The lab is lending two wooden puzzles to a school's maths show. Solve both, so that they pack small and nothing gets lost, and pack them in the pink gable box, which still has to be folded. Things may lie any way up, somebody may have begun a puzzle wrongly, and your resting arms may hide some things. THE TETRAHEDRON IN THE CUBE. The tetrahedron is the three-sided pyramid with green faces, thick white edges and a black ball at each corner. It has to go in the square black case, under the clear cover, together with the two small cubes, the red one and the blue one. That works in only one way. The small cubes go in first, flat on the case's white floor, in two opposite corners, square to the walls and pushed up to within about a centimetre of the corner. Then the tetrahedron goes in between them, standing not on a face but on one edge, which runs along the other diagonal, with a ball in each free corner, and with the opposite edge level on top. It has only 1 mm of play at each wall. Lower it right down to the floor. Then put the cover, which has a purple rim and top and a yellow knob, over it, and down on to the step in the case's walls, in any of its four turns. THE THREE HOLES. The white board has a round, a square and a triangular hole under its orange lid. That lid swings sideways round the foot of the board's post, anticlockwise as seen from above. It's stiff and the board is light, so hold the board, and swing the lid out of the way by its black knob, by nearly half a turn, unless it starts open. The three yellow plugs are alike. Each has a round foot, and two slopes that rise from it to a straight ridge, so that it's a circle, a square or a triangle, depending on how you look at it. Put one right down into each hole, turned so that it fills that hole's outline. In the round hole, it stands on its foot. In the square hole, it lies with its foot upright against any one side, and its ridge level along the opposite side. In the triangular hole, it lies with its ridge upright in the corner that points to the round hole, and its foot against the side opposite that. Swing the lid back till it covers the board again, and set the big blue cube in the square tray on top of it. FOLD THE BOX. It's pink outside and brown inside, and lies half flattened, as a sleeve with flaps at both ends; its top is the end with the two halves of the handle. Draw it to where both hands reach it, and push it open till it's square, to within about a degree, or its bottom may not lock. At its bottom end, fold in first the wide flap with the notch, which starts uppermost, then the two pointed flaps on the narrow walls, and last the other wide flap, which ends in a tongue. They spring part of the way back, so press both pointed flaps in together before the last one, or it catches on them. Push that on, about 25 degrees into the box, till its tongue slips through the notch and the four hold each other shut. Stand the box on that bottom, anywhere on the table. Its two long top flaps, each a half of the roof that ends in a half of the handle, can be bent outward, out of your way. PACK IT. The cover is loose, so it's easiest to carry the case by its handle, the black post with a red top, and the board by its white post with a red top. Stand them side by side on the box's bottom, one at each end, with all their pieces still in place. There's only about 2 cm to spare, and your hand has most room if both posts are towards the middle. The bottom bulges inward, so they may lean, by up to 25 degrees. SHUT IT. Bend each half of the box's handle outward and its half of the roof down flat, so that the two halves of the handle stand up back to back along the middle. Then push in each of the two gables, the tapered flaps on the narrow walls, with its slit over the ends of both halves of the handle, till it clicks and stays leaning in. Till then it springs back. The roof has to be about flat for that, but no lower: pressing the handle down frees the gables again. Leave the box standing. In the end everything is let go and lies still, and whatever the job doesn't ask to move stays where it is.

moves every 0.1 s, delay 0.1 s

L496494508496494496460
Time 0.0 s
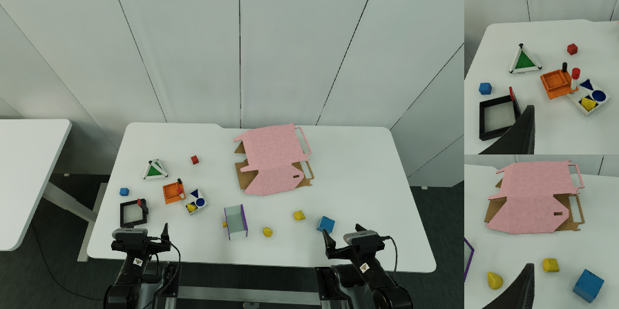C558 R582699302484550585599503517100 L432695305498551586600506499100

L492488516491489492460
L488483524489484489465
L485481528490482488483
L481484529491480488494
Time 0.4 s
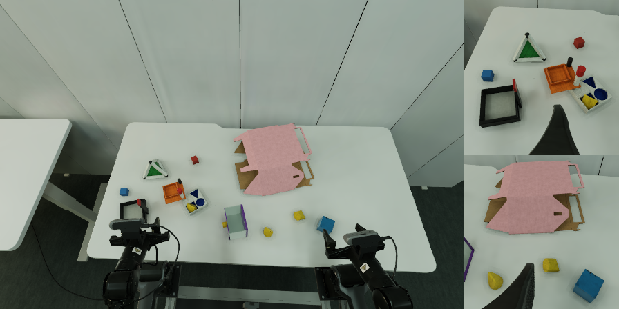C558 R582699302484550585599503517100 L430693310493561579600499509055

L478486529492479489500
L479490534491480489500
L482492540491482488500
L488495533494488490500
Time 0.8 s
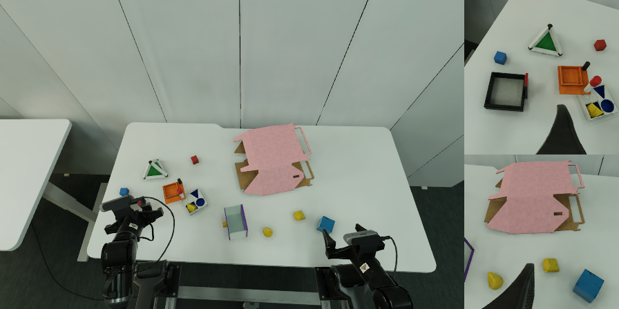C558 R582699302484550585599503517100 L424689319484571568594491532052

L488496533495487490500
L484498535495485490500
L487498528497488492500
L483502528496487493500
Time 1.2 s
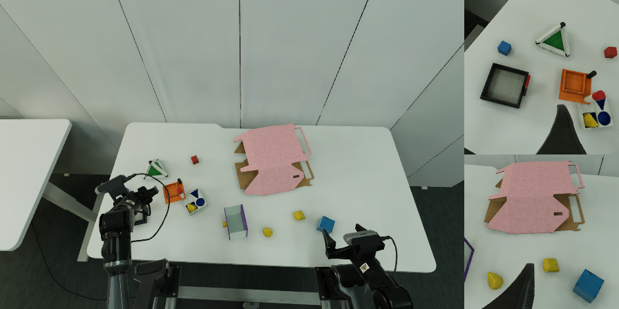C558 R582699302484550585599503517100 L420689329483579559587484546052

L480506530495486493500
L481506528496486493500
L479510529496486494500
L476514530495485493500
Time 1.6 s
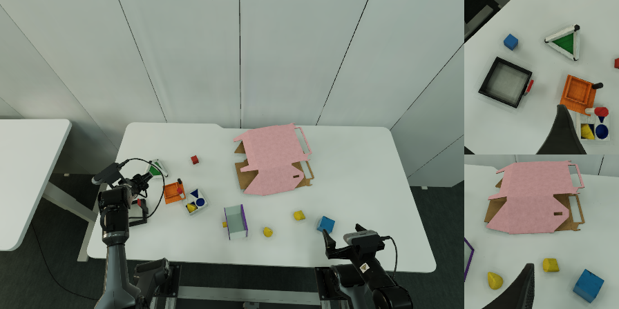C558 R582699302484550585599503517100 L414692337481584550579482559052

L477513528495486494500
L476516528495486494500
L475519527495485494500
L474520526495485495500
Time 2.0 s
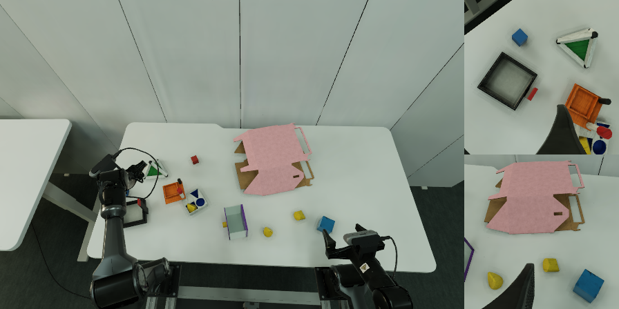C558 R582699302484550585599503517100 L408698346480589540567482572052

L473523525495485495500
L473525524496485495500
L472527523496485495500
L472530521496485495500
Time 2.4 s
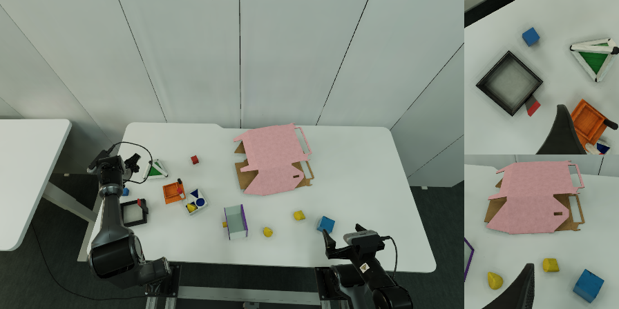C558 R582699302484550585599503517100 L400707353480593530554484583052

L472531519495485495500
L472532518495485495500
L480523513497489497500
L480524511497490498500
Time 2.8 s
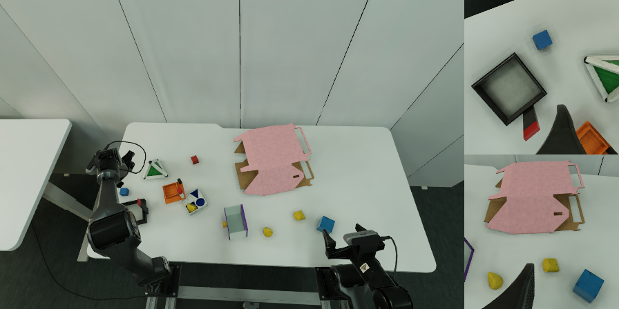C558 R582699302484550585599503517100 L392717359482596521539488591052

L479528510497489497500
L475533511496487497500
L480527508497489497500
L481527507497489498500
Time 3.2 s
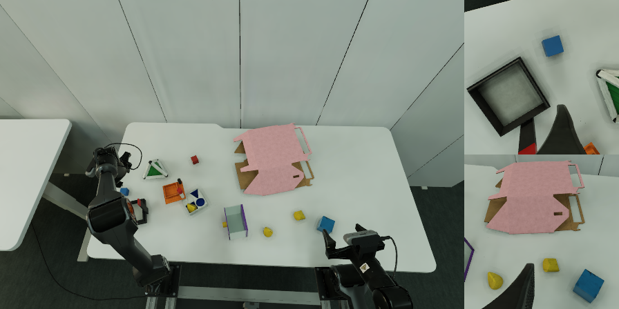C558 R582699302484550585599503517100 L386727361483598514528491596052

L480530506497489498500
L478534506496488497500
L482529504497490498500
L484525503497491498500
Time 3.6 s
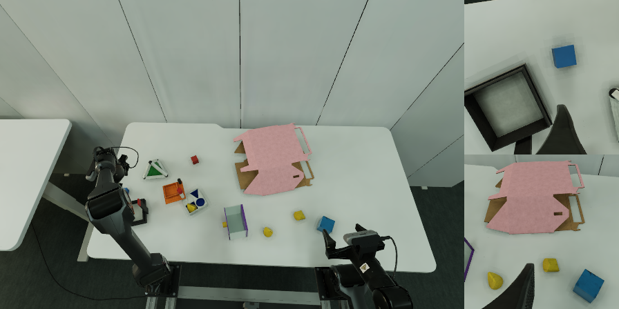C558 R582699302484550585599503517100 L381737362485599507517496598052

L486521502498492499500
L487519502498493499500
L489517501499494499500
L491514501499495500500
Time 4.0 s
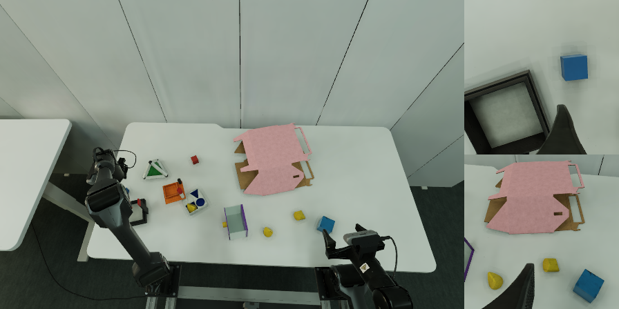C558 R582699302484550585599503517100 L377744363487599502509499600052

L492511502499496500500
L492509502499496500500
L492508502500496500500
L493509500499496500500
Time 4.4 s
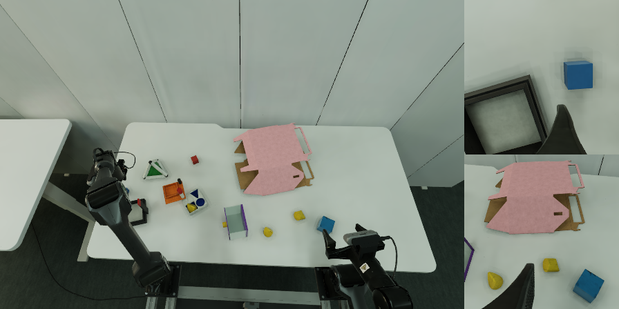C558 R582699302484550585599503517100 L376748363488599501505500600052

L494509500499496500500
L495507501
L496504501
L496501501
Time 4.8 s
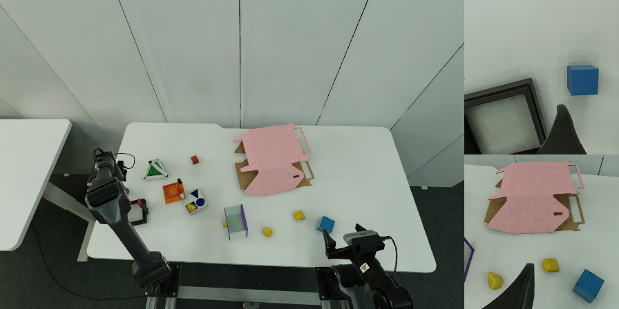C558 R582699302484550585599503517100 L375750363488599499503501600052

L496500501
L496500501
L497501501
hold
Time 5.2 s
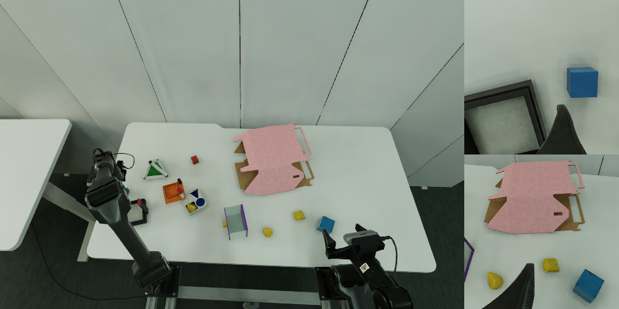C558 R582699302484550585599503517100 L374751363488599499502501600052

hold
hold
hold
L498511501
L496520501
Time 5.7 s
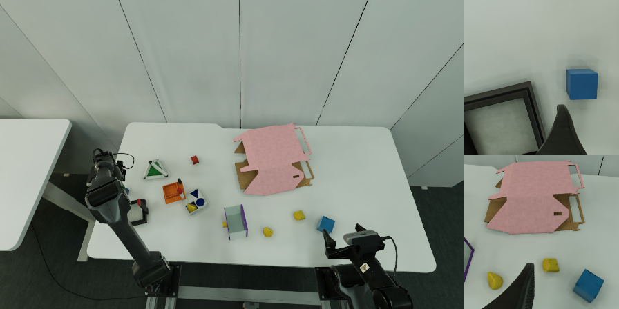C558 R582699302484550585599503517100 L374751363488599499502501600052

L496525502501500500500
L498518500
L499516499
L500515497
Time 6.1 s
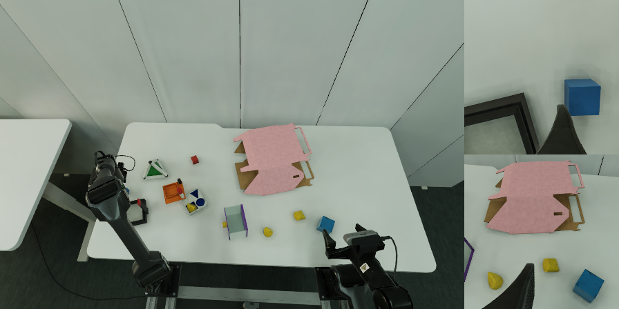C558 R582699302484550585599503517100 L372757364487599501502499600052

L500516496
L501515496
L501513496
L502512496
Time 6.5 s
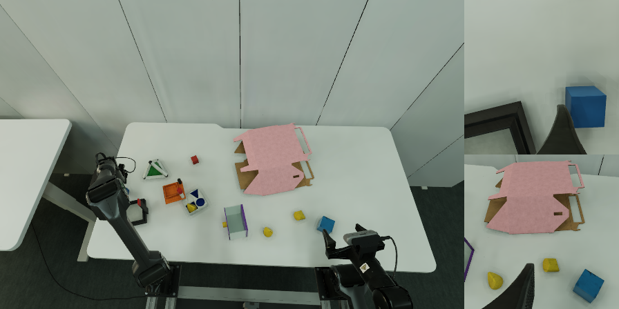C558 R582699302484550585599503517100 L371761364487599501502499600052

L502509496
L502509496
L502510495
L502508495
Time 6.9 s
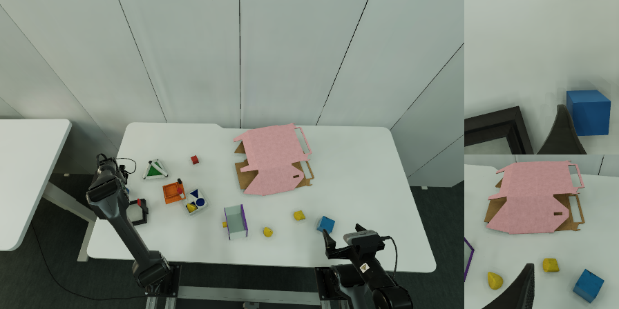C558 R582699302484550585599503517100 L371763365487599501502499600052

L502506495
L503504495499499499462
L503503496499499499462
L503503496499500499475
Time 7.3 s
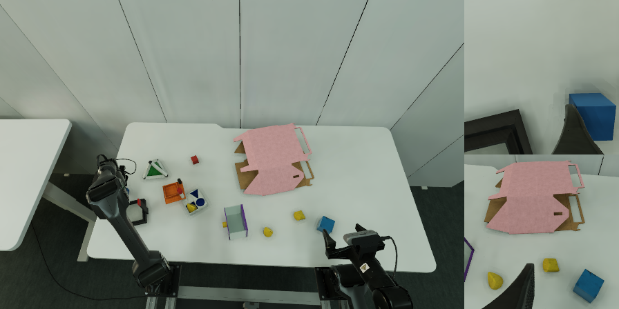C558 R582699302484550585599503517100 L371764364487599501501499600034

L503503496499500499486
L503503496499500499487
L503503496499500499487
L503503496
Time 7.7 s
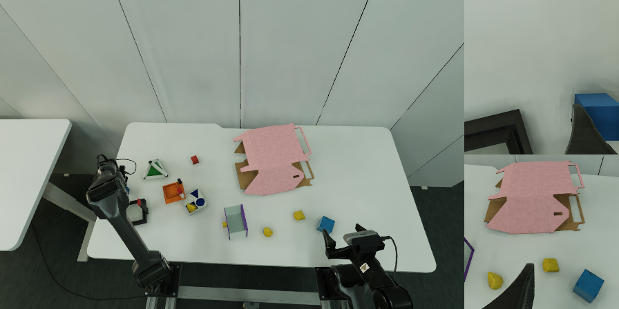C558 R582699302484550585599503517100 L371764364487599502501499600029

L502503496
L502503497
L502502497
L502502497
L502502498
L501502498
L501502498
L501502498
L501502498
L501502498
L501502498
L501501499
L501501499
L501501499
L501501499
L501501499
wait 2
L501484497
L500467495500499500490
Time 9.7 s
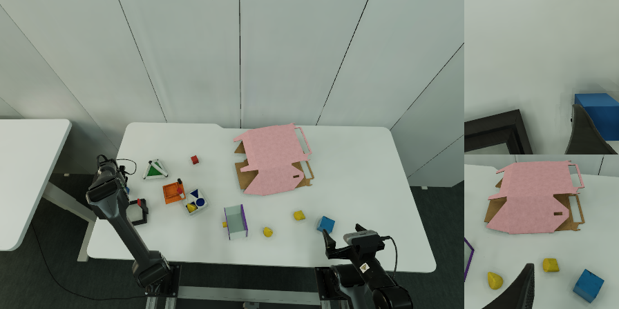C558 R582699302484550585599503517100 L371764364487599502501499600029

L499452485504495503490
L493437483511492507490
L493444480513491508490
L495457478512491508490
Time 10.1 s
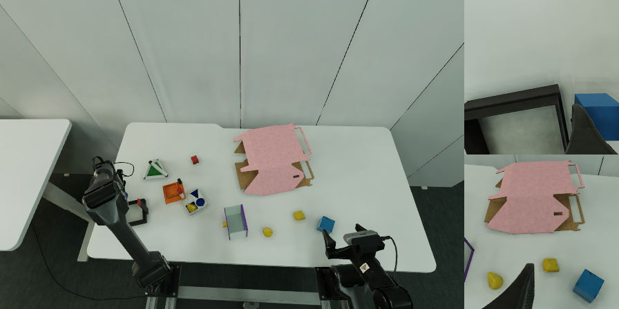C558 R582699302484550585599503517100 L374755354489599497496502600029

L497469480510492507490
L501480479507493505490
L501486482506494504490
L501490485505495504490
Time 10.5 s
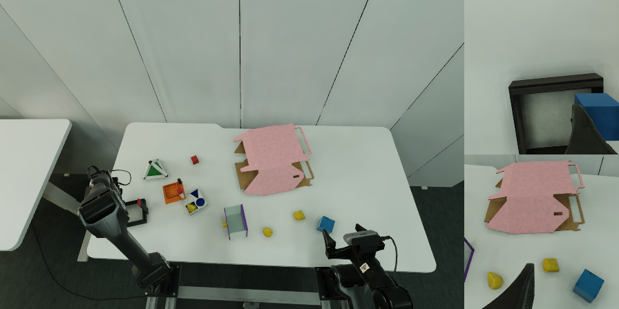C558 R582699302484550585599503517100 L377750341489599498486501599029

L498490492505497504490
L495492498506498505490
L493493502506498505490
L492493505506499505490
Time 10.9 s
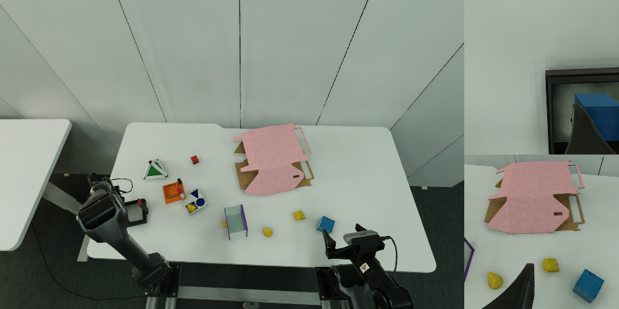C558 R582699302484550585599503517100 L381752333491599494481504598029

L491492507506499505490
L491491509506500506490
L490491509506499506490
L490491510507500506490
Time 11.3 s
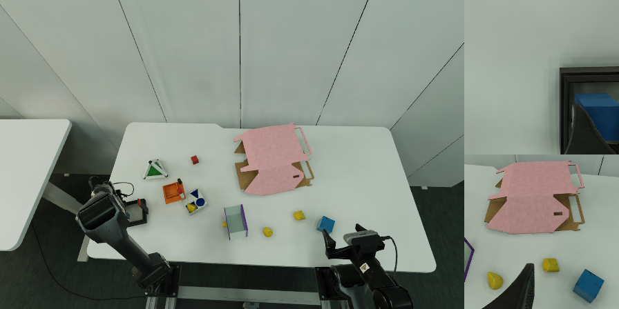C558 R582699302484550585599503517100 L383755330493599493480506598029

L490491510507500506490
L490491511507500505490
L489490512506500505490
L488488513506500505490
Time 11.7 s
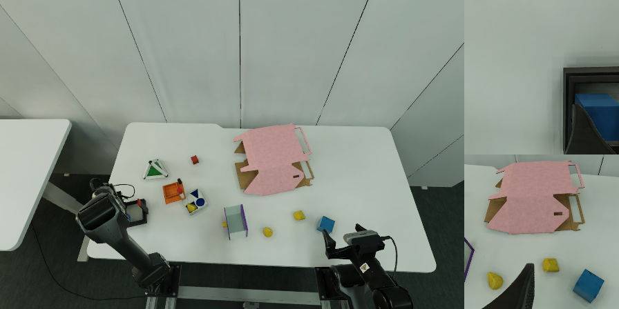C558 R582699302484550585599503517100 L383756329492599493479505598029

L489488513506500505490
L489488513506500505490
L489488514506500505490
L490489512505500505490
L491491511504500504490
L493494509503501503490
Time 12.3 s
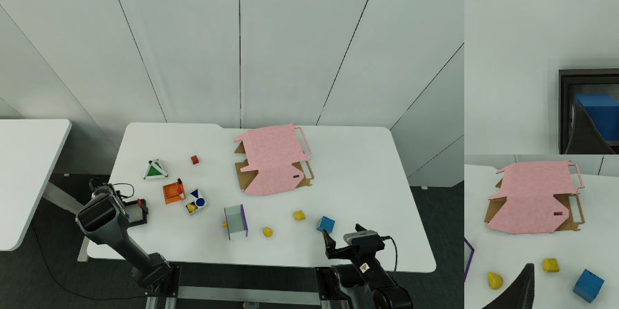C558 R582699302484550585599503517100 L382754330490599495478502598029

L496496505
L499499502
hold
hold
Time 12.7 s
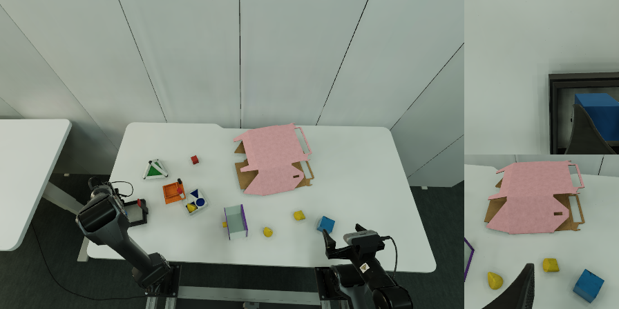C558 R582699302484550585599503517100 L381753332488599498479500598029

hold
L501500500500500501490
L502500499499499501490
L502506499
L502514498
L503519498
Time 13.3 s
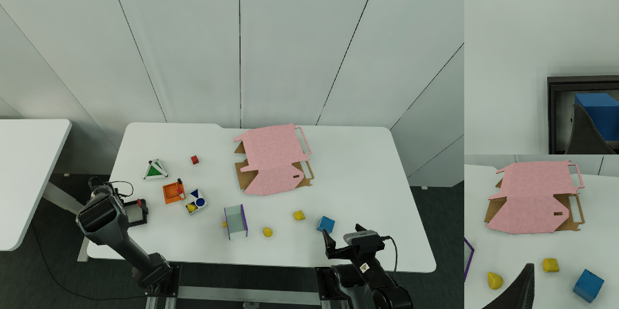C558 R582699302484550585599503517100 L380753332486599498478499598029

L505523497
L505520496
L505521496
L505524496
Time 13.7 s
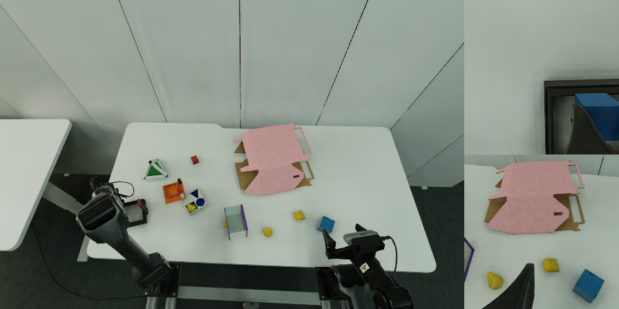C558 R582699302484550585599503517100 L379755332485599498478498598029

L505526496
L506529496
L507529496
L506529497
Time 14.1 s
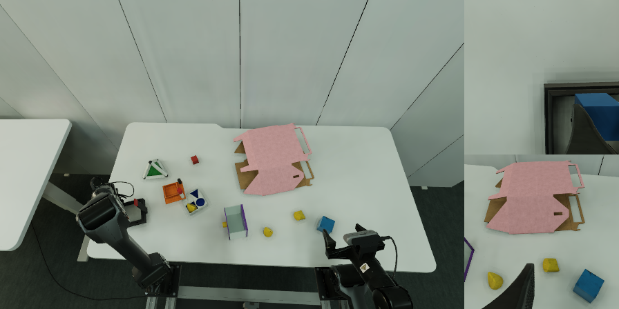C558 R582699302484550585599503517100 L378755332483599498478498598029

L505530497500499497490
L507530497500499496490
L511529498500499495490
L514528498499499495490
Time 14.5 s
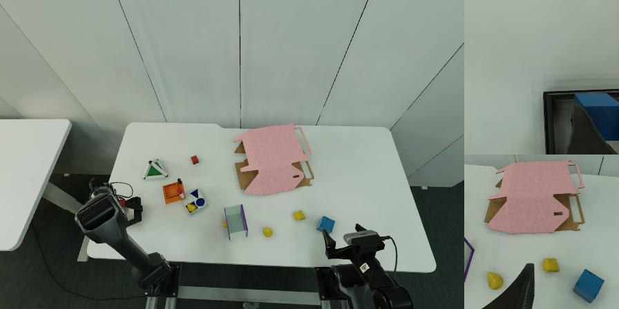C558 R582699302484550585599503517100 L376755332481598499479497598029

L514528498499499495490
L514528499499498495490
L514528499499498495490
L514528498499498495490
L514528498499499495490
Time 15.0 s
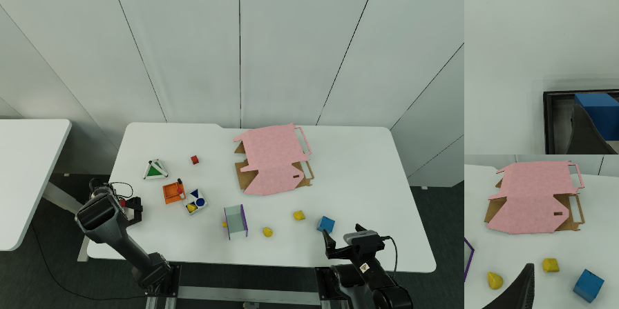C558 R582699302484550585599503517100 L376755332481598499479497598029

L514528498499499494490
L514528499499499494490
L514528498499499495490
L514528498499498495490
L514528498499499495490
L500500500500500500490
hold
L505502499
L505502499
L507503499
L509503499499499497490
L510503500499499496490
L510503499498499496490
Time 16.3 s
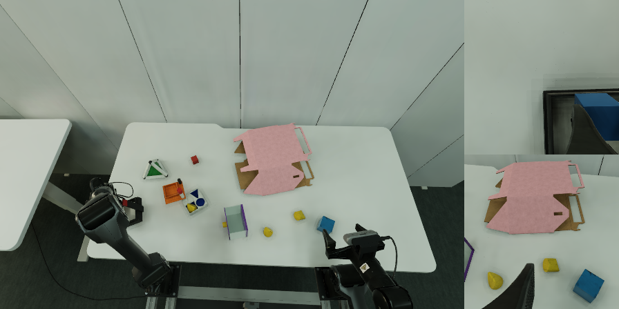C558 R582699302484550585599503517100 L376755332481598499479497598029

L511504499498499496490
L511504499498499496490
L511504498498499496490
L511504498498499496490
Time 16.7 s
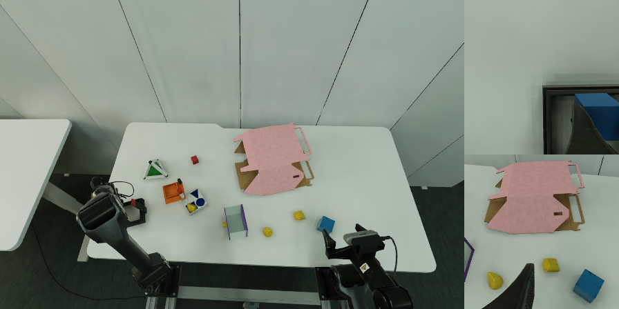C558 R582699302484550585599503517100 L378755333483599498478498598029

L510504498498499496490
L510504497498499496490
L510503497498499496490
L511501497498499496490
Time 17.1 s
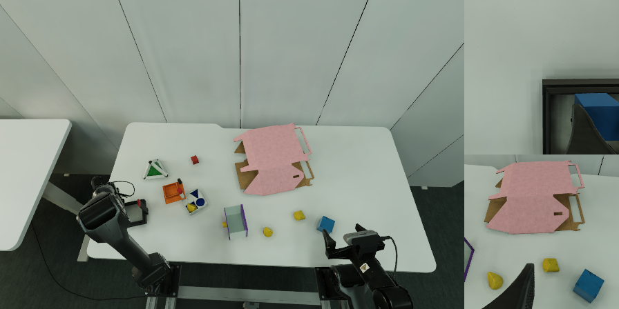C558 R582699302484550585599503517100 L380755333485599498478498597029

L511500497498500497490
L510498497
L508499497
L507500496
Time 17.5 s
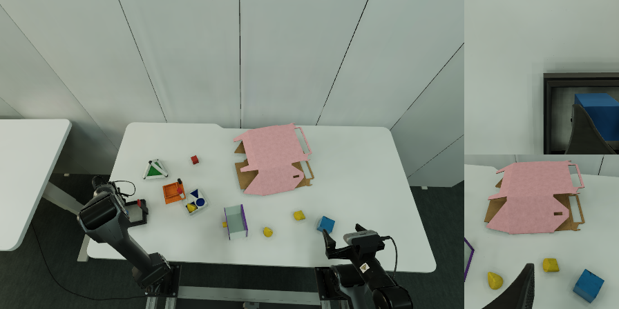C558 R582699302484550585599503517100 L381754333486599498478499597029

L507502496
L507502495
L507502496
L507502496
L506502496
L504501496
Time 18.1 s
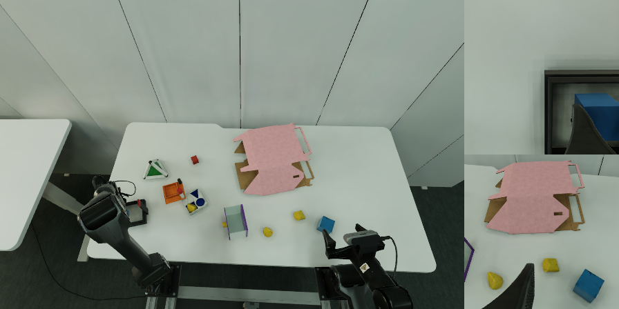C558 R582699302484550585599503517100 L382754333487599497477500597029

L503501498
hold
hold
hold
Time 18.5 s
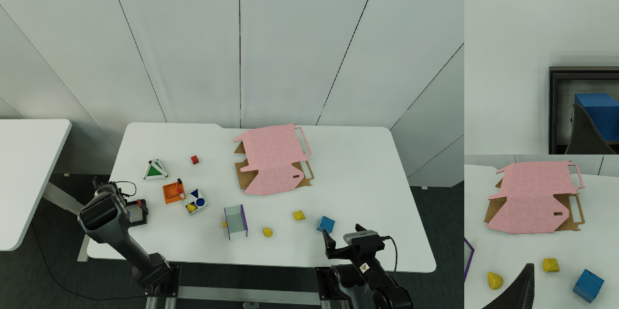C558 R582699302484550585599503517100 L383754332488599496477501597029

hold
L500500498
L501499497501501500490
L500499498
hold
L498509501
L498516501
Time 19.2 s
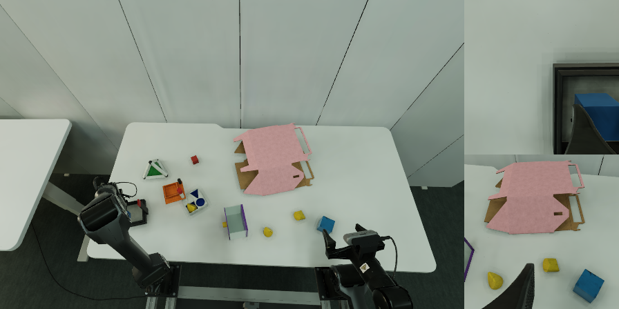C558 R582699302484550585599503517100 L384754331488599496479501598029

L498516501
L497518501
L497517500
L497516500
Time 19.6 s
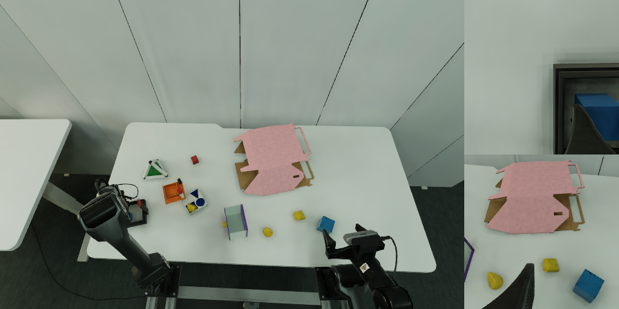C558 R582699302484550585599503517100 L384758331489599497479501598029

L497514500
L497512500
L494510499
L492508499
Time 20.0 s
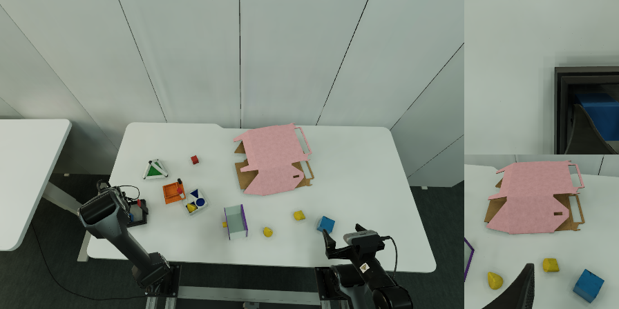C558 R582699302484550585599503517100 L384762331488599497479500598029

L490507498
L490506499
L491504500
L493504501
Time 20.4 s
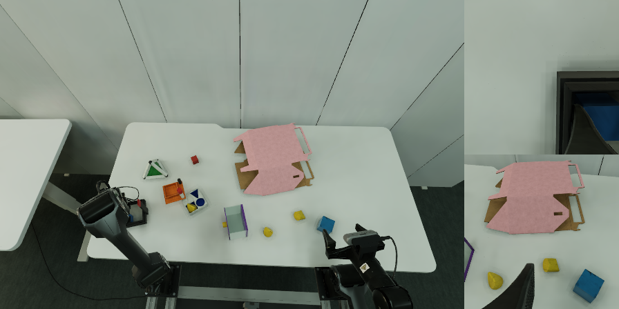C558 R582699302484550585599503517100 L383763331489599497478501598029

L493504501
L494504501
L494504501
L494504501
L495503501
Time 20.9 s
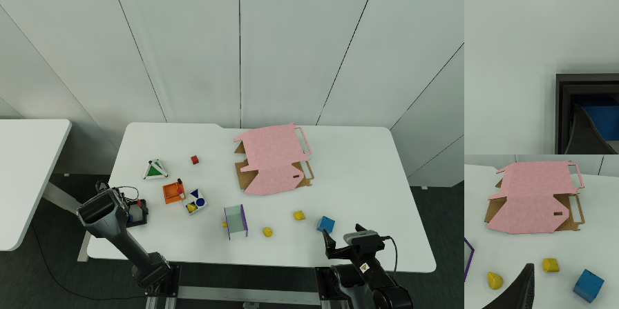C558 R582699302484550585599503517100 L383763331488599497478500598029

L496503500
L497503500
L497503500
L497503500
L497503500
L497503500
L498503500
L498503500
L498503500
L498503500
L498503500
L497502501
L496501501
L496501501
L497501500
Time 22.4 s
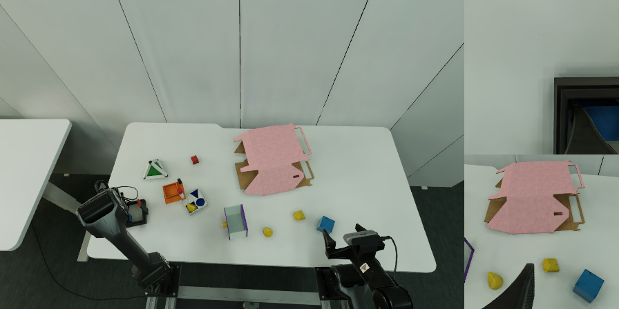C558 R582699302484550585599503517100 L382763331488599497478500598029

L498501500500500501514
L499501500500500500508
L499501500500500500505
hold
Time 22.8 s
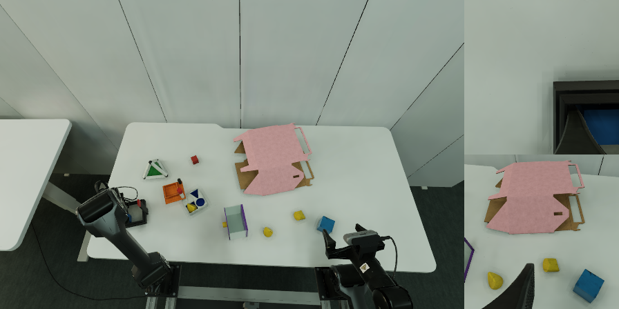C558 R582699302484550585599503517100 L381764331488599497479500598037

L500498501
L500498501
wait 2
L500487501
L500476501
L500478500
L501487499
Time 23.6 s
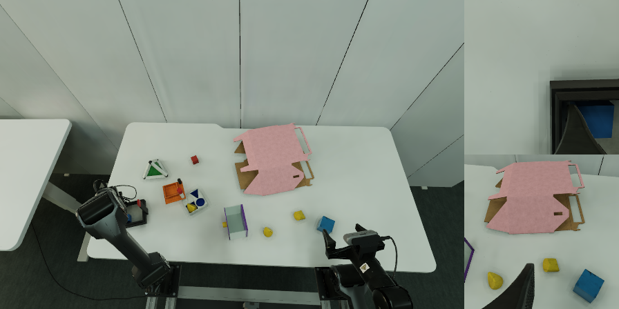C558 R582699302484550585599503517100 L381760332487599498479500598037

L501495508500500500489
L499498517500500500489
L498498525500500500483
L500501527499500499488
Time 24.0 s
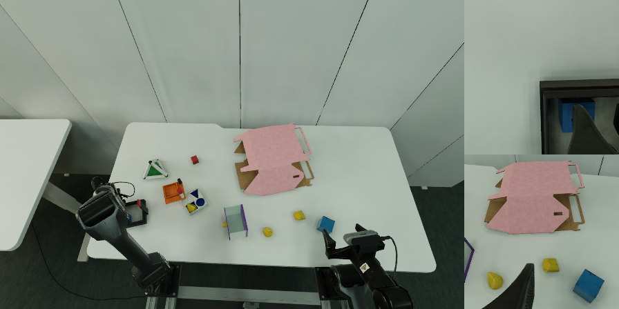C558 R582699302484550585599503517100 L379758335486599499480499598025

L503502517499499499494
L504502507
L505506500
L505509499
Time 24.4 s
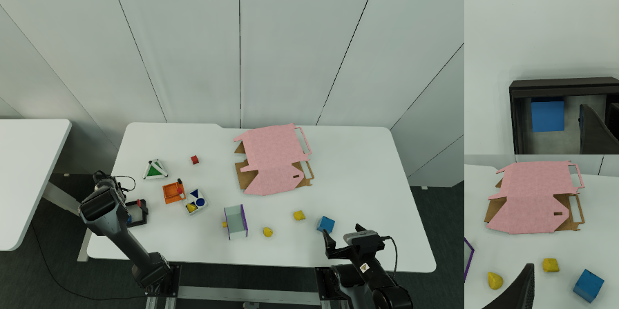C558 R582699302484550585599503517100 L378758340486599499480498598016

L504512499
L504513499
L504514499
L504514499
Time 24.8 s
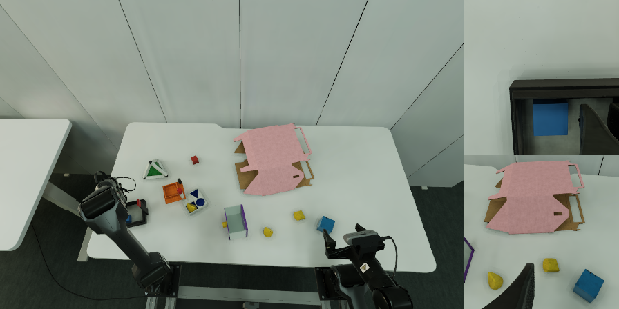C558 R582699302484550585599503517100 L379760340487599498478499598016

L505511494
L506507491
L506505489
L505503489
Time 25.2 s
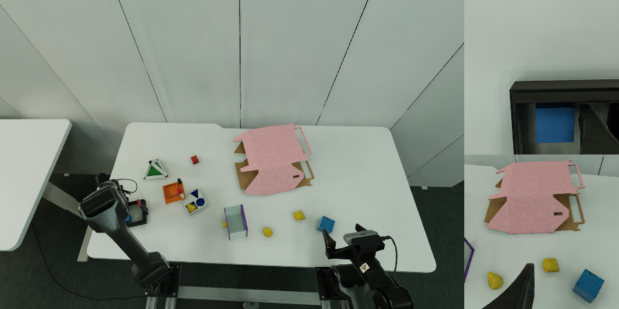C558 R582699302484550585599503517100 L380763339487599498479500598016

L504501489
L504500489
L503499491
L502499494
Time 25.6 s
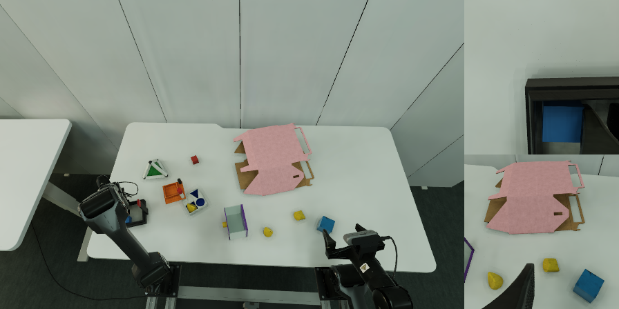C558 R582699302484550585599503517100 L381764336488599497479500598016

L501499497
L501499497
L501499497
L501499497
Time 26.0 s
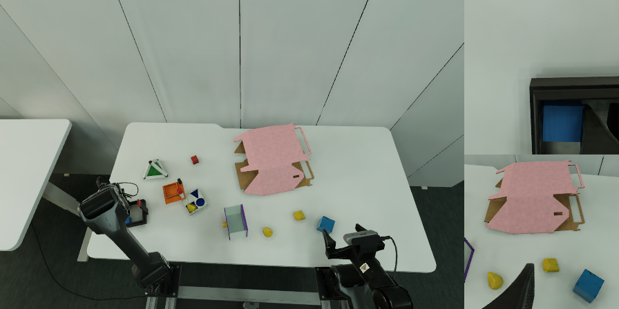C558 R582699302484550585599503517100 L381764336488599497479500598016

hold
hold
hold
hold
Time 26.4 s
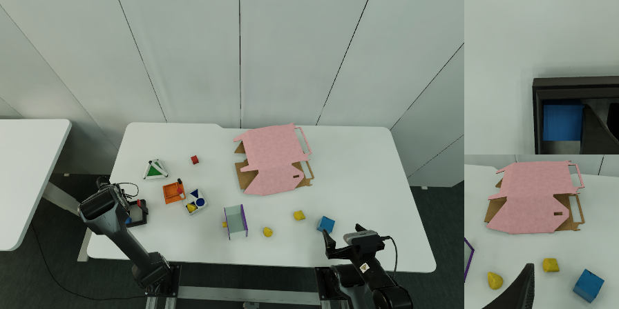C558 R582699302484550585599503517100 L381763335487599498479500598016

hold
L499477502
L498453505
L497444523505499501535
L496445541510498502535
L497452555514498503522
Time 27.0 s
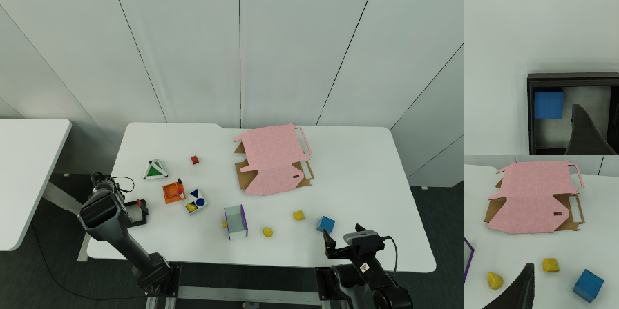C558 R582699302484550585599503517100 L379751339485599500477497597037

L500455562516498503505
L505457564516497501500
L509458564516497500500
L514466557513498498500
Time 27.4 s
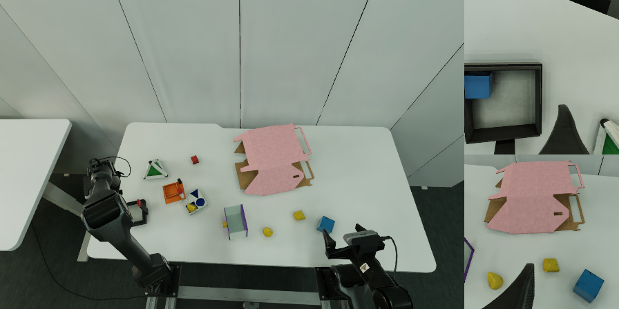C558 R582699302484550585599503517100 L378737357480597517476479595050

L517475550511498496500
L518482544509498495500
L515489532506499496500
L518492532505499495500
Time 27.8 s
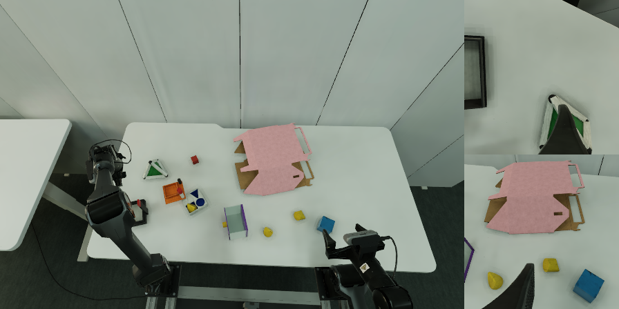C558 R582699302484550585599503517100 L382728373481594528473467591050

L523494534504500494500
L528493539505500493500
L524495531504500494500
L526498529503500493500
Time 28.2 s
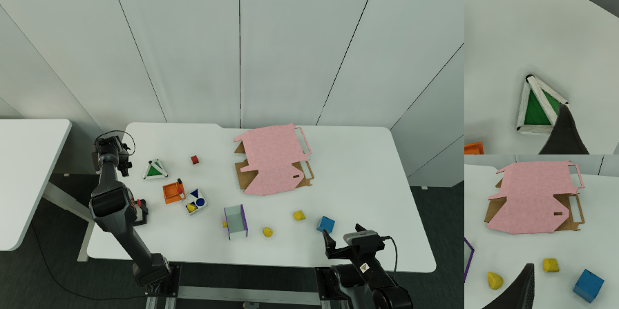C558 R582699302484550585599503517100 L387725383485593533471464589050

L530500530502500492500
L536500534503500491500
L530501527502500492500
L532501525502500492500
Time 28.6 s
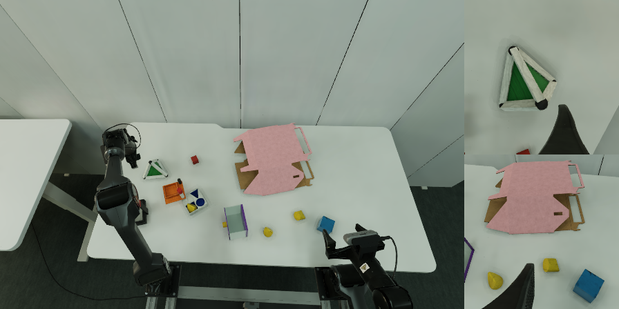C558 R582699302484550585599503517100 L396725393492593536467463587050

L535502525501500491500
L540503529501501490500
L534502523501501492500
L535507519500501492500
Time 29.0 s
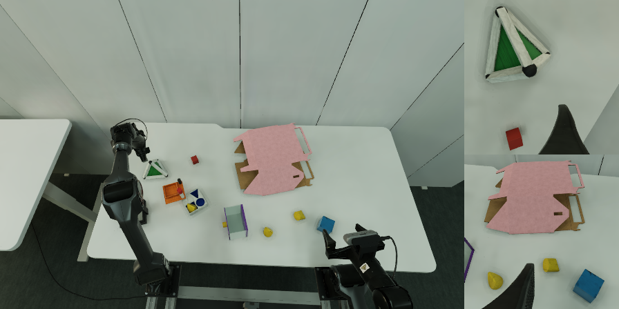C558 R582699302484550585599503517100 L404725399498593537464465586050

L538511516498501491500
L544514518497501490500
L537511513497501492500
L537514509496501492500
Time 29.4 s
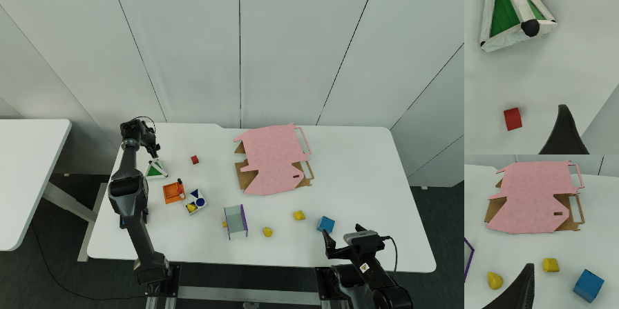C558 R582699302484550585599503517100 L414729404505593536461469587050

L538518506495501491500
L542523505494501490500
L535519504495502492500
L535520502494501492500
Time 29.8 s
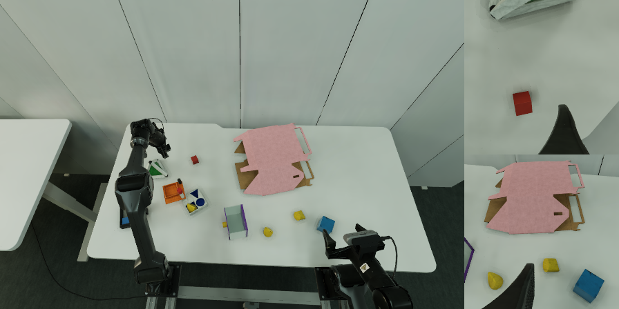C558 R582699302484550585599503517100 L424735405513594531459477588050

L536522500493501492500
L539525498491501492500
L534521498493501493500
L531518497493501494500
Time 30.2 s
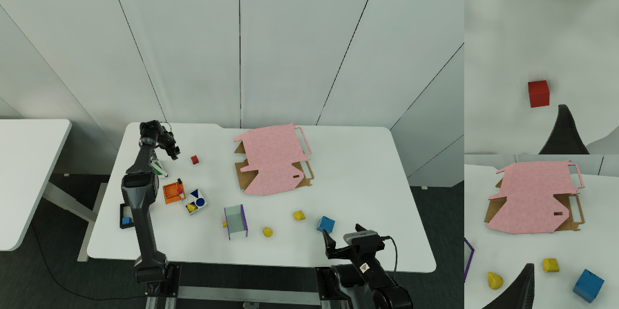C558 R582699302484550585599503517100 L433742405519595524458486590050

L527515498495501495500
L525513498495501495500
L523512498495501495500
L520510498496501496500
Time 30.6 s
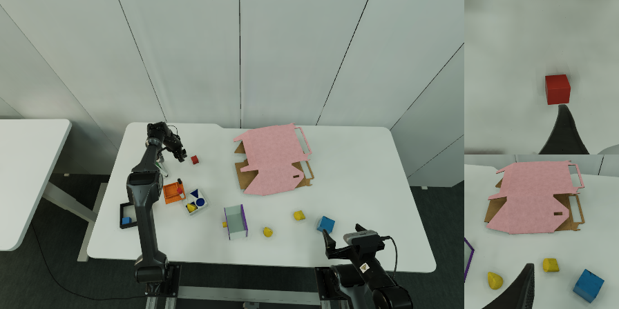C558 R582699302484550585599503517100 L440747404522596518458493590050

L517508498497501496500
L516507498497501497500
L515507499497501497500
L516507499497501497500
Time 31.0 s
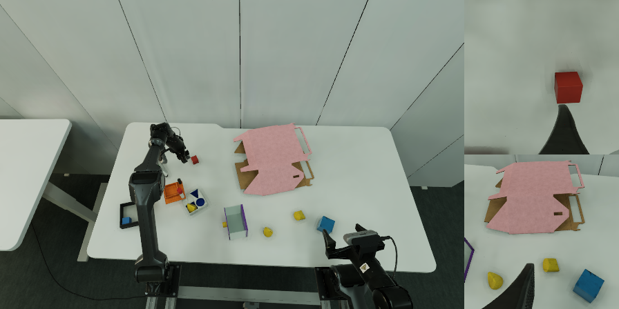C558 R582699302484550585599503517100 L443749403524596515457496590050

L516506499497501497500
L514504499498501497500
L511502499499501497500
L509501500
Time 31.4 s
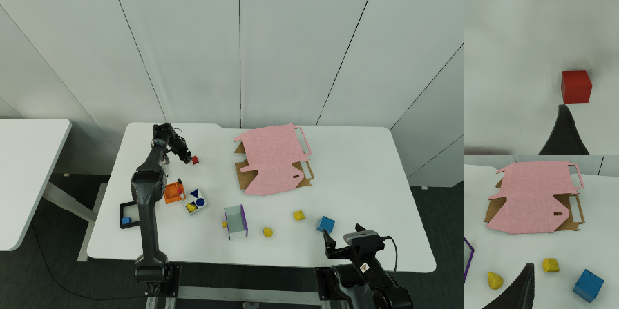C558 R582699302484550585599503517100 L445751403525596513457498590050

L508501500
L508501500
L507501499
L507501499
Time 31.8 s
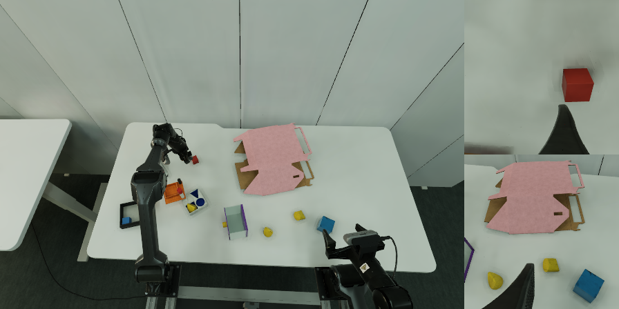C558 R582699302484550585599503517100 L445751403526596513457499590050

L505501500
L503501500
hold
hold
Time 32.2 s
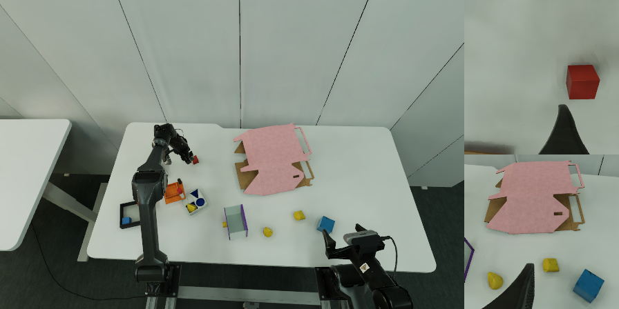C558 R582699302484550585599503517100 L447752403527595513457500590050

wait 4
L503511502
L506520504
L507525505500499501500
L505518505
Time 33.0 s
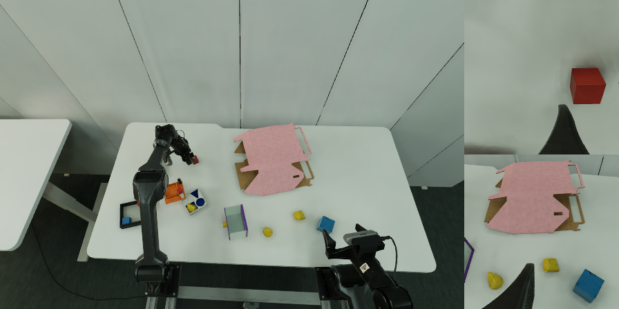C558 R582699302484550585599503517100 L448755402527596511458502591050

L504514506
L502511506
L502512506
L502511505
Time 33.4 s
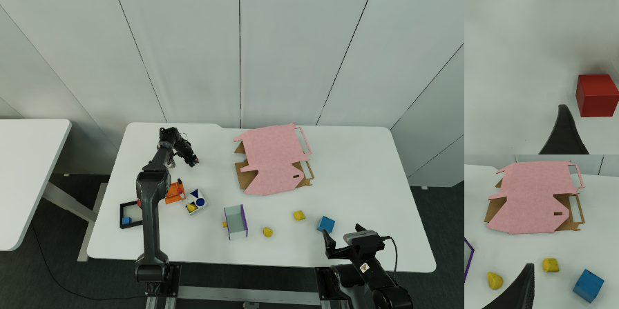C558 R582699302484550585599503517100 L450761403527596511458502591050

L502510505
L501509505
L501507505
L501506505
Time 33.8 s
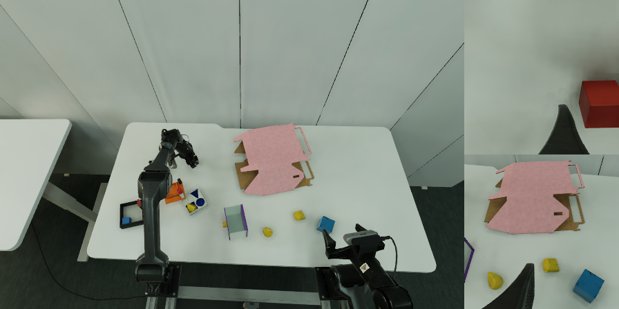C558 R582699302484550585599503517100 L451763403527596511459502591050

L501506505
L500504504
L500503504
L500501503501499500464
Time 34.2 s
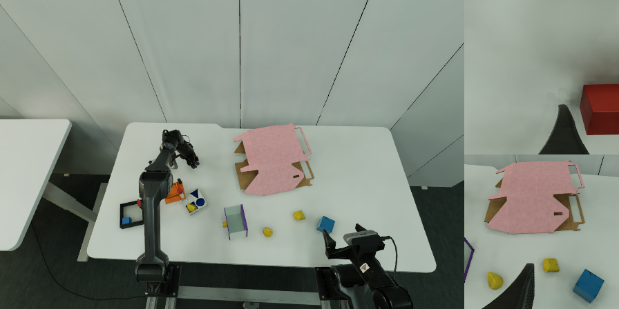C558 R582699302484550585599503517100 L451765404527596511459501591050

L500501503501499500464
L500501503501499500476
L500501502501499500486
L499501502501499500486
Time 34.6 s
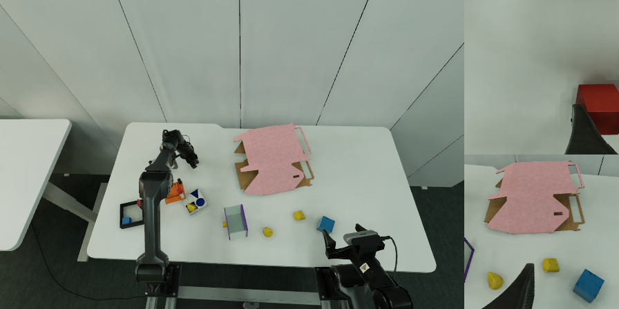C558 R582699302484550585599503517100 L451765404527596511459501591029

L499501501500499500486
hold
hold
hold
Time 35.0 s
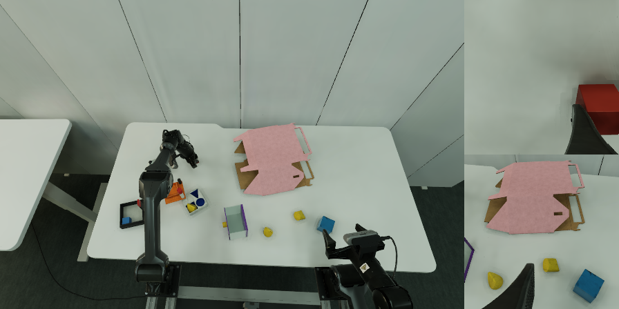C558 R582699302484550585599503517100 L451765405527596512458500591029

hold
L497481501501500500490
L494463502502500500490
L482445508508501501490
L471433514513502502490
L459430518517502504490
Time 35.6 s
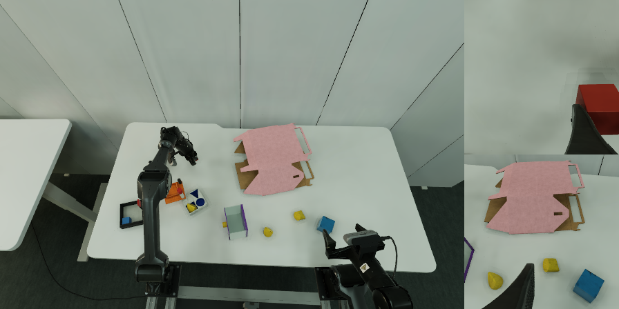C558 R582699302484550585599503517100 L450756406527595515458497591029

L454433516517503505490
L452437513517504507490
L450437511517504508490
L446443503516504509490
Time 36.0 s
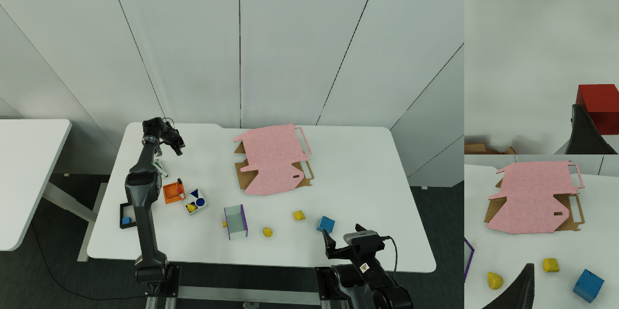C558 R582699302484550585599503517100 L436737411524592531460480589029

L441447495514504510490
L444463486509504509490
L451477480505504508490
L457487476502504507490
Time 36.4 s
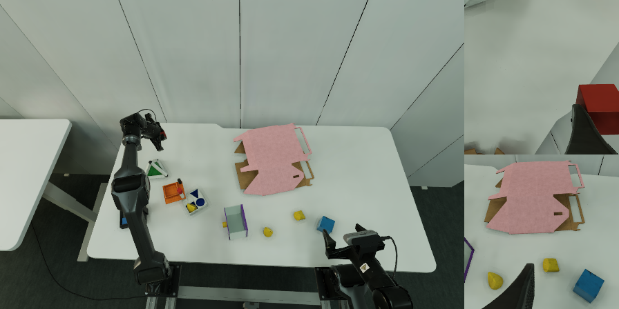C558 R582699302484550585599503517100 L419723410518589542465466587028

L471491482502503505490
L472492481501503505490
L471492477501503505490
L467493472501503506490
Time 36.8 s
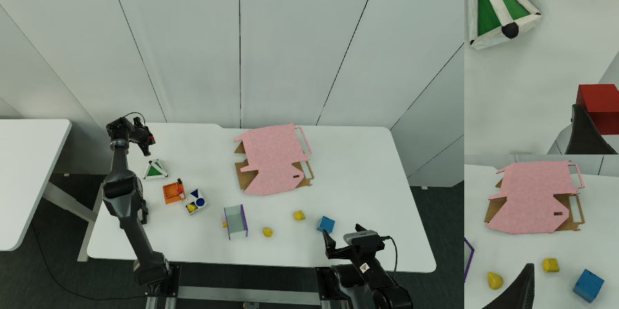C558 R582699302484550585599503517100 L409722403515590541469465588028

L472493478501502505490
L473494476501502505490
L473495473500503505490
L472496467500504506490
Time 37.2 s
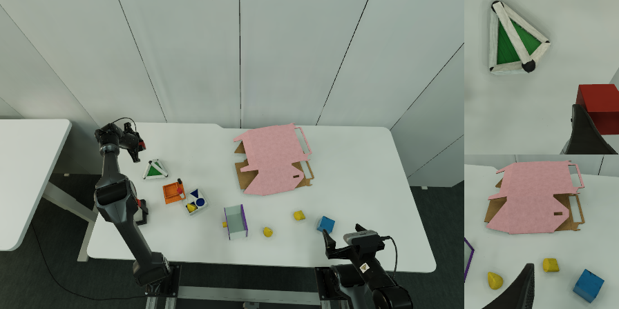C558 R582699302484550585599503517100 L400722395512591539472465589028

L476495475500503505490
L481500473499503504490
L484505469497503502490
L484510462496503502490
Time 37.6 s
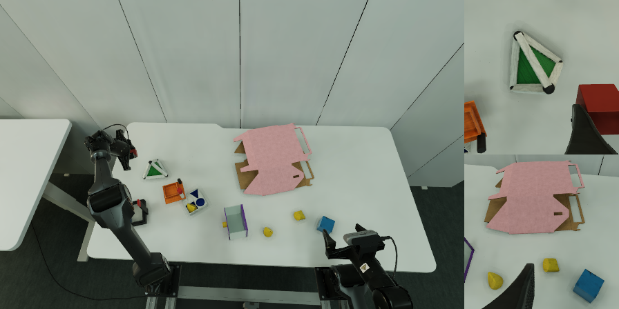C558 R582699302484550585599503517100 L393723386511592537475467591028

L486507471497502502490
L490510471497502501490
L494514470496503500490
L495519464494503499490
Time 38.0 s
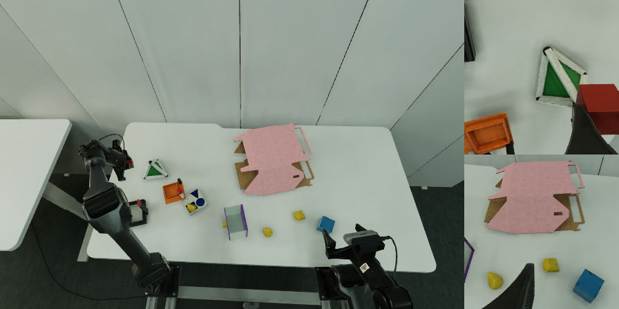C558 R582699302484550585599503517100 L390727376512594531476472593028

L495514472495502499490
L498515473495502498490
L500518471495503497490
L502523465493503496490
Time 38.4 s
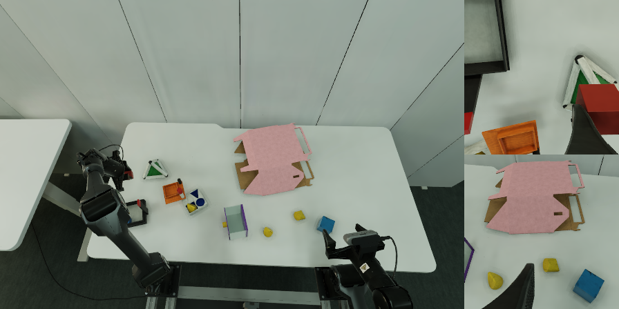C558 R582699302484550585599503517100 L389734367516596524477480595028

L501517473495502497490
L502517473495502497490
L504519471495502496490
L506521469494502495490
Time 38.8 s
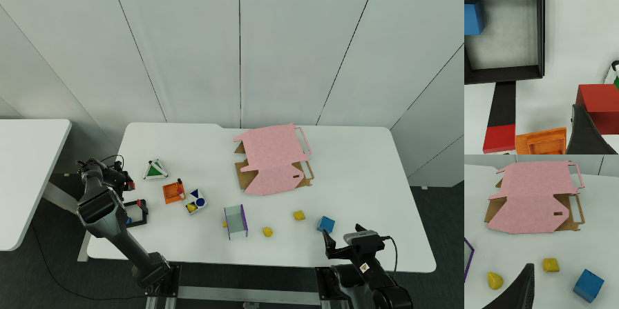C558 R582699302484550585599503517100 L390740357521596516478488597028

L505519473494502496490
L504517478495502497490
L503517482496502497490
L502516484497502498490
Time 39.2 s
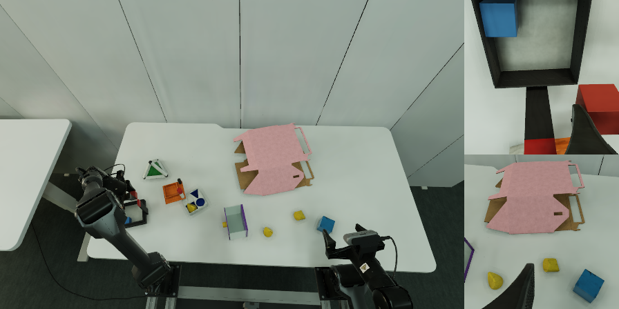C558 R582699302484550585599503517100 L392746350526596510479495598028

L502514486498502498490
L502511488
L501509490498501499490
L501509491
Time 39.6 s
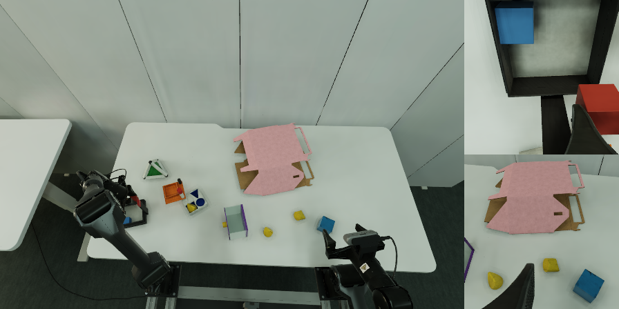C558 R582699302484550585599503517100 L393750347527596508480498598028

L501509491498501498490
L501509490
L501507491
L501504493
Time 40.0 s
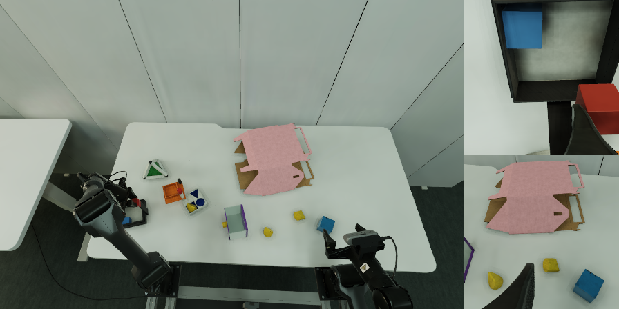C558 R582699302484550585599503517100 L393752345529596506480500598028

L501503495
L501502496
L501502496
L501502496
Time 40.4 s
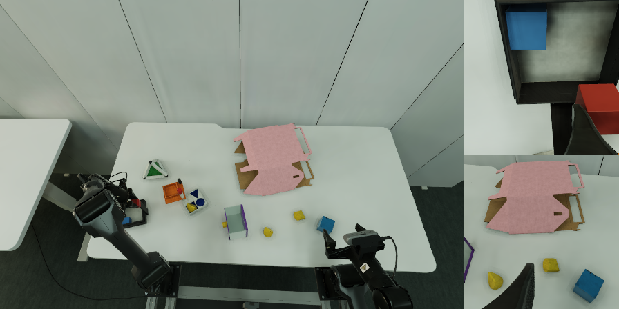C558 R582699302484550585599503517100 L393753344529596506480500598028

L500501497
hold
hold
hold
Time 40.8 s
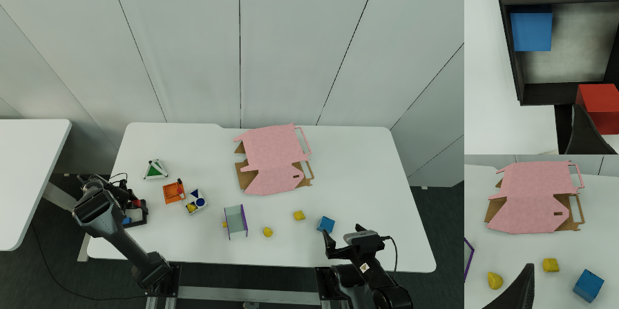C558 R582699302484550585599503517100 L393753343529595506480500598028

hold
L500500500500499500490
L500501500500498500490
L500507500
L500513500
L500518500
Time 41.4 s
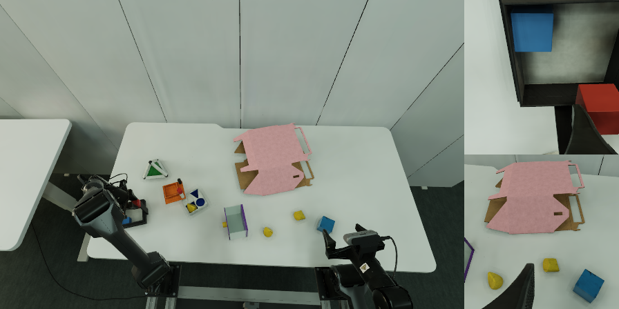C558 R582699302484550585599503517100 L393754343529596506480500598028

L500520500
L500515500
L500512500
L500511500
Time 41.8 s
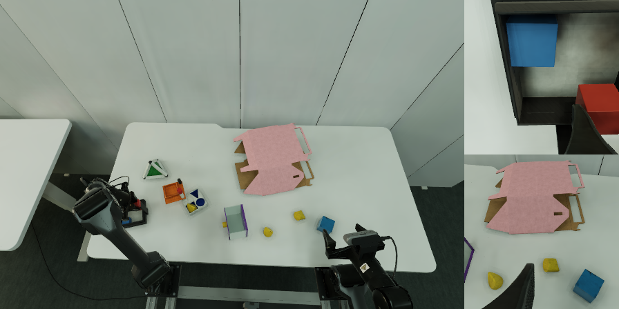C558 R582699302484550585599503517100 L393759343529596507479500598029

L501511500
L501511500
L503509500
L506507501
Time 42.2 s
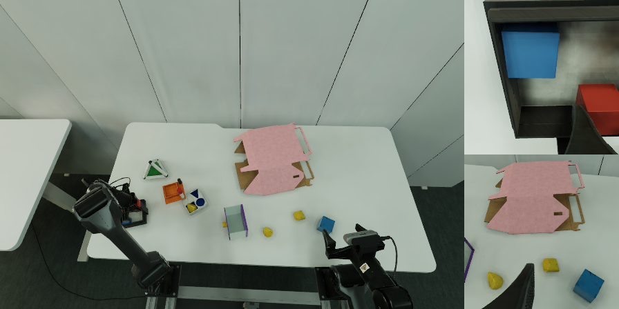C558 R582699302484550585599503517100 L393762343529596507478500598029

L507506501
L506504501
L504503501
L504502501
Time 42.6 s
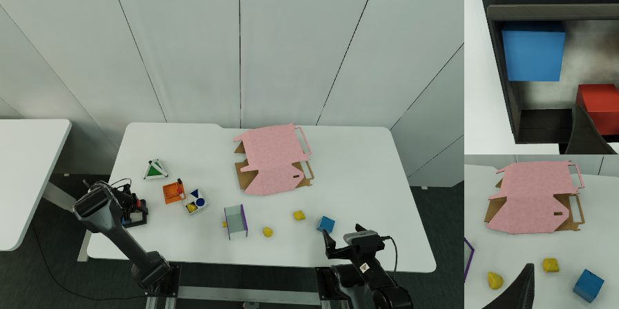C558 R582699302484550585599503517100 L394764343529596507478500597029

L503502501
L503502501
L503502501
L503501501
L501501500
hold
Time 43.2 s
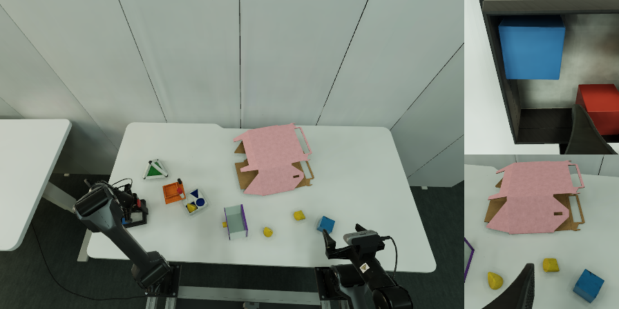C558 R582699302484550585599503517100 L395764344529595507478500598029

hold
L500500500500500500514
L500500500500500500508
L500500500500500500505
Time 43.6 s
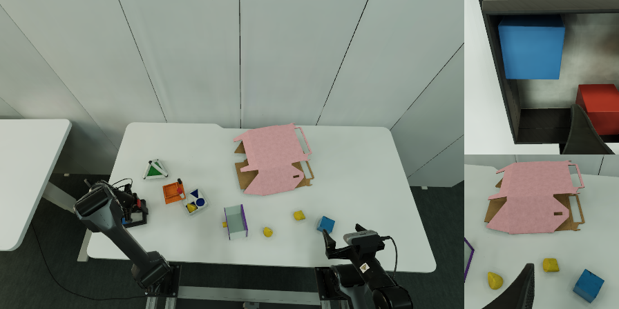C558 R582699302484550585599503517100 L395764344529595507478500598034

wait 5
L500489500
L500477500
L501479500
L500484499
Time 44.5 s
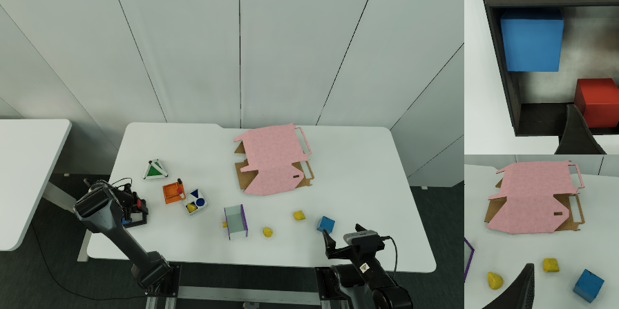C558 R582699302484550585599503517100 L395762344530595507478500598037

L499492491500500501489
L501495483500500501489
L502496475499500501483
L501498472500500501488
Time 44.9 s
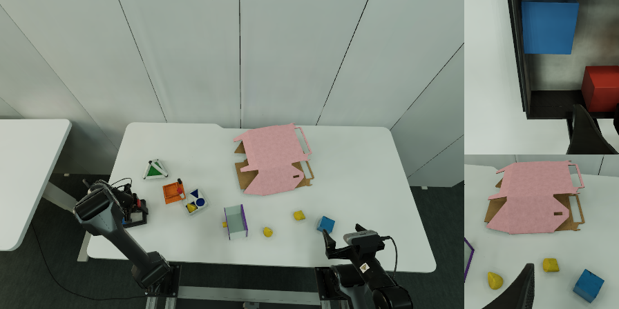C558 R582699302484550585599503517100 L397760341530595506478501598025

L498497481500500501494
L497497491
L496500498
L496504499
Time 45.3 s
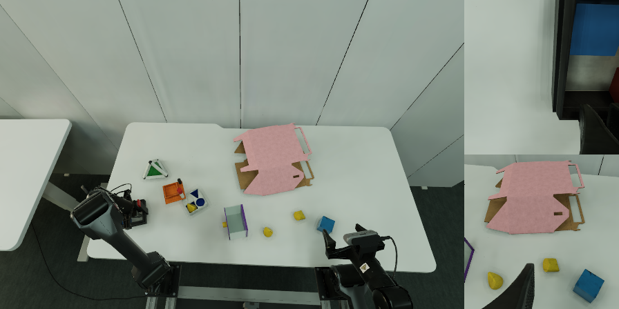C558 R582699302484550585599503517100 L398760335531595505478501598017

L496507500
L497509499
L498510499
L499511499
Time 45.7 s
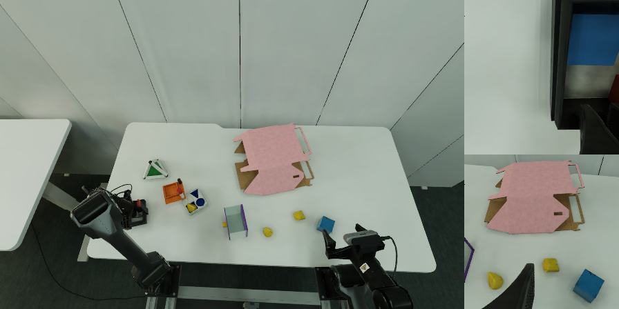C558 R582699302484550585599503517100 L397762335529595506479501598017

L498508503
L497504506
L496501508
L495499511
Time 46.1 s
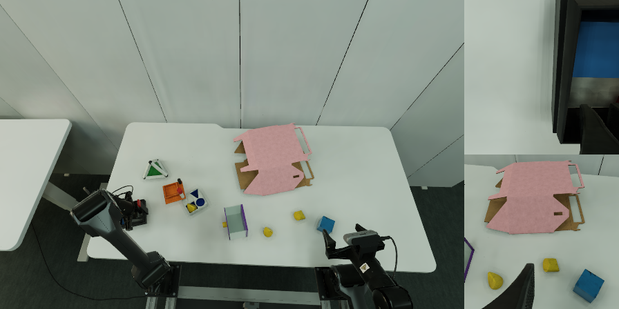C558 R582699302484550585599503517100 L397765335530595505479501598017

L495498512
L496498511
L497497508
L499497504
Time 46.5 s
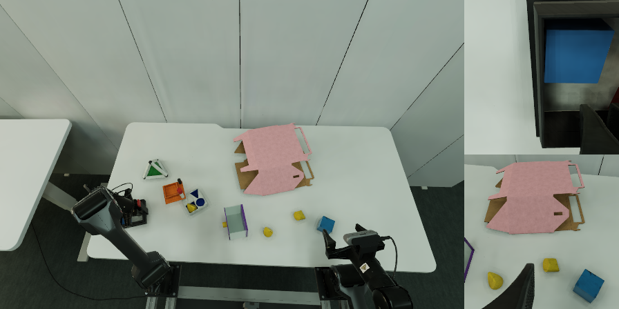C558 R582699302484550585599503517100 L396765339529595506479500598017

L499498502
L499498501
L499498501
L499498501
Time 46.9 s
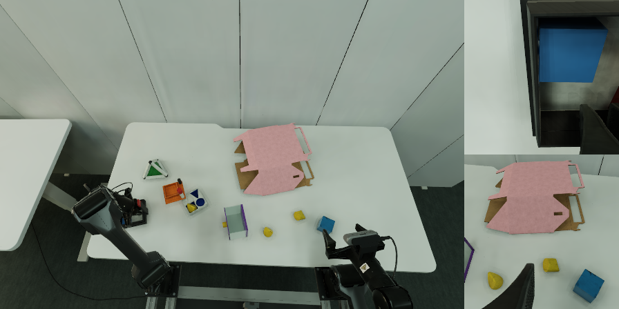C558 R582699302484550585599503517100 L396765339529595506478500598017

L499498501
hold
hold
hold
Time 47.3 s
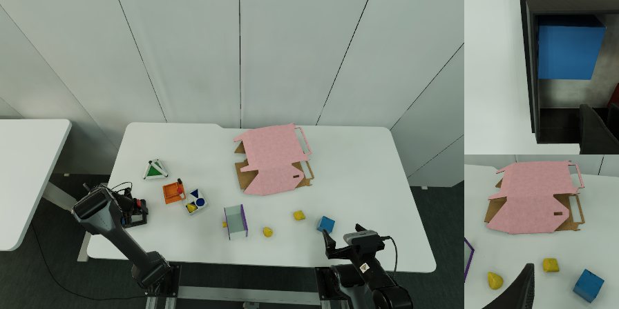C558 R582699302484550585599503517100 L396764339530595506478501598017

hold
L500477499501501501500
L500455498
L494442511504502507512
L487440524507504513512
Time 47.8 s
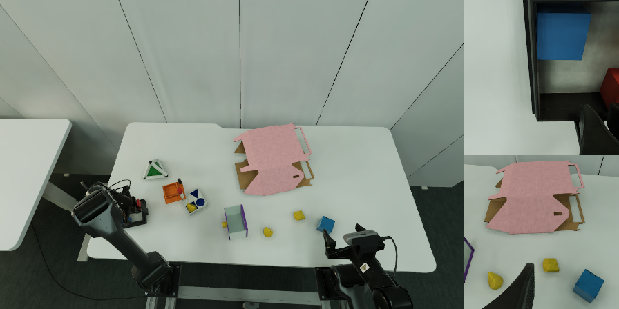C558 R582699302484550585599503517100 L395757340529596507479499598019

L483445535509506518513
L482448539510507520508
L484449541511507520500
L485449542511507520500
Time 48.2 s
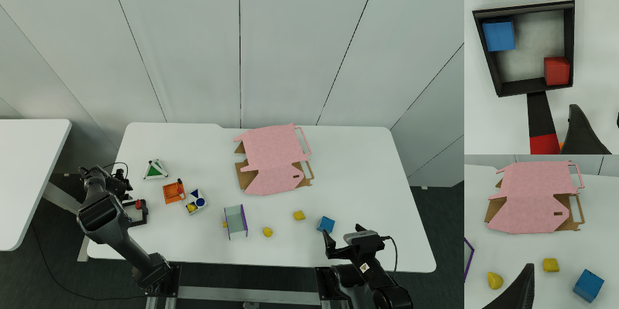C558 R582699302484550585599503517100 L390737353509598516489485598034

L490450545510507521500
L495451548510507521500
L505461545507508520500
L511471542505508518500
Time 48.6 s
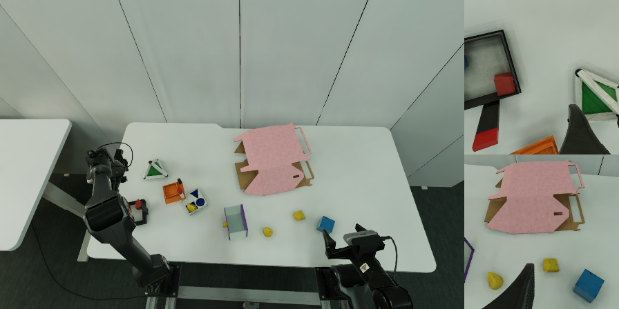C558 R582699302484550585599503517100 L388725366492597524500476597034

L513479535504507516500
L517487533504506515500
L521491533503507514500
L524493534503507514500
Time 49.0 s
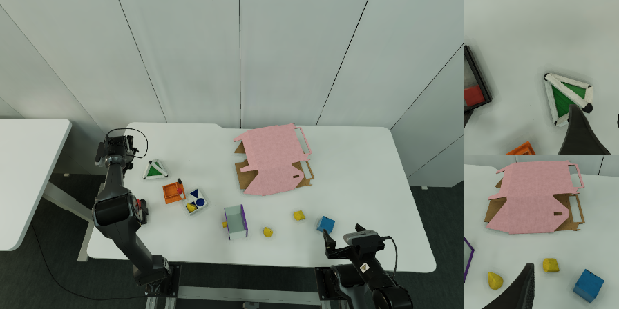C558 R582699302484550585599503517100 L394719378477593529513474596034

L526504527501508513500
L527515519498508512500
L528523514496508511500
L526532506493507510500
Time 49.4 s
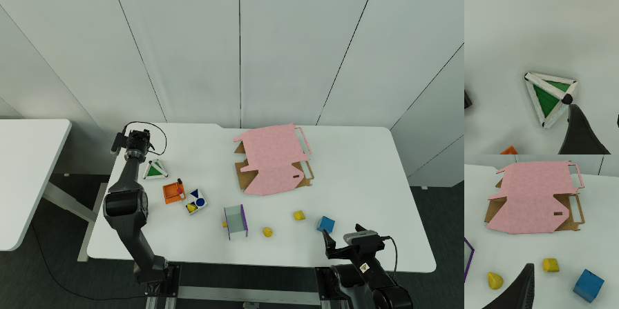C558 R582699302484550585599503517100 L403720386467589531526477594034

L524537500492507509500
L520538496491506507500
L513528497494505505500
L510524497495504504500
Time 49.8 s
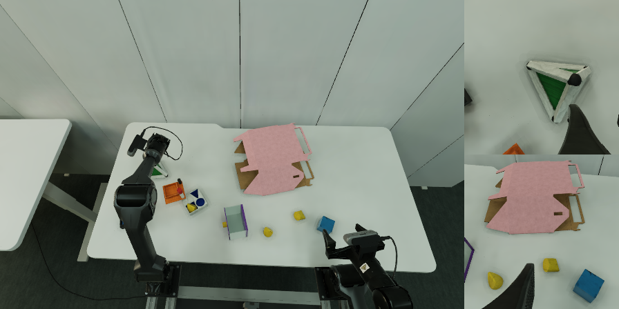C558 R582699302484550585599503517100 L412732386461589525535490593034

L508521496495504504500
L508521496495504504500
L508519496496503503500
L506516496496503502500
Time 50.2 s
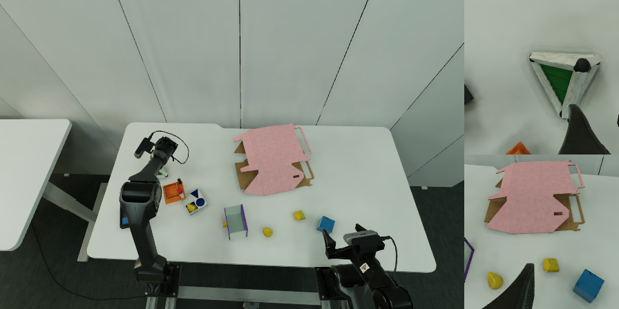C558 R582699302484550585599503517100 L414737386458588522538495592034

L504513496497502502500
L503511496497502502500
L503511496498502502500
L504511496498502502500
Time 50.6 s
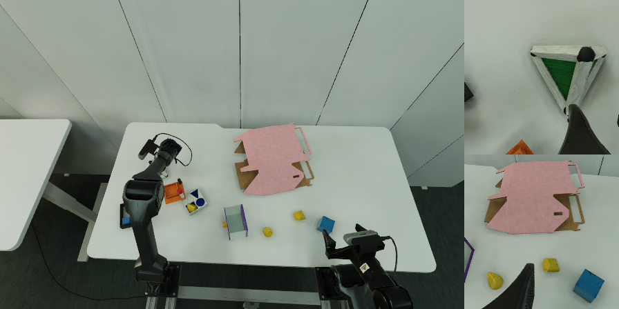C558 R582699302484550585599503517100 L416741385457588520540498592034

L504511496497502501500
L502508497
L501506498
L501503499
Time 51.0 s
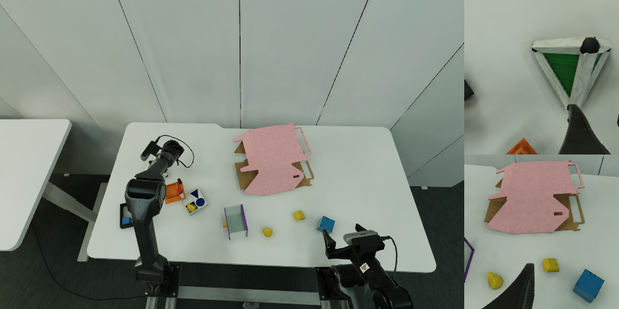C558 R582699302484550585599503517100 L417743385456588519540501591034

L501502499
hold
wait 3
L495512502
L491520505
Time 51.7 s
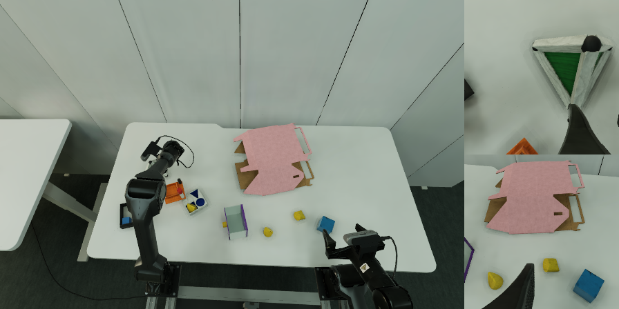C558 R582699302484550585599503517100 L417744384456588519541501591034

L488524506500501500500
L489517504
L488513503
L489511503
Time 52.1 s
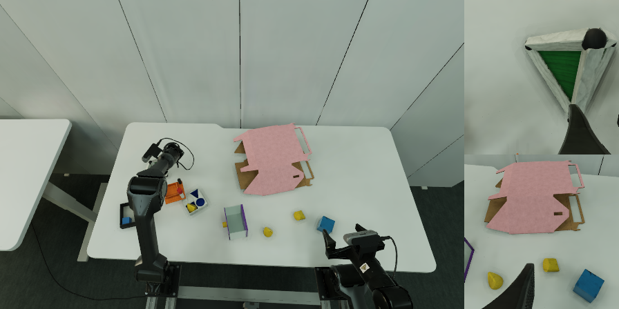C558 R582699302484550585599503517100 L416751386457588520544501590034

L489512503
L490510502
L491508503
L491506503
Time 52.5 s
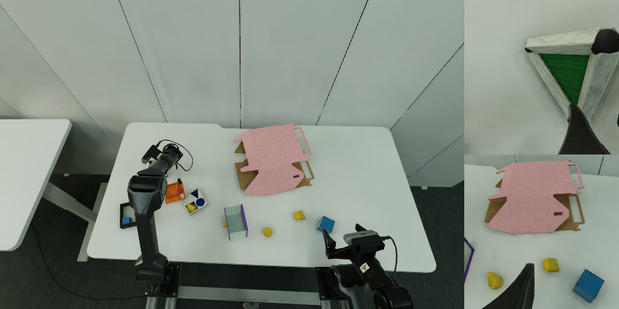C558 R582699302484550585599503517100 L414755387457588519544502590034

L492505503
L492504503
L492504504
L493502504
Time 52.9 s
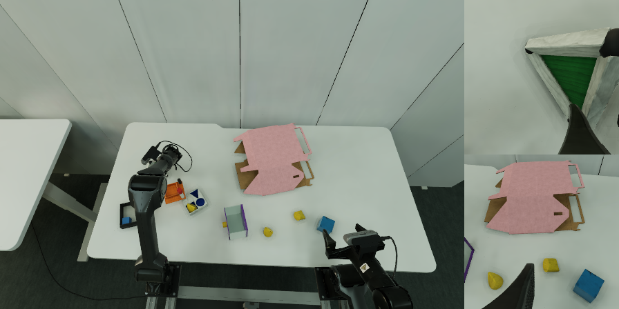C558 R582699302484550585599503517100 L413757387457588519544502590034

L494500503
L495498504502498501466
L495497504502498501466
L495497503502499501480
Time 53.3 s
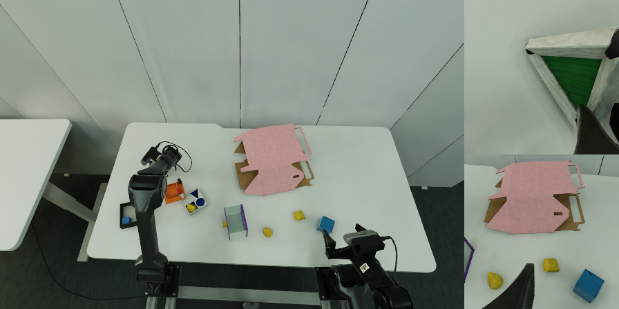C558 R582699302484550585599503517100 L412758387457588519544502590016

L496497503502499500490
L496498503501499500490
L497498502501499500490
L498498502
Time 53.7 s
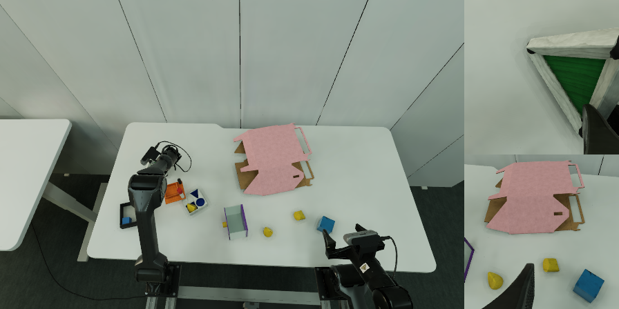C558 R582699302484550585599503517100 L412758387457588519543501590012

L499498501
L499498501
L500498501
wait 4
L497482497501498499490
L494465495501496498490
L483459489502490495490
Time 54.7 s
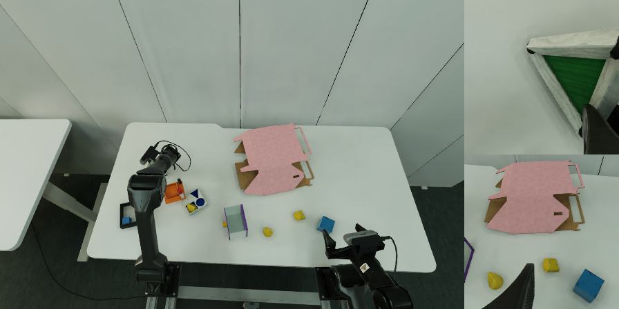C558 R582699302484550585599503517100 L411756388457588520542500591012

L474463484503485493490
L469471480503481491490
L468475477503480489490
L471476477504480488490
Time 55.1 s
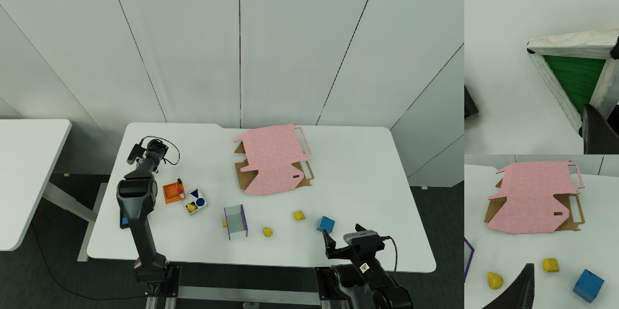C558 R582699302484550585599503517100 L401744382461591515522493597012

L473476478505481488490
L476478478505481488490
L478480478505481488490
L481483477505482487490
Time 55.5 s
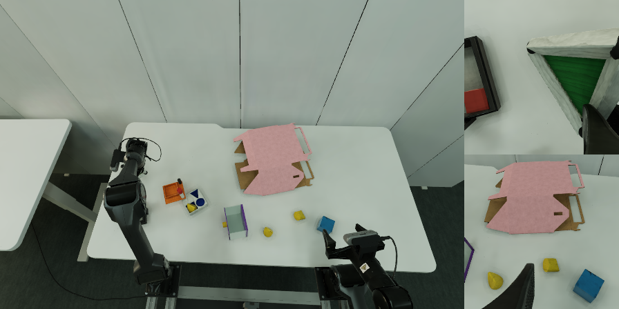C558 R582699302484550585599503517100 L393738376468594511500488599012

L482485476505482487490
L485487475505482486490
L487489474504483485490
L491492473504483484490
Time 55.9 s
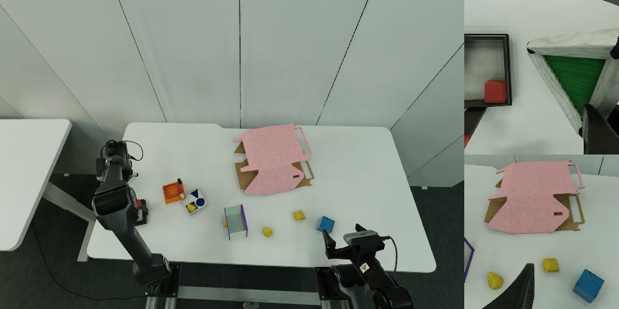C558 R582699302484550585599503517100 L386733368479597511476484596012

L493494473504484484490
L497496473504484484490
L499498473504484483490
L502499473504484482490
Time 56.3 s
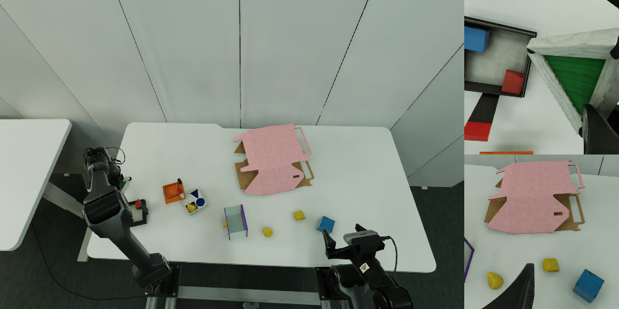C558 R582699302484550585599503517100 L382731360493599512454486588012

L504500474504484482490
L507501475504485482490
L509503476504485482490
L511503478505486481490
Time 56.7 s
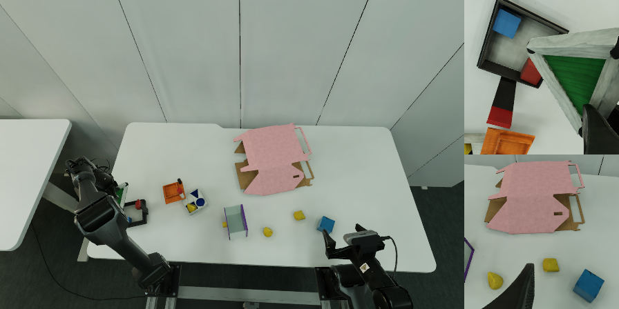C558 R582699302484550585599503517100 L381730351508598515436493576012

L513503479505485481490
L511502487504491486490
L511501489504491487490
L511501490504491487490
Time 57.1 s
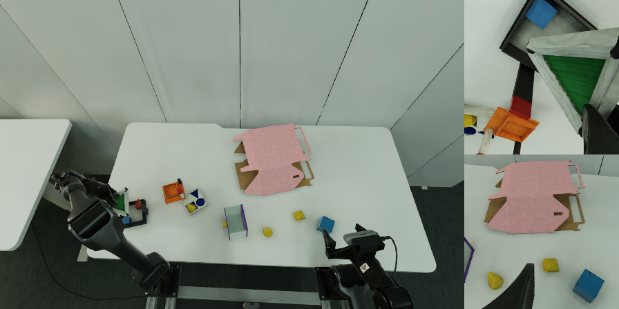C558 R582699302484550585599503517100 L382731344522595521424503565012

L512502490504491487490
L511504492504493490490
L510505495503495492490
L509506497503496493490
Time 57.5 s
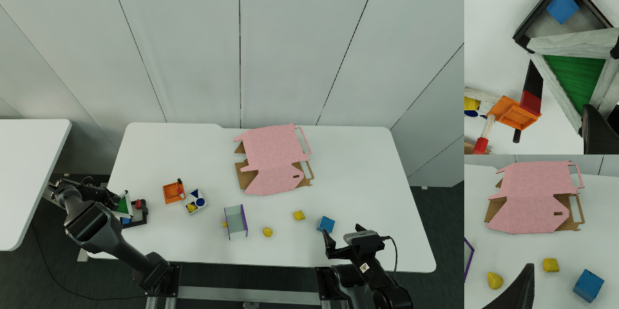C558 R582699302484550585599503517100 L384732341529592526419510558012

L507506498503496494490
L507508497503496494490
L506508498502497494490
L505506500502498496490
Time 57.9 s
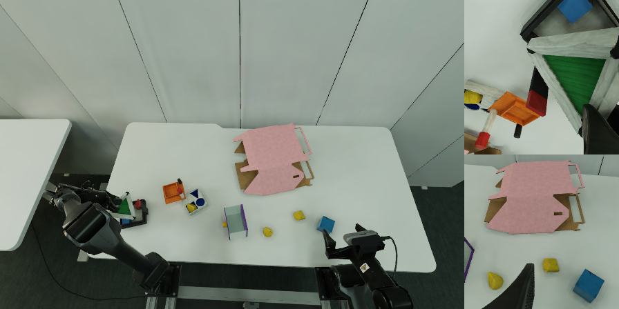C558 R582699302484550585599503517100 L385734340533590529417513555012

L504504501502499497490
L505504501
L504504501
L504504501
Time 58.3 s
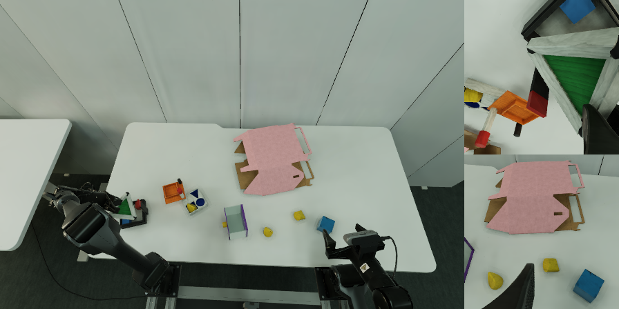C558 R582699302484550585599503517100 L386734339534589530417513554012

L503503501
L502502501
hold
hold
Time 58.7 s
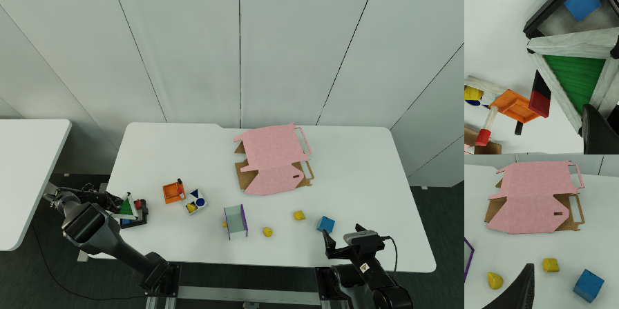C558 R582699302484550585599503517100 L386735340535589531417514554012

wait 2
L502501500
L504502501500499501490
L506502502
L507501502500498502490
L504498503
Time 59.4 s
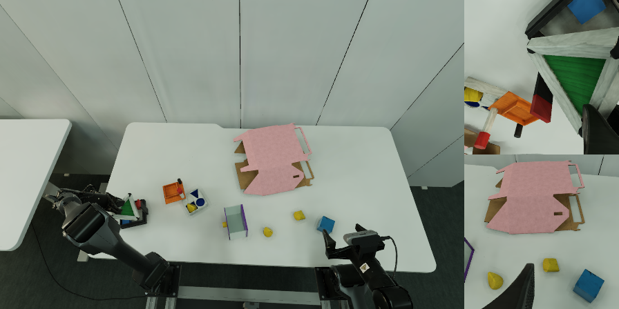C558 R582699302484550585599503517100 L387737339535589531416514553012

L503497503
L501500503
L501503502
L501506502
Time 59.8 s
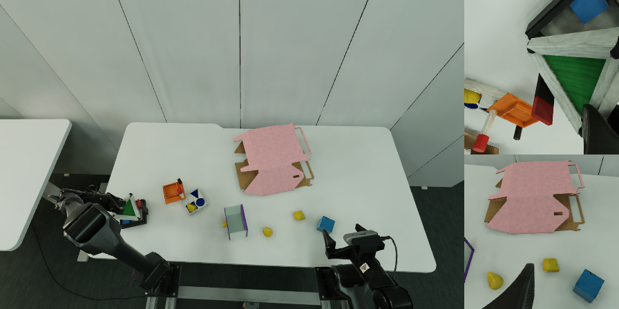C558 R582699302484550585599503517100 L388737339533589531416513552012

L501508502
L498506504
L495504506
L497503505502501503490
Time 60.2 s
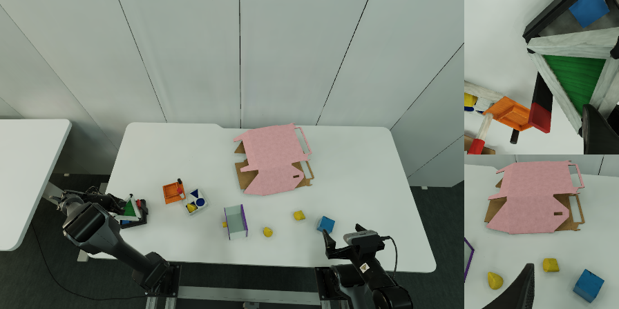C558 R582699302484550585599503517100 L388740339533589531415514551012

L499502504504501507490
L501503502505501509490
L503503501506501510490
L502501500504501508490
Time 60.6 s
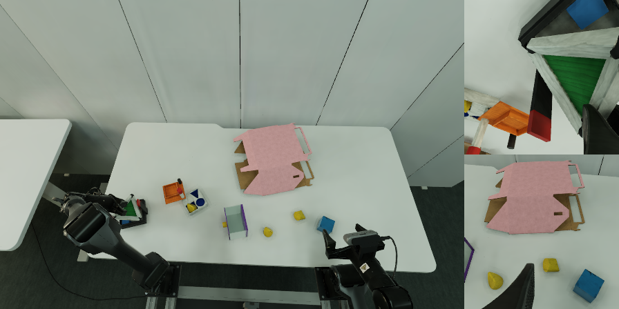C558 R582699302484550585599503517100 L388741340529589534415508551012

L502504500503501506490
L502508500502501505490
L501509501502501505490
L501508500501501503490
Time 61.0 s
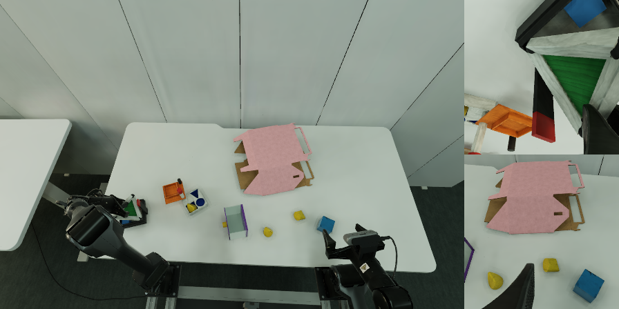C558 R582699302484550585599503517100 L389742339524589538414501552012

L501503501
hold
hold
hold
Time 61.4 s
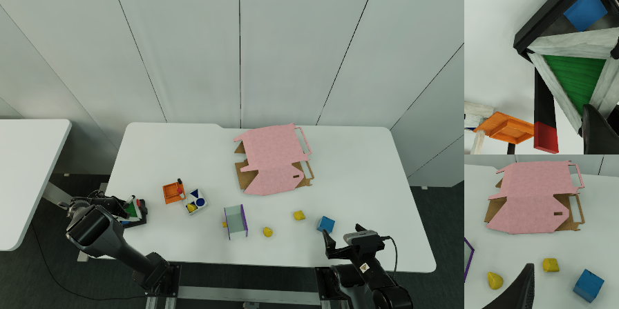C558 R582699302484550585599503517100 L389743339522590538415499552012

L500503501
L500506501
L500506500
L501507500
L501508500
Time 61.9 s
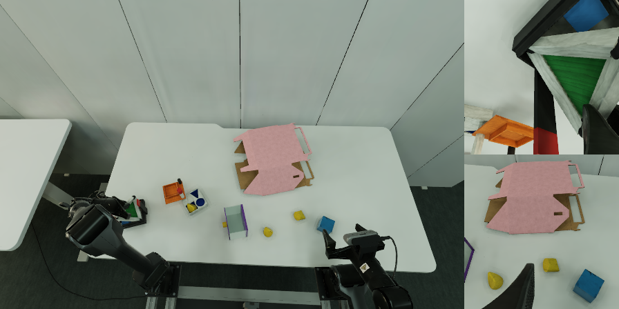C558 R582699302484550585599503517100 L389745339522590538415499552012

L501508500
L500505501
L500502501
hold
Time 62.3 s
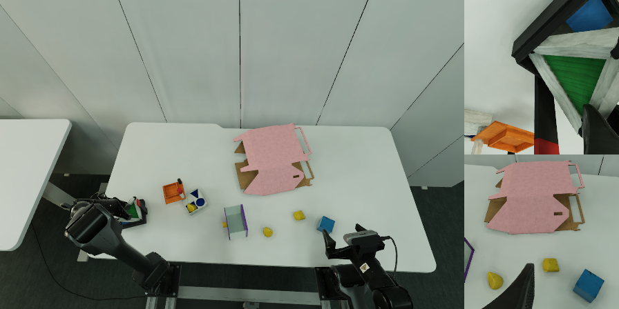C558 R582699302484550585599503517100 L389747339522590538415499552012

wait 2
L501499501500500500514
L500499500500500500514
L500500500500500500511
hold
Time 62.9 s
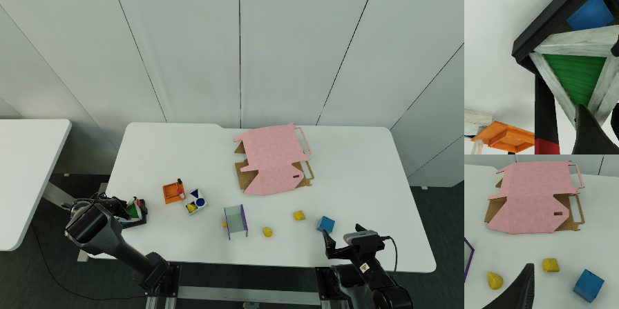C558 R582699302484550585599503517100 L389747340522590538415499552023

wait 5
L497485494
L493471488
L490462493502503506511
L486461499505506511511
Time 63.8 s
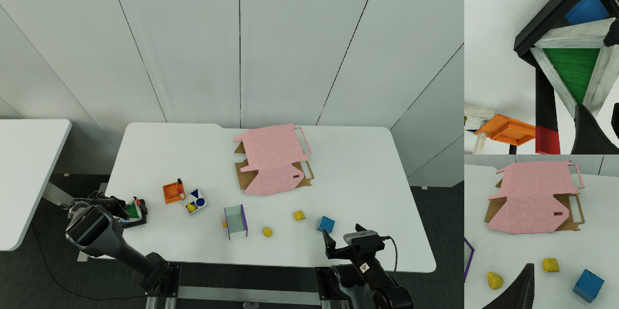C558 R582699302484550585599503517100 L388742338522589539415498553026

L485467509508509515516
L484472516509511517511
L485475520510512520506
L485474523511511521500
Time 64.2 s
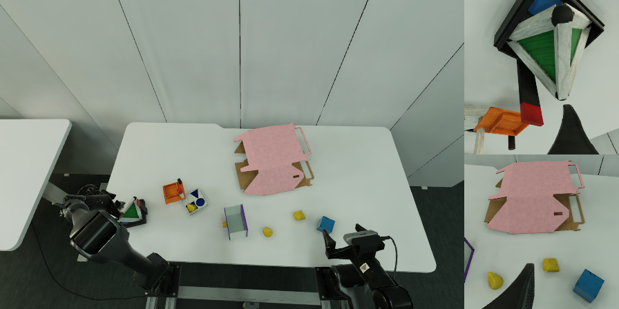C558 R582699302484550585599503517100 L384733340514589544422482560043

L487471524511511522500
L489470524511511522500
L492468523510511522500
L494467523510511523500
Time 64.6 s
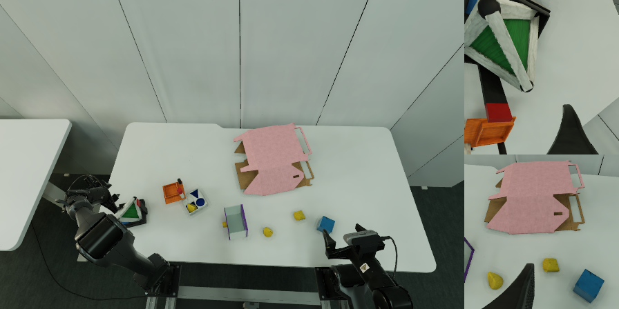C558 R582699302484550585599503517100 L381726348501585553436459565043

L498465522510511523500
L501465521510511523500
L507465519509511522500
L511464518509511522500
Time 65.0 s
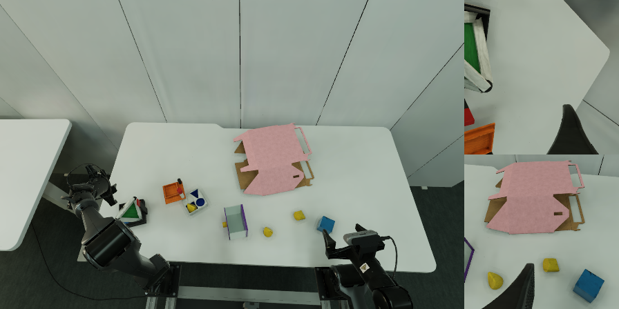C558 R582699302484550585599503517100 L381715355489577563457439566043

L517463516509511522500
L521462514509510522500
L528463511509510522500
L533463509510511522500
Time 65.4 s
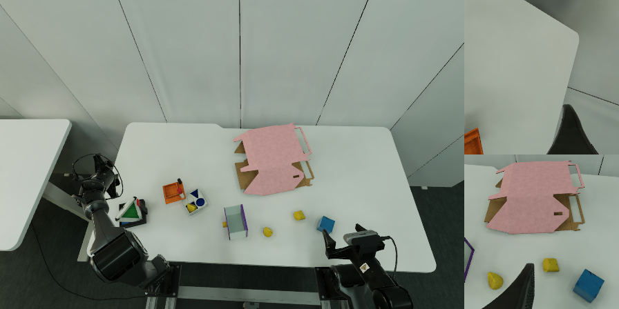C558 R582699302484550585599503517100 L387704361481566573481425563043

L536469504509511520500
L536473501508511518500
L532478499507508515500
L533483496507509514500
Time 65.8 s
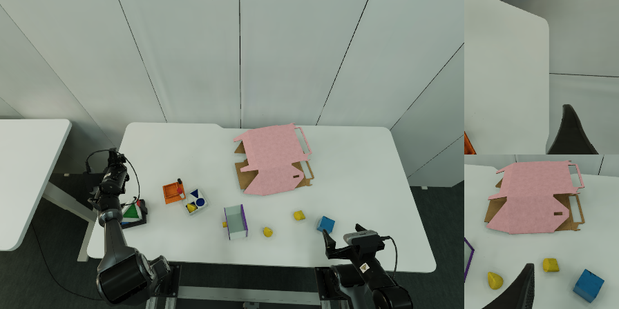C558 R582699302484550585599503517100 L399695362480554582504417556043

L536487493507510514500
L535489492507510512500
L537493491506511512500
L538496490506512514500
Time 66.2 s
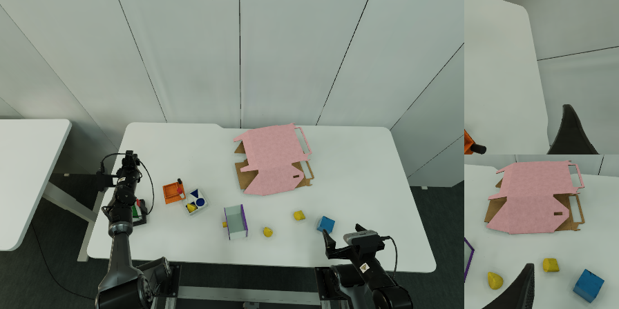C558 R582699302484550585599503517100 L412692360484546587521415549043

L532499490505511513500
L532503490505512514500
L534506490505514515500
L525504492504511512500
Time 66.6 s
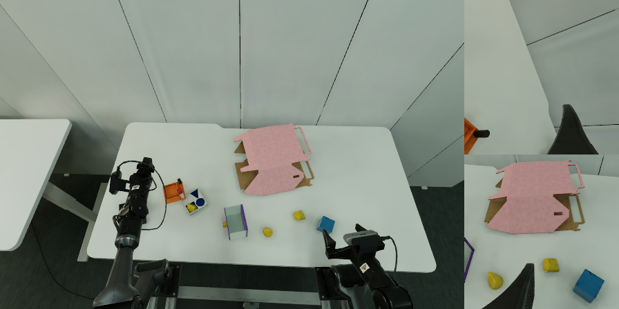C558 R582699302484550585599503517100 L424693357491540591537417541043

L523507493504512514500
L524510493504514516500
L528514493504517518500
L528515493503518518500
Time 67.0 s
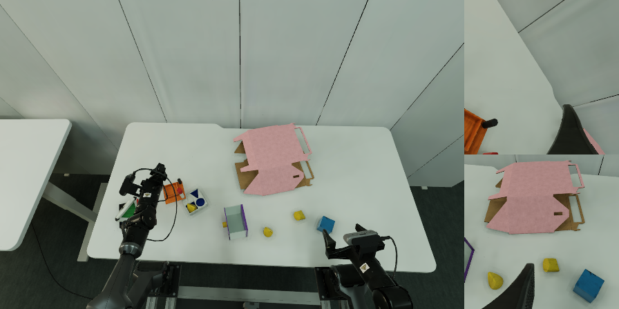C558 R582699302484550585599503517100 L433698354499538592555423532043

L527515494503518518500
L527516495503518518500
L526517496502519518500
L526518496502519518500
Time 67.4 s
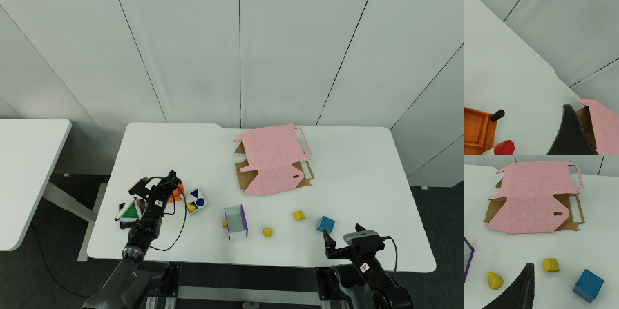C558 R582699302484550585599503517100 L440703352510537592574436518043

L525521496501519517500
L525522495501519518500
L525522495500519517500
L525522494500520517500
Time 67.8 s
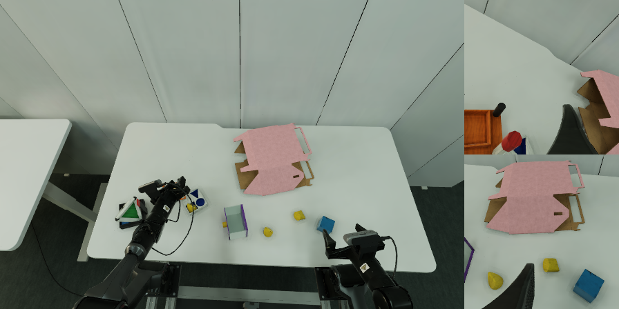C558 R582699302484550585599503517100 L447710350521540589587451502043

L523523493500521517500
L523524492500522517500
L522525491500522517500
L521525490500521516500
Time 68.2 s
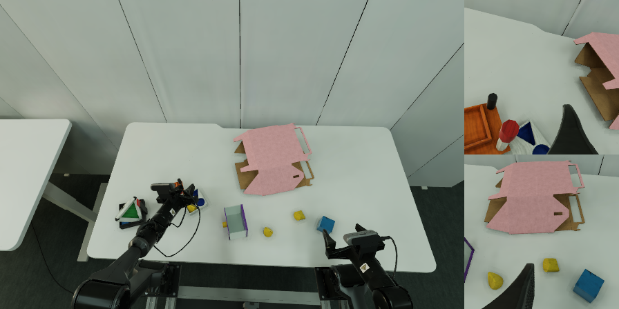C558 R582699302484550585599503517100 L455718348532547582593467482043

L520525489500521515500
L519526488500522514500
L519526487500523513500
L519526485500524512500
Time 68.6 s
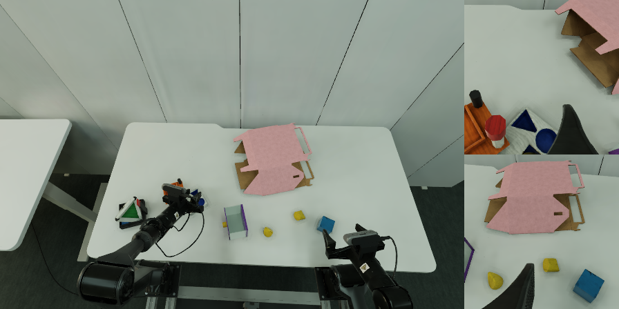C558 R582699302484550585599503517100 L460726345541554573591482462043

L518526483500524511500
L517526482500524510500
L516525480501525508500
L516524479501526507500
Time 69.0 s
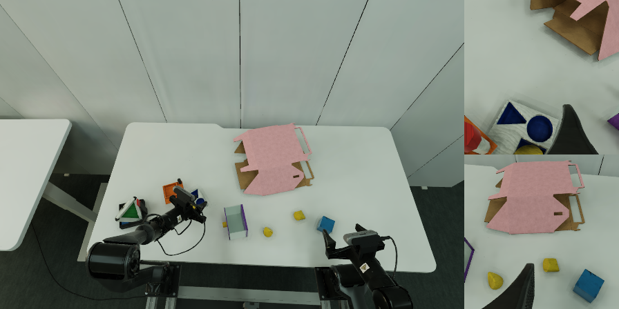C558 R582699302484550585599503517100 L465735341552560561580493440043

L516523477501526505500
L516522476501526503500
L515519476502526501500
L514516476503526499500
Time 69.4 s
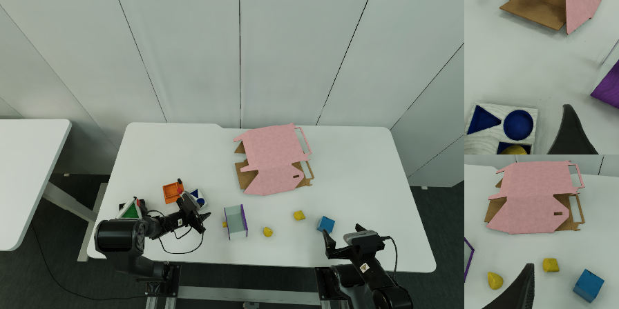C558 R582699302484550585599503517100 L470743334562564545560497420043

L511509484503519498500
L509506486504517497500
L508504487504515496500
L508504487504515495500
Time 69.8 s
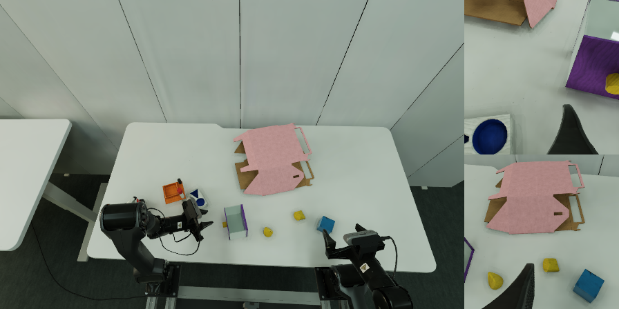C558 R582699302484550585599503517100 L473747328572562530541498409043

L506502490504512496500
L505501492503510496500
L505501492503509496500
L505501492502509496500
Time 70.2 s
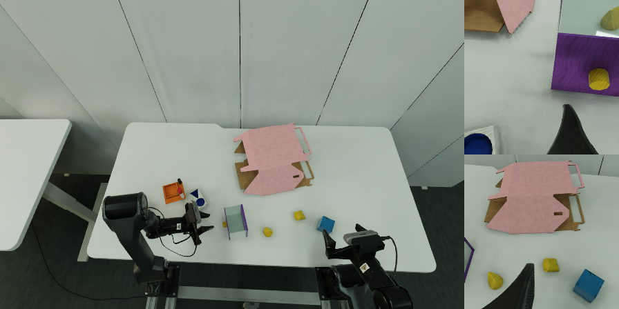C558 R582699302484550585599503517100 L474749325577560524531499405043

L505501492502509496500
L504501492502509496500
L504500492502508496500
L503499494502506496500
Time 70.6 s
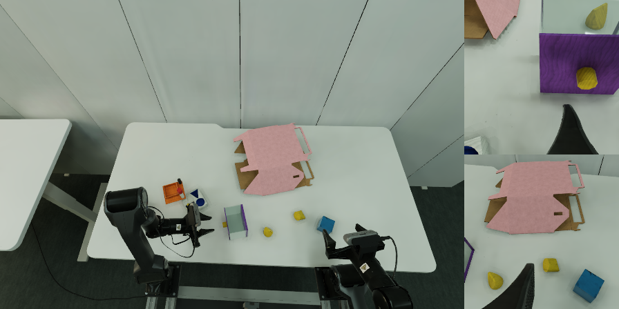C558 R582699302484550585599503517100 L475750322580557517521500402043

L503498497501503497500
L502498499501502498500
L502498500
L501498500
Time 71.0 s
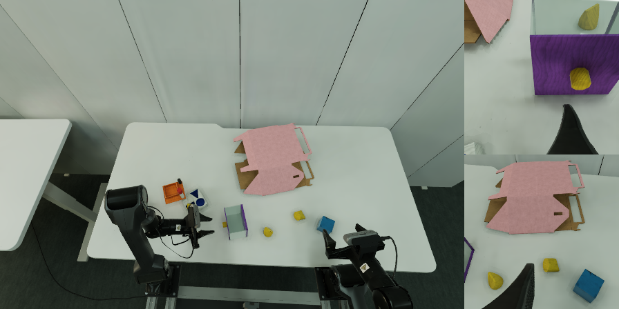C558 R582699302484550585599503517100 L476750322581556516519500402043

L501498500
L501498499
hold
hold
hold
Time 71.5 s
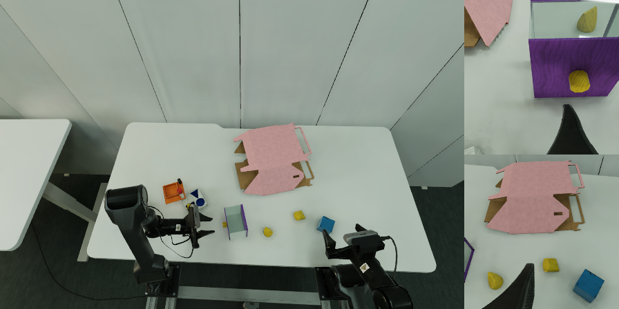C558 R582699302484550585599503517100 L476749321582555515518501402043

hold
L510506503
L518510505500499499500
L522512507
L515508507
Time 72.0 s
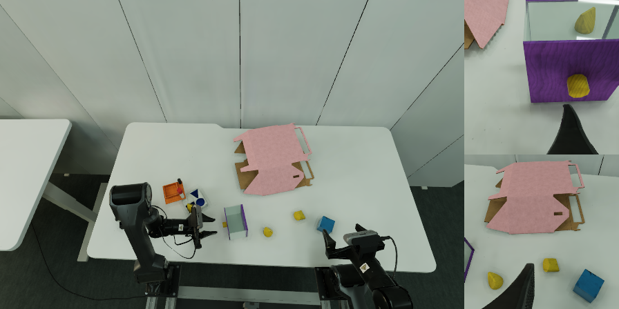C558 R582699302484550585599503517100 L479751321583554514517500401043

L512507506
L511507505
L512507503
L510506504
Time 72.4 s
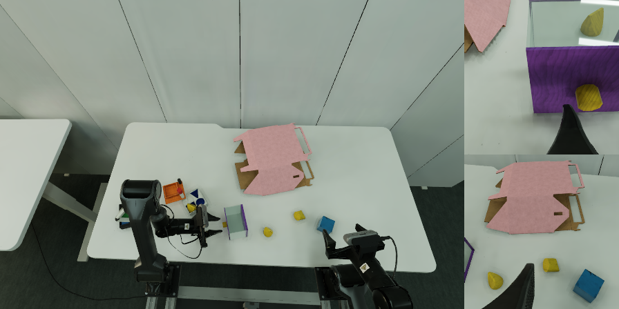C558 R582699302484550585599503517100 L484754323583554515518500402043

L509505504
L508505504
L506504503
L506504503
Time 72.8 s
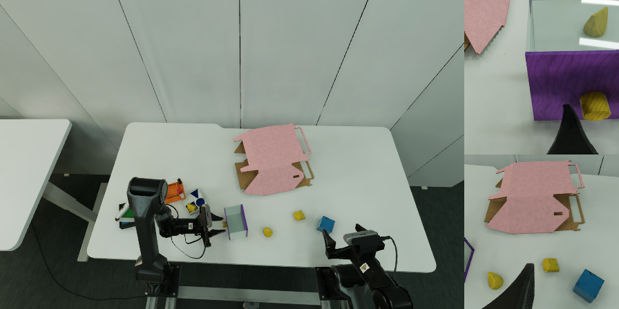C558 R582699302484550585599503517100 L486756324583554516518500402043

L506504502
L505503502
L503501502
L501500502500499500465
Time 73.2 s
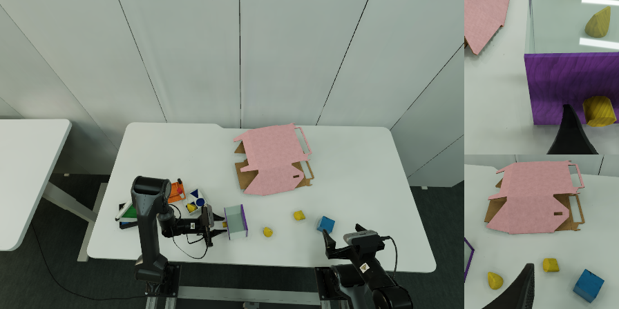C558 R582699302484550585599503517100 L488757324583554516518500402043

L501500501500500500465
L501500501500500500477
L501500501500499500489
L500500501500499501489
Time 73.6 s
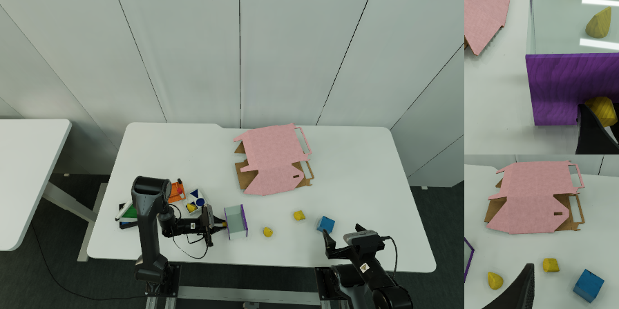C558 R582699302484550585599503517100 L488757324583554516518501402020

L500500501500500500489
L500500501
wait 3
L500494500
L500488500
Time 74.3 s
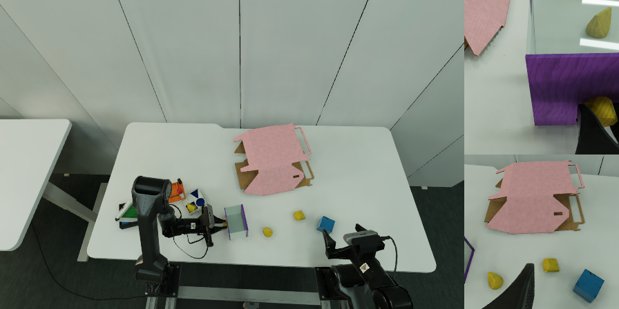C558 R582699302484550585599503517100 L488757324583554516519501402020

L500482500
L501478499
L502483496
L502490494
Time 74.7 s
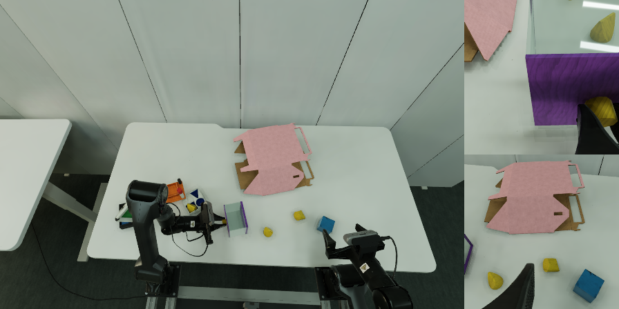C558 R582699302484550585599503517100 L488753326582555517519502402020

L501494494
L501495495
L502495495
L502495496
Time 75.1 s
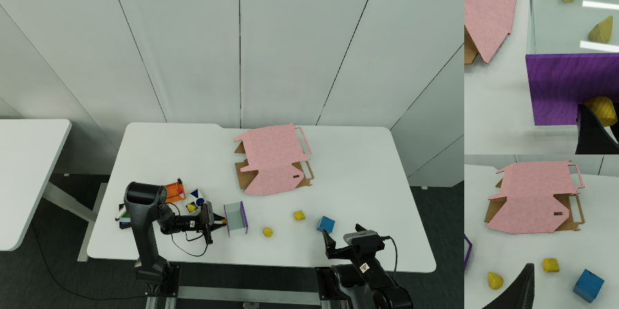C558 R582699302484550585599503517100 L488752326582555517519502402020

L501496497
L501496498
L501497499
L501498500
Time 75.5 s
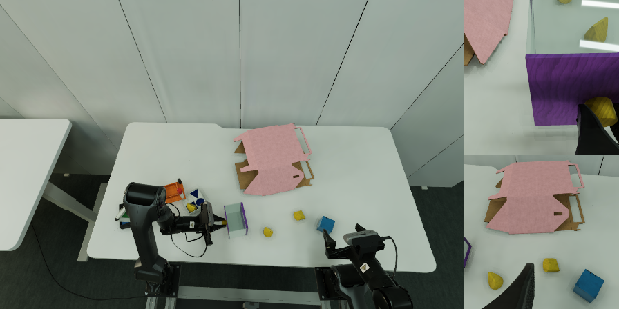C558 R582699302484550585599503517100 L488751324582555516518501402020

L501499501
hold
hold
hold
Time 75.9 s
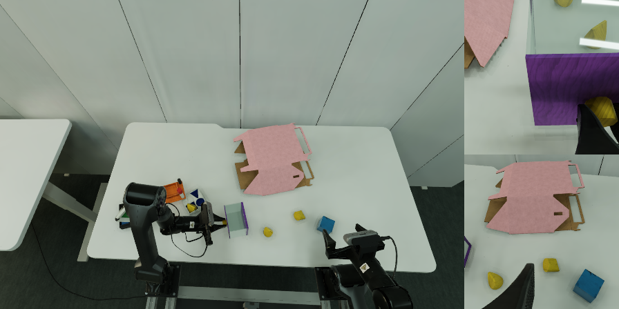C558 R582699302484550585599503517100 L488751324583554516518501402020

hold
L499494515507497503490
L499488529513494506490
L499489528513494506490
L497488532514493507490
L497485537516493508490
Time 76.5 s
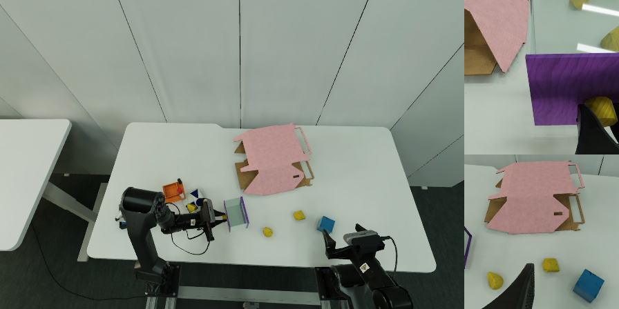C558 R582699302484550585599503517100 L488747330580555525523511403020

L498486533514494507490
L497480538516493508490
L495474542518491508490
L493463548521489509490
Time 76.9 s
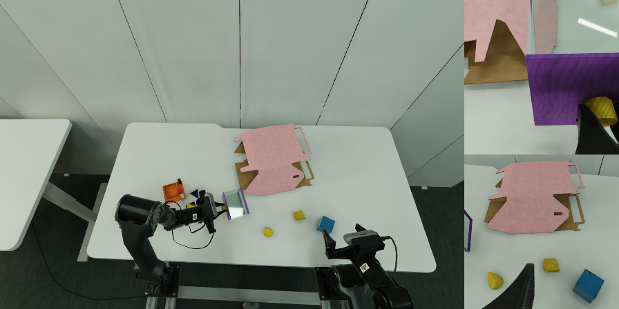C558 R582699302484550585599503517100 L487743339573556539528527408020

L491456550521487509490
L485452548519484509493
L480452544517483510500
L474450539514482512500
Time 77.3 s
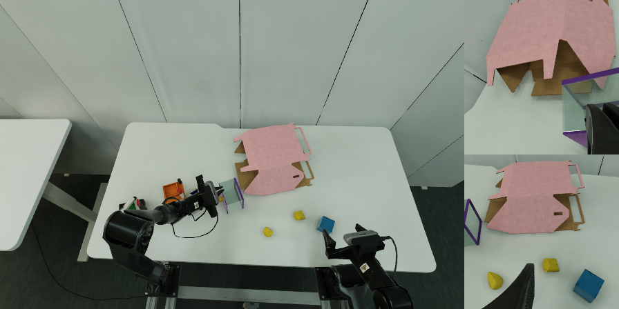C558 R582699302484550585599503517100 L485727353563548561536551422006

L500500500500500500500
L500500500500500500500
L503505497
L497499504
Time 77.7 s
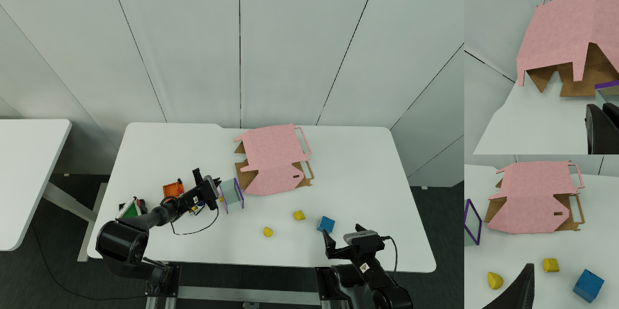C558 R582699302484550585599503517100 L484721357559544568539558428006

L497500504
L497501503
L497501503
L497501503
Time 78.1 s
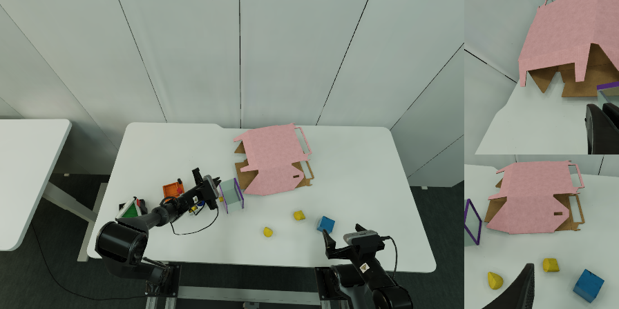C558 R582699302484550585599503517100 L483720358559544568539558429006

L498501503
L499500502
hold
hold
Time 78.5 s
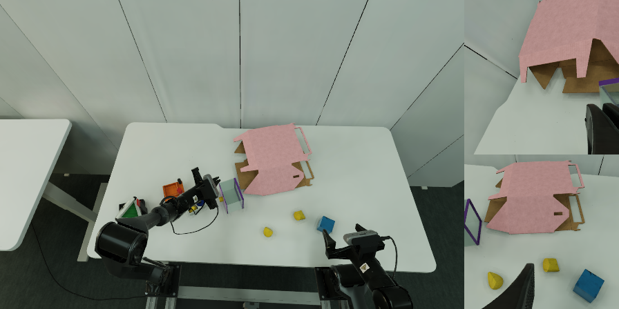C558 R582699302484550585599503517100 L483721358557546569539558429006

hold
L493511495499502504539
L486522490499505508539
L484531484500511512526
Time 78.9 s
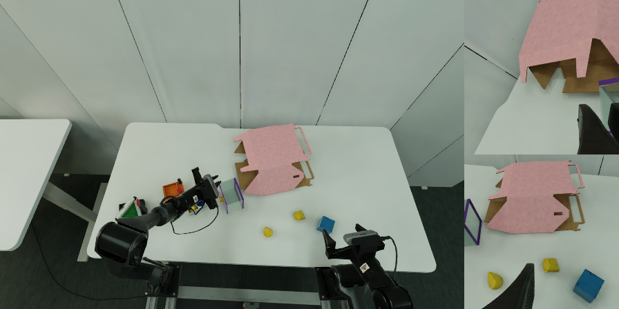C558 R582699302484550585599503517100 L482721358557546568538559429028

L485537480501516514507
L490541477499521510500
L494544476495523505500
L498540477489518496500
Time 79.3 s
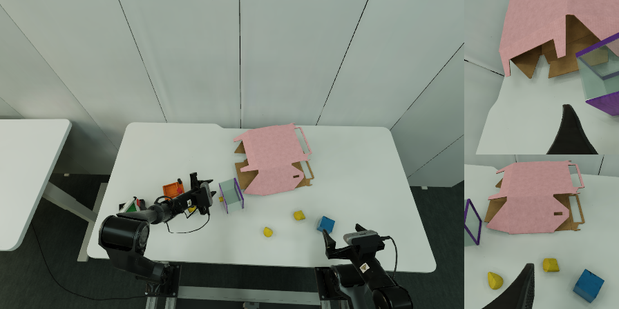C558 R582699302484550585599503517100 L477731354560553560518564425044

L501535479484513489500
L503526487481506485500
L503522491479501483500
L503519494478498483500
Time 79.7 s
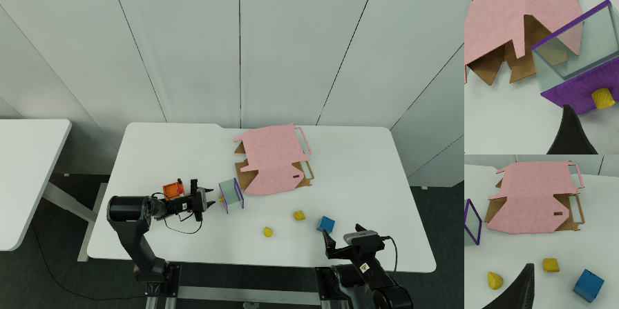C558 R582699302484550585599503517100 L476742349572555543513550414044

L503517495478496484500
L502511495484497489500
L502510496485497490500
L502510496486497490500
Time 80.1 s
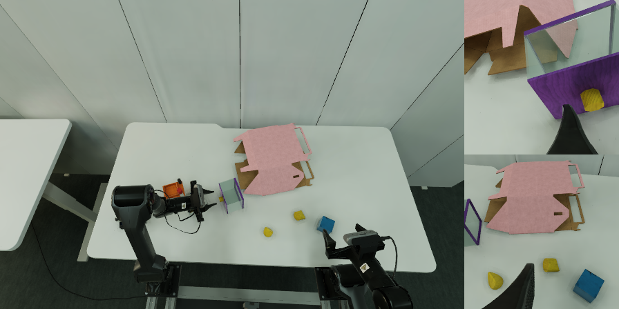C558 R582699302484550585599503517100 L477747349577553535522530407044

L502511496485496490500
L501510496485496490500
L501509497485496490500
L501509497485496490500
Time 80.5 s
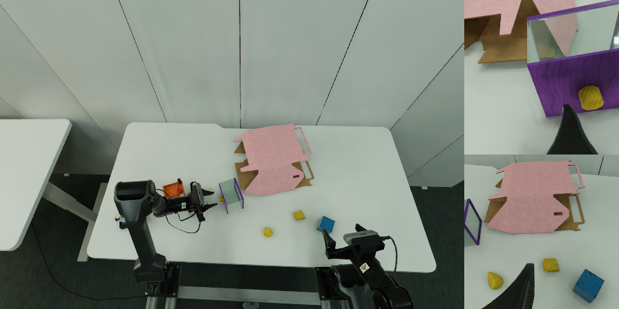C558 R582699302484550585599503517100 L477751350580551532528515405044

L502507496488497492500
L501505496492499495500
L501502495495500496500
L501501495496500497500
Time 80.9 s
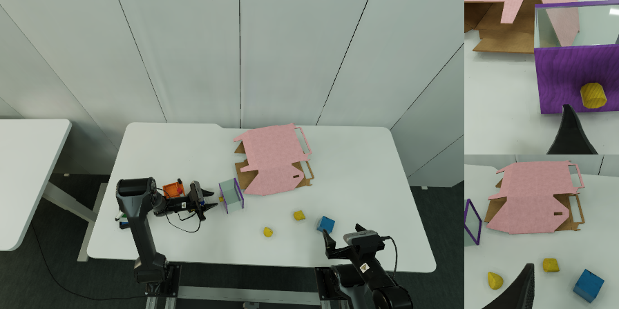C558 R582699302484550585599503517100 L477753351582549530532504405044

L501501495497500497500
L500501495497500498500
L500501495
L500501496
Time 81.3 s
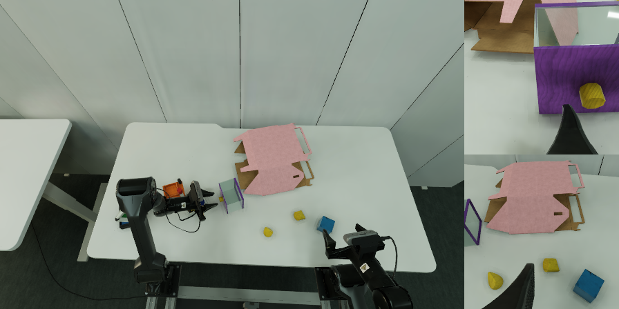C558 R582699302484550585599503517100 L477753350582548529532502405044

L501501497
L500501498
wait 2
L505502500
L509504501
L511506503
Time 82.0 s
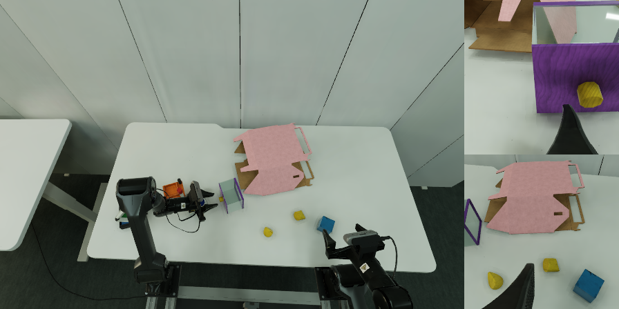C558 R582699302484550585599503517100 L477753350583548528532501405044

L512506504
L511505505
L510504507
L509503508
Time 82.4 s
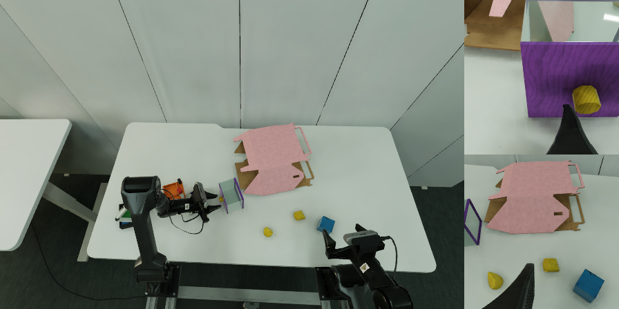C558 R582699302484550585599503517100 L481756349583549527532498405044

L507502508
L507502508503500500500
L507502508
L506501507
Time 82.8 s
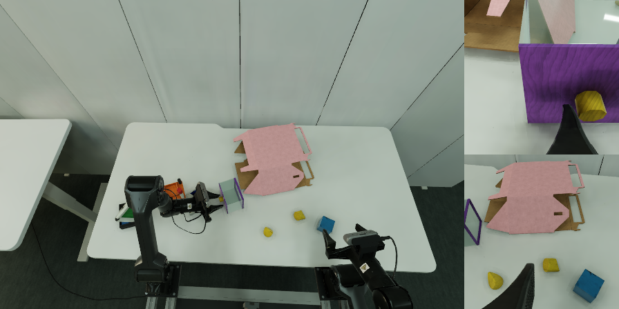C558 R582699302484550585599503517100 L483757350583549527533498405044

L504500506503500501500
L502499505503500501460
L501499505503500501460
L501499505503500501471
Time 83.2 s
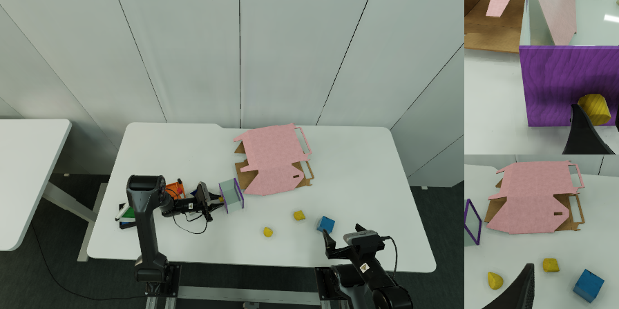C558 R582699302484550585599503517100 L484757350583548528533498406025

L501499504502500500481
L501499504502500500481
L501499504502500500481
L501499503
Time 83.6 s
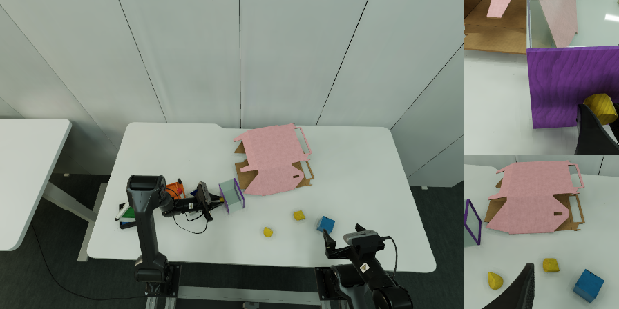C558 R582699302484550585599503517100 L484757351583548528533499405020

L500499502
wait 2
L500491501
L500483501
L498471501498498500490
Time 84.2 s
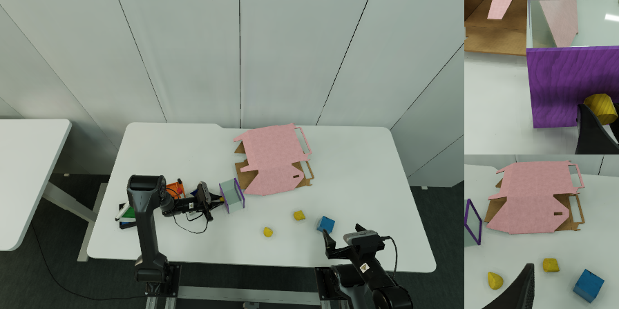C558 R582699302484550585599503517100 L484757351583549529533501405020

L497461499496496498490
L491457500496492501490
L484458504497489504490
L476466512501488509490
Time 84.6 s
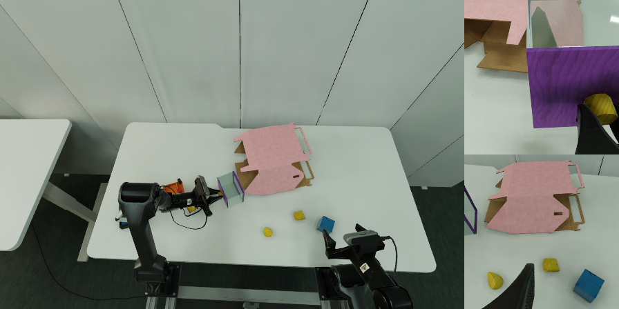C558 R582699302484550585599503517100 L482745354580550533537502407020

L471474519504488512490
L477485515504491510490
L475487518506492511490
L472485523509492513490
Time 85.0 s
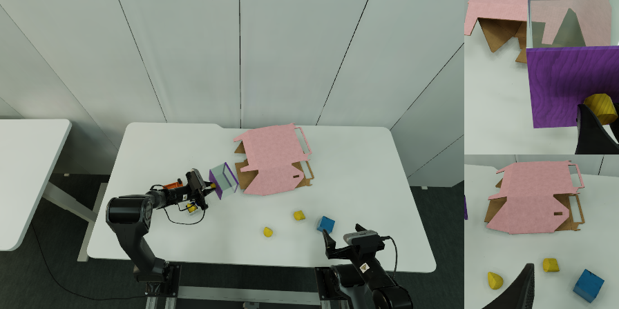C558 R582699302484550585599503517100 L475738359569557544546511412020

L477486521507493511490
L474485523508493512490
L471485524510493514490
L475486520508495512490
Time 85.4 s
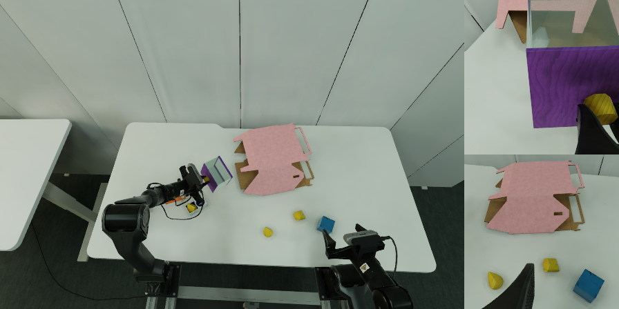C558 R582699302484550585599503517100 L468735365558562553550525417020

L471485521509494514490
L468483523509493514490
L472484519508494512490
L469483521509493514490
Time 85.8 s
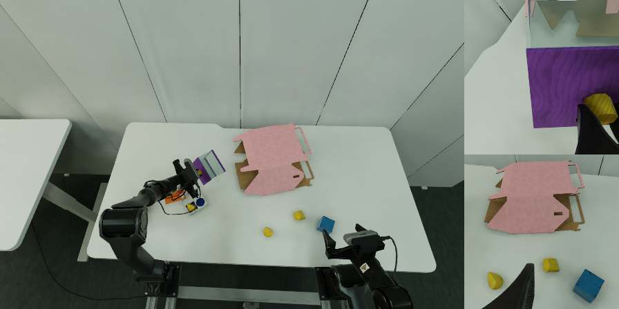C558 R582699302484550585599503517100 L460732371546564561549539422020

L466481522509493516490
L470482518508494513490
L467480519507493514490
L464479519507492515490
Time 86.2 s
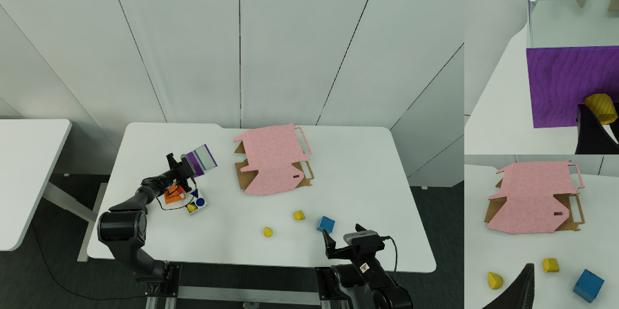C558 R582699302484550585599503517100 L451728377533566568544553428020

L469480516507493513490
L465479515507492515490
L462477515506492516490
L466479513505492513490
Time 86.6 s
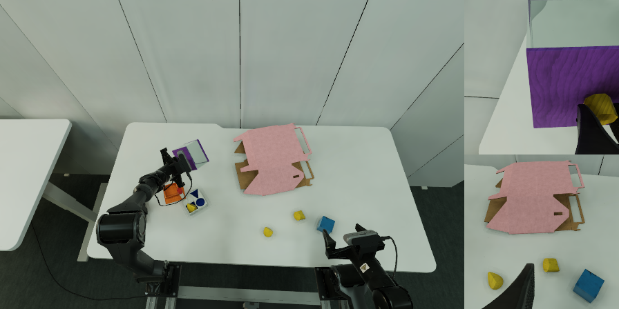C558 R582699302484550585599503517100 L443725382519566573538564433020

L463477512505492514490
L460476511505491516490
L465478509504493514490
L461476508504492516490
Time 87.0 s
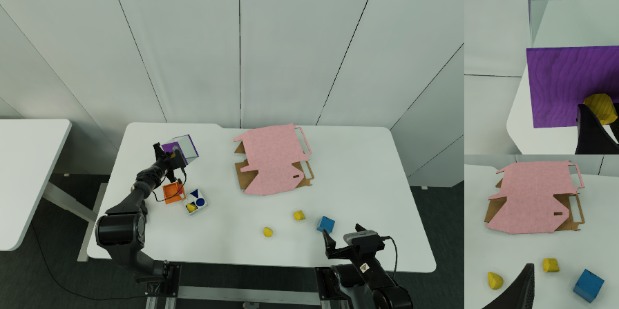C558 R582699302484550585599503517100 L433721386504565576532571438020

L458474507503491517490
L464476506503492514490
L460474504502491516490
L457473502500491517490
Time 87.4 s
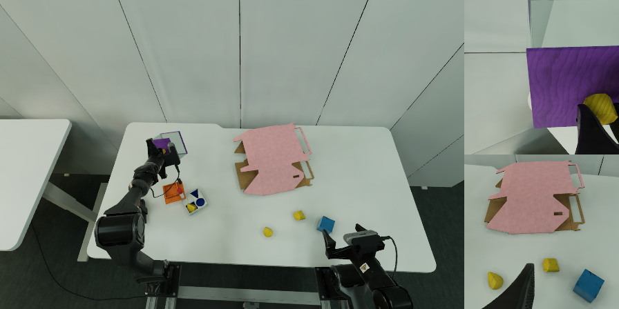C558 R582699302484550585599503517100 L423717388489563577523577440020

L463476500500491514490
L460476496498490514490
L457476494498489515490
L464477495499491514490
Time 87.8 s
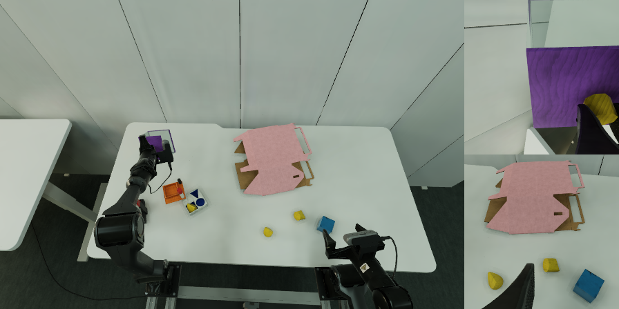C558 R582699302484550585599503517100 L413713388474562574513578439020

L461476492497490514490
L458475489495490516490
L464478490496491513490
L462480485494489513490
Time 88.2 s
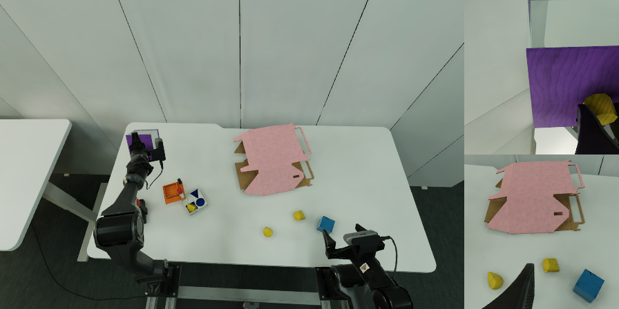C558 R582699302484550585599503517100 L401708387457560567504576435020

L460481482491489513490
L467483484493491511490
L466486479490490510490
L465489475487489511490
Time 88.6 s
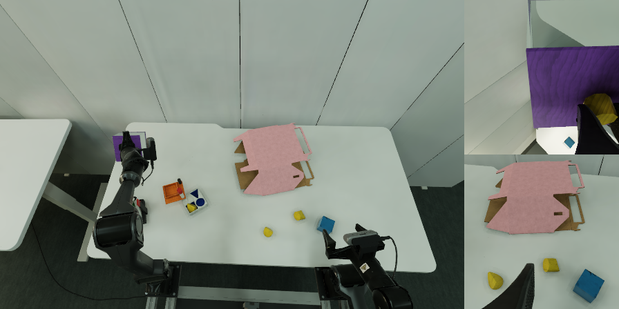C558 R582699302484550585599503517100 L393705383446560559501570429020

L462490468483488511490
L462492463481487510490
L467497459479488507490
L472500457478488504490
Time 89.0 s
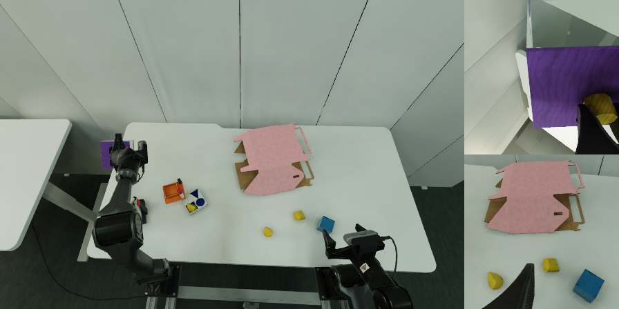C558 R582699302484550585599503517100 L383704375435564542501556417020

L479504455478489501490
L483507454477490498490
L490511453478491495490
L495514452478492493490
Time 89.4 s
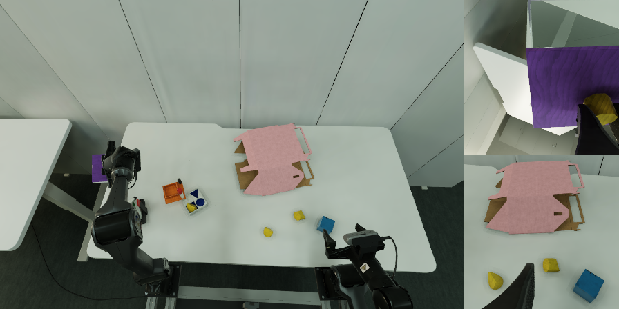C558 R582699302484550585599503517100 L378707363433572520509534406020

L497509465485493495490
L501512466486494493490
L504514465487494492490
L504512468488494492490
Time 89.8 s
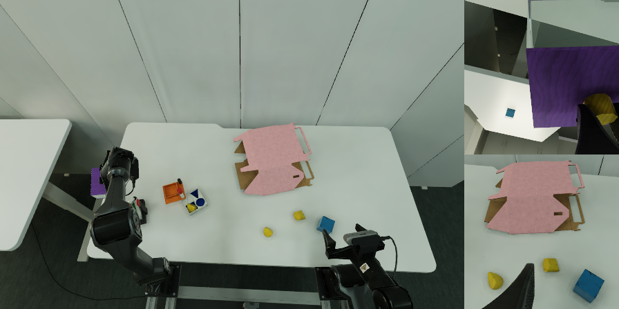C558 R582699302484550585599503517100 L378711354439579504515517403020

L505513468489494492490
L506512471491494493490
L506512473492495494490
L505509476493495495490
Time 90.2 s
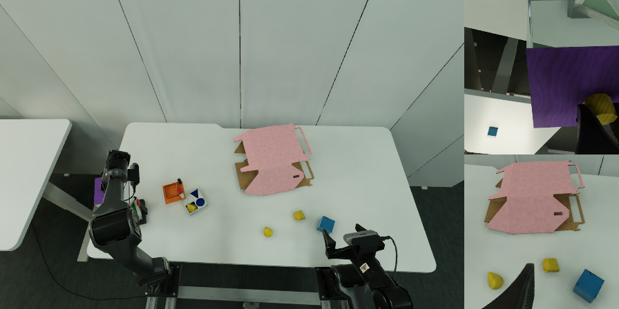C558 R582699302484550585599503517100 L380716347447585495520506402020

L503506479494496496490
L502505481495496497490
L502505482495496498490
L502505483495496498490
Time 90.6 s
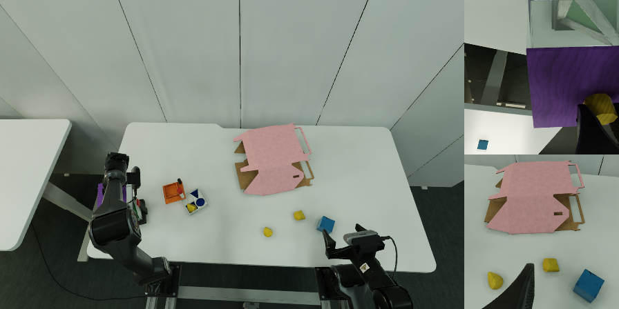C558 R582699302484550585599503517100 L382719344452587491522502402020

L502504483495496499490
L502505483495496498490
L501504484495496499490
L499502486496497500490
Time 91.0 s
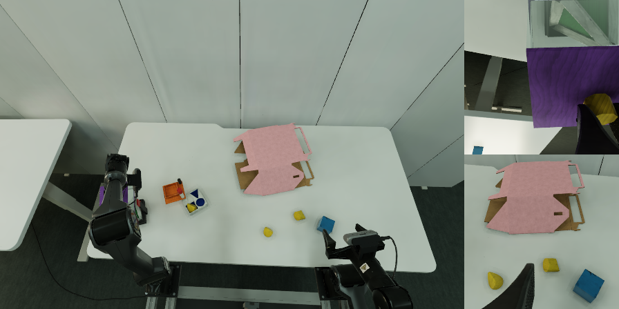C558 R582699302484550585599503517100 L383721342454588489523500403020

L498500487496497501490
L498500488497497501490
L498499489497497501490
L498499489497497501490
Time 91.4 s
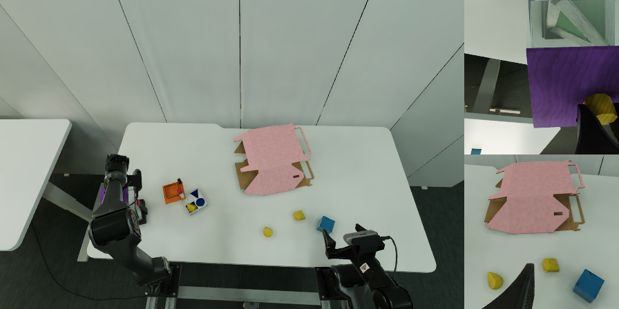C558 R582699302484550585599503517100 L384721341455588488523499403020

L498498490497498501490
L498498493
L498498496
L498497499
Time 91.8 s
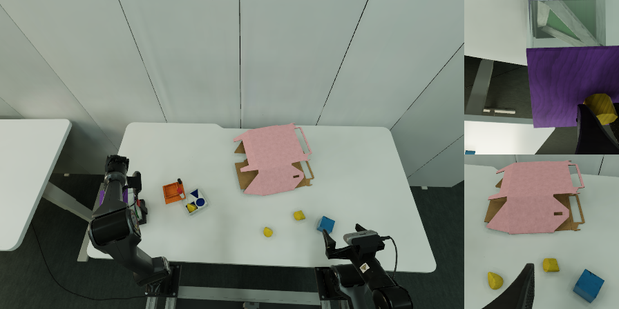C558 R582699302484550585599503517100 L383722339455588484525495403020

L499498500
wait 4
L503501501
L505503501
L507505501
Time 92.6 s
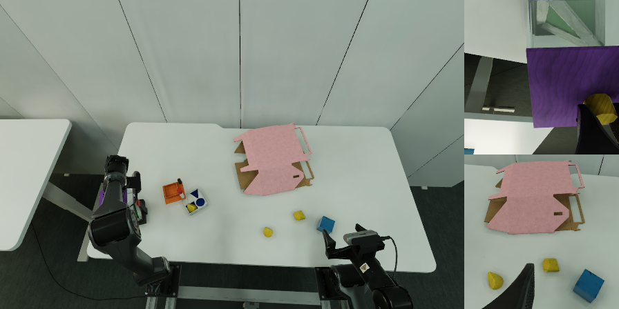C558 R582699302484550585599503517100 L383721339454588484525496403020

L509506501
L507505502
L505503503
L503504503
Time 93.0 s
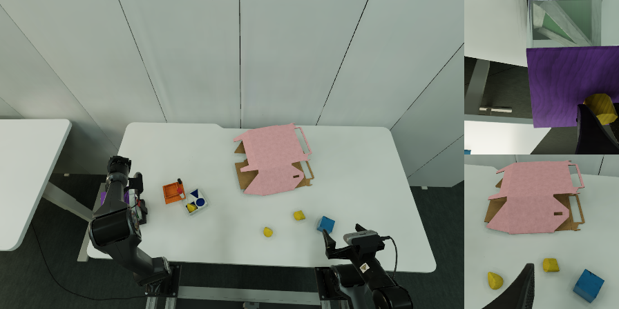C558 R582699302484550585599503517100 L385723338455587483527495404020

L502507503
L502509503
L502510504
L502511505
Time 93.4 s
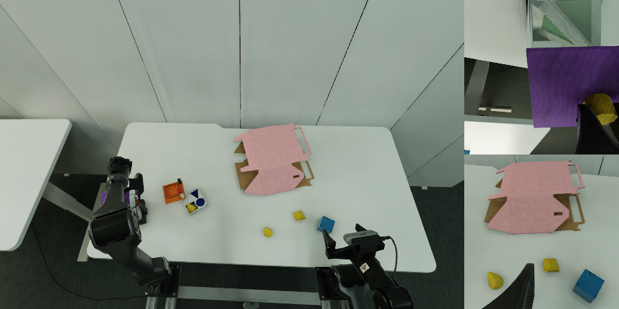C558 R582699302484550585599503517100 L385724338454587483527496404020

L502513505
L503518503502502500490
L504522502
L503519502
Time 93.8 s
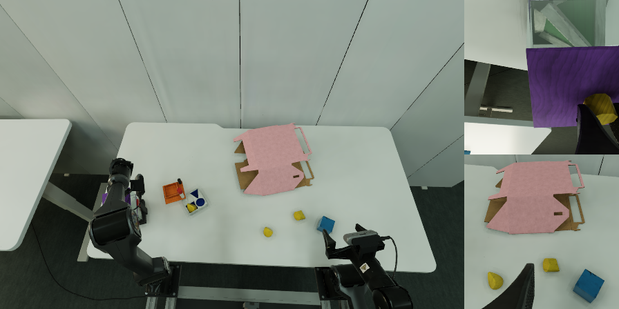C558 R582699302484550585599503517100 L385727338454588485527498404020

L502518499501501500490
L502518498
L502519498
L502515501
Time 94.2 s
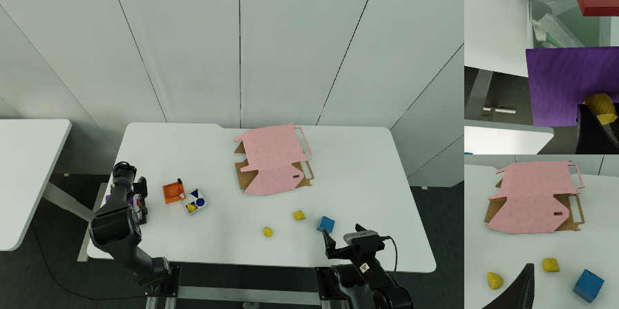C558 R582699302484550585599503517100 L386731338453588487526499403020

L502513502501501500490
L502513501502501500490
L502514501
L502514501
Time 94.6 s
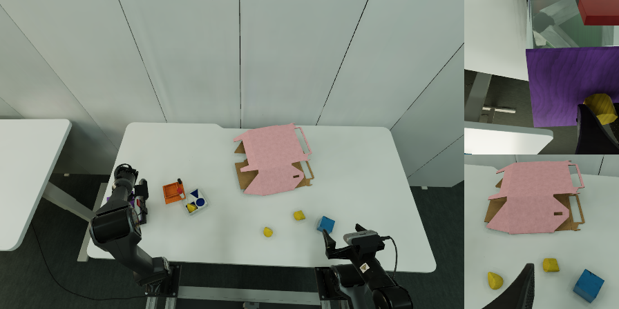C558 R582699302484550585599503517100 L386734337453587488526501403020

L502510502
L502508502
L502506502
L502506501
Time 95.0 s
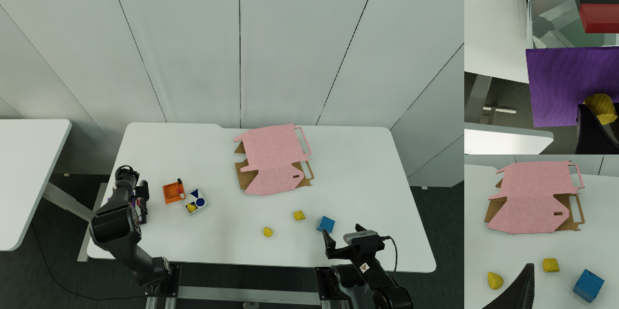C558 R582699302484550585599503517100 L386735337453587489526502404020

L502506501
L502506502
L502505501
L501503501
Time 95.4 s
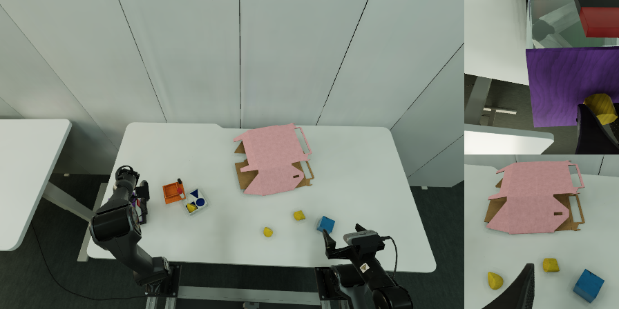C558 R582699302484550585599503517100 L386736337453588489526501403020

hold
hold
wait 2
L501501501501500501490
L502503503
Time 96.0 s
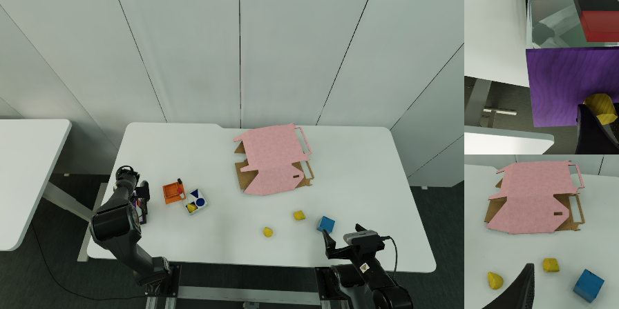C558 R582699302484550585599503517100 L386737337453588489526501403020

L502504502
L501504502
L500504500
L500504500
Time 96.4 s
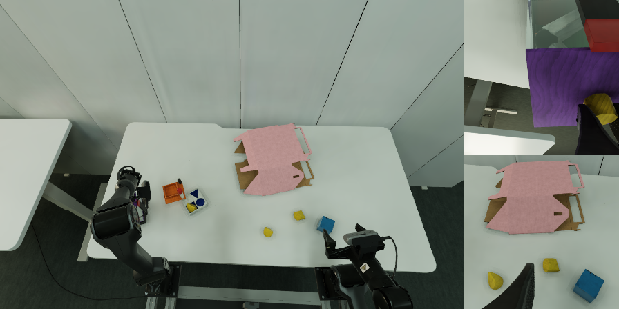C558 R582699302484550585599503517100 L387738338453587489526502403020

L499503502
L499502504
L498501505499501500490
L498501507498501500490
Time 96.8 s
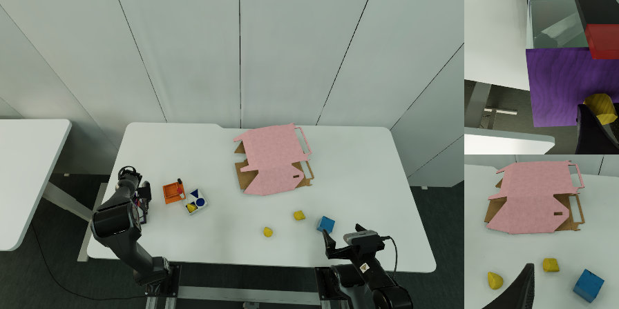C558 R582699302484550585599503517100 L387739338453587489526502403020

L498502507496500500490
L498503507495500499490
L499501504497500499490
L499499503
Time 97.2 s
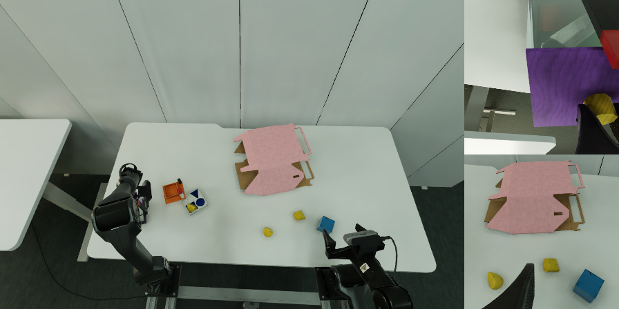C558 R582699302484550585599503517100 L386741339453587486525498403020

L500497502
L500497502
L500497502
L500497502
L500498501
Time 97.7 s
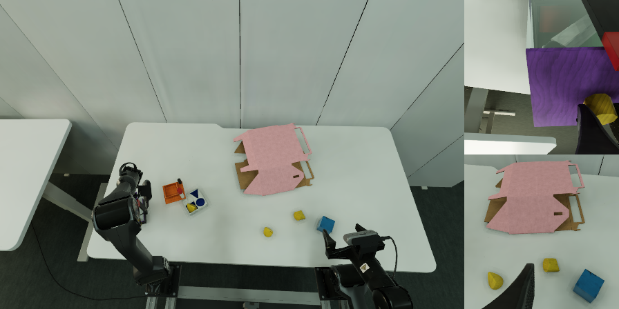C558 R582699302484550585599503517100 L386741340453587485525497403020

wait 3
L499501501
L499502500
L500503500
L500504500
L500505500
L500504500
L500504500500500500516
L500504500500500500516
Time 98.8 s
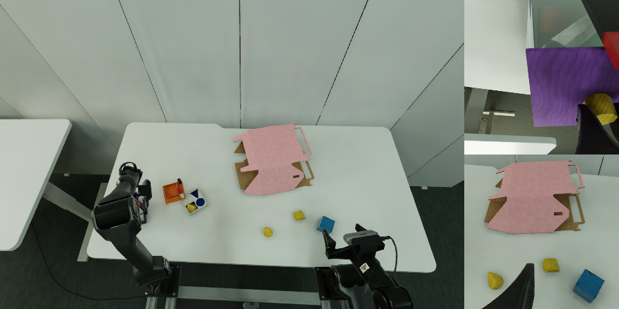C558 R582699302484550585599503517100 L386741340453587485525497403021

L500503500500500500513
L500503500
L500503499
L500502498
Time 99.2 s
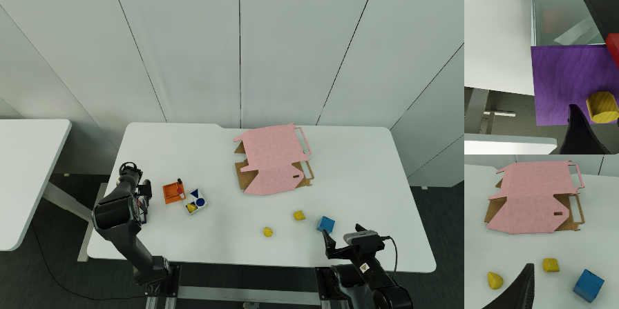C558 R582699302484550585599503517100 L386741340453587486525497403034

L500501498
L505488500
L510476501
L519464509503499500527
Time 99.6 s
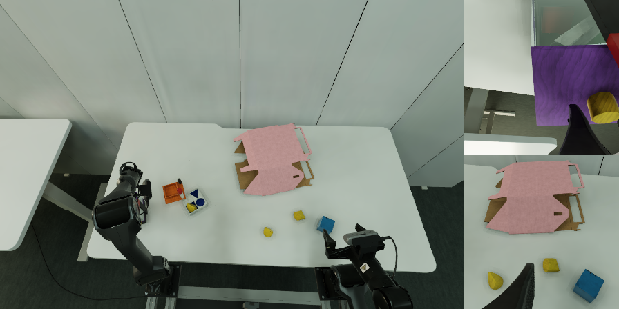C558 R582699302484550585599503517100 L386741340453587485525497403034

L526457518507497499527
L531463524511495497515
L532471527514493496500
L531479525514493496500
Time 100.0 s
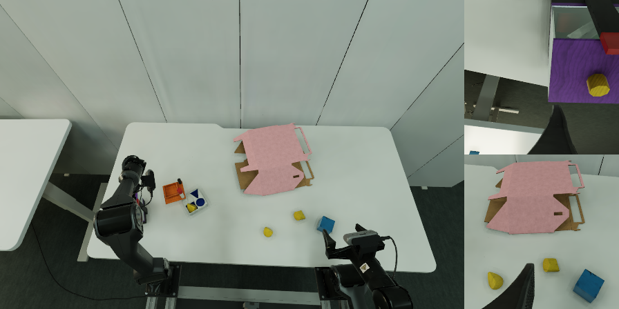C558 R582699302484550585599503517100 L393729346453588491528505404060

L533482525515492494500
L535483524515491493500
L534484522514491493500
L537486521513489492500
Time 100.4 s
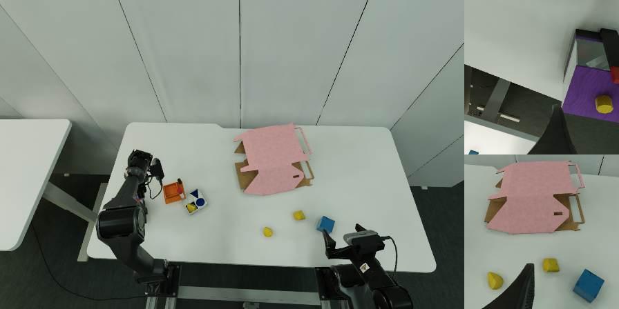C558 R582699302484550585599503517100 L403725355458591501535518408060

L540488520513488490500
L537490517511489490500
L539494516510489489500
L542497515510488488500
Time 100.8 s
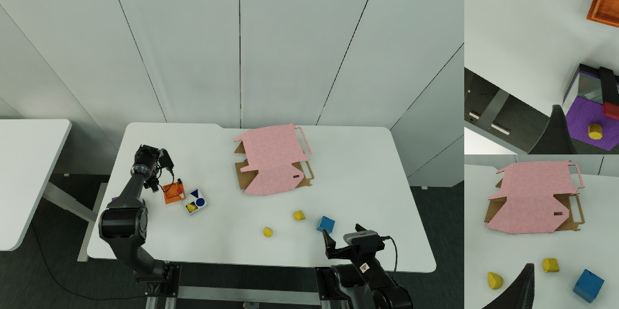C558 R582699302484550585599503517100 L415722362466594510549526417060

L539498513508489489500
L541502511506488488500
L543505511506487487500
L539505510505488488500
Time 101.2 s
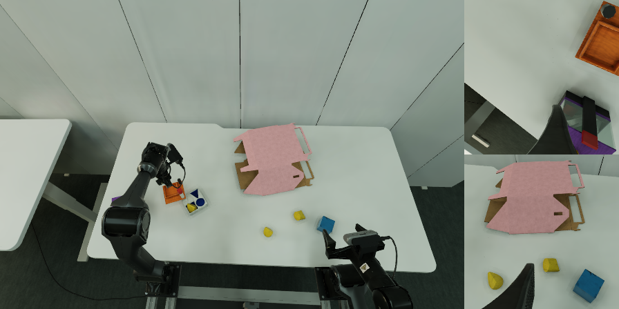C558 R582699302484550585599503517100 L425722364474596512560526424060

L541507508504487487500
L543508507503486486500
L539507506502487487500
L541508504501487487500
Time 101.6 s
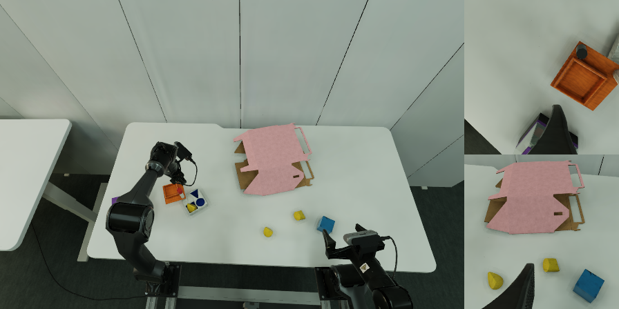C558 R582699302484550585599503517100 L437726366484598512573520435060

L543510503500486487500
L539509502500487488500
L540510500499486488500
L542510499498485487500
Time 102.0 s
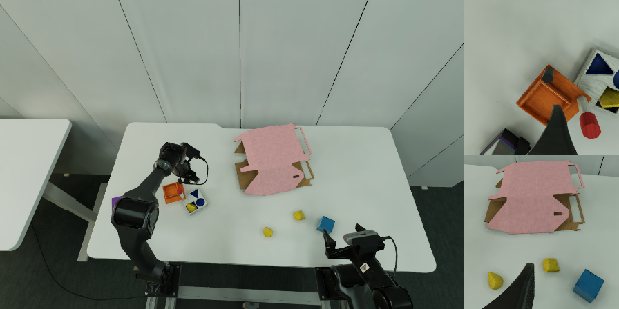C558 R582699302484550585599503517100 L449730365494599508584509447060

L537508499498487489500
L539509497497486489500
L541510495496485488500
L536508496496487490500
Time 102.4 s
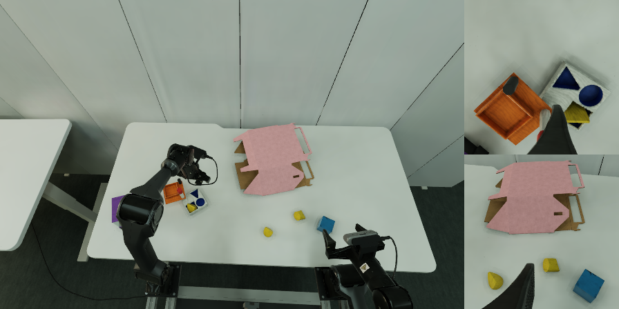C558 R582699302484550585599503517100 L458734364502600504591500459060

L537509494495486490500
L540510492494484489500
L534508493495487491500
L536508491493486491500
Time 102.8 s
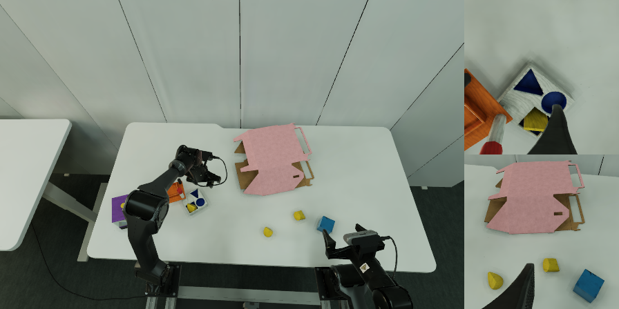C558 R582699302484550585599503517100 L469738361511599498596489474060

L538510488492485491500
L532507491493487492500
L534507489492486492500
L537508486491484492500
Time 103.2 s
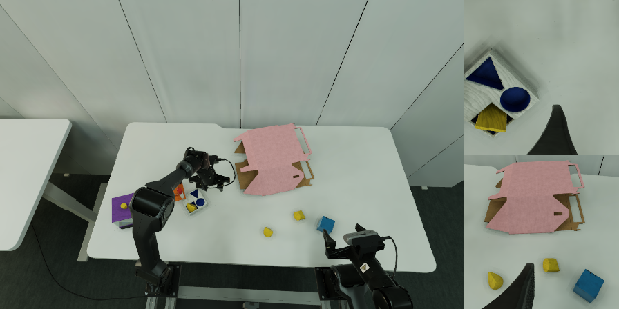C558 R582699302484550585599503517100 L478742356518598492598481490060

L531505490493488493500
L533506487491487493500
L535508485489485493500
L529505488492487494500
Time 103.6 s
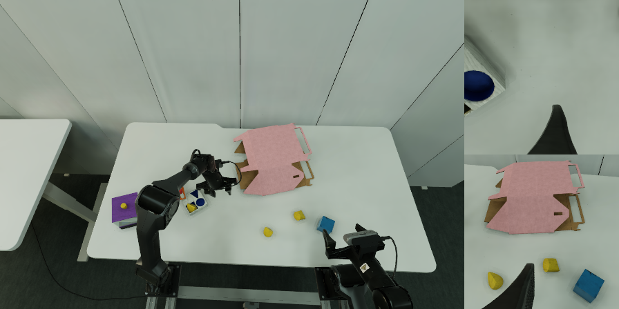C558 R582699302484550585599503517100 L486746352524596485597476506060

L532505486491486494500
L534506484489485495500
L539508478485482495500
L541509476484481495500
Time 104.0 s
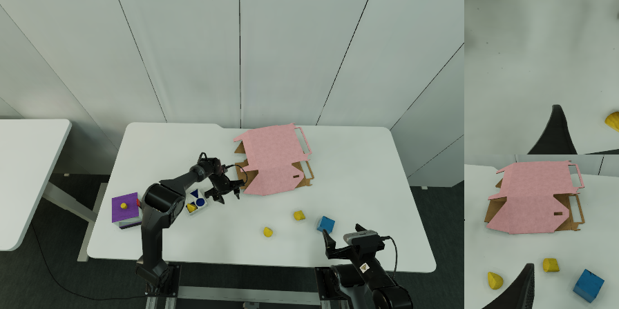C558 R582699302484550585599503517100 L495749346531593479594474524060

L541506476484481495500
L540506477484481496500
L538505476483481497500
L537505476482481497500
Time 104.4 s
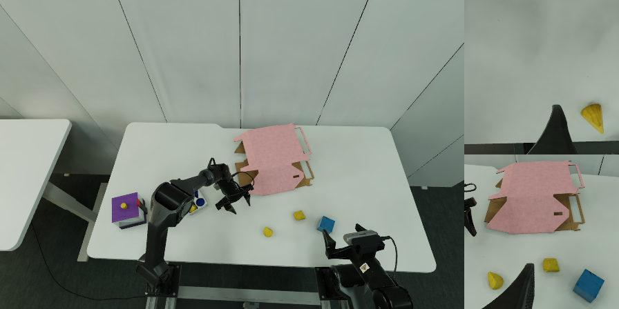C558 R582699302484550585599503517100 L507753338538587470586479547060

L527501485488487497500
L525500486489488498500
L524499487490489498500
L524500486490489499500
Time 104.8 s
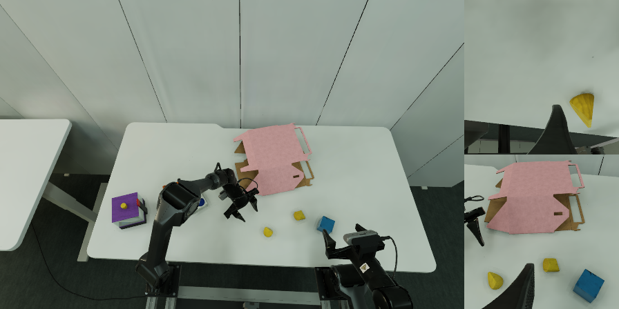C558 R582699302484550585599503517100 L514755332543582464577487562060

L519499490493492498500
L516498492494493498500
L515498494494493498500
L514498493494494499500
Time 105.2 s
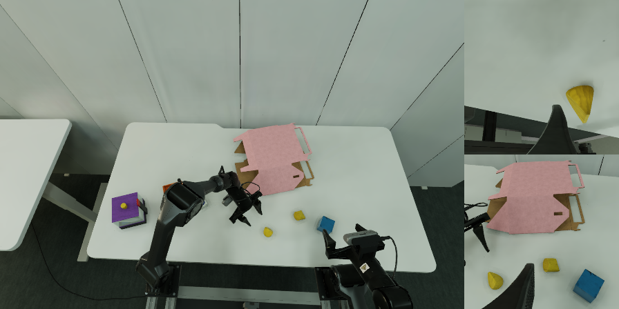C558 R582699302484550585599503517100 L519756328547579461571493570060

L514498493494494499500
L513497493495495499500
L513497494495495498500
L513497494496495498500
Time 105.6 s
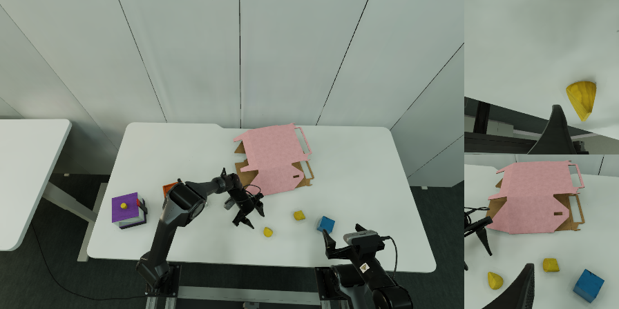C558 R582699302484550585599503517100 L521757326548578459567498574060

L511497495496496498500
L509497496498497499500
L506497498
L505497498
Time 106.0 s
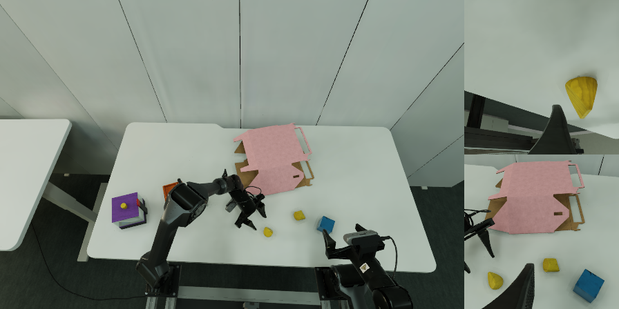C558 R582699302484550585599503517100 L523757325550576458565500576060

L505497499
L505497499
L504497499
L503497500
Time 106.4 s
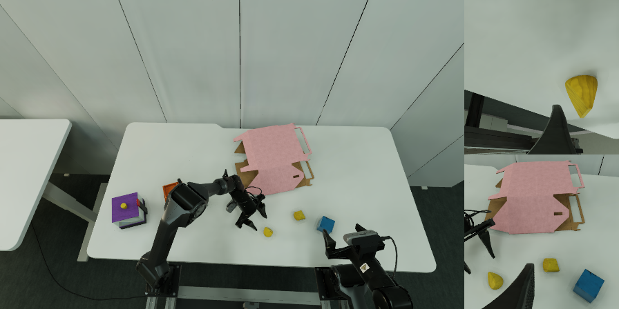C558 R582699302484550585599503517100 L524757324550576458564500577060

L502498500
L501498501
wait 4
L506508496
L511514493499501499500
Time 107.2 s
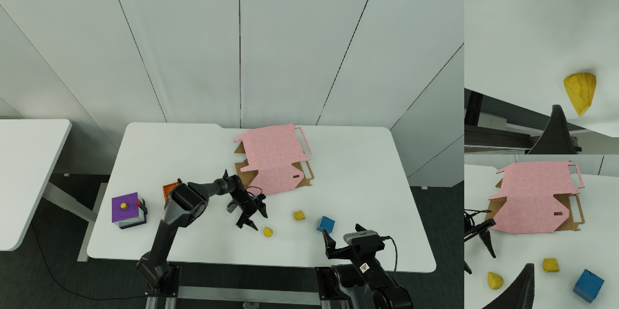C558 R582699302484550585599503517100 L525757324551576459564499577060

L513518491
L511518491
L509516493
L508514495
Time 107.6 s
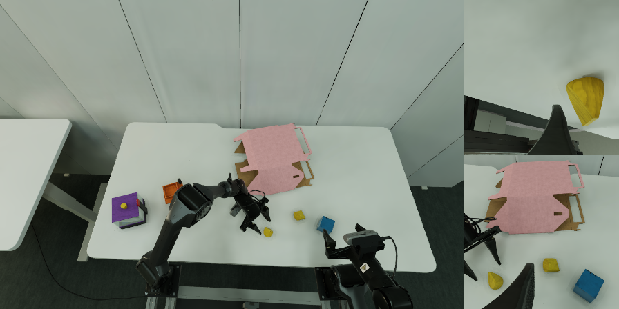C558 R582699302484550585599503517100 L528761322551575457564501577060

L506512495
L504509497
L503509497
L504509497
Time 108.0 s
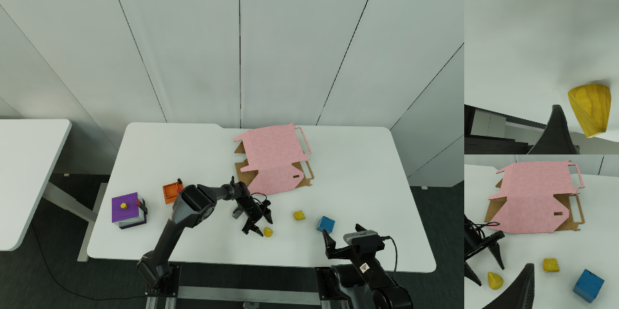C558 R582699302484550585599503517100 L530764320551575458564500577060

L504510496
L503509496
L503508497
L501506498
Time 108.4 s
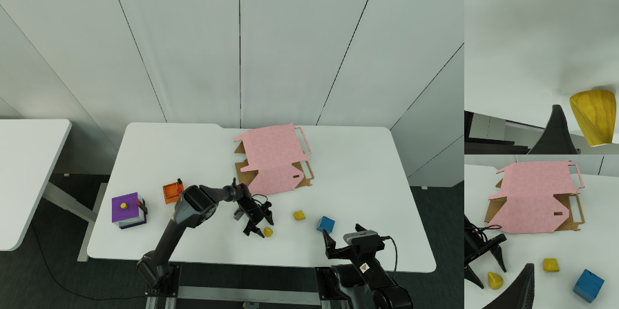C558 R582699302484550585599503517100 L531766319551575458564500577060

L500505499
L500504499501501500495
L499504499501501500495
L499503499500501500490
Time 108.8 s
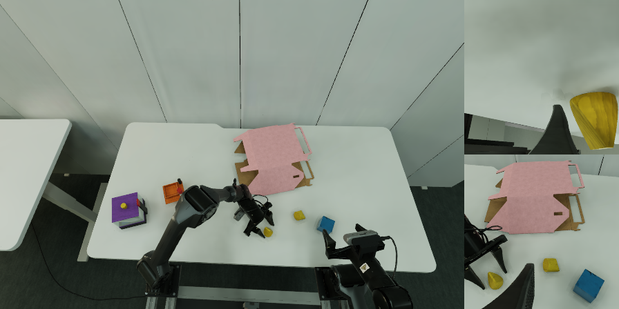C558 R582699302484550585599503517100 L532766319551575458563500577057

L499503499500501500490
L499503499500500500490
L499502499500500500490
L500501500500500500490
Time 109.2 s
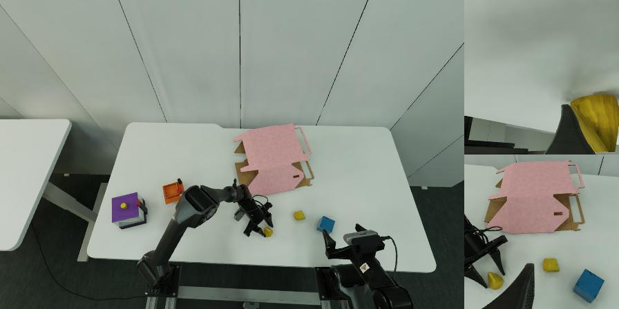C558 R582699302484550585599503517100 L532767319551575458564500577044

L499501499500500500490
L499501499500500501490
L499501499500500500490
L499501499500500500490
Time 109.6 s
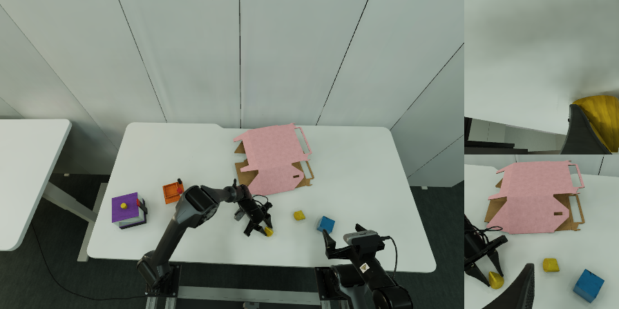C558 R582699302484550585599503517100 L532767319551575458564499577033

L499501499500500501495
L499501499500500501495
L499500499500500501495
L499500499500500500505
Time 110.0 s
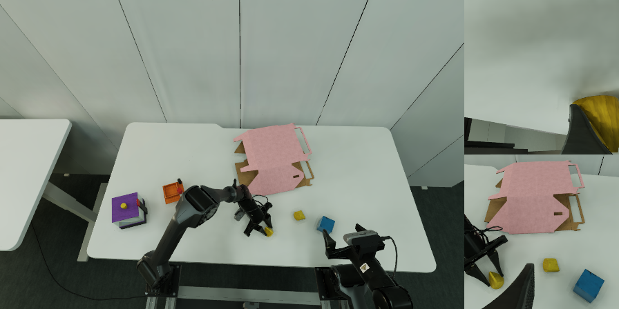C558 R582699302484550585599503517100 L532767319551575458564499577033

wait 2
L499487500
L499473500
L496468507507499498500
L494467513514498495500
L489476518520496495500
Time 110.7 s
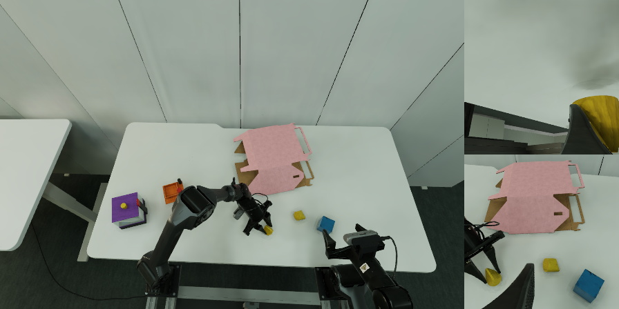C558 R582699302484550585599503517100 L531761320552576461563497577033

L487484524523496495500
L485487529525495497500
L483488531525495498500
L479489532525496500500
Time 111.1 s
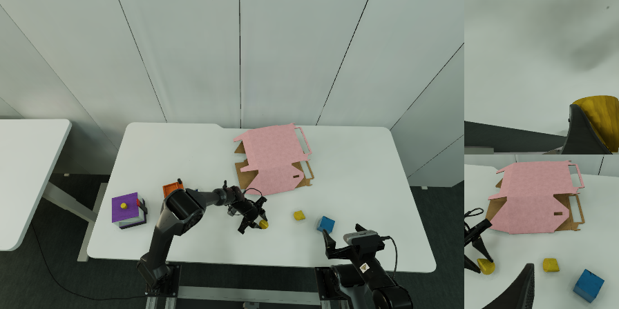C558 R582699302484550585599503517100 L525757325555582482560476576033

L476489533525496502500
L473490533525496504500
L471490534525496506500
L468490534525496508500
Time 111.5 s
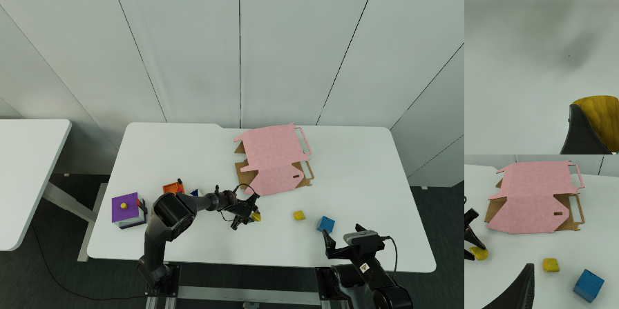C558 R582699302484550585599503517100 L516755333551585508560458568033

L466490534524496509500
L464489533523497511500
L462489532522497512500
L461489530521497514500
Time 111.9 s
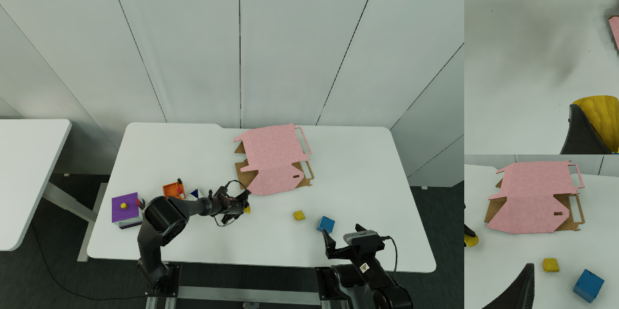C558 R582699302484550585599503517100 L507754341542586528563450560033

L460489529520497516500
L458489528519496518500
L457488526518495519500
L457488524517495519500
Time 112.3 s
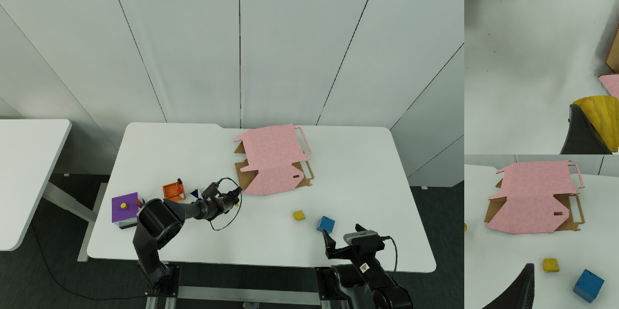C558 R582699302484550585599503517100 L494752348526585547570450551033

L458488522516496520500
L460488519514496520500
L460487517513496521500
L461488515512495522500
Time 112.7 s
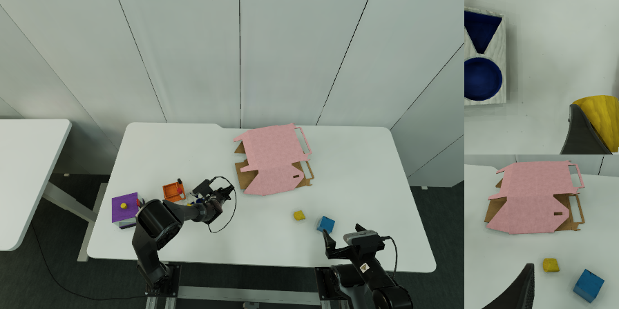C558 R582699302484550585599503517100 L481750354505579561579459546033

L461490513511495522500
L462493511510494523500
L463494509509494523500
L465496507509494524500
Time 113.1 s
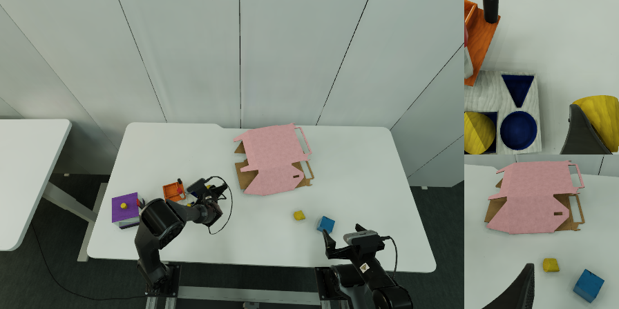C558 R582699302484550585599503517100 L469747358484570570584473546033

L467497506509493524500
L478498504506495516500
L481500503506495515500
L484503502506496514500
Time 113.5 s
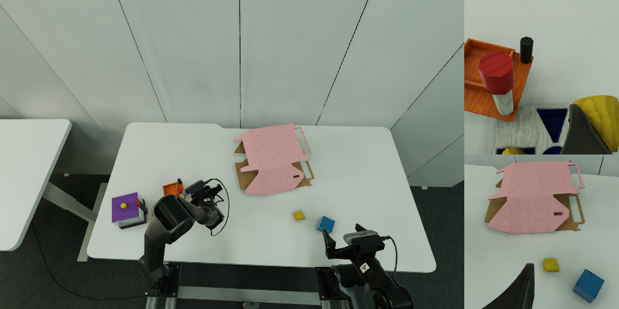C558 R582699302484550585599503517100 L460747359466558574586488550033

L484504502506496514500
L489504502506497510500
L494504503505497506500
L497505503504498503500
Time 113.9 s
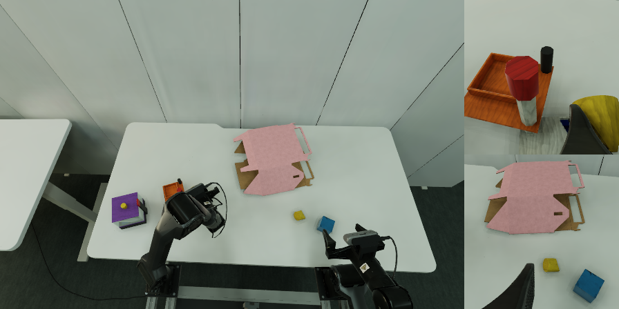C558 R582699302484550585599503517100 L455750358455550574586499552033

L499505504504499503500
L500505504504499502500
L501504505504499502500
L502502505504500501500
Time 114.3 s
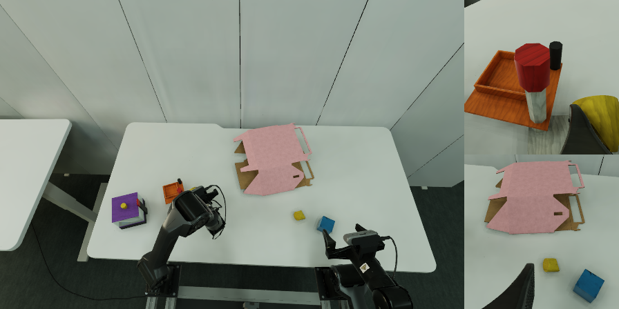C558 R582699302484550585599503517100 L453752358452547574585502553033

L502499506504500500500
L503497506503500500500
L503497505
L503497505
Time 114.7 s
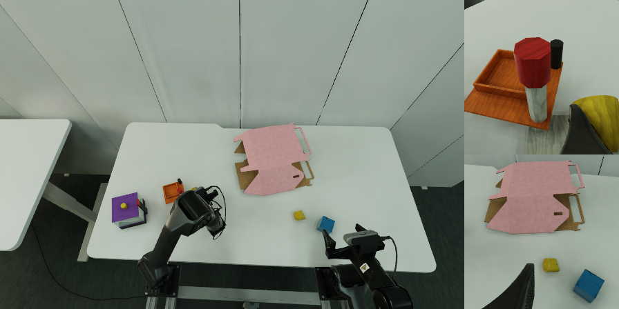C558 R582699302484550585599503517100 L453753358452545575585502553033

L502497505
L502498504
L501499502
hold
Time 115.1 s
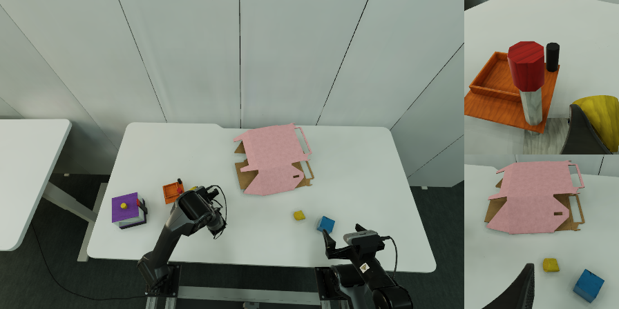C558 R582699302484550585599503517100 L454753359452544576585501553033

hold
hold
L500504502
L499507505501499500500
L499506504
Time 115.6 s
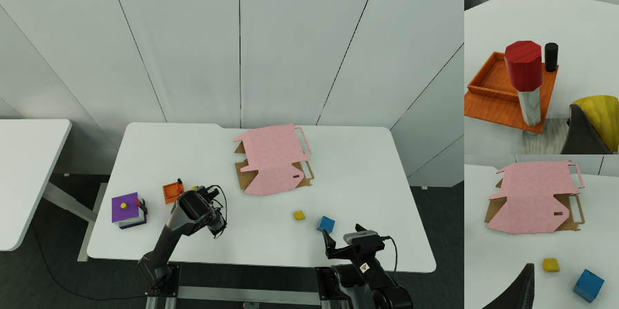C558 R582699302484550585599503517100 L454753359452544576585502553033

L499503503
L499503501
L499505501
L499507500
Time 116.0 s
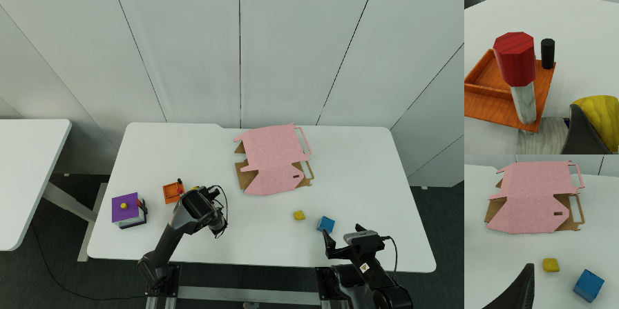C558 R582699302484550585599503517100 L455755360452543576585502553033

L499507500
L500505498
L502502496501500499500
L502501496
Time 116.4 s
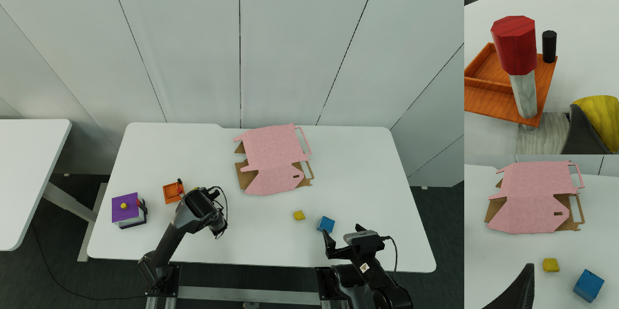C558 R582699302484550585599503517100 L454757359451543576585502553033

L502501497498501497500
L500502497495502496500
L500504498490502493500
L499505500487503491500
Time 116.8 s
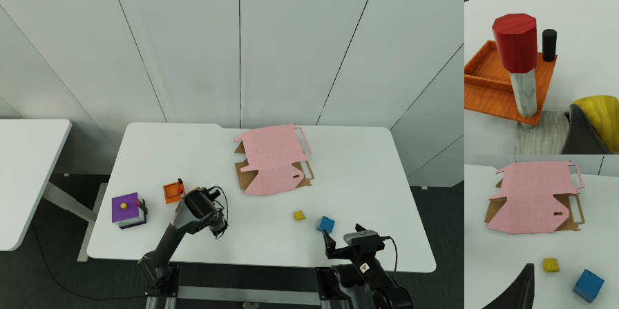C558 R582699302484550585599503517100 L455757359453545576585500553033

L500507500486503492500
L500507499487503493500
L500506498491502496500
L500506496494502497500
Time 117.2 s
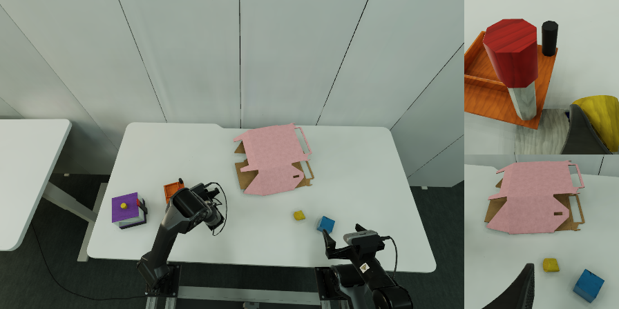C558 R582699302484550585599503517100 L455757360458557571586500551032

L500506496495501498500
L500506496496501498500
L500506496496501498500
L500506496496501498500
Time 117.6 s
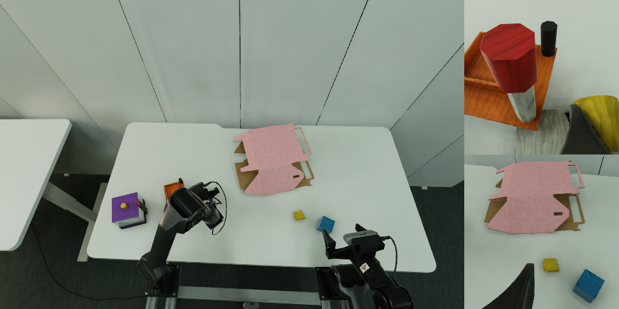C558 R582699302484550585599503517100 L455757361459558570586500550032

L500506496497501498500
L500505496497500499500
L500505496
L500504497
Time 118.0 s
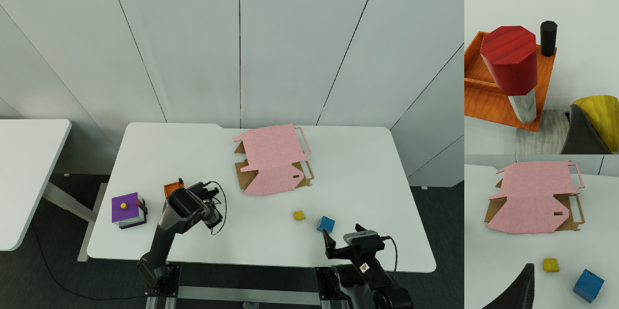C558 R582699302484550585599503517100 L455757361460559570587500550032

L500504497
L500504497
L500504497
L500503497
L500503498
L500503498
L500503498
L500503498
L500503498
L499503498
L499503498
L499503498
L500503498
L500501499
L499499499
L498497500
L498495501
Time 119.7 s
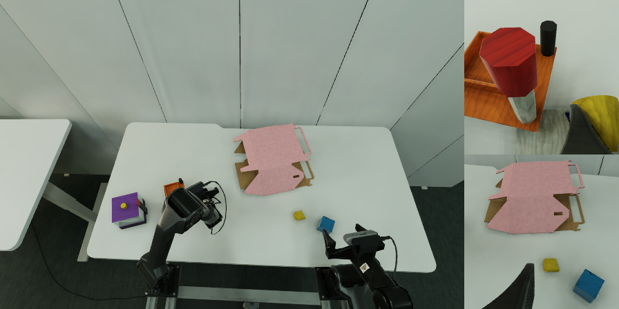C558 R582699302484550585599503517100 L455757361460560570587500549032

L497494500505499503500
L497493500510498506500
L496488503516497509500
L496481506521497511500
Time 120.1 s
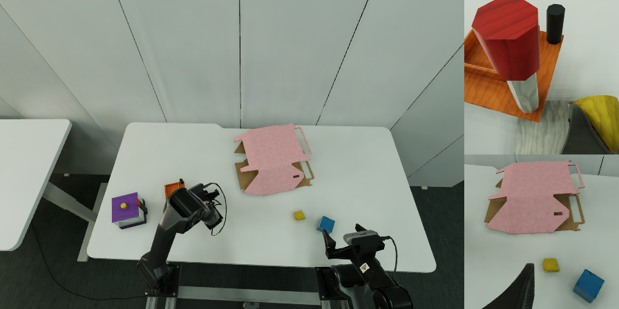C558 R582699302484550585599503517100 L455760358460561568587502550032

L496481507518497509500
L498482509515498506500
L499484510511499504500
L500485510510499503500
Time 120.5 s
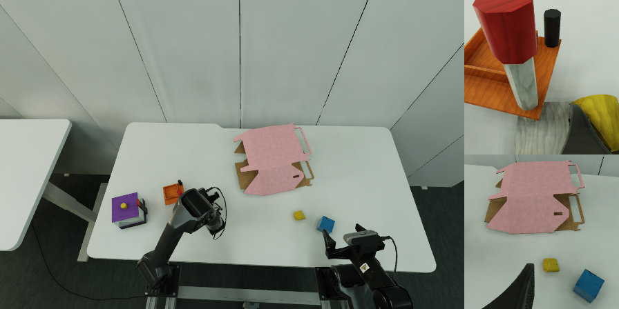C558 R582699302484550585599503517100 L454761357455553572586503551032

L500485510510499502500
L500485510509499502500
L500485510509499502500
L500485510509499502500
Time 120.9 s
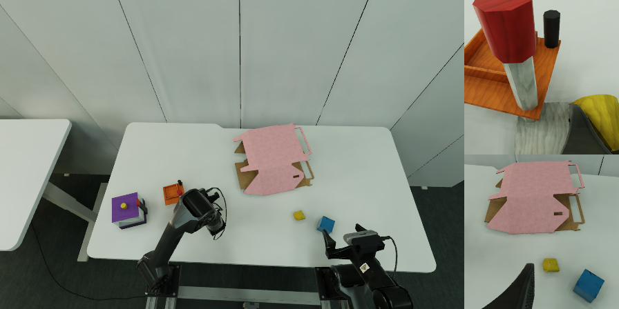C558 R582699302484550585599503517100 L454761357454552572586504551032

L500485510509499502500
L500485510509499501500
L501486509508500501500
L501487508507500501500
L501489506505500501500
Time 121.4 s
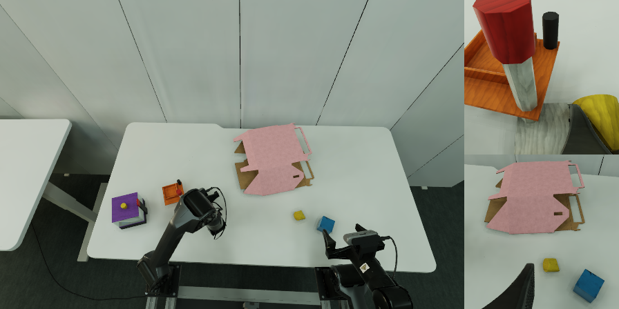C558 R582699302484550585599503517100 L454760358453549574585502553032

L501492504503501502500
L500495502
L500497501
hold
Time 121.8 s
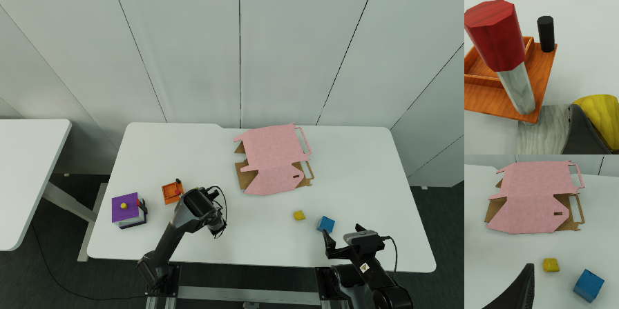C558 R582699302484550585599503517100 L454758360453546575585500553032

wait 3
L500500500498500499500
L500502501497500498500
L500503501495500497500
L500505501494500496500
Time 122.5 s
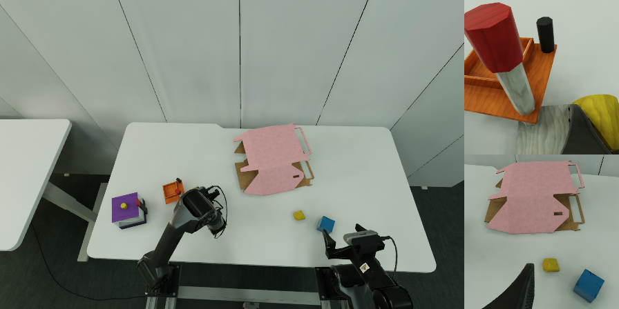C558 R582699302484550585599503517100 L455757360454547575585500552032

L499505501493500496500
L500505501493500496500
L500505501494500497500
L500505501494500497500
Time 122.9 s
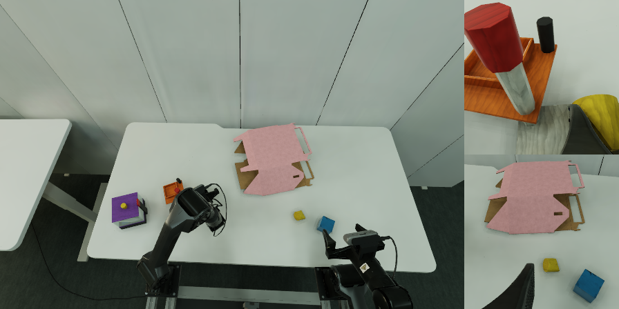C558 R582699302484550585599503517100 L454758360455553572585500552032

L500506501494500496500
L501507501493500495500
L502507500495500496500
L502506500496500497500
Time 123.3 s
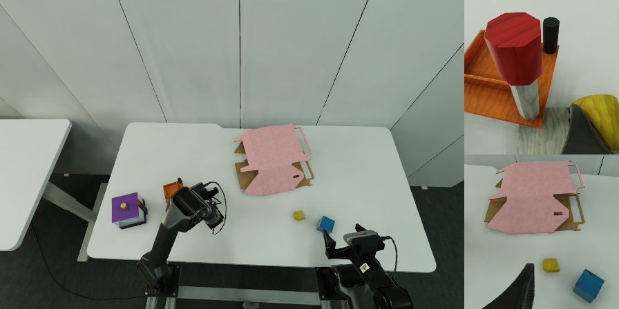C558 R582699302484550585599503517100 L454758361457557570585501552032

L502505500497500498500
L502505499498500498500
L502505499
L502504499
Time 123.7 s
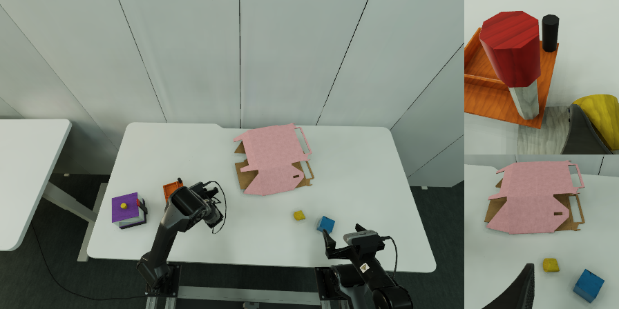C558 R582699302484550585599503517100 L454759361458559569586501552032

L502503500
L501502500
hold
hold
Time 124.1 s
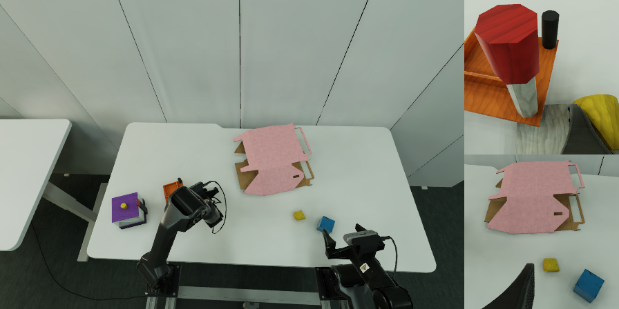C558 R582699302484550585599503517100 L454759361458559568585501552032

hold
L499502500499498500500
L498504500498497499500
L499503500498498499514
L498503499499498500508
L498502498
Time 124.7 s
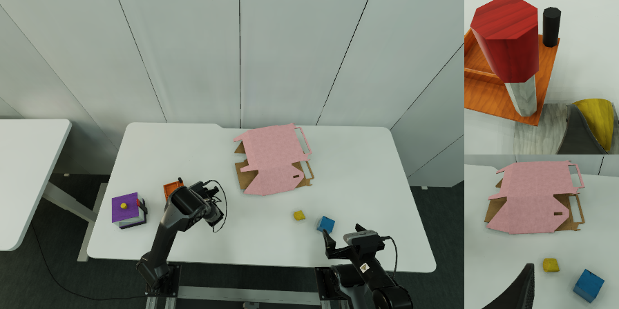C558 R582699302484550585599503517100 L455760362458561567585499553039

L497501498
L497501498
L497500498
L497500498
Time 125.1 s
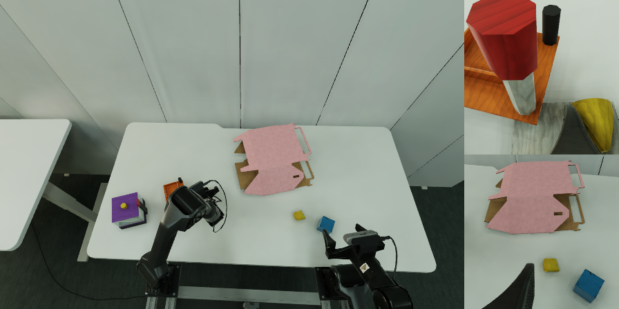C558 R582699302484550585599503517100 L455760361458561567584499554041

L498500499
L502490494
L506480489
L510471488500503499505
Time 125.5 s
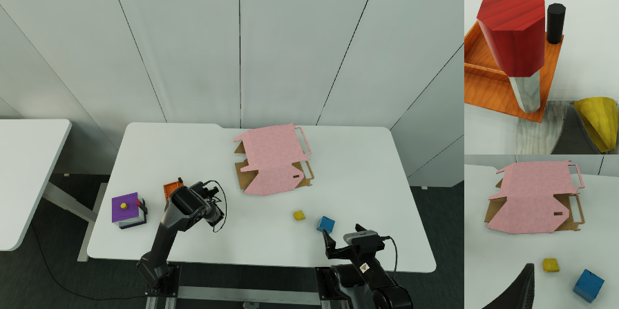C558 R582699302484550585599503517100 L454760361457561566584500555041

L511468488501506498505
L510476497501512495511
L511485504501518491508
L513492505500522489505
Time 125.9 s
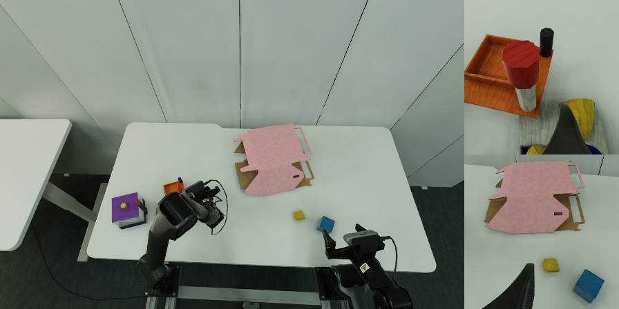C558 R582699302484550585599503517100 L457751358463561570587497549050

L515494504499523487500
L515494496496523487500
L514494489494523488500
L510493480492523491500
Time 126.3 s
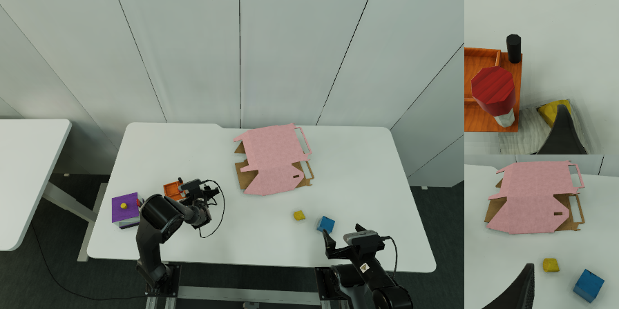C558 R582699302484550585599503517100 L460749360488566574595486528052

L506493473490523493500
L498491467490524497500
L491490462490524501500
L480489463493523507500
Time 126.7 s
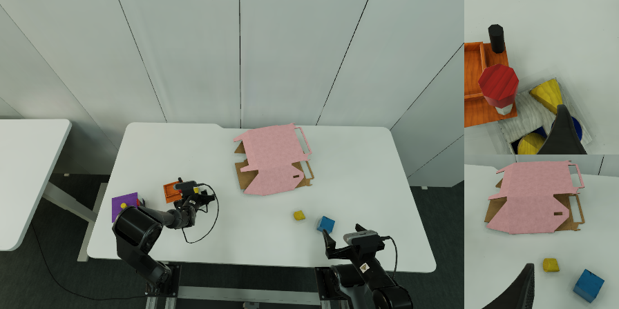C558 R582699302484550585599503517100 L459745351513574566598481503052

L473489466495521512500
L479494477497514510500
L478498485499513512500
L474500491501512514500
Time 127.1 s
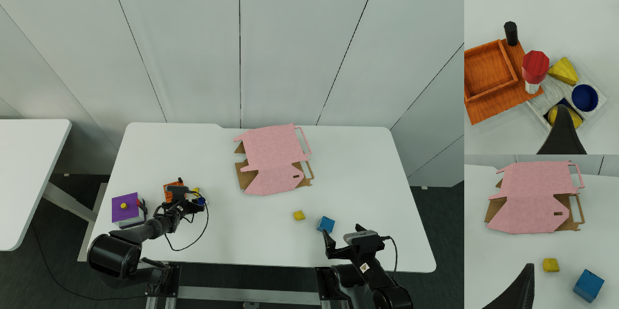C558 R582699302484550585599503517100 L452742345516577561599490486052

L480500493501510512500
L486508494500513510500
L490515495499515509500
L494514496499513506500
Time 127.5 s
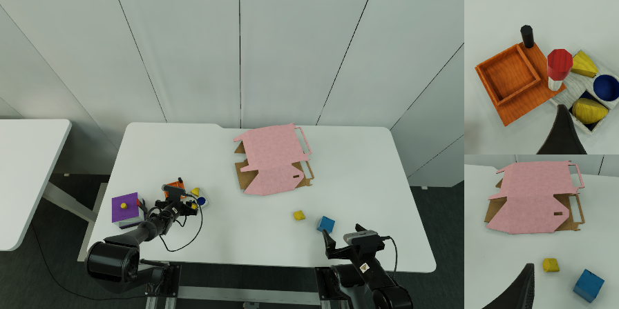C558 R582699302484550585599503517100 L446742344514578561597503475052

L503513494498512502500
L507512493498508499500
L508512491497507497500
L507511491497506497500
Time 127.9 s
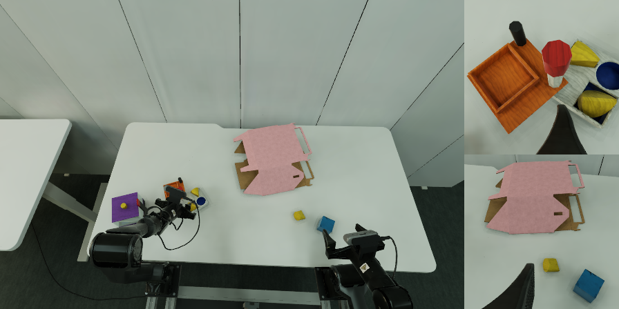C558 R582699302484550585599503517100 L446746343518579558592506462052

L507510492497505497500
L507510492497505498500
L506509492497505498500
L506509492497505498500
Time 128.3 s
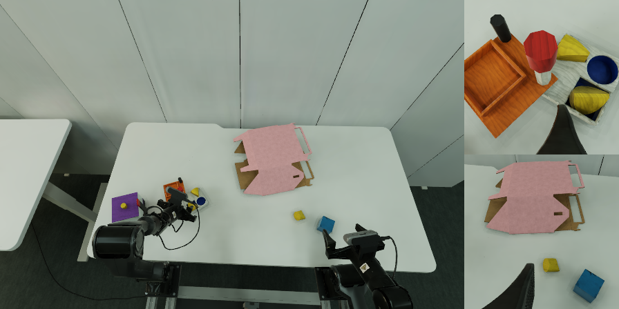C558 R582699302484550585599503517100 L447749342523580555590503457052

L505506493498503498500
L503504494
L501502495
L501502496
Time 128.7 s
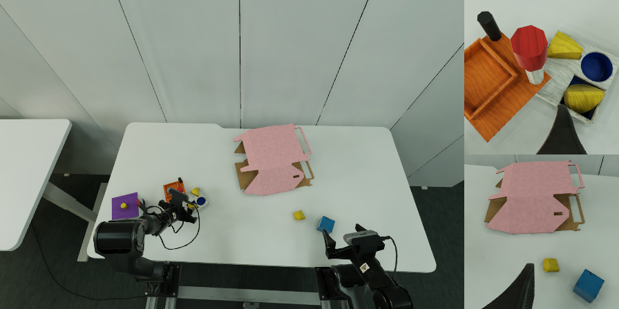C558 R582699302484550585599503517100 L449750341526580554589501454052

L501503496
L501503495
L501502496
L501501498
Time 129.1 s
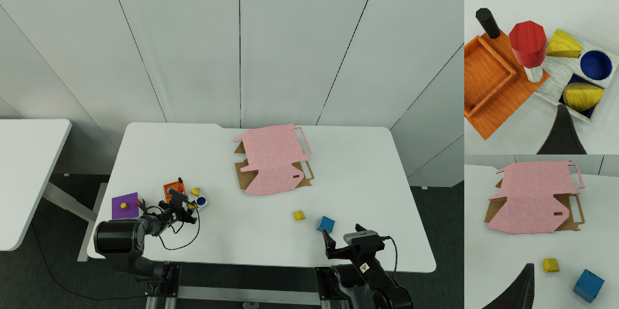C558 R582699302484550585599503517100 L449750341527581553589501454052

hold
hold
L503508505
L505515509
L504514511
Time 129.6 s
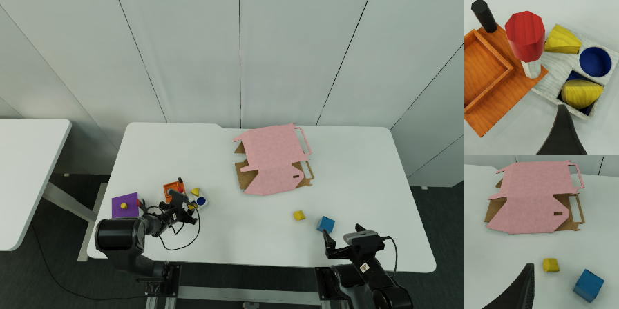C558 R582699302484550585599503517100 L449753340527581551589499455052

L504511514
L504508516503501501500
L504507515503501501500
L504505513
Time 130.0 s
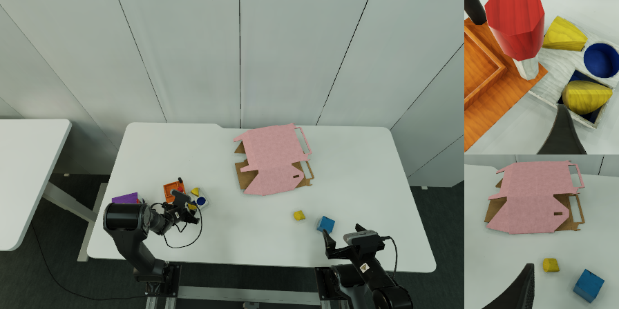C558 R582699302484550585599503517100 L450758342527582551589499455052

L503504512
L503504512
L503503512
L503502511
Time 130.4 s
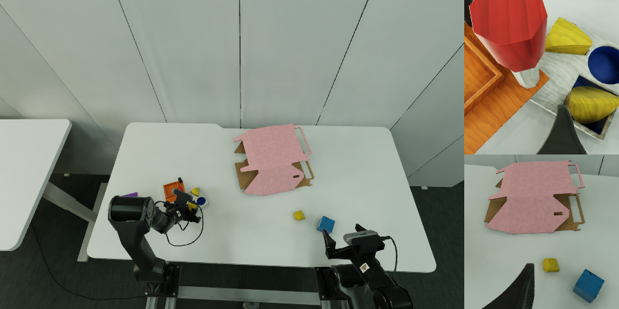C558 R582699302484550585599503517100 L451760344527582551589499455052

L503502510
L502500508
L502499507
L501498507502500501494
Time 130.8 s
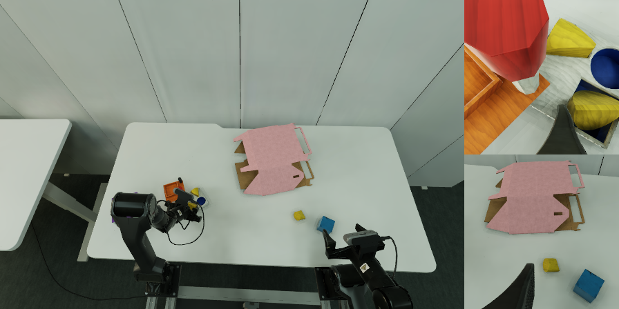C558 R582699302484550585599503517100 L452761345527582551589499455052

L501498507502501501494
L501498506502501501488
L501498506502501501488
L501498504501500501488
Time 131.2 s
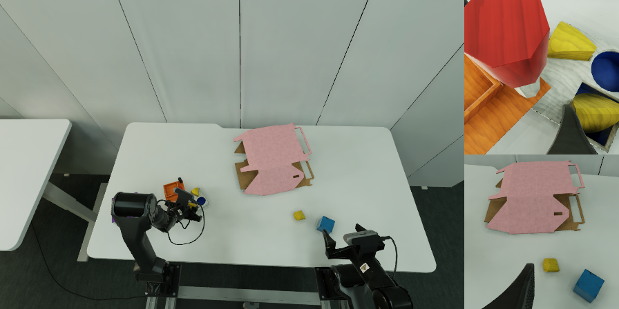C558 R582699302484550585599503517100 L452761346527581552589499455041

L500499503501500500488
L500499502500500500488
L500500501500500500494
L500500501500500500494
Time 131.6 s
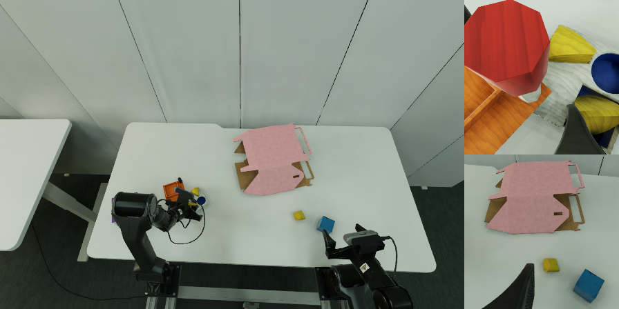C558 R582699302484550585599503517100 L452761347527581552589500455037

L500500500500500500494
L500500500500500500504
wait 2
L500496500
L500492500
L500489499
L500487500
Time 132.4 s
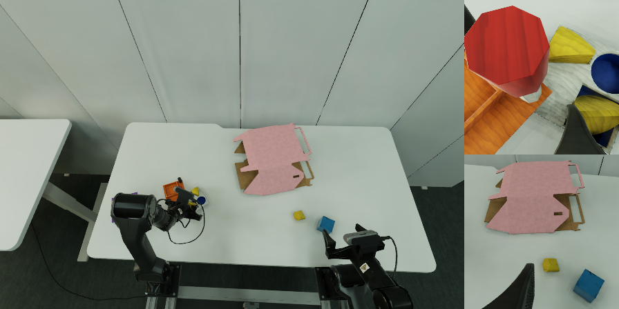C558 R582699302484550585599503517100 L452760347526581552589501454037

L500486500
L500487499
L502488501502494496500
L503490502503488493500
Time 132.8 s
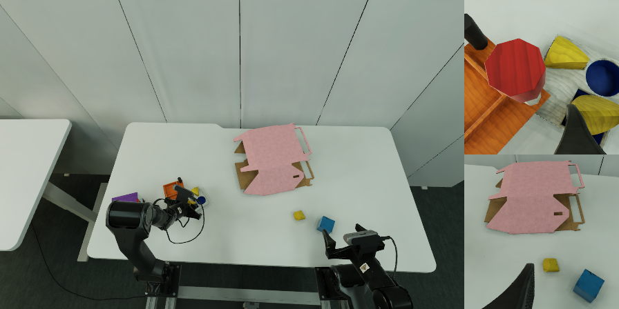C558 R582699302484550585599503517100 L452756347526581553589501454037

L505491503505483490500
L505491502505480489500
L507492503505480489500
L508494504505482490500
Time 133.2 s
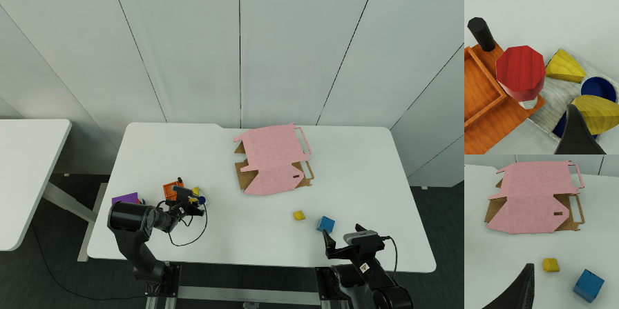C558 R582699302484550585599503517100 L454753348524576560595494469037

L505497502503486493500
L504499501502491495500
L504501499500494497500
L506502500500495498500
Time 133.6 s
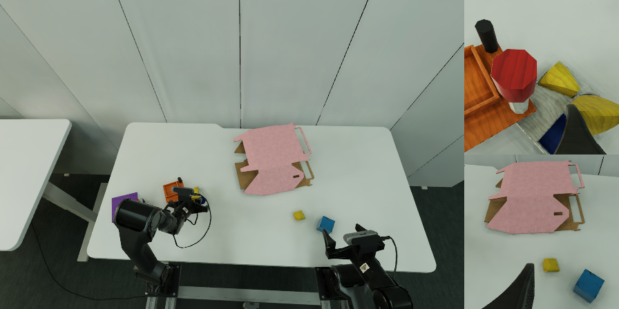C558 R582699302484550585599503517100 L457752350521571567598489481037

L506501501500495498500
L506500503501495497500
L506499504502496498500
L504499503502497498500
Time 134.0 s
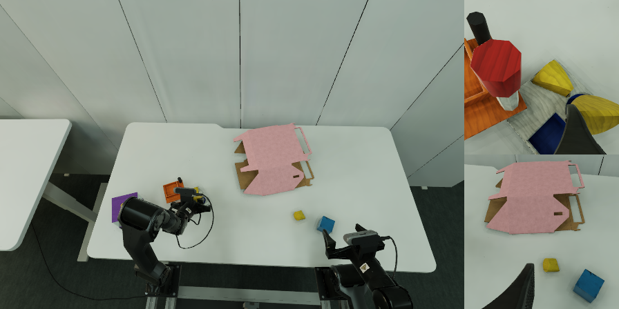C558 R582699302484550585599503517100 L459753350520572567598487485037

L501499503
L500499502
hold
hold
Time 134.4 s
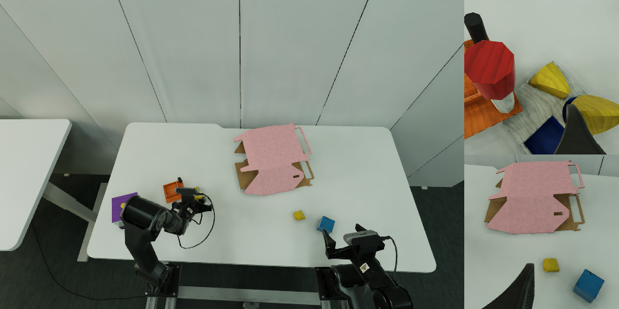C558 R582699302484550585599503517100 L460753351519571568598487486037

hold
hold
hold
hold
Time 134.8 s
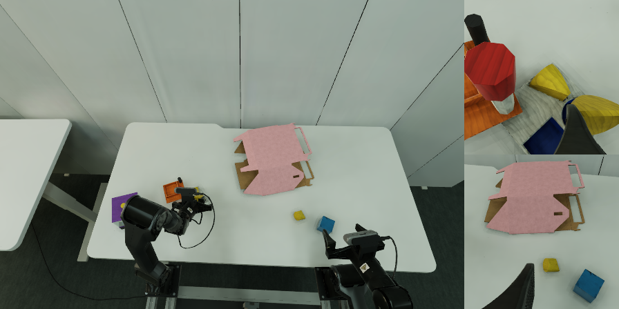C558 R582699302484550585599503517100 L460752351519570569598486487037

hold
hold
L500502500499499500500
L500504501499498499500
L501506502
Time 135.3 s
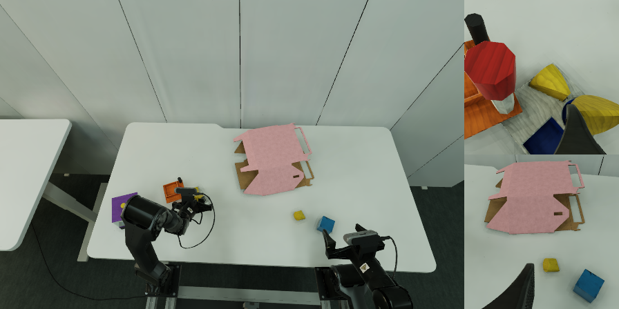C558 R582699302484550585599503517100 L460753351519570569598486487037

L501506503500497498500
L501505503
L501504502
L501504502
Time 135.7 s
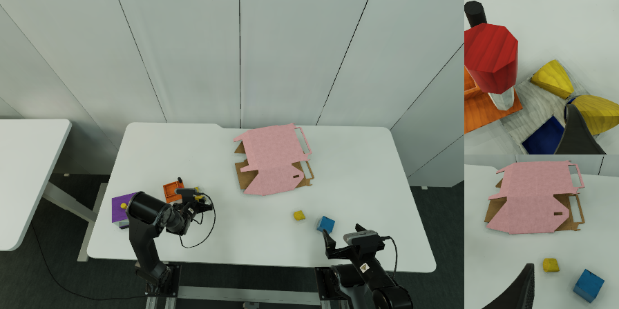C558 R582699302484550585599503517100 L460755351518571569598484490037

L501504501
L500503501
hold
hold
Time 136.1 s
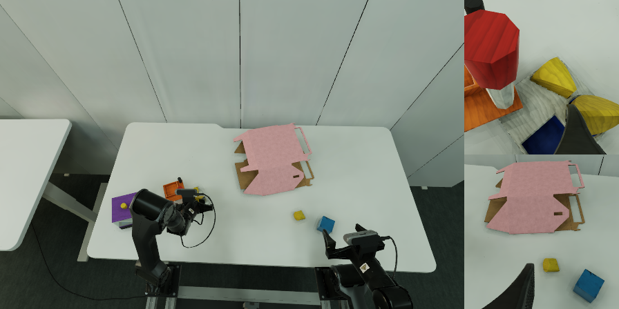C558 R582699302484550585599503517100 L460756351518570569598484491037

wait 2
L499500499
L498500498
L498501499498501502500
L499503498495501505500
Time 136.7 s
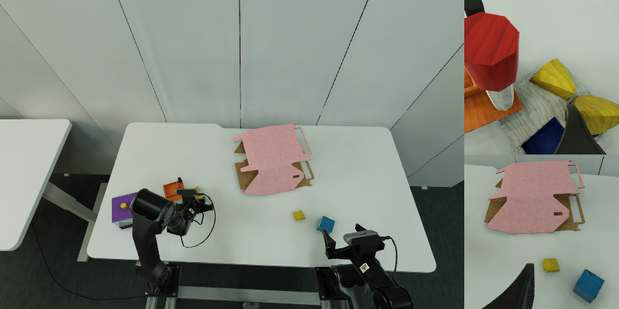C558 R582699302484550585599503517100 L460756352518570569598484491037

L500504498493501507500
L499503499493501508500
L500503499493500508500
L500504499493500508500
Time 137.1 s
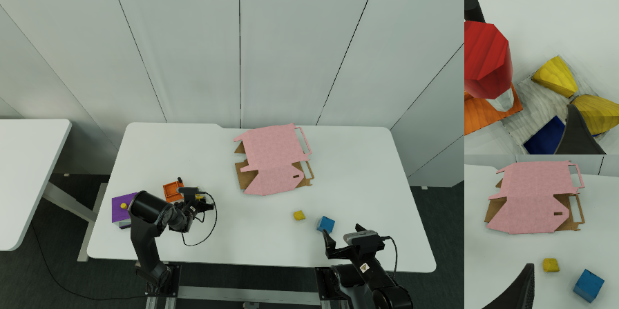C558 R582699302484550585599503517100 L460757352514574566599489491037

L500506499492500508500
L500508497491500508500
L500508496492500506500
L499508494494500504500
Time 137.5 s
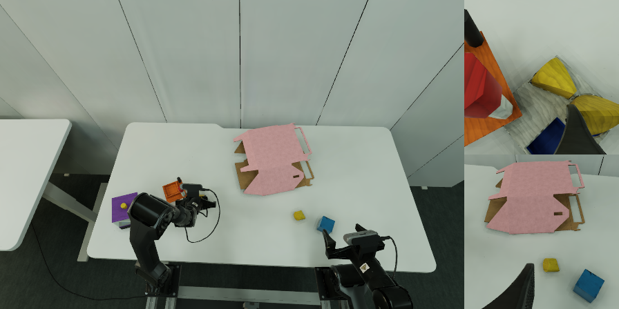C558 R582699302484550585599503517100 L461757354508578562600497492037

L499505495496501502500
L500504495497501501500
L500504495
L500503496
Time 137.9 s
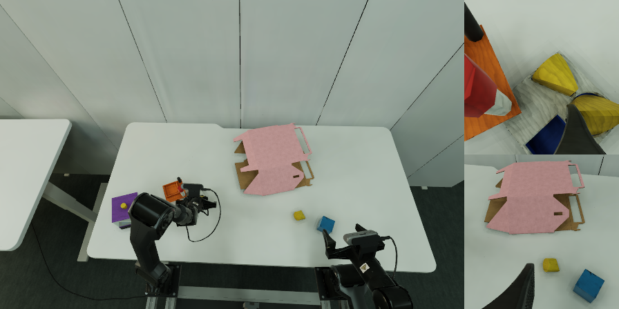C558 R582699302484550585599503517100 L461758353506580560600498492037

L500502496
L500502498
hold
hold
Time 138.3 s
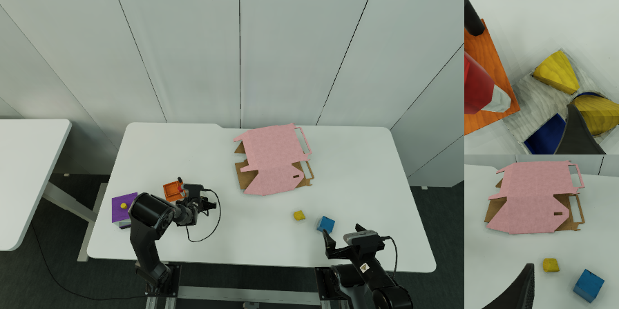C558 R582699302484550585599503517100 L460759352506581559600499491037

hold
R498503502497495495460 L500502500
R496507503493489490460 L500504500
R495509505491485485474 L500505501
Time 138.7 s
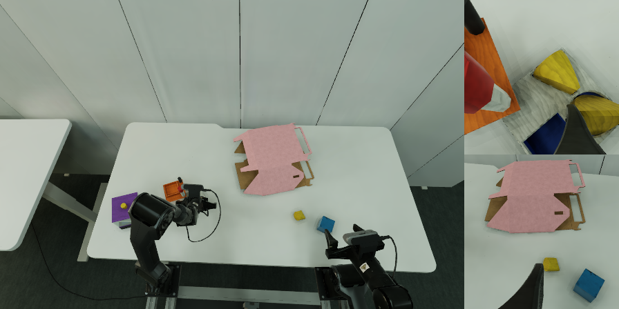C558 R581700302483552584598502519076 L460759352506581558600499491037

R495510505490483483494 L500505502
R496510505490483482500 L500502503501500499514
R496510504490483482500 L500499504502500499508
R496510505490483482500 L500498504
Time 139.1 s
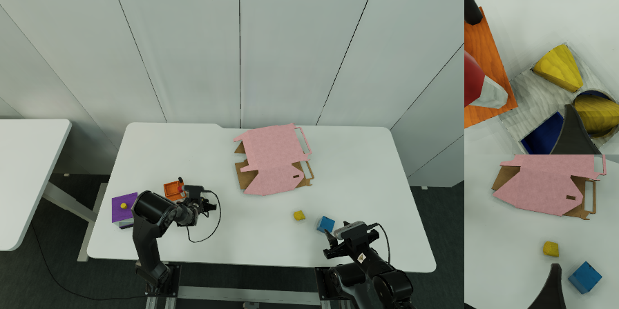C558 R580703304478564574592490537060 L461761351506582557600499491044

R496511505491482482500 L500498503
R496511506491481483500 L499485499
R496511506491482483500 L498473494
R497512507491482482500 L496464489500501500500
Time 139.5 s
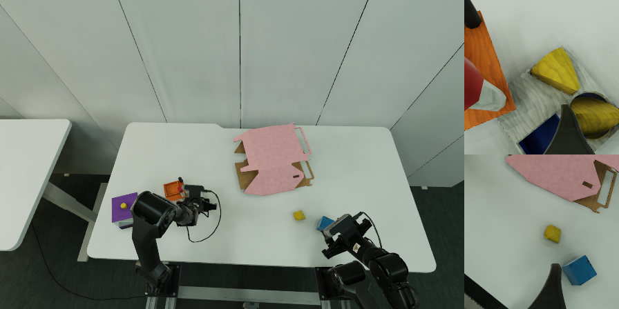C558 R578706306477575562580479556060 L461759352507581558600498491046

R497512508492482482500 L495463483498503501500
R497513509492482482500 L496472486496510502500
R496513510492482482500 L496481491494516503500
R496513511492481483500 L496485495494521504500
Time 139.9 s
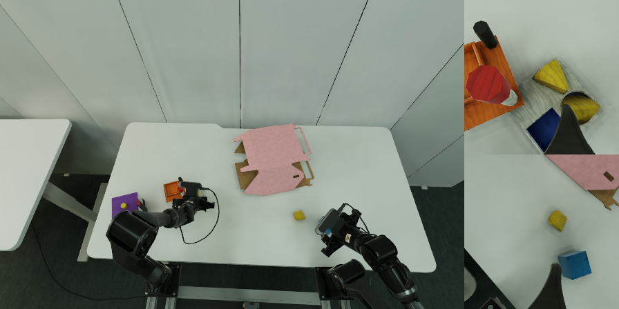C558 R576710309480585549563472573060 L460748349509582557599499486046

R496513512493481483500 L499482499495523503500
R495513513494481484500 L501477502496525503500
R494512515495482484500 L501473503496525503500
R494514517495482484500 L498470503495525504500
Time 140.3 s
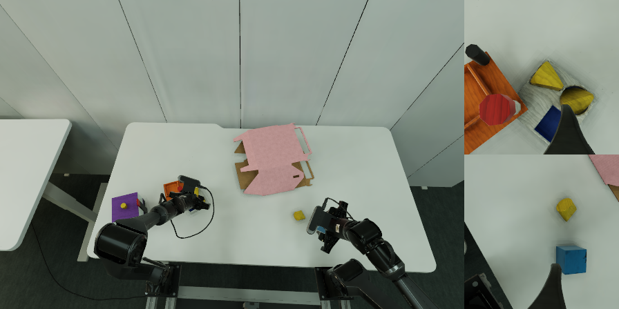C558 R575716312489593536539471587060 L459741349521586546592499460046

R494516518494481484500 L495469503494524504500
R494520519493481484500 L487471505493523506500
R493522519493481484500 L480473506493523507500
R493525520493481484500 L470480506493523508500
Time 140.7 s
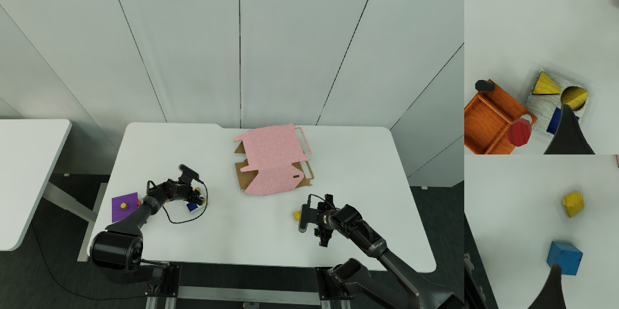C558 R573721317498596527519474595060 L457733352527589536581499441046

R492526521493481484500 L464488505493523508500
R492529521493481485500 L459497502494523507500
R492530521493482486500 L457502500495523506500
R494523516495487490500 L468503498496517504500
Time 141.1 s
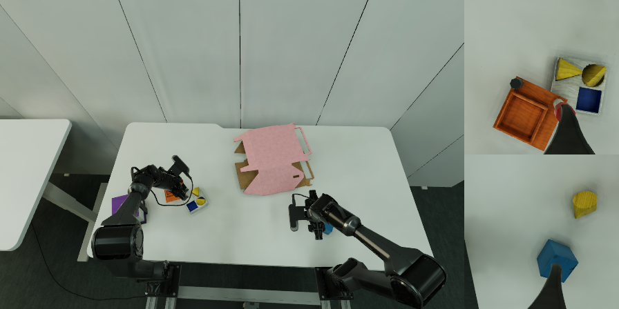C558 R571731323511598517496484599060 L445729355527593524565501424046

R493525516495487490500 L483502497497511502500
R492527516495487489500 L494501497498505501500
R492526515495487490500 L499500498
R492523513496489491500
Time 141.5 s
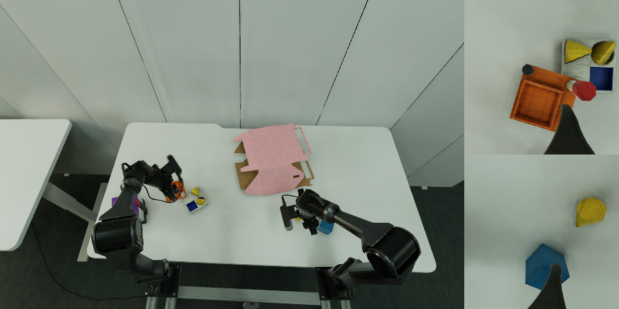C558 R569740328520597512481492598060 L439729355527594519556501417046

R492519511497491493500
R493516509498492494500
R494513508499494495500
R495510506500495496500
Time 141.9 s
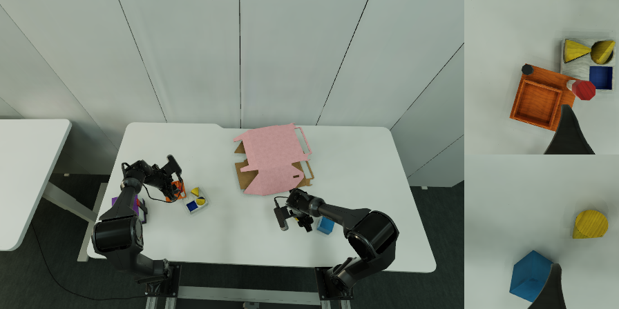C558 R566746331527596510471498596060 L439729355527595518555500417046

R496508505500496497500
R497507505500497497500
R497507505499497497500
R497507505499497497500
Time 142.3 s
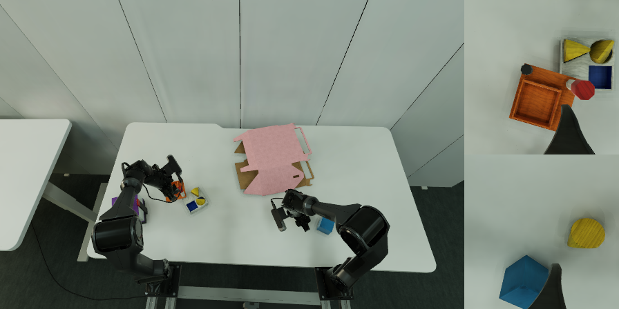C558 R565749332529595510467500594060 L439729355527595518555500416046

R497506504500497498500
R498503503
R499501502
hold
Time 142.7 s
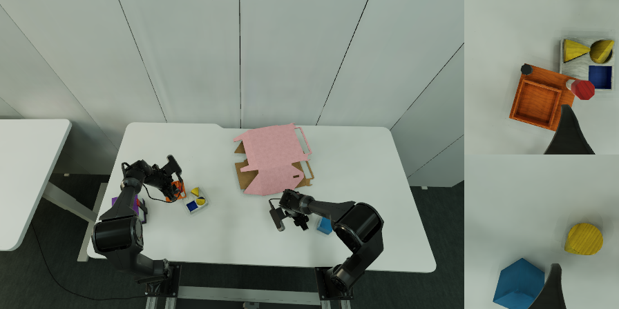C558 R564751333530595510465501594060 L439729355527595518555500416046

hold
hold
R504511503
R507520505
R508523505
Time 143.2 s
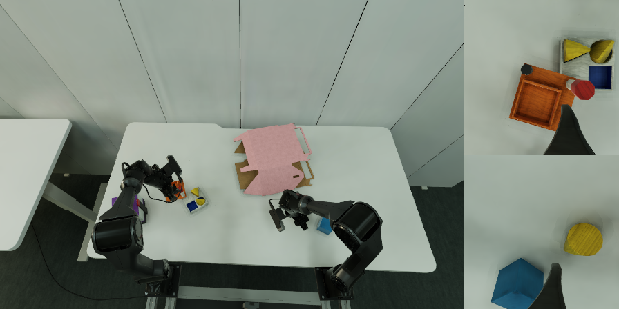C558 R564753334531595511464501593060 L439729355527595518555500416046

R510522503
R510519501
R510517500
R509514499
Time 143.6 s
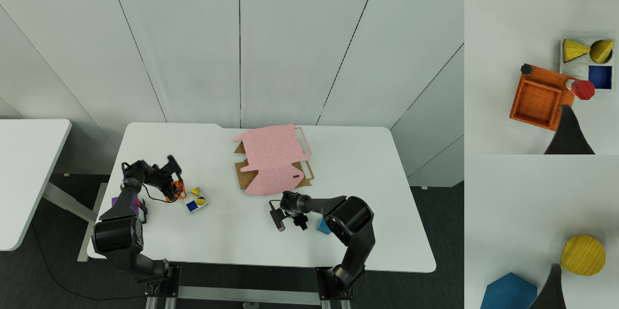C558 R565759336530595512463500593060 L439729355527595518555500416046

R507510498
R507509498
R507509498
R508509498
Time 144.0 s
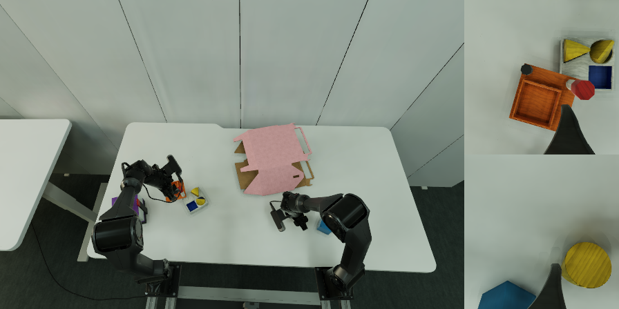C558 R566763336530595512463499593060 L439729355527595518555500416046

R508508497
R507507497
R506505497
R506503497
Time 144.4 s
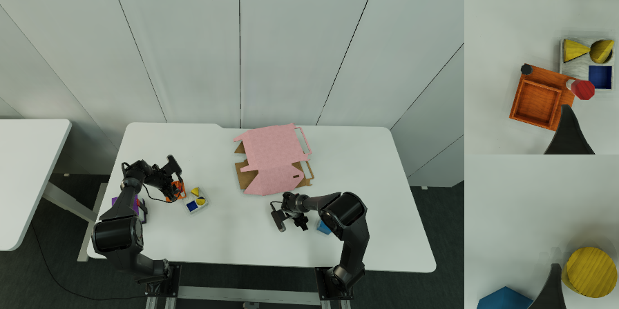C558 R567765337529595512463499593060 L439729355527595518555500416046

R506502497499501498495
R506502496499501498495
R506502496499501499490
R506501496499501499490
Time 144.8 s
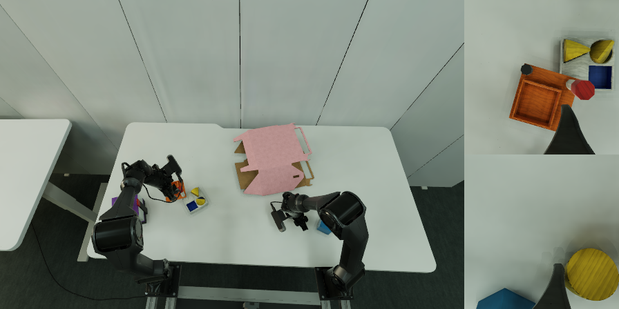C558 R567765337530595512463500593054 L439729355527595518555500416046

R504501497499500499490
R502500498499500499490
R501500499500500500490
R501500500500500500490
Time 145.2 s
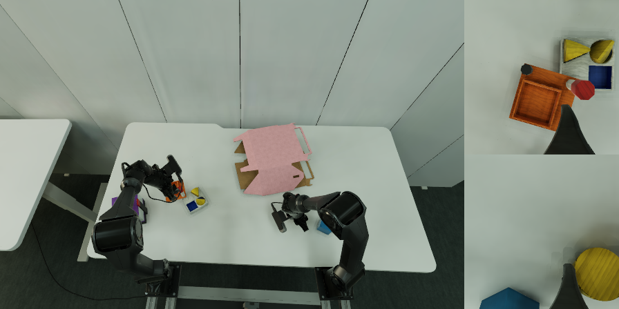C558 R568765336530595512464500593039 L439729355527595518555500416046

R501500500500500500490
R501500499500500500495
R501500499500500500495
R501500500500500500495
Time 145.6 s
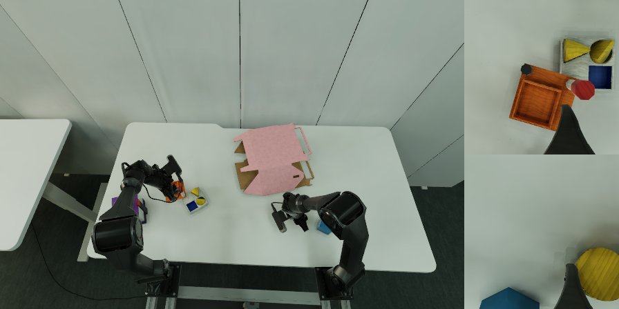C558 R568765336531595512463500593037 L439729355527595518555500416046

R501500500500500500505
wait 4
R499486500
R499472499
R487465502500494499500
R474466504501489499500
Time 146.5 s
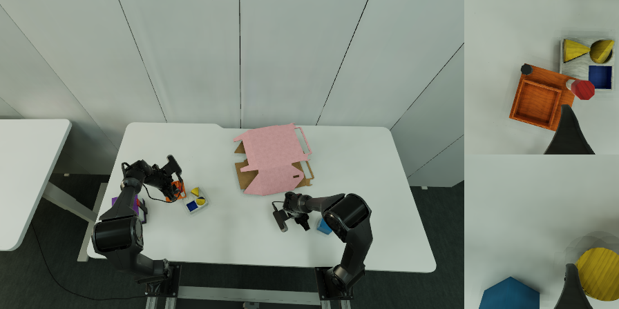C558 R568761336531594512463500593037 L439729355527595518555500416046

R460473509503483499500
R455478511504481499500
R463484509503485499500
R464487510504484498500
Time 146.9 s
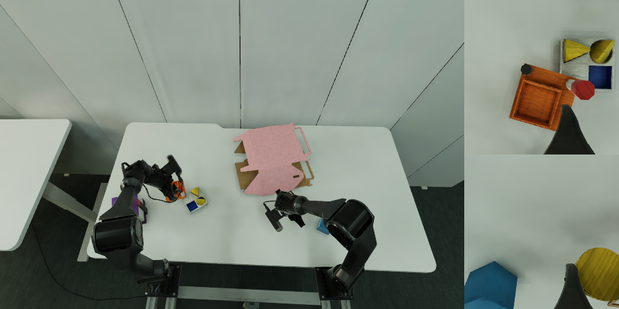C558 R558754338529594519449498586037 L439729355527595518555500416046

R461489510504483497500
R466491509504484497500
R463490509504484497500
R460490508505483497500
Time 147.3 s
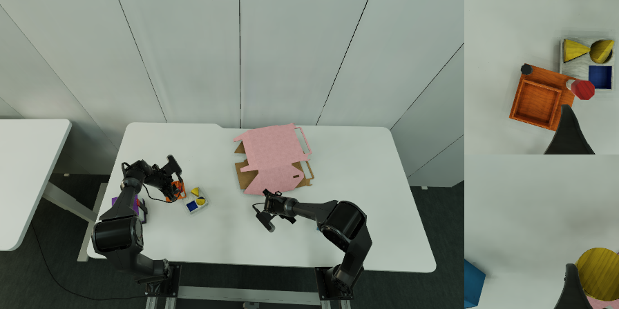C558 R547751341526593527435496576037 L439729355527595518555500416046

R463490507504484497500
R461490506505484497500
R458490506505483497500
R462491505505485497500
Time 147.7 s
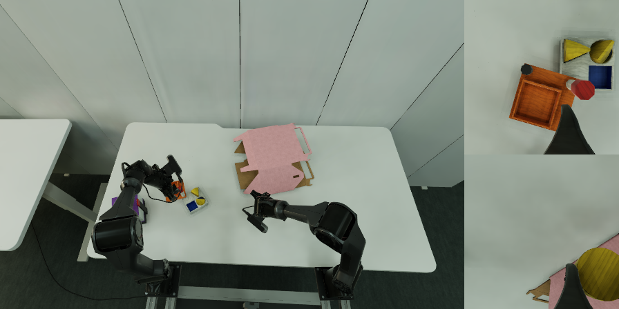C558 R536749342523591535423494564037 L439729355527595518555500416046

R459491504506484497500
R457491502506483497500
R460492502505484498500
R458492500506484498500
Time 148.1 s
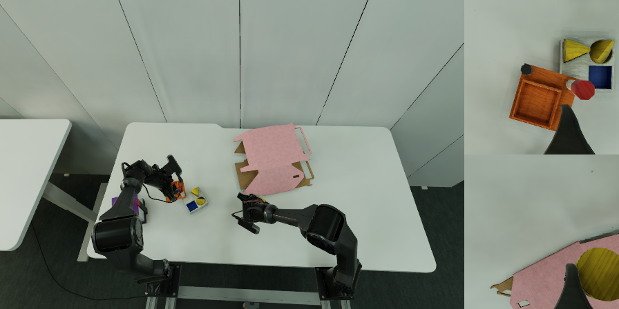C558 R523748343518588544413493550037 L439729355527595518555500416046

R456492500506483498500
R459492499506484498500
R457491498506484498500
R455491497506483498500
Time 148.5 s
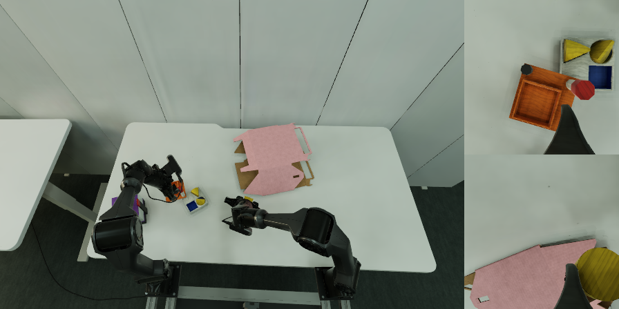C558 R511747343511586551406492534037 L439729355527595518555500416046

R458492496506484498500
R457493495506484498500
R455493494507483499500
R459493495506484499500
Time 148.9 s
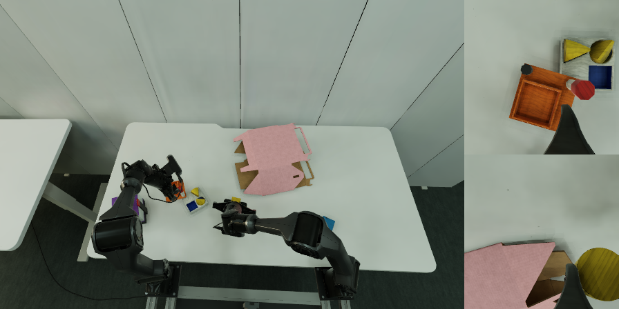C558 R497746342503582557401493515037 L439729355527595518555500416046

R457493493506483499500
R453494493506481500500
R457494493505483500500
R455495492505482500500
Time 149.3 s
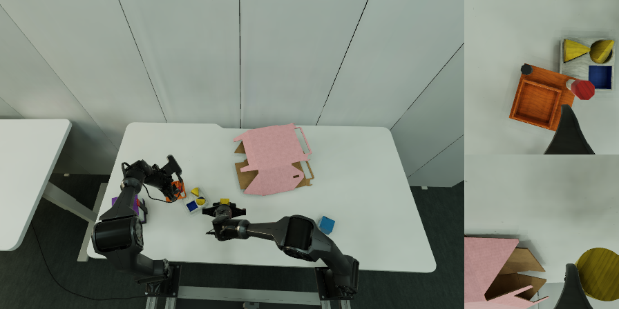C558 R488746341497579561400495500037 L439729355527595518555500416046

R452495492506481500500
R459495493505484501500
R458496493506482501500
R457496494506481501500
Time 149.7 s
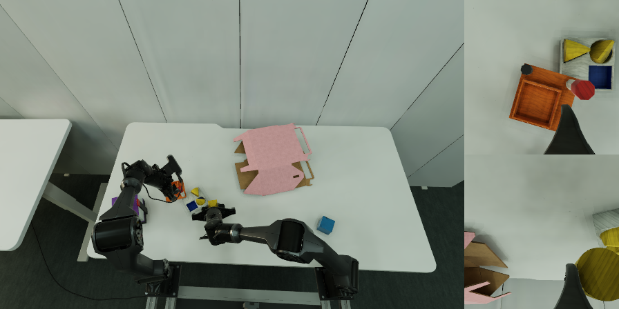C558 R477747340487577563401497483037 L439729355527595518555500416046

R462496495505483500500
R465496496504484500500
R468496497504485500500
R470495498504486501500
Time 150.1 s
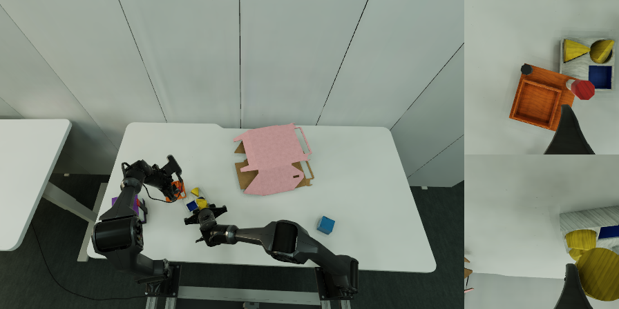C558 R467748339477575562406499467037 L439729355527595518555500416046

R474495499504488501500
R480494499503491502500
R484496500503493502500
R485497501502494502500
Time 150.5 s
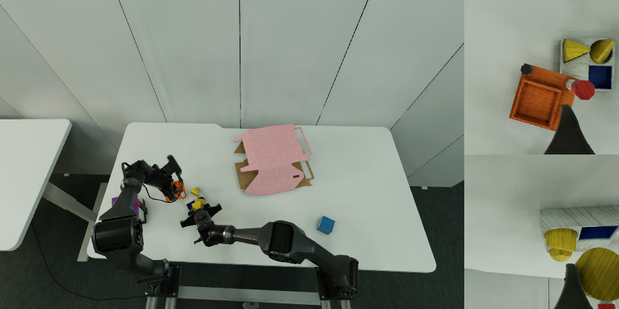C558 R462749339471573561410500457037 L439729355527595518555500416046

R486499502502494501500
R486499502502494501500
R486499502502495501500
R487498502502495502500
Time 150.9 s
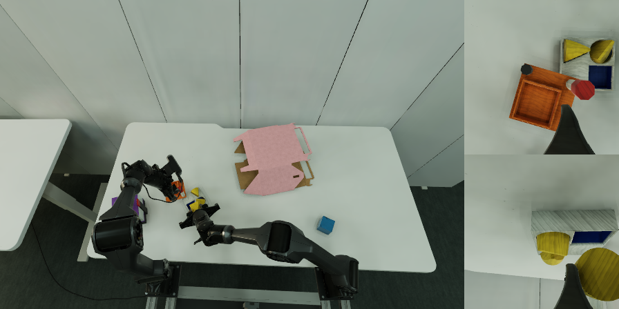C558 R460751339468573560412501453037 L439729355527595518555500416046

R489495502502496502500
R491493501502497502500
R492493500
R492493499
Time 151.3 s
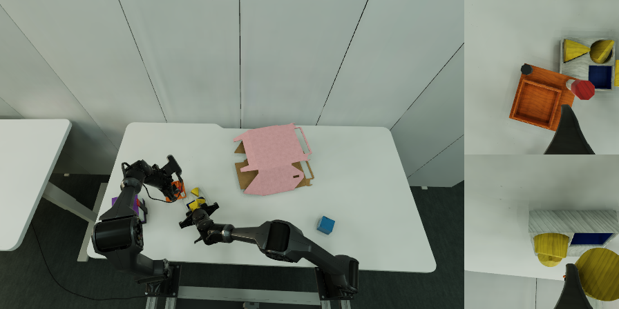C558 R459752340467573560413502451037 L439729355527595518555500416046

R492493499
R493494499
R495496499
R497498498
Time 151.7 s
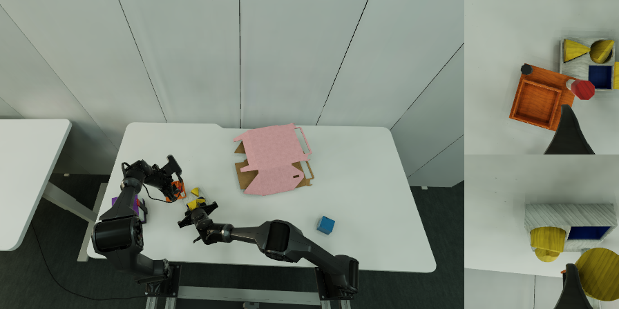C558 R457751341466572561413501450037 L439729355527595518555500416046

R499499498
R499500498
hold
hold
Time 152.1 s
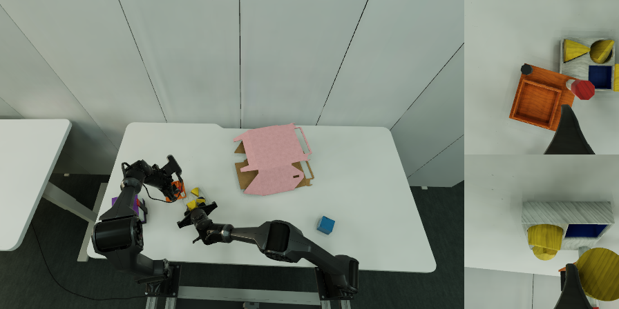C558 R457751340465571561414501450037 L439729355527595518555500416046

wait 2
R497504505
R494507509
R495507509
R497508510
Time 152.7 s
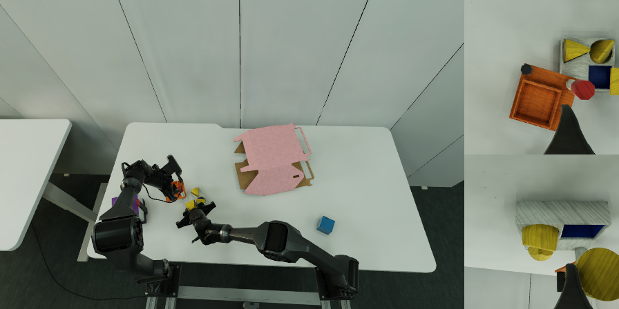C558 R455752341464571561414501448037 L439729355527595518555500416046

R498507510498501500500
R498507511
R499507509
R500508507
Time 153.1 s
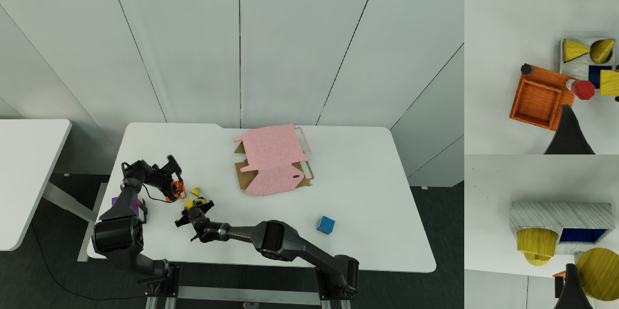C558 R453754343464571560415502448037 L439729355527595518555500416046

R501509506
R501508505
R502505505
R502502505
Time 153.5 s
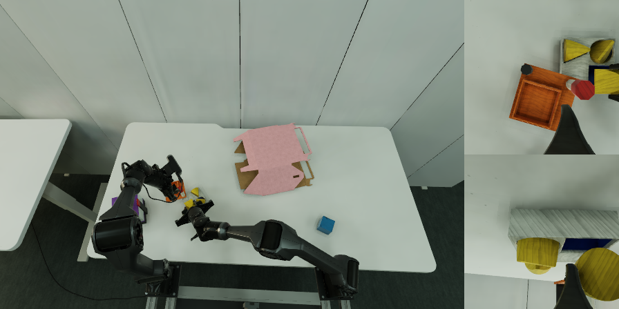C558 R453756344465572560415502448037 L439729355527595518555500416046

R502500505
R502500504
R502501504
R502501504
R502500503
R501500502
hold
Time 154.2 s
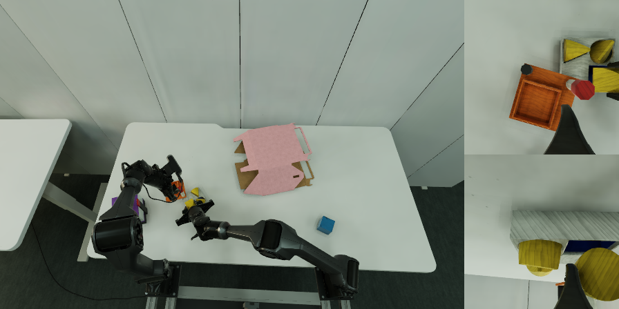C558 R453757344465572560415502448037 L439729355527595518555500416046

hold
hold
hold
R500503499
R500506499
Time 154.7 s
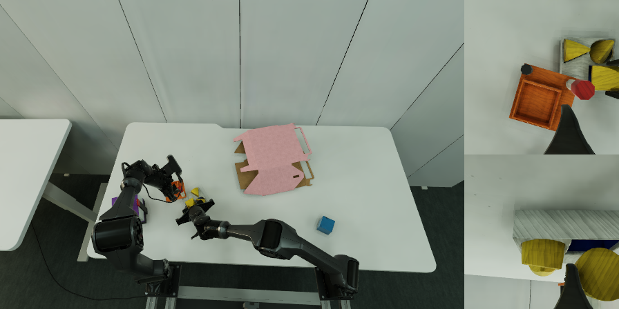C558 R454757345465572560414501449037 L439729355527595518555500416046

R501506500
R501507500
R501508500
R502508500
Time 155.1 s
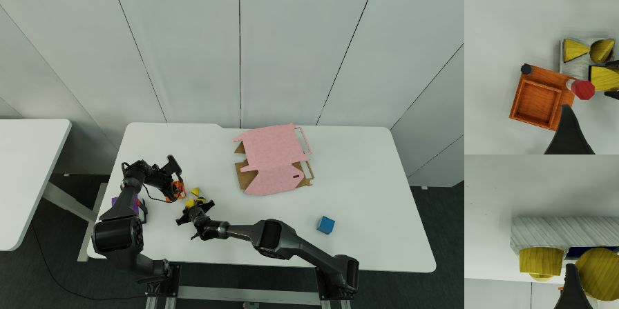C558 R453758345465572560414499449037 L439729355527595518555500416046

R502507499
R503506499
R504505498
R504506497
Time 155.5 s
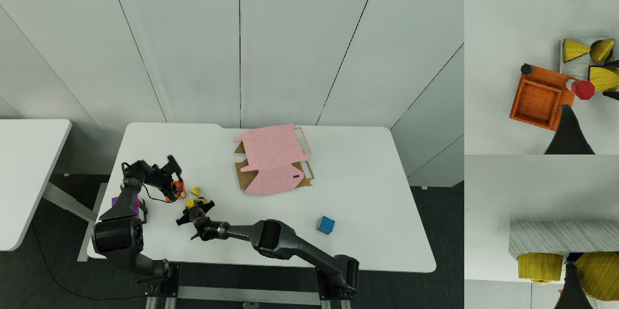C558 R453759345464572560414499450037 L439729355527595518555500416046

R504505497
R503503497
R502502497
R501501498
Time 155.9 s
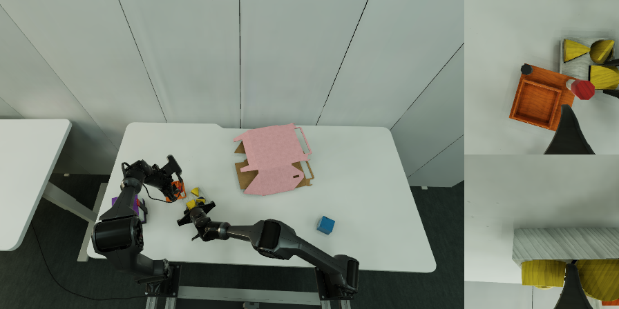C558 R454760345465572560413499450037 L439729355527595518555500416046

R501501498
R501501498
R501501498
R501501498
R501501498
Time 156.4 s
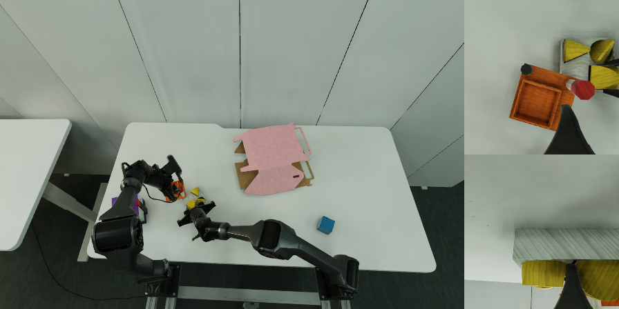C558 R454761344465572560414500449037 L439729355527595518555500416046

hold
hold
hold
hold
R500500499500500500514
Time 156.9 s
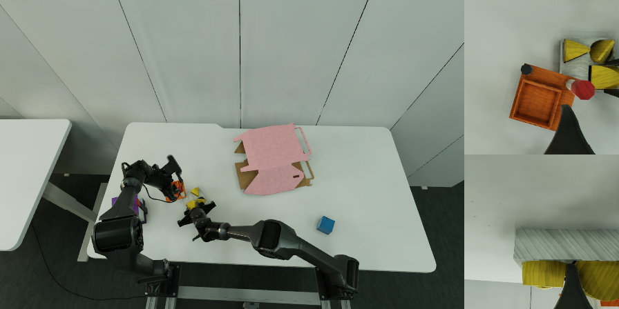C558 R454761344465572560414501449037 L439729355527595518555500416046

R500500499500500500508
hold
hold
hold
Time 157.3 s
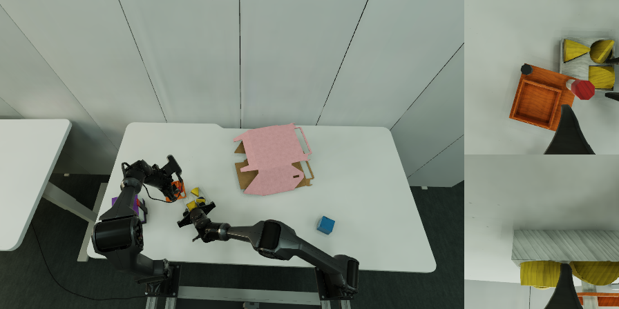C558 R454761344465572560414501448046 L439729355527595518555500416046

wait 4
L502511502500502500500
L505522504500504500500
R504493495 L506526504500504500500
R507488490 L507524504
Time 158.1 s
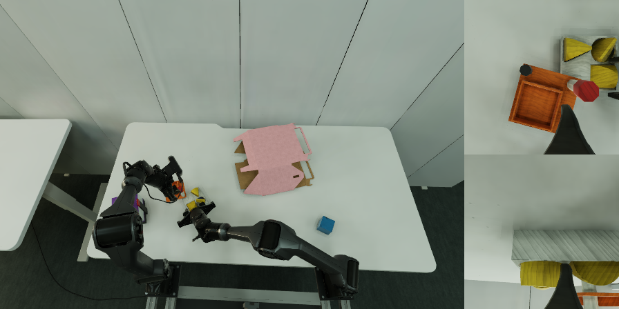C558 R454761344465572560414501449046 L439733356527595516553500415046

R507484487 L508519503
R503486490 L506512502
R502486492 L505510501
R503487494 L505509500
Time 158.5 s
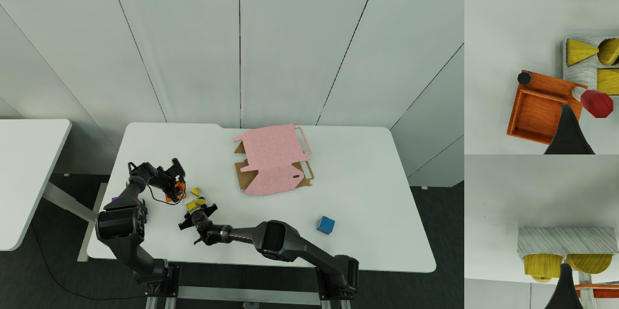C558 R457758340465572559414500448046 L440738357527595516552500414046

R503487494 L505509499
R502488494 L505509499
R502488494 L505508499
R503489494 L505508500
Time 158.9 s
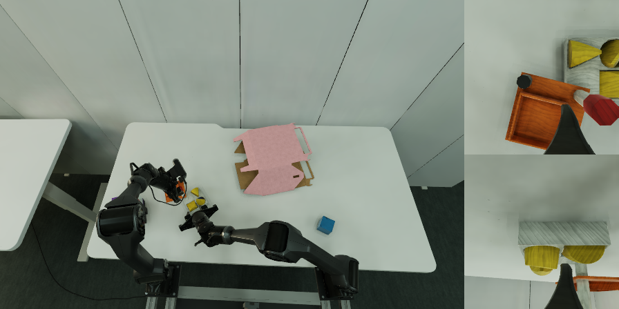C558 R457755338464572559415500448046 L441740357527595516552500414046

R504489495 L505508500
R504491497 L504506499
R502493499 L503504498
R501495501 L503503498
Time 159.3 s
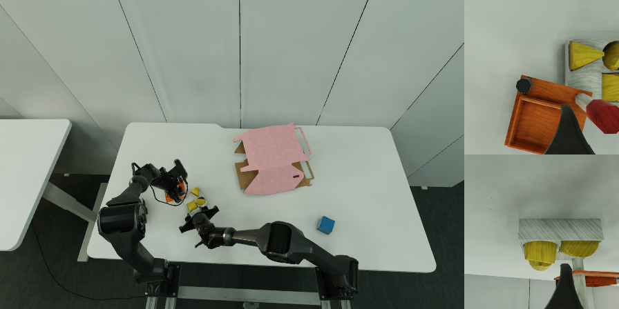C558 R458753336464572559415499448046 L442742358527595516552500414046

R501495501 L503503498500500499460
R501495501 L503503498500500499460
R501495501 L502502498500500499469
R500496501 L501501499500500500482
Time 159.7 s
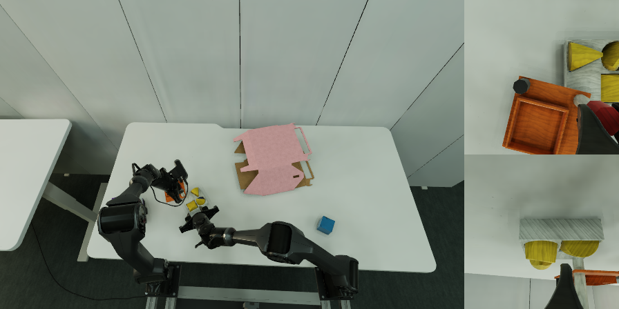C558 R458753336464572559415500448046 L442742357528595516552500414020

R500498500 L501501499500500500482
L501501499500500500482
hold
hold
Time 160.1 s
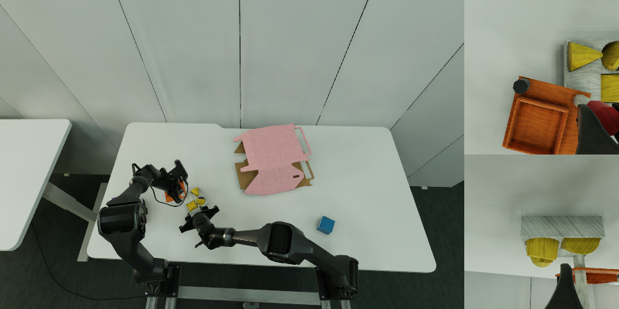C558 R459752336464572560414500448046 L442742357528595517551500414020

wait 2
R507495506495504505491
R513490511491508511491
R516489513487511516495
R516490515485512518500
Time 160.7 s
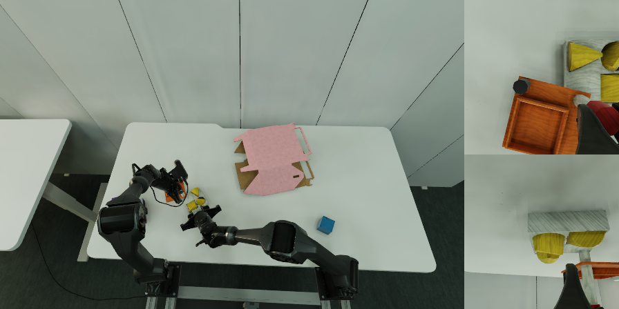C558 R461749338464572559412494453037 L442742357528595517551500414020

R513492513485511518500
R511493511484511518500
R509494510484511518500
R508495509484511518500
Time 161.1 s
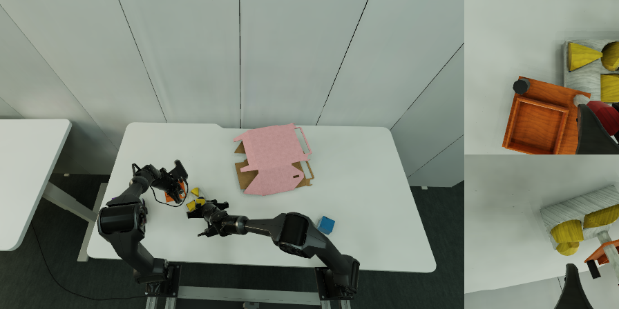C558 R467746343457573553410468470037 L442742357528595517551500414020

R508496509483511518500
R507496508483511518500
R506496508483511518500
R506496508482511518500
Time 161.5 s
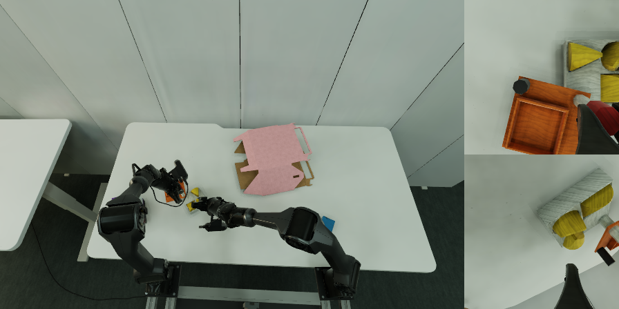C558 R470744346451573548414451486037 L442742357528595517551500414020

R505496508482511518500
R504496507481510517500
R504497507481510517500
R504497507481510517500
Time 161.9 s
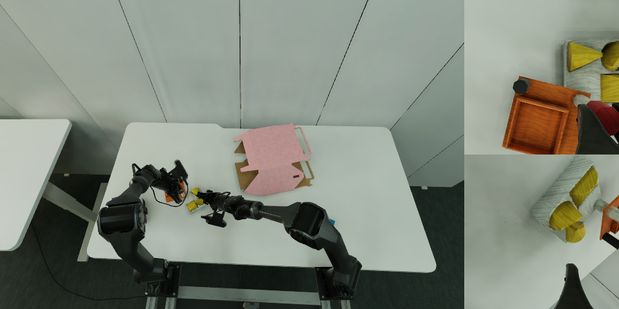C558 R472743349444571542423436506037 L442742357528595517551500414020

R503497506480511517500
R502497506479511517500
R500497506479511517500
R500497506478510517500
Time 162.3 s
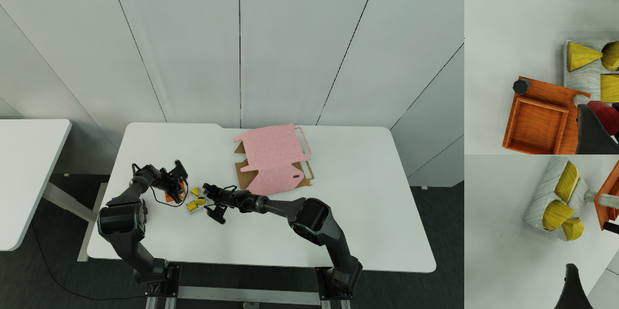C558 R474743352437569537437427528037 L442742357528595517551500414020

R500498506479509516500 L501497499
R500499506478508515500 L502492498500501500490
R499501506478508515500 L506492494500505500490
R497502505477508515500 L509493490500509500490
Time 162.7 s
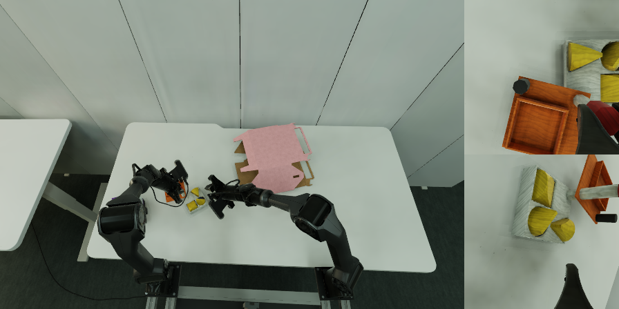C558 R475741354430565530454426550037 L443742357528595517551500414020

R496502506478508515500 L510493487500512500490
R495501507477508515500 L511493485500513500490
R495501507477507515500 L511493485500514500490
R494501507476507515500 L512493486500514500490
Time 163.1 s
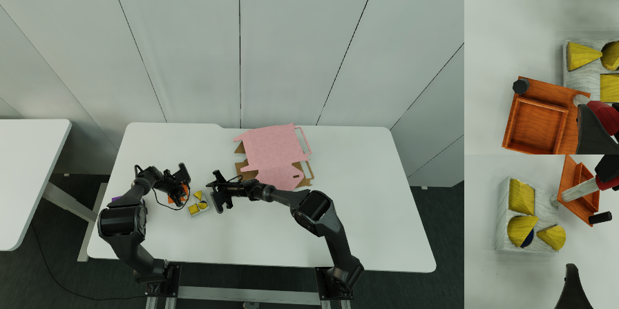C558 R474742356424560524469434569037 L446742354529595514542500409020

R494501507476506514500 L511493486500514500490
R494502507476505513500 L511493485500513500490
R493502507476504513500 L509495487500511500490
R493503506476503513500 L507498490500509500490
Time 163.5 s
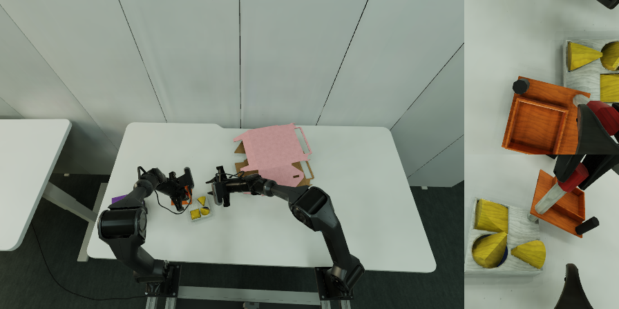C558 R473743359418554517484449585037 L450742350531595510530500404020

R492503506475503513500 L503500494500506500490
R492504506475503513500 L502503495500504500490
R490504506475502513500 L501503496
R490504506477501512500 L500502496
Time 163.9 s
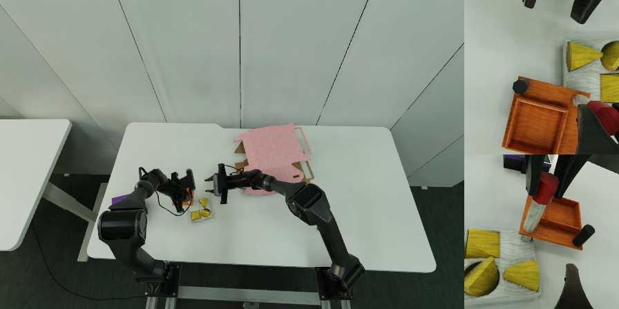C558 R470745362411545508495473596037 L451742349531594509524502403020

R492503504482500509500 L500502495
R493503502486499507500 L500502495
R494503502488498507500 L500503495
R493503502489498507500 L500503495
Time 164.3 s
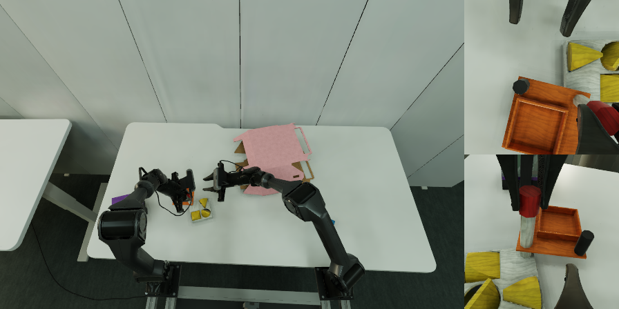C558 R468746363408540502497487599037 L451742349532594509524502403020

R494503502488498507500 L500502495
R494503502489499506500 L500502495
R497501501492499505500 L500502495
R499500501495499503500 L500502495
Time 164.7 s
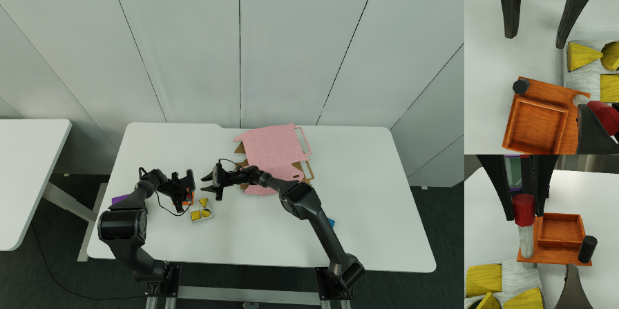C558 R466748364406535498497498600037 L451742349532594509523502403020

R500499500497499503500 L500503495
R500499500498499503500 L500502495
R501499500498499502500 L500502495
R501499500498499502500 L500502495
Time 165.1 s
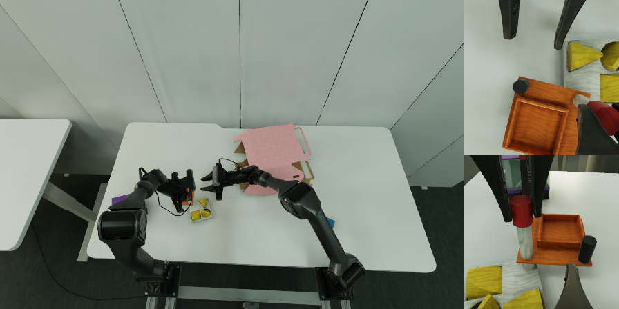C558 R465748364406534497496499600037 L451742349532594509524502403020

L500503496
L500503496
L500502496
L500502496
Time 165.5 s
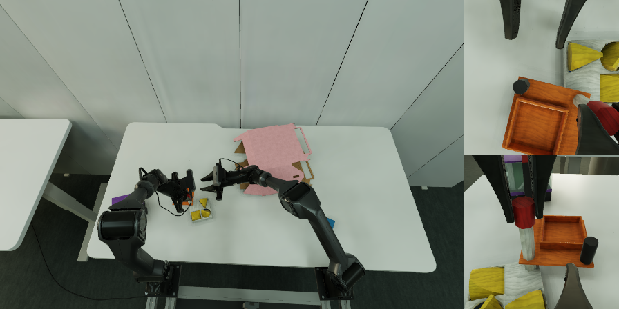C558 R466748364406533496496500600037 L451742349532594509524502403020

L500502496
L500502496
L500502496
R488502502 L500502496
R479504504 L500502496
R477505503 L500502496
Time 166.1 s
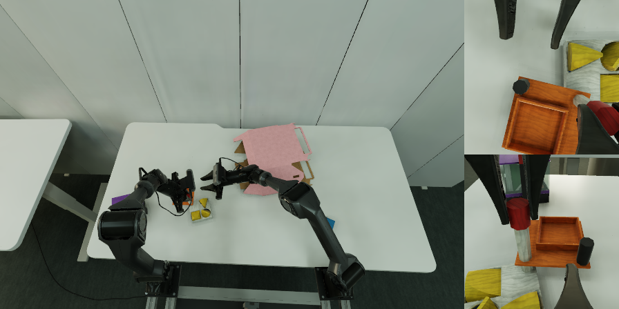C558 R464748365405532496496501600037 L451742349532594509524502403020

R478508499 L500503496
R481509499 L500502496
R484509499 L500502496
R489507500 L500503496
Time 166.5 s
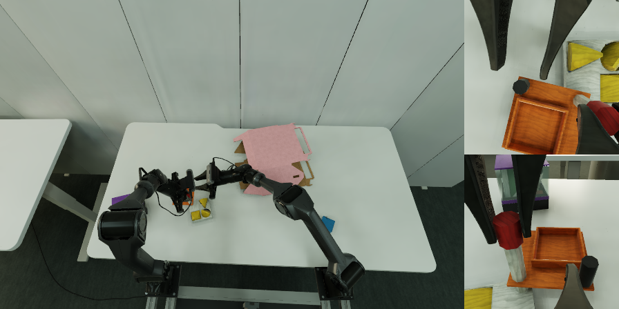C558 R457749366405531495495501600037 L451742349532594510524502403020

R491506500 L500502496
R491505500 L500502496
R490506500 L500502496
R490506499 L500503496
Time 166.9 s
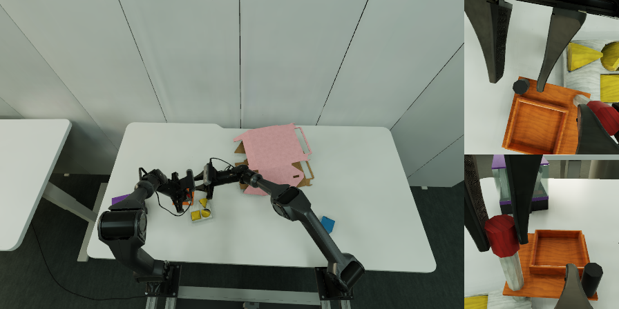C558 R455750366405531495495502600037 L451742349532594510524502403020

R490506499 L500503496
R492505500 L500502496
R495504500 L500502496
R497504500 L500502496
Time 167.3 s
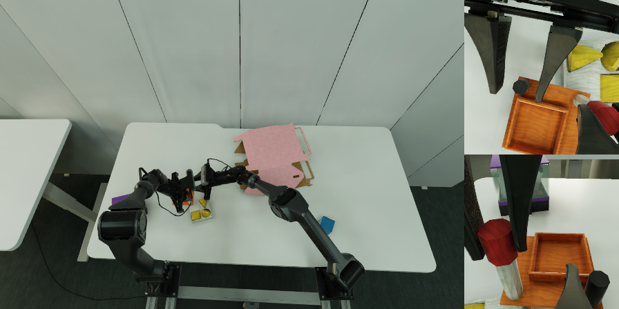C558 R452751365405531495495502600037 L451742349532594510524502403020

R498503500502501499474 L500502496
R498503500502501499474 L499502496
R498503500502501499486 L500502496
R499502502 L500503496
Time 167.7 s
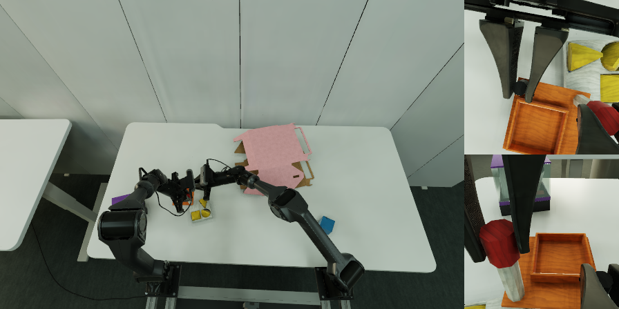C558 R452751365405531495495502600014 L451742349532594510524502403020

R500502501 L500503496
L500502496
L500502496
L500502496
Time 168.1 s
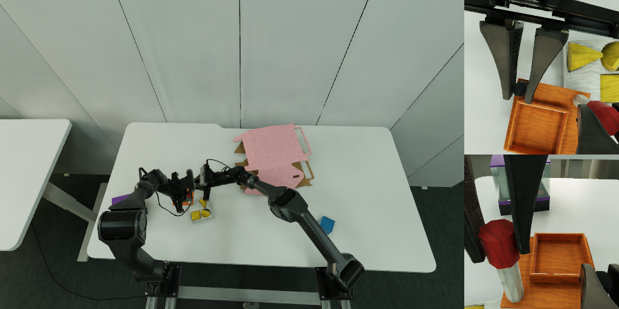C558 R451751365405532495495500600014 L451742349532594510524502403020

L500502496
L500503496
L500502496
L500502496
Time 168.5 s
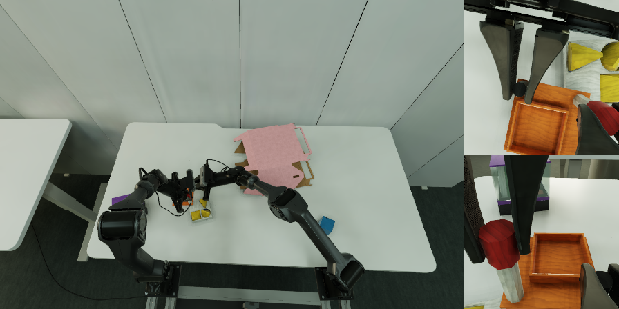C558 R451751365405532496496500600014 L451742349532594510524502403020

L500502496
L500502496
L500502496
L500502496
L500502497
L500502497
L500502496
R510501498 L500502496
R520502496 L500502496
R526502490 L500502497
R527502484 L500502497
R525502478 L500502496
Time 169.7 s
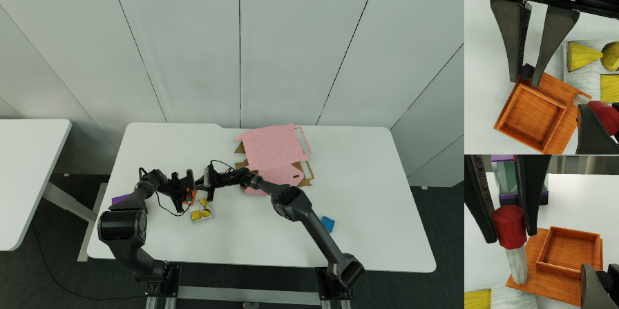C558 R457751364406533498498500600014 L451742349532594510524502403020

R522502475 L500502496
R517502471 L499502497
R513502467 L500502497
R507501464499497502500 L500502497
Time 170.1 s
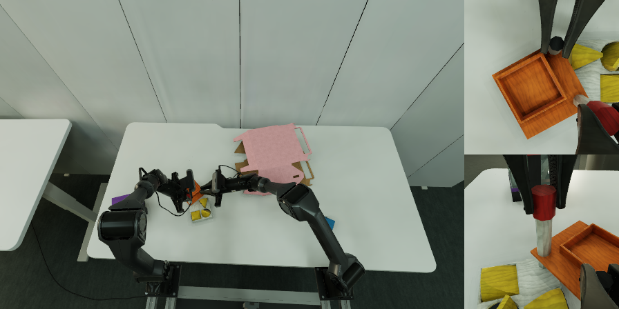C558 R465751358406533499499500600014 L451742349532594510524502403020

R502501462499497502500 L500502497
R496501460499497502500 L500502498
R491501457499497502500 L500502498
R484500456499496502500 L499501498
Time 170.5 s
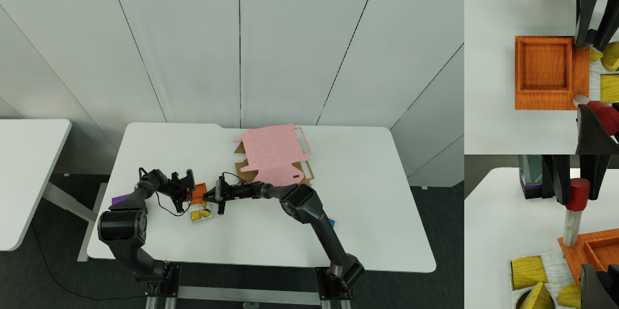C558 R468752350406533500500500600014 L451742349532594510524502403020

R478500454499496502500 L500502497
R472499455499495502500 L500502497
R468499458500495502500 L501502497499503500490
R470498466500495502500 L502501497499503500490
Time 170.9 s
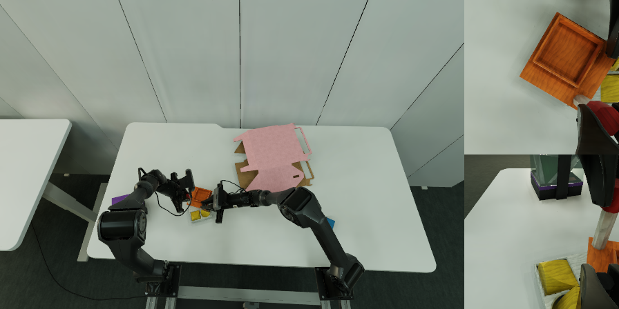C558 R465752340406533499499500600014 L450742349531594510526502403020

R475498480 L503501496499503500490
R482498491 L502502496
R484498493 L502502497
R485498494 L502502497
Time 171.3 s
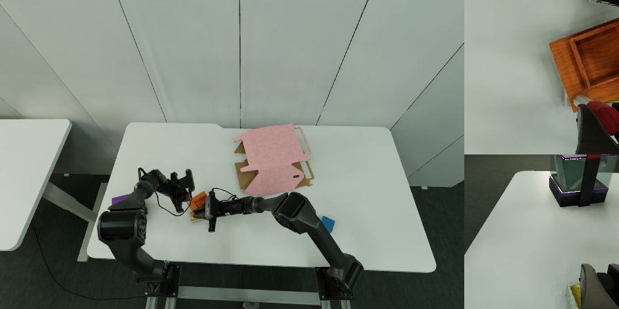C558 R458752333406533496496500600014 L450742349531594510525502403020

R487498496 L502501496
R487498497 L502501497
R487498497 L502502497
R486498497 L502502496
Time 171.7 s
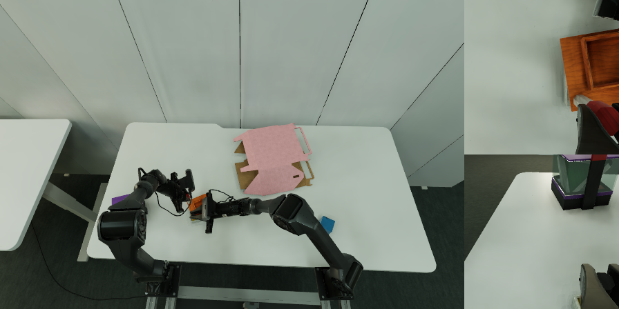C558 R456752331406533496496500600014 L450742349531594510525502403020

R488498498 L502502496
R491498499 L502502496
R493498499 L502501497
R494498500 L502501497
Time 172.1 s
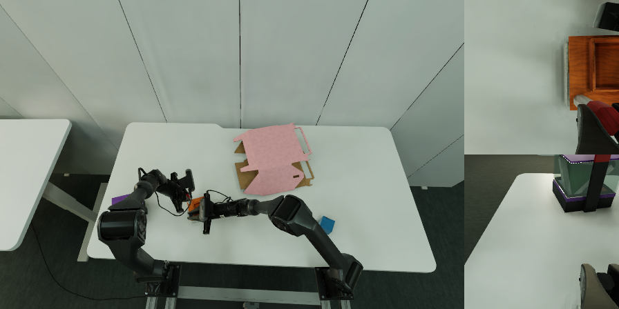C558 R454752331406533496496500600014 L450742349531594510525502403020

R495498500 L502501497
R495498500 L502502497
R495498500 L502502496
R495498500 L502502496
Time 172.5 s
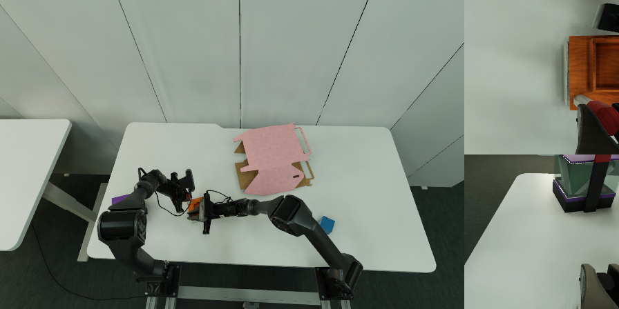C558 R454752331406533496495500600014 L450742349531594510525502403020

R495498500 L502502497
R496498500 L502501497
R496498500 L502501497
R495498500 L502502497
R496498500 L502502497
R496498500 L502502497
R497498500500500501521 L502501498498501500527
R499498500500500501521 L502499499498501500526
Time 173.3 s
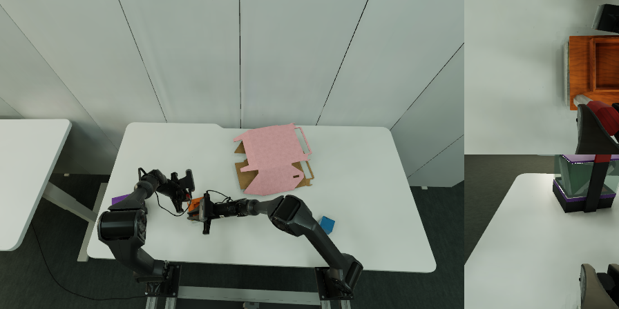C558 R453752331406533496495500600018 L451742349531594510524502403022

R499497500500500501512 L501499500498501500521
R499493500 L497495505501499500505
R511484500 L493483507
R523475501 L489472507503499500500
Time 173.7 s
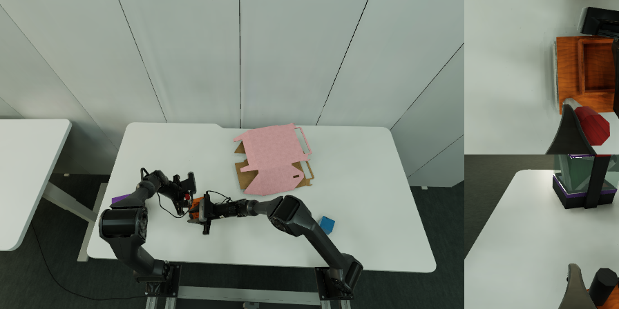C558 R454754331406534496496500600034 L452744346532595505521498402045

R530469502496504502519 L486463506503498500500
R530464504493507503519 L484458507503498500500
R522468503488511503529 L484457508504497500500
R515472503484514503520 L483457508504497501500
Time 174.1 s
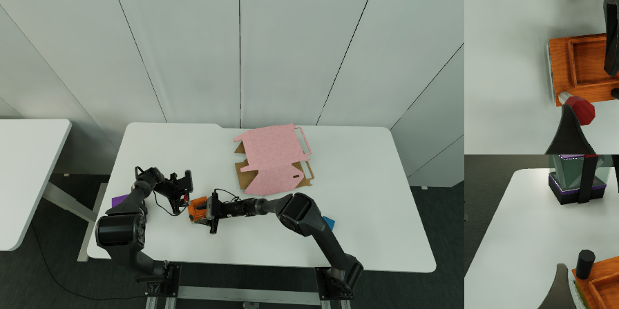C558 R463748331407536499501505600056 L450737345532595503519497402045

R512476504482516502510 L486467509504497501500
R512480503482516501500 L490476509504496501500
R513482502482517501500 L492484509504496501500
R514482502483517502500 L493486510504496501500
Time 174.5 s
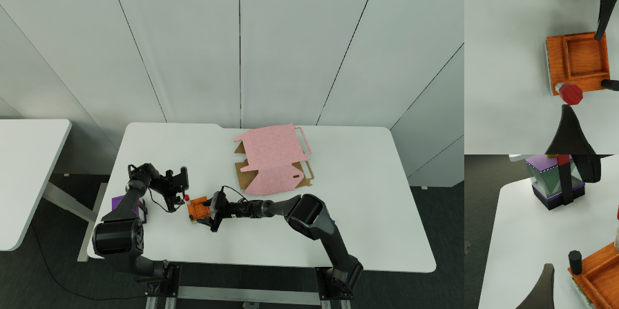C558 R467743331408538509519523595071 L448730344532595503519496402045

R515483503483517502500 L493486511504496501500
R516483504483517502500 L493486511505497501500
R517484505483518502500 L494489509504497500500
R518484504483518502500 L497493505
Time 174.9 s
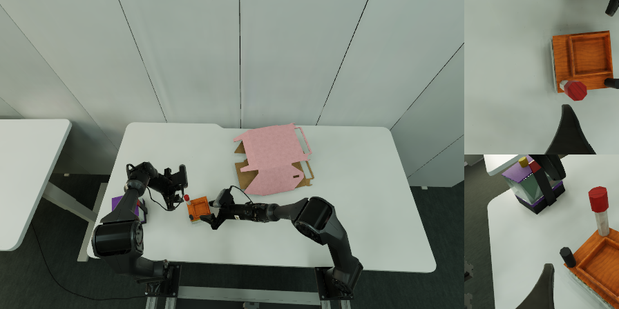C558 R472740332411541520537540584071 L447728346532595506521499402045

R519485504484518502500 L499497502
R521486504484518502500
R522487504484518502500
R522487505484518502500
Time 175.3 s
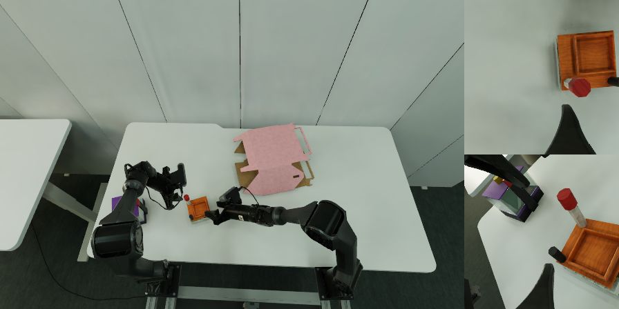C558 R479737333417547530554554565071 L446727347532595507522500402045

R523488504485518502500
R524489504485518502500
R525490504485519503500
R526491504484519503500
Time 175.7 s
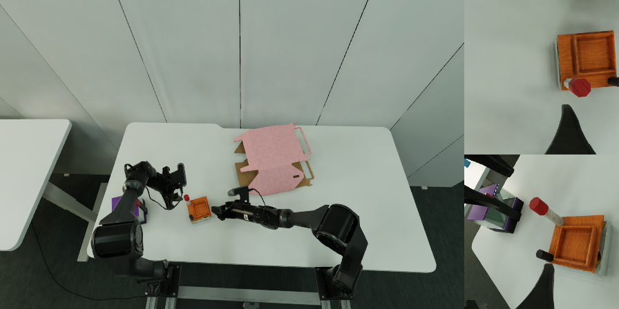C558 R486735334424553538565563542071 L446727347532595507522500402045

R526491503484518503500
R527492503484518502500
R528492503485518502500
R529493504485519502500
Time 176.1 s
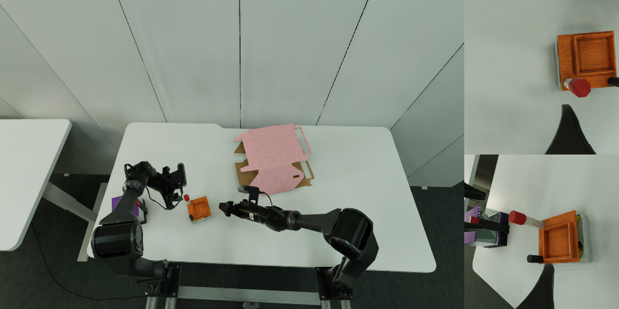C558 R494734334432560542571569517071 L446727347532595507522500402045

R530494504484519502500
R531495504484518502500
R532495504484517502500
R532495504484517502500
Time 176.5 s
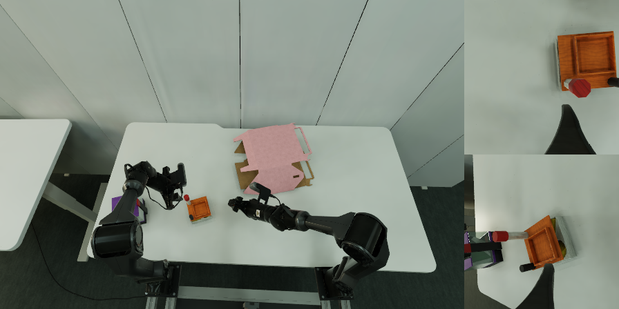C558 R503733335441568543571570488071 L446727347532595507522500402045

R532495503483517502500
R532495503483517503500
R533496503482517503500
R534495504483516503500
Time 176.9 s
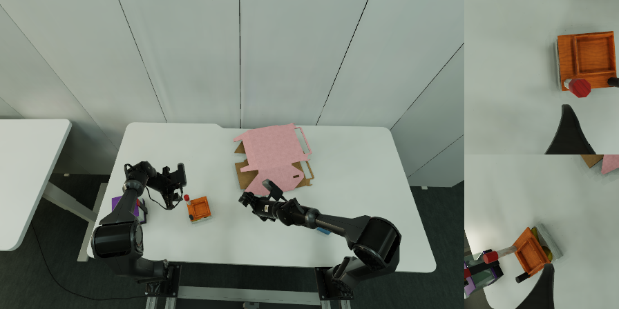C558 R513732335448576539565565462071 L446727347532595507522500402045

R536496505483515503500
R538495507483515503500
R540495509484515504500
R542494511485515504500
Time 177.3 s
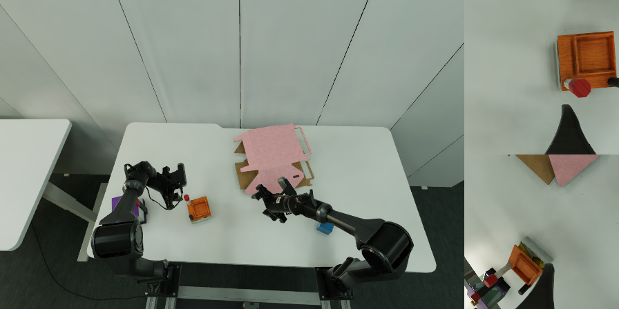C558 R526732337453583530553554434071 L446727347532595507522500402045

R530494510491510504500
R530494510492509504500
R534495512493510504500
R536495512493510503500
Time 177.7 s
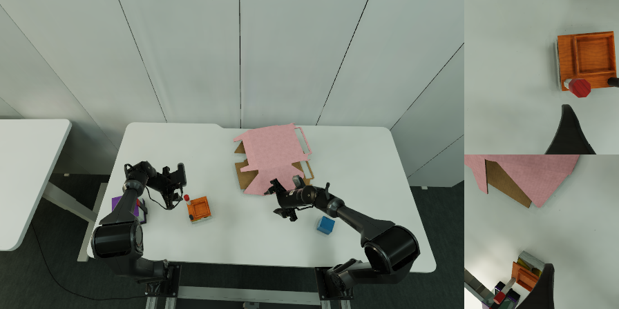C558 R536732339453585525543547423071 L446727347532595507522500402045

R538497511493511503500
R540498510493511503500
R543499510493512504500
R530498507497507503500
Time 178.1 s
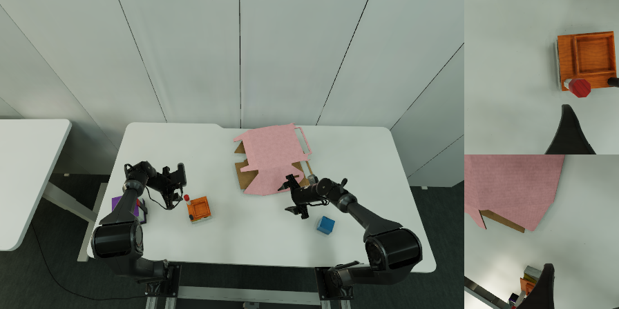C558 R549732342454586522530539413071 L446727347532595507522500402045

R530500504497507503500
R534502502496509502500
R542505501493511503500
R532505499495508502500
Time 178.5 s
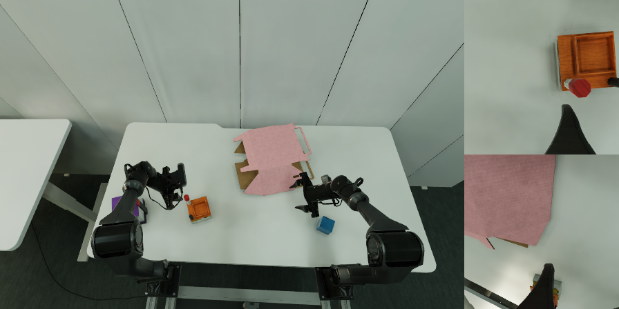C558 R560732343453585522519535408071 L446727347532595507522500402045

R532507495494508503500
R535508493494510503500
R542510491493512504500
R530508492495508503500
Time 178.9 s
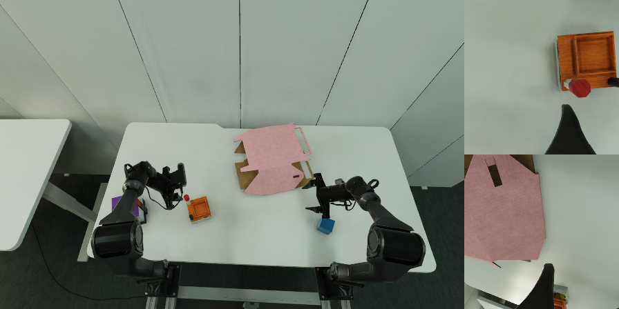C558 R571734343453585522508529404071 L446727347532595507522500402045

R529508489495508503500
R531509486494510504500
R536510483493512505500
R537511478493513506500
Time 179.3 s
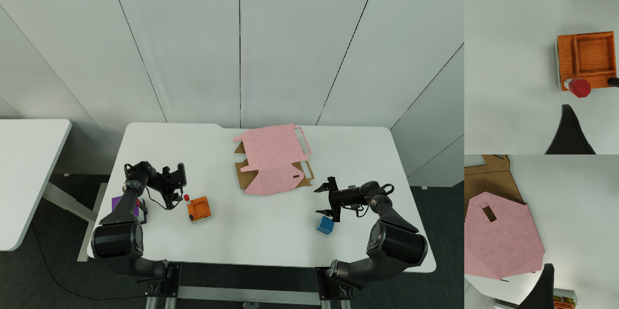C558 R582736340452585522495523403071 L446727347532595507522500402045

R536511475493513506500
R531510475494512506500
R529510472494512506500
R528511468493513507500
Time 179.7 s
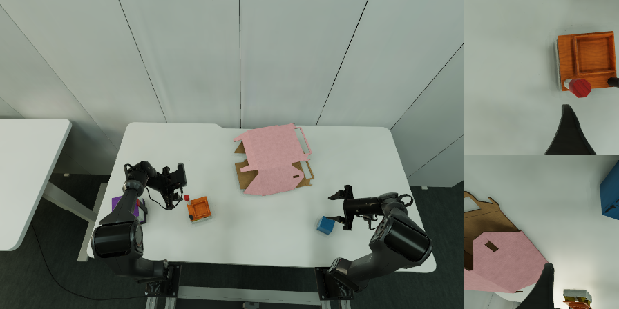C558 R594739334449583525478515404071 L446727347532595507522500402045

R522509471494511507500
R517509471495511507500
R514508472496510507500
R512508473496510507500
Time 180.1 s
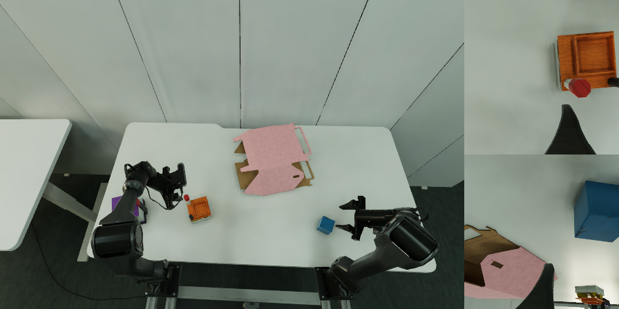C558 R602742326447580528462507408071 L446727347532595507522500402045

R508506478496507505500
R501509486497504503500
R495511493498501502500
R493512496
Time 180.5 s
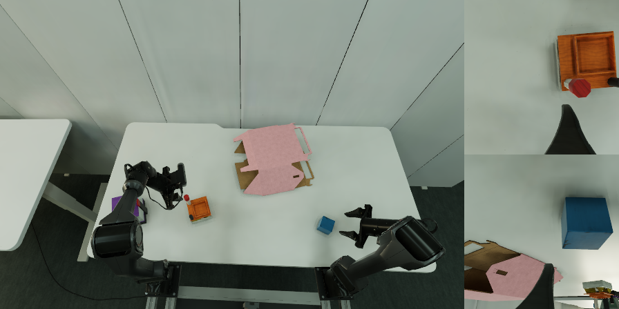C558 R604744320445578530455502411071 L446727347532595507522500402045

R495512498500501500500
R496511500
R496511500
R496511500500501500500
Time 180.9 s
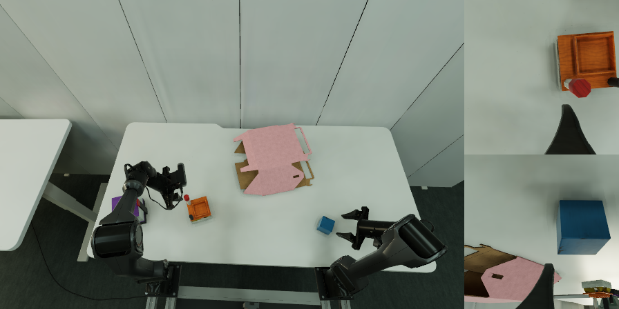C558 R603747320444577530454501411071 L446727347532595507522500402045

R497509500
R498507500
R499504499
R500503498
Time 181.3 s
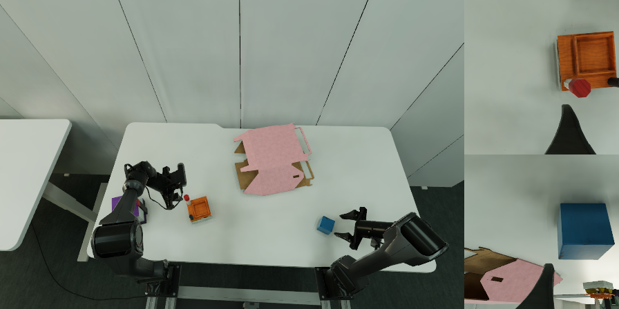C558 R602749320443577531453501412071 L446727347532595507522500402045

R499503498
R499503498
R500502499
hold
hold
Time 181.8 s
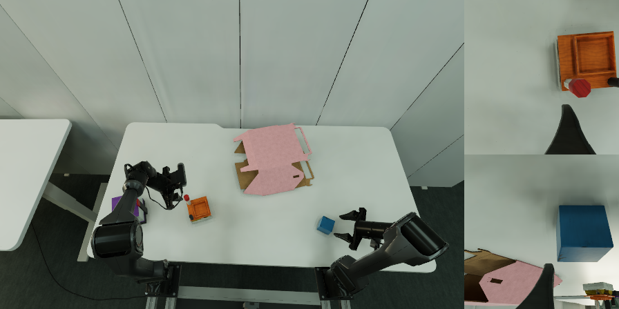C558 R602749320444577530453501412071 L446727347532595507522500402045

hold
R493509504
R487517508
R486519509
R489517509
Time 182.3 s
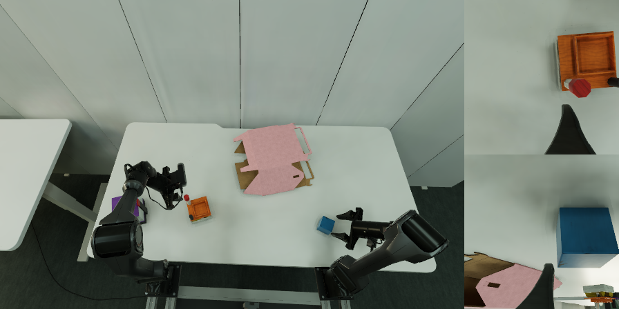C558 R599753321444577530453500411071 L446727347532594507522500402045

R491514507
R492512506
R493510505
R495507503
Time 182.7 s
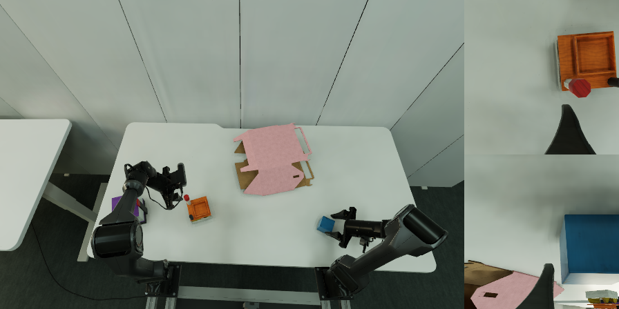C558 R596757323444577530453501412071 L446727347532594507522500402045

R496506503
R496506503
R495506503
R495506502
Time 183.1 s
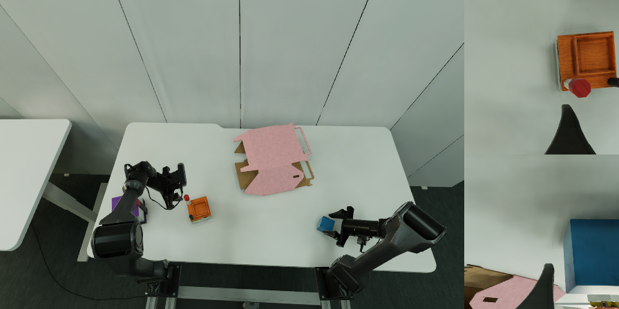C558 R595759325445577531453501412071 L446727347532594507522500402045

R496505502
R498503501
hold
R499500500500500500462
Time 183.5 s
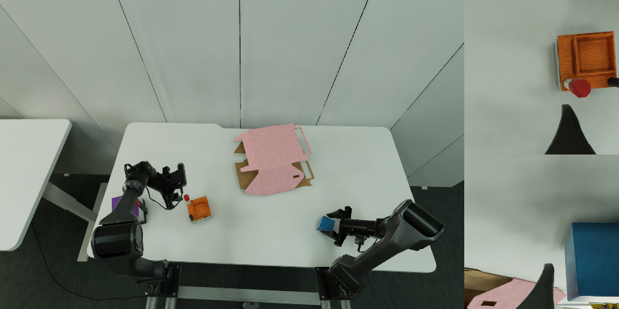C558 R594761325445577531453501412071 L446727347532594507522500402045

R499500500500500500462
R499500500500500500476
R500500500500500500485
R500500500500500500485
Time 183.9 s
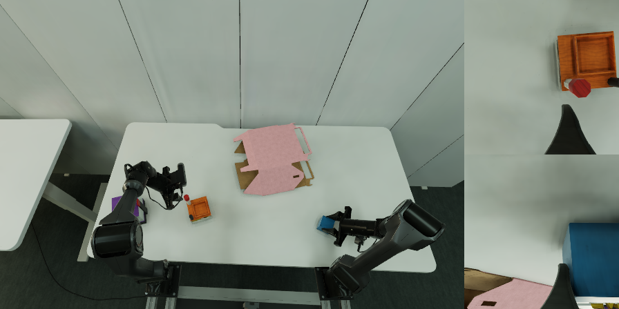C558 R593761325445577531453501412049 L446727347532594507522500402045

R500500500500500500485
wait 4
R496484501499499501490
R492468502499498501490
R478467506497494504490
R464472507496491508490
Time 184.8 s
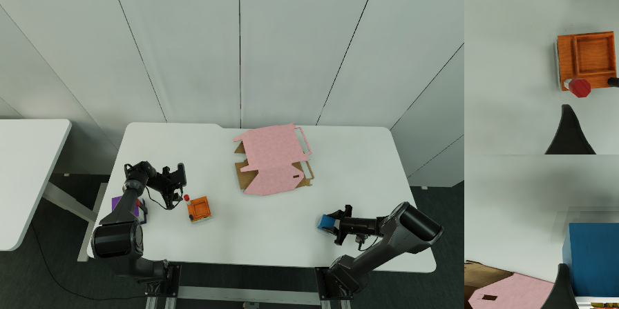C558 R592757326445578529454501411049 L446727347532594507522500402045

R458479511495489509490
R470484510497493507490
R470485509496492506490
R466484508496491506490
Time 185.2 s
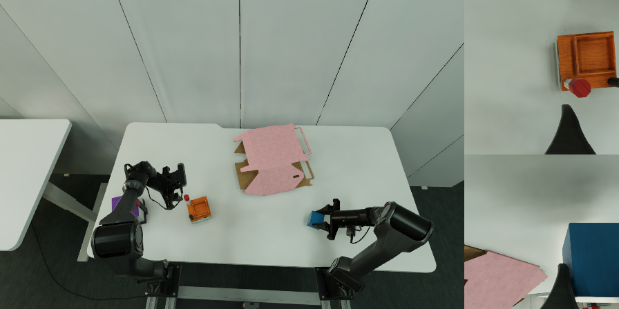C558 R580752328437575519464493407049 L446727347532594507522500402045

R459482509495489506490
R469485507496492506490
R468485506496492505490
R465484505495490504490
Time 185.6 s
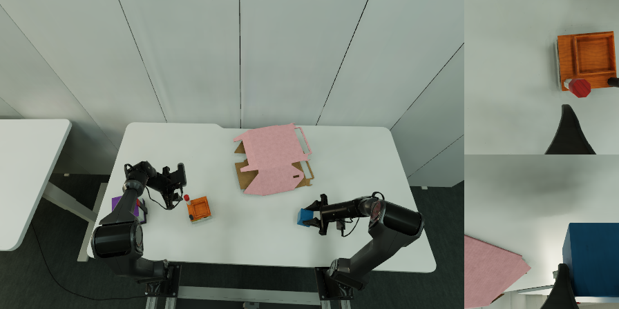C558 R569749330432573507476487404049 L446727347532594507522500402045

R458483504494488504490
R468486502495491504490
R467487500495491502490
R464487499495489501490
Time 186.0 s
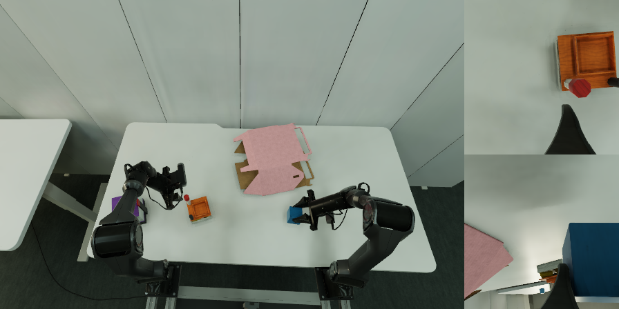C558 R558745331430571496487482402049 L446727347532594507522500402045

R458486499494487501490
R468488498495490501490
R468489498496491500490
R465489498497489499490
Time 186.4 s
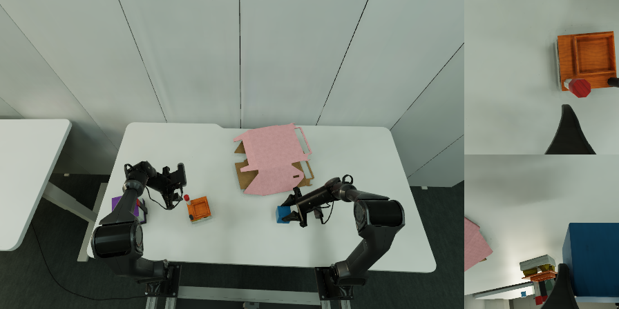C558 R546743331431571485499479402049 L446727347532594507522500402045

R459488498497487498490
R469490498497490498490
R469491498498491498490
R465491499499491497490
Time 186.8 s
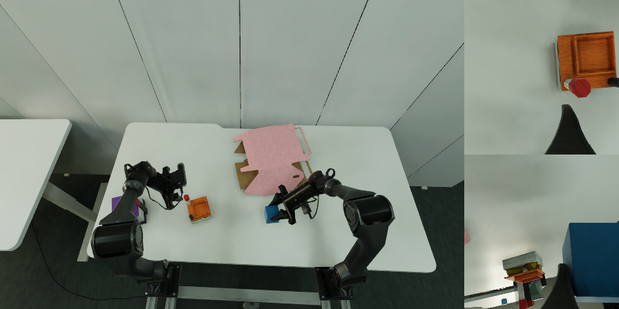C558 R535741331436573476510477403049 L446727347532594507522500402045

R459490499501489497490
R469491500501492497490
R469492502502493498490
R466492504503494497490
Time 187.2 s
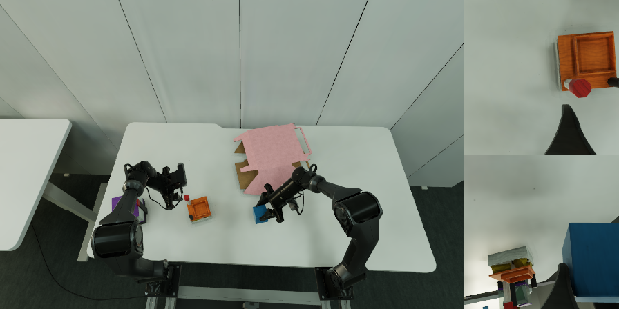C558 R523739330441575470520478404049 L446727347532594507522500402045

R459492505505493497490
R469493505504495498490
R469493507505496498490
R466493510507497499490
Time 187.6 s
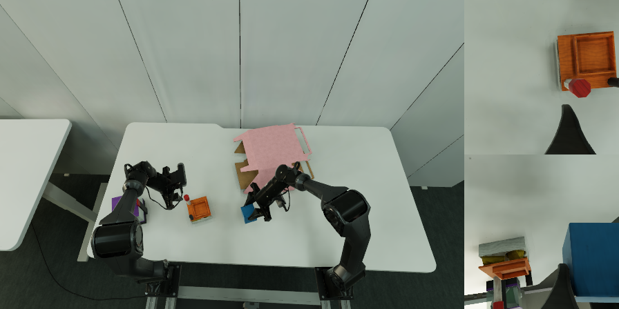C558 R512738331445577469527481406049 L446727347532594507522500402045

R459493512509496499490
R468493510507498499490
R468493511507499500490
R465493513508499501490
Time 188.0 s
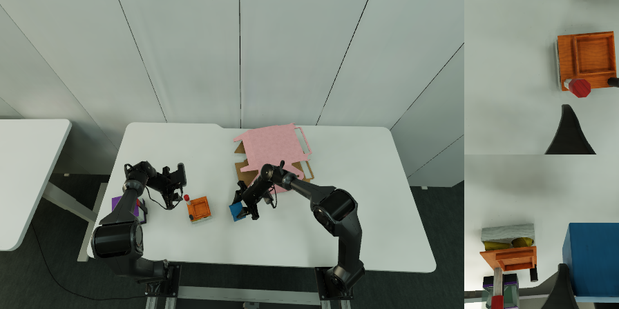C558 R500738333448580472532487406049 L446727347532594507522500402045

R458492515509499502490
R468492513507500502490
R468492513507501502490
R464493515507502503490
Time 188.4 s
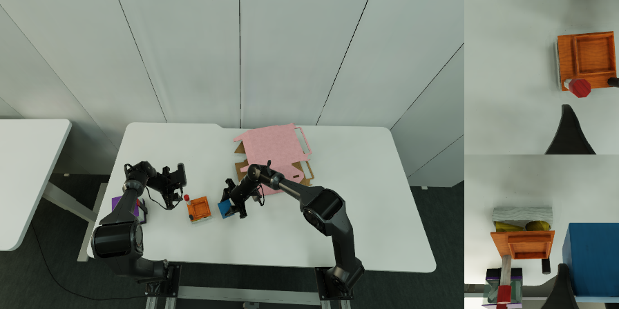C558 R489737335447582476534494406049 L446727347532594507522500402045

R457492517508502504490
R467492514507502504490
R468495512504504504490
R468497511502505504490
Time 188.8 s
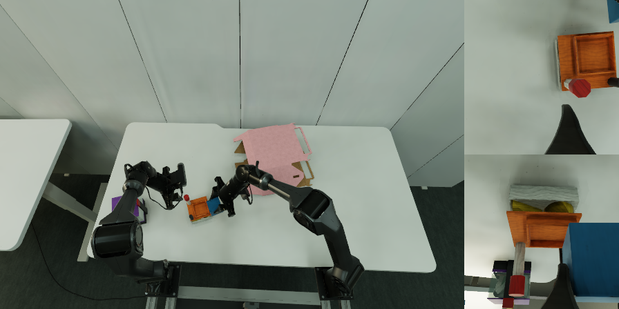C558 R478738337446581480534500406049 L446727347532594507522500402045

R466499510501505505490
R470497509500504505490
R477494508500504504490
R482495506500503504490
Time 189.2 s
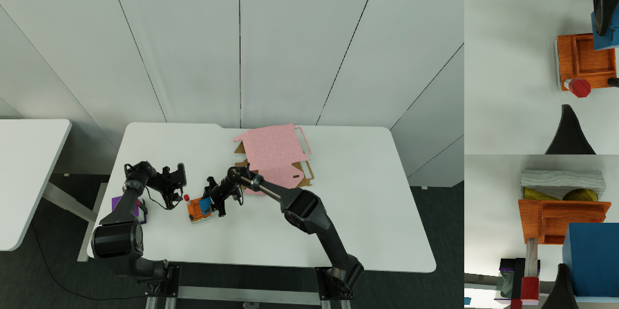C558 R470741339443580482532501405049 L446727347532594507522500402045

R485496505500503503490
R487498504500502503490
R488497504500502503490
R489496505501502503490
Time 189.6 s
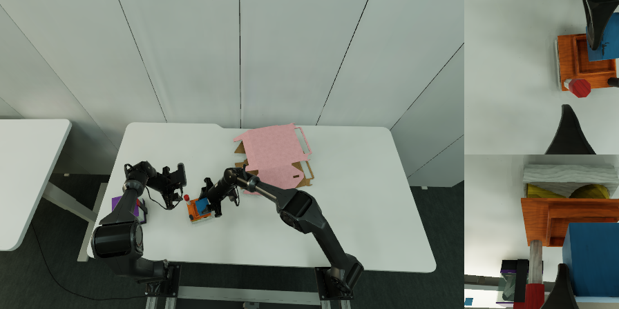C558 R466744339443580481531499405049 L446727347532594507522500402045

R489495505501502503490
R489495505502502503490
R490494505501502503490
R491492505501502503490
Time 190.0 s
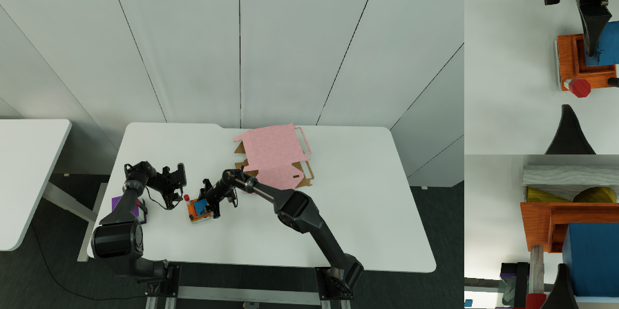C558 R465746339442580481531500405049 L446727347532594507522500402045

R493491505501502503490
R494491505501502502490
R495491504501502502490
R495491504501502502490
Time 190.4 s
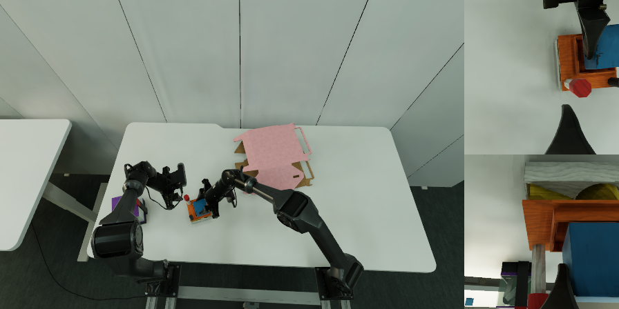C558 R464746339442579481530500405049 L446727347532594507522500402045

R496492504
R497493503
R499494502
R500496501
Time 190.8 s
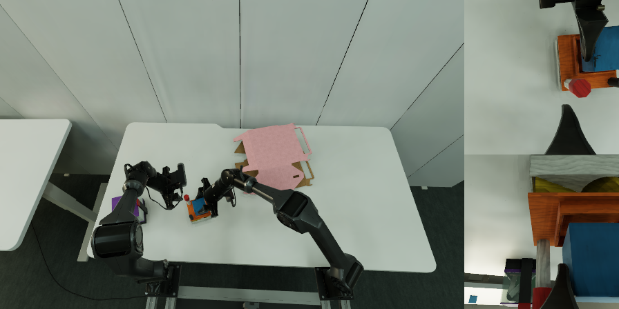C558 R463745340441579482529501404049 L446727347532594507522500402045

R500497501
R500497500
R500497501
R500498500
hold
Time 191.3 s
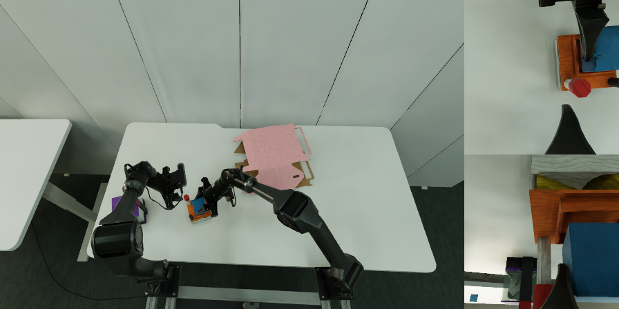C558 R463744340440578483529501404049 L446727347532594507522500402045

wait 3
R500503500
R500505500
R500507500
R500510500
R501512499
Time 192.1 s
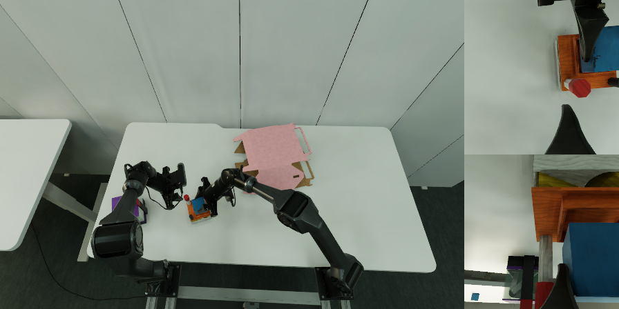C558 R463744341440578483528501404049 L446727347532594507522500402045

R501514499
R502517498
R502518498
R502515498
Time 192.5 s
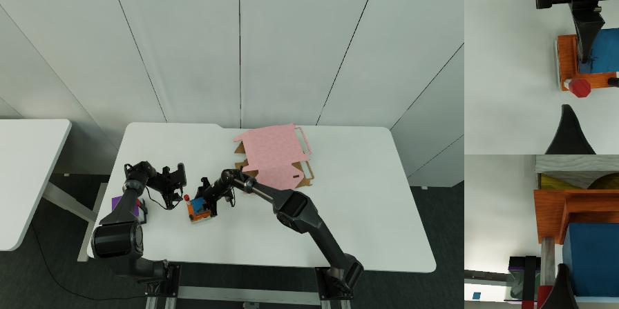C558 R462745341439578484528502404049 L446727347532594507522500402045

R503512498
R503510498
R503509498
R503509498
R503509499
R503509499
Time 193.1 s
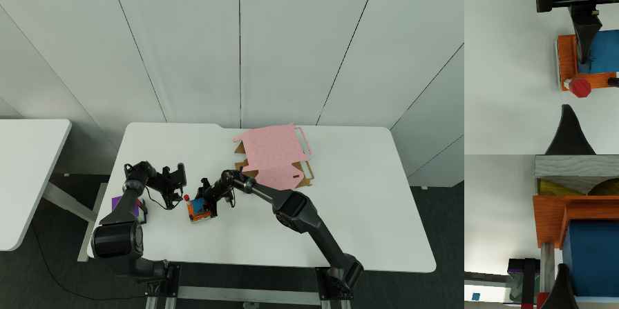C558 R462746341439578484528502404049 L446727347532594507522500402045

R503508499
R502508499
R502507499
R502507499
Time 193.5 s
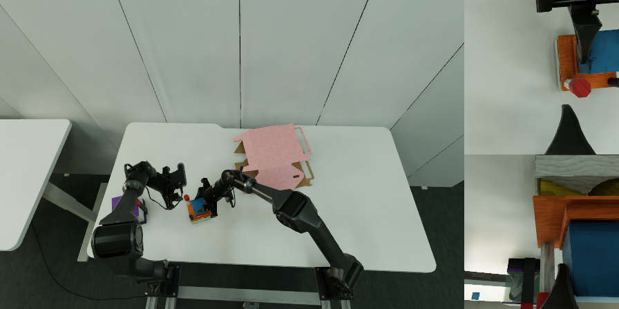C558 R462747341439577484528502404049 L446727347532594507522500402045

R502507499
R502506499
R502506499
R502506499
R502505499
R502505499
R502505499
R501505499
R501505499
R501505499
R501505499
R501504499
R501504499
R501505499
R502503499
R502501499
R502500499
R502499499
R502499499
R503499499
R504499499
R505499499
R504499499
R500490502
R501491502
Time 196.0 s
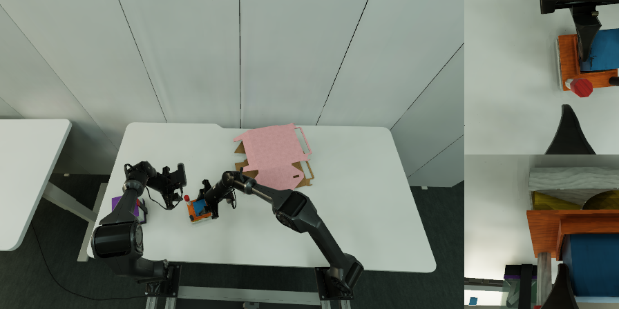C558 R463749340440578482529500404049 L446727347532594507522500402045

R501490502
R500491502
R500491501
R500491502
R499491502
R499492502
R498492502
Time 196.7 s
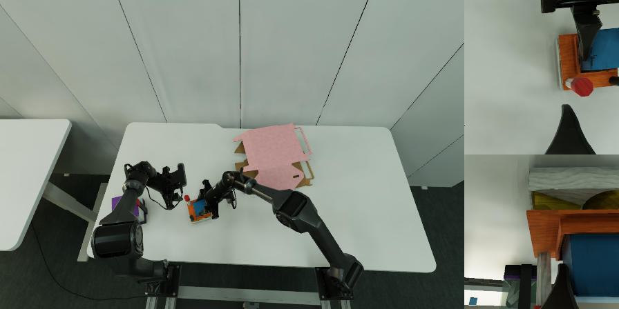C558 R464749340441579483529501404049 L446727347532594507522500402045

R498493501
R498493501
R498494501
R498495501
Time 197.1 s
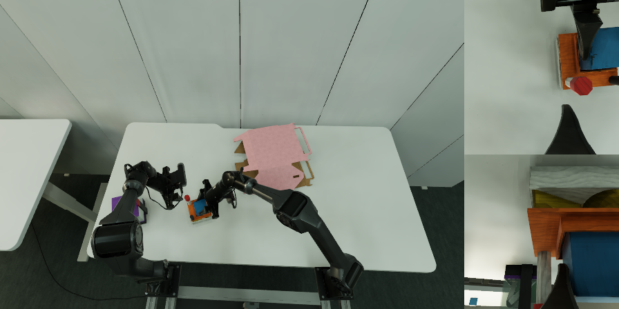C558 R464748340441579483529501404049 L446727347532594507522500402045

R498496500
R498498500
R499498500
R499498501
R499498501
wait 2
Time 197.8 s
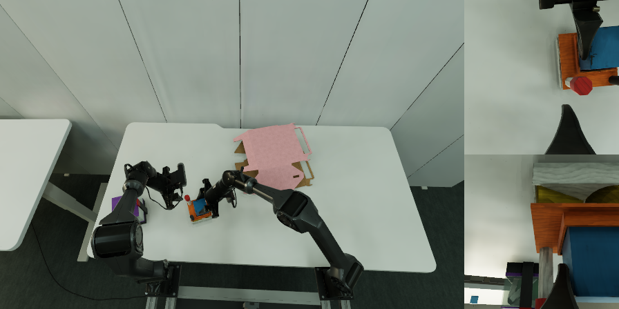C558 R464747341440578483529501404049 L446727347532594507522500402045

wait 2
R500502500
R499503500
R499505500
R500506500
R500506500500501500515
R500506500500501500514
R500507500500501500511
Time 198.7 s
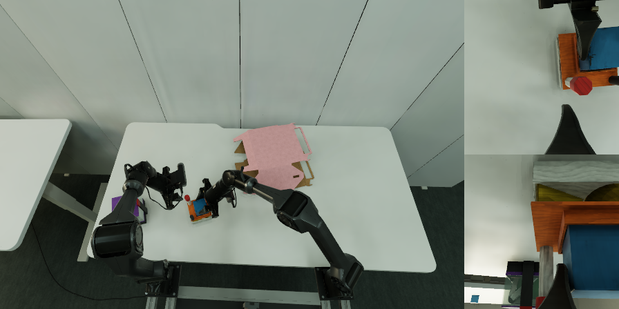C558 R463747341440578483528501404057 L446727347532594507522500402045

R501507499
R501507499
R502507499
R501505500
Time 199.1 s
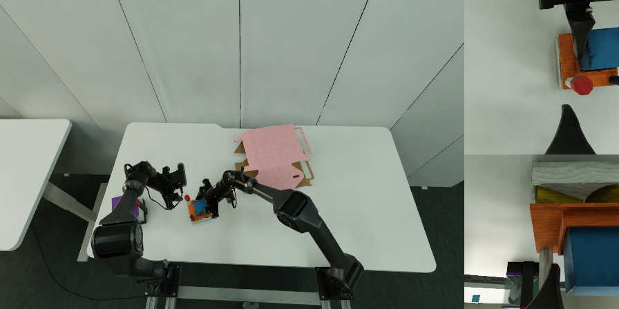C558 R464748340440578483528501404062 L446727347532594507522500402045

R500503500
R509490502
R519479505
R517480504
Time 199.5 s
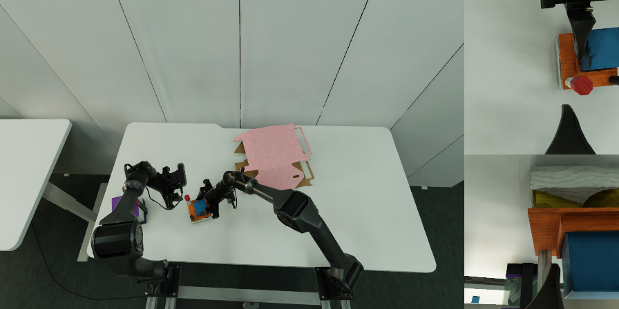C558 R465748340440578484527501404062 L446727347532594507522500402045

R521474507501499500500
R526472506
R522478502500497498500
R528484505505493495500
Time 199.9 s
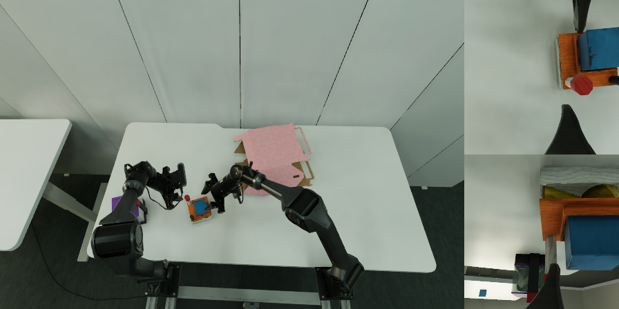C558 R471739344438577485526502403062 L446727347532594507522500402045

R535491510509490493500
R535494510509490492500
R538495513510489492500
R540496516511488492500
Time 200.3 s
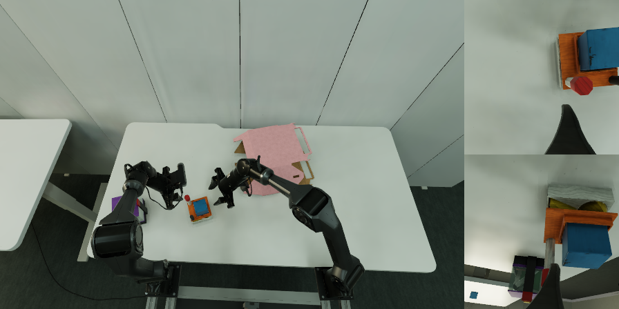C558 R480735347444582488533509406062 L446727347532594507522500402045

R537497515511488492500
R538496517511489492470
R540496519511489491470
R540496518511489491482
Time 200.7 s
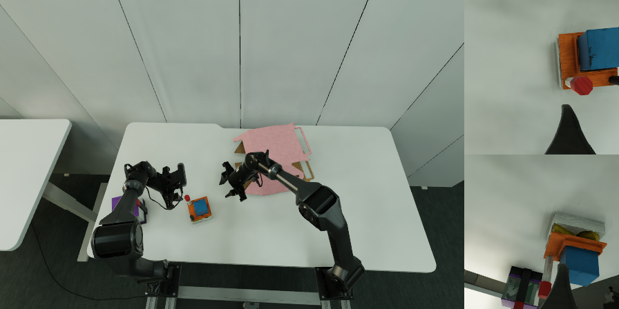C558 R491734353450586492544517412042 L446727347532594507522500402045

R541495519511488491500
R542495521511488492500
R543495522511488492500
R543495522511488492500 L512498506502498497460
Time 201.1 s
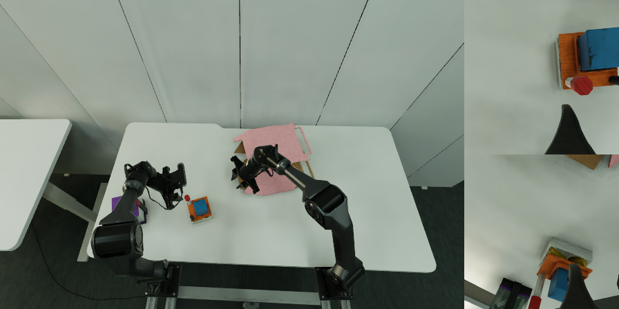C558 R502732360457590498555524420033 L446727347532594507522500402045

R543494522511489491500 L524495512503495494460
R544495521511489491500 L533493517504493491469
R532496514507491493500 L527495514503494493488
R532496514507491494500 L527494514504493492500
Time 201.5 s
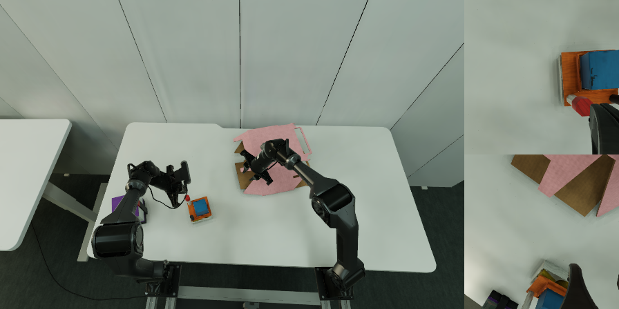C558 R515731368463593505565529430033 L452726349537592511526501403000

R535496516508490493500 L530494515504493492500
R539494520510489492500 L536493518504492490500
R532495515507492493500 L527496513502493492500
R533496516507491493500 L528496513501493492500
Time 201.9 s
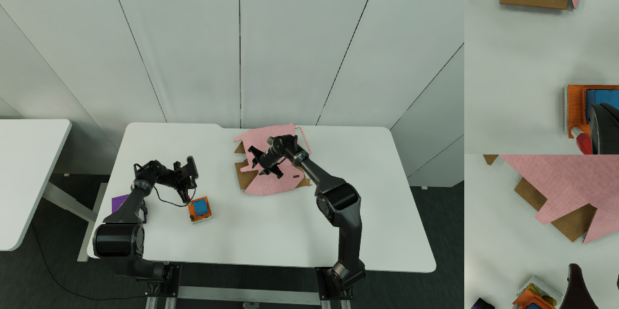C558 R524730373468594510573531439033 L461723353544588518533503405000

R536495517508490493500 L531496514501492491500
R540493521510488493500 L537494516502491490500
R531493516508492494500 L527495513502492493500
R531495516508491494500 L529495513501492492500
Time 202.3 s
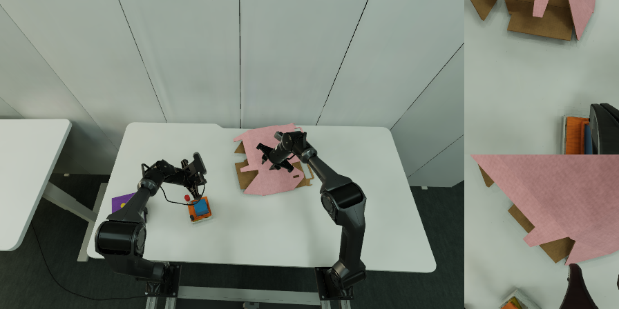C558 R535730379472595514580531449033 L471721357551583523540501408000

R533495518509490493500 L533495514501491491500
R537495521510488493500 L538495516501490490500
R541494524512488492500 L541495517501488489500
R542494525513487492500 L542495517500487489500
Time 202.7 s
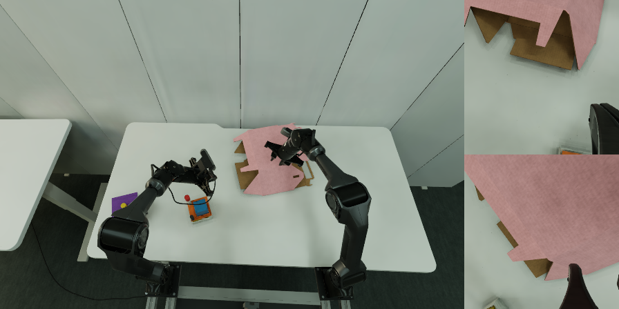C558 R545730383475595518586530460033 L481720360556578529547498412000

R538494524513488492500 L540496516500487489500
R537496523513488492500 L540498515499486490500
R536498522512488492500 L542500515499485491500
R534499521512488492500 L540502514499485492500
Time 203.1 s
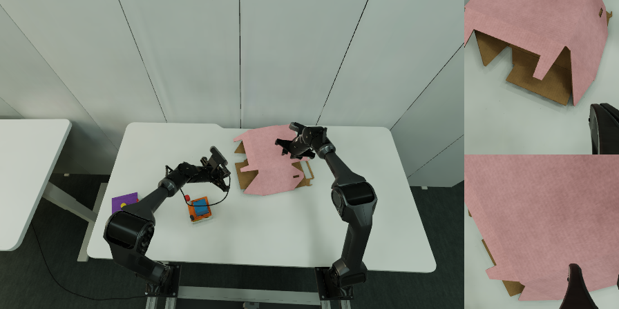C558 R556729390478594527592529475033 L494718364560571537558493419000

R533500521512488492500 L540506512499485493500
R533502521512488492500 L540511511498483494500
R530502519512488492500 L537512509498484495500
R528505519512489492500 L536517506499483497500
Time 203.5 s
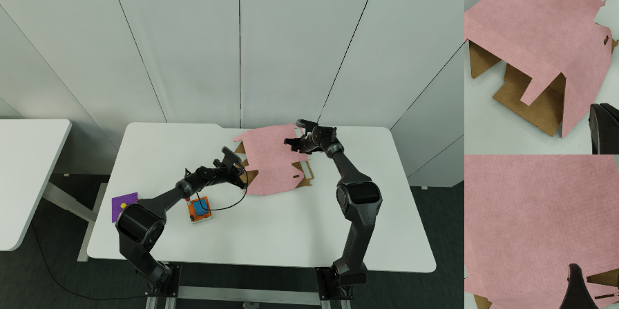C558 R567730396481591536597524491033 L508721366558568545569487429000

R527507519512489492500 L535521504500483499500
R523507518512490493500 L532522502500483500500
R522509518512490492500 L529526499501483502500
R521511518513491492500 L528529496502483503500
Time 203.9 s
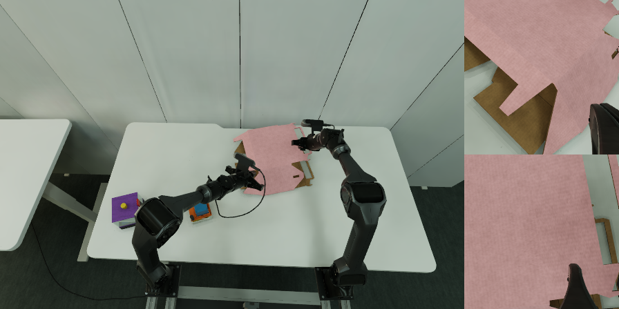C558 R575732401483588545598517505033 L519728366550567554580486442000

R520511517512492492500 L525529495502484504500
R519513516513493492500 L523530492504484505500
R519515516514494491500 L521532490506484505500
R517515515513495491500 L518530490507485505500
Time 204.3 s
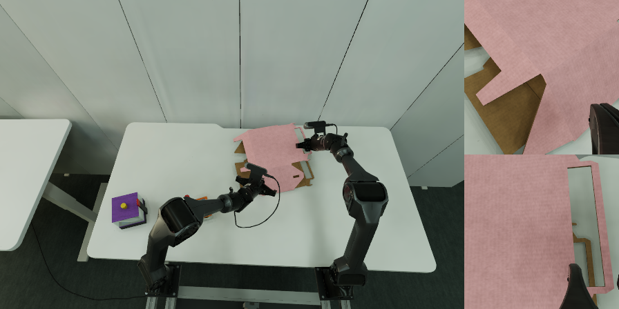C558 R581736406485582555598507516033 L527738364537568563589492456000

R511510511509497494500 L516529488508487504500
R506504506505498496500 L514525489508488502500
R502500503503499498500 L512522490508489501500
R502499502 L511518491507491501500
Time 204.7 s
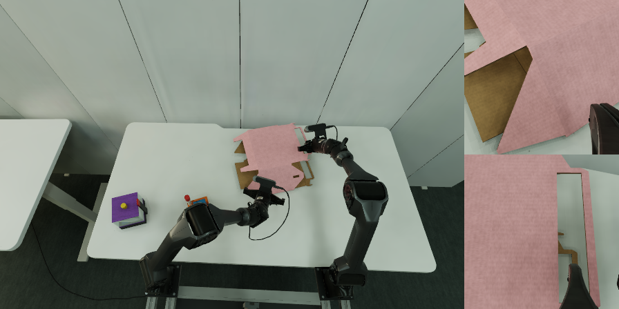C558 R584740408487578561598500520033 L533748359525565572595499468000

R501499502 L507512494506493501500
R501499502 L506510495505494500500
R501499502 L505508496505495499500
L505508496504496499500
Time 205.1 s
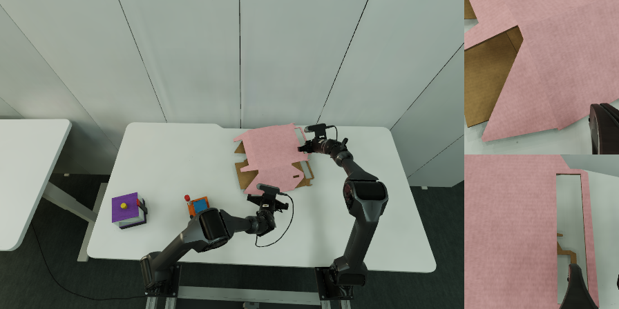C558 R585740408488578562598499521033 L535753357519561577597501475000

L504507496504496499500
L505506496504497499500
L505506496504497499500
L505506496504497499500
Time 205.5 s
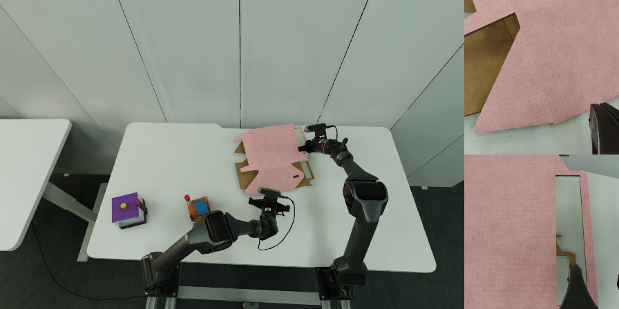C558 R585739409488577562598499520033 L536756355516559579598501479000

L504504497503498499500
L502501498503499499500
hold
hold
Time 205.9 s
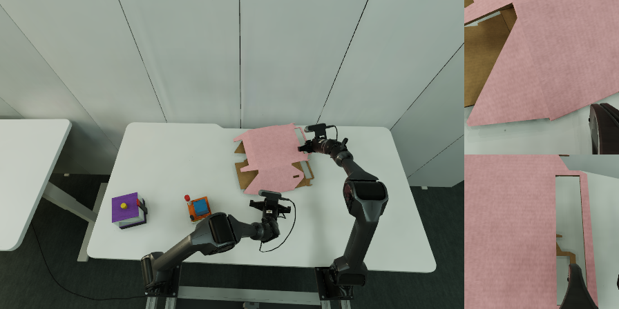C558 R585739409488577562598499520033 L537757355516558580598500481000

hold
hold
hold
hold
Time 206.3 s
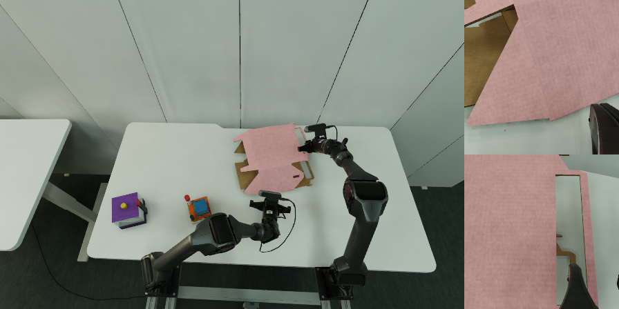C558 R585740409488578562598499520033 L537757355516557581598500481000

hold
hold
hold
R501508507 L501507502
R501515512500501500500 L502512504
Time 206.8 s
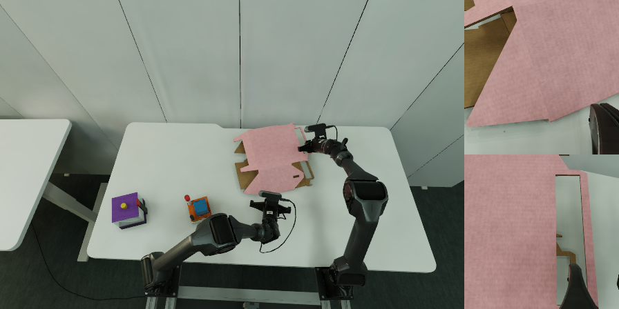C558 R585740409488578562598499521033 L537757355516556581598501481000

R501514512 L502511504
R500513512 L502512505
R499511512 L502512506
R499507510 L501510507
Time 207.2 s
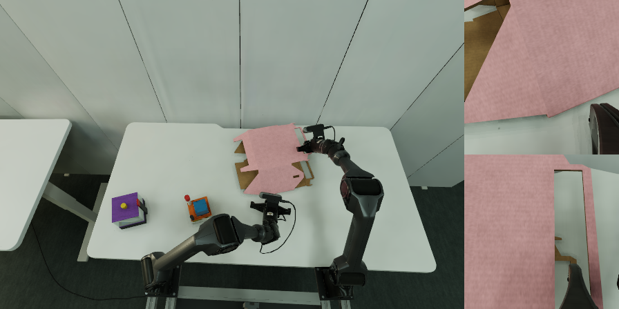C558 R585745412488578561598499520033 L538761355516556581598501480000

R498507508 L500510507
R498506507 L500508507
R498505508 L501508506
R498505508 L501508506
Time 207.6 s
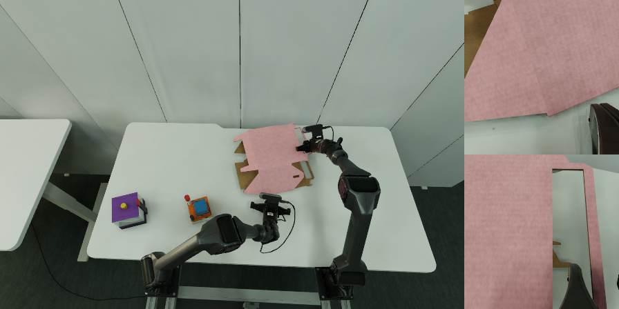C558 R585749414489578562598498520033 L538765356516556582598501480000

R498502505 L500506507
R499500503 L499504508
R499498502500501501468 L499502508
R498497502500501501468 L500501508
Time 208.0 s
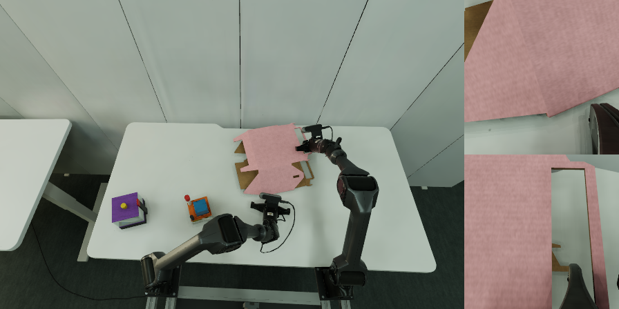C558 R585750416489578562598498520025 L538766357516555582598502480000

R498497502500501501482 L500501506
R498498501500501501492 L500501505
R498498500500500501492 L500501503
R498499500500500501492 L501501502
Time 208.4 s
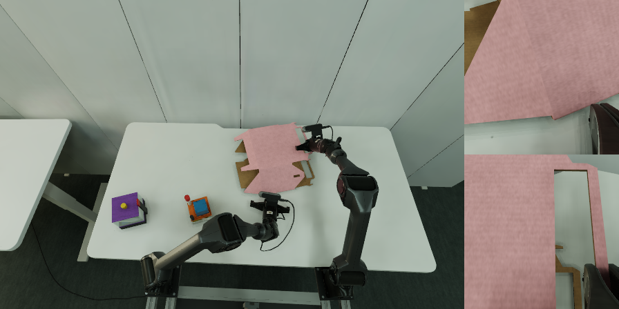C558 R585750416489578562598499519009 L538766358515555582598501481000

R498499500 L500501502
R498499500 L500501502
R498499500 L500501502
hold
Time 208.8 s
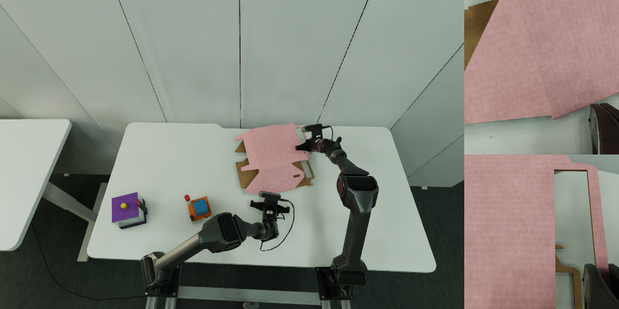C558 R585750416489578562598499519009 L538767358516556582598501481000

hold
hold
hold
hold
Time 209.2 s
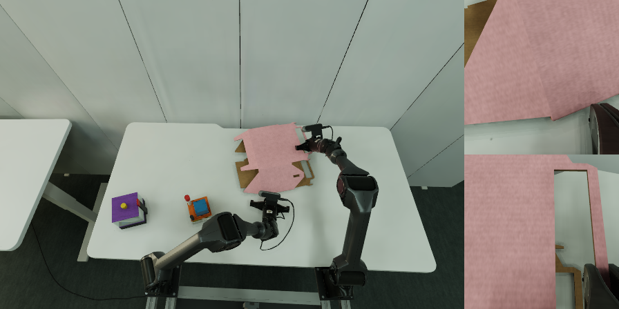C558 R585750416489578562598500519009 L538767359516556581598501481000

hold
R502493489
R504487478
R507483470
R510483468
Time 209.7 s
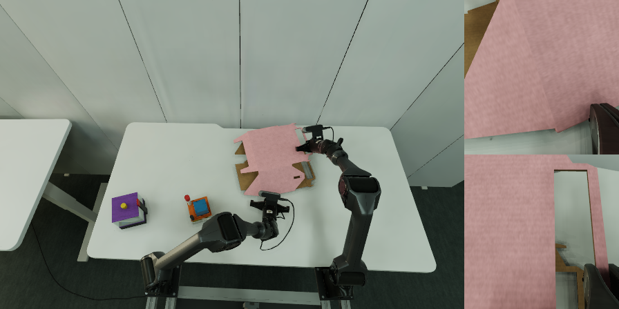C558 R585747413488577562598501519009 L538767359516556581598501481000

R508492475
R508498475498499498492
R507500475498499498492
R507501473498498498492
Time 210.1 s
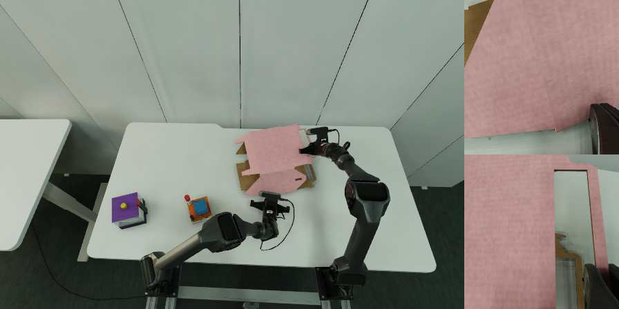C558 R587741406488576564599501517009 L538767358516556581598500480000

R505503480498498498492
R504505482497497498492
R503506482497498498492
R504507481497497498492
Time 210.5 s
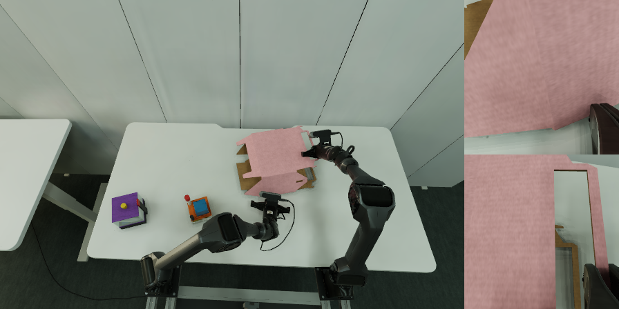C558 R588740401488576564599501517009 L539767358516556581598500480000

R503507484497498498492
R503507485497498498492
R502507485498498498492
R503508484498498498492
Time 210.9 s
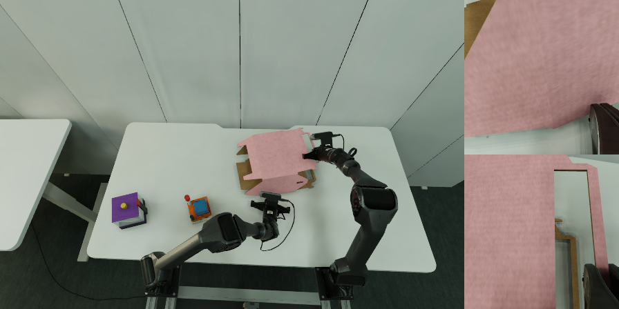C558 R588739399488576564599501517009 L539767358516556581598500480000

R503508484497497498492
R502508487497498498492
R501508489497498498492
R501508491497498498492
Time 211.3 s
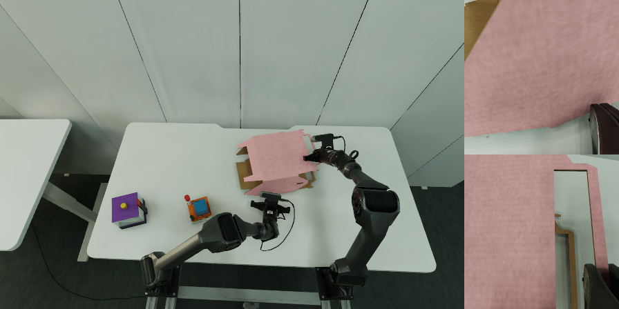C558 R589739396489576564599501516009 L539767358516556581598500480000

R501508491497497498492
R501508492497497498492
R501508492497497498492
R501507493498498499492
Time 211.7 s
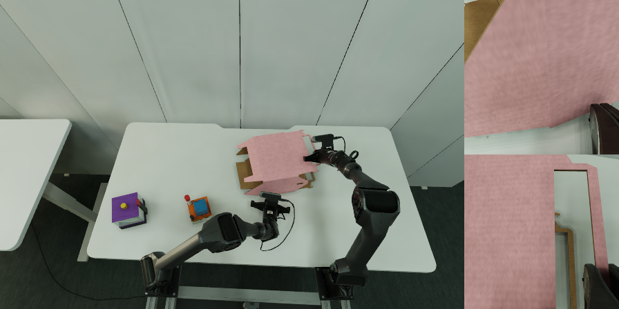C558 R589739396489576564599501517009 L539767358516556581598500480000

R500505494498498499492
R500503496
hold
hold
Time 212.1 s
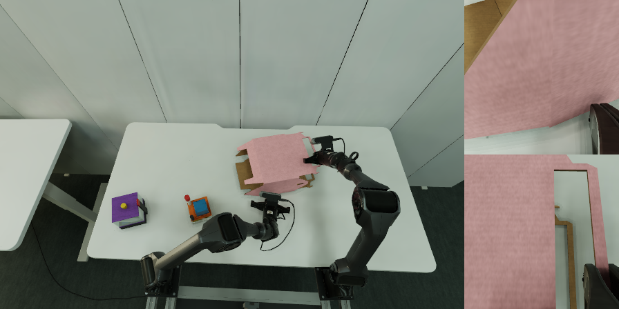C558 R589741395489577563598500518009 L539767358516556581598500480000

hold
R500500497
R501500494
R502500492
R502500492
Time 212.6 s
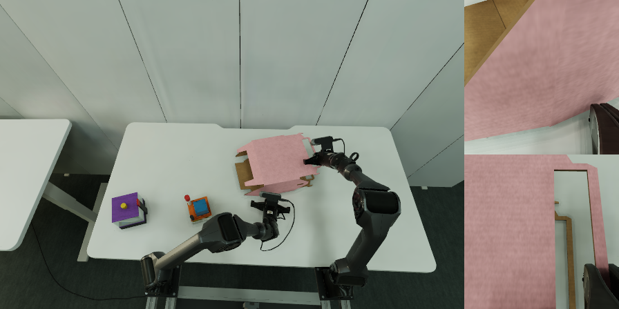C558 R589741393488578562598499520009 L539767358516556581598500480000

R501500496
hold
hold
hold
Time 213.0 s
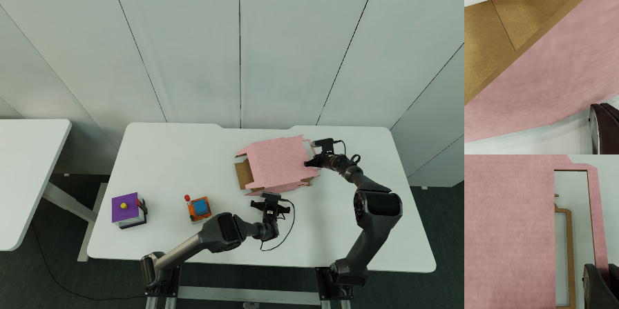C558 R589741391488578562598499520009 L539767358516556581598500480000

L498488492
L497476484
L497466475499502499500
R501499501 L500462470498505498500
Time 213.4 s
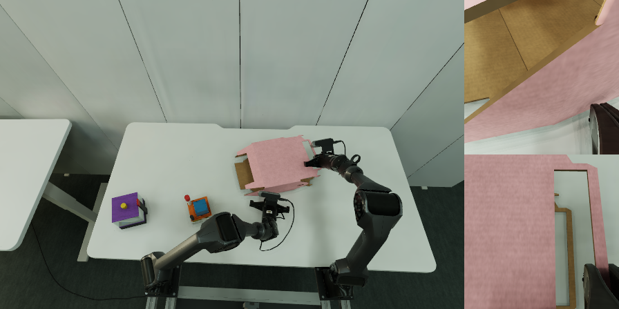C558 R589741391488578561598499520009 L537763357516556581598500481000

R501499501 L503475473498505499500
R501499501 L506482473495510497500
R501499501 L508486471491516495500
R501499501 L508484469488520494500
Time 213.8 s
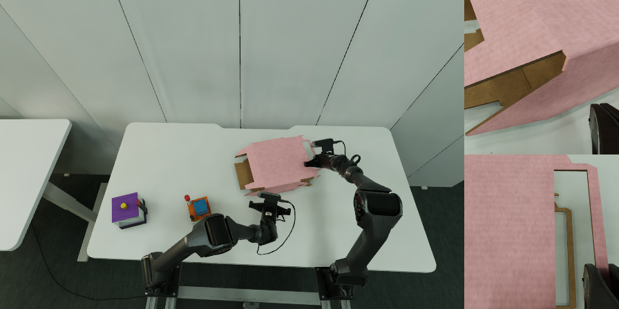C558 R589741391488578561598500520009 L537753351521557580597497476000

R501499501 L509481470487521492500
R500498508501496500492 L505478472486521493500
R499498516501491500492 L500477473485521494500
R497498521500487500492 L493474475485521496500
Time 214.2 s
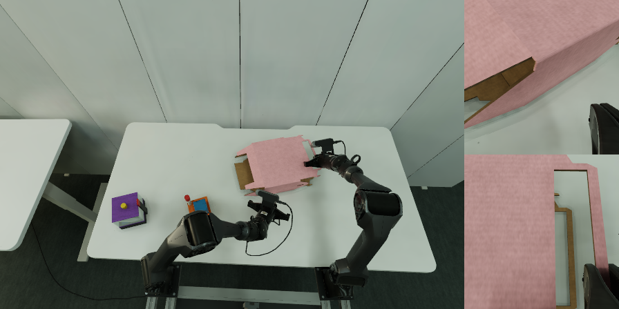C558 R589741392487578562598500522009 L538745344542563565589486457000

R495499523500486500492 L488472476485522497500
R494499521500487500492 L480473484489521499500
R493499519500487499492 L474474491492519502500
R494500515500489500492 L475479495495516503500
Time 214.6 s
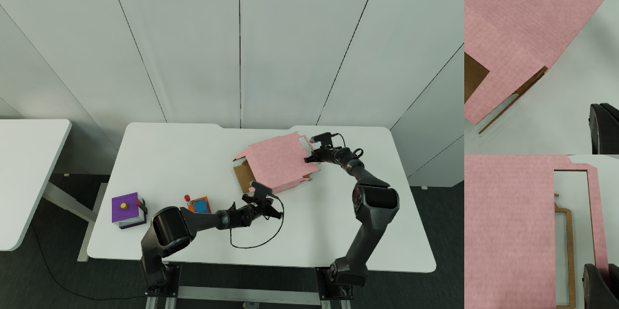C558 R588741398478577559594500535009 L533734341556568547578476442000

R495500515499490500492 L476486505499512506500
R495500515499489499492 L476491514503509507500
R495500514500490499492 L477495517505507508500
R495500513500490499492 L484497522508505507500
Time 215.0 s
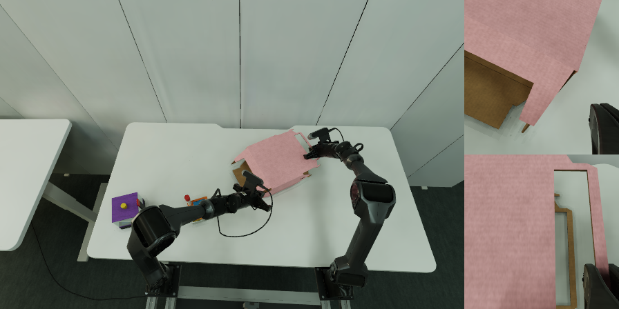C558 R586741403472577557590500544009 L524728347557571542573479435000

R495500511500490499492 L491498524510503506500
R496500511500491499492 L496498524510502504500
R497500509500492499492 L499500521509502503500
R498500506500494499492 L501502513505502502500
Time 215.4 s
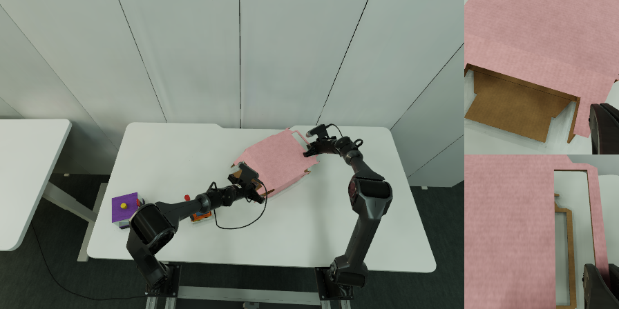C558 R584741407467577554585500552009 L520727356554569548573491432000

R498501505499495499492 L504503510505502501500
R498501506499495499492 L506503509504502500500
R498500506500494499492 L507503509504502499500
R497500505500495499492 L506503508504502498500
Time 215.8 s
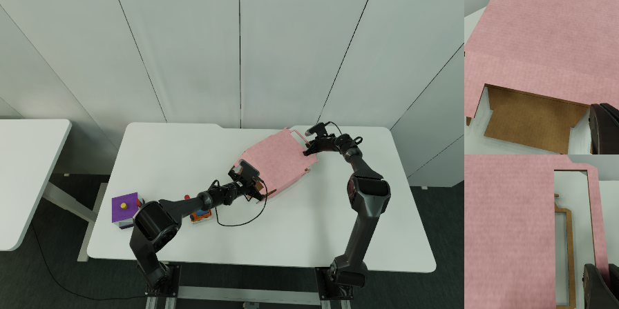C558 R583741409465577553583500556009 L520727360553567552572497430000

R497501505500495499492 L506502507503501498500
R498501505500495500492 L506502507503501499500
R498500505500495500492 L506503506502501499500
R498500504499496499492 L506503505502501499500
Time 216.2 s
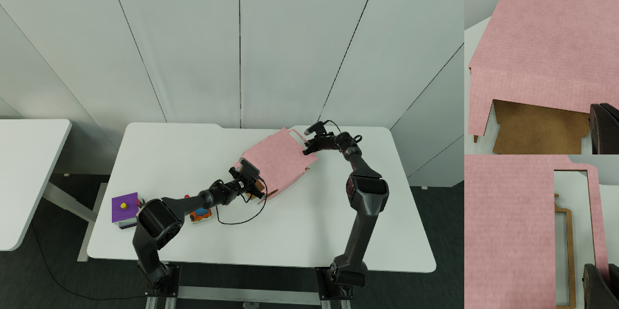C558 R583741410462577551580500560009 L521728363554564555571500430000

R499500503 L505502503
L505502500
L504501499
L504502498
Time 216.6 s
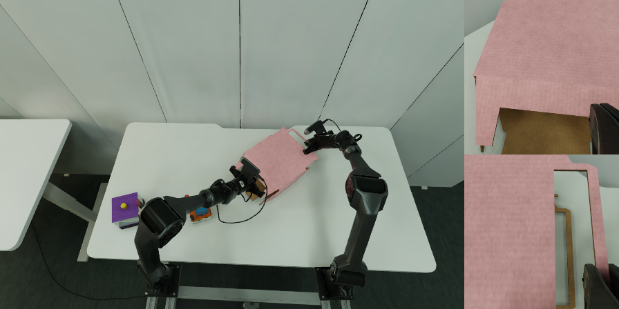C558 R583741411462578550579499561009 L521728365555563556570501429000

L504502498
L504502498
L503501498
hold
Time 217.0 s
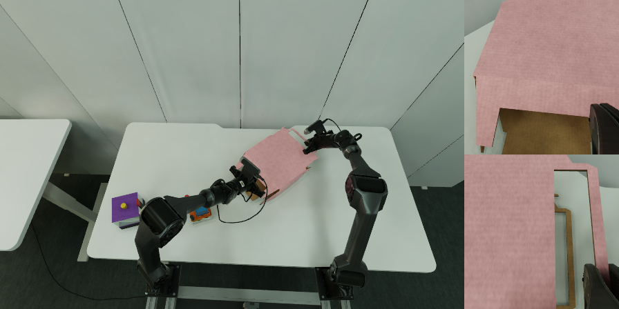C558 R583741411462578550579499562009 L521728365555563556571501429000

hold
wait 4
R500501500500500500516
R500500500500500500516
R500500500500500500512
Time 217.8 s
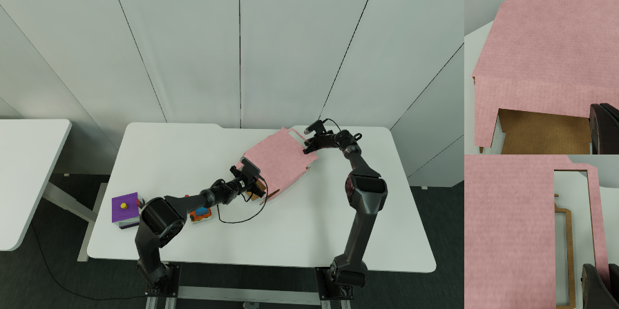C558 R583741411462578550579499562022 L522728365555563555571501429000

hold
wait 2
R500482499
R500464499
R491467487496504498540
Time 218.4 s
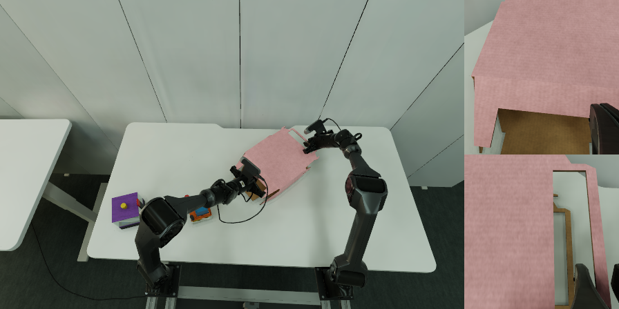C558 R583739412462578549579499562023 L522728365555563555571501429000

R481477477492507496540
R480490478492507496534
R476500474489508496540
R476502469487509495533
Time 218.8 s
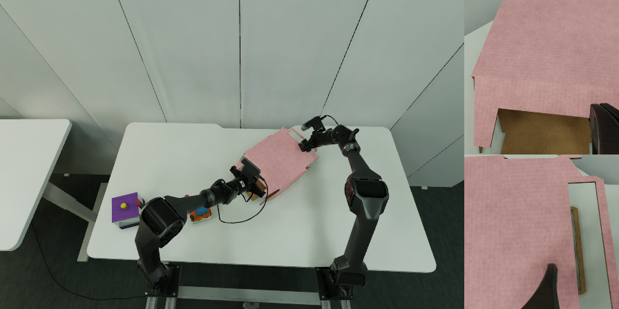C558 R578732406468583545582501557074 L522728365555563555571501429000

R480501474490508496516
R478500472489508495500
R476500469488509494500
R480499473490508495500
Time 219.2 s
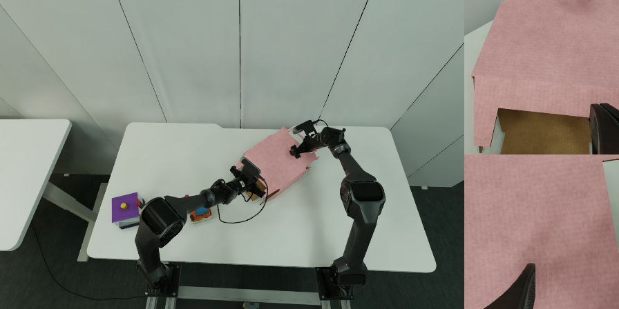C558 R570732397478591536588503547098 L522728365555563555571501429000

R479499471489508495500
R478500469488509495500
R481500473490508495500
R480499472489508495500
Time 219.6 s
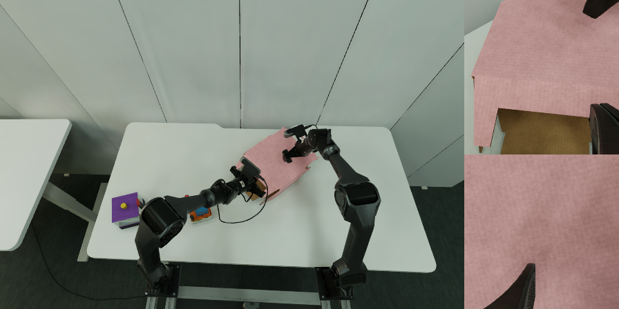C558 R563732389485595526592503540098 L522728365555563555571501429000

R480498472490508495500
R481497475491508495500
R485504482494505496500
R491509489496503497500
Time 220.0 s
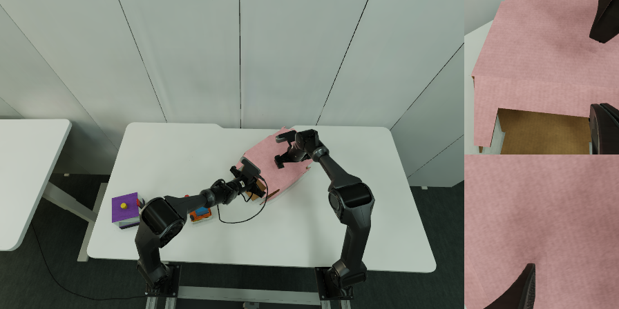C558 R557733381492598516595502532098 L522728365555563555571501429000

R494513493497502498500
R497514494497502499500
R498510495
R499506496
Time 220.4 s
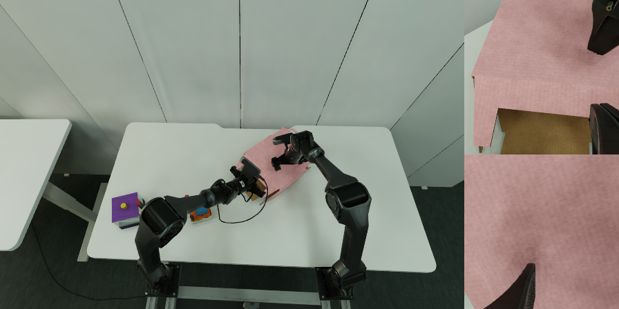C558 R555735379494599513596502529098 L522728365555563555571501429000

R497507497
R496510497
R496511498
R495512499
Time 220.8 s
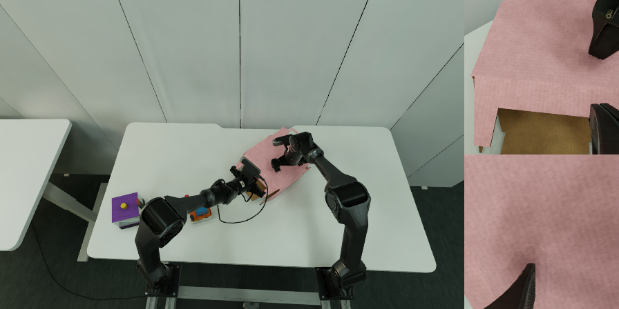C558 R555736378495599512596502529098 L522728365555563555571501429000

R495512499
R495513499
R496512498
R497512497
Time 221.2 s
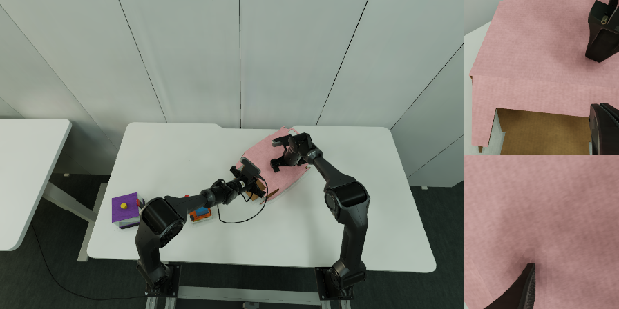C558 R554737379494599514596501529098 L522728365555563555571501429000

R497512496
R498512496
R498512496
R498512495
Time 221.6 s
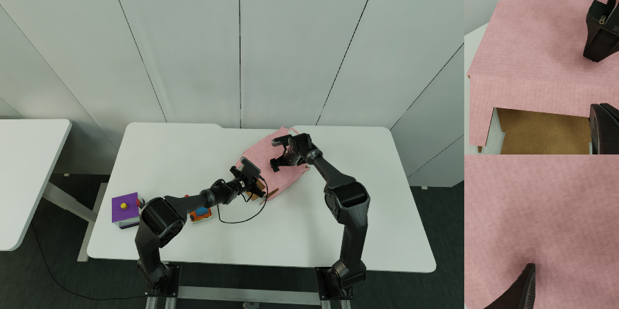C558 R554737379494599515596501529098 L522728365555563555571501429000

R499512495
R499511495
R500511494497499499500
R500511494497499499500
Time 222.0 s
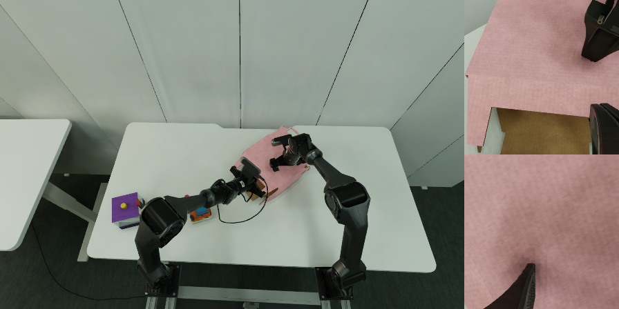C558 R554737380494599516596501529098 L522728365555563555571501429000

R500512494497499499500
R500512493497499499500
R500511493497499499500
R500512493497500499500
R500512493496500499500
R500512493496499498500
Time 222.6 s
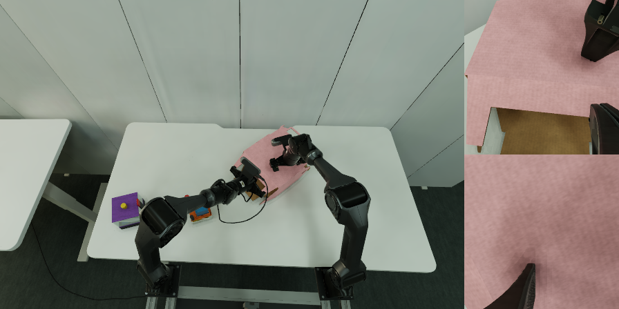C558 R554737380494598517596501529098 L522728365555563555571501429000

R499511494496499498500 L502509509
R499511495496499498500 L505519518
R498511496496499499500 L505525522
R498511496496499499500 L504526524
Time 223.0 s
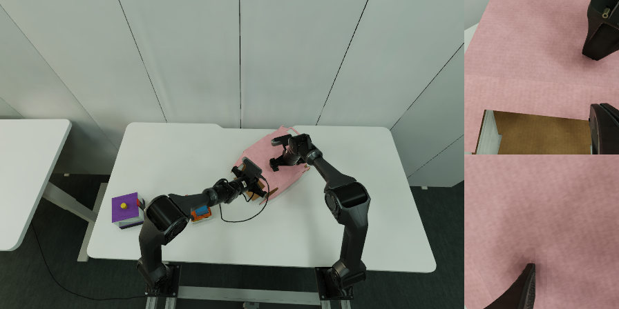C558 R553737380494598517596501529098 L523733367555564554570500429000

R498512495496499498500 L503523518
R499511494496500498500 L503521513
R500512494496500498500 L504520509
R500512494496499498500 L504521508
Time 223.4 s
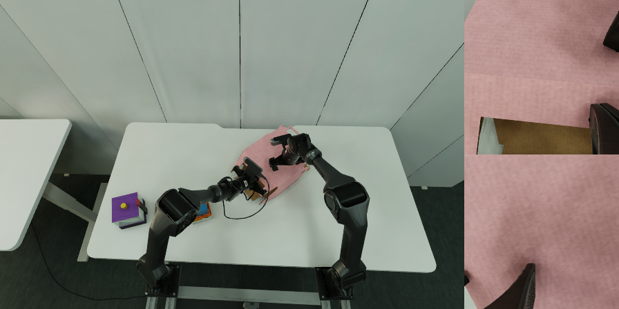C558 R553737381493598517596501529098 L525741371555563555570501429000

R500511494496499498500 L506518510
R500511493496499498500 L508515511
R500512493496499498500 L506510509
R500512493496499498500 L503503507
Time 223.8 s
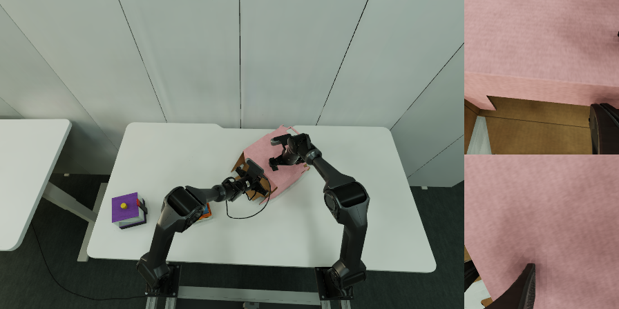C558 R553737381494598517596501528098 L527747374555564555571500429000

R500511494496499498500 L488499497501501500530
R500511493496499498500 L475499489501501499530
R500512493496499498500 L468499485502502499522
R500512493496499498500 L464500497502503499519
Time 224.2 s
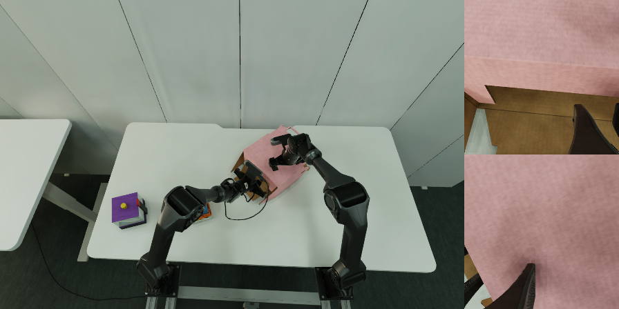C558 R553737381494598517596501528098 L524749372555564554570500428028

R500511493496499498500 L462500509502505499516
R500512493496499498500 L473498511501504499509
R500512493495499498500 L473500513501505499529
R500512493495499498500 L471501515501506498528
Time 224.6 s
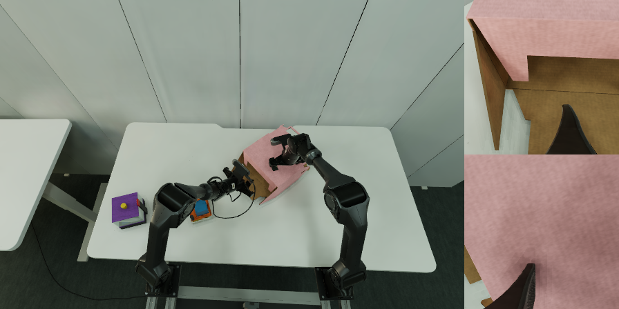C558 R553737381494598518596501528098 L512750374556564552567502426050

R500512493496499498500 L467503518501507498540
R500511493496499498500 L462507520500507499530
R500512493496499498500 L475506512499505500517
R501511493495499498500 L488502505499503499500
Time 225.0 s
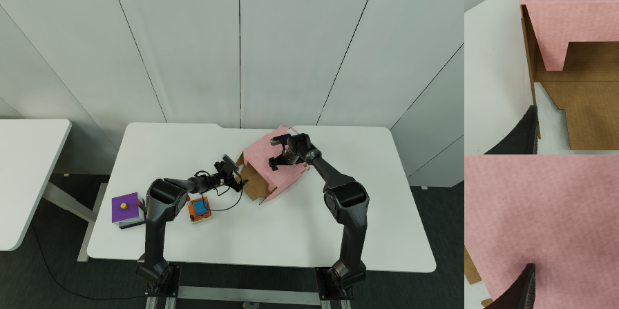C558 R553737381494598518596501528098 L502751380560563549563502422097

R501511493496499499500 L502509504
R501511493496499499500 L510517506
R501511494496499499500 L513524509
R501511493496499498500 L515526510
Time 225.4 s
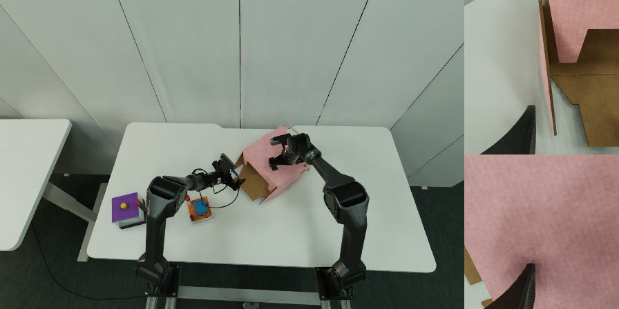C558 R553737381494598518596501528098 L501755383560564548562500421098

R501511492495499498500 L511516507
R501511493496499499500 L506507503
R501511493496499499500 L511500493
R501511494496499499500 L519497485
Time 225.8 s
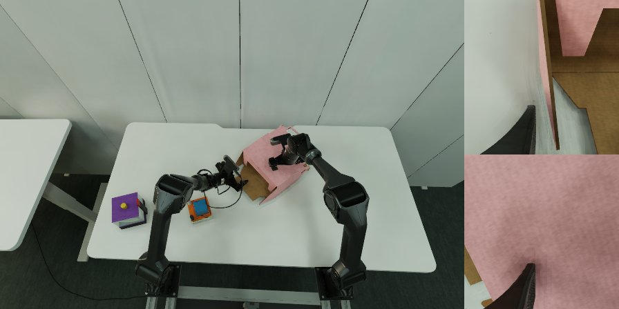C558 R553737381494598518596501528098 L504761385560564548562500421098

R501511493495499498500 L527498482
R501511492495499498500 L530498481
R501511493496499499500 L531498487
R501511493496499499500 L531498492
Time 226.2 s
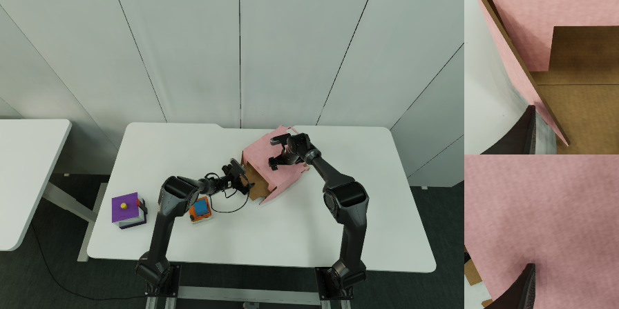C558 R553737381493598518596501528098 L512761380561563548562500421098

R501511493496499499500 L530498499
R501511492496499498500 L529499504
R501511492496499498500 L521499503
R501511492495499499500 L512498501
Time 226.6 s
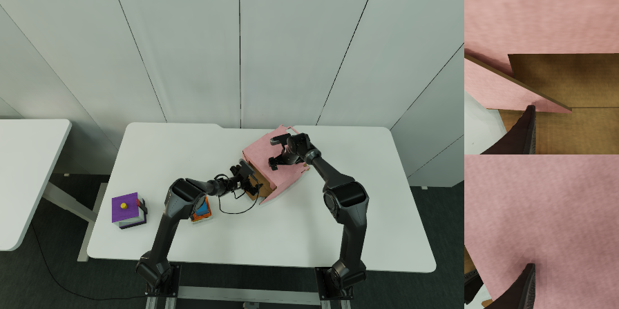C558 R553737381493598518596501528098 L522761380560564548562501421098

R502511492495499498500 L494492491
R502511492496499498500 L481486483
R501511493496499499500 L472480476
R501511493496499499500 L478482484
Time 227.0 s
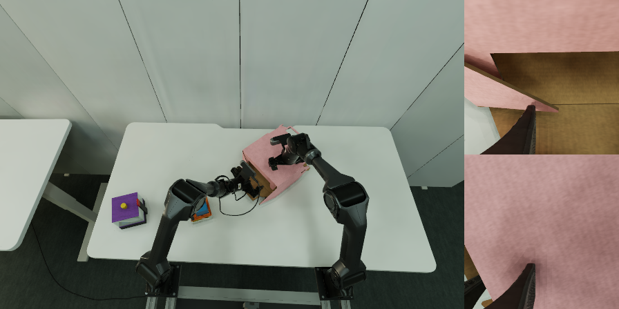C558 R552737381493598518596501528098 L520760376560565547561500421098

R501511492496499498500 L484482480
R502511492495499498500 L490482471
R502511492495499499500 L492482466
R501511492496499499500 L506486464
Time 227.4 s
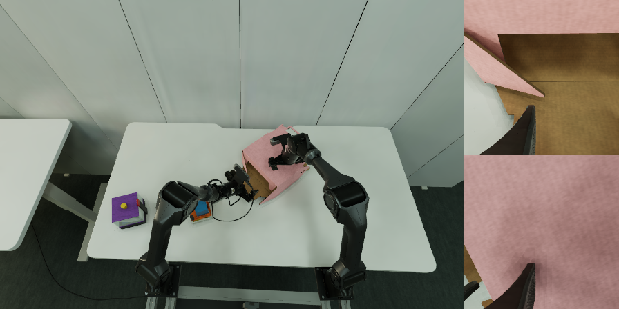C558 R552737381493598518596501528098 L514755369560564547562500421098

R501511493496499499500 L517490465
R501511493496499499500 L525493464
R502511492495499498500 L518494474
R502511492495499498500 L508495487
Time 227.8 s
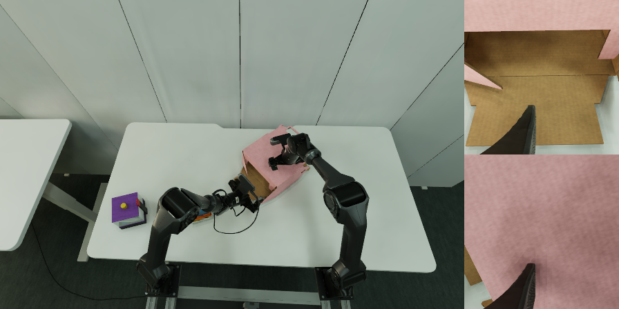C558 R552737381493598518596501528098 L520753357561564547561500421098

R501511492496499499500 L501495496
R501511493496499499500 L503505503
R501511493496499499500 L507515506
R502511492495499498500 L511522509
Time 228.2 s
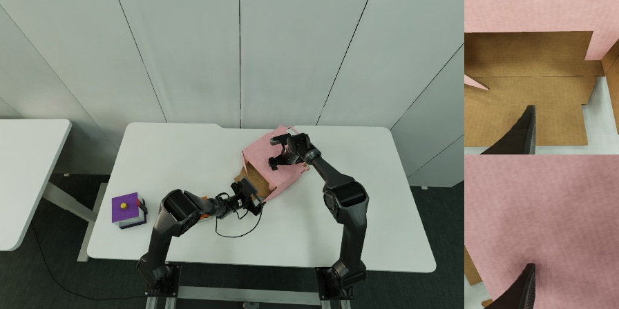C558 R552737381493598518596501528098 L522753355561564547561500421098

R502511492495499498500 L513525511
R501511492496499499500 L510516508
R501511493496499499500 L506506504
R501511493496499499500 L496499513
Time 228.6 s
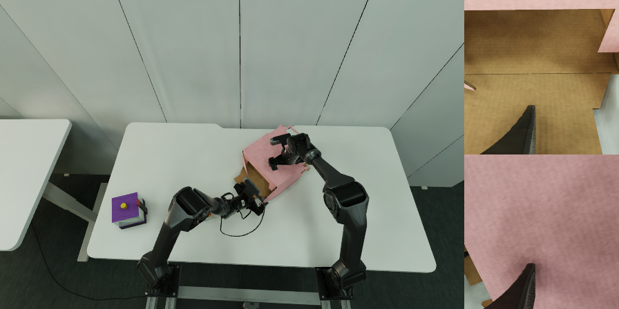C558 R552737381493598518596501528098 L525761358560564547562500421098

R502511492495499498500 L489497524
R502511492495499498500 L488497533
R502511492496499499500 L487499538
R501511493496499499500 L487500534
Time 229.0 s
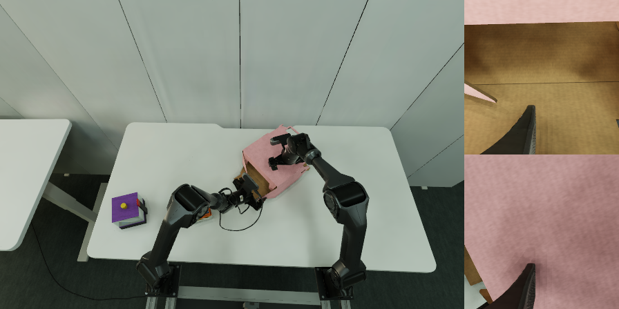C558 R552737381493598518596501528098 L523760365561563548561501421098

R501511493496499499500 L484501530
R502511492495499498500 L494501524
R502511492495499498500 L505501521
R501511492496499499500 L514500519
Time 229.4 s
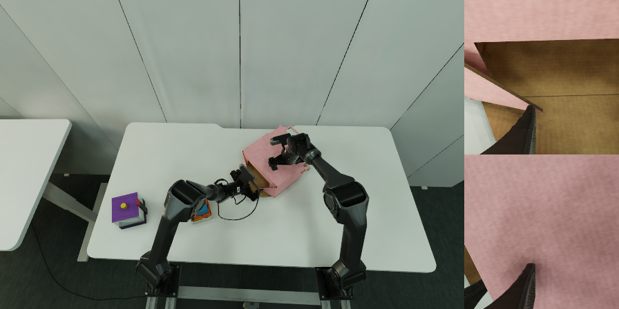C558 R552737381493598518596501528098 L521761374562563548560501420098

R501511493496499499500 L517500519
R501511493496499499500 L513499511
R502511492495499498500 L508498505
R502511492495499498500 L492496491
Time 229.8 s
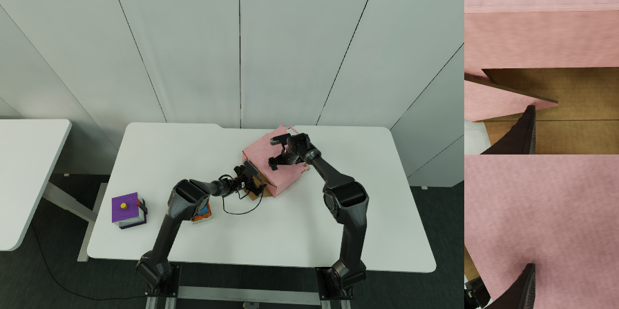C558 R552737381493598518596501528098 L525761380560564548562501421098

R502511492496499499500 L480494481499500500500
R501511493496499499500 L474493476
R501511493496499499500 L475492473496498504478
R502511492495499498500 L478493470494496508478
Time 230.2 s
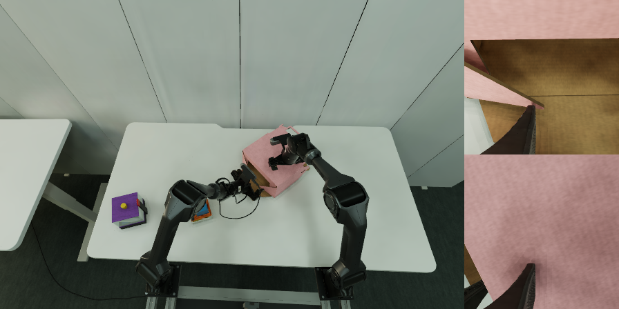C558 R552737381493598518596501528098 L520761373560566546561500421094

R502511492495499498500 L481496468491495511460
R502511492496499499500 L484499467490496512460
R501511493496499499500 L487501472491497510470
R501511493496499499500 L488502476492497509460
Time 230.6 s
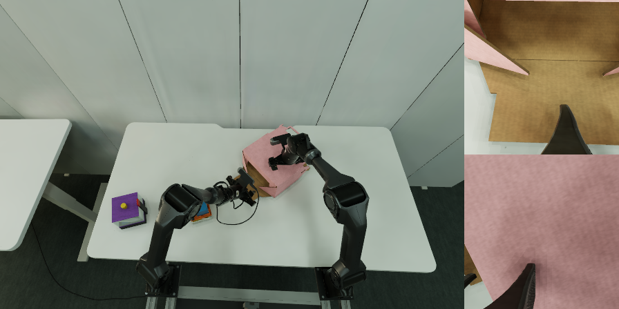C558 R552737381493598518596501528098 L515759364550575543564501423044

R502511492495499498500 L490503480493496507462
R502511492495499498500 L491503482493496506476
R501511492496499499500 L492503484494497505495
R501511493496499499500 L492502486496498505500
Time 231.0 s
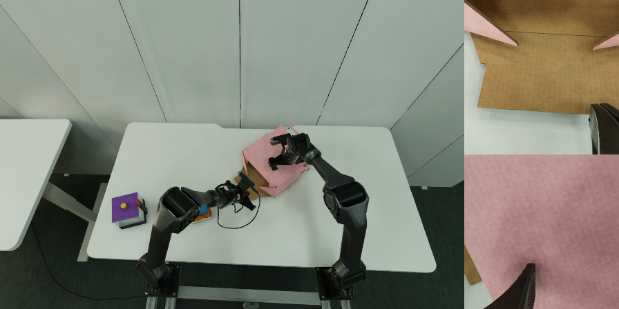C558 R552737381493598518596501528098 L513760359542582539567500426000

R501511493496499499500 L493501488496498504500
R502511492495499498500 L493501488497499504500
R502511492495499498500 L493501488497499504500
R502511492496499499500 L494501489497499503500
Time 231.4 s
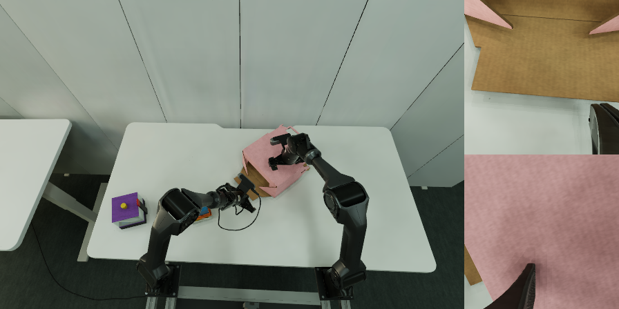C558 R552737381493598518596501528098 L511760356538585536569500427000

R501511493496499499500 L495501492498499503500
R501511493496499499500 L495500495
R502511492495499498500 L496499496
R502511492495499498500 L497499497
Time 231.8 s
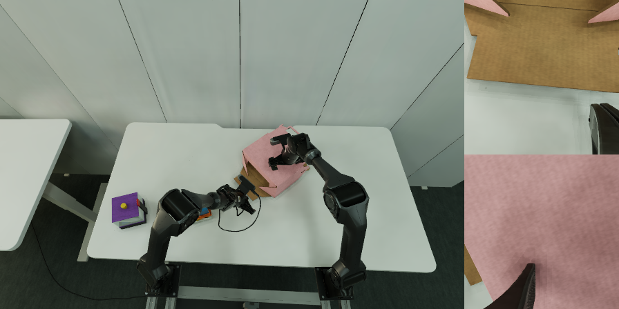C558 R552737381493598518596501528098 L510761354536587535569500428000

R502511492496499499500 L498498497
R501511493496499499500 L498499498
R501511493496499499500 L498500498
R502511492495499498500
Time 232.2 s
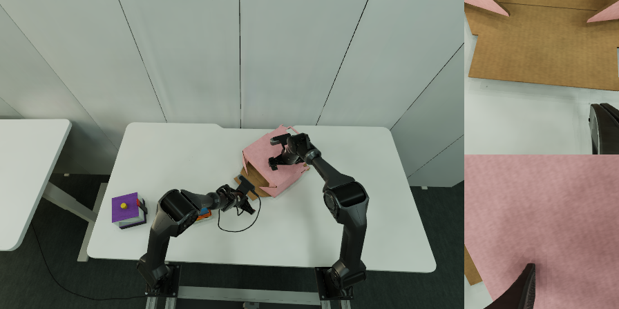C558 R552737381493598518596501528098 L510760354536587535569500428000

R502511492495499498500
R501511492496499499500
R501511493496499499500
R501511493496499499500
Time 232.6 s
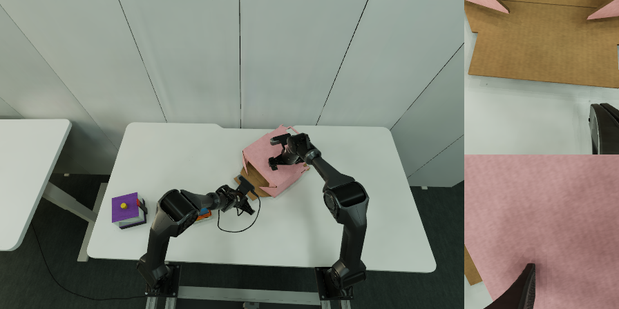C558 R552737381493598518596501528098 L510761353536587534569500428000

R502511492495499498500
R502511491495499498500 L500507500500501500500
R502511491496499499500 L500515500
R502511492496499499500 L500519501
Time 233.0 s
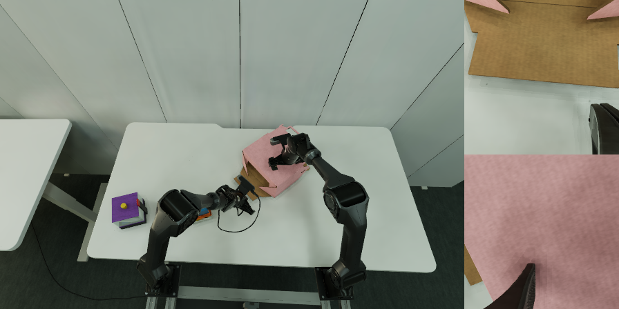C558 R552737381493598518596501528098 L510761353536587534569500428000

R503511491496499499500 L501521502
R503511490495499498500 L501519502
R503511490495499498500 L501518504
R503511490495499498500 L502512504
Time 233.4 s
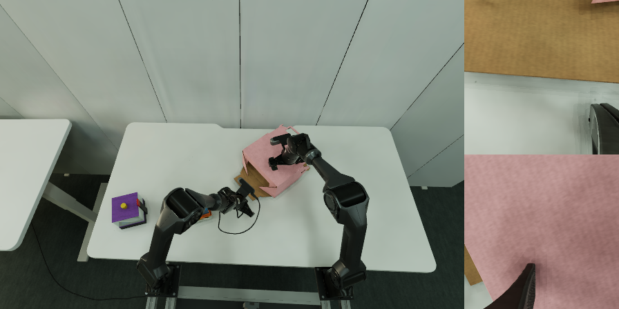C558 R552737381493598518596501528098 L510767353535587533568500427000

R503511491496499499500 L502507505
R503511491496499499500 L505503508502499498500
R503511491495499498500 L508503510503500497500
R503511491495499498500 L510502512504500496500
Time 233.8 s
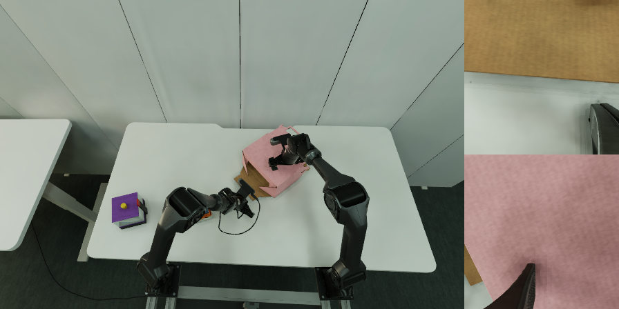C558 R552737381493598518596501528098 L510768353536587534568500427000

R503511491495499498500 L512502512504500496500
R503511491495499498500 L513498512509500491500
R502511491495499499500 L514494513513500487500
R503511492496499499500 L515484514516500484500
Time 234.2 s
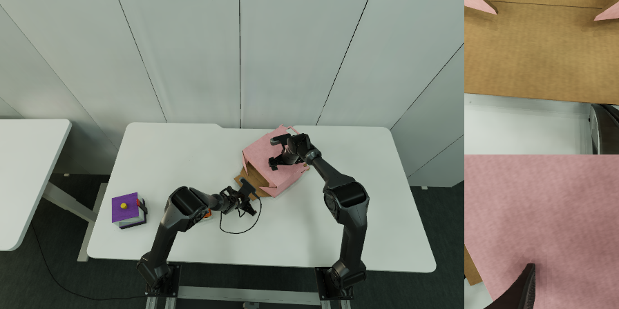C558 R552737381493598518596501528098 L514768356541582539568500427000

R503511492495499498500 L517475514516500483500
R503511491495499498500 L520469516515500485500
R503511491495499498500 L521468517513500486500
R503511491495499499500 L523470519512500487500
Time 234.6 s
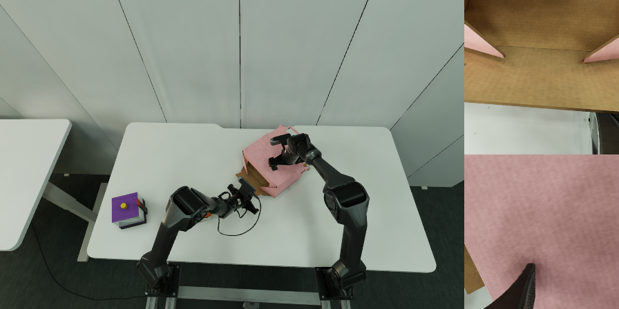C558 R553737381493598518596501528098 L518762360553568550568501427000

R502511492496499499500 L527470522512500487500
R502511492496499498500 L532473525513500487500
R503511492496499498500 L533477527513500487500
R502510492496499499500 L531482525511500488500
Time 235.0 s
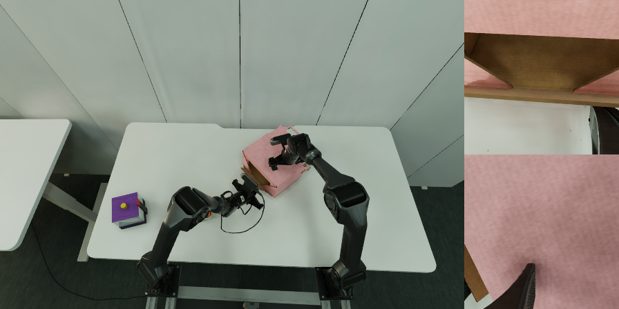C558 R553737381493598518596501528098 L525756365560557556568501427000

R502511492496499499500 L529484523510500489500
R503511492496499498500 L525487521508500491500
R503510492496499498500 L523488519507500492500
R502510492495499499500 L521488518506500493500
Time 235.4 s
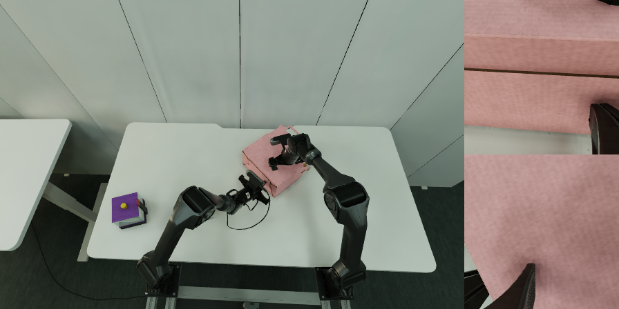C558 R553737381493598518596501528098 L532755370564548560568501427000

R502511492495499499500 L521487518506500493500
R503511492496499498500 L517487514506499494500
R503510492496499498500 L512487510505499495500
R503510492496499498500 L509489507504500496500
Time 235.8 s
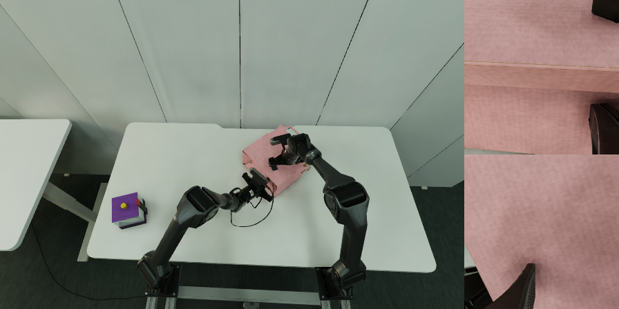C558 R553737381493598518596501528098 L535755373565545562569501427000

R502511491495499498500 L507490506503500496500
R502511491495499499500 L499488499503500496500
R502510492496499499500 L490486493503500496500
R502511492496499498500 L490488493503501497500
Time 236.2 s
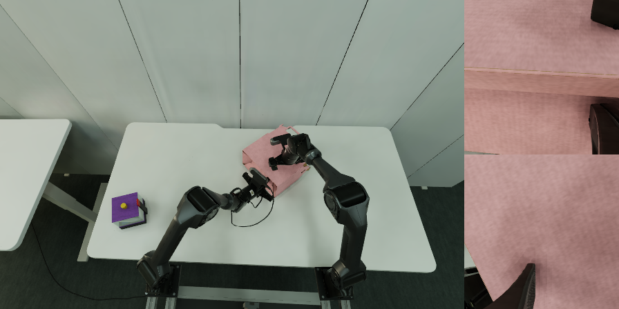C558 R553737381493598518596501528098 L535753373565543562569501428000

R503511492496499498500 L487491490
R502511491495499499500 L485493490
R502510492495499499500 L483493489
R503511492496499498500 L488494493
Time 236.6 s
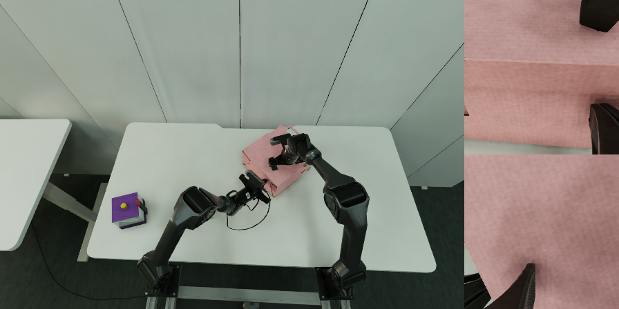C558 R553737381493598518596501528098 L532751370566541563568501427000

R503511492496499498500 L489496494
R503511492496499498500 L490497495
R503511492495499499500 L489497494
R502511491495499499500 L489497495
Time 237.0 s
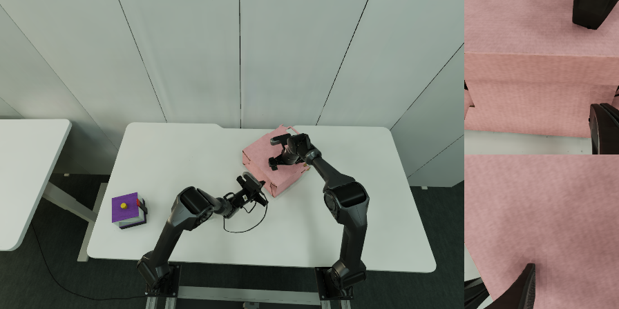C558 R553737381493598518596501528098 L529749367566541563568502427000

R502511491496499498500 L490497495
R503511492496499498500 L490497495
R503511492496499498500 L491497495
R502510492496499499500 L493498497
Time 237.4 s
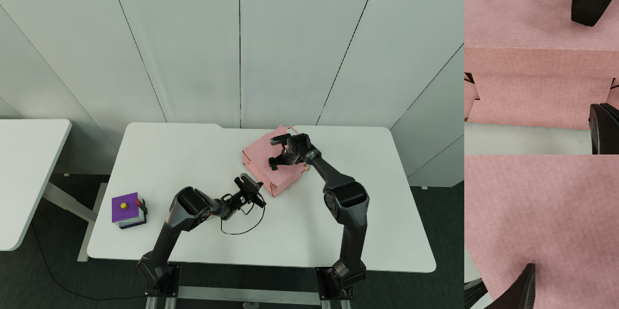C558 R553737381493598518596501528098 L527749365566541563568502427000

R502511492495499499500 L495499499
R502511491495499498500 L496499500
R503511491496499498500 L496499500
R503511492496499498500 L497500500
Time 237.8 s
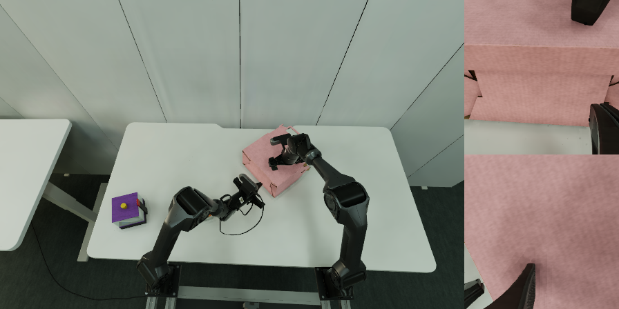C558 R553737381493598518596501528098 L526748365567541563568502427000

R502511492495499499500 L499500500
R502510492496499499500
R502511491496499498500
R503511492496499498500
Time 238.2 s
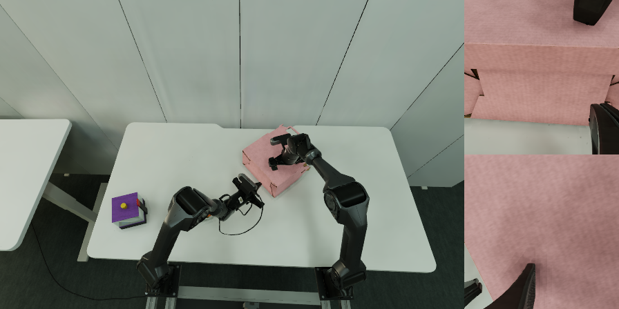C558 R553737381493598518596501528098 L525748365567540563568501427000

R502510492496499499500
R502510492496499499500
R503511492495499498500
R502510492496499498500
R501505497496499499500 L488492496496498503525
R499499502496499499500 L476484492493496506525
R499497504496499498500 L472482491491495508518
R503484508499498500489 L465480488490494510500
R507472511503497501489 L459478486490493512500
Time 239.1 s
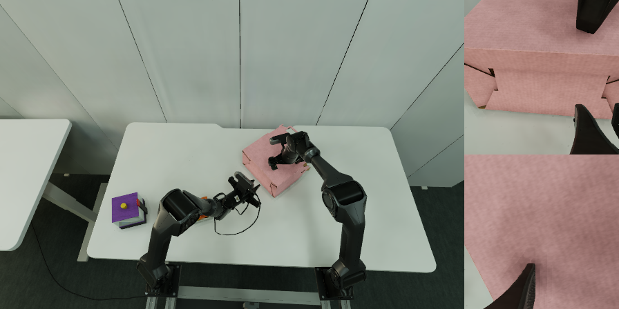C558 R552737381495599514596501529096 L519741362563547562570500429024

R517467520508494504460 L457478484491494513500
R523463529513492506460 L459480484492495513500
R523462532516492507460 L466485485493496511500
R522462537519492508477 L467485484493498510500
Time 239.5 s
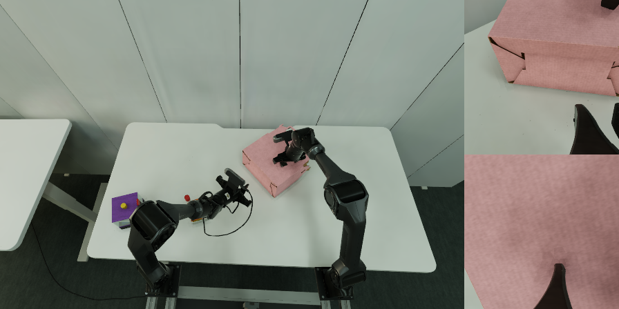C558 R558735384492599514593502536049 L507732358553558562574503433024

R522464540521492509490 L467484483493499509500
R520467537520492508500 L469485484493500508500
R521471537520492507500 L470484483493501506500
R522474536519492507500 L469483482493502505500
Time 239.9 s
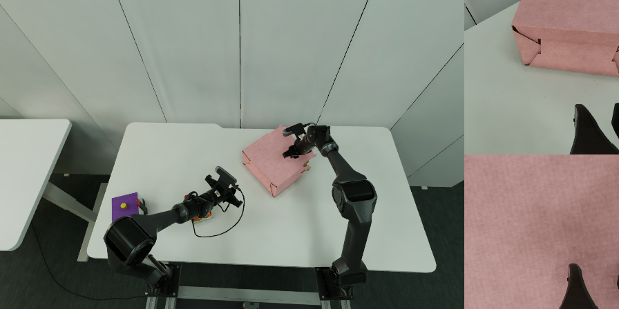C558 R565732393483595526590504544033 L497724354547565560575506434024

R520477533518493506500 L471484483493502504500
R521481533517493506500 L470485483494503503500
R520483532517493506500 L470485482494503502500
R519483531517493506500 L473485482494503500500
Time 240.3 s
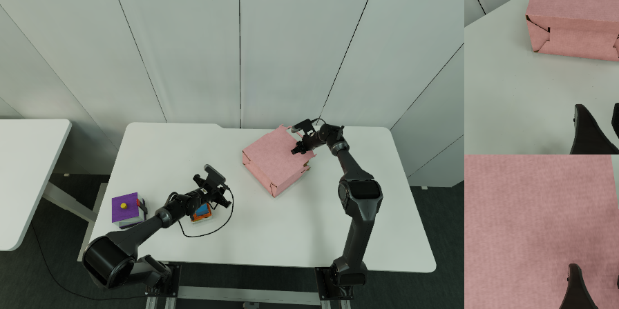C558 R571733400473590534585505553033 L486717350545570556575506434024

R514479526515496504500 L483491487495503500500
R512477524514497503500 L486495488496503500500
R512476523513498502500 L487496489497502500500
R511476523513498502500 L488495489497501499500
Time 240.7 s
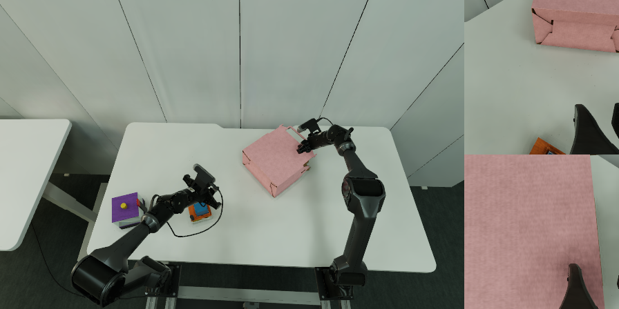C558 R575735405466585540581505559033 L478712347546571554574504432024

R512477521512499502500 L489496491497501499500
R511476519511499502500 L492497492497501499500
R510476518510499501500 L494498492498502499500
R509476517510500501500 L495499492498502499500
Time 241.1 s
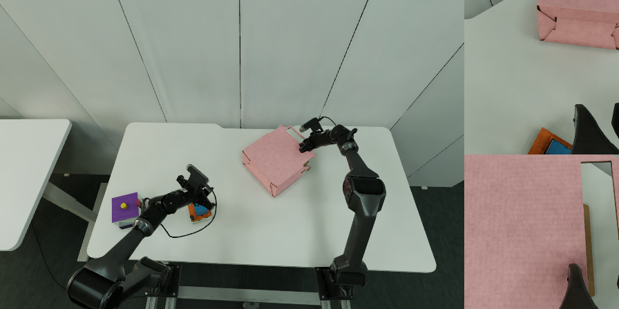C558 R577735407463583542579504561033 L475710345546571553574503433024

R509476516510500501500 L495499493498502499500
R509476516510500501500 L496499493497502499500
R509476516510500501500 L497499494497501499500
R507475515509501501500 L500500495
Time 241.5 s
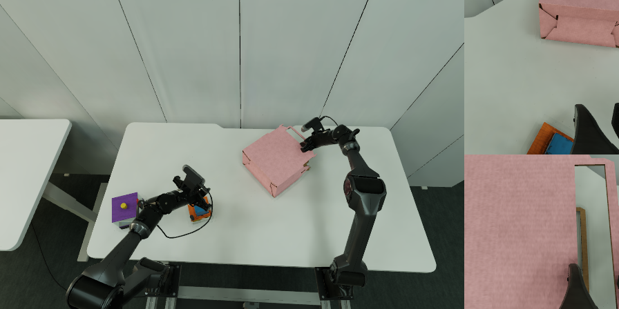C558 R579736409461581543578504562033 L472709344546571553574502433024

R506474513508501500500 L502500496
R506474512508501500500 L502500497
R506474512508501500500 L502501497
R505475511507501500500 L502501497
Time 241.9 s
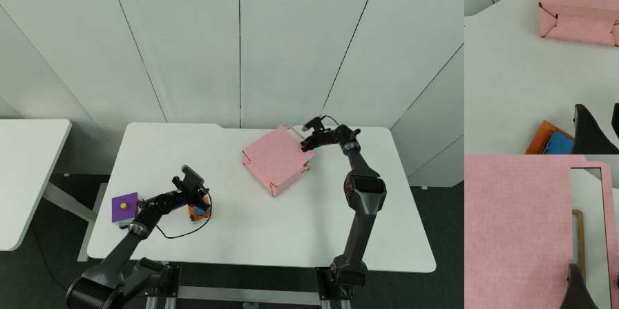C558 R579736410461581544578503563033 L472709344546571553574502433024

R504478509506502500500 L503501497
R503483506505501500500 L503500498
R502489503503501500500 L502500499
R501495502
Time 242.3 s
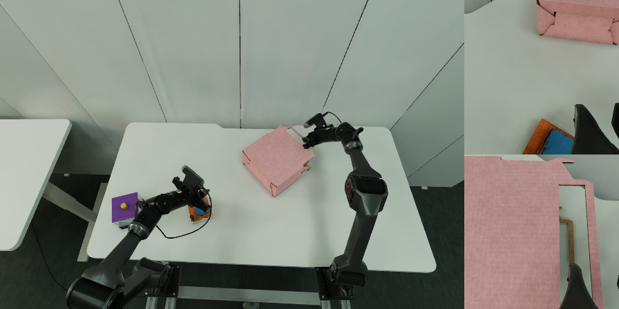C558 R580731412461578549578500562033 L472710343546572551574501433024

hold
hold
hold
hold
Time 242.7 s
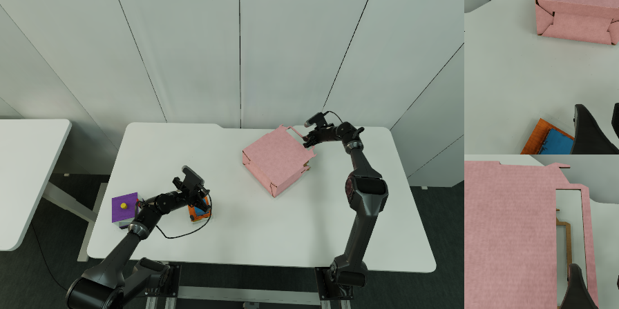C558 R580730412461578550578500562033 L472710343547572551574500433024

R498508506
R496514511499501500500
R496517511
R495521509
R493520507
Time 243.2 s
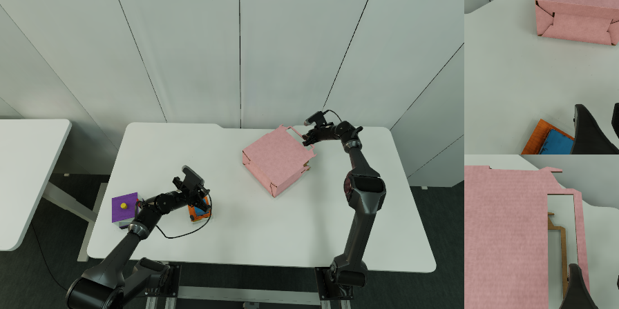C558 R581732416462577551579499561033 L472709343547572551574500432024

R492518506
R494514504
R494512503
R495512503
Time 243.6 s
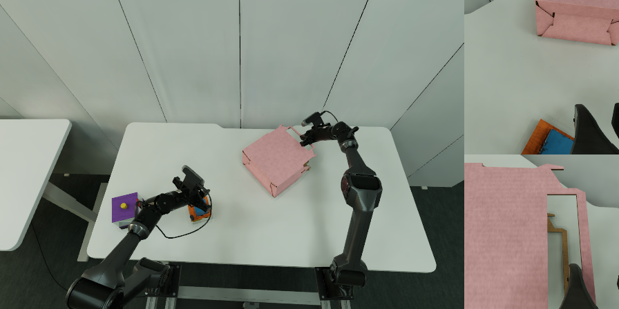C558 R579735418462577551579500561033 L472709343547572551574500432024

R494513503
R494514503
R494514502
R495511501
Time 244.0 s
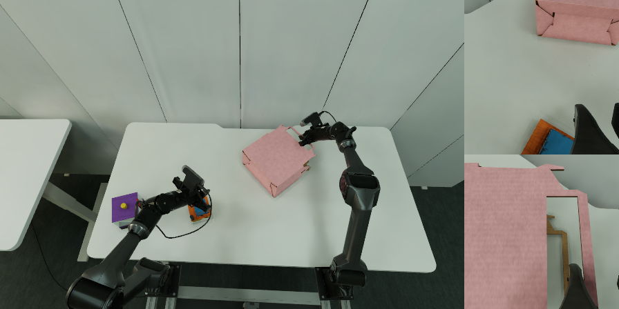C558 R578737419462577551579499561033 L472709343547572551574500432024

R496509500
R497507499499500500467
R497507499499500500467
R497507499499500500482
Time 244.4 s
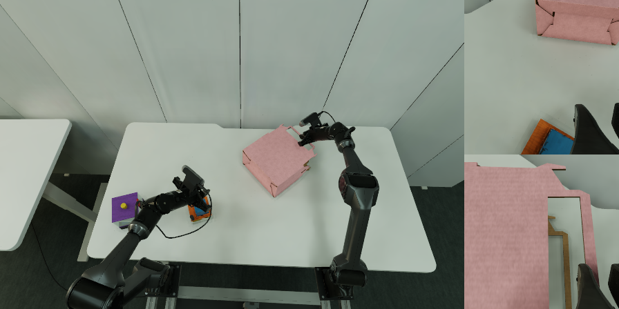C558 R578738420462577551579499561013 L472709343547572551574500432024

R497507498499500500492
R498506498499500500492
R498505498499500500492
R498503498
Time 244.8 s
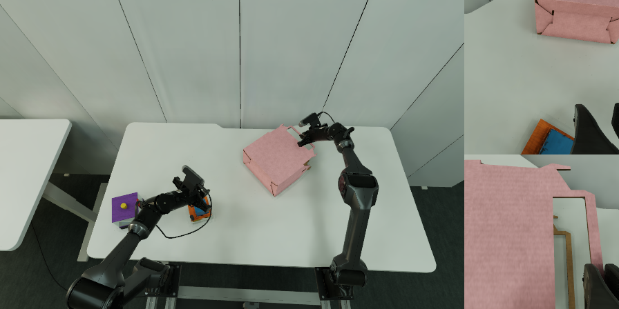C558 R578739420462577551580499560009 L472709343547572551574500432024

R499502498
R499502498
R499502499
R500501499
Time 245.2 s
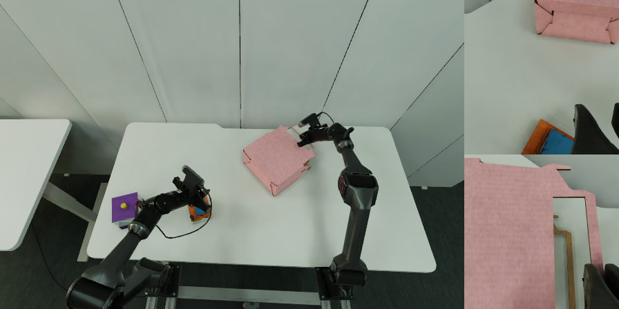C558 R578739420462577551580499560009 L472709343547572551574500432024

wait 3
R492486494504499494492
R484471489509500487492
R476458485514500483492
R474448486517499481492
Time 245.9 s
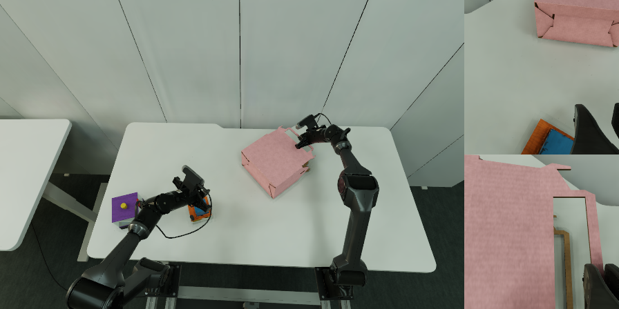C558 R574737416468579552579492561009 L472709343547572551574500432024

R474447486518500482492
R475448485518501482492
R474452482518501483492
R472454480517501483492
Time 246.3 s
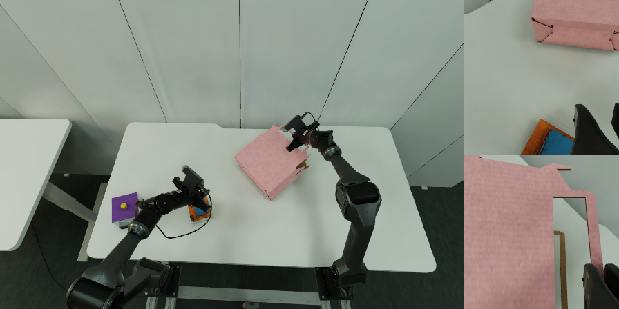C558 R565723410483575564574466558009 L472709343547572551574500432024

R471460479515501486492
R471464479513500488492
R478472484510501492492
R479476482508501493492
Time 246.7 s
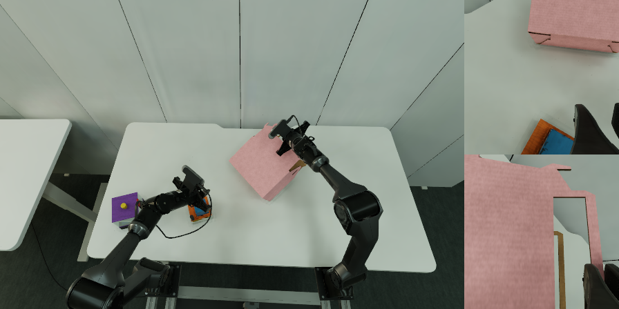C558 R554713403495567574566446553009 L472709343547572551574500432024

R477478480507502493492
R479481482506502494492
R476483480506501494492
R475485477506501494492
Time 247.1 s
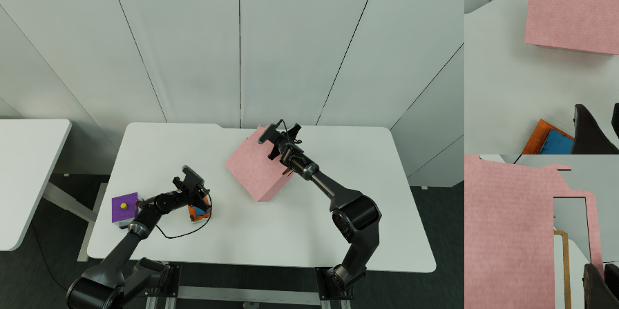C558 R546708397500562579562438549009 L472709343547572551574500432024

R478487480505501495492
R476490479505501495492
R475492477505502495492
R478494480505502496492
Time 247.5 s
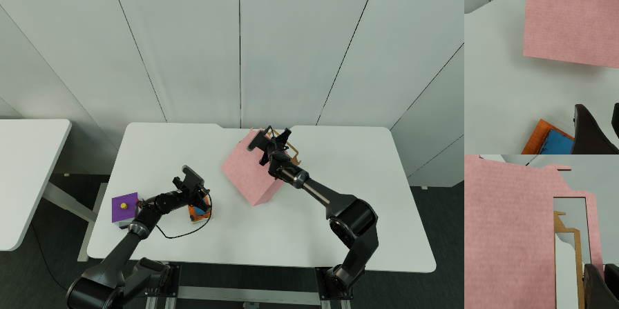C558 R536705390503558582558433546009 L472709343547572551574500432024

R476497479505502496492
R474501479504502496492
R478502482503501496492
R477504481503501496492
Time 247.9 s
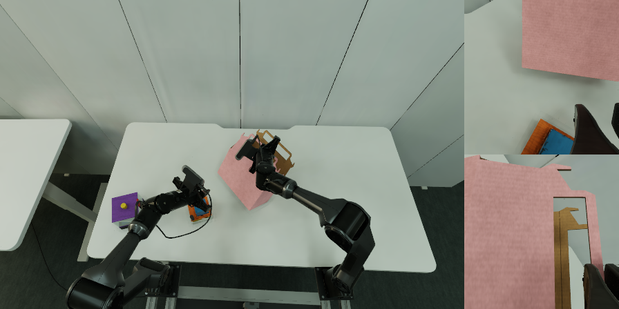C558 R527705382505554584556429543009 L472709343547572551574500432024

R479504483504502496492
R482504486504502496492
R486504489503502497492
R490503492503502497492
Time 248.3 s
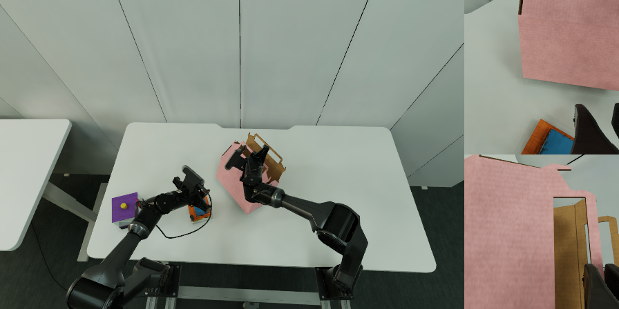C558 R518707375506552585553426542009 L472709343547572551574500432024

R492502493503502497492
R495500496502502498492
R497499497502502498492
R498499499502502498492
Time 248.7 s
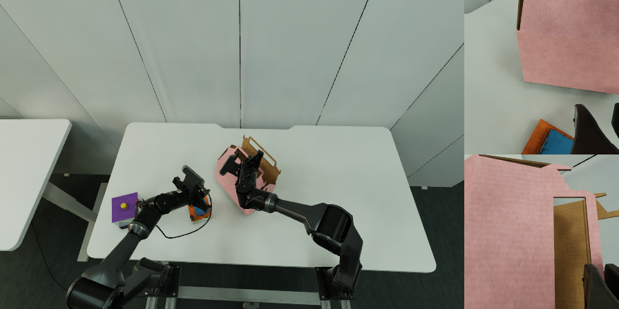C558 R514710372507552585551425541009 L472709343547572551574500432024

R498499498502502499492
R497499498502502499492
R497499498503502499492
R497498499503502499492
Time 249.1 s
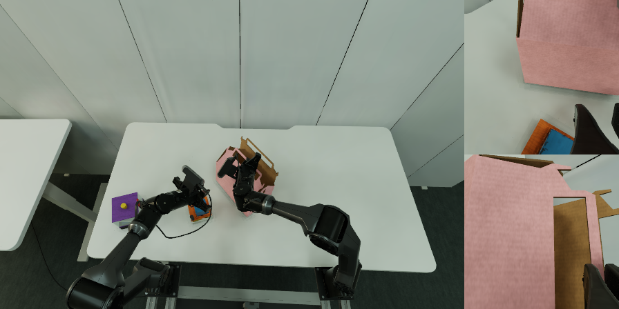C558 R513711371507551585551425541009 L472709343547572551574500432024

R499497501502502499492
R502495502502502499492
R503494503502502499492
R503494503
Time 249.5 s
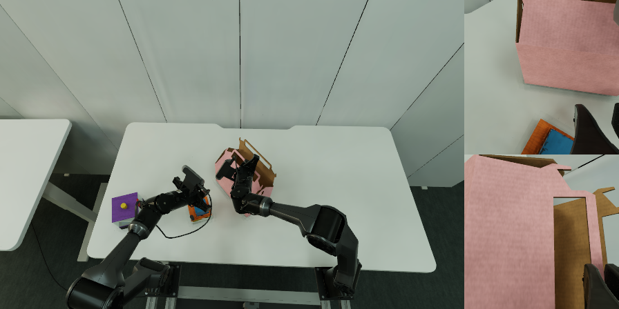C558 R511712370508551586551424541009 L472709343547572551574500432024

R503494503
R503494503
R502495503
R501496502
R501497502
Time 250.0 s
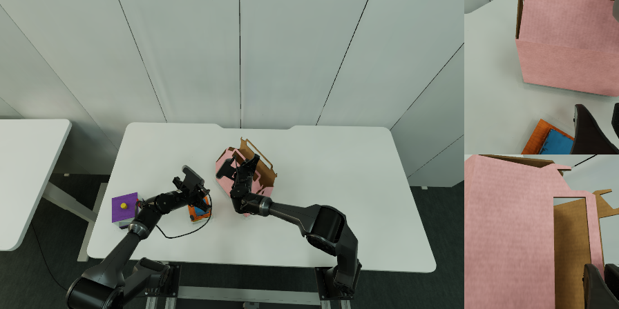C558 R512711370509550586551423539009 L472709343547572551574500432024

R500498501
hold
hold
hold
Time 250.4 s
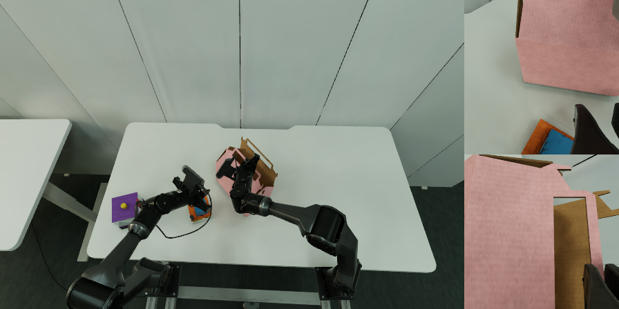C558 R512711370510550586551423539009 L472709343547572551574500432024

R496500498 L488500491
R492501495501500500492 L476500482
R491502494 L476501478
R488503490501500499492 L487503482
R487504489 L496503489
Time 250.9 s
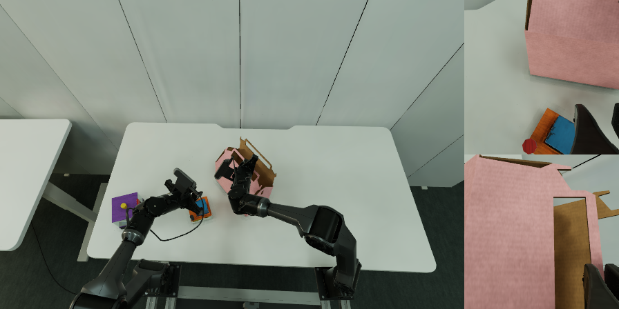C558 R510711370510549587550422538009 L465709340546571553575501434024

R490503491501500500514 L500503493
R494502494500500500514 L500503494
R497501497500501501511 L500503494
R498501498 L500503495
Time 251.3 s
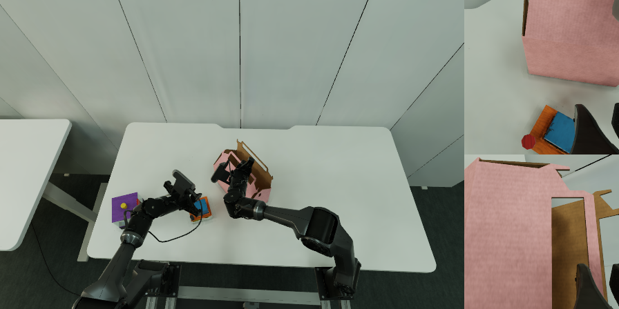C558 R508711368510548587549421537021 L465709339547572552574501433024

R498502497 L501502496
R499503497 L501501497
R498499491
R498496485
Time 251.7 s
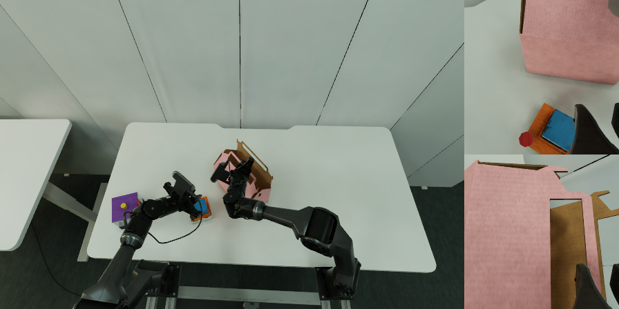C558 R507711367511547587549421537021 L465709338547572552574500432024

R498493480
R499490478
R503490487493501506492
R506491497487502510492
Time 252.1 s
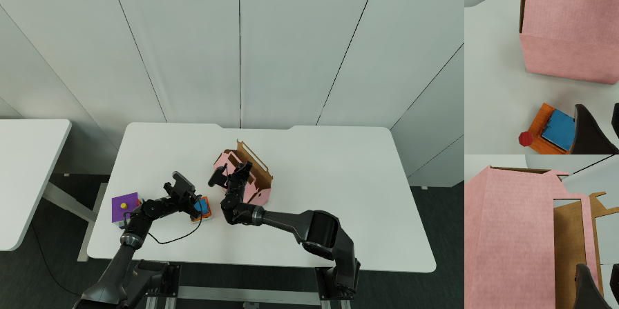C558 R506709362510548587550422537019 L465709338547572551574500432024

R506492504483502514489
R504491508482501516493
R502492508482500517491
R501492508482499517495
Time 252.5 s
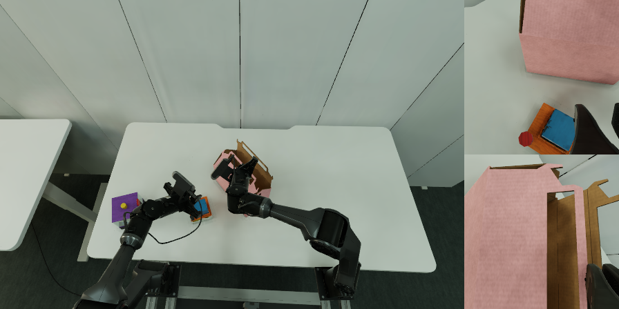C558 R508706363507563578561436546002 L465709338547572551574500432024

R500493508482499517500
R499493508482499517500
R499493507483499518500
R499494507483499518500
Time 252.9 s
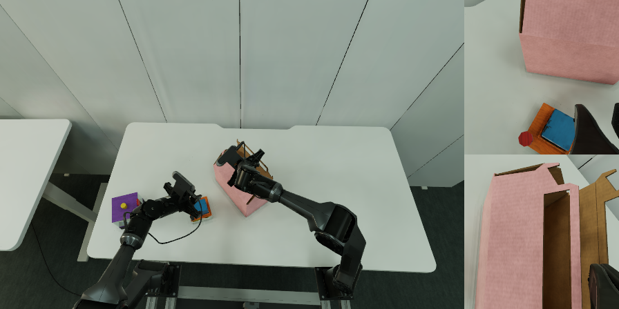C558 R510705365497578563572458555000 L465709338547572551574500433024

R498494505489499513500
R497494506490499513500
R498495506489500513500
R498497505490499511500
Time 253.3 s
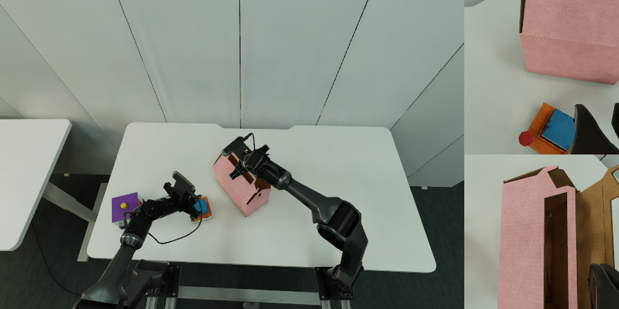C558 R511704367486585551577477559000 L465709338547572551574500433024

R500499506489500512500
R501501506487500513500
R500500504489500511500
R499499503494499507500
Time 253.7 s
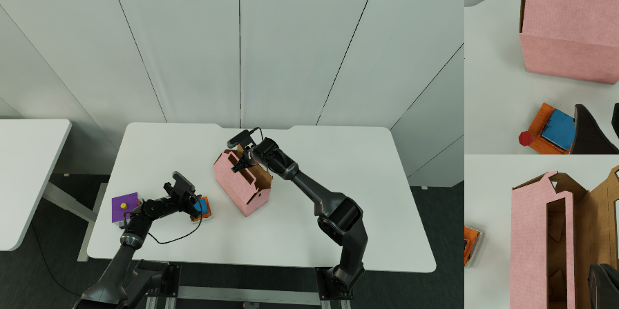C558 R512704369476589540580495559000 L465709338547572551574500433024

R499499502498499503500
R497499501
R498499501
R498498501
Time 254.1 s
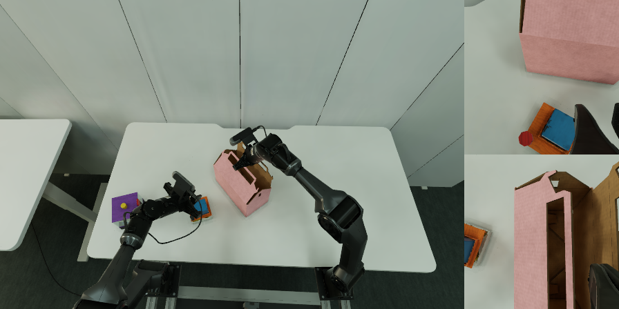C558 R512704369474589536581500559000 L465709338547572551574500433024

R498498502
R498498502
R499499502
hold
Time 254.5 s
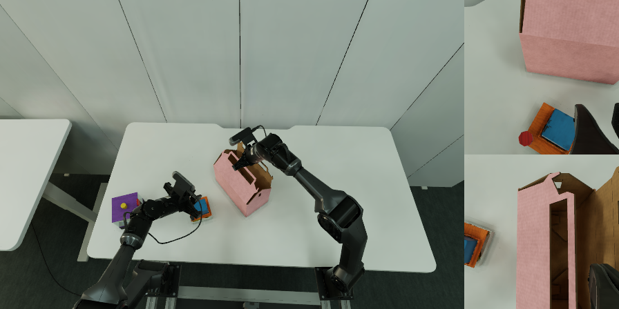C558 R511703369472589536580501560000 L465709338547572551574500433024

hold
R502506503
R504512505
R503522504
R502528502
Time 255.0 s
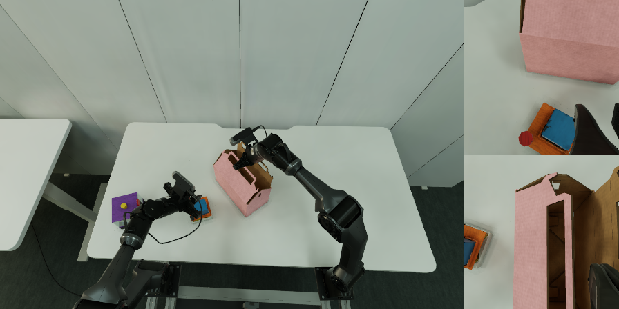C558 R512706371472589536580501560000 L465709338547572551574500433024

R500531500
R500531500
R499518499500500500515
R498505499500500500515
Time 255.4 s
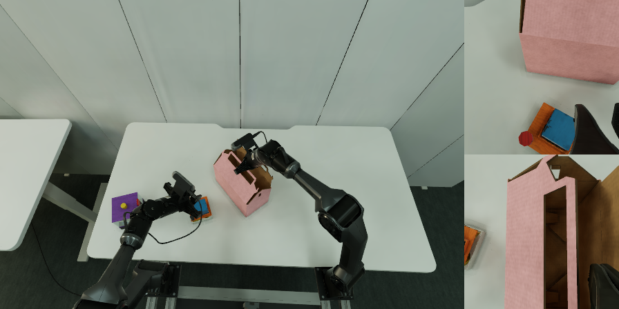C558 R512714371472589536580501560002 L465709338547572551574500433025

R498494498500500500526
R497490497500500500517
R497489495500500500521
R496490493499500499513
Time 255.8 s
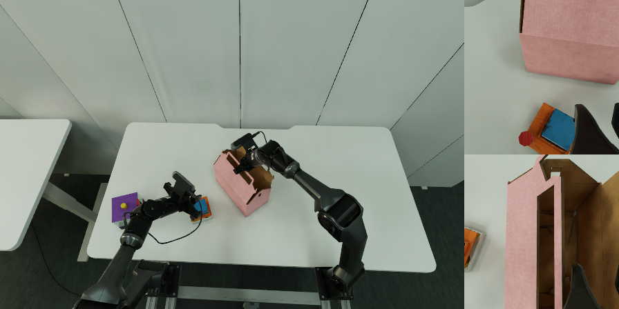C558 R512714371471589537580501560032 L465709338547572551574500433025

R496490492499500499518
R496489492499500499513
R495491491499501499528
R493491490499501499522
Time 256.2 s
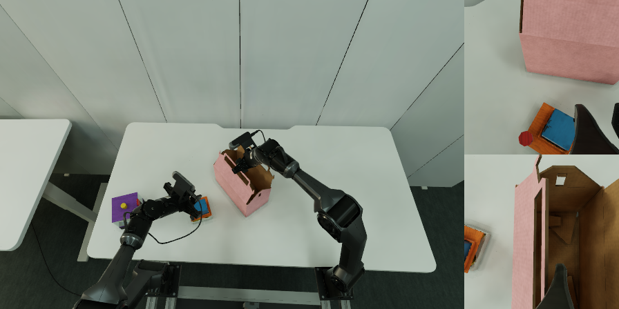C558 R510711370471589536580501561059 L465709338547572551574500433025

R492495489499501499529
R491498489500500499519
R491502489500500499515
R490502489500500499507
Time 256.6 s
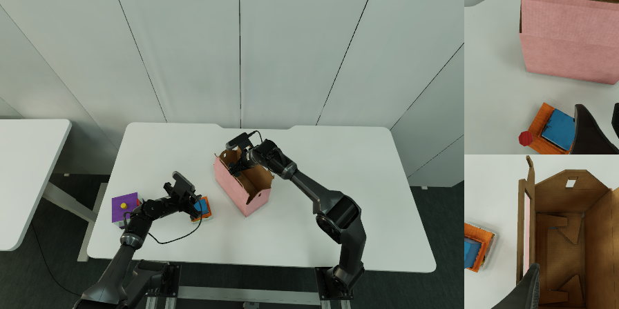C558 R507709368471589536580502561094 L465709338547572551574500433025

R493503492
R497503494
R500503497
R500503498
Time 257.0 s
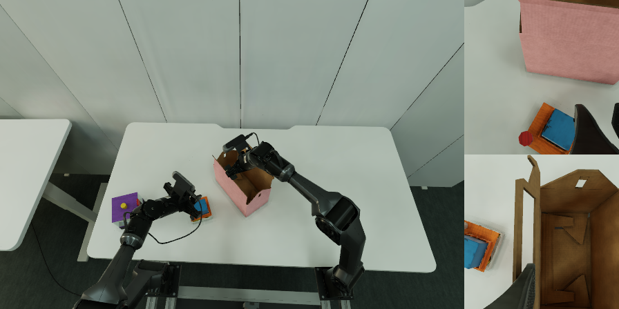C558 R505709366470588536579502561098 L465709338547572551574500433025

R504501501498503500481
R509500504497505501481
R512499506496505502469 L510495509500503501500
R513497507495506503479 L521489518499506502500
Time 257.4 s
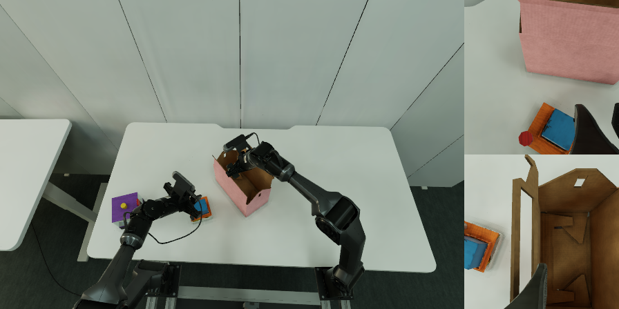C558 R506709366471589536580503559075 L465709338547572551574500432025

R511497505496505503490 L526486523499507502500
R509496504496505503479 L528484526499507502500
R510496505496505504479 L530485527499507502500
R509496504496504504489 L528485525499506502500
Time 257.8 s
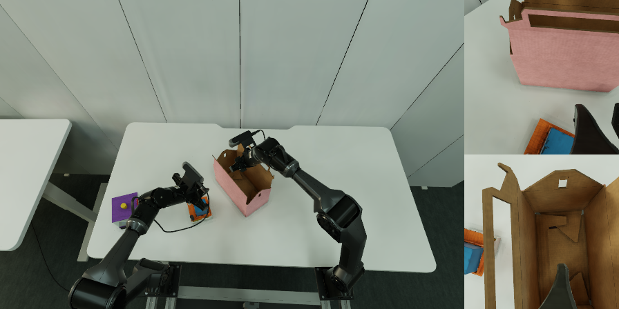C558 R509708369470589534584507554046 L473705344549574546568501427025

R510495505496505504479 L530487524498507502500
R511494505496505504480 L532488524498507502500
R509494504497504503490 L527490520498506502500
R509494504496504503479 L525493518499504501500
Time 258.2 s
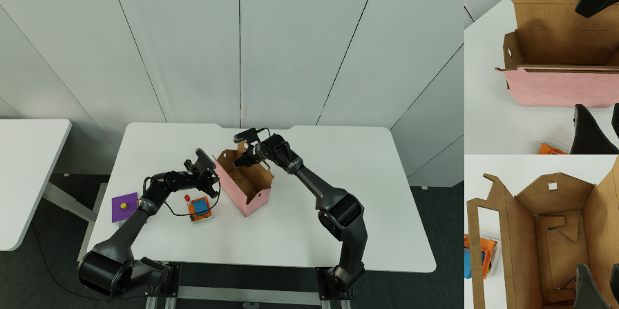C558 R512708371468589533586513549021 L482701352551575542563501422025

R509494503497503503479 L523496516499503501500
R509495503497503503493 L522497516
R507497501497502502500 L516498512
R504497500 L514499510
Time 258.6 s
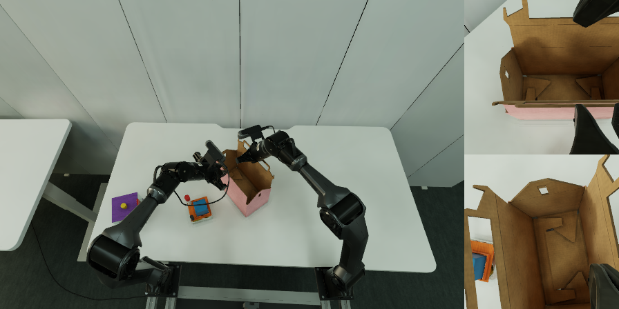C558 R514707373466589532588517545000 L489699358551576540561501420025

R502496498 L513499509
R501497498 L513499509
R501498498 L511499508
R501498498 L511499507
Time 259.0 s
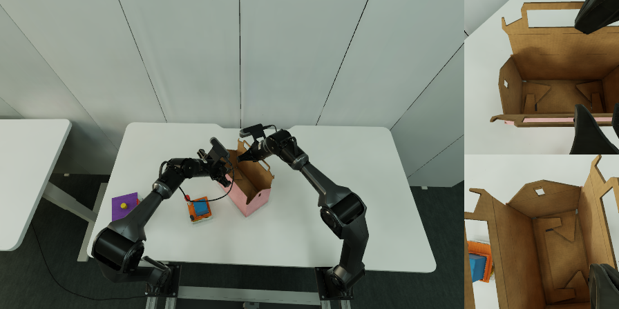C558 R515706373466589531588518544000 L492699360551577539560501420025

R501499498 L511499508
L511499508
L509499507
L507498505
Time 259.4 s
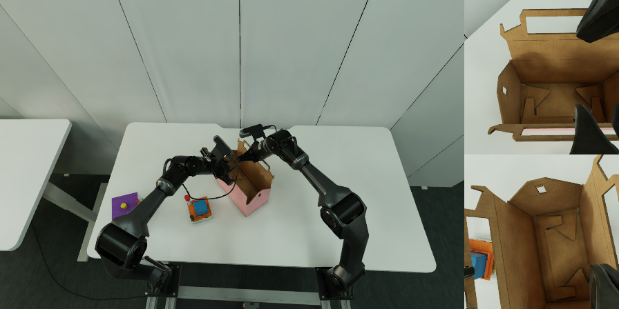C558 R515706373466589530588518544000 L495700362551577539560501420025

L505498504
L504498504
L504499503
L504499503
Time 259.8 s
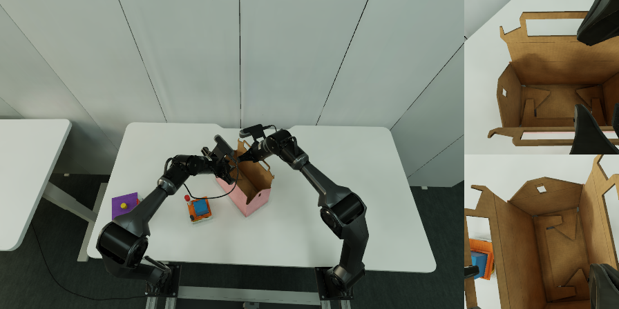C558 R515706373466589530588518545000 L495699362551577539560501420025

L503499502
L502499502
L501499502
hold
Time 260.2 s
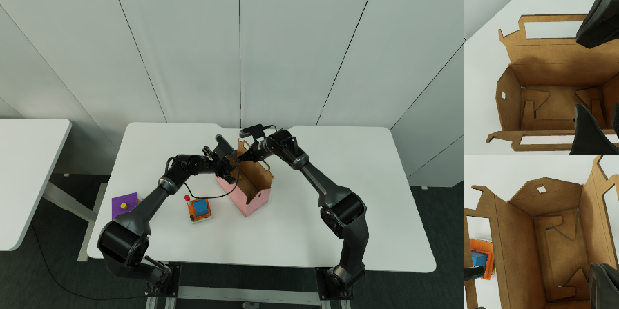C558 R515706373466589531588518545000 L496699362551577539560501420025

hold
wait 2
R501501501 L500505500
R502502501 L499510500
R502503502 L499516499
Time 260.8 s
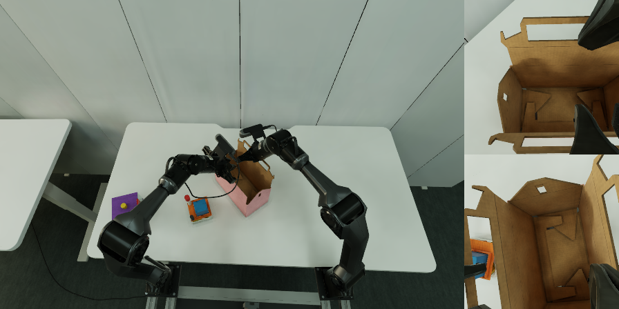C558 R515706373466589531588518545000 L496699363551576540560501420025

R503503502 L499520497
R502503502 L499516497
R501502501 L499510497
R509504508 L489507490
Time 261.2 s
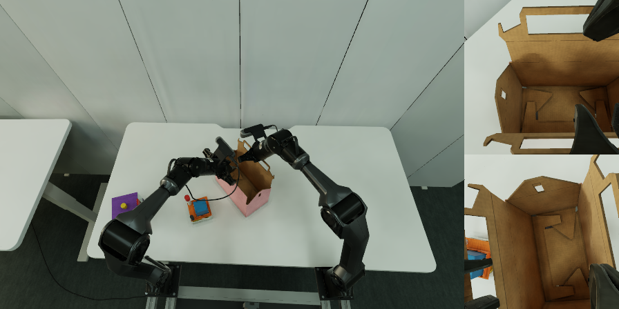C558 R516707373466589530588518545000 L496703363551576540560502420025

R518506515 L479508483
R521509518 L476508480
R520512518 L477507482
R516515516 L479508483
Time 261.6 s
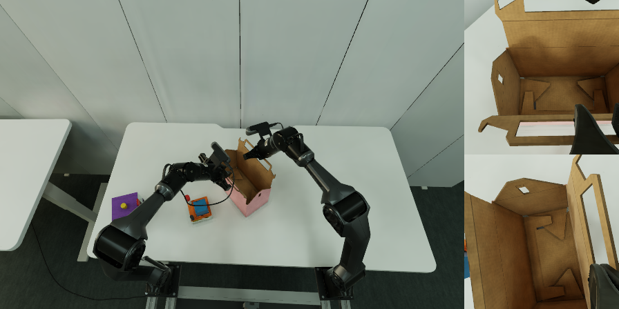C558 R522707376466589530588519544000 L491706359551577539560501420025

R514518515 L480510484499501500500
R513521515 L481512484
R513524514 L482514485
R512525514501501499500 L483516484
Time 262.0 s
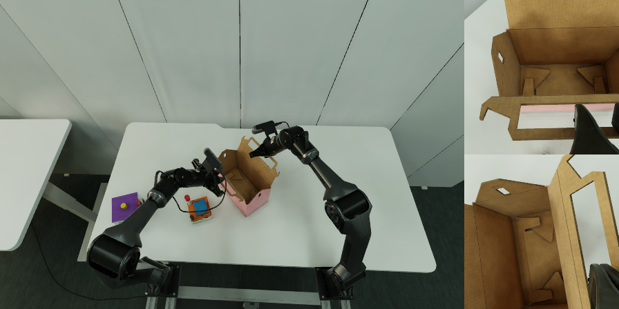C558 R527711380465589530587519545000 L485709354551577538559501420025

R511526513 L483517485
R509527512 L484518487
R509528512 L486520488
R506521509 L490513491
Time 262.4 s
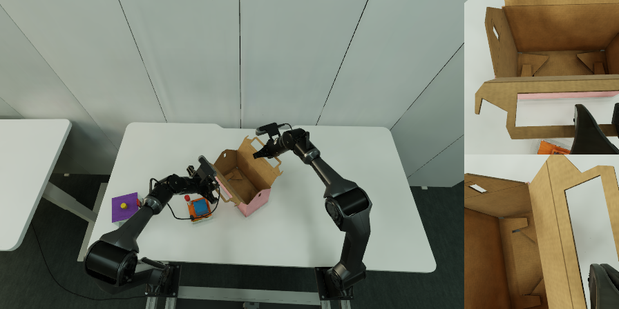C558 R530718383466589531588518545000 L480715351551577538559500419025

R503513506 L494506494
R495490499 L494484494
R490471495 L492466492
R492473495 L493470492
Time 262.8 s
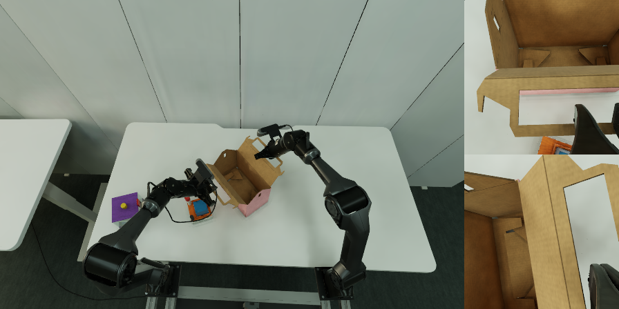C558 R531720384466589530588518545000 L478714350551577539559502419025

R494482496 L496483492
R498494499 L497496494
L498498496
L498498496
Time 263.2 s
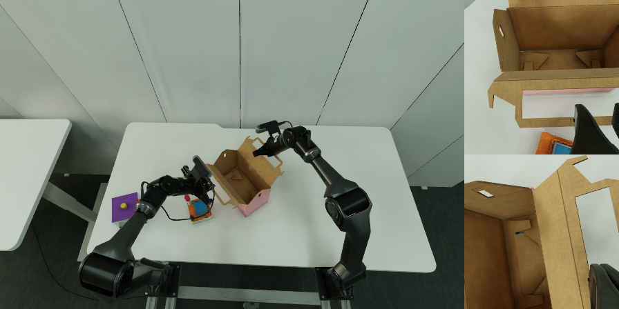C558 R530714383465589531588519544000 L477709348551577539559501419025

L499498497
hold
hold
hold
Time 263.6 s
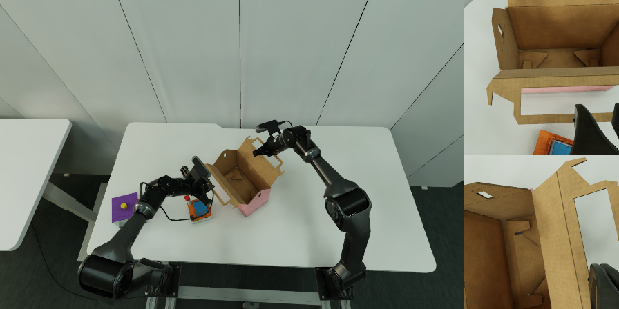C558 R530714383466589531588518544000 L477709348552577538559500419025

hold
hold
hold
hold
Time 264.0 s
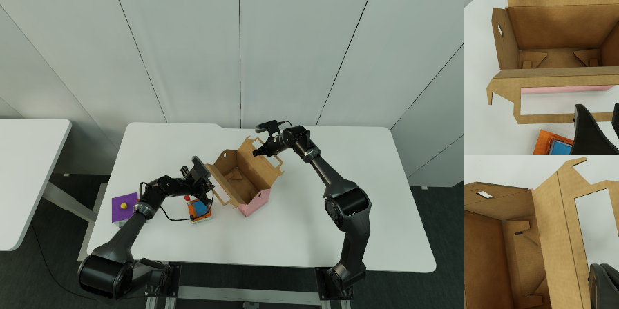C558 R530714383466589531588518544000 L477708348552577538559500419025

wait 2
R505492503501497498500 L487494497501495501500
R510484507503495496500 L473488494501489502500
R511484507503495496500 L474490494500489502500
R515489509504494495500 L469501492499488502500
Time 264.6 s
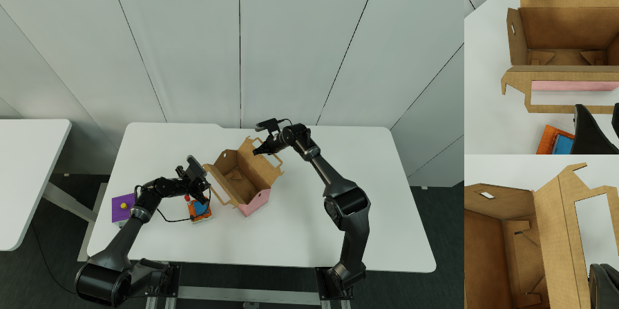C558 R530711384467589531587516547000 L472705347548576543564503423025

R519495512504494495500 L464510492498487501500
R520498513505493494500 L460514492498485501500
R521497514505492494500 L459516494498485501500
R520497514506492493500 L459517496499485500500
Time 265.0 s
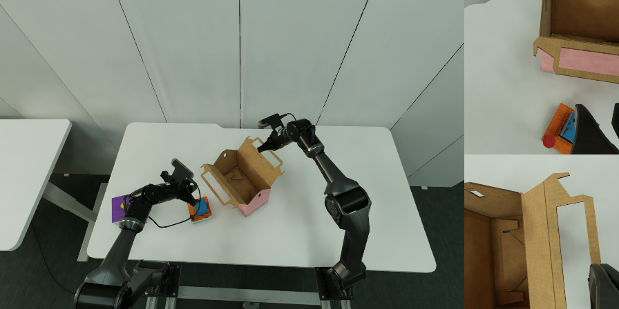C558 R534709388469589533584510553000 L460706345540577550576503435025

R520496513506492493500 L459518498499485500500
R515498509504494495500 L460518499499485499500
R510499505502497497500 L460518501499484499500
R506500503 L462517502500485499500
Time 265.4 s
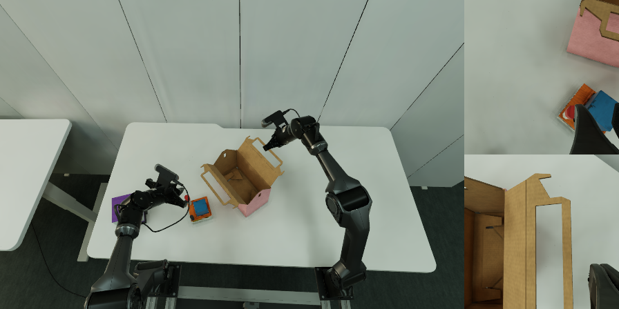C558 R539708391471589536580502559000 L446711344531578554586502449025

R504500502 L462518501499484499500
R504500502 L460519500498483499500
R504500501 L465519499497485499500
R503500501 L465520497496484500500
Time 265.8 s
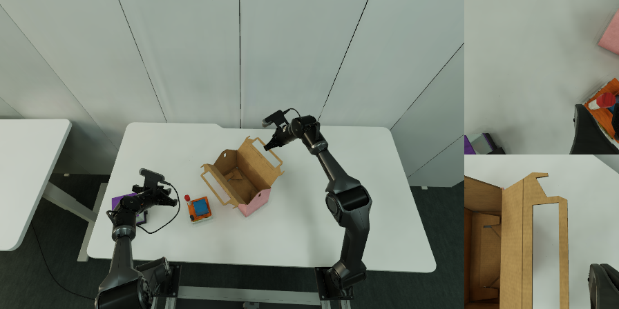C558 R540708391472589536580502560000 L433715345521578559594501466025

R502500501 L463521495495483499500
L469519495495485499500
L467520492494484499500
L465521489494481499500
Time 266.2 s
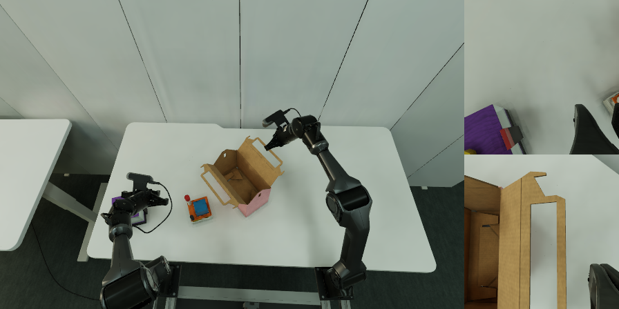C558 R540708391472589536580501560000 L422719344511580559598500482025

L472519490494485499500
L473518489494485500500
L475517489494486500500
L475517489495486500500
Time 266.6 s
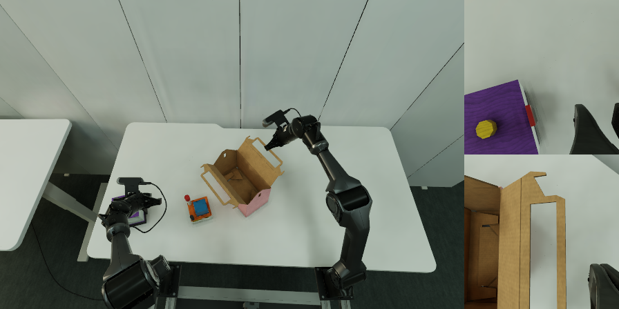C558 R540708391472589536580501560000 L413723341501583556600499499025

L482514491496490499500
L486512492496491499500
L488511492496492500500
L488511492496492500500
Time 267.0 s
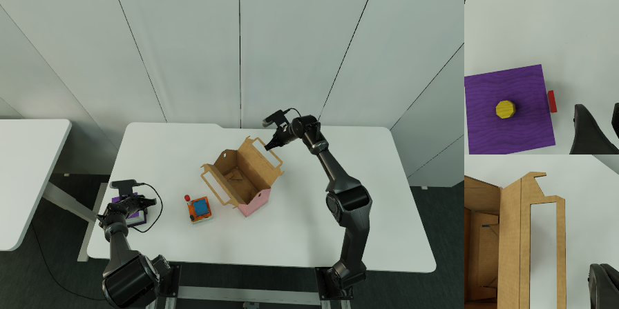C558 R540708391472589536580501560000 L408725339495584553599499511025

L488510493497493500500
L490510493497493500500
L491510494497494500500
L491510494497494500500
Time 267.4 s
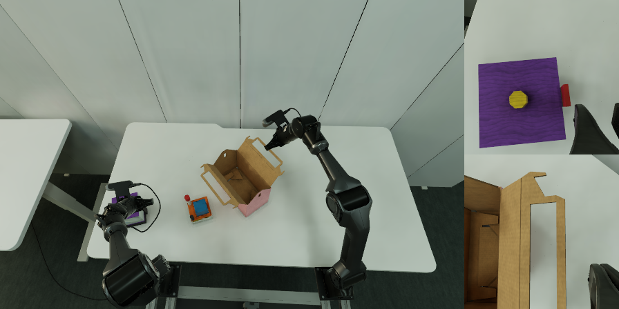C558 R540708391472589536580501560000 L404726337490585551598500519025

L492510494497494500500
L494509495498496500500
L497508496498498499500
L499507497
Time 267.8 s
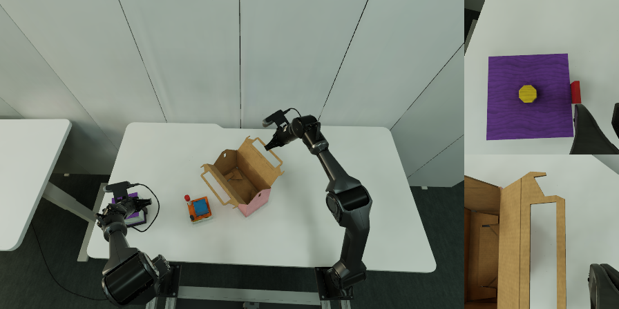C558 R540708391472589536580501560000 L402727337488586550597501523025

L500507497
L501507498
L501507498
L501505498
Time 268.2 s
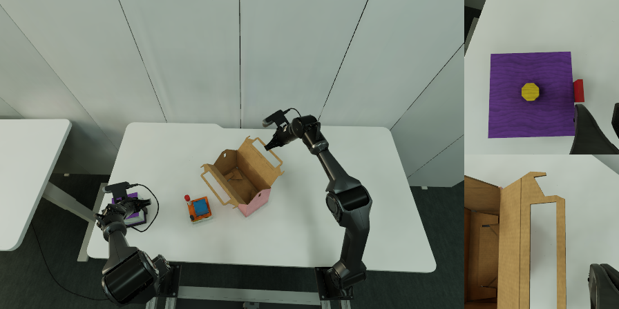C558 R540708391472589536580501560000 L402728336488586549597500524025

L501503499
hold
hold
hold
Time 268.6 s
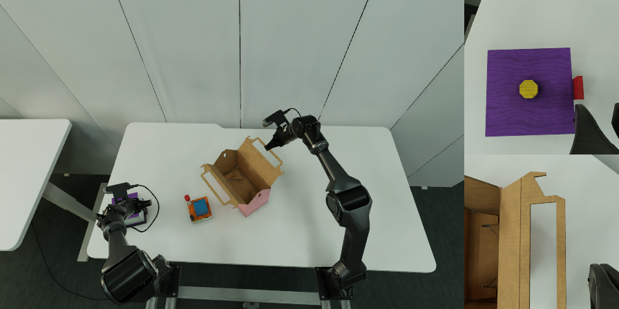C558 R540708391472589536580501560000 L402729336488587548597500523025

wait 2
L498511506
L497519510
L496522511
L497519511
L498515510
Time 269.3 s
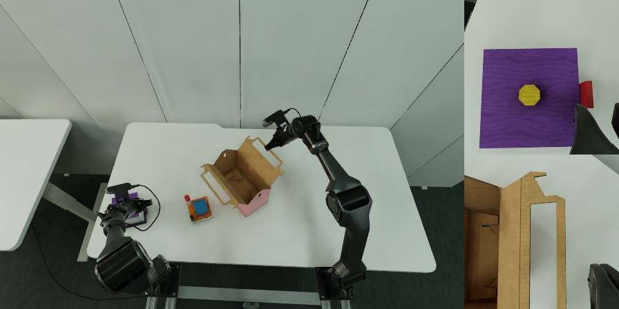C558 R540708391472589536580501560000 L401734338488587548597499525025

L499512509
L499510508
L500507506
L501506505
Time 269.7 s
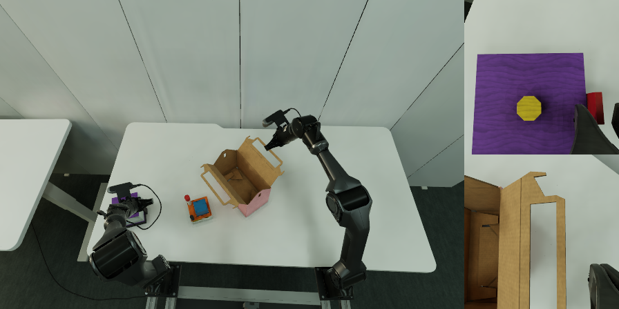C558 R540708391472589536580501560000 L400739341488587548597500525025

L501506505
L501507505
L501506505
L502505504
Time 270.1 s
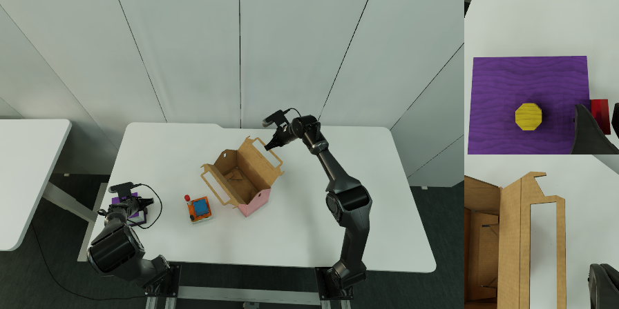C558 R540708391472589536580501560000 L399741342488587548597500525025

L502503503
L502501502
L502500501500501500476
L503500501500501500476
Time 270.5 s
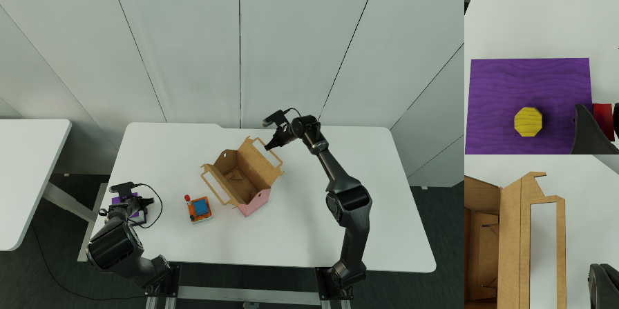C558 R540708391472589536580501560000 L399742343488587549597500525019

L503500501500501500488
hold
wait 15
L501496501
L501491500
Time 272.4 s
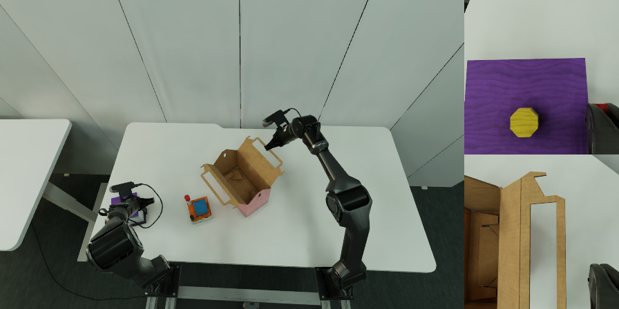C558 R540708391472589536580501560000 L399742343488587549597500525006

L501488501
L501484501
L500480504
L498477506503501502495
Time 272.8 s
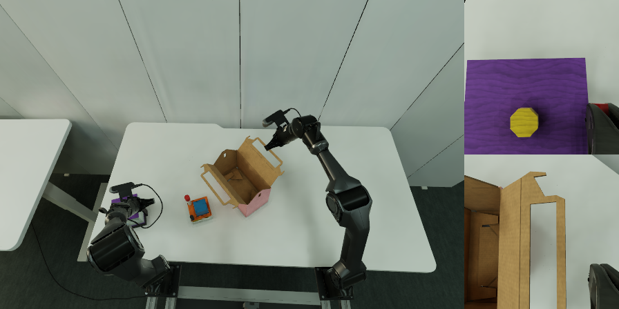C558 R540708391472589536580501560000 L400741341489588546597499525006

L496479507503501503495
L494481509504501504496
L493483510504501504495
L492483511505501505495
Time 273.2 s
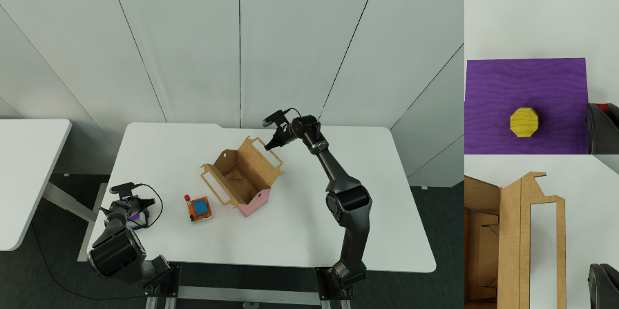C558 R540708391472589536580501560000 L402740340491589544596497526006

L492483511505501505495
L492483511505502505495
L493486510504502504495
L496491506503501503496
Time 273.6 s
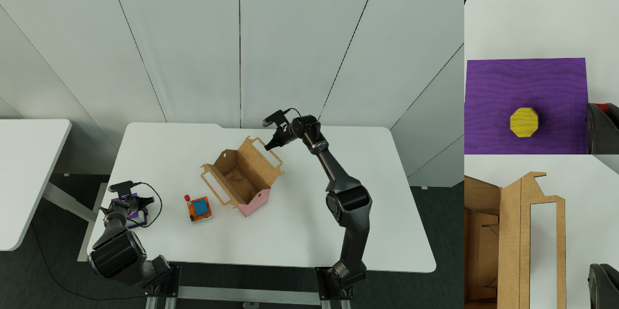C558 R540708391472589536580501560000 L401738341489588546597498526006

L498496502
hold
hold
hold
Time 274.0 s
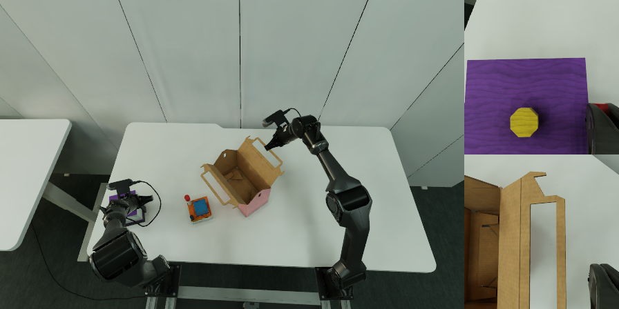C558 R540708391472589536580501560000 L400736343488587548597500524006

hold
L508492502500503500496
L516483503499507500495
L526473505499511500496
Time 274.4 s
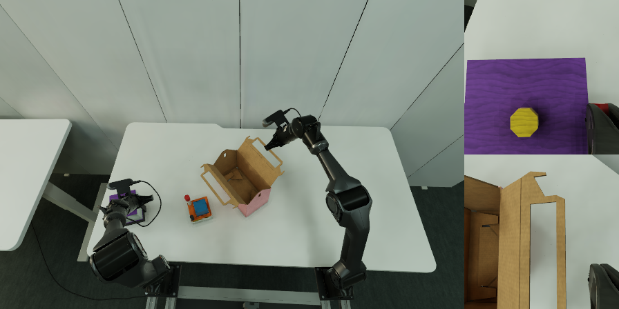C558 R540708391472589536580501560000 L401735343489587549597500523006

L531468506498513500496
L534464507498514500495
L536462507498513500496
L537461506499512500496
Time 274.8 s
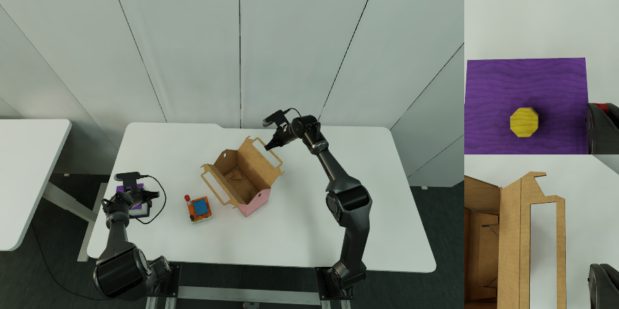C558 R540708391472589536580501560000 L411724345496587549600500508006

L537460506499511500496
L536460506499509500496
L536460507499507500496
L536461507500505500496
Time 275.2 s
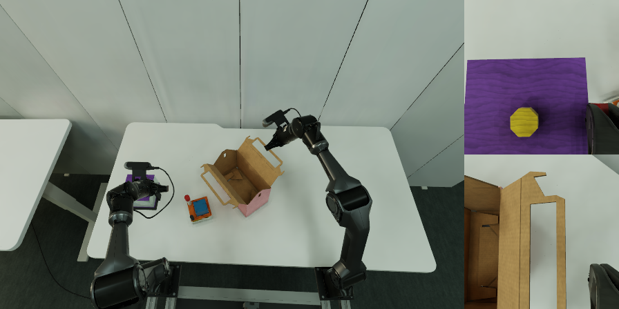C558 R540708391472589536580501560000 L425709348503587549600500493006

L536461507500505500496
L536461507500504500496
L536462507500504500496
L538465508500505500496
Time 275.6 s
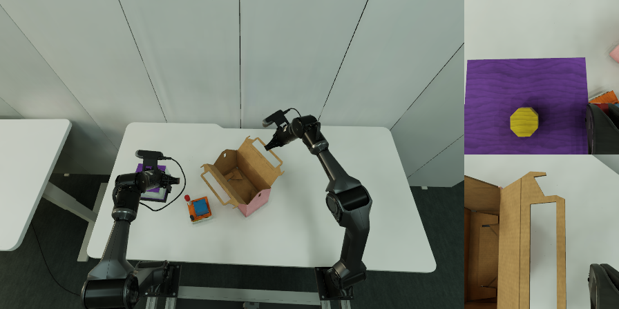C558 R540708391472589536580501560000 L439696351508587550599499486006

L538469509499507501495
L538476510499509501496
L538481510499510502496
L530487509499508502496
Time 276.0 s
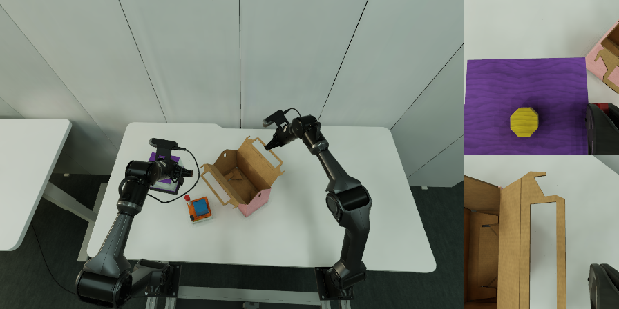C558 R540708391472589536580501560000 L451687353513586549597499477006

L530490508499509502496
L533492509499511502496
L530494508500510502496
L533495508500512502496
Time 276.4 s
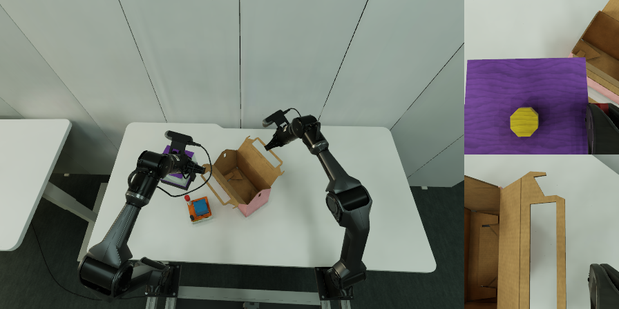C558 R540708391472589536580501560000 L464683356519587546593499463006

L536496508500514502496
L533497508500513502496
L536498508501513501496
L539498507501514501496
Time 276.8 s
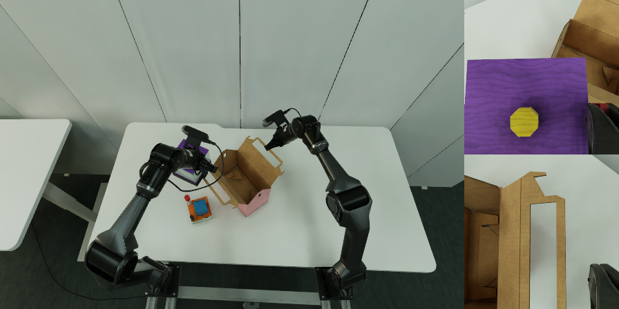C558 R540708391472589536580501560000 L473682357524587544588500452006

L534498507501513501496
L537499507501514500496
L539500507501515500496
L535501507501513500496
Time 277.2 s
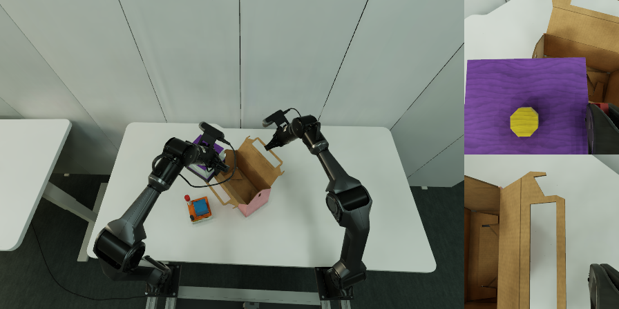C558 R540708391472589536580501560000 L485681359531586540579500439006

L538502507501513499496
L540502507502514499496
L532501506502511499496
L532503506502511499496
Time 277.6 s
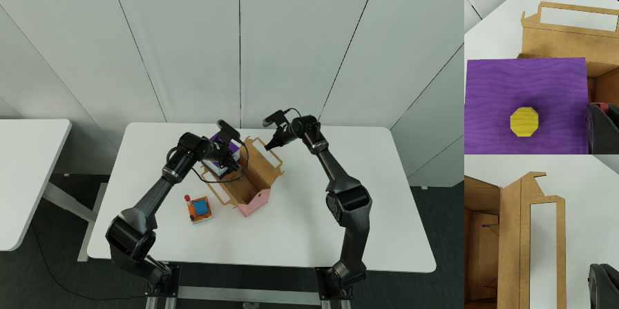C558 R540708391472589536580501560000 L497683361537586535569500428006

L533504507502510499496
L528511508501508500496
L521519507500505501496
L512523507499502502496
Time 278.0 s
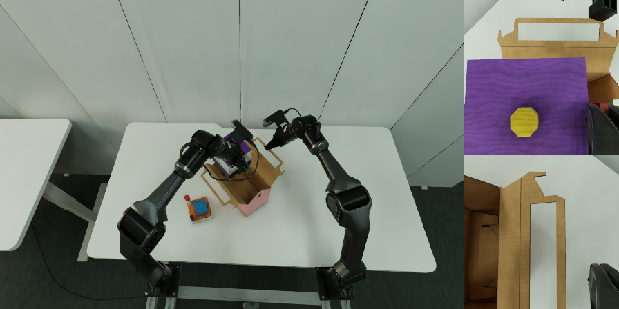C558 R540708391472589536580501560000 L506686362540586531561500421006

L507523506
L504517505
L503516503
L503513503
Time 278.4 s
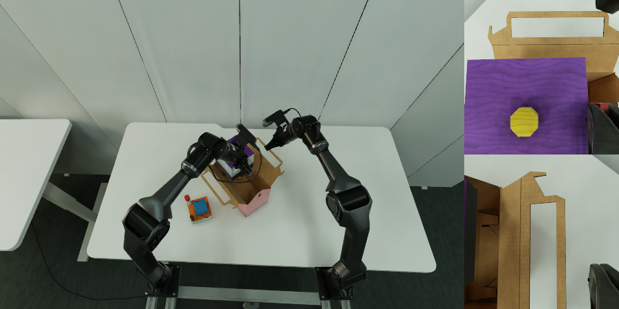C558 R540708391472589536580501560000 L508693364539587529560499420006

L503513503
L502508502
L502507502
L502507502
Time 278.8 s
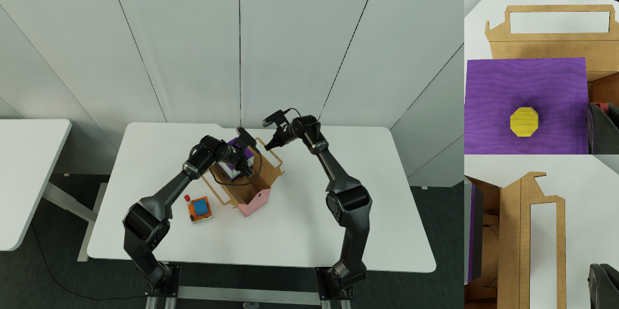C558 R540708391472589536580501560000 L508697364539588529560500420006

L502508502
L502509502
L502507502
L502504502
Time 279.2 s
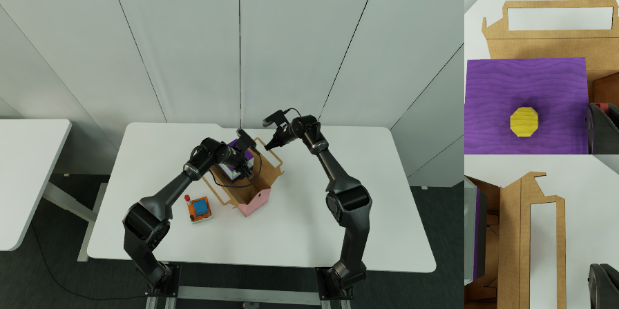C558 R540708391472589536580501560000 L508699364539588529560500420006

L502501502
L502500502
L502500501
hold
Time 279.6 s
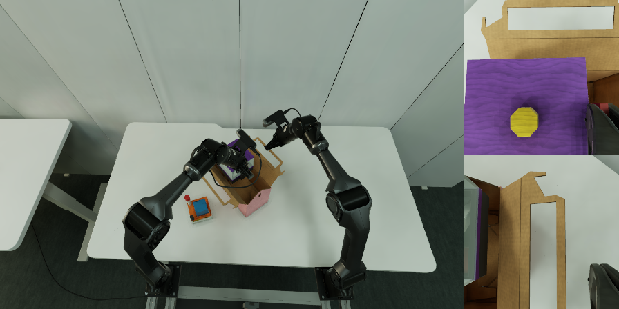C558 R540708391472589536580501560000 L509700364539587529560500420006

hold
hold
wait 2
L499510501
L499518502
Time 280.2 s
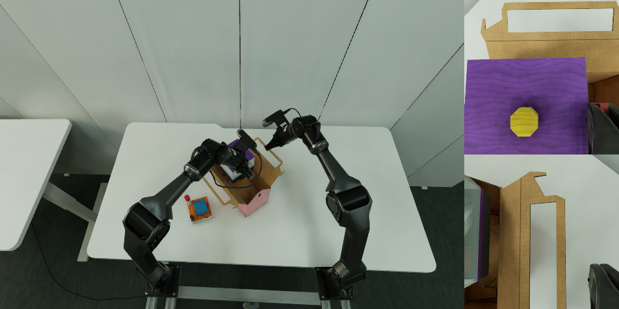C558 R540708391472589536580501560000 L509700364539587530560500420006

L499526502500500501496
L499529503
L499532505
L498535506
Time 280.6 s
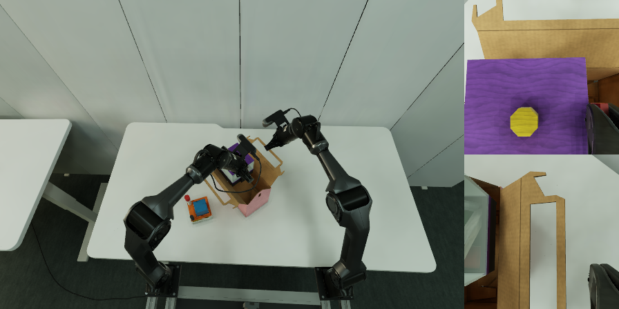C558 R540708391472589536580501560000 L509708364539587529560500420006

L497537507
L496537507
L495537508
L495535508
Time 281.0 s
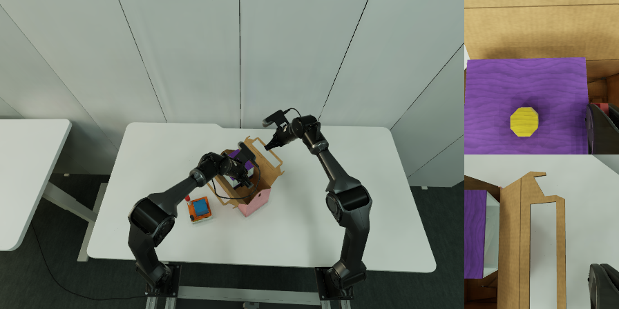C558 R540708391472589536580501560000 L509722365539588529559500419006

L496524506
L497520505
L497517505
L497517505
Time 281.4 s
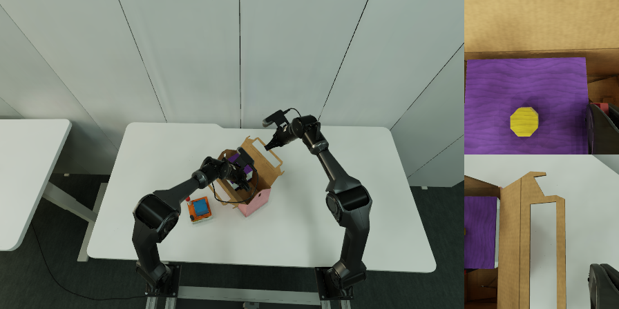C558 R540708391472589536580501560000 L508729365539587529559500419006

L497513503
L497511502
L497509502
L497509503
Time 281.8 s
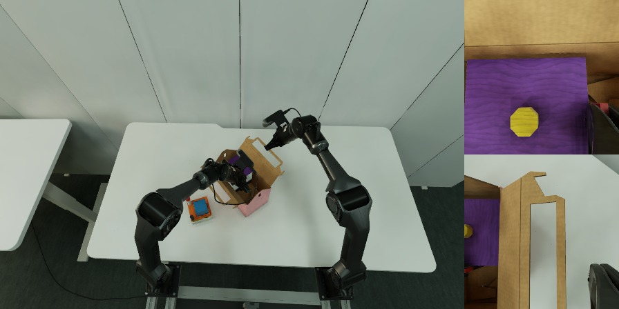C558 R540708391472589536580501560000 L508734366539587529559500419006

L497509502
L497509502
L497510502
L497509502
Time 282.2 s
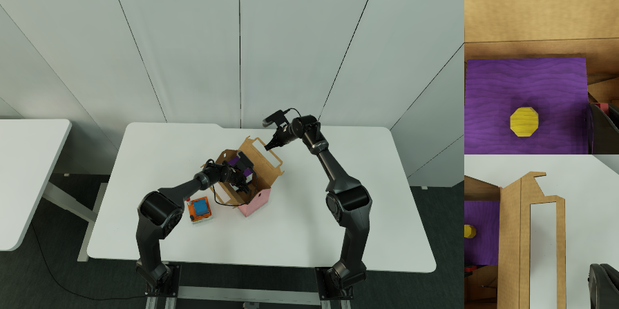C558 R540708391472589536580501560000 L509736366540587529559500419006

L497508502
L496507501
L496507500
L495507500
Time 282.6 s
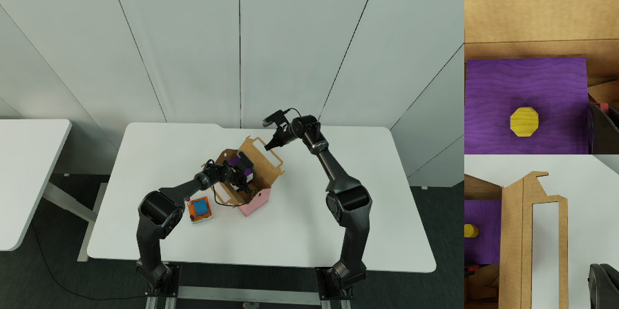C558 R540708391472589536580501560000 L509736367541586530559501419006

L495507500
L496507499
L496507499
L496506499
L496506499
L497506499
L497505499
L497505498
L497505498
L497504498
L498504498
L498504498
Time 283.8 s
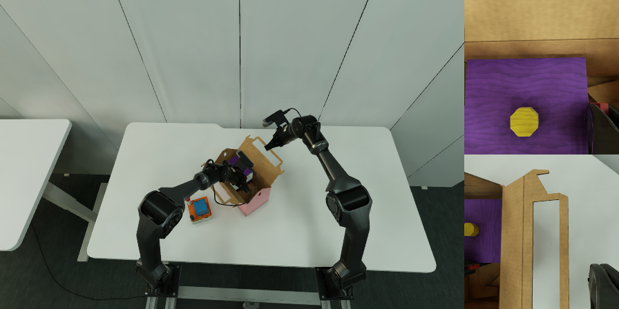C558 R540708391472589536580501560000 L509736367541586531559501419006

L498504498
L498504498
L498503498
L498503498
L498503498
L498503499
L499503499
L499503499
L499503499
L499502499
L499502499
L499502499
L499502499
L499502499
L499502499
L499502499
L499502499
L499502499
L499502499499500501515
L499502499499500501515
L500501499499500501511
L504495499
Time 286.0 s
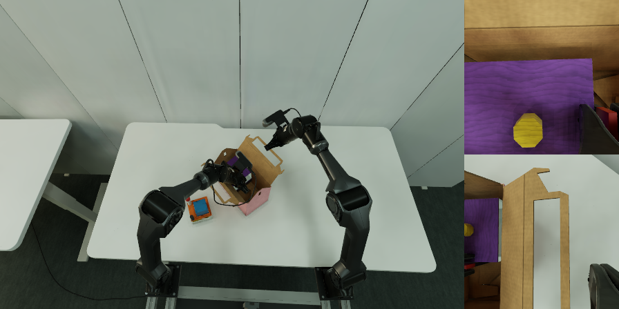C558 R540708391472589536580501560000 L507738367539587529559501420018

L505495499
L505495499
L505495499
L505495499
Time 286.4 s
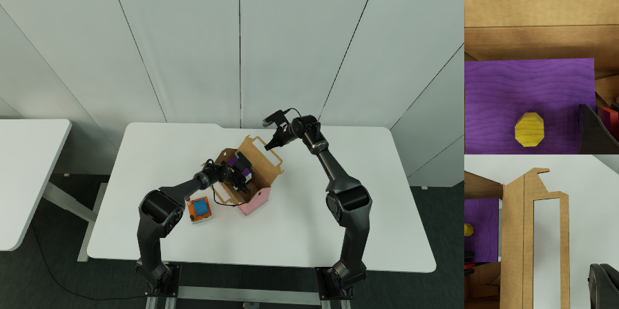C558 R540708391472589536580501560000 L507738367539587530560501420018

L504484498
L503473497
L502458497
L503442499503500497500
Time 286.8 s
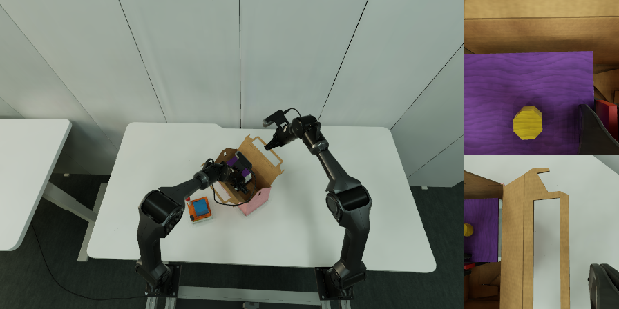C558 R540708391472589536580501560000 L506738365536590526559500420019

L505427503506500495500
L505421503506500495500
L499429498504496496517
L493438494502491498517
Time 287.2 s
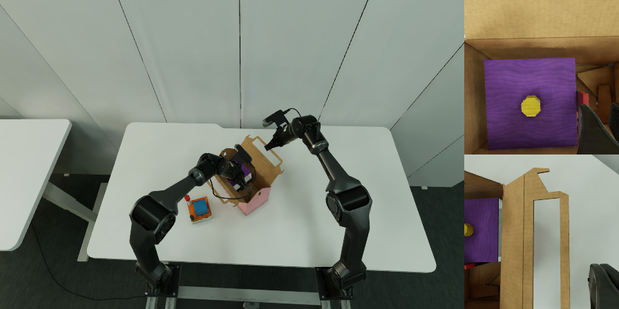C558 R540708391472589536580501560000 L505723365536590526560499420022

L482450489502485498510
L475457487503482498500
L481465488504486497500
L479470486504487497500
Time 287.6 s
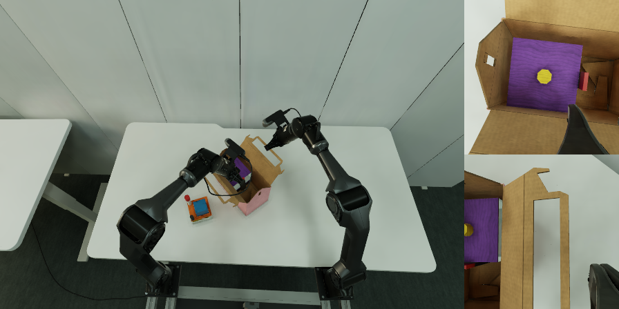C558 R540708391472589536580501560000 L496711362528591530572501431035

L476471483504487497500
L474470483504487497500
L471473483505486497500
L468476482505484496500
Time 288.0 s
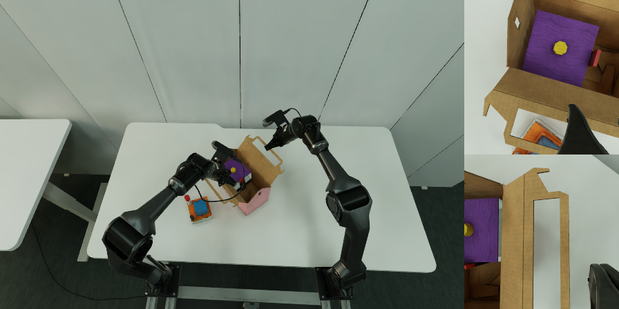C558 R540708391472589536580501560000 L487707356522591534582502443035

L472480484505486496500
L471485484505484496500
L469489484505482496500
L477490488505486496500
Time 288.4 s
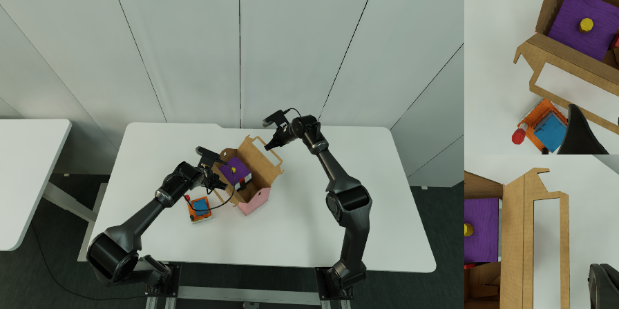C558 R540708391472589536580501560000 L475705350514591538591503458035

L477495489505485497500
L476500489505483497500
L474508489505479497500
L475511491506478496500
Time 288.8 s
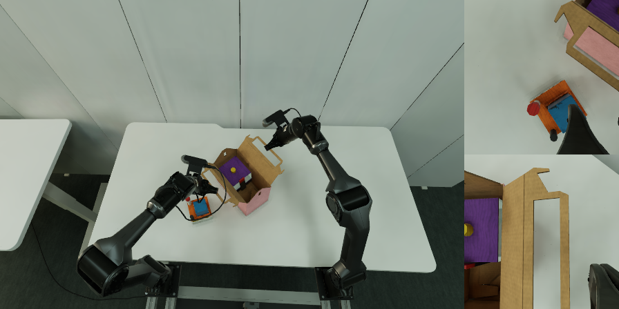C558 R540708391472589536580501560000 L465708345504591540597505478035

L479515494508478495500
L483518496508478495500
L493508500508486495500
L499508501508489495500
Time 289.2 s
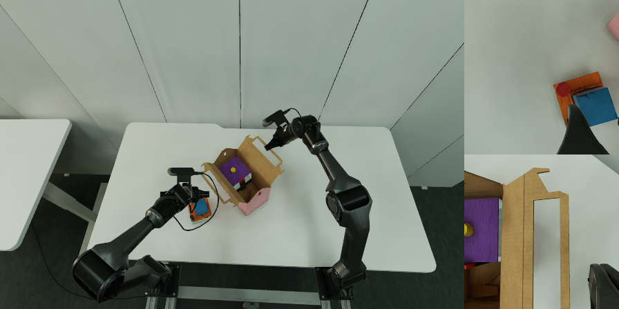C558 R540708391472589536580501560000 L454717341491590542600508505035

L502509501507491495500
L502512500507490494500
L503510501506492495500
L506508501505494495500
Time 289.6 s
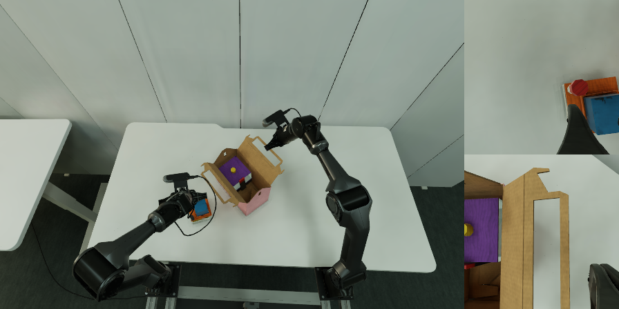C558 R540708391472589536580501560000 L451723340485589544598507519035

L508506502505496495500
L509504501504498495500
L509503502504499495500
L509502502504499495500
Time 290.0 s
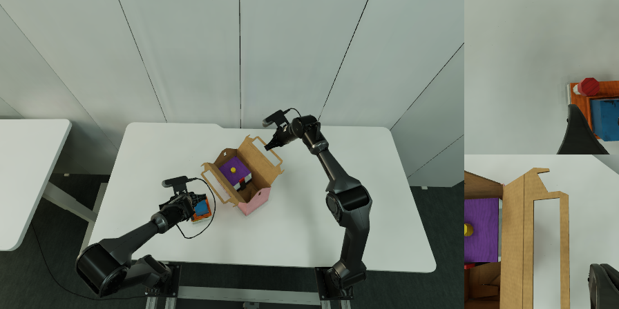C558 R540708391472589536580501560000 L450727339482588545596506527035

L510502502504499495500
L510502501504499496500
L510501501503500496500
L510498502503501496500
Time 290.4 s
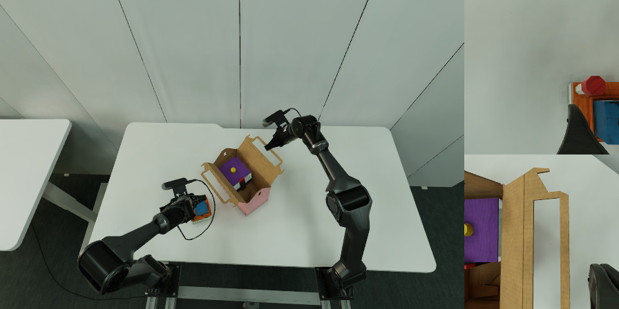C558 R540708391472589536580501560000 L449730339481587545595505531035

L510496503503502496500
L511495503503503496500
L511495503503503496500
L511495503503503496500
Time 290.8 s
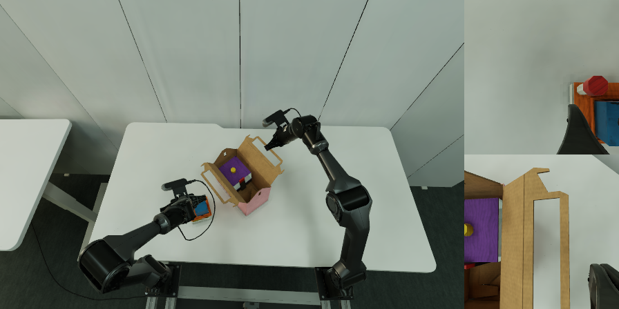C558 R540708391472589536580501560000 L449730339481587545595504532035

L511494502503503496500
L509495502502503497500
L505495502502502498500
L503496501
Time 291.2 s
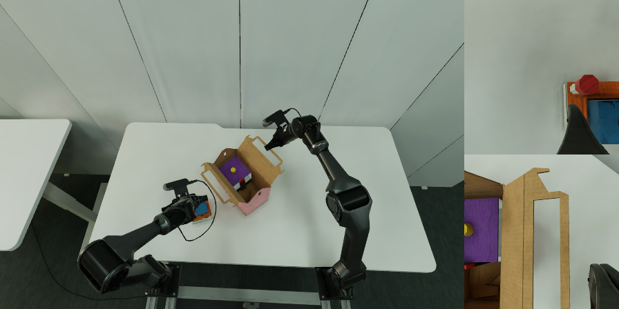C558 R540708391472589536580501560000 L451730339483587547595502530035

L502497501
L501498501
hold
hold
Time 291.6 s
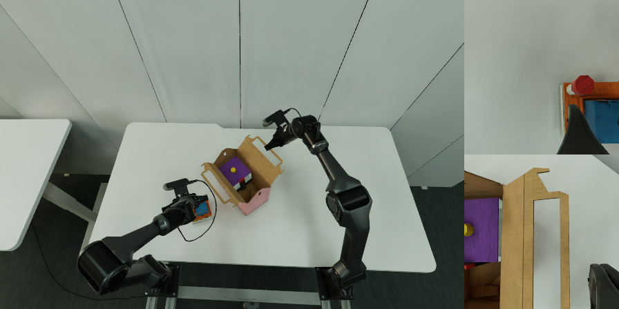C558 R540708391472589536580501560000 L452729339485587547596501529035

L498509507
L497517512
L497522513
L495523511
L494521509
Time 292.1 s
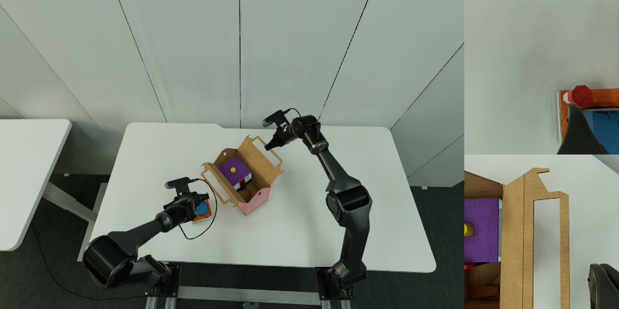C558 R540708391472589536580501560000 L452733343486586549596500527035

L494518507
L494516505
L495513502
L495512501
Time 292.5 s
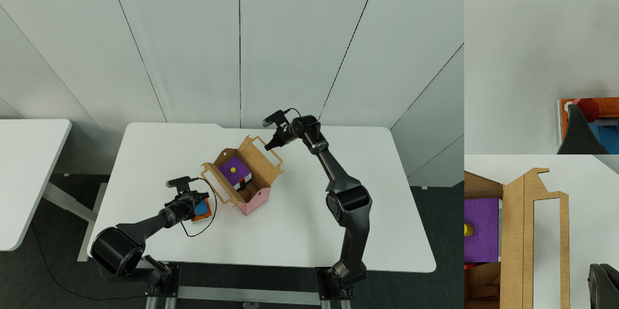C558 R540708391472589536580501560000 L452737346486586549596500527035

L494512501
L494513502
L494512501
L495511501
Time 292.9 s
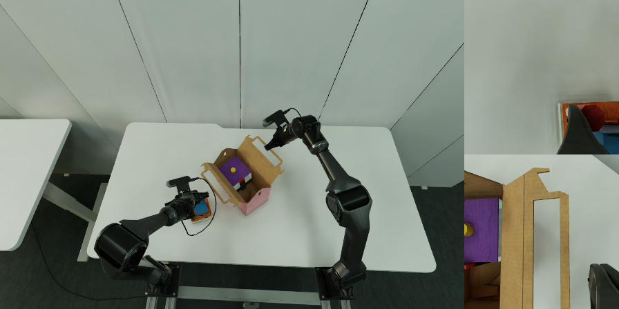C558 R540708391472589536580501560000 L451740347487586549596499527035

L495509499
L496507498
L496506498498499501472
L496506497498499501472
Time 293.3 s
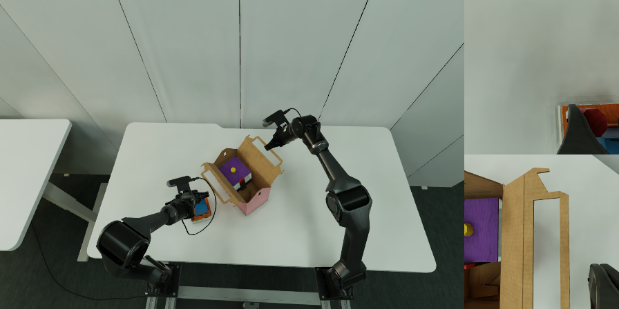C558 R540708391472589536580501560000 L451740348487586550596499527030

L496506497498499501484
L497506497498499501488
L497505497498499501488
L497505497498499501488
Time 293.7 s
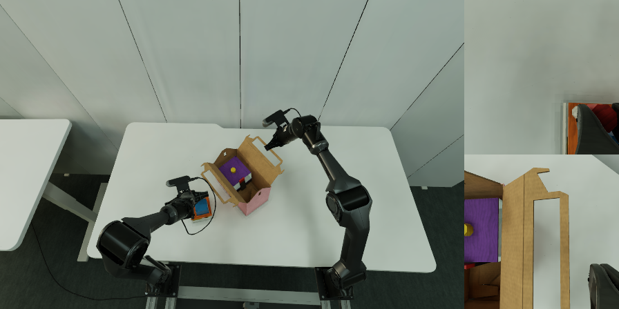C558 R540708391472589536580501560000 L451740348486586549596499527020

L498505497
L498504497
L498504497
L498505497
L498505497
L498504497
L498504497
L499504497
L499504497
L498504497
L498504497
L498504497
L498504497
L498504497499499500514
L498504497499499500510
L498504497499499500507
L500497502
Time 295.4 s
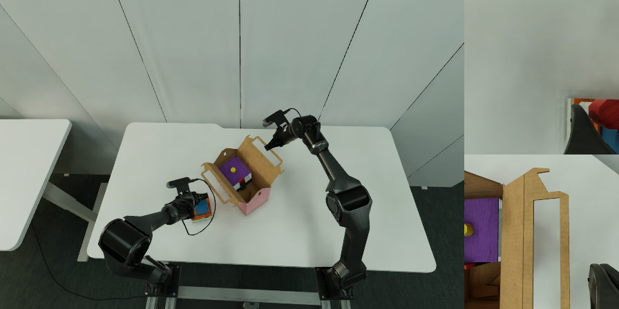C558 R540708391472589536580501560000 L450743347485587547596501528029

L501495503
L501496503
L502496504501502500500
L502496505501503500500
L503496506501505500500
L504496507501506499500
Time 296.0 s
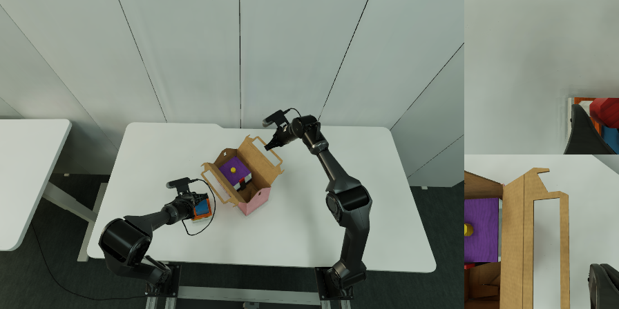C558 R540708391472589536580501560000 L450743347486587547596501527029

L504496507501505499500
L503496506502503499500
L503496505
L503496504
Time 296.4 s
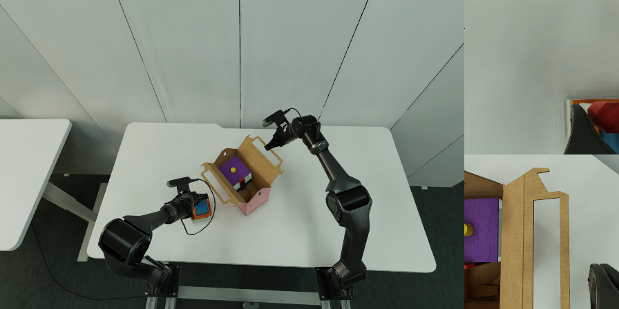C558 R540708391472589536580501560000 L450743348488587547597501523029

L502496503501500500478
L502497503501500500478
L501497503501500500488
L501497503501500500488
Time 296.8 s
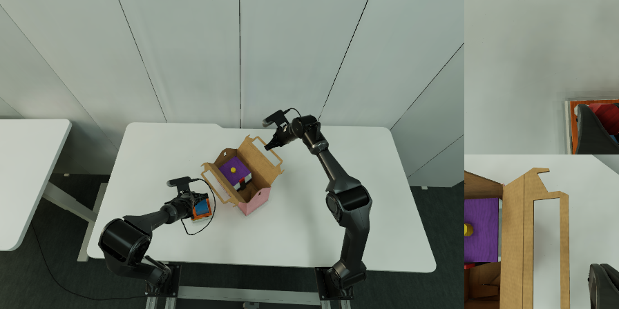C558 R540708391472589536580501560000 L450743348488587548597501523020

L501497503501500500488
L501497502
L500498502
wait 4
L496492497
L493484494
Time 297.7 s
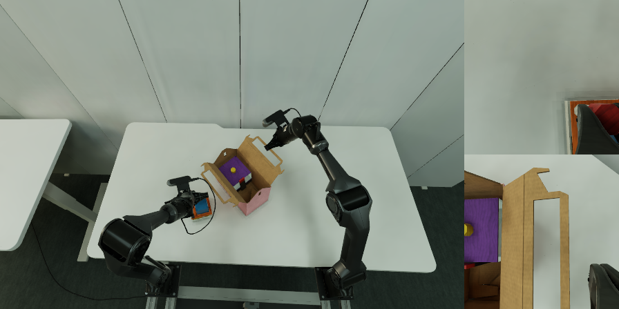C558 R540708391472589536580501560000 L450742348488587548597501523020

L495474490500503500490
L498469488499504500490
L504463486499506501490
L508459485499508501490
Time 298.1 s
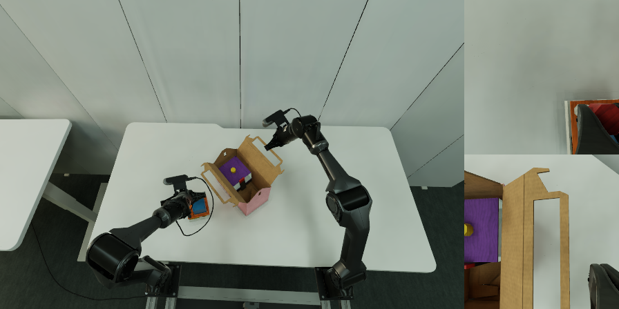C558 R540708391472589536580501560000 L449733346489586549598501520020

L510455484500510501490
L511453484500512500490
L510451485500513499490
L508450485500513499490
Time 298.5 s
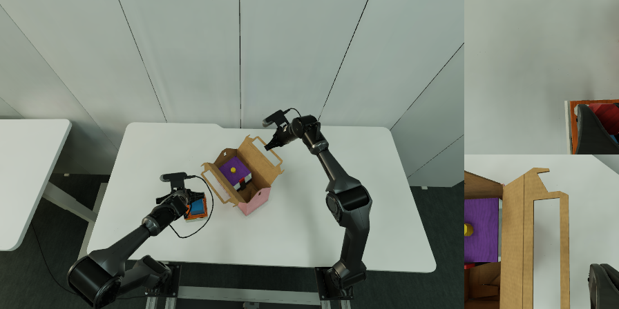C558 R540708391472589536580501560000 L451718341492586550599503511020

L506449487501514498490
L505449488501515497490
L506449492501516496490
L508448495501517495490
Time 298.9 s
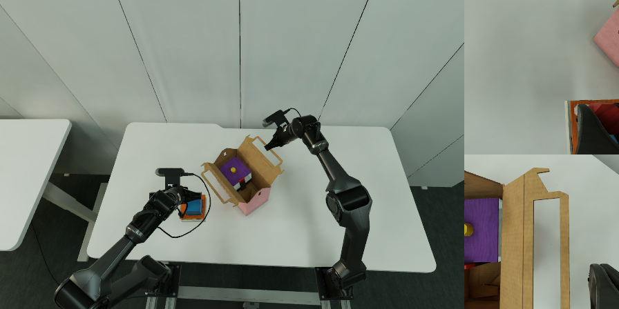C558 R540708391472589536580501560000 L452702337501586550600501497020

L519453503501519496490
L530458509501521497490
L538470514501519499490
L543482518500517500490
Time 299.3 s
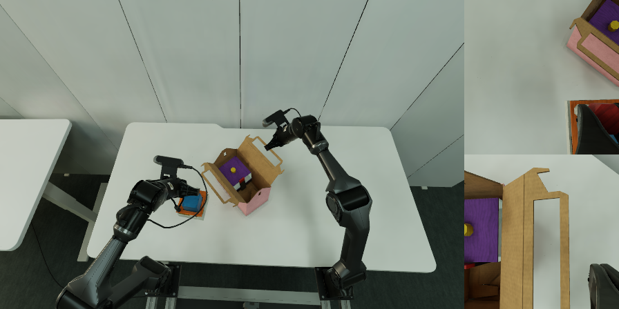C558 R540708391472589536580501560000 L457686338514586549597498476020

L536491515500513500490
L537494516500512500490
L539495518500513499490
L535496516501511499490
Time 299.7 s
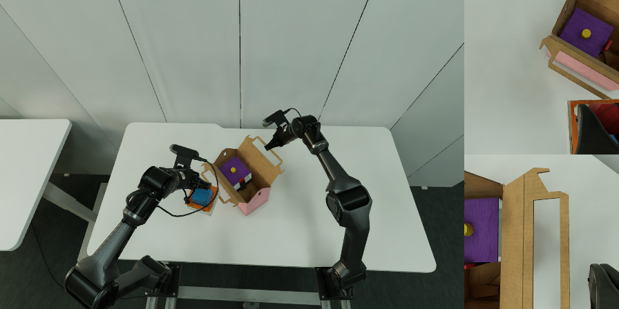C558 R540708391472589536580501560000 L467683343519587546593499463020

L538497517501512499490
L541496520502513498490
L537496518502511498490
L539497519503512497490
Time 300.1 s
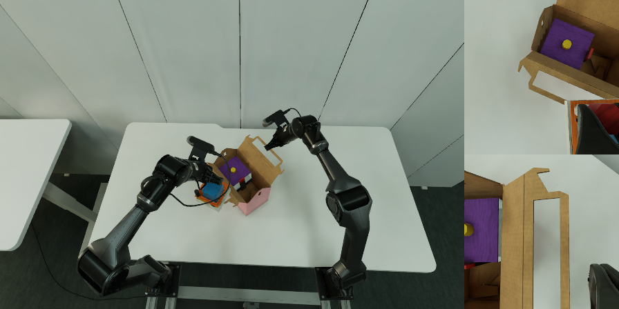C558 R540708391472589536580501560000 L478682348524587542587500451020

L542497521503514496490
L537497520503512496490
L539497521504513496490
L541497522505514495490
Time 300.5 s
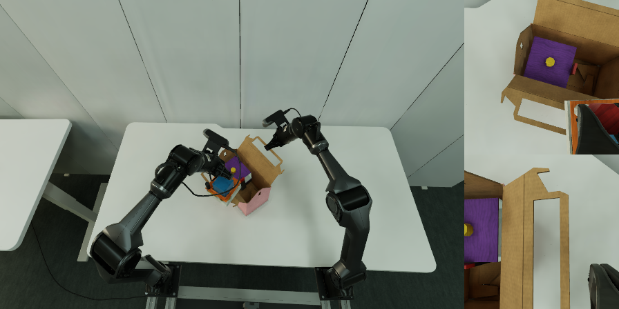C558 R540708391472589536580501560000 L488682353530587539580499440020

L537497520504512495490
L539497521505513495490
L541497523505514495490
L533496518504511495490
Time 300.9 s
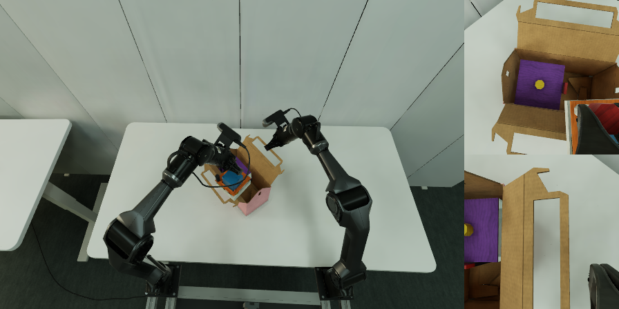C558 R540708391472589536580501560000 L498683360537586536571499430020

L534497518504511495490
L535498519504511495490
L532506518502509497490
L527515515500507500490
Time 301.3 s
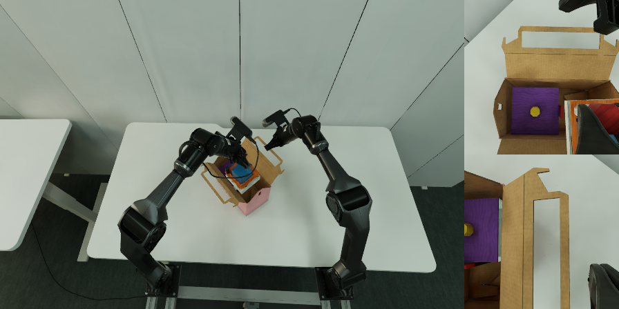C558 R540708391472589536580501560000 L508684367544584533560500420020

L520521510498503502490
L517524507497501504490
L512523504497500503490
L509521503
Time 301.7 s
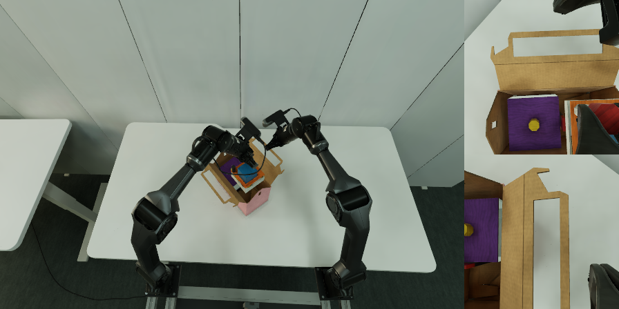C558 R540708391472589536580501560000 L513691369541587529558500418020

L507513502
L507512502
L507512502
L507513501
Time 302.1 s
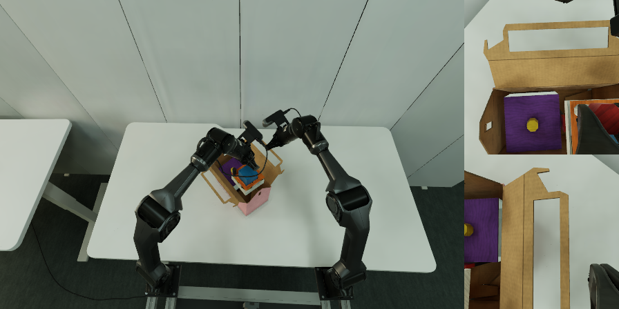C558 R540708391472589536580501560000 L513696369539588527558500418020

L506509501
L506507501
L506506501
L506507501
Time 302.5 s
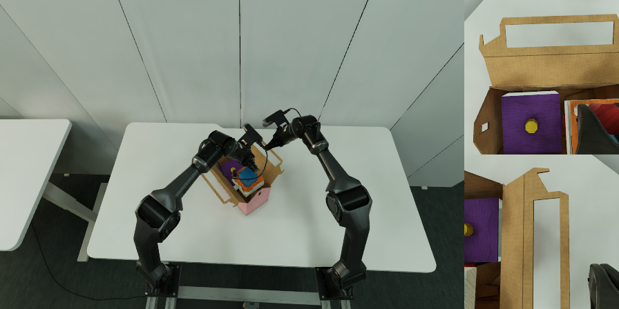C558 R540708391472589536580501560000 L513700369539588527558500419020

L507507500
L506506500
L506503500
L506500500
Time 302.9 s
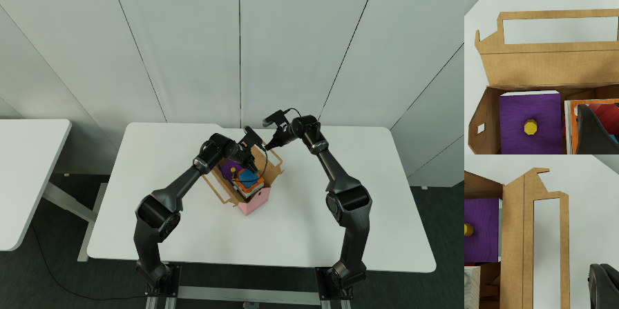C558 R540708391472589536580501560000 L514703369538588527559499419020

L506497501
L506497501
L506497500
L506497500
L505497500
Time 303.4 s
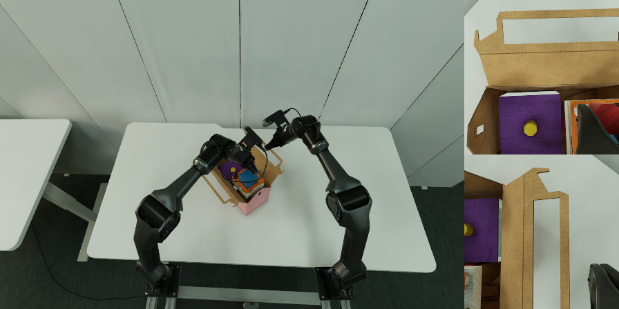C558 R540708391472589536580501560000 L514703369539588528559500419020

L503497500
L502498500
L501498499
hold
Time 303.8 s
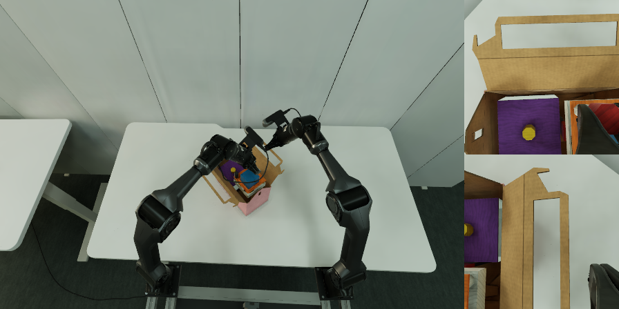C558 R540708391472589536580501560000 L515703369540587528559499419020

hold
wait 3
L501503499
L502505497
L504507495
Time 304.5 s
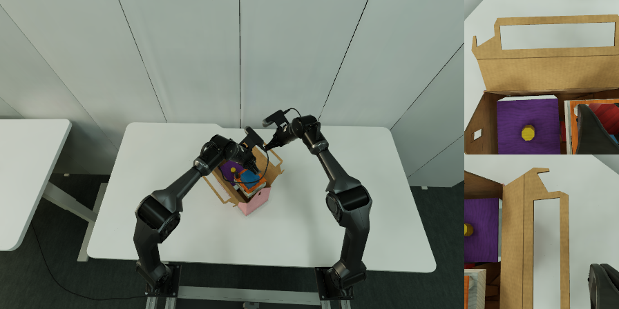C558 R540708391472589536580501560000 L515703369540587528558499419020

L504507495
L503508497
L501511500
L500513502
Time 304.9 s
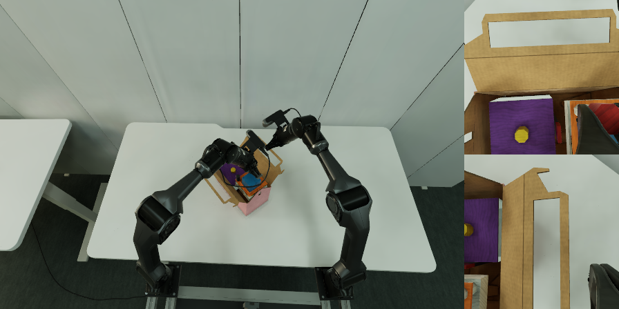C558 R540708391472589536580501560000 L517706367541587528557499418020

L499514502
L500517502
L500520502
L500524502
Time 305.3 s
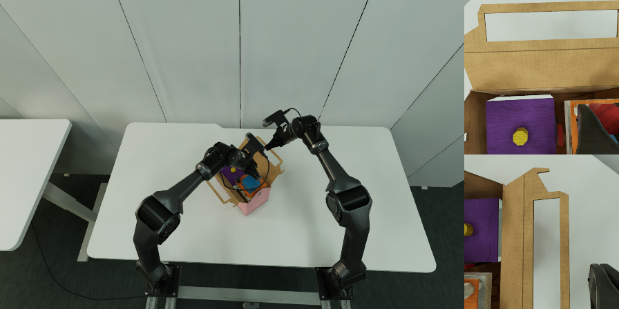C558 R540708391472589536580501560000 L516710367541587529558499419020

L500527502
L500531502
L500533503
L500537503
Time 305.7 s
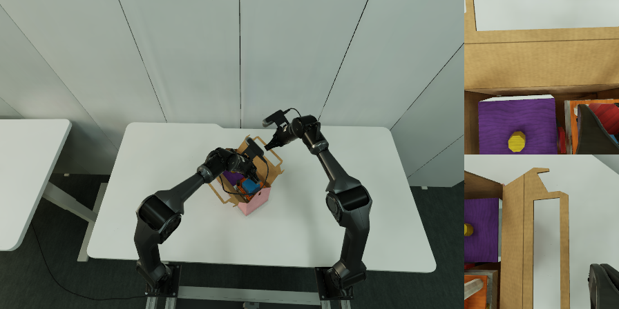C558 R540708391472589536580501560000 L517717367541586529558499419020

L499538503
L499529503
L499527503
L498524503
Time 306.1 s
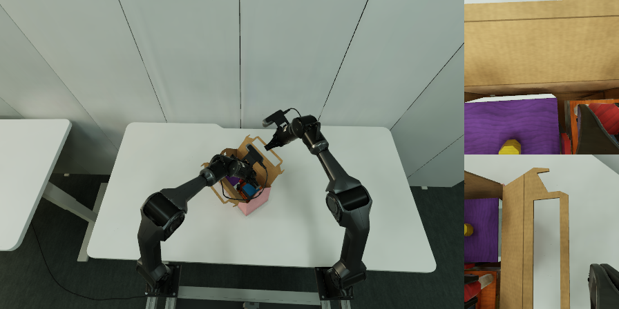C558 R540708391472589536580501560000 L517727367541587529557500418020

L498524503
L497522503
L497519503
L497517503
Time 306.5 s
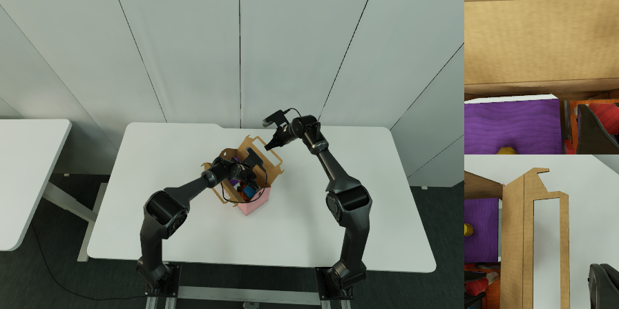C558 R540708391472589536580501560000 L517732367542586529558499418020

L497516503
L497515502
L496517502499499502490
L495520502498499503490
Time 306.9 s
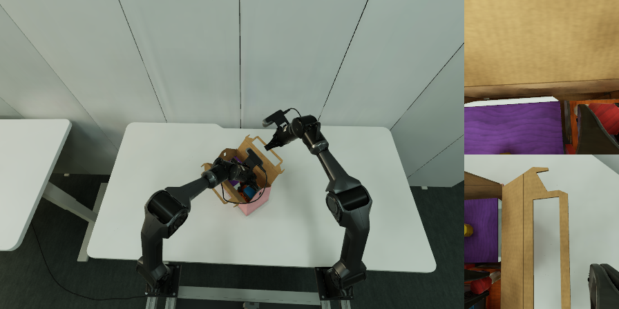C558 R540708391472589536580501560000 L518733367543585530558499419020

L495522501498499503490
L494521500498500504490
L494520500498500504490
L494520499497500504490
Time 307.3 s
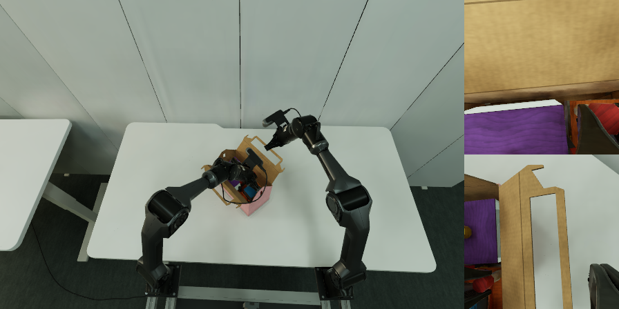C558 R540708391472589536580501560000 L518733368543585531559500419020

L494520499497500504490
L494520499497500504490
L494518499498501504490
L495517498498501504490
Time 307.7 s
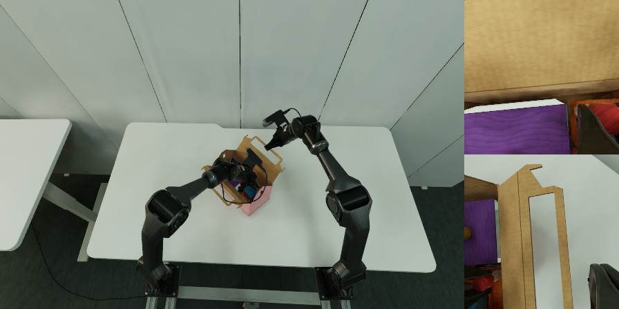C558 R540708391472589536580501560000 L518733368543585531560499420020

L496516497498502504490
L496516497498502503490
L497515497498502503490
L497515497499502504490
L496515497499502504490
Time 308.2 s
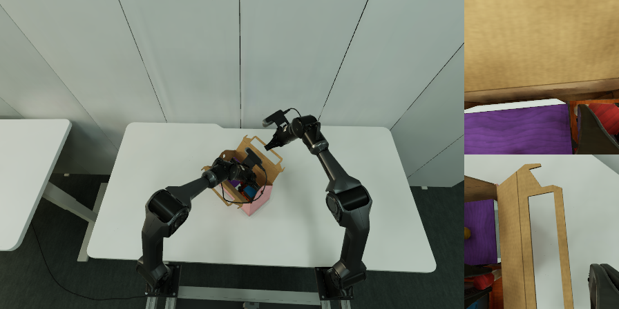C558 R540708391472589536580501560000 L517734368543585530561498420020

L497514497499502504490
L497514497499503504490
L497514497499503504490
L497513497499503504490
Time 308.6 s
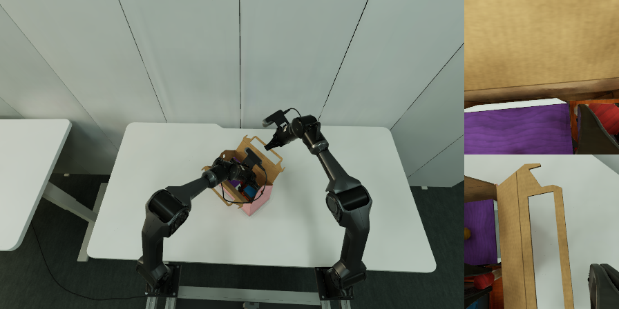C558 R540708391472589536580501560000 L517734368543585530561498421020

L497513497499503504490
L497514497499503504490
L497513497499503504490
L497513497499503504490
L497513497499503504490
L497513497499503504490
L497509497499503504490
L497506497499503504490
L497502497499503504490
L497498497499503503490
L499490499498498502490
L501481501497492500490
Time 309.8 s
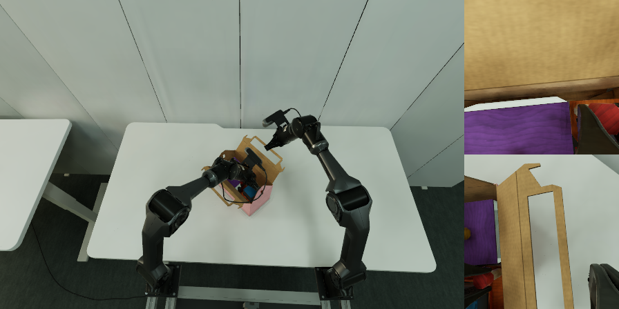C558 R540708391472589536580501560000 L517734368541586529560498420020

L502481502498492499490
L503482503499494498490
L504482503501497497490
L505481504502498496490
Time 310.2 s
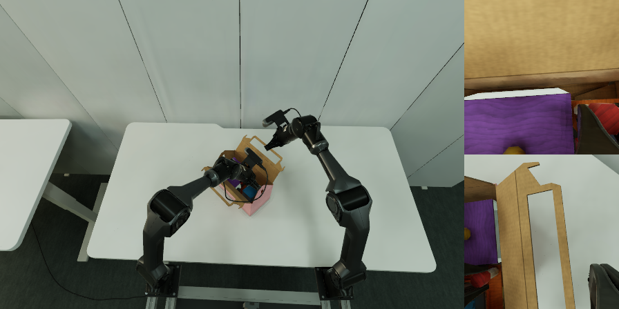C558 R540708391472589536580501560000 L516735368536589528564498423020

L505481503502498496490
L505481503502498496490
L505482503502498496490
L504484502502499497490
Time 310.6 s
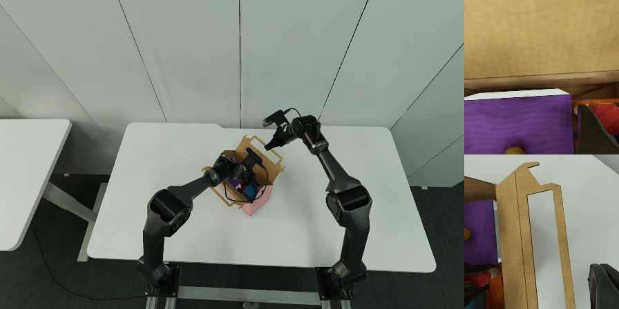C558 R540708391472589536580501560000 L516734368537588529565497424020

L503488501
L501492500
L500497500
hold
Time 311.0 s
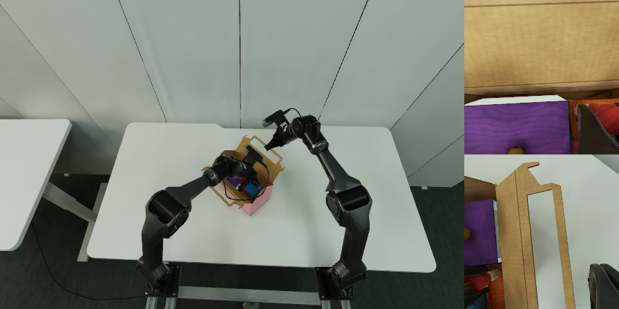C558 R540708391472589536580501560000 L517730369539587530565498424020

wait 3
L500504500
L500508500
L500512501
L500515501
L499515500
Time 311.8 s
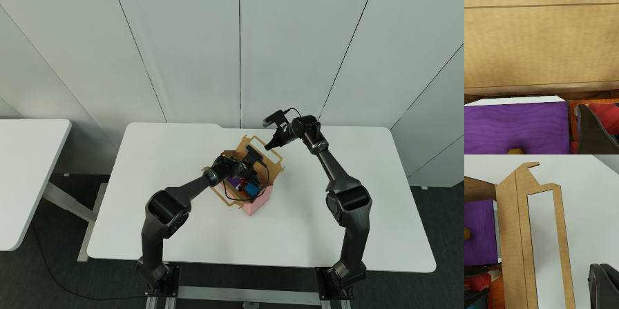C558 R540708391472589536580501560000 L517730369539587531566497425020

L498516499
L498517499
L498516500
L498517500
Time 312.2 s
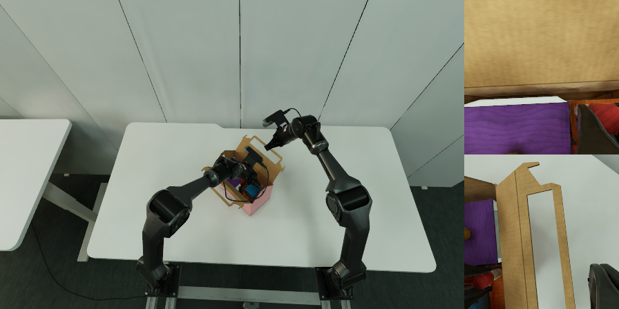C558 R540708391472589536580501560000 L517733369539587531565497424020

L498517500
L498517500
L497514500
L497511500
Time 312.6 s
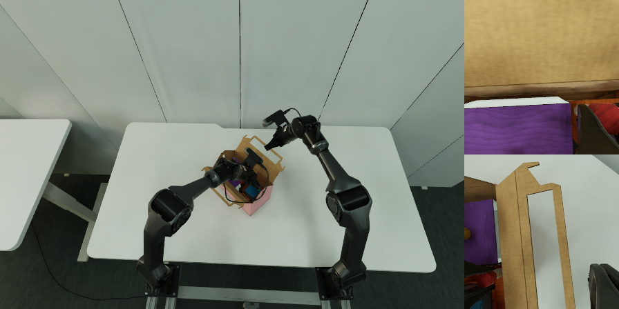C558 R540708391472589536580501560000 L518735369539587531565497424020

L497509500
L497509500
L497509500
L497509500
L497508500
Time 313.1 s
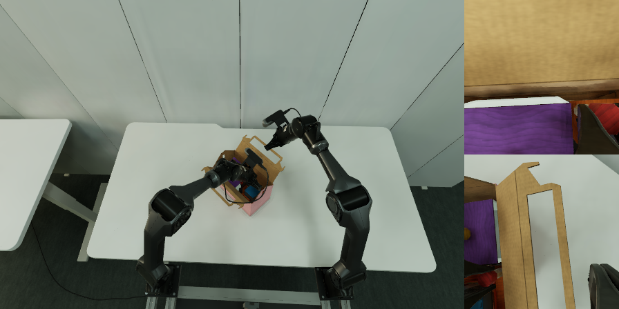C558 R540708391472589536580501560000 L518736369539587531565497424020

L498505500
L499502500
L499502500
L499502500
L499502500
L500502500
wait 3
L500501499500500500514
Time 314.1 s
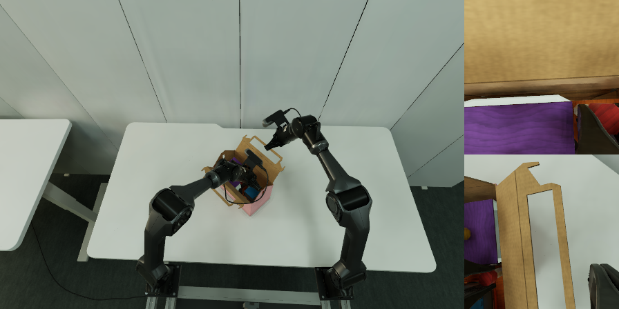C558 R540708391472589536580501560000 L517737368539587530565497424020

L501501498500500500509
L501501498500500500505
L500502498
L498493496
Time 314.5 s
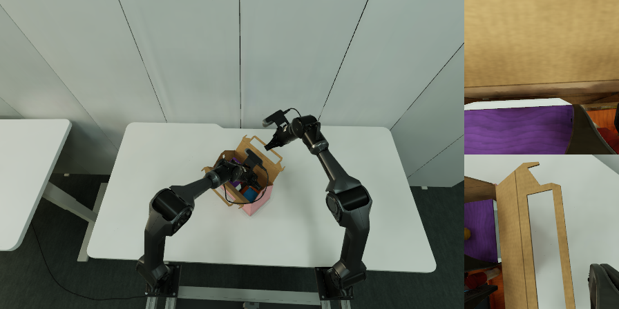C558 R540708391472589536580501560000 L518737369540586532565497424028

L496483495
L495470494
L494457495
L494458497
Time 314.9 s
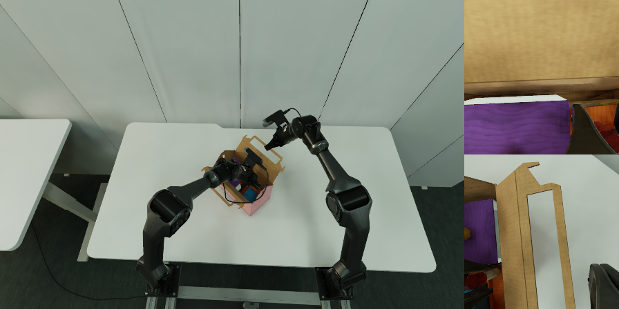C558 R540708391472589536580501560000 L517733368540586531566496425028

L493457497
L491456497
L490453497
L491463498
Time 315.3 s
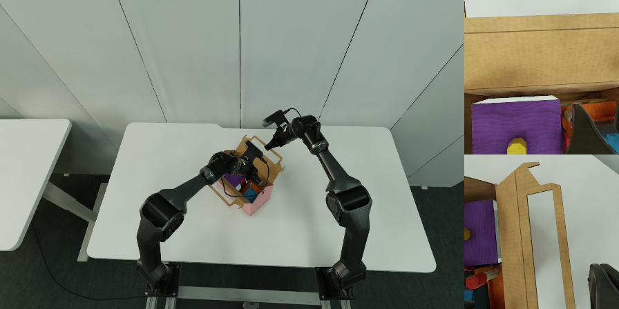C558 R540708391472589536580501560000 L516718368540586531565497424028

L480476506498500504473
L469487513498500506473
L460491519497500508486
L458494521496498508500
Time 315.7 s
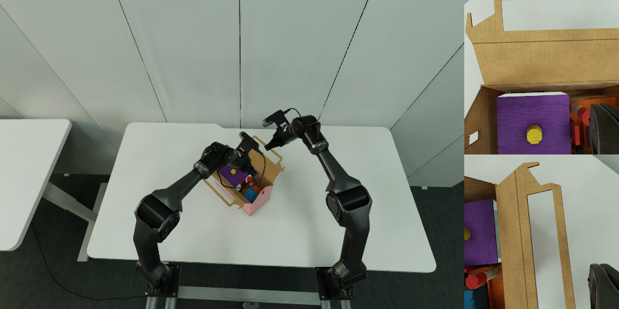C558 R540708391472589536580501560000 L511712372538587531566497425000

L459497520494495507500
L459500520492493506500
L470501513494495505500
L470500513494493504500
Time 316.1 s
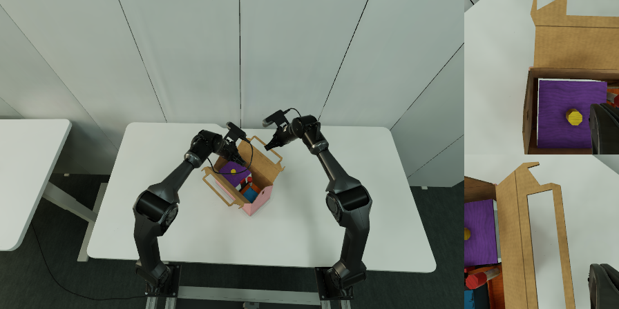C558 R540708391472589536580501560000 L498710380532590529572497430000

L467500516494491504500
L462500519494489504500
L469500514495491504500
R492502498500498500500 L468501515497494503500
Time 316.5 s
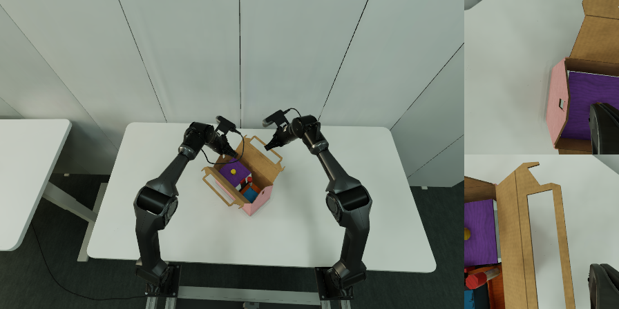C558 R540708391472589536580501560000 L489710386527592528578496437000

R484503497500496500500 L467501517498495502500
R479504496500495500500 L465501519499496501500
R480504496500495500500 L471500514499497501500
R482503497500495500500 L476499511500501501500
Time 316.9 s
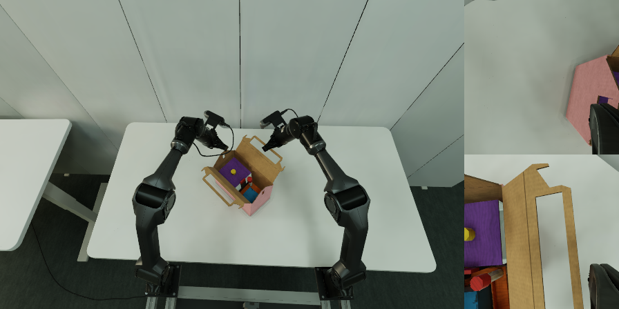C558 R536709391471589534578501563000 L477711394524593530583496444000

R484502498501495500500 L480499509501503501500
R485502497501495500500 L483499507502504501500
R486502496500496500500 L485499506502504501500
R488502498500497500500 L487499506502503500500
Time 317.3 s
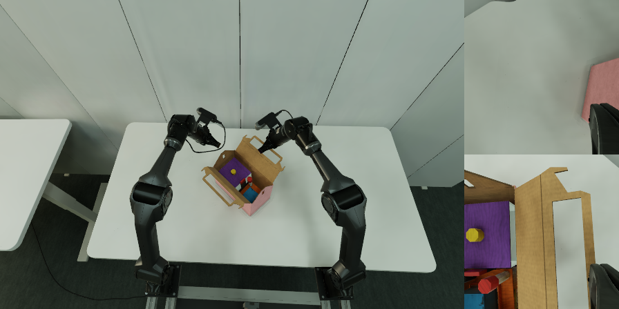C558 R533710390470589534576501565000 L472711397524592531582498442000

R489501498 L490499505502503500500
R490501498500497500500 L492500504
R491501497 L493500503
R492501497 L493500503501502501500
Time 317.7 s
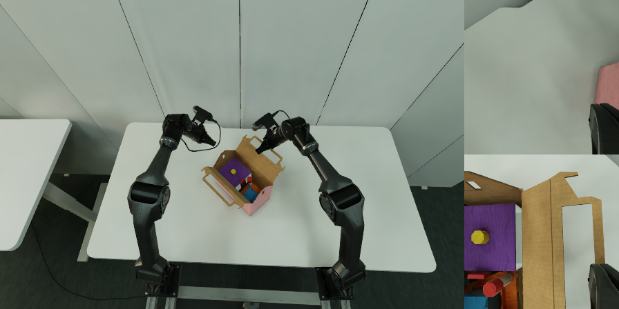C558 R531710390469589533575501566000 L469711400525591533581499441000

R492502497500497500500 L492499503
R493502498 L494498502
R494501498 L497499500
R495500498
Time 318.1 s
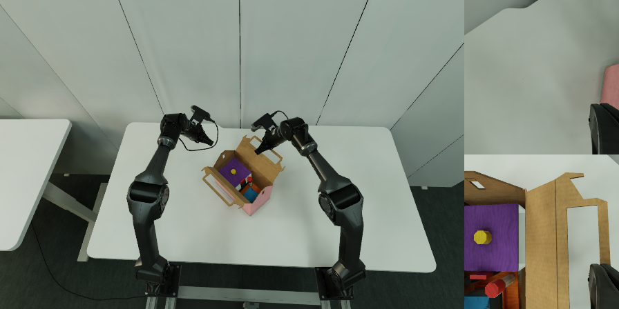C558 R530710390469589533574501567000 L466711401525591534580500440000

R495500499 L500499499
R495500499 L500498498
R495500499 L500498498
R496500498 L500498498
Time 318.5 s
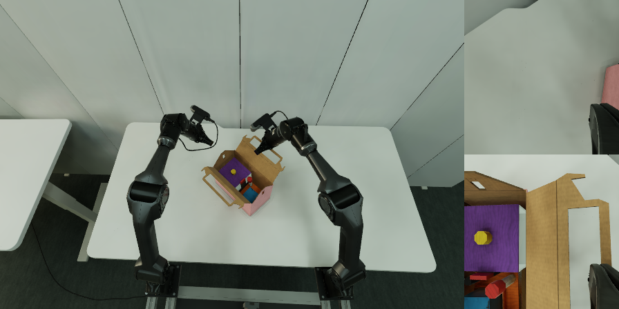C558 R529710390469589533574501568000 L466712401525591534580500440000

R498500499 L500499498
L500499498
hold
hold
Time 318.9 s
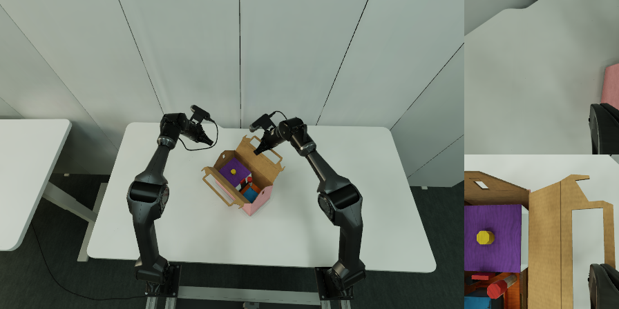C558 R529710390469589533573500568000 L466711401525591534580500440000

hold
hold
hold
R500513500497500498500
R500525500494500495500
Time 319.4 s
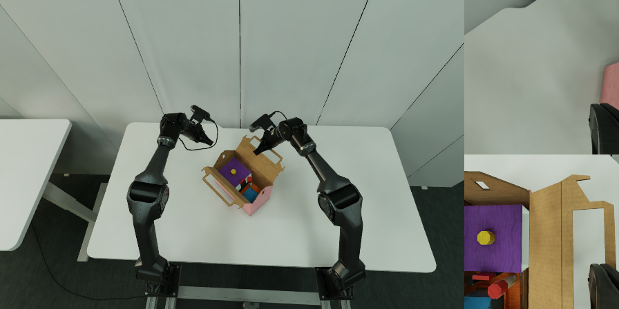C558 R529711390469589533573501568000 L466711401525591533580500439000

R500533499494500495500
R501534498496501496500
R502522499
R502512501
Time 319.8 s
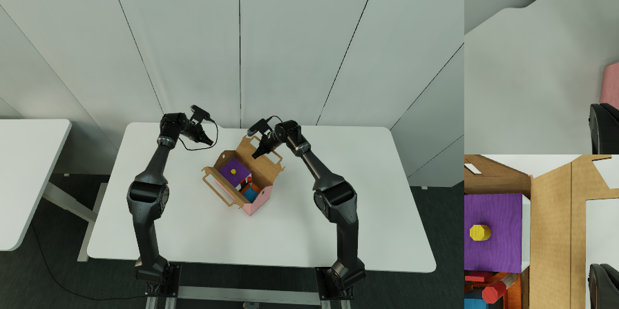C558 R528720389471592527572503569000 L466711401525591533580500439000

R492498493
R483490483
R474488474
R469490469
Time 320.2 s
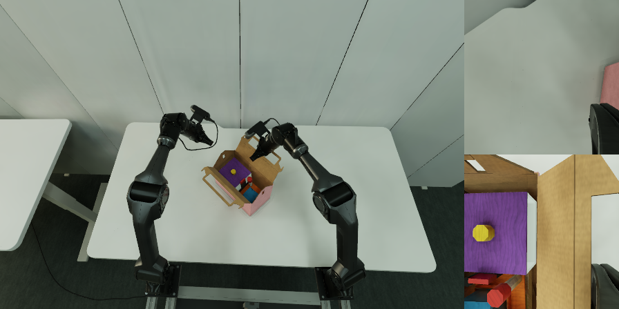C558 R525720387472592527573501569000 L466711401525591533580500439000

R469500469
R470509471
R474519475
R477526478
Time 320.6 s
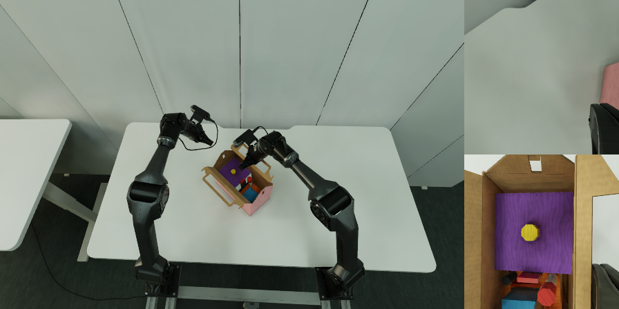C558 R514720376473592527572502569000 L466711401525591533580500439000

R486518487
R493508494
R498487498
R499473498
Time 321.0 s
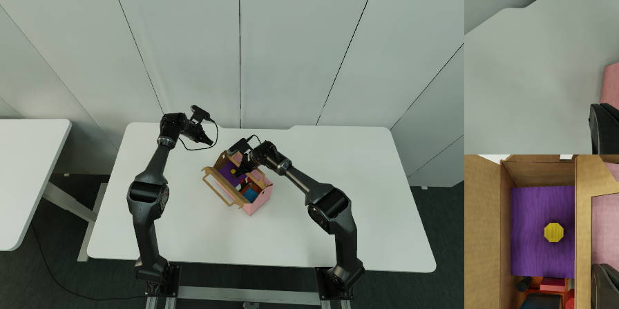C558 R510725372473592527573501569000 L466711401525591533580500439000

R499461498
R502454498
R492466488501501501500
R482480477
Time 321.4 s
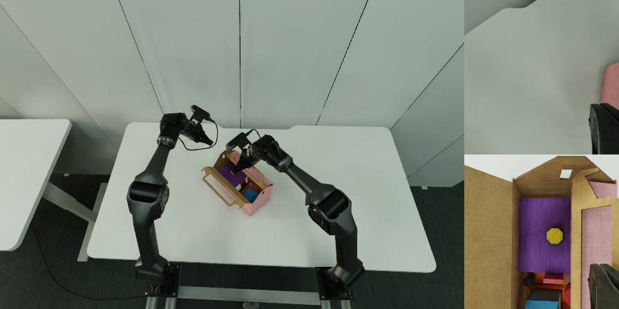C558 R509715372472592528572501569000 L466711401525591533580500439000

R474491471
R472495470501501500500
R473496470
R474495473501502501500
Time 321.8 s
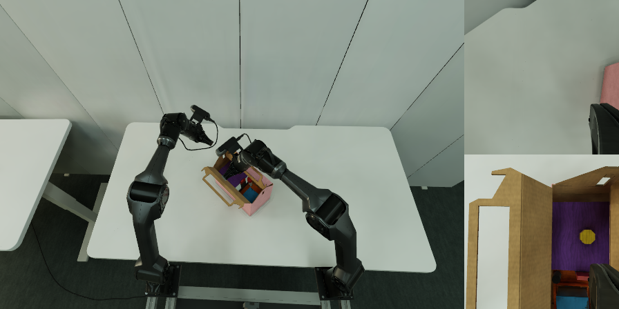C558 R499712363471592528572502570000 L466711401525591533580500439000

R474496472
R473495472
R473495474502502500500
R478510479500502499500
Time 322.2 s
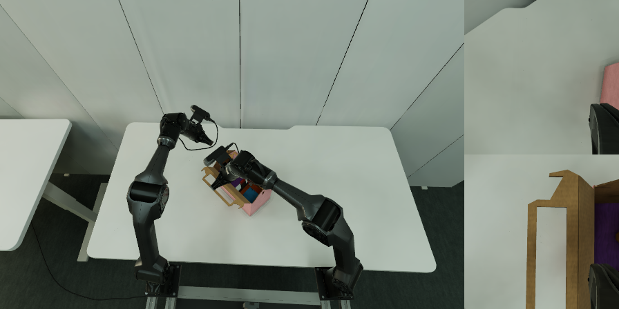C558 R489711353470591528572502569000 L466711401525591533580500439000

R484525484499502497500
R492533493499502497500
R497535499
R500523503
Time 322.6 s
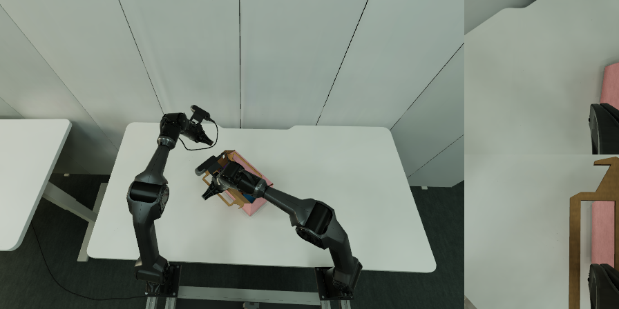C558 R484717348472592527572502569000 L466711401525591533580500439000

R501511504
R510498513
R520491521
R529489528
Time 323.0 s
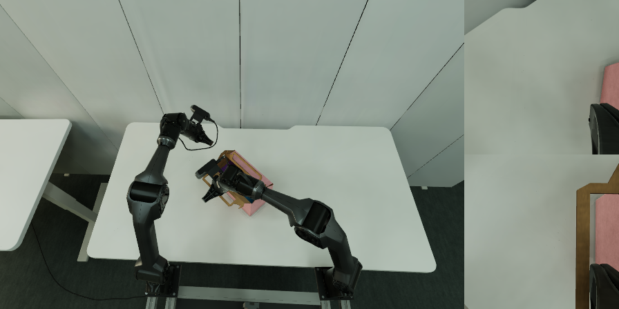C558 R484721348472592527572502569000 L466711401525591533580500439000

R534489531
R535499531
R534509529
R530520526
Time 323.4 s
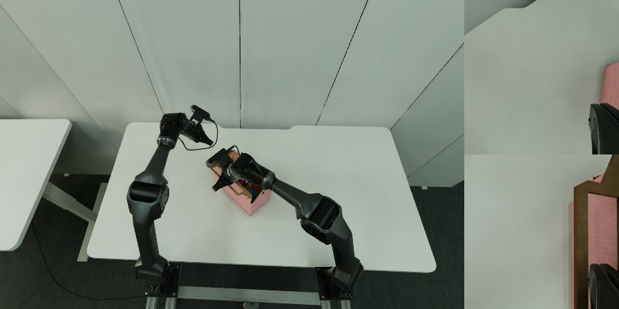C558 R493719358472592528573502568000 L466711401525591533580500439000

R526527523
R517520515
R510511509
R506491504
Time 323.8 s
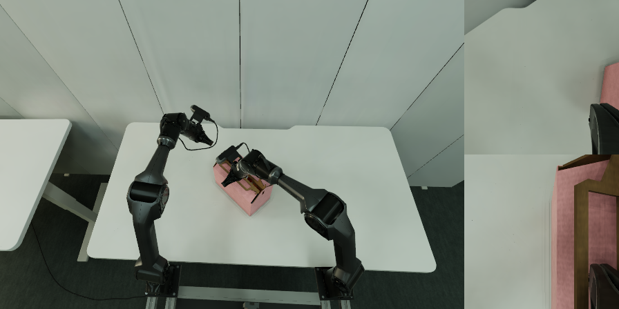C558 R500725364472592527573502568000 L466711401525591533580500439000

R505476502
R505464501
R505457501
R506468501
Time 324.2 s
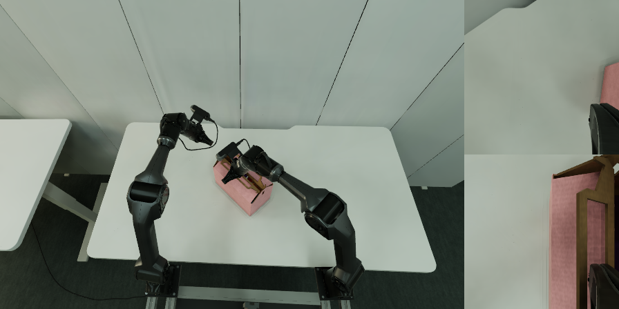C558 R500718365472592528573502569000 L466711401525591533580500439000

R505482500
R505493499
R504497500
R504497500
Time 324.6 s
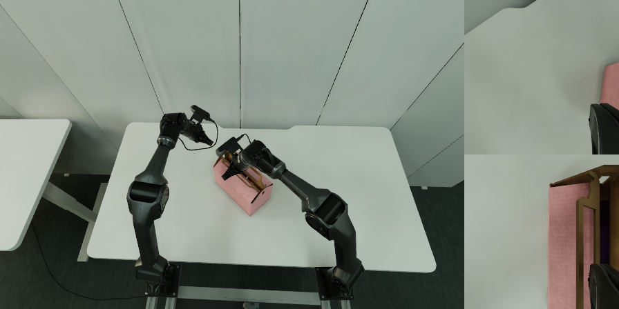C558 R501713365472592528573501568000 L466711401525591533580500439000

R504497501
R503497501
R502498500
R501498500
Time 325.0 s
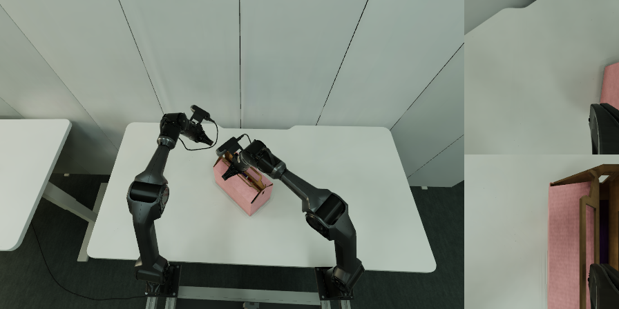C558 R501712364472592528573501568000 L466711401525591533580500439000

hold
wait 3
R510495502500500499540
R520491503500500499540
R519492503500500500540
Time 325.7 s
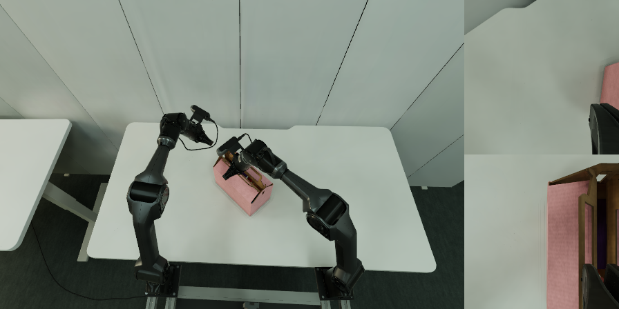C558 R503711365472592528573501568021 L466711401525591533580500439000

R511497501500500500540
R505518497499500499540
R503535495499499499539
R501532496500499500522
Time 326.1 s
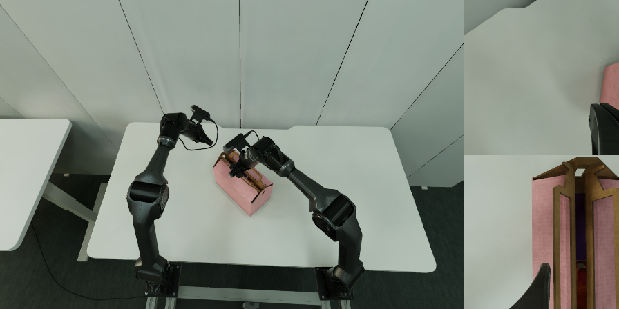C558 R508711365473592528574501568083 L466711401525591533580500439000

R499523500501499501484
R498514503501500501477
R499513504501500501463
R499515503501500501474
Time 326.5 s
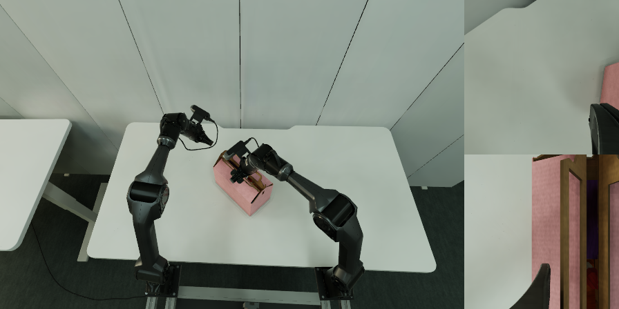C558 R508718364473592528573501568064 L466711401525591533580500439000

R500518503501500501474
R499519502500500501486
R499519502500499500480
R498520502500499500486
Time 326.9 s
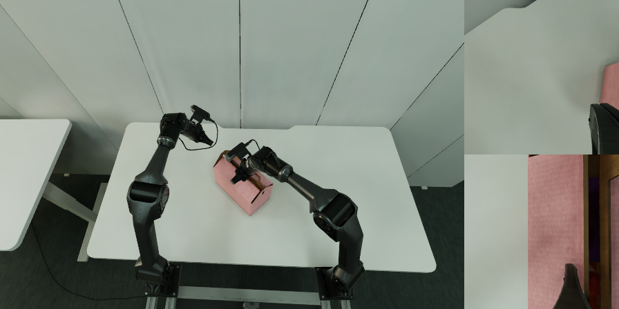C558 R508722365473592528573501568035 L466711401525591533580500439000

R498520501500499500492
R498520501
R498519501
R499520500
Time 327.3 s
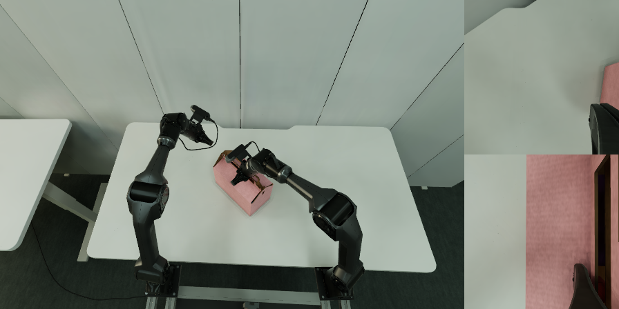C558 R508725365472592529573501569024 L466711401525591533580500439000

R499518500499500500484
R499515499499500499484
R500513499499500499492
R500512499
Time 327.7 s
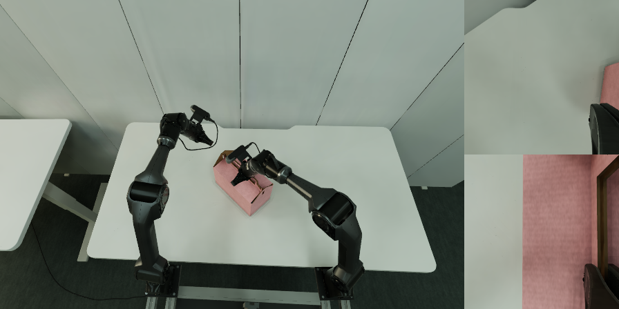C558 R508727366472591529573501568008 L466711401525591533580500439000

R499511498
R499510498
R500509498499500499513
R500507499499500499514
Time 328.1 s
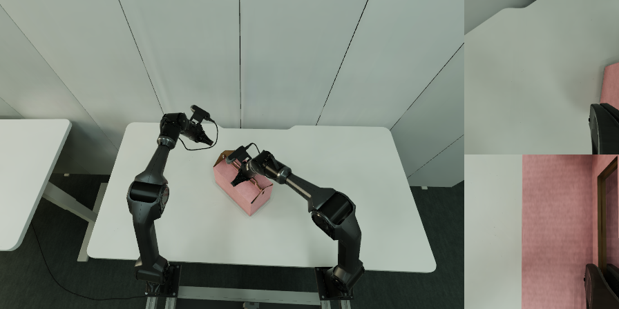C558 R508728366472592529573501568009 L466711401525591533580500439000

R500505499499500499508
R500502499
hold
hold
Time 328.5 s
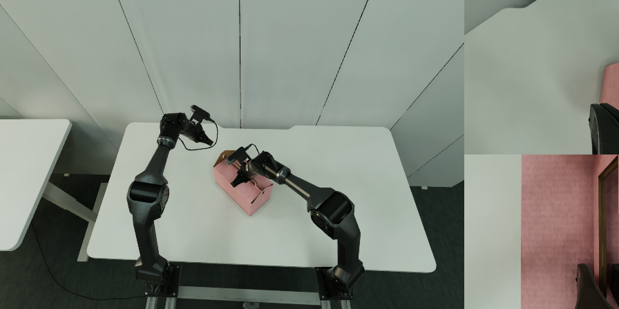C558 R508730366472592528573501568019 L466711401525591533580500439000

R499482500
R499465500
R498449501
R498439502
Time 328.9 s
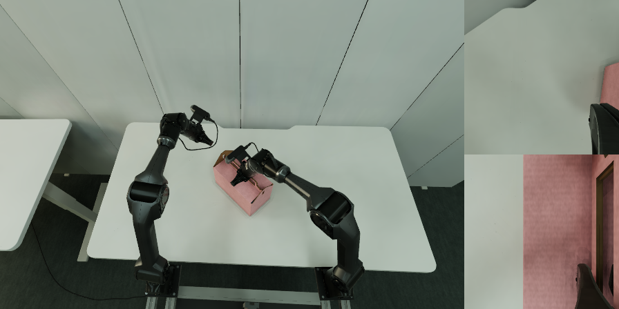C558 R508726366474593527573501568019 L466711401525591533580500439000

R499453501
R500470499
R500484499
R500489499
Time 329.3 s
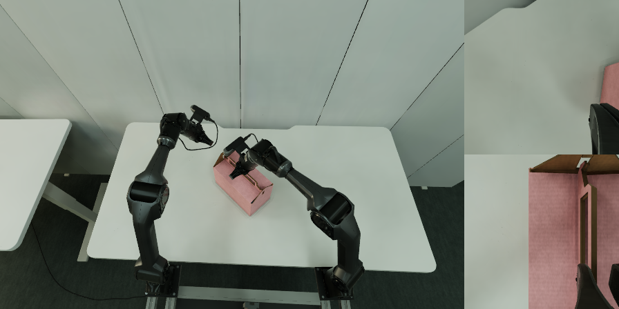C558 R508715366474593527573501568019 L466711401525591533580500439000

R500490500
R499492501
R499495501
R500498500
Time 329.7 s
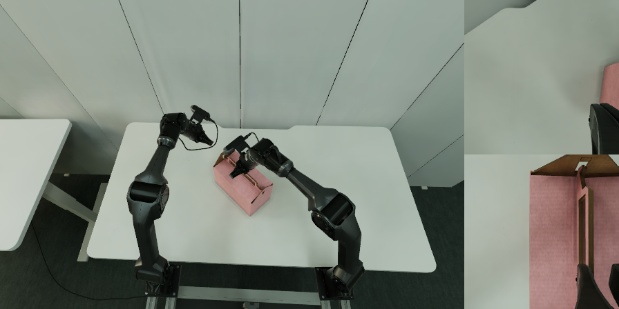C558 R508713366473592528573501568019 L466711401525591533580500439000

hold
hold
hold
hold
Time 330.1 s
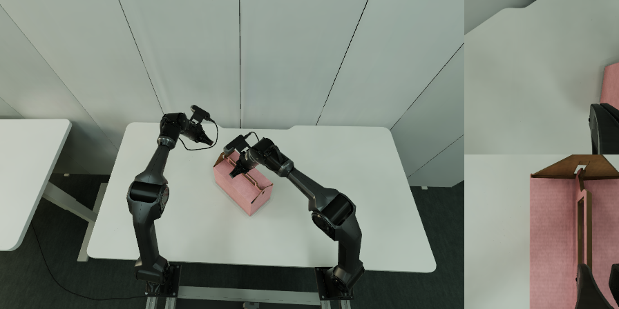C558 R508712366473592528573501568019 L466711401525591533580500439000

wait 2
L510503498500503500500
L519505497500505500500
R510500490501500502500 L523506496500506500500
R520499479503500503500 L526507496500507500500
R525498474505500505500 L525506497500507500500
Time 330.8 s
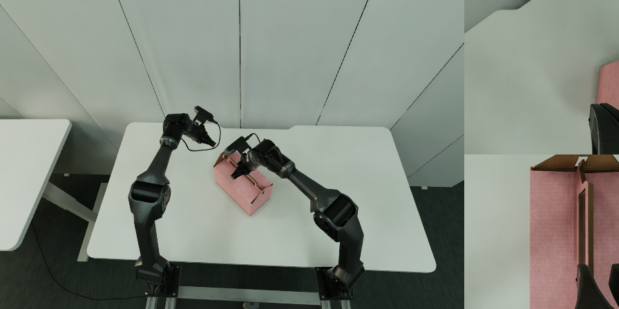C558 R511713362473592528573501568019 L471712400526591532577500436000

R526496474506500506500 L523506498500506500500
R527496474506500506500 L523504498500506500500
R527496475506500506500 L523504497500506500500
R527497474506500506500 L522506496500506500500
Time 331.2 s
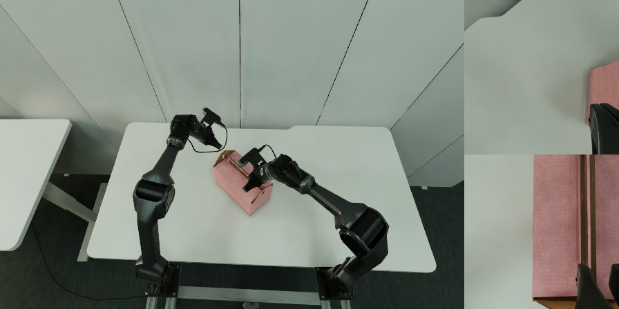C558 R519712353469590532573501569019 L477714399528591530573500432000

R527498474506500506500 L521509495500506500500
R526498476506500505500 L520509496500505500500
R521510481505500504500 L518514496500504500500
R516522486504501504500 L516520496
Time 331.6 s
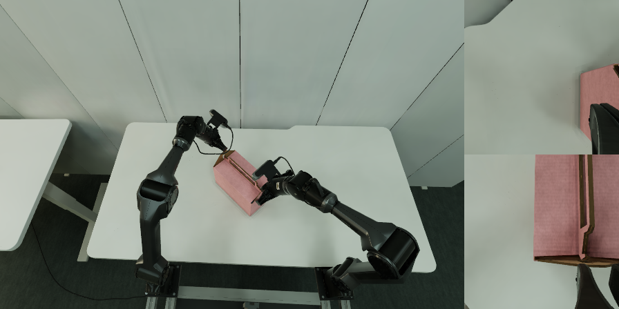C558 R529712342464586536572501569019 L483716398529591528569500428000

R507533496503501503500 L512525495
R500536503503500502500 L510528495
R496523507502500502500 L507520496
R497513507 L505511498
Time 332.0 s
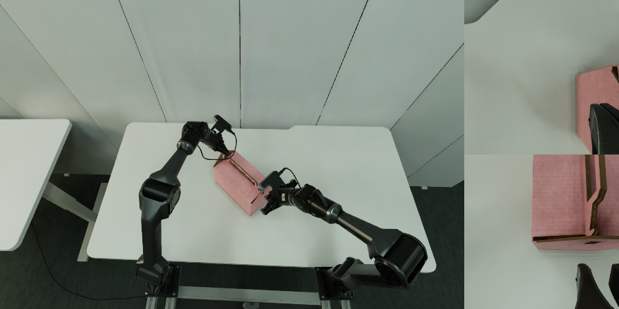C558 R532722339463585538573501569019 L486722396529592528569500427000

R495503509 L508503495
R492500512 L512499491
R489499515 L514497487
R487497517 L515494486
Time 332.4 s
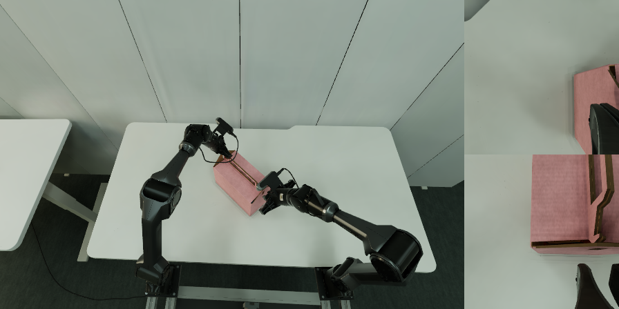C558 R530724341462584538572501569019 L488724395530592527568500426000

R488499515 L512494489
R490501513 L509497492
R492503511 L507500493
R492503511 L507501492
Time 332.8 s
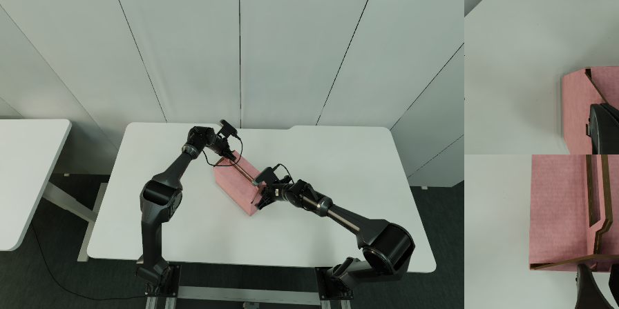C558 R527723345462584539572501569019 L491723391530592527568499426000

R492503511 L508501492
R491504512 L508501492
R493502509 L506500494
R495501507 L504499496
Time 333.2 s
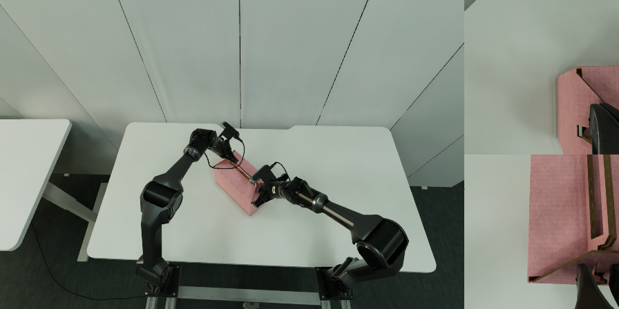C558 R525724347462584538572501569019 L493724389530592527568500426000

R497500505 L502498497
R497500505 L502499497
R504492497 L496492504
R512484490 L489485511
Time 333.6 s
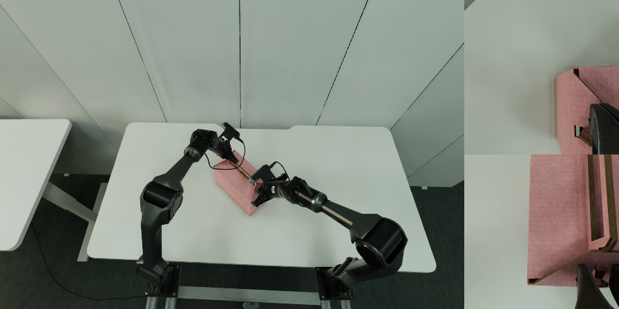C558 R525724347462584538572501569019 L493724389530592527568500427000

R519478482 L483479517
R523477477 L478479520
R522482478500501500512 L469485517499497501520
R519486481500500500512 L463490513499494500520
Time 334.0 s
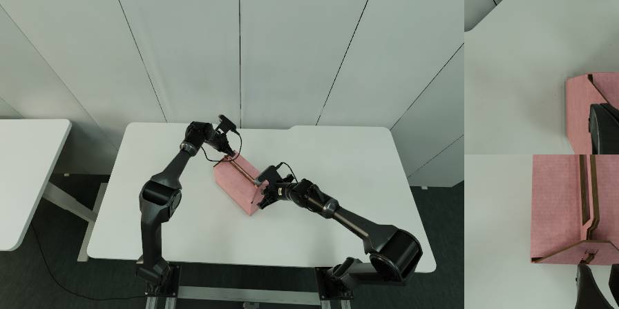C558 R529717342461583540573501569022 L489717394530591529568501427003

R513493488500500500506 L472495507499495500515
R511494489499500500515 L473494507500495499522
R511494490500500499515 L473492506500495499521
R511493490500500499508 L474490505500495499512
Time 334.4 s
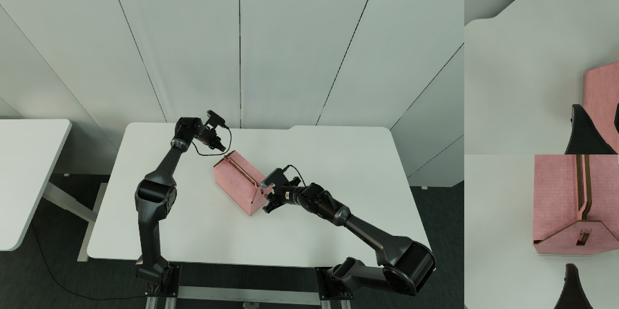C558 R533713338460582541573501569041 L479715398527591530573500432034

R509496492 L481492503500496499500
R508497493499500499515 L484492503501497499521
R508498494499500499515 L486491503501497499520
R507498494499500500508 L487492503501498499511
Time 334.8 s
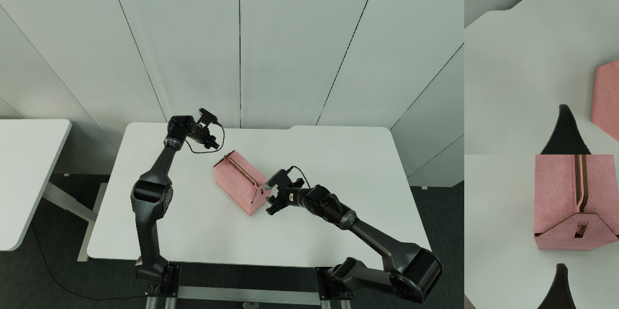C558 R535710336460582541573501569055 L472714399526591531577500436054

R507498495 L489493502501498499500
R506499495 L489493503
R506499495 L490492502501498500500
R506500495 L490492502
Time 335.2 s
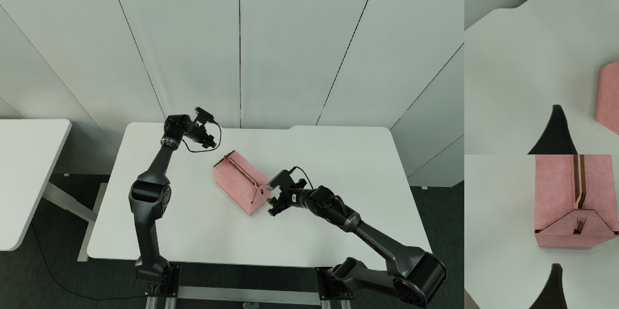C558 R536709335459581541573501569059 L469713400526591532578500438059

R506500496 L490492502501498499500
R505501497 L491493502
R504501497 L494494502
R503502498 L497495501
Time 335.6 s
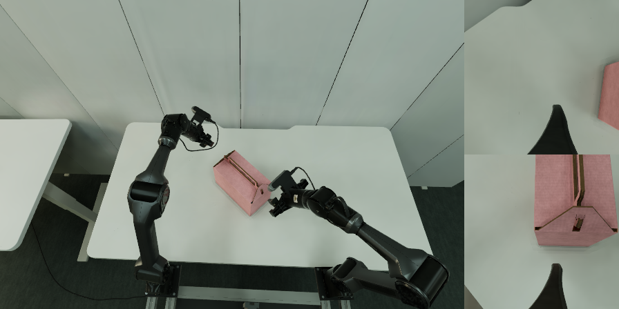C558 R537708334459582541573501569059 L467713401525591533579500439059

R503502498 L499495500
R503502498 L499495500
R503502498 L499495500
R502502499 L499496500
L499497500
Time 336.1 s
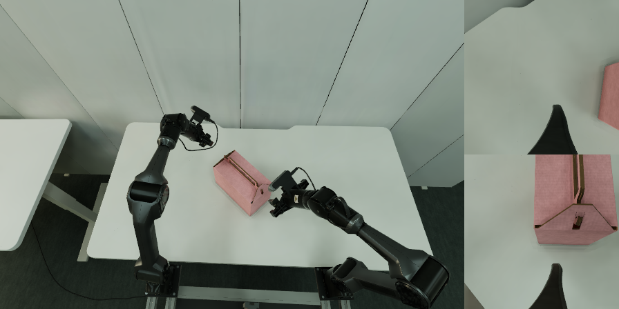C558 R538708334460582541573501569059 L466712401526591533579500439059

hold
hold
hold
hold
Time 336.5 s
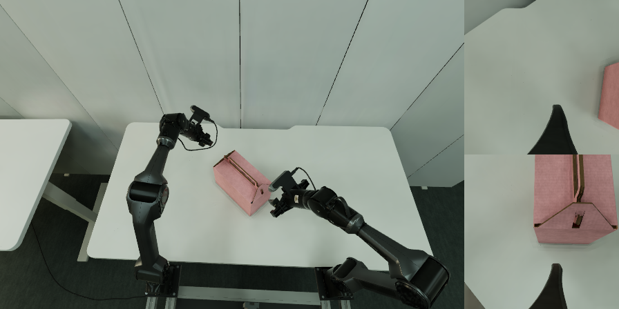C558 R538708334460582541572501569059 L466711401526591533579500439059

hold
hold
hold
hold
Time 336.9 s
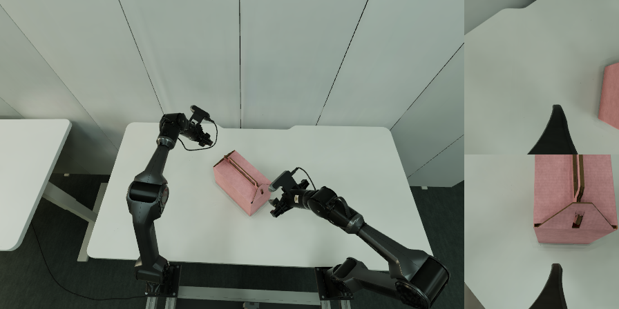C558 R538708334460582541572501569059 L466711401526591533579500439059

hold
hold
hold
hold
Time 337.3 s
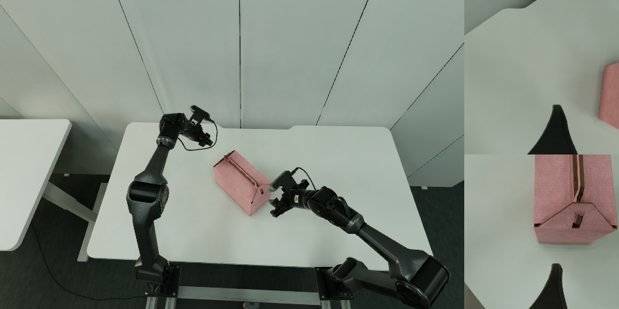C558 R538708334460582541572501569059 L466711401526591533579500439059

hold
hold
hold
hold
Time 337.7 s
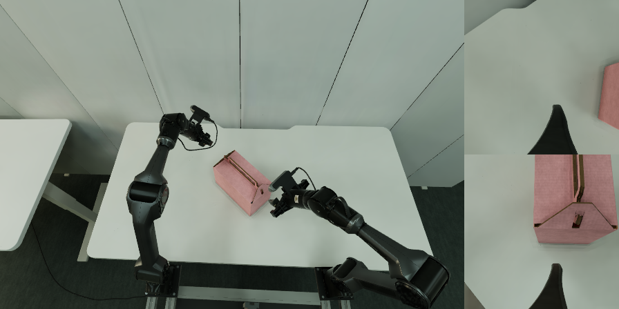C558 R538708334460582541572501569059 L466711401526591533579500439059

done
